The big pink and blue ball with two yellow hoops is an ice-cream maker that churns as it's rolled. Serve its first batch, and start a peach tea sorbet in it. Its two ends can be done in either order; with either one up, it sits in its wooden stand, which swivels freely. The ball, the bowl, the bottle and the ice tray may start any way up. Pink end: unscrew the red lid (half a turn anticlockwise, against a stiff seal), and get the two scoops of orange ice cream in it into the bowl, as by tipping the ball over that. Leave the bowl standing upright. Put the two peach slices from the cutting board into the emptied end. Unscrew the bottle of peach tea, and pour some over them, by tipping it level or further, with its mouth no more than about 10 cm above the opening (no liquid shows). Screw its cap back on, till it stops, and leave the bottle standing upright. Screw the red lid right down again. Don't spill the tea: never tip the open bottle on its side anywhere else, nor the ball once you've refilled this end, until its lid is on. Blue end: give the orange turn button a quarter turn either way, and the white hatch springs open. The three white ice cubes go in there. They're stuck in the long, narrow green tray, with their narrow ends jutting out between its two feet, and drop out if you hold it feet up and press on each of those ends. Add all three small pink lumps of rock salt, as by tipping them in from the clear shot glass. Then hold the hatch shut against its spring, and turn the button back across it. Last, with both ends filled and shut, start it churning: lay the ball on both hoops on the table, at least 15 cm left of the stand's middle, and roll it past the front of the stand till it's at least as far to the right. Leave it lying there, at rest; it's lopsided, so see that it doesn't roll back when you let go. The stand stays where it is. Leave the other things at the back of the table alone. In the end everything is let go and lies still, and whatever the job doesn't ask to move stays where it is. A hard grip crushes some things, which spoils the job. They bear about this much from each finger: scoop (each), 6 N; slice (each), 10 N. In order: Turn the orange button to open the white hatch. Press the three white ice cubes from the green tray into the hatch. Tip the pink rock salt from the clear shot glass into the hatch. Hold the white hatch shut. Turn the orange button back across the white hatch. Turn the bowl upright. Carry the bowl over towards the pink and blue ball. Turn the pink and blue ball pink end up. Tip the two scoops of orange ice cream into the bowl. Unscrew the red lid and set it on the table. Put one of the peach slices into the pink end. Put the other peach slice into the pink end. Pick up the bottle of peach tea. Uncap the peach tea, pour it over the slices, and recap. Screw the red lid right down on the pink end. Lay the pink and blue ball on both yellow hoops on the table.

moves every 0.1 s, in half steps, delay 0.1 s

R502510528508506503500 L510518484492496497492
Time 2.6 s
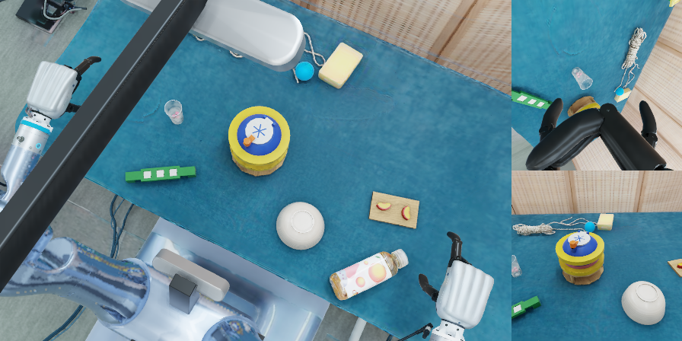C574 R584734273456560567539446574094e571670194 L407733365566569528527443578096e359673299

R506518557515512504500 L519536466484492494491
R504522572519514506500 L525546456479490494500
R504514545512510505500 L515530471485492496500
R501514544512510505492 L515530472484492494494
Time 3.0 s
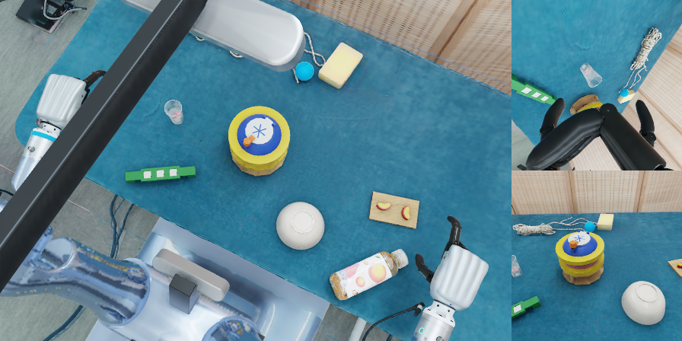C574 R585737283460552575546441566094e570681198 L410739359566570525522450584090e359677297

R507516559516514506492 L516538465482490495494
R501520571519514506500 L525546456479490494500
R502512546511510504500 L515530471487492495500
R491506545510506511494 L516530470486492494493
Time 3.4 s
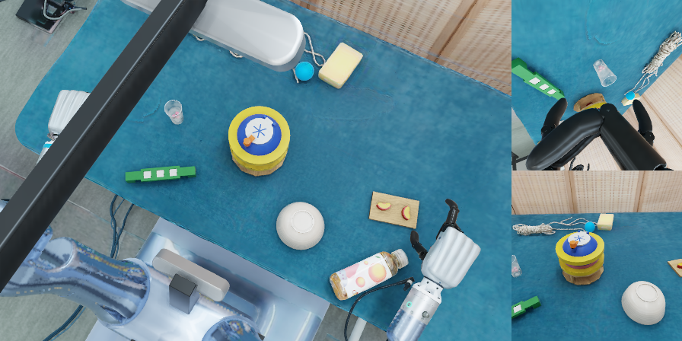C574 R586741294465543583554436556089e566692205 L414746353567571521515459590084e360681295

R486506558513508518494 L519540462482490495493
R477508571514506520500 L527546456478488495500
R473500562509500522495 L526548454477488494494
R466492554505494524495 L528548453478488491493
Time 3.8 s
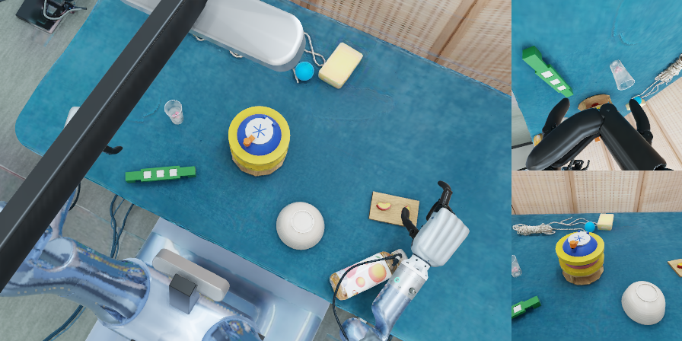C574 R582742306464532588563439548082e564699212 L418754345568572517507471595075e361687293

R469488546504492522500 L525546455479488494500
R471484532500486518500 L525546456479488494490
R472478520494480516500 L526546454477486494490
R478478513493480512500 L524542457479488493500
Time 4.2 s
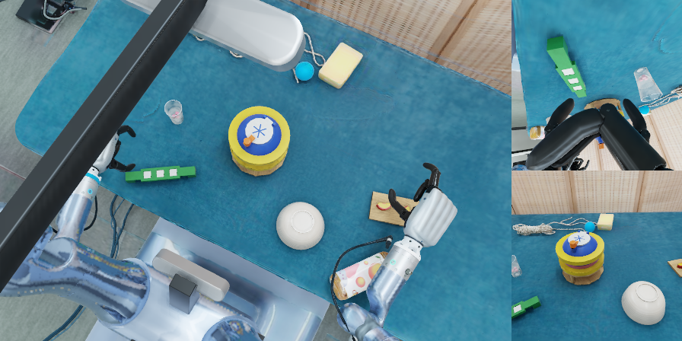C574 R575739314453524585568449553078e566695215 L424764336569571512498485599061e365695289

R478480509492478511494 L521548465483490493500
R476478505491476509494 L518560469485492496500
R481480503492478506500 L515556472488492497500
R473476504490474507500 L508528485494496496500
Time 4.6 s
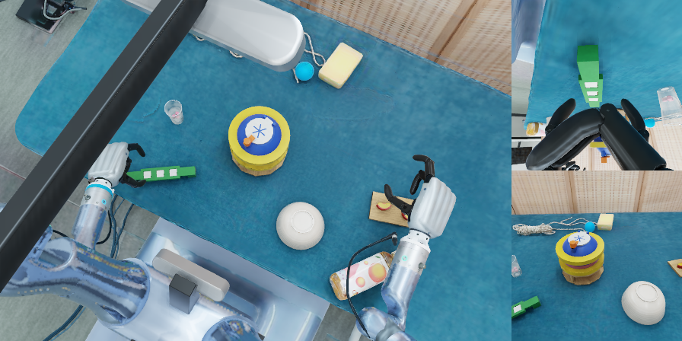C574 R571734316438524575562457565073e572683214 L428774329571570508491497600058e369702286

R463472507485468510500 L503508496
R448474517481472507493
R440482523478480504493
R447488519482486504500
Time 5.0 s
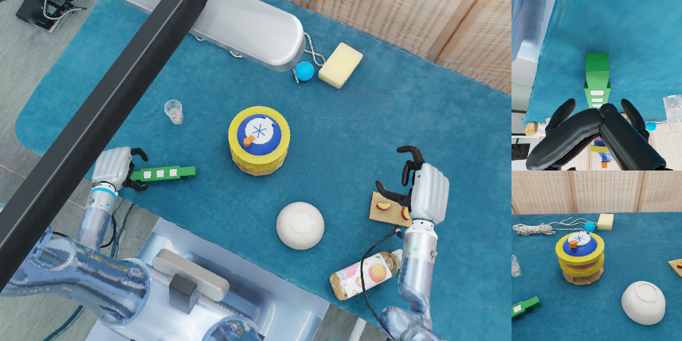C574 R560729319422528556549471582066e576669218 L428776328572569508490499600058e370703285

R451494524485498501500
R443506530481506498500
R433502537481506503500
R460500524487506502500
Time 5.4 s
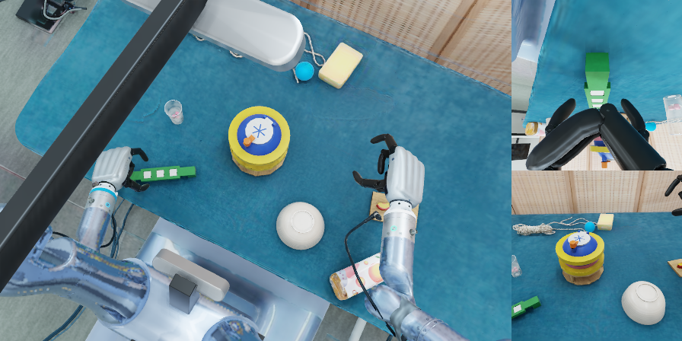C574 R550729323423536553549480585066e576664226 L428776328572569508490499600058e370703285

R460502522489506501494
R449508527483510497494
R429506532479510499500
R455502522489506501500
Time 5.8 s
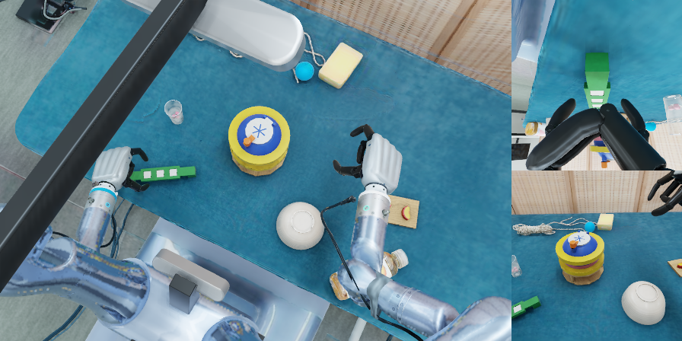C574 R540730329426544552553488584060e573663240 L428776328572569508490499600058e370703285

R455504517489508501488
R447512519482514495488
R425510523479514499500
R428512517479518497500
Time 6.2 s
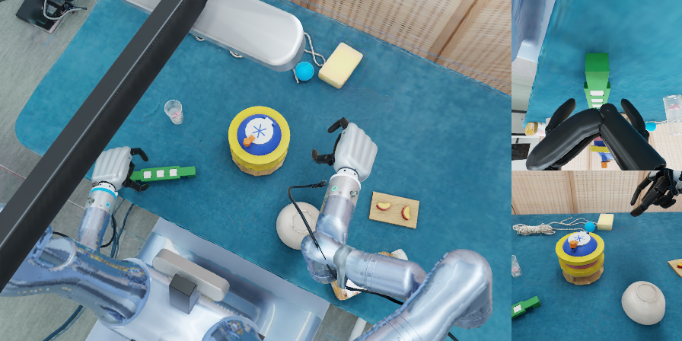C574 R529732333431550552559497581048e564664256 L428776328572569508490499600058e370703285

R431514514480520496500
R436514509483516497500
R436514507480518496500
R433516508480522496500
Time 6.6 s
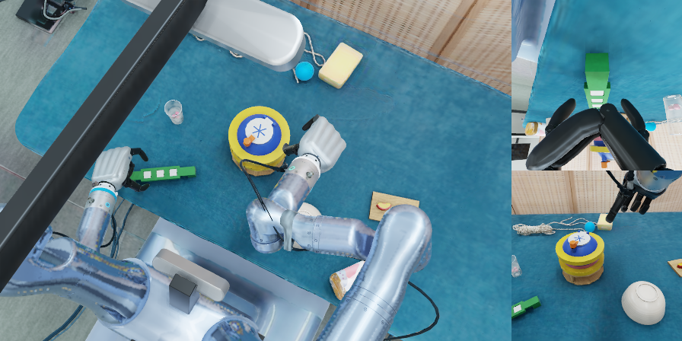C574 R516735336439559553569506572048e547667273 L428776328572569508490499600058e370703285

R437514504483516497500
R439516503483516497500
R443514506483520497500
R439514503483516497500
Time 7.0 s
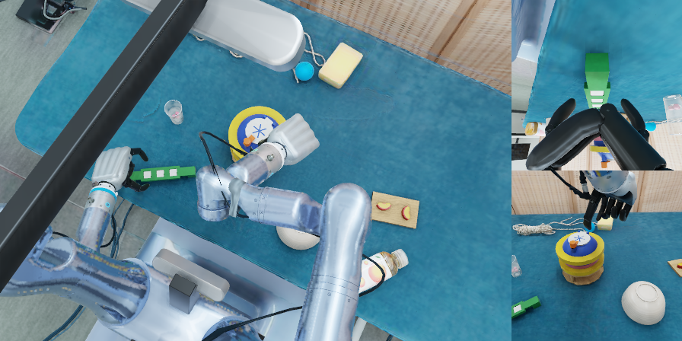C574 R504738338449568553579512561048e528669281 L428776328572569508490499600058e370703285

R462508501490508498500
R473512500493506499500
R479516502493508499500
R474518502496506500500
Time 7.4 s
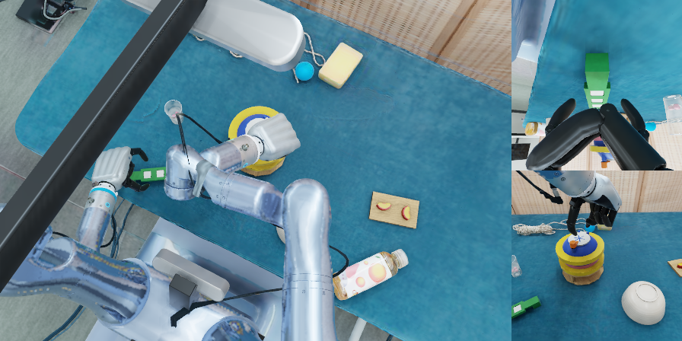C574 R497740339454572551583515553048e515670282 L428776328572569508490499600058e370703285

R480514501496504500500
R485512501
R485510501496502500500
R485510501496504500500e470492499
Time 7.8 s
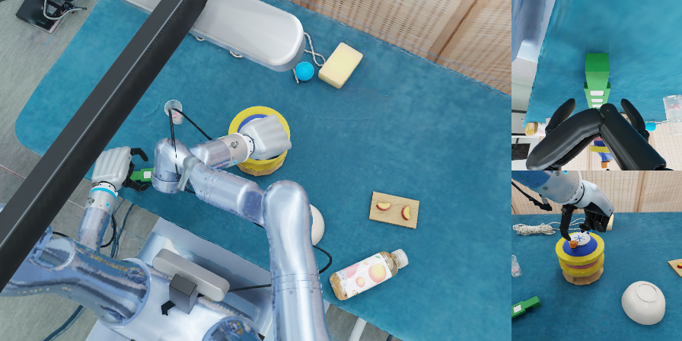C574 R494743339456574550585516551048e508671282 L428776328572569508490499600058e370703285

R485510501
R487508502497502499500
R494506501
R494502501
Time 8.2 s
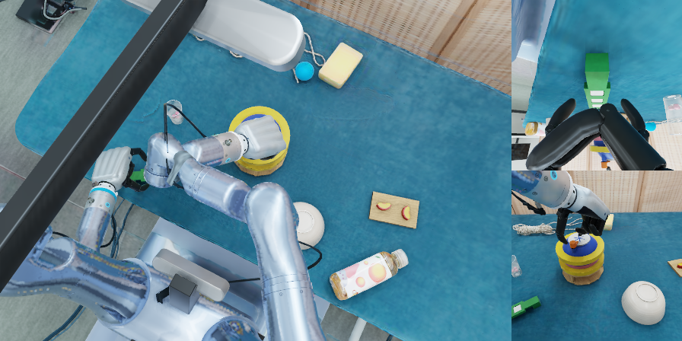C574 R491745339457575550586517548048e503671282 L428776328572569508490499600058e370703285

hold
hold
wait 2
R499510498
R499516498
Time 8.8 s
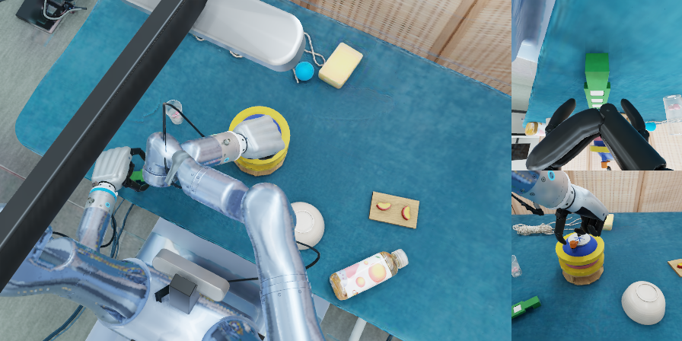C574 R491745339457575550586517548048e502671281 L428776328572569508490499600058e370703285

R500516500
R504514503
R504514503
R503514501
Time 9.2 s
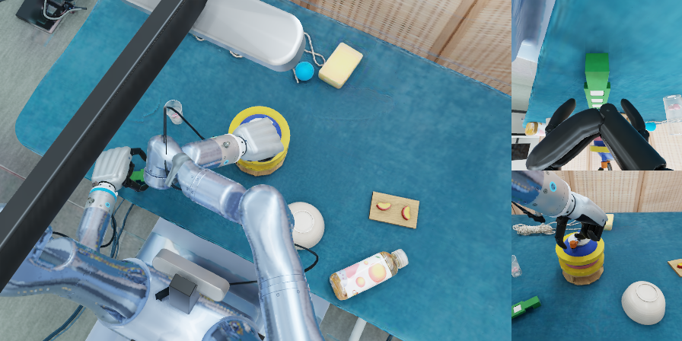C574 R491748339457576549586517548048e501672281 L428776328572569508490499600058e370703285

R503514501
R503508501e496492500
R499506498e496490502
R498506496
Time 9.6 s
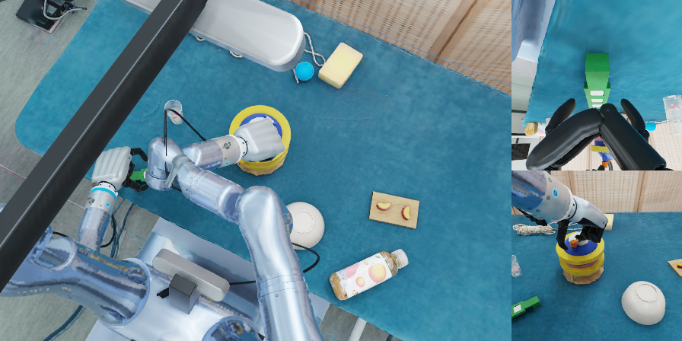C574 R491749340458575550586516548047e501673281 L428776328572569508490499600058e370703285

R498506496
R498506496
R498506496
R498506496
R498506496
R498506496
R498506496
R498506496
R498506496
R498506496
R498498496
R499488498
R500492500498502501477
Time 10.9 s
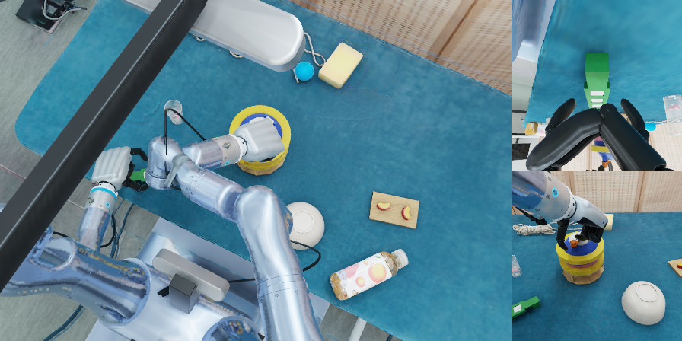C574 R491749340457575550586517548047e501672281 L428776328572569508490499600058e370703285

R503500501500502500477
R499508498500500500493
R500510500
R503506501
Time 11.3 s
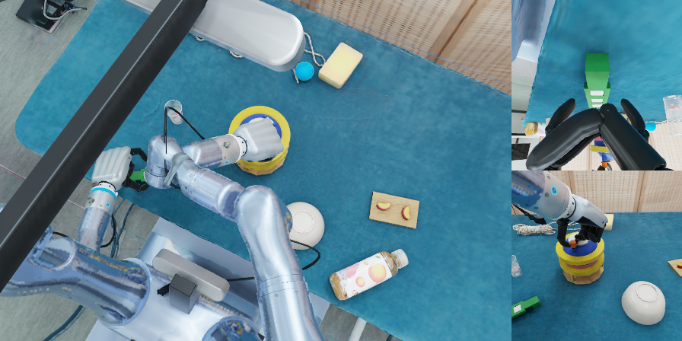C574 R491749339457576550586517548024e501672281 L428776328572569508490499600058e370703285

R503504501
R503504501500500500477e496490502
R502504499500500500477e496490502
R500502500500500500488
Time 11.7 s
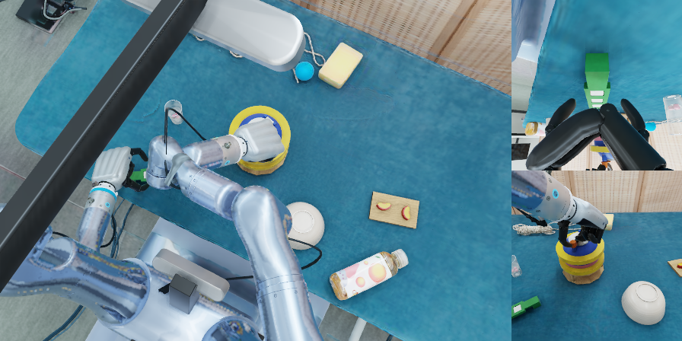C574 R491750340457575550586517548016e500671281 L428776328572569508490499600058e370703285

R500502500500500500488
R500500500500500500488
hold
hold
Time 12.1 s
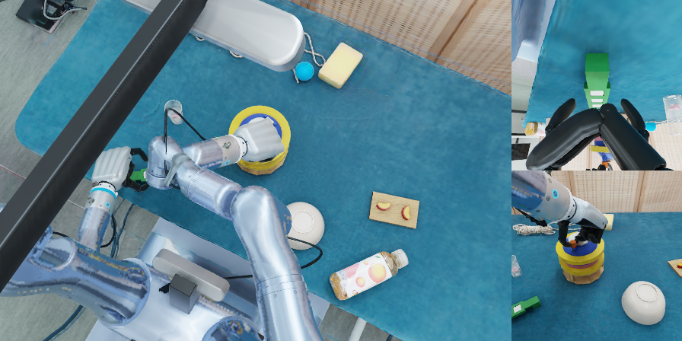C574 R491750340457575550586517548016e500671281 L428776328572569508490499600058e370703285

hold
hold
R502502499497484499490
R504502498494470496490
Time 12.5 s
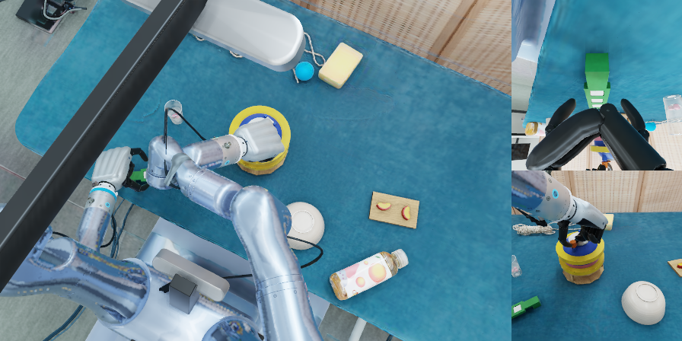C574 R491750340456576549585517550016e501670281 L428776328572569508490499600058e370703285

R507500496493464495490
R507500496493464495490
R507502496493464495490
R505502497496464495490
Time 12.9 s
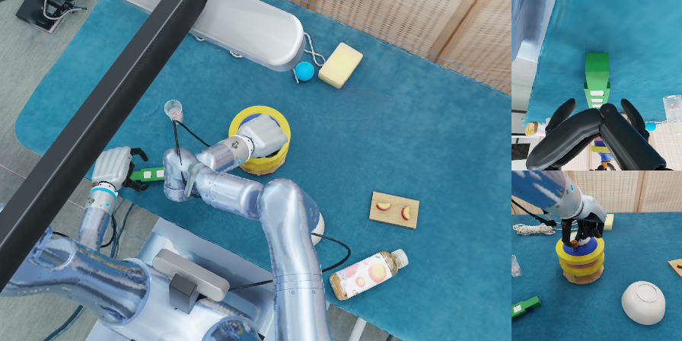C574 R492750339449579533570517569016e511667283 L428776328572569508490499600058e370703285

R507502496496462495490
R507500496495462494490
R507500496496464493490
R505502497496464493490
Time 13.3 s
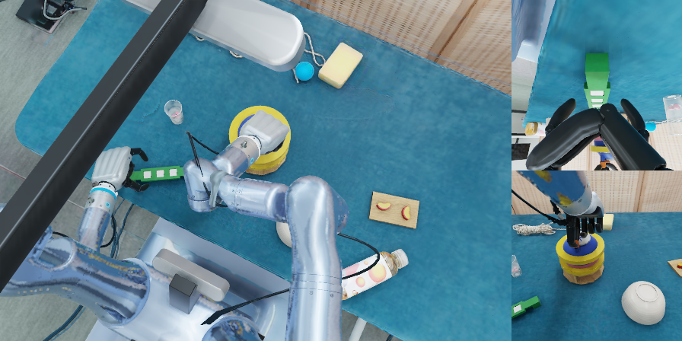C574 R492750338445582515550517585016e520664283 L428776328572569508490499600058e370703285

R508502498496462493490
R508500498496462493490
R508500498498464492490
R508500498498464492490
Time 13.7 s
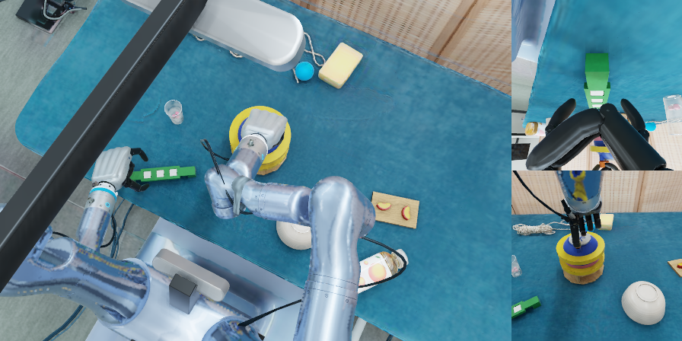C574 R493750338448585499526517595016e529660281 L428776328572569508490499600058e370703285

R508502498500462491490
R508502498500462491490
R507500496500462491490
R506500499500464491490
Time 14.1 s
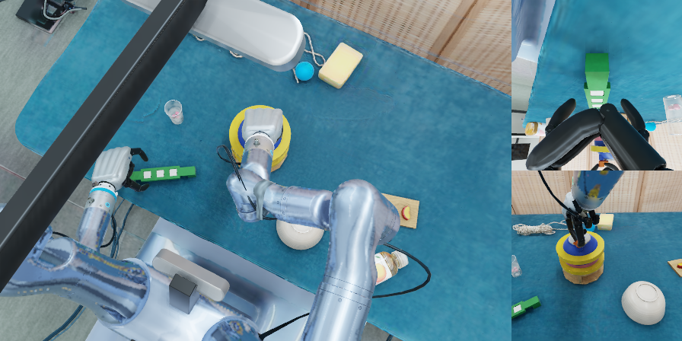C574 R494750337455588485500517599016e535657279 L428776328572569508490499600058e370703285

R506502499500464491490
R506502499501462493490
R508500498503462492490
R510502497503462492490
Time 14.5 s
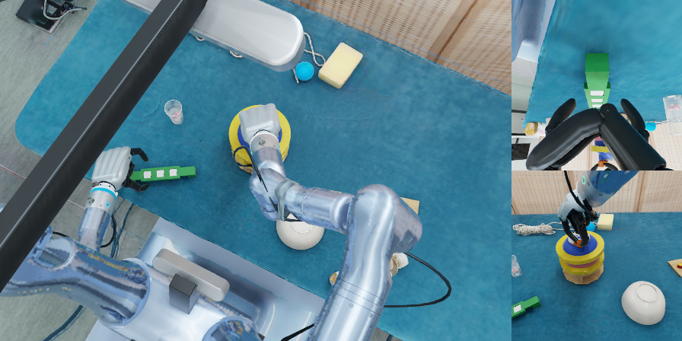C574 R495750337466590475474517595016e541654276 L428776328572569508490499600058e370703285

R510502497503462492490
R511502499503464492490
R509500500505464491490
R509500500505462491490
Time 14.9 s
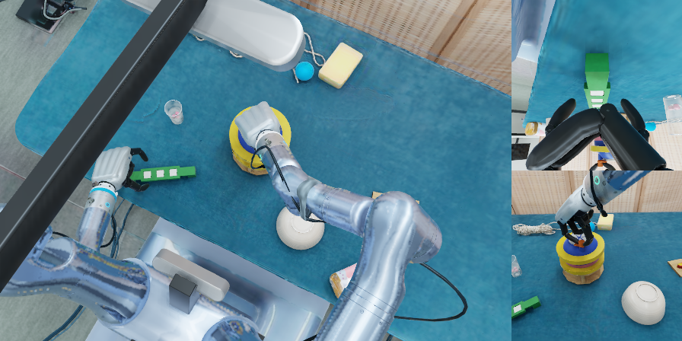C574 R496750337478592469451517585016e547653273 L428776328572569508490499600058e370703285

R510502502505462493490
R512502501505462493490
R509502500507462492490
R509502500507462492490
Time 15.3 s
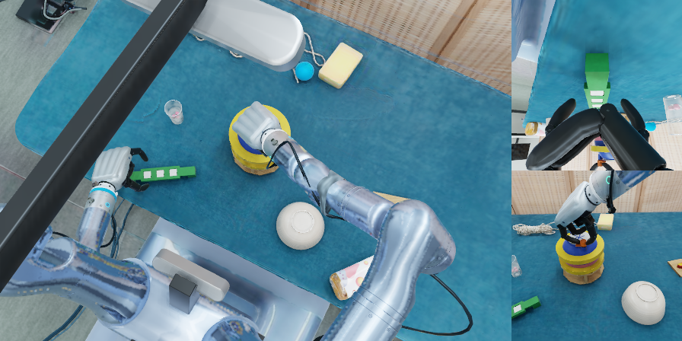C574 R497750337491594468430517569016e551655270 L428776328572569508490499600058e370703285

R509502500506464495490
R509502500506462495490
R507502501506462495490
R506502499507462496490
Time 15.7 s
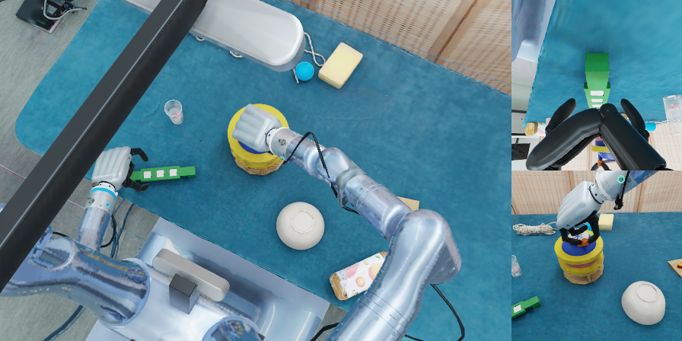C574 R499750337503596472414517549016e555659268 L428776328572569508490499600058e370703285

R506504499507462496490
R509504500507464496490
R507504501509464496490
R509504500509462496490
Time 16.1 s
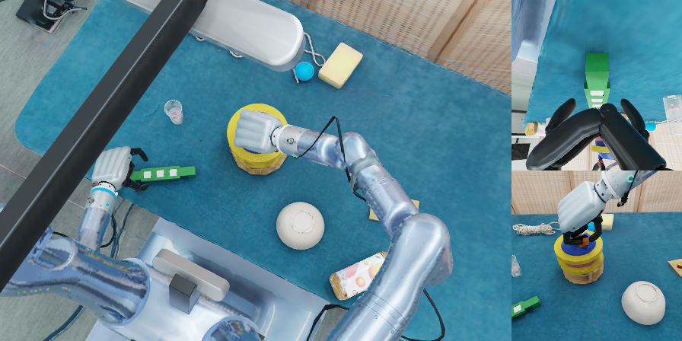C574 R499750337511597479405516525016e554665268 L428776328572569508490499600058e370703285

R507504501507462496490
R506504499508462498490
R504504498505478497526e480524510
R501504497499494498526
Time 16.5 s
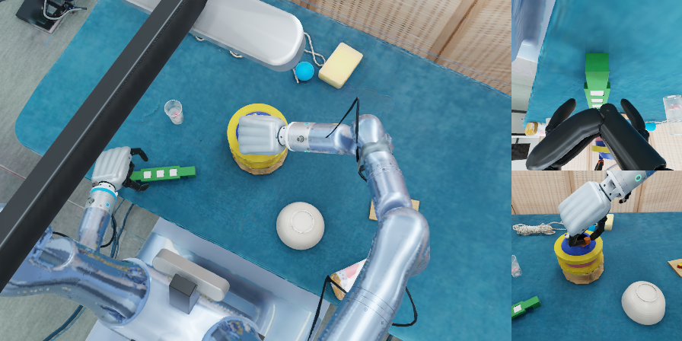C574 R501750337516598489401516501016e550670271 L428776328572569508490499600058e370703285

R502504499499498498516
R505508497501500497507
R505510497500500496505
R508510498
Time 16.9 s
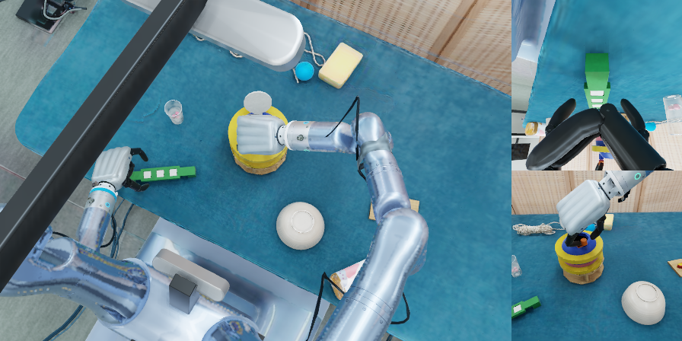C574 R500749338515598489401515500029e549671271 L428776328572569508490499600058e370703285

R508510498
R508510498
R508510498
R508510498
R508510498
R508510498
R508510498
R508510498
R508510498
R508510498
R508510498
R508510498
R508510498
R508510498
R509494496499502498500 L499506498
R508482494497502499500 L499510498
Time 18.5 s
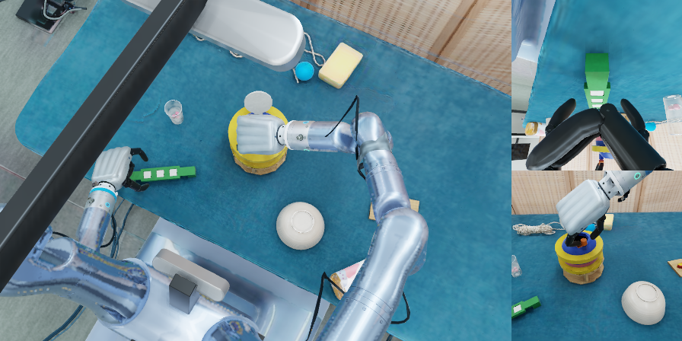C574 R500749337516598488401516500030e550670271 L428777328572569508490499600058e370703284

R505476497498502501500 L501512497
R503476501 L503510496
R500480500498502501500 L503508496
R503486501 L501506497
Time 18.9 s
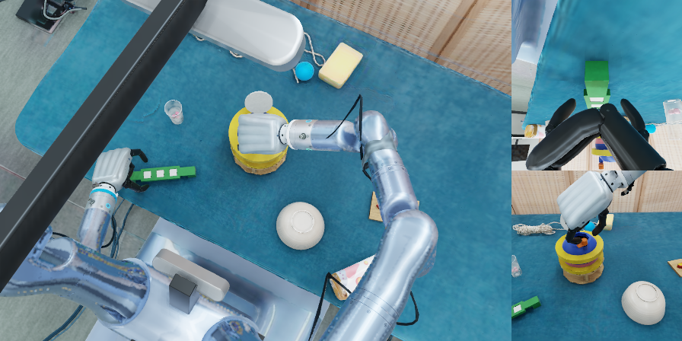C574 R500745336515598486401515501031e551668270 L428779328572569508490499600058e371704284

R499490503495506504505 L502510499
R498490501491510509505 L502514499
R496490502490512512500 L504514498
R496494500492510511500 L504512498
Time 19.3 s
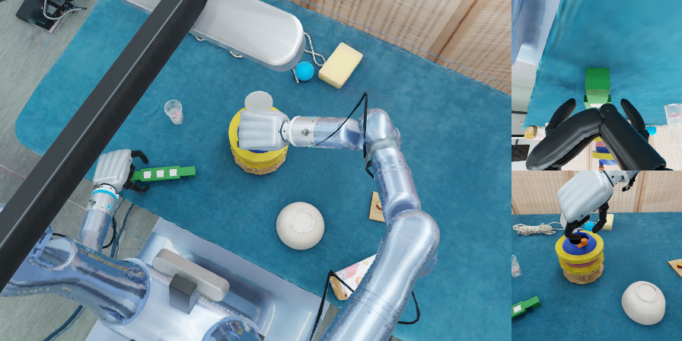C574 R500743336509598481401510506032e552667270 L428781328572569508490499600058e371705284

R501498502495506504500 L504506498498500501460
L504502498498500501460
L503500501500500500473
L503500501500500500475
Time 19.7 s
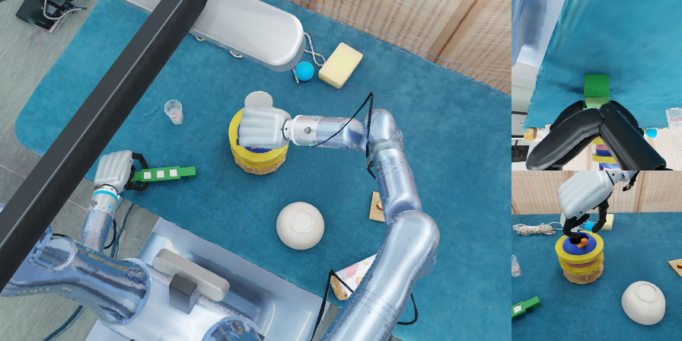C574 R500742336505597477401507509032e552668270 L428782327571570507490500599031e372705284

L503500501500500500475
L503500501500500500475
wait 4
R496496500491508509500 L503470501500500496490
R492492497484516517500 L505440502500500491490
R490492498487514515500 L502446504501498493490
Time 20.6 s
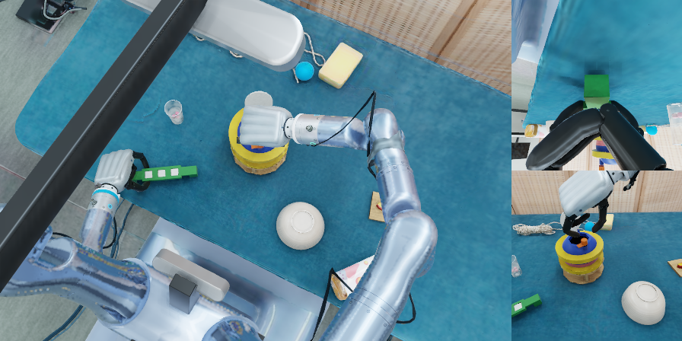C574 R500742336500596473401504513032e551669270 L429778328573568507490500600031e371704284

R492494497486516516505 L508456503499498480490
R492492497481520520505 L520454504497498466490
R494490496479522521506 L521452503498498463490
R491490495477522522505 L523454502497498462490
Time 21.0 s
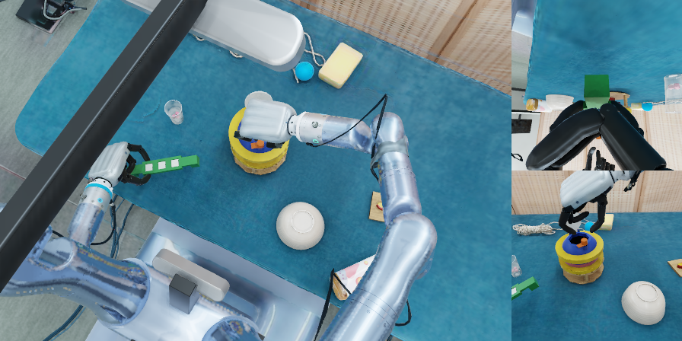C574 R498740335484591462404494527033e552671269 L432768329584554508488503599031e366698286

R492492497479522521505 L523454502496498464490
R493492499480522523505 L524454504496500464490
R493490499478524524505 L527452505497498462490
R492490497477524522500 L522454505498498463490
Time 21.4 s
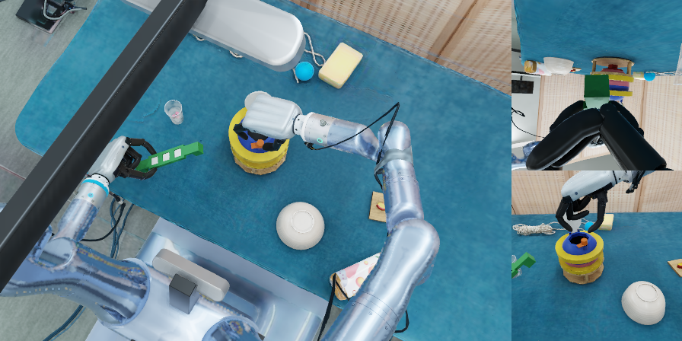C574 R496738334463580452411484544035e553674267 L438758330596527509488510599031e362692286

R492492497479522521505 L524454504498498463490
R496492500479522521505 L524454504498498463490
R495492498479524521514 L524454504498498463490
R492490497479524521514 L524456504498498463490
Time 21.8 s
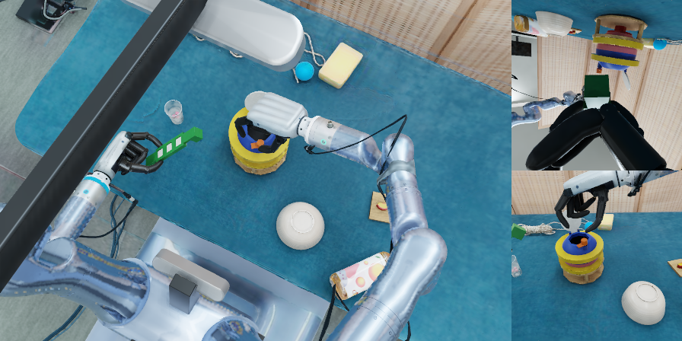C574 R494736334443564448423480560040e556677264 L444748331599499511489515598031e361690286

R496490500479524521508 L525456506499498462490
R496490502479524521500 L527454505499498462490
R495492498477524522500 L529454504497500462490
R497492499477524522500 L529454504497500462490
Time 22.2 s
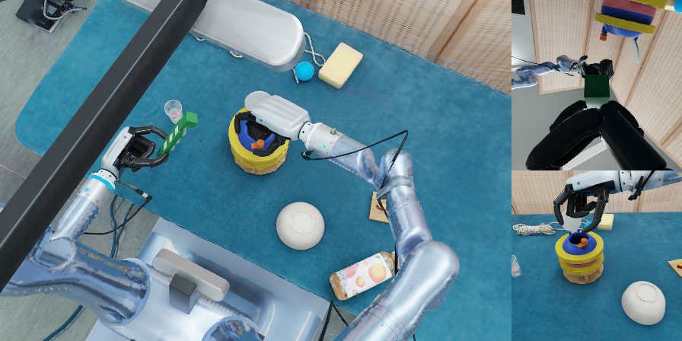C574 R492733333425545450438479575047e560679259 L449738332595471513492520598031e361691286

R497492499477524522500 L529454504499498462490
R496492497479524521500 L530452503499498462490
R495492498479524521500 L529450504499498461490
R496492500477524522500 L529450504499498461490
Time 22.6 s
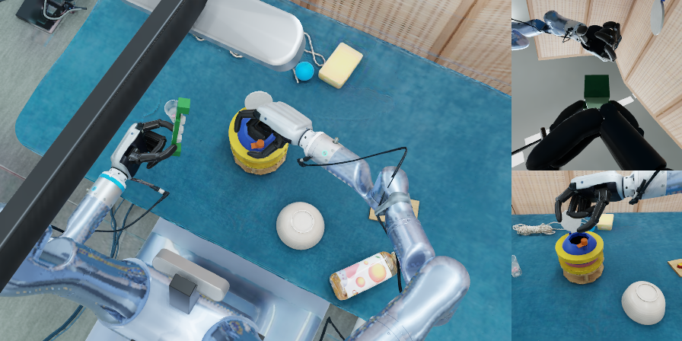C574 R490731332412524458454484587047e563681253 L455728333583446516497524597031e364696286

R496492497477524520500 L529452504497498462490
R496492497477524520500 L529452506497498462490
R497492499477524522500e508522467 L529452506499498461490
R497492499477524522500e506526466 L529450504499496461490
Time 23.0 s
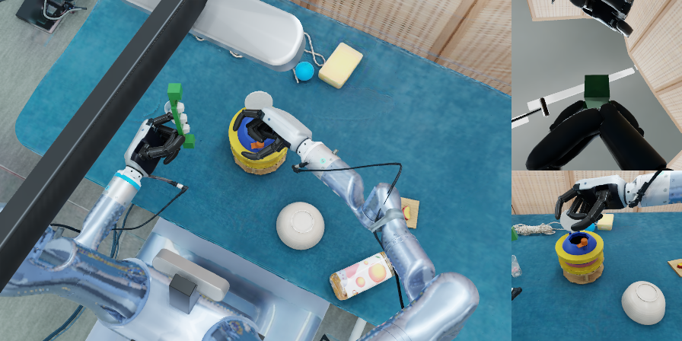C574 R488729332404503472472494596047e566683248 L461718334564425519502526596031e369701286

R494494496478522519500 L517470503500498478490
R494494496478522519500 L506490499501500493490
R495494498477524522500
R495494498477524522500
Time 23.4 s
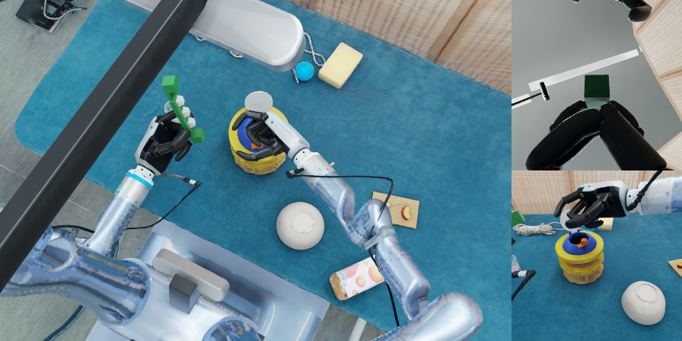C574 R487727331402484488487506599047e566688241 L464714335553417520505526596031e373706286

R494492496477524522500
R492492497477524522500
R482494500483516515500
R476496501490508507500
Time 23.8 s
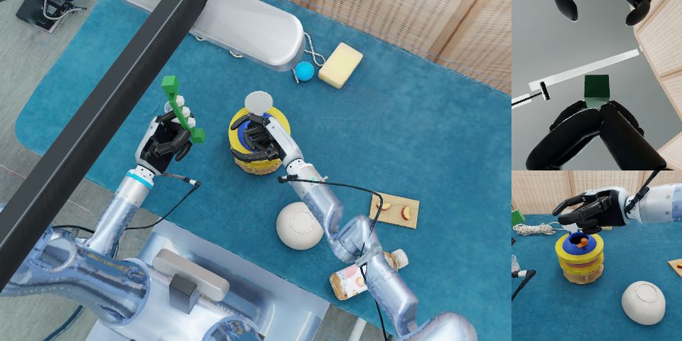C574 R485725331405469508501520598047e565694235 L464713334553417520505526596031e373706286

R476496501495504504500
R482498500497504504500
R485498501
R485498501498502501500
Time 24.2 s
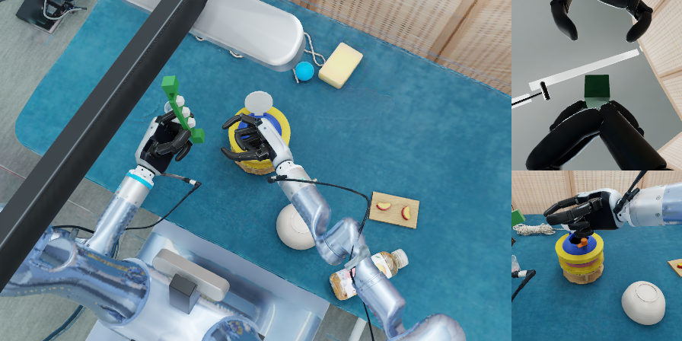C574 R480724331407466512504524597047e562698235 L464713334553417519505526596032e373706286

R487500500496502502500
R484498499
R487498500498502501500
R493498499
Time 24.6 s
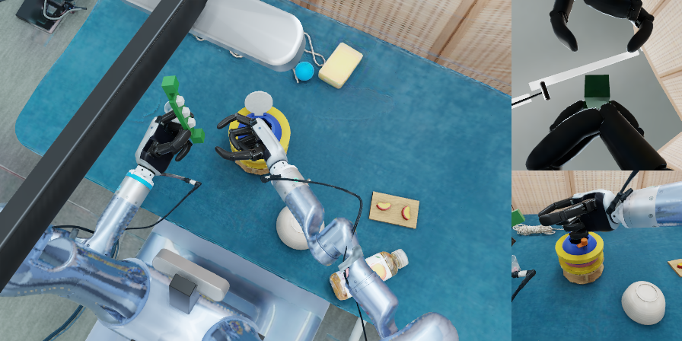C574 R477724331407466514505525597047e560700235 L464713334553417519505526596032e373706286

hold
hold
hold
R487498500498498501500
R474496502497496504500
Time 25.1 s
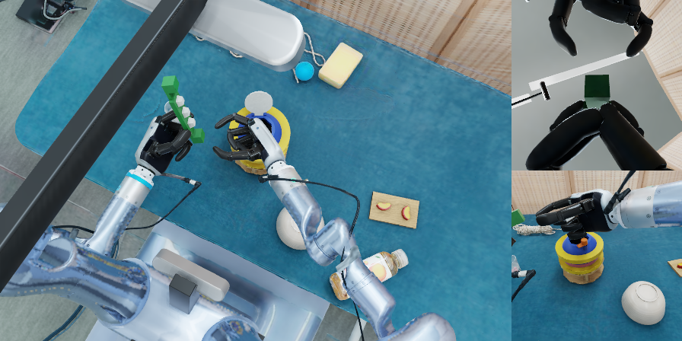C574 R477724331407466514505526596047e559701235 L464713334553417520505526596032e373706286

R467494501
R474496502498498501500
R478496500
R487496500
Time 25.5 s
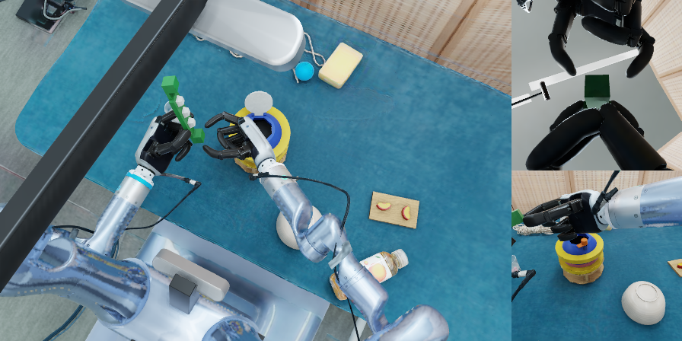C574 R471723332407465513503527596047e558702238 L464713334553417520505526596032e373706286

R488498499e498498510
R487498502e496498511
R483500497
R484500499
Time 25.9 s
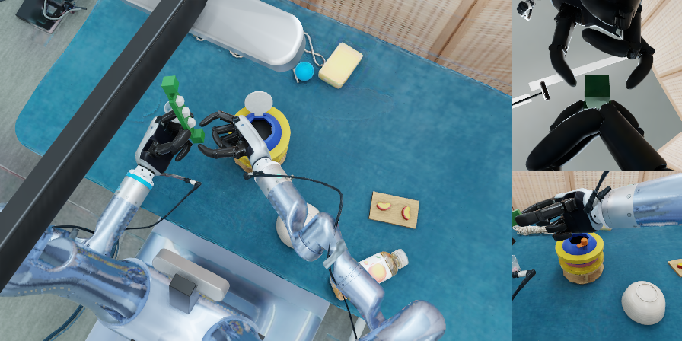C574 R469723332407464513503527596047e557702240 L464713334553417520505526596032e373706286

R487498500
R491498500500498500460
R496498500500498500460
R500500500500498500473
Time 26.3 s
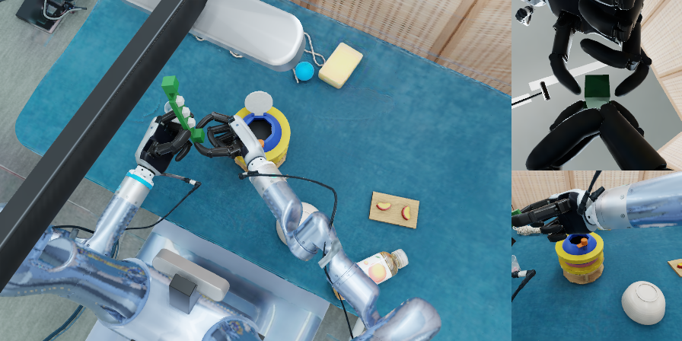C574 R467722332407464512502527596026e555703241 L464713334553417520505526596032e373706286

R500500500500500500484
R500500500500500500484
R500500500500500500484
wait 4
L500500500500500500535
L500500500500500500535
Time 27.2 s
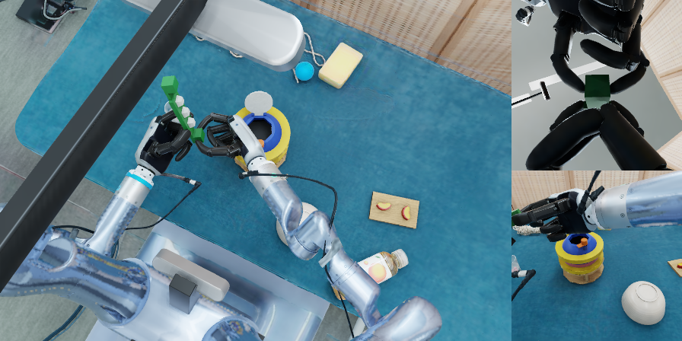C574 R467722332407464512502527596021e556703241 L464713334553417520505526596032e373706286

L500500500500500500523
L500500500500500500507
hold
hold
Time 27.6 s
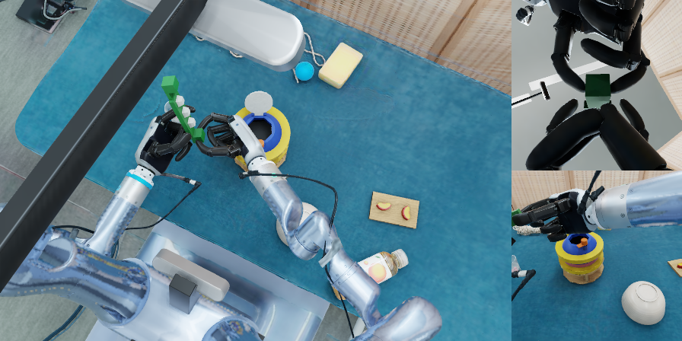C574 R467722332407465512502527596021e557702241 L464713334553417520505526596054e373705286

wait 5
R530496501 L488508503501502506505
R559492502500500496490 L477516507500504513505
R574492506499500494490 L469518509502506517500
R571500508502498481490 L491520513502510523506
R570510510503498470490 L515524517504512531506
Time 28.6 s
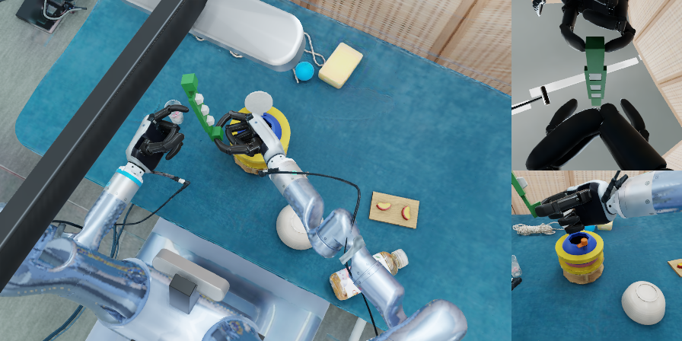C574 R478721332406468511502527596021e563693240 L460717336561423517506526597056e369700289

R542510508503498479490 L517512512503508519500
R540512509503498479490 L516510514502508521506
R549516509503496470490 L522518518504512531506
R563518516504498462490 L525518523503514534506
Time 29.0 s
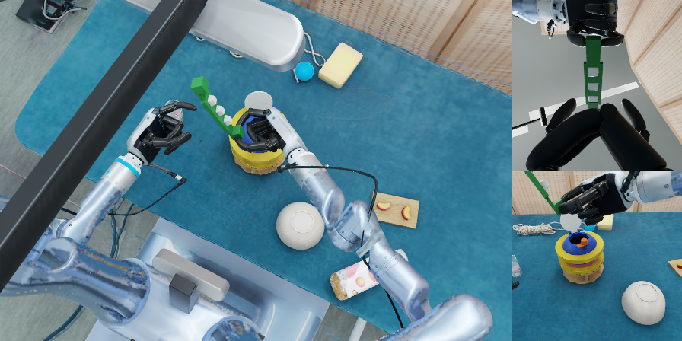C574 R488723334401486509505524597021e568682242 L463721338576436510507524597059e367694295

R561518515504498462490 L526522521503514534505
R562520514504498462490 L526518521502512532507
R562520514504498462490 L526520521503512534506
R562518514502498463490 L527518523503514534507
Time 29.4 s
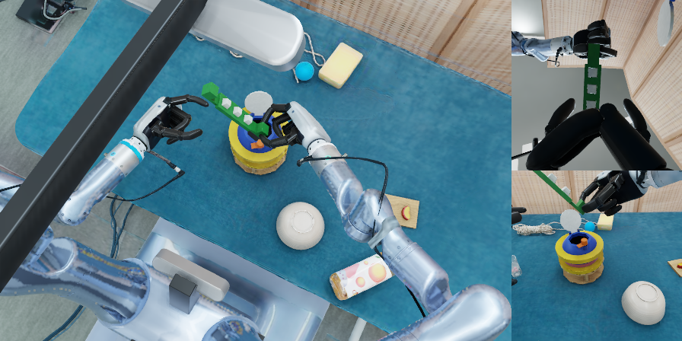C574 R500727337401512506509519598021e570670245 L468726343591458501510524597063e368687305

R562518514504498462490e497448517 L527518523503514534506
R563518516505498464490 L527516518503512534507
R562520514504496462490 L525516515503512534506
R565518515504498462490 L524514513505514533507
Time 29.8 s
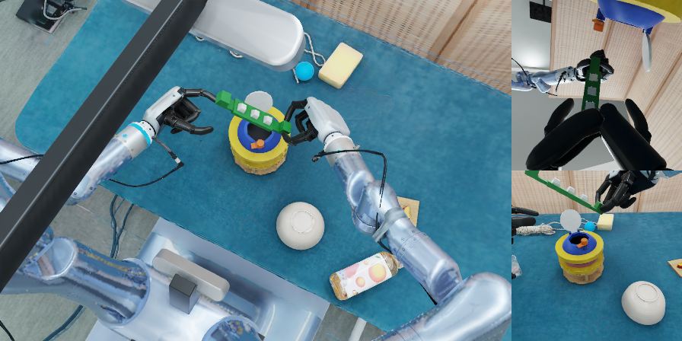C574 R514731340409540504511513599021e570660249 L474731346599487489514525596067e376676317

R563516516504496462490 L520512510505514533506
R565518515504498462490 L520508504503512534507
R562516514504498462490 L519506502503512534506
R555520513504498462490 L516504497505512533507
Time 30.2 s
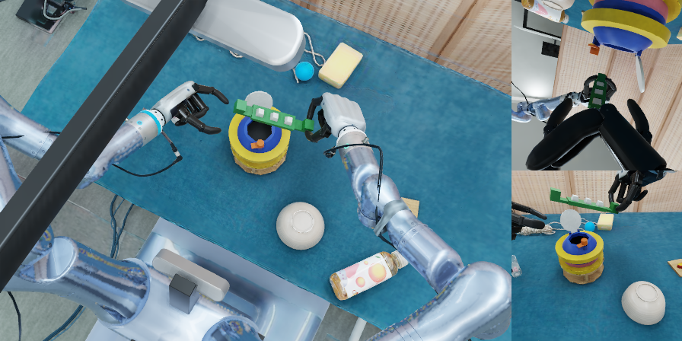C574 R525735342420560503510508599021e568656251 L477734347598510481516526595071e385666326

R551522513507498463490 L513504491505512533506
R529536506505496464490 L513502485503512534506
R512546503504498462490 L510500484504512536505
R498530501503498479490 L510496480506514535515
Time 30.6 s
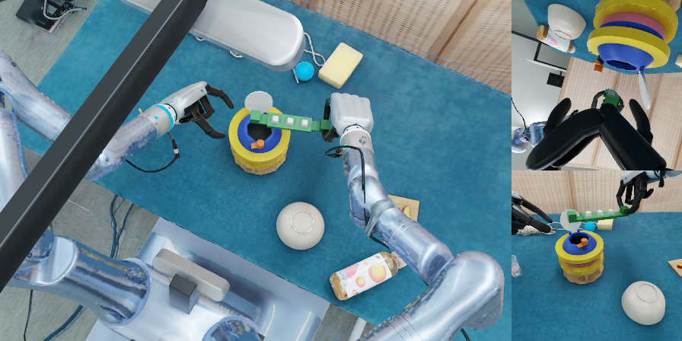C574 R533741344439579504510502599021e566658254 L479736345590535472519527594076e398655331

R497508499 L509496473505514533515
R507498501 L506496471503512534508
R504498500 L505494469504512536500
L507492468506512535500
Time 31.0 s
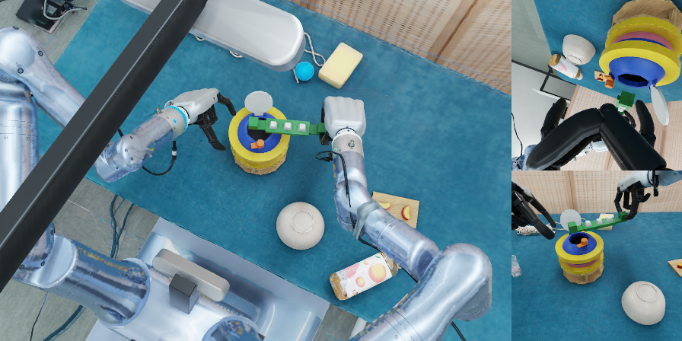C574 R533743344444583504509501600021e565661256 L480736339574557465521530593088e413644332

L507492468505512533500
L506496479503506519500
L505496482502506517500
L499498480502508523500
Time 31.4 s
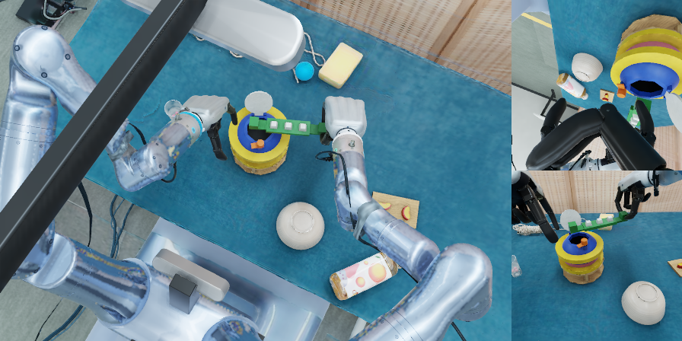C574 R533743344444583505509501600021e565661256 L480735334559572462521531593088e426638329

L507496479503508519500
L505498487501504511500
L503498488501504511500
L503498488503504514500
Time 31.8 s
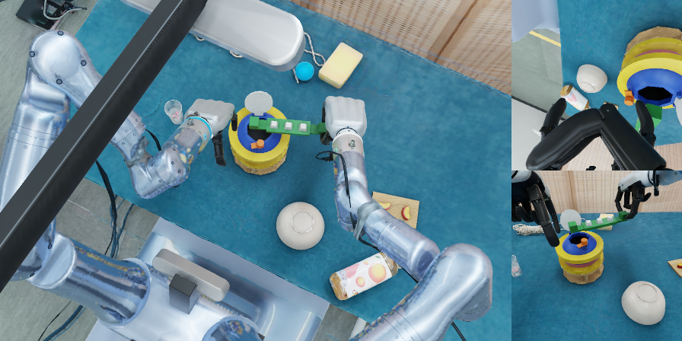C574 R533743344444583505509500600021e565661256 L481735331548579461521533592088e433636326

L504498485503506514500
L503498483503506514500
L502498486502504513500
L503498492501502506500
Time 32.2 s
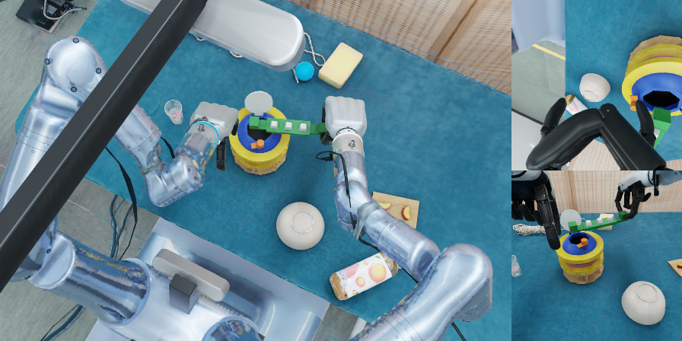C574 R533743344444583505509500600021e565661256 L481734328538584461521534592088e438635324

hold
hold
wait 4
R470504503
R441506507
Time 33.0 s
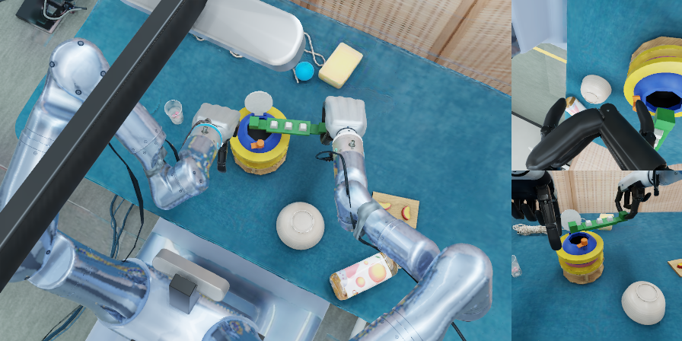C574 R532743345444583506510500599021e564661258 L481734328536585461521534592088e440635323

R432506507
R462522505501498502490
R486540503
R496536497 L521502516
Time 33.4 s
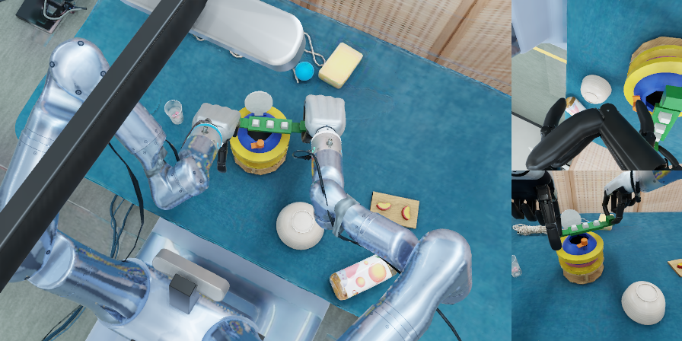C574 R523746346443582505509500600021e561665262 L481734328536585461521534592088e440635323

R496520497 L536502529
R500510500 L541500529
R502510499 L531502523
R502508499 L523502515
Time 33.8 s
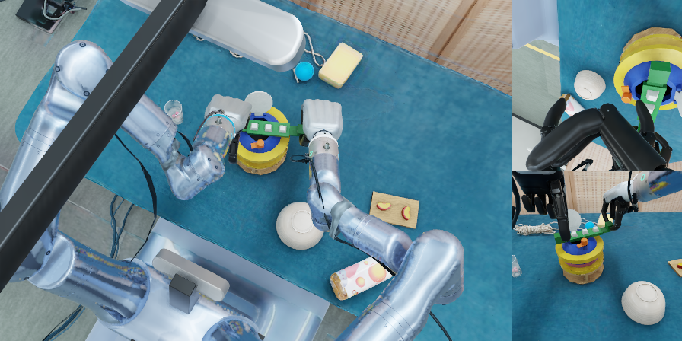C574 R522750346443582505509500600021e560669262 L488734333536585461521533592088e441637323

R499506498 L516508510
R499504498 L512512507
L508514507
L506514508
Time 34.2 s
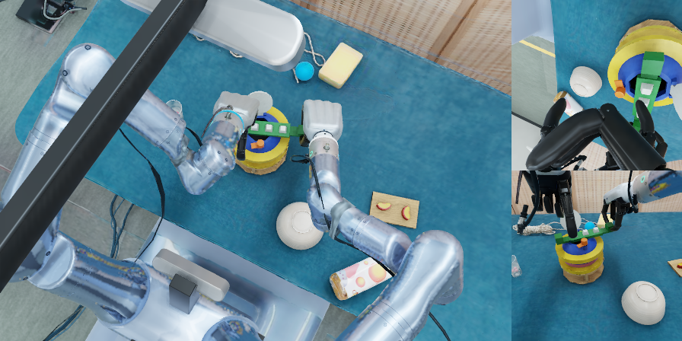C574 R522750345443582505509500600021e560669262 L491736335536585461521534592088e442638323

L506514508
L506514508
L505512506
L502508504
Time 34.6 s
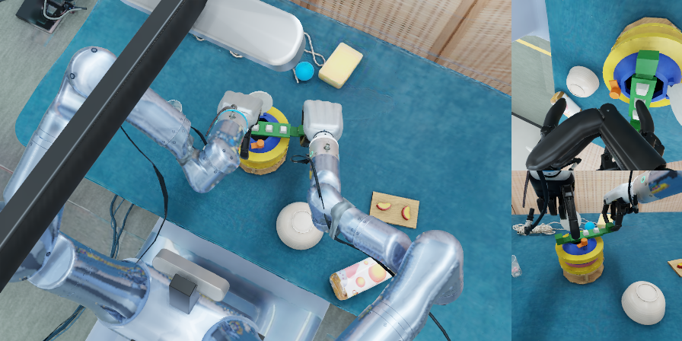C574 R523750345443582505509500600021e560669262 L492738336536585461521534592088e443640323

L499504503
hold
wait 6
L500506500
L500512500
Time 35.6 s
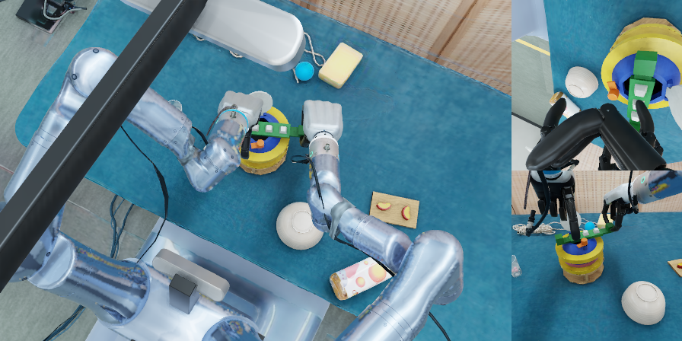C574 R523751345443582505509500600021e560669262 L492739337536585461521534592088e444641324

L500514500
L500514500
L500512500
L499512498
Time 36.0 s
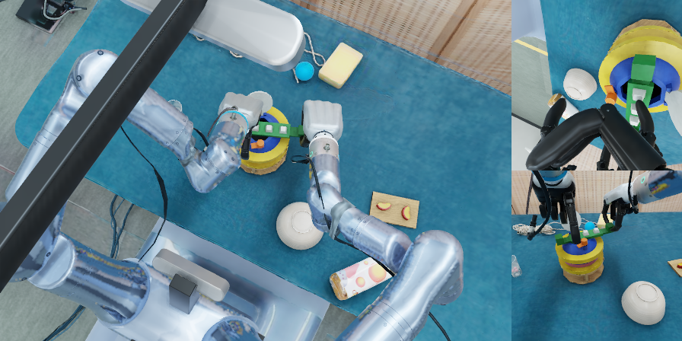C574 R523751345443582505509500600021e560669262 L492741337536585461521534592088e444643324

L502512499
L501514497
L499508498
hold
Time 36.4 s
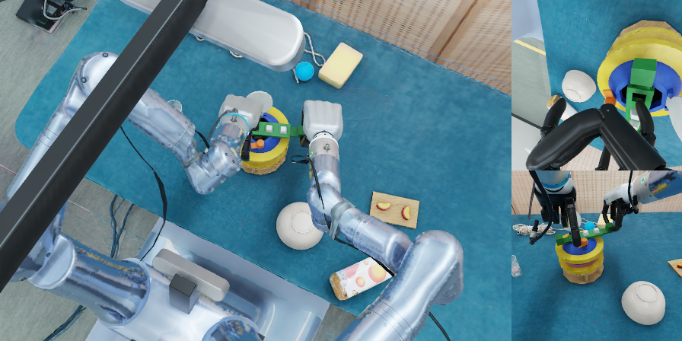C574 R523751345443582505509500600021e560669262 L492744337536585461521534592088e445644324

L500486500
L502474499
L503474501
R489500501 L506488499
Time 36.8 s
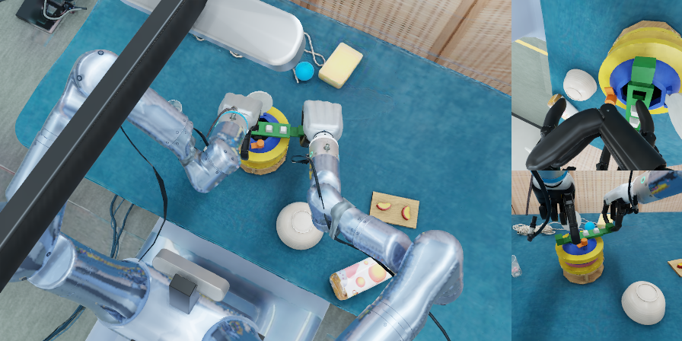C574 R523751345443582505509500600021e560669262 L492741337536585461521534592088e444643324

R483500502 L508496498
R481500503 L512498497
R485498501 L511500495
R485498501 L509500496
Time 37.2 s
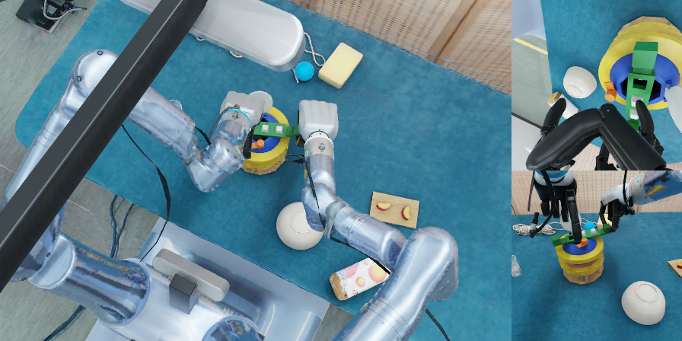C574 R520751346443582505509500600021e559670263 L494740337536585461521534592088e445643324

R486498503 L507500496
R486498503 L507500496
R494498501 L505500497
L503498496
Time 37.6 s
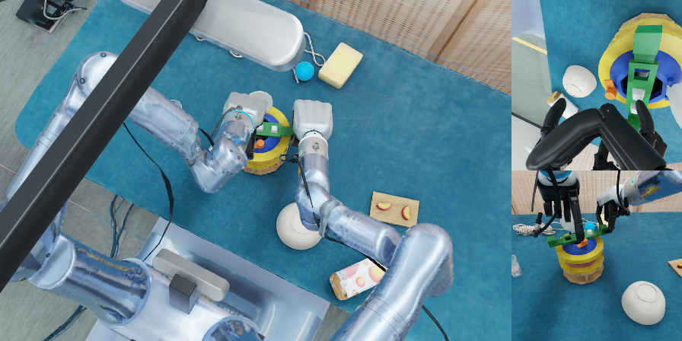C574 R517751346443582505508500600021e557670264 L495740337536585461521534592088e445643323

hold
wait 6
L500506500
L500510500
L501514502
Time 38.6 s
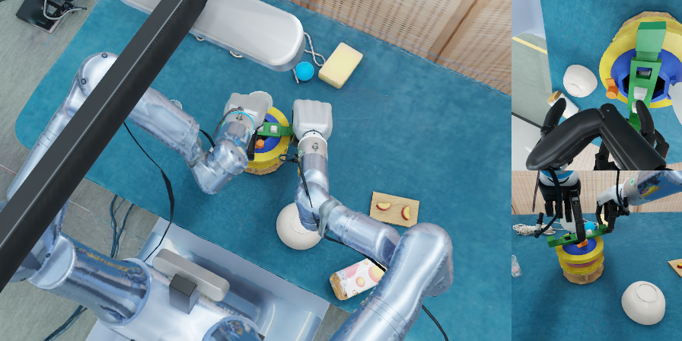C574 R517751346443582505509500600021e557670264 L495741336536585461521534592088e446643323

L499514503
L498514501
L498514501
L499510503
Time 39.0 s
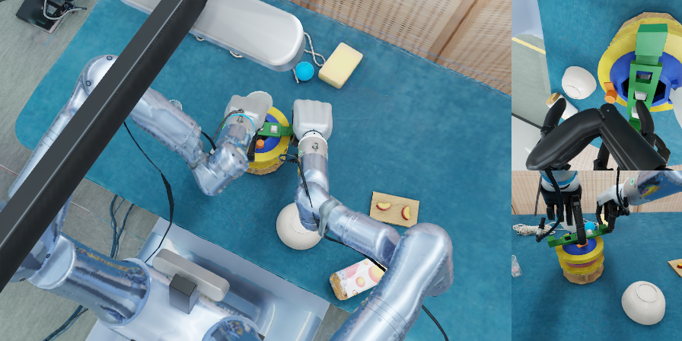C574 R517751346443582505509500600021e557670264 L495743336536585461521534592089e447645323

L497506504
L497488504
L498472501
R479500502 L512478501
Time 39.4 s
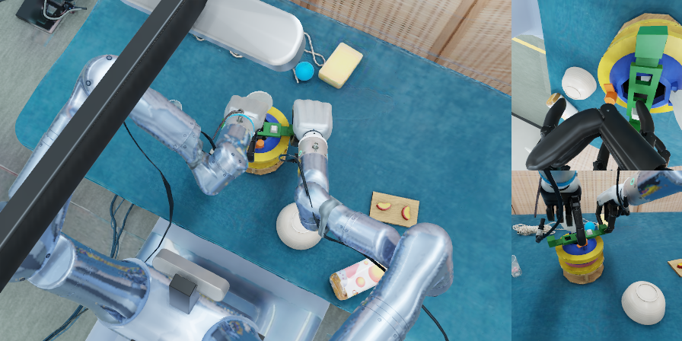C574 R517751346443582505509500600021e557670265 L495742336536585460521534592089e446645323

R458500505 L522492500
R463502502 L515506499
R489502501 L506512499
R504500500 L500514500
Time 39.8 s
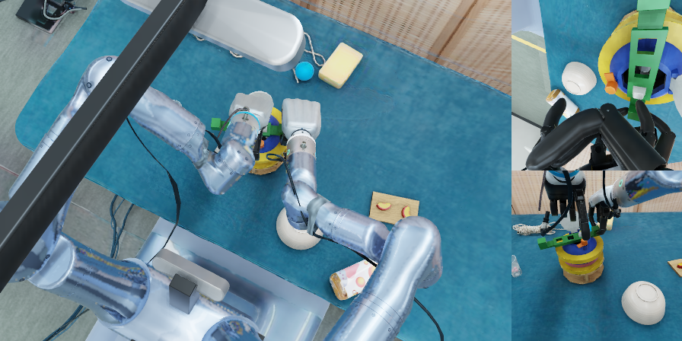C574 R512751346443582505508500600021e554671267 L498741336536585461521534592089e447644322

L498514501
L498514501
L498516501
L499510503
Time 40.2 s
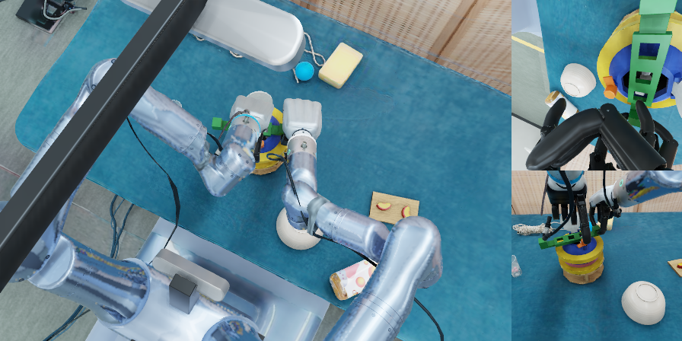C574 R512751346443582505509500600021e554671267 L498743336536585461521534592089e448646322

L499504503
L499490503
L499480503
L499472503
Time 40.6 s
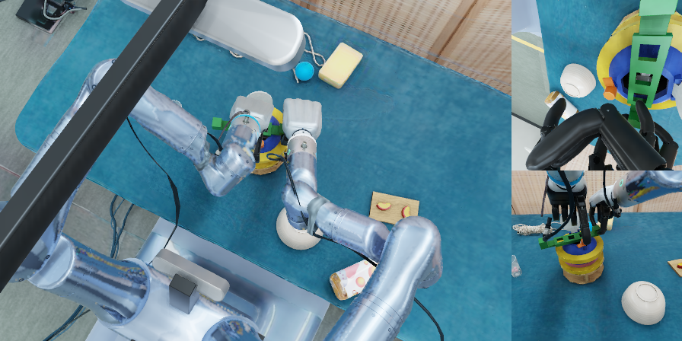C574 R512750346443582505509500600021e554671267 L498743336536585460521534592089e448646322

L501472502
L479470484
L457468467
L458476469
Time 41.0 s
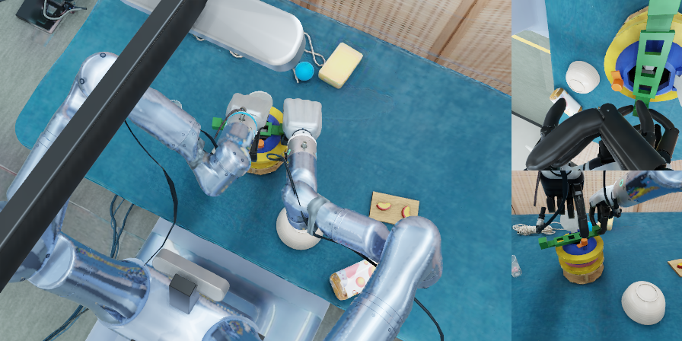C574 R512750346443582505509500600021e554670267 L494736332536584460521534592089e445641323

R511490499 L451488482
R521478498 L437498484
R524474499 L434502488
R538476497 L464500495
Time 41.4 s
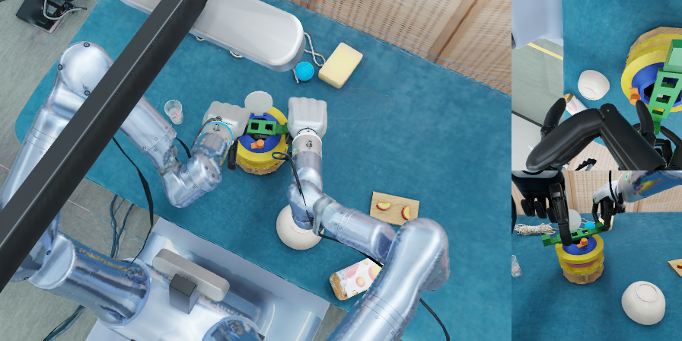C574 R515748346444583505509500600021e556668265 L484735328536584460521534592089e441638324

R549480496 L490500503
R554484496 L500500504
R525490497
R519496497
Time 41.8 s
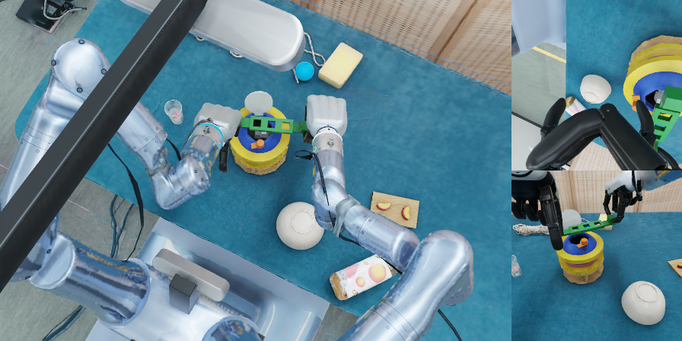C574 R524744345444583505509500600021e561663261 L482735328536585460522534592089e439638325

R521498497
R528498498
R522498500
R515498499
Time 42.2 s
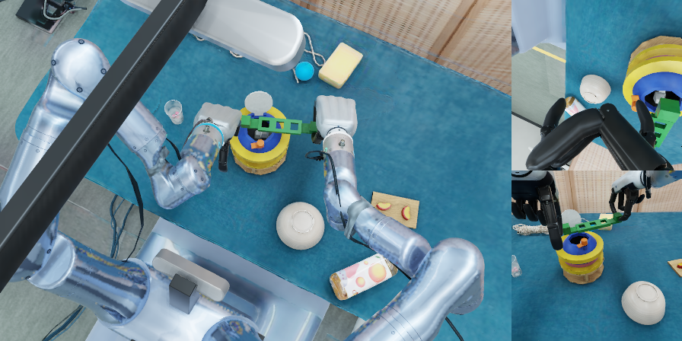C574 R529743345443582505509500600021e564662258 L482735328536585461521534592089e439638325

R515498499
R515500499
R515500499
R513498500
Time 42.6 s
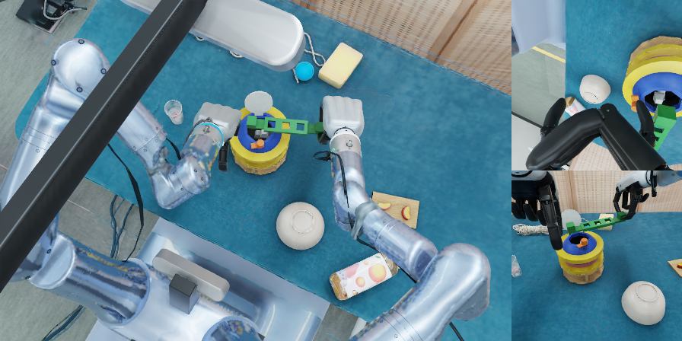C574 R532743344443582505509500600021e565662256 L482735328536585461521534592089e439638325

R509498500
hold
hold
hold
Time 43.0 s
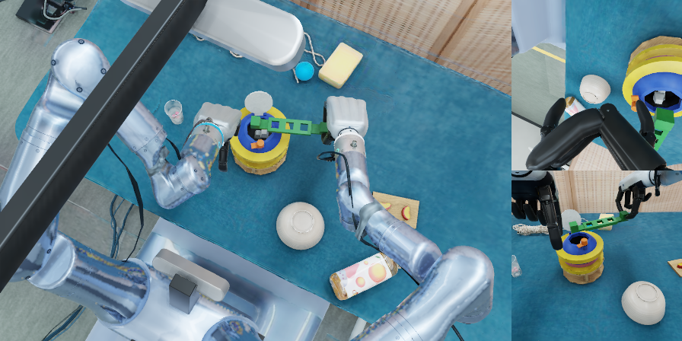C574 R534743344444582505509500600021e566662255 L482735328536585461521534592089e439638325

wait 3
R528508502503506505490 L486514522504496494500
R556518501505510511490 L472530543510492488500
R573526500506512513490 L459540549512492488500
R546518498503506510490 L475528530507496492500
R539512499498510501490 L473528531507494492496
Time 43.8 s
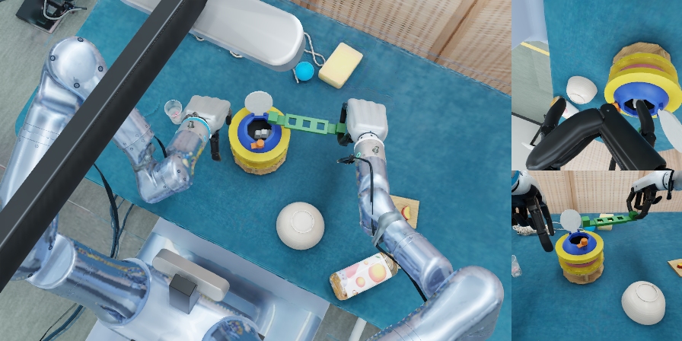C574 R544746345438578512515497599021e569667249 L477740336545584468519526595089e434643328

R546510502496518497490 L469532542511492486500
R562512503496524493490 L456540546512492488500
R541508502497516495490 L472526529507496492500
R527530500496508497490 L468522527508496489500
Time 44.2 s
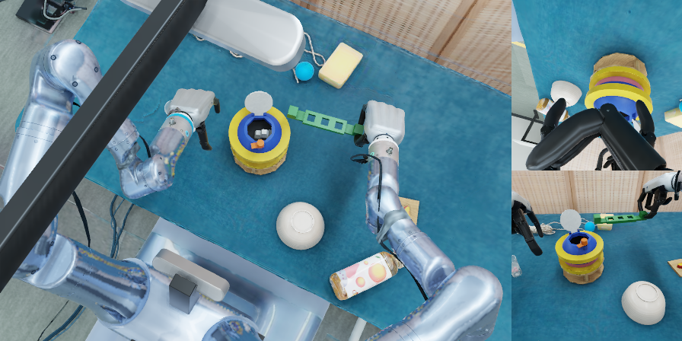C574 R554748345442579517527499596021e569668249 L470746345553581476516518597089e428651332

R530554501 L459524535511494481500
R533568499496504497490 L443532539512492483500
R518546500 L466522526508496489500
R512544501 L468518522505496488500
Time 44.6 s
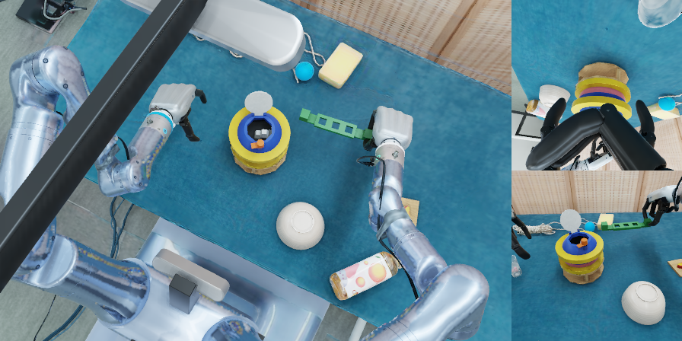C574 R561758346444581518531500595021e567675250 L462751352563576485513509599089e418660334

R519558502 L467518527508494480500
R523572498499498498490 L452524530509492482500
R508550498 L471516519507494488500
R504550500e477540502 L479510512506492484494
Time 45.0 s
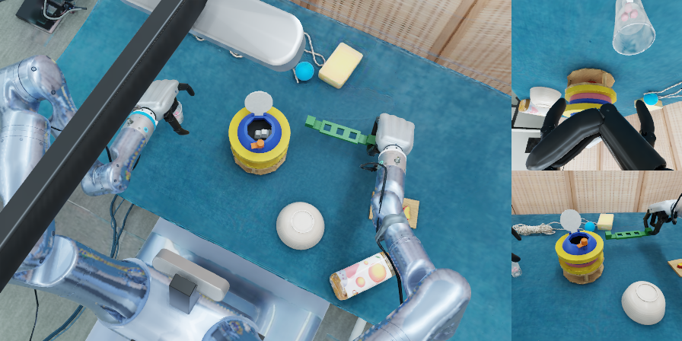C574 R565769346445581518530499595021e564685249 L455754358572569492509502600089e409667333

R510560502e466554503 L486510511504490476494
R508564498 L478512511503488479500
R497550499 L481512511504486476500
R495538498 L482512513505484469500
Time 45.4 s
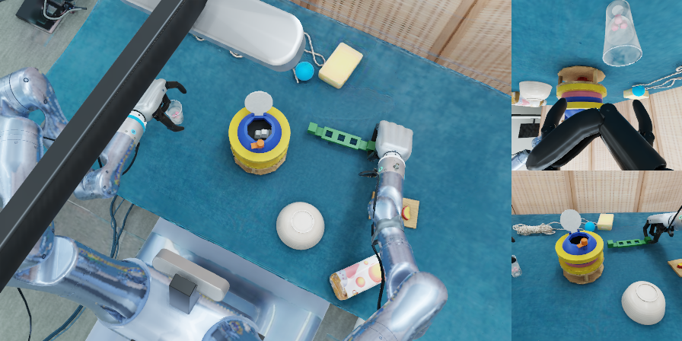C574 R568780346445581518530499595021e558695249 L451756361582557500501498600084e401674331

R495520498 L463522520507486465486
R496508497 L450528529509490464486
L442538522504500476500
L450538511497510486500
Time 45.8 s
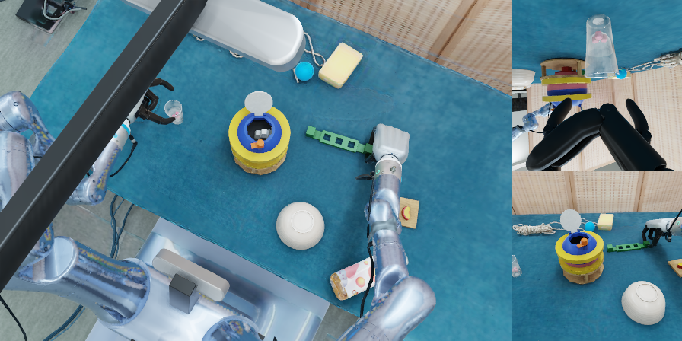C574 R567783346445581518530500595021e554700248 L442761367594532510492494599069e391684324

L457534508497510490500
L464526509499508494500
L476520505498506496500
L494520501496506497500
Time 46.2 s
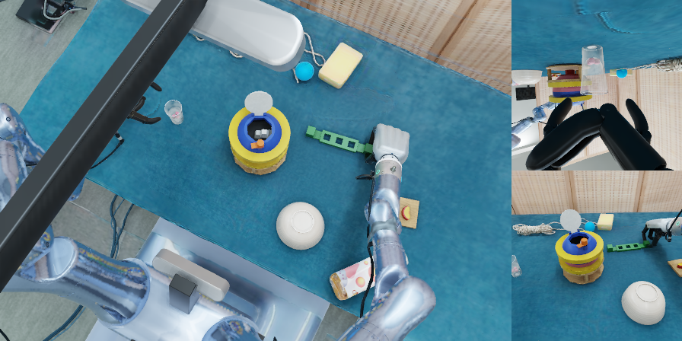C574 R567783346445581518530500595021e554700248 L435766368596527504497496600069e387686321

L505522497496506497500
L508520494496506497500
L506516495
L505516497496504497500
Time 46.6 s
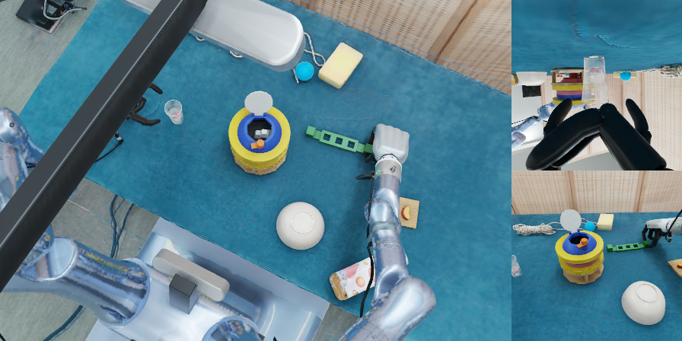C574 R567783346445581518530500595021e554700248 L435770368597526500501498600069e387688320

L507516496496504495500
L505516497
L506512495497502499500
R500500500499500498532 L505506496
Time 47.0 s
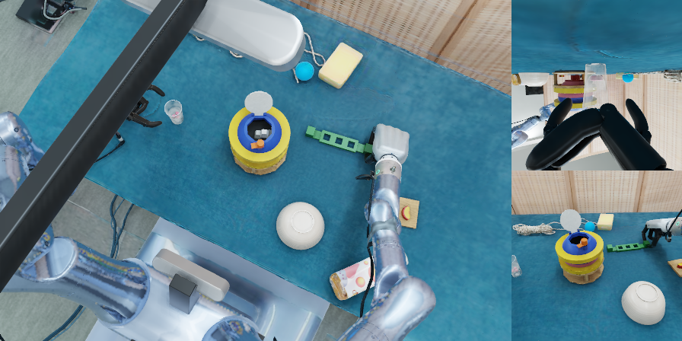C574 R567783346445581518530500595021e554700248 L435773368597525498503499600069e387690319

R500500500499500498532
R499498503499498498520
R499498503500500500506
hold
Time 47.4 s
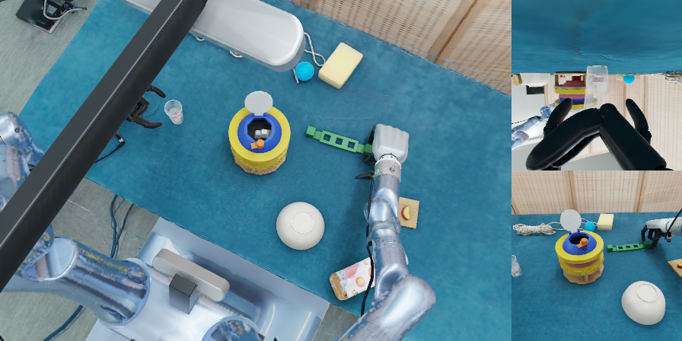C574 R567783346445582517530500596040e554700249 L435773368597525497503500600069e387690319

hold
hold
hold
hold
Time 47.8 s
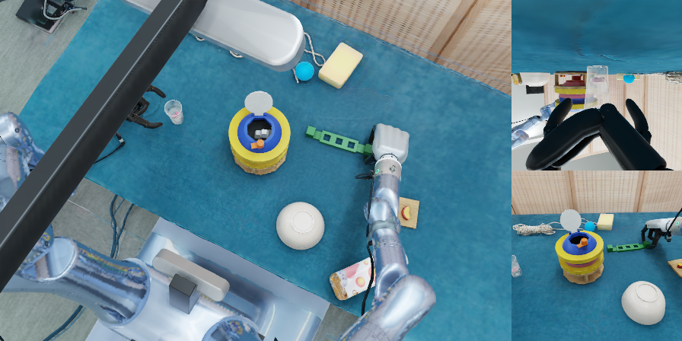C574 R567783346445582517530500595040e554699249 L436773368597524497503500600069e387690319

hold
hold
L512502501
L522506500
L516504501
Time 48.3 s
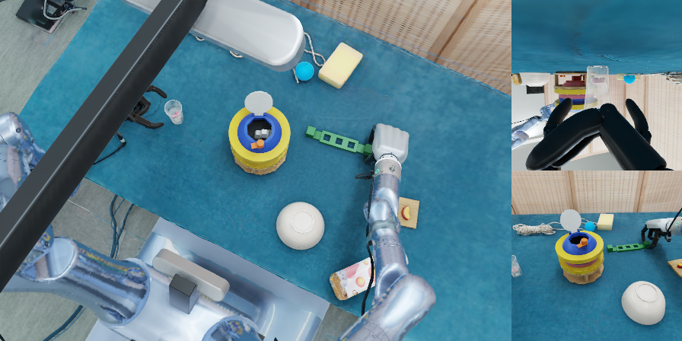C574 R567783346445582517530500595040e554699249 L437774368597524497503500600069e388691319

L513504500
L514504502
L518502500
L508502503
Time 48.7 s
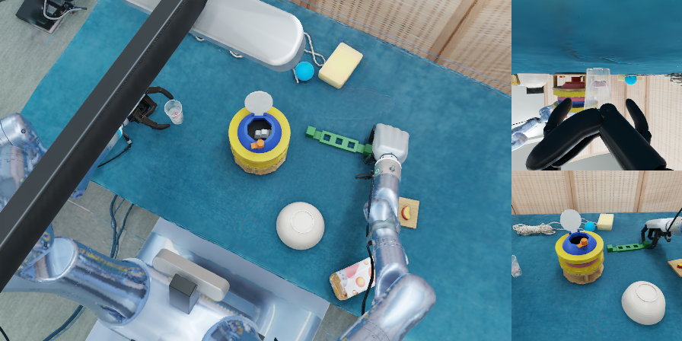C574 R567783346445582517530500595040e554699249 L441774367597524497503500600069e390692319

L507502501
L512502501
L515502499
L513504500
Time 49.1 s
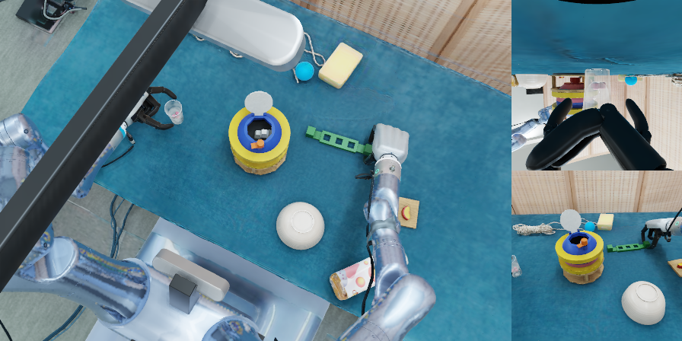C574 R567783346445582517530500595040e554699249 L443775368597524497503500600069e391692319

L507502501500500500460
L501500502502500499460
L499500503502500499460
L498500501500500500471
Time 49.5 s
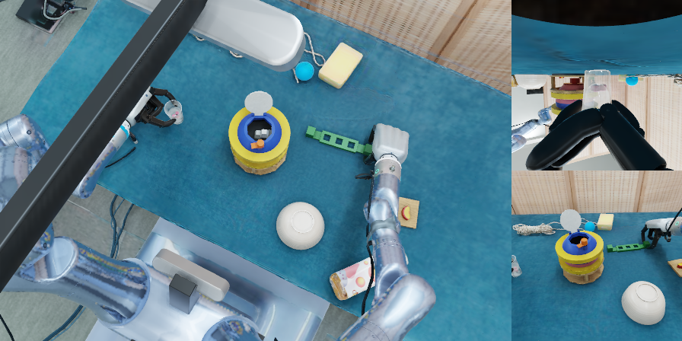C574 R567783346445582517530500595040e554699249 L444775367597524496504500600035e392693319

L497500499500500500471
L497500499500500500471
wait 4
L502462499502502504490
L506422499502504508490
L520420504508512516490
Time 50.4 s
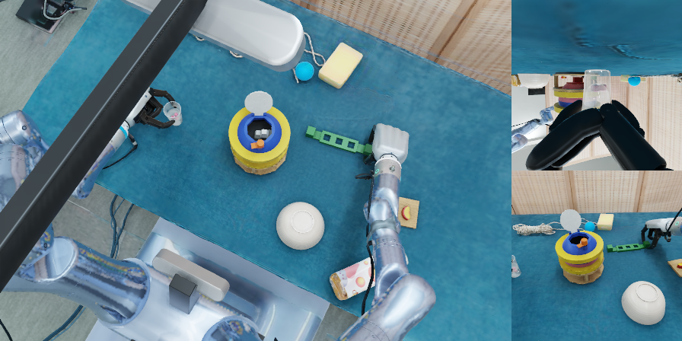C574 R567783346445582517530500595040e554699249 L444771366596527495505500600035e391689321

L529446499510520526490
L533466490508522530490
L531468491510522529490
L531470491510522529490
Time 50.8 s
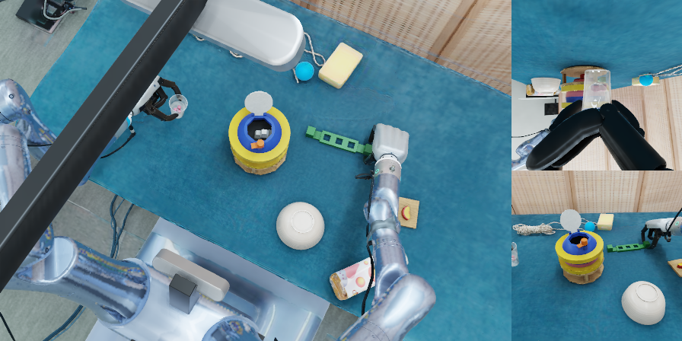C574 R567783346445582517530500595040e554699249 L449761365588545485519496598035e393675328

L533472490509522531490
L536472491509522531490
L535472490508522530490
L533470490508522530490
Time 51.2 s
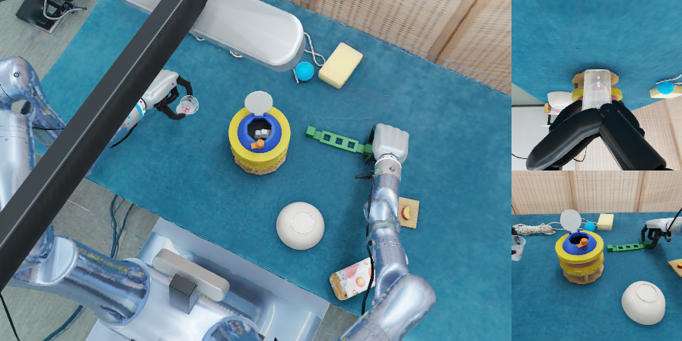C574 R567783346445582517530500595040e554699249 L455756363571566475536496593035e401663332

L534470492508522530490
L537468493508524530490
L537468493507524528490
L537466493507524528490
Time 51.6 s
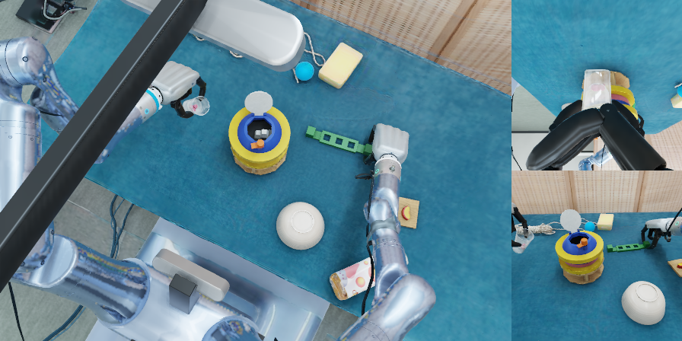C574 R567783346445582517530500595040e554699249 L462750361550581469551501586035e412650333

L537466493506526530490
L540464496505526529490
L541462498504526527490
L541462498503526530490
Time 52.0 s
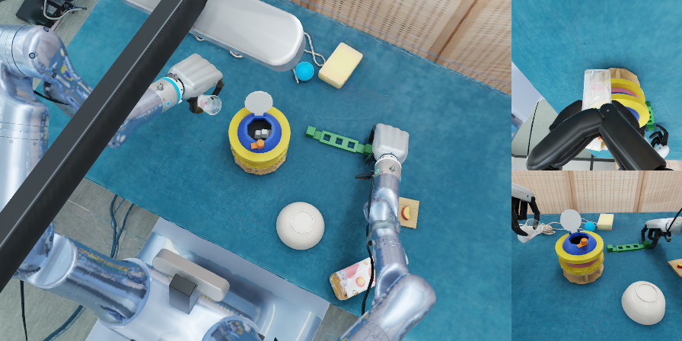C574 R567783346445582517530500595040e554699249 L469744360525591466565510575035e422636328

L542460500503526530490
L544458499502528528490
L541460498502528528490
L541462498503528525490
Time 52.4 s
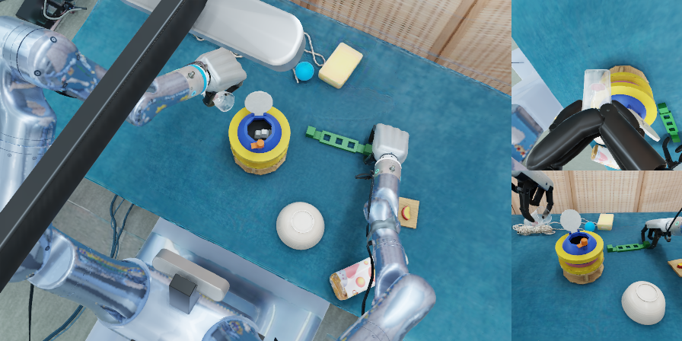C574 R567783346445582517530500595040e554699249 L477736361498594466575524562035e432624320

L540466496503530525490
L538470497502532523490
L538474495503534521490
L533482495504536518490
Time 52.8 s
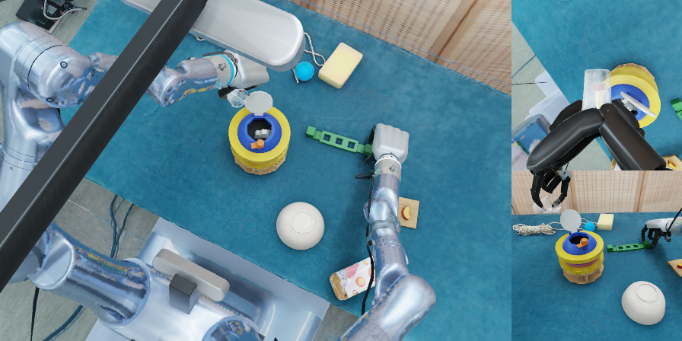C574 R567783346445582517530500595040e554699249 L485729361473592473582537543035e439619313

L533486495503538516490
L531492496502538513490
L527494496503538510490
L522498496501538506490
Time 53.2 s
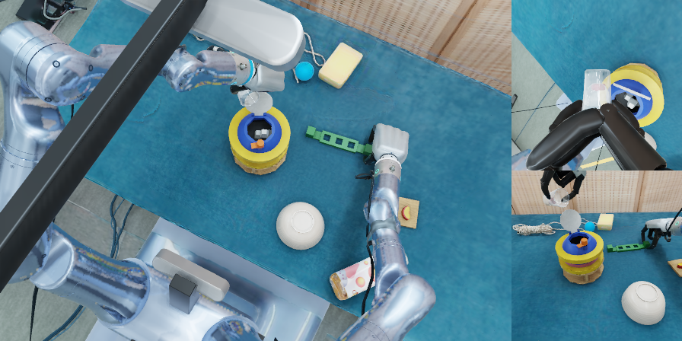C574 R567783346445582517530500595040e554699249 L491727360459590483587544523035e437621315

L523500498500540504490
L521502498500538500490
L522506494499538498490
L517510494497538499490
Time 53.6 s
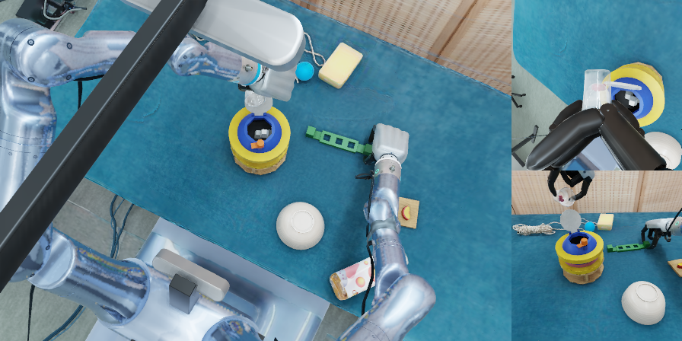C574 R567783346445582517530500595040e554699249 L495727360454589498589546498035e430627323

L518510496497538499490
L520512495497538499490
L521512492497538499490
L518512491496538497490
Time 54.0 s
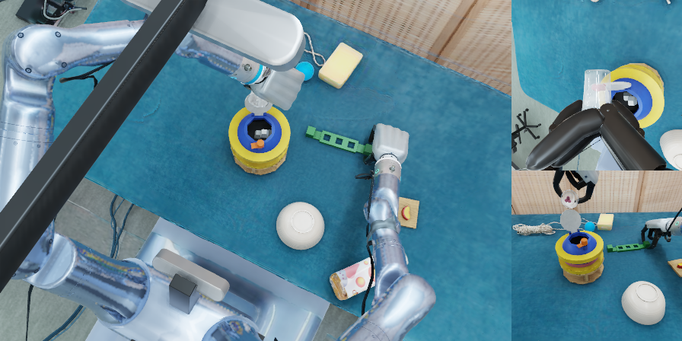C574 R567783346445582517530500595041e554699249 L499729360455589512585546473035e425638329

L518510491496538497490
L518510491497538499490
L520510490497540499490
L518512491497540499490
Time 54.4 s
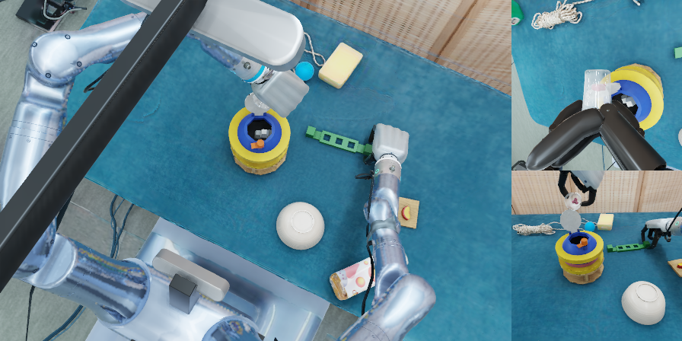C574 R567783346445582517530500595041e554699249 L503730360462589524574545450035e427648331

L521512488496538497490
L518516482502536495490
L515518480504530494490
L508514485504522494490
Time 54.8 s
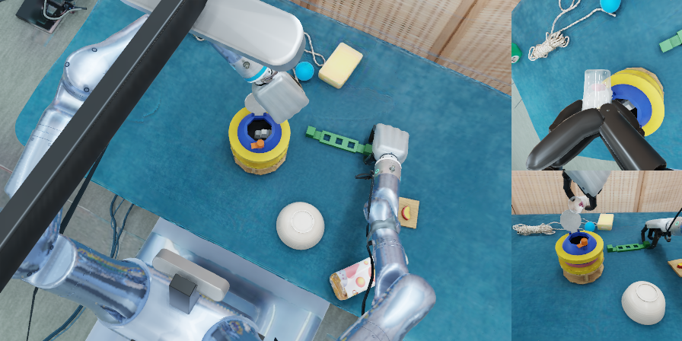C574 R567783346445582517530500595041e554699249 L506733359472590535559545433035e435657330

L506512490504516494490
L506512490504516494490
L504514489505516493490
L504514489505514493490
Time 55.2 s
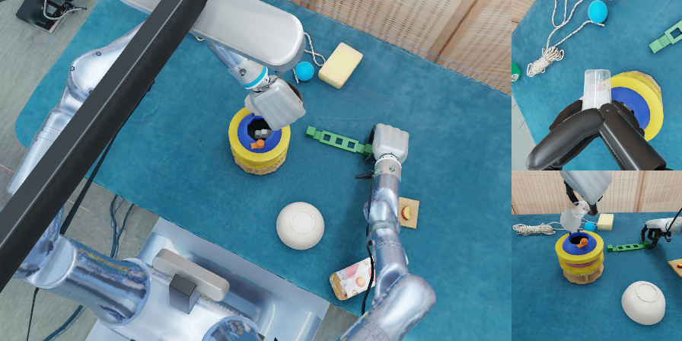C574 R567783346445582517530500595041e554699249 L507736357481589541552545427035e435660330

L504510494504512494490
L505502496503506496490
L502502495
hold
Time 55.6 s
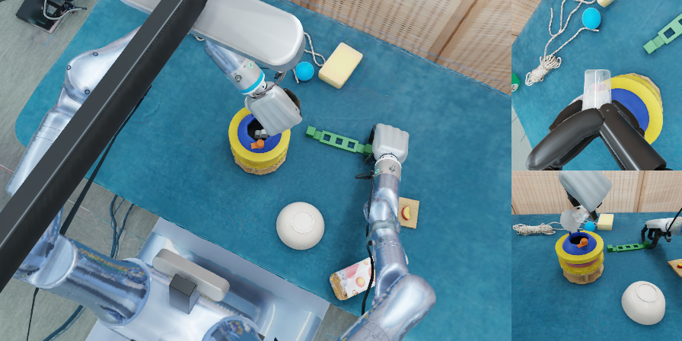C574 R567783346445582517530500595041e554699249 L507738356486589544548545425035e433661331

hold
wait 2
L496514497507500488490
L491530495517498476490
L485530496520496472490
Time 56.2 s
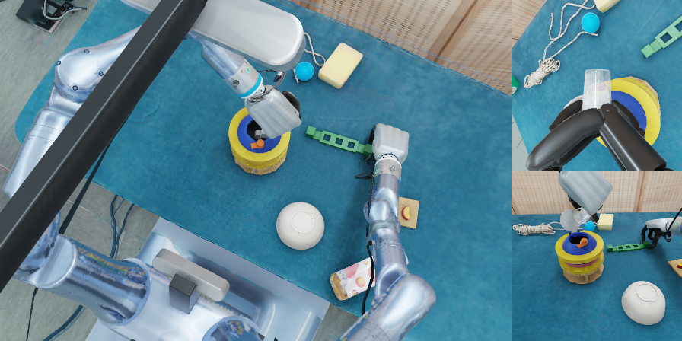C574 R567783346445582517530500595041e554699249 L507740355492587548551545427035e427662332

L490518498520498472490
L491508495520498472490
L490506494518498473490
L490500494517498472490
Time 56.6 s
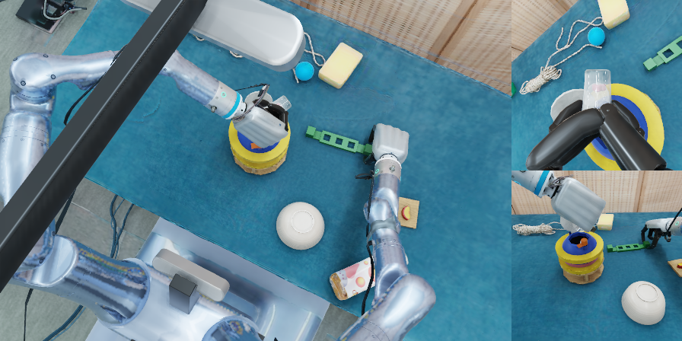C574 R567783346445582517530500595041e554699249 L505744355508579561560545434035e408668333

L491498491517500472490
L492498488517500472490
L492500488517498472490
L496500491508498485490
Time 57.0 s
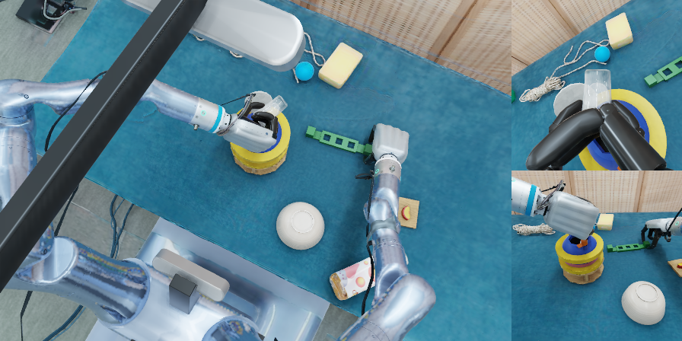C574 R567783346445582517530500595041e554699249 L503743354524565572568541440035e395680327

L499500494
L504496498
L504498498
L504498498
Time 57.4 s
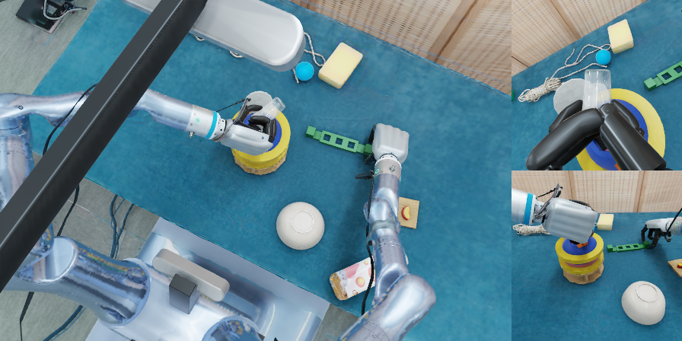C574 R567783346445582517530500595041e554699249 L502744353525563573571540441035e392684324

L504498498
L507494501491500509490
L509494505484500521490
L512488510485502525490
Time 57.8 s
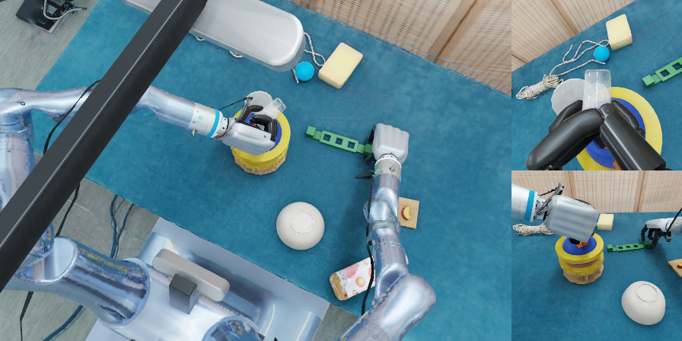C574 R567783346445582517530500595041e554699249 L503743353520570568568540439035e396679327

L509490509484502526490
L509488509484502526490
L509486509484502526490
L511480508482498527490
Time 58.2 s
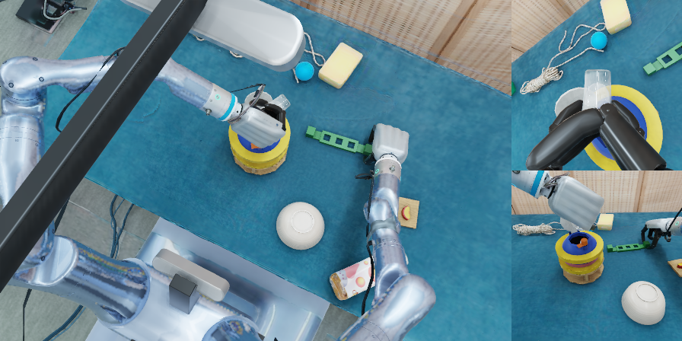C574 R567783346445582517530500595041e554699249 L505741355508580560561543434035e407667333

L511474508482496527490
L512466510483496524490
L509468509481496525490
L506482504489500514490
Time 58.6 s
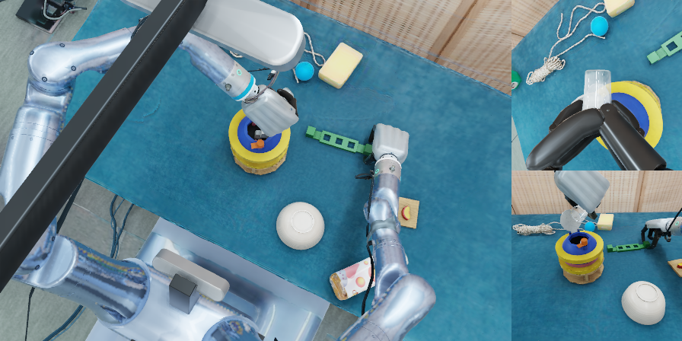C574 R567783346445582517530500595041e554699249 L506736357490587548556545430035e421659333

L504496494
L496504497
hold
hold
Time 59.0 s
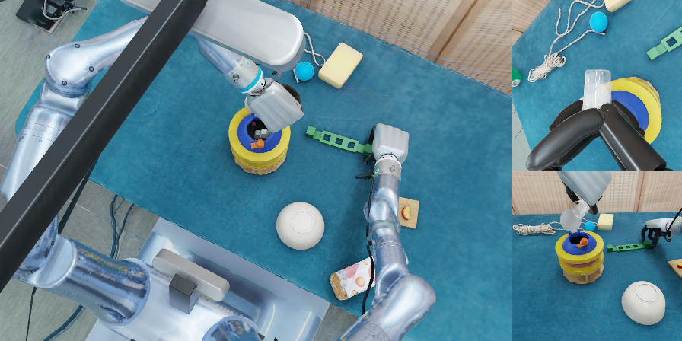C574 R567783346445582517530500595041e554699249 L507734357487588545554545429035e427657332

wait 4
L487490502498482501490
L474478506495466503490
L467470518496460502490
L467468518498460501490
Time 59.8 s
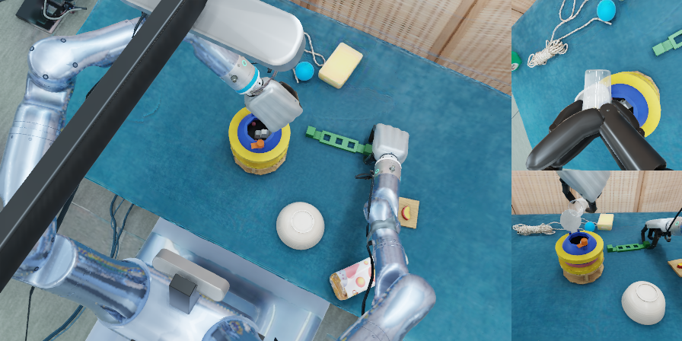C574 R567783346445582517530500595041e554699249 L504732357478589539564544436035e422653333

L468470516497462499490
L468470516496460500490
L468470516496460502490
L469468515496462502490
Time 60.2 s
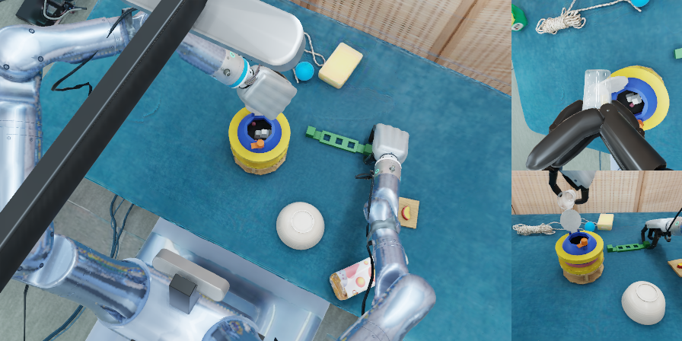C574 R567783346445582517530500595041e554699249 L497727359467590527579542455035e414643331

L471468514496462502490
L469470515498462501490
L470472512497462499490
L469476513497462499490
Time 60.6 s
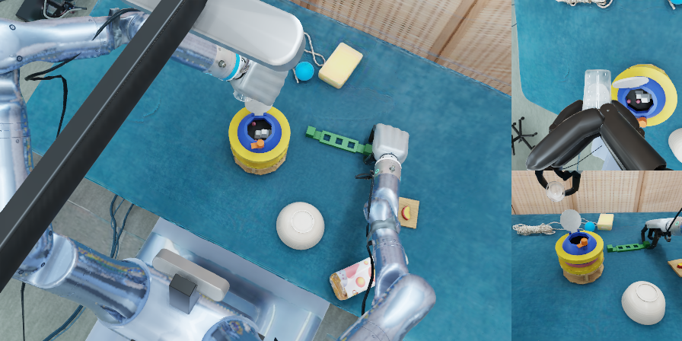C574 R567783346445582517530500595041e554699249 L490721361460591513588542478035e413632327

L469480515496462497490
L469484515497462495490
L469488513497460495490
L469492513497462495490
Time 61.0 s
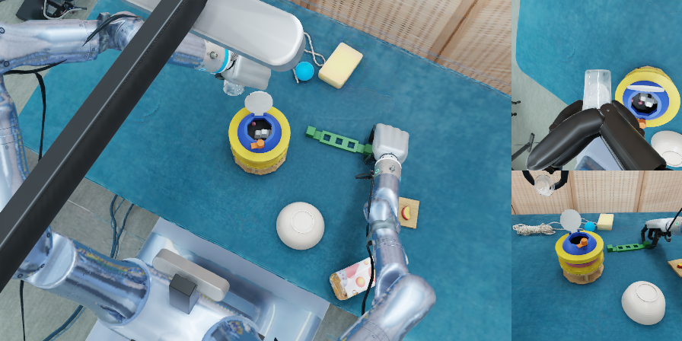C574 R567783346445582517530500595041e554699249 L484719363461592497592540502035e414623322

L469496515498462492490
L469502513497462490490
L468506511499462489490
L468508511498462487490
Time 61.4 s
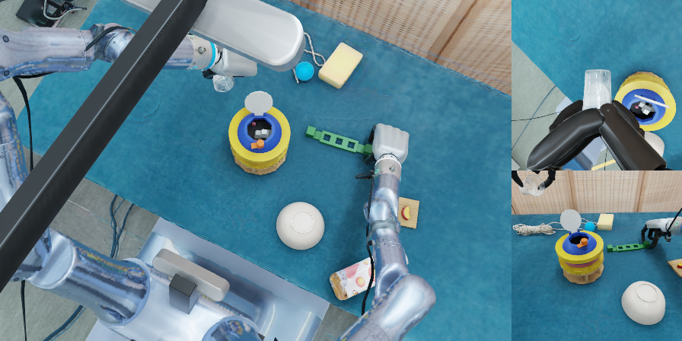C574 R567783346445582517530500595041e554699249 L477719365468594484590535527035e417617317

L470512512498462487490
L469516513497462486490
L469522510499464485490
L467524510499462485490
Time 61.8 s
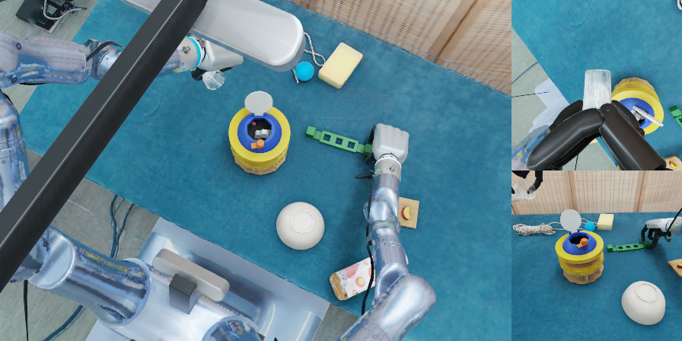C574 R567783346445582517530500595041e554699249 L471722367483596476582527550035e420615316

L467526510499462485490
L465528510498464483490
L462530509496464482490
L462530509495464480490
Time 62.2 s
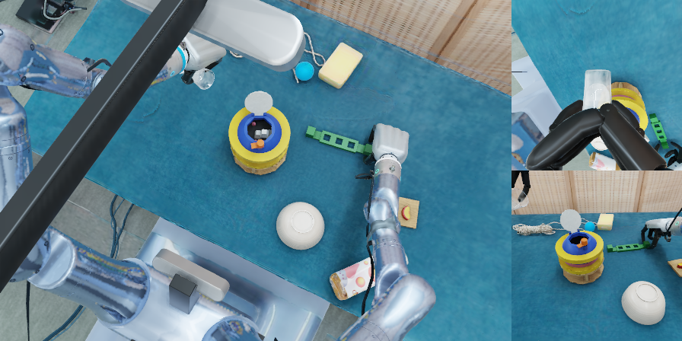C574 R567783346445582517530500595041e554699249 L464727369501596473569519570035e421619319

L465532510496466478490
L462534509495468476490
L461536510494472474490
L461536510493474472490
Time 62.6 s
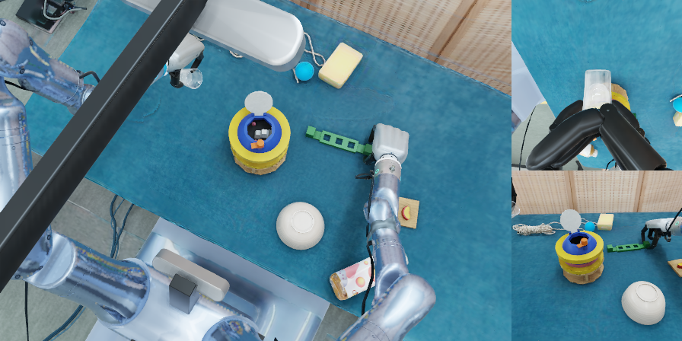C574 R567783346445582517530500595041e554699249 L457734371524593472553512584035e415626324

L459538511492476470490
L459538511493478468490
L458540509493482468490
L458540509492486466490
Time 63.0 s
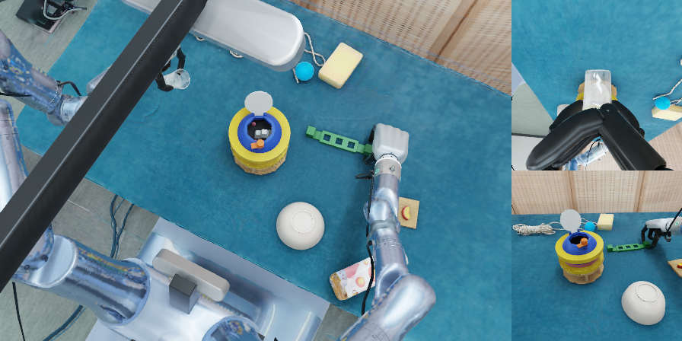C574 R567783346445582517530500595041e554699249 L449742373550582473540506591035e402637328

L459540511491490464490
L458542509492490466490
L459544507492490466490
L461544506493490463490
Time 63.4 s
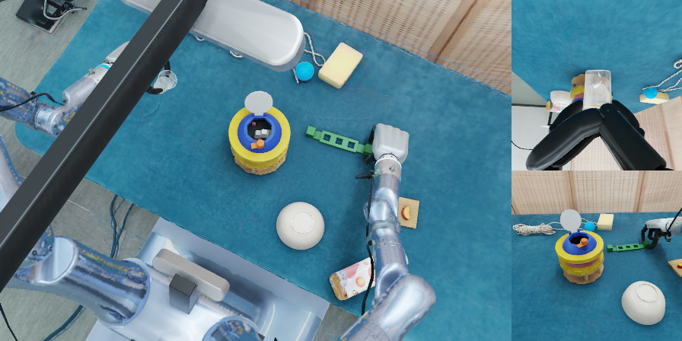C574 R567783346445582517530500595041e554699249 L441750375572564473533503594035e387652327

L458544505494490465490
L458544505494490465490
L461544508494490465490
L462546505492492466490
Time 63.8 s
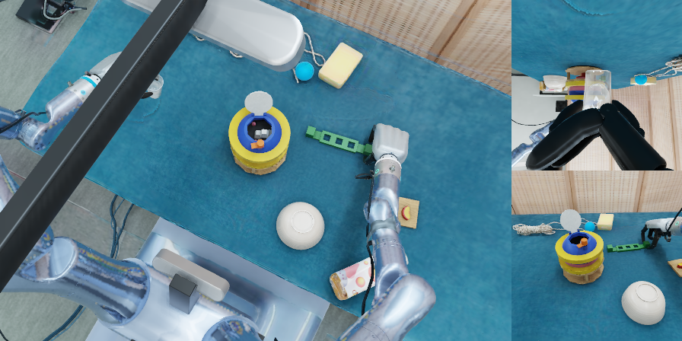C574 R567783346445582517530500595041e554699249 L433758377589540477525500597035e379669322

L476548501496496478490
L488548497501498493490
L497536499500500496490
L496528500500500496490
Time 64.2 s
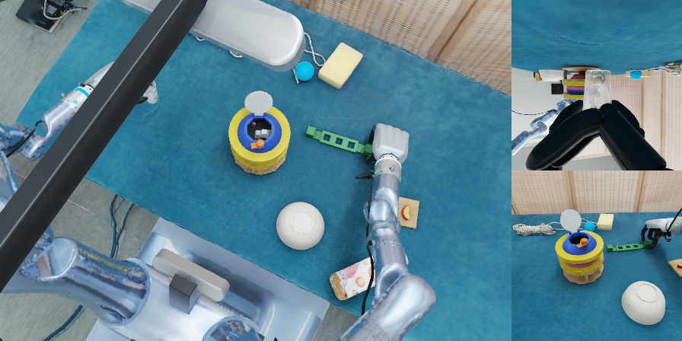C574 R567783346445582517530500595041e554699249 L429767378594526479521500598035e379685317

L495524498500498496490
L498518496
L498514496
L499512498
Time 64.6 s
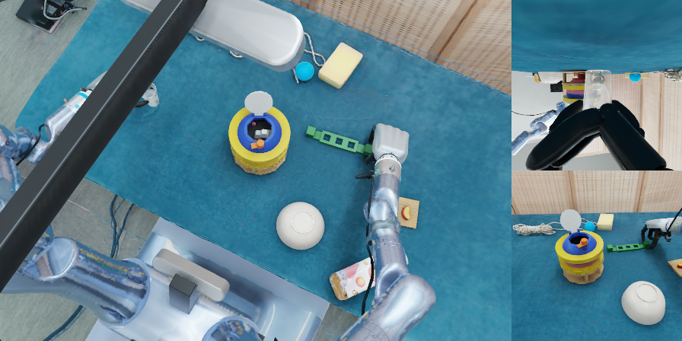C574 R567783346445582517530500595041e554699249 L428772378595524480521500598035e382692314

L499514498
L499516498
L499512498
L499506498500500500540
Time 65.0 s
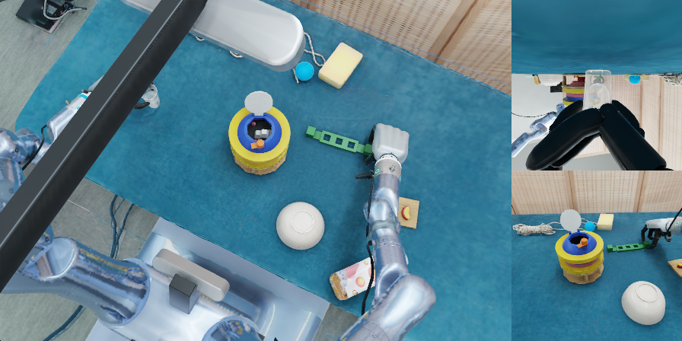C574 R567783346445582517530500595041e554699249 L428775378595524480521500598035e384695313

L497500499500500500540
L497500499499500498527
L497500499499500498507
hold
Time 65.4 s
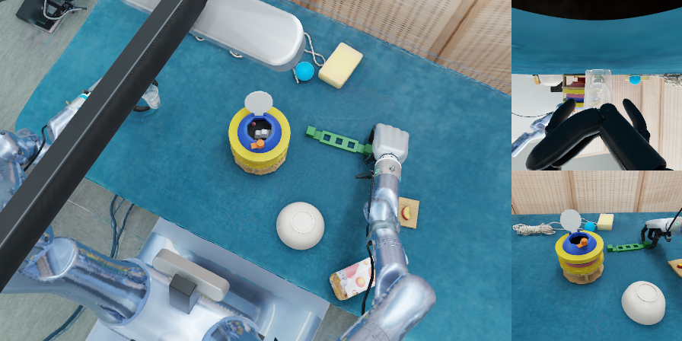C574 R567783346445582517530500595041e554699249 L428775378595524480521500598061e384696313

hold
hold
hold
hold
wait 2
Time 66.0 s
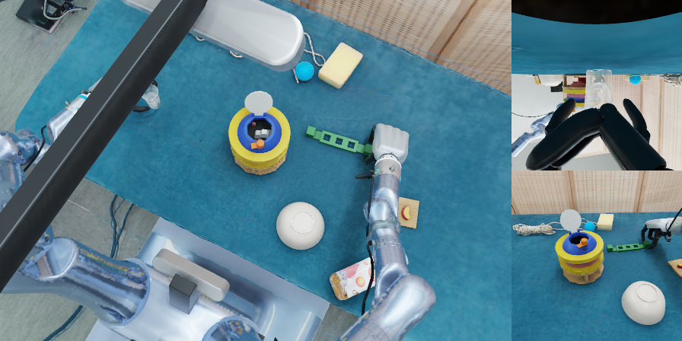C574 R567783346445582517530500595041e555697249 L428775378595524480521500598062e383695313

R497466495496496500500 L481472503498502501505
R493430490489492501500 L463444507497502504505
R481440489483494502500 L490438507498502505508
R463464492480492501500 L535450494495504504507
R437478495479486503500 L563454487493506504505
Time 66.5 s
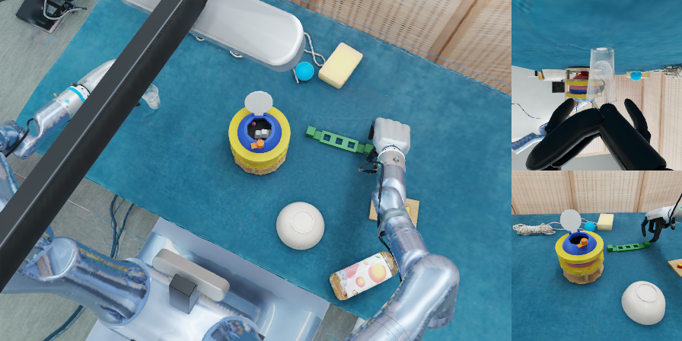C574 R563773344444583507524509597041e562681255 L426767377594526477523503597065e379684317

R462484499487490502500 L540466496
R461482497487490502491 L541468493497502504508
R449478491483486502491 L551468486496504506508
R437472495482484504500 L565456486497504504506
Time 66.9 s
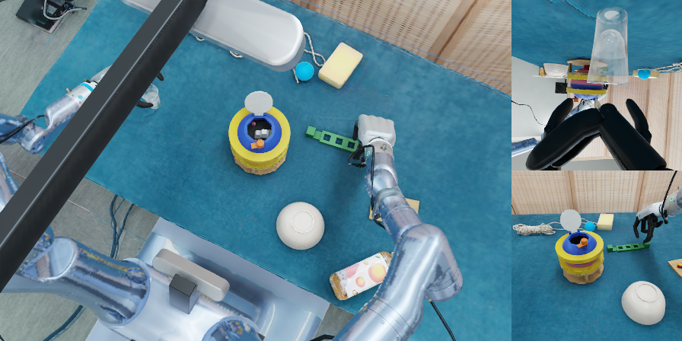C574 R553770343443582493516520597041e558668264 L435760374592529474526506596069e379673321

R458480496487490502500 L543468492
R464480495493486504500 L545474487502498504508
R462476490496480506500 L554476483504498509508
R456470488496476506500 L572468478504498507505
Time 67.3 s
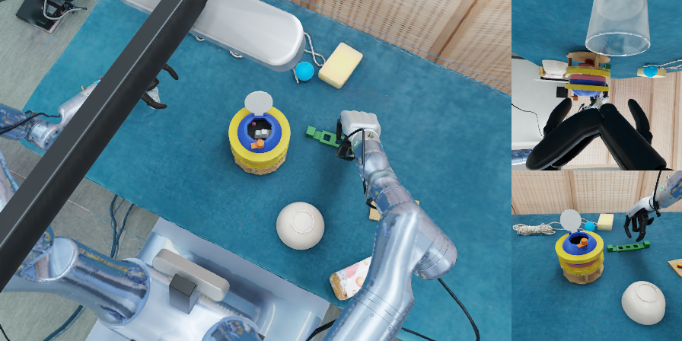C574 R544765342442579480506528596039e552659269 L445755371590534473526507596074e380666324

R467480492496484506500 L548476488
R474480493501482506500 L549476487500502500516
R475478490504478507500 L556476486500504504516
R472474489504478509500 L574470482500506504509
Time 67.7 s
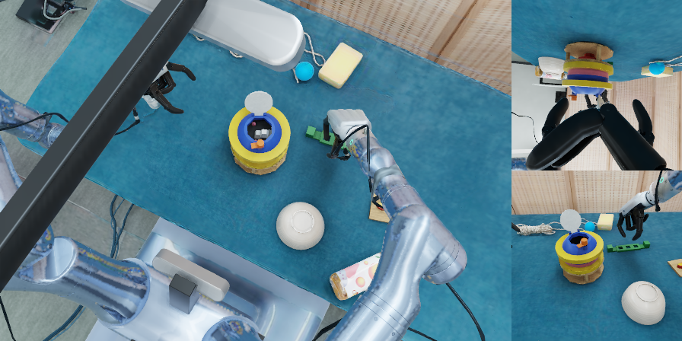C574 R538760340442577471490528595039e555656267 L456751367588538473527507596085e385662326

R480482490504486507500 L550480489
R481482489506484508500 L549478492492512497500
R479476488507476510500 L558476492483520497500
R479476488507478510500 L560472495486522498500
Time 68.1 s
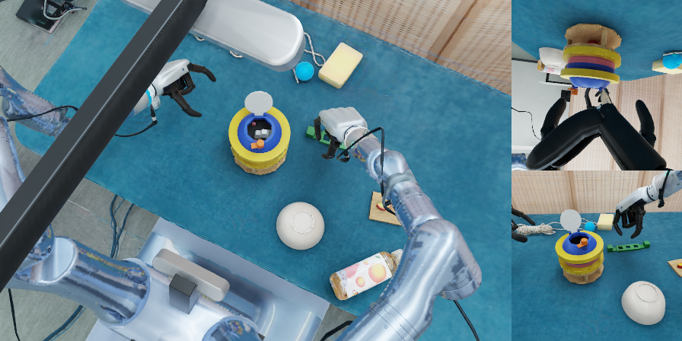C574 R533756338443575466475524594039e560657262 L468747364586537466533511594088e391658329

R478472486510476511500 L558474496483522497500
R472466483511470514500 L564474493479526497500
R481476489507480510500 L543482497488520499500
R473480486509480509500 L533490477491516500500
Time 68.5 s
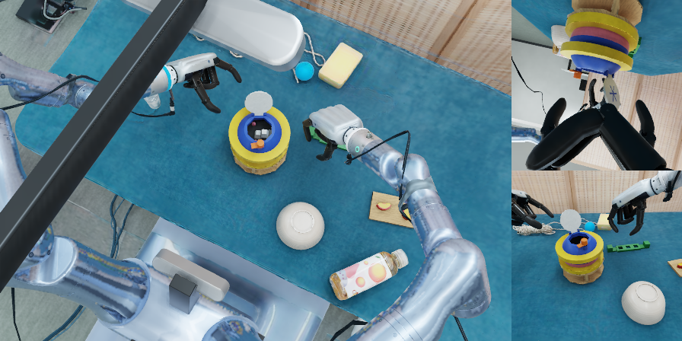C574 R528750336444573461457515589039e565661257 L480741364581528448547522585089e394654330

R457474481515472508500e515526477 L540490454485518496500
R468482484510480506500 L532492465489514496500
R460492486511484499500 L508498489
R442494482515484495500
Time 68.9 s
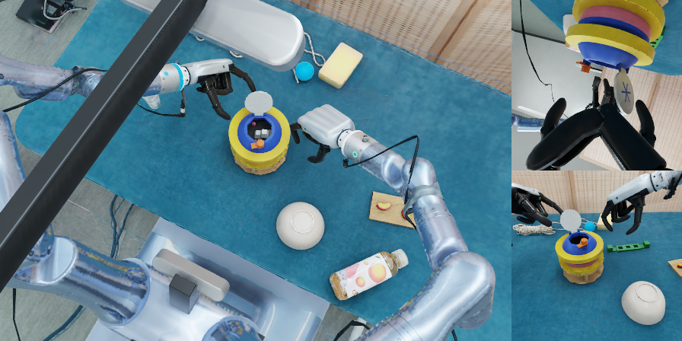C574 R522746333447574459444506582039e567664254 L486740358576523439555527579089e393656330

R436490478515484495500
R454498487512492492500
R465502493509498491500
R470504493509498491500
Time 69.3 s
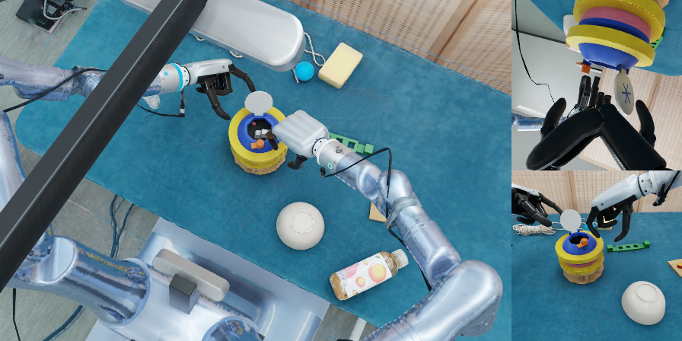C574 R510745329455580461436501577039e568665251 L486740358576523439555527579089e393656330

R476502496508498494500
R480502496506500495500
R483502497
R486502498503498496500
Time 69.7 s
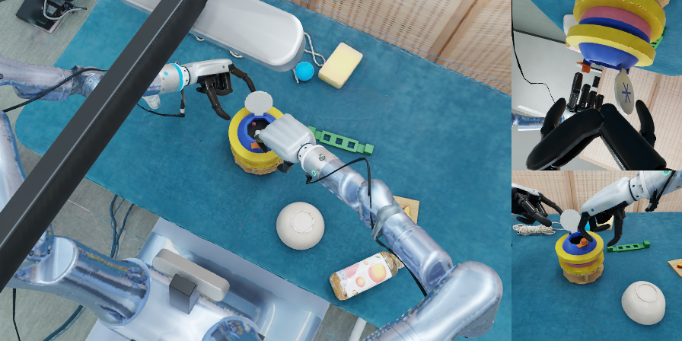C574 R505746328459584465435500576039e568665251 L486740358576523439555527579089e393656330

R488504497505498496500
R484504494
R485502496504500498500
R490500498
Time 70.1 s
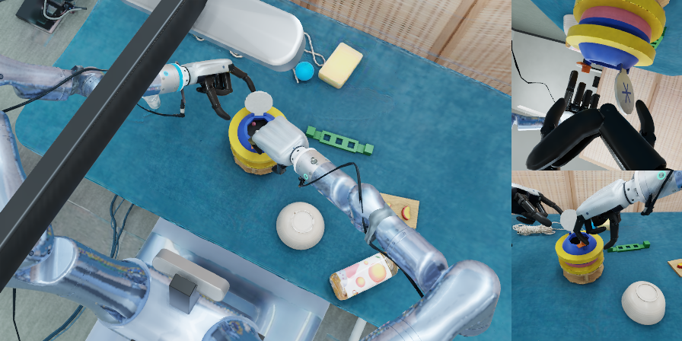C574 R502746327461586467435500576039e568666251 L486740358576523439555527579089e393656330

R495500498
hold
hold
hold
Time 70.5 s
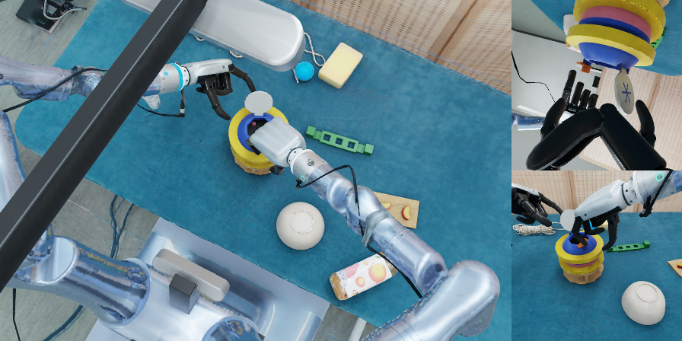C574 R501746327461586467435499576039e568666251 L486740358576523439555527579089e393655330

L503494483
L504488467
L504490458
L501494457
L502506454
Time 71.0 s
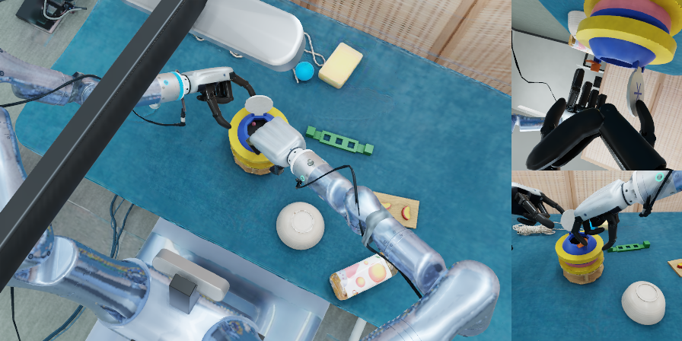C574 R501746327461586467435499576039e568667251 L487738349576523439556527579089e396651330

L502516459
L501512475
L500518482
L501524484
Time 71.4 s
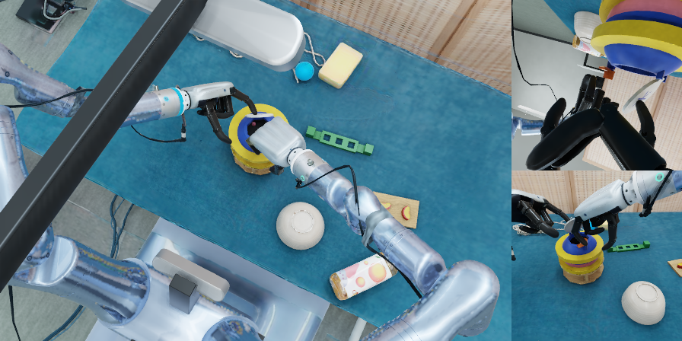C574 R501746327461586467435499576039e568667251 L487740344576523439555527579089e398651331

L499526480
L497524490
L497522499
L497520499
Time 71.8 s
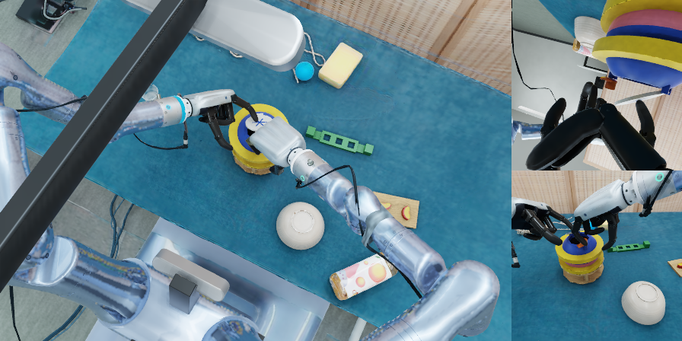C574 R501746327461586467435499576039e568667251 L487744342576522439555527579089e399655332

L497516499
L496518502
L495518504
L496518502
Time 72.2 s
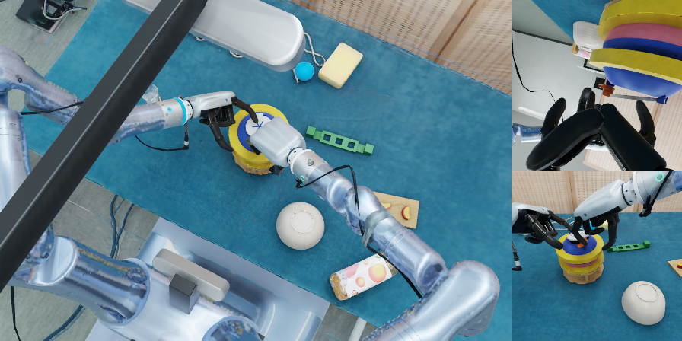C574 R501746327461586467435499576039e568667251 L487747342576523439556527579089e399657332

L498510501
L497506499
L497506499
L497506499
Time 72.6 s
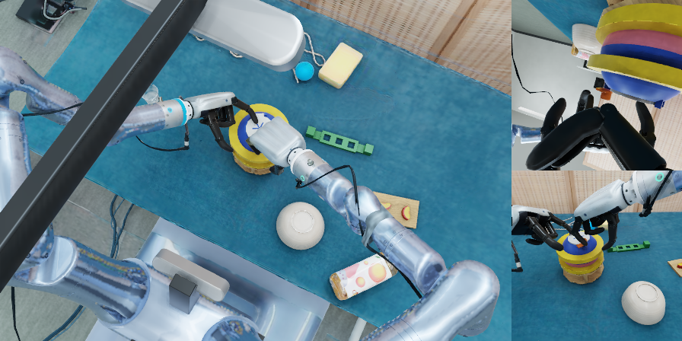C574 R501746327461586467435499576039e568667252 L487748342576523439556526579089e399659332

L497504499
L497504499
L497504499
L497504499
L497504499
L497504499
L497504499
L497504499
L497504499
R494500523 L497502499
R489500541 L497502499
R490500534 L497502499
R490504525 L497502499
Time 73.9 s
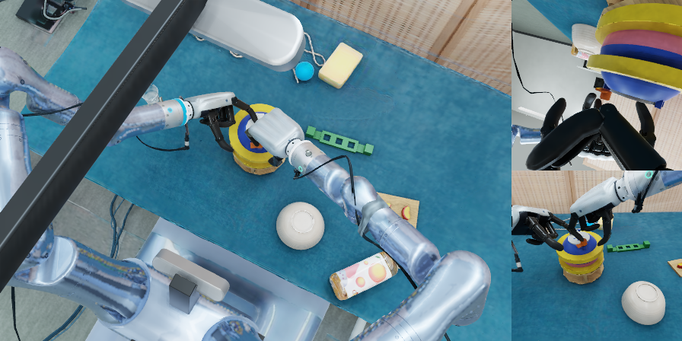C574 R500746332461587468435499576039e565667255 L487748342576523439556526579089e399659332

R492508524 L497502499
R492508520 L497502499
R492506515 L497502499
R495504509 L497502499
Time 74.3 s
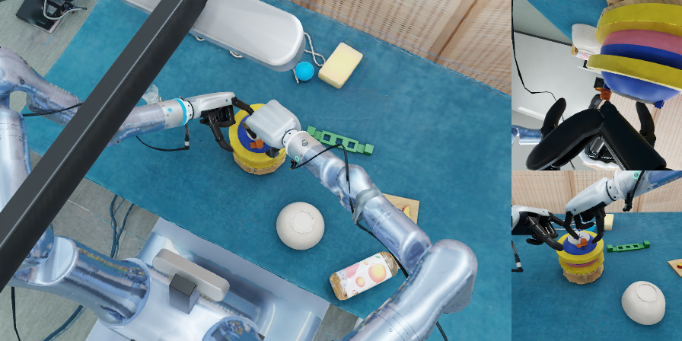C574 R499747337461587468435499576039e563668259 L487748342576523439556526579089e399659332

R496508502 L497502499
R499514498 L497502499
R502516499 L497502499
R503514501 L497502499
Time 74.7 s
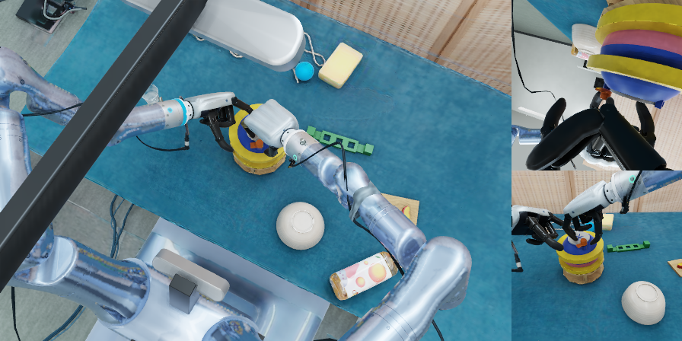C574 R498749338461586468435499576039e562669260 L487748342576523439556526579089e399659332

R500510500 L497502499
R500504500499498498464 L497502499
R500500500499498498464 L497502499
R500500500500500500489 L496502500
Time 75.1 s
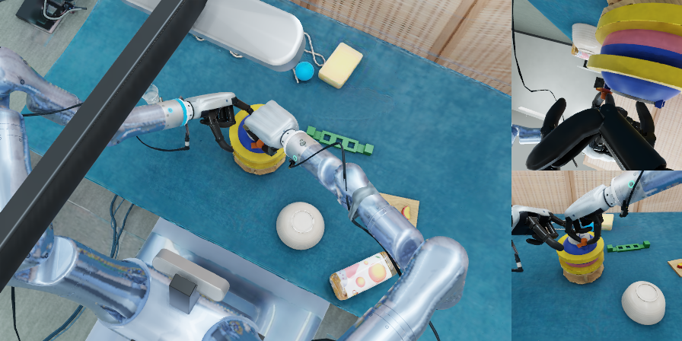C574 R498751338462587467434500576015e561671260 L488748342576523439556526579089e399659332

R499500498500500500489 L496502500
R499500498500500500489 L496502500
L497502499
L498502501
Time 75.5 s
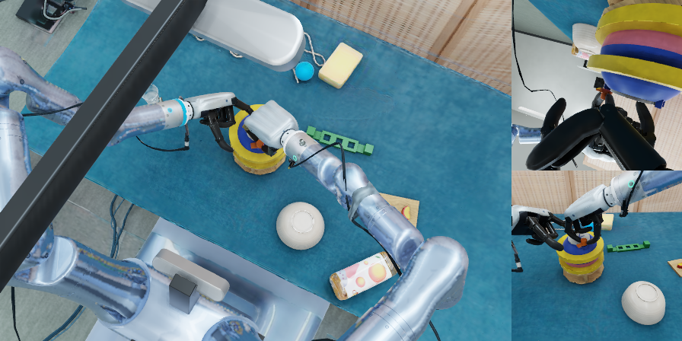C574 R498751338462587467434500576015e561671260 L487748342576523439556527579089e399659332

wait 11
R512500503 L495502498
R524500504 L491502495
R529500510 L489502492
R529500515 L491502491
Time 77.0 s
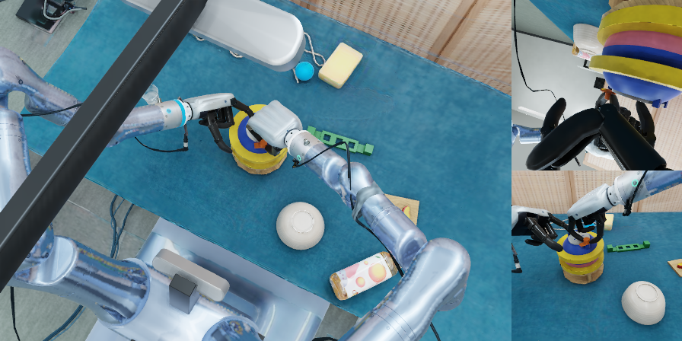C574 R501751338462587467434500575015e562671259 L487748341576523439555527579089e398659332

R527500518 L492502488
R524500522 L494502487
R517500525 L497502488
R513500527 L498502487
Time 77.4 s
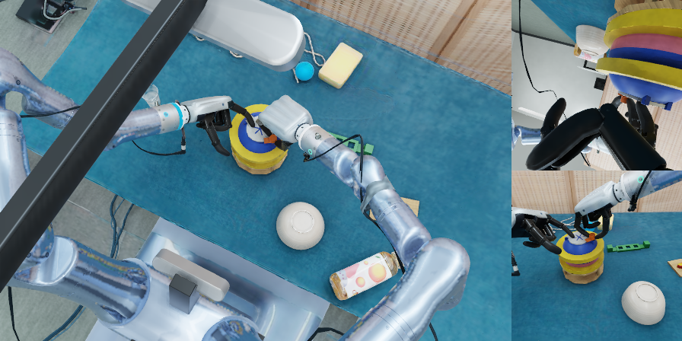C574 R506751342462587467434500575015e561671260 L486748340576523439555526579089e398658332

R508500525 L500502487
R503500521 L503502488
R502500517 L503502488
R501500511 L502502490
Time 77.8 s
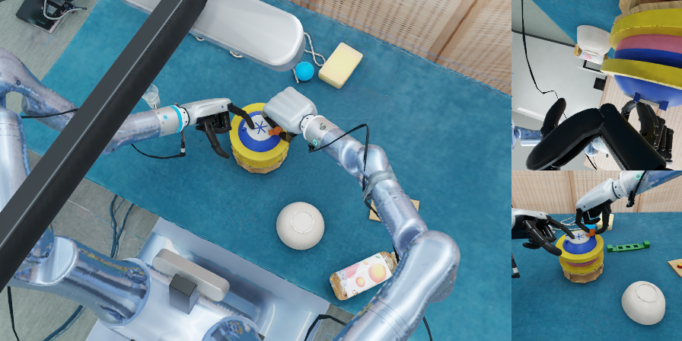C574 R508751346462587467434500575015e559672262 L485748338576523440555526579089e398659332

R498500510 L504502489
R498500514 L505502488
R496500515 L505502488
R494500514 L505502488
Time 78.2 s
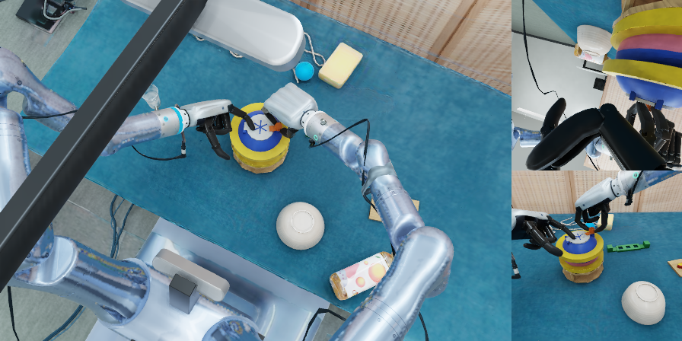C574 R509751349462587467435500576015e557673264 L486748338576523440555526579089e398659332

R495500509500500500527 L504502489
R495500503500500500527 L502502490
R496500500499500503516 L503502492
R498500501499500503505 L503502492
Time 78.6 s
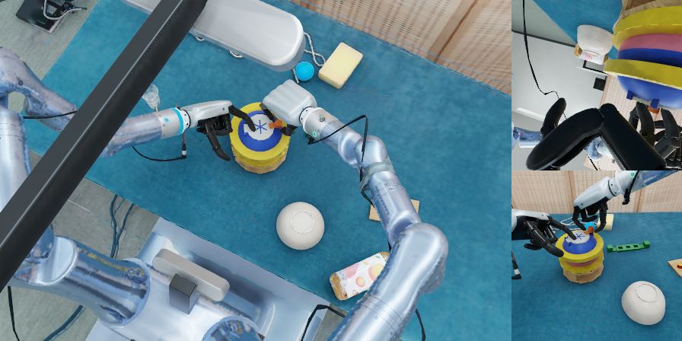C574 R508751350462587467434500575030e556673265 L486748337576523440555526579089e399659332

L503502492
L503502492
L503502492
L503502492
L503502492
L503502492
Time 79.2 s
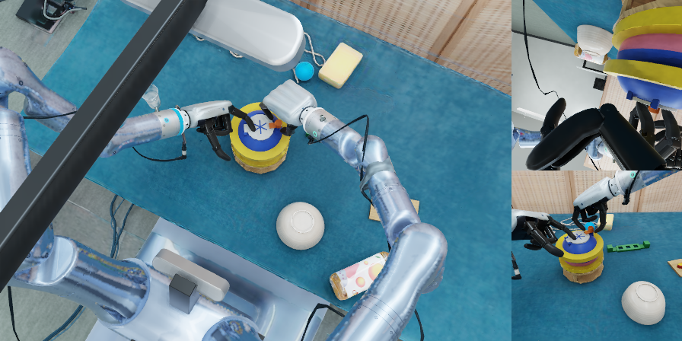C574 R508751350462586467435500576030e556673265 L486748337576523440555526579089e398659332

L503502492
L503502492
L503502492
L503502492
L501502493
L501502493
L503502492
L503502492
L503502492
L501502493
R503478483496504497508 L489472496494498501500
R506458466493510495508 L477442498491496500500
R517472452491516491517 L486454498488490497493
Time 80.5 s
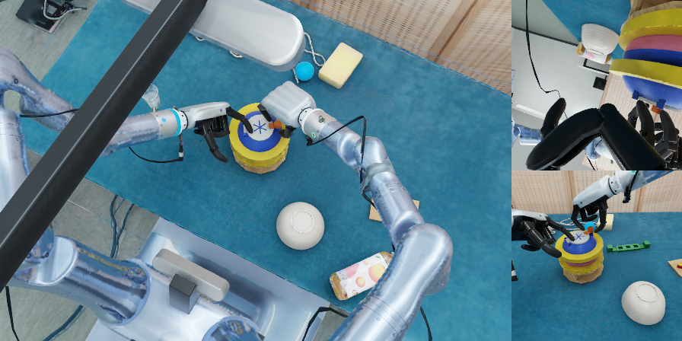C574 R507748347461585466436502577033e557669264 L484745336576522439554530579089e398656331

R524498439490520489516 L497480495485486496493
R522508431488522488509 L501496484481486498500
R519504462492514493500 L502496495490492498500
R523506464494518492512 L505498491488490497493
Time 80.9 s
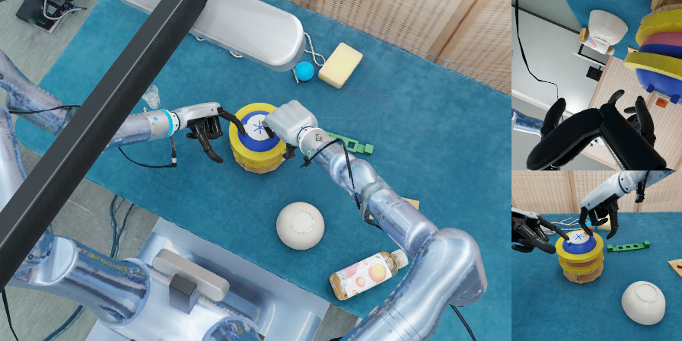C574 R509746335461585464446511584046e561655261 L481743334581515444547539579088e396651330

R525512446491528491512 L504502485480484496493
R521512452492522493508 L506502484482488495500
R528512457493524490512 L504502485480486496494
R531516445492532488511 L502506481476480496493
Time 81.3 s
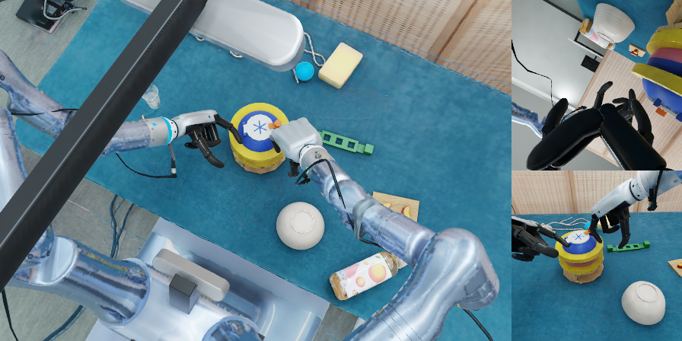C574 R513748326459584465461518590057e561650260 L481744330586508450540549577079e396652331

R523514460494522492507 L504502485483486497500
R524514464502520495514 L504502489486488498494
R526520447506524495514 L504502489483486497494
R525526441505524496508 L506502484483488497500
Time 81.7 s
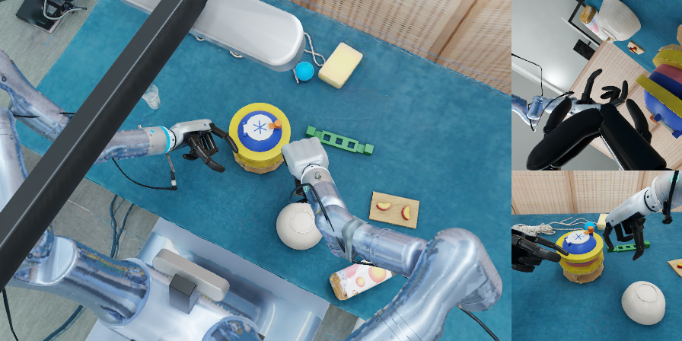C574 R517751316458586470478522595069e562650259 L480746327591501459532560573069e396654331

R526524447514522497518e525564474 L503504483480486496493
R525528441521520498518e530592456 L503506483480484496493
R520528441520516499510 L504504485483486497500
R515534457516514501505 L505502487483486497494
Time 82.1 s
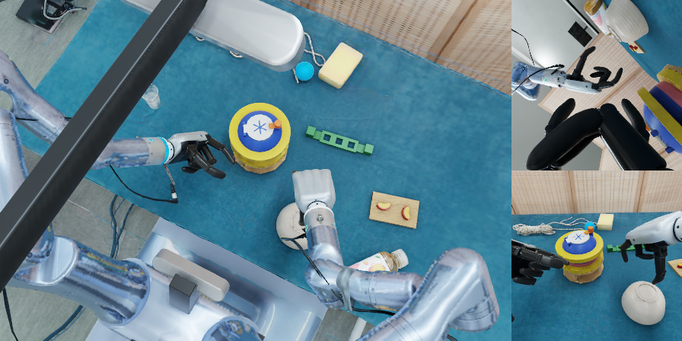C574 R521757304455588486492512599086e567665252 L480748323595495469526570567060e396656331

R511542468513510500500 L504502489483486497494
R509542473509508500500 L505502488485488496500
R507532479506506499500 L505500493489490496500
R505518488 L505496497495494498500
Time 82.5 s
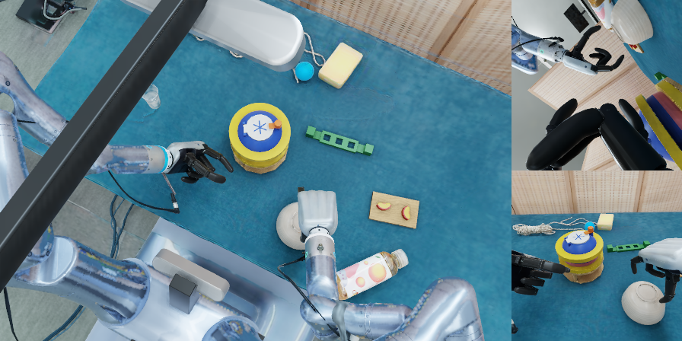C574 R523765298454589496499503600086e569680244 L479750320597491478520577560053e395658331

R502506495 L505500491489490496486
L505502488483486497486
L505504487483486497500
L506498495492494497500
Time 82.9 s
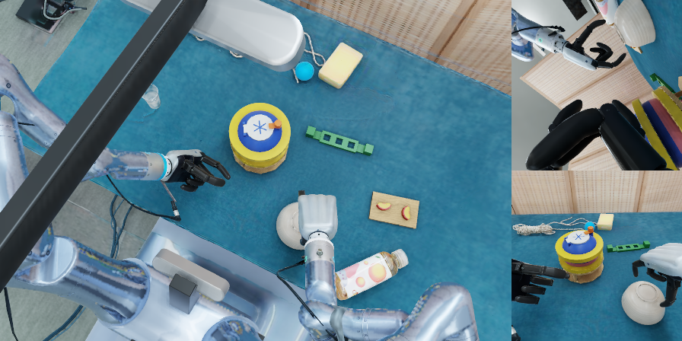C574 R523766297454589498500502600086e568682242 L479752317599489487516583553038e395660331

L505498496492494497500
L505500496490490498500
L504502494488488497500
L505500491488490497500
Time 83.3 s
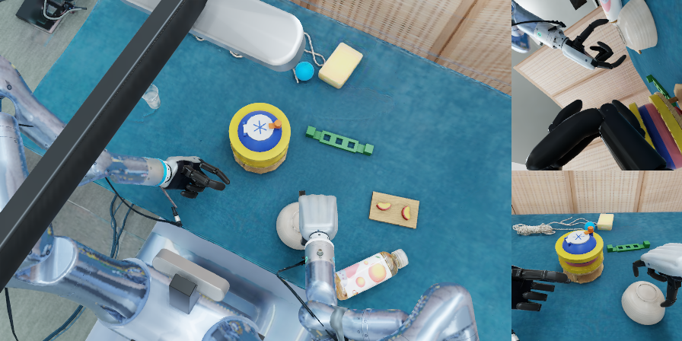C574 R523766297455589498500502600086e569682242 L479753314599488494513588546038e394662330

L505500496492492497500
L505496502496496497500
L504494505
L506494508
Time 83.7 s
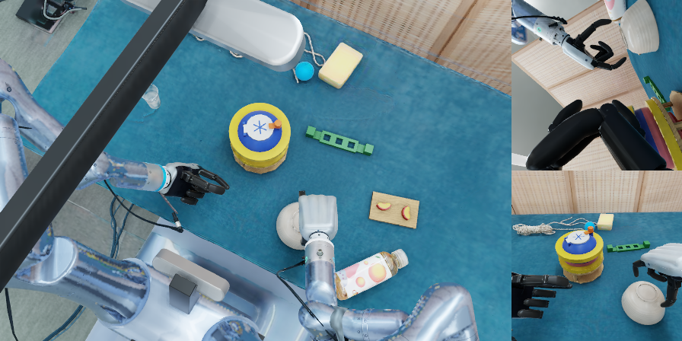C574 R523766297455589498500502600086e569682242 L478753313599487498513590542038e394663330

L504494509
L506494508
L504496507
L502498504
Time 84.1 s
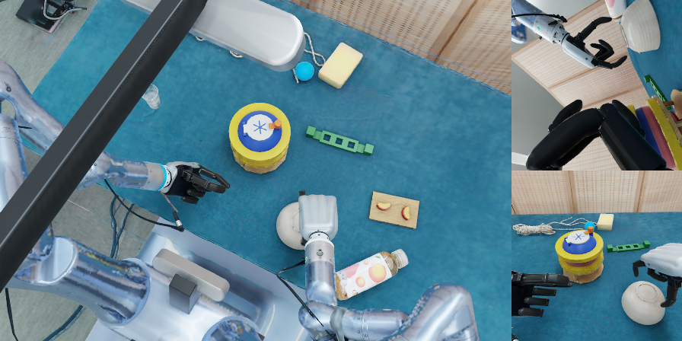C574 R523766297455589498500502600086e569682242 L479753313599487498513590542038e394663330

hold
hold
hold
R500512500
R498524501
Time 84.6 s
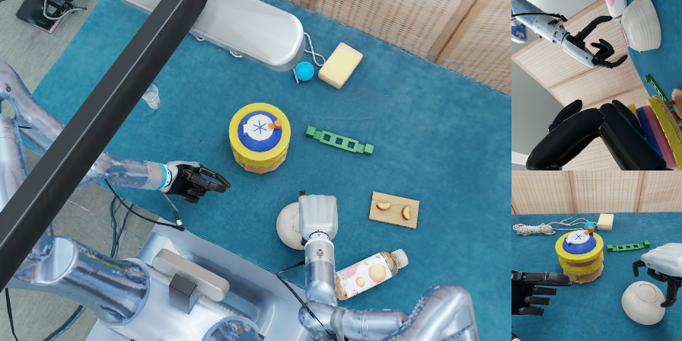C574 R523767297455589498500502600086e568683242 L479753314599486498513589543038e394663330

R498526501
R496514500
R498512501
R500514500
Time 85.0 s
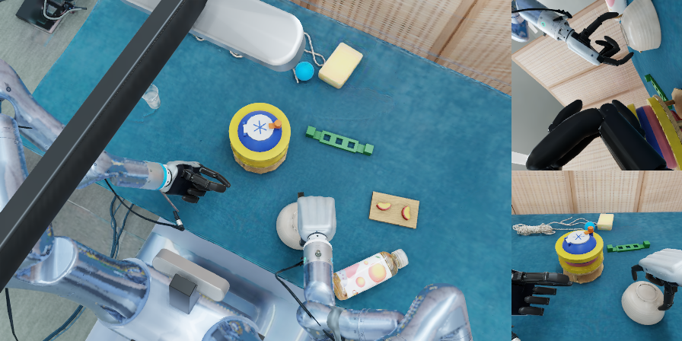C574 R523770297455589498500502600086e567685242 L479753314599486498513589543038e393663330

R500516500
R500514500
R500514500
R500514500
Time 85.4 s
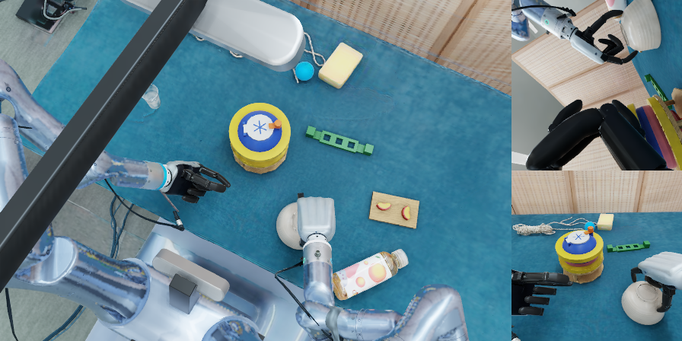C574 R523773297455589498500502600086e567687241 L479753314599486498513589543038e393663330

R500514496
R500500500500500500500
R500500500
hold
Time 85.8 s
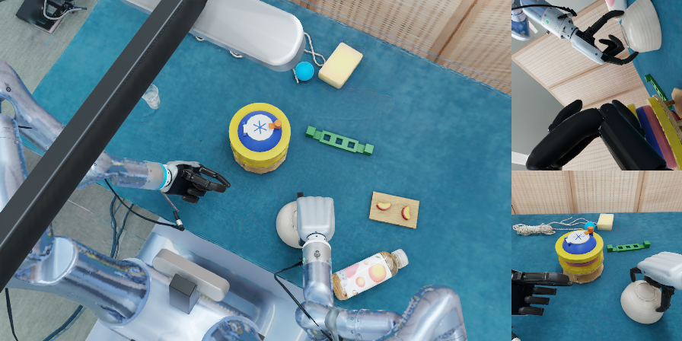C574 R523773297455589499500501600087e566688241 L479753314599486498513589543038e393663330

R502504499
hold
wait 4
R502504499
R502504499498500501460
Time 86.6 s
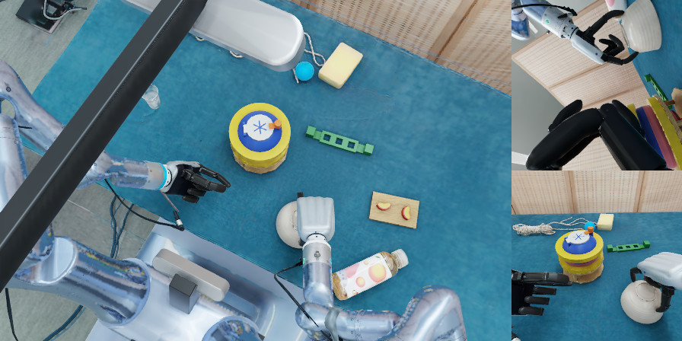C574 R523773297455589499500501600087e566688241 L479753314599486498513589543038e393663330

R502504499497500499460
R501504497497500499460
R501504497500500500460
R501504497500500500460
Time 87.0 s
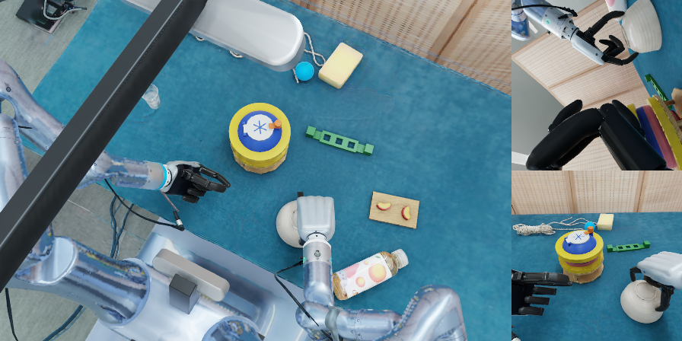C574 R523773298455589499500501600086e566688241 L479753314599486498513589543038e393663330

R501504497
R501504497
R501504497
R501504497
R501504497
R501504497
R501504497
R501504497
R501504497
R501504497
R501504497
R501504497
R501504497
R501498497
R501492497
R501488497
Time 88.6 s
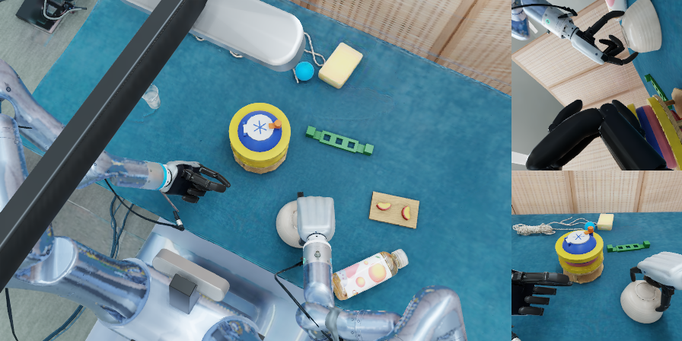C574 R523773297455589499499501600086e567688241 L479753314599486498513589543038e393663330

R501486502
R502490504500502500460
R503498501499502498460
R502502499497500499460
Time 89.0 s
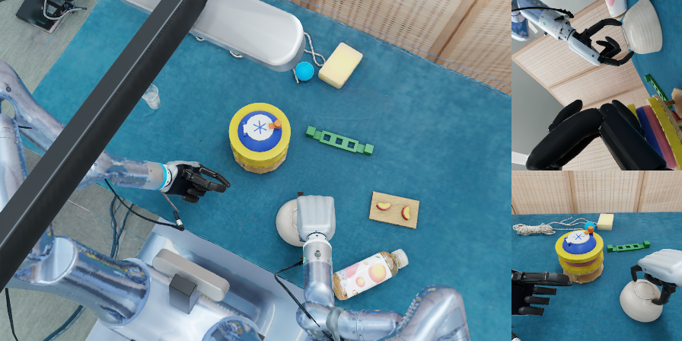C574 R523771298455589499500501600066e567686241 L479753314599486498513589543038e393663330

R502502499498500501460
R501502497498500501460
hold
hold
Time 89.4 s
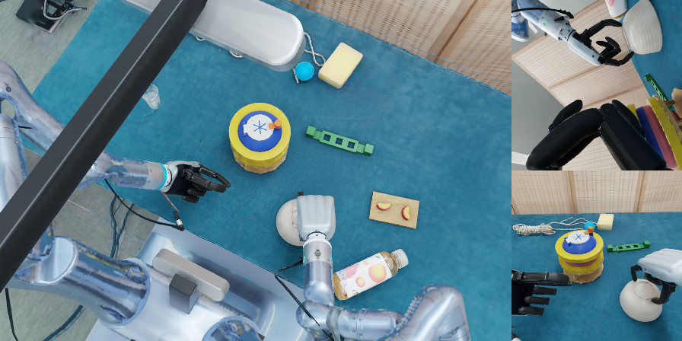C574 R523771298454589499500501600065e567686242 L479753314599486498513589543038e393663330

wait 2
R501500497
R502498499
hold
R502498499500500500460
R502496499500500500460
R502496499500500500460
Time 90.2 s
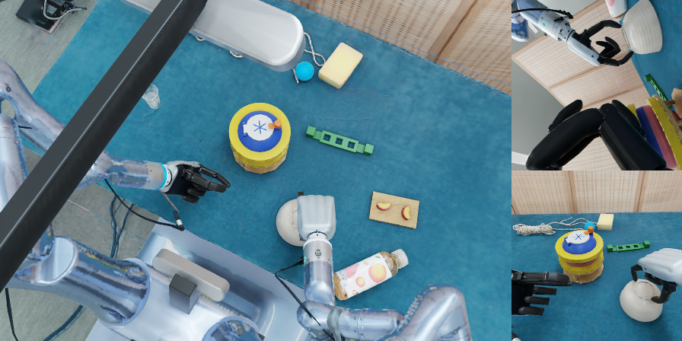C574 R523770298454589499500501600060e567685242 L479753314599486498513589543038e393663330

R500496500502500499460
R496490502502500499480
R495488504503500501489
R497486508
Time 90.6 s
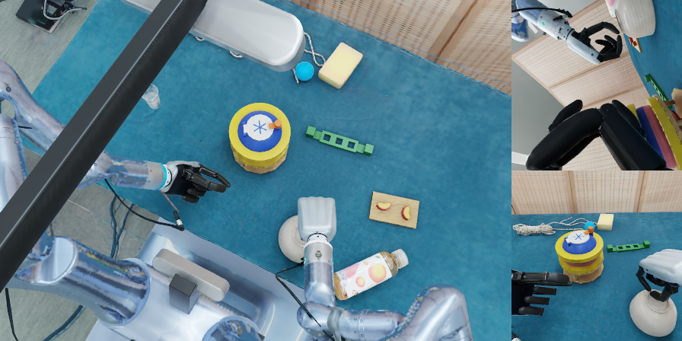C574 R523770296455589498500503600001e568685241 L479753314599486498513589543038e393663330

R499488507
R497492508
R499492507
R499492507
R496492506
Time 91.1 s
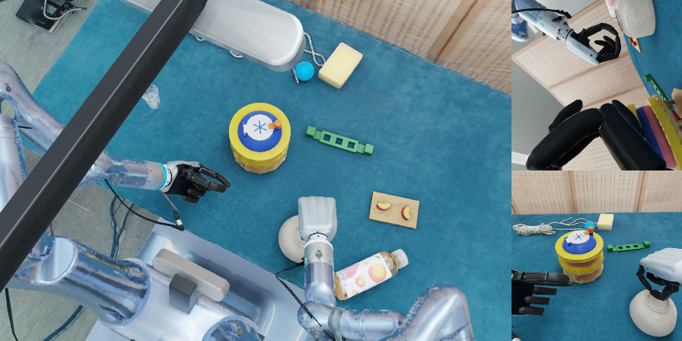C574 R524769297455589498500502600000e568685241 L479753314599486498513589543038e393663330

R495494504
R499498503
R499498503
hold
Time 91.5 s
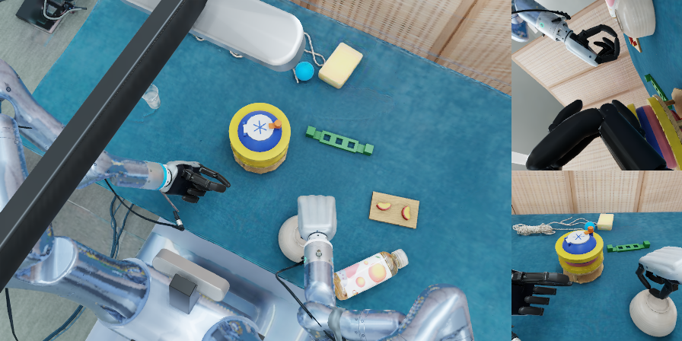C574 R523769297454589499500501600000e568685242 L479753314599486498513589543038e393664330

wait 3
R500494500499500498519 L507504492513510496500
R500486500499500498519 L513510485525518492500
R501482502499502503531 L514514482528522489506
R504482500497504504523 L514514482530522488506
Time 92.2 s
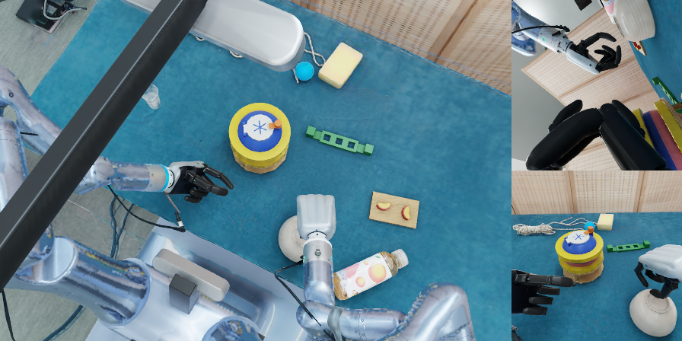C574 R523767297455589499500502600017e568683242 L481754312598483487521583552038e392669329

R503494501487510511519 L514514482531522490505
R501506502477516518512 L515512480529524490505
R502508499474522519513 L514512482529524490506
R499508498474524519510 L514514482530522488506
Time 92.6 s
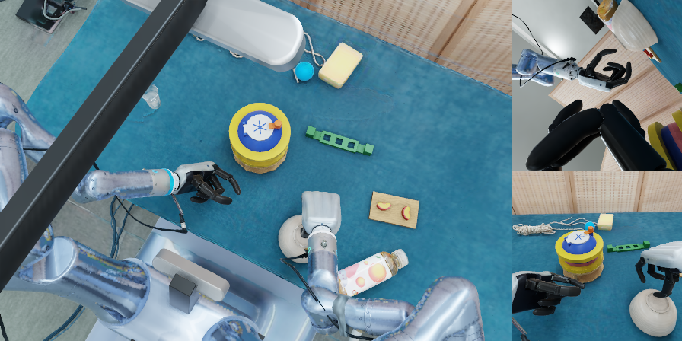C574 R524766298447584494509513599039e569678245 L484756309592481467537568564039e389678325

R498502496477526516511 L515514480530522488507
R500498496478530513508 L515514480529524490506
R502494495478532511509 L515514480529524490507
R504492494481534507508 L515514480531524490507
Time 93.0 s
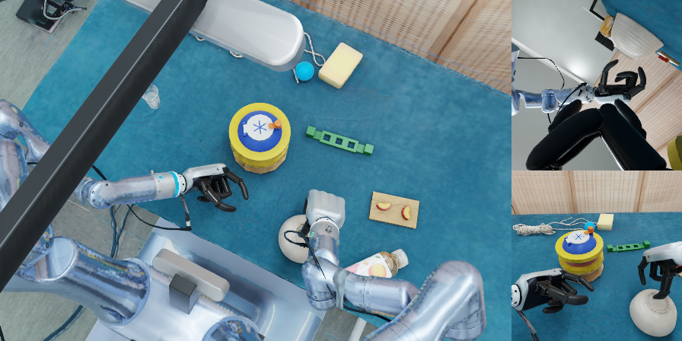C574 R523767297436576492526531591048e567672251 L487759306584483449552550569043e388686322

R503488492484536503509 L514514478531524490508
R500486491483536502508 L515514480529524490507
R497482490487538500509 L516516483530524492510
R497480490490540498507 L519516484532522493508
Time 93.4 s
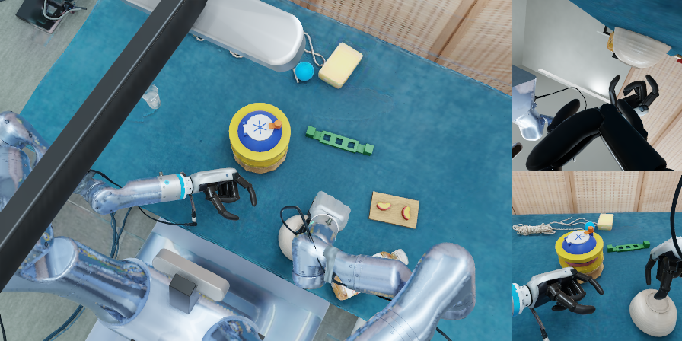C574 R523764295433574501547542577056e563670258 L490762302573491432567530568050e389691319

R498480487489538496507 L524516486534520497512
R498480487489536496506 L528520489534520501511
R497482486489538496508 L531520496534516506515
R497484484490538498507 L533520499535512507512
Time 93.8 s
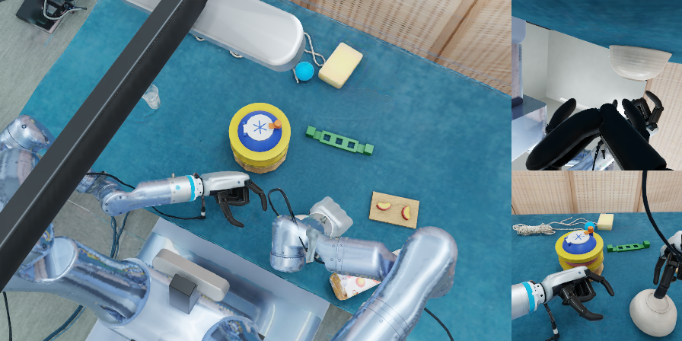C574 R523760293436576514567546558061e557671264 L494766300562509422577513563061e395695319

R496490478493538499510 L536520500531510509517
R496496473496538500509 L537520502532510511514
R496506464498538501511 L538526504534508510517
R497512462501538502508 L536532500532508511514
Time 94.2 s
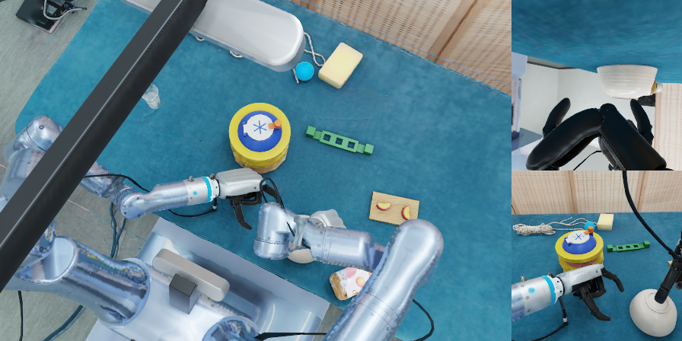C574 R522758288442576529581548534070e553674267 L501772301553535423581503558080e402698319

R499520452504536503518 L524546495519504506508
R499524447507536505517 L515556495505502502500
R501532446507530505510e506528481 L504540494
R502532454506524504500e505520487 L501514493
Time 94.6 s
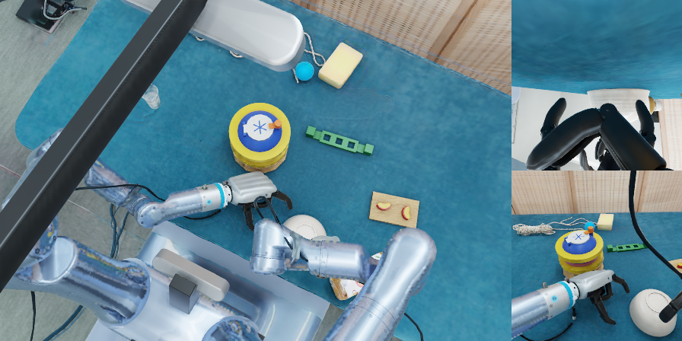C574 R522762279451573548586550513086e553682264 L505781301550546427583500556088e409703317

R499530462506518504500
R498522474504512503500
R498520487
R499522498
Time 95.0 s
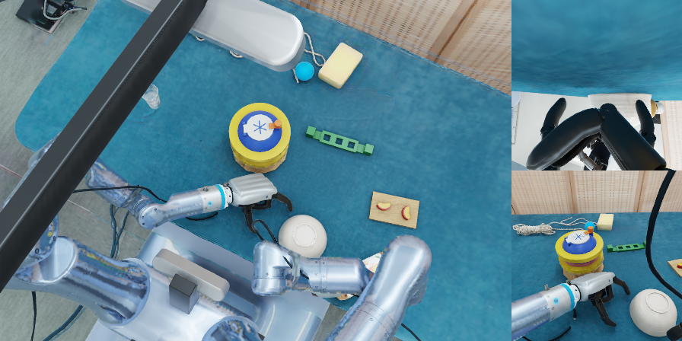C574 R522768272456570556586551504086e554686261 L505781301550546427583500556088e409703316

R498522501e496498506
R498518501e496494506
R499514503501502502500
R499514503
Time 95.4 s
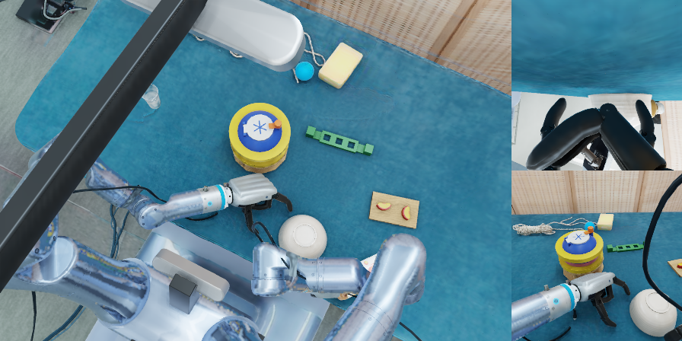C574 R522771272456570556586551504086e553686262 L505781301549546427583500556088e409703316

R498516501
R498514501
R498508501
hold
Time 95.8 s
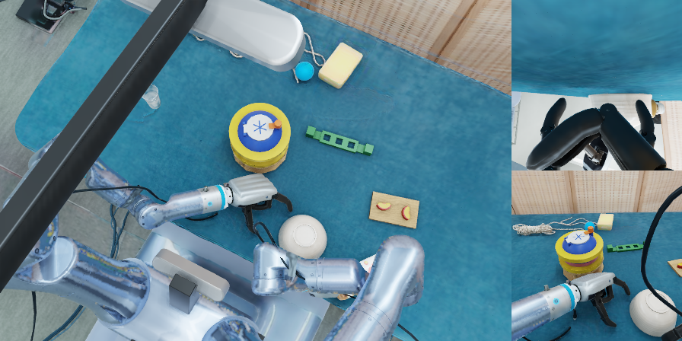C574 R522774273456570557586551503086e553687261 L505781301549546426583500556088e410703316

hold
hold
R498504505 L503502496
R496506511 L505504491
R493504512 L505504488
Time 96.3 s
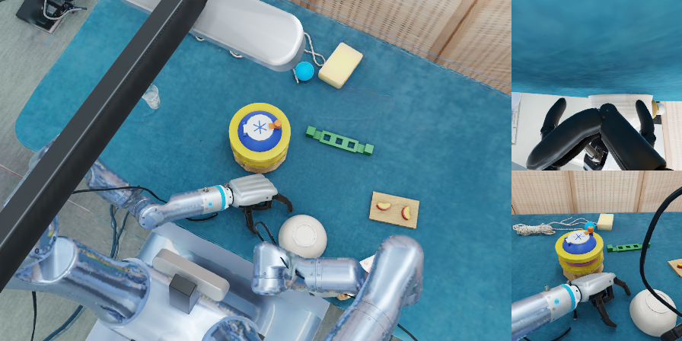C574 R521775274456570557586551503086e552688262 L506782299549547426583500555088e410704316

R494502510 L504502494
R495500507 L503500496
R495500507 L503500496
R495500507 L505500496
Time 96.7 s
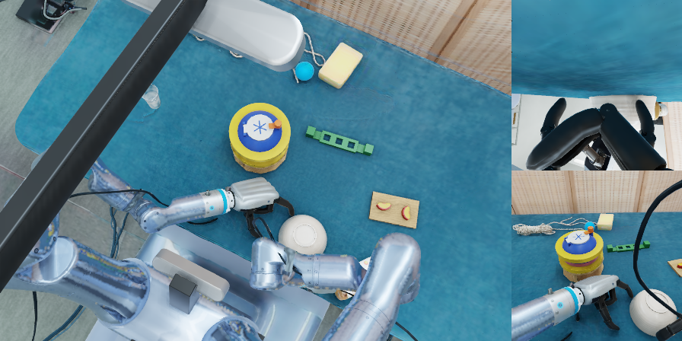C574 R521775275456570557586551503086e551688262 L506782298549547426583500555088e411705315

R495500507 L504498494
R496500506 L502498495
R496500506 L502498495
R496500506 L502498495
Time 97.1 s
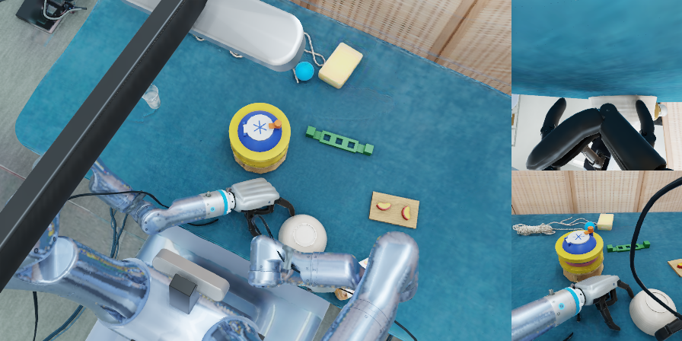C574 R520775275456570556586551503086e552687262 L507782298549547427583500556089e411704315

R496498506 L502498495
R496498506 L502498495
R496500506 L500498496
R498500505 L500498496
R497500504 L500500496
R497500504
R497500504
R497500504
R497500504
R497500504
R497500504
R497500504
R497500504
R497498504 L501500497
R498498505 L503500496
R498486505498500510500 L500486496498498510500
R499476507494502521500 L500474496494498521500
R503474510492504524500 L500466496487498524500
R502474508492504524500 L500468496487498524500
R502476508493504526500 L501470497489496523500
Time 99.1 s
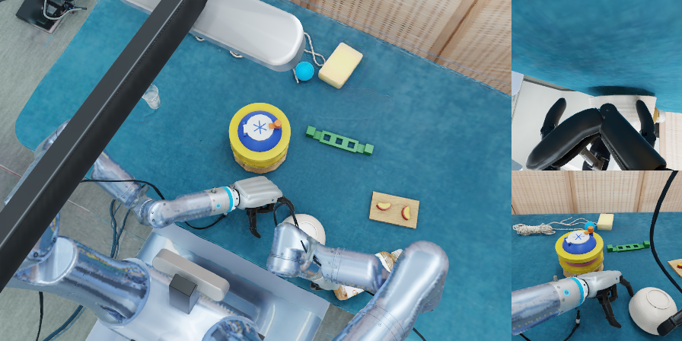C574 R521771276447567552579562500087e559681258 L506778298544551426581514557089e414698321

R503476510493504526500 L501470497490498525500
R501478511493506526500 L502472499490498525500
R501480511491506527500 L504472498490496525500
R500482509491506527500 L504474498490496525500
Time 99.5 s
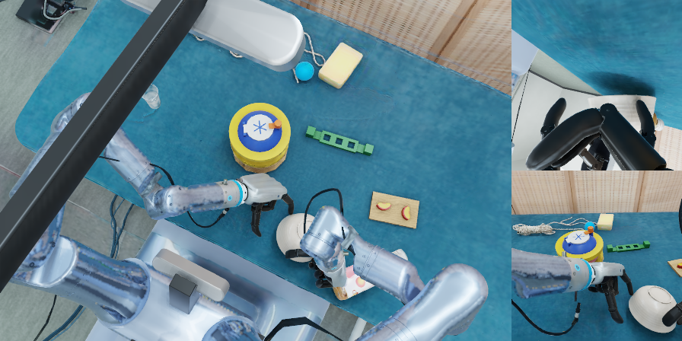C574 R522767277436561548567574494087e567675250 L506773298536553423576532557089e426685327

R500482509493506526500 L506474499490498525500
R499484507493504526500 L506474499489496523500
R498484510491506527500 L509474500491496522500
R497484508491506527500 L512474501489496523500
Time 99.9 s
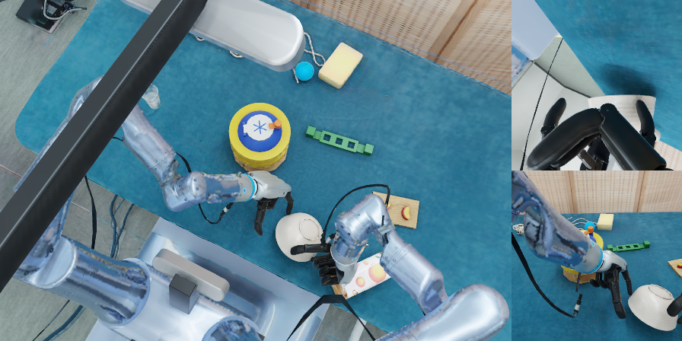C574 R523764278427552544553584488087e570673245 L506768297528554420567549556089e438670328

R497484508491506527500 L513474500489494523500
R497486508491506527500 L513476500489494523500
R496486506489504528500 L513476498489494523500
R495488504489504528500 L517476498488490521500
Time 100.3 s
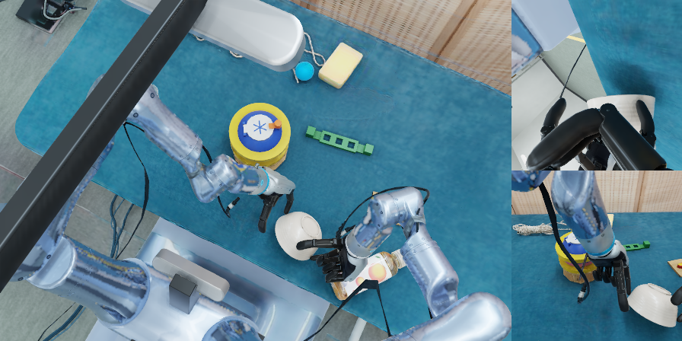C574 R525761279420542542537591481087e571674243 L506765298518554418555564554089e449658324

R495488504491506527500 L518476500487490520500
R492490502493504517500 L515484499492490511500
R492492502493502517500 L513486496491490513500
R492492502493500526500 L510486497490494520500
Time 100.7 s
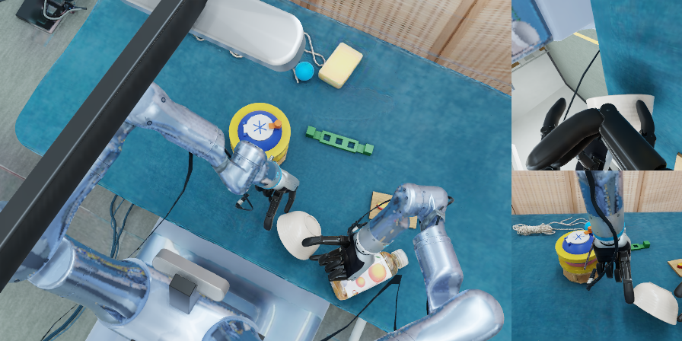C574 R526760280415533542524594476087e569678245 L508762298514551415545573551089e454655320

R495494503489504528500 L517484498486488522500
R493492504487504529500 L512486497487488524500
R490492503491504522500 L509490496490488520500
R487492502493504517500 L506492495491492518500
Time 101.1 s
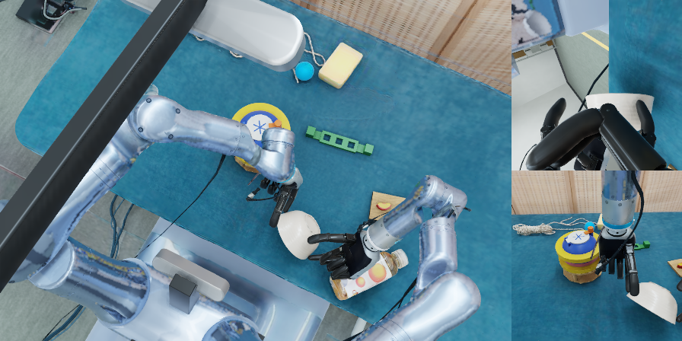C574 R527760281411521541508595470087e564683251 L509760299510548413530582548089e459660315

R489492501496500511500 L504492494494494510500
R488494499 L503494492495494504500
R491494500 L503494492
R491494500 L504494494
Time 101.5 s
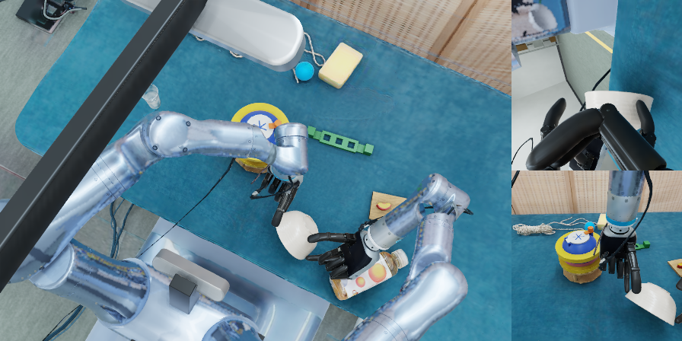C574 R527760281411518541504595468087e561684254 L509760299509546412524585547089e463664311

R491494500 L503494492
R493496499 L503494492
R496498502 L504494494
R497498504 L505496496
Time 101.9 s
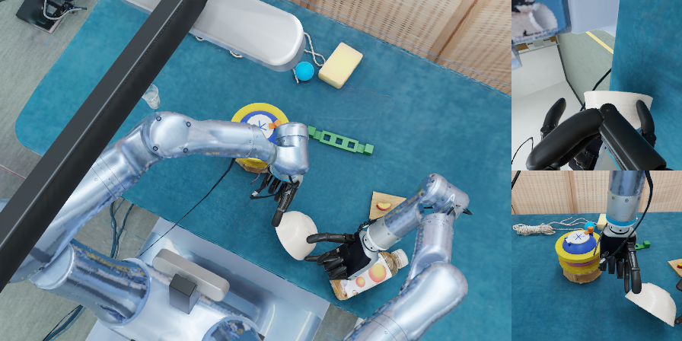C574 R526759281410517541503594467087e561684254 L509759299509546412523585547089e463664311

R497498504 L505498496
L502498495
L500500496
L500500496
L502500495
L502500495
L500500496
L500500496
L500500496
L500500496
L500500496
R499506503 L501506497
R499512503 L501512497
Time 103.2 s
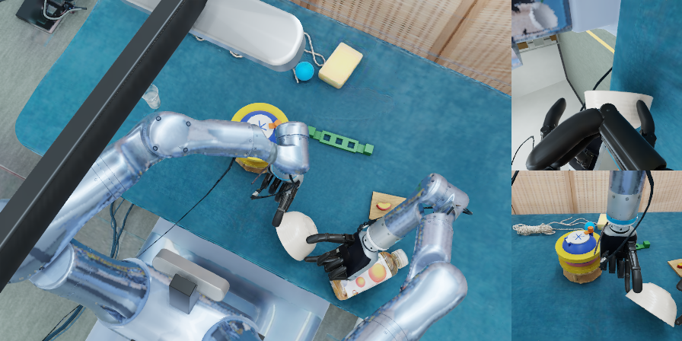C574 R526759280410517541503594467087e561684254 L510759299510546412523585547090e463664311

R505508506504502498500 L506510499500502496500
R514502511504502494500 L512504503503502492500
R520502515505502491500 L518500505505500491500
R519500515505500491500 L516500506503502492500
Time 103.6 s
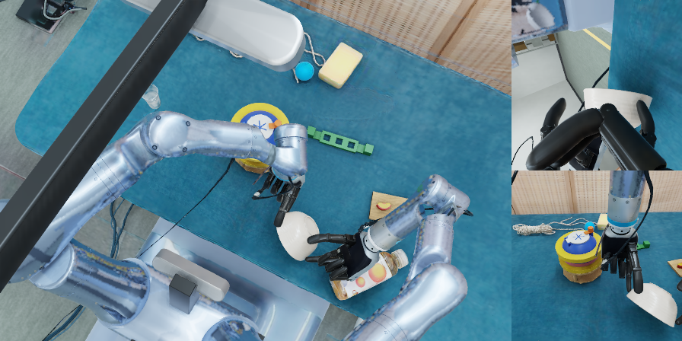C574 R527760281411518541504594467087e561684254 L511760300511547412526584548090e463664311

R512500512 L508500503
R512500510 L508502503503500496500
R512502512505502496500 L511502504502500495500
R509502509502502495500 L510502502
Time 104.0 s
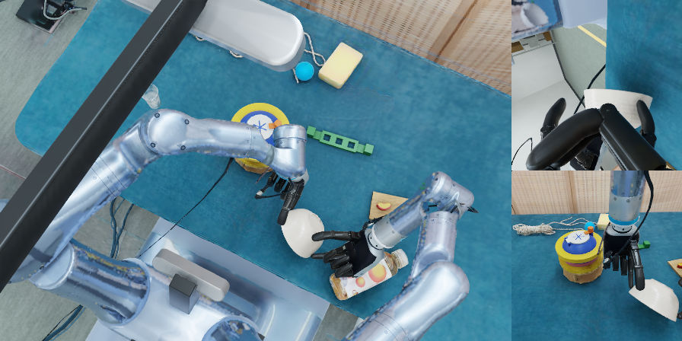C574 R530759282411520541507595469087e561683254 L513760301512548413529582549090e462664312

R512502510505500496500 L512504503502502495500
R514504511504500494500 L514504502504502494500
R513504509504500494500 L512504501504502494500
R506502508 L504502500
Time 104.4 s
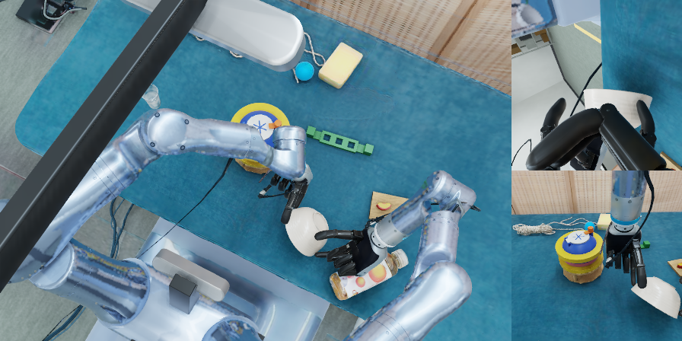C574 R531760283412523541510595469087e562682254 L516761301513549414532580551090e462663312

R504502507
R504502507
R504502507
R503502505
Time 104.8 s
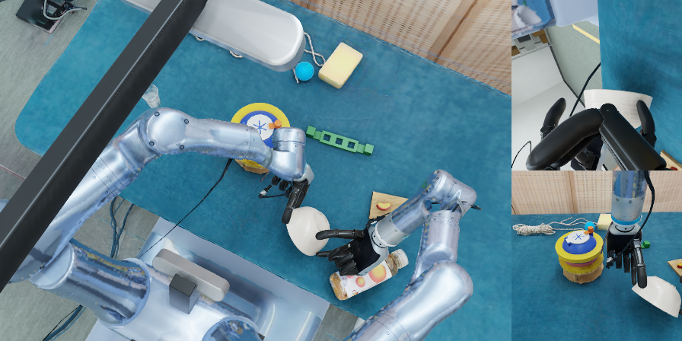C574 R532760283412523541511595470087e562682254 L516761302513550414533579551090e462663312

R501502506
R501502506
R501502506
R501502506
R503502505
R503502505
R503502505
R503502505
R497500508500514504500 L492500497496492502500
R494498510499526507500 L483496497492484506500
R489496510500530509500 L476496496491480509500
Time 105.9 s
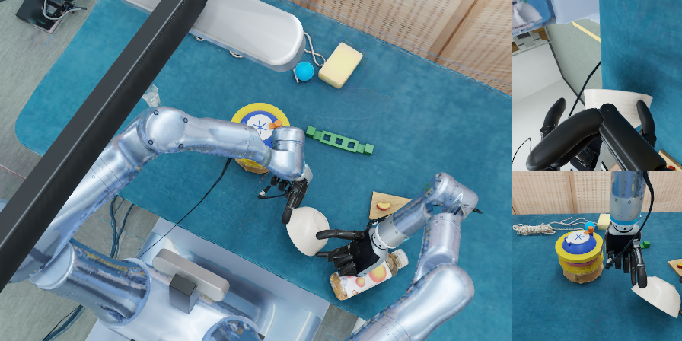C574 R531760283416522549506594467087e564683251 L514760301516548414529581551090e461663313

R491498509500530509500 L479496497492478506500
R491498509500530509500 L476496496492482506500
R491498509501530511500 L475496499490482507500
R491498509501530511500 L477496498490480507500
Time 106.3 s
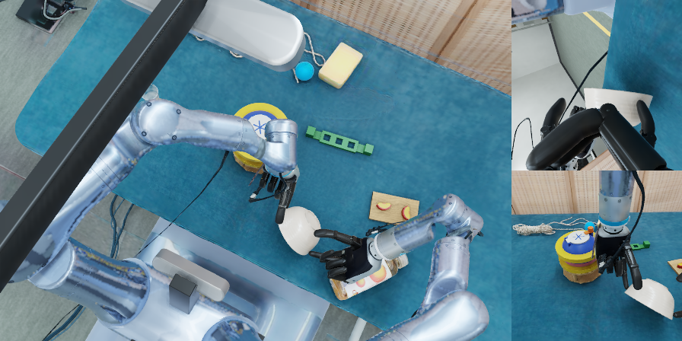C574 R529760284425519563494594466087e567685243 L510760301525545414519585550090e459662316

R490498507500530509500 L479496497492480506500
R490498507497530508500 L479496497492482506500
R490498507497530508500 L477496498489482505500
R490500507500530509500 L477496498489480505500
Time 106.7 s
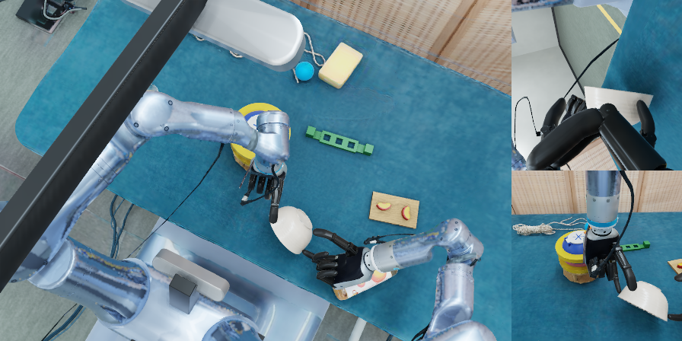C574 R527760284439517578481592466088e569687233 L506759301535541416508588547090e456662319

R490500507500530509500 L477498498489480505500
R489500510492522506500 L482496500488478508500
R489498514486512507500 L487496500487474511500
R486500513483506506500 L489498501486474511500
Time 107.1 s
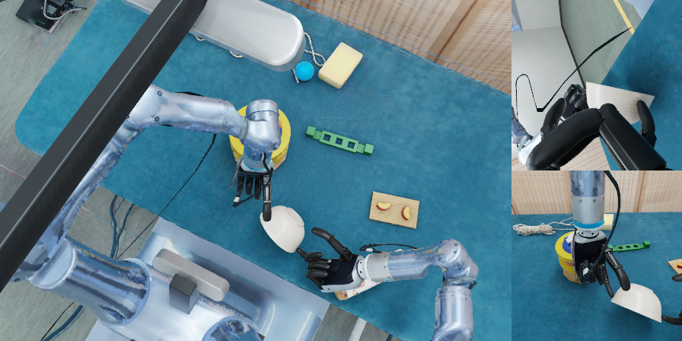C574 R525760285453518587470589465088e570689226 L502758301546538420496591541090e452663322

R483500511481506507500 L488500499485474510500
R483500511481506507500 L487500500485474510500
R483502511481506507500 L487500500485474510500
R482502509480506505500 L487500502485474510500
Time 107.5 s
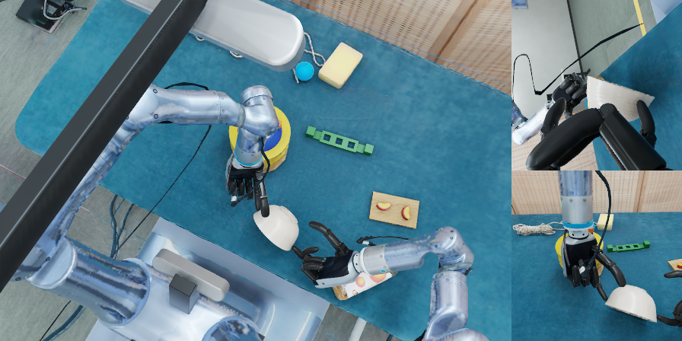C574 R523760288457529586465582455088e568690232 L499758302558534426483594530090e450666322

R482502509480506505500 L487500502483474511500
R483504511482506504500 L486502503483474511500
R484504508482506504500 L485502501485474510500
R483506511482506504500 L483504502485474510500
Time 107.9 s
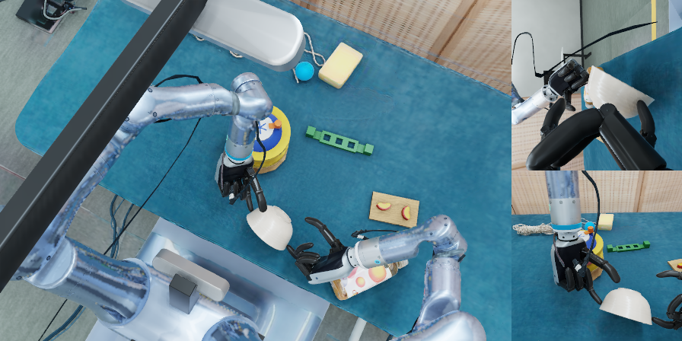C574 R521761289461540583460573445088e566690238 L496758303569532434471595516090e448670323

R483506511480506505500 L483504502482476509500
R484506508482506504500 L483504502484476508500
R486506507486506503500 L485504501486478507500
R487504506487504502500 L489502501489484505500
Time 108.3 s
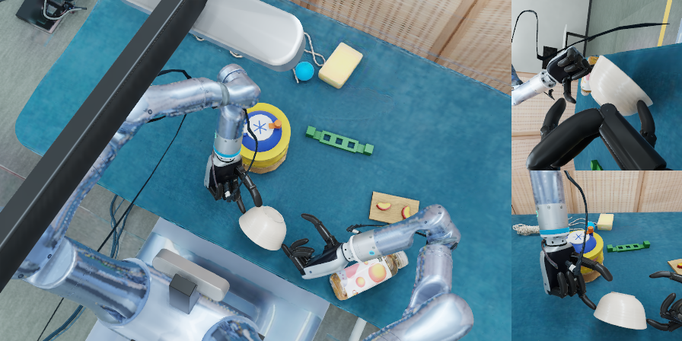C574 R519763291465551579455565438088e563691244 L493758304577530444464593500090e445674324

R487502504487502502500 L489504501489484505500
R487504504487502502500 L487504502489482505500
R485504505488504503500 L487504502489482505500
R490502503493502504500 L494502501493490504500
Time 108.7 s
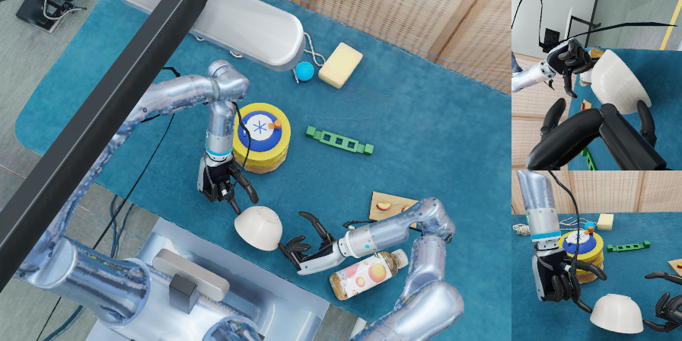C574 R517764292467558575453558434088e561692248 L490759305582530451461591490090e442677325

R493498499
R495498498 L500500496
R495498498 L500500496
R496498500
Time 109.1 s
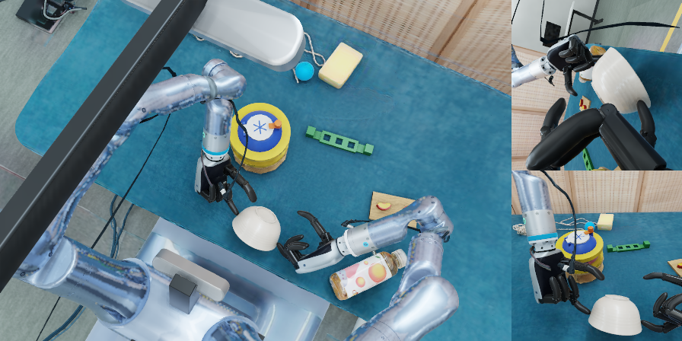C574 R517764292467559574452557433088e559692249 L490759305583530453460591487090e441678325

R496498500
R496498500
R496498500
R496498500
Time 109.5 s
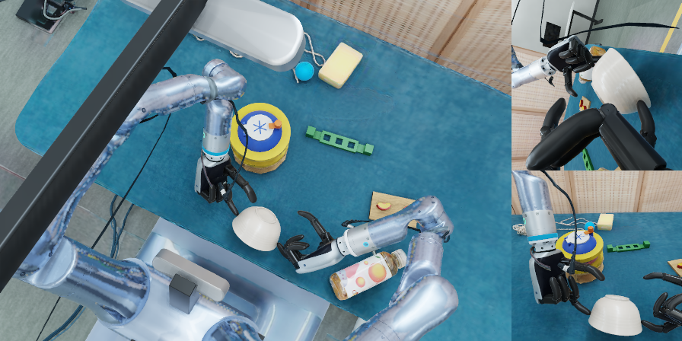C574 R517764292467559574452557433088e559692250 L490759305583530453460591487090e441678325

R493498499
R493498499
R496496500
R496496502
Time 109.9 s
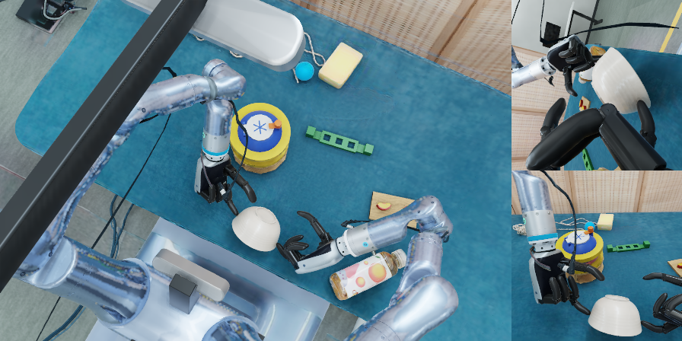C574 R516764292467559573452556433088e560692249 L490759305583530453460591487090e441678325

R496498500
R500496500495508504500 L502496504494486501500
R504494498491518509500 L502494508486472503500
R504492498489522510500 L498494510482468504500
R504492498487522511500 L497494508482466504500
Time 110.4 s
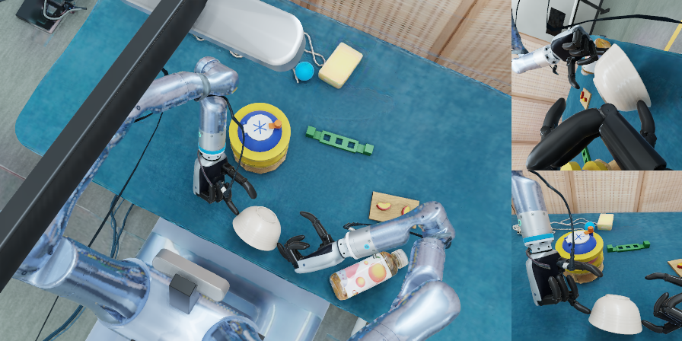C574 R517764292473563573443550435088e560693246 L490759307589529465461588474090e437679326

R504494500490522512500 L496496506482466504500
R502496499490522512500 L497494508484468503500
R500496496488522512500 L497496508484468503500
R501496497488522512500 L495498509483468502500
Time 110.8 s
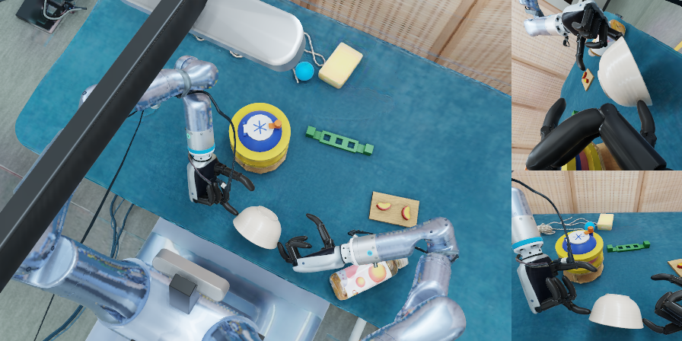C574 R519764291480568571431542441088e562695241 L489758308593530481465583458090e430682328

R499498498489522510500 L495498507483468502500
R498498496489522510500 L494498505484466503500
R501498497490522512500 L495498504484466503500
R501498497490522512500 L495498504483468502500
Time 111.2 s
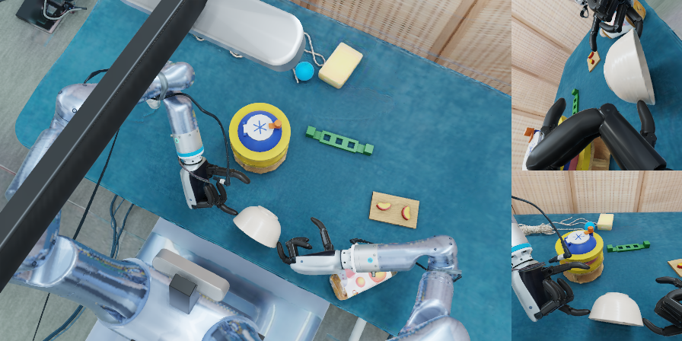C574 R521765290488573567420532450088e563697234 L487759310594533501474577441090e419685328

R498498496490520512500 L495500503483468502500
R498498496489522510500 L494500501483468502500
R497500499483518511500 L497502499482476509500
R499500503480514510500 L501502497480482514500
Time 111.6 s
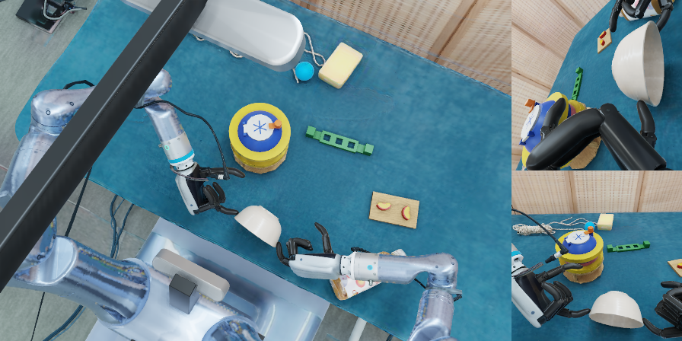C574 R522766289493580560411522460088e563699228 L486760313591538520487569429090e409687327

R496502502476512510500 L502502495478486515500
R494500501476512510500 L501502493477488516500
R494500501477510511500 L501502493477486516500
R496502500477510511500 L501502493477486516500
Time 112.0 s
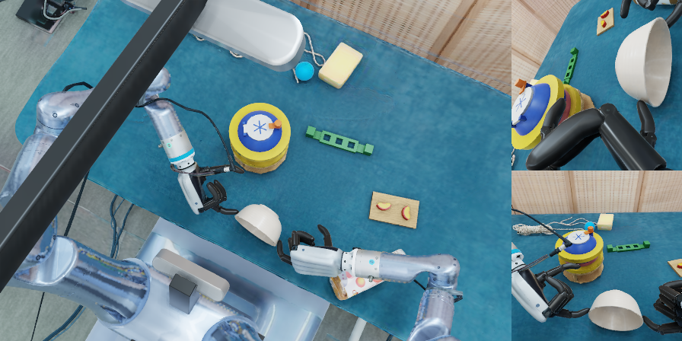C574 R523767289494589545406510468088e563699229 L486761314582552525489557418090e411689327

R493502499474510510500 L501502493477486516500
R492500497474510510500 L501504493477486516500
R490498498487506506500 L502500490487494509500
R490496498 L505496488
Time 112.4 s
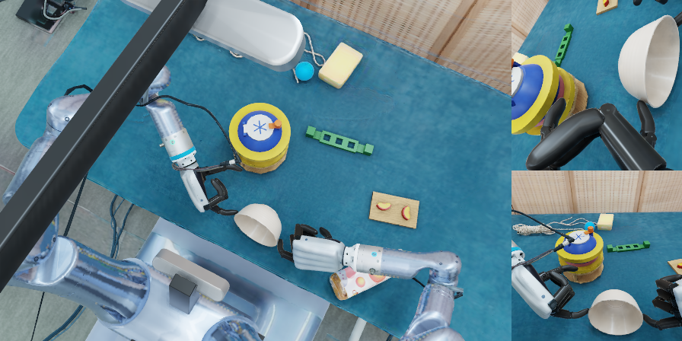C574 R523768289492596528403499475088e563699231 L485763315571565526493543410090e415690326

R491496500 L505494488
R492496502 L505494488
R492494502 L504494489
R492494502 L504494489
R491494500 L503494488
R491496500 L505494487
R492496502 L504494489
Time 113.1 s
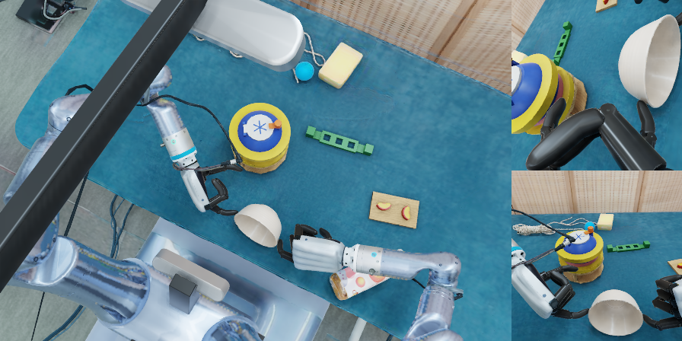C574 R523768288492596528403499476088e563699231 L485763315571566525492543410090e415690326

R490496503 L504494489
R489494501 L504494489
R491494500 L504494489
R491494500 L504494489
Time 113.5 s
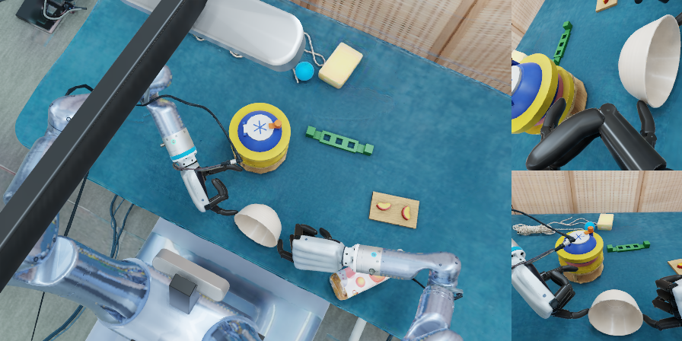C574 R523769289492596528403499476088e563699231 L485763315571566526492543410090e415690326

R491496500 L505494488
R491500500504494498500 L508496489505508502500
R490504498505492496500 L513500489514516506500
R490504498505490493500 L516500492519520506500
R490504498505490491500 L515500495520518508500
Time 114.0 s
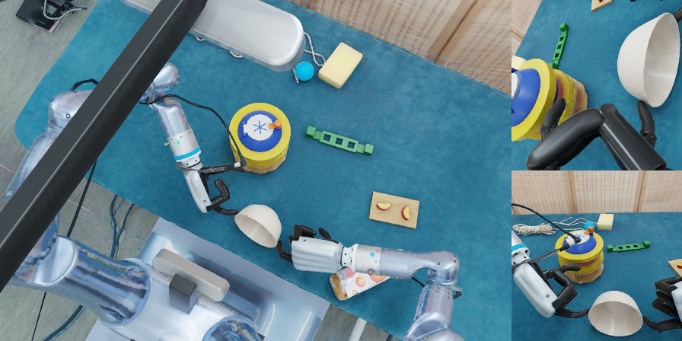C574 R523769288494596529404503473088e563699231 L487763315570567526486548414090e417688327

R491502500505490491500 L515500495520518508500
R494504501504492489500 L517500494520520508500
R502508508502492490500 L521502498520518508500
R511510513502494490500 L526502503519516506500
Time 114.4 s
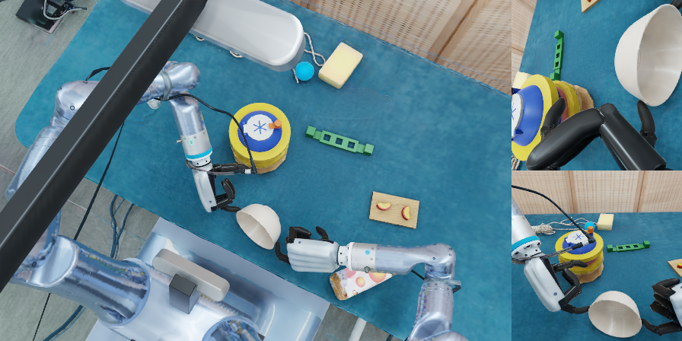C574 R522769289498595532406509467088e564697231 L491763316568568528471560425090e423681329

R510508515503494488500 L528502507519516506500
R511508517503494488500 L529504508519516506500
R511508519504492489500 L526504507519516506500
R511506519502492490500 L522504505519516506500
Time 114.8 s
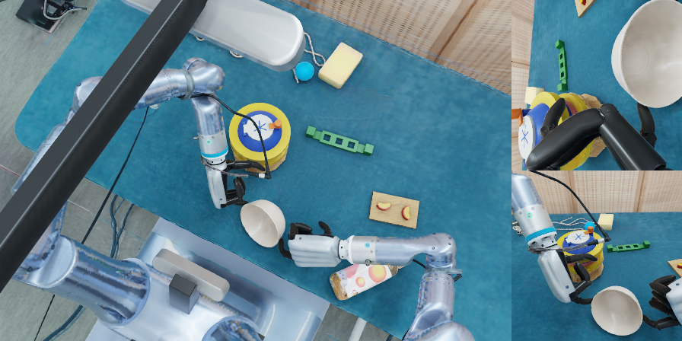C574 R524769292503594533408515464088e564695234 L496763318568567530463567436090e431678329

R507502514500492491500 L522504505519516506500
R507500514502492490500 L523504506521514506500
R510502515502494490500 L523504506521514506500
R511502517501494488500 L523502506521516506500
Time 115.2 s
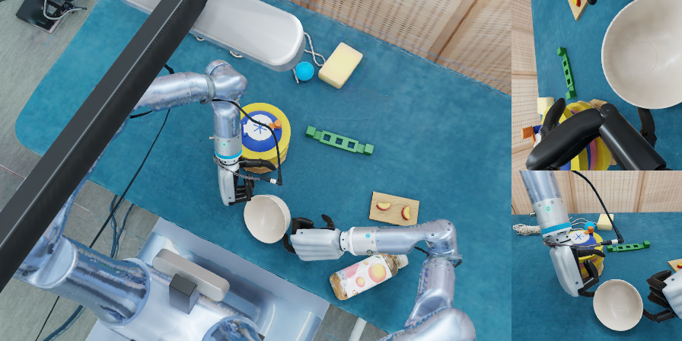C574 R526770295507594534411521459088e564693239 L501763320568565533454573449091e439674327

R511504517501492488500 L523504506521516506500
R511504517502492490500 L521506507520516504500
R510504515500494491500 L521508507520514504500
R505504511500494491500 L517508507518512505500
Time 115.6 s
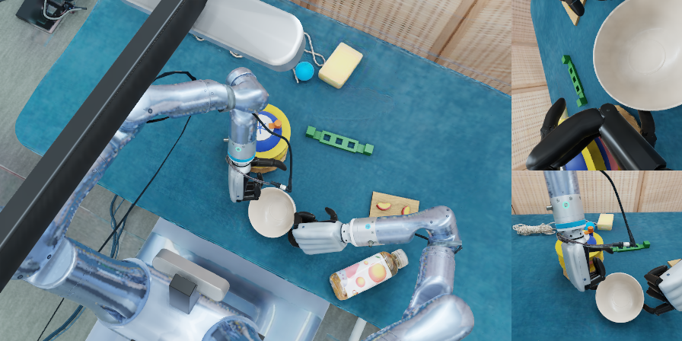C574 R528770299512593535415528456088e563691243 L506763322570563535448578465091e447672324

R504504507499494494500 L511506504512510503500
R505504502 L500506504505506502500
R504502494 L493504508
R505500487 L489500510
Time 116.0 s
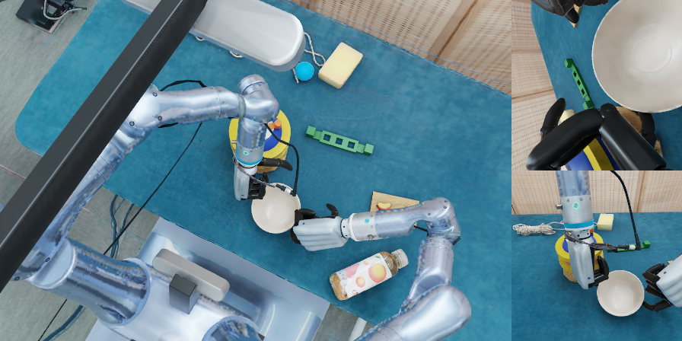C574 R529770300514593535417530454088e563690246 L509763322571561535446579473091e450671322

R510498484 L486498513
R514496482 L483496520
R510498484 L483498520
R507502488 L486502516
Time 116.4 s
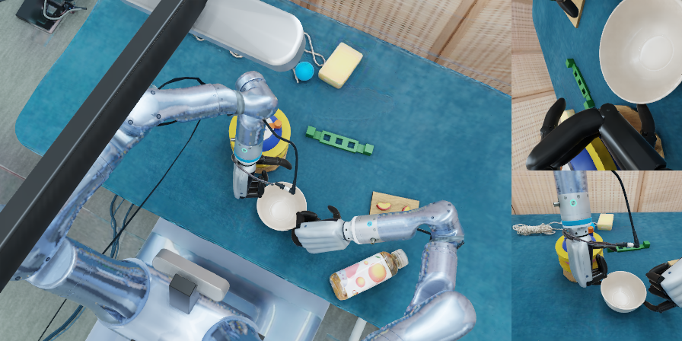C574 R530769298514592536416530454088e564690244 L508762323572561534446579473091e450670322

R505504491 L488504512
R505504491 L488504512
R505502491 L487504511
R505502491 L487504511
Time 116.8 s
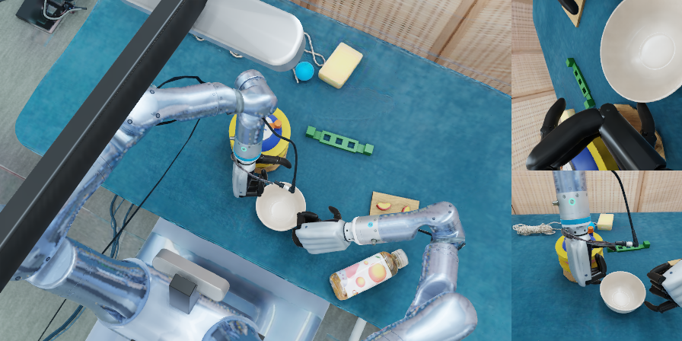C574 R530769298514592536416530454088e564690244 L508762324572561534446579473091e450670322

R504504494 L491504509
R500502496 L494502505
L497502504
hold
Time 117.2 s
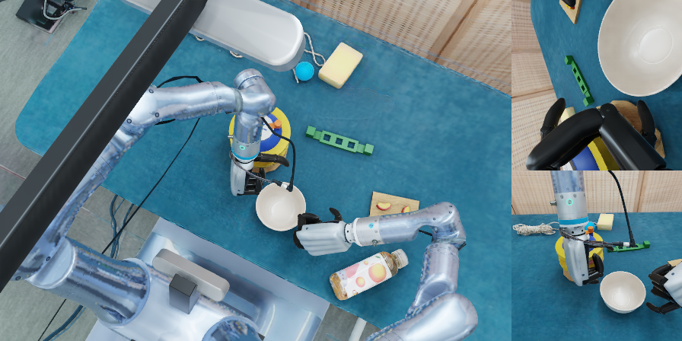C574 R530769297514593535417530453088e564690244 L507763325571561535445579473091e449670322

hold
hold
hold
R512476492505496493500 L495472489503510501500
R523450482510490488500 L490442480507520501500
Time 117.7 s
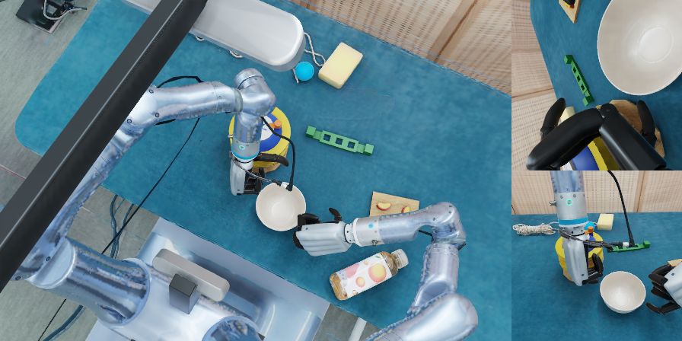C574 R531768297515592536417531453088e565689243 L506762324571561534444579474091e449669323

R524458490515486481492 L494450487511530499496
R516478501520484477492 L496472493513536500500
R510484506522482476491 L496484493514536502500
R513486505519482475493 L496484493514536502500
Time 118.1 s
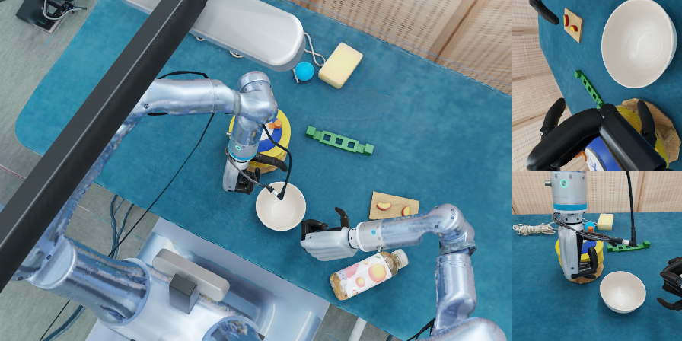C574 R534761295522585548428547449085e571682235 L504754321577560522440580493091e448663324

R512484505519482475491 L497484495513536500500
R512486505519482475494 L497484495513538500500
R512486505520482477492 L497486495516538501494
R512486505520482477493 L497486495516536501494
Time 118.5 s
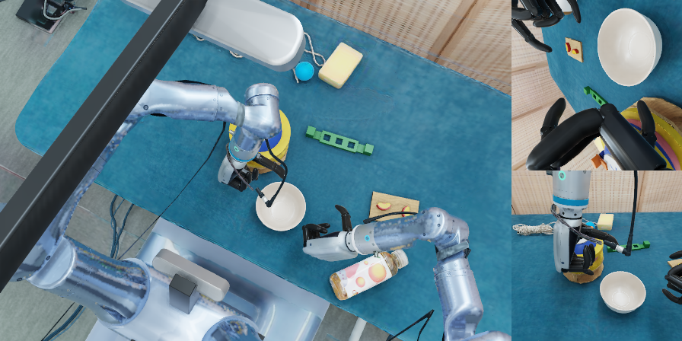C574 R536758297528573563445566448072e574676231 L503752320580559506441579517089e449659323

R511486504519482475491 L497486495513536498495
R512486505519482475494 L497488495513538498500
R512484505522480476492 L499490494513538498500
R512484505522480476494 L501492493510538497500
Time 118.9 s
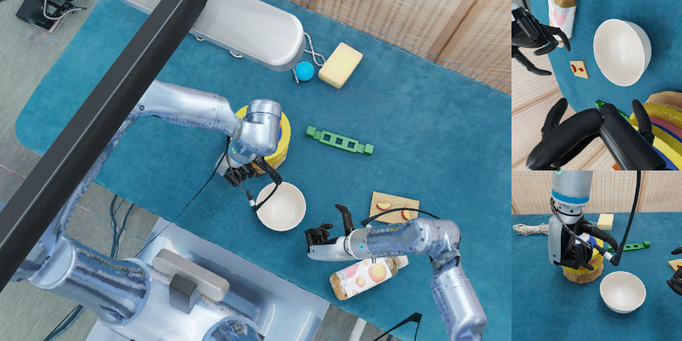C574 R538755298530557576465581453059e575671227 L502750318580559489449576540082e450655323

R511486504519482475491 L500494496510538497495
R511486504519482475493 L500496496510538497495
R509484505520480477485e501494479 L500496496509538496500
R511486504520482477487e501498479 L500498496508538494500
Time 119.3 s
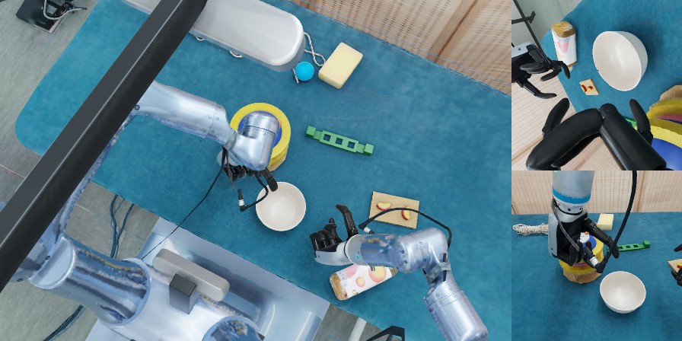C574 R540751298527541587486591462044e576668224 L501749316575560471464573558078e449653323

R510484506520482477500 L498502496508538494495
R510484506519480475500 L498504496506538495495
R506490504513488485500 L500506496504538494500
R503498501505496496500 L500508496504536494500
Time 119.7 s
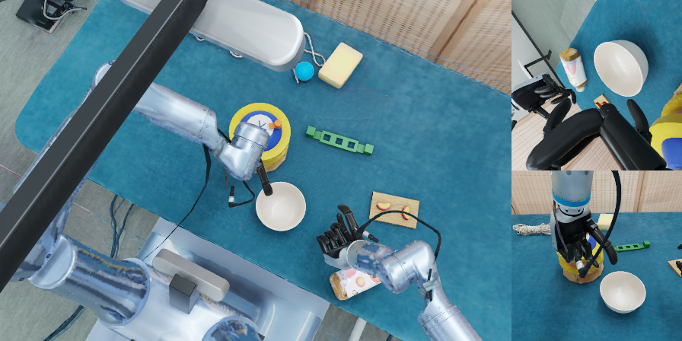C574 R542748299521525595505596474034e577667220 L501750315566559453485571569072e447652324

L498510496504536494495
L498510496503538492495
L499510498505536491500
L500508496506536490500
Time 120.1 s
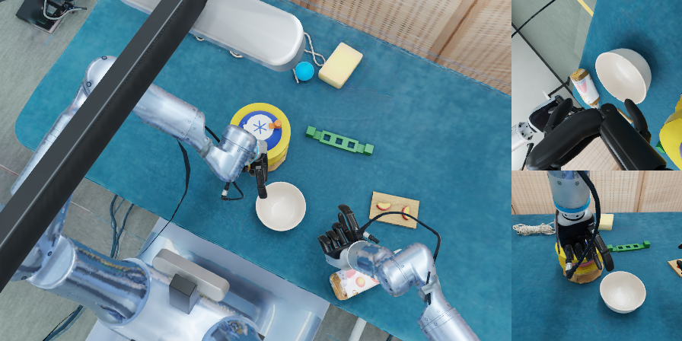C574 R542748299521523595507597475034e577667220 L500752314553558438508569572067e443653327

L499508494509538491495
L498508496509536491495
L498508496511536490500
L498508496513534489500
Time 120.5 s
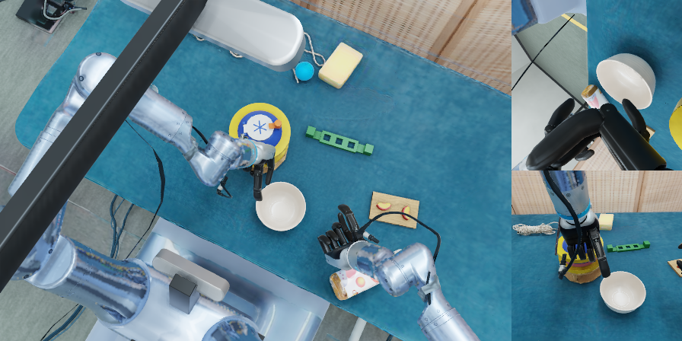C574 R542748299521523595507597475034e577667220 L500754313538560429532563571061e440654328

L497508495514534487495
L497508495515534486495
L496508495518534487500
L497506495517532485500
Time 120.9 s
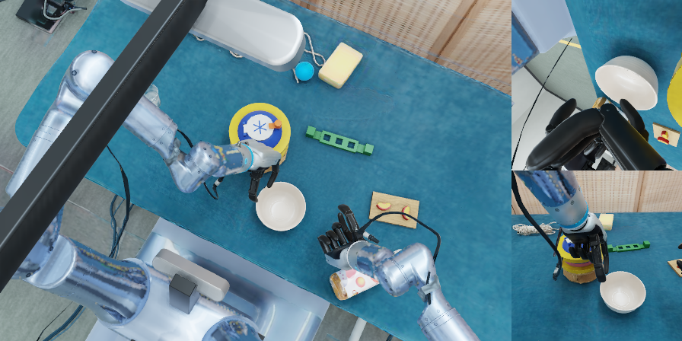C574 R542748299521523595507597475034e577667220 L499755312526565428554552566056e436656330

L496508493517530485500
L496508493519530484500
L495508494521530483495
L495508494520528481495
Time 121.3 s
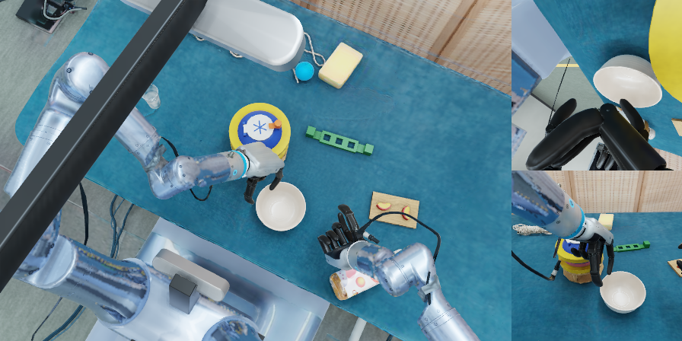C574 R542748299521523595507597475034e577667220 L499757311517572433574535558054e430661332

L495506494520528481487
L495506494521528483489
L495508494521528483500
L495508494520528481500
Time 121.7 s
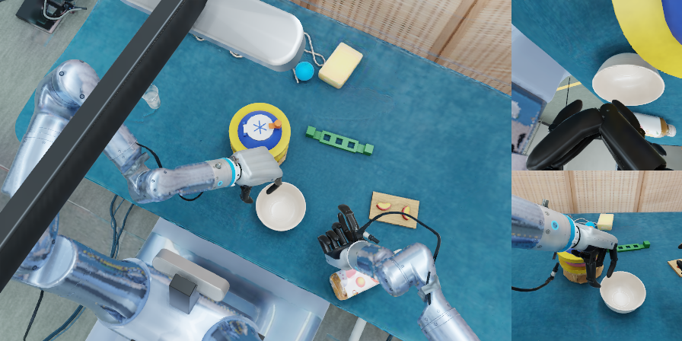C574 R542748299521523595507597475034e577667220 L498758310514580442588517545038e422669332

L495508494521528483500
L495508494521528483500
L495508494521528483500
L495508494521528483500
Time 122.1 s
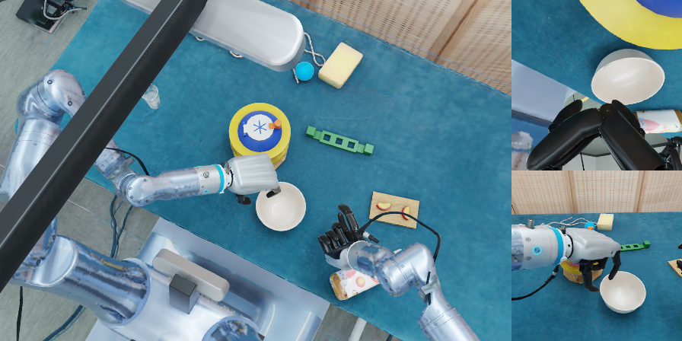C574 R542748299521523595507597475034e577667220 L498759309514587452596499527038e413676331

L495508494521530483500
L493510495521530483500
L495520498514520489500
L497526499509510496500
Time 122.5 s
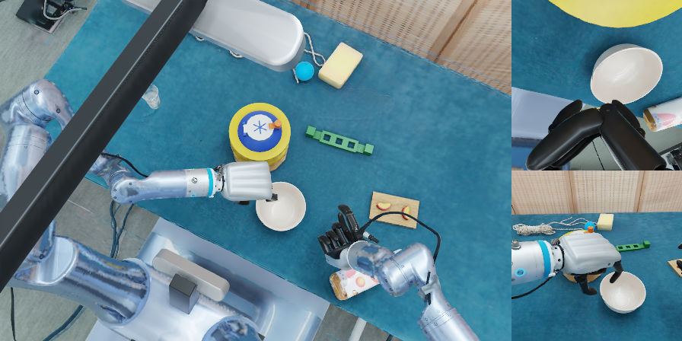C574 R542748299521523595507597475034e577667220 L497761308517591461599485506038e405681329

L501524497505506497500
L501518497
L500516500503504496500
L500514500
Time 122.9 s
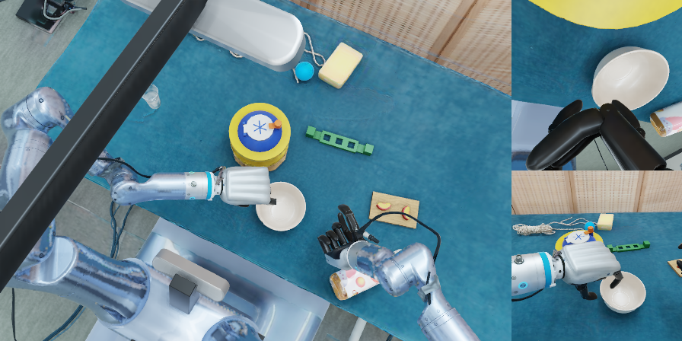C574 R542748299521523595507597475034e577667220 L497765308517592464598482501038e405685328

L498516501504504498500
L500514500
L500510500
hold
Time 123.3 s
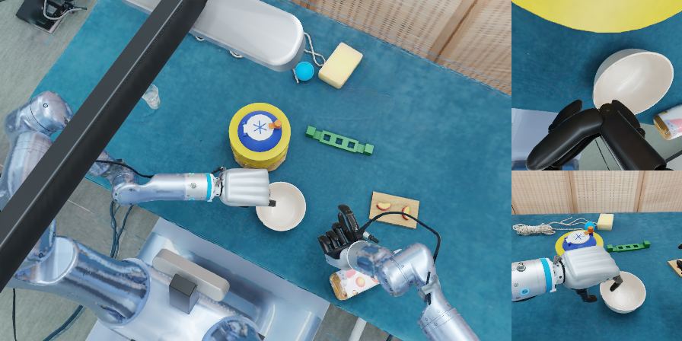C574 R542748299521523595507597475034e577667220 L497768308517592465598481498038e406687327

hold
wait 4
L501512502
L503522501
L502528499
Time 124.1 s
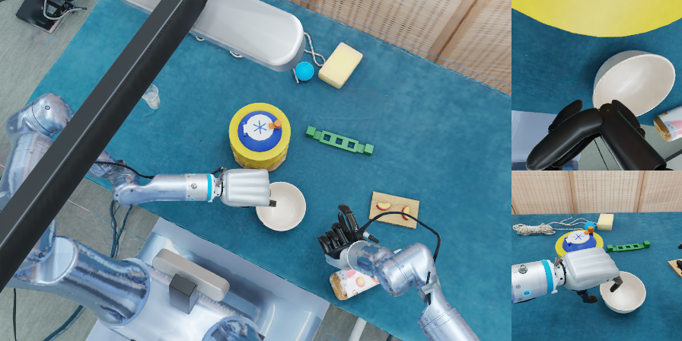C574 R542748299521523595507597475033e577667220 L497770308517592465598481499038e406689326

L504528498
L504528500
L504528498
L502516499502502499466
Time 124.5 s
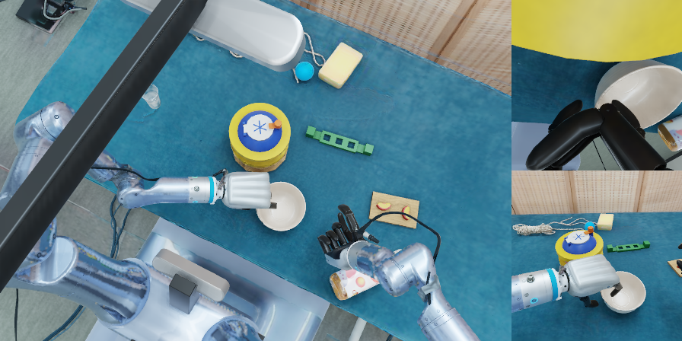C574 R542748299521523595507597475033e577667220 L498775308517592465598481499038e408692325

L500504500502502499466
L501498502502500499495
hold
hold
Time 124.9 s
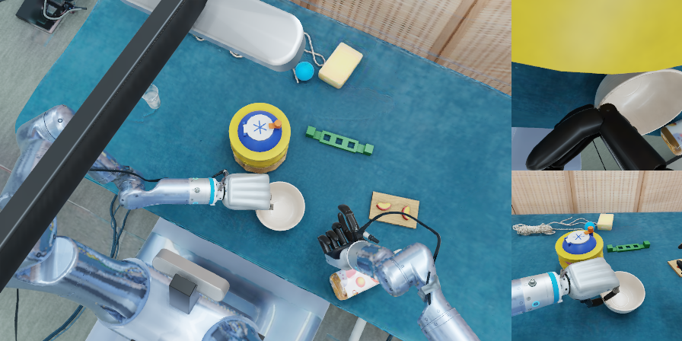C574 R542748299521523595507597475033e577667220 L498777308517592466598481498003e408694324

hold
L502490499498500487500
L502480499499500476500
L498472501504500485500
L500464500
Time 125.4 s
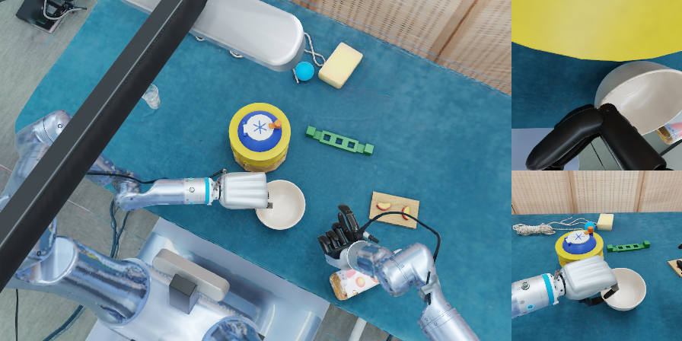C574 R542748299521523595507597475033e577667220 L498774308526590465596472498003e407695323

L501474502
L499492503
hold
hold
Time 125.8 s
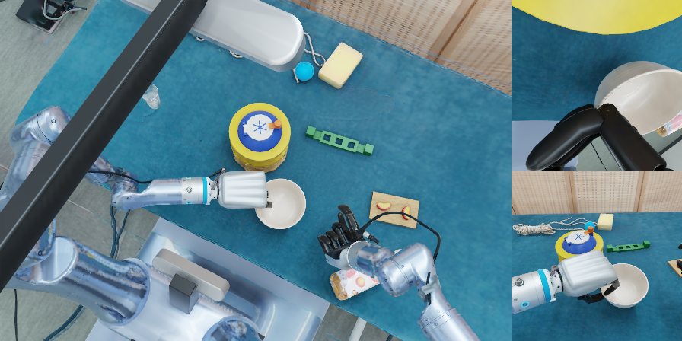C574 R542748299521523595507597475033e577667220 L498770307527590465596470498003e405693324

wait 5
R479506512 L480480510506502495500
R459514525 L460458519515502490500
R446516531 L450450525520500490500
R463512520 L465466515513500494500
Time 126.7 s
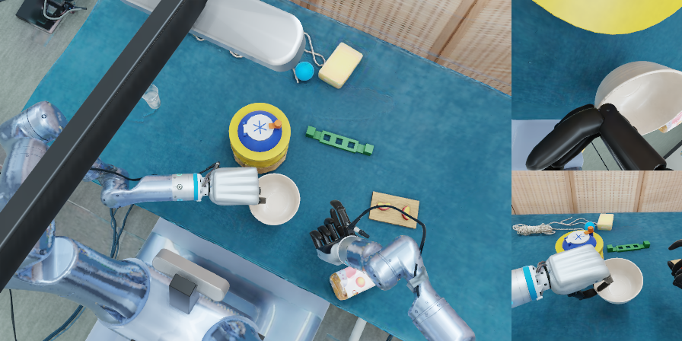C574 R536750303521523595506597475033e576670225 L493764310530591472594467495003e401690324

R466512521 L466468517510500493500
R461516526 L457458521513498489500
R449516532 L451452526516498488500
R468510520 L466468517512498492500
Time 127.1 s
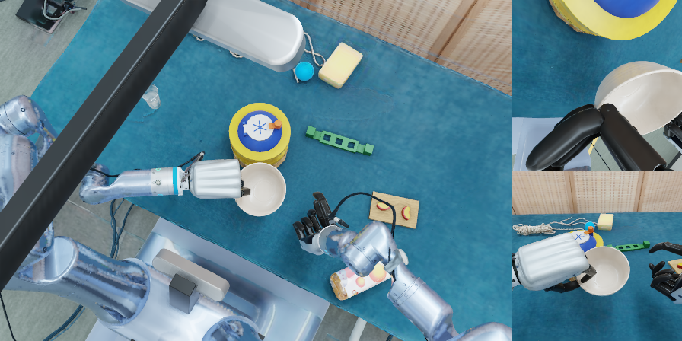C574 R528753308521523595506597475033e573676234 L486756314536591481592462492003e394686324

R464512522 L462474523505490491500
R454518529 L453472532499482485500
R444516532 L451474537499480485500
R447518533 L461482535494478487500
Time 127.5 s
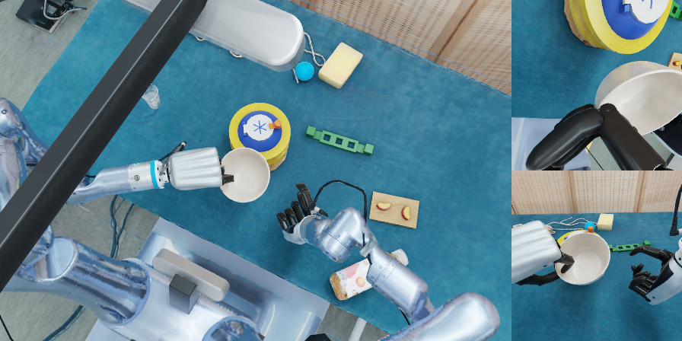C574 R519756313521524595506597475033e568681244 L478750320545588488589454498003e387684322

R444520536 L465488533489476487500
R446516531 L468492531492478488500
R455512540 L472494529489478487500
R461512552 L472496534487474486500
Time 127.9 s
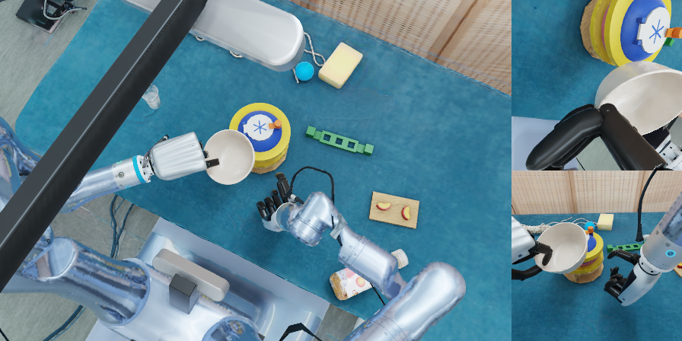C574 R508760321521524595506597475033e560685254 L471747326554583490584447514003e381686317

R466506548 L475498530488478490500
R477502522 L470500535487474491500
R494500505 L462504545484468490500
L457514552482464495500
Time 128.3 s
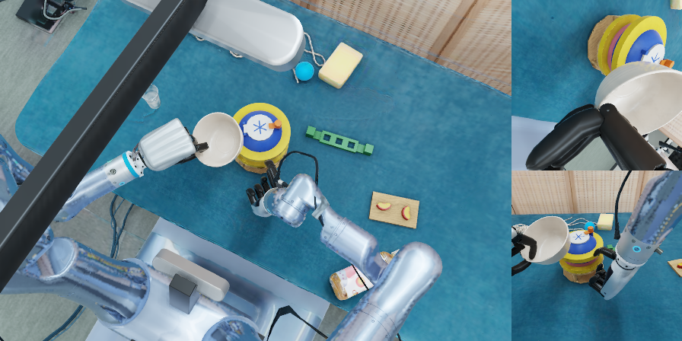C574 R503761327520523595507597475033e554686260 L465747334562579494575444534003e378689313

L459522553486466503500
L473518536490478503500
L476524532488482508500
L471534541486478513500
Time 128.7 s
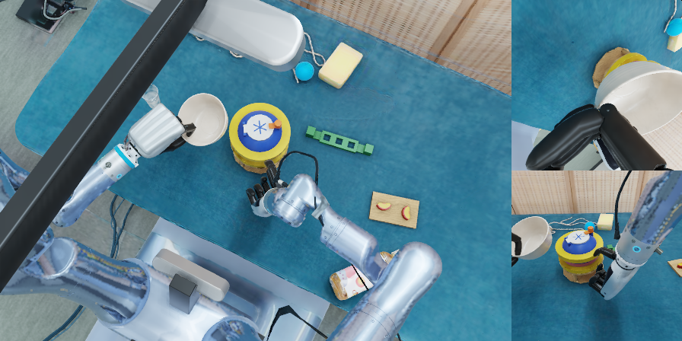C574 R503761327521523595507597475033e554686260 L458751343561579499567448553003e375690310

L472530538488480512500
L473530536488482512500
L469536542488480517500
L474532537491482513500
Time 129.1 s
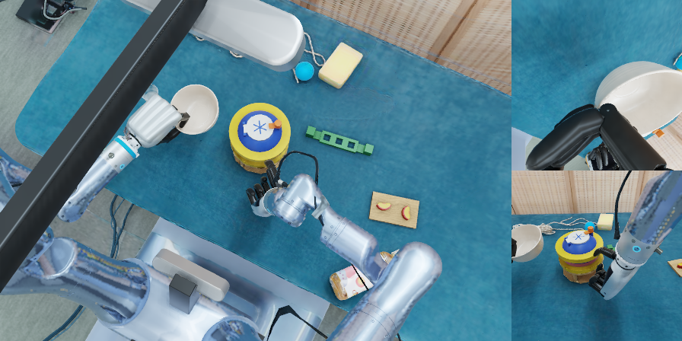C574 R503761328521523595506597475033e554686260 L451757352553585501563460566003e375689311

L479534535488482512500
L479542535487482515500
L482538531488484512500
L490522516494492505500
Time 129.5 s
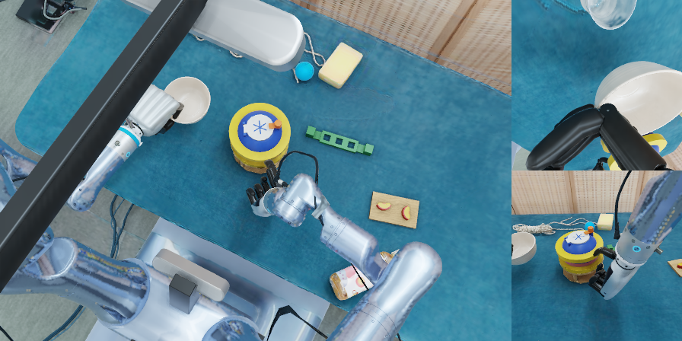C574 R503761328521523595506597475033e554686261 L446765359543590500557472577003e377689312

L498522505496498502500
L502530499496500502500
L501530497495500503500
L501526497
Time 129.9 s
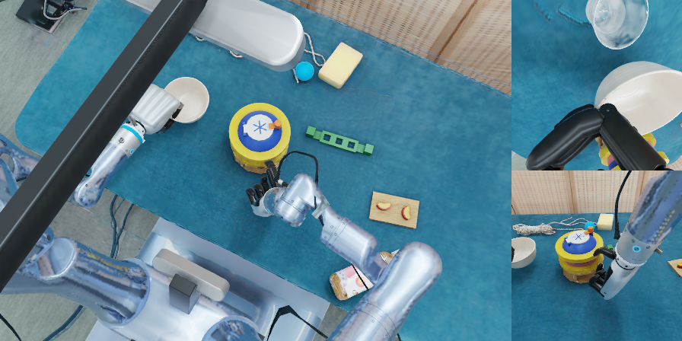C574 R503761328521523595506597475033e554686261 L445770361541591499556476579003e378690313

L502520499496500502500
L501518497
L501510497
L501512497498500501500
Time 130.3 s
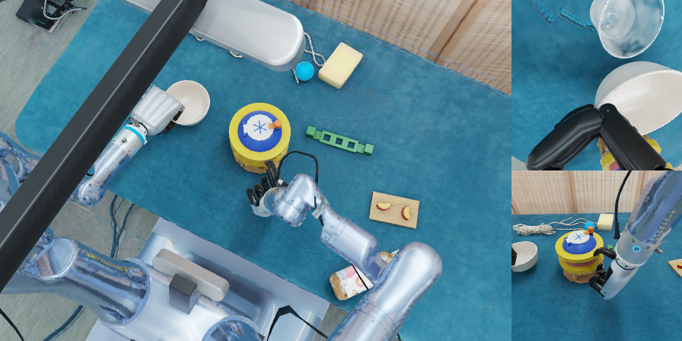C574 R503761328521523595506597475033e554686261 L445773361540592497556478580003e380692313

L501514497496500502500
L501516497
L502512499
L501506497498500501535
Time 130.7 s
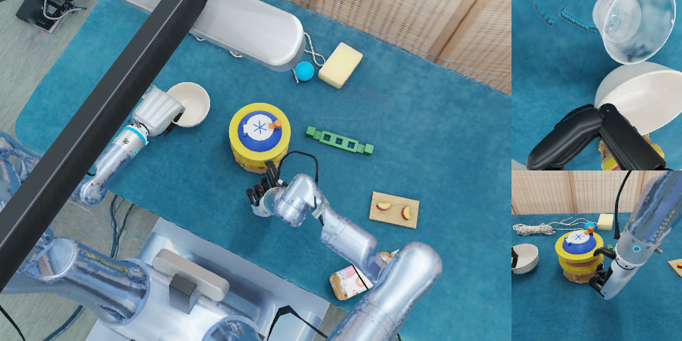C574 R503761328521523595506597475033e554686261 L445776361539592496556480580003e381693313

L501502497498500501535
L501502497500500500520
L500502500500500500506
hold
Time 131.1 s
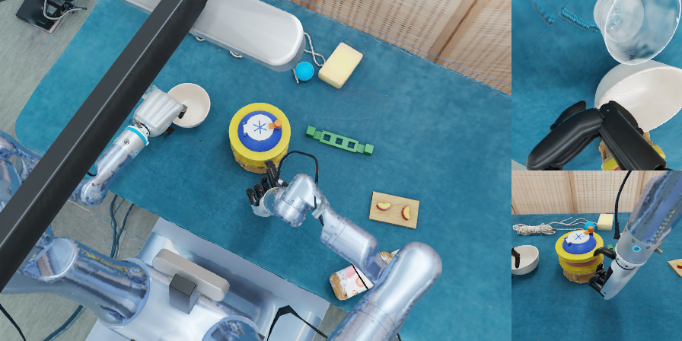C574 R503761328521523595506597475033e554686261 L445776361539592495556480580029e381692313

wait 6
L502470499500502500500
L504440498497506499500
L504444503
L510448497496518497500
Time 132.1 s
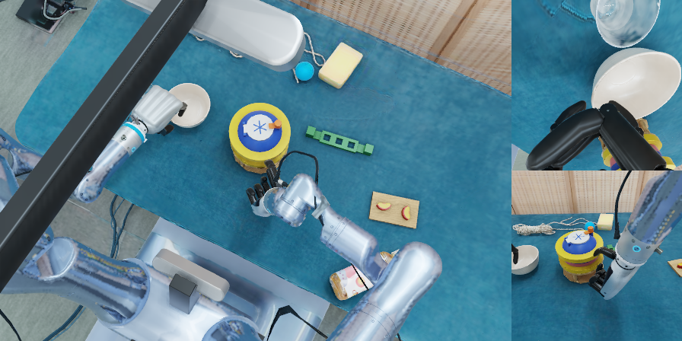C574 R503761328521523595506597475033e554686261 L446770360539592493558481579029e378686315

L519440489491532495500
L518434491492538497500
L519438489491538495500
R497500512 L520440486492538497500
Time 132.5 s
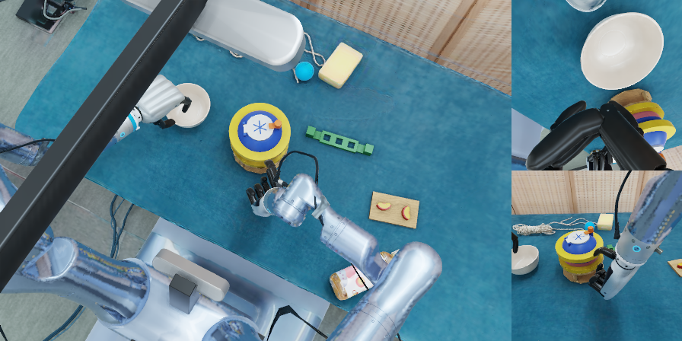C574 R503761328521523595506597475033e554686261 L450758358541588478572483567029e376670319

R494500525 L519440489493540499500
R490498529 L519440489492540497500
R487500529 L515442490495540498500
R490500516499500503468 L517442489495540498500
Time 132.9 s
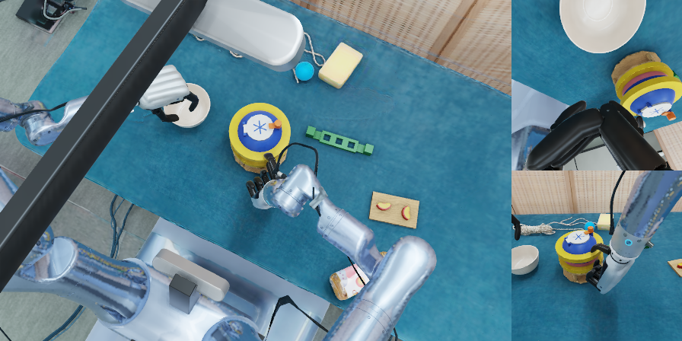C574 R503761332521523595507597475033e552686263 L455745354537583459587484547029e379655323

R493500504499500503468 L522440489496540495500
R497504495498500501490 L522438487495540494500
R500504496499500498490 L522440485493540495500
R500504496499500498490 L522440487493540495500
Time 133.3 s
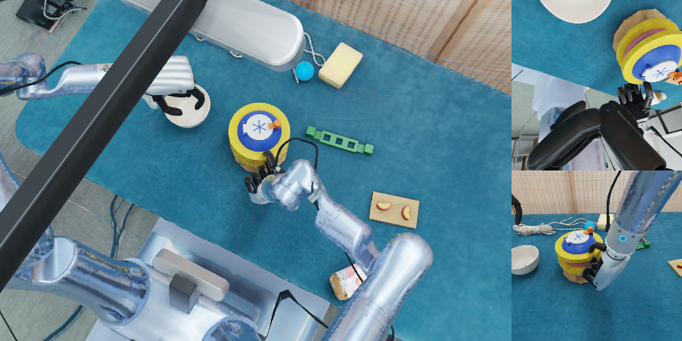C574 R502760334521523595506597475014e551686264 L460733351528578443596483524029e386647326

R500504496 L522442485493540495500
R500502496 L513468489498524496500
R500502496 L513472489498522496500
R501502497 L514466487492524497500
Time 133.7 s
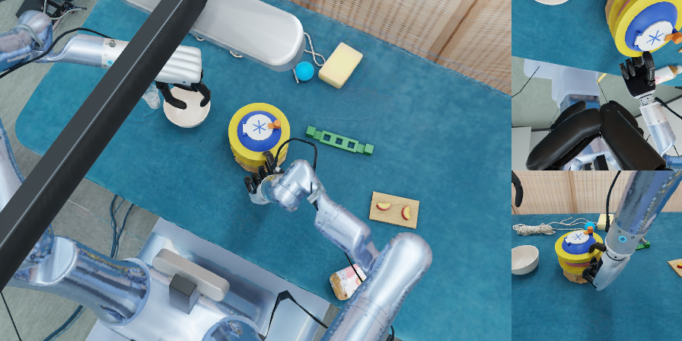C574 R502760334521523595506597475014e551686264 L463723349517574435598481504029e393646329

L516462488495524494500
L506482490498514496500
L505486491497512499500
L507482492495514498500
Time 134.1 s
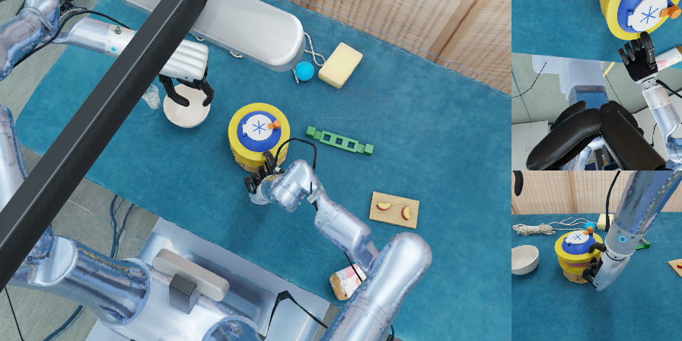C574 R502760334521523595507597475014e551686264 L466717348511571430597478492030e398649331

L510482493496514497500
L507488492499512498500
L505488493499510498500
L505488493496510497500
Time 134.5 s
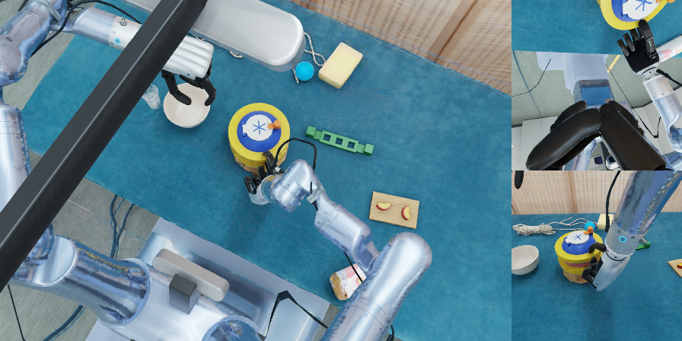C574 R502760334521523595507597475014e551686264 L467714347506569428596477485030e401652332

L505486493496510497500
L505488493499508498500
L503494496
hold
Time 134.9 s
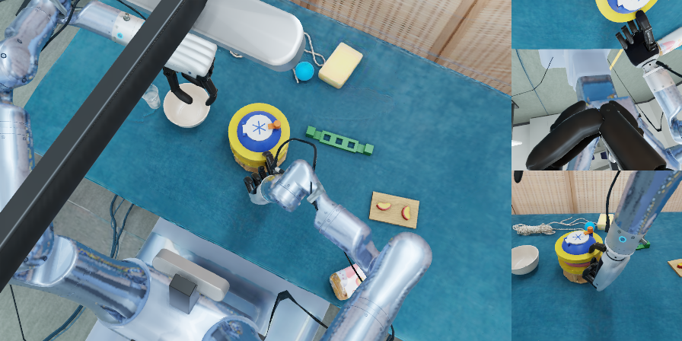C574 R502761334521523595507597475014e551686264 L468711346503568427595475481030e404655333

hold
hold
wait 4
R500492500513500505490
R500484500529500508490
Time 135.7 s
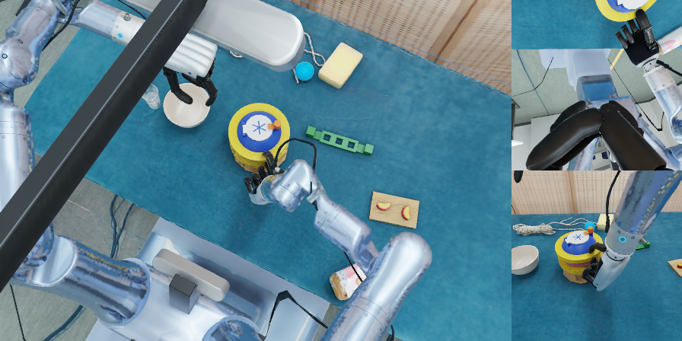C574 R502761334521522595506597476014e551686264 L468711346502568427595475480030e404655333

R500454504521500507490
R496426511511500504490
R494420519508500503490
R492422511501500511490
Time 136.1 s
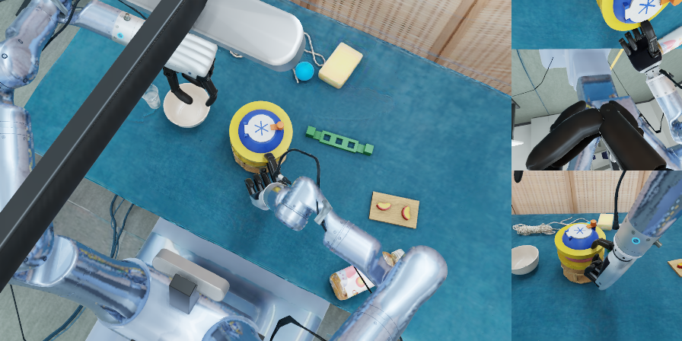C574 R502754332521515597504599484014e556685259 L468711346502568427595475480030e404655333

R493416504494500519490
R493436508498500514490
R489458501492502520490
R488466493483500528490
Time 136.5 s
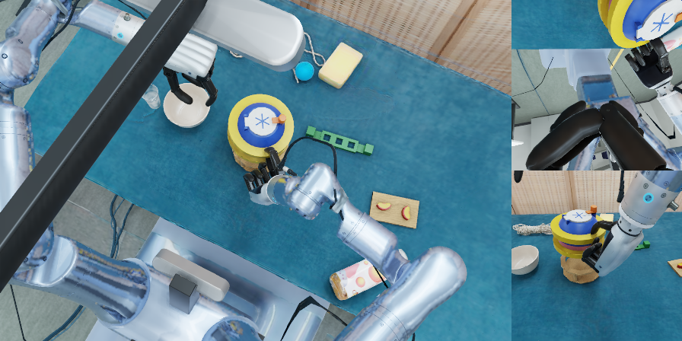C574 R502743330519523595496597477014e559678260 L468711346502568427595475480030e404655333

R491462495480506532490
R493466495477510531490
R492468497478510528490
R495470503477514527490
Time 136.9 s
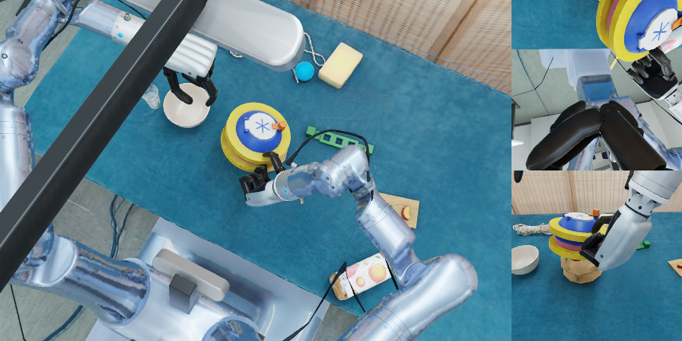C574 R501739326516545588476588460014e561676259 L468711346502568427595475480030e404655333

R494474505476516523490
R492476506475518521490
R492478506476518519490
R493478508476518519490
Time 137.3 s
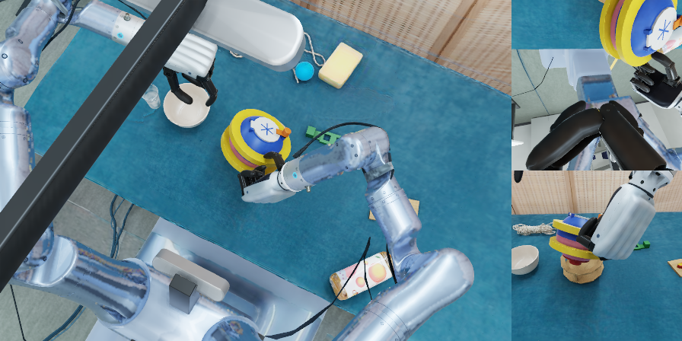C574 R501737324517565574458573446014e558675262 L468711346502568427595475480030e404655333

R493478508474518519490
R495480507474520519490
R494480505477520520490e479506517
R494480505477520520490
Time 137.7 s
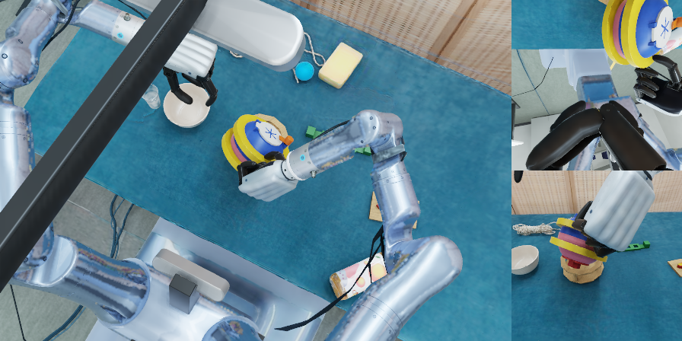C574 R500735322516582555442553438014e554675266 L468711346502568427595475480030e404655333

R494482505477522520490
R494482505479524521490
R494482505482526522490
R495484504484528521490
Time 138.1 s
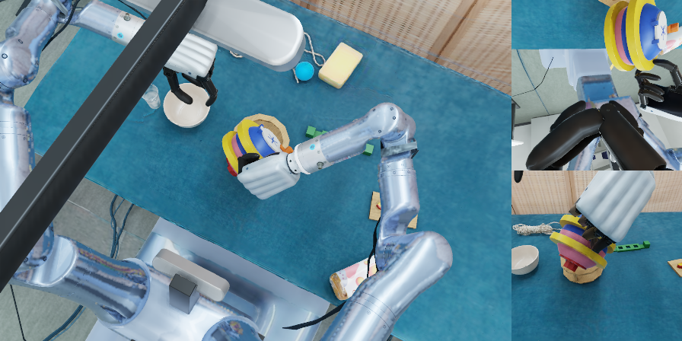C574 R499733321511593536427532440014e552677267 L468711346502568427595475480030e404655333

R498484505485530520490
R499484507488532521490
R499484507493536521490
R499484507494538521490
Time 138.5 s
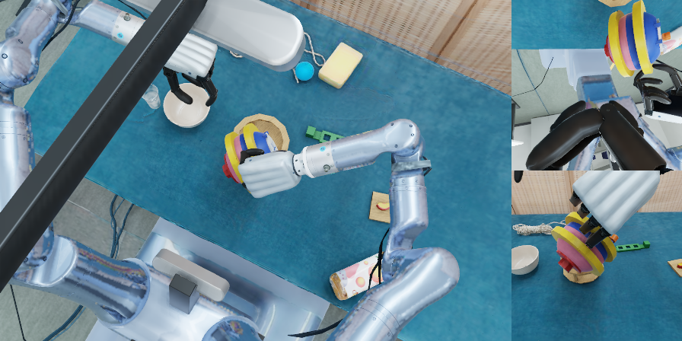C574 R498731318503598521412512453014e556682261 L468711346502568427595475480030e404655333

R502484508496538520490
R503484510498538519490
R503484510497536517490 L528506489
R505484511499536516490 L555510475
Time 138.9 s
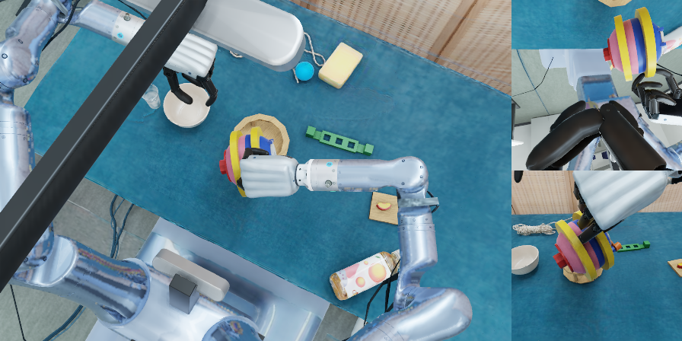C574 R497730316493599514402496478014e561691247 L470712345502568427595475480030e405654333

R506486513502528513490e501534453 L549506478
R508488512501526511490e496532455 L549506483
R506486513501528511490 L551510482
R508486512501526511490 L550508480
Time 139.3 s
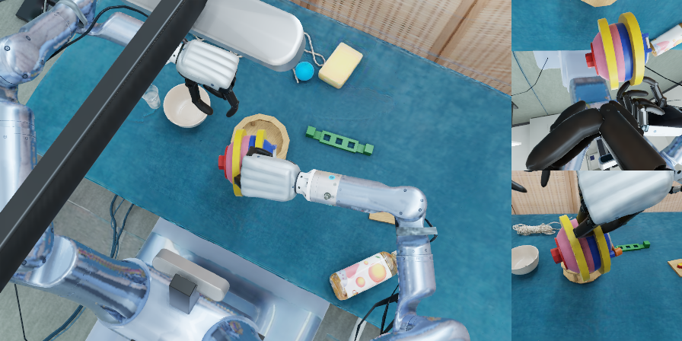C574 R497728315487598513401488493014e562697238 L480714340502568426595475480030e408651333

R509490513501518506490 L527504491
R508492512502516504490 L523502493
R508490512502516504490 L525506492
R508490512502516504490 L526504490
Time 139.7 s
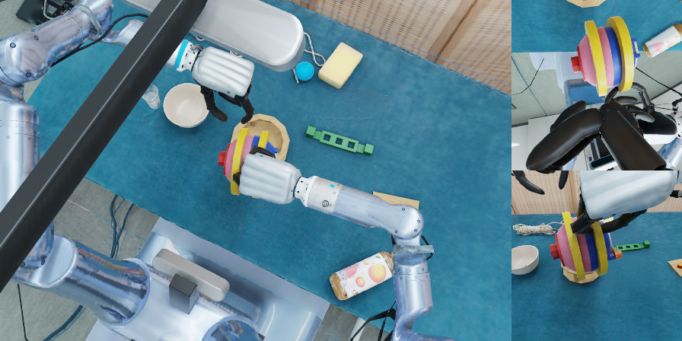C574 R497728315483598513402482504014e561700231 L486715338502568427595475480030e410650333

R509490513502514504490 L521504492
R508492512502512504490 L517502494
R509492513504510503490 L515502495
R508492512504510503490 L513504496
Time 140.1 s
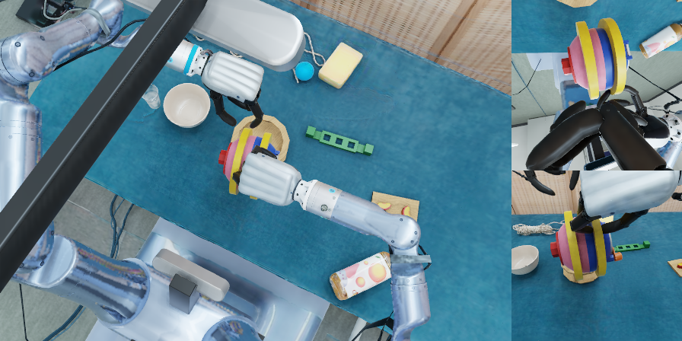C574 R497727314481597512403480510014e561702228 L490715336502568427595475480030e412650333

R509490513503510501490 L513504496
R508490512503510501490 L515502495
R511490513503508501490 L510500497
R511492513503506501490
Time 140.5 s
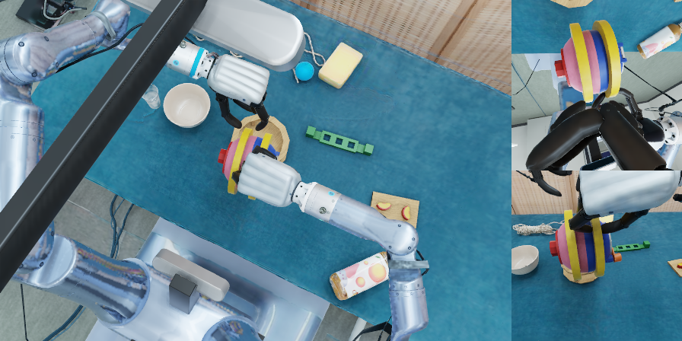C574 R496727314480597513403478514014e560703226 L492716335502568427595475480030e413650333

R509492513504506500490
R509492513504506498490
R507494510
R505496506
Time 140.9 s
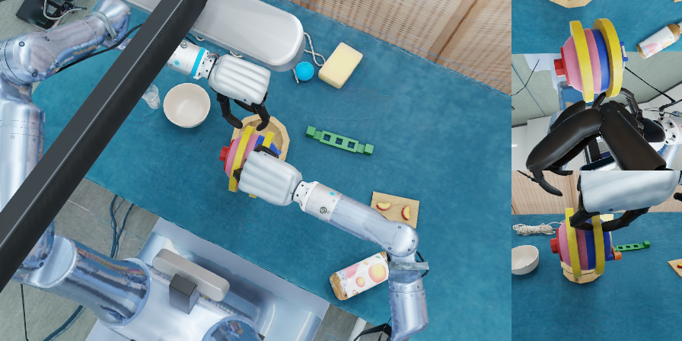C574 R497727315480597514404478516014e560703226 L493716335502568427595475480030e413649333

R502498504
hold
hold
hold
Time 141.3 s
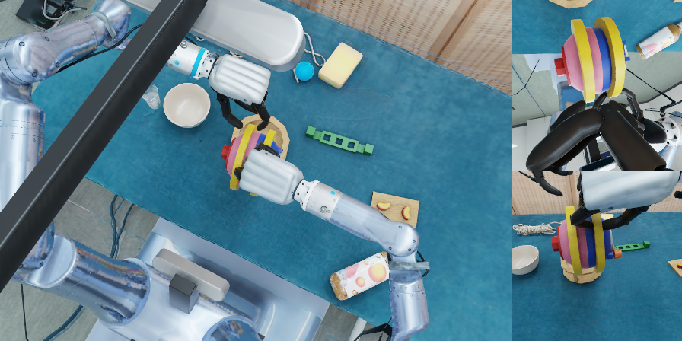C574 R498726316480597514404478516014e561703226 L493716335502568427595475480030e413650333

hold
L497512495
L496522491
L495526489
L496522491
L496516493
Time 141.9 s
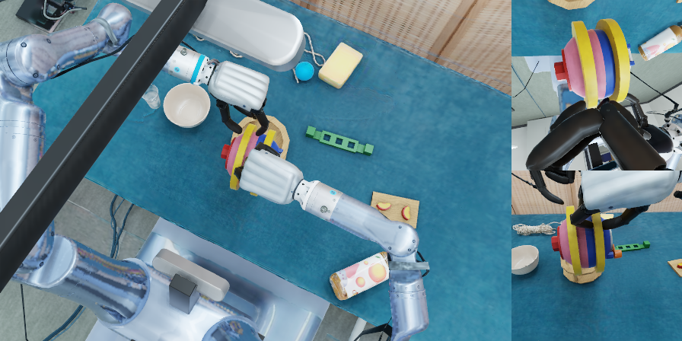C574 R498726316480597514404478516014e561703226 L492720333502568427595475480030e413651333

L496510497
L497510499
L496512497
L498514496
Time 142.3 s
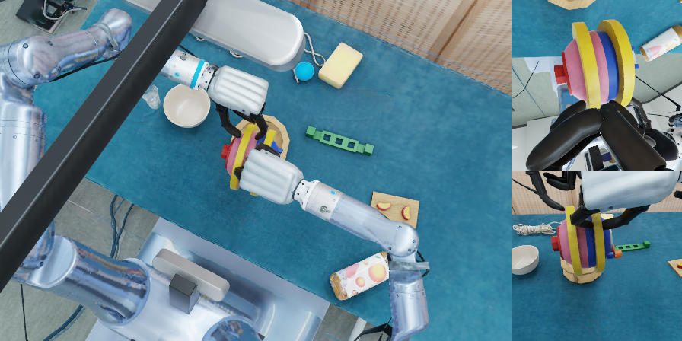C574 R498726316480597514404478516014e561703226 L492722332502568427595475480030e413653333

L498514496
L497510499498500501467
L498504501498500501467
L497500499500500500490
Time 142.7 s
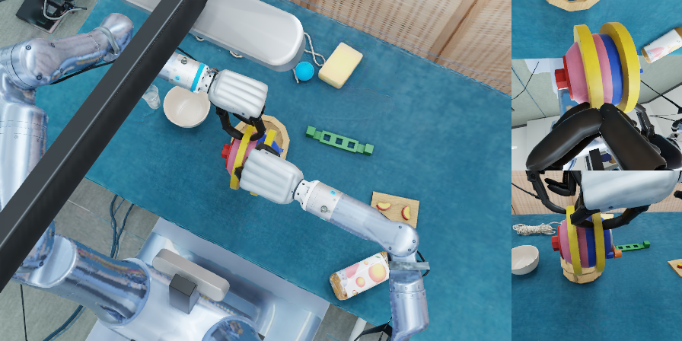C574 R498726316481597514404478516014e561703226 L492724332502568427595475480015e413654334

L497498499500500500490
L497498499500500500490
hold
L500500500
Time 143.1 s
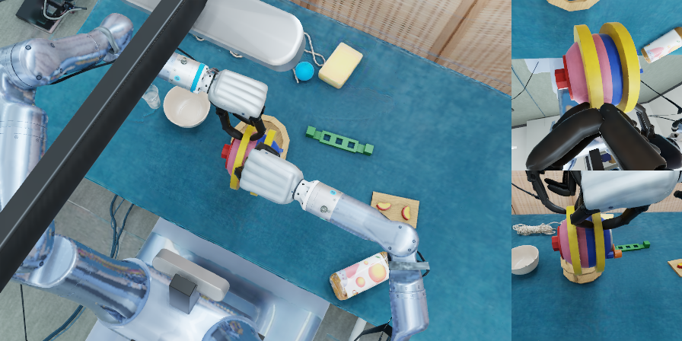C574 R498726316481597515404478516014e561703226 L492724332502568427595475480015e413654334

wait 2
R500500500500500500526
R500500500500500500526
R500500500500500500515
R502502499500500500505
hold
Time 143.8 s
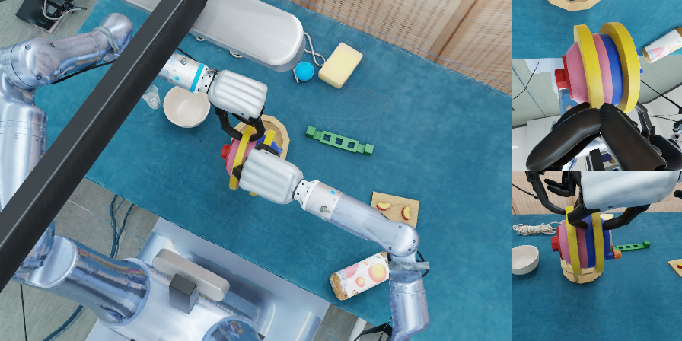C574 R497726316480597515404478516029e561702225 L491724332502568427595476480015e413654334

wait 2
R495474485
R490446469
R496460482
R504490498
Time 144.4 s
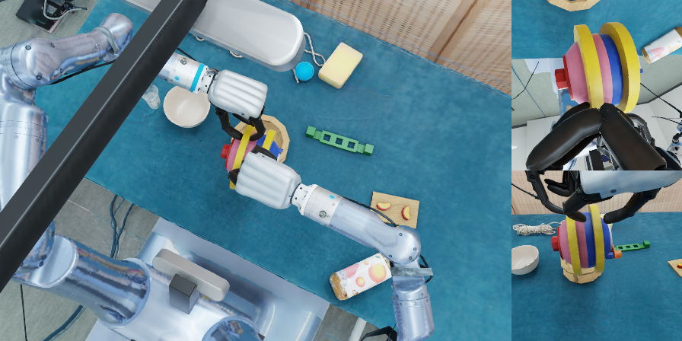C574 R496720312480597514404478516029e563701224 L492724332502568427595475480015e413654333

hold
hold
R531496490503498496500 L498502501512498501490
R557492481504498494500 L497506504521496503490
R564492476504498494500 L496504506524494504491
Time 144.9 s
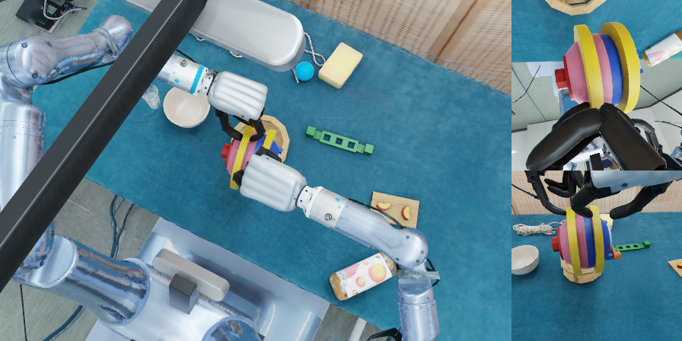C574 R500719311482597516403479515029e564699222 L491725332502572431595477479015e412652333

R547502486510492484500 L497506508530494503491
R532510498515486472500 L497508508536494505491
R521514506518484469500 L495510507536492505491
R517516507520486468500 L495510507536490505491
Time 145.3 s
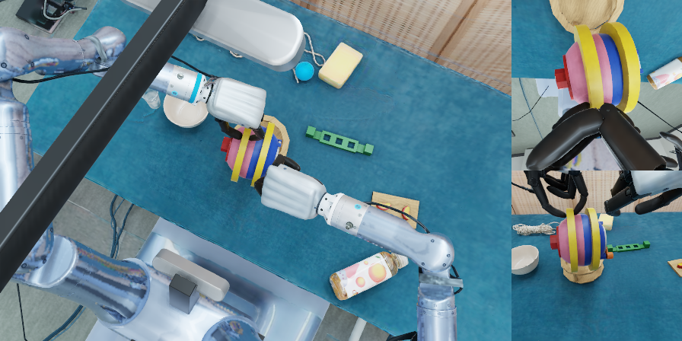C574 R509719309494597524401492507029e566696220 L491727333503587450596484478015e407644331

R517518507520486468505 L493512508537492507491
R514516506518484469505 L494512505537494507491
R514516506518484469505 L494512505537496507491
R513516505518484469500 L493512504535498507491
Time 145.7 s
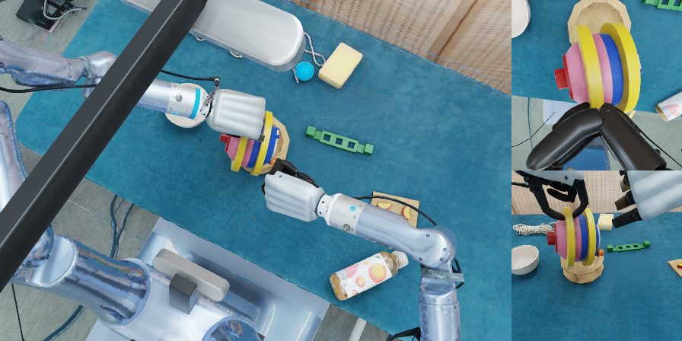C574 R513722311513591539401515497030e568693222 L491729335502598478597493478015e400641329

R513516505518484469500 L492512502531502509491
R512514505520484468500 L492514497529506510491
R511512504521484470500 L495512498530512512491
R509510505522482472500 L496512495526514516491
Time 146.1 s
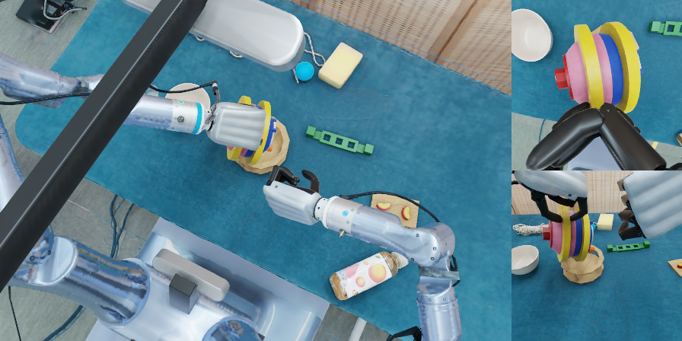C574 R516725313527580554408538490031e569692223 L489731337495600506596506474015e395644329

R509508505520482472505 L498508496527518518491
R510508502520482472505 L497508495524520517491
R507506501520480472500 L496508500525522519491
R507506501518480473500 L495506503523524520491
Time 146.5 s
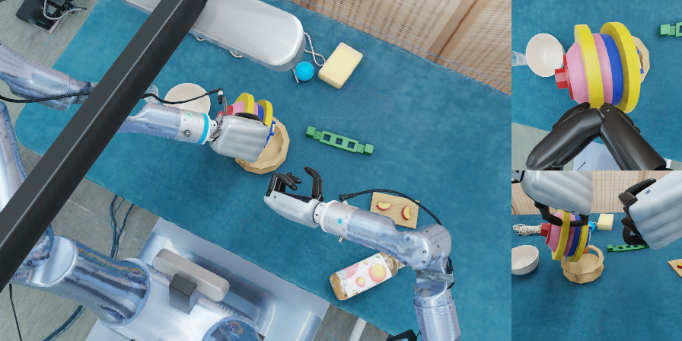C574 R518726314533563570419557486032e569691223 L489733337485595526591523465015e401640329

R505504502521480474500 L496504502523526520491
R504502500521478474500 L495504504526528521491
R504502500519480475500 L497504504525528519491
R504500500519480475500 L496506506527528518491
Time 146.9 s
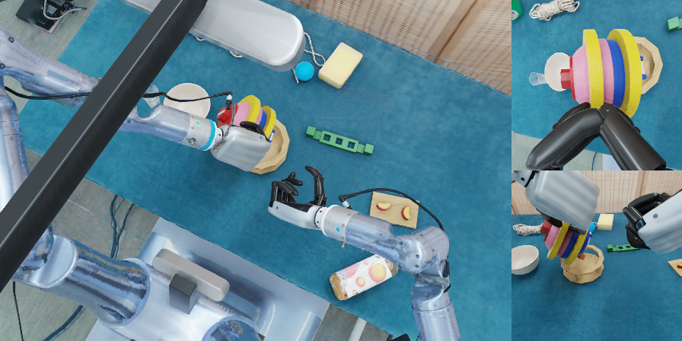C574 R519726315532545584434574485032e569690222 L488735337479587544579542454015e407635329

R504500500521478474514 L496508506526530516491
R504502500521480474514e496508491 L497506504524530517491e507504501
R504502500521480474508e495510489 L497506504523532515491
R504500500521480474500 L496510500519528515491e491522509
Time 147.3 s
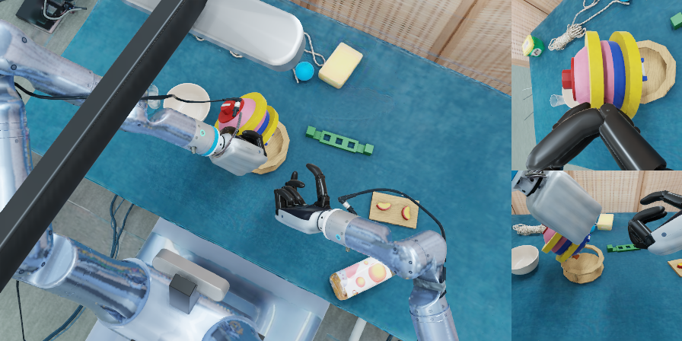C574 R520726315524525594451587489042e569691220 L488736338481575563562559448014e412633328

R505500502521482474500 L495510504520530515491
R504502503523482475500 L497508508525534515491
R505502502523484475500 L495510504520532515491
R505502502523484473500 L497510504520534515491
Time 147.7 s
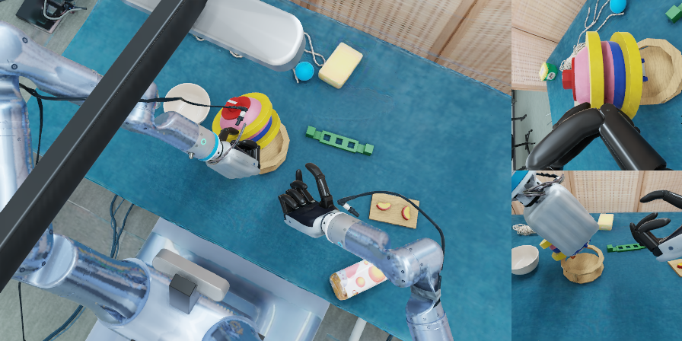C574 R521725316513505599470595499042e569692217 L487738338490563577543573446014e411637330

R504500503523484473500 L497510504518530514491
R502500504523486475500 L495510504520532513491
R502502504525486474500 L497508504520532513491
R504502505525486474500 L497508504520532513491
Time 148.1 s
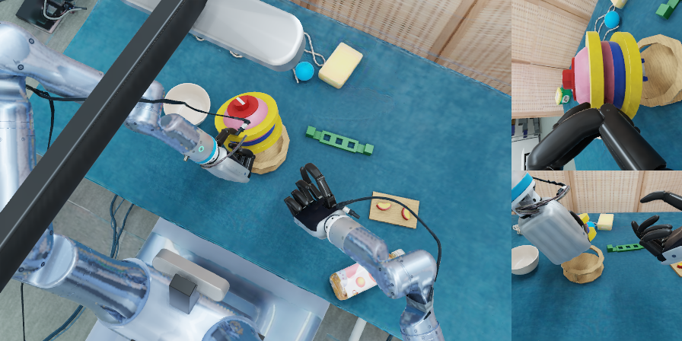C574 R521725316501486599488598514042e567693213 L487740338503552586524583449014e413639330

R504502505525486474500 L498508505521534512491
R504500503525486474500 L498510505522534514491
R504500503525488474500 L498510505522534514491
R503500505525488474500 L498508505520534515491
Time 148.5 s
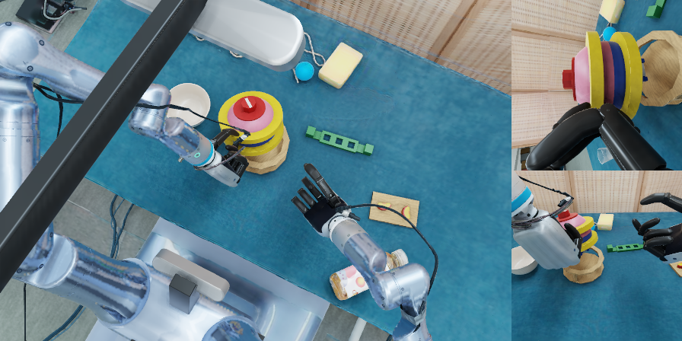C574 R522726317484468593507594534042e565696207 L486742339523539589503591460014e416639330

R502500504525486474500 L496508506520532515491
R504502505523486475500 L495508504521532512491
R506504504523488473500 L497508504521534512491
R504502503523488473500 L497510504520534515491
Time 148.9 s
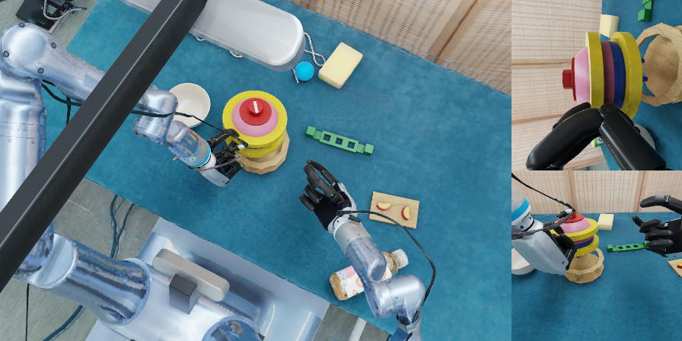C574 R523726318468458585519585549042e562698204 L486744339538530588488595472014e420639330

R502502504517490480500 L499514503515524508491
R502502504510494488500 L500518504509512505491
R500500500505496491500 L501518502504508503491
R502502499505496491500 L499514503504506503491
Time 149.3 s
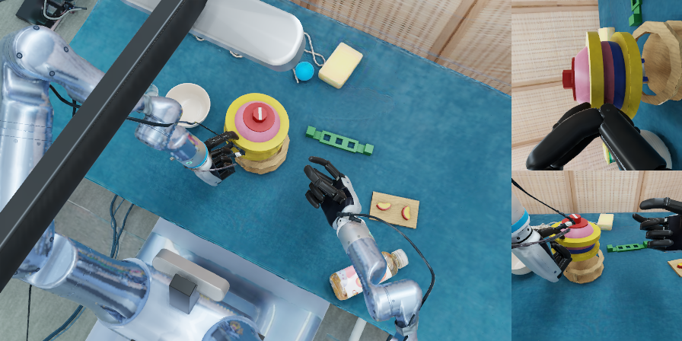C574 R523726318457454578526576559042e561698202 L485747339548526584480596482014e423640330

R500502500505494493500 L500514504505506502491
R500502500505496493500 L499514503505504502491
R500500500505496493500 L499514503504504503491
R497500499503496496500e506492499 L497510504
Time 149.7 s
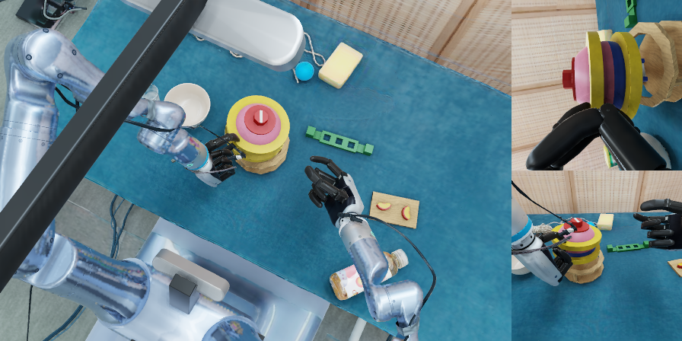C574 R524726318452454575529572563042e562698201 L486750339550524583479596484014e424642331

L497504504
hold
hold
L497500504
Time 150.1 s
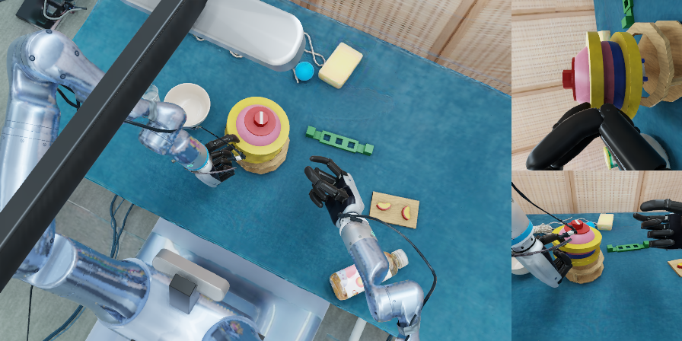C574 R524726318451454574529571564042e562697201 L486751339550525583478596485014e424643331

L497500504
L499500503
hold
R494504510501494484500 L499508503504508489491
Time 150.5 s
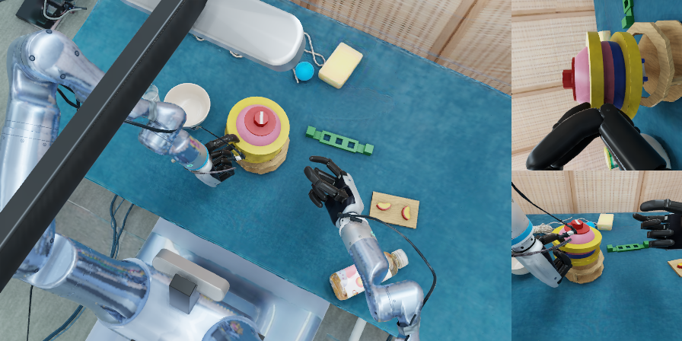C574 R523726318451454574529571564042e563697202 L486751340551524583478596485014e423644331

R486508518503486470500 L499516503506516479492
R482506522503482465500 L497524499504520480492
R482508522503482465500 L503524496502516481492
R484510521502482463500 L505530496501508488492
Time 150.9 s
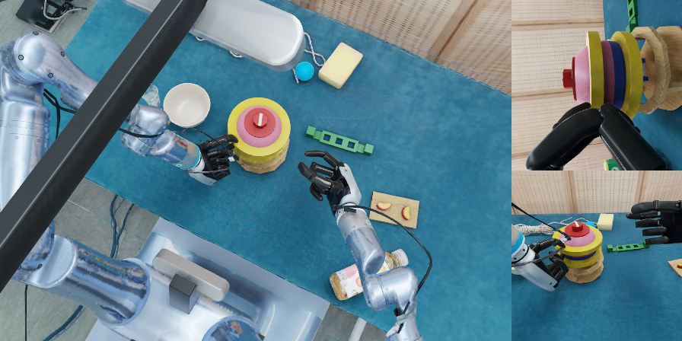C574 R520728322436464568536564568042e564697208 L485754341561515578488599490014e416650333

R484510521500484464500 L503534496
R483510520500484464500 L505526496
R481508520502482463500 L504518498
R479508521503480465500 L504508498497494508492
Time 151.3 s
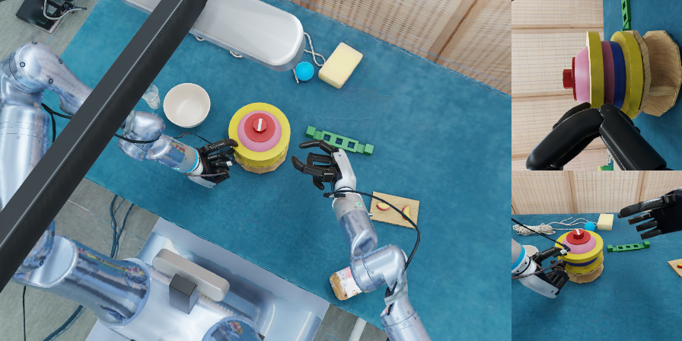C574 R516730327420484557543552574042e567695220 L485760340563512576491599491014e414657334

R481510520503482465500 L501504497494488516492
R485510520502484463500 L499502498497486521491
R484510521500482464500e504474563 L496502500498484523491
R484510521500482464500e499470563 L496504500498490514491
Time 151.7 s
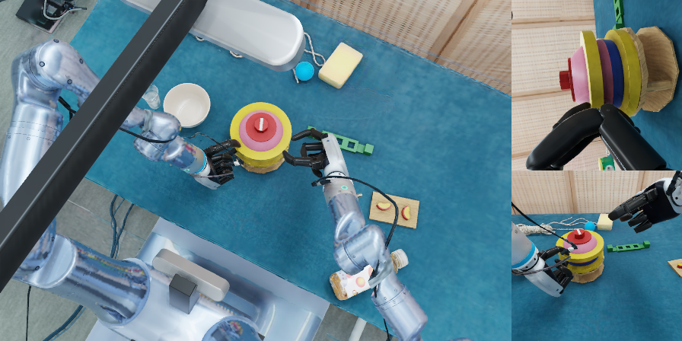C574 R513732330412502547544541580042e567692230 L486760340556520581482598488015e422654333

R484510521502482463500 L493506499498496505491
R483508520502482463500 L491506500
R484508521503484465500 L493506499
R484508521503484465500 L493506499
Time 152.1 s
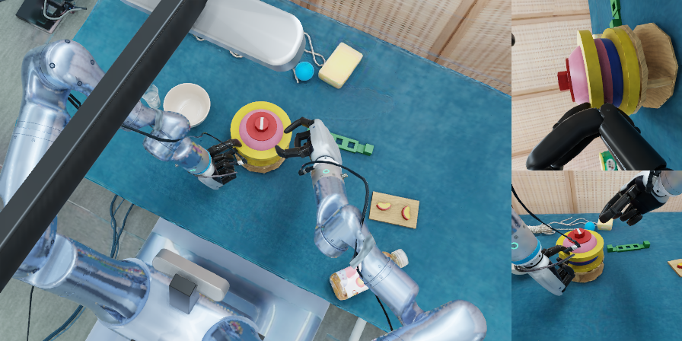C574 R510734335410525536542529586042e566687243 L487760340553523582479597487015e426652332

R481510520502482463500 L493506499
R481508520502482463500 L493506499
R481508520501484466500 L493506499
R482510522501484466500 L493506499
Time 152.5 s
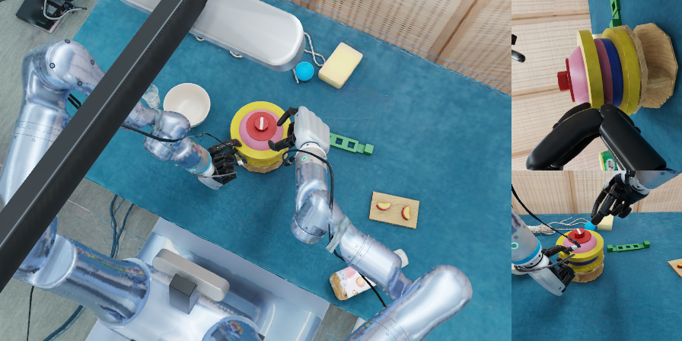C574 R506736339415547525537517591042e561683254 L487760340553523582479597487015e426652332

R481510520503482465500 L493506499
R481508520503482465500 L493506499
R481508520503482465500e461474548 L493506499
R481508520503482465500 L493506499
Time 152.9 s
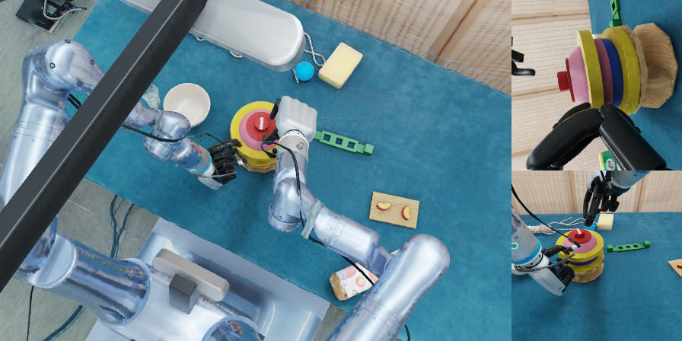C574 R502738343427567516528507596042e554679264 L487760340553523582479597487015e426652332

R481508520502482463500 L493504499
R487514515501490475500 L493504499
R490520507501494488500 L493506499
R499522503500496491500 L493504499
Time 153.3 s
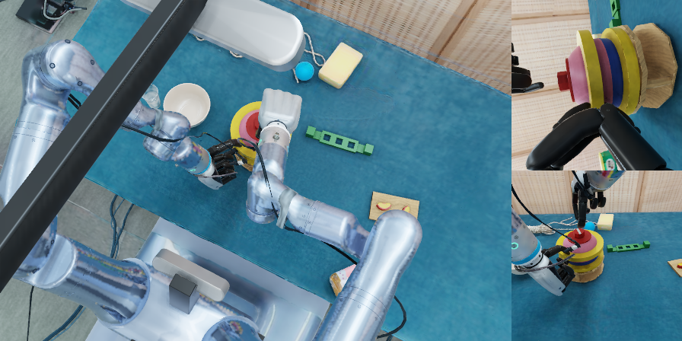C574 R499740347441580511519501598042e546676271 L487760340553523582479597487015e426652332

R497516504499496494500 L493504499
R495514503500496496500 L493504499
R495514503500498496500 L493504499
R495514503500498496500 L495504498
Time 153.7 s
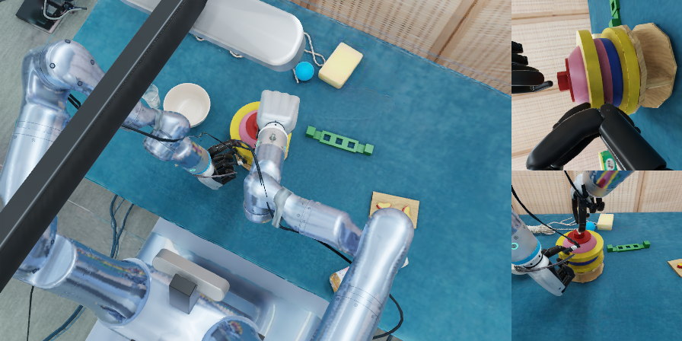C574 R499744348444582509517501598042e545677272 L486760340552523582479597487015e426652332

R496512502500498496500 L497502499
R498508501
hold
hold
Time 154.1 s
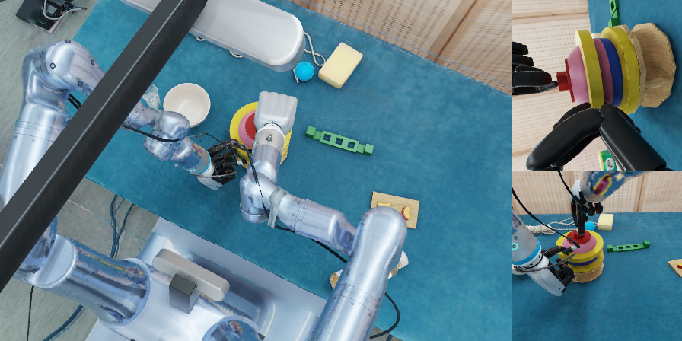C574 R499746348446584509517500599042e543678273 L486760340552523582479597486015e426652332

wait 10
R500506504502492499500
R499512507502484499500
R504514507500486500500
R504514505500494500500
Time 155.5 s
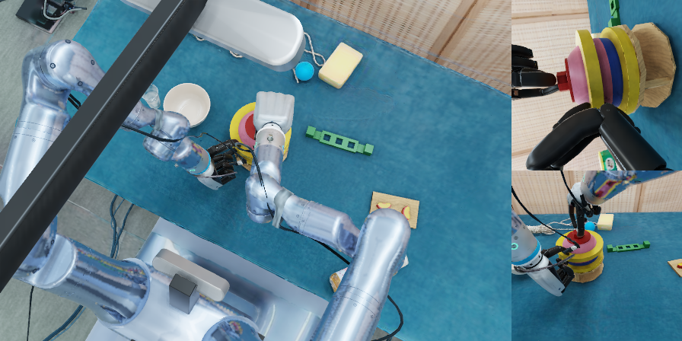C574 R498747349446584505509500600042e545679272 L486760340552523582478597486015e426652332

R504514503
R500516500
R500512500
R500506500498498501460
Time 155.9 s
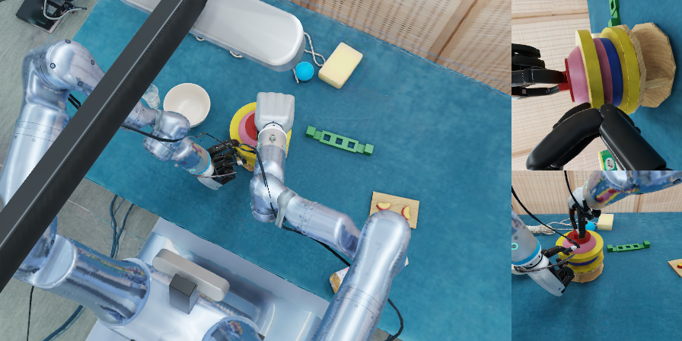C574 R498750349446584504507499600042e545680271 L486760340552523582478597486015e426652332

R502502499500500500460
R504500500500500500476
R504500500500500500476
R502500499500500500476
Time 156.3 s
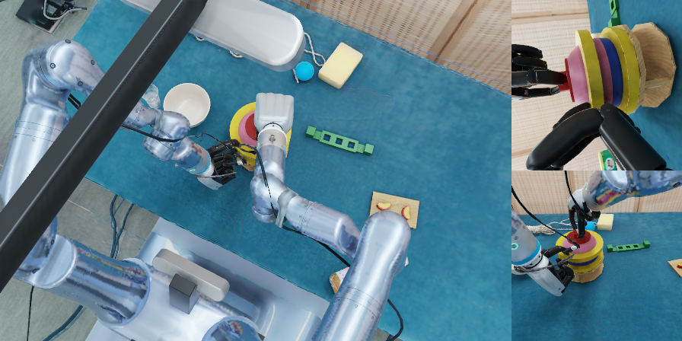C574 R498751349446584504506500600029e545680271 L486760340552523582478597486015e426652332

R502500499
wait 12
R502500499500490500490 L493502504500514500491
R502500499500478500490 L489502510500526500491
R499500498500472500490 L486502511498526501491
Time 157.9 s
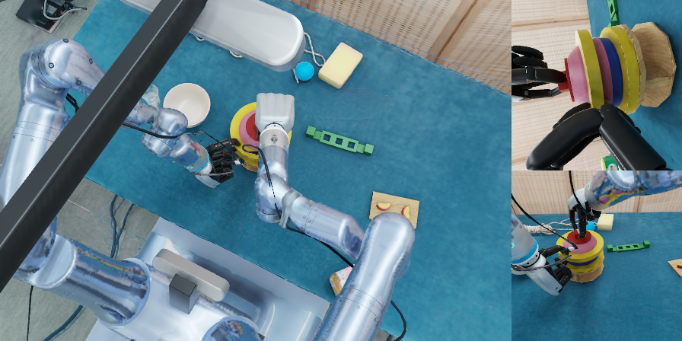C574 R498750349445584501501500600029e547679270 L486760341558523578477597489015e425651332

R499500498500472500490 L487502511498526501491
R499500498500472500490 L488502512498526501491
R499500498500472500490 L488502512498526501491
R499500498500472500490 L489502514498524501491
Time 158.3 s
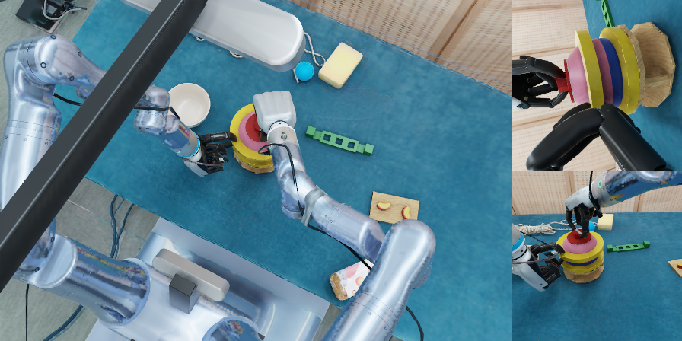C574 R498750349446584490482500598029e553676267 L484760344575522563475597495015e421649332

R499500498500472500490 L489502514498524501491
R499500498500472500490 L490502516498526501491
R501500497500472500490 L493502517498526501491
R501500497500472500490 L493502517498526501491
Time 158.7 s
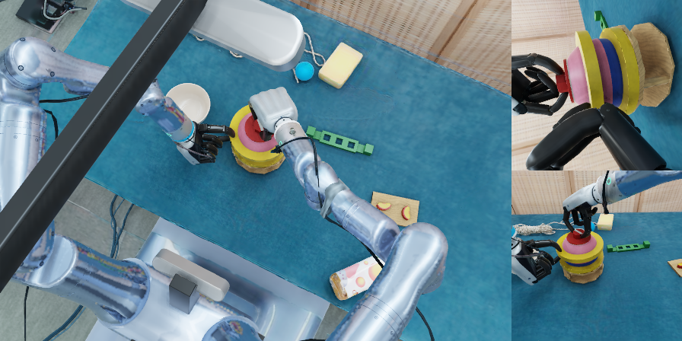C574 R498750348449584480462499593029e556672265 L483760347586523545475597500015e412655333

R500500496500472500490 L493502517498526501491
R499500498499484498490 L495502512499514503491
R499500498499484498490 L495502512501514502491
R501500497500478500490 L495502518503524501491
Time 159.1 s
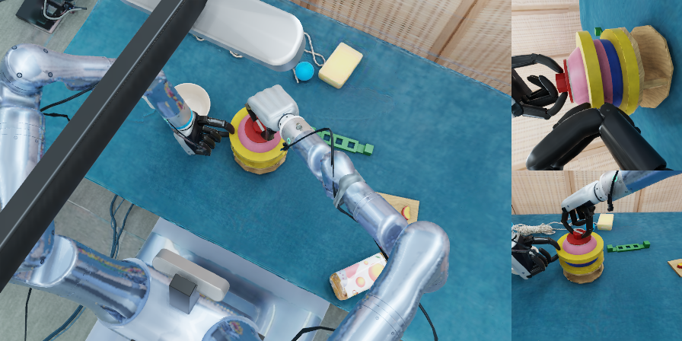C574 R498750348453583472449500586029e556670265 L483760349592523531475597503015e410660334

R501500497502482499490 L496502515501516502491
R499500498502482499490 L496502515501516502491
R499500498500476500490 L496502520503526501491
R499500498499482498490 L496502515501518502491
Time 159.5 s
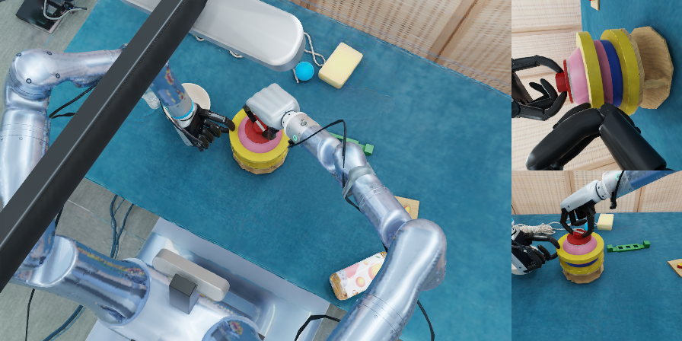C574 R498750347457583466438499578029e555670266 L483760351596522516476597507015e411664334

R499500498501494497490 L495502509
L495502507
L495502507
L495502507
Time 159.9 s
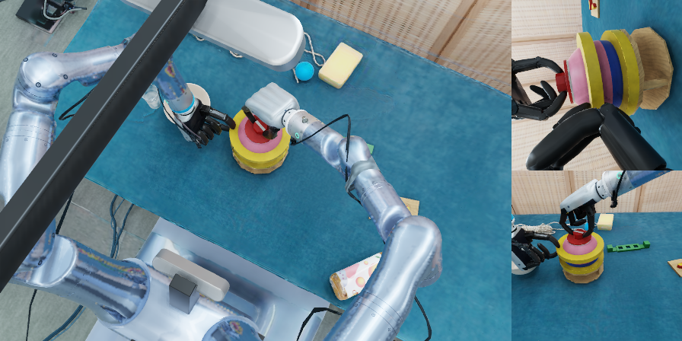C574 R498750347459584464434500575029e554670267 L483760351597523511477597507015e413666333

L495502507
L495502507
L495502507
L495502507
L495502507
L495502507
L495502507
L495502507
L495502507
L497500504
L498500501
R500500500500500500528
R498500501500500500528
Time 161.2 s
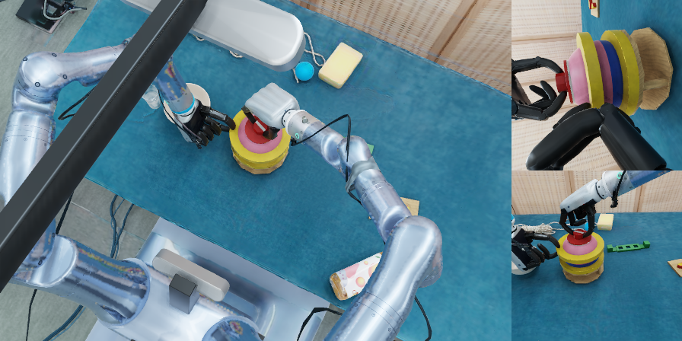C574 R498750347459584464434500575029e554670267 L483760351597523512476597507015e413666333

R498500501500500500517 L499500503
R498500501499500503505 L500500504
L499500503
hold
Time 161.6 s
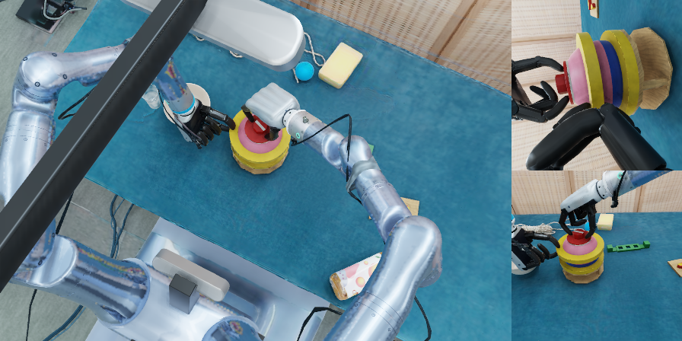C574 R498750347459584464434500575043e554670267 L483760351597523512476597508015e413665333

hold
R498496501500514500500 L497500495501486502491
R498494501500530500500 L497500486501472502491
R503494501500536500500 L497500484502468499490
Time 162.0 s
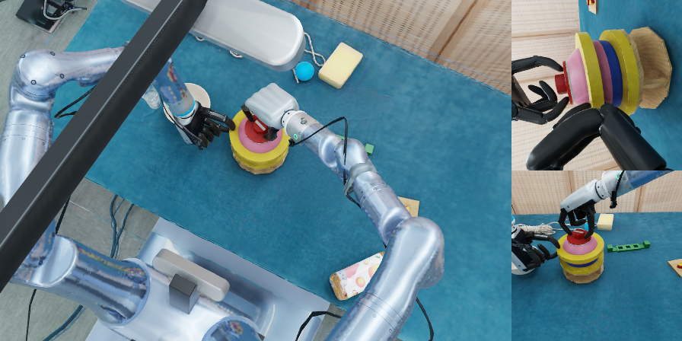C574 R497750347457584467439500579043e555670267 L483760350595524518474596506015e412663334

R508496503500538500500 L498500483501468497490
R506498504500538500500 L500500482502468499490
R504498503500536500500 L499500480500468500490
R500498500500536500500 L500500478500470500490
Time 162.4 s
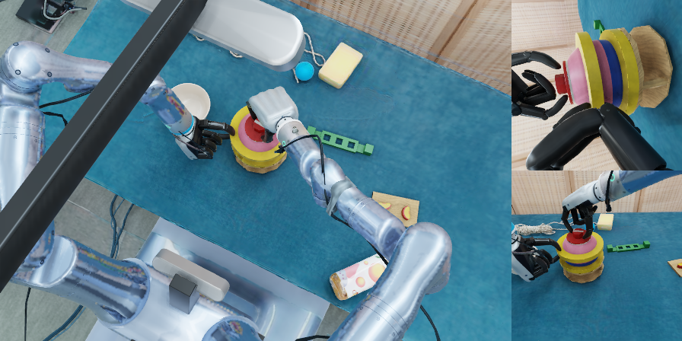C574 R498749347450584479462500592044e556671265 L483760347587524542474597500015e411657334

R500498500500536500500 L503500479500470500490
R498498501500520500500 L502500486500486500490
R498498501500518500500 L502500486500488500490
R498498501501524502500 L503500483500476500490
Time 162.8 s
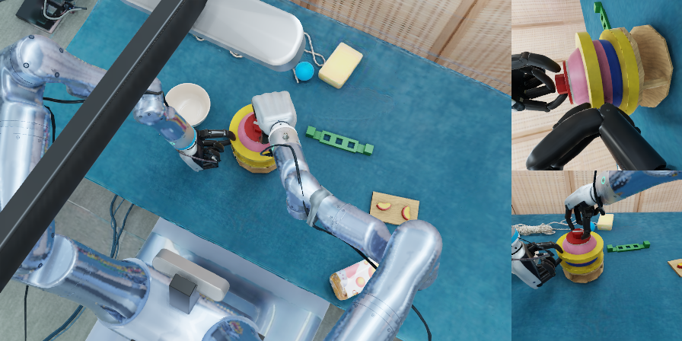C574 R498749347447584490482500598044e554674267 L483760344578523557475597496015e417651333

R496500500501520502500 L505500482500482500490
R498498501500522500500e474504519 L506500484500484500490
R498496501500526500500e467504523 L509500482498478501490
R495500498499520498500 L509500482500484500490
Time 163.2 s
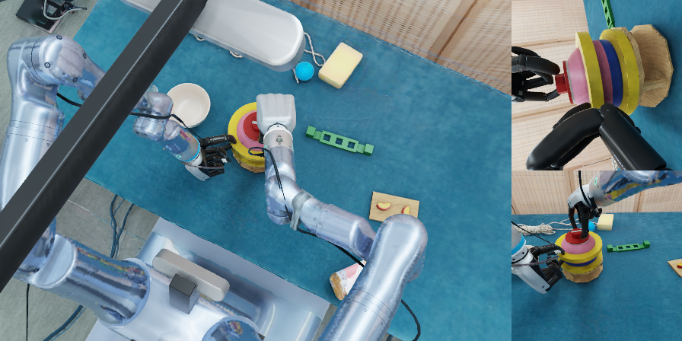C574 R498749348445584500499500600044e549676269 L484760342567523570476597491015e425647332

R497500499500510500500 L505500488500492500490
L503500492
L501502493
L502502495
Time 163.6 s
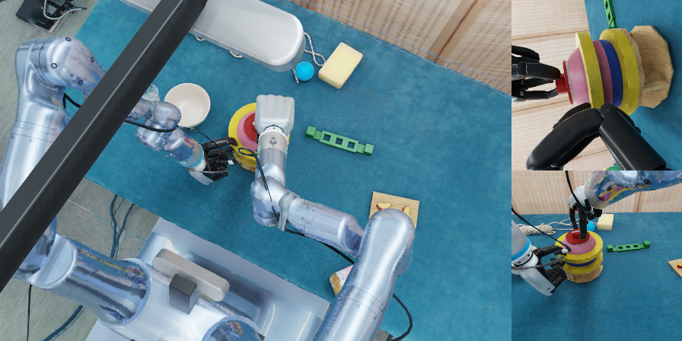C574 R498749347446584503506500600044e546677271 L484760341563523574476597491015e427647331

L504502494
L501502493
L501502493
L502500495
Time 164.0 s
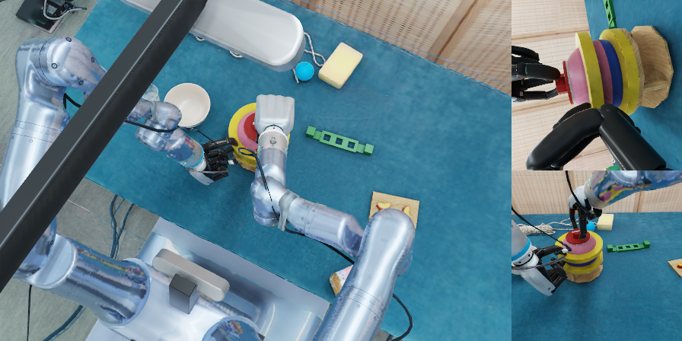C574 R498749347446584504506500600044e546677271 L485760341563523574476597491015e427647331

L502500495
L500500496
hold
hold
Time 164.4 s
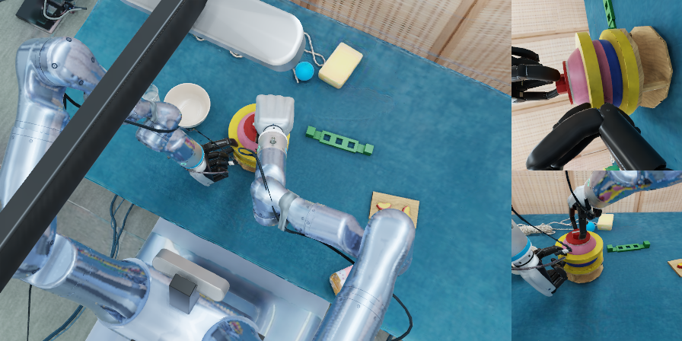C574 R498749347445584503506500600044e546677271 L485760340563523574476597490015e428647331

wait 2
R497506504500504500496
R495510507500510500500
R495506504500508500500
R498502501500502500460
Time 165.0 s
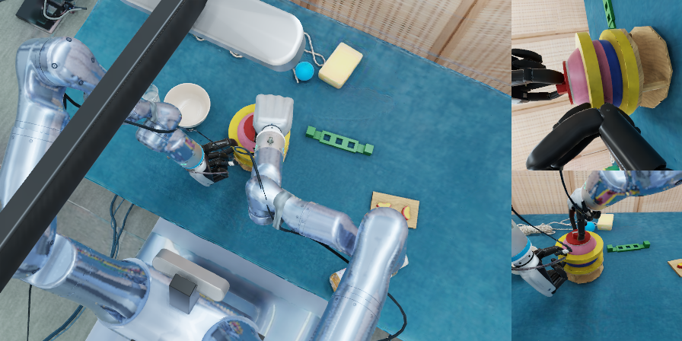C574 R497750348445584506510500600044e544678272 L485760340563523574476597490015e428647331

R502502499499500498460
R503500501499500498476
R501500502500500500476
R502500499500500500476
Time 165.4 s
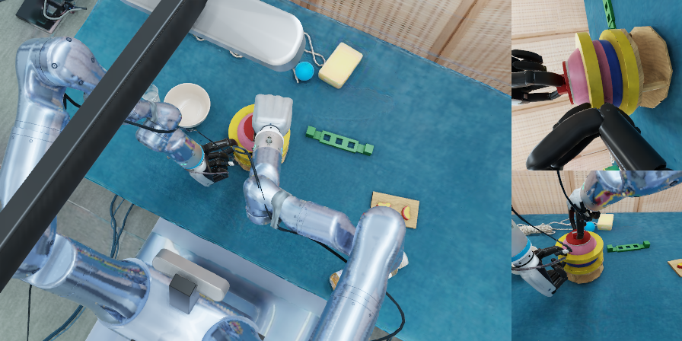C574 R497750348445584506510500600029e544678272 L485760340563523574476597490015e427647331

R502500499
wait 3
R500500500500488500490 L498500505500512500490
R500500500500476500490 L495500512500524500490
R500498500500470500490 L492500515500526500490
R500498500502468499490 L491500518500522500490
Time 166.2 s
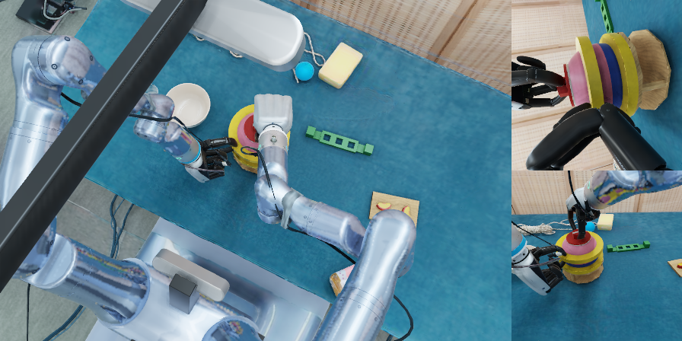C574 R497750348445584499499500600029e548677270 L484760341573523564475597494016e426646331

R499498498502468499490 L490500520498520501490
R499498498500468500490 L489502523498522501490
R499498498500470500490 L490502525500522500490
R500498500500470500490 L492500524500522500490
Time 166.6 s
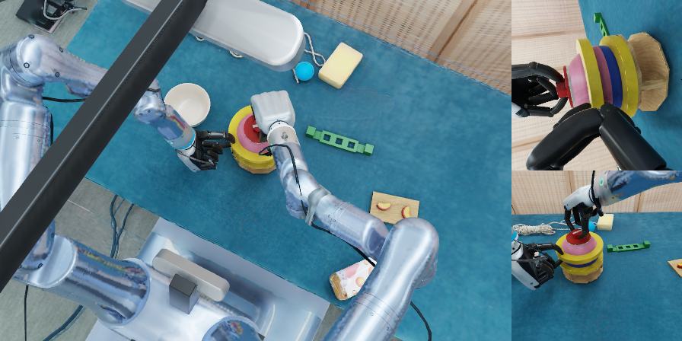C574 R497750348447584487477500597029e554673267 L483760343585523548474597499015e415652333

R500500500500468500490 L494500523501522502490
R499500498500468500490 L494502525499522503490
R501498497500470500490 L496502524500524500490
R498498496500468500490 L497502521500524500490
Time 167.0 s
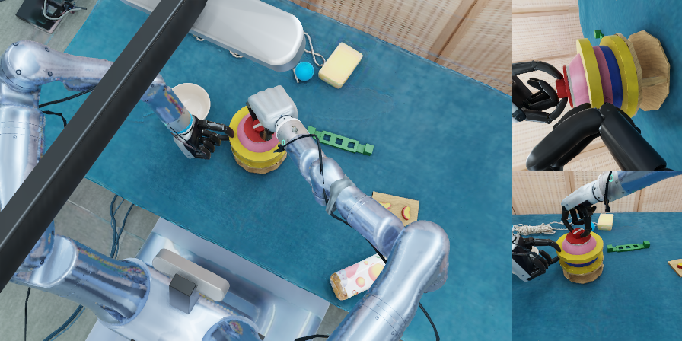C574 R498749348451584476456500590029e556670266 L482760346592523530475597504015e410658334

R496500497500468500490 L497502521501524502490
R496500497500470500490 L497502521499524503490
R496500495500480500490 L496502515499512503490
R496500495500480500490 L498502514499512503490
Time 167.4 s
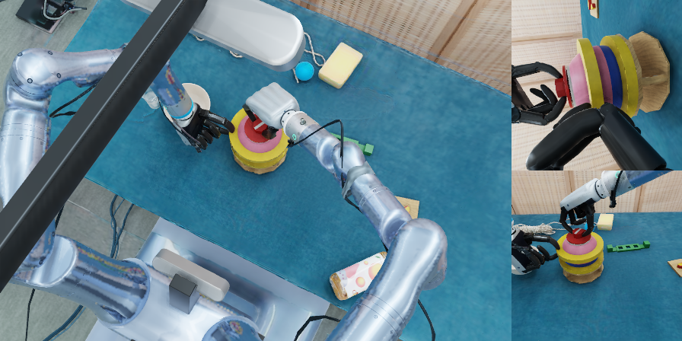C574 R498749348457584467439500579029e555670266 L482760349596523513476597508015e411664334

R496500495500474500490 L499500521501522502490
R495500498500482500490 L497502517501514502490
R495500498500492500490 L496502511
R495500498 L497500508
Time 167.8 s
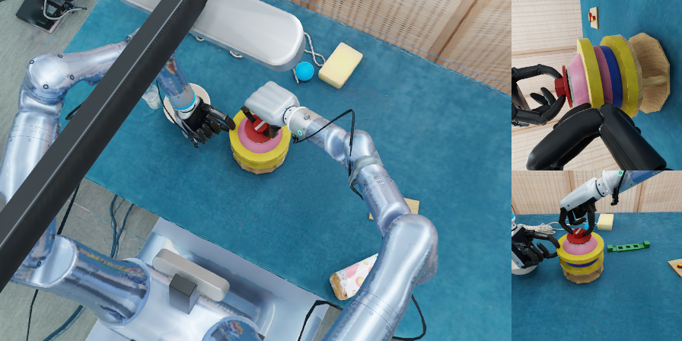C574 R498749347461584462430500571029e553671268 L483760351597523502477597510015e415667333

R496500497 L497500508
R496500497 L497502508
R495500498 L496502506
R495500498 L496500506
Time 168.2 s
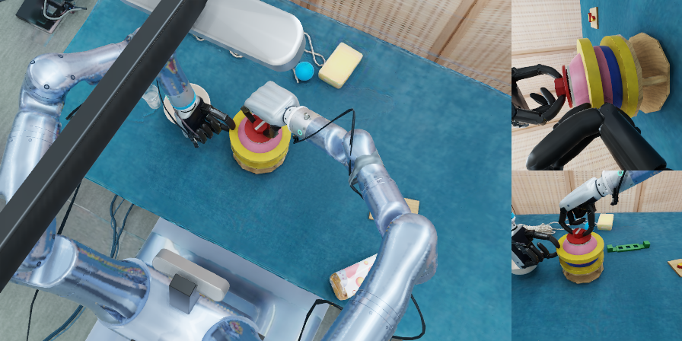C574 R498749347462584462429500571029e553671268 L483760351597523502477597510015e415667333

R496500497 L496500506
R496500497 L496500506
R496500497 L496500506
L498500505
L498500505
L498500505
L497500504
L497500504
L498500505
L498500505
L498500505
L500500504
L500500504
R500488500 L500500504
R500474500 L499500503
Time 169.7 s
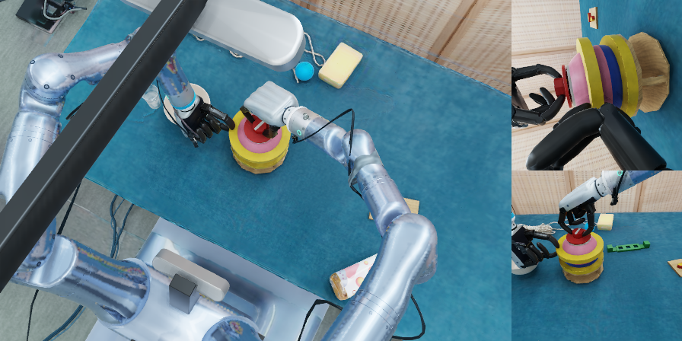C574 R498749347462584462429500570029e553670268 L483760351597524502476597510015e415667333

R500472482496496495490 L499500503
R504476467494494492490
R521486456492502488490
R531496449492510488490
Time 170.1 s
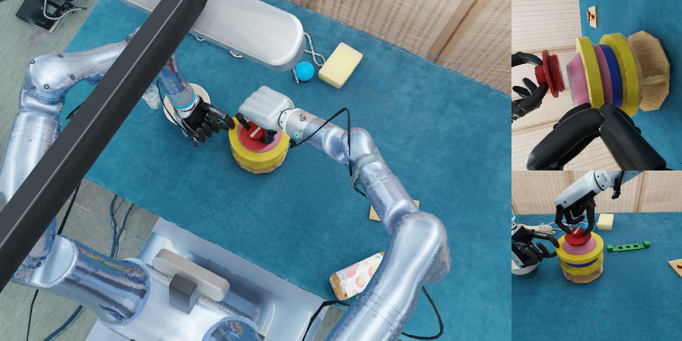C574 R496744340465582456426505567029e555663267 L483760351597524503476597511015e415667333

R533500444492512488490
R528500475496510491490
R525508479499514494490
R525518459501520497490
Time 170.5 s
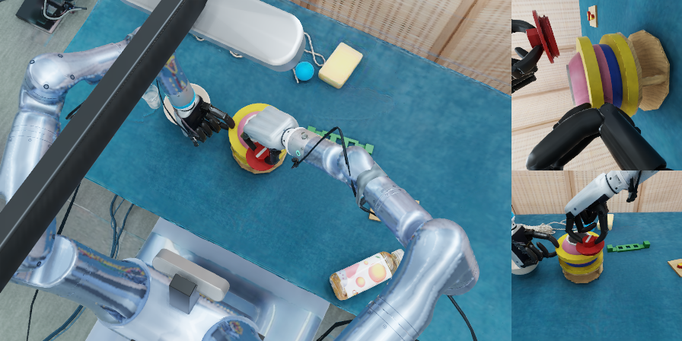C574 R499745329467581452430513570029e559655263 L482760352597524503476597511015e415667333

R528526448501522497490
R528538466508522498490
R523550475512522501490
R519560471510524502490
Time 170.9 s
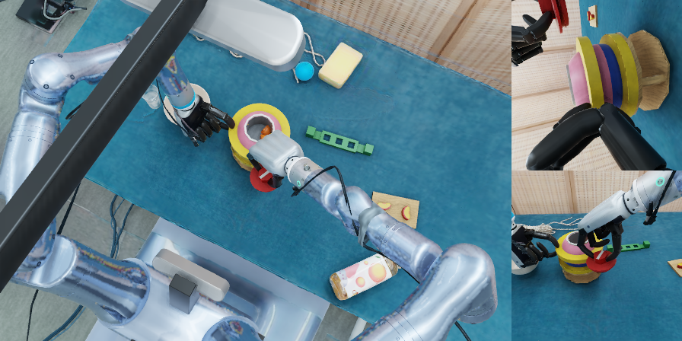C574 R501751318461582458439511579029e566660254 L482760352597524503476597511015e415667333

R516536488509516500490
R515536486509514500490
R519548480512518501490e505584433
R517560467510522502490
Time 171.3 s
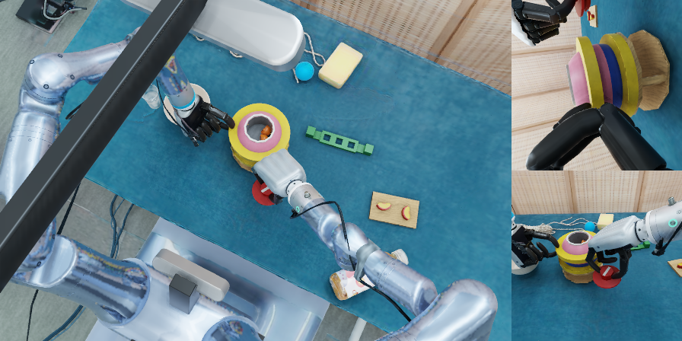C574 R502761312454583467448505585029e570677243 L482760352597524503476597511015e415667333

R519540484508514498490
R513536494504510498490
R516540501504506498490
R514540497502506499490
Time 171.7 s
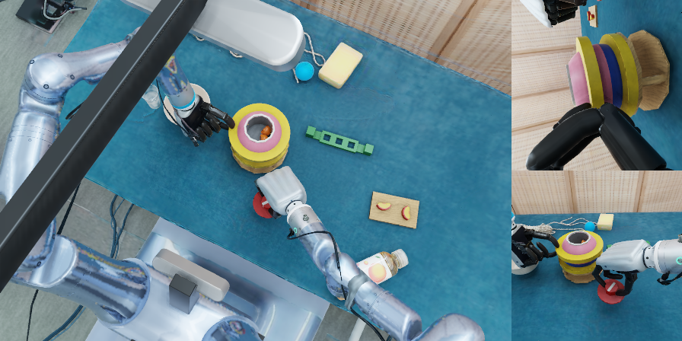C574 R503769308451583474454501589029e568690232 L482760352597524503476597511015e415667333

R513532500503506496490
R512526501
R514520502
R515518504
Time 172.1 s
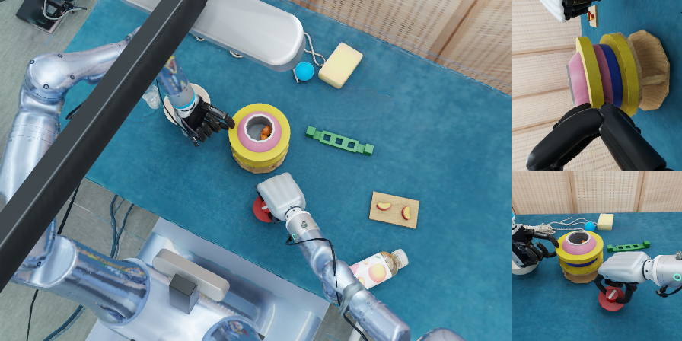C574 R503775307450583476456500590029e565697227 L482760352597524503476597511015e415667333

R513518505
R512518505
R512518505
R513516505
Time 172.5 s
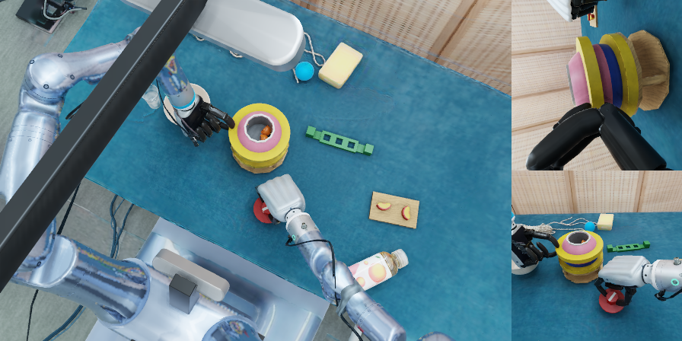C574 R503778307450583476456500590029e563699225 L482760352597524503476597511015e415667333

R513510505501504497526
R513506505501504497526
R513504505501502497515
R515504504501502497505
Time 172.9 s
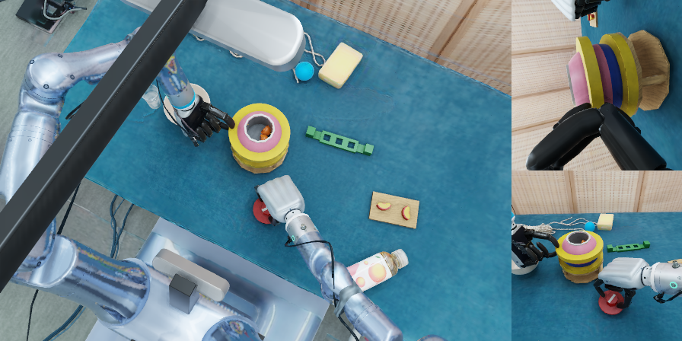C574 R503779307450583476456499590041e562701224 L482760352597524503476597511015e415667333

R515504504
R513504505
R511502504
R507502501
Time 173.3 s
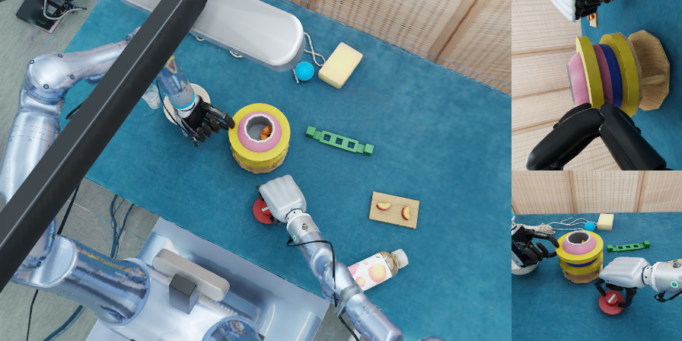C574 R504779307450583477457499590042e562701224 L482760352597524503476597511015e415667333

R505502502
hold
hold
hold
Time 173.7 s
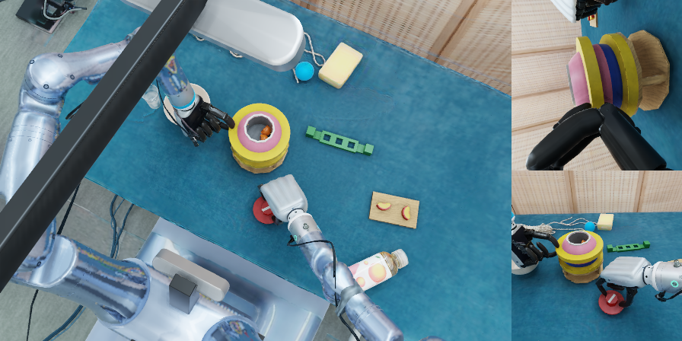C574 R505780307450584477457500590042e562701224 L482760352597524503476597511015e414667333

hold
L500492500497500486490
L500482500496500473490
L505442506497496479490
L511406508500496491490
L509406513511506499490
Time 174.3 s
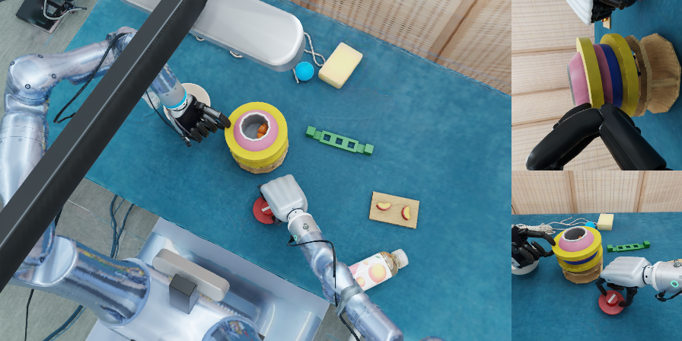C574 R505780307450584477457500590042e562701224 L481751351599513503486599508015e407664333

L503422514518514505490
L498454519523520506490
L495478522529524508490
L494490523529524510490
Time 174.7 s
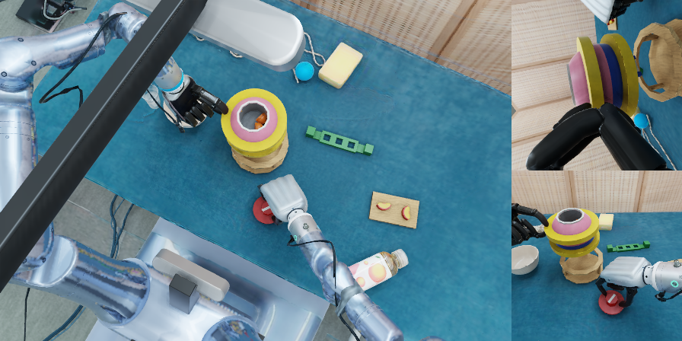C574 R505780307450584477457500590042e562701224 L479742354598519494483596522015e407654333

L498486523531524509490
L498488523531524509490
L498488523529524510490
L498488523529526510491
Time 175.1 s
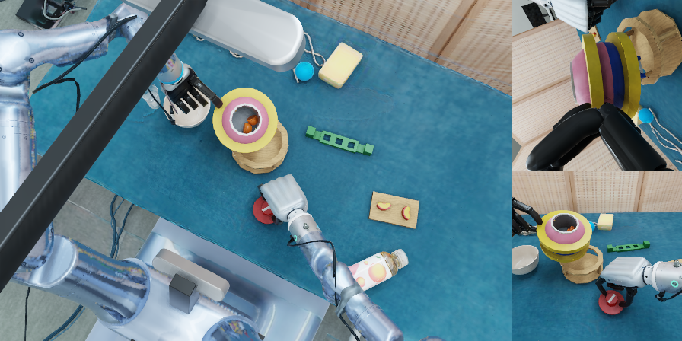C574 R505780307450584477457500590042e562701224 L476742358593531482480587544015e408648332

L498486523531526509491
L496486524530526507491
L496486524529528506491
L495486527528530502491
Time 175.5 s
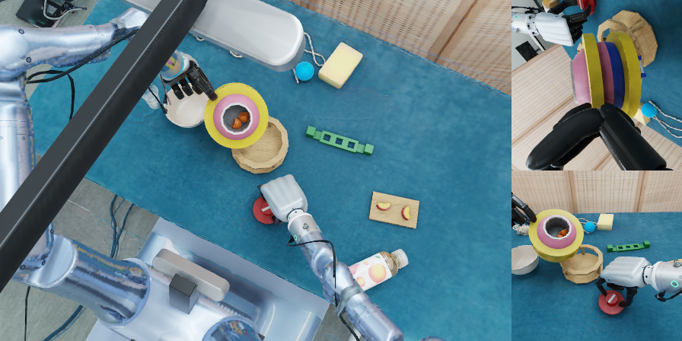C574 R505780307450584477457500590042e562701224 L473741362586543473483574565015e410643331

L495486527526532498491
L493484530521532492491
L489484532516534488491
L491482536512534483491
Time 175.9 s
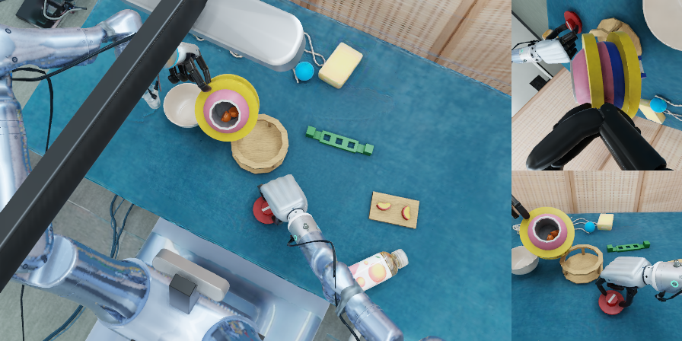C574 R505780307450584477457500590042e562701224 L469739367578548460501563578015e405641330

L493480537510532480491
L496480538509528478491
L495480536509528478491
L493480537515524480491
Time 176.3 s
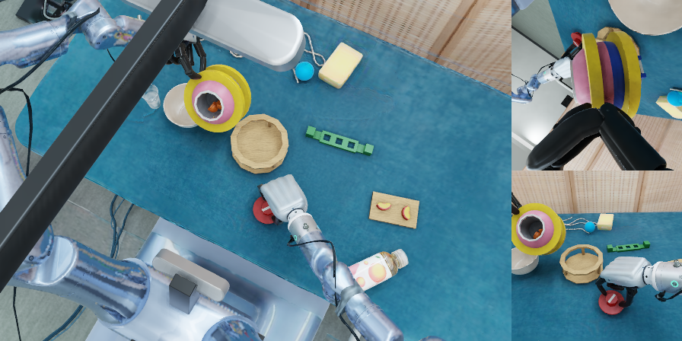C574 R505780307450584477457500590042e562701224 L464737374568546443529555579015e394648329

L490484534518522482491
L488486530527520487491
L490486529531514490491
L488490526538512495491
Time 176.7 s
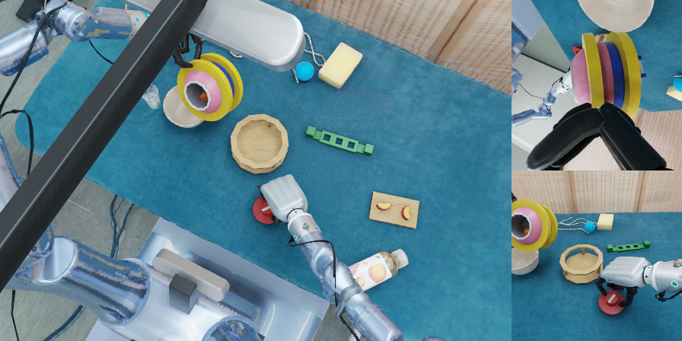C574 R505780307450584477457500590042e562701224 L460736380561550439547539579015e386657327

L488490526538510497491
L492492515523506498491
L494490516523504498491
L494490516526506498491
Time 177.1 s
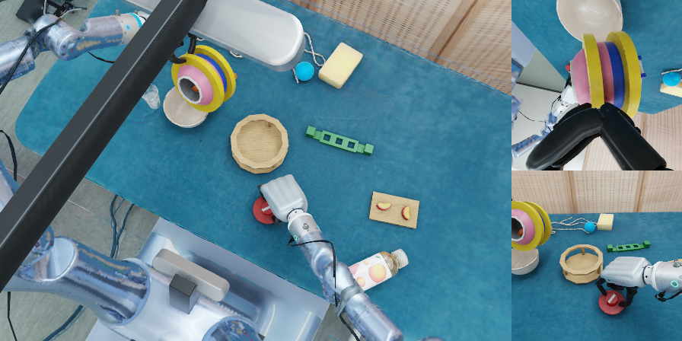C574 R505780307450584477457500590042e562701224 L457736383559561447552522583015e380656324

L493490517527508500491e496484495
L502488513516504497491
L503490510516504497491
L503488512521504497491e516472506
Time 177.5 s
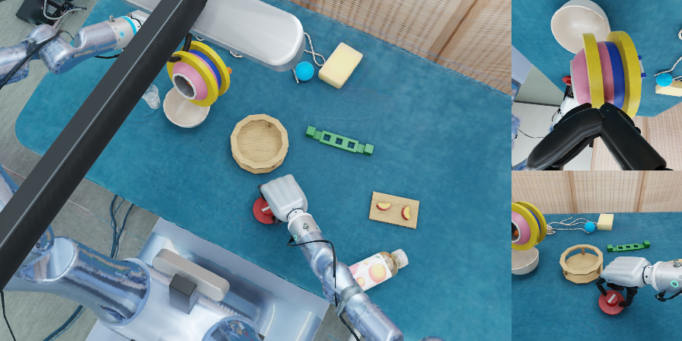C574 R505780307450584477457500590042e562701224 L454737385556569453555511582015e380652323

L500488513521502497491e519472506
L502484517520500495491
L503486514514502497491
L508486507505500496491
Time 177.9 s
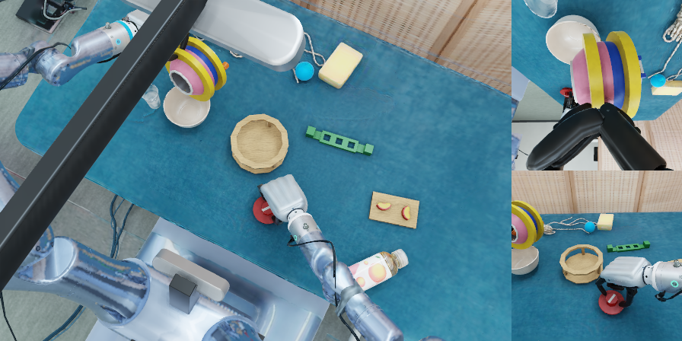C574 R505780307450584477457500590042e562701224 L452737387554574461558501582015e382649324

L509488505
L508488507
L508488507
L508490507
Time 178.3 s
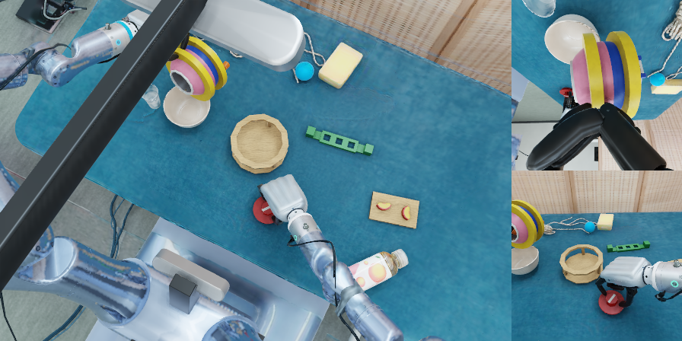C574 R505780307450584477457500590042e562701224 L452736387554574461558501582015e382649324

L506492504
L504494503
L503496501
hold
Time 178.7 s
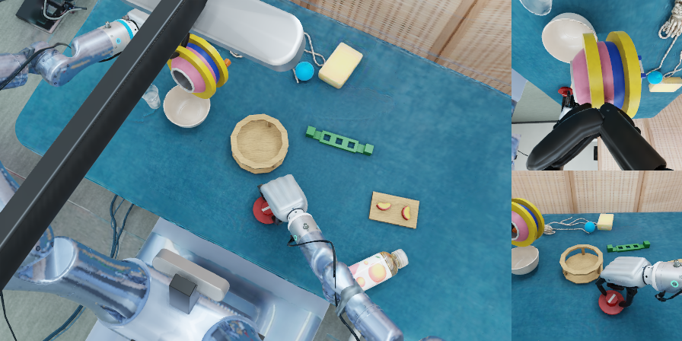C574 R505780307450584477457500590042e562701224 L453735388555574462558499582015e382649324

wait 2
L495504494508500489491
L490508485516498479491
L484518477518496473491
L486516476520496472491e478560486
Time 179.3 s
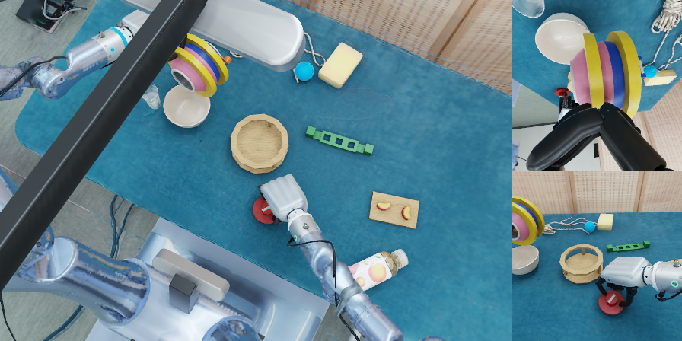C574 R505780307450584477457500590042e562701224 L452736386562571468556487582015e378655322

L487514478521498474491e485564487
L487514478521498474491
L484516477522498476491
L486516476523500478491
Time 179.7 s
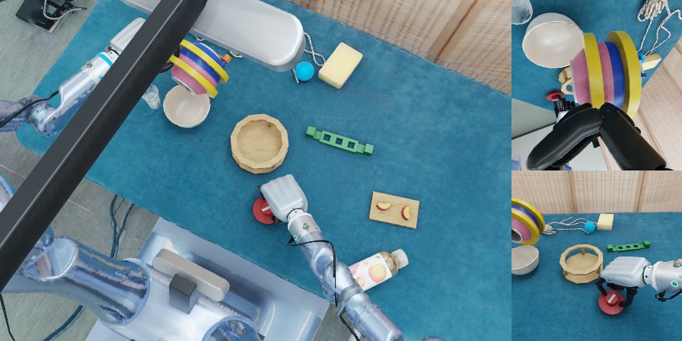C574 R505780307450584477457500590042e562701224 L449738382575563480551464579015e374668318

L487512478522500481491
L487512478523500482491
L488510479521500483491
L489510478518500487491
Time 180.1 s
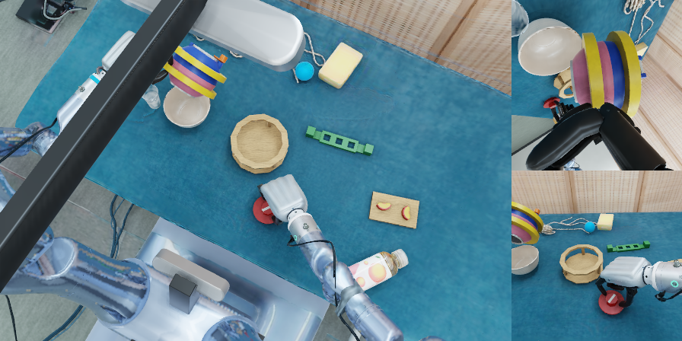C574 R505780307450584477457500590042e562701224 L446740379583554490544445571015e374683313

L496506487510500493491
L497506488507500492491
L494506487513500489491
L496508487512500492491
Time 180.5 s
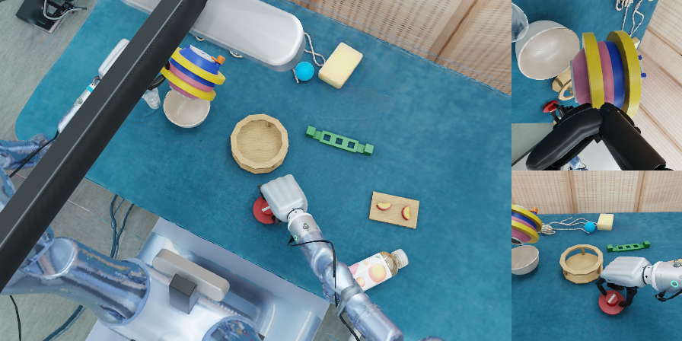C574 R505780307450584477457500590042e562701224 L445741377587549495540436566015e377692310

L496506487512500492491
L493504486513500489491
L494506487511500490491
L498504492505500496491
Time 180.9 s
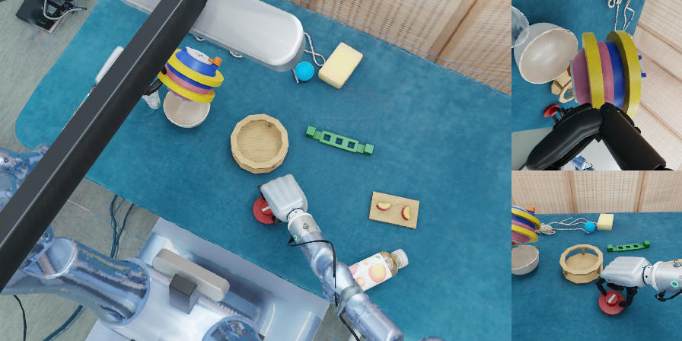C574 R505780307450584477457500590042e562701224 L443742374590544499536428560015e382701306

L503500496
hold
hold
hold
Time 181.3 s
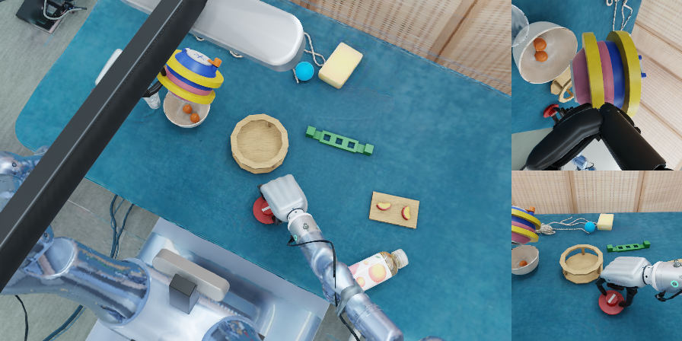C574 R505780307450584477457500590042e562701224 L443742374590543499535427559015e383703305

hold
hold
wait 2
R511476499498506492500 L507492510487500511491
R522452500497512484500 L515480522474500519491
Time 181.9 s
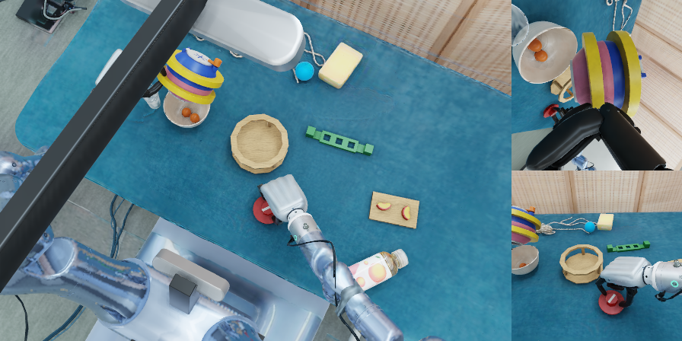C574 R505779307451584477458500591042e563700225 L444742374590544499536429560015e382700306

R539468503497518475500 L515470526467502523491
R550496502496522469500 L515472526467500523491
R550506498495524467500 L518472523468500520491
R547504500496526469500 L516476519468500520491
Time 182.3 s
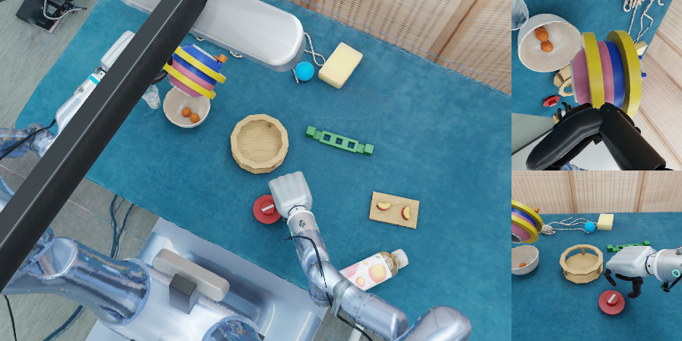C574 R513774308465592481471509595042e566693235 L447737379582556487546450574015e372678314

R555506498498526470500 L513484514465498519491
R564504498501526470500 L512486512464498518491
R570504497511518481489e498510487 L509492505469498513491
R572502498521510492489e517500454 L507494501474496510491
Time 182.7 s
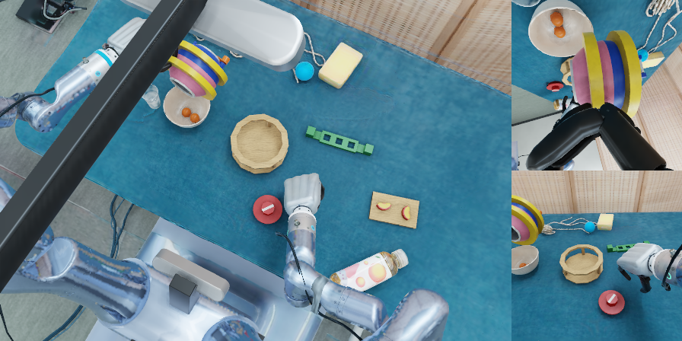C574 R524775308481597486490512599042e562696239 L449734381574561474549476584015e373659319

R577502494521504492500 L505500497475496508491e528446517
R573502494524500499500 L507500496475496508491e533448517
R571502494529496504500 L503502496472496511491
R562502490522496500500 L503502496475496508491
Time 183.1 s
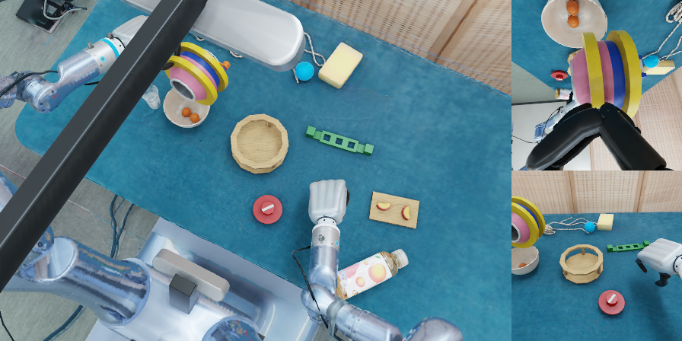C574 R539775308481598505494494600039e565696228 L451734380572560464548496588015e378649321

R558502492514496502500 L502502499480498505491
R565500497511498508500 L504502498478496506491
R578500495510500506500 L504502498479498508491
R552500497506498504500 L504498500485498505491
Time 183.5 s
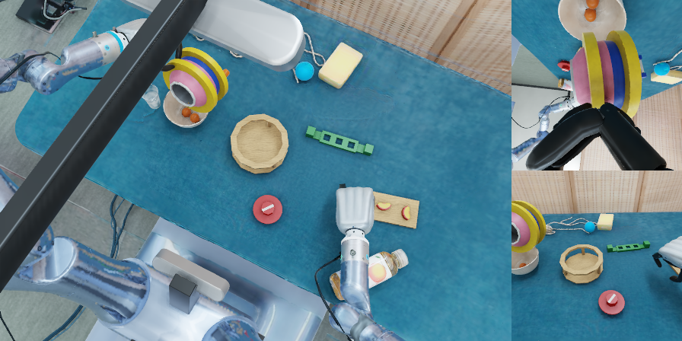C574 R552775307475595516495482598039e568693220 L451735379570556456545513588015e381644322

R550500498495500504500 L500502500486498507491e503498501
R560502500486502513500 L501502497478496506491
R580498503485506514500 L504502498478498509491
R548498503489502505500 L498506496485496505491e483538497
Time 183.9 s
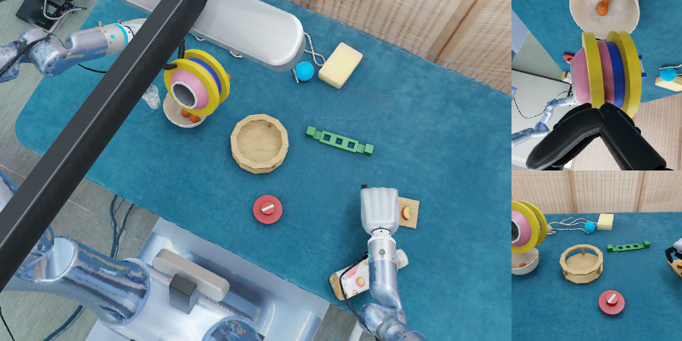C574 R564776307467593513498486599039e571686220 L452735379568553450543526586015e380646322

R544500503487502506500 L504504494481494503491
R557502503481504516500 L501506493477496507491
R575498503481504511500 L505502493473494504491
R538500501487500502500 L512502492470492506491
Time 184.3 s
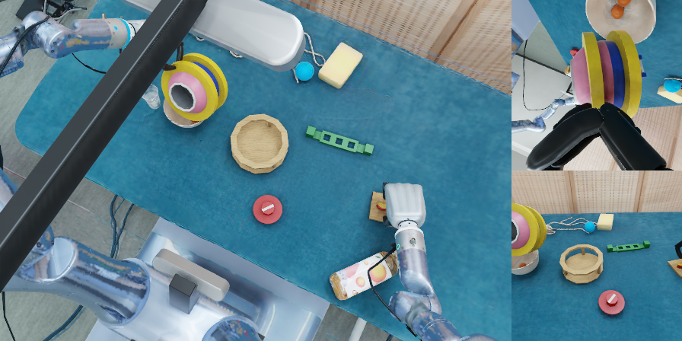C574 R575776307457590505503496600039e574679225 L451736378568549445538540583015e380652323

R508502498496496497500 L513504489463488507491
R497500499 L515506486463486507491
R502500499 L514508484463484507491
L516508483463482507491
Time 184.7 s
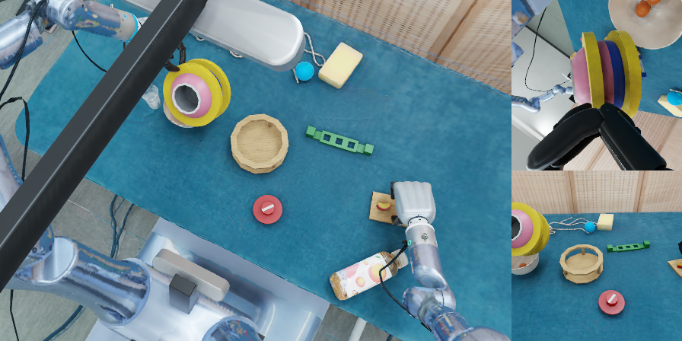C574 R578776307457590501502499600039e574676227 L453737377571538441529561574015e388654328

L518506482466480508491
L521506479468478507491
L521508479470476506491
L521510479471472505491
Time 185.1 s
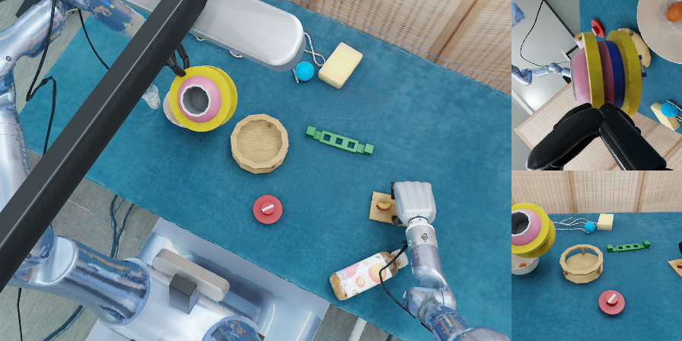C574 R578776307458591501502499600038e574676227 L457738374579528445515578561015e399657332

L521508479472472507491
L521508479474472506491
L524508477476470505491
L523508475478470506491
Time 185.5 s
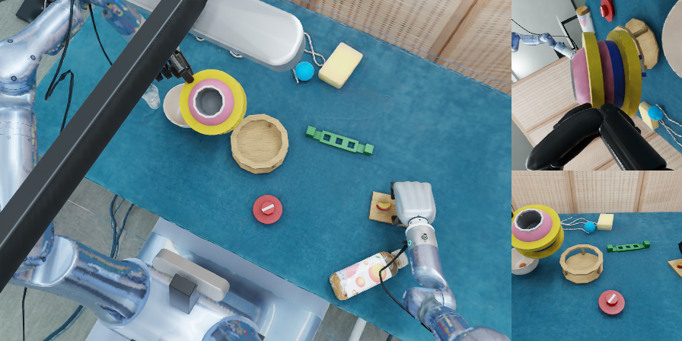C574 R578776307457590501501499600038e574676227 L461739370588522459499588547015e406658333

L524506477480468505491
L523506475480470505491
L521506479480470505491
L523506478480468505491
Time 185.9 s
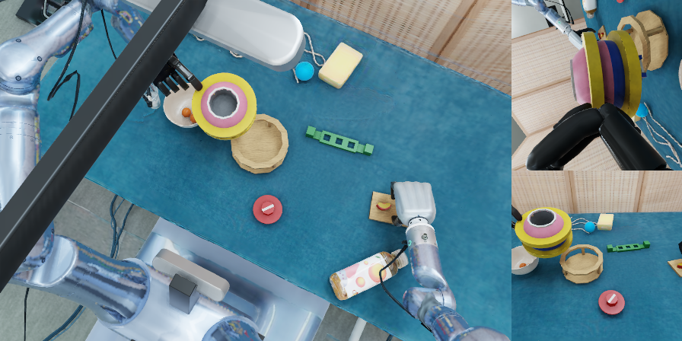C574 R578776307457590501502499600038e574676227 L465741366595521479486594532015e407658333

L525508474478470506491
L528508471480470505491
L532508469481468503491
L538508459487474495491
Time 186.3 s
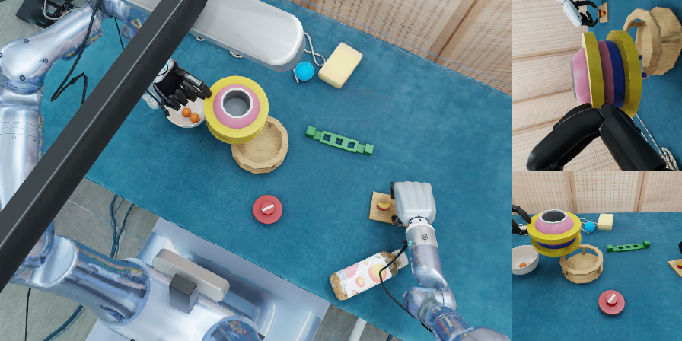C574 R578776307457590501502499600038e574676227 L471742362597523500477596513015e409658333

L539508461494480492491
L533508464498486492491
L524506477499488494491
L513512485500494496491
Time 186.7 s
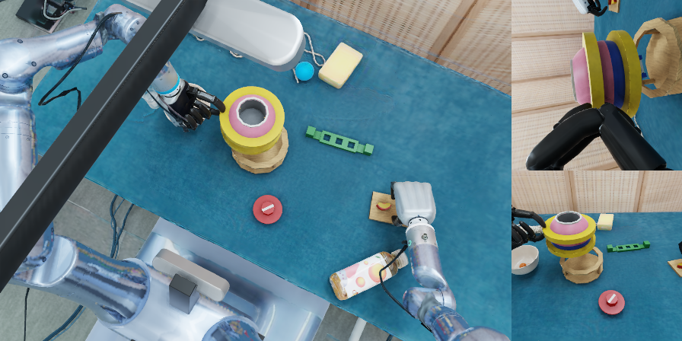C574 R578776307457590501502499600038e574676227 L479744354597519513480598505015e405656333

L509518491501496497491
L507522492
L506518490499498498491
L505516493
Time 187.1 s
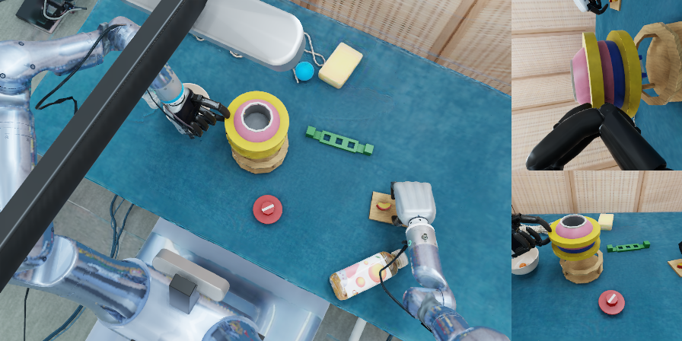C574 R578776307457590501502499600038e574676227 L481747352597517516482598505015e405657333

L505514493499498498491
L505514493501498497491
L505514493
L502510495499498498491
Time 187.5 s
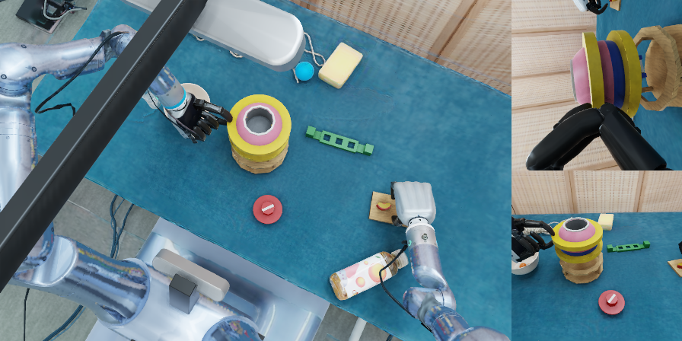C574 R578776307457590501502499600038e574676227 L482749351597515517484598505015e404659333

L501506497
hold
hold
hold
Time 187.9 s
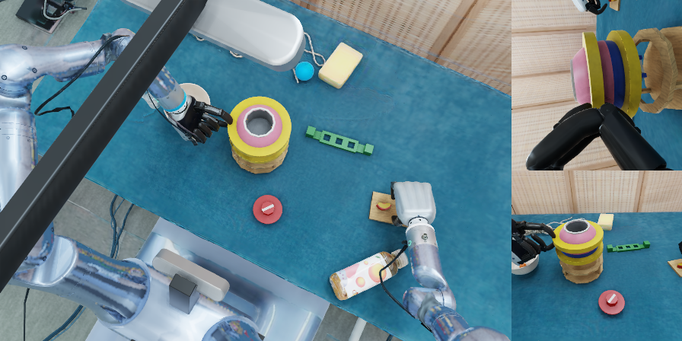C574 R578776307457590501502499600038e574676227 L482750350597515517484599505015e404660333

hold
L502516499
L502528499496500502491
L499524498
L501520497
L503518496
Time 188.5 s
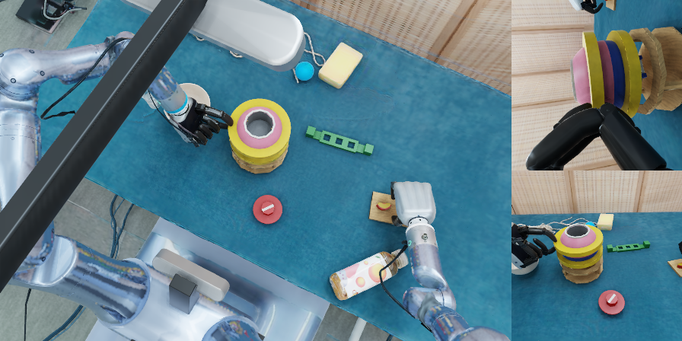C574 R578776307457590501502499600038e574676227 L482755351597516518484599503015e406663333

L501518497
L500516500
L497514499
L497516499
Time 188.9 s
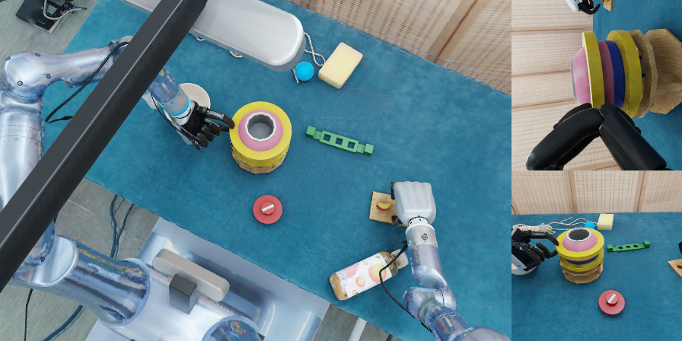C574 R578776307457590501502499600038e574676227 L483758350597515517484599503015e407666333

L497516499
L497514499
L497508499500500500522
L498504501500500500522
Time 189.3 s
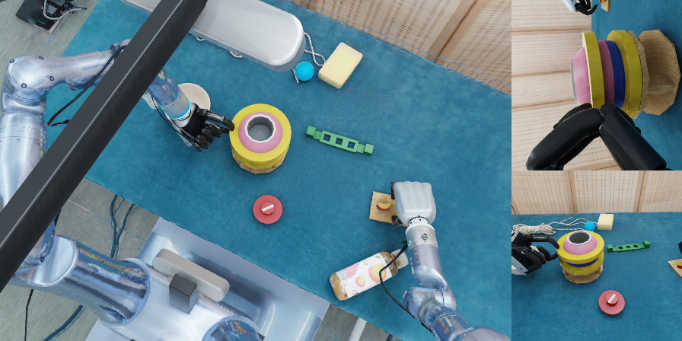C574 R578776307457590501502499600038e574676227 L483760350597515517484599503015e407667333

L498504501500500500512
L499502498500500500505
hold
hold
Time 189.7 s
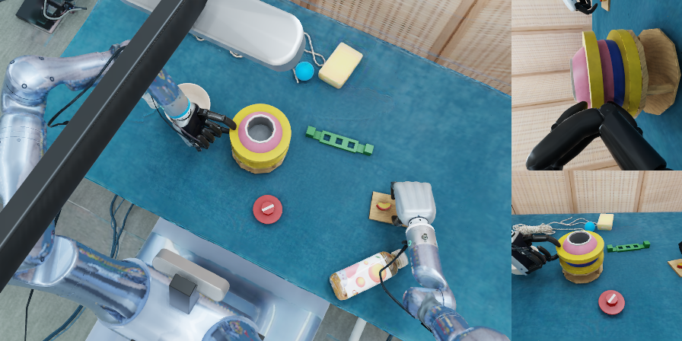C574 R578776307457590501502499600038e574677227 L483760350597515518484599503025e407668333

hold
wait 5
R489510505499504498500
R482516509499506498500
R475518508498508505500
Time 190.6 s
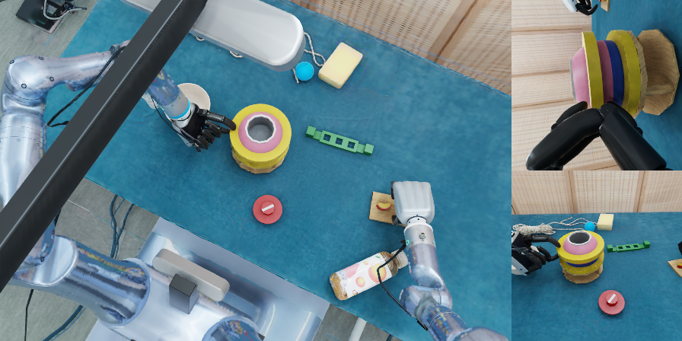C574 R578777308460591501502499600038e574678227 L483760350597515518484599503025e407668333

R483514506499506503500
R485512505499504503500
R485508505502504504500
R494508505
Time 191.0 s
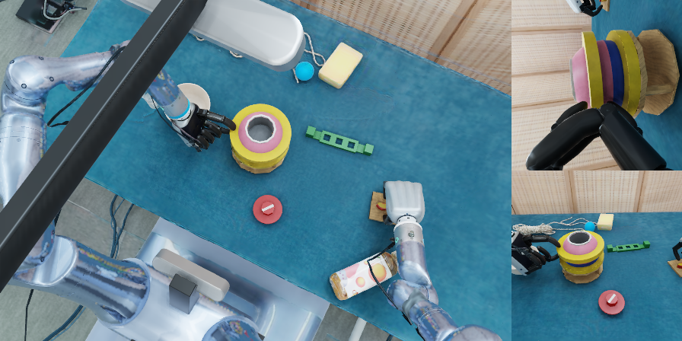C574 R574780309458591502506500600038e573681227 L483760350597515518484599503025e407668333

R497512504
R501512502499500498491
R498508501499500498491
hold
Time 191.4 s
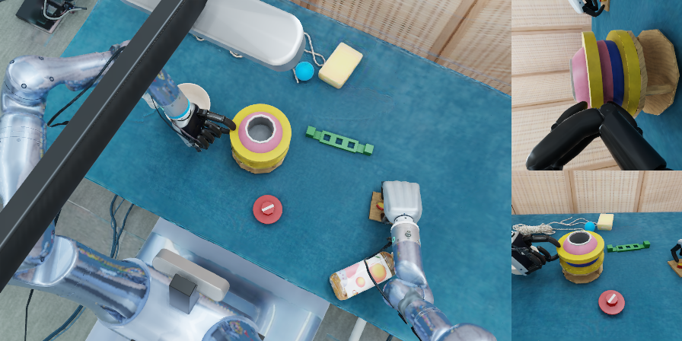C574 R574782309458591503507500600031e572683228 L483760350597515518484599503025e407668333

hold
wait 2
R503502501500500500493 L470492502496498502500
R503504501500500500493 L442484504495496503500
L453488505
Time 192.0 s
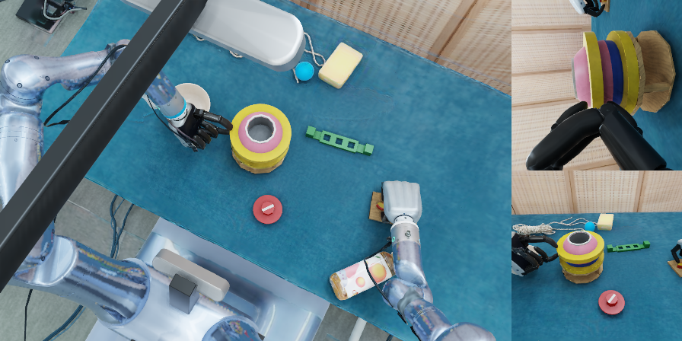C574 R574782310458591503507500600024e572684228 L479760350597516518483599502025e405666333

R497502499501500502494 L474466493488488503509
R498502501501500502493 L480444481477478507509
L484458490485486505506
R499504498 L489468492484486503507
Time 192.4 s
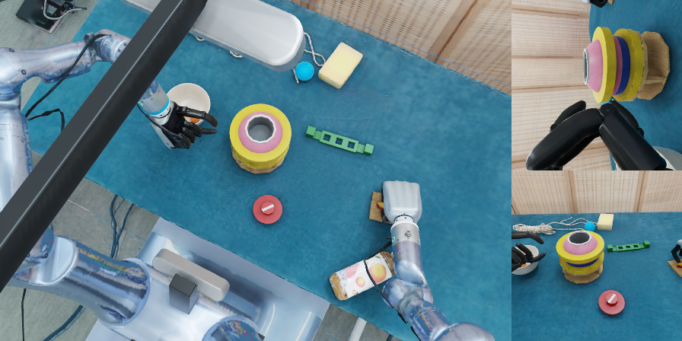C574 R574783310458591504507499600016e572684228 L472753349594522526480597490031e399660332

R499504498 L488464488476476505507
R494474501 L488466490472474507507
R492450502 L492476493474478506505
R498456505 L500484496484486503500
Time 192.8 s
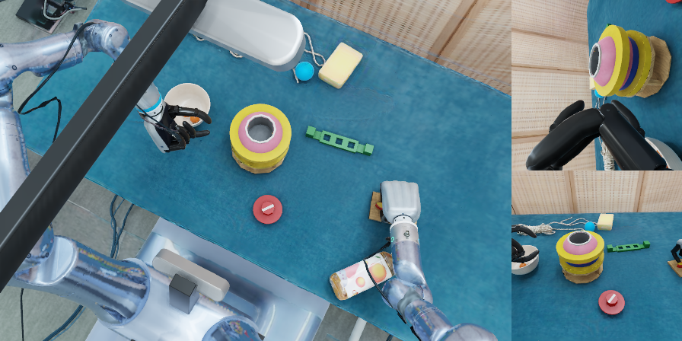C574 R573780309458591503506500600016e572682228 L469747347587532536478593470035e398657332

R487474511 L504490498489490501505
R472482516 L502492499491492500505
R469484519 L504496498492492502500
R478488513 L504496498492494502500
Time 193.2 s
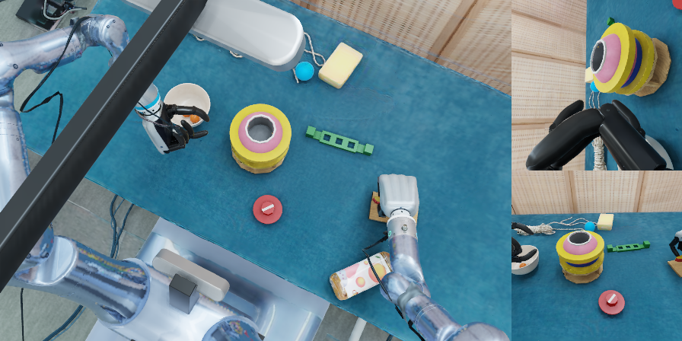C574 R569774312458591503507500600016e574677229 L468745347583538541479589460037e398657332

R483490511 L505496497494496501500
R489490510 L504498498496496500500
R488490508 L505498496496498500500
R488492508 L504498498496496500500
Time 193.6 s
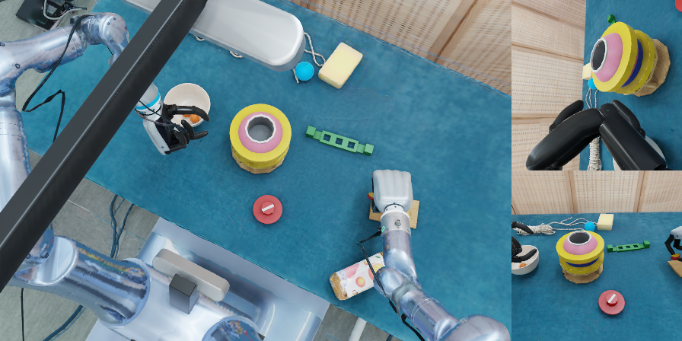C574 R566773313458591503507500600016e574676231 L468745347582539542480588457037e399657332

R488492508 L504498498
R488492508 L504498498496498500500
R492494506
R497496504 L504498498
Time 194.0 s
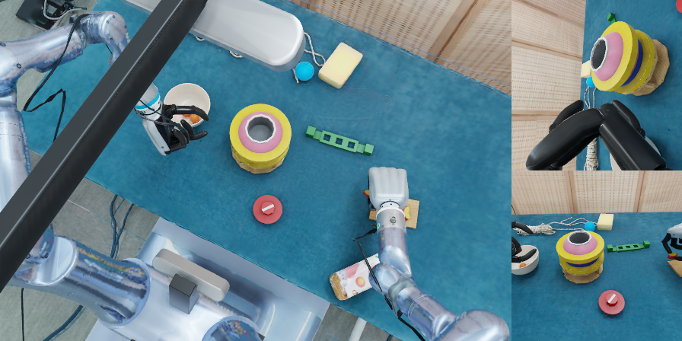C574 R563771315458591503507500600016e574675233 L468745347581541543480587454037e399658332

L504498498
L504498498
L504498498
hold
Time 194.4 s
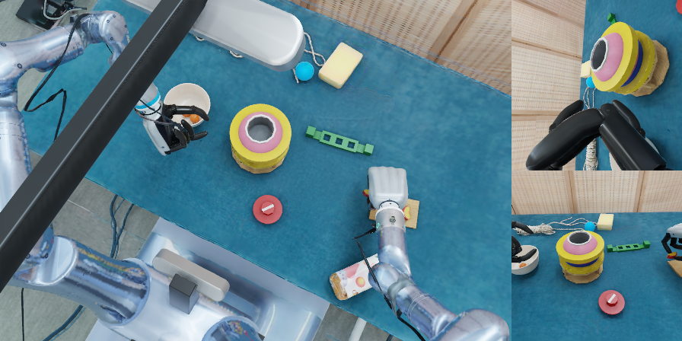C574 R563771315458591503507500600016e574675233 L468744346581541543480586454037e399658332

hold
hold
hold
R476488514 L500498500492492502505
R452478525 L497496499486484503505
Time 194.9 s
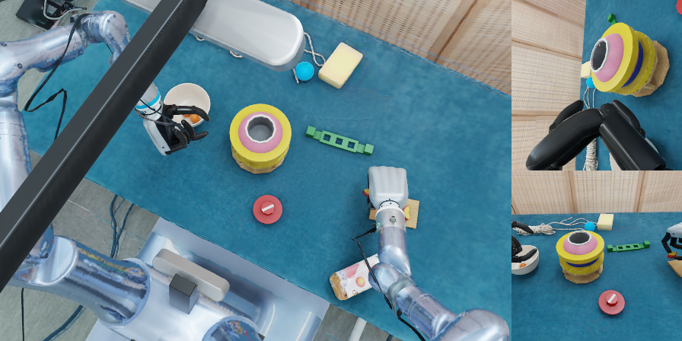C574 R563771315458591503507500600016e573675234 L468744346580542543481586453037e399658332

R438472533 L496494497484484503500
R460484519 L495498498487490502500
R459484520 L495498498487488502500
R451480524 L495496498484484503500
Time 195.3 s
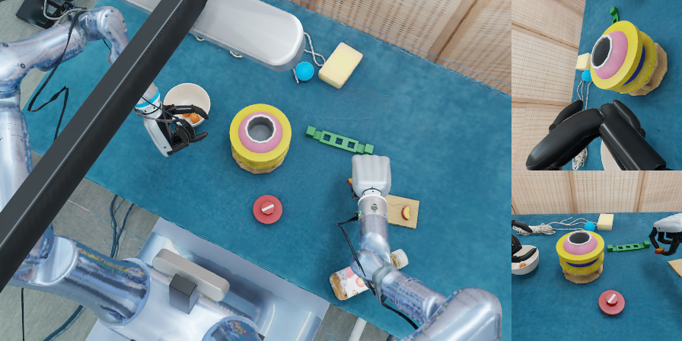C574 R553766320458591504507499600016e572672242 L468743346575548546484580443038e400659332

R435474532 L495496498482484504500
R460482522e482488540 L495498498488490503500
R458480523e480486541 L496496497488490503505
R450478525 L496496500484484503505
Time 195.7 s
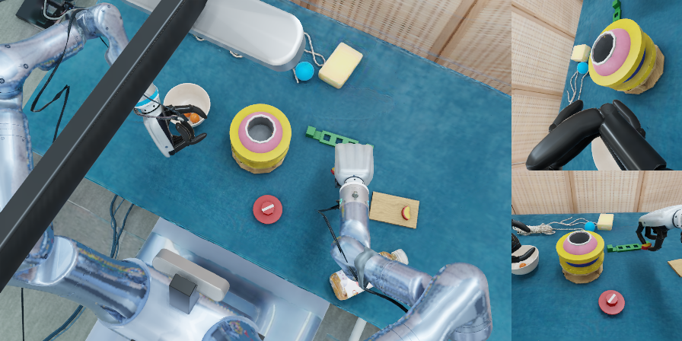C574 R543762325458591504507499600016e568670250 L467742346569554548489573433038e400660332

R435474532 L496496497482484504505
R459482520 L496498497488490503500
R459482520 L496498497488488503505
R449478527 L497496499484484503500
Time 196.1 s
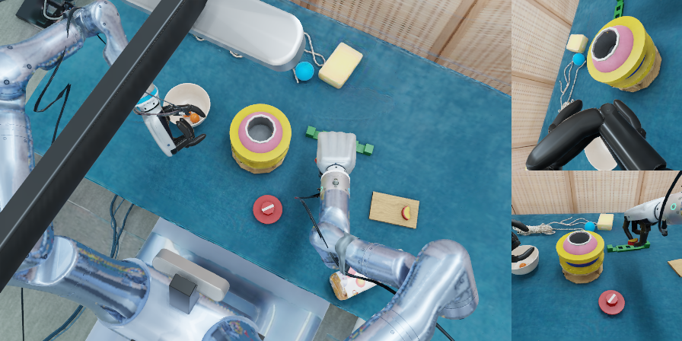C574 R533757330458591504507499600016e563668258 L467741346562561549494566425041e401661332

R434472532 L495494498482484504500
R456482519 L495498498488488503500
R459484520 L495498498490488503500
R451478526 L494498501487484504500
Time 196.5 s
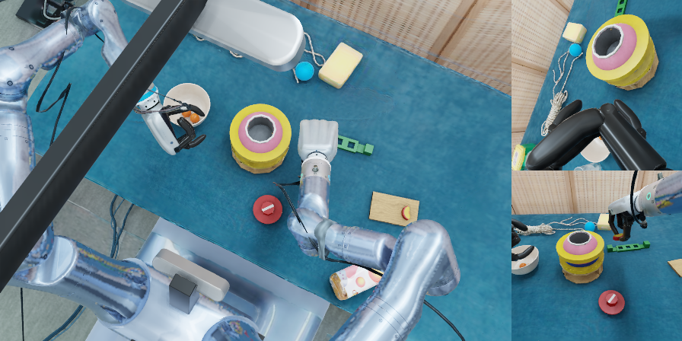C574 R523753335458591504507500600016e557667265 L466740345556568548500558418041e401662332

R435472532 L494494501483482506500
R459482520 L496496500488488503500
R459482520 L496498497488490503514
R456480524 L495500498487486504514
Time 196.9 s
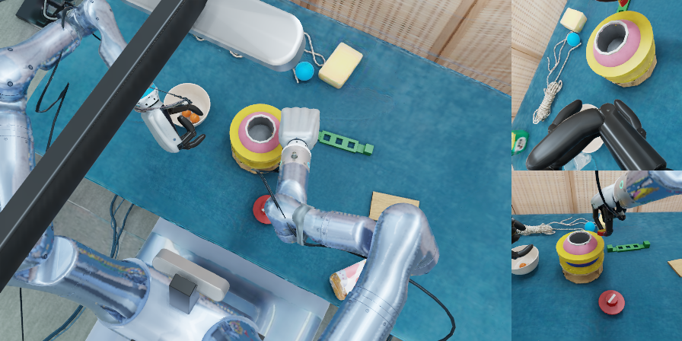C574 R513748340458591503507500600016e549665271 L466739345548574546507550413044e401663332

R448478525 L496498500488486503509
R462486518 L496498500490488503505
R475490512 L497498499492492502500
R478498511 L496498500492492502500
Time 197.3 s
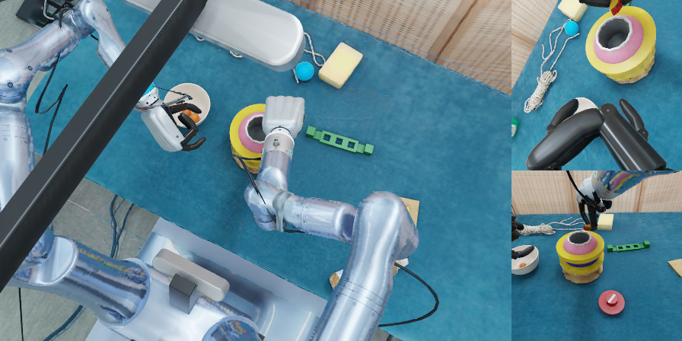C574 R505745345458591504507499600015e543664276 L465739345542579544514543411052e400664332

R480504510 L496498500491492504500
R479506508 L496498500493492504500
R483504506 L497498499494492501500
R486502507 L498498501494492501500
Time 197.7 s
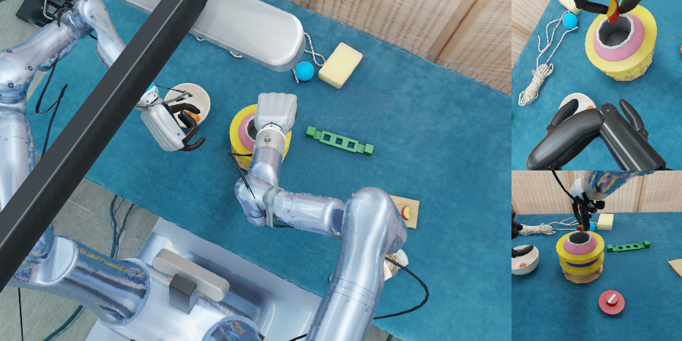C574 R501745347458591504507499600015e539664277 L465739344538582542518538409052e400664332

R487504506 L497498504495492503500
R486504507 L497498504495494503500
R487504504 L496498502496494502500
R492502502
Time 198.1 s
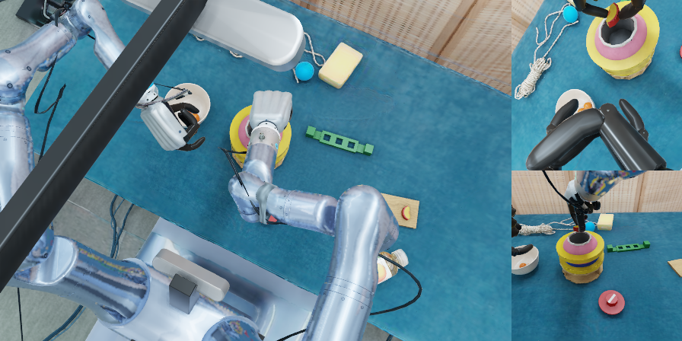C574 R499746348458591504507499600015e537665278 L465738344535585540522534408052e399664332

hold
L497502504
hold
hold
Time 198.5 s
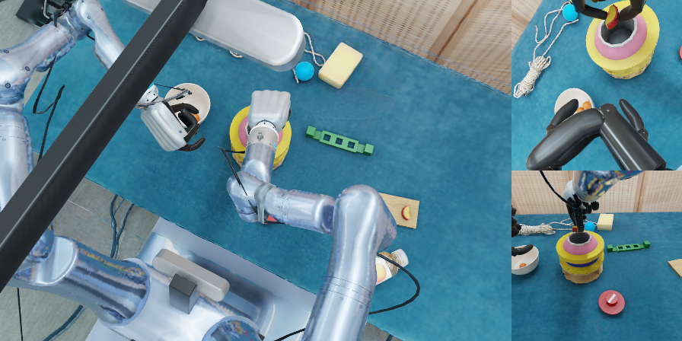C574 R498746348458591504507499600015e536665279 L465738344534585540522534409053e399664332

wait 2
R500510500
R500518500
R500522500
R500518500
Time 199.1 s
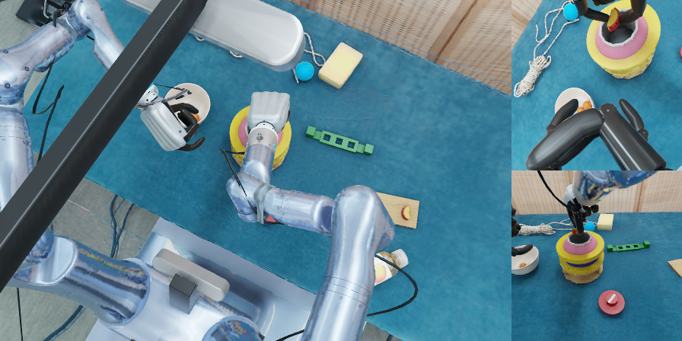C574 R498748348458590504507500600015e536667279 L465738345534585540523534409053e399664332

R500510500
R502510499
R502514499
R502516499
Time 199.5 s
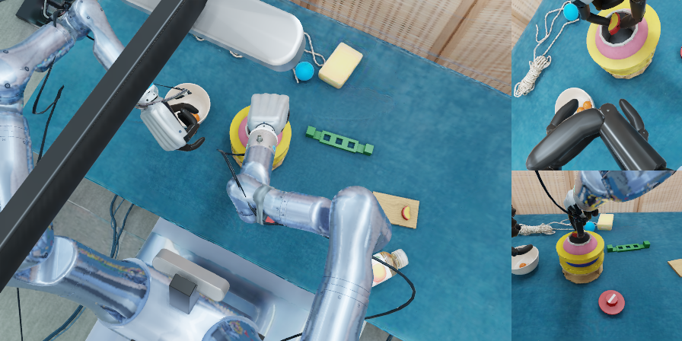C574 R498750348458590504507499600015e535669278 L465738345534585540523534409053e399664332

R500510500
R500504500500500500520
R500502500500500500520
R502500499500500500509
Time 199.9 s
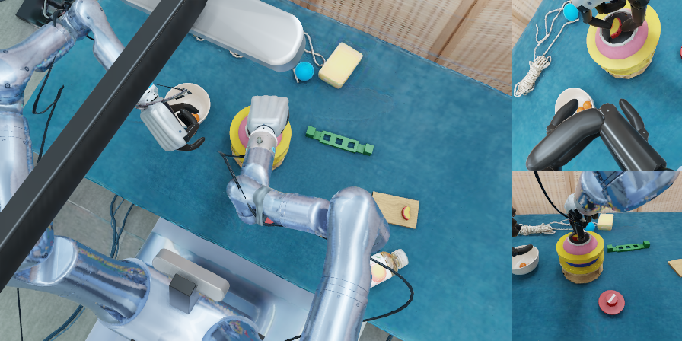C574 R498752348458590503507500600022e535670278 L465738345534585540522534409053e399664332

R502500499
hold
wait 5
R511476495500506500500 L499496498489488505500
R522452489500514500500 L497492499478478509500
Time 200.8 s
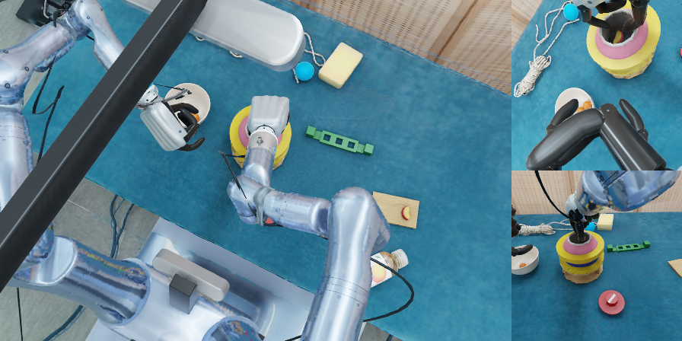C574 R498752348457590503508500600026e535670278 L464738345533586539524533408053e399664332

R543472483503526501513 L497490499476474510500
R555510471503534501513 L496492497476474510500
R539520474500524500508 L497494499485484505500
R538518477500524500500 L498496501486482507500
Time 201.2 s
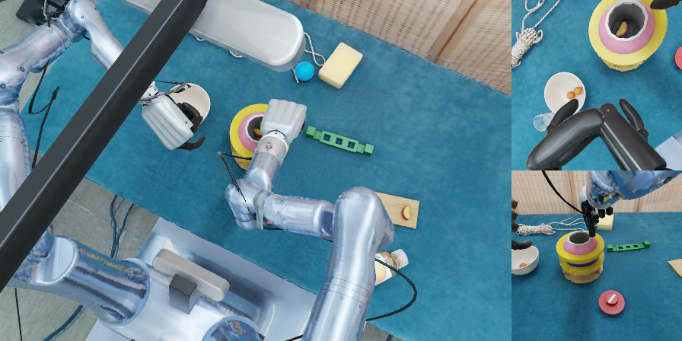C574 R506749344458590512525499597034e536669278 L464737344521593529538520409053e397664331

R549522474501532502500 L496496497478476511500
R539520479500524500500 L498494501487484506500
R539518479500524500500 L497494499486484507500
R551522473503532501500 L496494497478476511500
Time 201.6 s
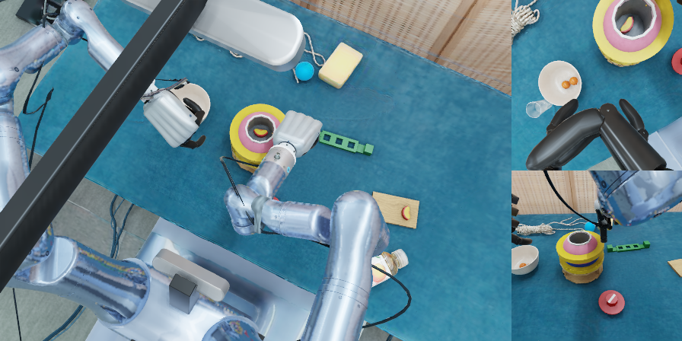C574 R514752339460589520542499591034e536674277 L463736344512597520548512413053e395663331

R540518478500524500500 L498496501487482506500
R538518477500524500500 L496496502487482506500
R550522471503532501500 L495494498478476511500
R540520476500524500500 L498494501486484507500
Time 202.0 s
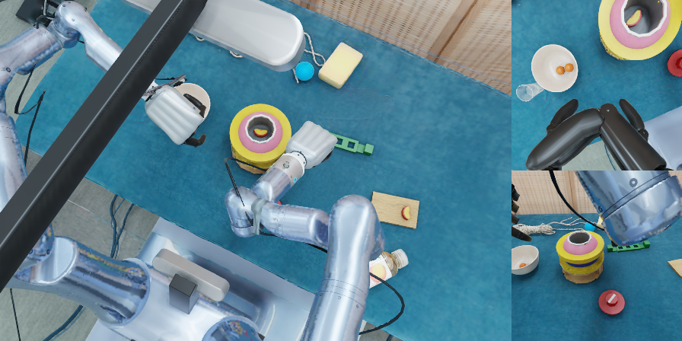C574 R523756335464588529559498581034e536678276 L463735344504600509561505421053e393661330

R538518477500524500500 L498496501486484507500
R549522472501532502500 L496496497478476511500
R540518476498524501500 L498494501486484507500
R538518477500524500500 L496494502486484507500
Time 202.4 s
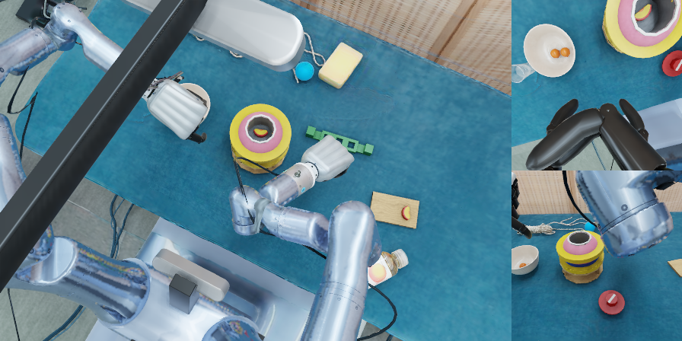C574 R532760330469588536573498568034e536683275 L462734343497600496571499429053e391660329

R549524472503532501500 L497494499480476510500
R537518475500524500500 L498496501487484506500
R537518475501524502500 L496496500487484509500
R549524472502532504500 L496494497478476511500
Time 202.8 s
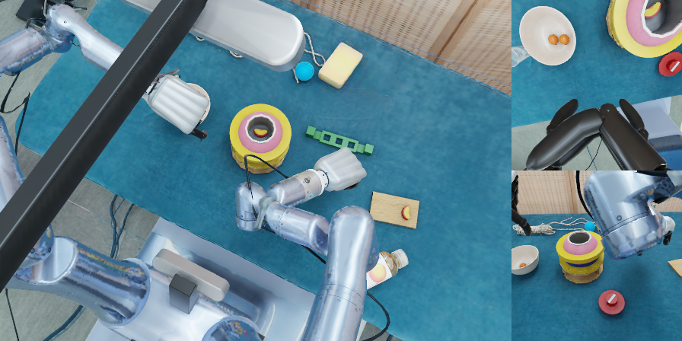C574 R540764326475587542584498554034e536686273 L462733343493599484579496439053e390658329

R539518474498524501500 L498494501486482507500
R536516478500524500500 L496496502486482507500
R549524472501534502500 L496494497478476511500
R535518476501524502500 L496496500486484507500
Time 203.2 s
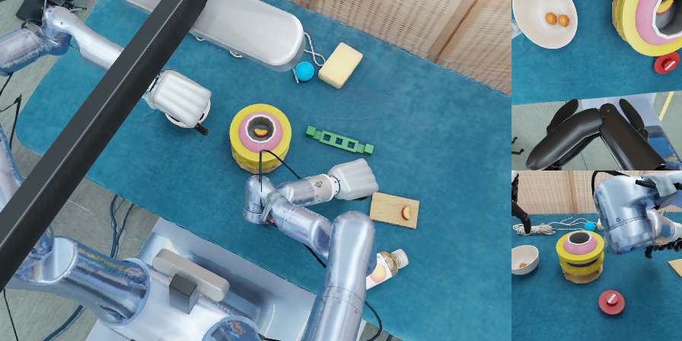C574 R549768321484587547593498536034e536689271 L461732343490595470588494452053e388655328

R530518479501522502500 L496496502487486506500
R537520475501526502500e496504500 L497496499482480509500
R537520475501524502500e496500502 L498496501487482509500
R527516482501518502500 L497496499489486505500
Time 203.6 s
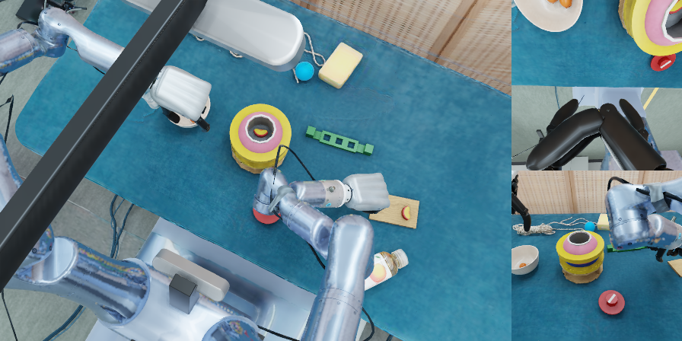C574 R557772316492586550598499519035e535692270 L461731343489590458593495464053e387653327

R522512487500516500500 L497496499489488505500e491498495
R518512487499514503500 L496498500491490504500
R513508489499510503500 L499498503495492503500
R512506492500508500500 L500498500495494503500
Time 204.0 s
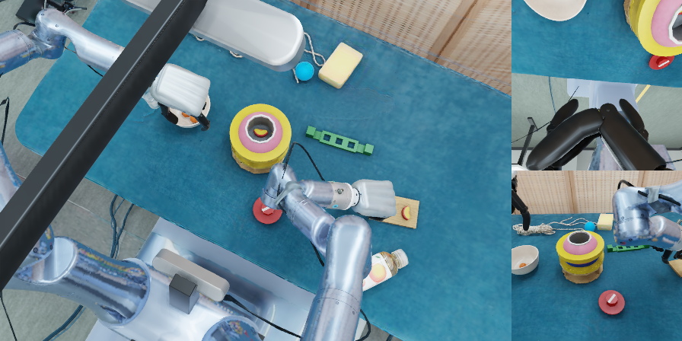C574 R562774314496586551600499508035e535692270 L460731343490587452596496472053e386652327

R512506492500508500500 L500498500495494503500
R509508491501508502500 L499498498495494503500
R508508494501508502500 L500498500495494503500
R503506496 L497496499486486507500
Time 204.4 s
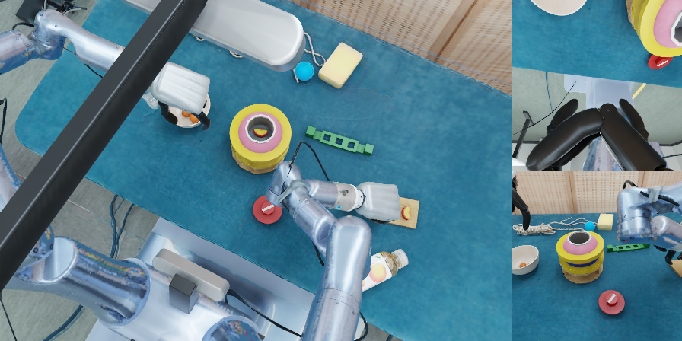C574 R565775312499585552600499503035e534693270 L460731343491585448597496476053e386651326

R497502499 L496494497478476511500
Re497490508 L500494500487484506500
Re497490508
hold
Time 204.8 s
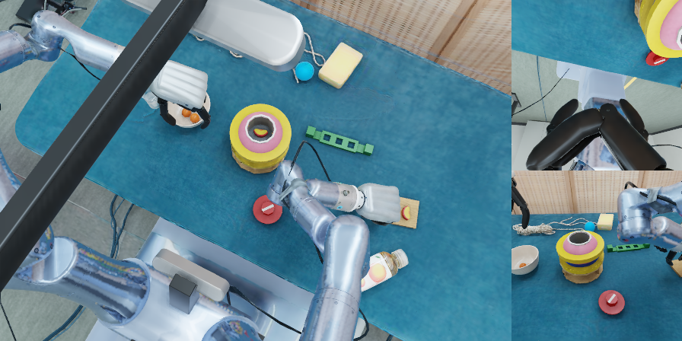C574 R565776312500585552600500501035e534692270 L460730342493579439599499487053e385649326

hold
hold
hold
hold
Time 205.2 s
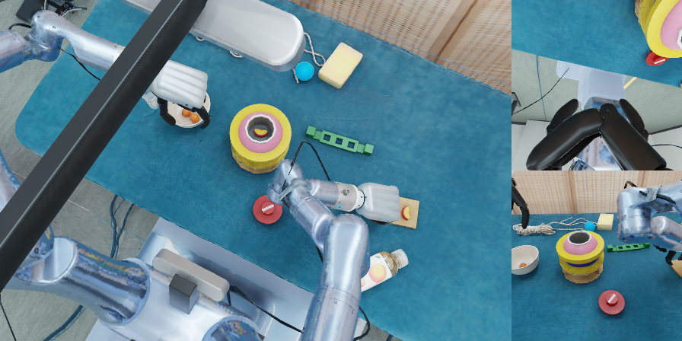C574 R565776312499586552600500501035e534692271 L460730342493579439599499488053e385649326

hold
hold
R530502492
R559506484
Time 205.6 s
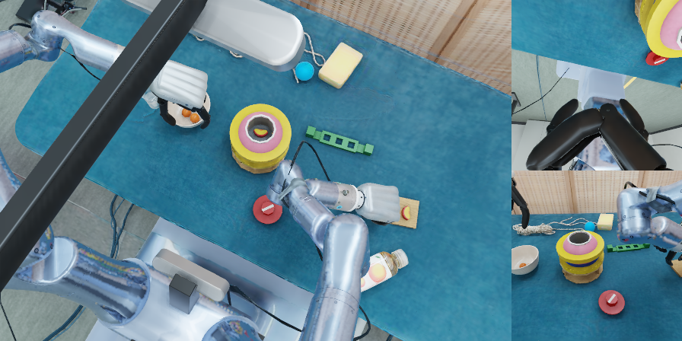C574 R566776312499586552600500502035e535692270 L460730342493579439599499488053e385649326

R559504484
R551504486500502500500
R549506487
R551504486
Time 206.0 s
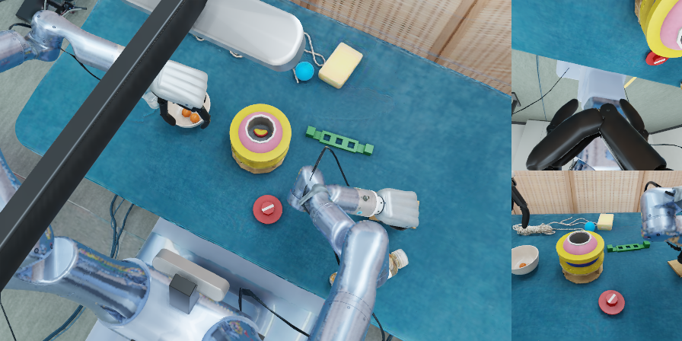C574 R578777308500585552600500500035e542691267 L460730342493579439599499488053e385649326

R531504491
R523508493498502501500
R520514495
R519514493
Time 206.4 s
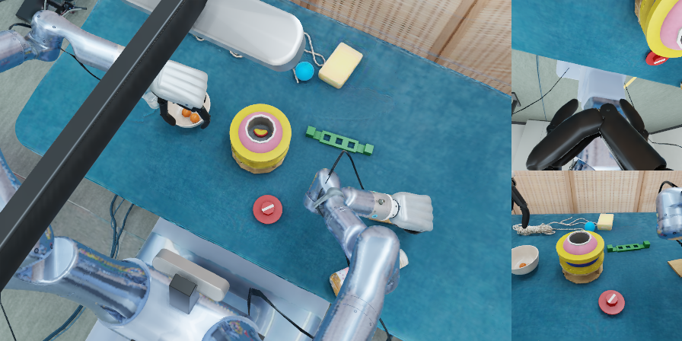C574 R584778307501586551600500499035e545691265 L460730342493579439599499488053e385649326

R514512493
R515510495
R510506497
R504510498
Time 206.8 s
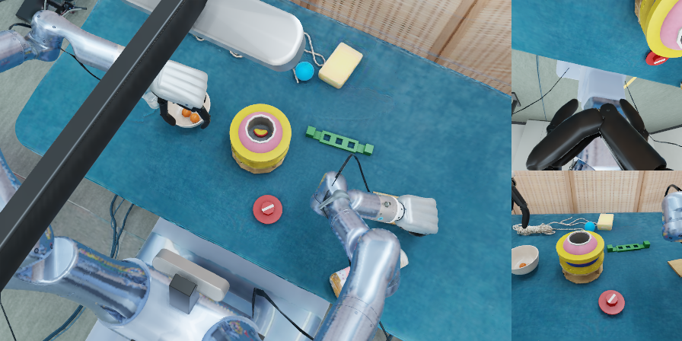C574 R587780306501586551600500499035e545692264 L460730342493579439599499488053e385649326

R500514500
R500514500500500500487
R500510500500500500487
R500506500
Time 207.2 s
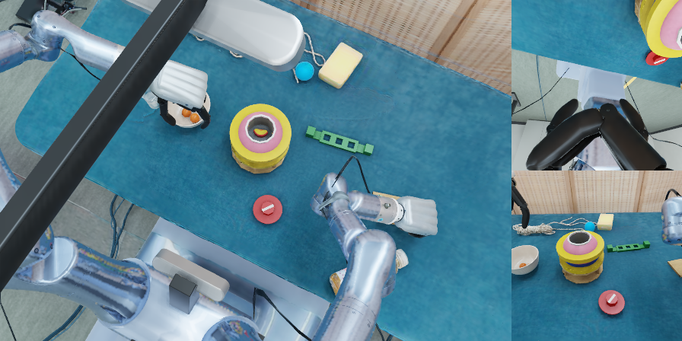C574 R587782306501586551600500499032e544693264 L460730342493579439599499488053e385649326

hold
hold
hold
R501502502500498500494
R501504502500498500494
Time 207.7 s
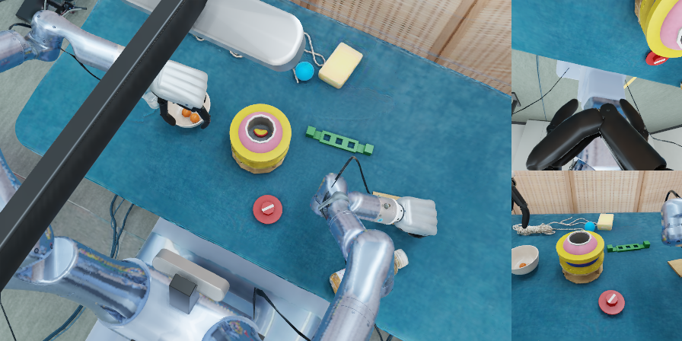C574 R587782306501586551600500499027e544694264 L460730342493579439599499488053e385649326

R500504500500500500491
R499504498500500500494
R500504500
hold
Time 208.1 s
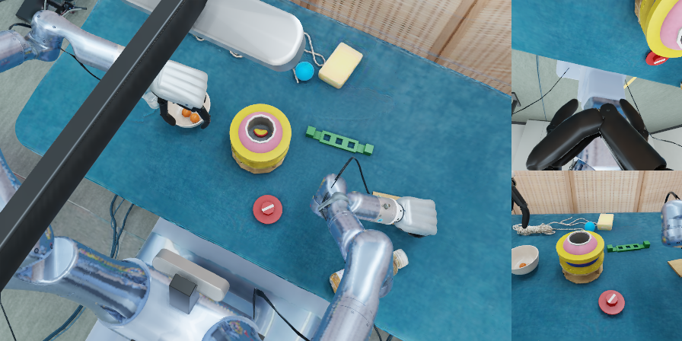C574 R587783306501586551600500499016e544694264 L460730342493579439599499488053e385649326

R496474502
R491446504500496500500
R478444513499488498500
R454462520499478498500
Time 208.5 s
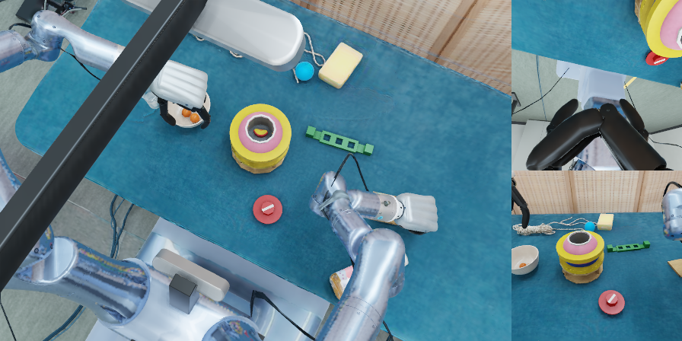C574 R585777307499586551600500503016e547690265 L460730342493579439599499488053e385649326

R451476524499476498500
R455476522498476496500
R449474527498474496500
R451478526499476498500
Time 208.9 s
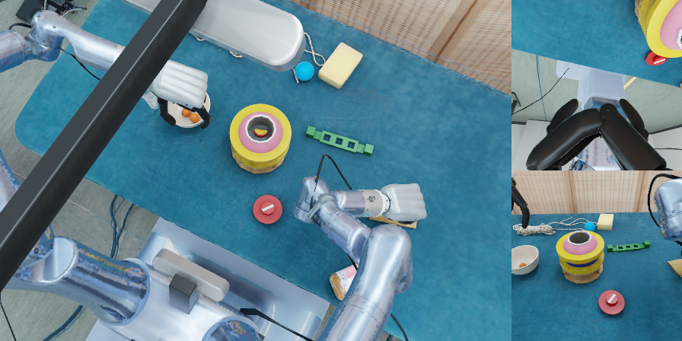C574 R574771312490587549598499520016e548686266 L460730342493579439599499488053e385649326

R452476525499476498500
R448474525499474498500
R452478525499476498500
R452478525498476496500
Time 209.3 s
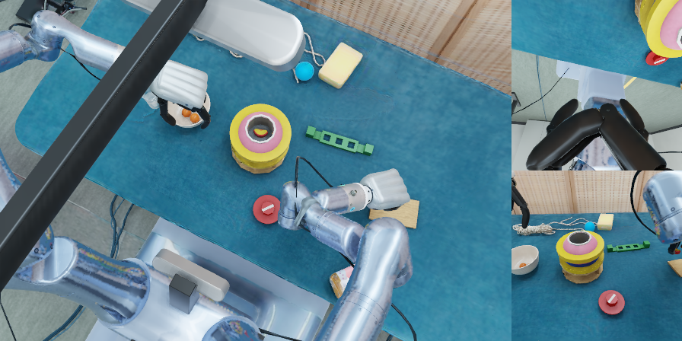C574 R563767317482587546593499538016e547683268 L460730342493579439599499488053e385649326

R444476527499472498500
R450478525499474498500
R452478525499476498500
R445476529499474498500
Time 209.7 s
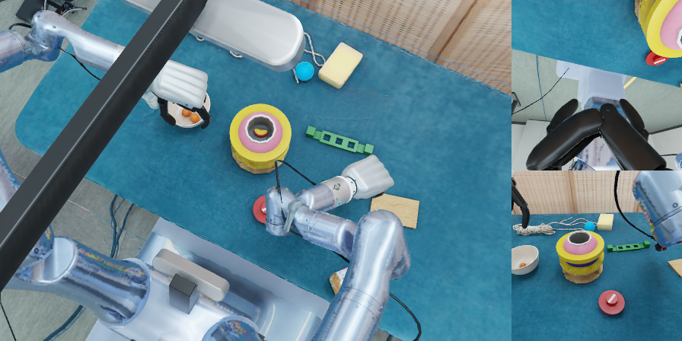C574 R552763322475588541584499554016e545680271 L460730342493579439599499488053e385649326

R449478527501476497500
R448478525499474498500
R444476527499472498500
R449478527500476500500
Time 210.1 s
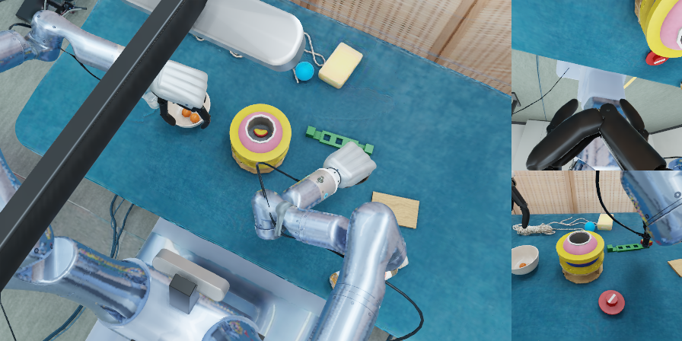C574 R541759327469589535572498569016e543676273 L460730342493579439599499488053e385649326

R448480525500476500500
R442476528500472500500
R446478526500474500500
R447478528499476498500
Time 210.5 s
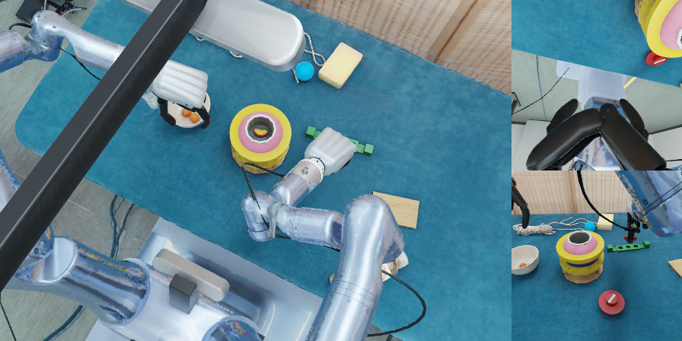C574 R530754333464589528558498581016e541672276 L460730342493579439599499488053e385649326

R441478529497472499500
R444478527498476501500e497488504
R448478525500476500500e499490503
R440478527500472500500
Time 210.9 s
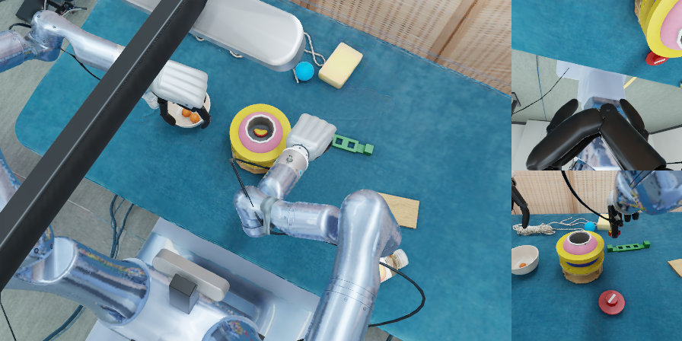C574 R519750338461590519542499591016e539669277 L460730342493579439599499488053e385649326

R445478525500474500500
R450478525501478502500
R455482522498480501500
R459482520500482500500
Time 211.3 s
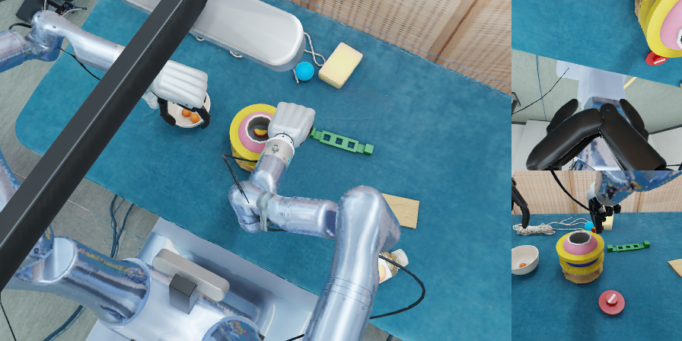C574 R508746343459590510524500597016e537665278 L460730342493579439599499488053e385649326

R468486516500486500500
R479490512500490500500
R483498511500492500500
R485504510500492500500
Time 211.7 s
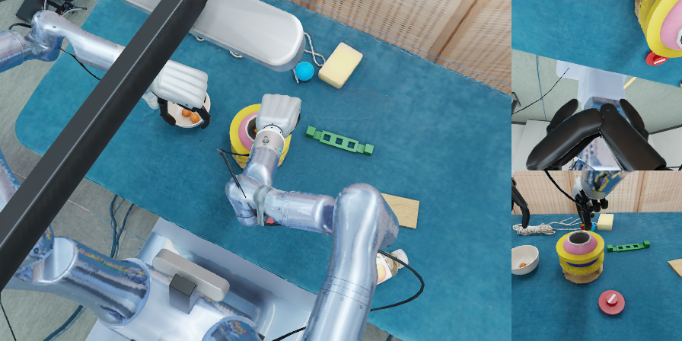C574 R503744346458591507516500599016e536663279 L460730342493579439599499488053e385649326

R483506506500492500500
R487506504
R487506506498494501500
R487506506498494501500
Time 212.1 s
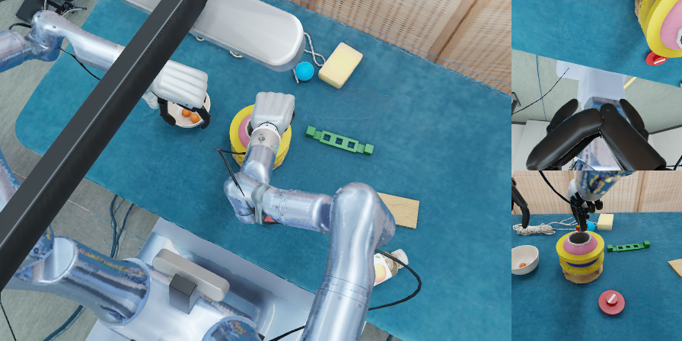C574 R500745347458591505512500599016e535664279 L460730342493579439599499488053e385649326

R489504505500494500500
R493502504
R496502502
hold
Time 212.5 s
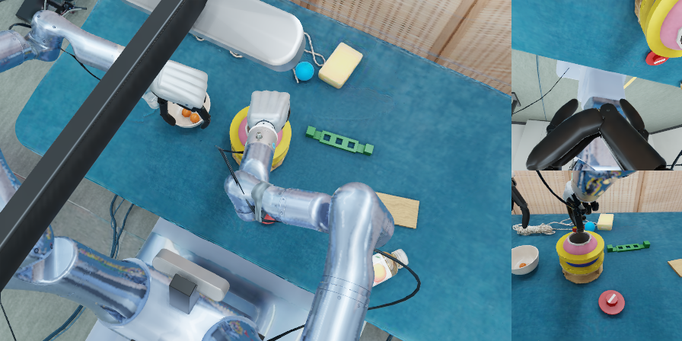C574 R498746348458591503508500600016e535664279 L460730342493579439599499488054e385649326

hold
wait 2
R500510500
R500518500
R499520498
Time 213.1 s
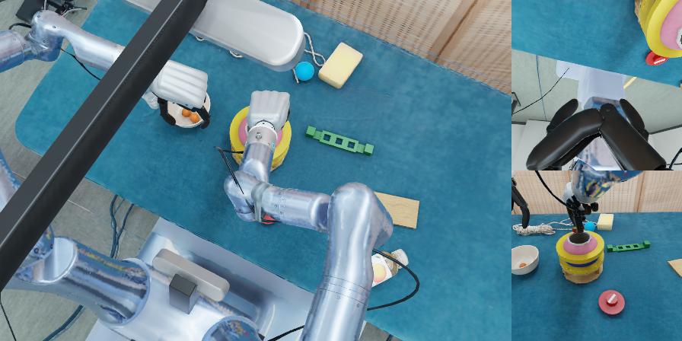C574 R498747348458591504508500600016e535665279 L460730342493579439599499488054e385649326

R500516500
R500512500
R502512499
R500512500
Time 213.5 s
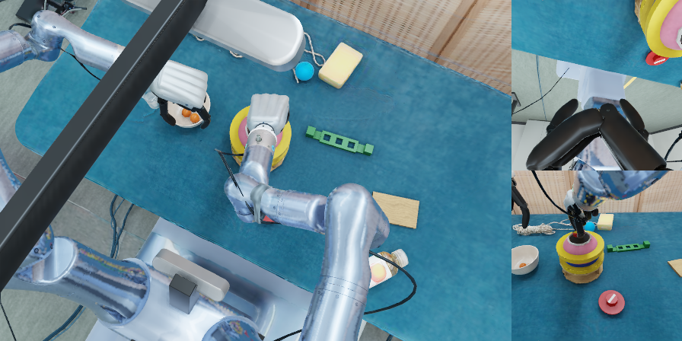C574 R498750348458591503508500600016e534667279 L460730342493579439599499488054e385649326

R500514500
R499510498
R501506497500500500519
R500500500500500500519
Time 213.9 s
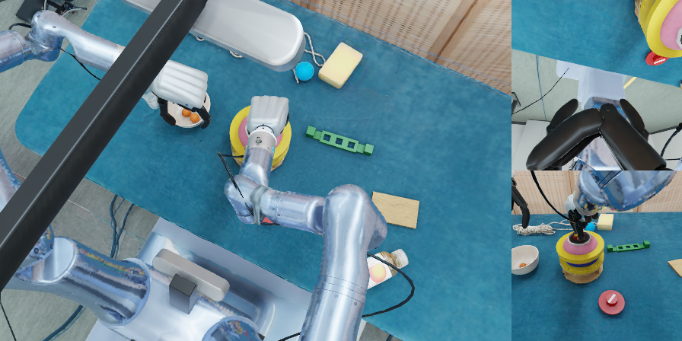C574 R498752348458591503508500600017e534669279 L460730342493579439599499488054e385649326

R500500500500502500509
hold
hold
hold
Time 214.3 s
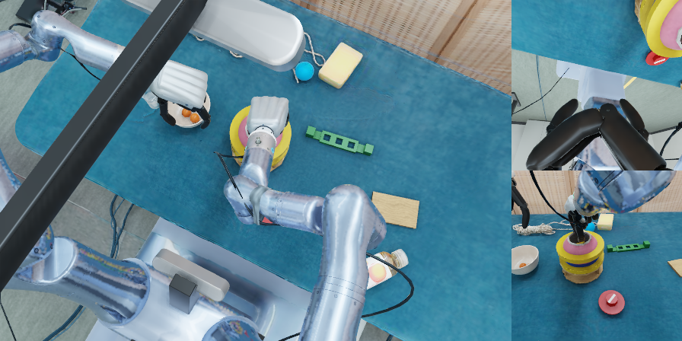C574 R498753348458591503508500600026e534668279 L460730342493579439599499488054e385649326

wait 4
R514474487502494499506
R524448473505490496506
R545468465509488491512
R551502453509484491511
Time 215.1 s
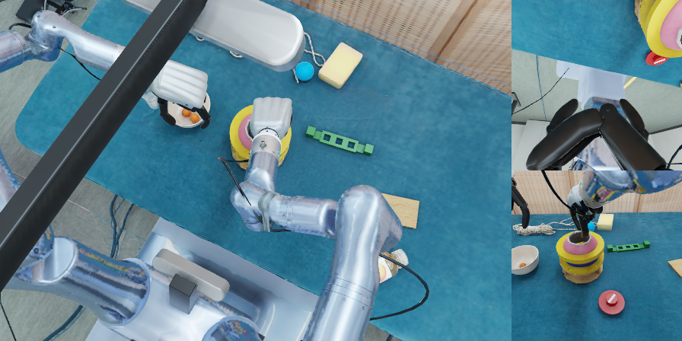C574 R501746344459591504503497600030e539665277 L460730342493579439599499488054e385649326

R555522444508484489507
R537512466507490492500
R534510465505488491511
R540510454506484490511
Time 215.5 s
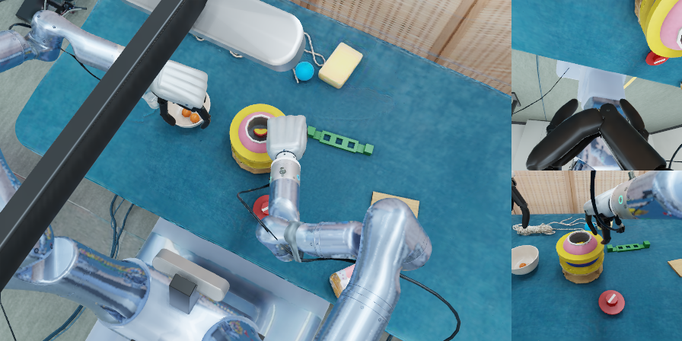C574 R509749335464593505493492599037e549666272 L460730342493579439599499488054e385649326

R552518443508484489507
R535512463505488493500
R534510461504490489510
R539510452505488487510
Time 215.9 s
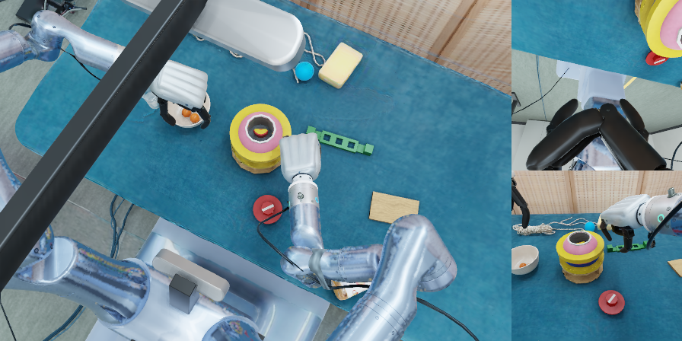C574 R517751326470595506483488598044e556668265 L460730342493579439599499488054e385649326

R547516441504488485507
R533508462504490489500
R530508461503492488511
R538508450504490485510
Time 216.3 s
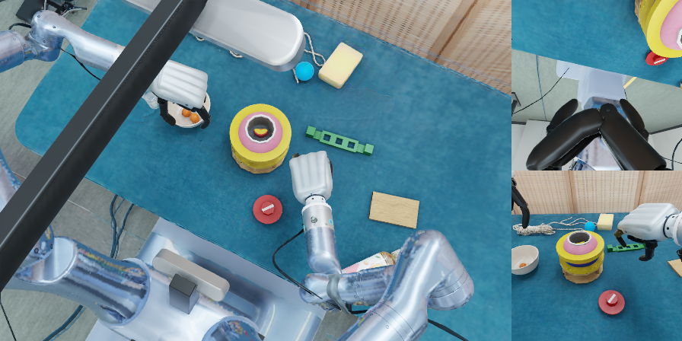C574 R525753317478597507474488596050e562669260 L460730342493579439599499488054e385649326

R546512440503490483506
R532506460501494488500
R529506459500494491511
R538506450501490488511
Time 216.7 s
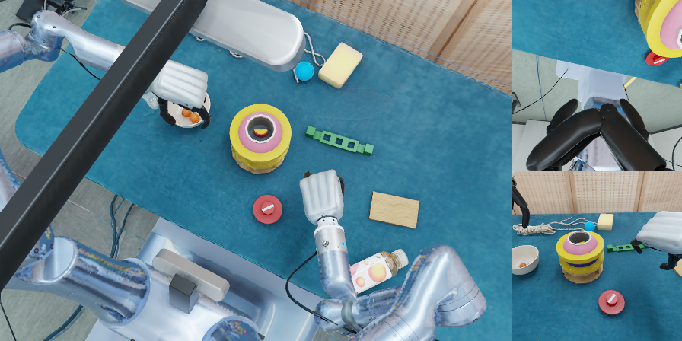C574 R532755308487599508468489594057e566670254 L460730342493579439599499488054e385649326

R548512439498490487507
R532506460498494492500
R532504460496494497511
R538502450495490503511
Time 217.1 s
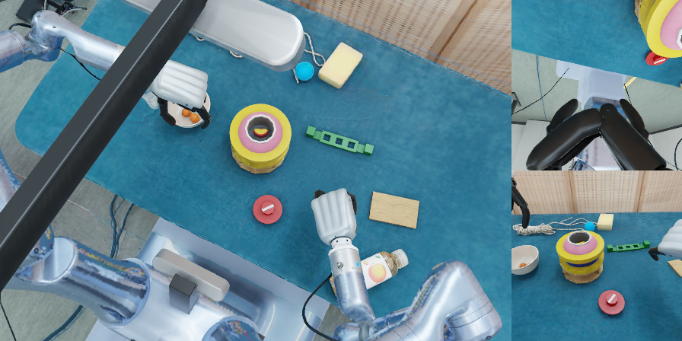C574 R539756298493600506462491592064e569668248 L460730342493579439599499488054e385649326

R550506438490488503506
R533504457492490502500
R533504457489490505519
R537502448485488514519
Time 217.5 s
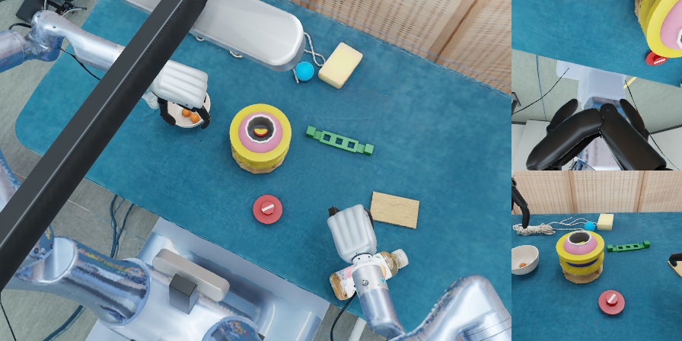C574 R547757288486599500455494589077e572661243 L460730342493579439599499488054e385649326

R548502443484488512510
R544502445485486514500
R541502447486486516500
R537500453488488512500
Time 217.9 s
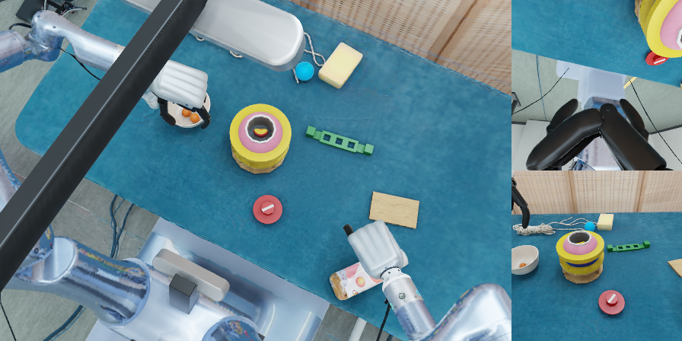C574 R556757278476596488450498586084e573656240 L460730342493579439599499488054e385649326

R521500470493492508500
R513512480495494504500
R510522484495496504500
R507526483495498504500
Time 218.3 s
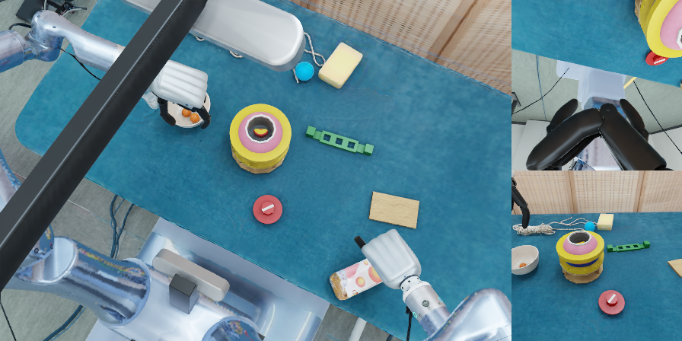C574 R560758273471594482445499584084e574657239 L460730342493579439599499488054e385649326

R506520486497498504500
R503516488496498502500
R504514489496498502500
R504514489
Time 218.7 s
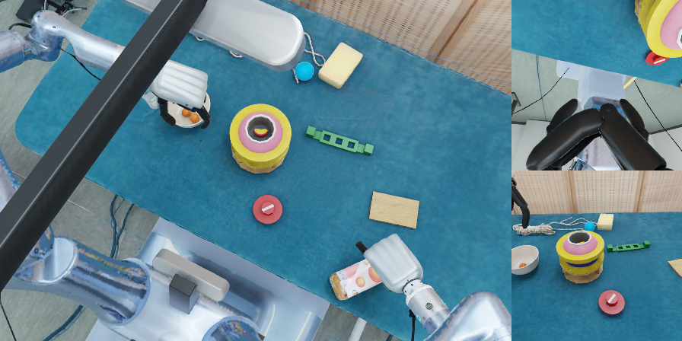C574 R561762271469593480444499583084e574661238 L460730342493579439599499488054e385649326

R505514488496498502500
R504514489
R503508492e504506489
R499504494
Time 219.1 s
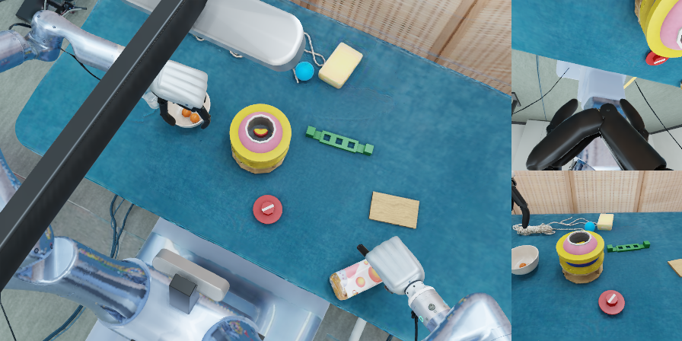C574 R562764270468592478444500583084e574663238 L460730342493579439599499488054e385649326

hold
hold
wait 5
R500512500
R500524500499502503500
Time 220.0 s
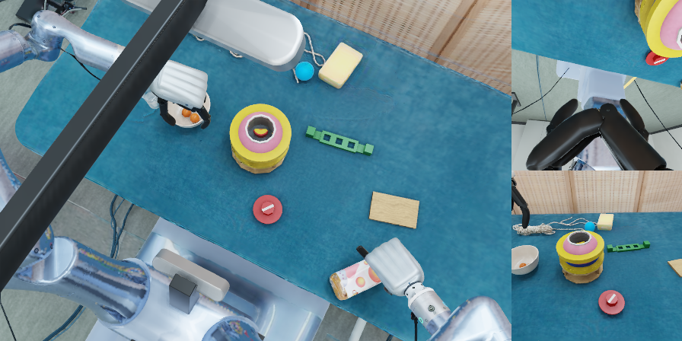C574 R563765269468592478444500583084e574664237 L460730342493579439599499488054e385649326

R496532500
R498532501
R498532501
R498532501
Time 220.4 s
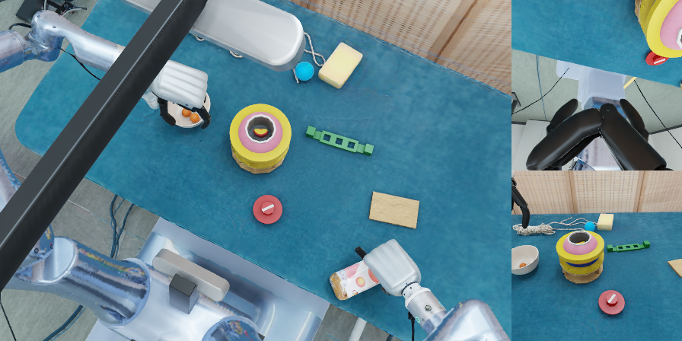C574 R563771269467592478444500583084e574670236 L460730342493579439599499488054e385649326

R496518500500500500460
R497506499500500500460
R498500501500500500460
R498500501500500500460
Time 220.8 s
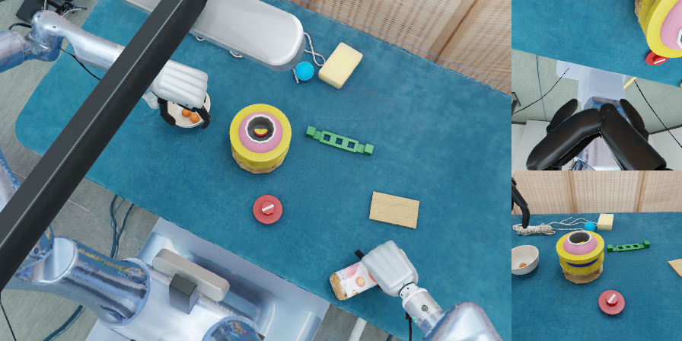C574 R562774269467592478444500583061e574673235 L460730342493579439599499488054e385649326

R498500501500500500460
R498500501500500500460
R499470503
R499440503
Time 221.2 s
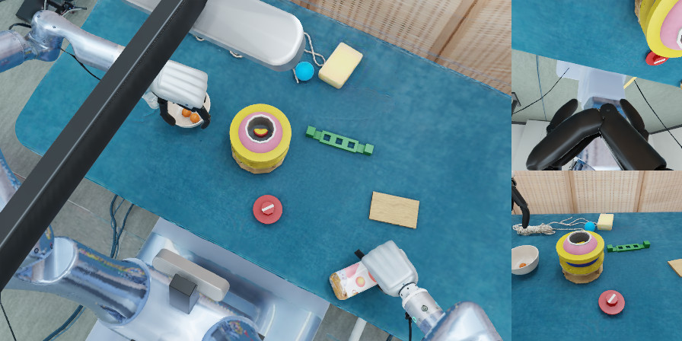C574 R562773269467591476444501583061e574670236 L460730342493579439599499488054e385649326

R504444507
R492450524512496488490
R478448537520494477490
R474456551523494475490
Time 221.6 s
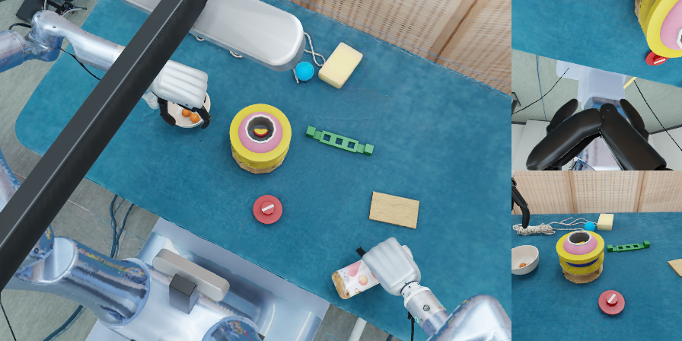C574 R561764271475595480442502582061e574662237 L460730342493579439599499488054e385649326

R477474553524494471490
R474482551522494472490
R473482549523494473490
R476484547525492474490
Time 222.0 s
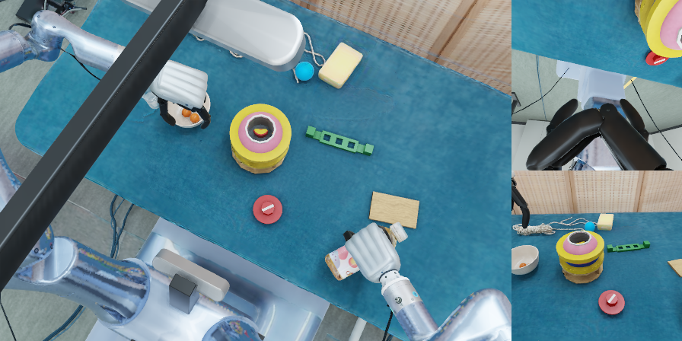C574 R556759281498600496438502578061e574658239 L460730342493579439599499488054e385649326

R475488544526490476490
R476488543526490476490
R474486542526490476490
R476486538529488477490
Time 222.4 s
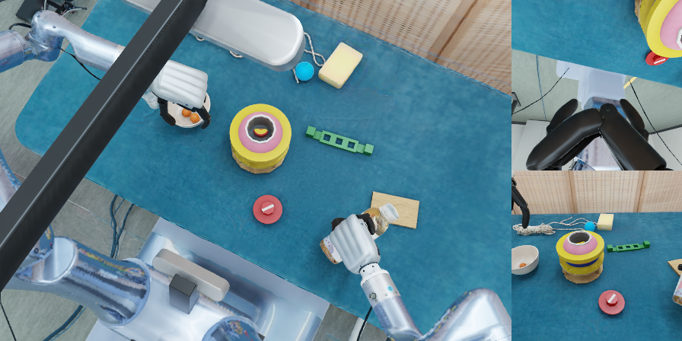C574 R552758289519597514431503573061e573664239 L460730342493579439599499488054e385649326

R476488538529486477490
R482488536525488479490 L529500495
R480488532523490482490 L558498492
R485488528520492486490 L567496487
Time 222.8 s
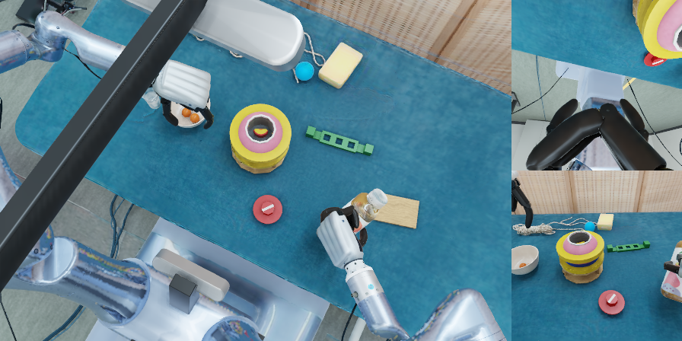C574 R548757296533589532425504566061e572673240 L463730342493579439599500488054e387649326

R485490528520492486490 L568496489
R484488532523490482490 L570498488
R484488530520490486490 L565498488
R484488530520490486490e492526497 L565498488
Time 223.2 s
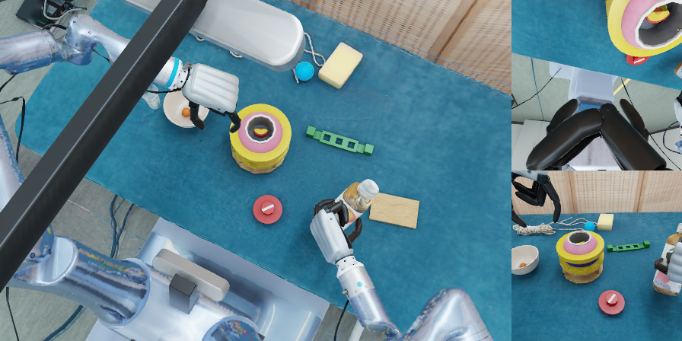C574 R545757301541580545421506561061e570679240 L477729340493579439599500488054e393649329

R484486535523490482490e490528498 L572498487
R484490530519490484490 L567498487
R482492531519490484490 L565498486
R482490536523490482490 L568498489
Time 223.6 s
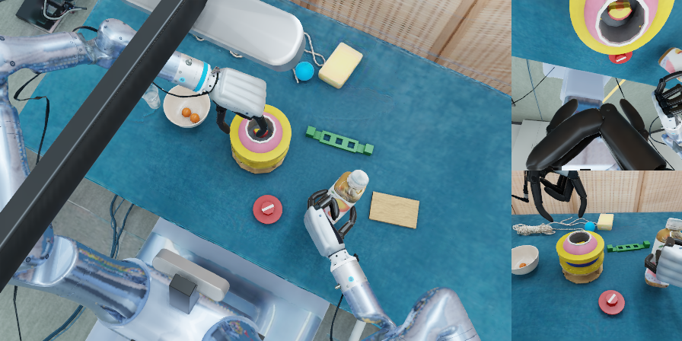C574 R542756307546568557418509556061e568685240 L490729338493579439599499488054e401650332

R479488535522490485490 L565498488
R479488535522490485490 L565500488
R481486534521490483490 L565500488
R482486531520490486490 L561498488
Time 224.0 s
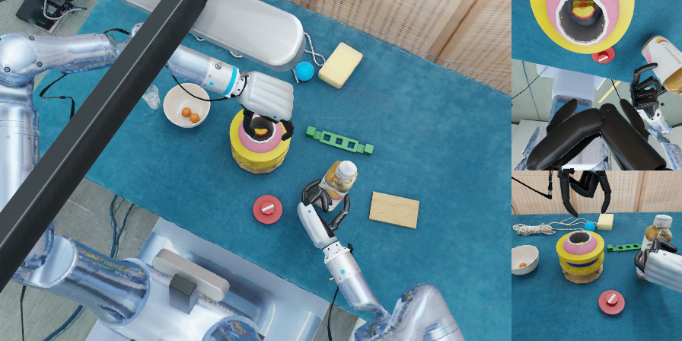C574 R538756313550553568415513551061e564691242 L504728335493579439599499488054e410651333

R488488521513494491490 L535500494e523514502
R491496513509498496490 L530502497e519514502
R495504512507498496490 L530502498
R496506511507498496490 L532500493
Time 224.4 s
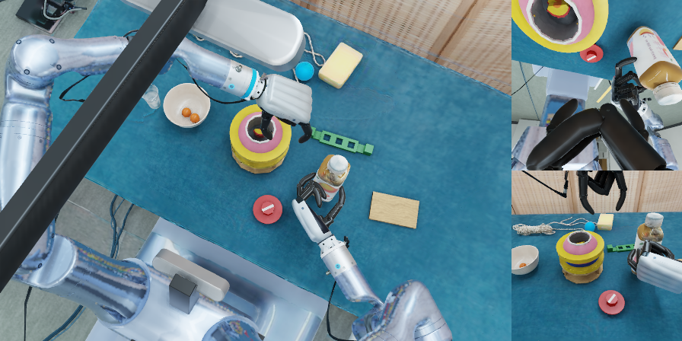C574 R536757317550545574414516549061e561694243 L512728334493579439599499488054e417653333

R497504508508498498490 L524500495
R496500506506498499490 L519502497
R495498504506498499490 L516502497
R496498506506498499490 L515502495
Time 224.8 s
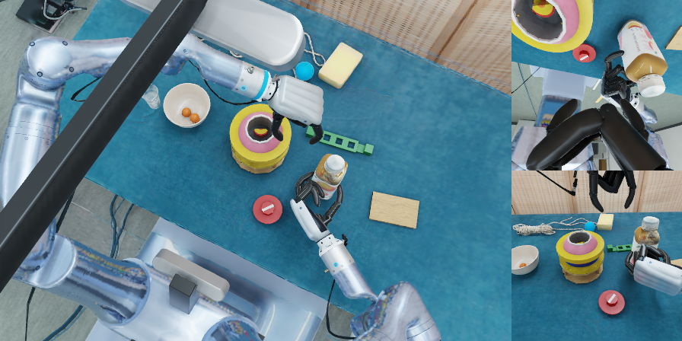C574 R536759318550542575414516548061e559698243 L517728333493579439599499488054e421653333

R495498504506498499490 L516500497
R497496504506498499490 L516500497
R499496503 L513500498
R499492503 L506502499
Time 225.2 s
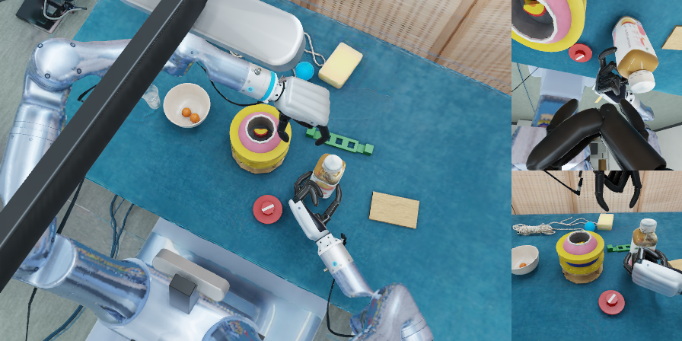C574 R535761319550540577414517547061e557701243 L520728333493579439599499488054e423654333

R499490503
R499490503
R499488503
R501488502
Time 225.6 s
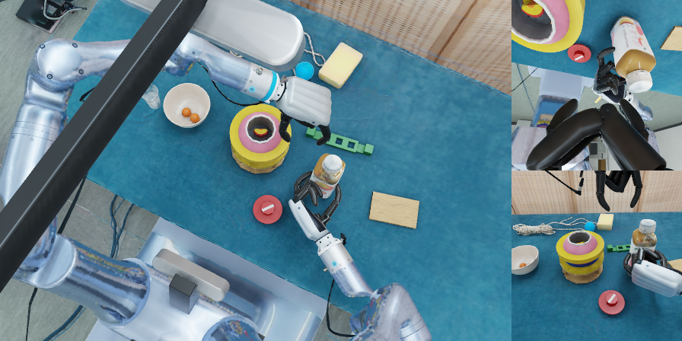C574 R535761319550540577413516547061e556701243 L520728333493579439599499488054e424654333

R501492502
R501496502
hold
hold
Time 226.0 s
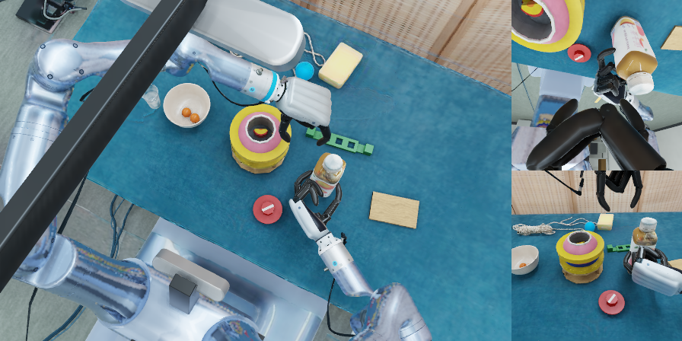C574 R535760319550540577413516548061e556701242 L520728333493579439599499488054e425654333

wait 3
R499508498 L526508485
R501518497 L551516473
R500522496 L556518468
R498516496 L549524476
R498510496 L541528480
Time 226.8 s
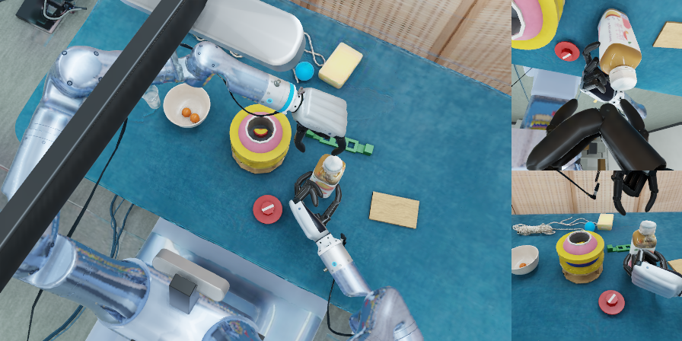C574 R535763319550539577413515548061e554704241 L529731328493579439599499487054e431657331

R499508498 L535526481
R499508498 L520514490
R499506498 L512516497
R501506497 L511522499
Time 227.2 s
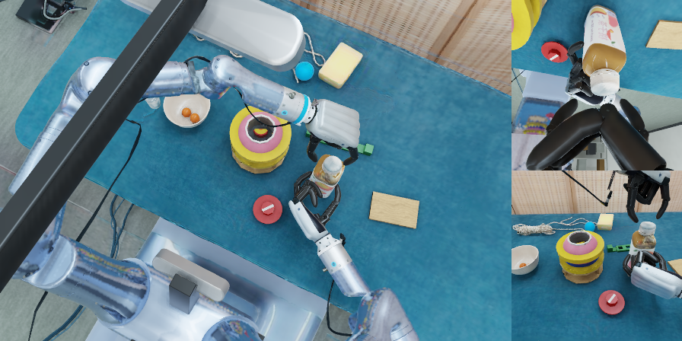C574 R535763319550539578413515548061e553705241 L535735325493579439599499488054e437661330

R501508497 L511522495
R499506498 L509516496
R499506498 L506510499
R499506498 L504510500
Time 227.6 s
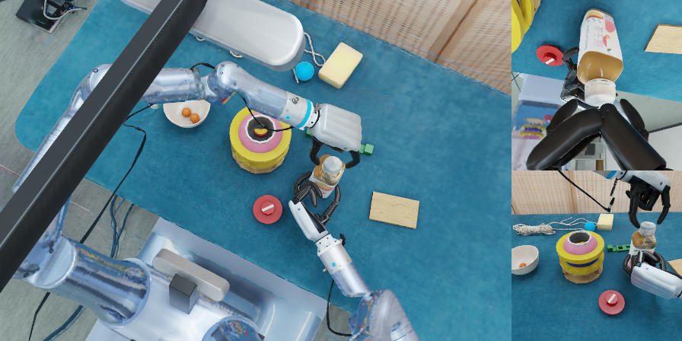C574 R535763319549539578413515548061e553705241 L537739324493578438599499488054e439664329

R499506498 L502512499
R499506498 L500514500
R500504500 L498514501
R500504500 L499510503
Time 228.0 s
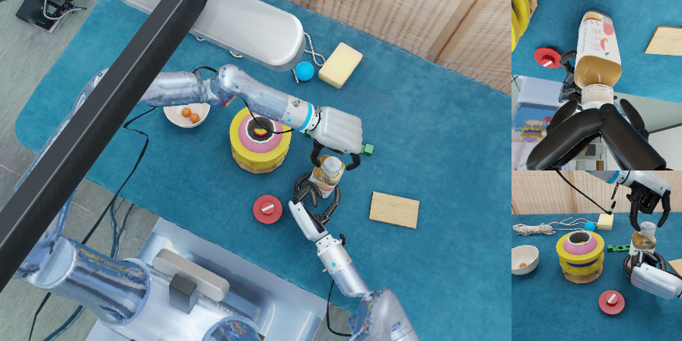C574 R535763319549539578413515548061e553705241 L537741324493579439599499488054e440666328

R500504500 L499504503500500500460
R502504499 L499502503500500500460
R500504500 L498500501500500500466
L498500501500500500466
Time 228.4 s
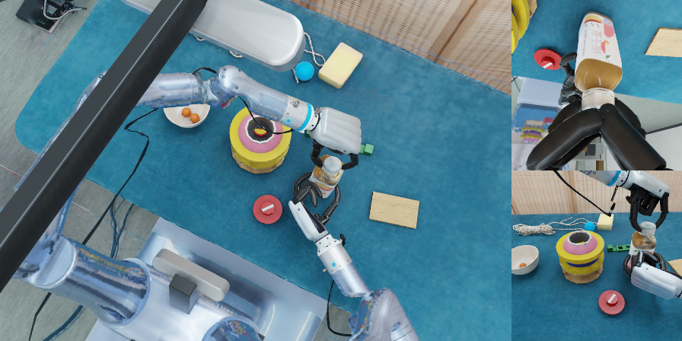C574 R535763319549539578413515548061e553705241 L537742324493578438599499488041e440667328

L500500500502500499466
hold
hold
hold
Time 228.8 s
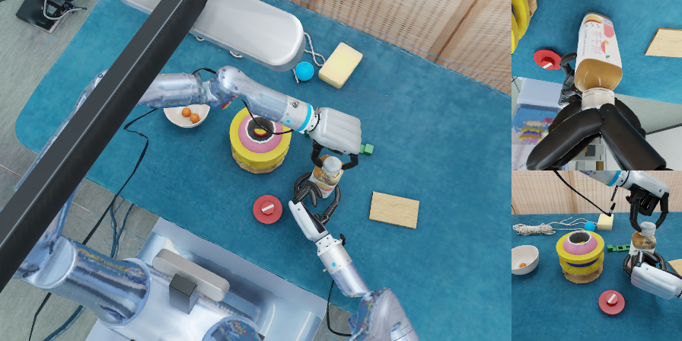C574 R535763319549539578413515548061e553705241 L537742324493579439599499488041e439667328

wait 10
R499502498499508498490 L500500500498484501490
R497502499499516498490 L500500500498468501490
R496504502499518498490 L499500503500462500490
R496504502500516500490 L499500503500462500490
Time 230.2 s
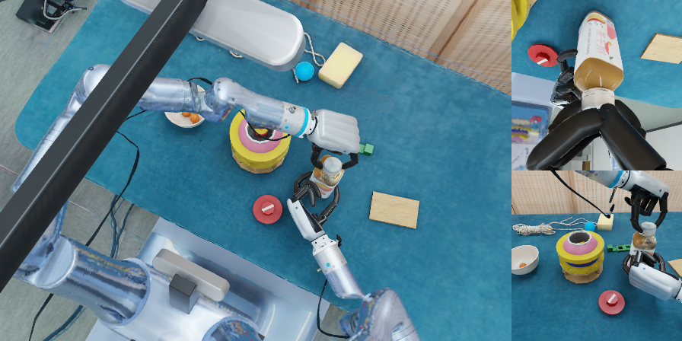C574 R535763319556538574417516554061e553705241 L537742324501579439600499501041e435667330

R496502500498516501490 L499500503498462501490
R496502500498518501490 L501500502498462501490
R496502502498518501490 L501500502500462500490
R496502500499518503490 L500500500500460500490
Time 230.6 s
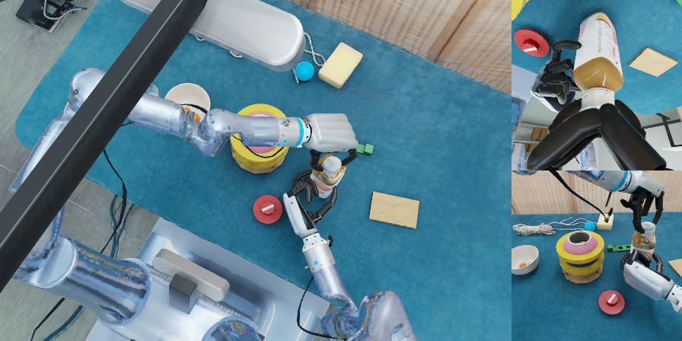C574 R534763320565538566425516564061e552706240 L537742324517579441596500527041e431674330

R496502500499518503490 L500500500500460500490
R496502500501518502490 L500502500500462500490e531524482
R496502500501518502490 L501502502500464500490e539518479
R496502500498518501490 L501500502503464501490
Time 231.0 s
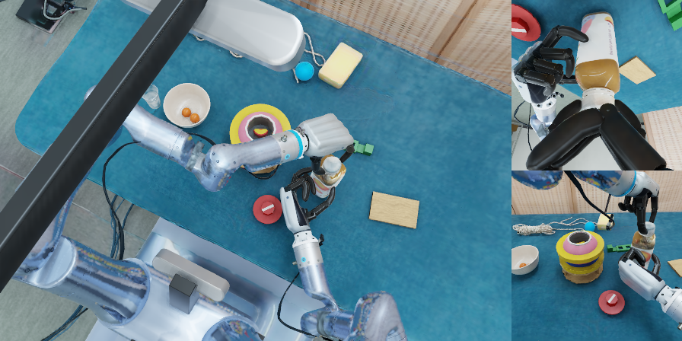C574 R534763320573538557434516573061e550709239 L537742324533578448585500553041e435681326

R496502500498518501490 L500500500500462500490
R494502501499518503490e480520485 L500502500500462500490
R496502500499510503490e489514486 L502496499500478500490
R497502499 L500488500
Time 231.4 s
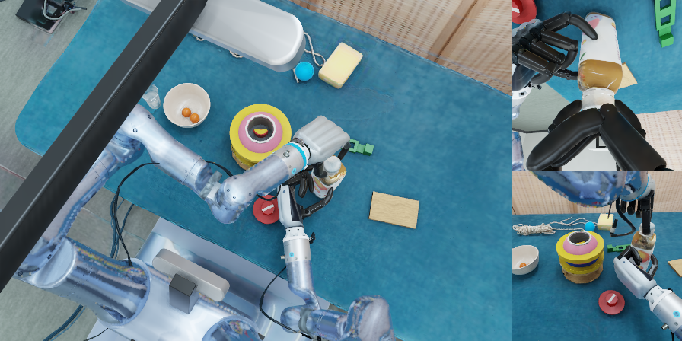C574 R534763320579538548443516581061e547711238 L537742324545579457569500572041e443685321

L501480502
L501478502e506474508
L503478501e508476507
L503480501
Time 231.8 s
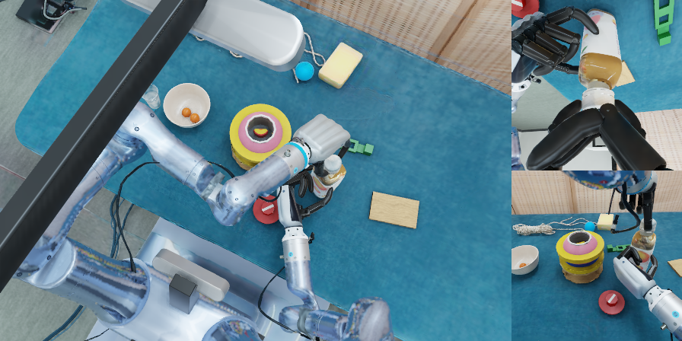C574 R534763320579539548443516581061e547712237 L537739324545578458568500573041e445682321

L501482502
L501484502
L500486500
L502488499
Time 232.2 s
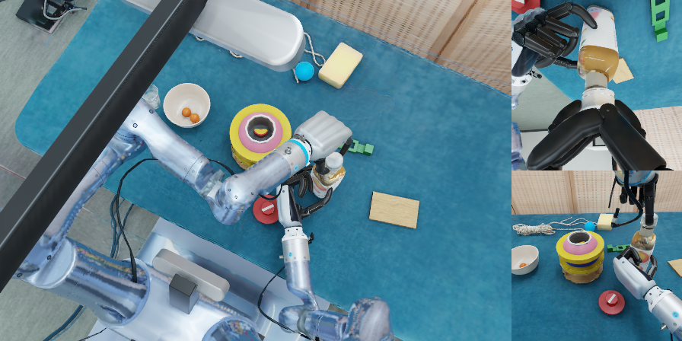C574 R533763320579539548443516581061e547712237 L537735324546579458568500573041e445680322

L501494502
hold
hold
hold
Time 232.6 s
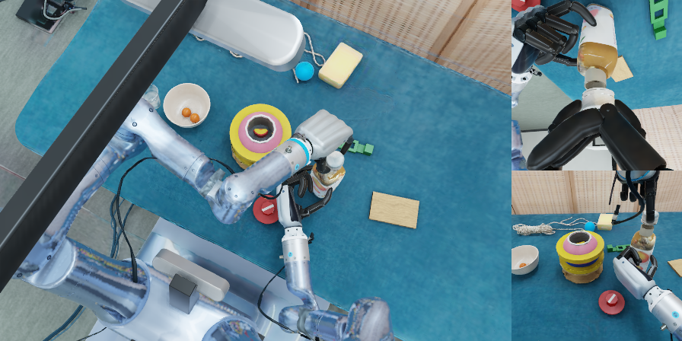C574 R533764320579539548443516581061e547712237 L537734324546578458568499573041e444680323

L473500513500500496490
L447500528501500488490
L433502541501498488490
L456500528501500493490
R496484502498500496490 L458500527500500491490
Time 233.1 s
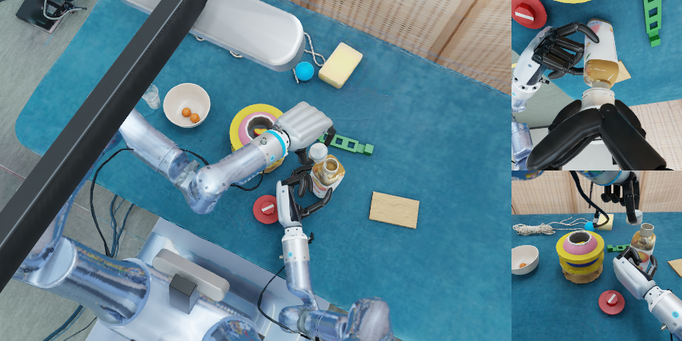C574 R533764320579539548443516581061e547711237 L527734329551576458568495573041e432682327

R493466504497498495490 L445498529500502487490
R495454507499498494490 L433502540501498488490
R507454510504502494490 L455502526500500491490
R501466515500500487490 L456502524503500492490
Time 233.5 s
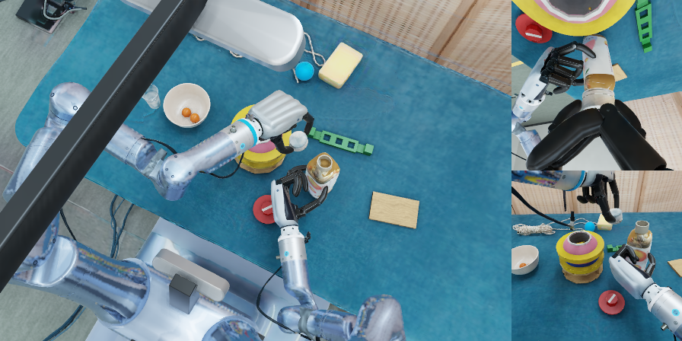C574 R530760320579539548442522578061e551708238 L517734335557571459567489573041e416684329

R491472518495498480490 L445498529506498490490
R485470520493496481490 L434500539509496491490
R494474516497500486490 L454502525507498492490
R499474516497500486490 L454502525507498496490
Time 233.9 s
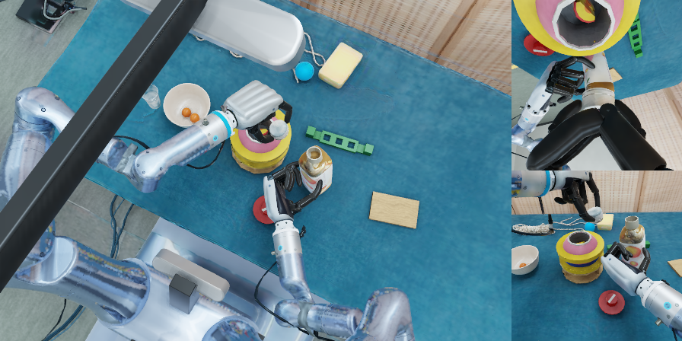C574 R526757322581533548442534574061e553705241 L507733341562569463565481573041e402685327

R493474517493498481490 L445500529508500498490e441484489
R490472520492498479490 L434500539510498497490
R499476516496500487490 L454502525506498499490
R504476513496500487490 L455502522500500509490
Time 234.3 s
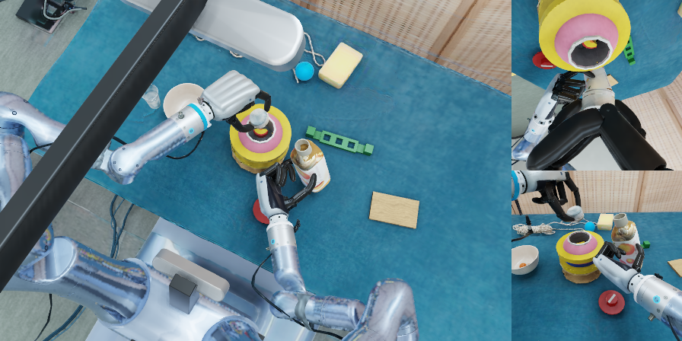C574 R523756325583528548444546569061e554702245 L496733347564570467564476573041e390682324

R504474513493500481490 L447498528494502516490
R501472515490500480490 L433498541494500519490
R504476513496502487490 L457498526495500512490
R506476513494502487490 L458498523492500515490
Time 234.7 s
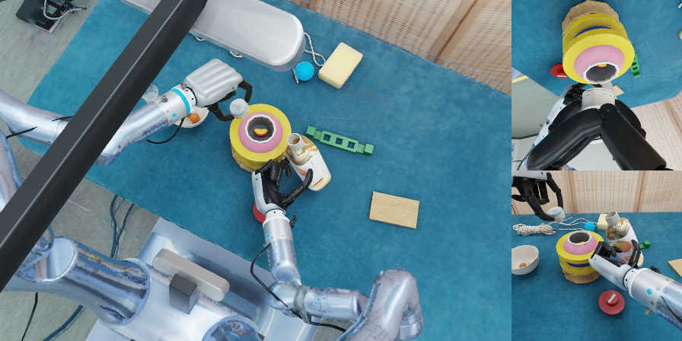C574 R521754326584523548448558563061e555698249 L485733353556575465566484573041e384670325

R506474513490500480490 L447498528487502520490
R505472515489500478490 L437494540489502523490
R512478512496504487490 L461496526494500514490
R509474513491502482490 L488498508
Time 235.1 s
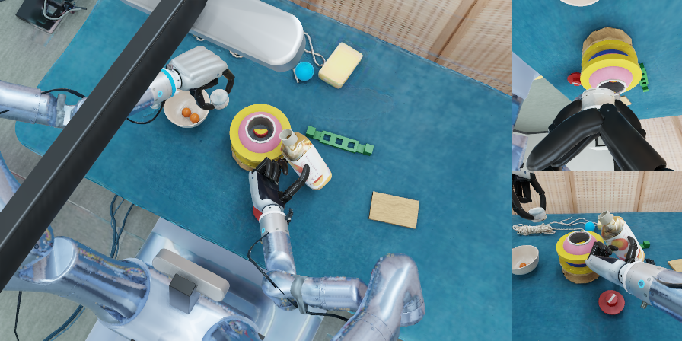C574 R519752327585519548454569555061e554693255 L475733359546579459568499573041e382655325

R506468517481500471490
R496464524479490479490
R490464525479482488490
R487468529485476501490
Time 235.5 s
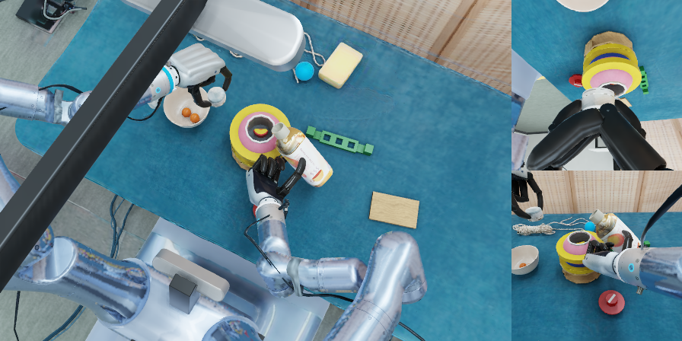C574 R517749329584516552460582540061e553684263 L474733359545579458568500573041e382653325

R482470531488474512490
R494472523484480499490
R498472519482484482490
R506476513482492469490
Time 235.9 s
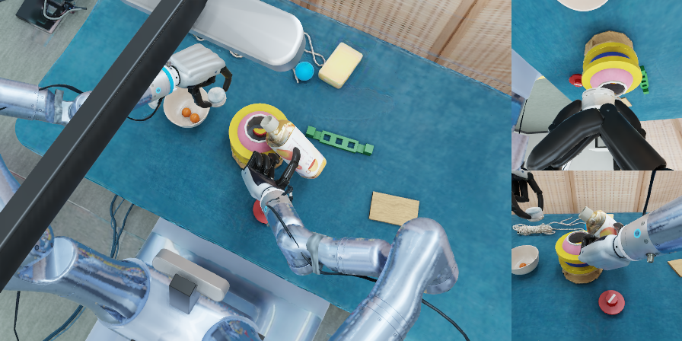C574 R513746332574526563454587517061e553663268 L474733359545579458568500573041e383653325

R513480509482500464490
R516478510484502463490
R517476512486502462490
R512476512486500462490e387432524
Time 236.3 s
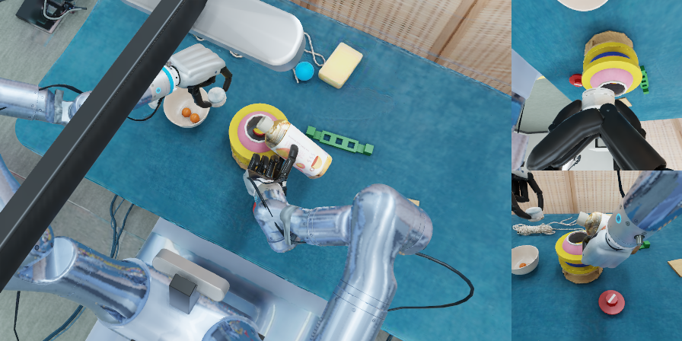C574 R514744331577518560474596504060e539648276 L474733359545579458568500573041e383653325

R508476512484500463490e384442514
R503474512484500463490
R504474509484504463490
R507474505484504463490
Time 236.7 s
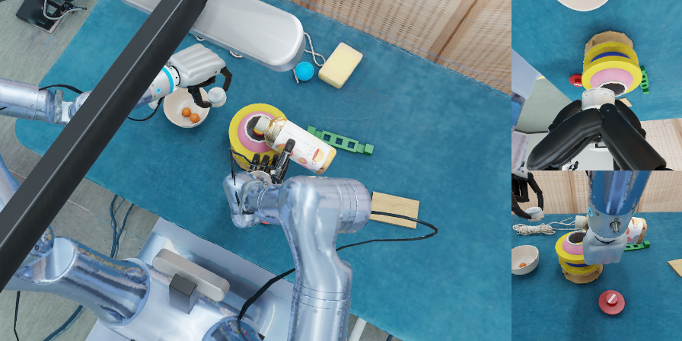C574 R514742332579507561499600490060e518638279 L474733359545579458568500573041e383653325

R509474505483506466490
R507482501489504477490
R507482501490504476490
R506478504487502469490
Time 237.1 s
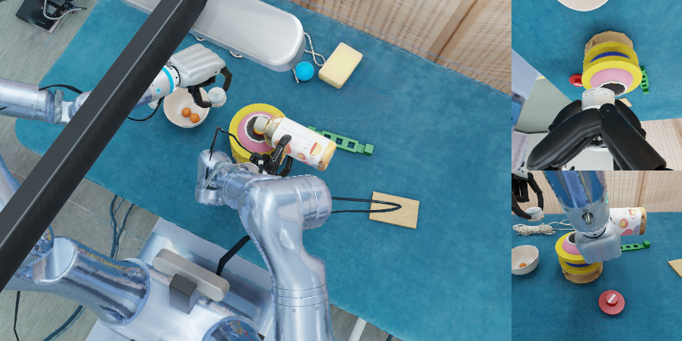C574 R514739333580498560518596479060e507640280 L474733359545579458568500573041e383653325

R504478505490502476490
R506486499496502487490
R511488499499502494490
R508488503
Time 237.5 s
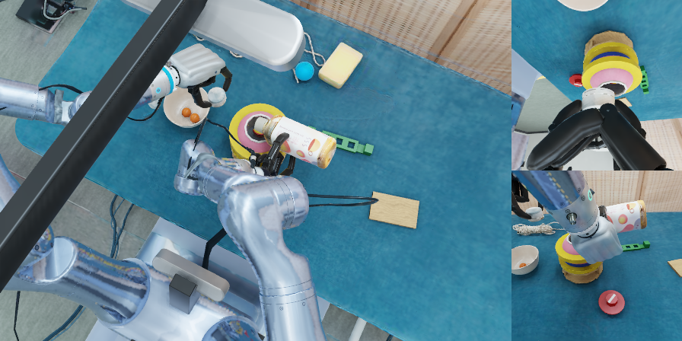C574 R513738333580493559528592473060e502644280 L474733359545579458568500573041e383653325

R508488503
R508488503
R506490504
R502492504
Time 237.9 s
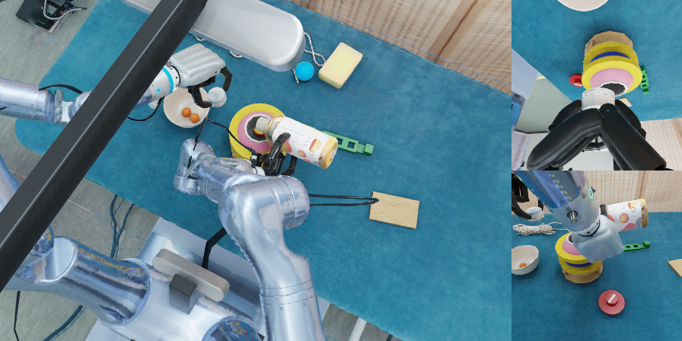C574 R514737333580492559529592473060e502644280 L474733359545579458568500573041e383653325

R501496502
hold
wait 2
R504506498509500513490
R505512497518500527490
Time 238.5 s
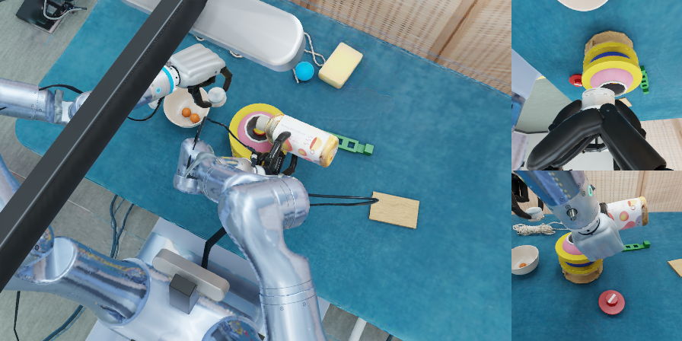C574 R514737333581492559528593475060e503643280 L474733359545579458568500573041e383653325

R504516500518498533490
R500516504518496533490
R499516503520496532490
R498516501520496532490
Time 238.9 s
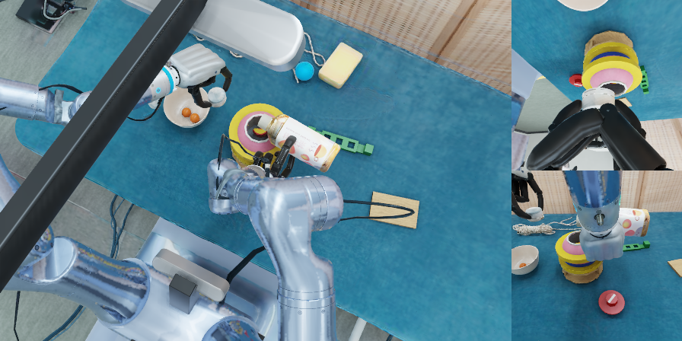C574 R516739332582502557505599489060e513638279 L474733359545579458568500573041e383653325

R496514502518494531490e583514497
R495512504518494531490e603532496
R495508504520498532490
R495506504520498532490
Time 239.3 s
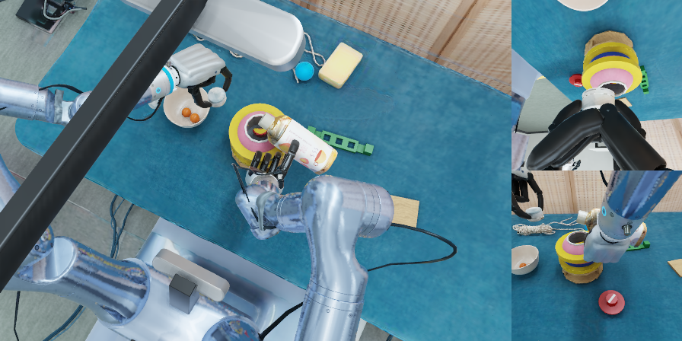C574 R515742332580514559481598503060e529641277 L474733359545579458568500573041e383653325

R494506505520498532490
R494506505520498532490
R496506500523500533490
R498508496523504533490
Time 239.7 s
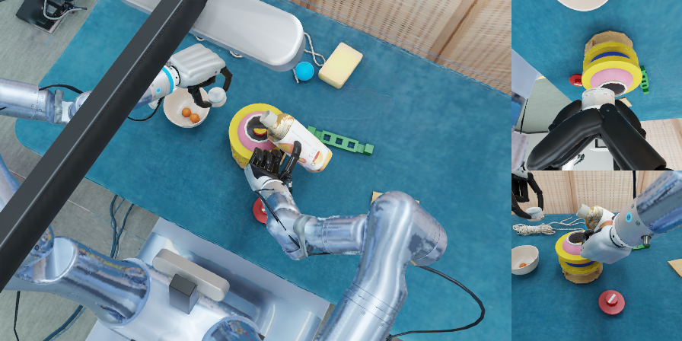C574 R515744333575523562459590517060e549654271 L474733359545579458568500573041e383653325

R505510493524508531490e563592438
R509512491525510528490e549594432
R518514487526514525490
R523514482524518526490
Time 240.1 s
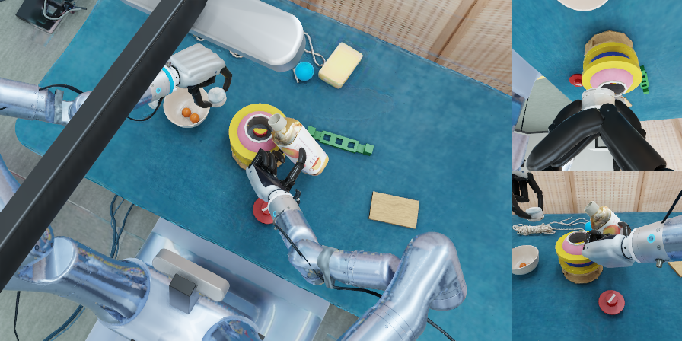C574 R517746332574528562443575534060e561674258 L474733359545579458568500573041e383653325

R524512481526518525490
R524512481525518523490
R520512481521514521490 L526502485
R512508488519512515490 L552502470
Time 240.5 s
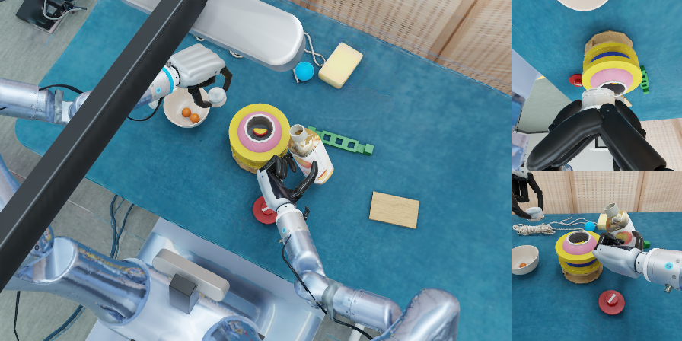C574 R524751327577532555437554555060e564693238 L476733359545579459567500574041e385654326

R511504490518510514490 L567502459
R505500493512506510490 L543502474
R507500492511506508490 L543502474
R511504490513510514490 L552504470
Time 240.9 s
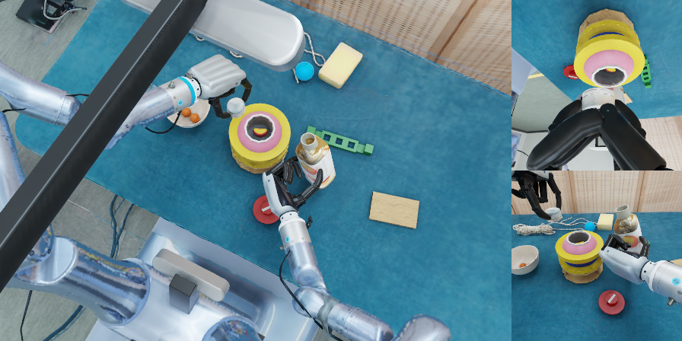C574 R526752325577533554437545563060e561701230 L486733353545579458568500573041e393656330

R514506489518512514490 L565502459
R508500494513508509490 L542502473
R505500493512508507490 L541502475
R511504490515512513490 L551504473
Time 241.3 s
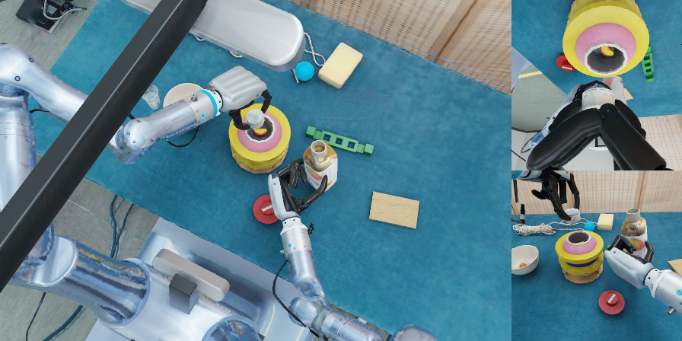C574 R529754323578536551438534571060e558705226 L496733347545579458568500573041e405659333

R514506489516512514490 L565502459
R508498494512508510490e484514503 L543500474
R506510495510506506490 L543500474
R506524495511506508490 L551502473
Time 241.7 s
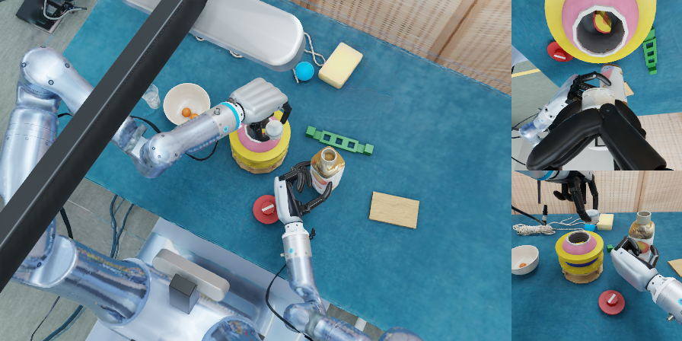C574 R532756321579538548441523578060e553709225 L506734341545579458568500573041e417663334

R504528494510506506490 L563502460
R501514497507504505490 L543502474
R497508499 L534502479
R498504501 L531502482
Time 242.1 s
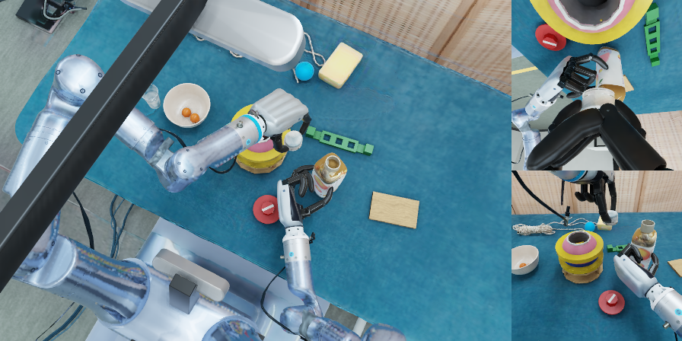C574 R534762320579539548443517580060e548713226 L516734335545579458568500573041e428665332

R496504502 L532500480
R496502502 L524500486
R496500502 L520500490
R496498502 L516500492
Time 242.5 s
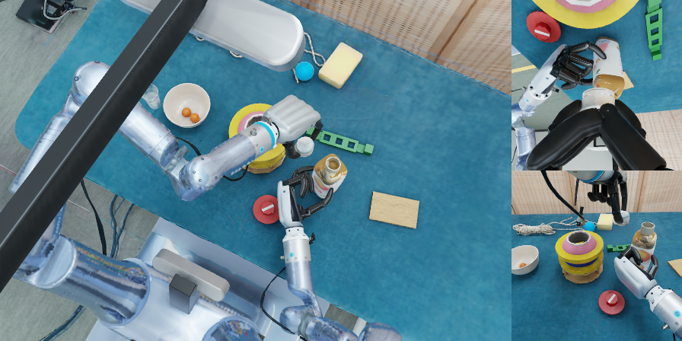C574 R534763320579539547443517581060e547714227 L522734331545579458568500573041e434666330

R496498502 L513500491
R496500500 L512500492
R496500500 L512500492
R496502502e497500512 L514500493
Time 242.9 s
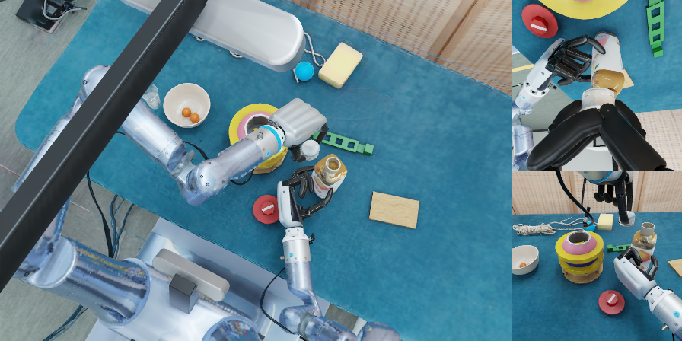C574 R534764320579539548443516581060e547714227 L525734330545579458568500573041e437667329

R496502502e497500512 L509500496
R496502500
hold
hold
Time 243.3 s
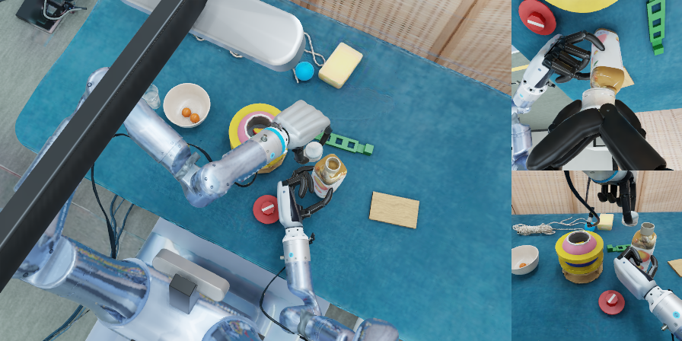C574 R534764320579539548443516581060e546714228 L526734329545579458568500573041e440667328

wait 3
L525502488
L547504477
L537502475
L529506481
L531508485
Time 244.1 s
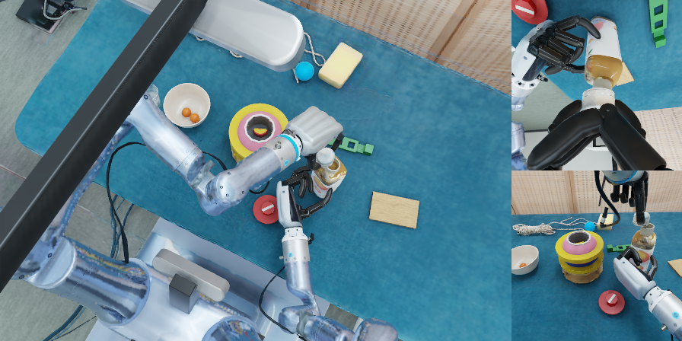C574 R533764320579539548443516581060e546714228 L533735326545579458568500573041e445669325

L530506483
L515512490
L503516496
L499518498
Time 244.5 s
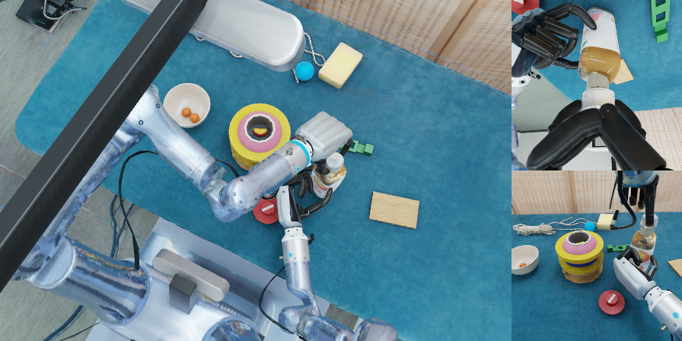C574 R533764320579539548443516581060e546714228 L537737324545579459568500573041e449670322

L499520498
L496522495
L490530494
L486536494
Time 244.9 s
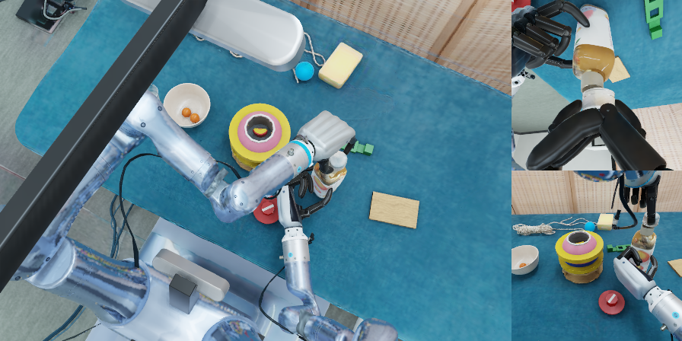C574 R533764320579539548443516581060e546714228 L539736325548578460568496573041e450671322

L483542493496500506490
L480544492495500507490
L478544491494500510490
L478544491494500510490
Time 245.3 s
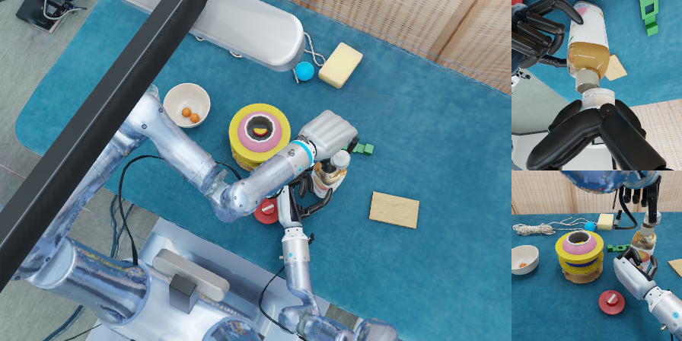C574 R533764320579539548443516581060e546714228 L540736325549577461568494573041e450672322

L475544490495500512490
L475544490495500512490
L475544490493500512490
L474542488493500512490
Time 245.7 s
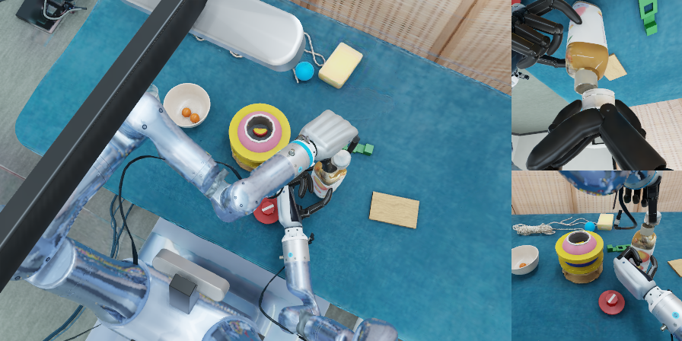C574 R533764320579539548443516581060e546714228 L541736325550577461568493573041e450673322

L472542489493498512490
L473542491492498511490
L473542491494498510490
L473542491494498510490
L473542491495500512490
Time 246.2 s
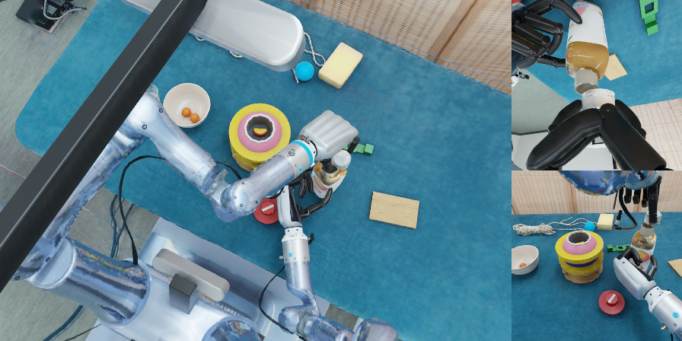C574 R533764320579539548443516581060e546714228 L541736325550577460568493573041e450673322

L473542491493500512490
L473542491493498512490
L500500500500500500490
hold
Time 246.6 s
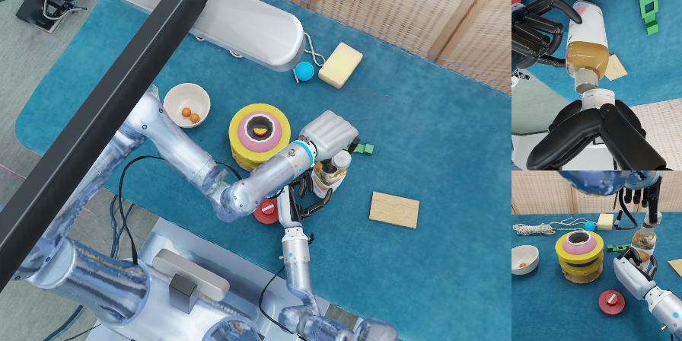C574 R533764320579539548443516581060e546714228 L541736325549577460569493572041e450673322

L497496499
L496496500
hold
hold
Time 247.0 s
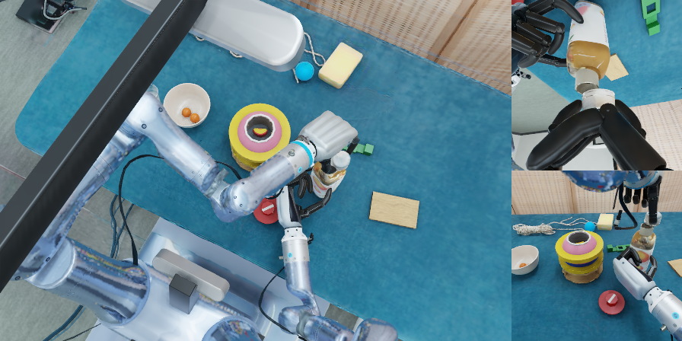C574 R533764320579539548443516581060e546714228 L540736324549578460569494572041e450672322

hold
L493490504
L485482505499500503490
L469488513
L459496516497498504490
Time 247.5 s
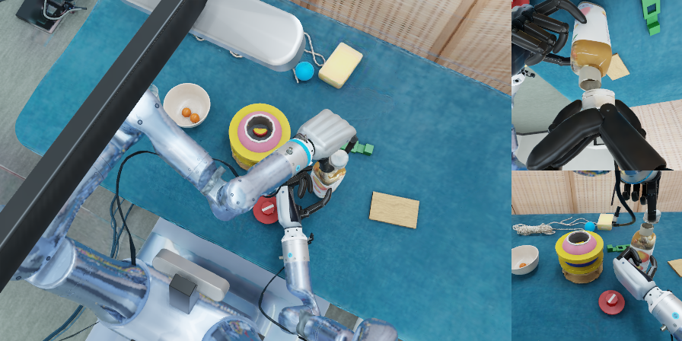C574 R533764320579539548443516581060e546714228 L538734325548578460569495572041e448670323

L459502516497498504490
L478500509
L482502509499498503490
L481500507
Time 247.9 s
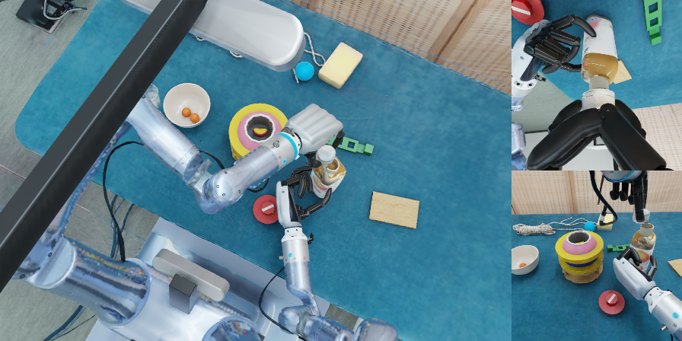C574 R533764320579539548443516581060e546714228 L532734327547578459569497573041e443669326

L478500509
L481500507499500503490
L484502508
L486502507
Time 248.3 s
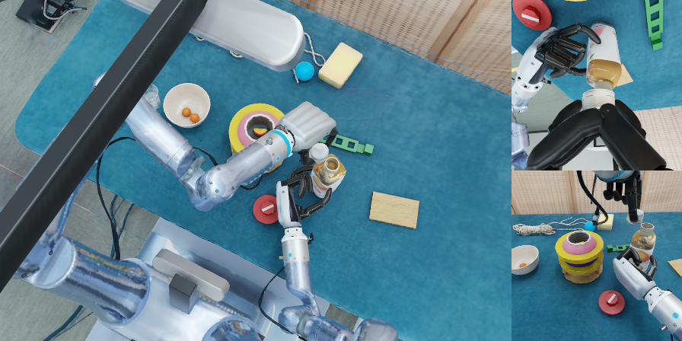C574 R533764320579539548443516581060e546714228 L528733328545579459568499573041e440668328

L485502505498500501490
L488500503
L494500501
hold
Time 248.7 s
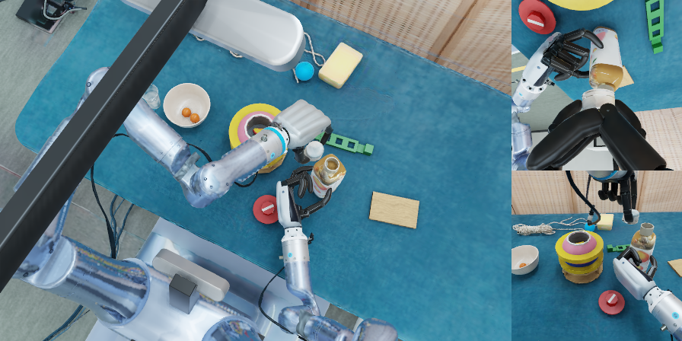C574 R533764320579539548443516581060e546714228 L526733329545579458569499573041e439667328

hold
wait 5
L497506499501500497490
L496512497502500495490
L496516493503500492490
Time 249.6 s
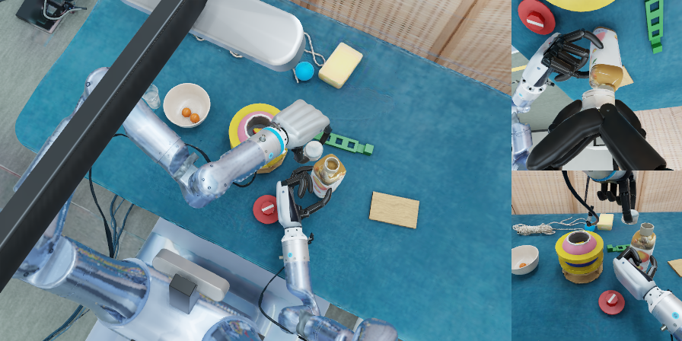C574 R533764320579539548443516581060e546714228 L526734329546578459568498573041e438668329

L498514492503500492490
L499510494
L501504497
hold
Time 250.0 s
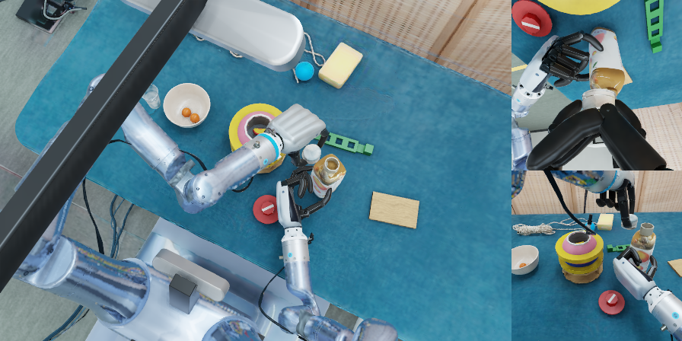C574 R533764320579539548443516581060e546714228 L525736328550577460568494573041e437672328

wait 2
L519494493
L531492487
L531490485
L523496489
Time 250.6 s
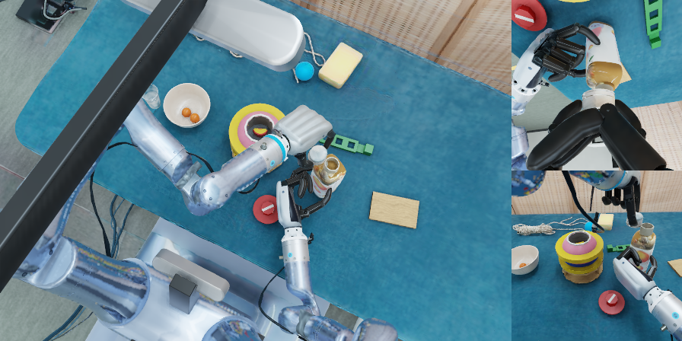C574 R533764320579539548443516581060e546714228 L529735327550577460568494573041e440672327

L522498489
L521498488
L519498489
L514498493
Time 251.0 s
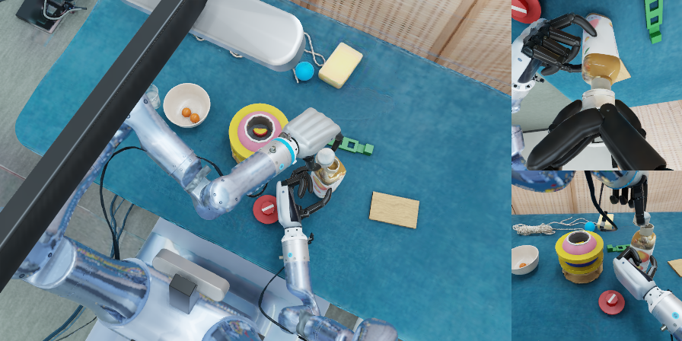C574 R533764320579539548443516581060e546714228 L533735325550577460568494573041e444672325

L513502491
L513504491
L515504490
L512502492
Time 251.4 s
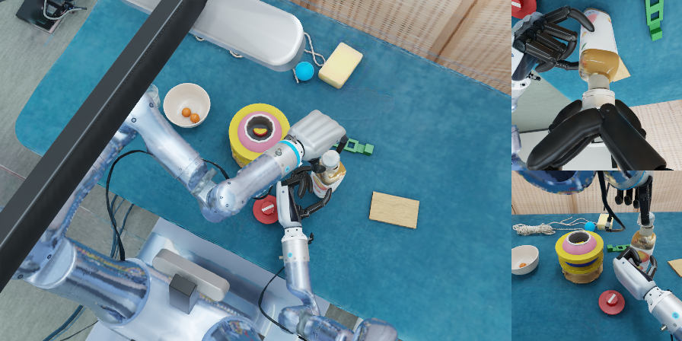C574 R533764320579539548443516581060e546714228 L535735325550577460568494573041e446673324

L506500495
L503500496
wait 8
L501502497
L503504496
L501506497
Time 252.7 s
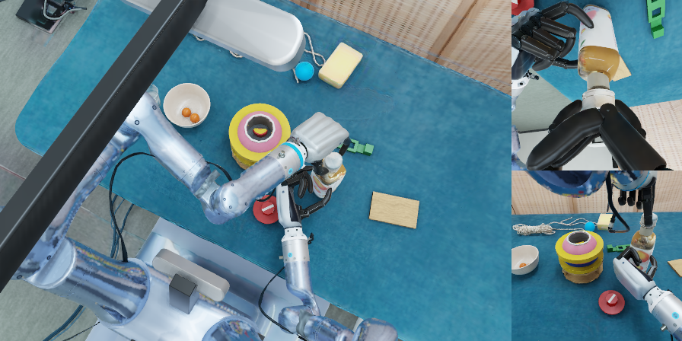C574 R533764320579539548443516581060e546714228 L536736323550577460568495573041e447673323

L500508500
L501510502
L499512503
L498510501
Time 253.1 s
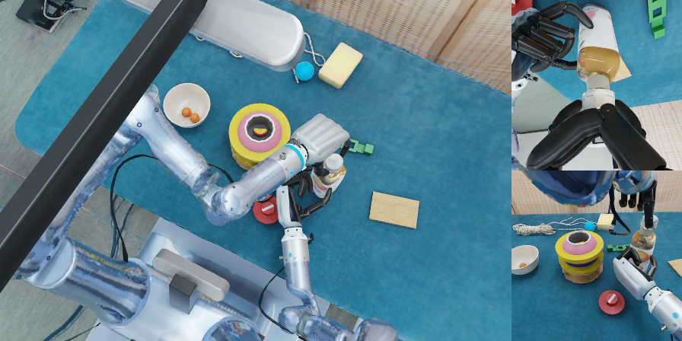C574 R533764320579539548443516581060e546714228 L537737323550577460568494573041e447674323

L496508497
L496508497
L496508497
L496508497
L496508497
L496508497
L496508497
L496508497
L496508497
L496508497
L496508497
L496508497
L495506498
L492506497
L492506497
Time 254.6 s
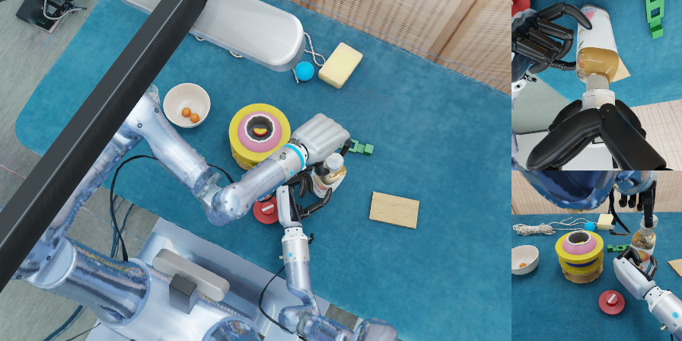C574 R533764320579539548443516581060e546714228 L537737324550577460568494573041e447674323

L494504496
L496502495
L500502496
L503502496
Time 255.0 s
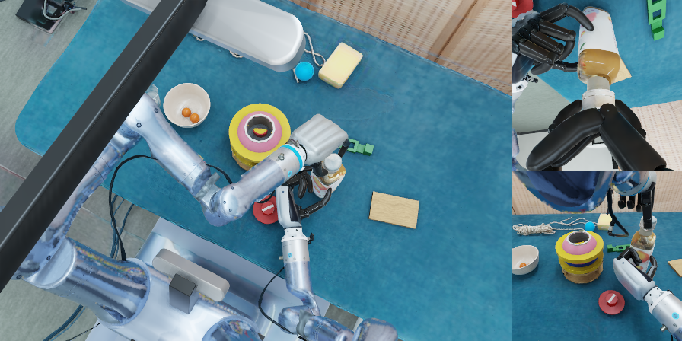C574 R533764320579539548443516581060e546714228 L536738323550577460568494573041e447675323

L504502498
L502502499
L503500501
L500500500
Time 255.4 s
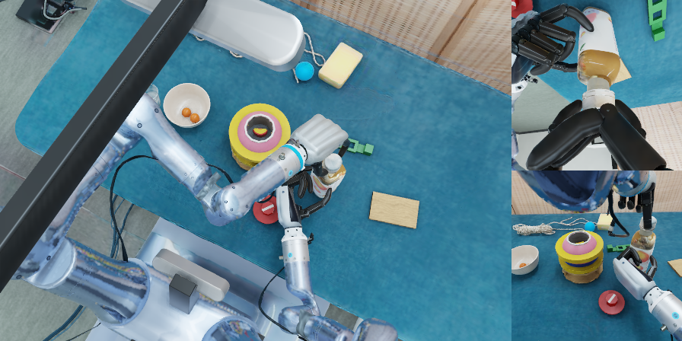C574 R533764320579539548443516581060e546714228 L536738324550577460568494573041e447675323

L496500502
L496500500
L496500500
L497502499
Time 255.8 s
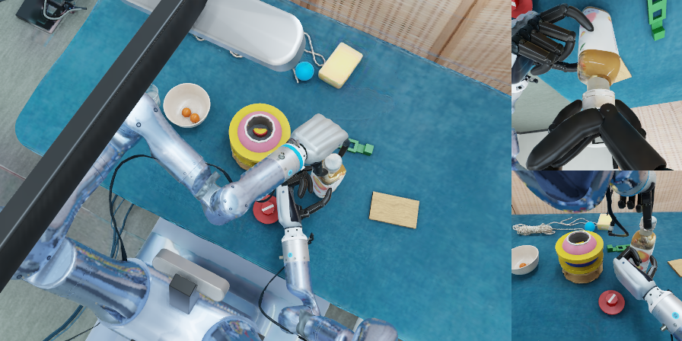C574 R533764320579539548443516581060e546714228 L536738324550577460568494573041e447675323

L501504497
L502504499
hold
hold
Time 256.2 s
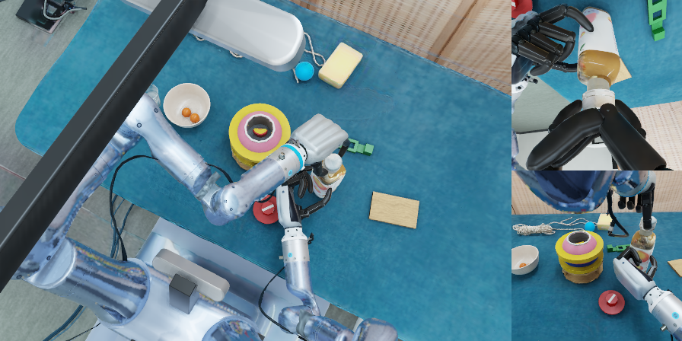C574 R533764320579539548443516581060e546714228 L536738324550577460568494573041e447675323

hold
L499506498
L499512498
L501516497
L501516497
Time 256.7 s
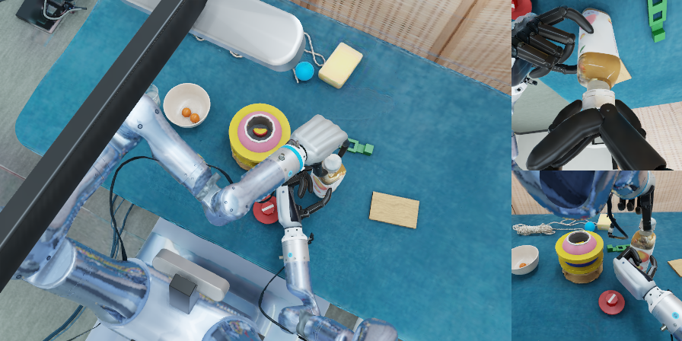C574 R533764320579539548443516581060e546714228 L536739324550577460568494573041e447676322

L501516497
L499518498
L496516497
L498508496
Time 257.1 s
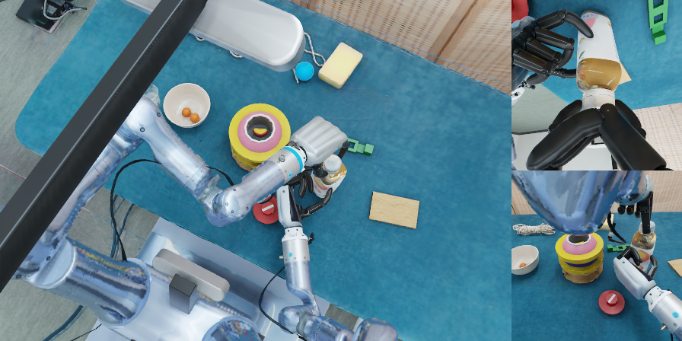C574 R533764320579539548443516581060e546714228 L537742324550577460568494573041e447677322

L498502496
L498502496
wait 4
L501504497
L501504497
R502500499500492500490 L499504498498516501490
R502500499500486500490 L499504498498530501490
R502500499501482497490 L498502501500536500490
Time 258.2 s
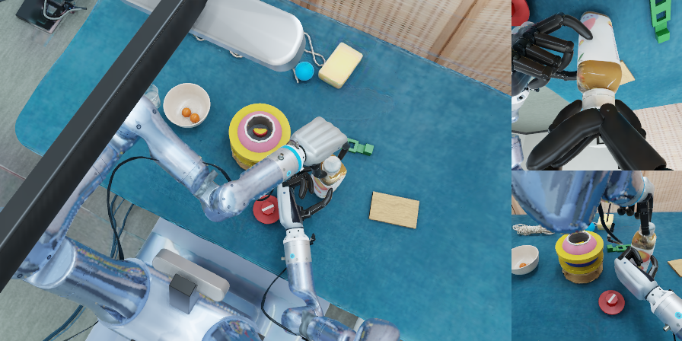C574 R534764320577539550441515579060e548713228 L537742324547577456573494568041e444676324

R502500499499482498490 L498502501500536500490
R502500499499480498490 L496504502501536502490
R502500499500480500490 L498504501501536502490
R500500500501482497490 L496502502500536500490
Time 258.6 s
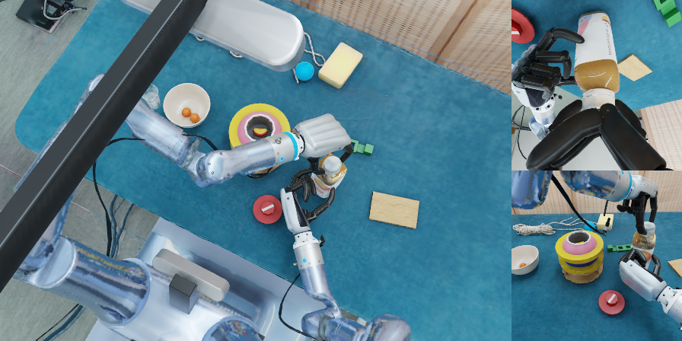C574 R534764319569539561430515569060e552709230 L537742324533577445589494545041e435672329

R500500500501482497490 L496502502498536501490
R500500500499480498490 L496504502499536503490
R502498499499480498490 L496504502501536502490
R502498499501482497490 L496504500500536500490
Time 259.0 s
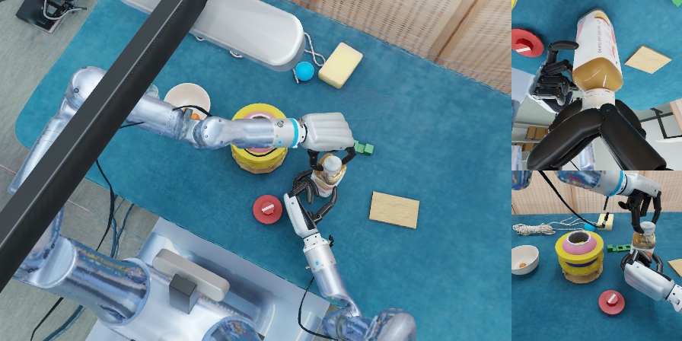C574 R535764319560539569421515560060e555707233 L537742324517577439598494520041e430673330

R502500499501482497490 L497504499500536500490
R504500498501482497490 L497504499498536501490
R504500498501480497490 L497504499498536501490
R504500498501480497490 L497504499501536502490
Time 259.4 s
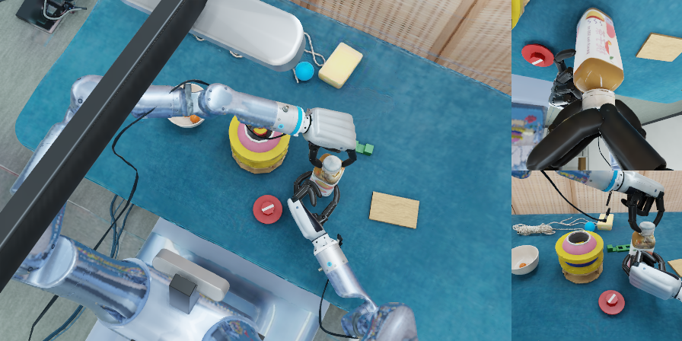C574 R535764319552539576415515550060e555706235 L537742325503577436600494498041e431677329

R504500498499482498490 L497504499501534502490
R502500499499490498490 L498504496501522502490
L496504493500510500490
L496504493
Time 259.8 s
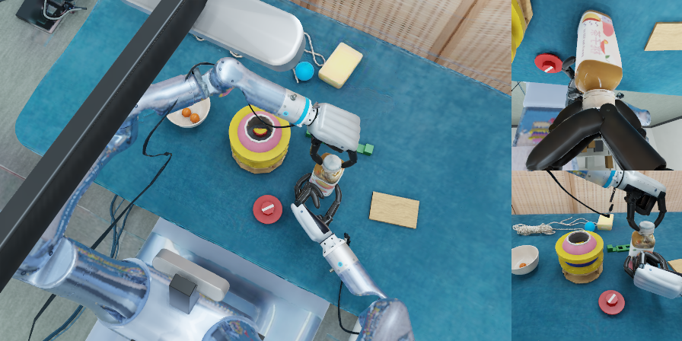C574 R535764319544539581410516542060e554707236 L537742325492577436598494481041e440680325

L496504493
L496504493
L496504493
L497504495
L497504495
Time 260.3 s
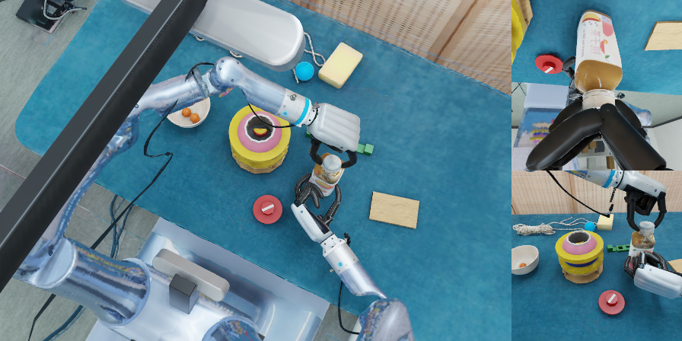C574 R535764319544539581410516541060e554707236 L537743325492577437598494480041e440680325

L497504495
L497502495
L497502495
L497504495
L497504495
L497502495
L497502495
L498504496
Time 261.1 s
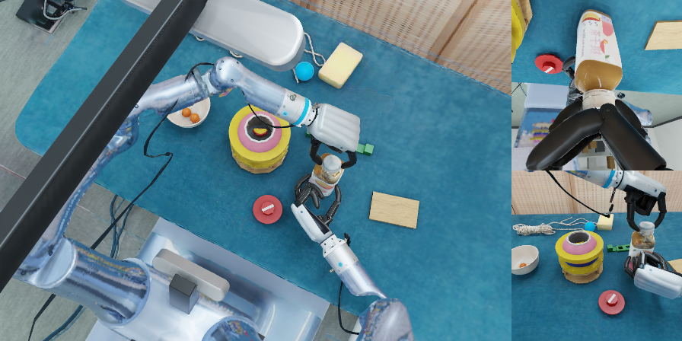C574 R535764319544539581410516541060e554707236 L537743325492577437598494480041e440680325

L498504496
L498498496
L498492496
L498492496
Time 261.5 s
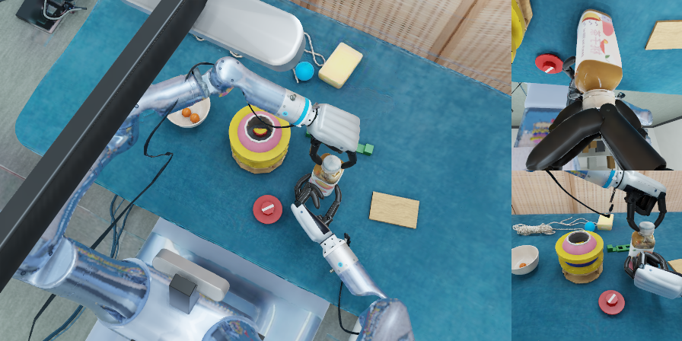C574 R535764319544539581410516541060e554707236 L537742325492577437598494480041e440680325

R504500503 L499494498
R505498502 L502494499
R505498502 L502494499
R505498502 L502494499
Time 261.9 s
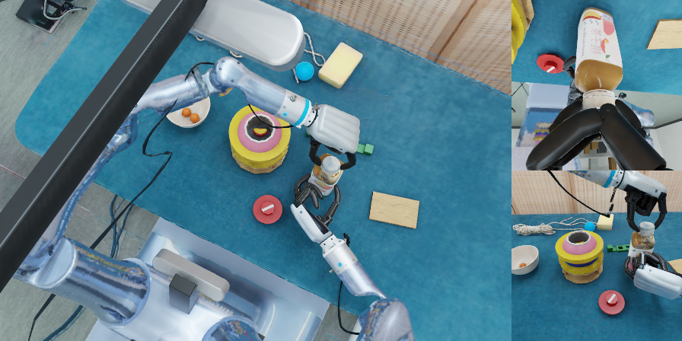C574 R535764319544539581410516541059e554707236 L536742325491577437598495479041e439679325

R505498502 L502494499
R505500502 L502494499
R505498502 L503496501
R504498503 L501496502
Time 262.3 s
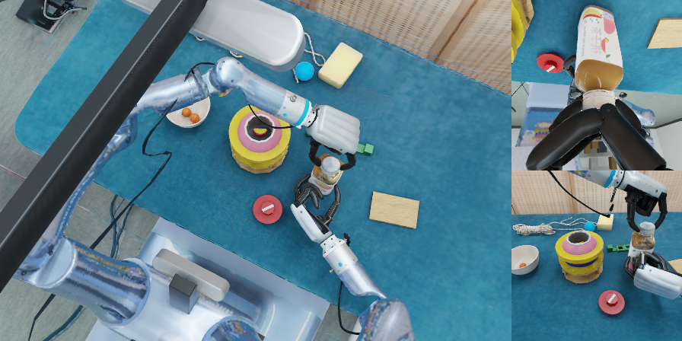C574 R535764319544539581410516541059e554707236 L536742324490577437598495479041e439679325

R504500503 L501496502
R503500501 L503496501
hold
hold
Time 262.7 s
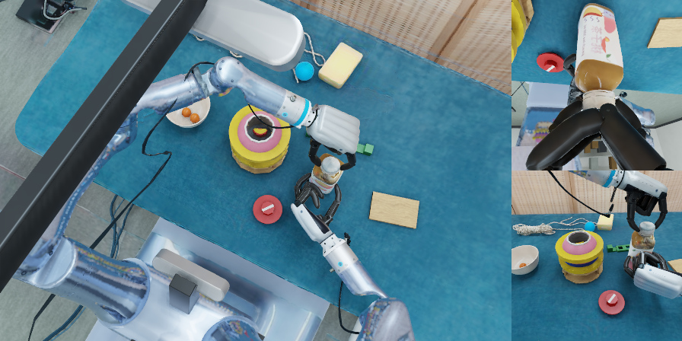C574 R535764319544539581410516541059e554707237 L536742324491577437598495479041e439679325

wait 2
L501502502
L501506502
L501506502500498500532
L501504502501498502532
L499504503501500502520
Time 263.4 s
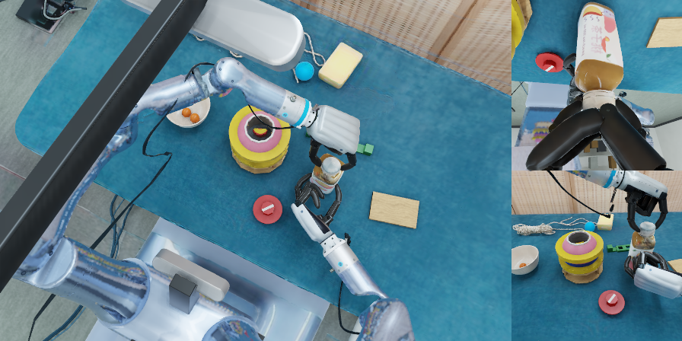C574 R536764319545539580411516542059e554707236 L537742323491576436598494479049e439680325

L496510511504500503506
L496512511
L497512508
L496508506
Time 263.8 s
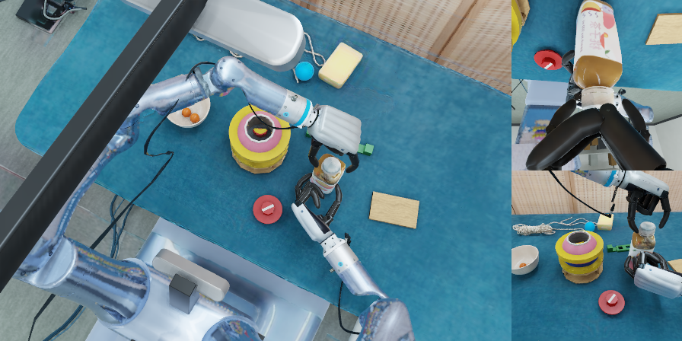C574 R536764319545539580411516542059e554707236 L537742324491576436598494479059e440679325

R500498500501500502538 L497506504
R500498500501500502538 L497504504
R498498501502500499525 L498502505
R496498500502498499507
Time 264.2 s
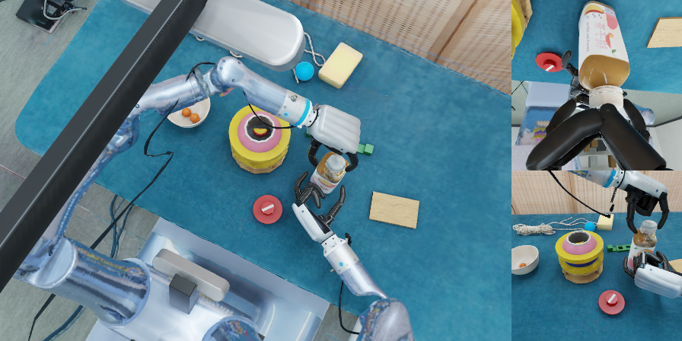C574 R536764319545539580411516542082e554707236 L536742324491576436598495479059e440679325

hold
hold
hold
R488486475499500503500 L498476501496496502500
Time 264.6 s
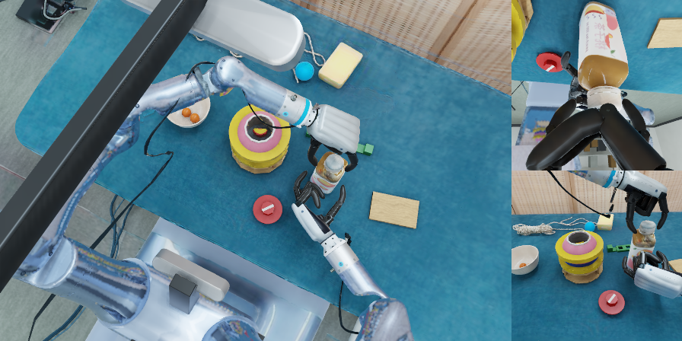C574 R536764319545539581411516542084e554706236 L536742324490576436598495479059e440679325

R476474451 L496454502493492504500
R484478454 L496454511496492502500
R484492468487506511500 L490474516490486507500
R476498474477512522500 L484486517478478515500
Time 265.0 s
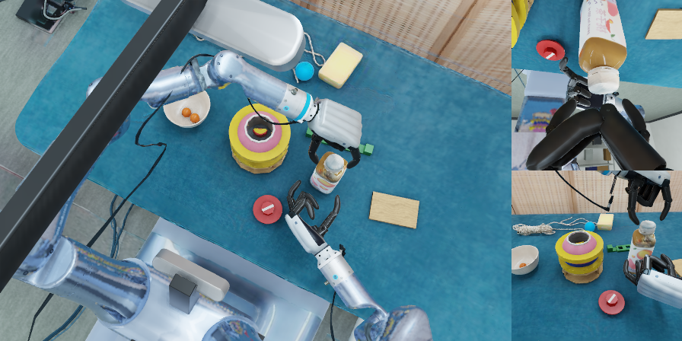C574 R531759311544541580410514542084e560701233 L536735324491573432599497484059e437674328

R479502484477514525496 L484492521477474516500
R487508495477514525500 L485492519477474516500
R487510500477514525500 L485492514476474514500
R485510501477512525500 L485492519476474514500
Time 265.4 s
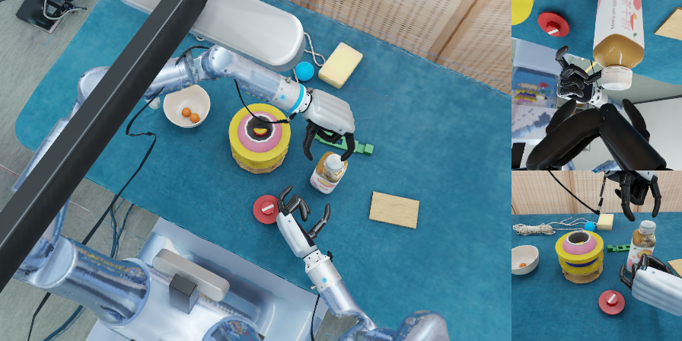C574 R526760308541562567413505548084e564696232 L532734326497558418600507502059e435670330

R485510501477512525495 L484492517477474516491
R487510502477514525495 L483494520477474516491
R485510501477514525495 L484490517476476514500
R485510501477512525500 L483492515477476516500
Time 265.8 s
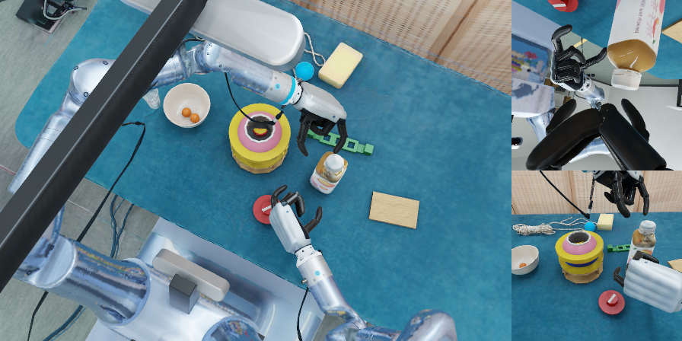C574 R522762308532581550418497557081e566693232 L528732330510539409595522520057e433664331

R485510501477512525500 L480490514477474516500
R485508501477512525500 L480490514478474513500
R483508502477512525494 L479492517478474513500
R485510501477512525494 L477492516478472515500
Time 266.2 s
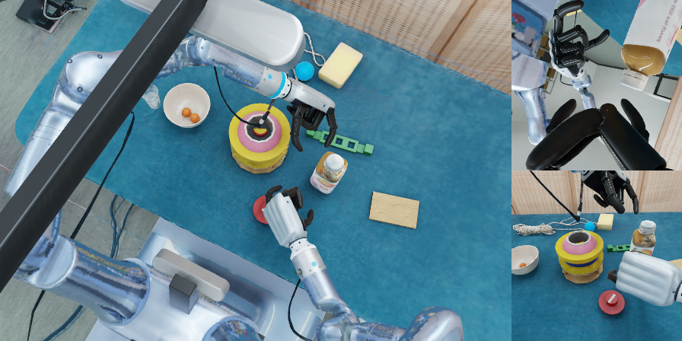C574 R518764308520592535424493564078e567691233 L525731332522526406588536530057e431660331

R485510501477514525495 L473490513478472515496
R485510501477514525500 L474488515478472515500
R482508500477512527495 L472488516478472515500
R484508499477512525500 L471488514480472514500
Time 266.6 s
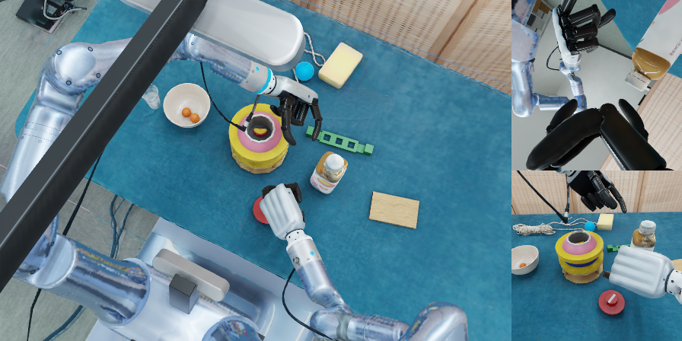C574 R514766308504598517432490573070e568689235 L519729334539513409576551540053e429653332

R482508500477512525500 L470490512480470514500
R482510500477512525500 L469488513480470514500
R483510502477512525486 L467488514480470514500
R483508502477512527486 L467488514480470514500
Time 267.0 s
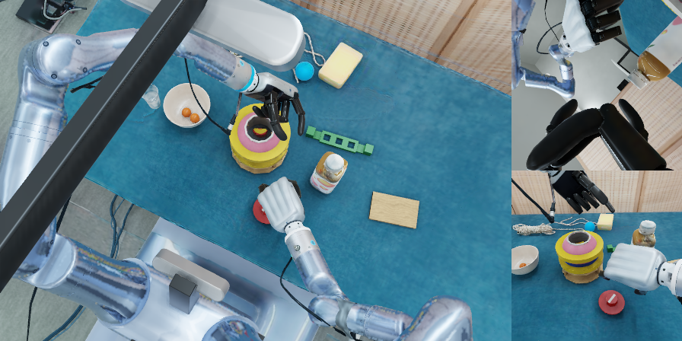C574 R510768307486599500441491580063e568687238 L513727336558505418560566546053e426646331

R482508500477512527495 L466488512482470513496
R482510500477512525500 L465486510482470513500
R483508502478512524500 L466488512480470514500
R485508501478512524500 L466490512480470514500
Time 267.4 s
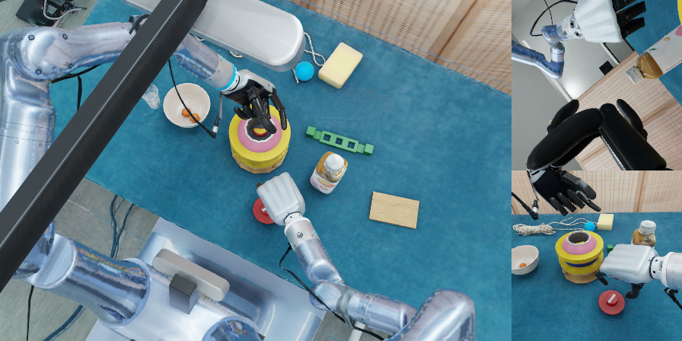C574 R506769307466593486450494586052e568685240 L506725339574501433542578547049e424638329

R487524500479510521500 L465494510480470514500
R489540501481510520500 L463496511482470513500
R490528498490504512500 L463502511482468513500
R497508499 L464506513482468513500
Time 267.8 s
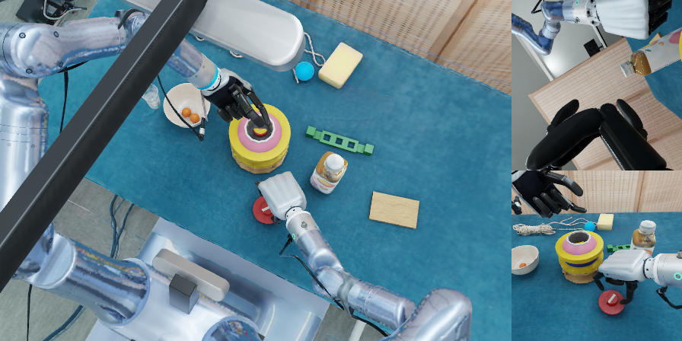C574 R503774307451584477457499590052e567686241 L499725341587501452523588542049e423633327

L464512513482468513487
L464518513482468513487
L461532512482468513500
L461542515484466512500
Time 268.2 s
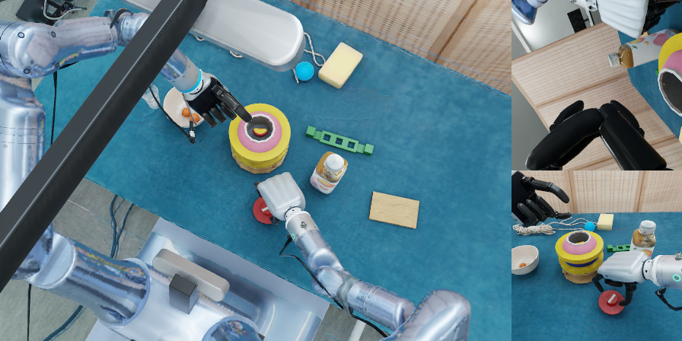C574 R503775307451584477457499590052e567687240 L491728344596505473505594533034e423631326

L462554514486466511500
L462560514489468510500
L474546510492478506500e490522512
L472546511492478506500e493526512
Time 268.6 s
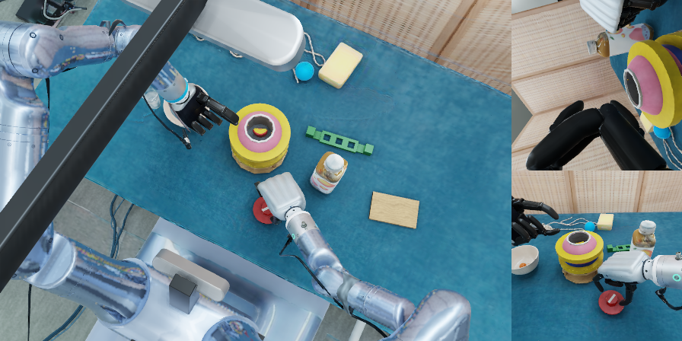C574 R503775307451584477457499590052e567687240 L484738346599511495491597524034e423634328

L469554515491472509500
L472548511491476509500
L478542509492480506500
L479540512494478505500
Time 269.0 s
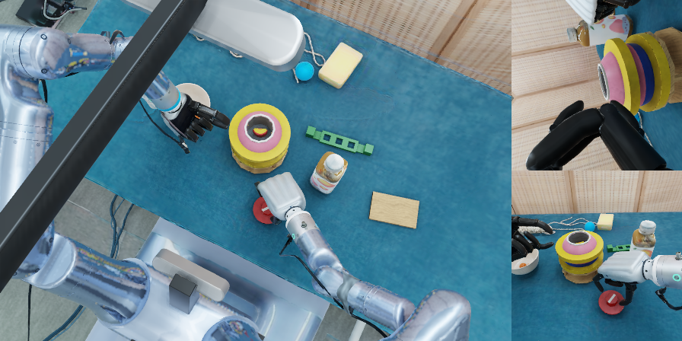C574 R503775307451584477457499590052e567687240 L479748349598516510482597516034e423639330

L478540509494480505500
L482530509495484504500
L488518508497490504500
L498516505496492502500
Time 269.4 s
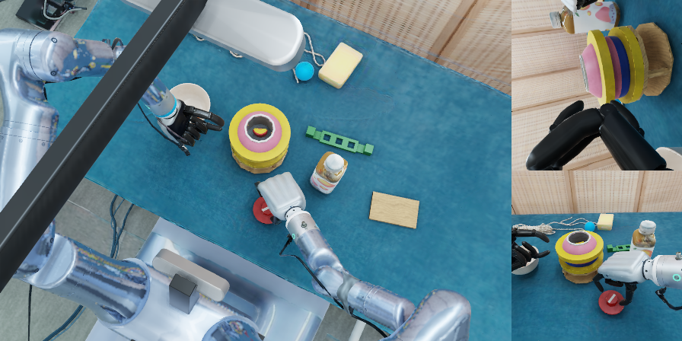C574 R503775307451584477457499590052e567687240 L475754350596520521477597510034e424643331

L506516504496492502500
L504518500496492502500
L505514502496492502500
L506514504499492503500
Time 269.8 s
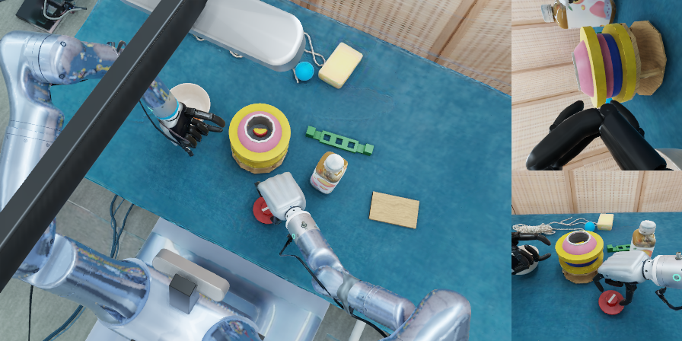C574 R503775307451584477457499590052e567687240 L476758351594522525475597506034e426645331

L507512501499492503500
L507512501498494501500
L504508500
hold
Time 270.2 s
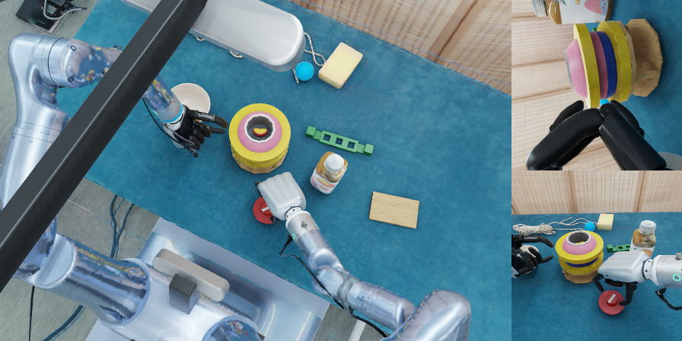C574 R503775307451584477457499590052e567687240 L477760351593524528474596505034e428647331

hold
hold
R499508498 L508502503498496501500
R499514498 L516502501
R496516500 L519500497
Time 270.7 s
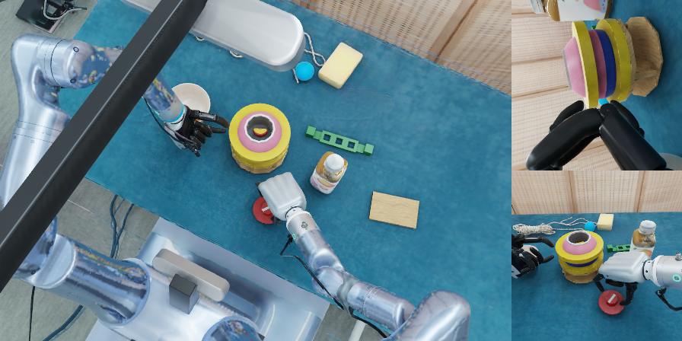C574 R504776307451584477457499590052e567688240 L478761351592524530473596503034e429647331

R496508500 L511500499
R497508499 L511500499
R497510499 L514498497
R497512499 L516498497
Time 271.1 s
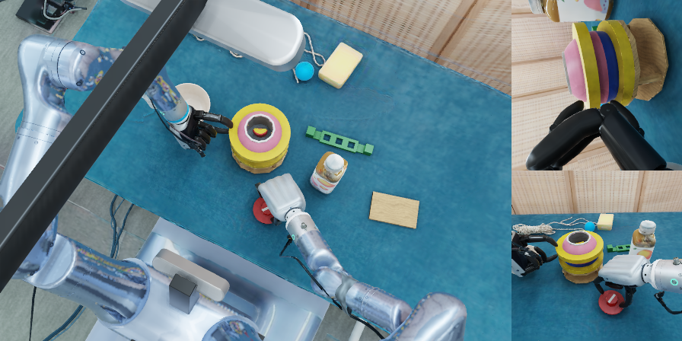C574 R503778307451584477457499590052e566690239 L480761351592524530473596503034e431648330

R496512500 L514500497
R497506499498500501460 L508500498500500500469
R497502499498500501460 L504500498500500500469
R497500499500500500476 L500500500500500500491
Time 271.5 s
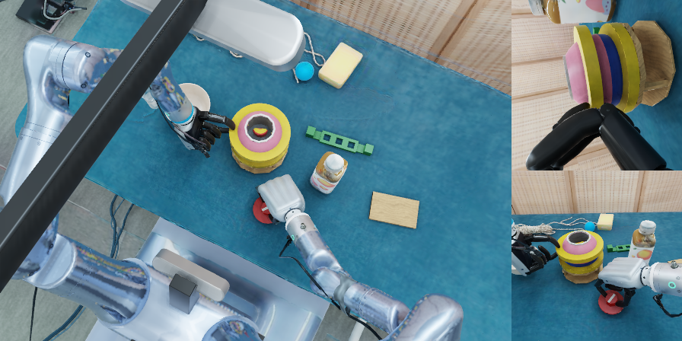C574 R503780307451584477457500590029e565692238 L483760351592524530474596503015e433648330

R497500499500500500476 L500500500500500500491
R497500499500500500476 L500500500500500500491
hold
hold
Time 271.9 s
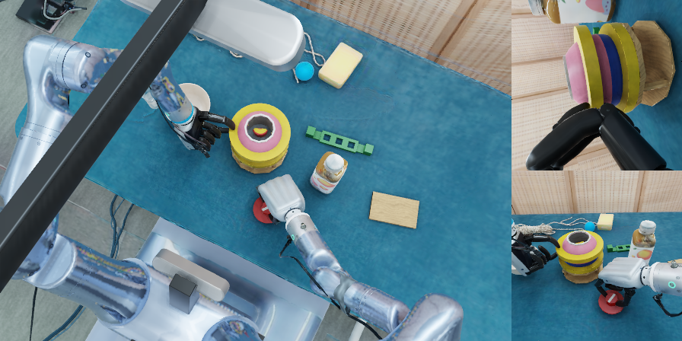C574 R503780307451584477457500590029e566691239 L483761351592524530473596503015e433647330

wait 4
R500476500 L500500491500484500491
R500452500 L500500482500468500491
R505436506 L498498479502462499491
R508434507 L499498480502462499491
R508430507 L502498481500468500491
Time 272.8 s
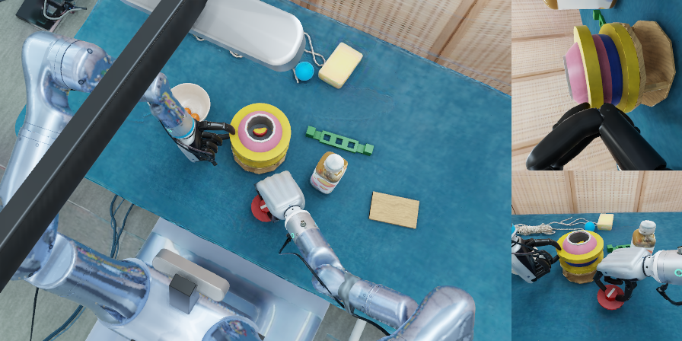C574 R502770307450584476456500590029e568683242 L483761347583524550474596497015e434644328

R509430509 L504498485500472500491
R508440512 L505498487500476500491
R508448512 L505500488502480499491
R506456508 L505500491502484499491
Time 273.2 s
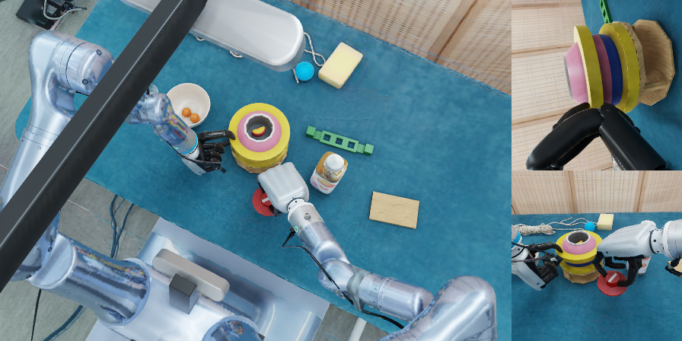C574 R503757308450583476457500590029e571671245 L483761344571524566475596492015e438642327

R506462508 L505498493501486502491
R505470506e498462510 L505498496501488502491
R504474507e498468510 L503500496500492500491
R503480505 L501500497500494500491
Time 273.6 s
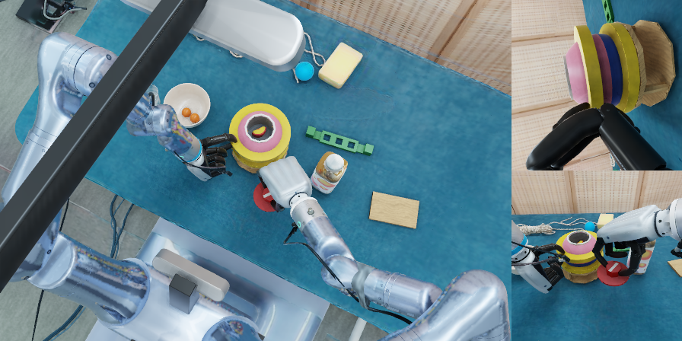C574 R504750309450583476457500590029e571663246 L484760343565525572475596490015e441641325

R502482504 L501500497500494500491
R502488504
R503494505 L504500494500486500491
R502496504 L507500488500476500491
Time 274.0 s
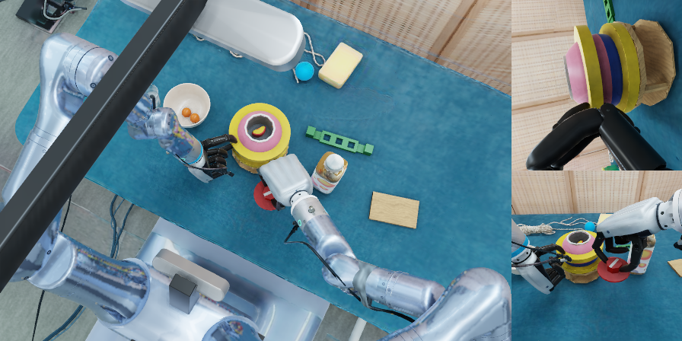C574 R504748309451584476457500590029e571660247 L484760342561525575476596488015e442641325

R502496504 L508500485502476499491
R502498504 L505500491502486499491
hold
hold
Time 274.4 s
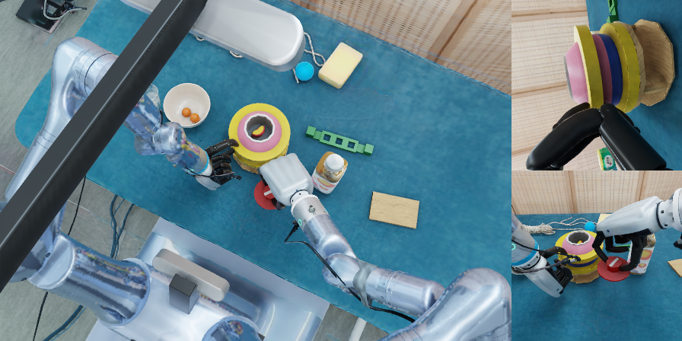C574 R504748309451584476457500590029e570660247 L485760340551524583478596486015e445641323

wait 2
R496494529500492500490 L498500505500510500491
R491488558500486500490 L496500511500520500491
R489482568502484499490 L491500513500520500491
R484486563500482500490 L493500512500520500491
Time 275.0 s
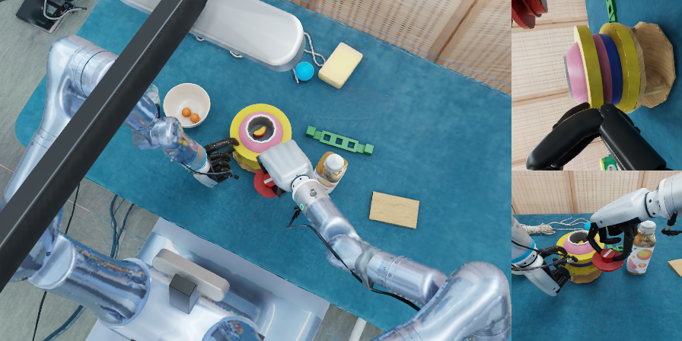C574 R504746317452584474452500588029e569659250 L485760341558524578477597488015e443641324

R482486564500482500490 L493500512498520501491
R482486562500484500490 L493500512498520501491
R482486562500484500490 L493500512500522500491
R482488564500482500490 L493500512500522500491
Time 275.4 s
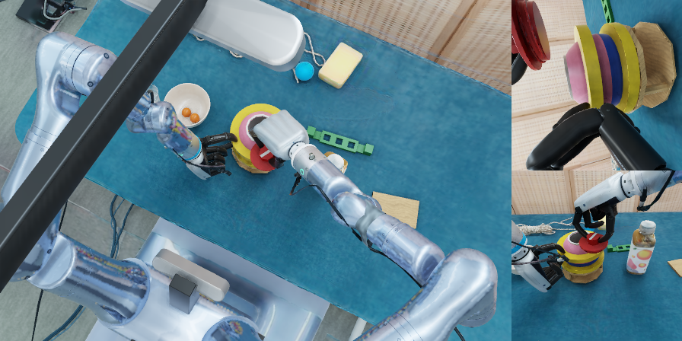C574 R501743331455584469443500582029e566661255 L484760343569524568475596491015e439641326

R483488562500482500490 L493500512500520500491
R484494530498490501490 L495500507500510500491
R485502523498492501490 L494500510500512500491
R489508532498490501490 L495500512500516500491
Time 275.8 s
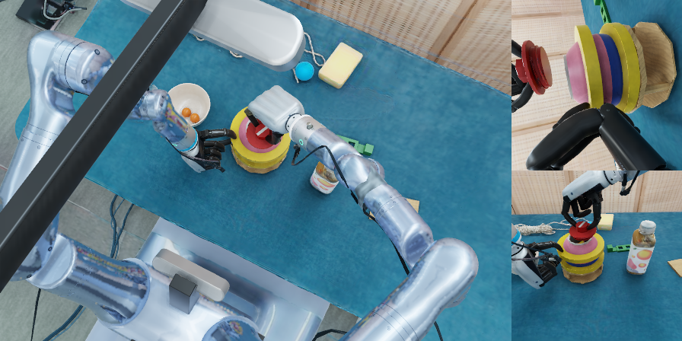C574 R499741342459584465435500576029e561668260 L483760345577524559475597495015e436642327

R488506535499490503490 L495500512498516501491
R485504525499492503490 L495500509499514503491
R488502512 L495502504501508502491
R492508502 L495502504500510500491
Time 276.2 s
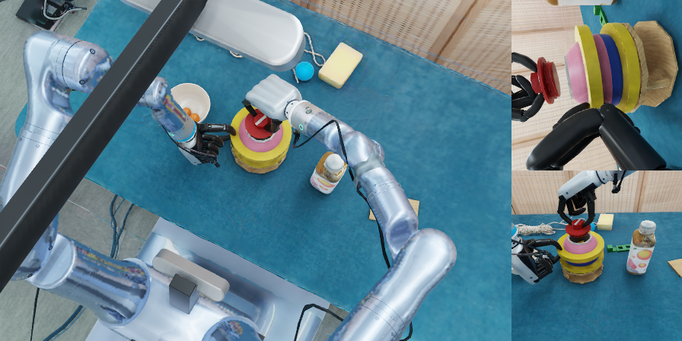C574 R498742348460584463432500573029e556674265 L483760347582524551474596497015e435643328

R495516498 L496502506500514500491
R497518499 L496502506498514501491
R500516500 L496502506498514501491
R499510498 L495502503500510500491
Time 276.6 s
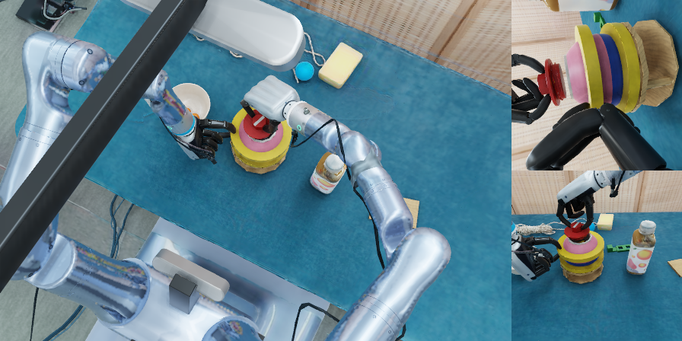C574 R498745349460584463431500573029e555676265 L483760349587524543474596500015e434645329

R499504498 L496502506500514500491
L496502511498524501491
L496502511498520501491
L496502502498508501491
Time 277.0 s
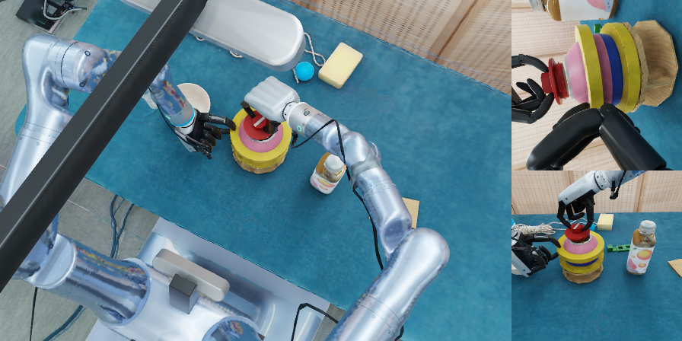C574 R498745349460584463431500573029e555676265 L483760350592524532474596503015e433647330

L496502497
L496502497
L496502497
L496502497
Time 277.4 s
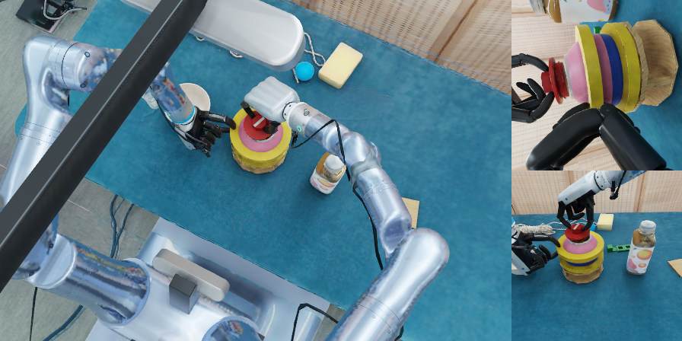C574 R498746348460584463431500573029e555676265 L483760351592524531474596503015e432648330

L496502497
L497502499
hold
hold
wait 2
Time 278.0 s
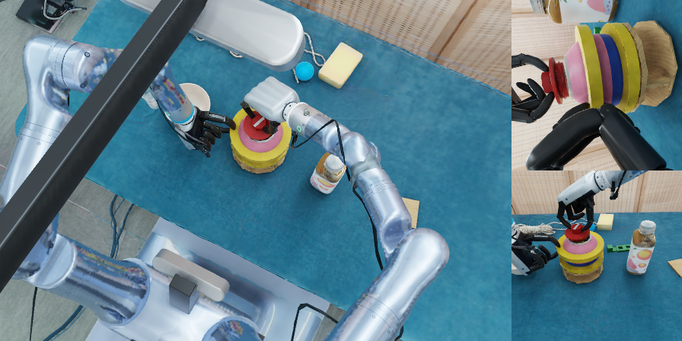C574 R498746348460584463431500573029e555676265 L483760351592524530474596503015e432648330

hold
hold
hold
hold
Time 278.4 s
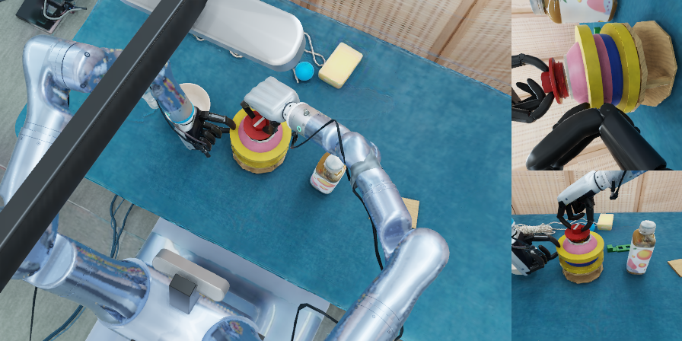C574 R498746348460584463431500573029e555676265 L483760351592524530474596503015e432648330

hold
hold
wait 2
R502506499
R506510499
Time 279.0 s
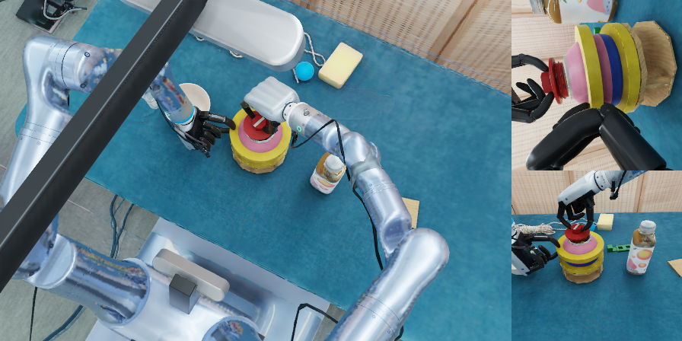C574 R498746348460584463431500572029e555677265 L483760351592524530474596503015e432648330

R506512499
R503512501
R500512500 L501500506500512500491
R500510500 L503500514500526500491
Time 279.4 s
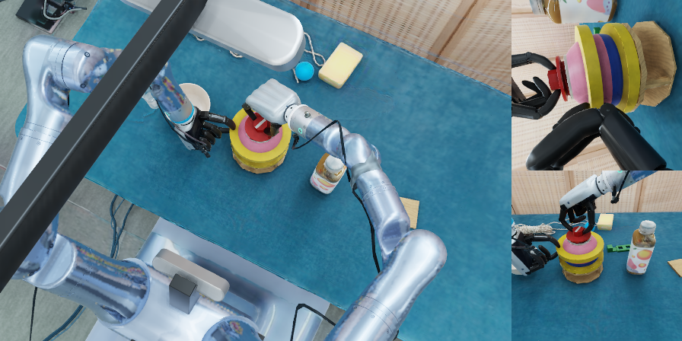C574 R498748348460584463431500572029e554679265 L483760351593524529474596503015e432648330

R500506500 L503500510500516500491
L504500509500514500491
R503500501 L505500511500522500491
R503502501 L505500511500518500491
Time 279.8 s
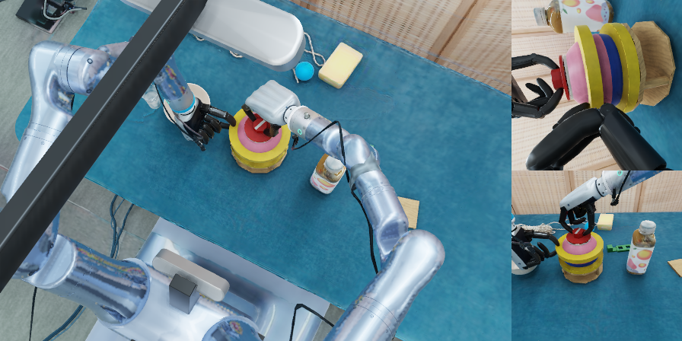C574 R498749348460584463431500572029e554679265 L483760353596524515474596507015e432653331

L507500510500518500491
L508500512500522500491
L506500508499518498491
L504500503499508498491
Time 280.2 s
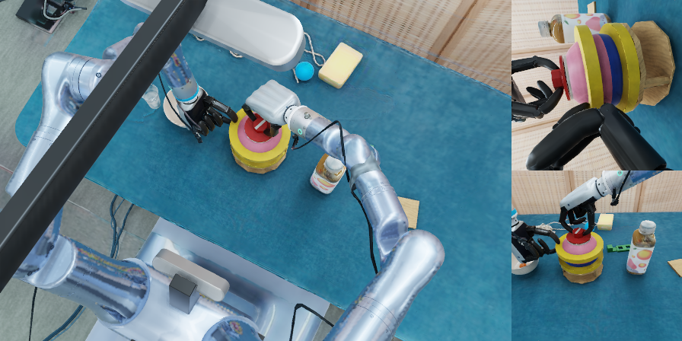C574 R498749348460584463431499573029e554680265 L484760355597525500476596511015e434660331

hold
hold
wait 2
R500500500499510498490 L499498494502488499491
R499500498499520498490 L496498487502474499491
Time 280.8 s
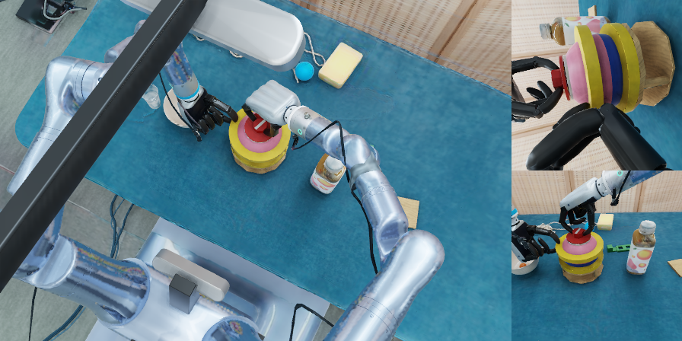C574 R498749348459583463432500574029e554679265 L484760355597524500476596511015e433661331

R502500499502524499490 L497498484502470499491
R502500499502526499490 L497498484500470500491
R502500499501526497490 L497498486500470500491
R500500500501524497490 L497498484502470499491
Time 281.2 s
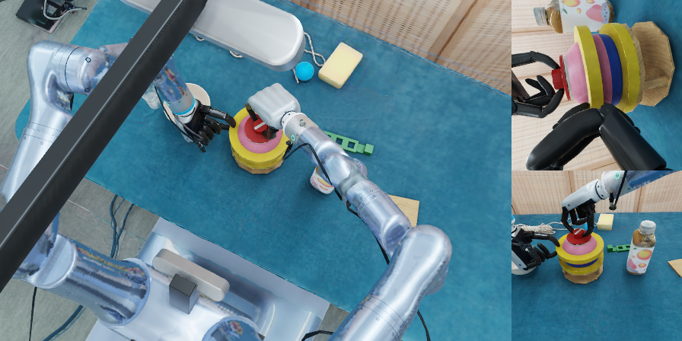C574 R498749348453583470447500585029e556671265 L483761352595524520474596505015e432651331

R500500500502524499490 L498498483502470499491
R500500500502526499490 L499498485501470502491
R499500498500526500490 L499498485501470502491
R499500498500526500490 L499498485502472499491
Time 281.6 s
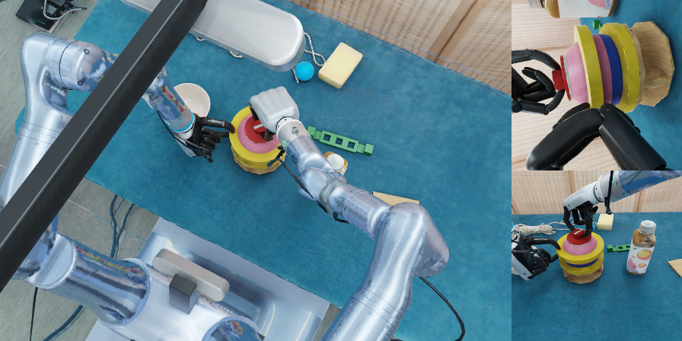C574 R498750348449584480463500593029e551661271 L482761348588524541473596500015e433645329

R499500498500526500490 L501498484502470499491
R499502498500526500490 L503498483500468500491
R499502498500526500490 L503498483500470500491
R499502498500526500490 L503498483500470500491
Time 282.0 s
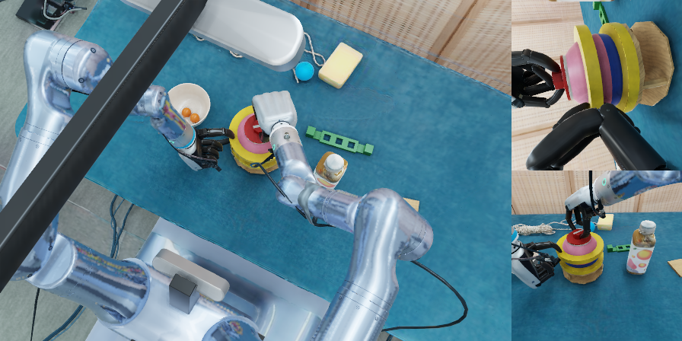C574 R498750348446584490481500598029e544657275 L482761345577524559474596494015e436642328

R501502497500516500490 L504498489500482500491
R501502497498514501490e474494510 L505500491500484500491
R501502497498520501490e467494514 L507500488500478500491
R501502497499518498490 L505498488500480500491
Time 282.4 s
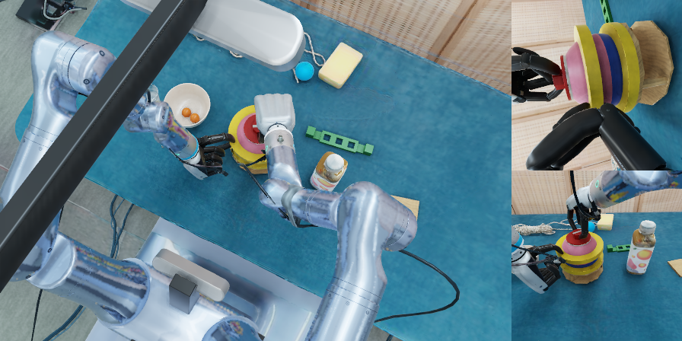C574 R498750348445583497494500600029e538656278 L483760342568524570475596491015e439641326

R500502496499518498490 L505498488500480500491
R498502496500520500490 L506500486500476500491
R498502496500516500490 L505500488500480500491
R499502498500508500490 L504500494500490500491
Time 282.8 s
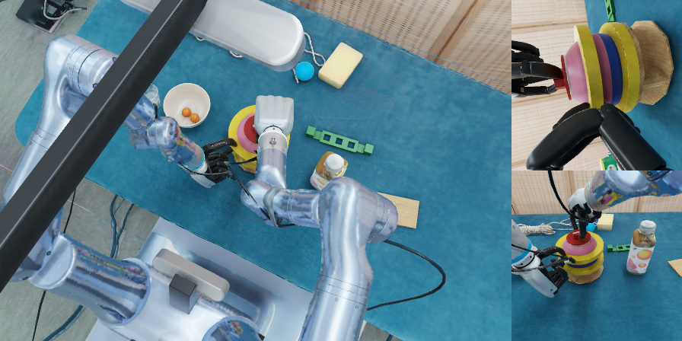C574 R498750347446584504507500600029e533656280 L484760340557524579477596487015e443641324

hold
hold
hold
R499500498498502501528
R499500498498500501528
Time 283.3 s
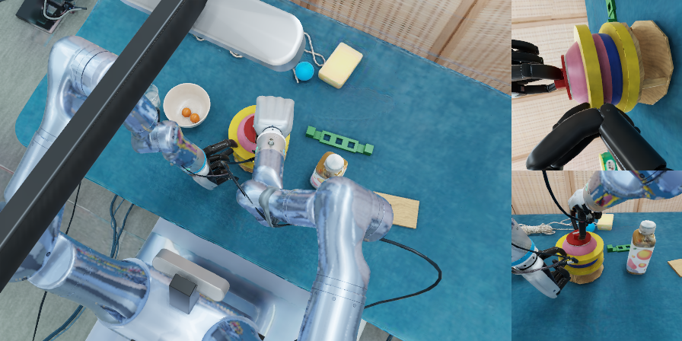C574 R498750347446584505509500600029e531657280 L484760340555524580477596487015e444641324

R499500498500500500517
R499500498500500500506
R499502498500500500505
hold
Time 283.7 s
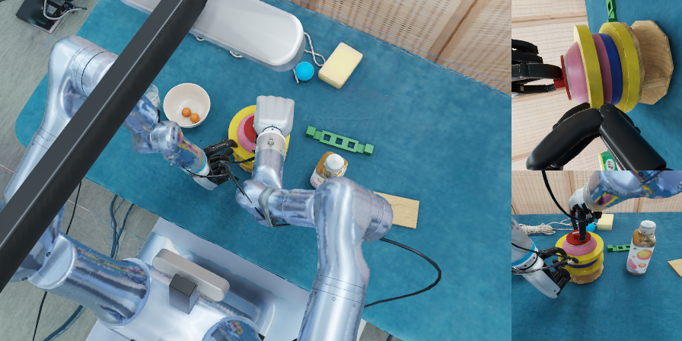C574 R498750347446584505509500600043e532656280 L484760340554524581477596487015e443641324

hold
R499498498500484500500 L496500506500516500491
R499496498500470500500 L494500514500532500491
R499496498498464501500 L490500520500536500491
R500496500500464500500 L490500520500534500491
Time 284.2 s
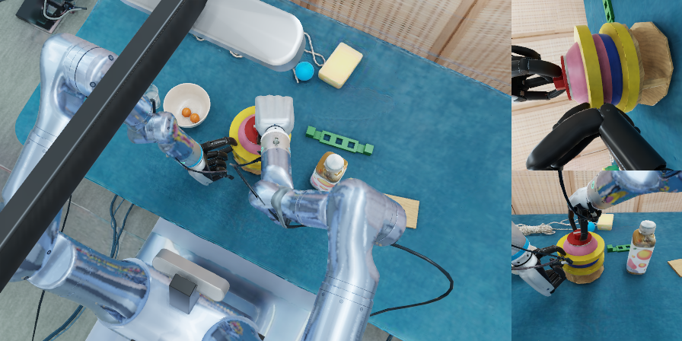C574 R498750347446584498496500600044e537656278 L484760341565524572475596490015e440641325

R501496502500464500500 L491500522500534500491
R502498504500464500500 L492500524498534501491
R500496504502464499500 L493498526500536500491
R501496502502464499500 L494500525500534500491
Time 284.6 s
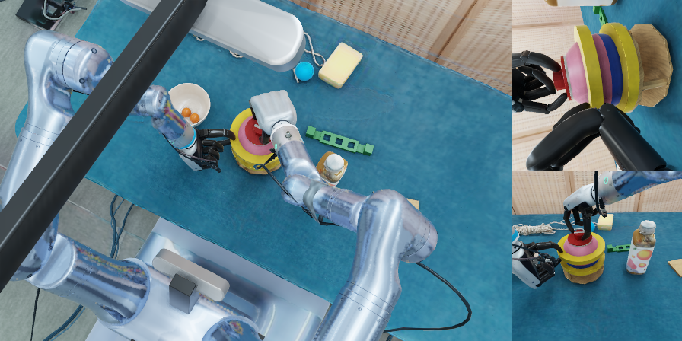C574 R498749347448584483470500595044e546657274 L483760345582524552474596497015e435643328

R502496499500478500500 L494500516500518500491
R504500500500482500500 L498500514500516500491
R498498501500476500500 L499500516500524500491
R504498503500478500500 L498500519500522500491
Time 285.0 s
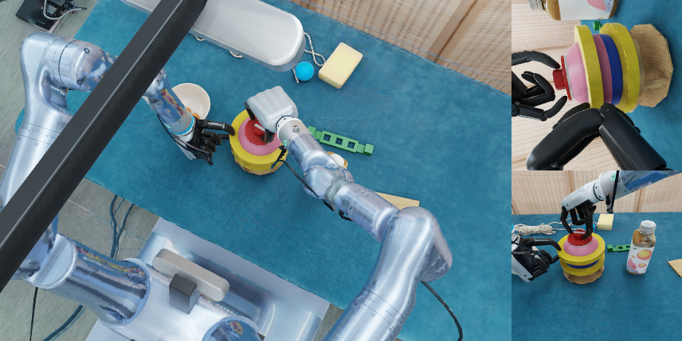C574 R498749347452584474453500588044e554664268 L483760348590524537474596501015e433645329

R500500500500478500500 L499500516500520500491
R500500500500476500500 L499500516500524500491
R499500498498478501500 L500500518500522500491
R496498497499490503500 L499500512500512500491
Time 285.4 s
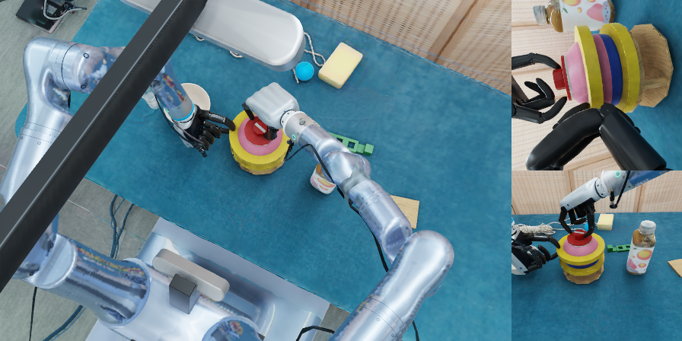C574 R498749347458584467438500579044e557676263 L483760350595524521474596505015e432650330

R497498499 L498500505
hold
L498500505
L498500505
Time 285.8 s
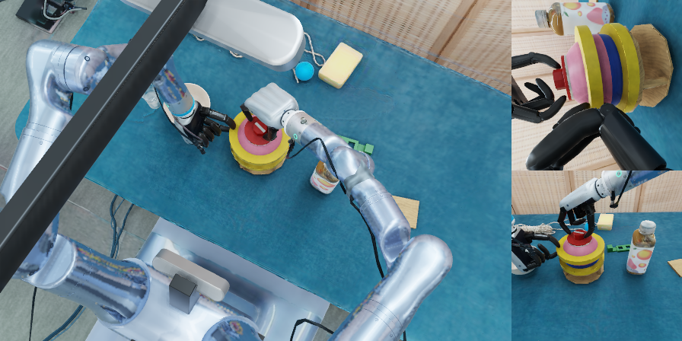C574 R497749347458584465436500577045e556679263 L483760351595524518474597506015e432651331

L498500505
L498500505
hold
hold
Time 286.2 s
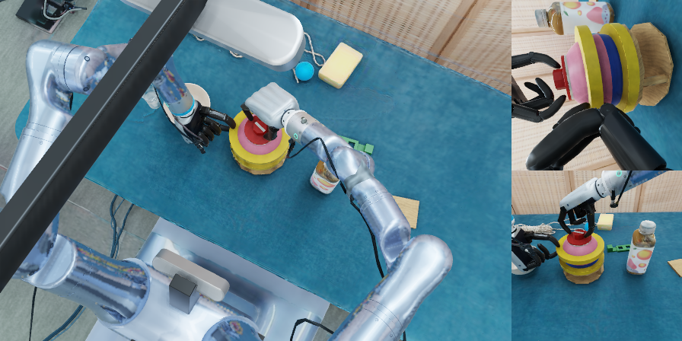C574 R498749347458584465436500577045e556679263 L483760351595524518475597506015e432651331

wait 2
R500504500500490500496
R500510500500480500500
R496506495497488504460
R491500495497496504460
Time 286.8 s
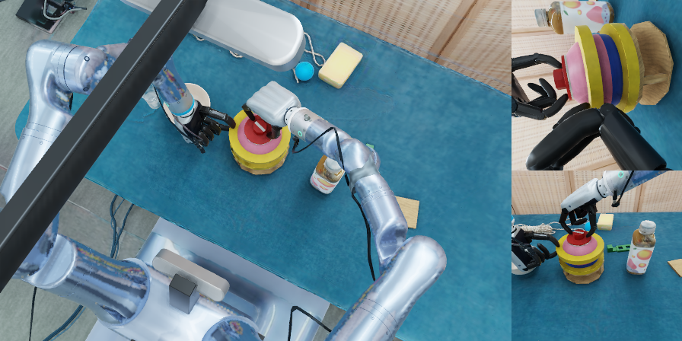C574 R499750348461584463430500572029e554682263 L483760352595524518475597506015e432651331

R495500498498498501475
R494500496498498501476
R496500495500498500476
R496500497
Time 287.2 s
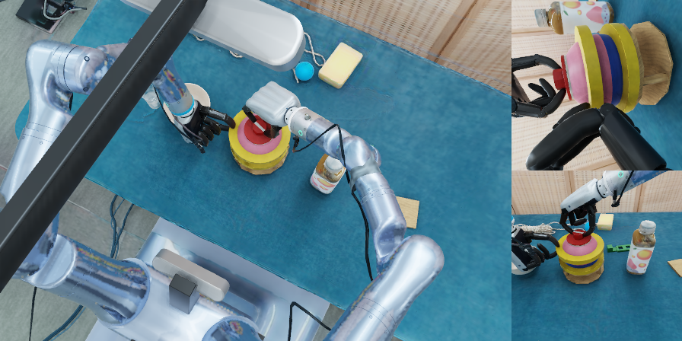C574 R499750348461584462430500572029e553682264 L483760352595524518474597506015e432651331

R496500497
R496500497
R496500497
R496500497
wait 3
R497500499500514500490 L499500494502488499491
R497502499500526500490 L498500487502476499491
R501502502502528499490 L499500485500472500490
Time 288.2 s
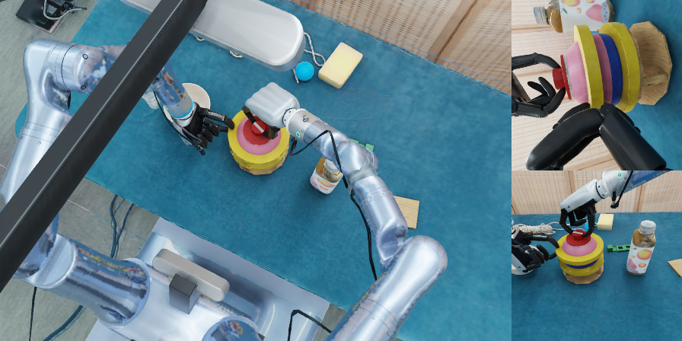C574 R498750347458584464435500576029e555680264 L482761351594524523474596505015e431650331

R501502502501528497490 L501500484500472500490
R501500502503528496490 L502500481500472500490
R501498502503528496490 L502500481500474500490
R499498503502528499490 L502500481500474500491
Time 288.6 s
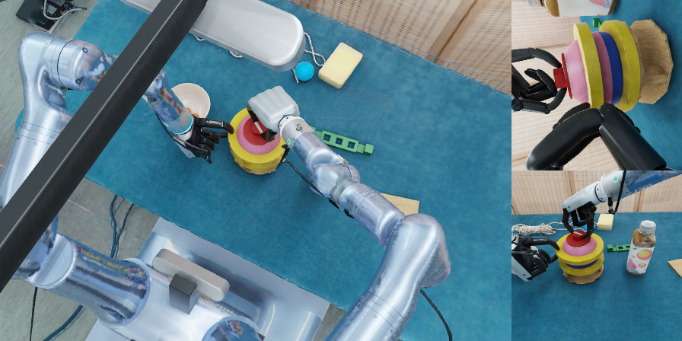C574 R498750347452584474453500588029e553665268 L482761348587524542474596500015e433645329

R499498503502530499490 L504500480500474500491
R498500501502530499490 L504500480500474500491
R496498502500530500490 L506500479500474500491
R496498502501530502490 L506500479500474500491
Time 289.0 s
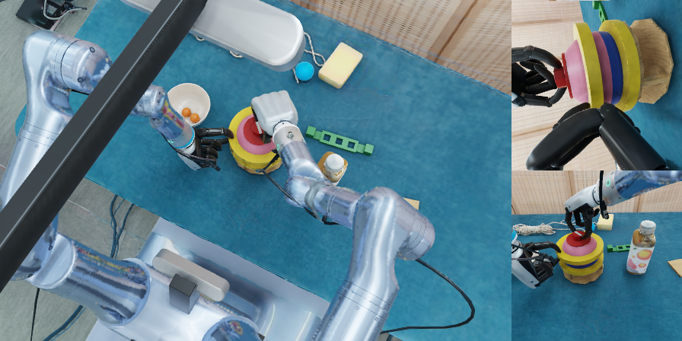C574 R498751347448584485473500596029e543655275 L482760345577524559474596495015e436642328

R496498502503530501490 L508500480500474500491
R497500504502530499490 L508500480500474500491
R497500504500528500490 L510500480499474498491
R496498502500516500490 L508500485497486499491
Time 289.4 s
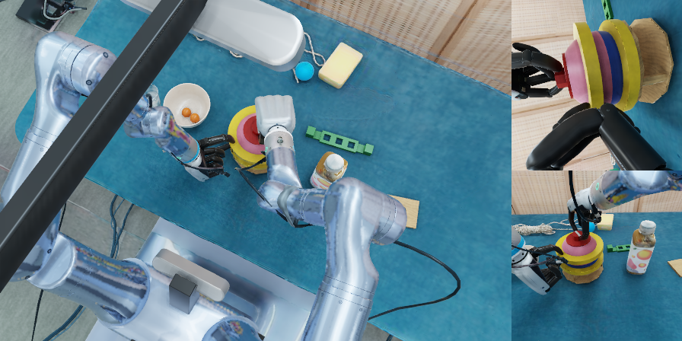C574 R498751347446584497495500600029e534654279 L483760342564524573475596490015e440641325

R496498500500516500490 L508500485498488501491
R496500502500524500490 L511500481498482501491
R496500502502518499490 L510500484499486498491
R496500500503518501490 L510500484499486498491
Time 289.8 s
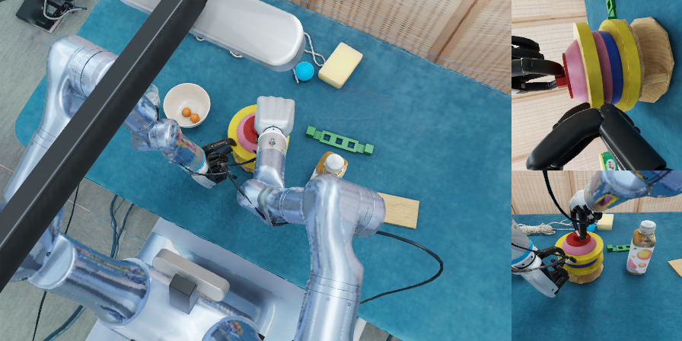C574 R498751347446584505509500600029e527654281 L484760340554524581477596487015e444641323

R496500502501524502490 L511500481499480498491
R496500502500518500490 L510500484500486500491
R496500502500506500490 L508500489
L506500490
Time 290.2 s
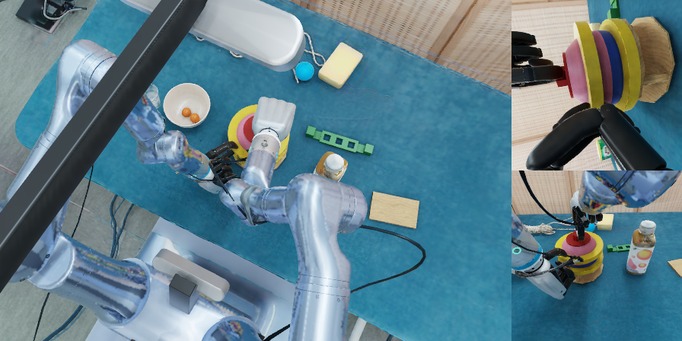C574 R498751347448584512521500598029e522655282 L484760339544523587479597485015e447642322

R496500502 L506500490
R496500502 L506500490
R496500502 L506500490
R496500502 L506500490
R496500502 L506500490
R496500502 L505500493
R496500502 L505500493
R496500502 L505500491
R496500502 L505500493
R496500502 L505500493
R496500502 L505500493
R496500502 L505500493
R496500502 L505500493
R496500502 L505500493
R496500502501510502490 L505500493
R496500502501520502490 L505500493
R496500502501514502490 L505500493
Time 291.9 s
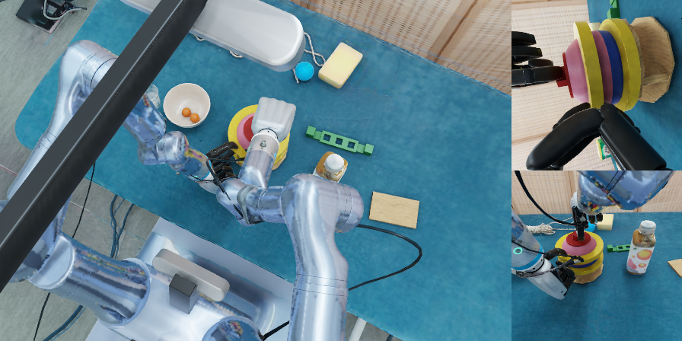C574 R498751347448584514526500597029e521656282 L484760339544523587479597485015e447642322

L505500493
R496500502 L505500493
R496500502 L505500493
R496500502 L505500493
R496500502 L505500493
R496500502 L504500494
R496500502 L504500494
R496500502 L505500493
R496500502 L505500493
R496500502 L504500494
R496500502 L504500494
R496500502 L504500494
R496500502501500502528 L504500494
R496500502501500502528 L504500494
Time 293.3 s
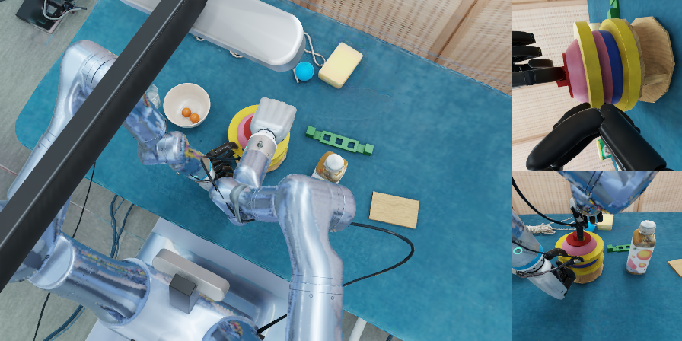C574 R498751347449584516529499596029e519656283 L484760339544523587479597485015e447642322

R496500502498500501517 L504500494
R499498503500500500508
R499498503501502502506
R499500503500500500506
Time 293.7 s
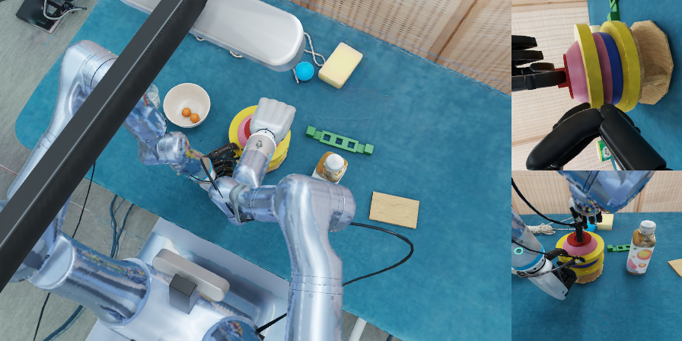C574 R498751347448584516530500596041e519656283 L485760338545524586479597485015e447641322

R500500504500500500505
R508466498501498502506
R517434489501494502506
R541434484504490503506
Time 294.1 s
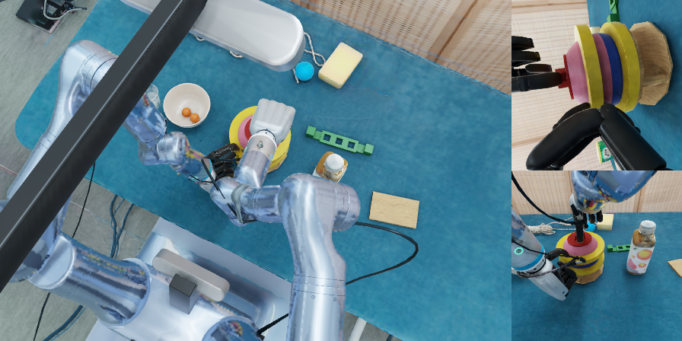C574 R498748345447584514527502596044e522653282 L485760338546524586479597485015e447641322

R555456475504486503506
R563468469503484501505
R543474483504488500500
R545474483504488503505
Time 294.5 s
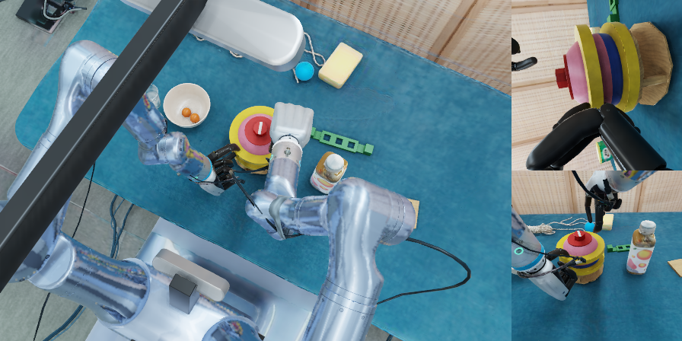C574 R507740339444583508517502598047e536643276 L486760338546524586479597484015e447641322

R550470471502484504505
R565466468504484503505
R542476482505490502500
R546480480504494500506
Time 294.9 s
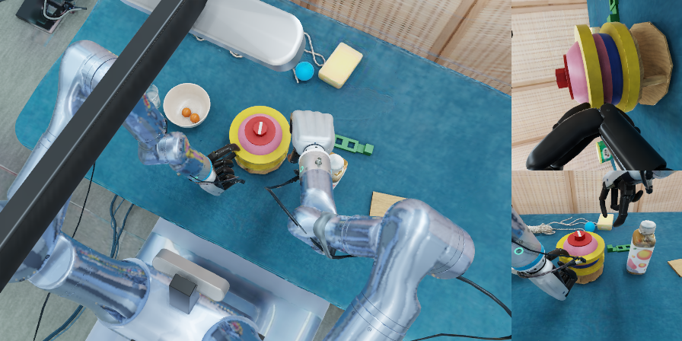C574 R516735332441581503507502600049e550638266 L486760338546524586479597484015e447641322

R552476470504492503505
R566474466504492503500
R546482475502494499500
R544484476502498499516
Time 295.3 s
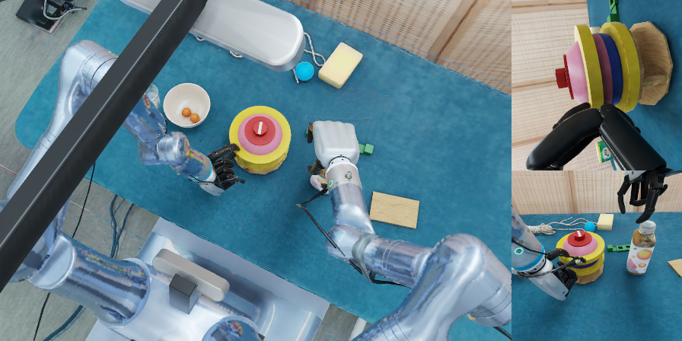C574 R525732325439579500501501600050e560634254 L485760338546524586479596484015e447641322

R550482466504500503516
R566482461504504503509
R544488476
R543488474504504498500
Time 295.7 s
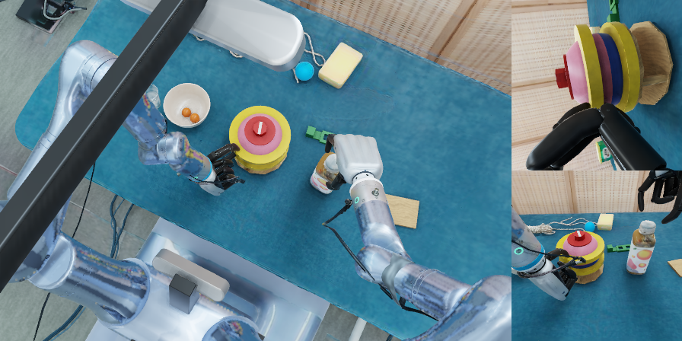C574 R534729317437577500502501600062e566632242 L485760338546524586479596484015e447641322

R550486465504506503500
R567488459504508503500
R548492475504506498500
R548490475503506496500
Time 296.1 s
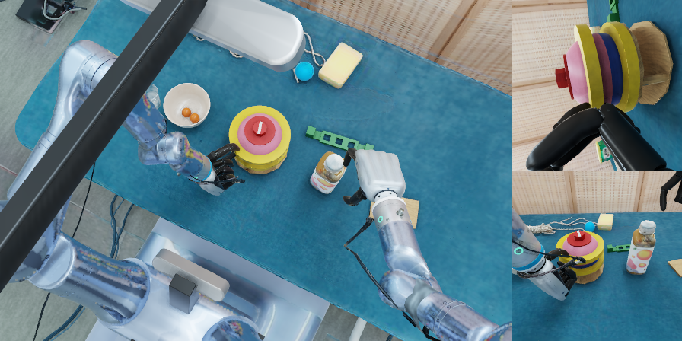C574 R543728309434575503506501600062e569631230 L485760338545524586479596484015e447641322

R554486465503506501500
R567490456502508499500
R549492472503506496500
R546492471504504498500
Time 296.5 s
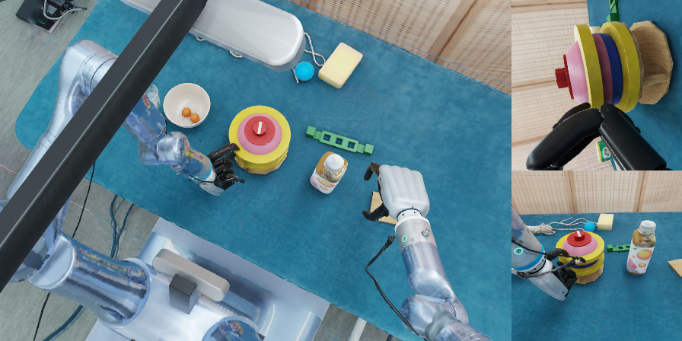C574 R552727302433574507511501599062e569630219 L485760338545524586479596484015e447641322

R554488465504506500500
R567492456501508497500
R546492471
R540492476502502495500
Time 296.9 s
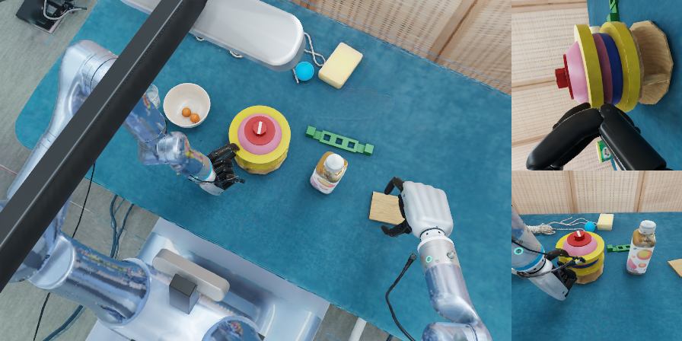C574 R561726294431571511516501599062e568629211 L485760338545524586479596484015e447641322

R536490478
R539492479503502496500
R530494483503502496500
R523492489
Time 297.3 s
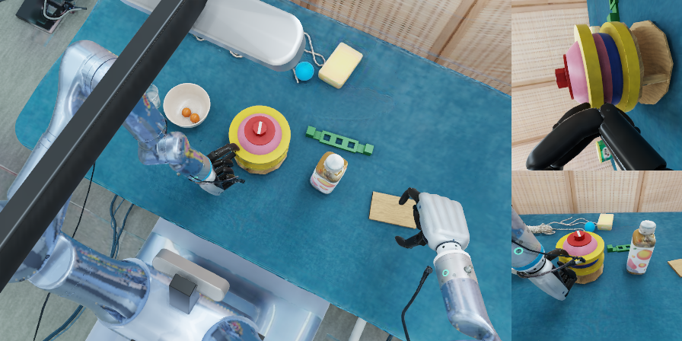C574 R567725289431571513519501598062e567628209 L485760338545524586479596484015e447641322

R520492490502502499500
R520494490
R521494492
R519494493
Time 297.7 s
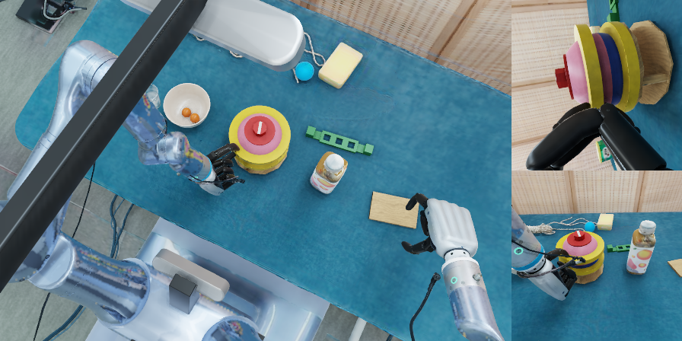C574 R569724287430570514520501598062e566627208 L485760338545524586479596484015e447641322

R516494492503502496500
R513494496
R509494500
R505494502
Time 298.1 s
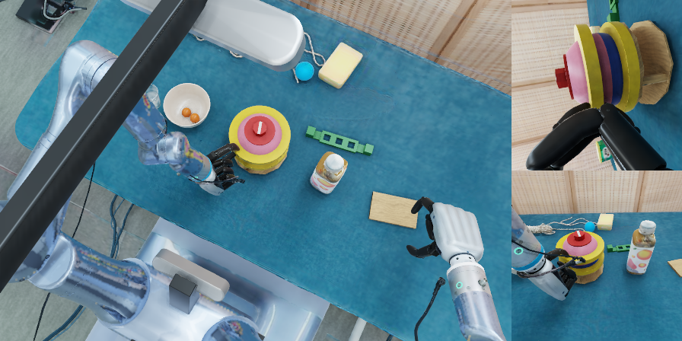C574 R571724285430570515522501598063e566627207 L485760338545524586479596484015e447641322

R507494501
R505494502
R505496502
hold
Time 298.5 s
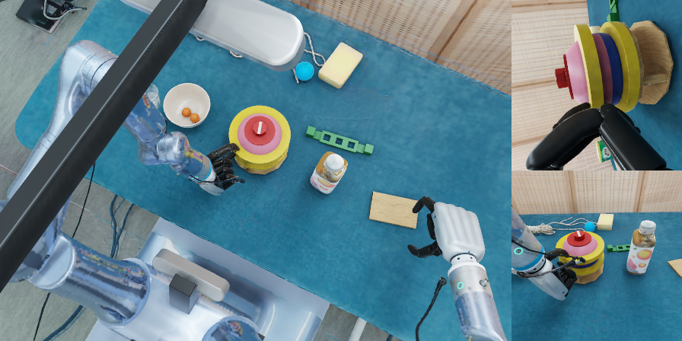C574 R572724286431571515521500598063e566626207 L485760338545524586479596484015e447642322

hold
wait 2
L502494499509500487491
L502488499518500473491
L501452502513500480491
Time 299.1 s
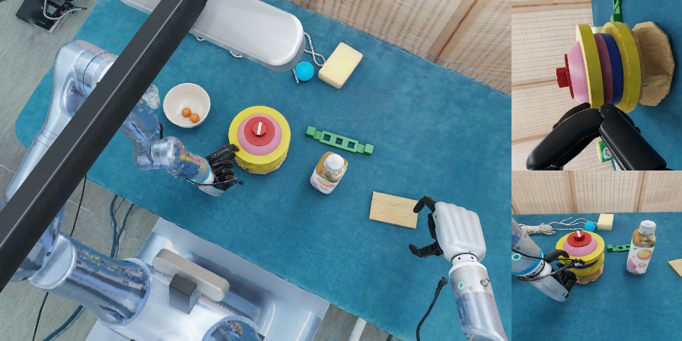C574 R572724286431571515521500598063e566626207 L485760337547518587484598488015e442643325

L504420503505500493491
L489416514498504496491
L467430518492506497491
L452464519500518504491
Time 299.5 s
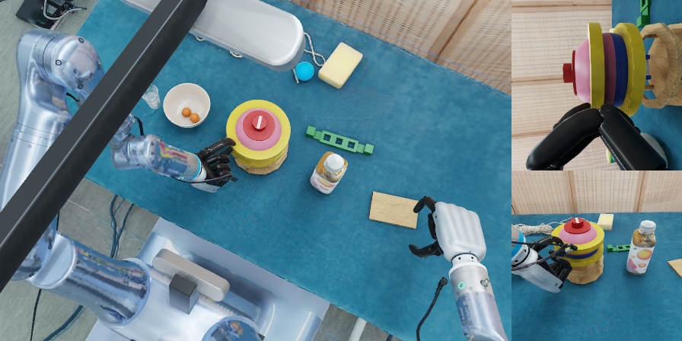C574 R572724286431571515521500598063e566626207 L482747338549514586490599489015e432638327

L456488510508532507491
L460500504511536508491
L466498503512536507491
L476496505514536506491
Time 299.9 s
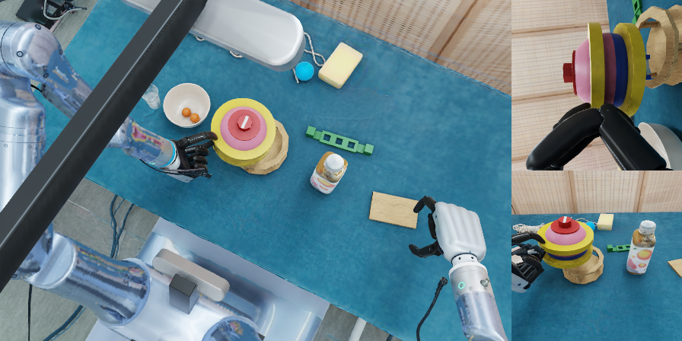C574 R572724286431571515521500598063e566626207 L473745339566514574483598497014e422631327

L482496504513536505491
L487494506512536503491
L487496506512536503491
L490496507512538503491
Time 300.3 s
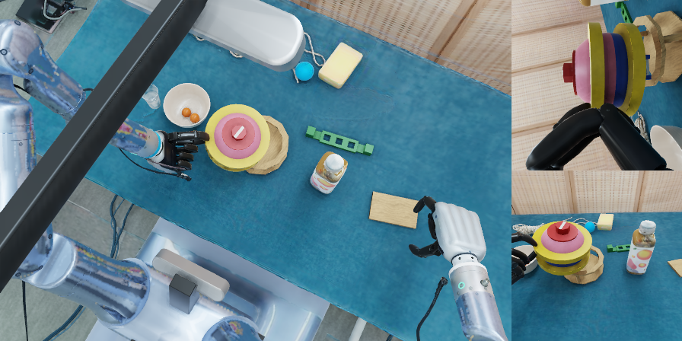C574 R572724286431571515521500598063e566626207 L470745339583511554481597511014e416630327

L490496507513538505491
L490494507513536505491
L491496504512536503491
L491496504512536503491
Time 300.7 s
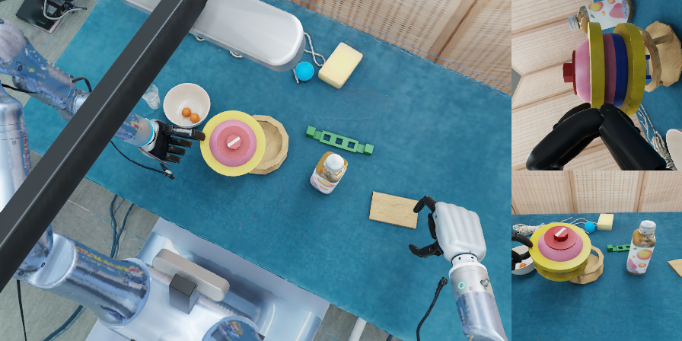C574 R572724286431571515521500598063e566626207 L467744339595510530482595525014e412630326

L491494504512538503491
L488494503514536502491
L487496504517534503491
L484496503521534501491
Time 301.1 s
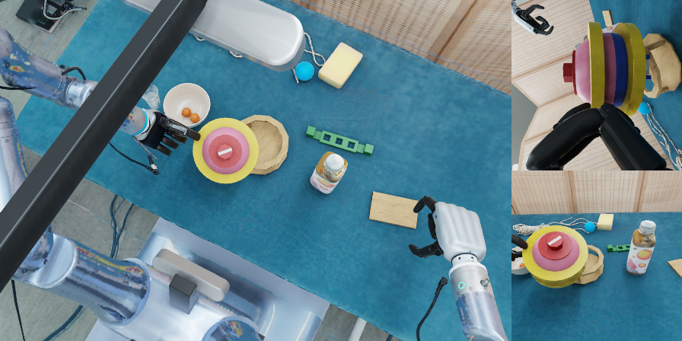C574 R572724286431571515521500598063e566626207 L464744339599511505488592538014e407630326

L484496503522534500491
L479496503525530501491
L480496501526530498491
L476498501530528497491
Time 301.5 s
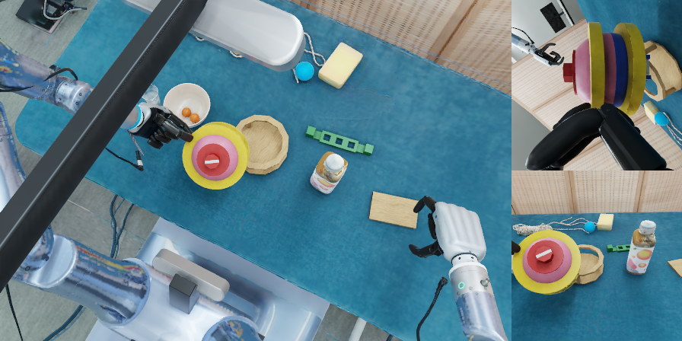C574 R572724286431571515521500598063e566626207 L460744338598513482499585553014e403631326

L473496500531526496491
L474496497532524498491
L473498500532522498491
L472496498532522498491e466512494
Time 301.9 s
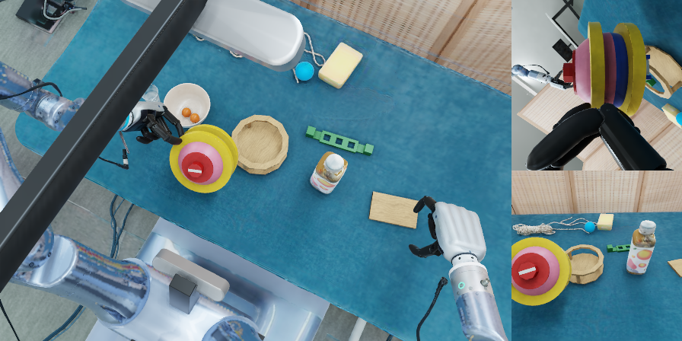C574 R572724286431571515521500598063e566626207 L455744337593517466512571570014e397632325

L470496497534520497491e462516494
L470496499534516497491
L470496497537516498491
L470496493538514499491
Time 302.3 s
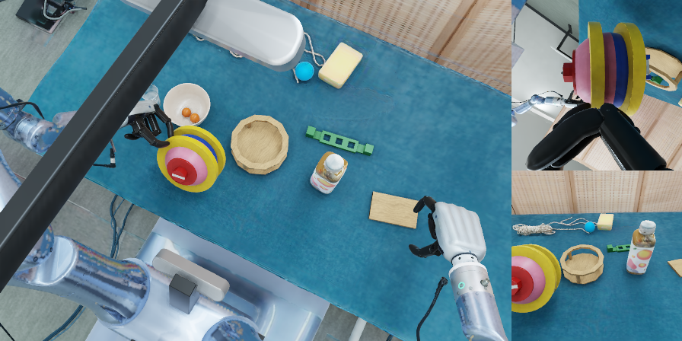C574 R572724286431571515521500598063e566626207 L448744336587526458524552582014e391636324

L470496493538512499491
L470496493537508498491
L469496491539506499491
L469496491539506499492
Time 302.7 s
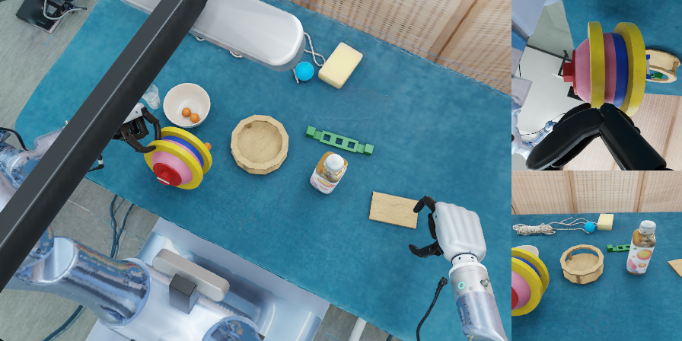C574 R572724286431571515521500598063e566626207 L441744335583539459532528591014e383644323

L469494491538506497492
L467496492539506499492
L470496493537506498492
L484496494521504498492
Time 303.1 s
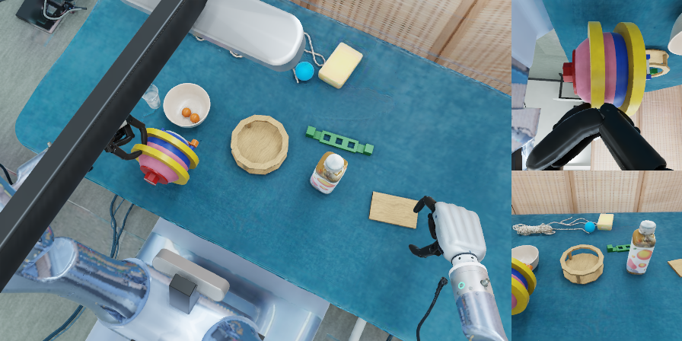C574 R572724286431571515521500598063e566626207 L433744333581549467536502593014e373657319

L495506498511502499492
L500514500508502498492
L498516501506500499492
L501510502
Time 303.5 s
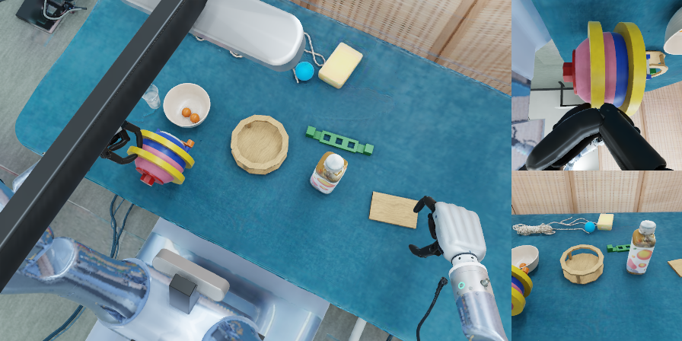C574 R572724286431571515521500598063e566626207 L431747332580552470538495592014e370664316

L501508502505500497492
L499510503506502499492
L499510503
L501506502504500498492
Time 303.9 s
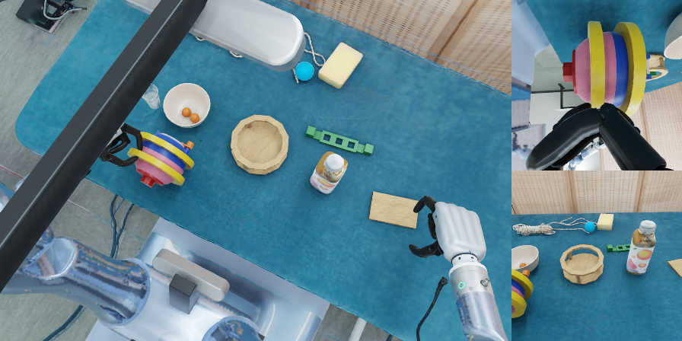C574 R572724286431571515521500598063e566626207 L431750331580553471538492592014e370668315

hold
L504498503
L503496505
L502496504
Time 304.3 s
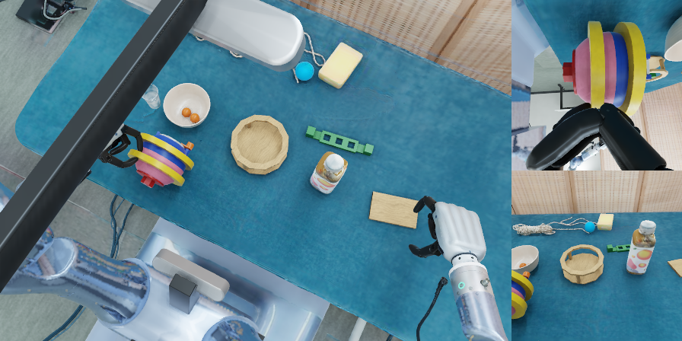C574 R572724286431571515521500598063e566626207 L430751331580552472538492592014e370669314

L502494504
L504494503
L502496504
hold
hold
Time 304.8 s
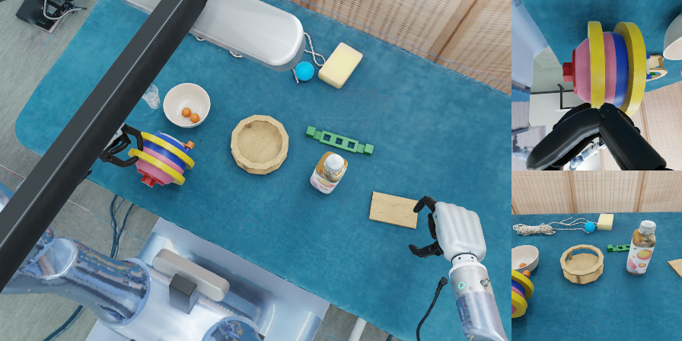C574 R572724286431571515521500598063e566626207 L431750332581552472538491592014e370669314

hold
L501506502499500498492
L501512502495500498492
L500516500492498497492
L500514500495498498492
L501514497
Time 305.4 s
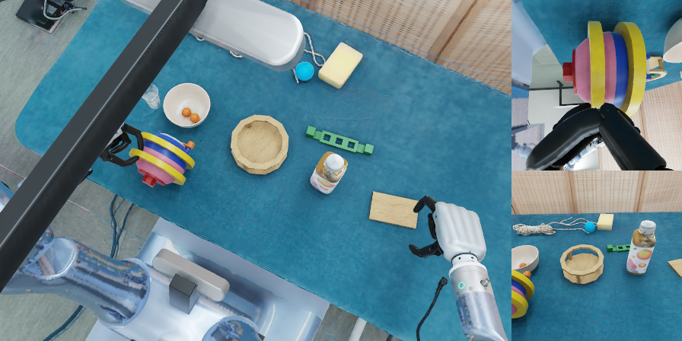C574 R572724286431571515521500598063e566626207 L431752332582550471537493593014e370670315

L501516497497500499492
L499512498497500499525
L499506498498500501525
L499502498498500501515
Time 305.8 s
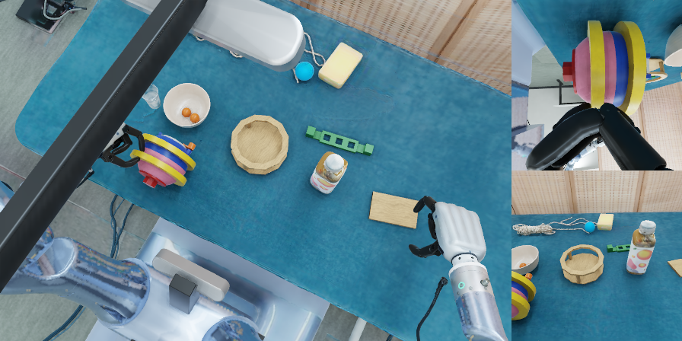C574 R572724286431571515521500598063e566626207 L431754332582549471537493593020e370672315

L499504498498500501505
L499504498
L499506498
L499504498
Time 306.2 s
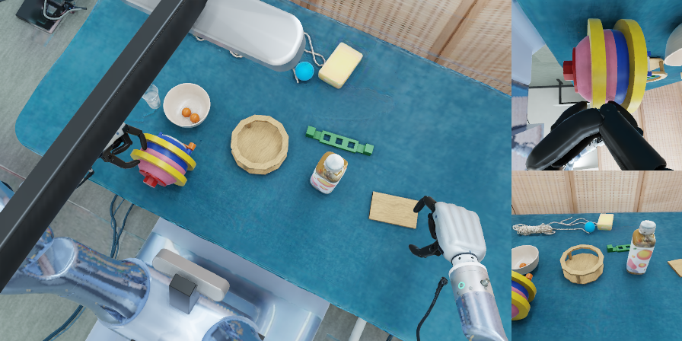C574 R572724286431571515521500598063e566626207 L431754332582549471537494593027e370671315

hold
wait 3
L485480505498500501505
L470460512498500501505
L455492513492504502520
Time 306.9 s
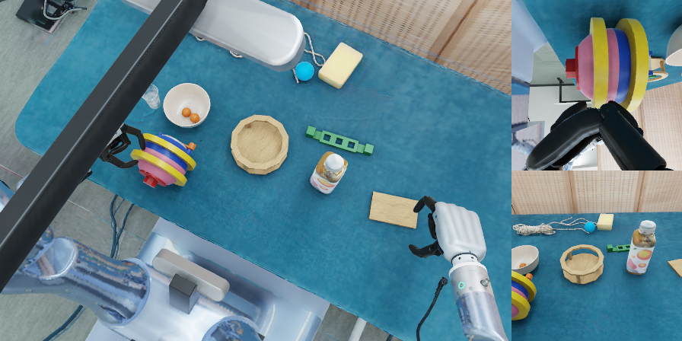C574 R572724286431571515521500598063e566626207 L429752333582548470536495593028e370669315

L451534504484506499519
L448556499481508503527
L455554495481508503521
L473536495490506503511
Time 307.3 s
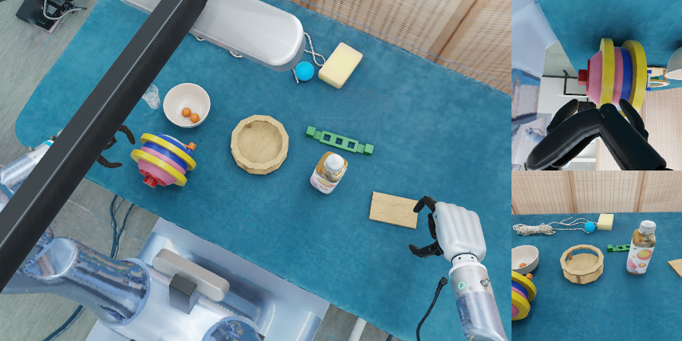C574 R572724286431571515521500598063e566626207 L420757334582543462539506592056e370666316

L479530497492504502520
L479528497488504499520
L474530497490504503511
L480524496494504501500
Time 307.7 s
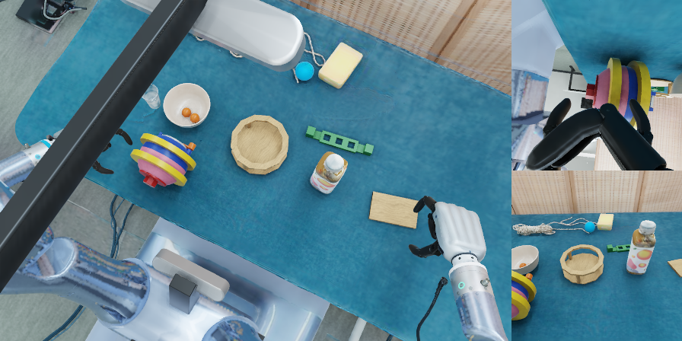C574 R572724286431571515521500598063e566626207 L415764333581541457542513590077e371669316

L488516497
L495514494496502500514
L500514491494502501514
L502514490494502501508
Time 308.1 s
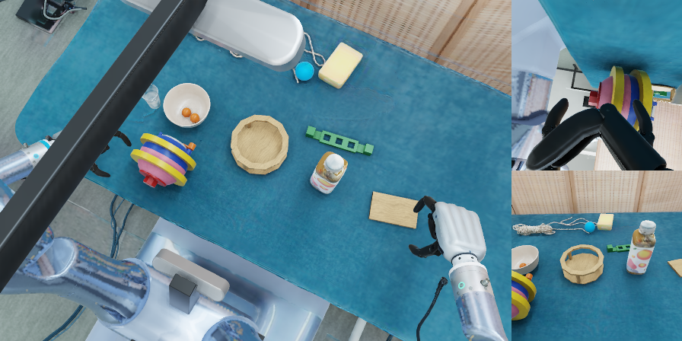C574 R572724286431571515521500598063e566626207 L413767333580539454543516589085e371672315

L503512492
L501512493496502500500
L500514491
L500508496
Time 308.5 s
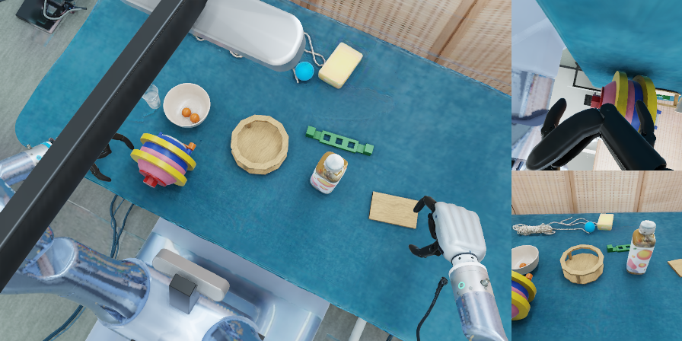C574 R572724286431571515521500598063e566626207 L413770331579537452544519588088e372673316

L501504497
hold
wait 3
L515500490498500501500
L533500482
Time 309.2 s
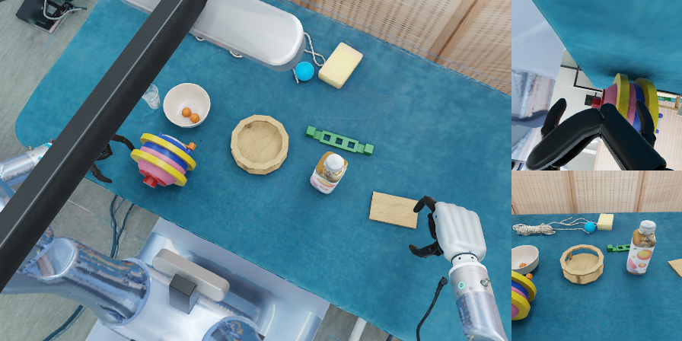C574 R572724286431571515521500598063e566626207 L414771330579537451544520587088e372674316

L541496480
L537496484
L540498482501504497500
L548500479503508496500
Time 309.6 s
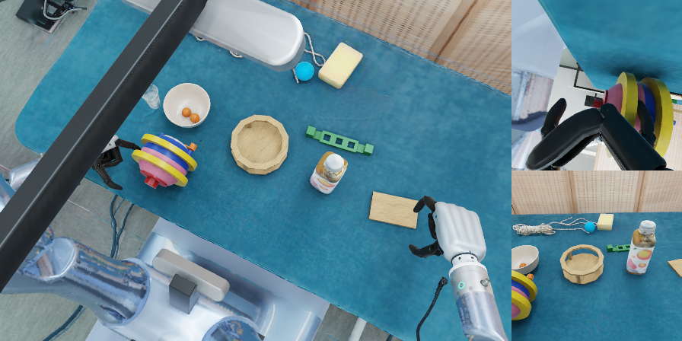C574 R572724286431571515521500598063e566626207 L421771326579538451545520587088e373674317

L558500474503510496500
L562500472503512496500
L562500472504512494500
L562502472504512494500
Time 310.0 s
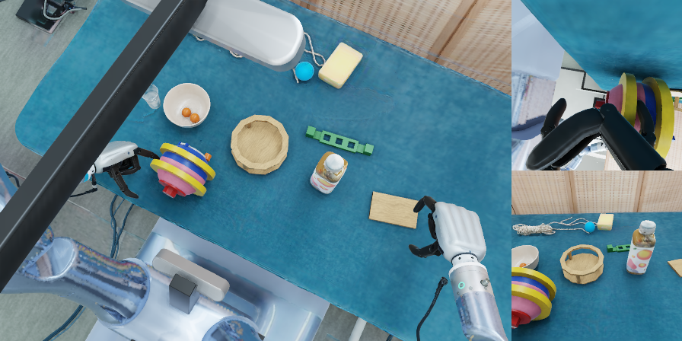C574 R572724286431571515521500598063e566626207 L432771321575538446552517584088e376677318

L562500472505512496500
L562500472505512496500
L559500471503512496500
L552500475503510496500
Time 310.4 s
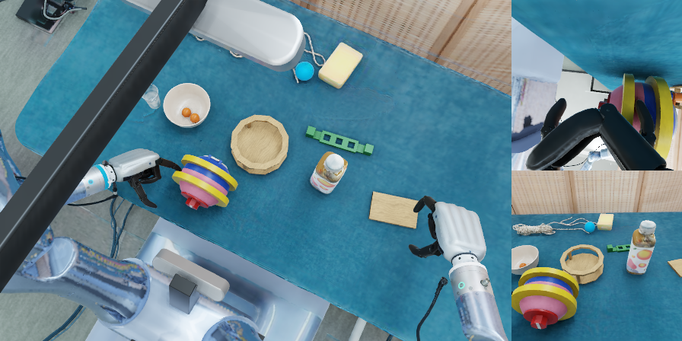C574 R572724286431571515521500598063e566626207 L444772315571538441560513579088e380681319

L539500483501508497500
L531500485501506497500
L528500489502506499500
L527500487501506497500
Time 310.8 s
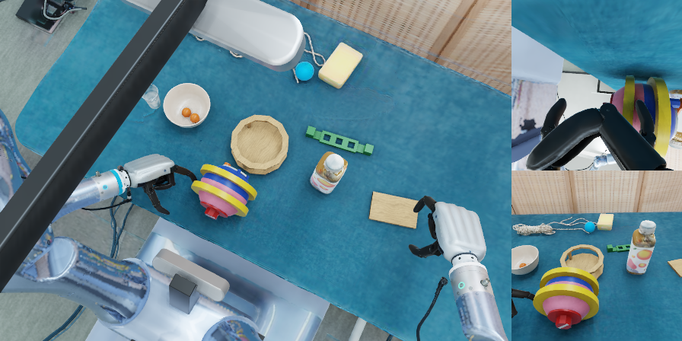C574 R572724286431571515521500598063e566626207 L451772311568538437564511576088e383684320

L519498493
L515500495
L515498495502502499500
L516498492
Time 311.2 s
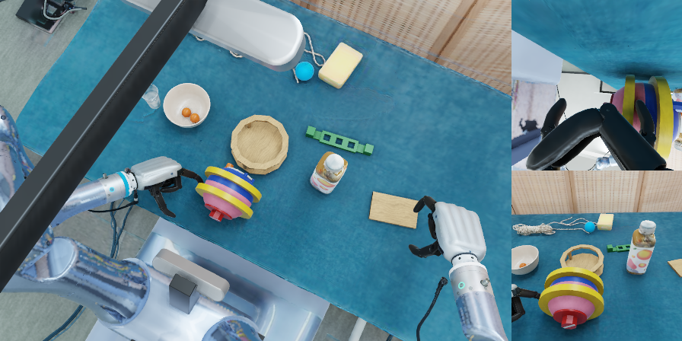C574 R572724286431571515521500598064e566626207 L455772310567538436566509574088e384685320

L516498492501504497500
L517500494
L510500497
L504498500
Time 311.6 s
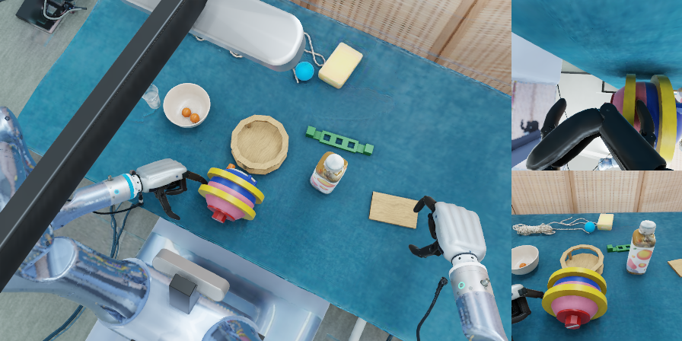C574 R572724286431571515521500598064e566626207 L458772309566538435567508573088e385686320

L503500501
L502500499
hold
hold
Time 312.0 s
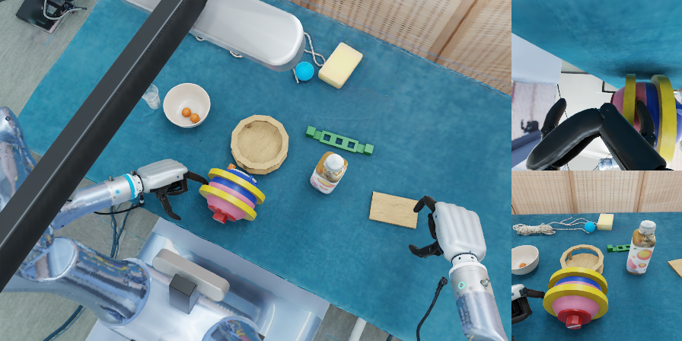C574 R572724286431571515521500598064e566626207 L458772308566538435568508573088e386686320

hold
hold
hold
hold
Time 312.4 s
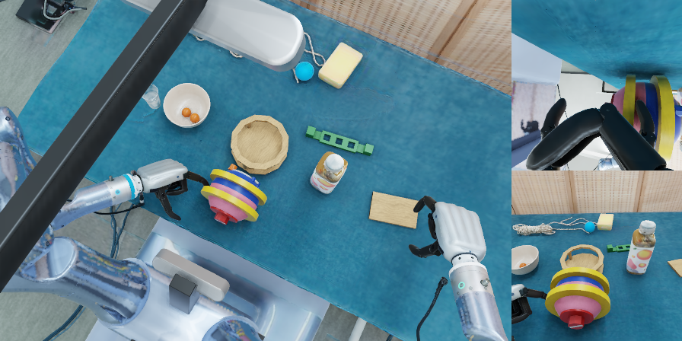C574 R572724286431571515521500598064e566626207 L458772308566538435568508573089e386687320

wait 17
L515500495502504499500
L530500488
L549502478501508497500
L559504471502512495500
L565504468505514496500
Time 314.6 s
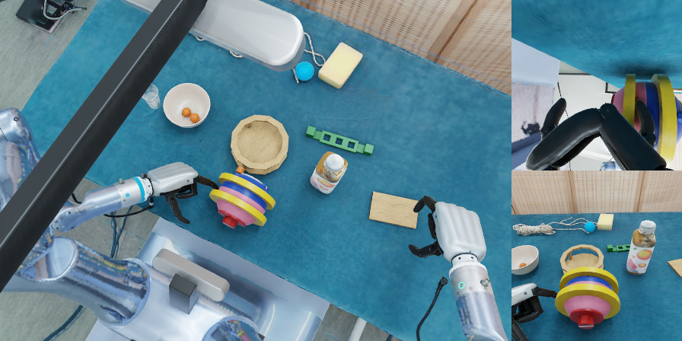C574 R572724286431571515521500598064e566626207 L465772305563538433571506570089e389689321

L564504471503514496500
L564502471502512495500
L562504472505514496500
L559504471503512496500
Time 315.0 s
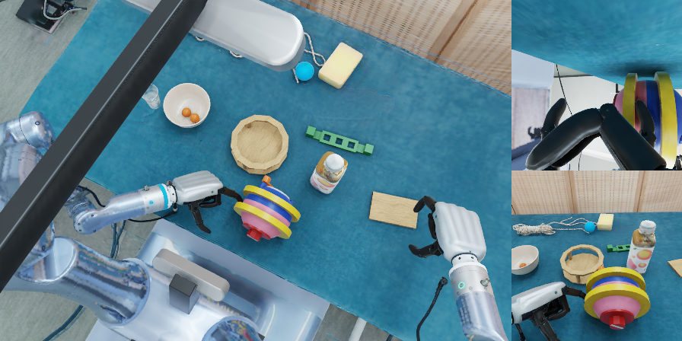C574 R572724286431571515521500598064e566626207 L478773299558539428578501563089e397693321

L555504475503512496500
L546504480501510497500
L539504485502508499500
L535504485502506499500
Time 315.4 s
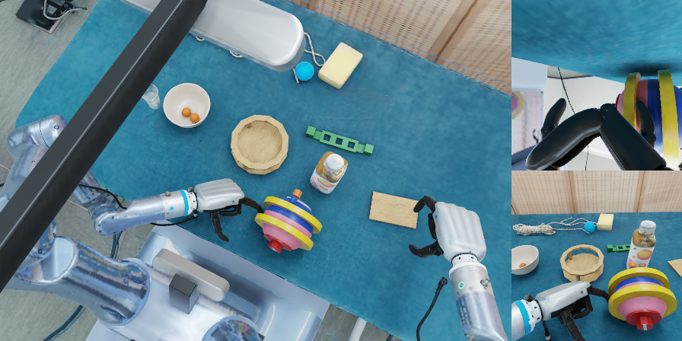C574 R572724286431571515521500598064e566626207 L489773295552539424583498556089e405697321

L533504486501506497500
L528504489501506497500
L522502489
L518502491500504500500
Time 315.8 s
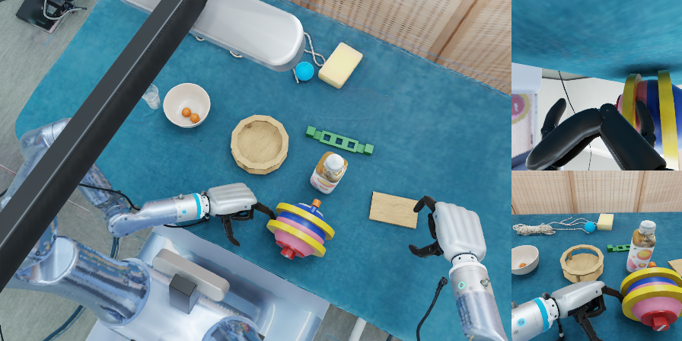C574 R572724286431571515521500598064e566626207 L495774292550539423585496553089e409698320

L517502494500504500500
L510502497
hold
hold
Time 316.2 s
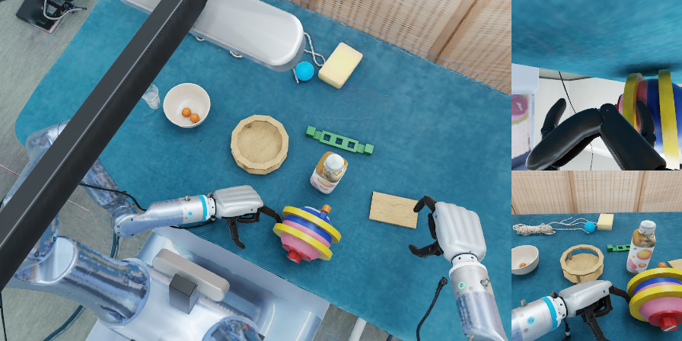C574 R572724286431571515521500598064e566626207 L498774291548539422586495551089e411699320

hold
L495502504
L490502507
L487502509
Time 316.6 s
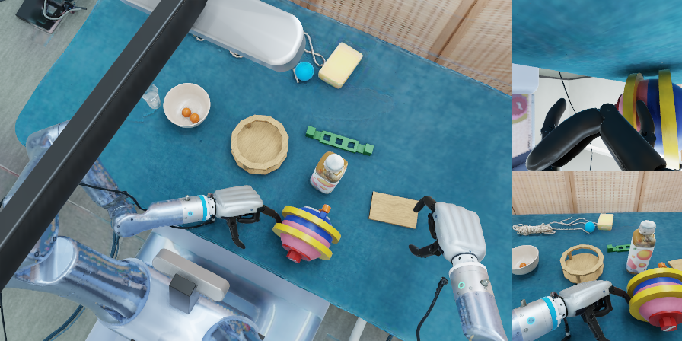C574 R572724286431571515521500598064e566626207 L498774291548538421586496551089e411699320

L485502510
L485500510
L485500510
L486500507
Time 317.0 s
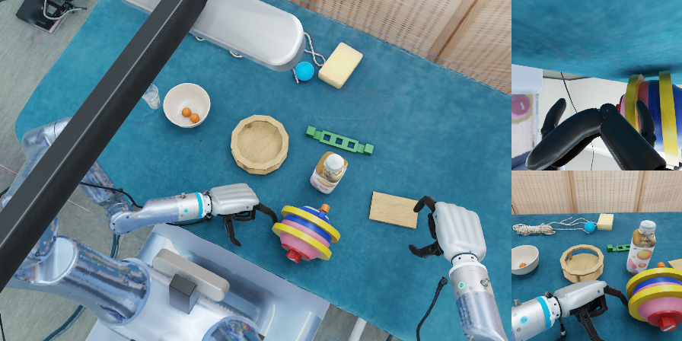C574 R572724286431571515521500598064e566626207 L495774292548539421586496551089e410698321

L486500507
L489500505
L495500504
hold
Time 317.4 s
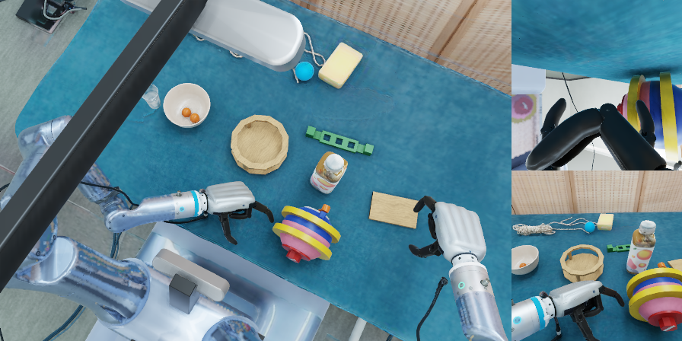C574 R572724286431571515521500598064e566626207 L493774293548539421586496551089e408697322

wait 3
L474490515
L449480527
L457486526
L472464529504500503500
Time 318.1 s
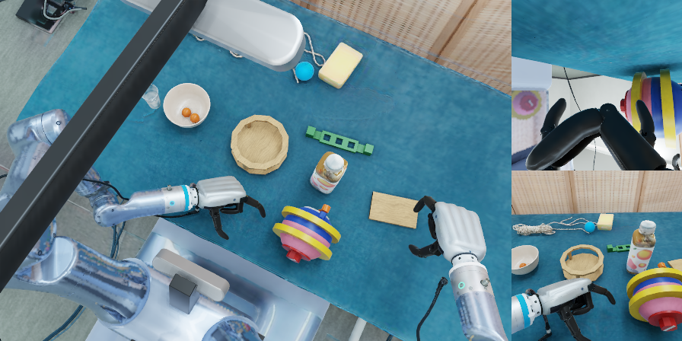C574 R572724286431571515521500598064e566626207 L487772296549539422586496551089e405692324

L476436536502500504500
L477420549503500505500
L480418550504500507500
L482416549504500507500
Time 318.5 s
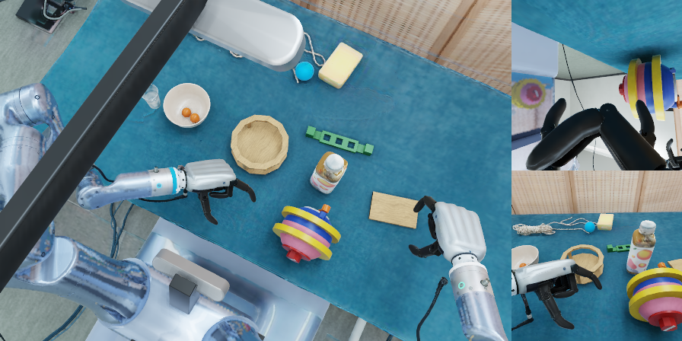C574 R572724286431571515521500598064e566626207 L482759304547541422586498551089e401678329

L482416549504500507500
L490450529
L498486510
hold
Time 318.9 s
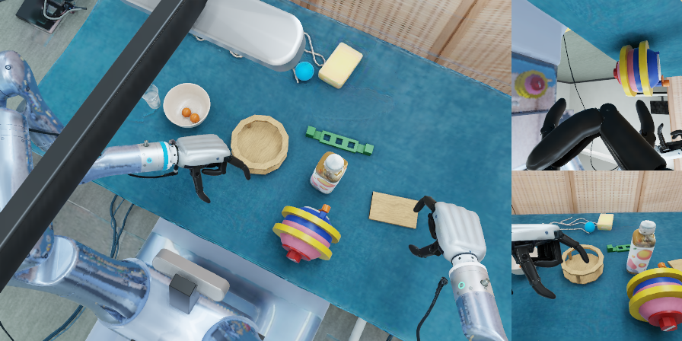C574 R572724286431571515521500598064e566626207 L480746311546544423586500551089e400661332

hold
hold
hold
hold
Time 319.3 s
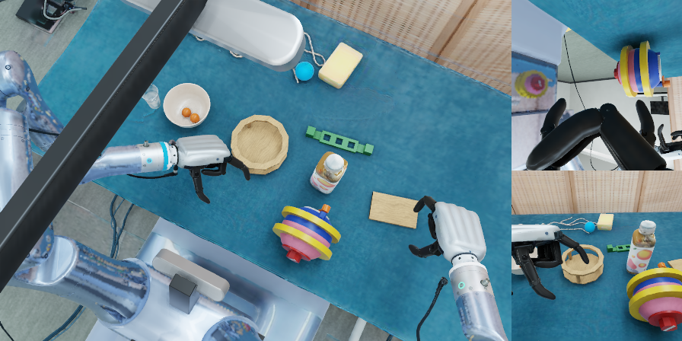C574 R572723286431571515521500598064e566626207 L480746311546544423586500551089e400661332

hold
hold
hold
hold
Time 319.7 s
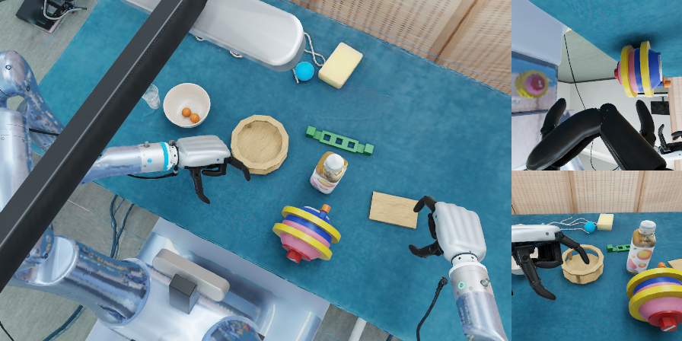C574 R572723286431571515521500598064e566626207 L480746311546544423586500551089e400661332

hold
hold
hold
hold
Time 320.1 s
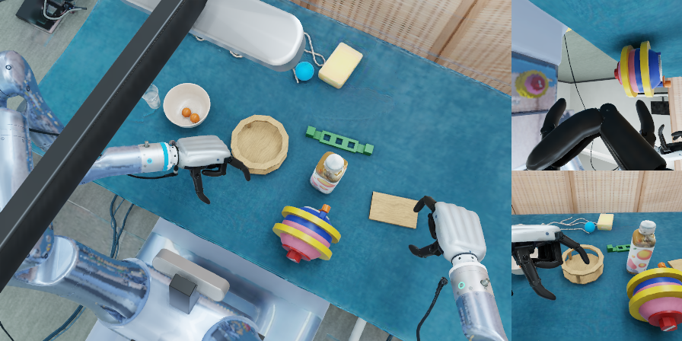C574 R572723286431571515521500598064e566626207 L480746311546544423586500551089e400661332

done
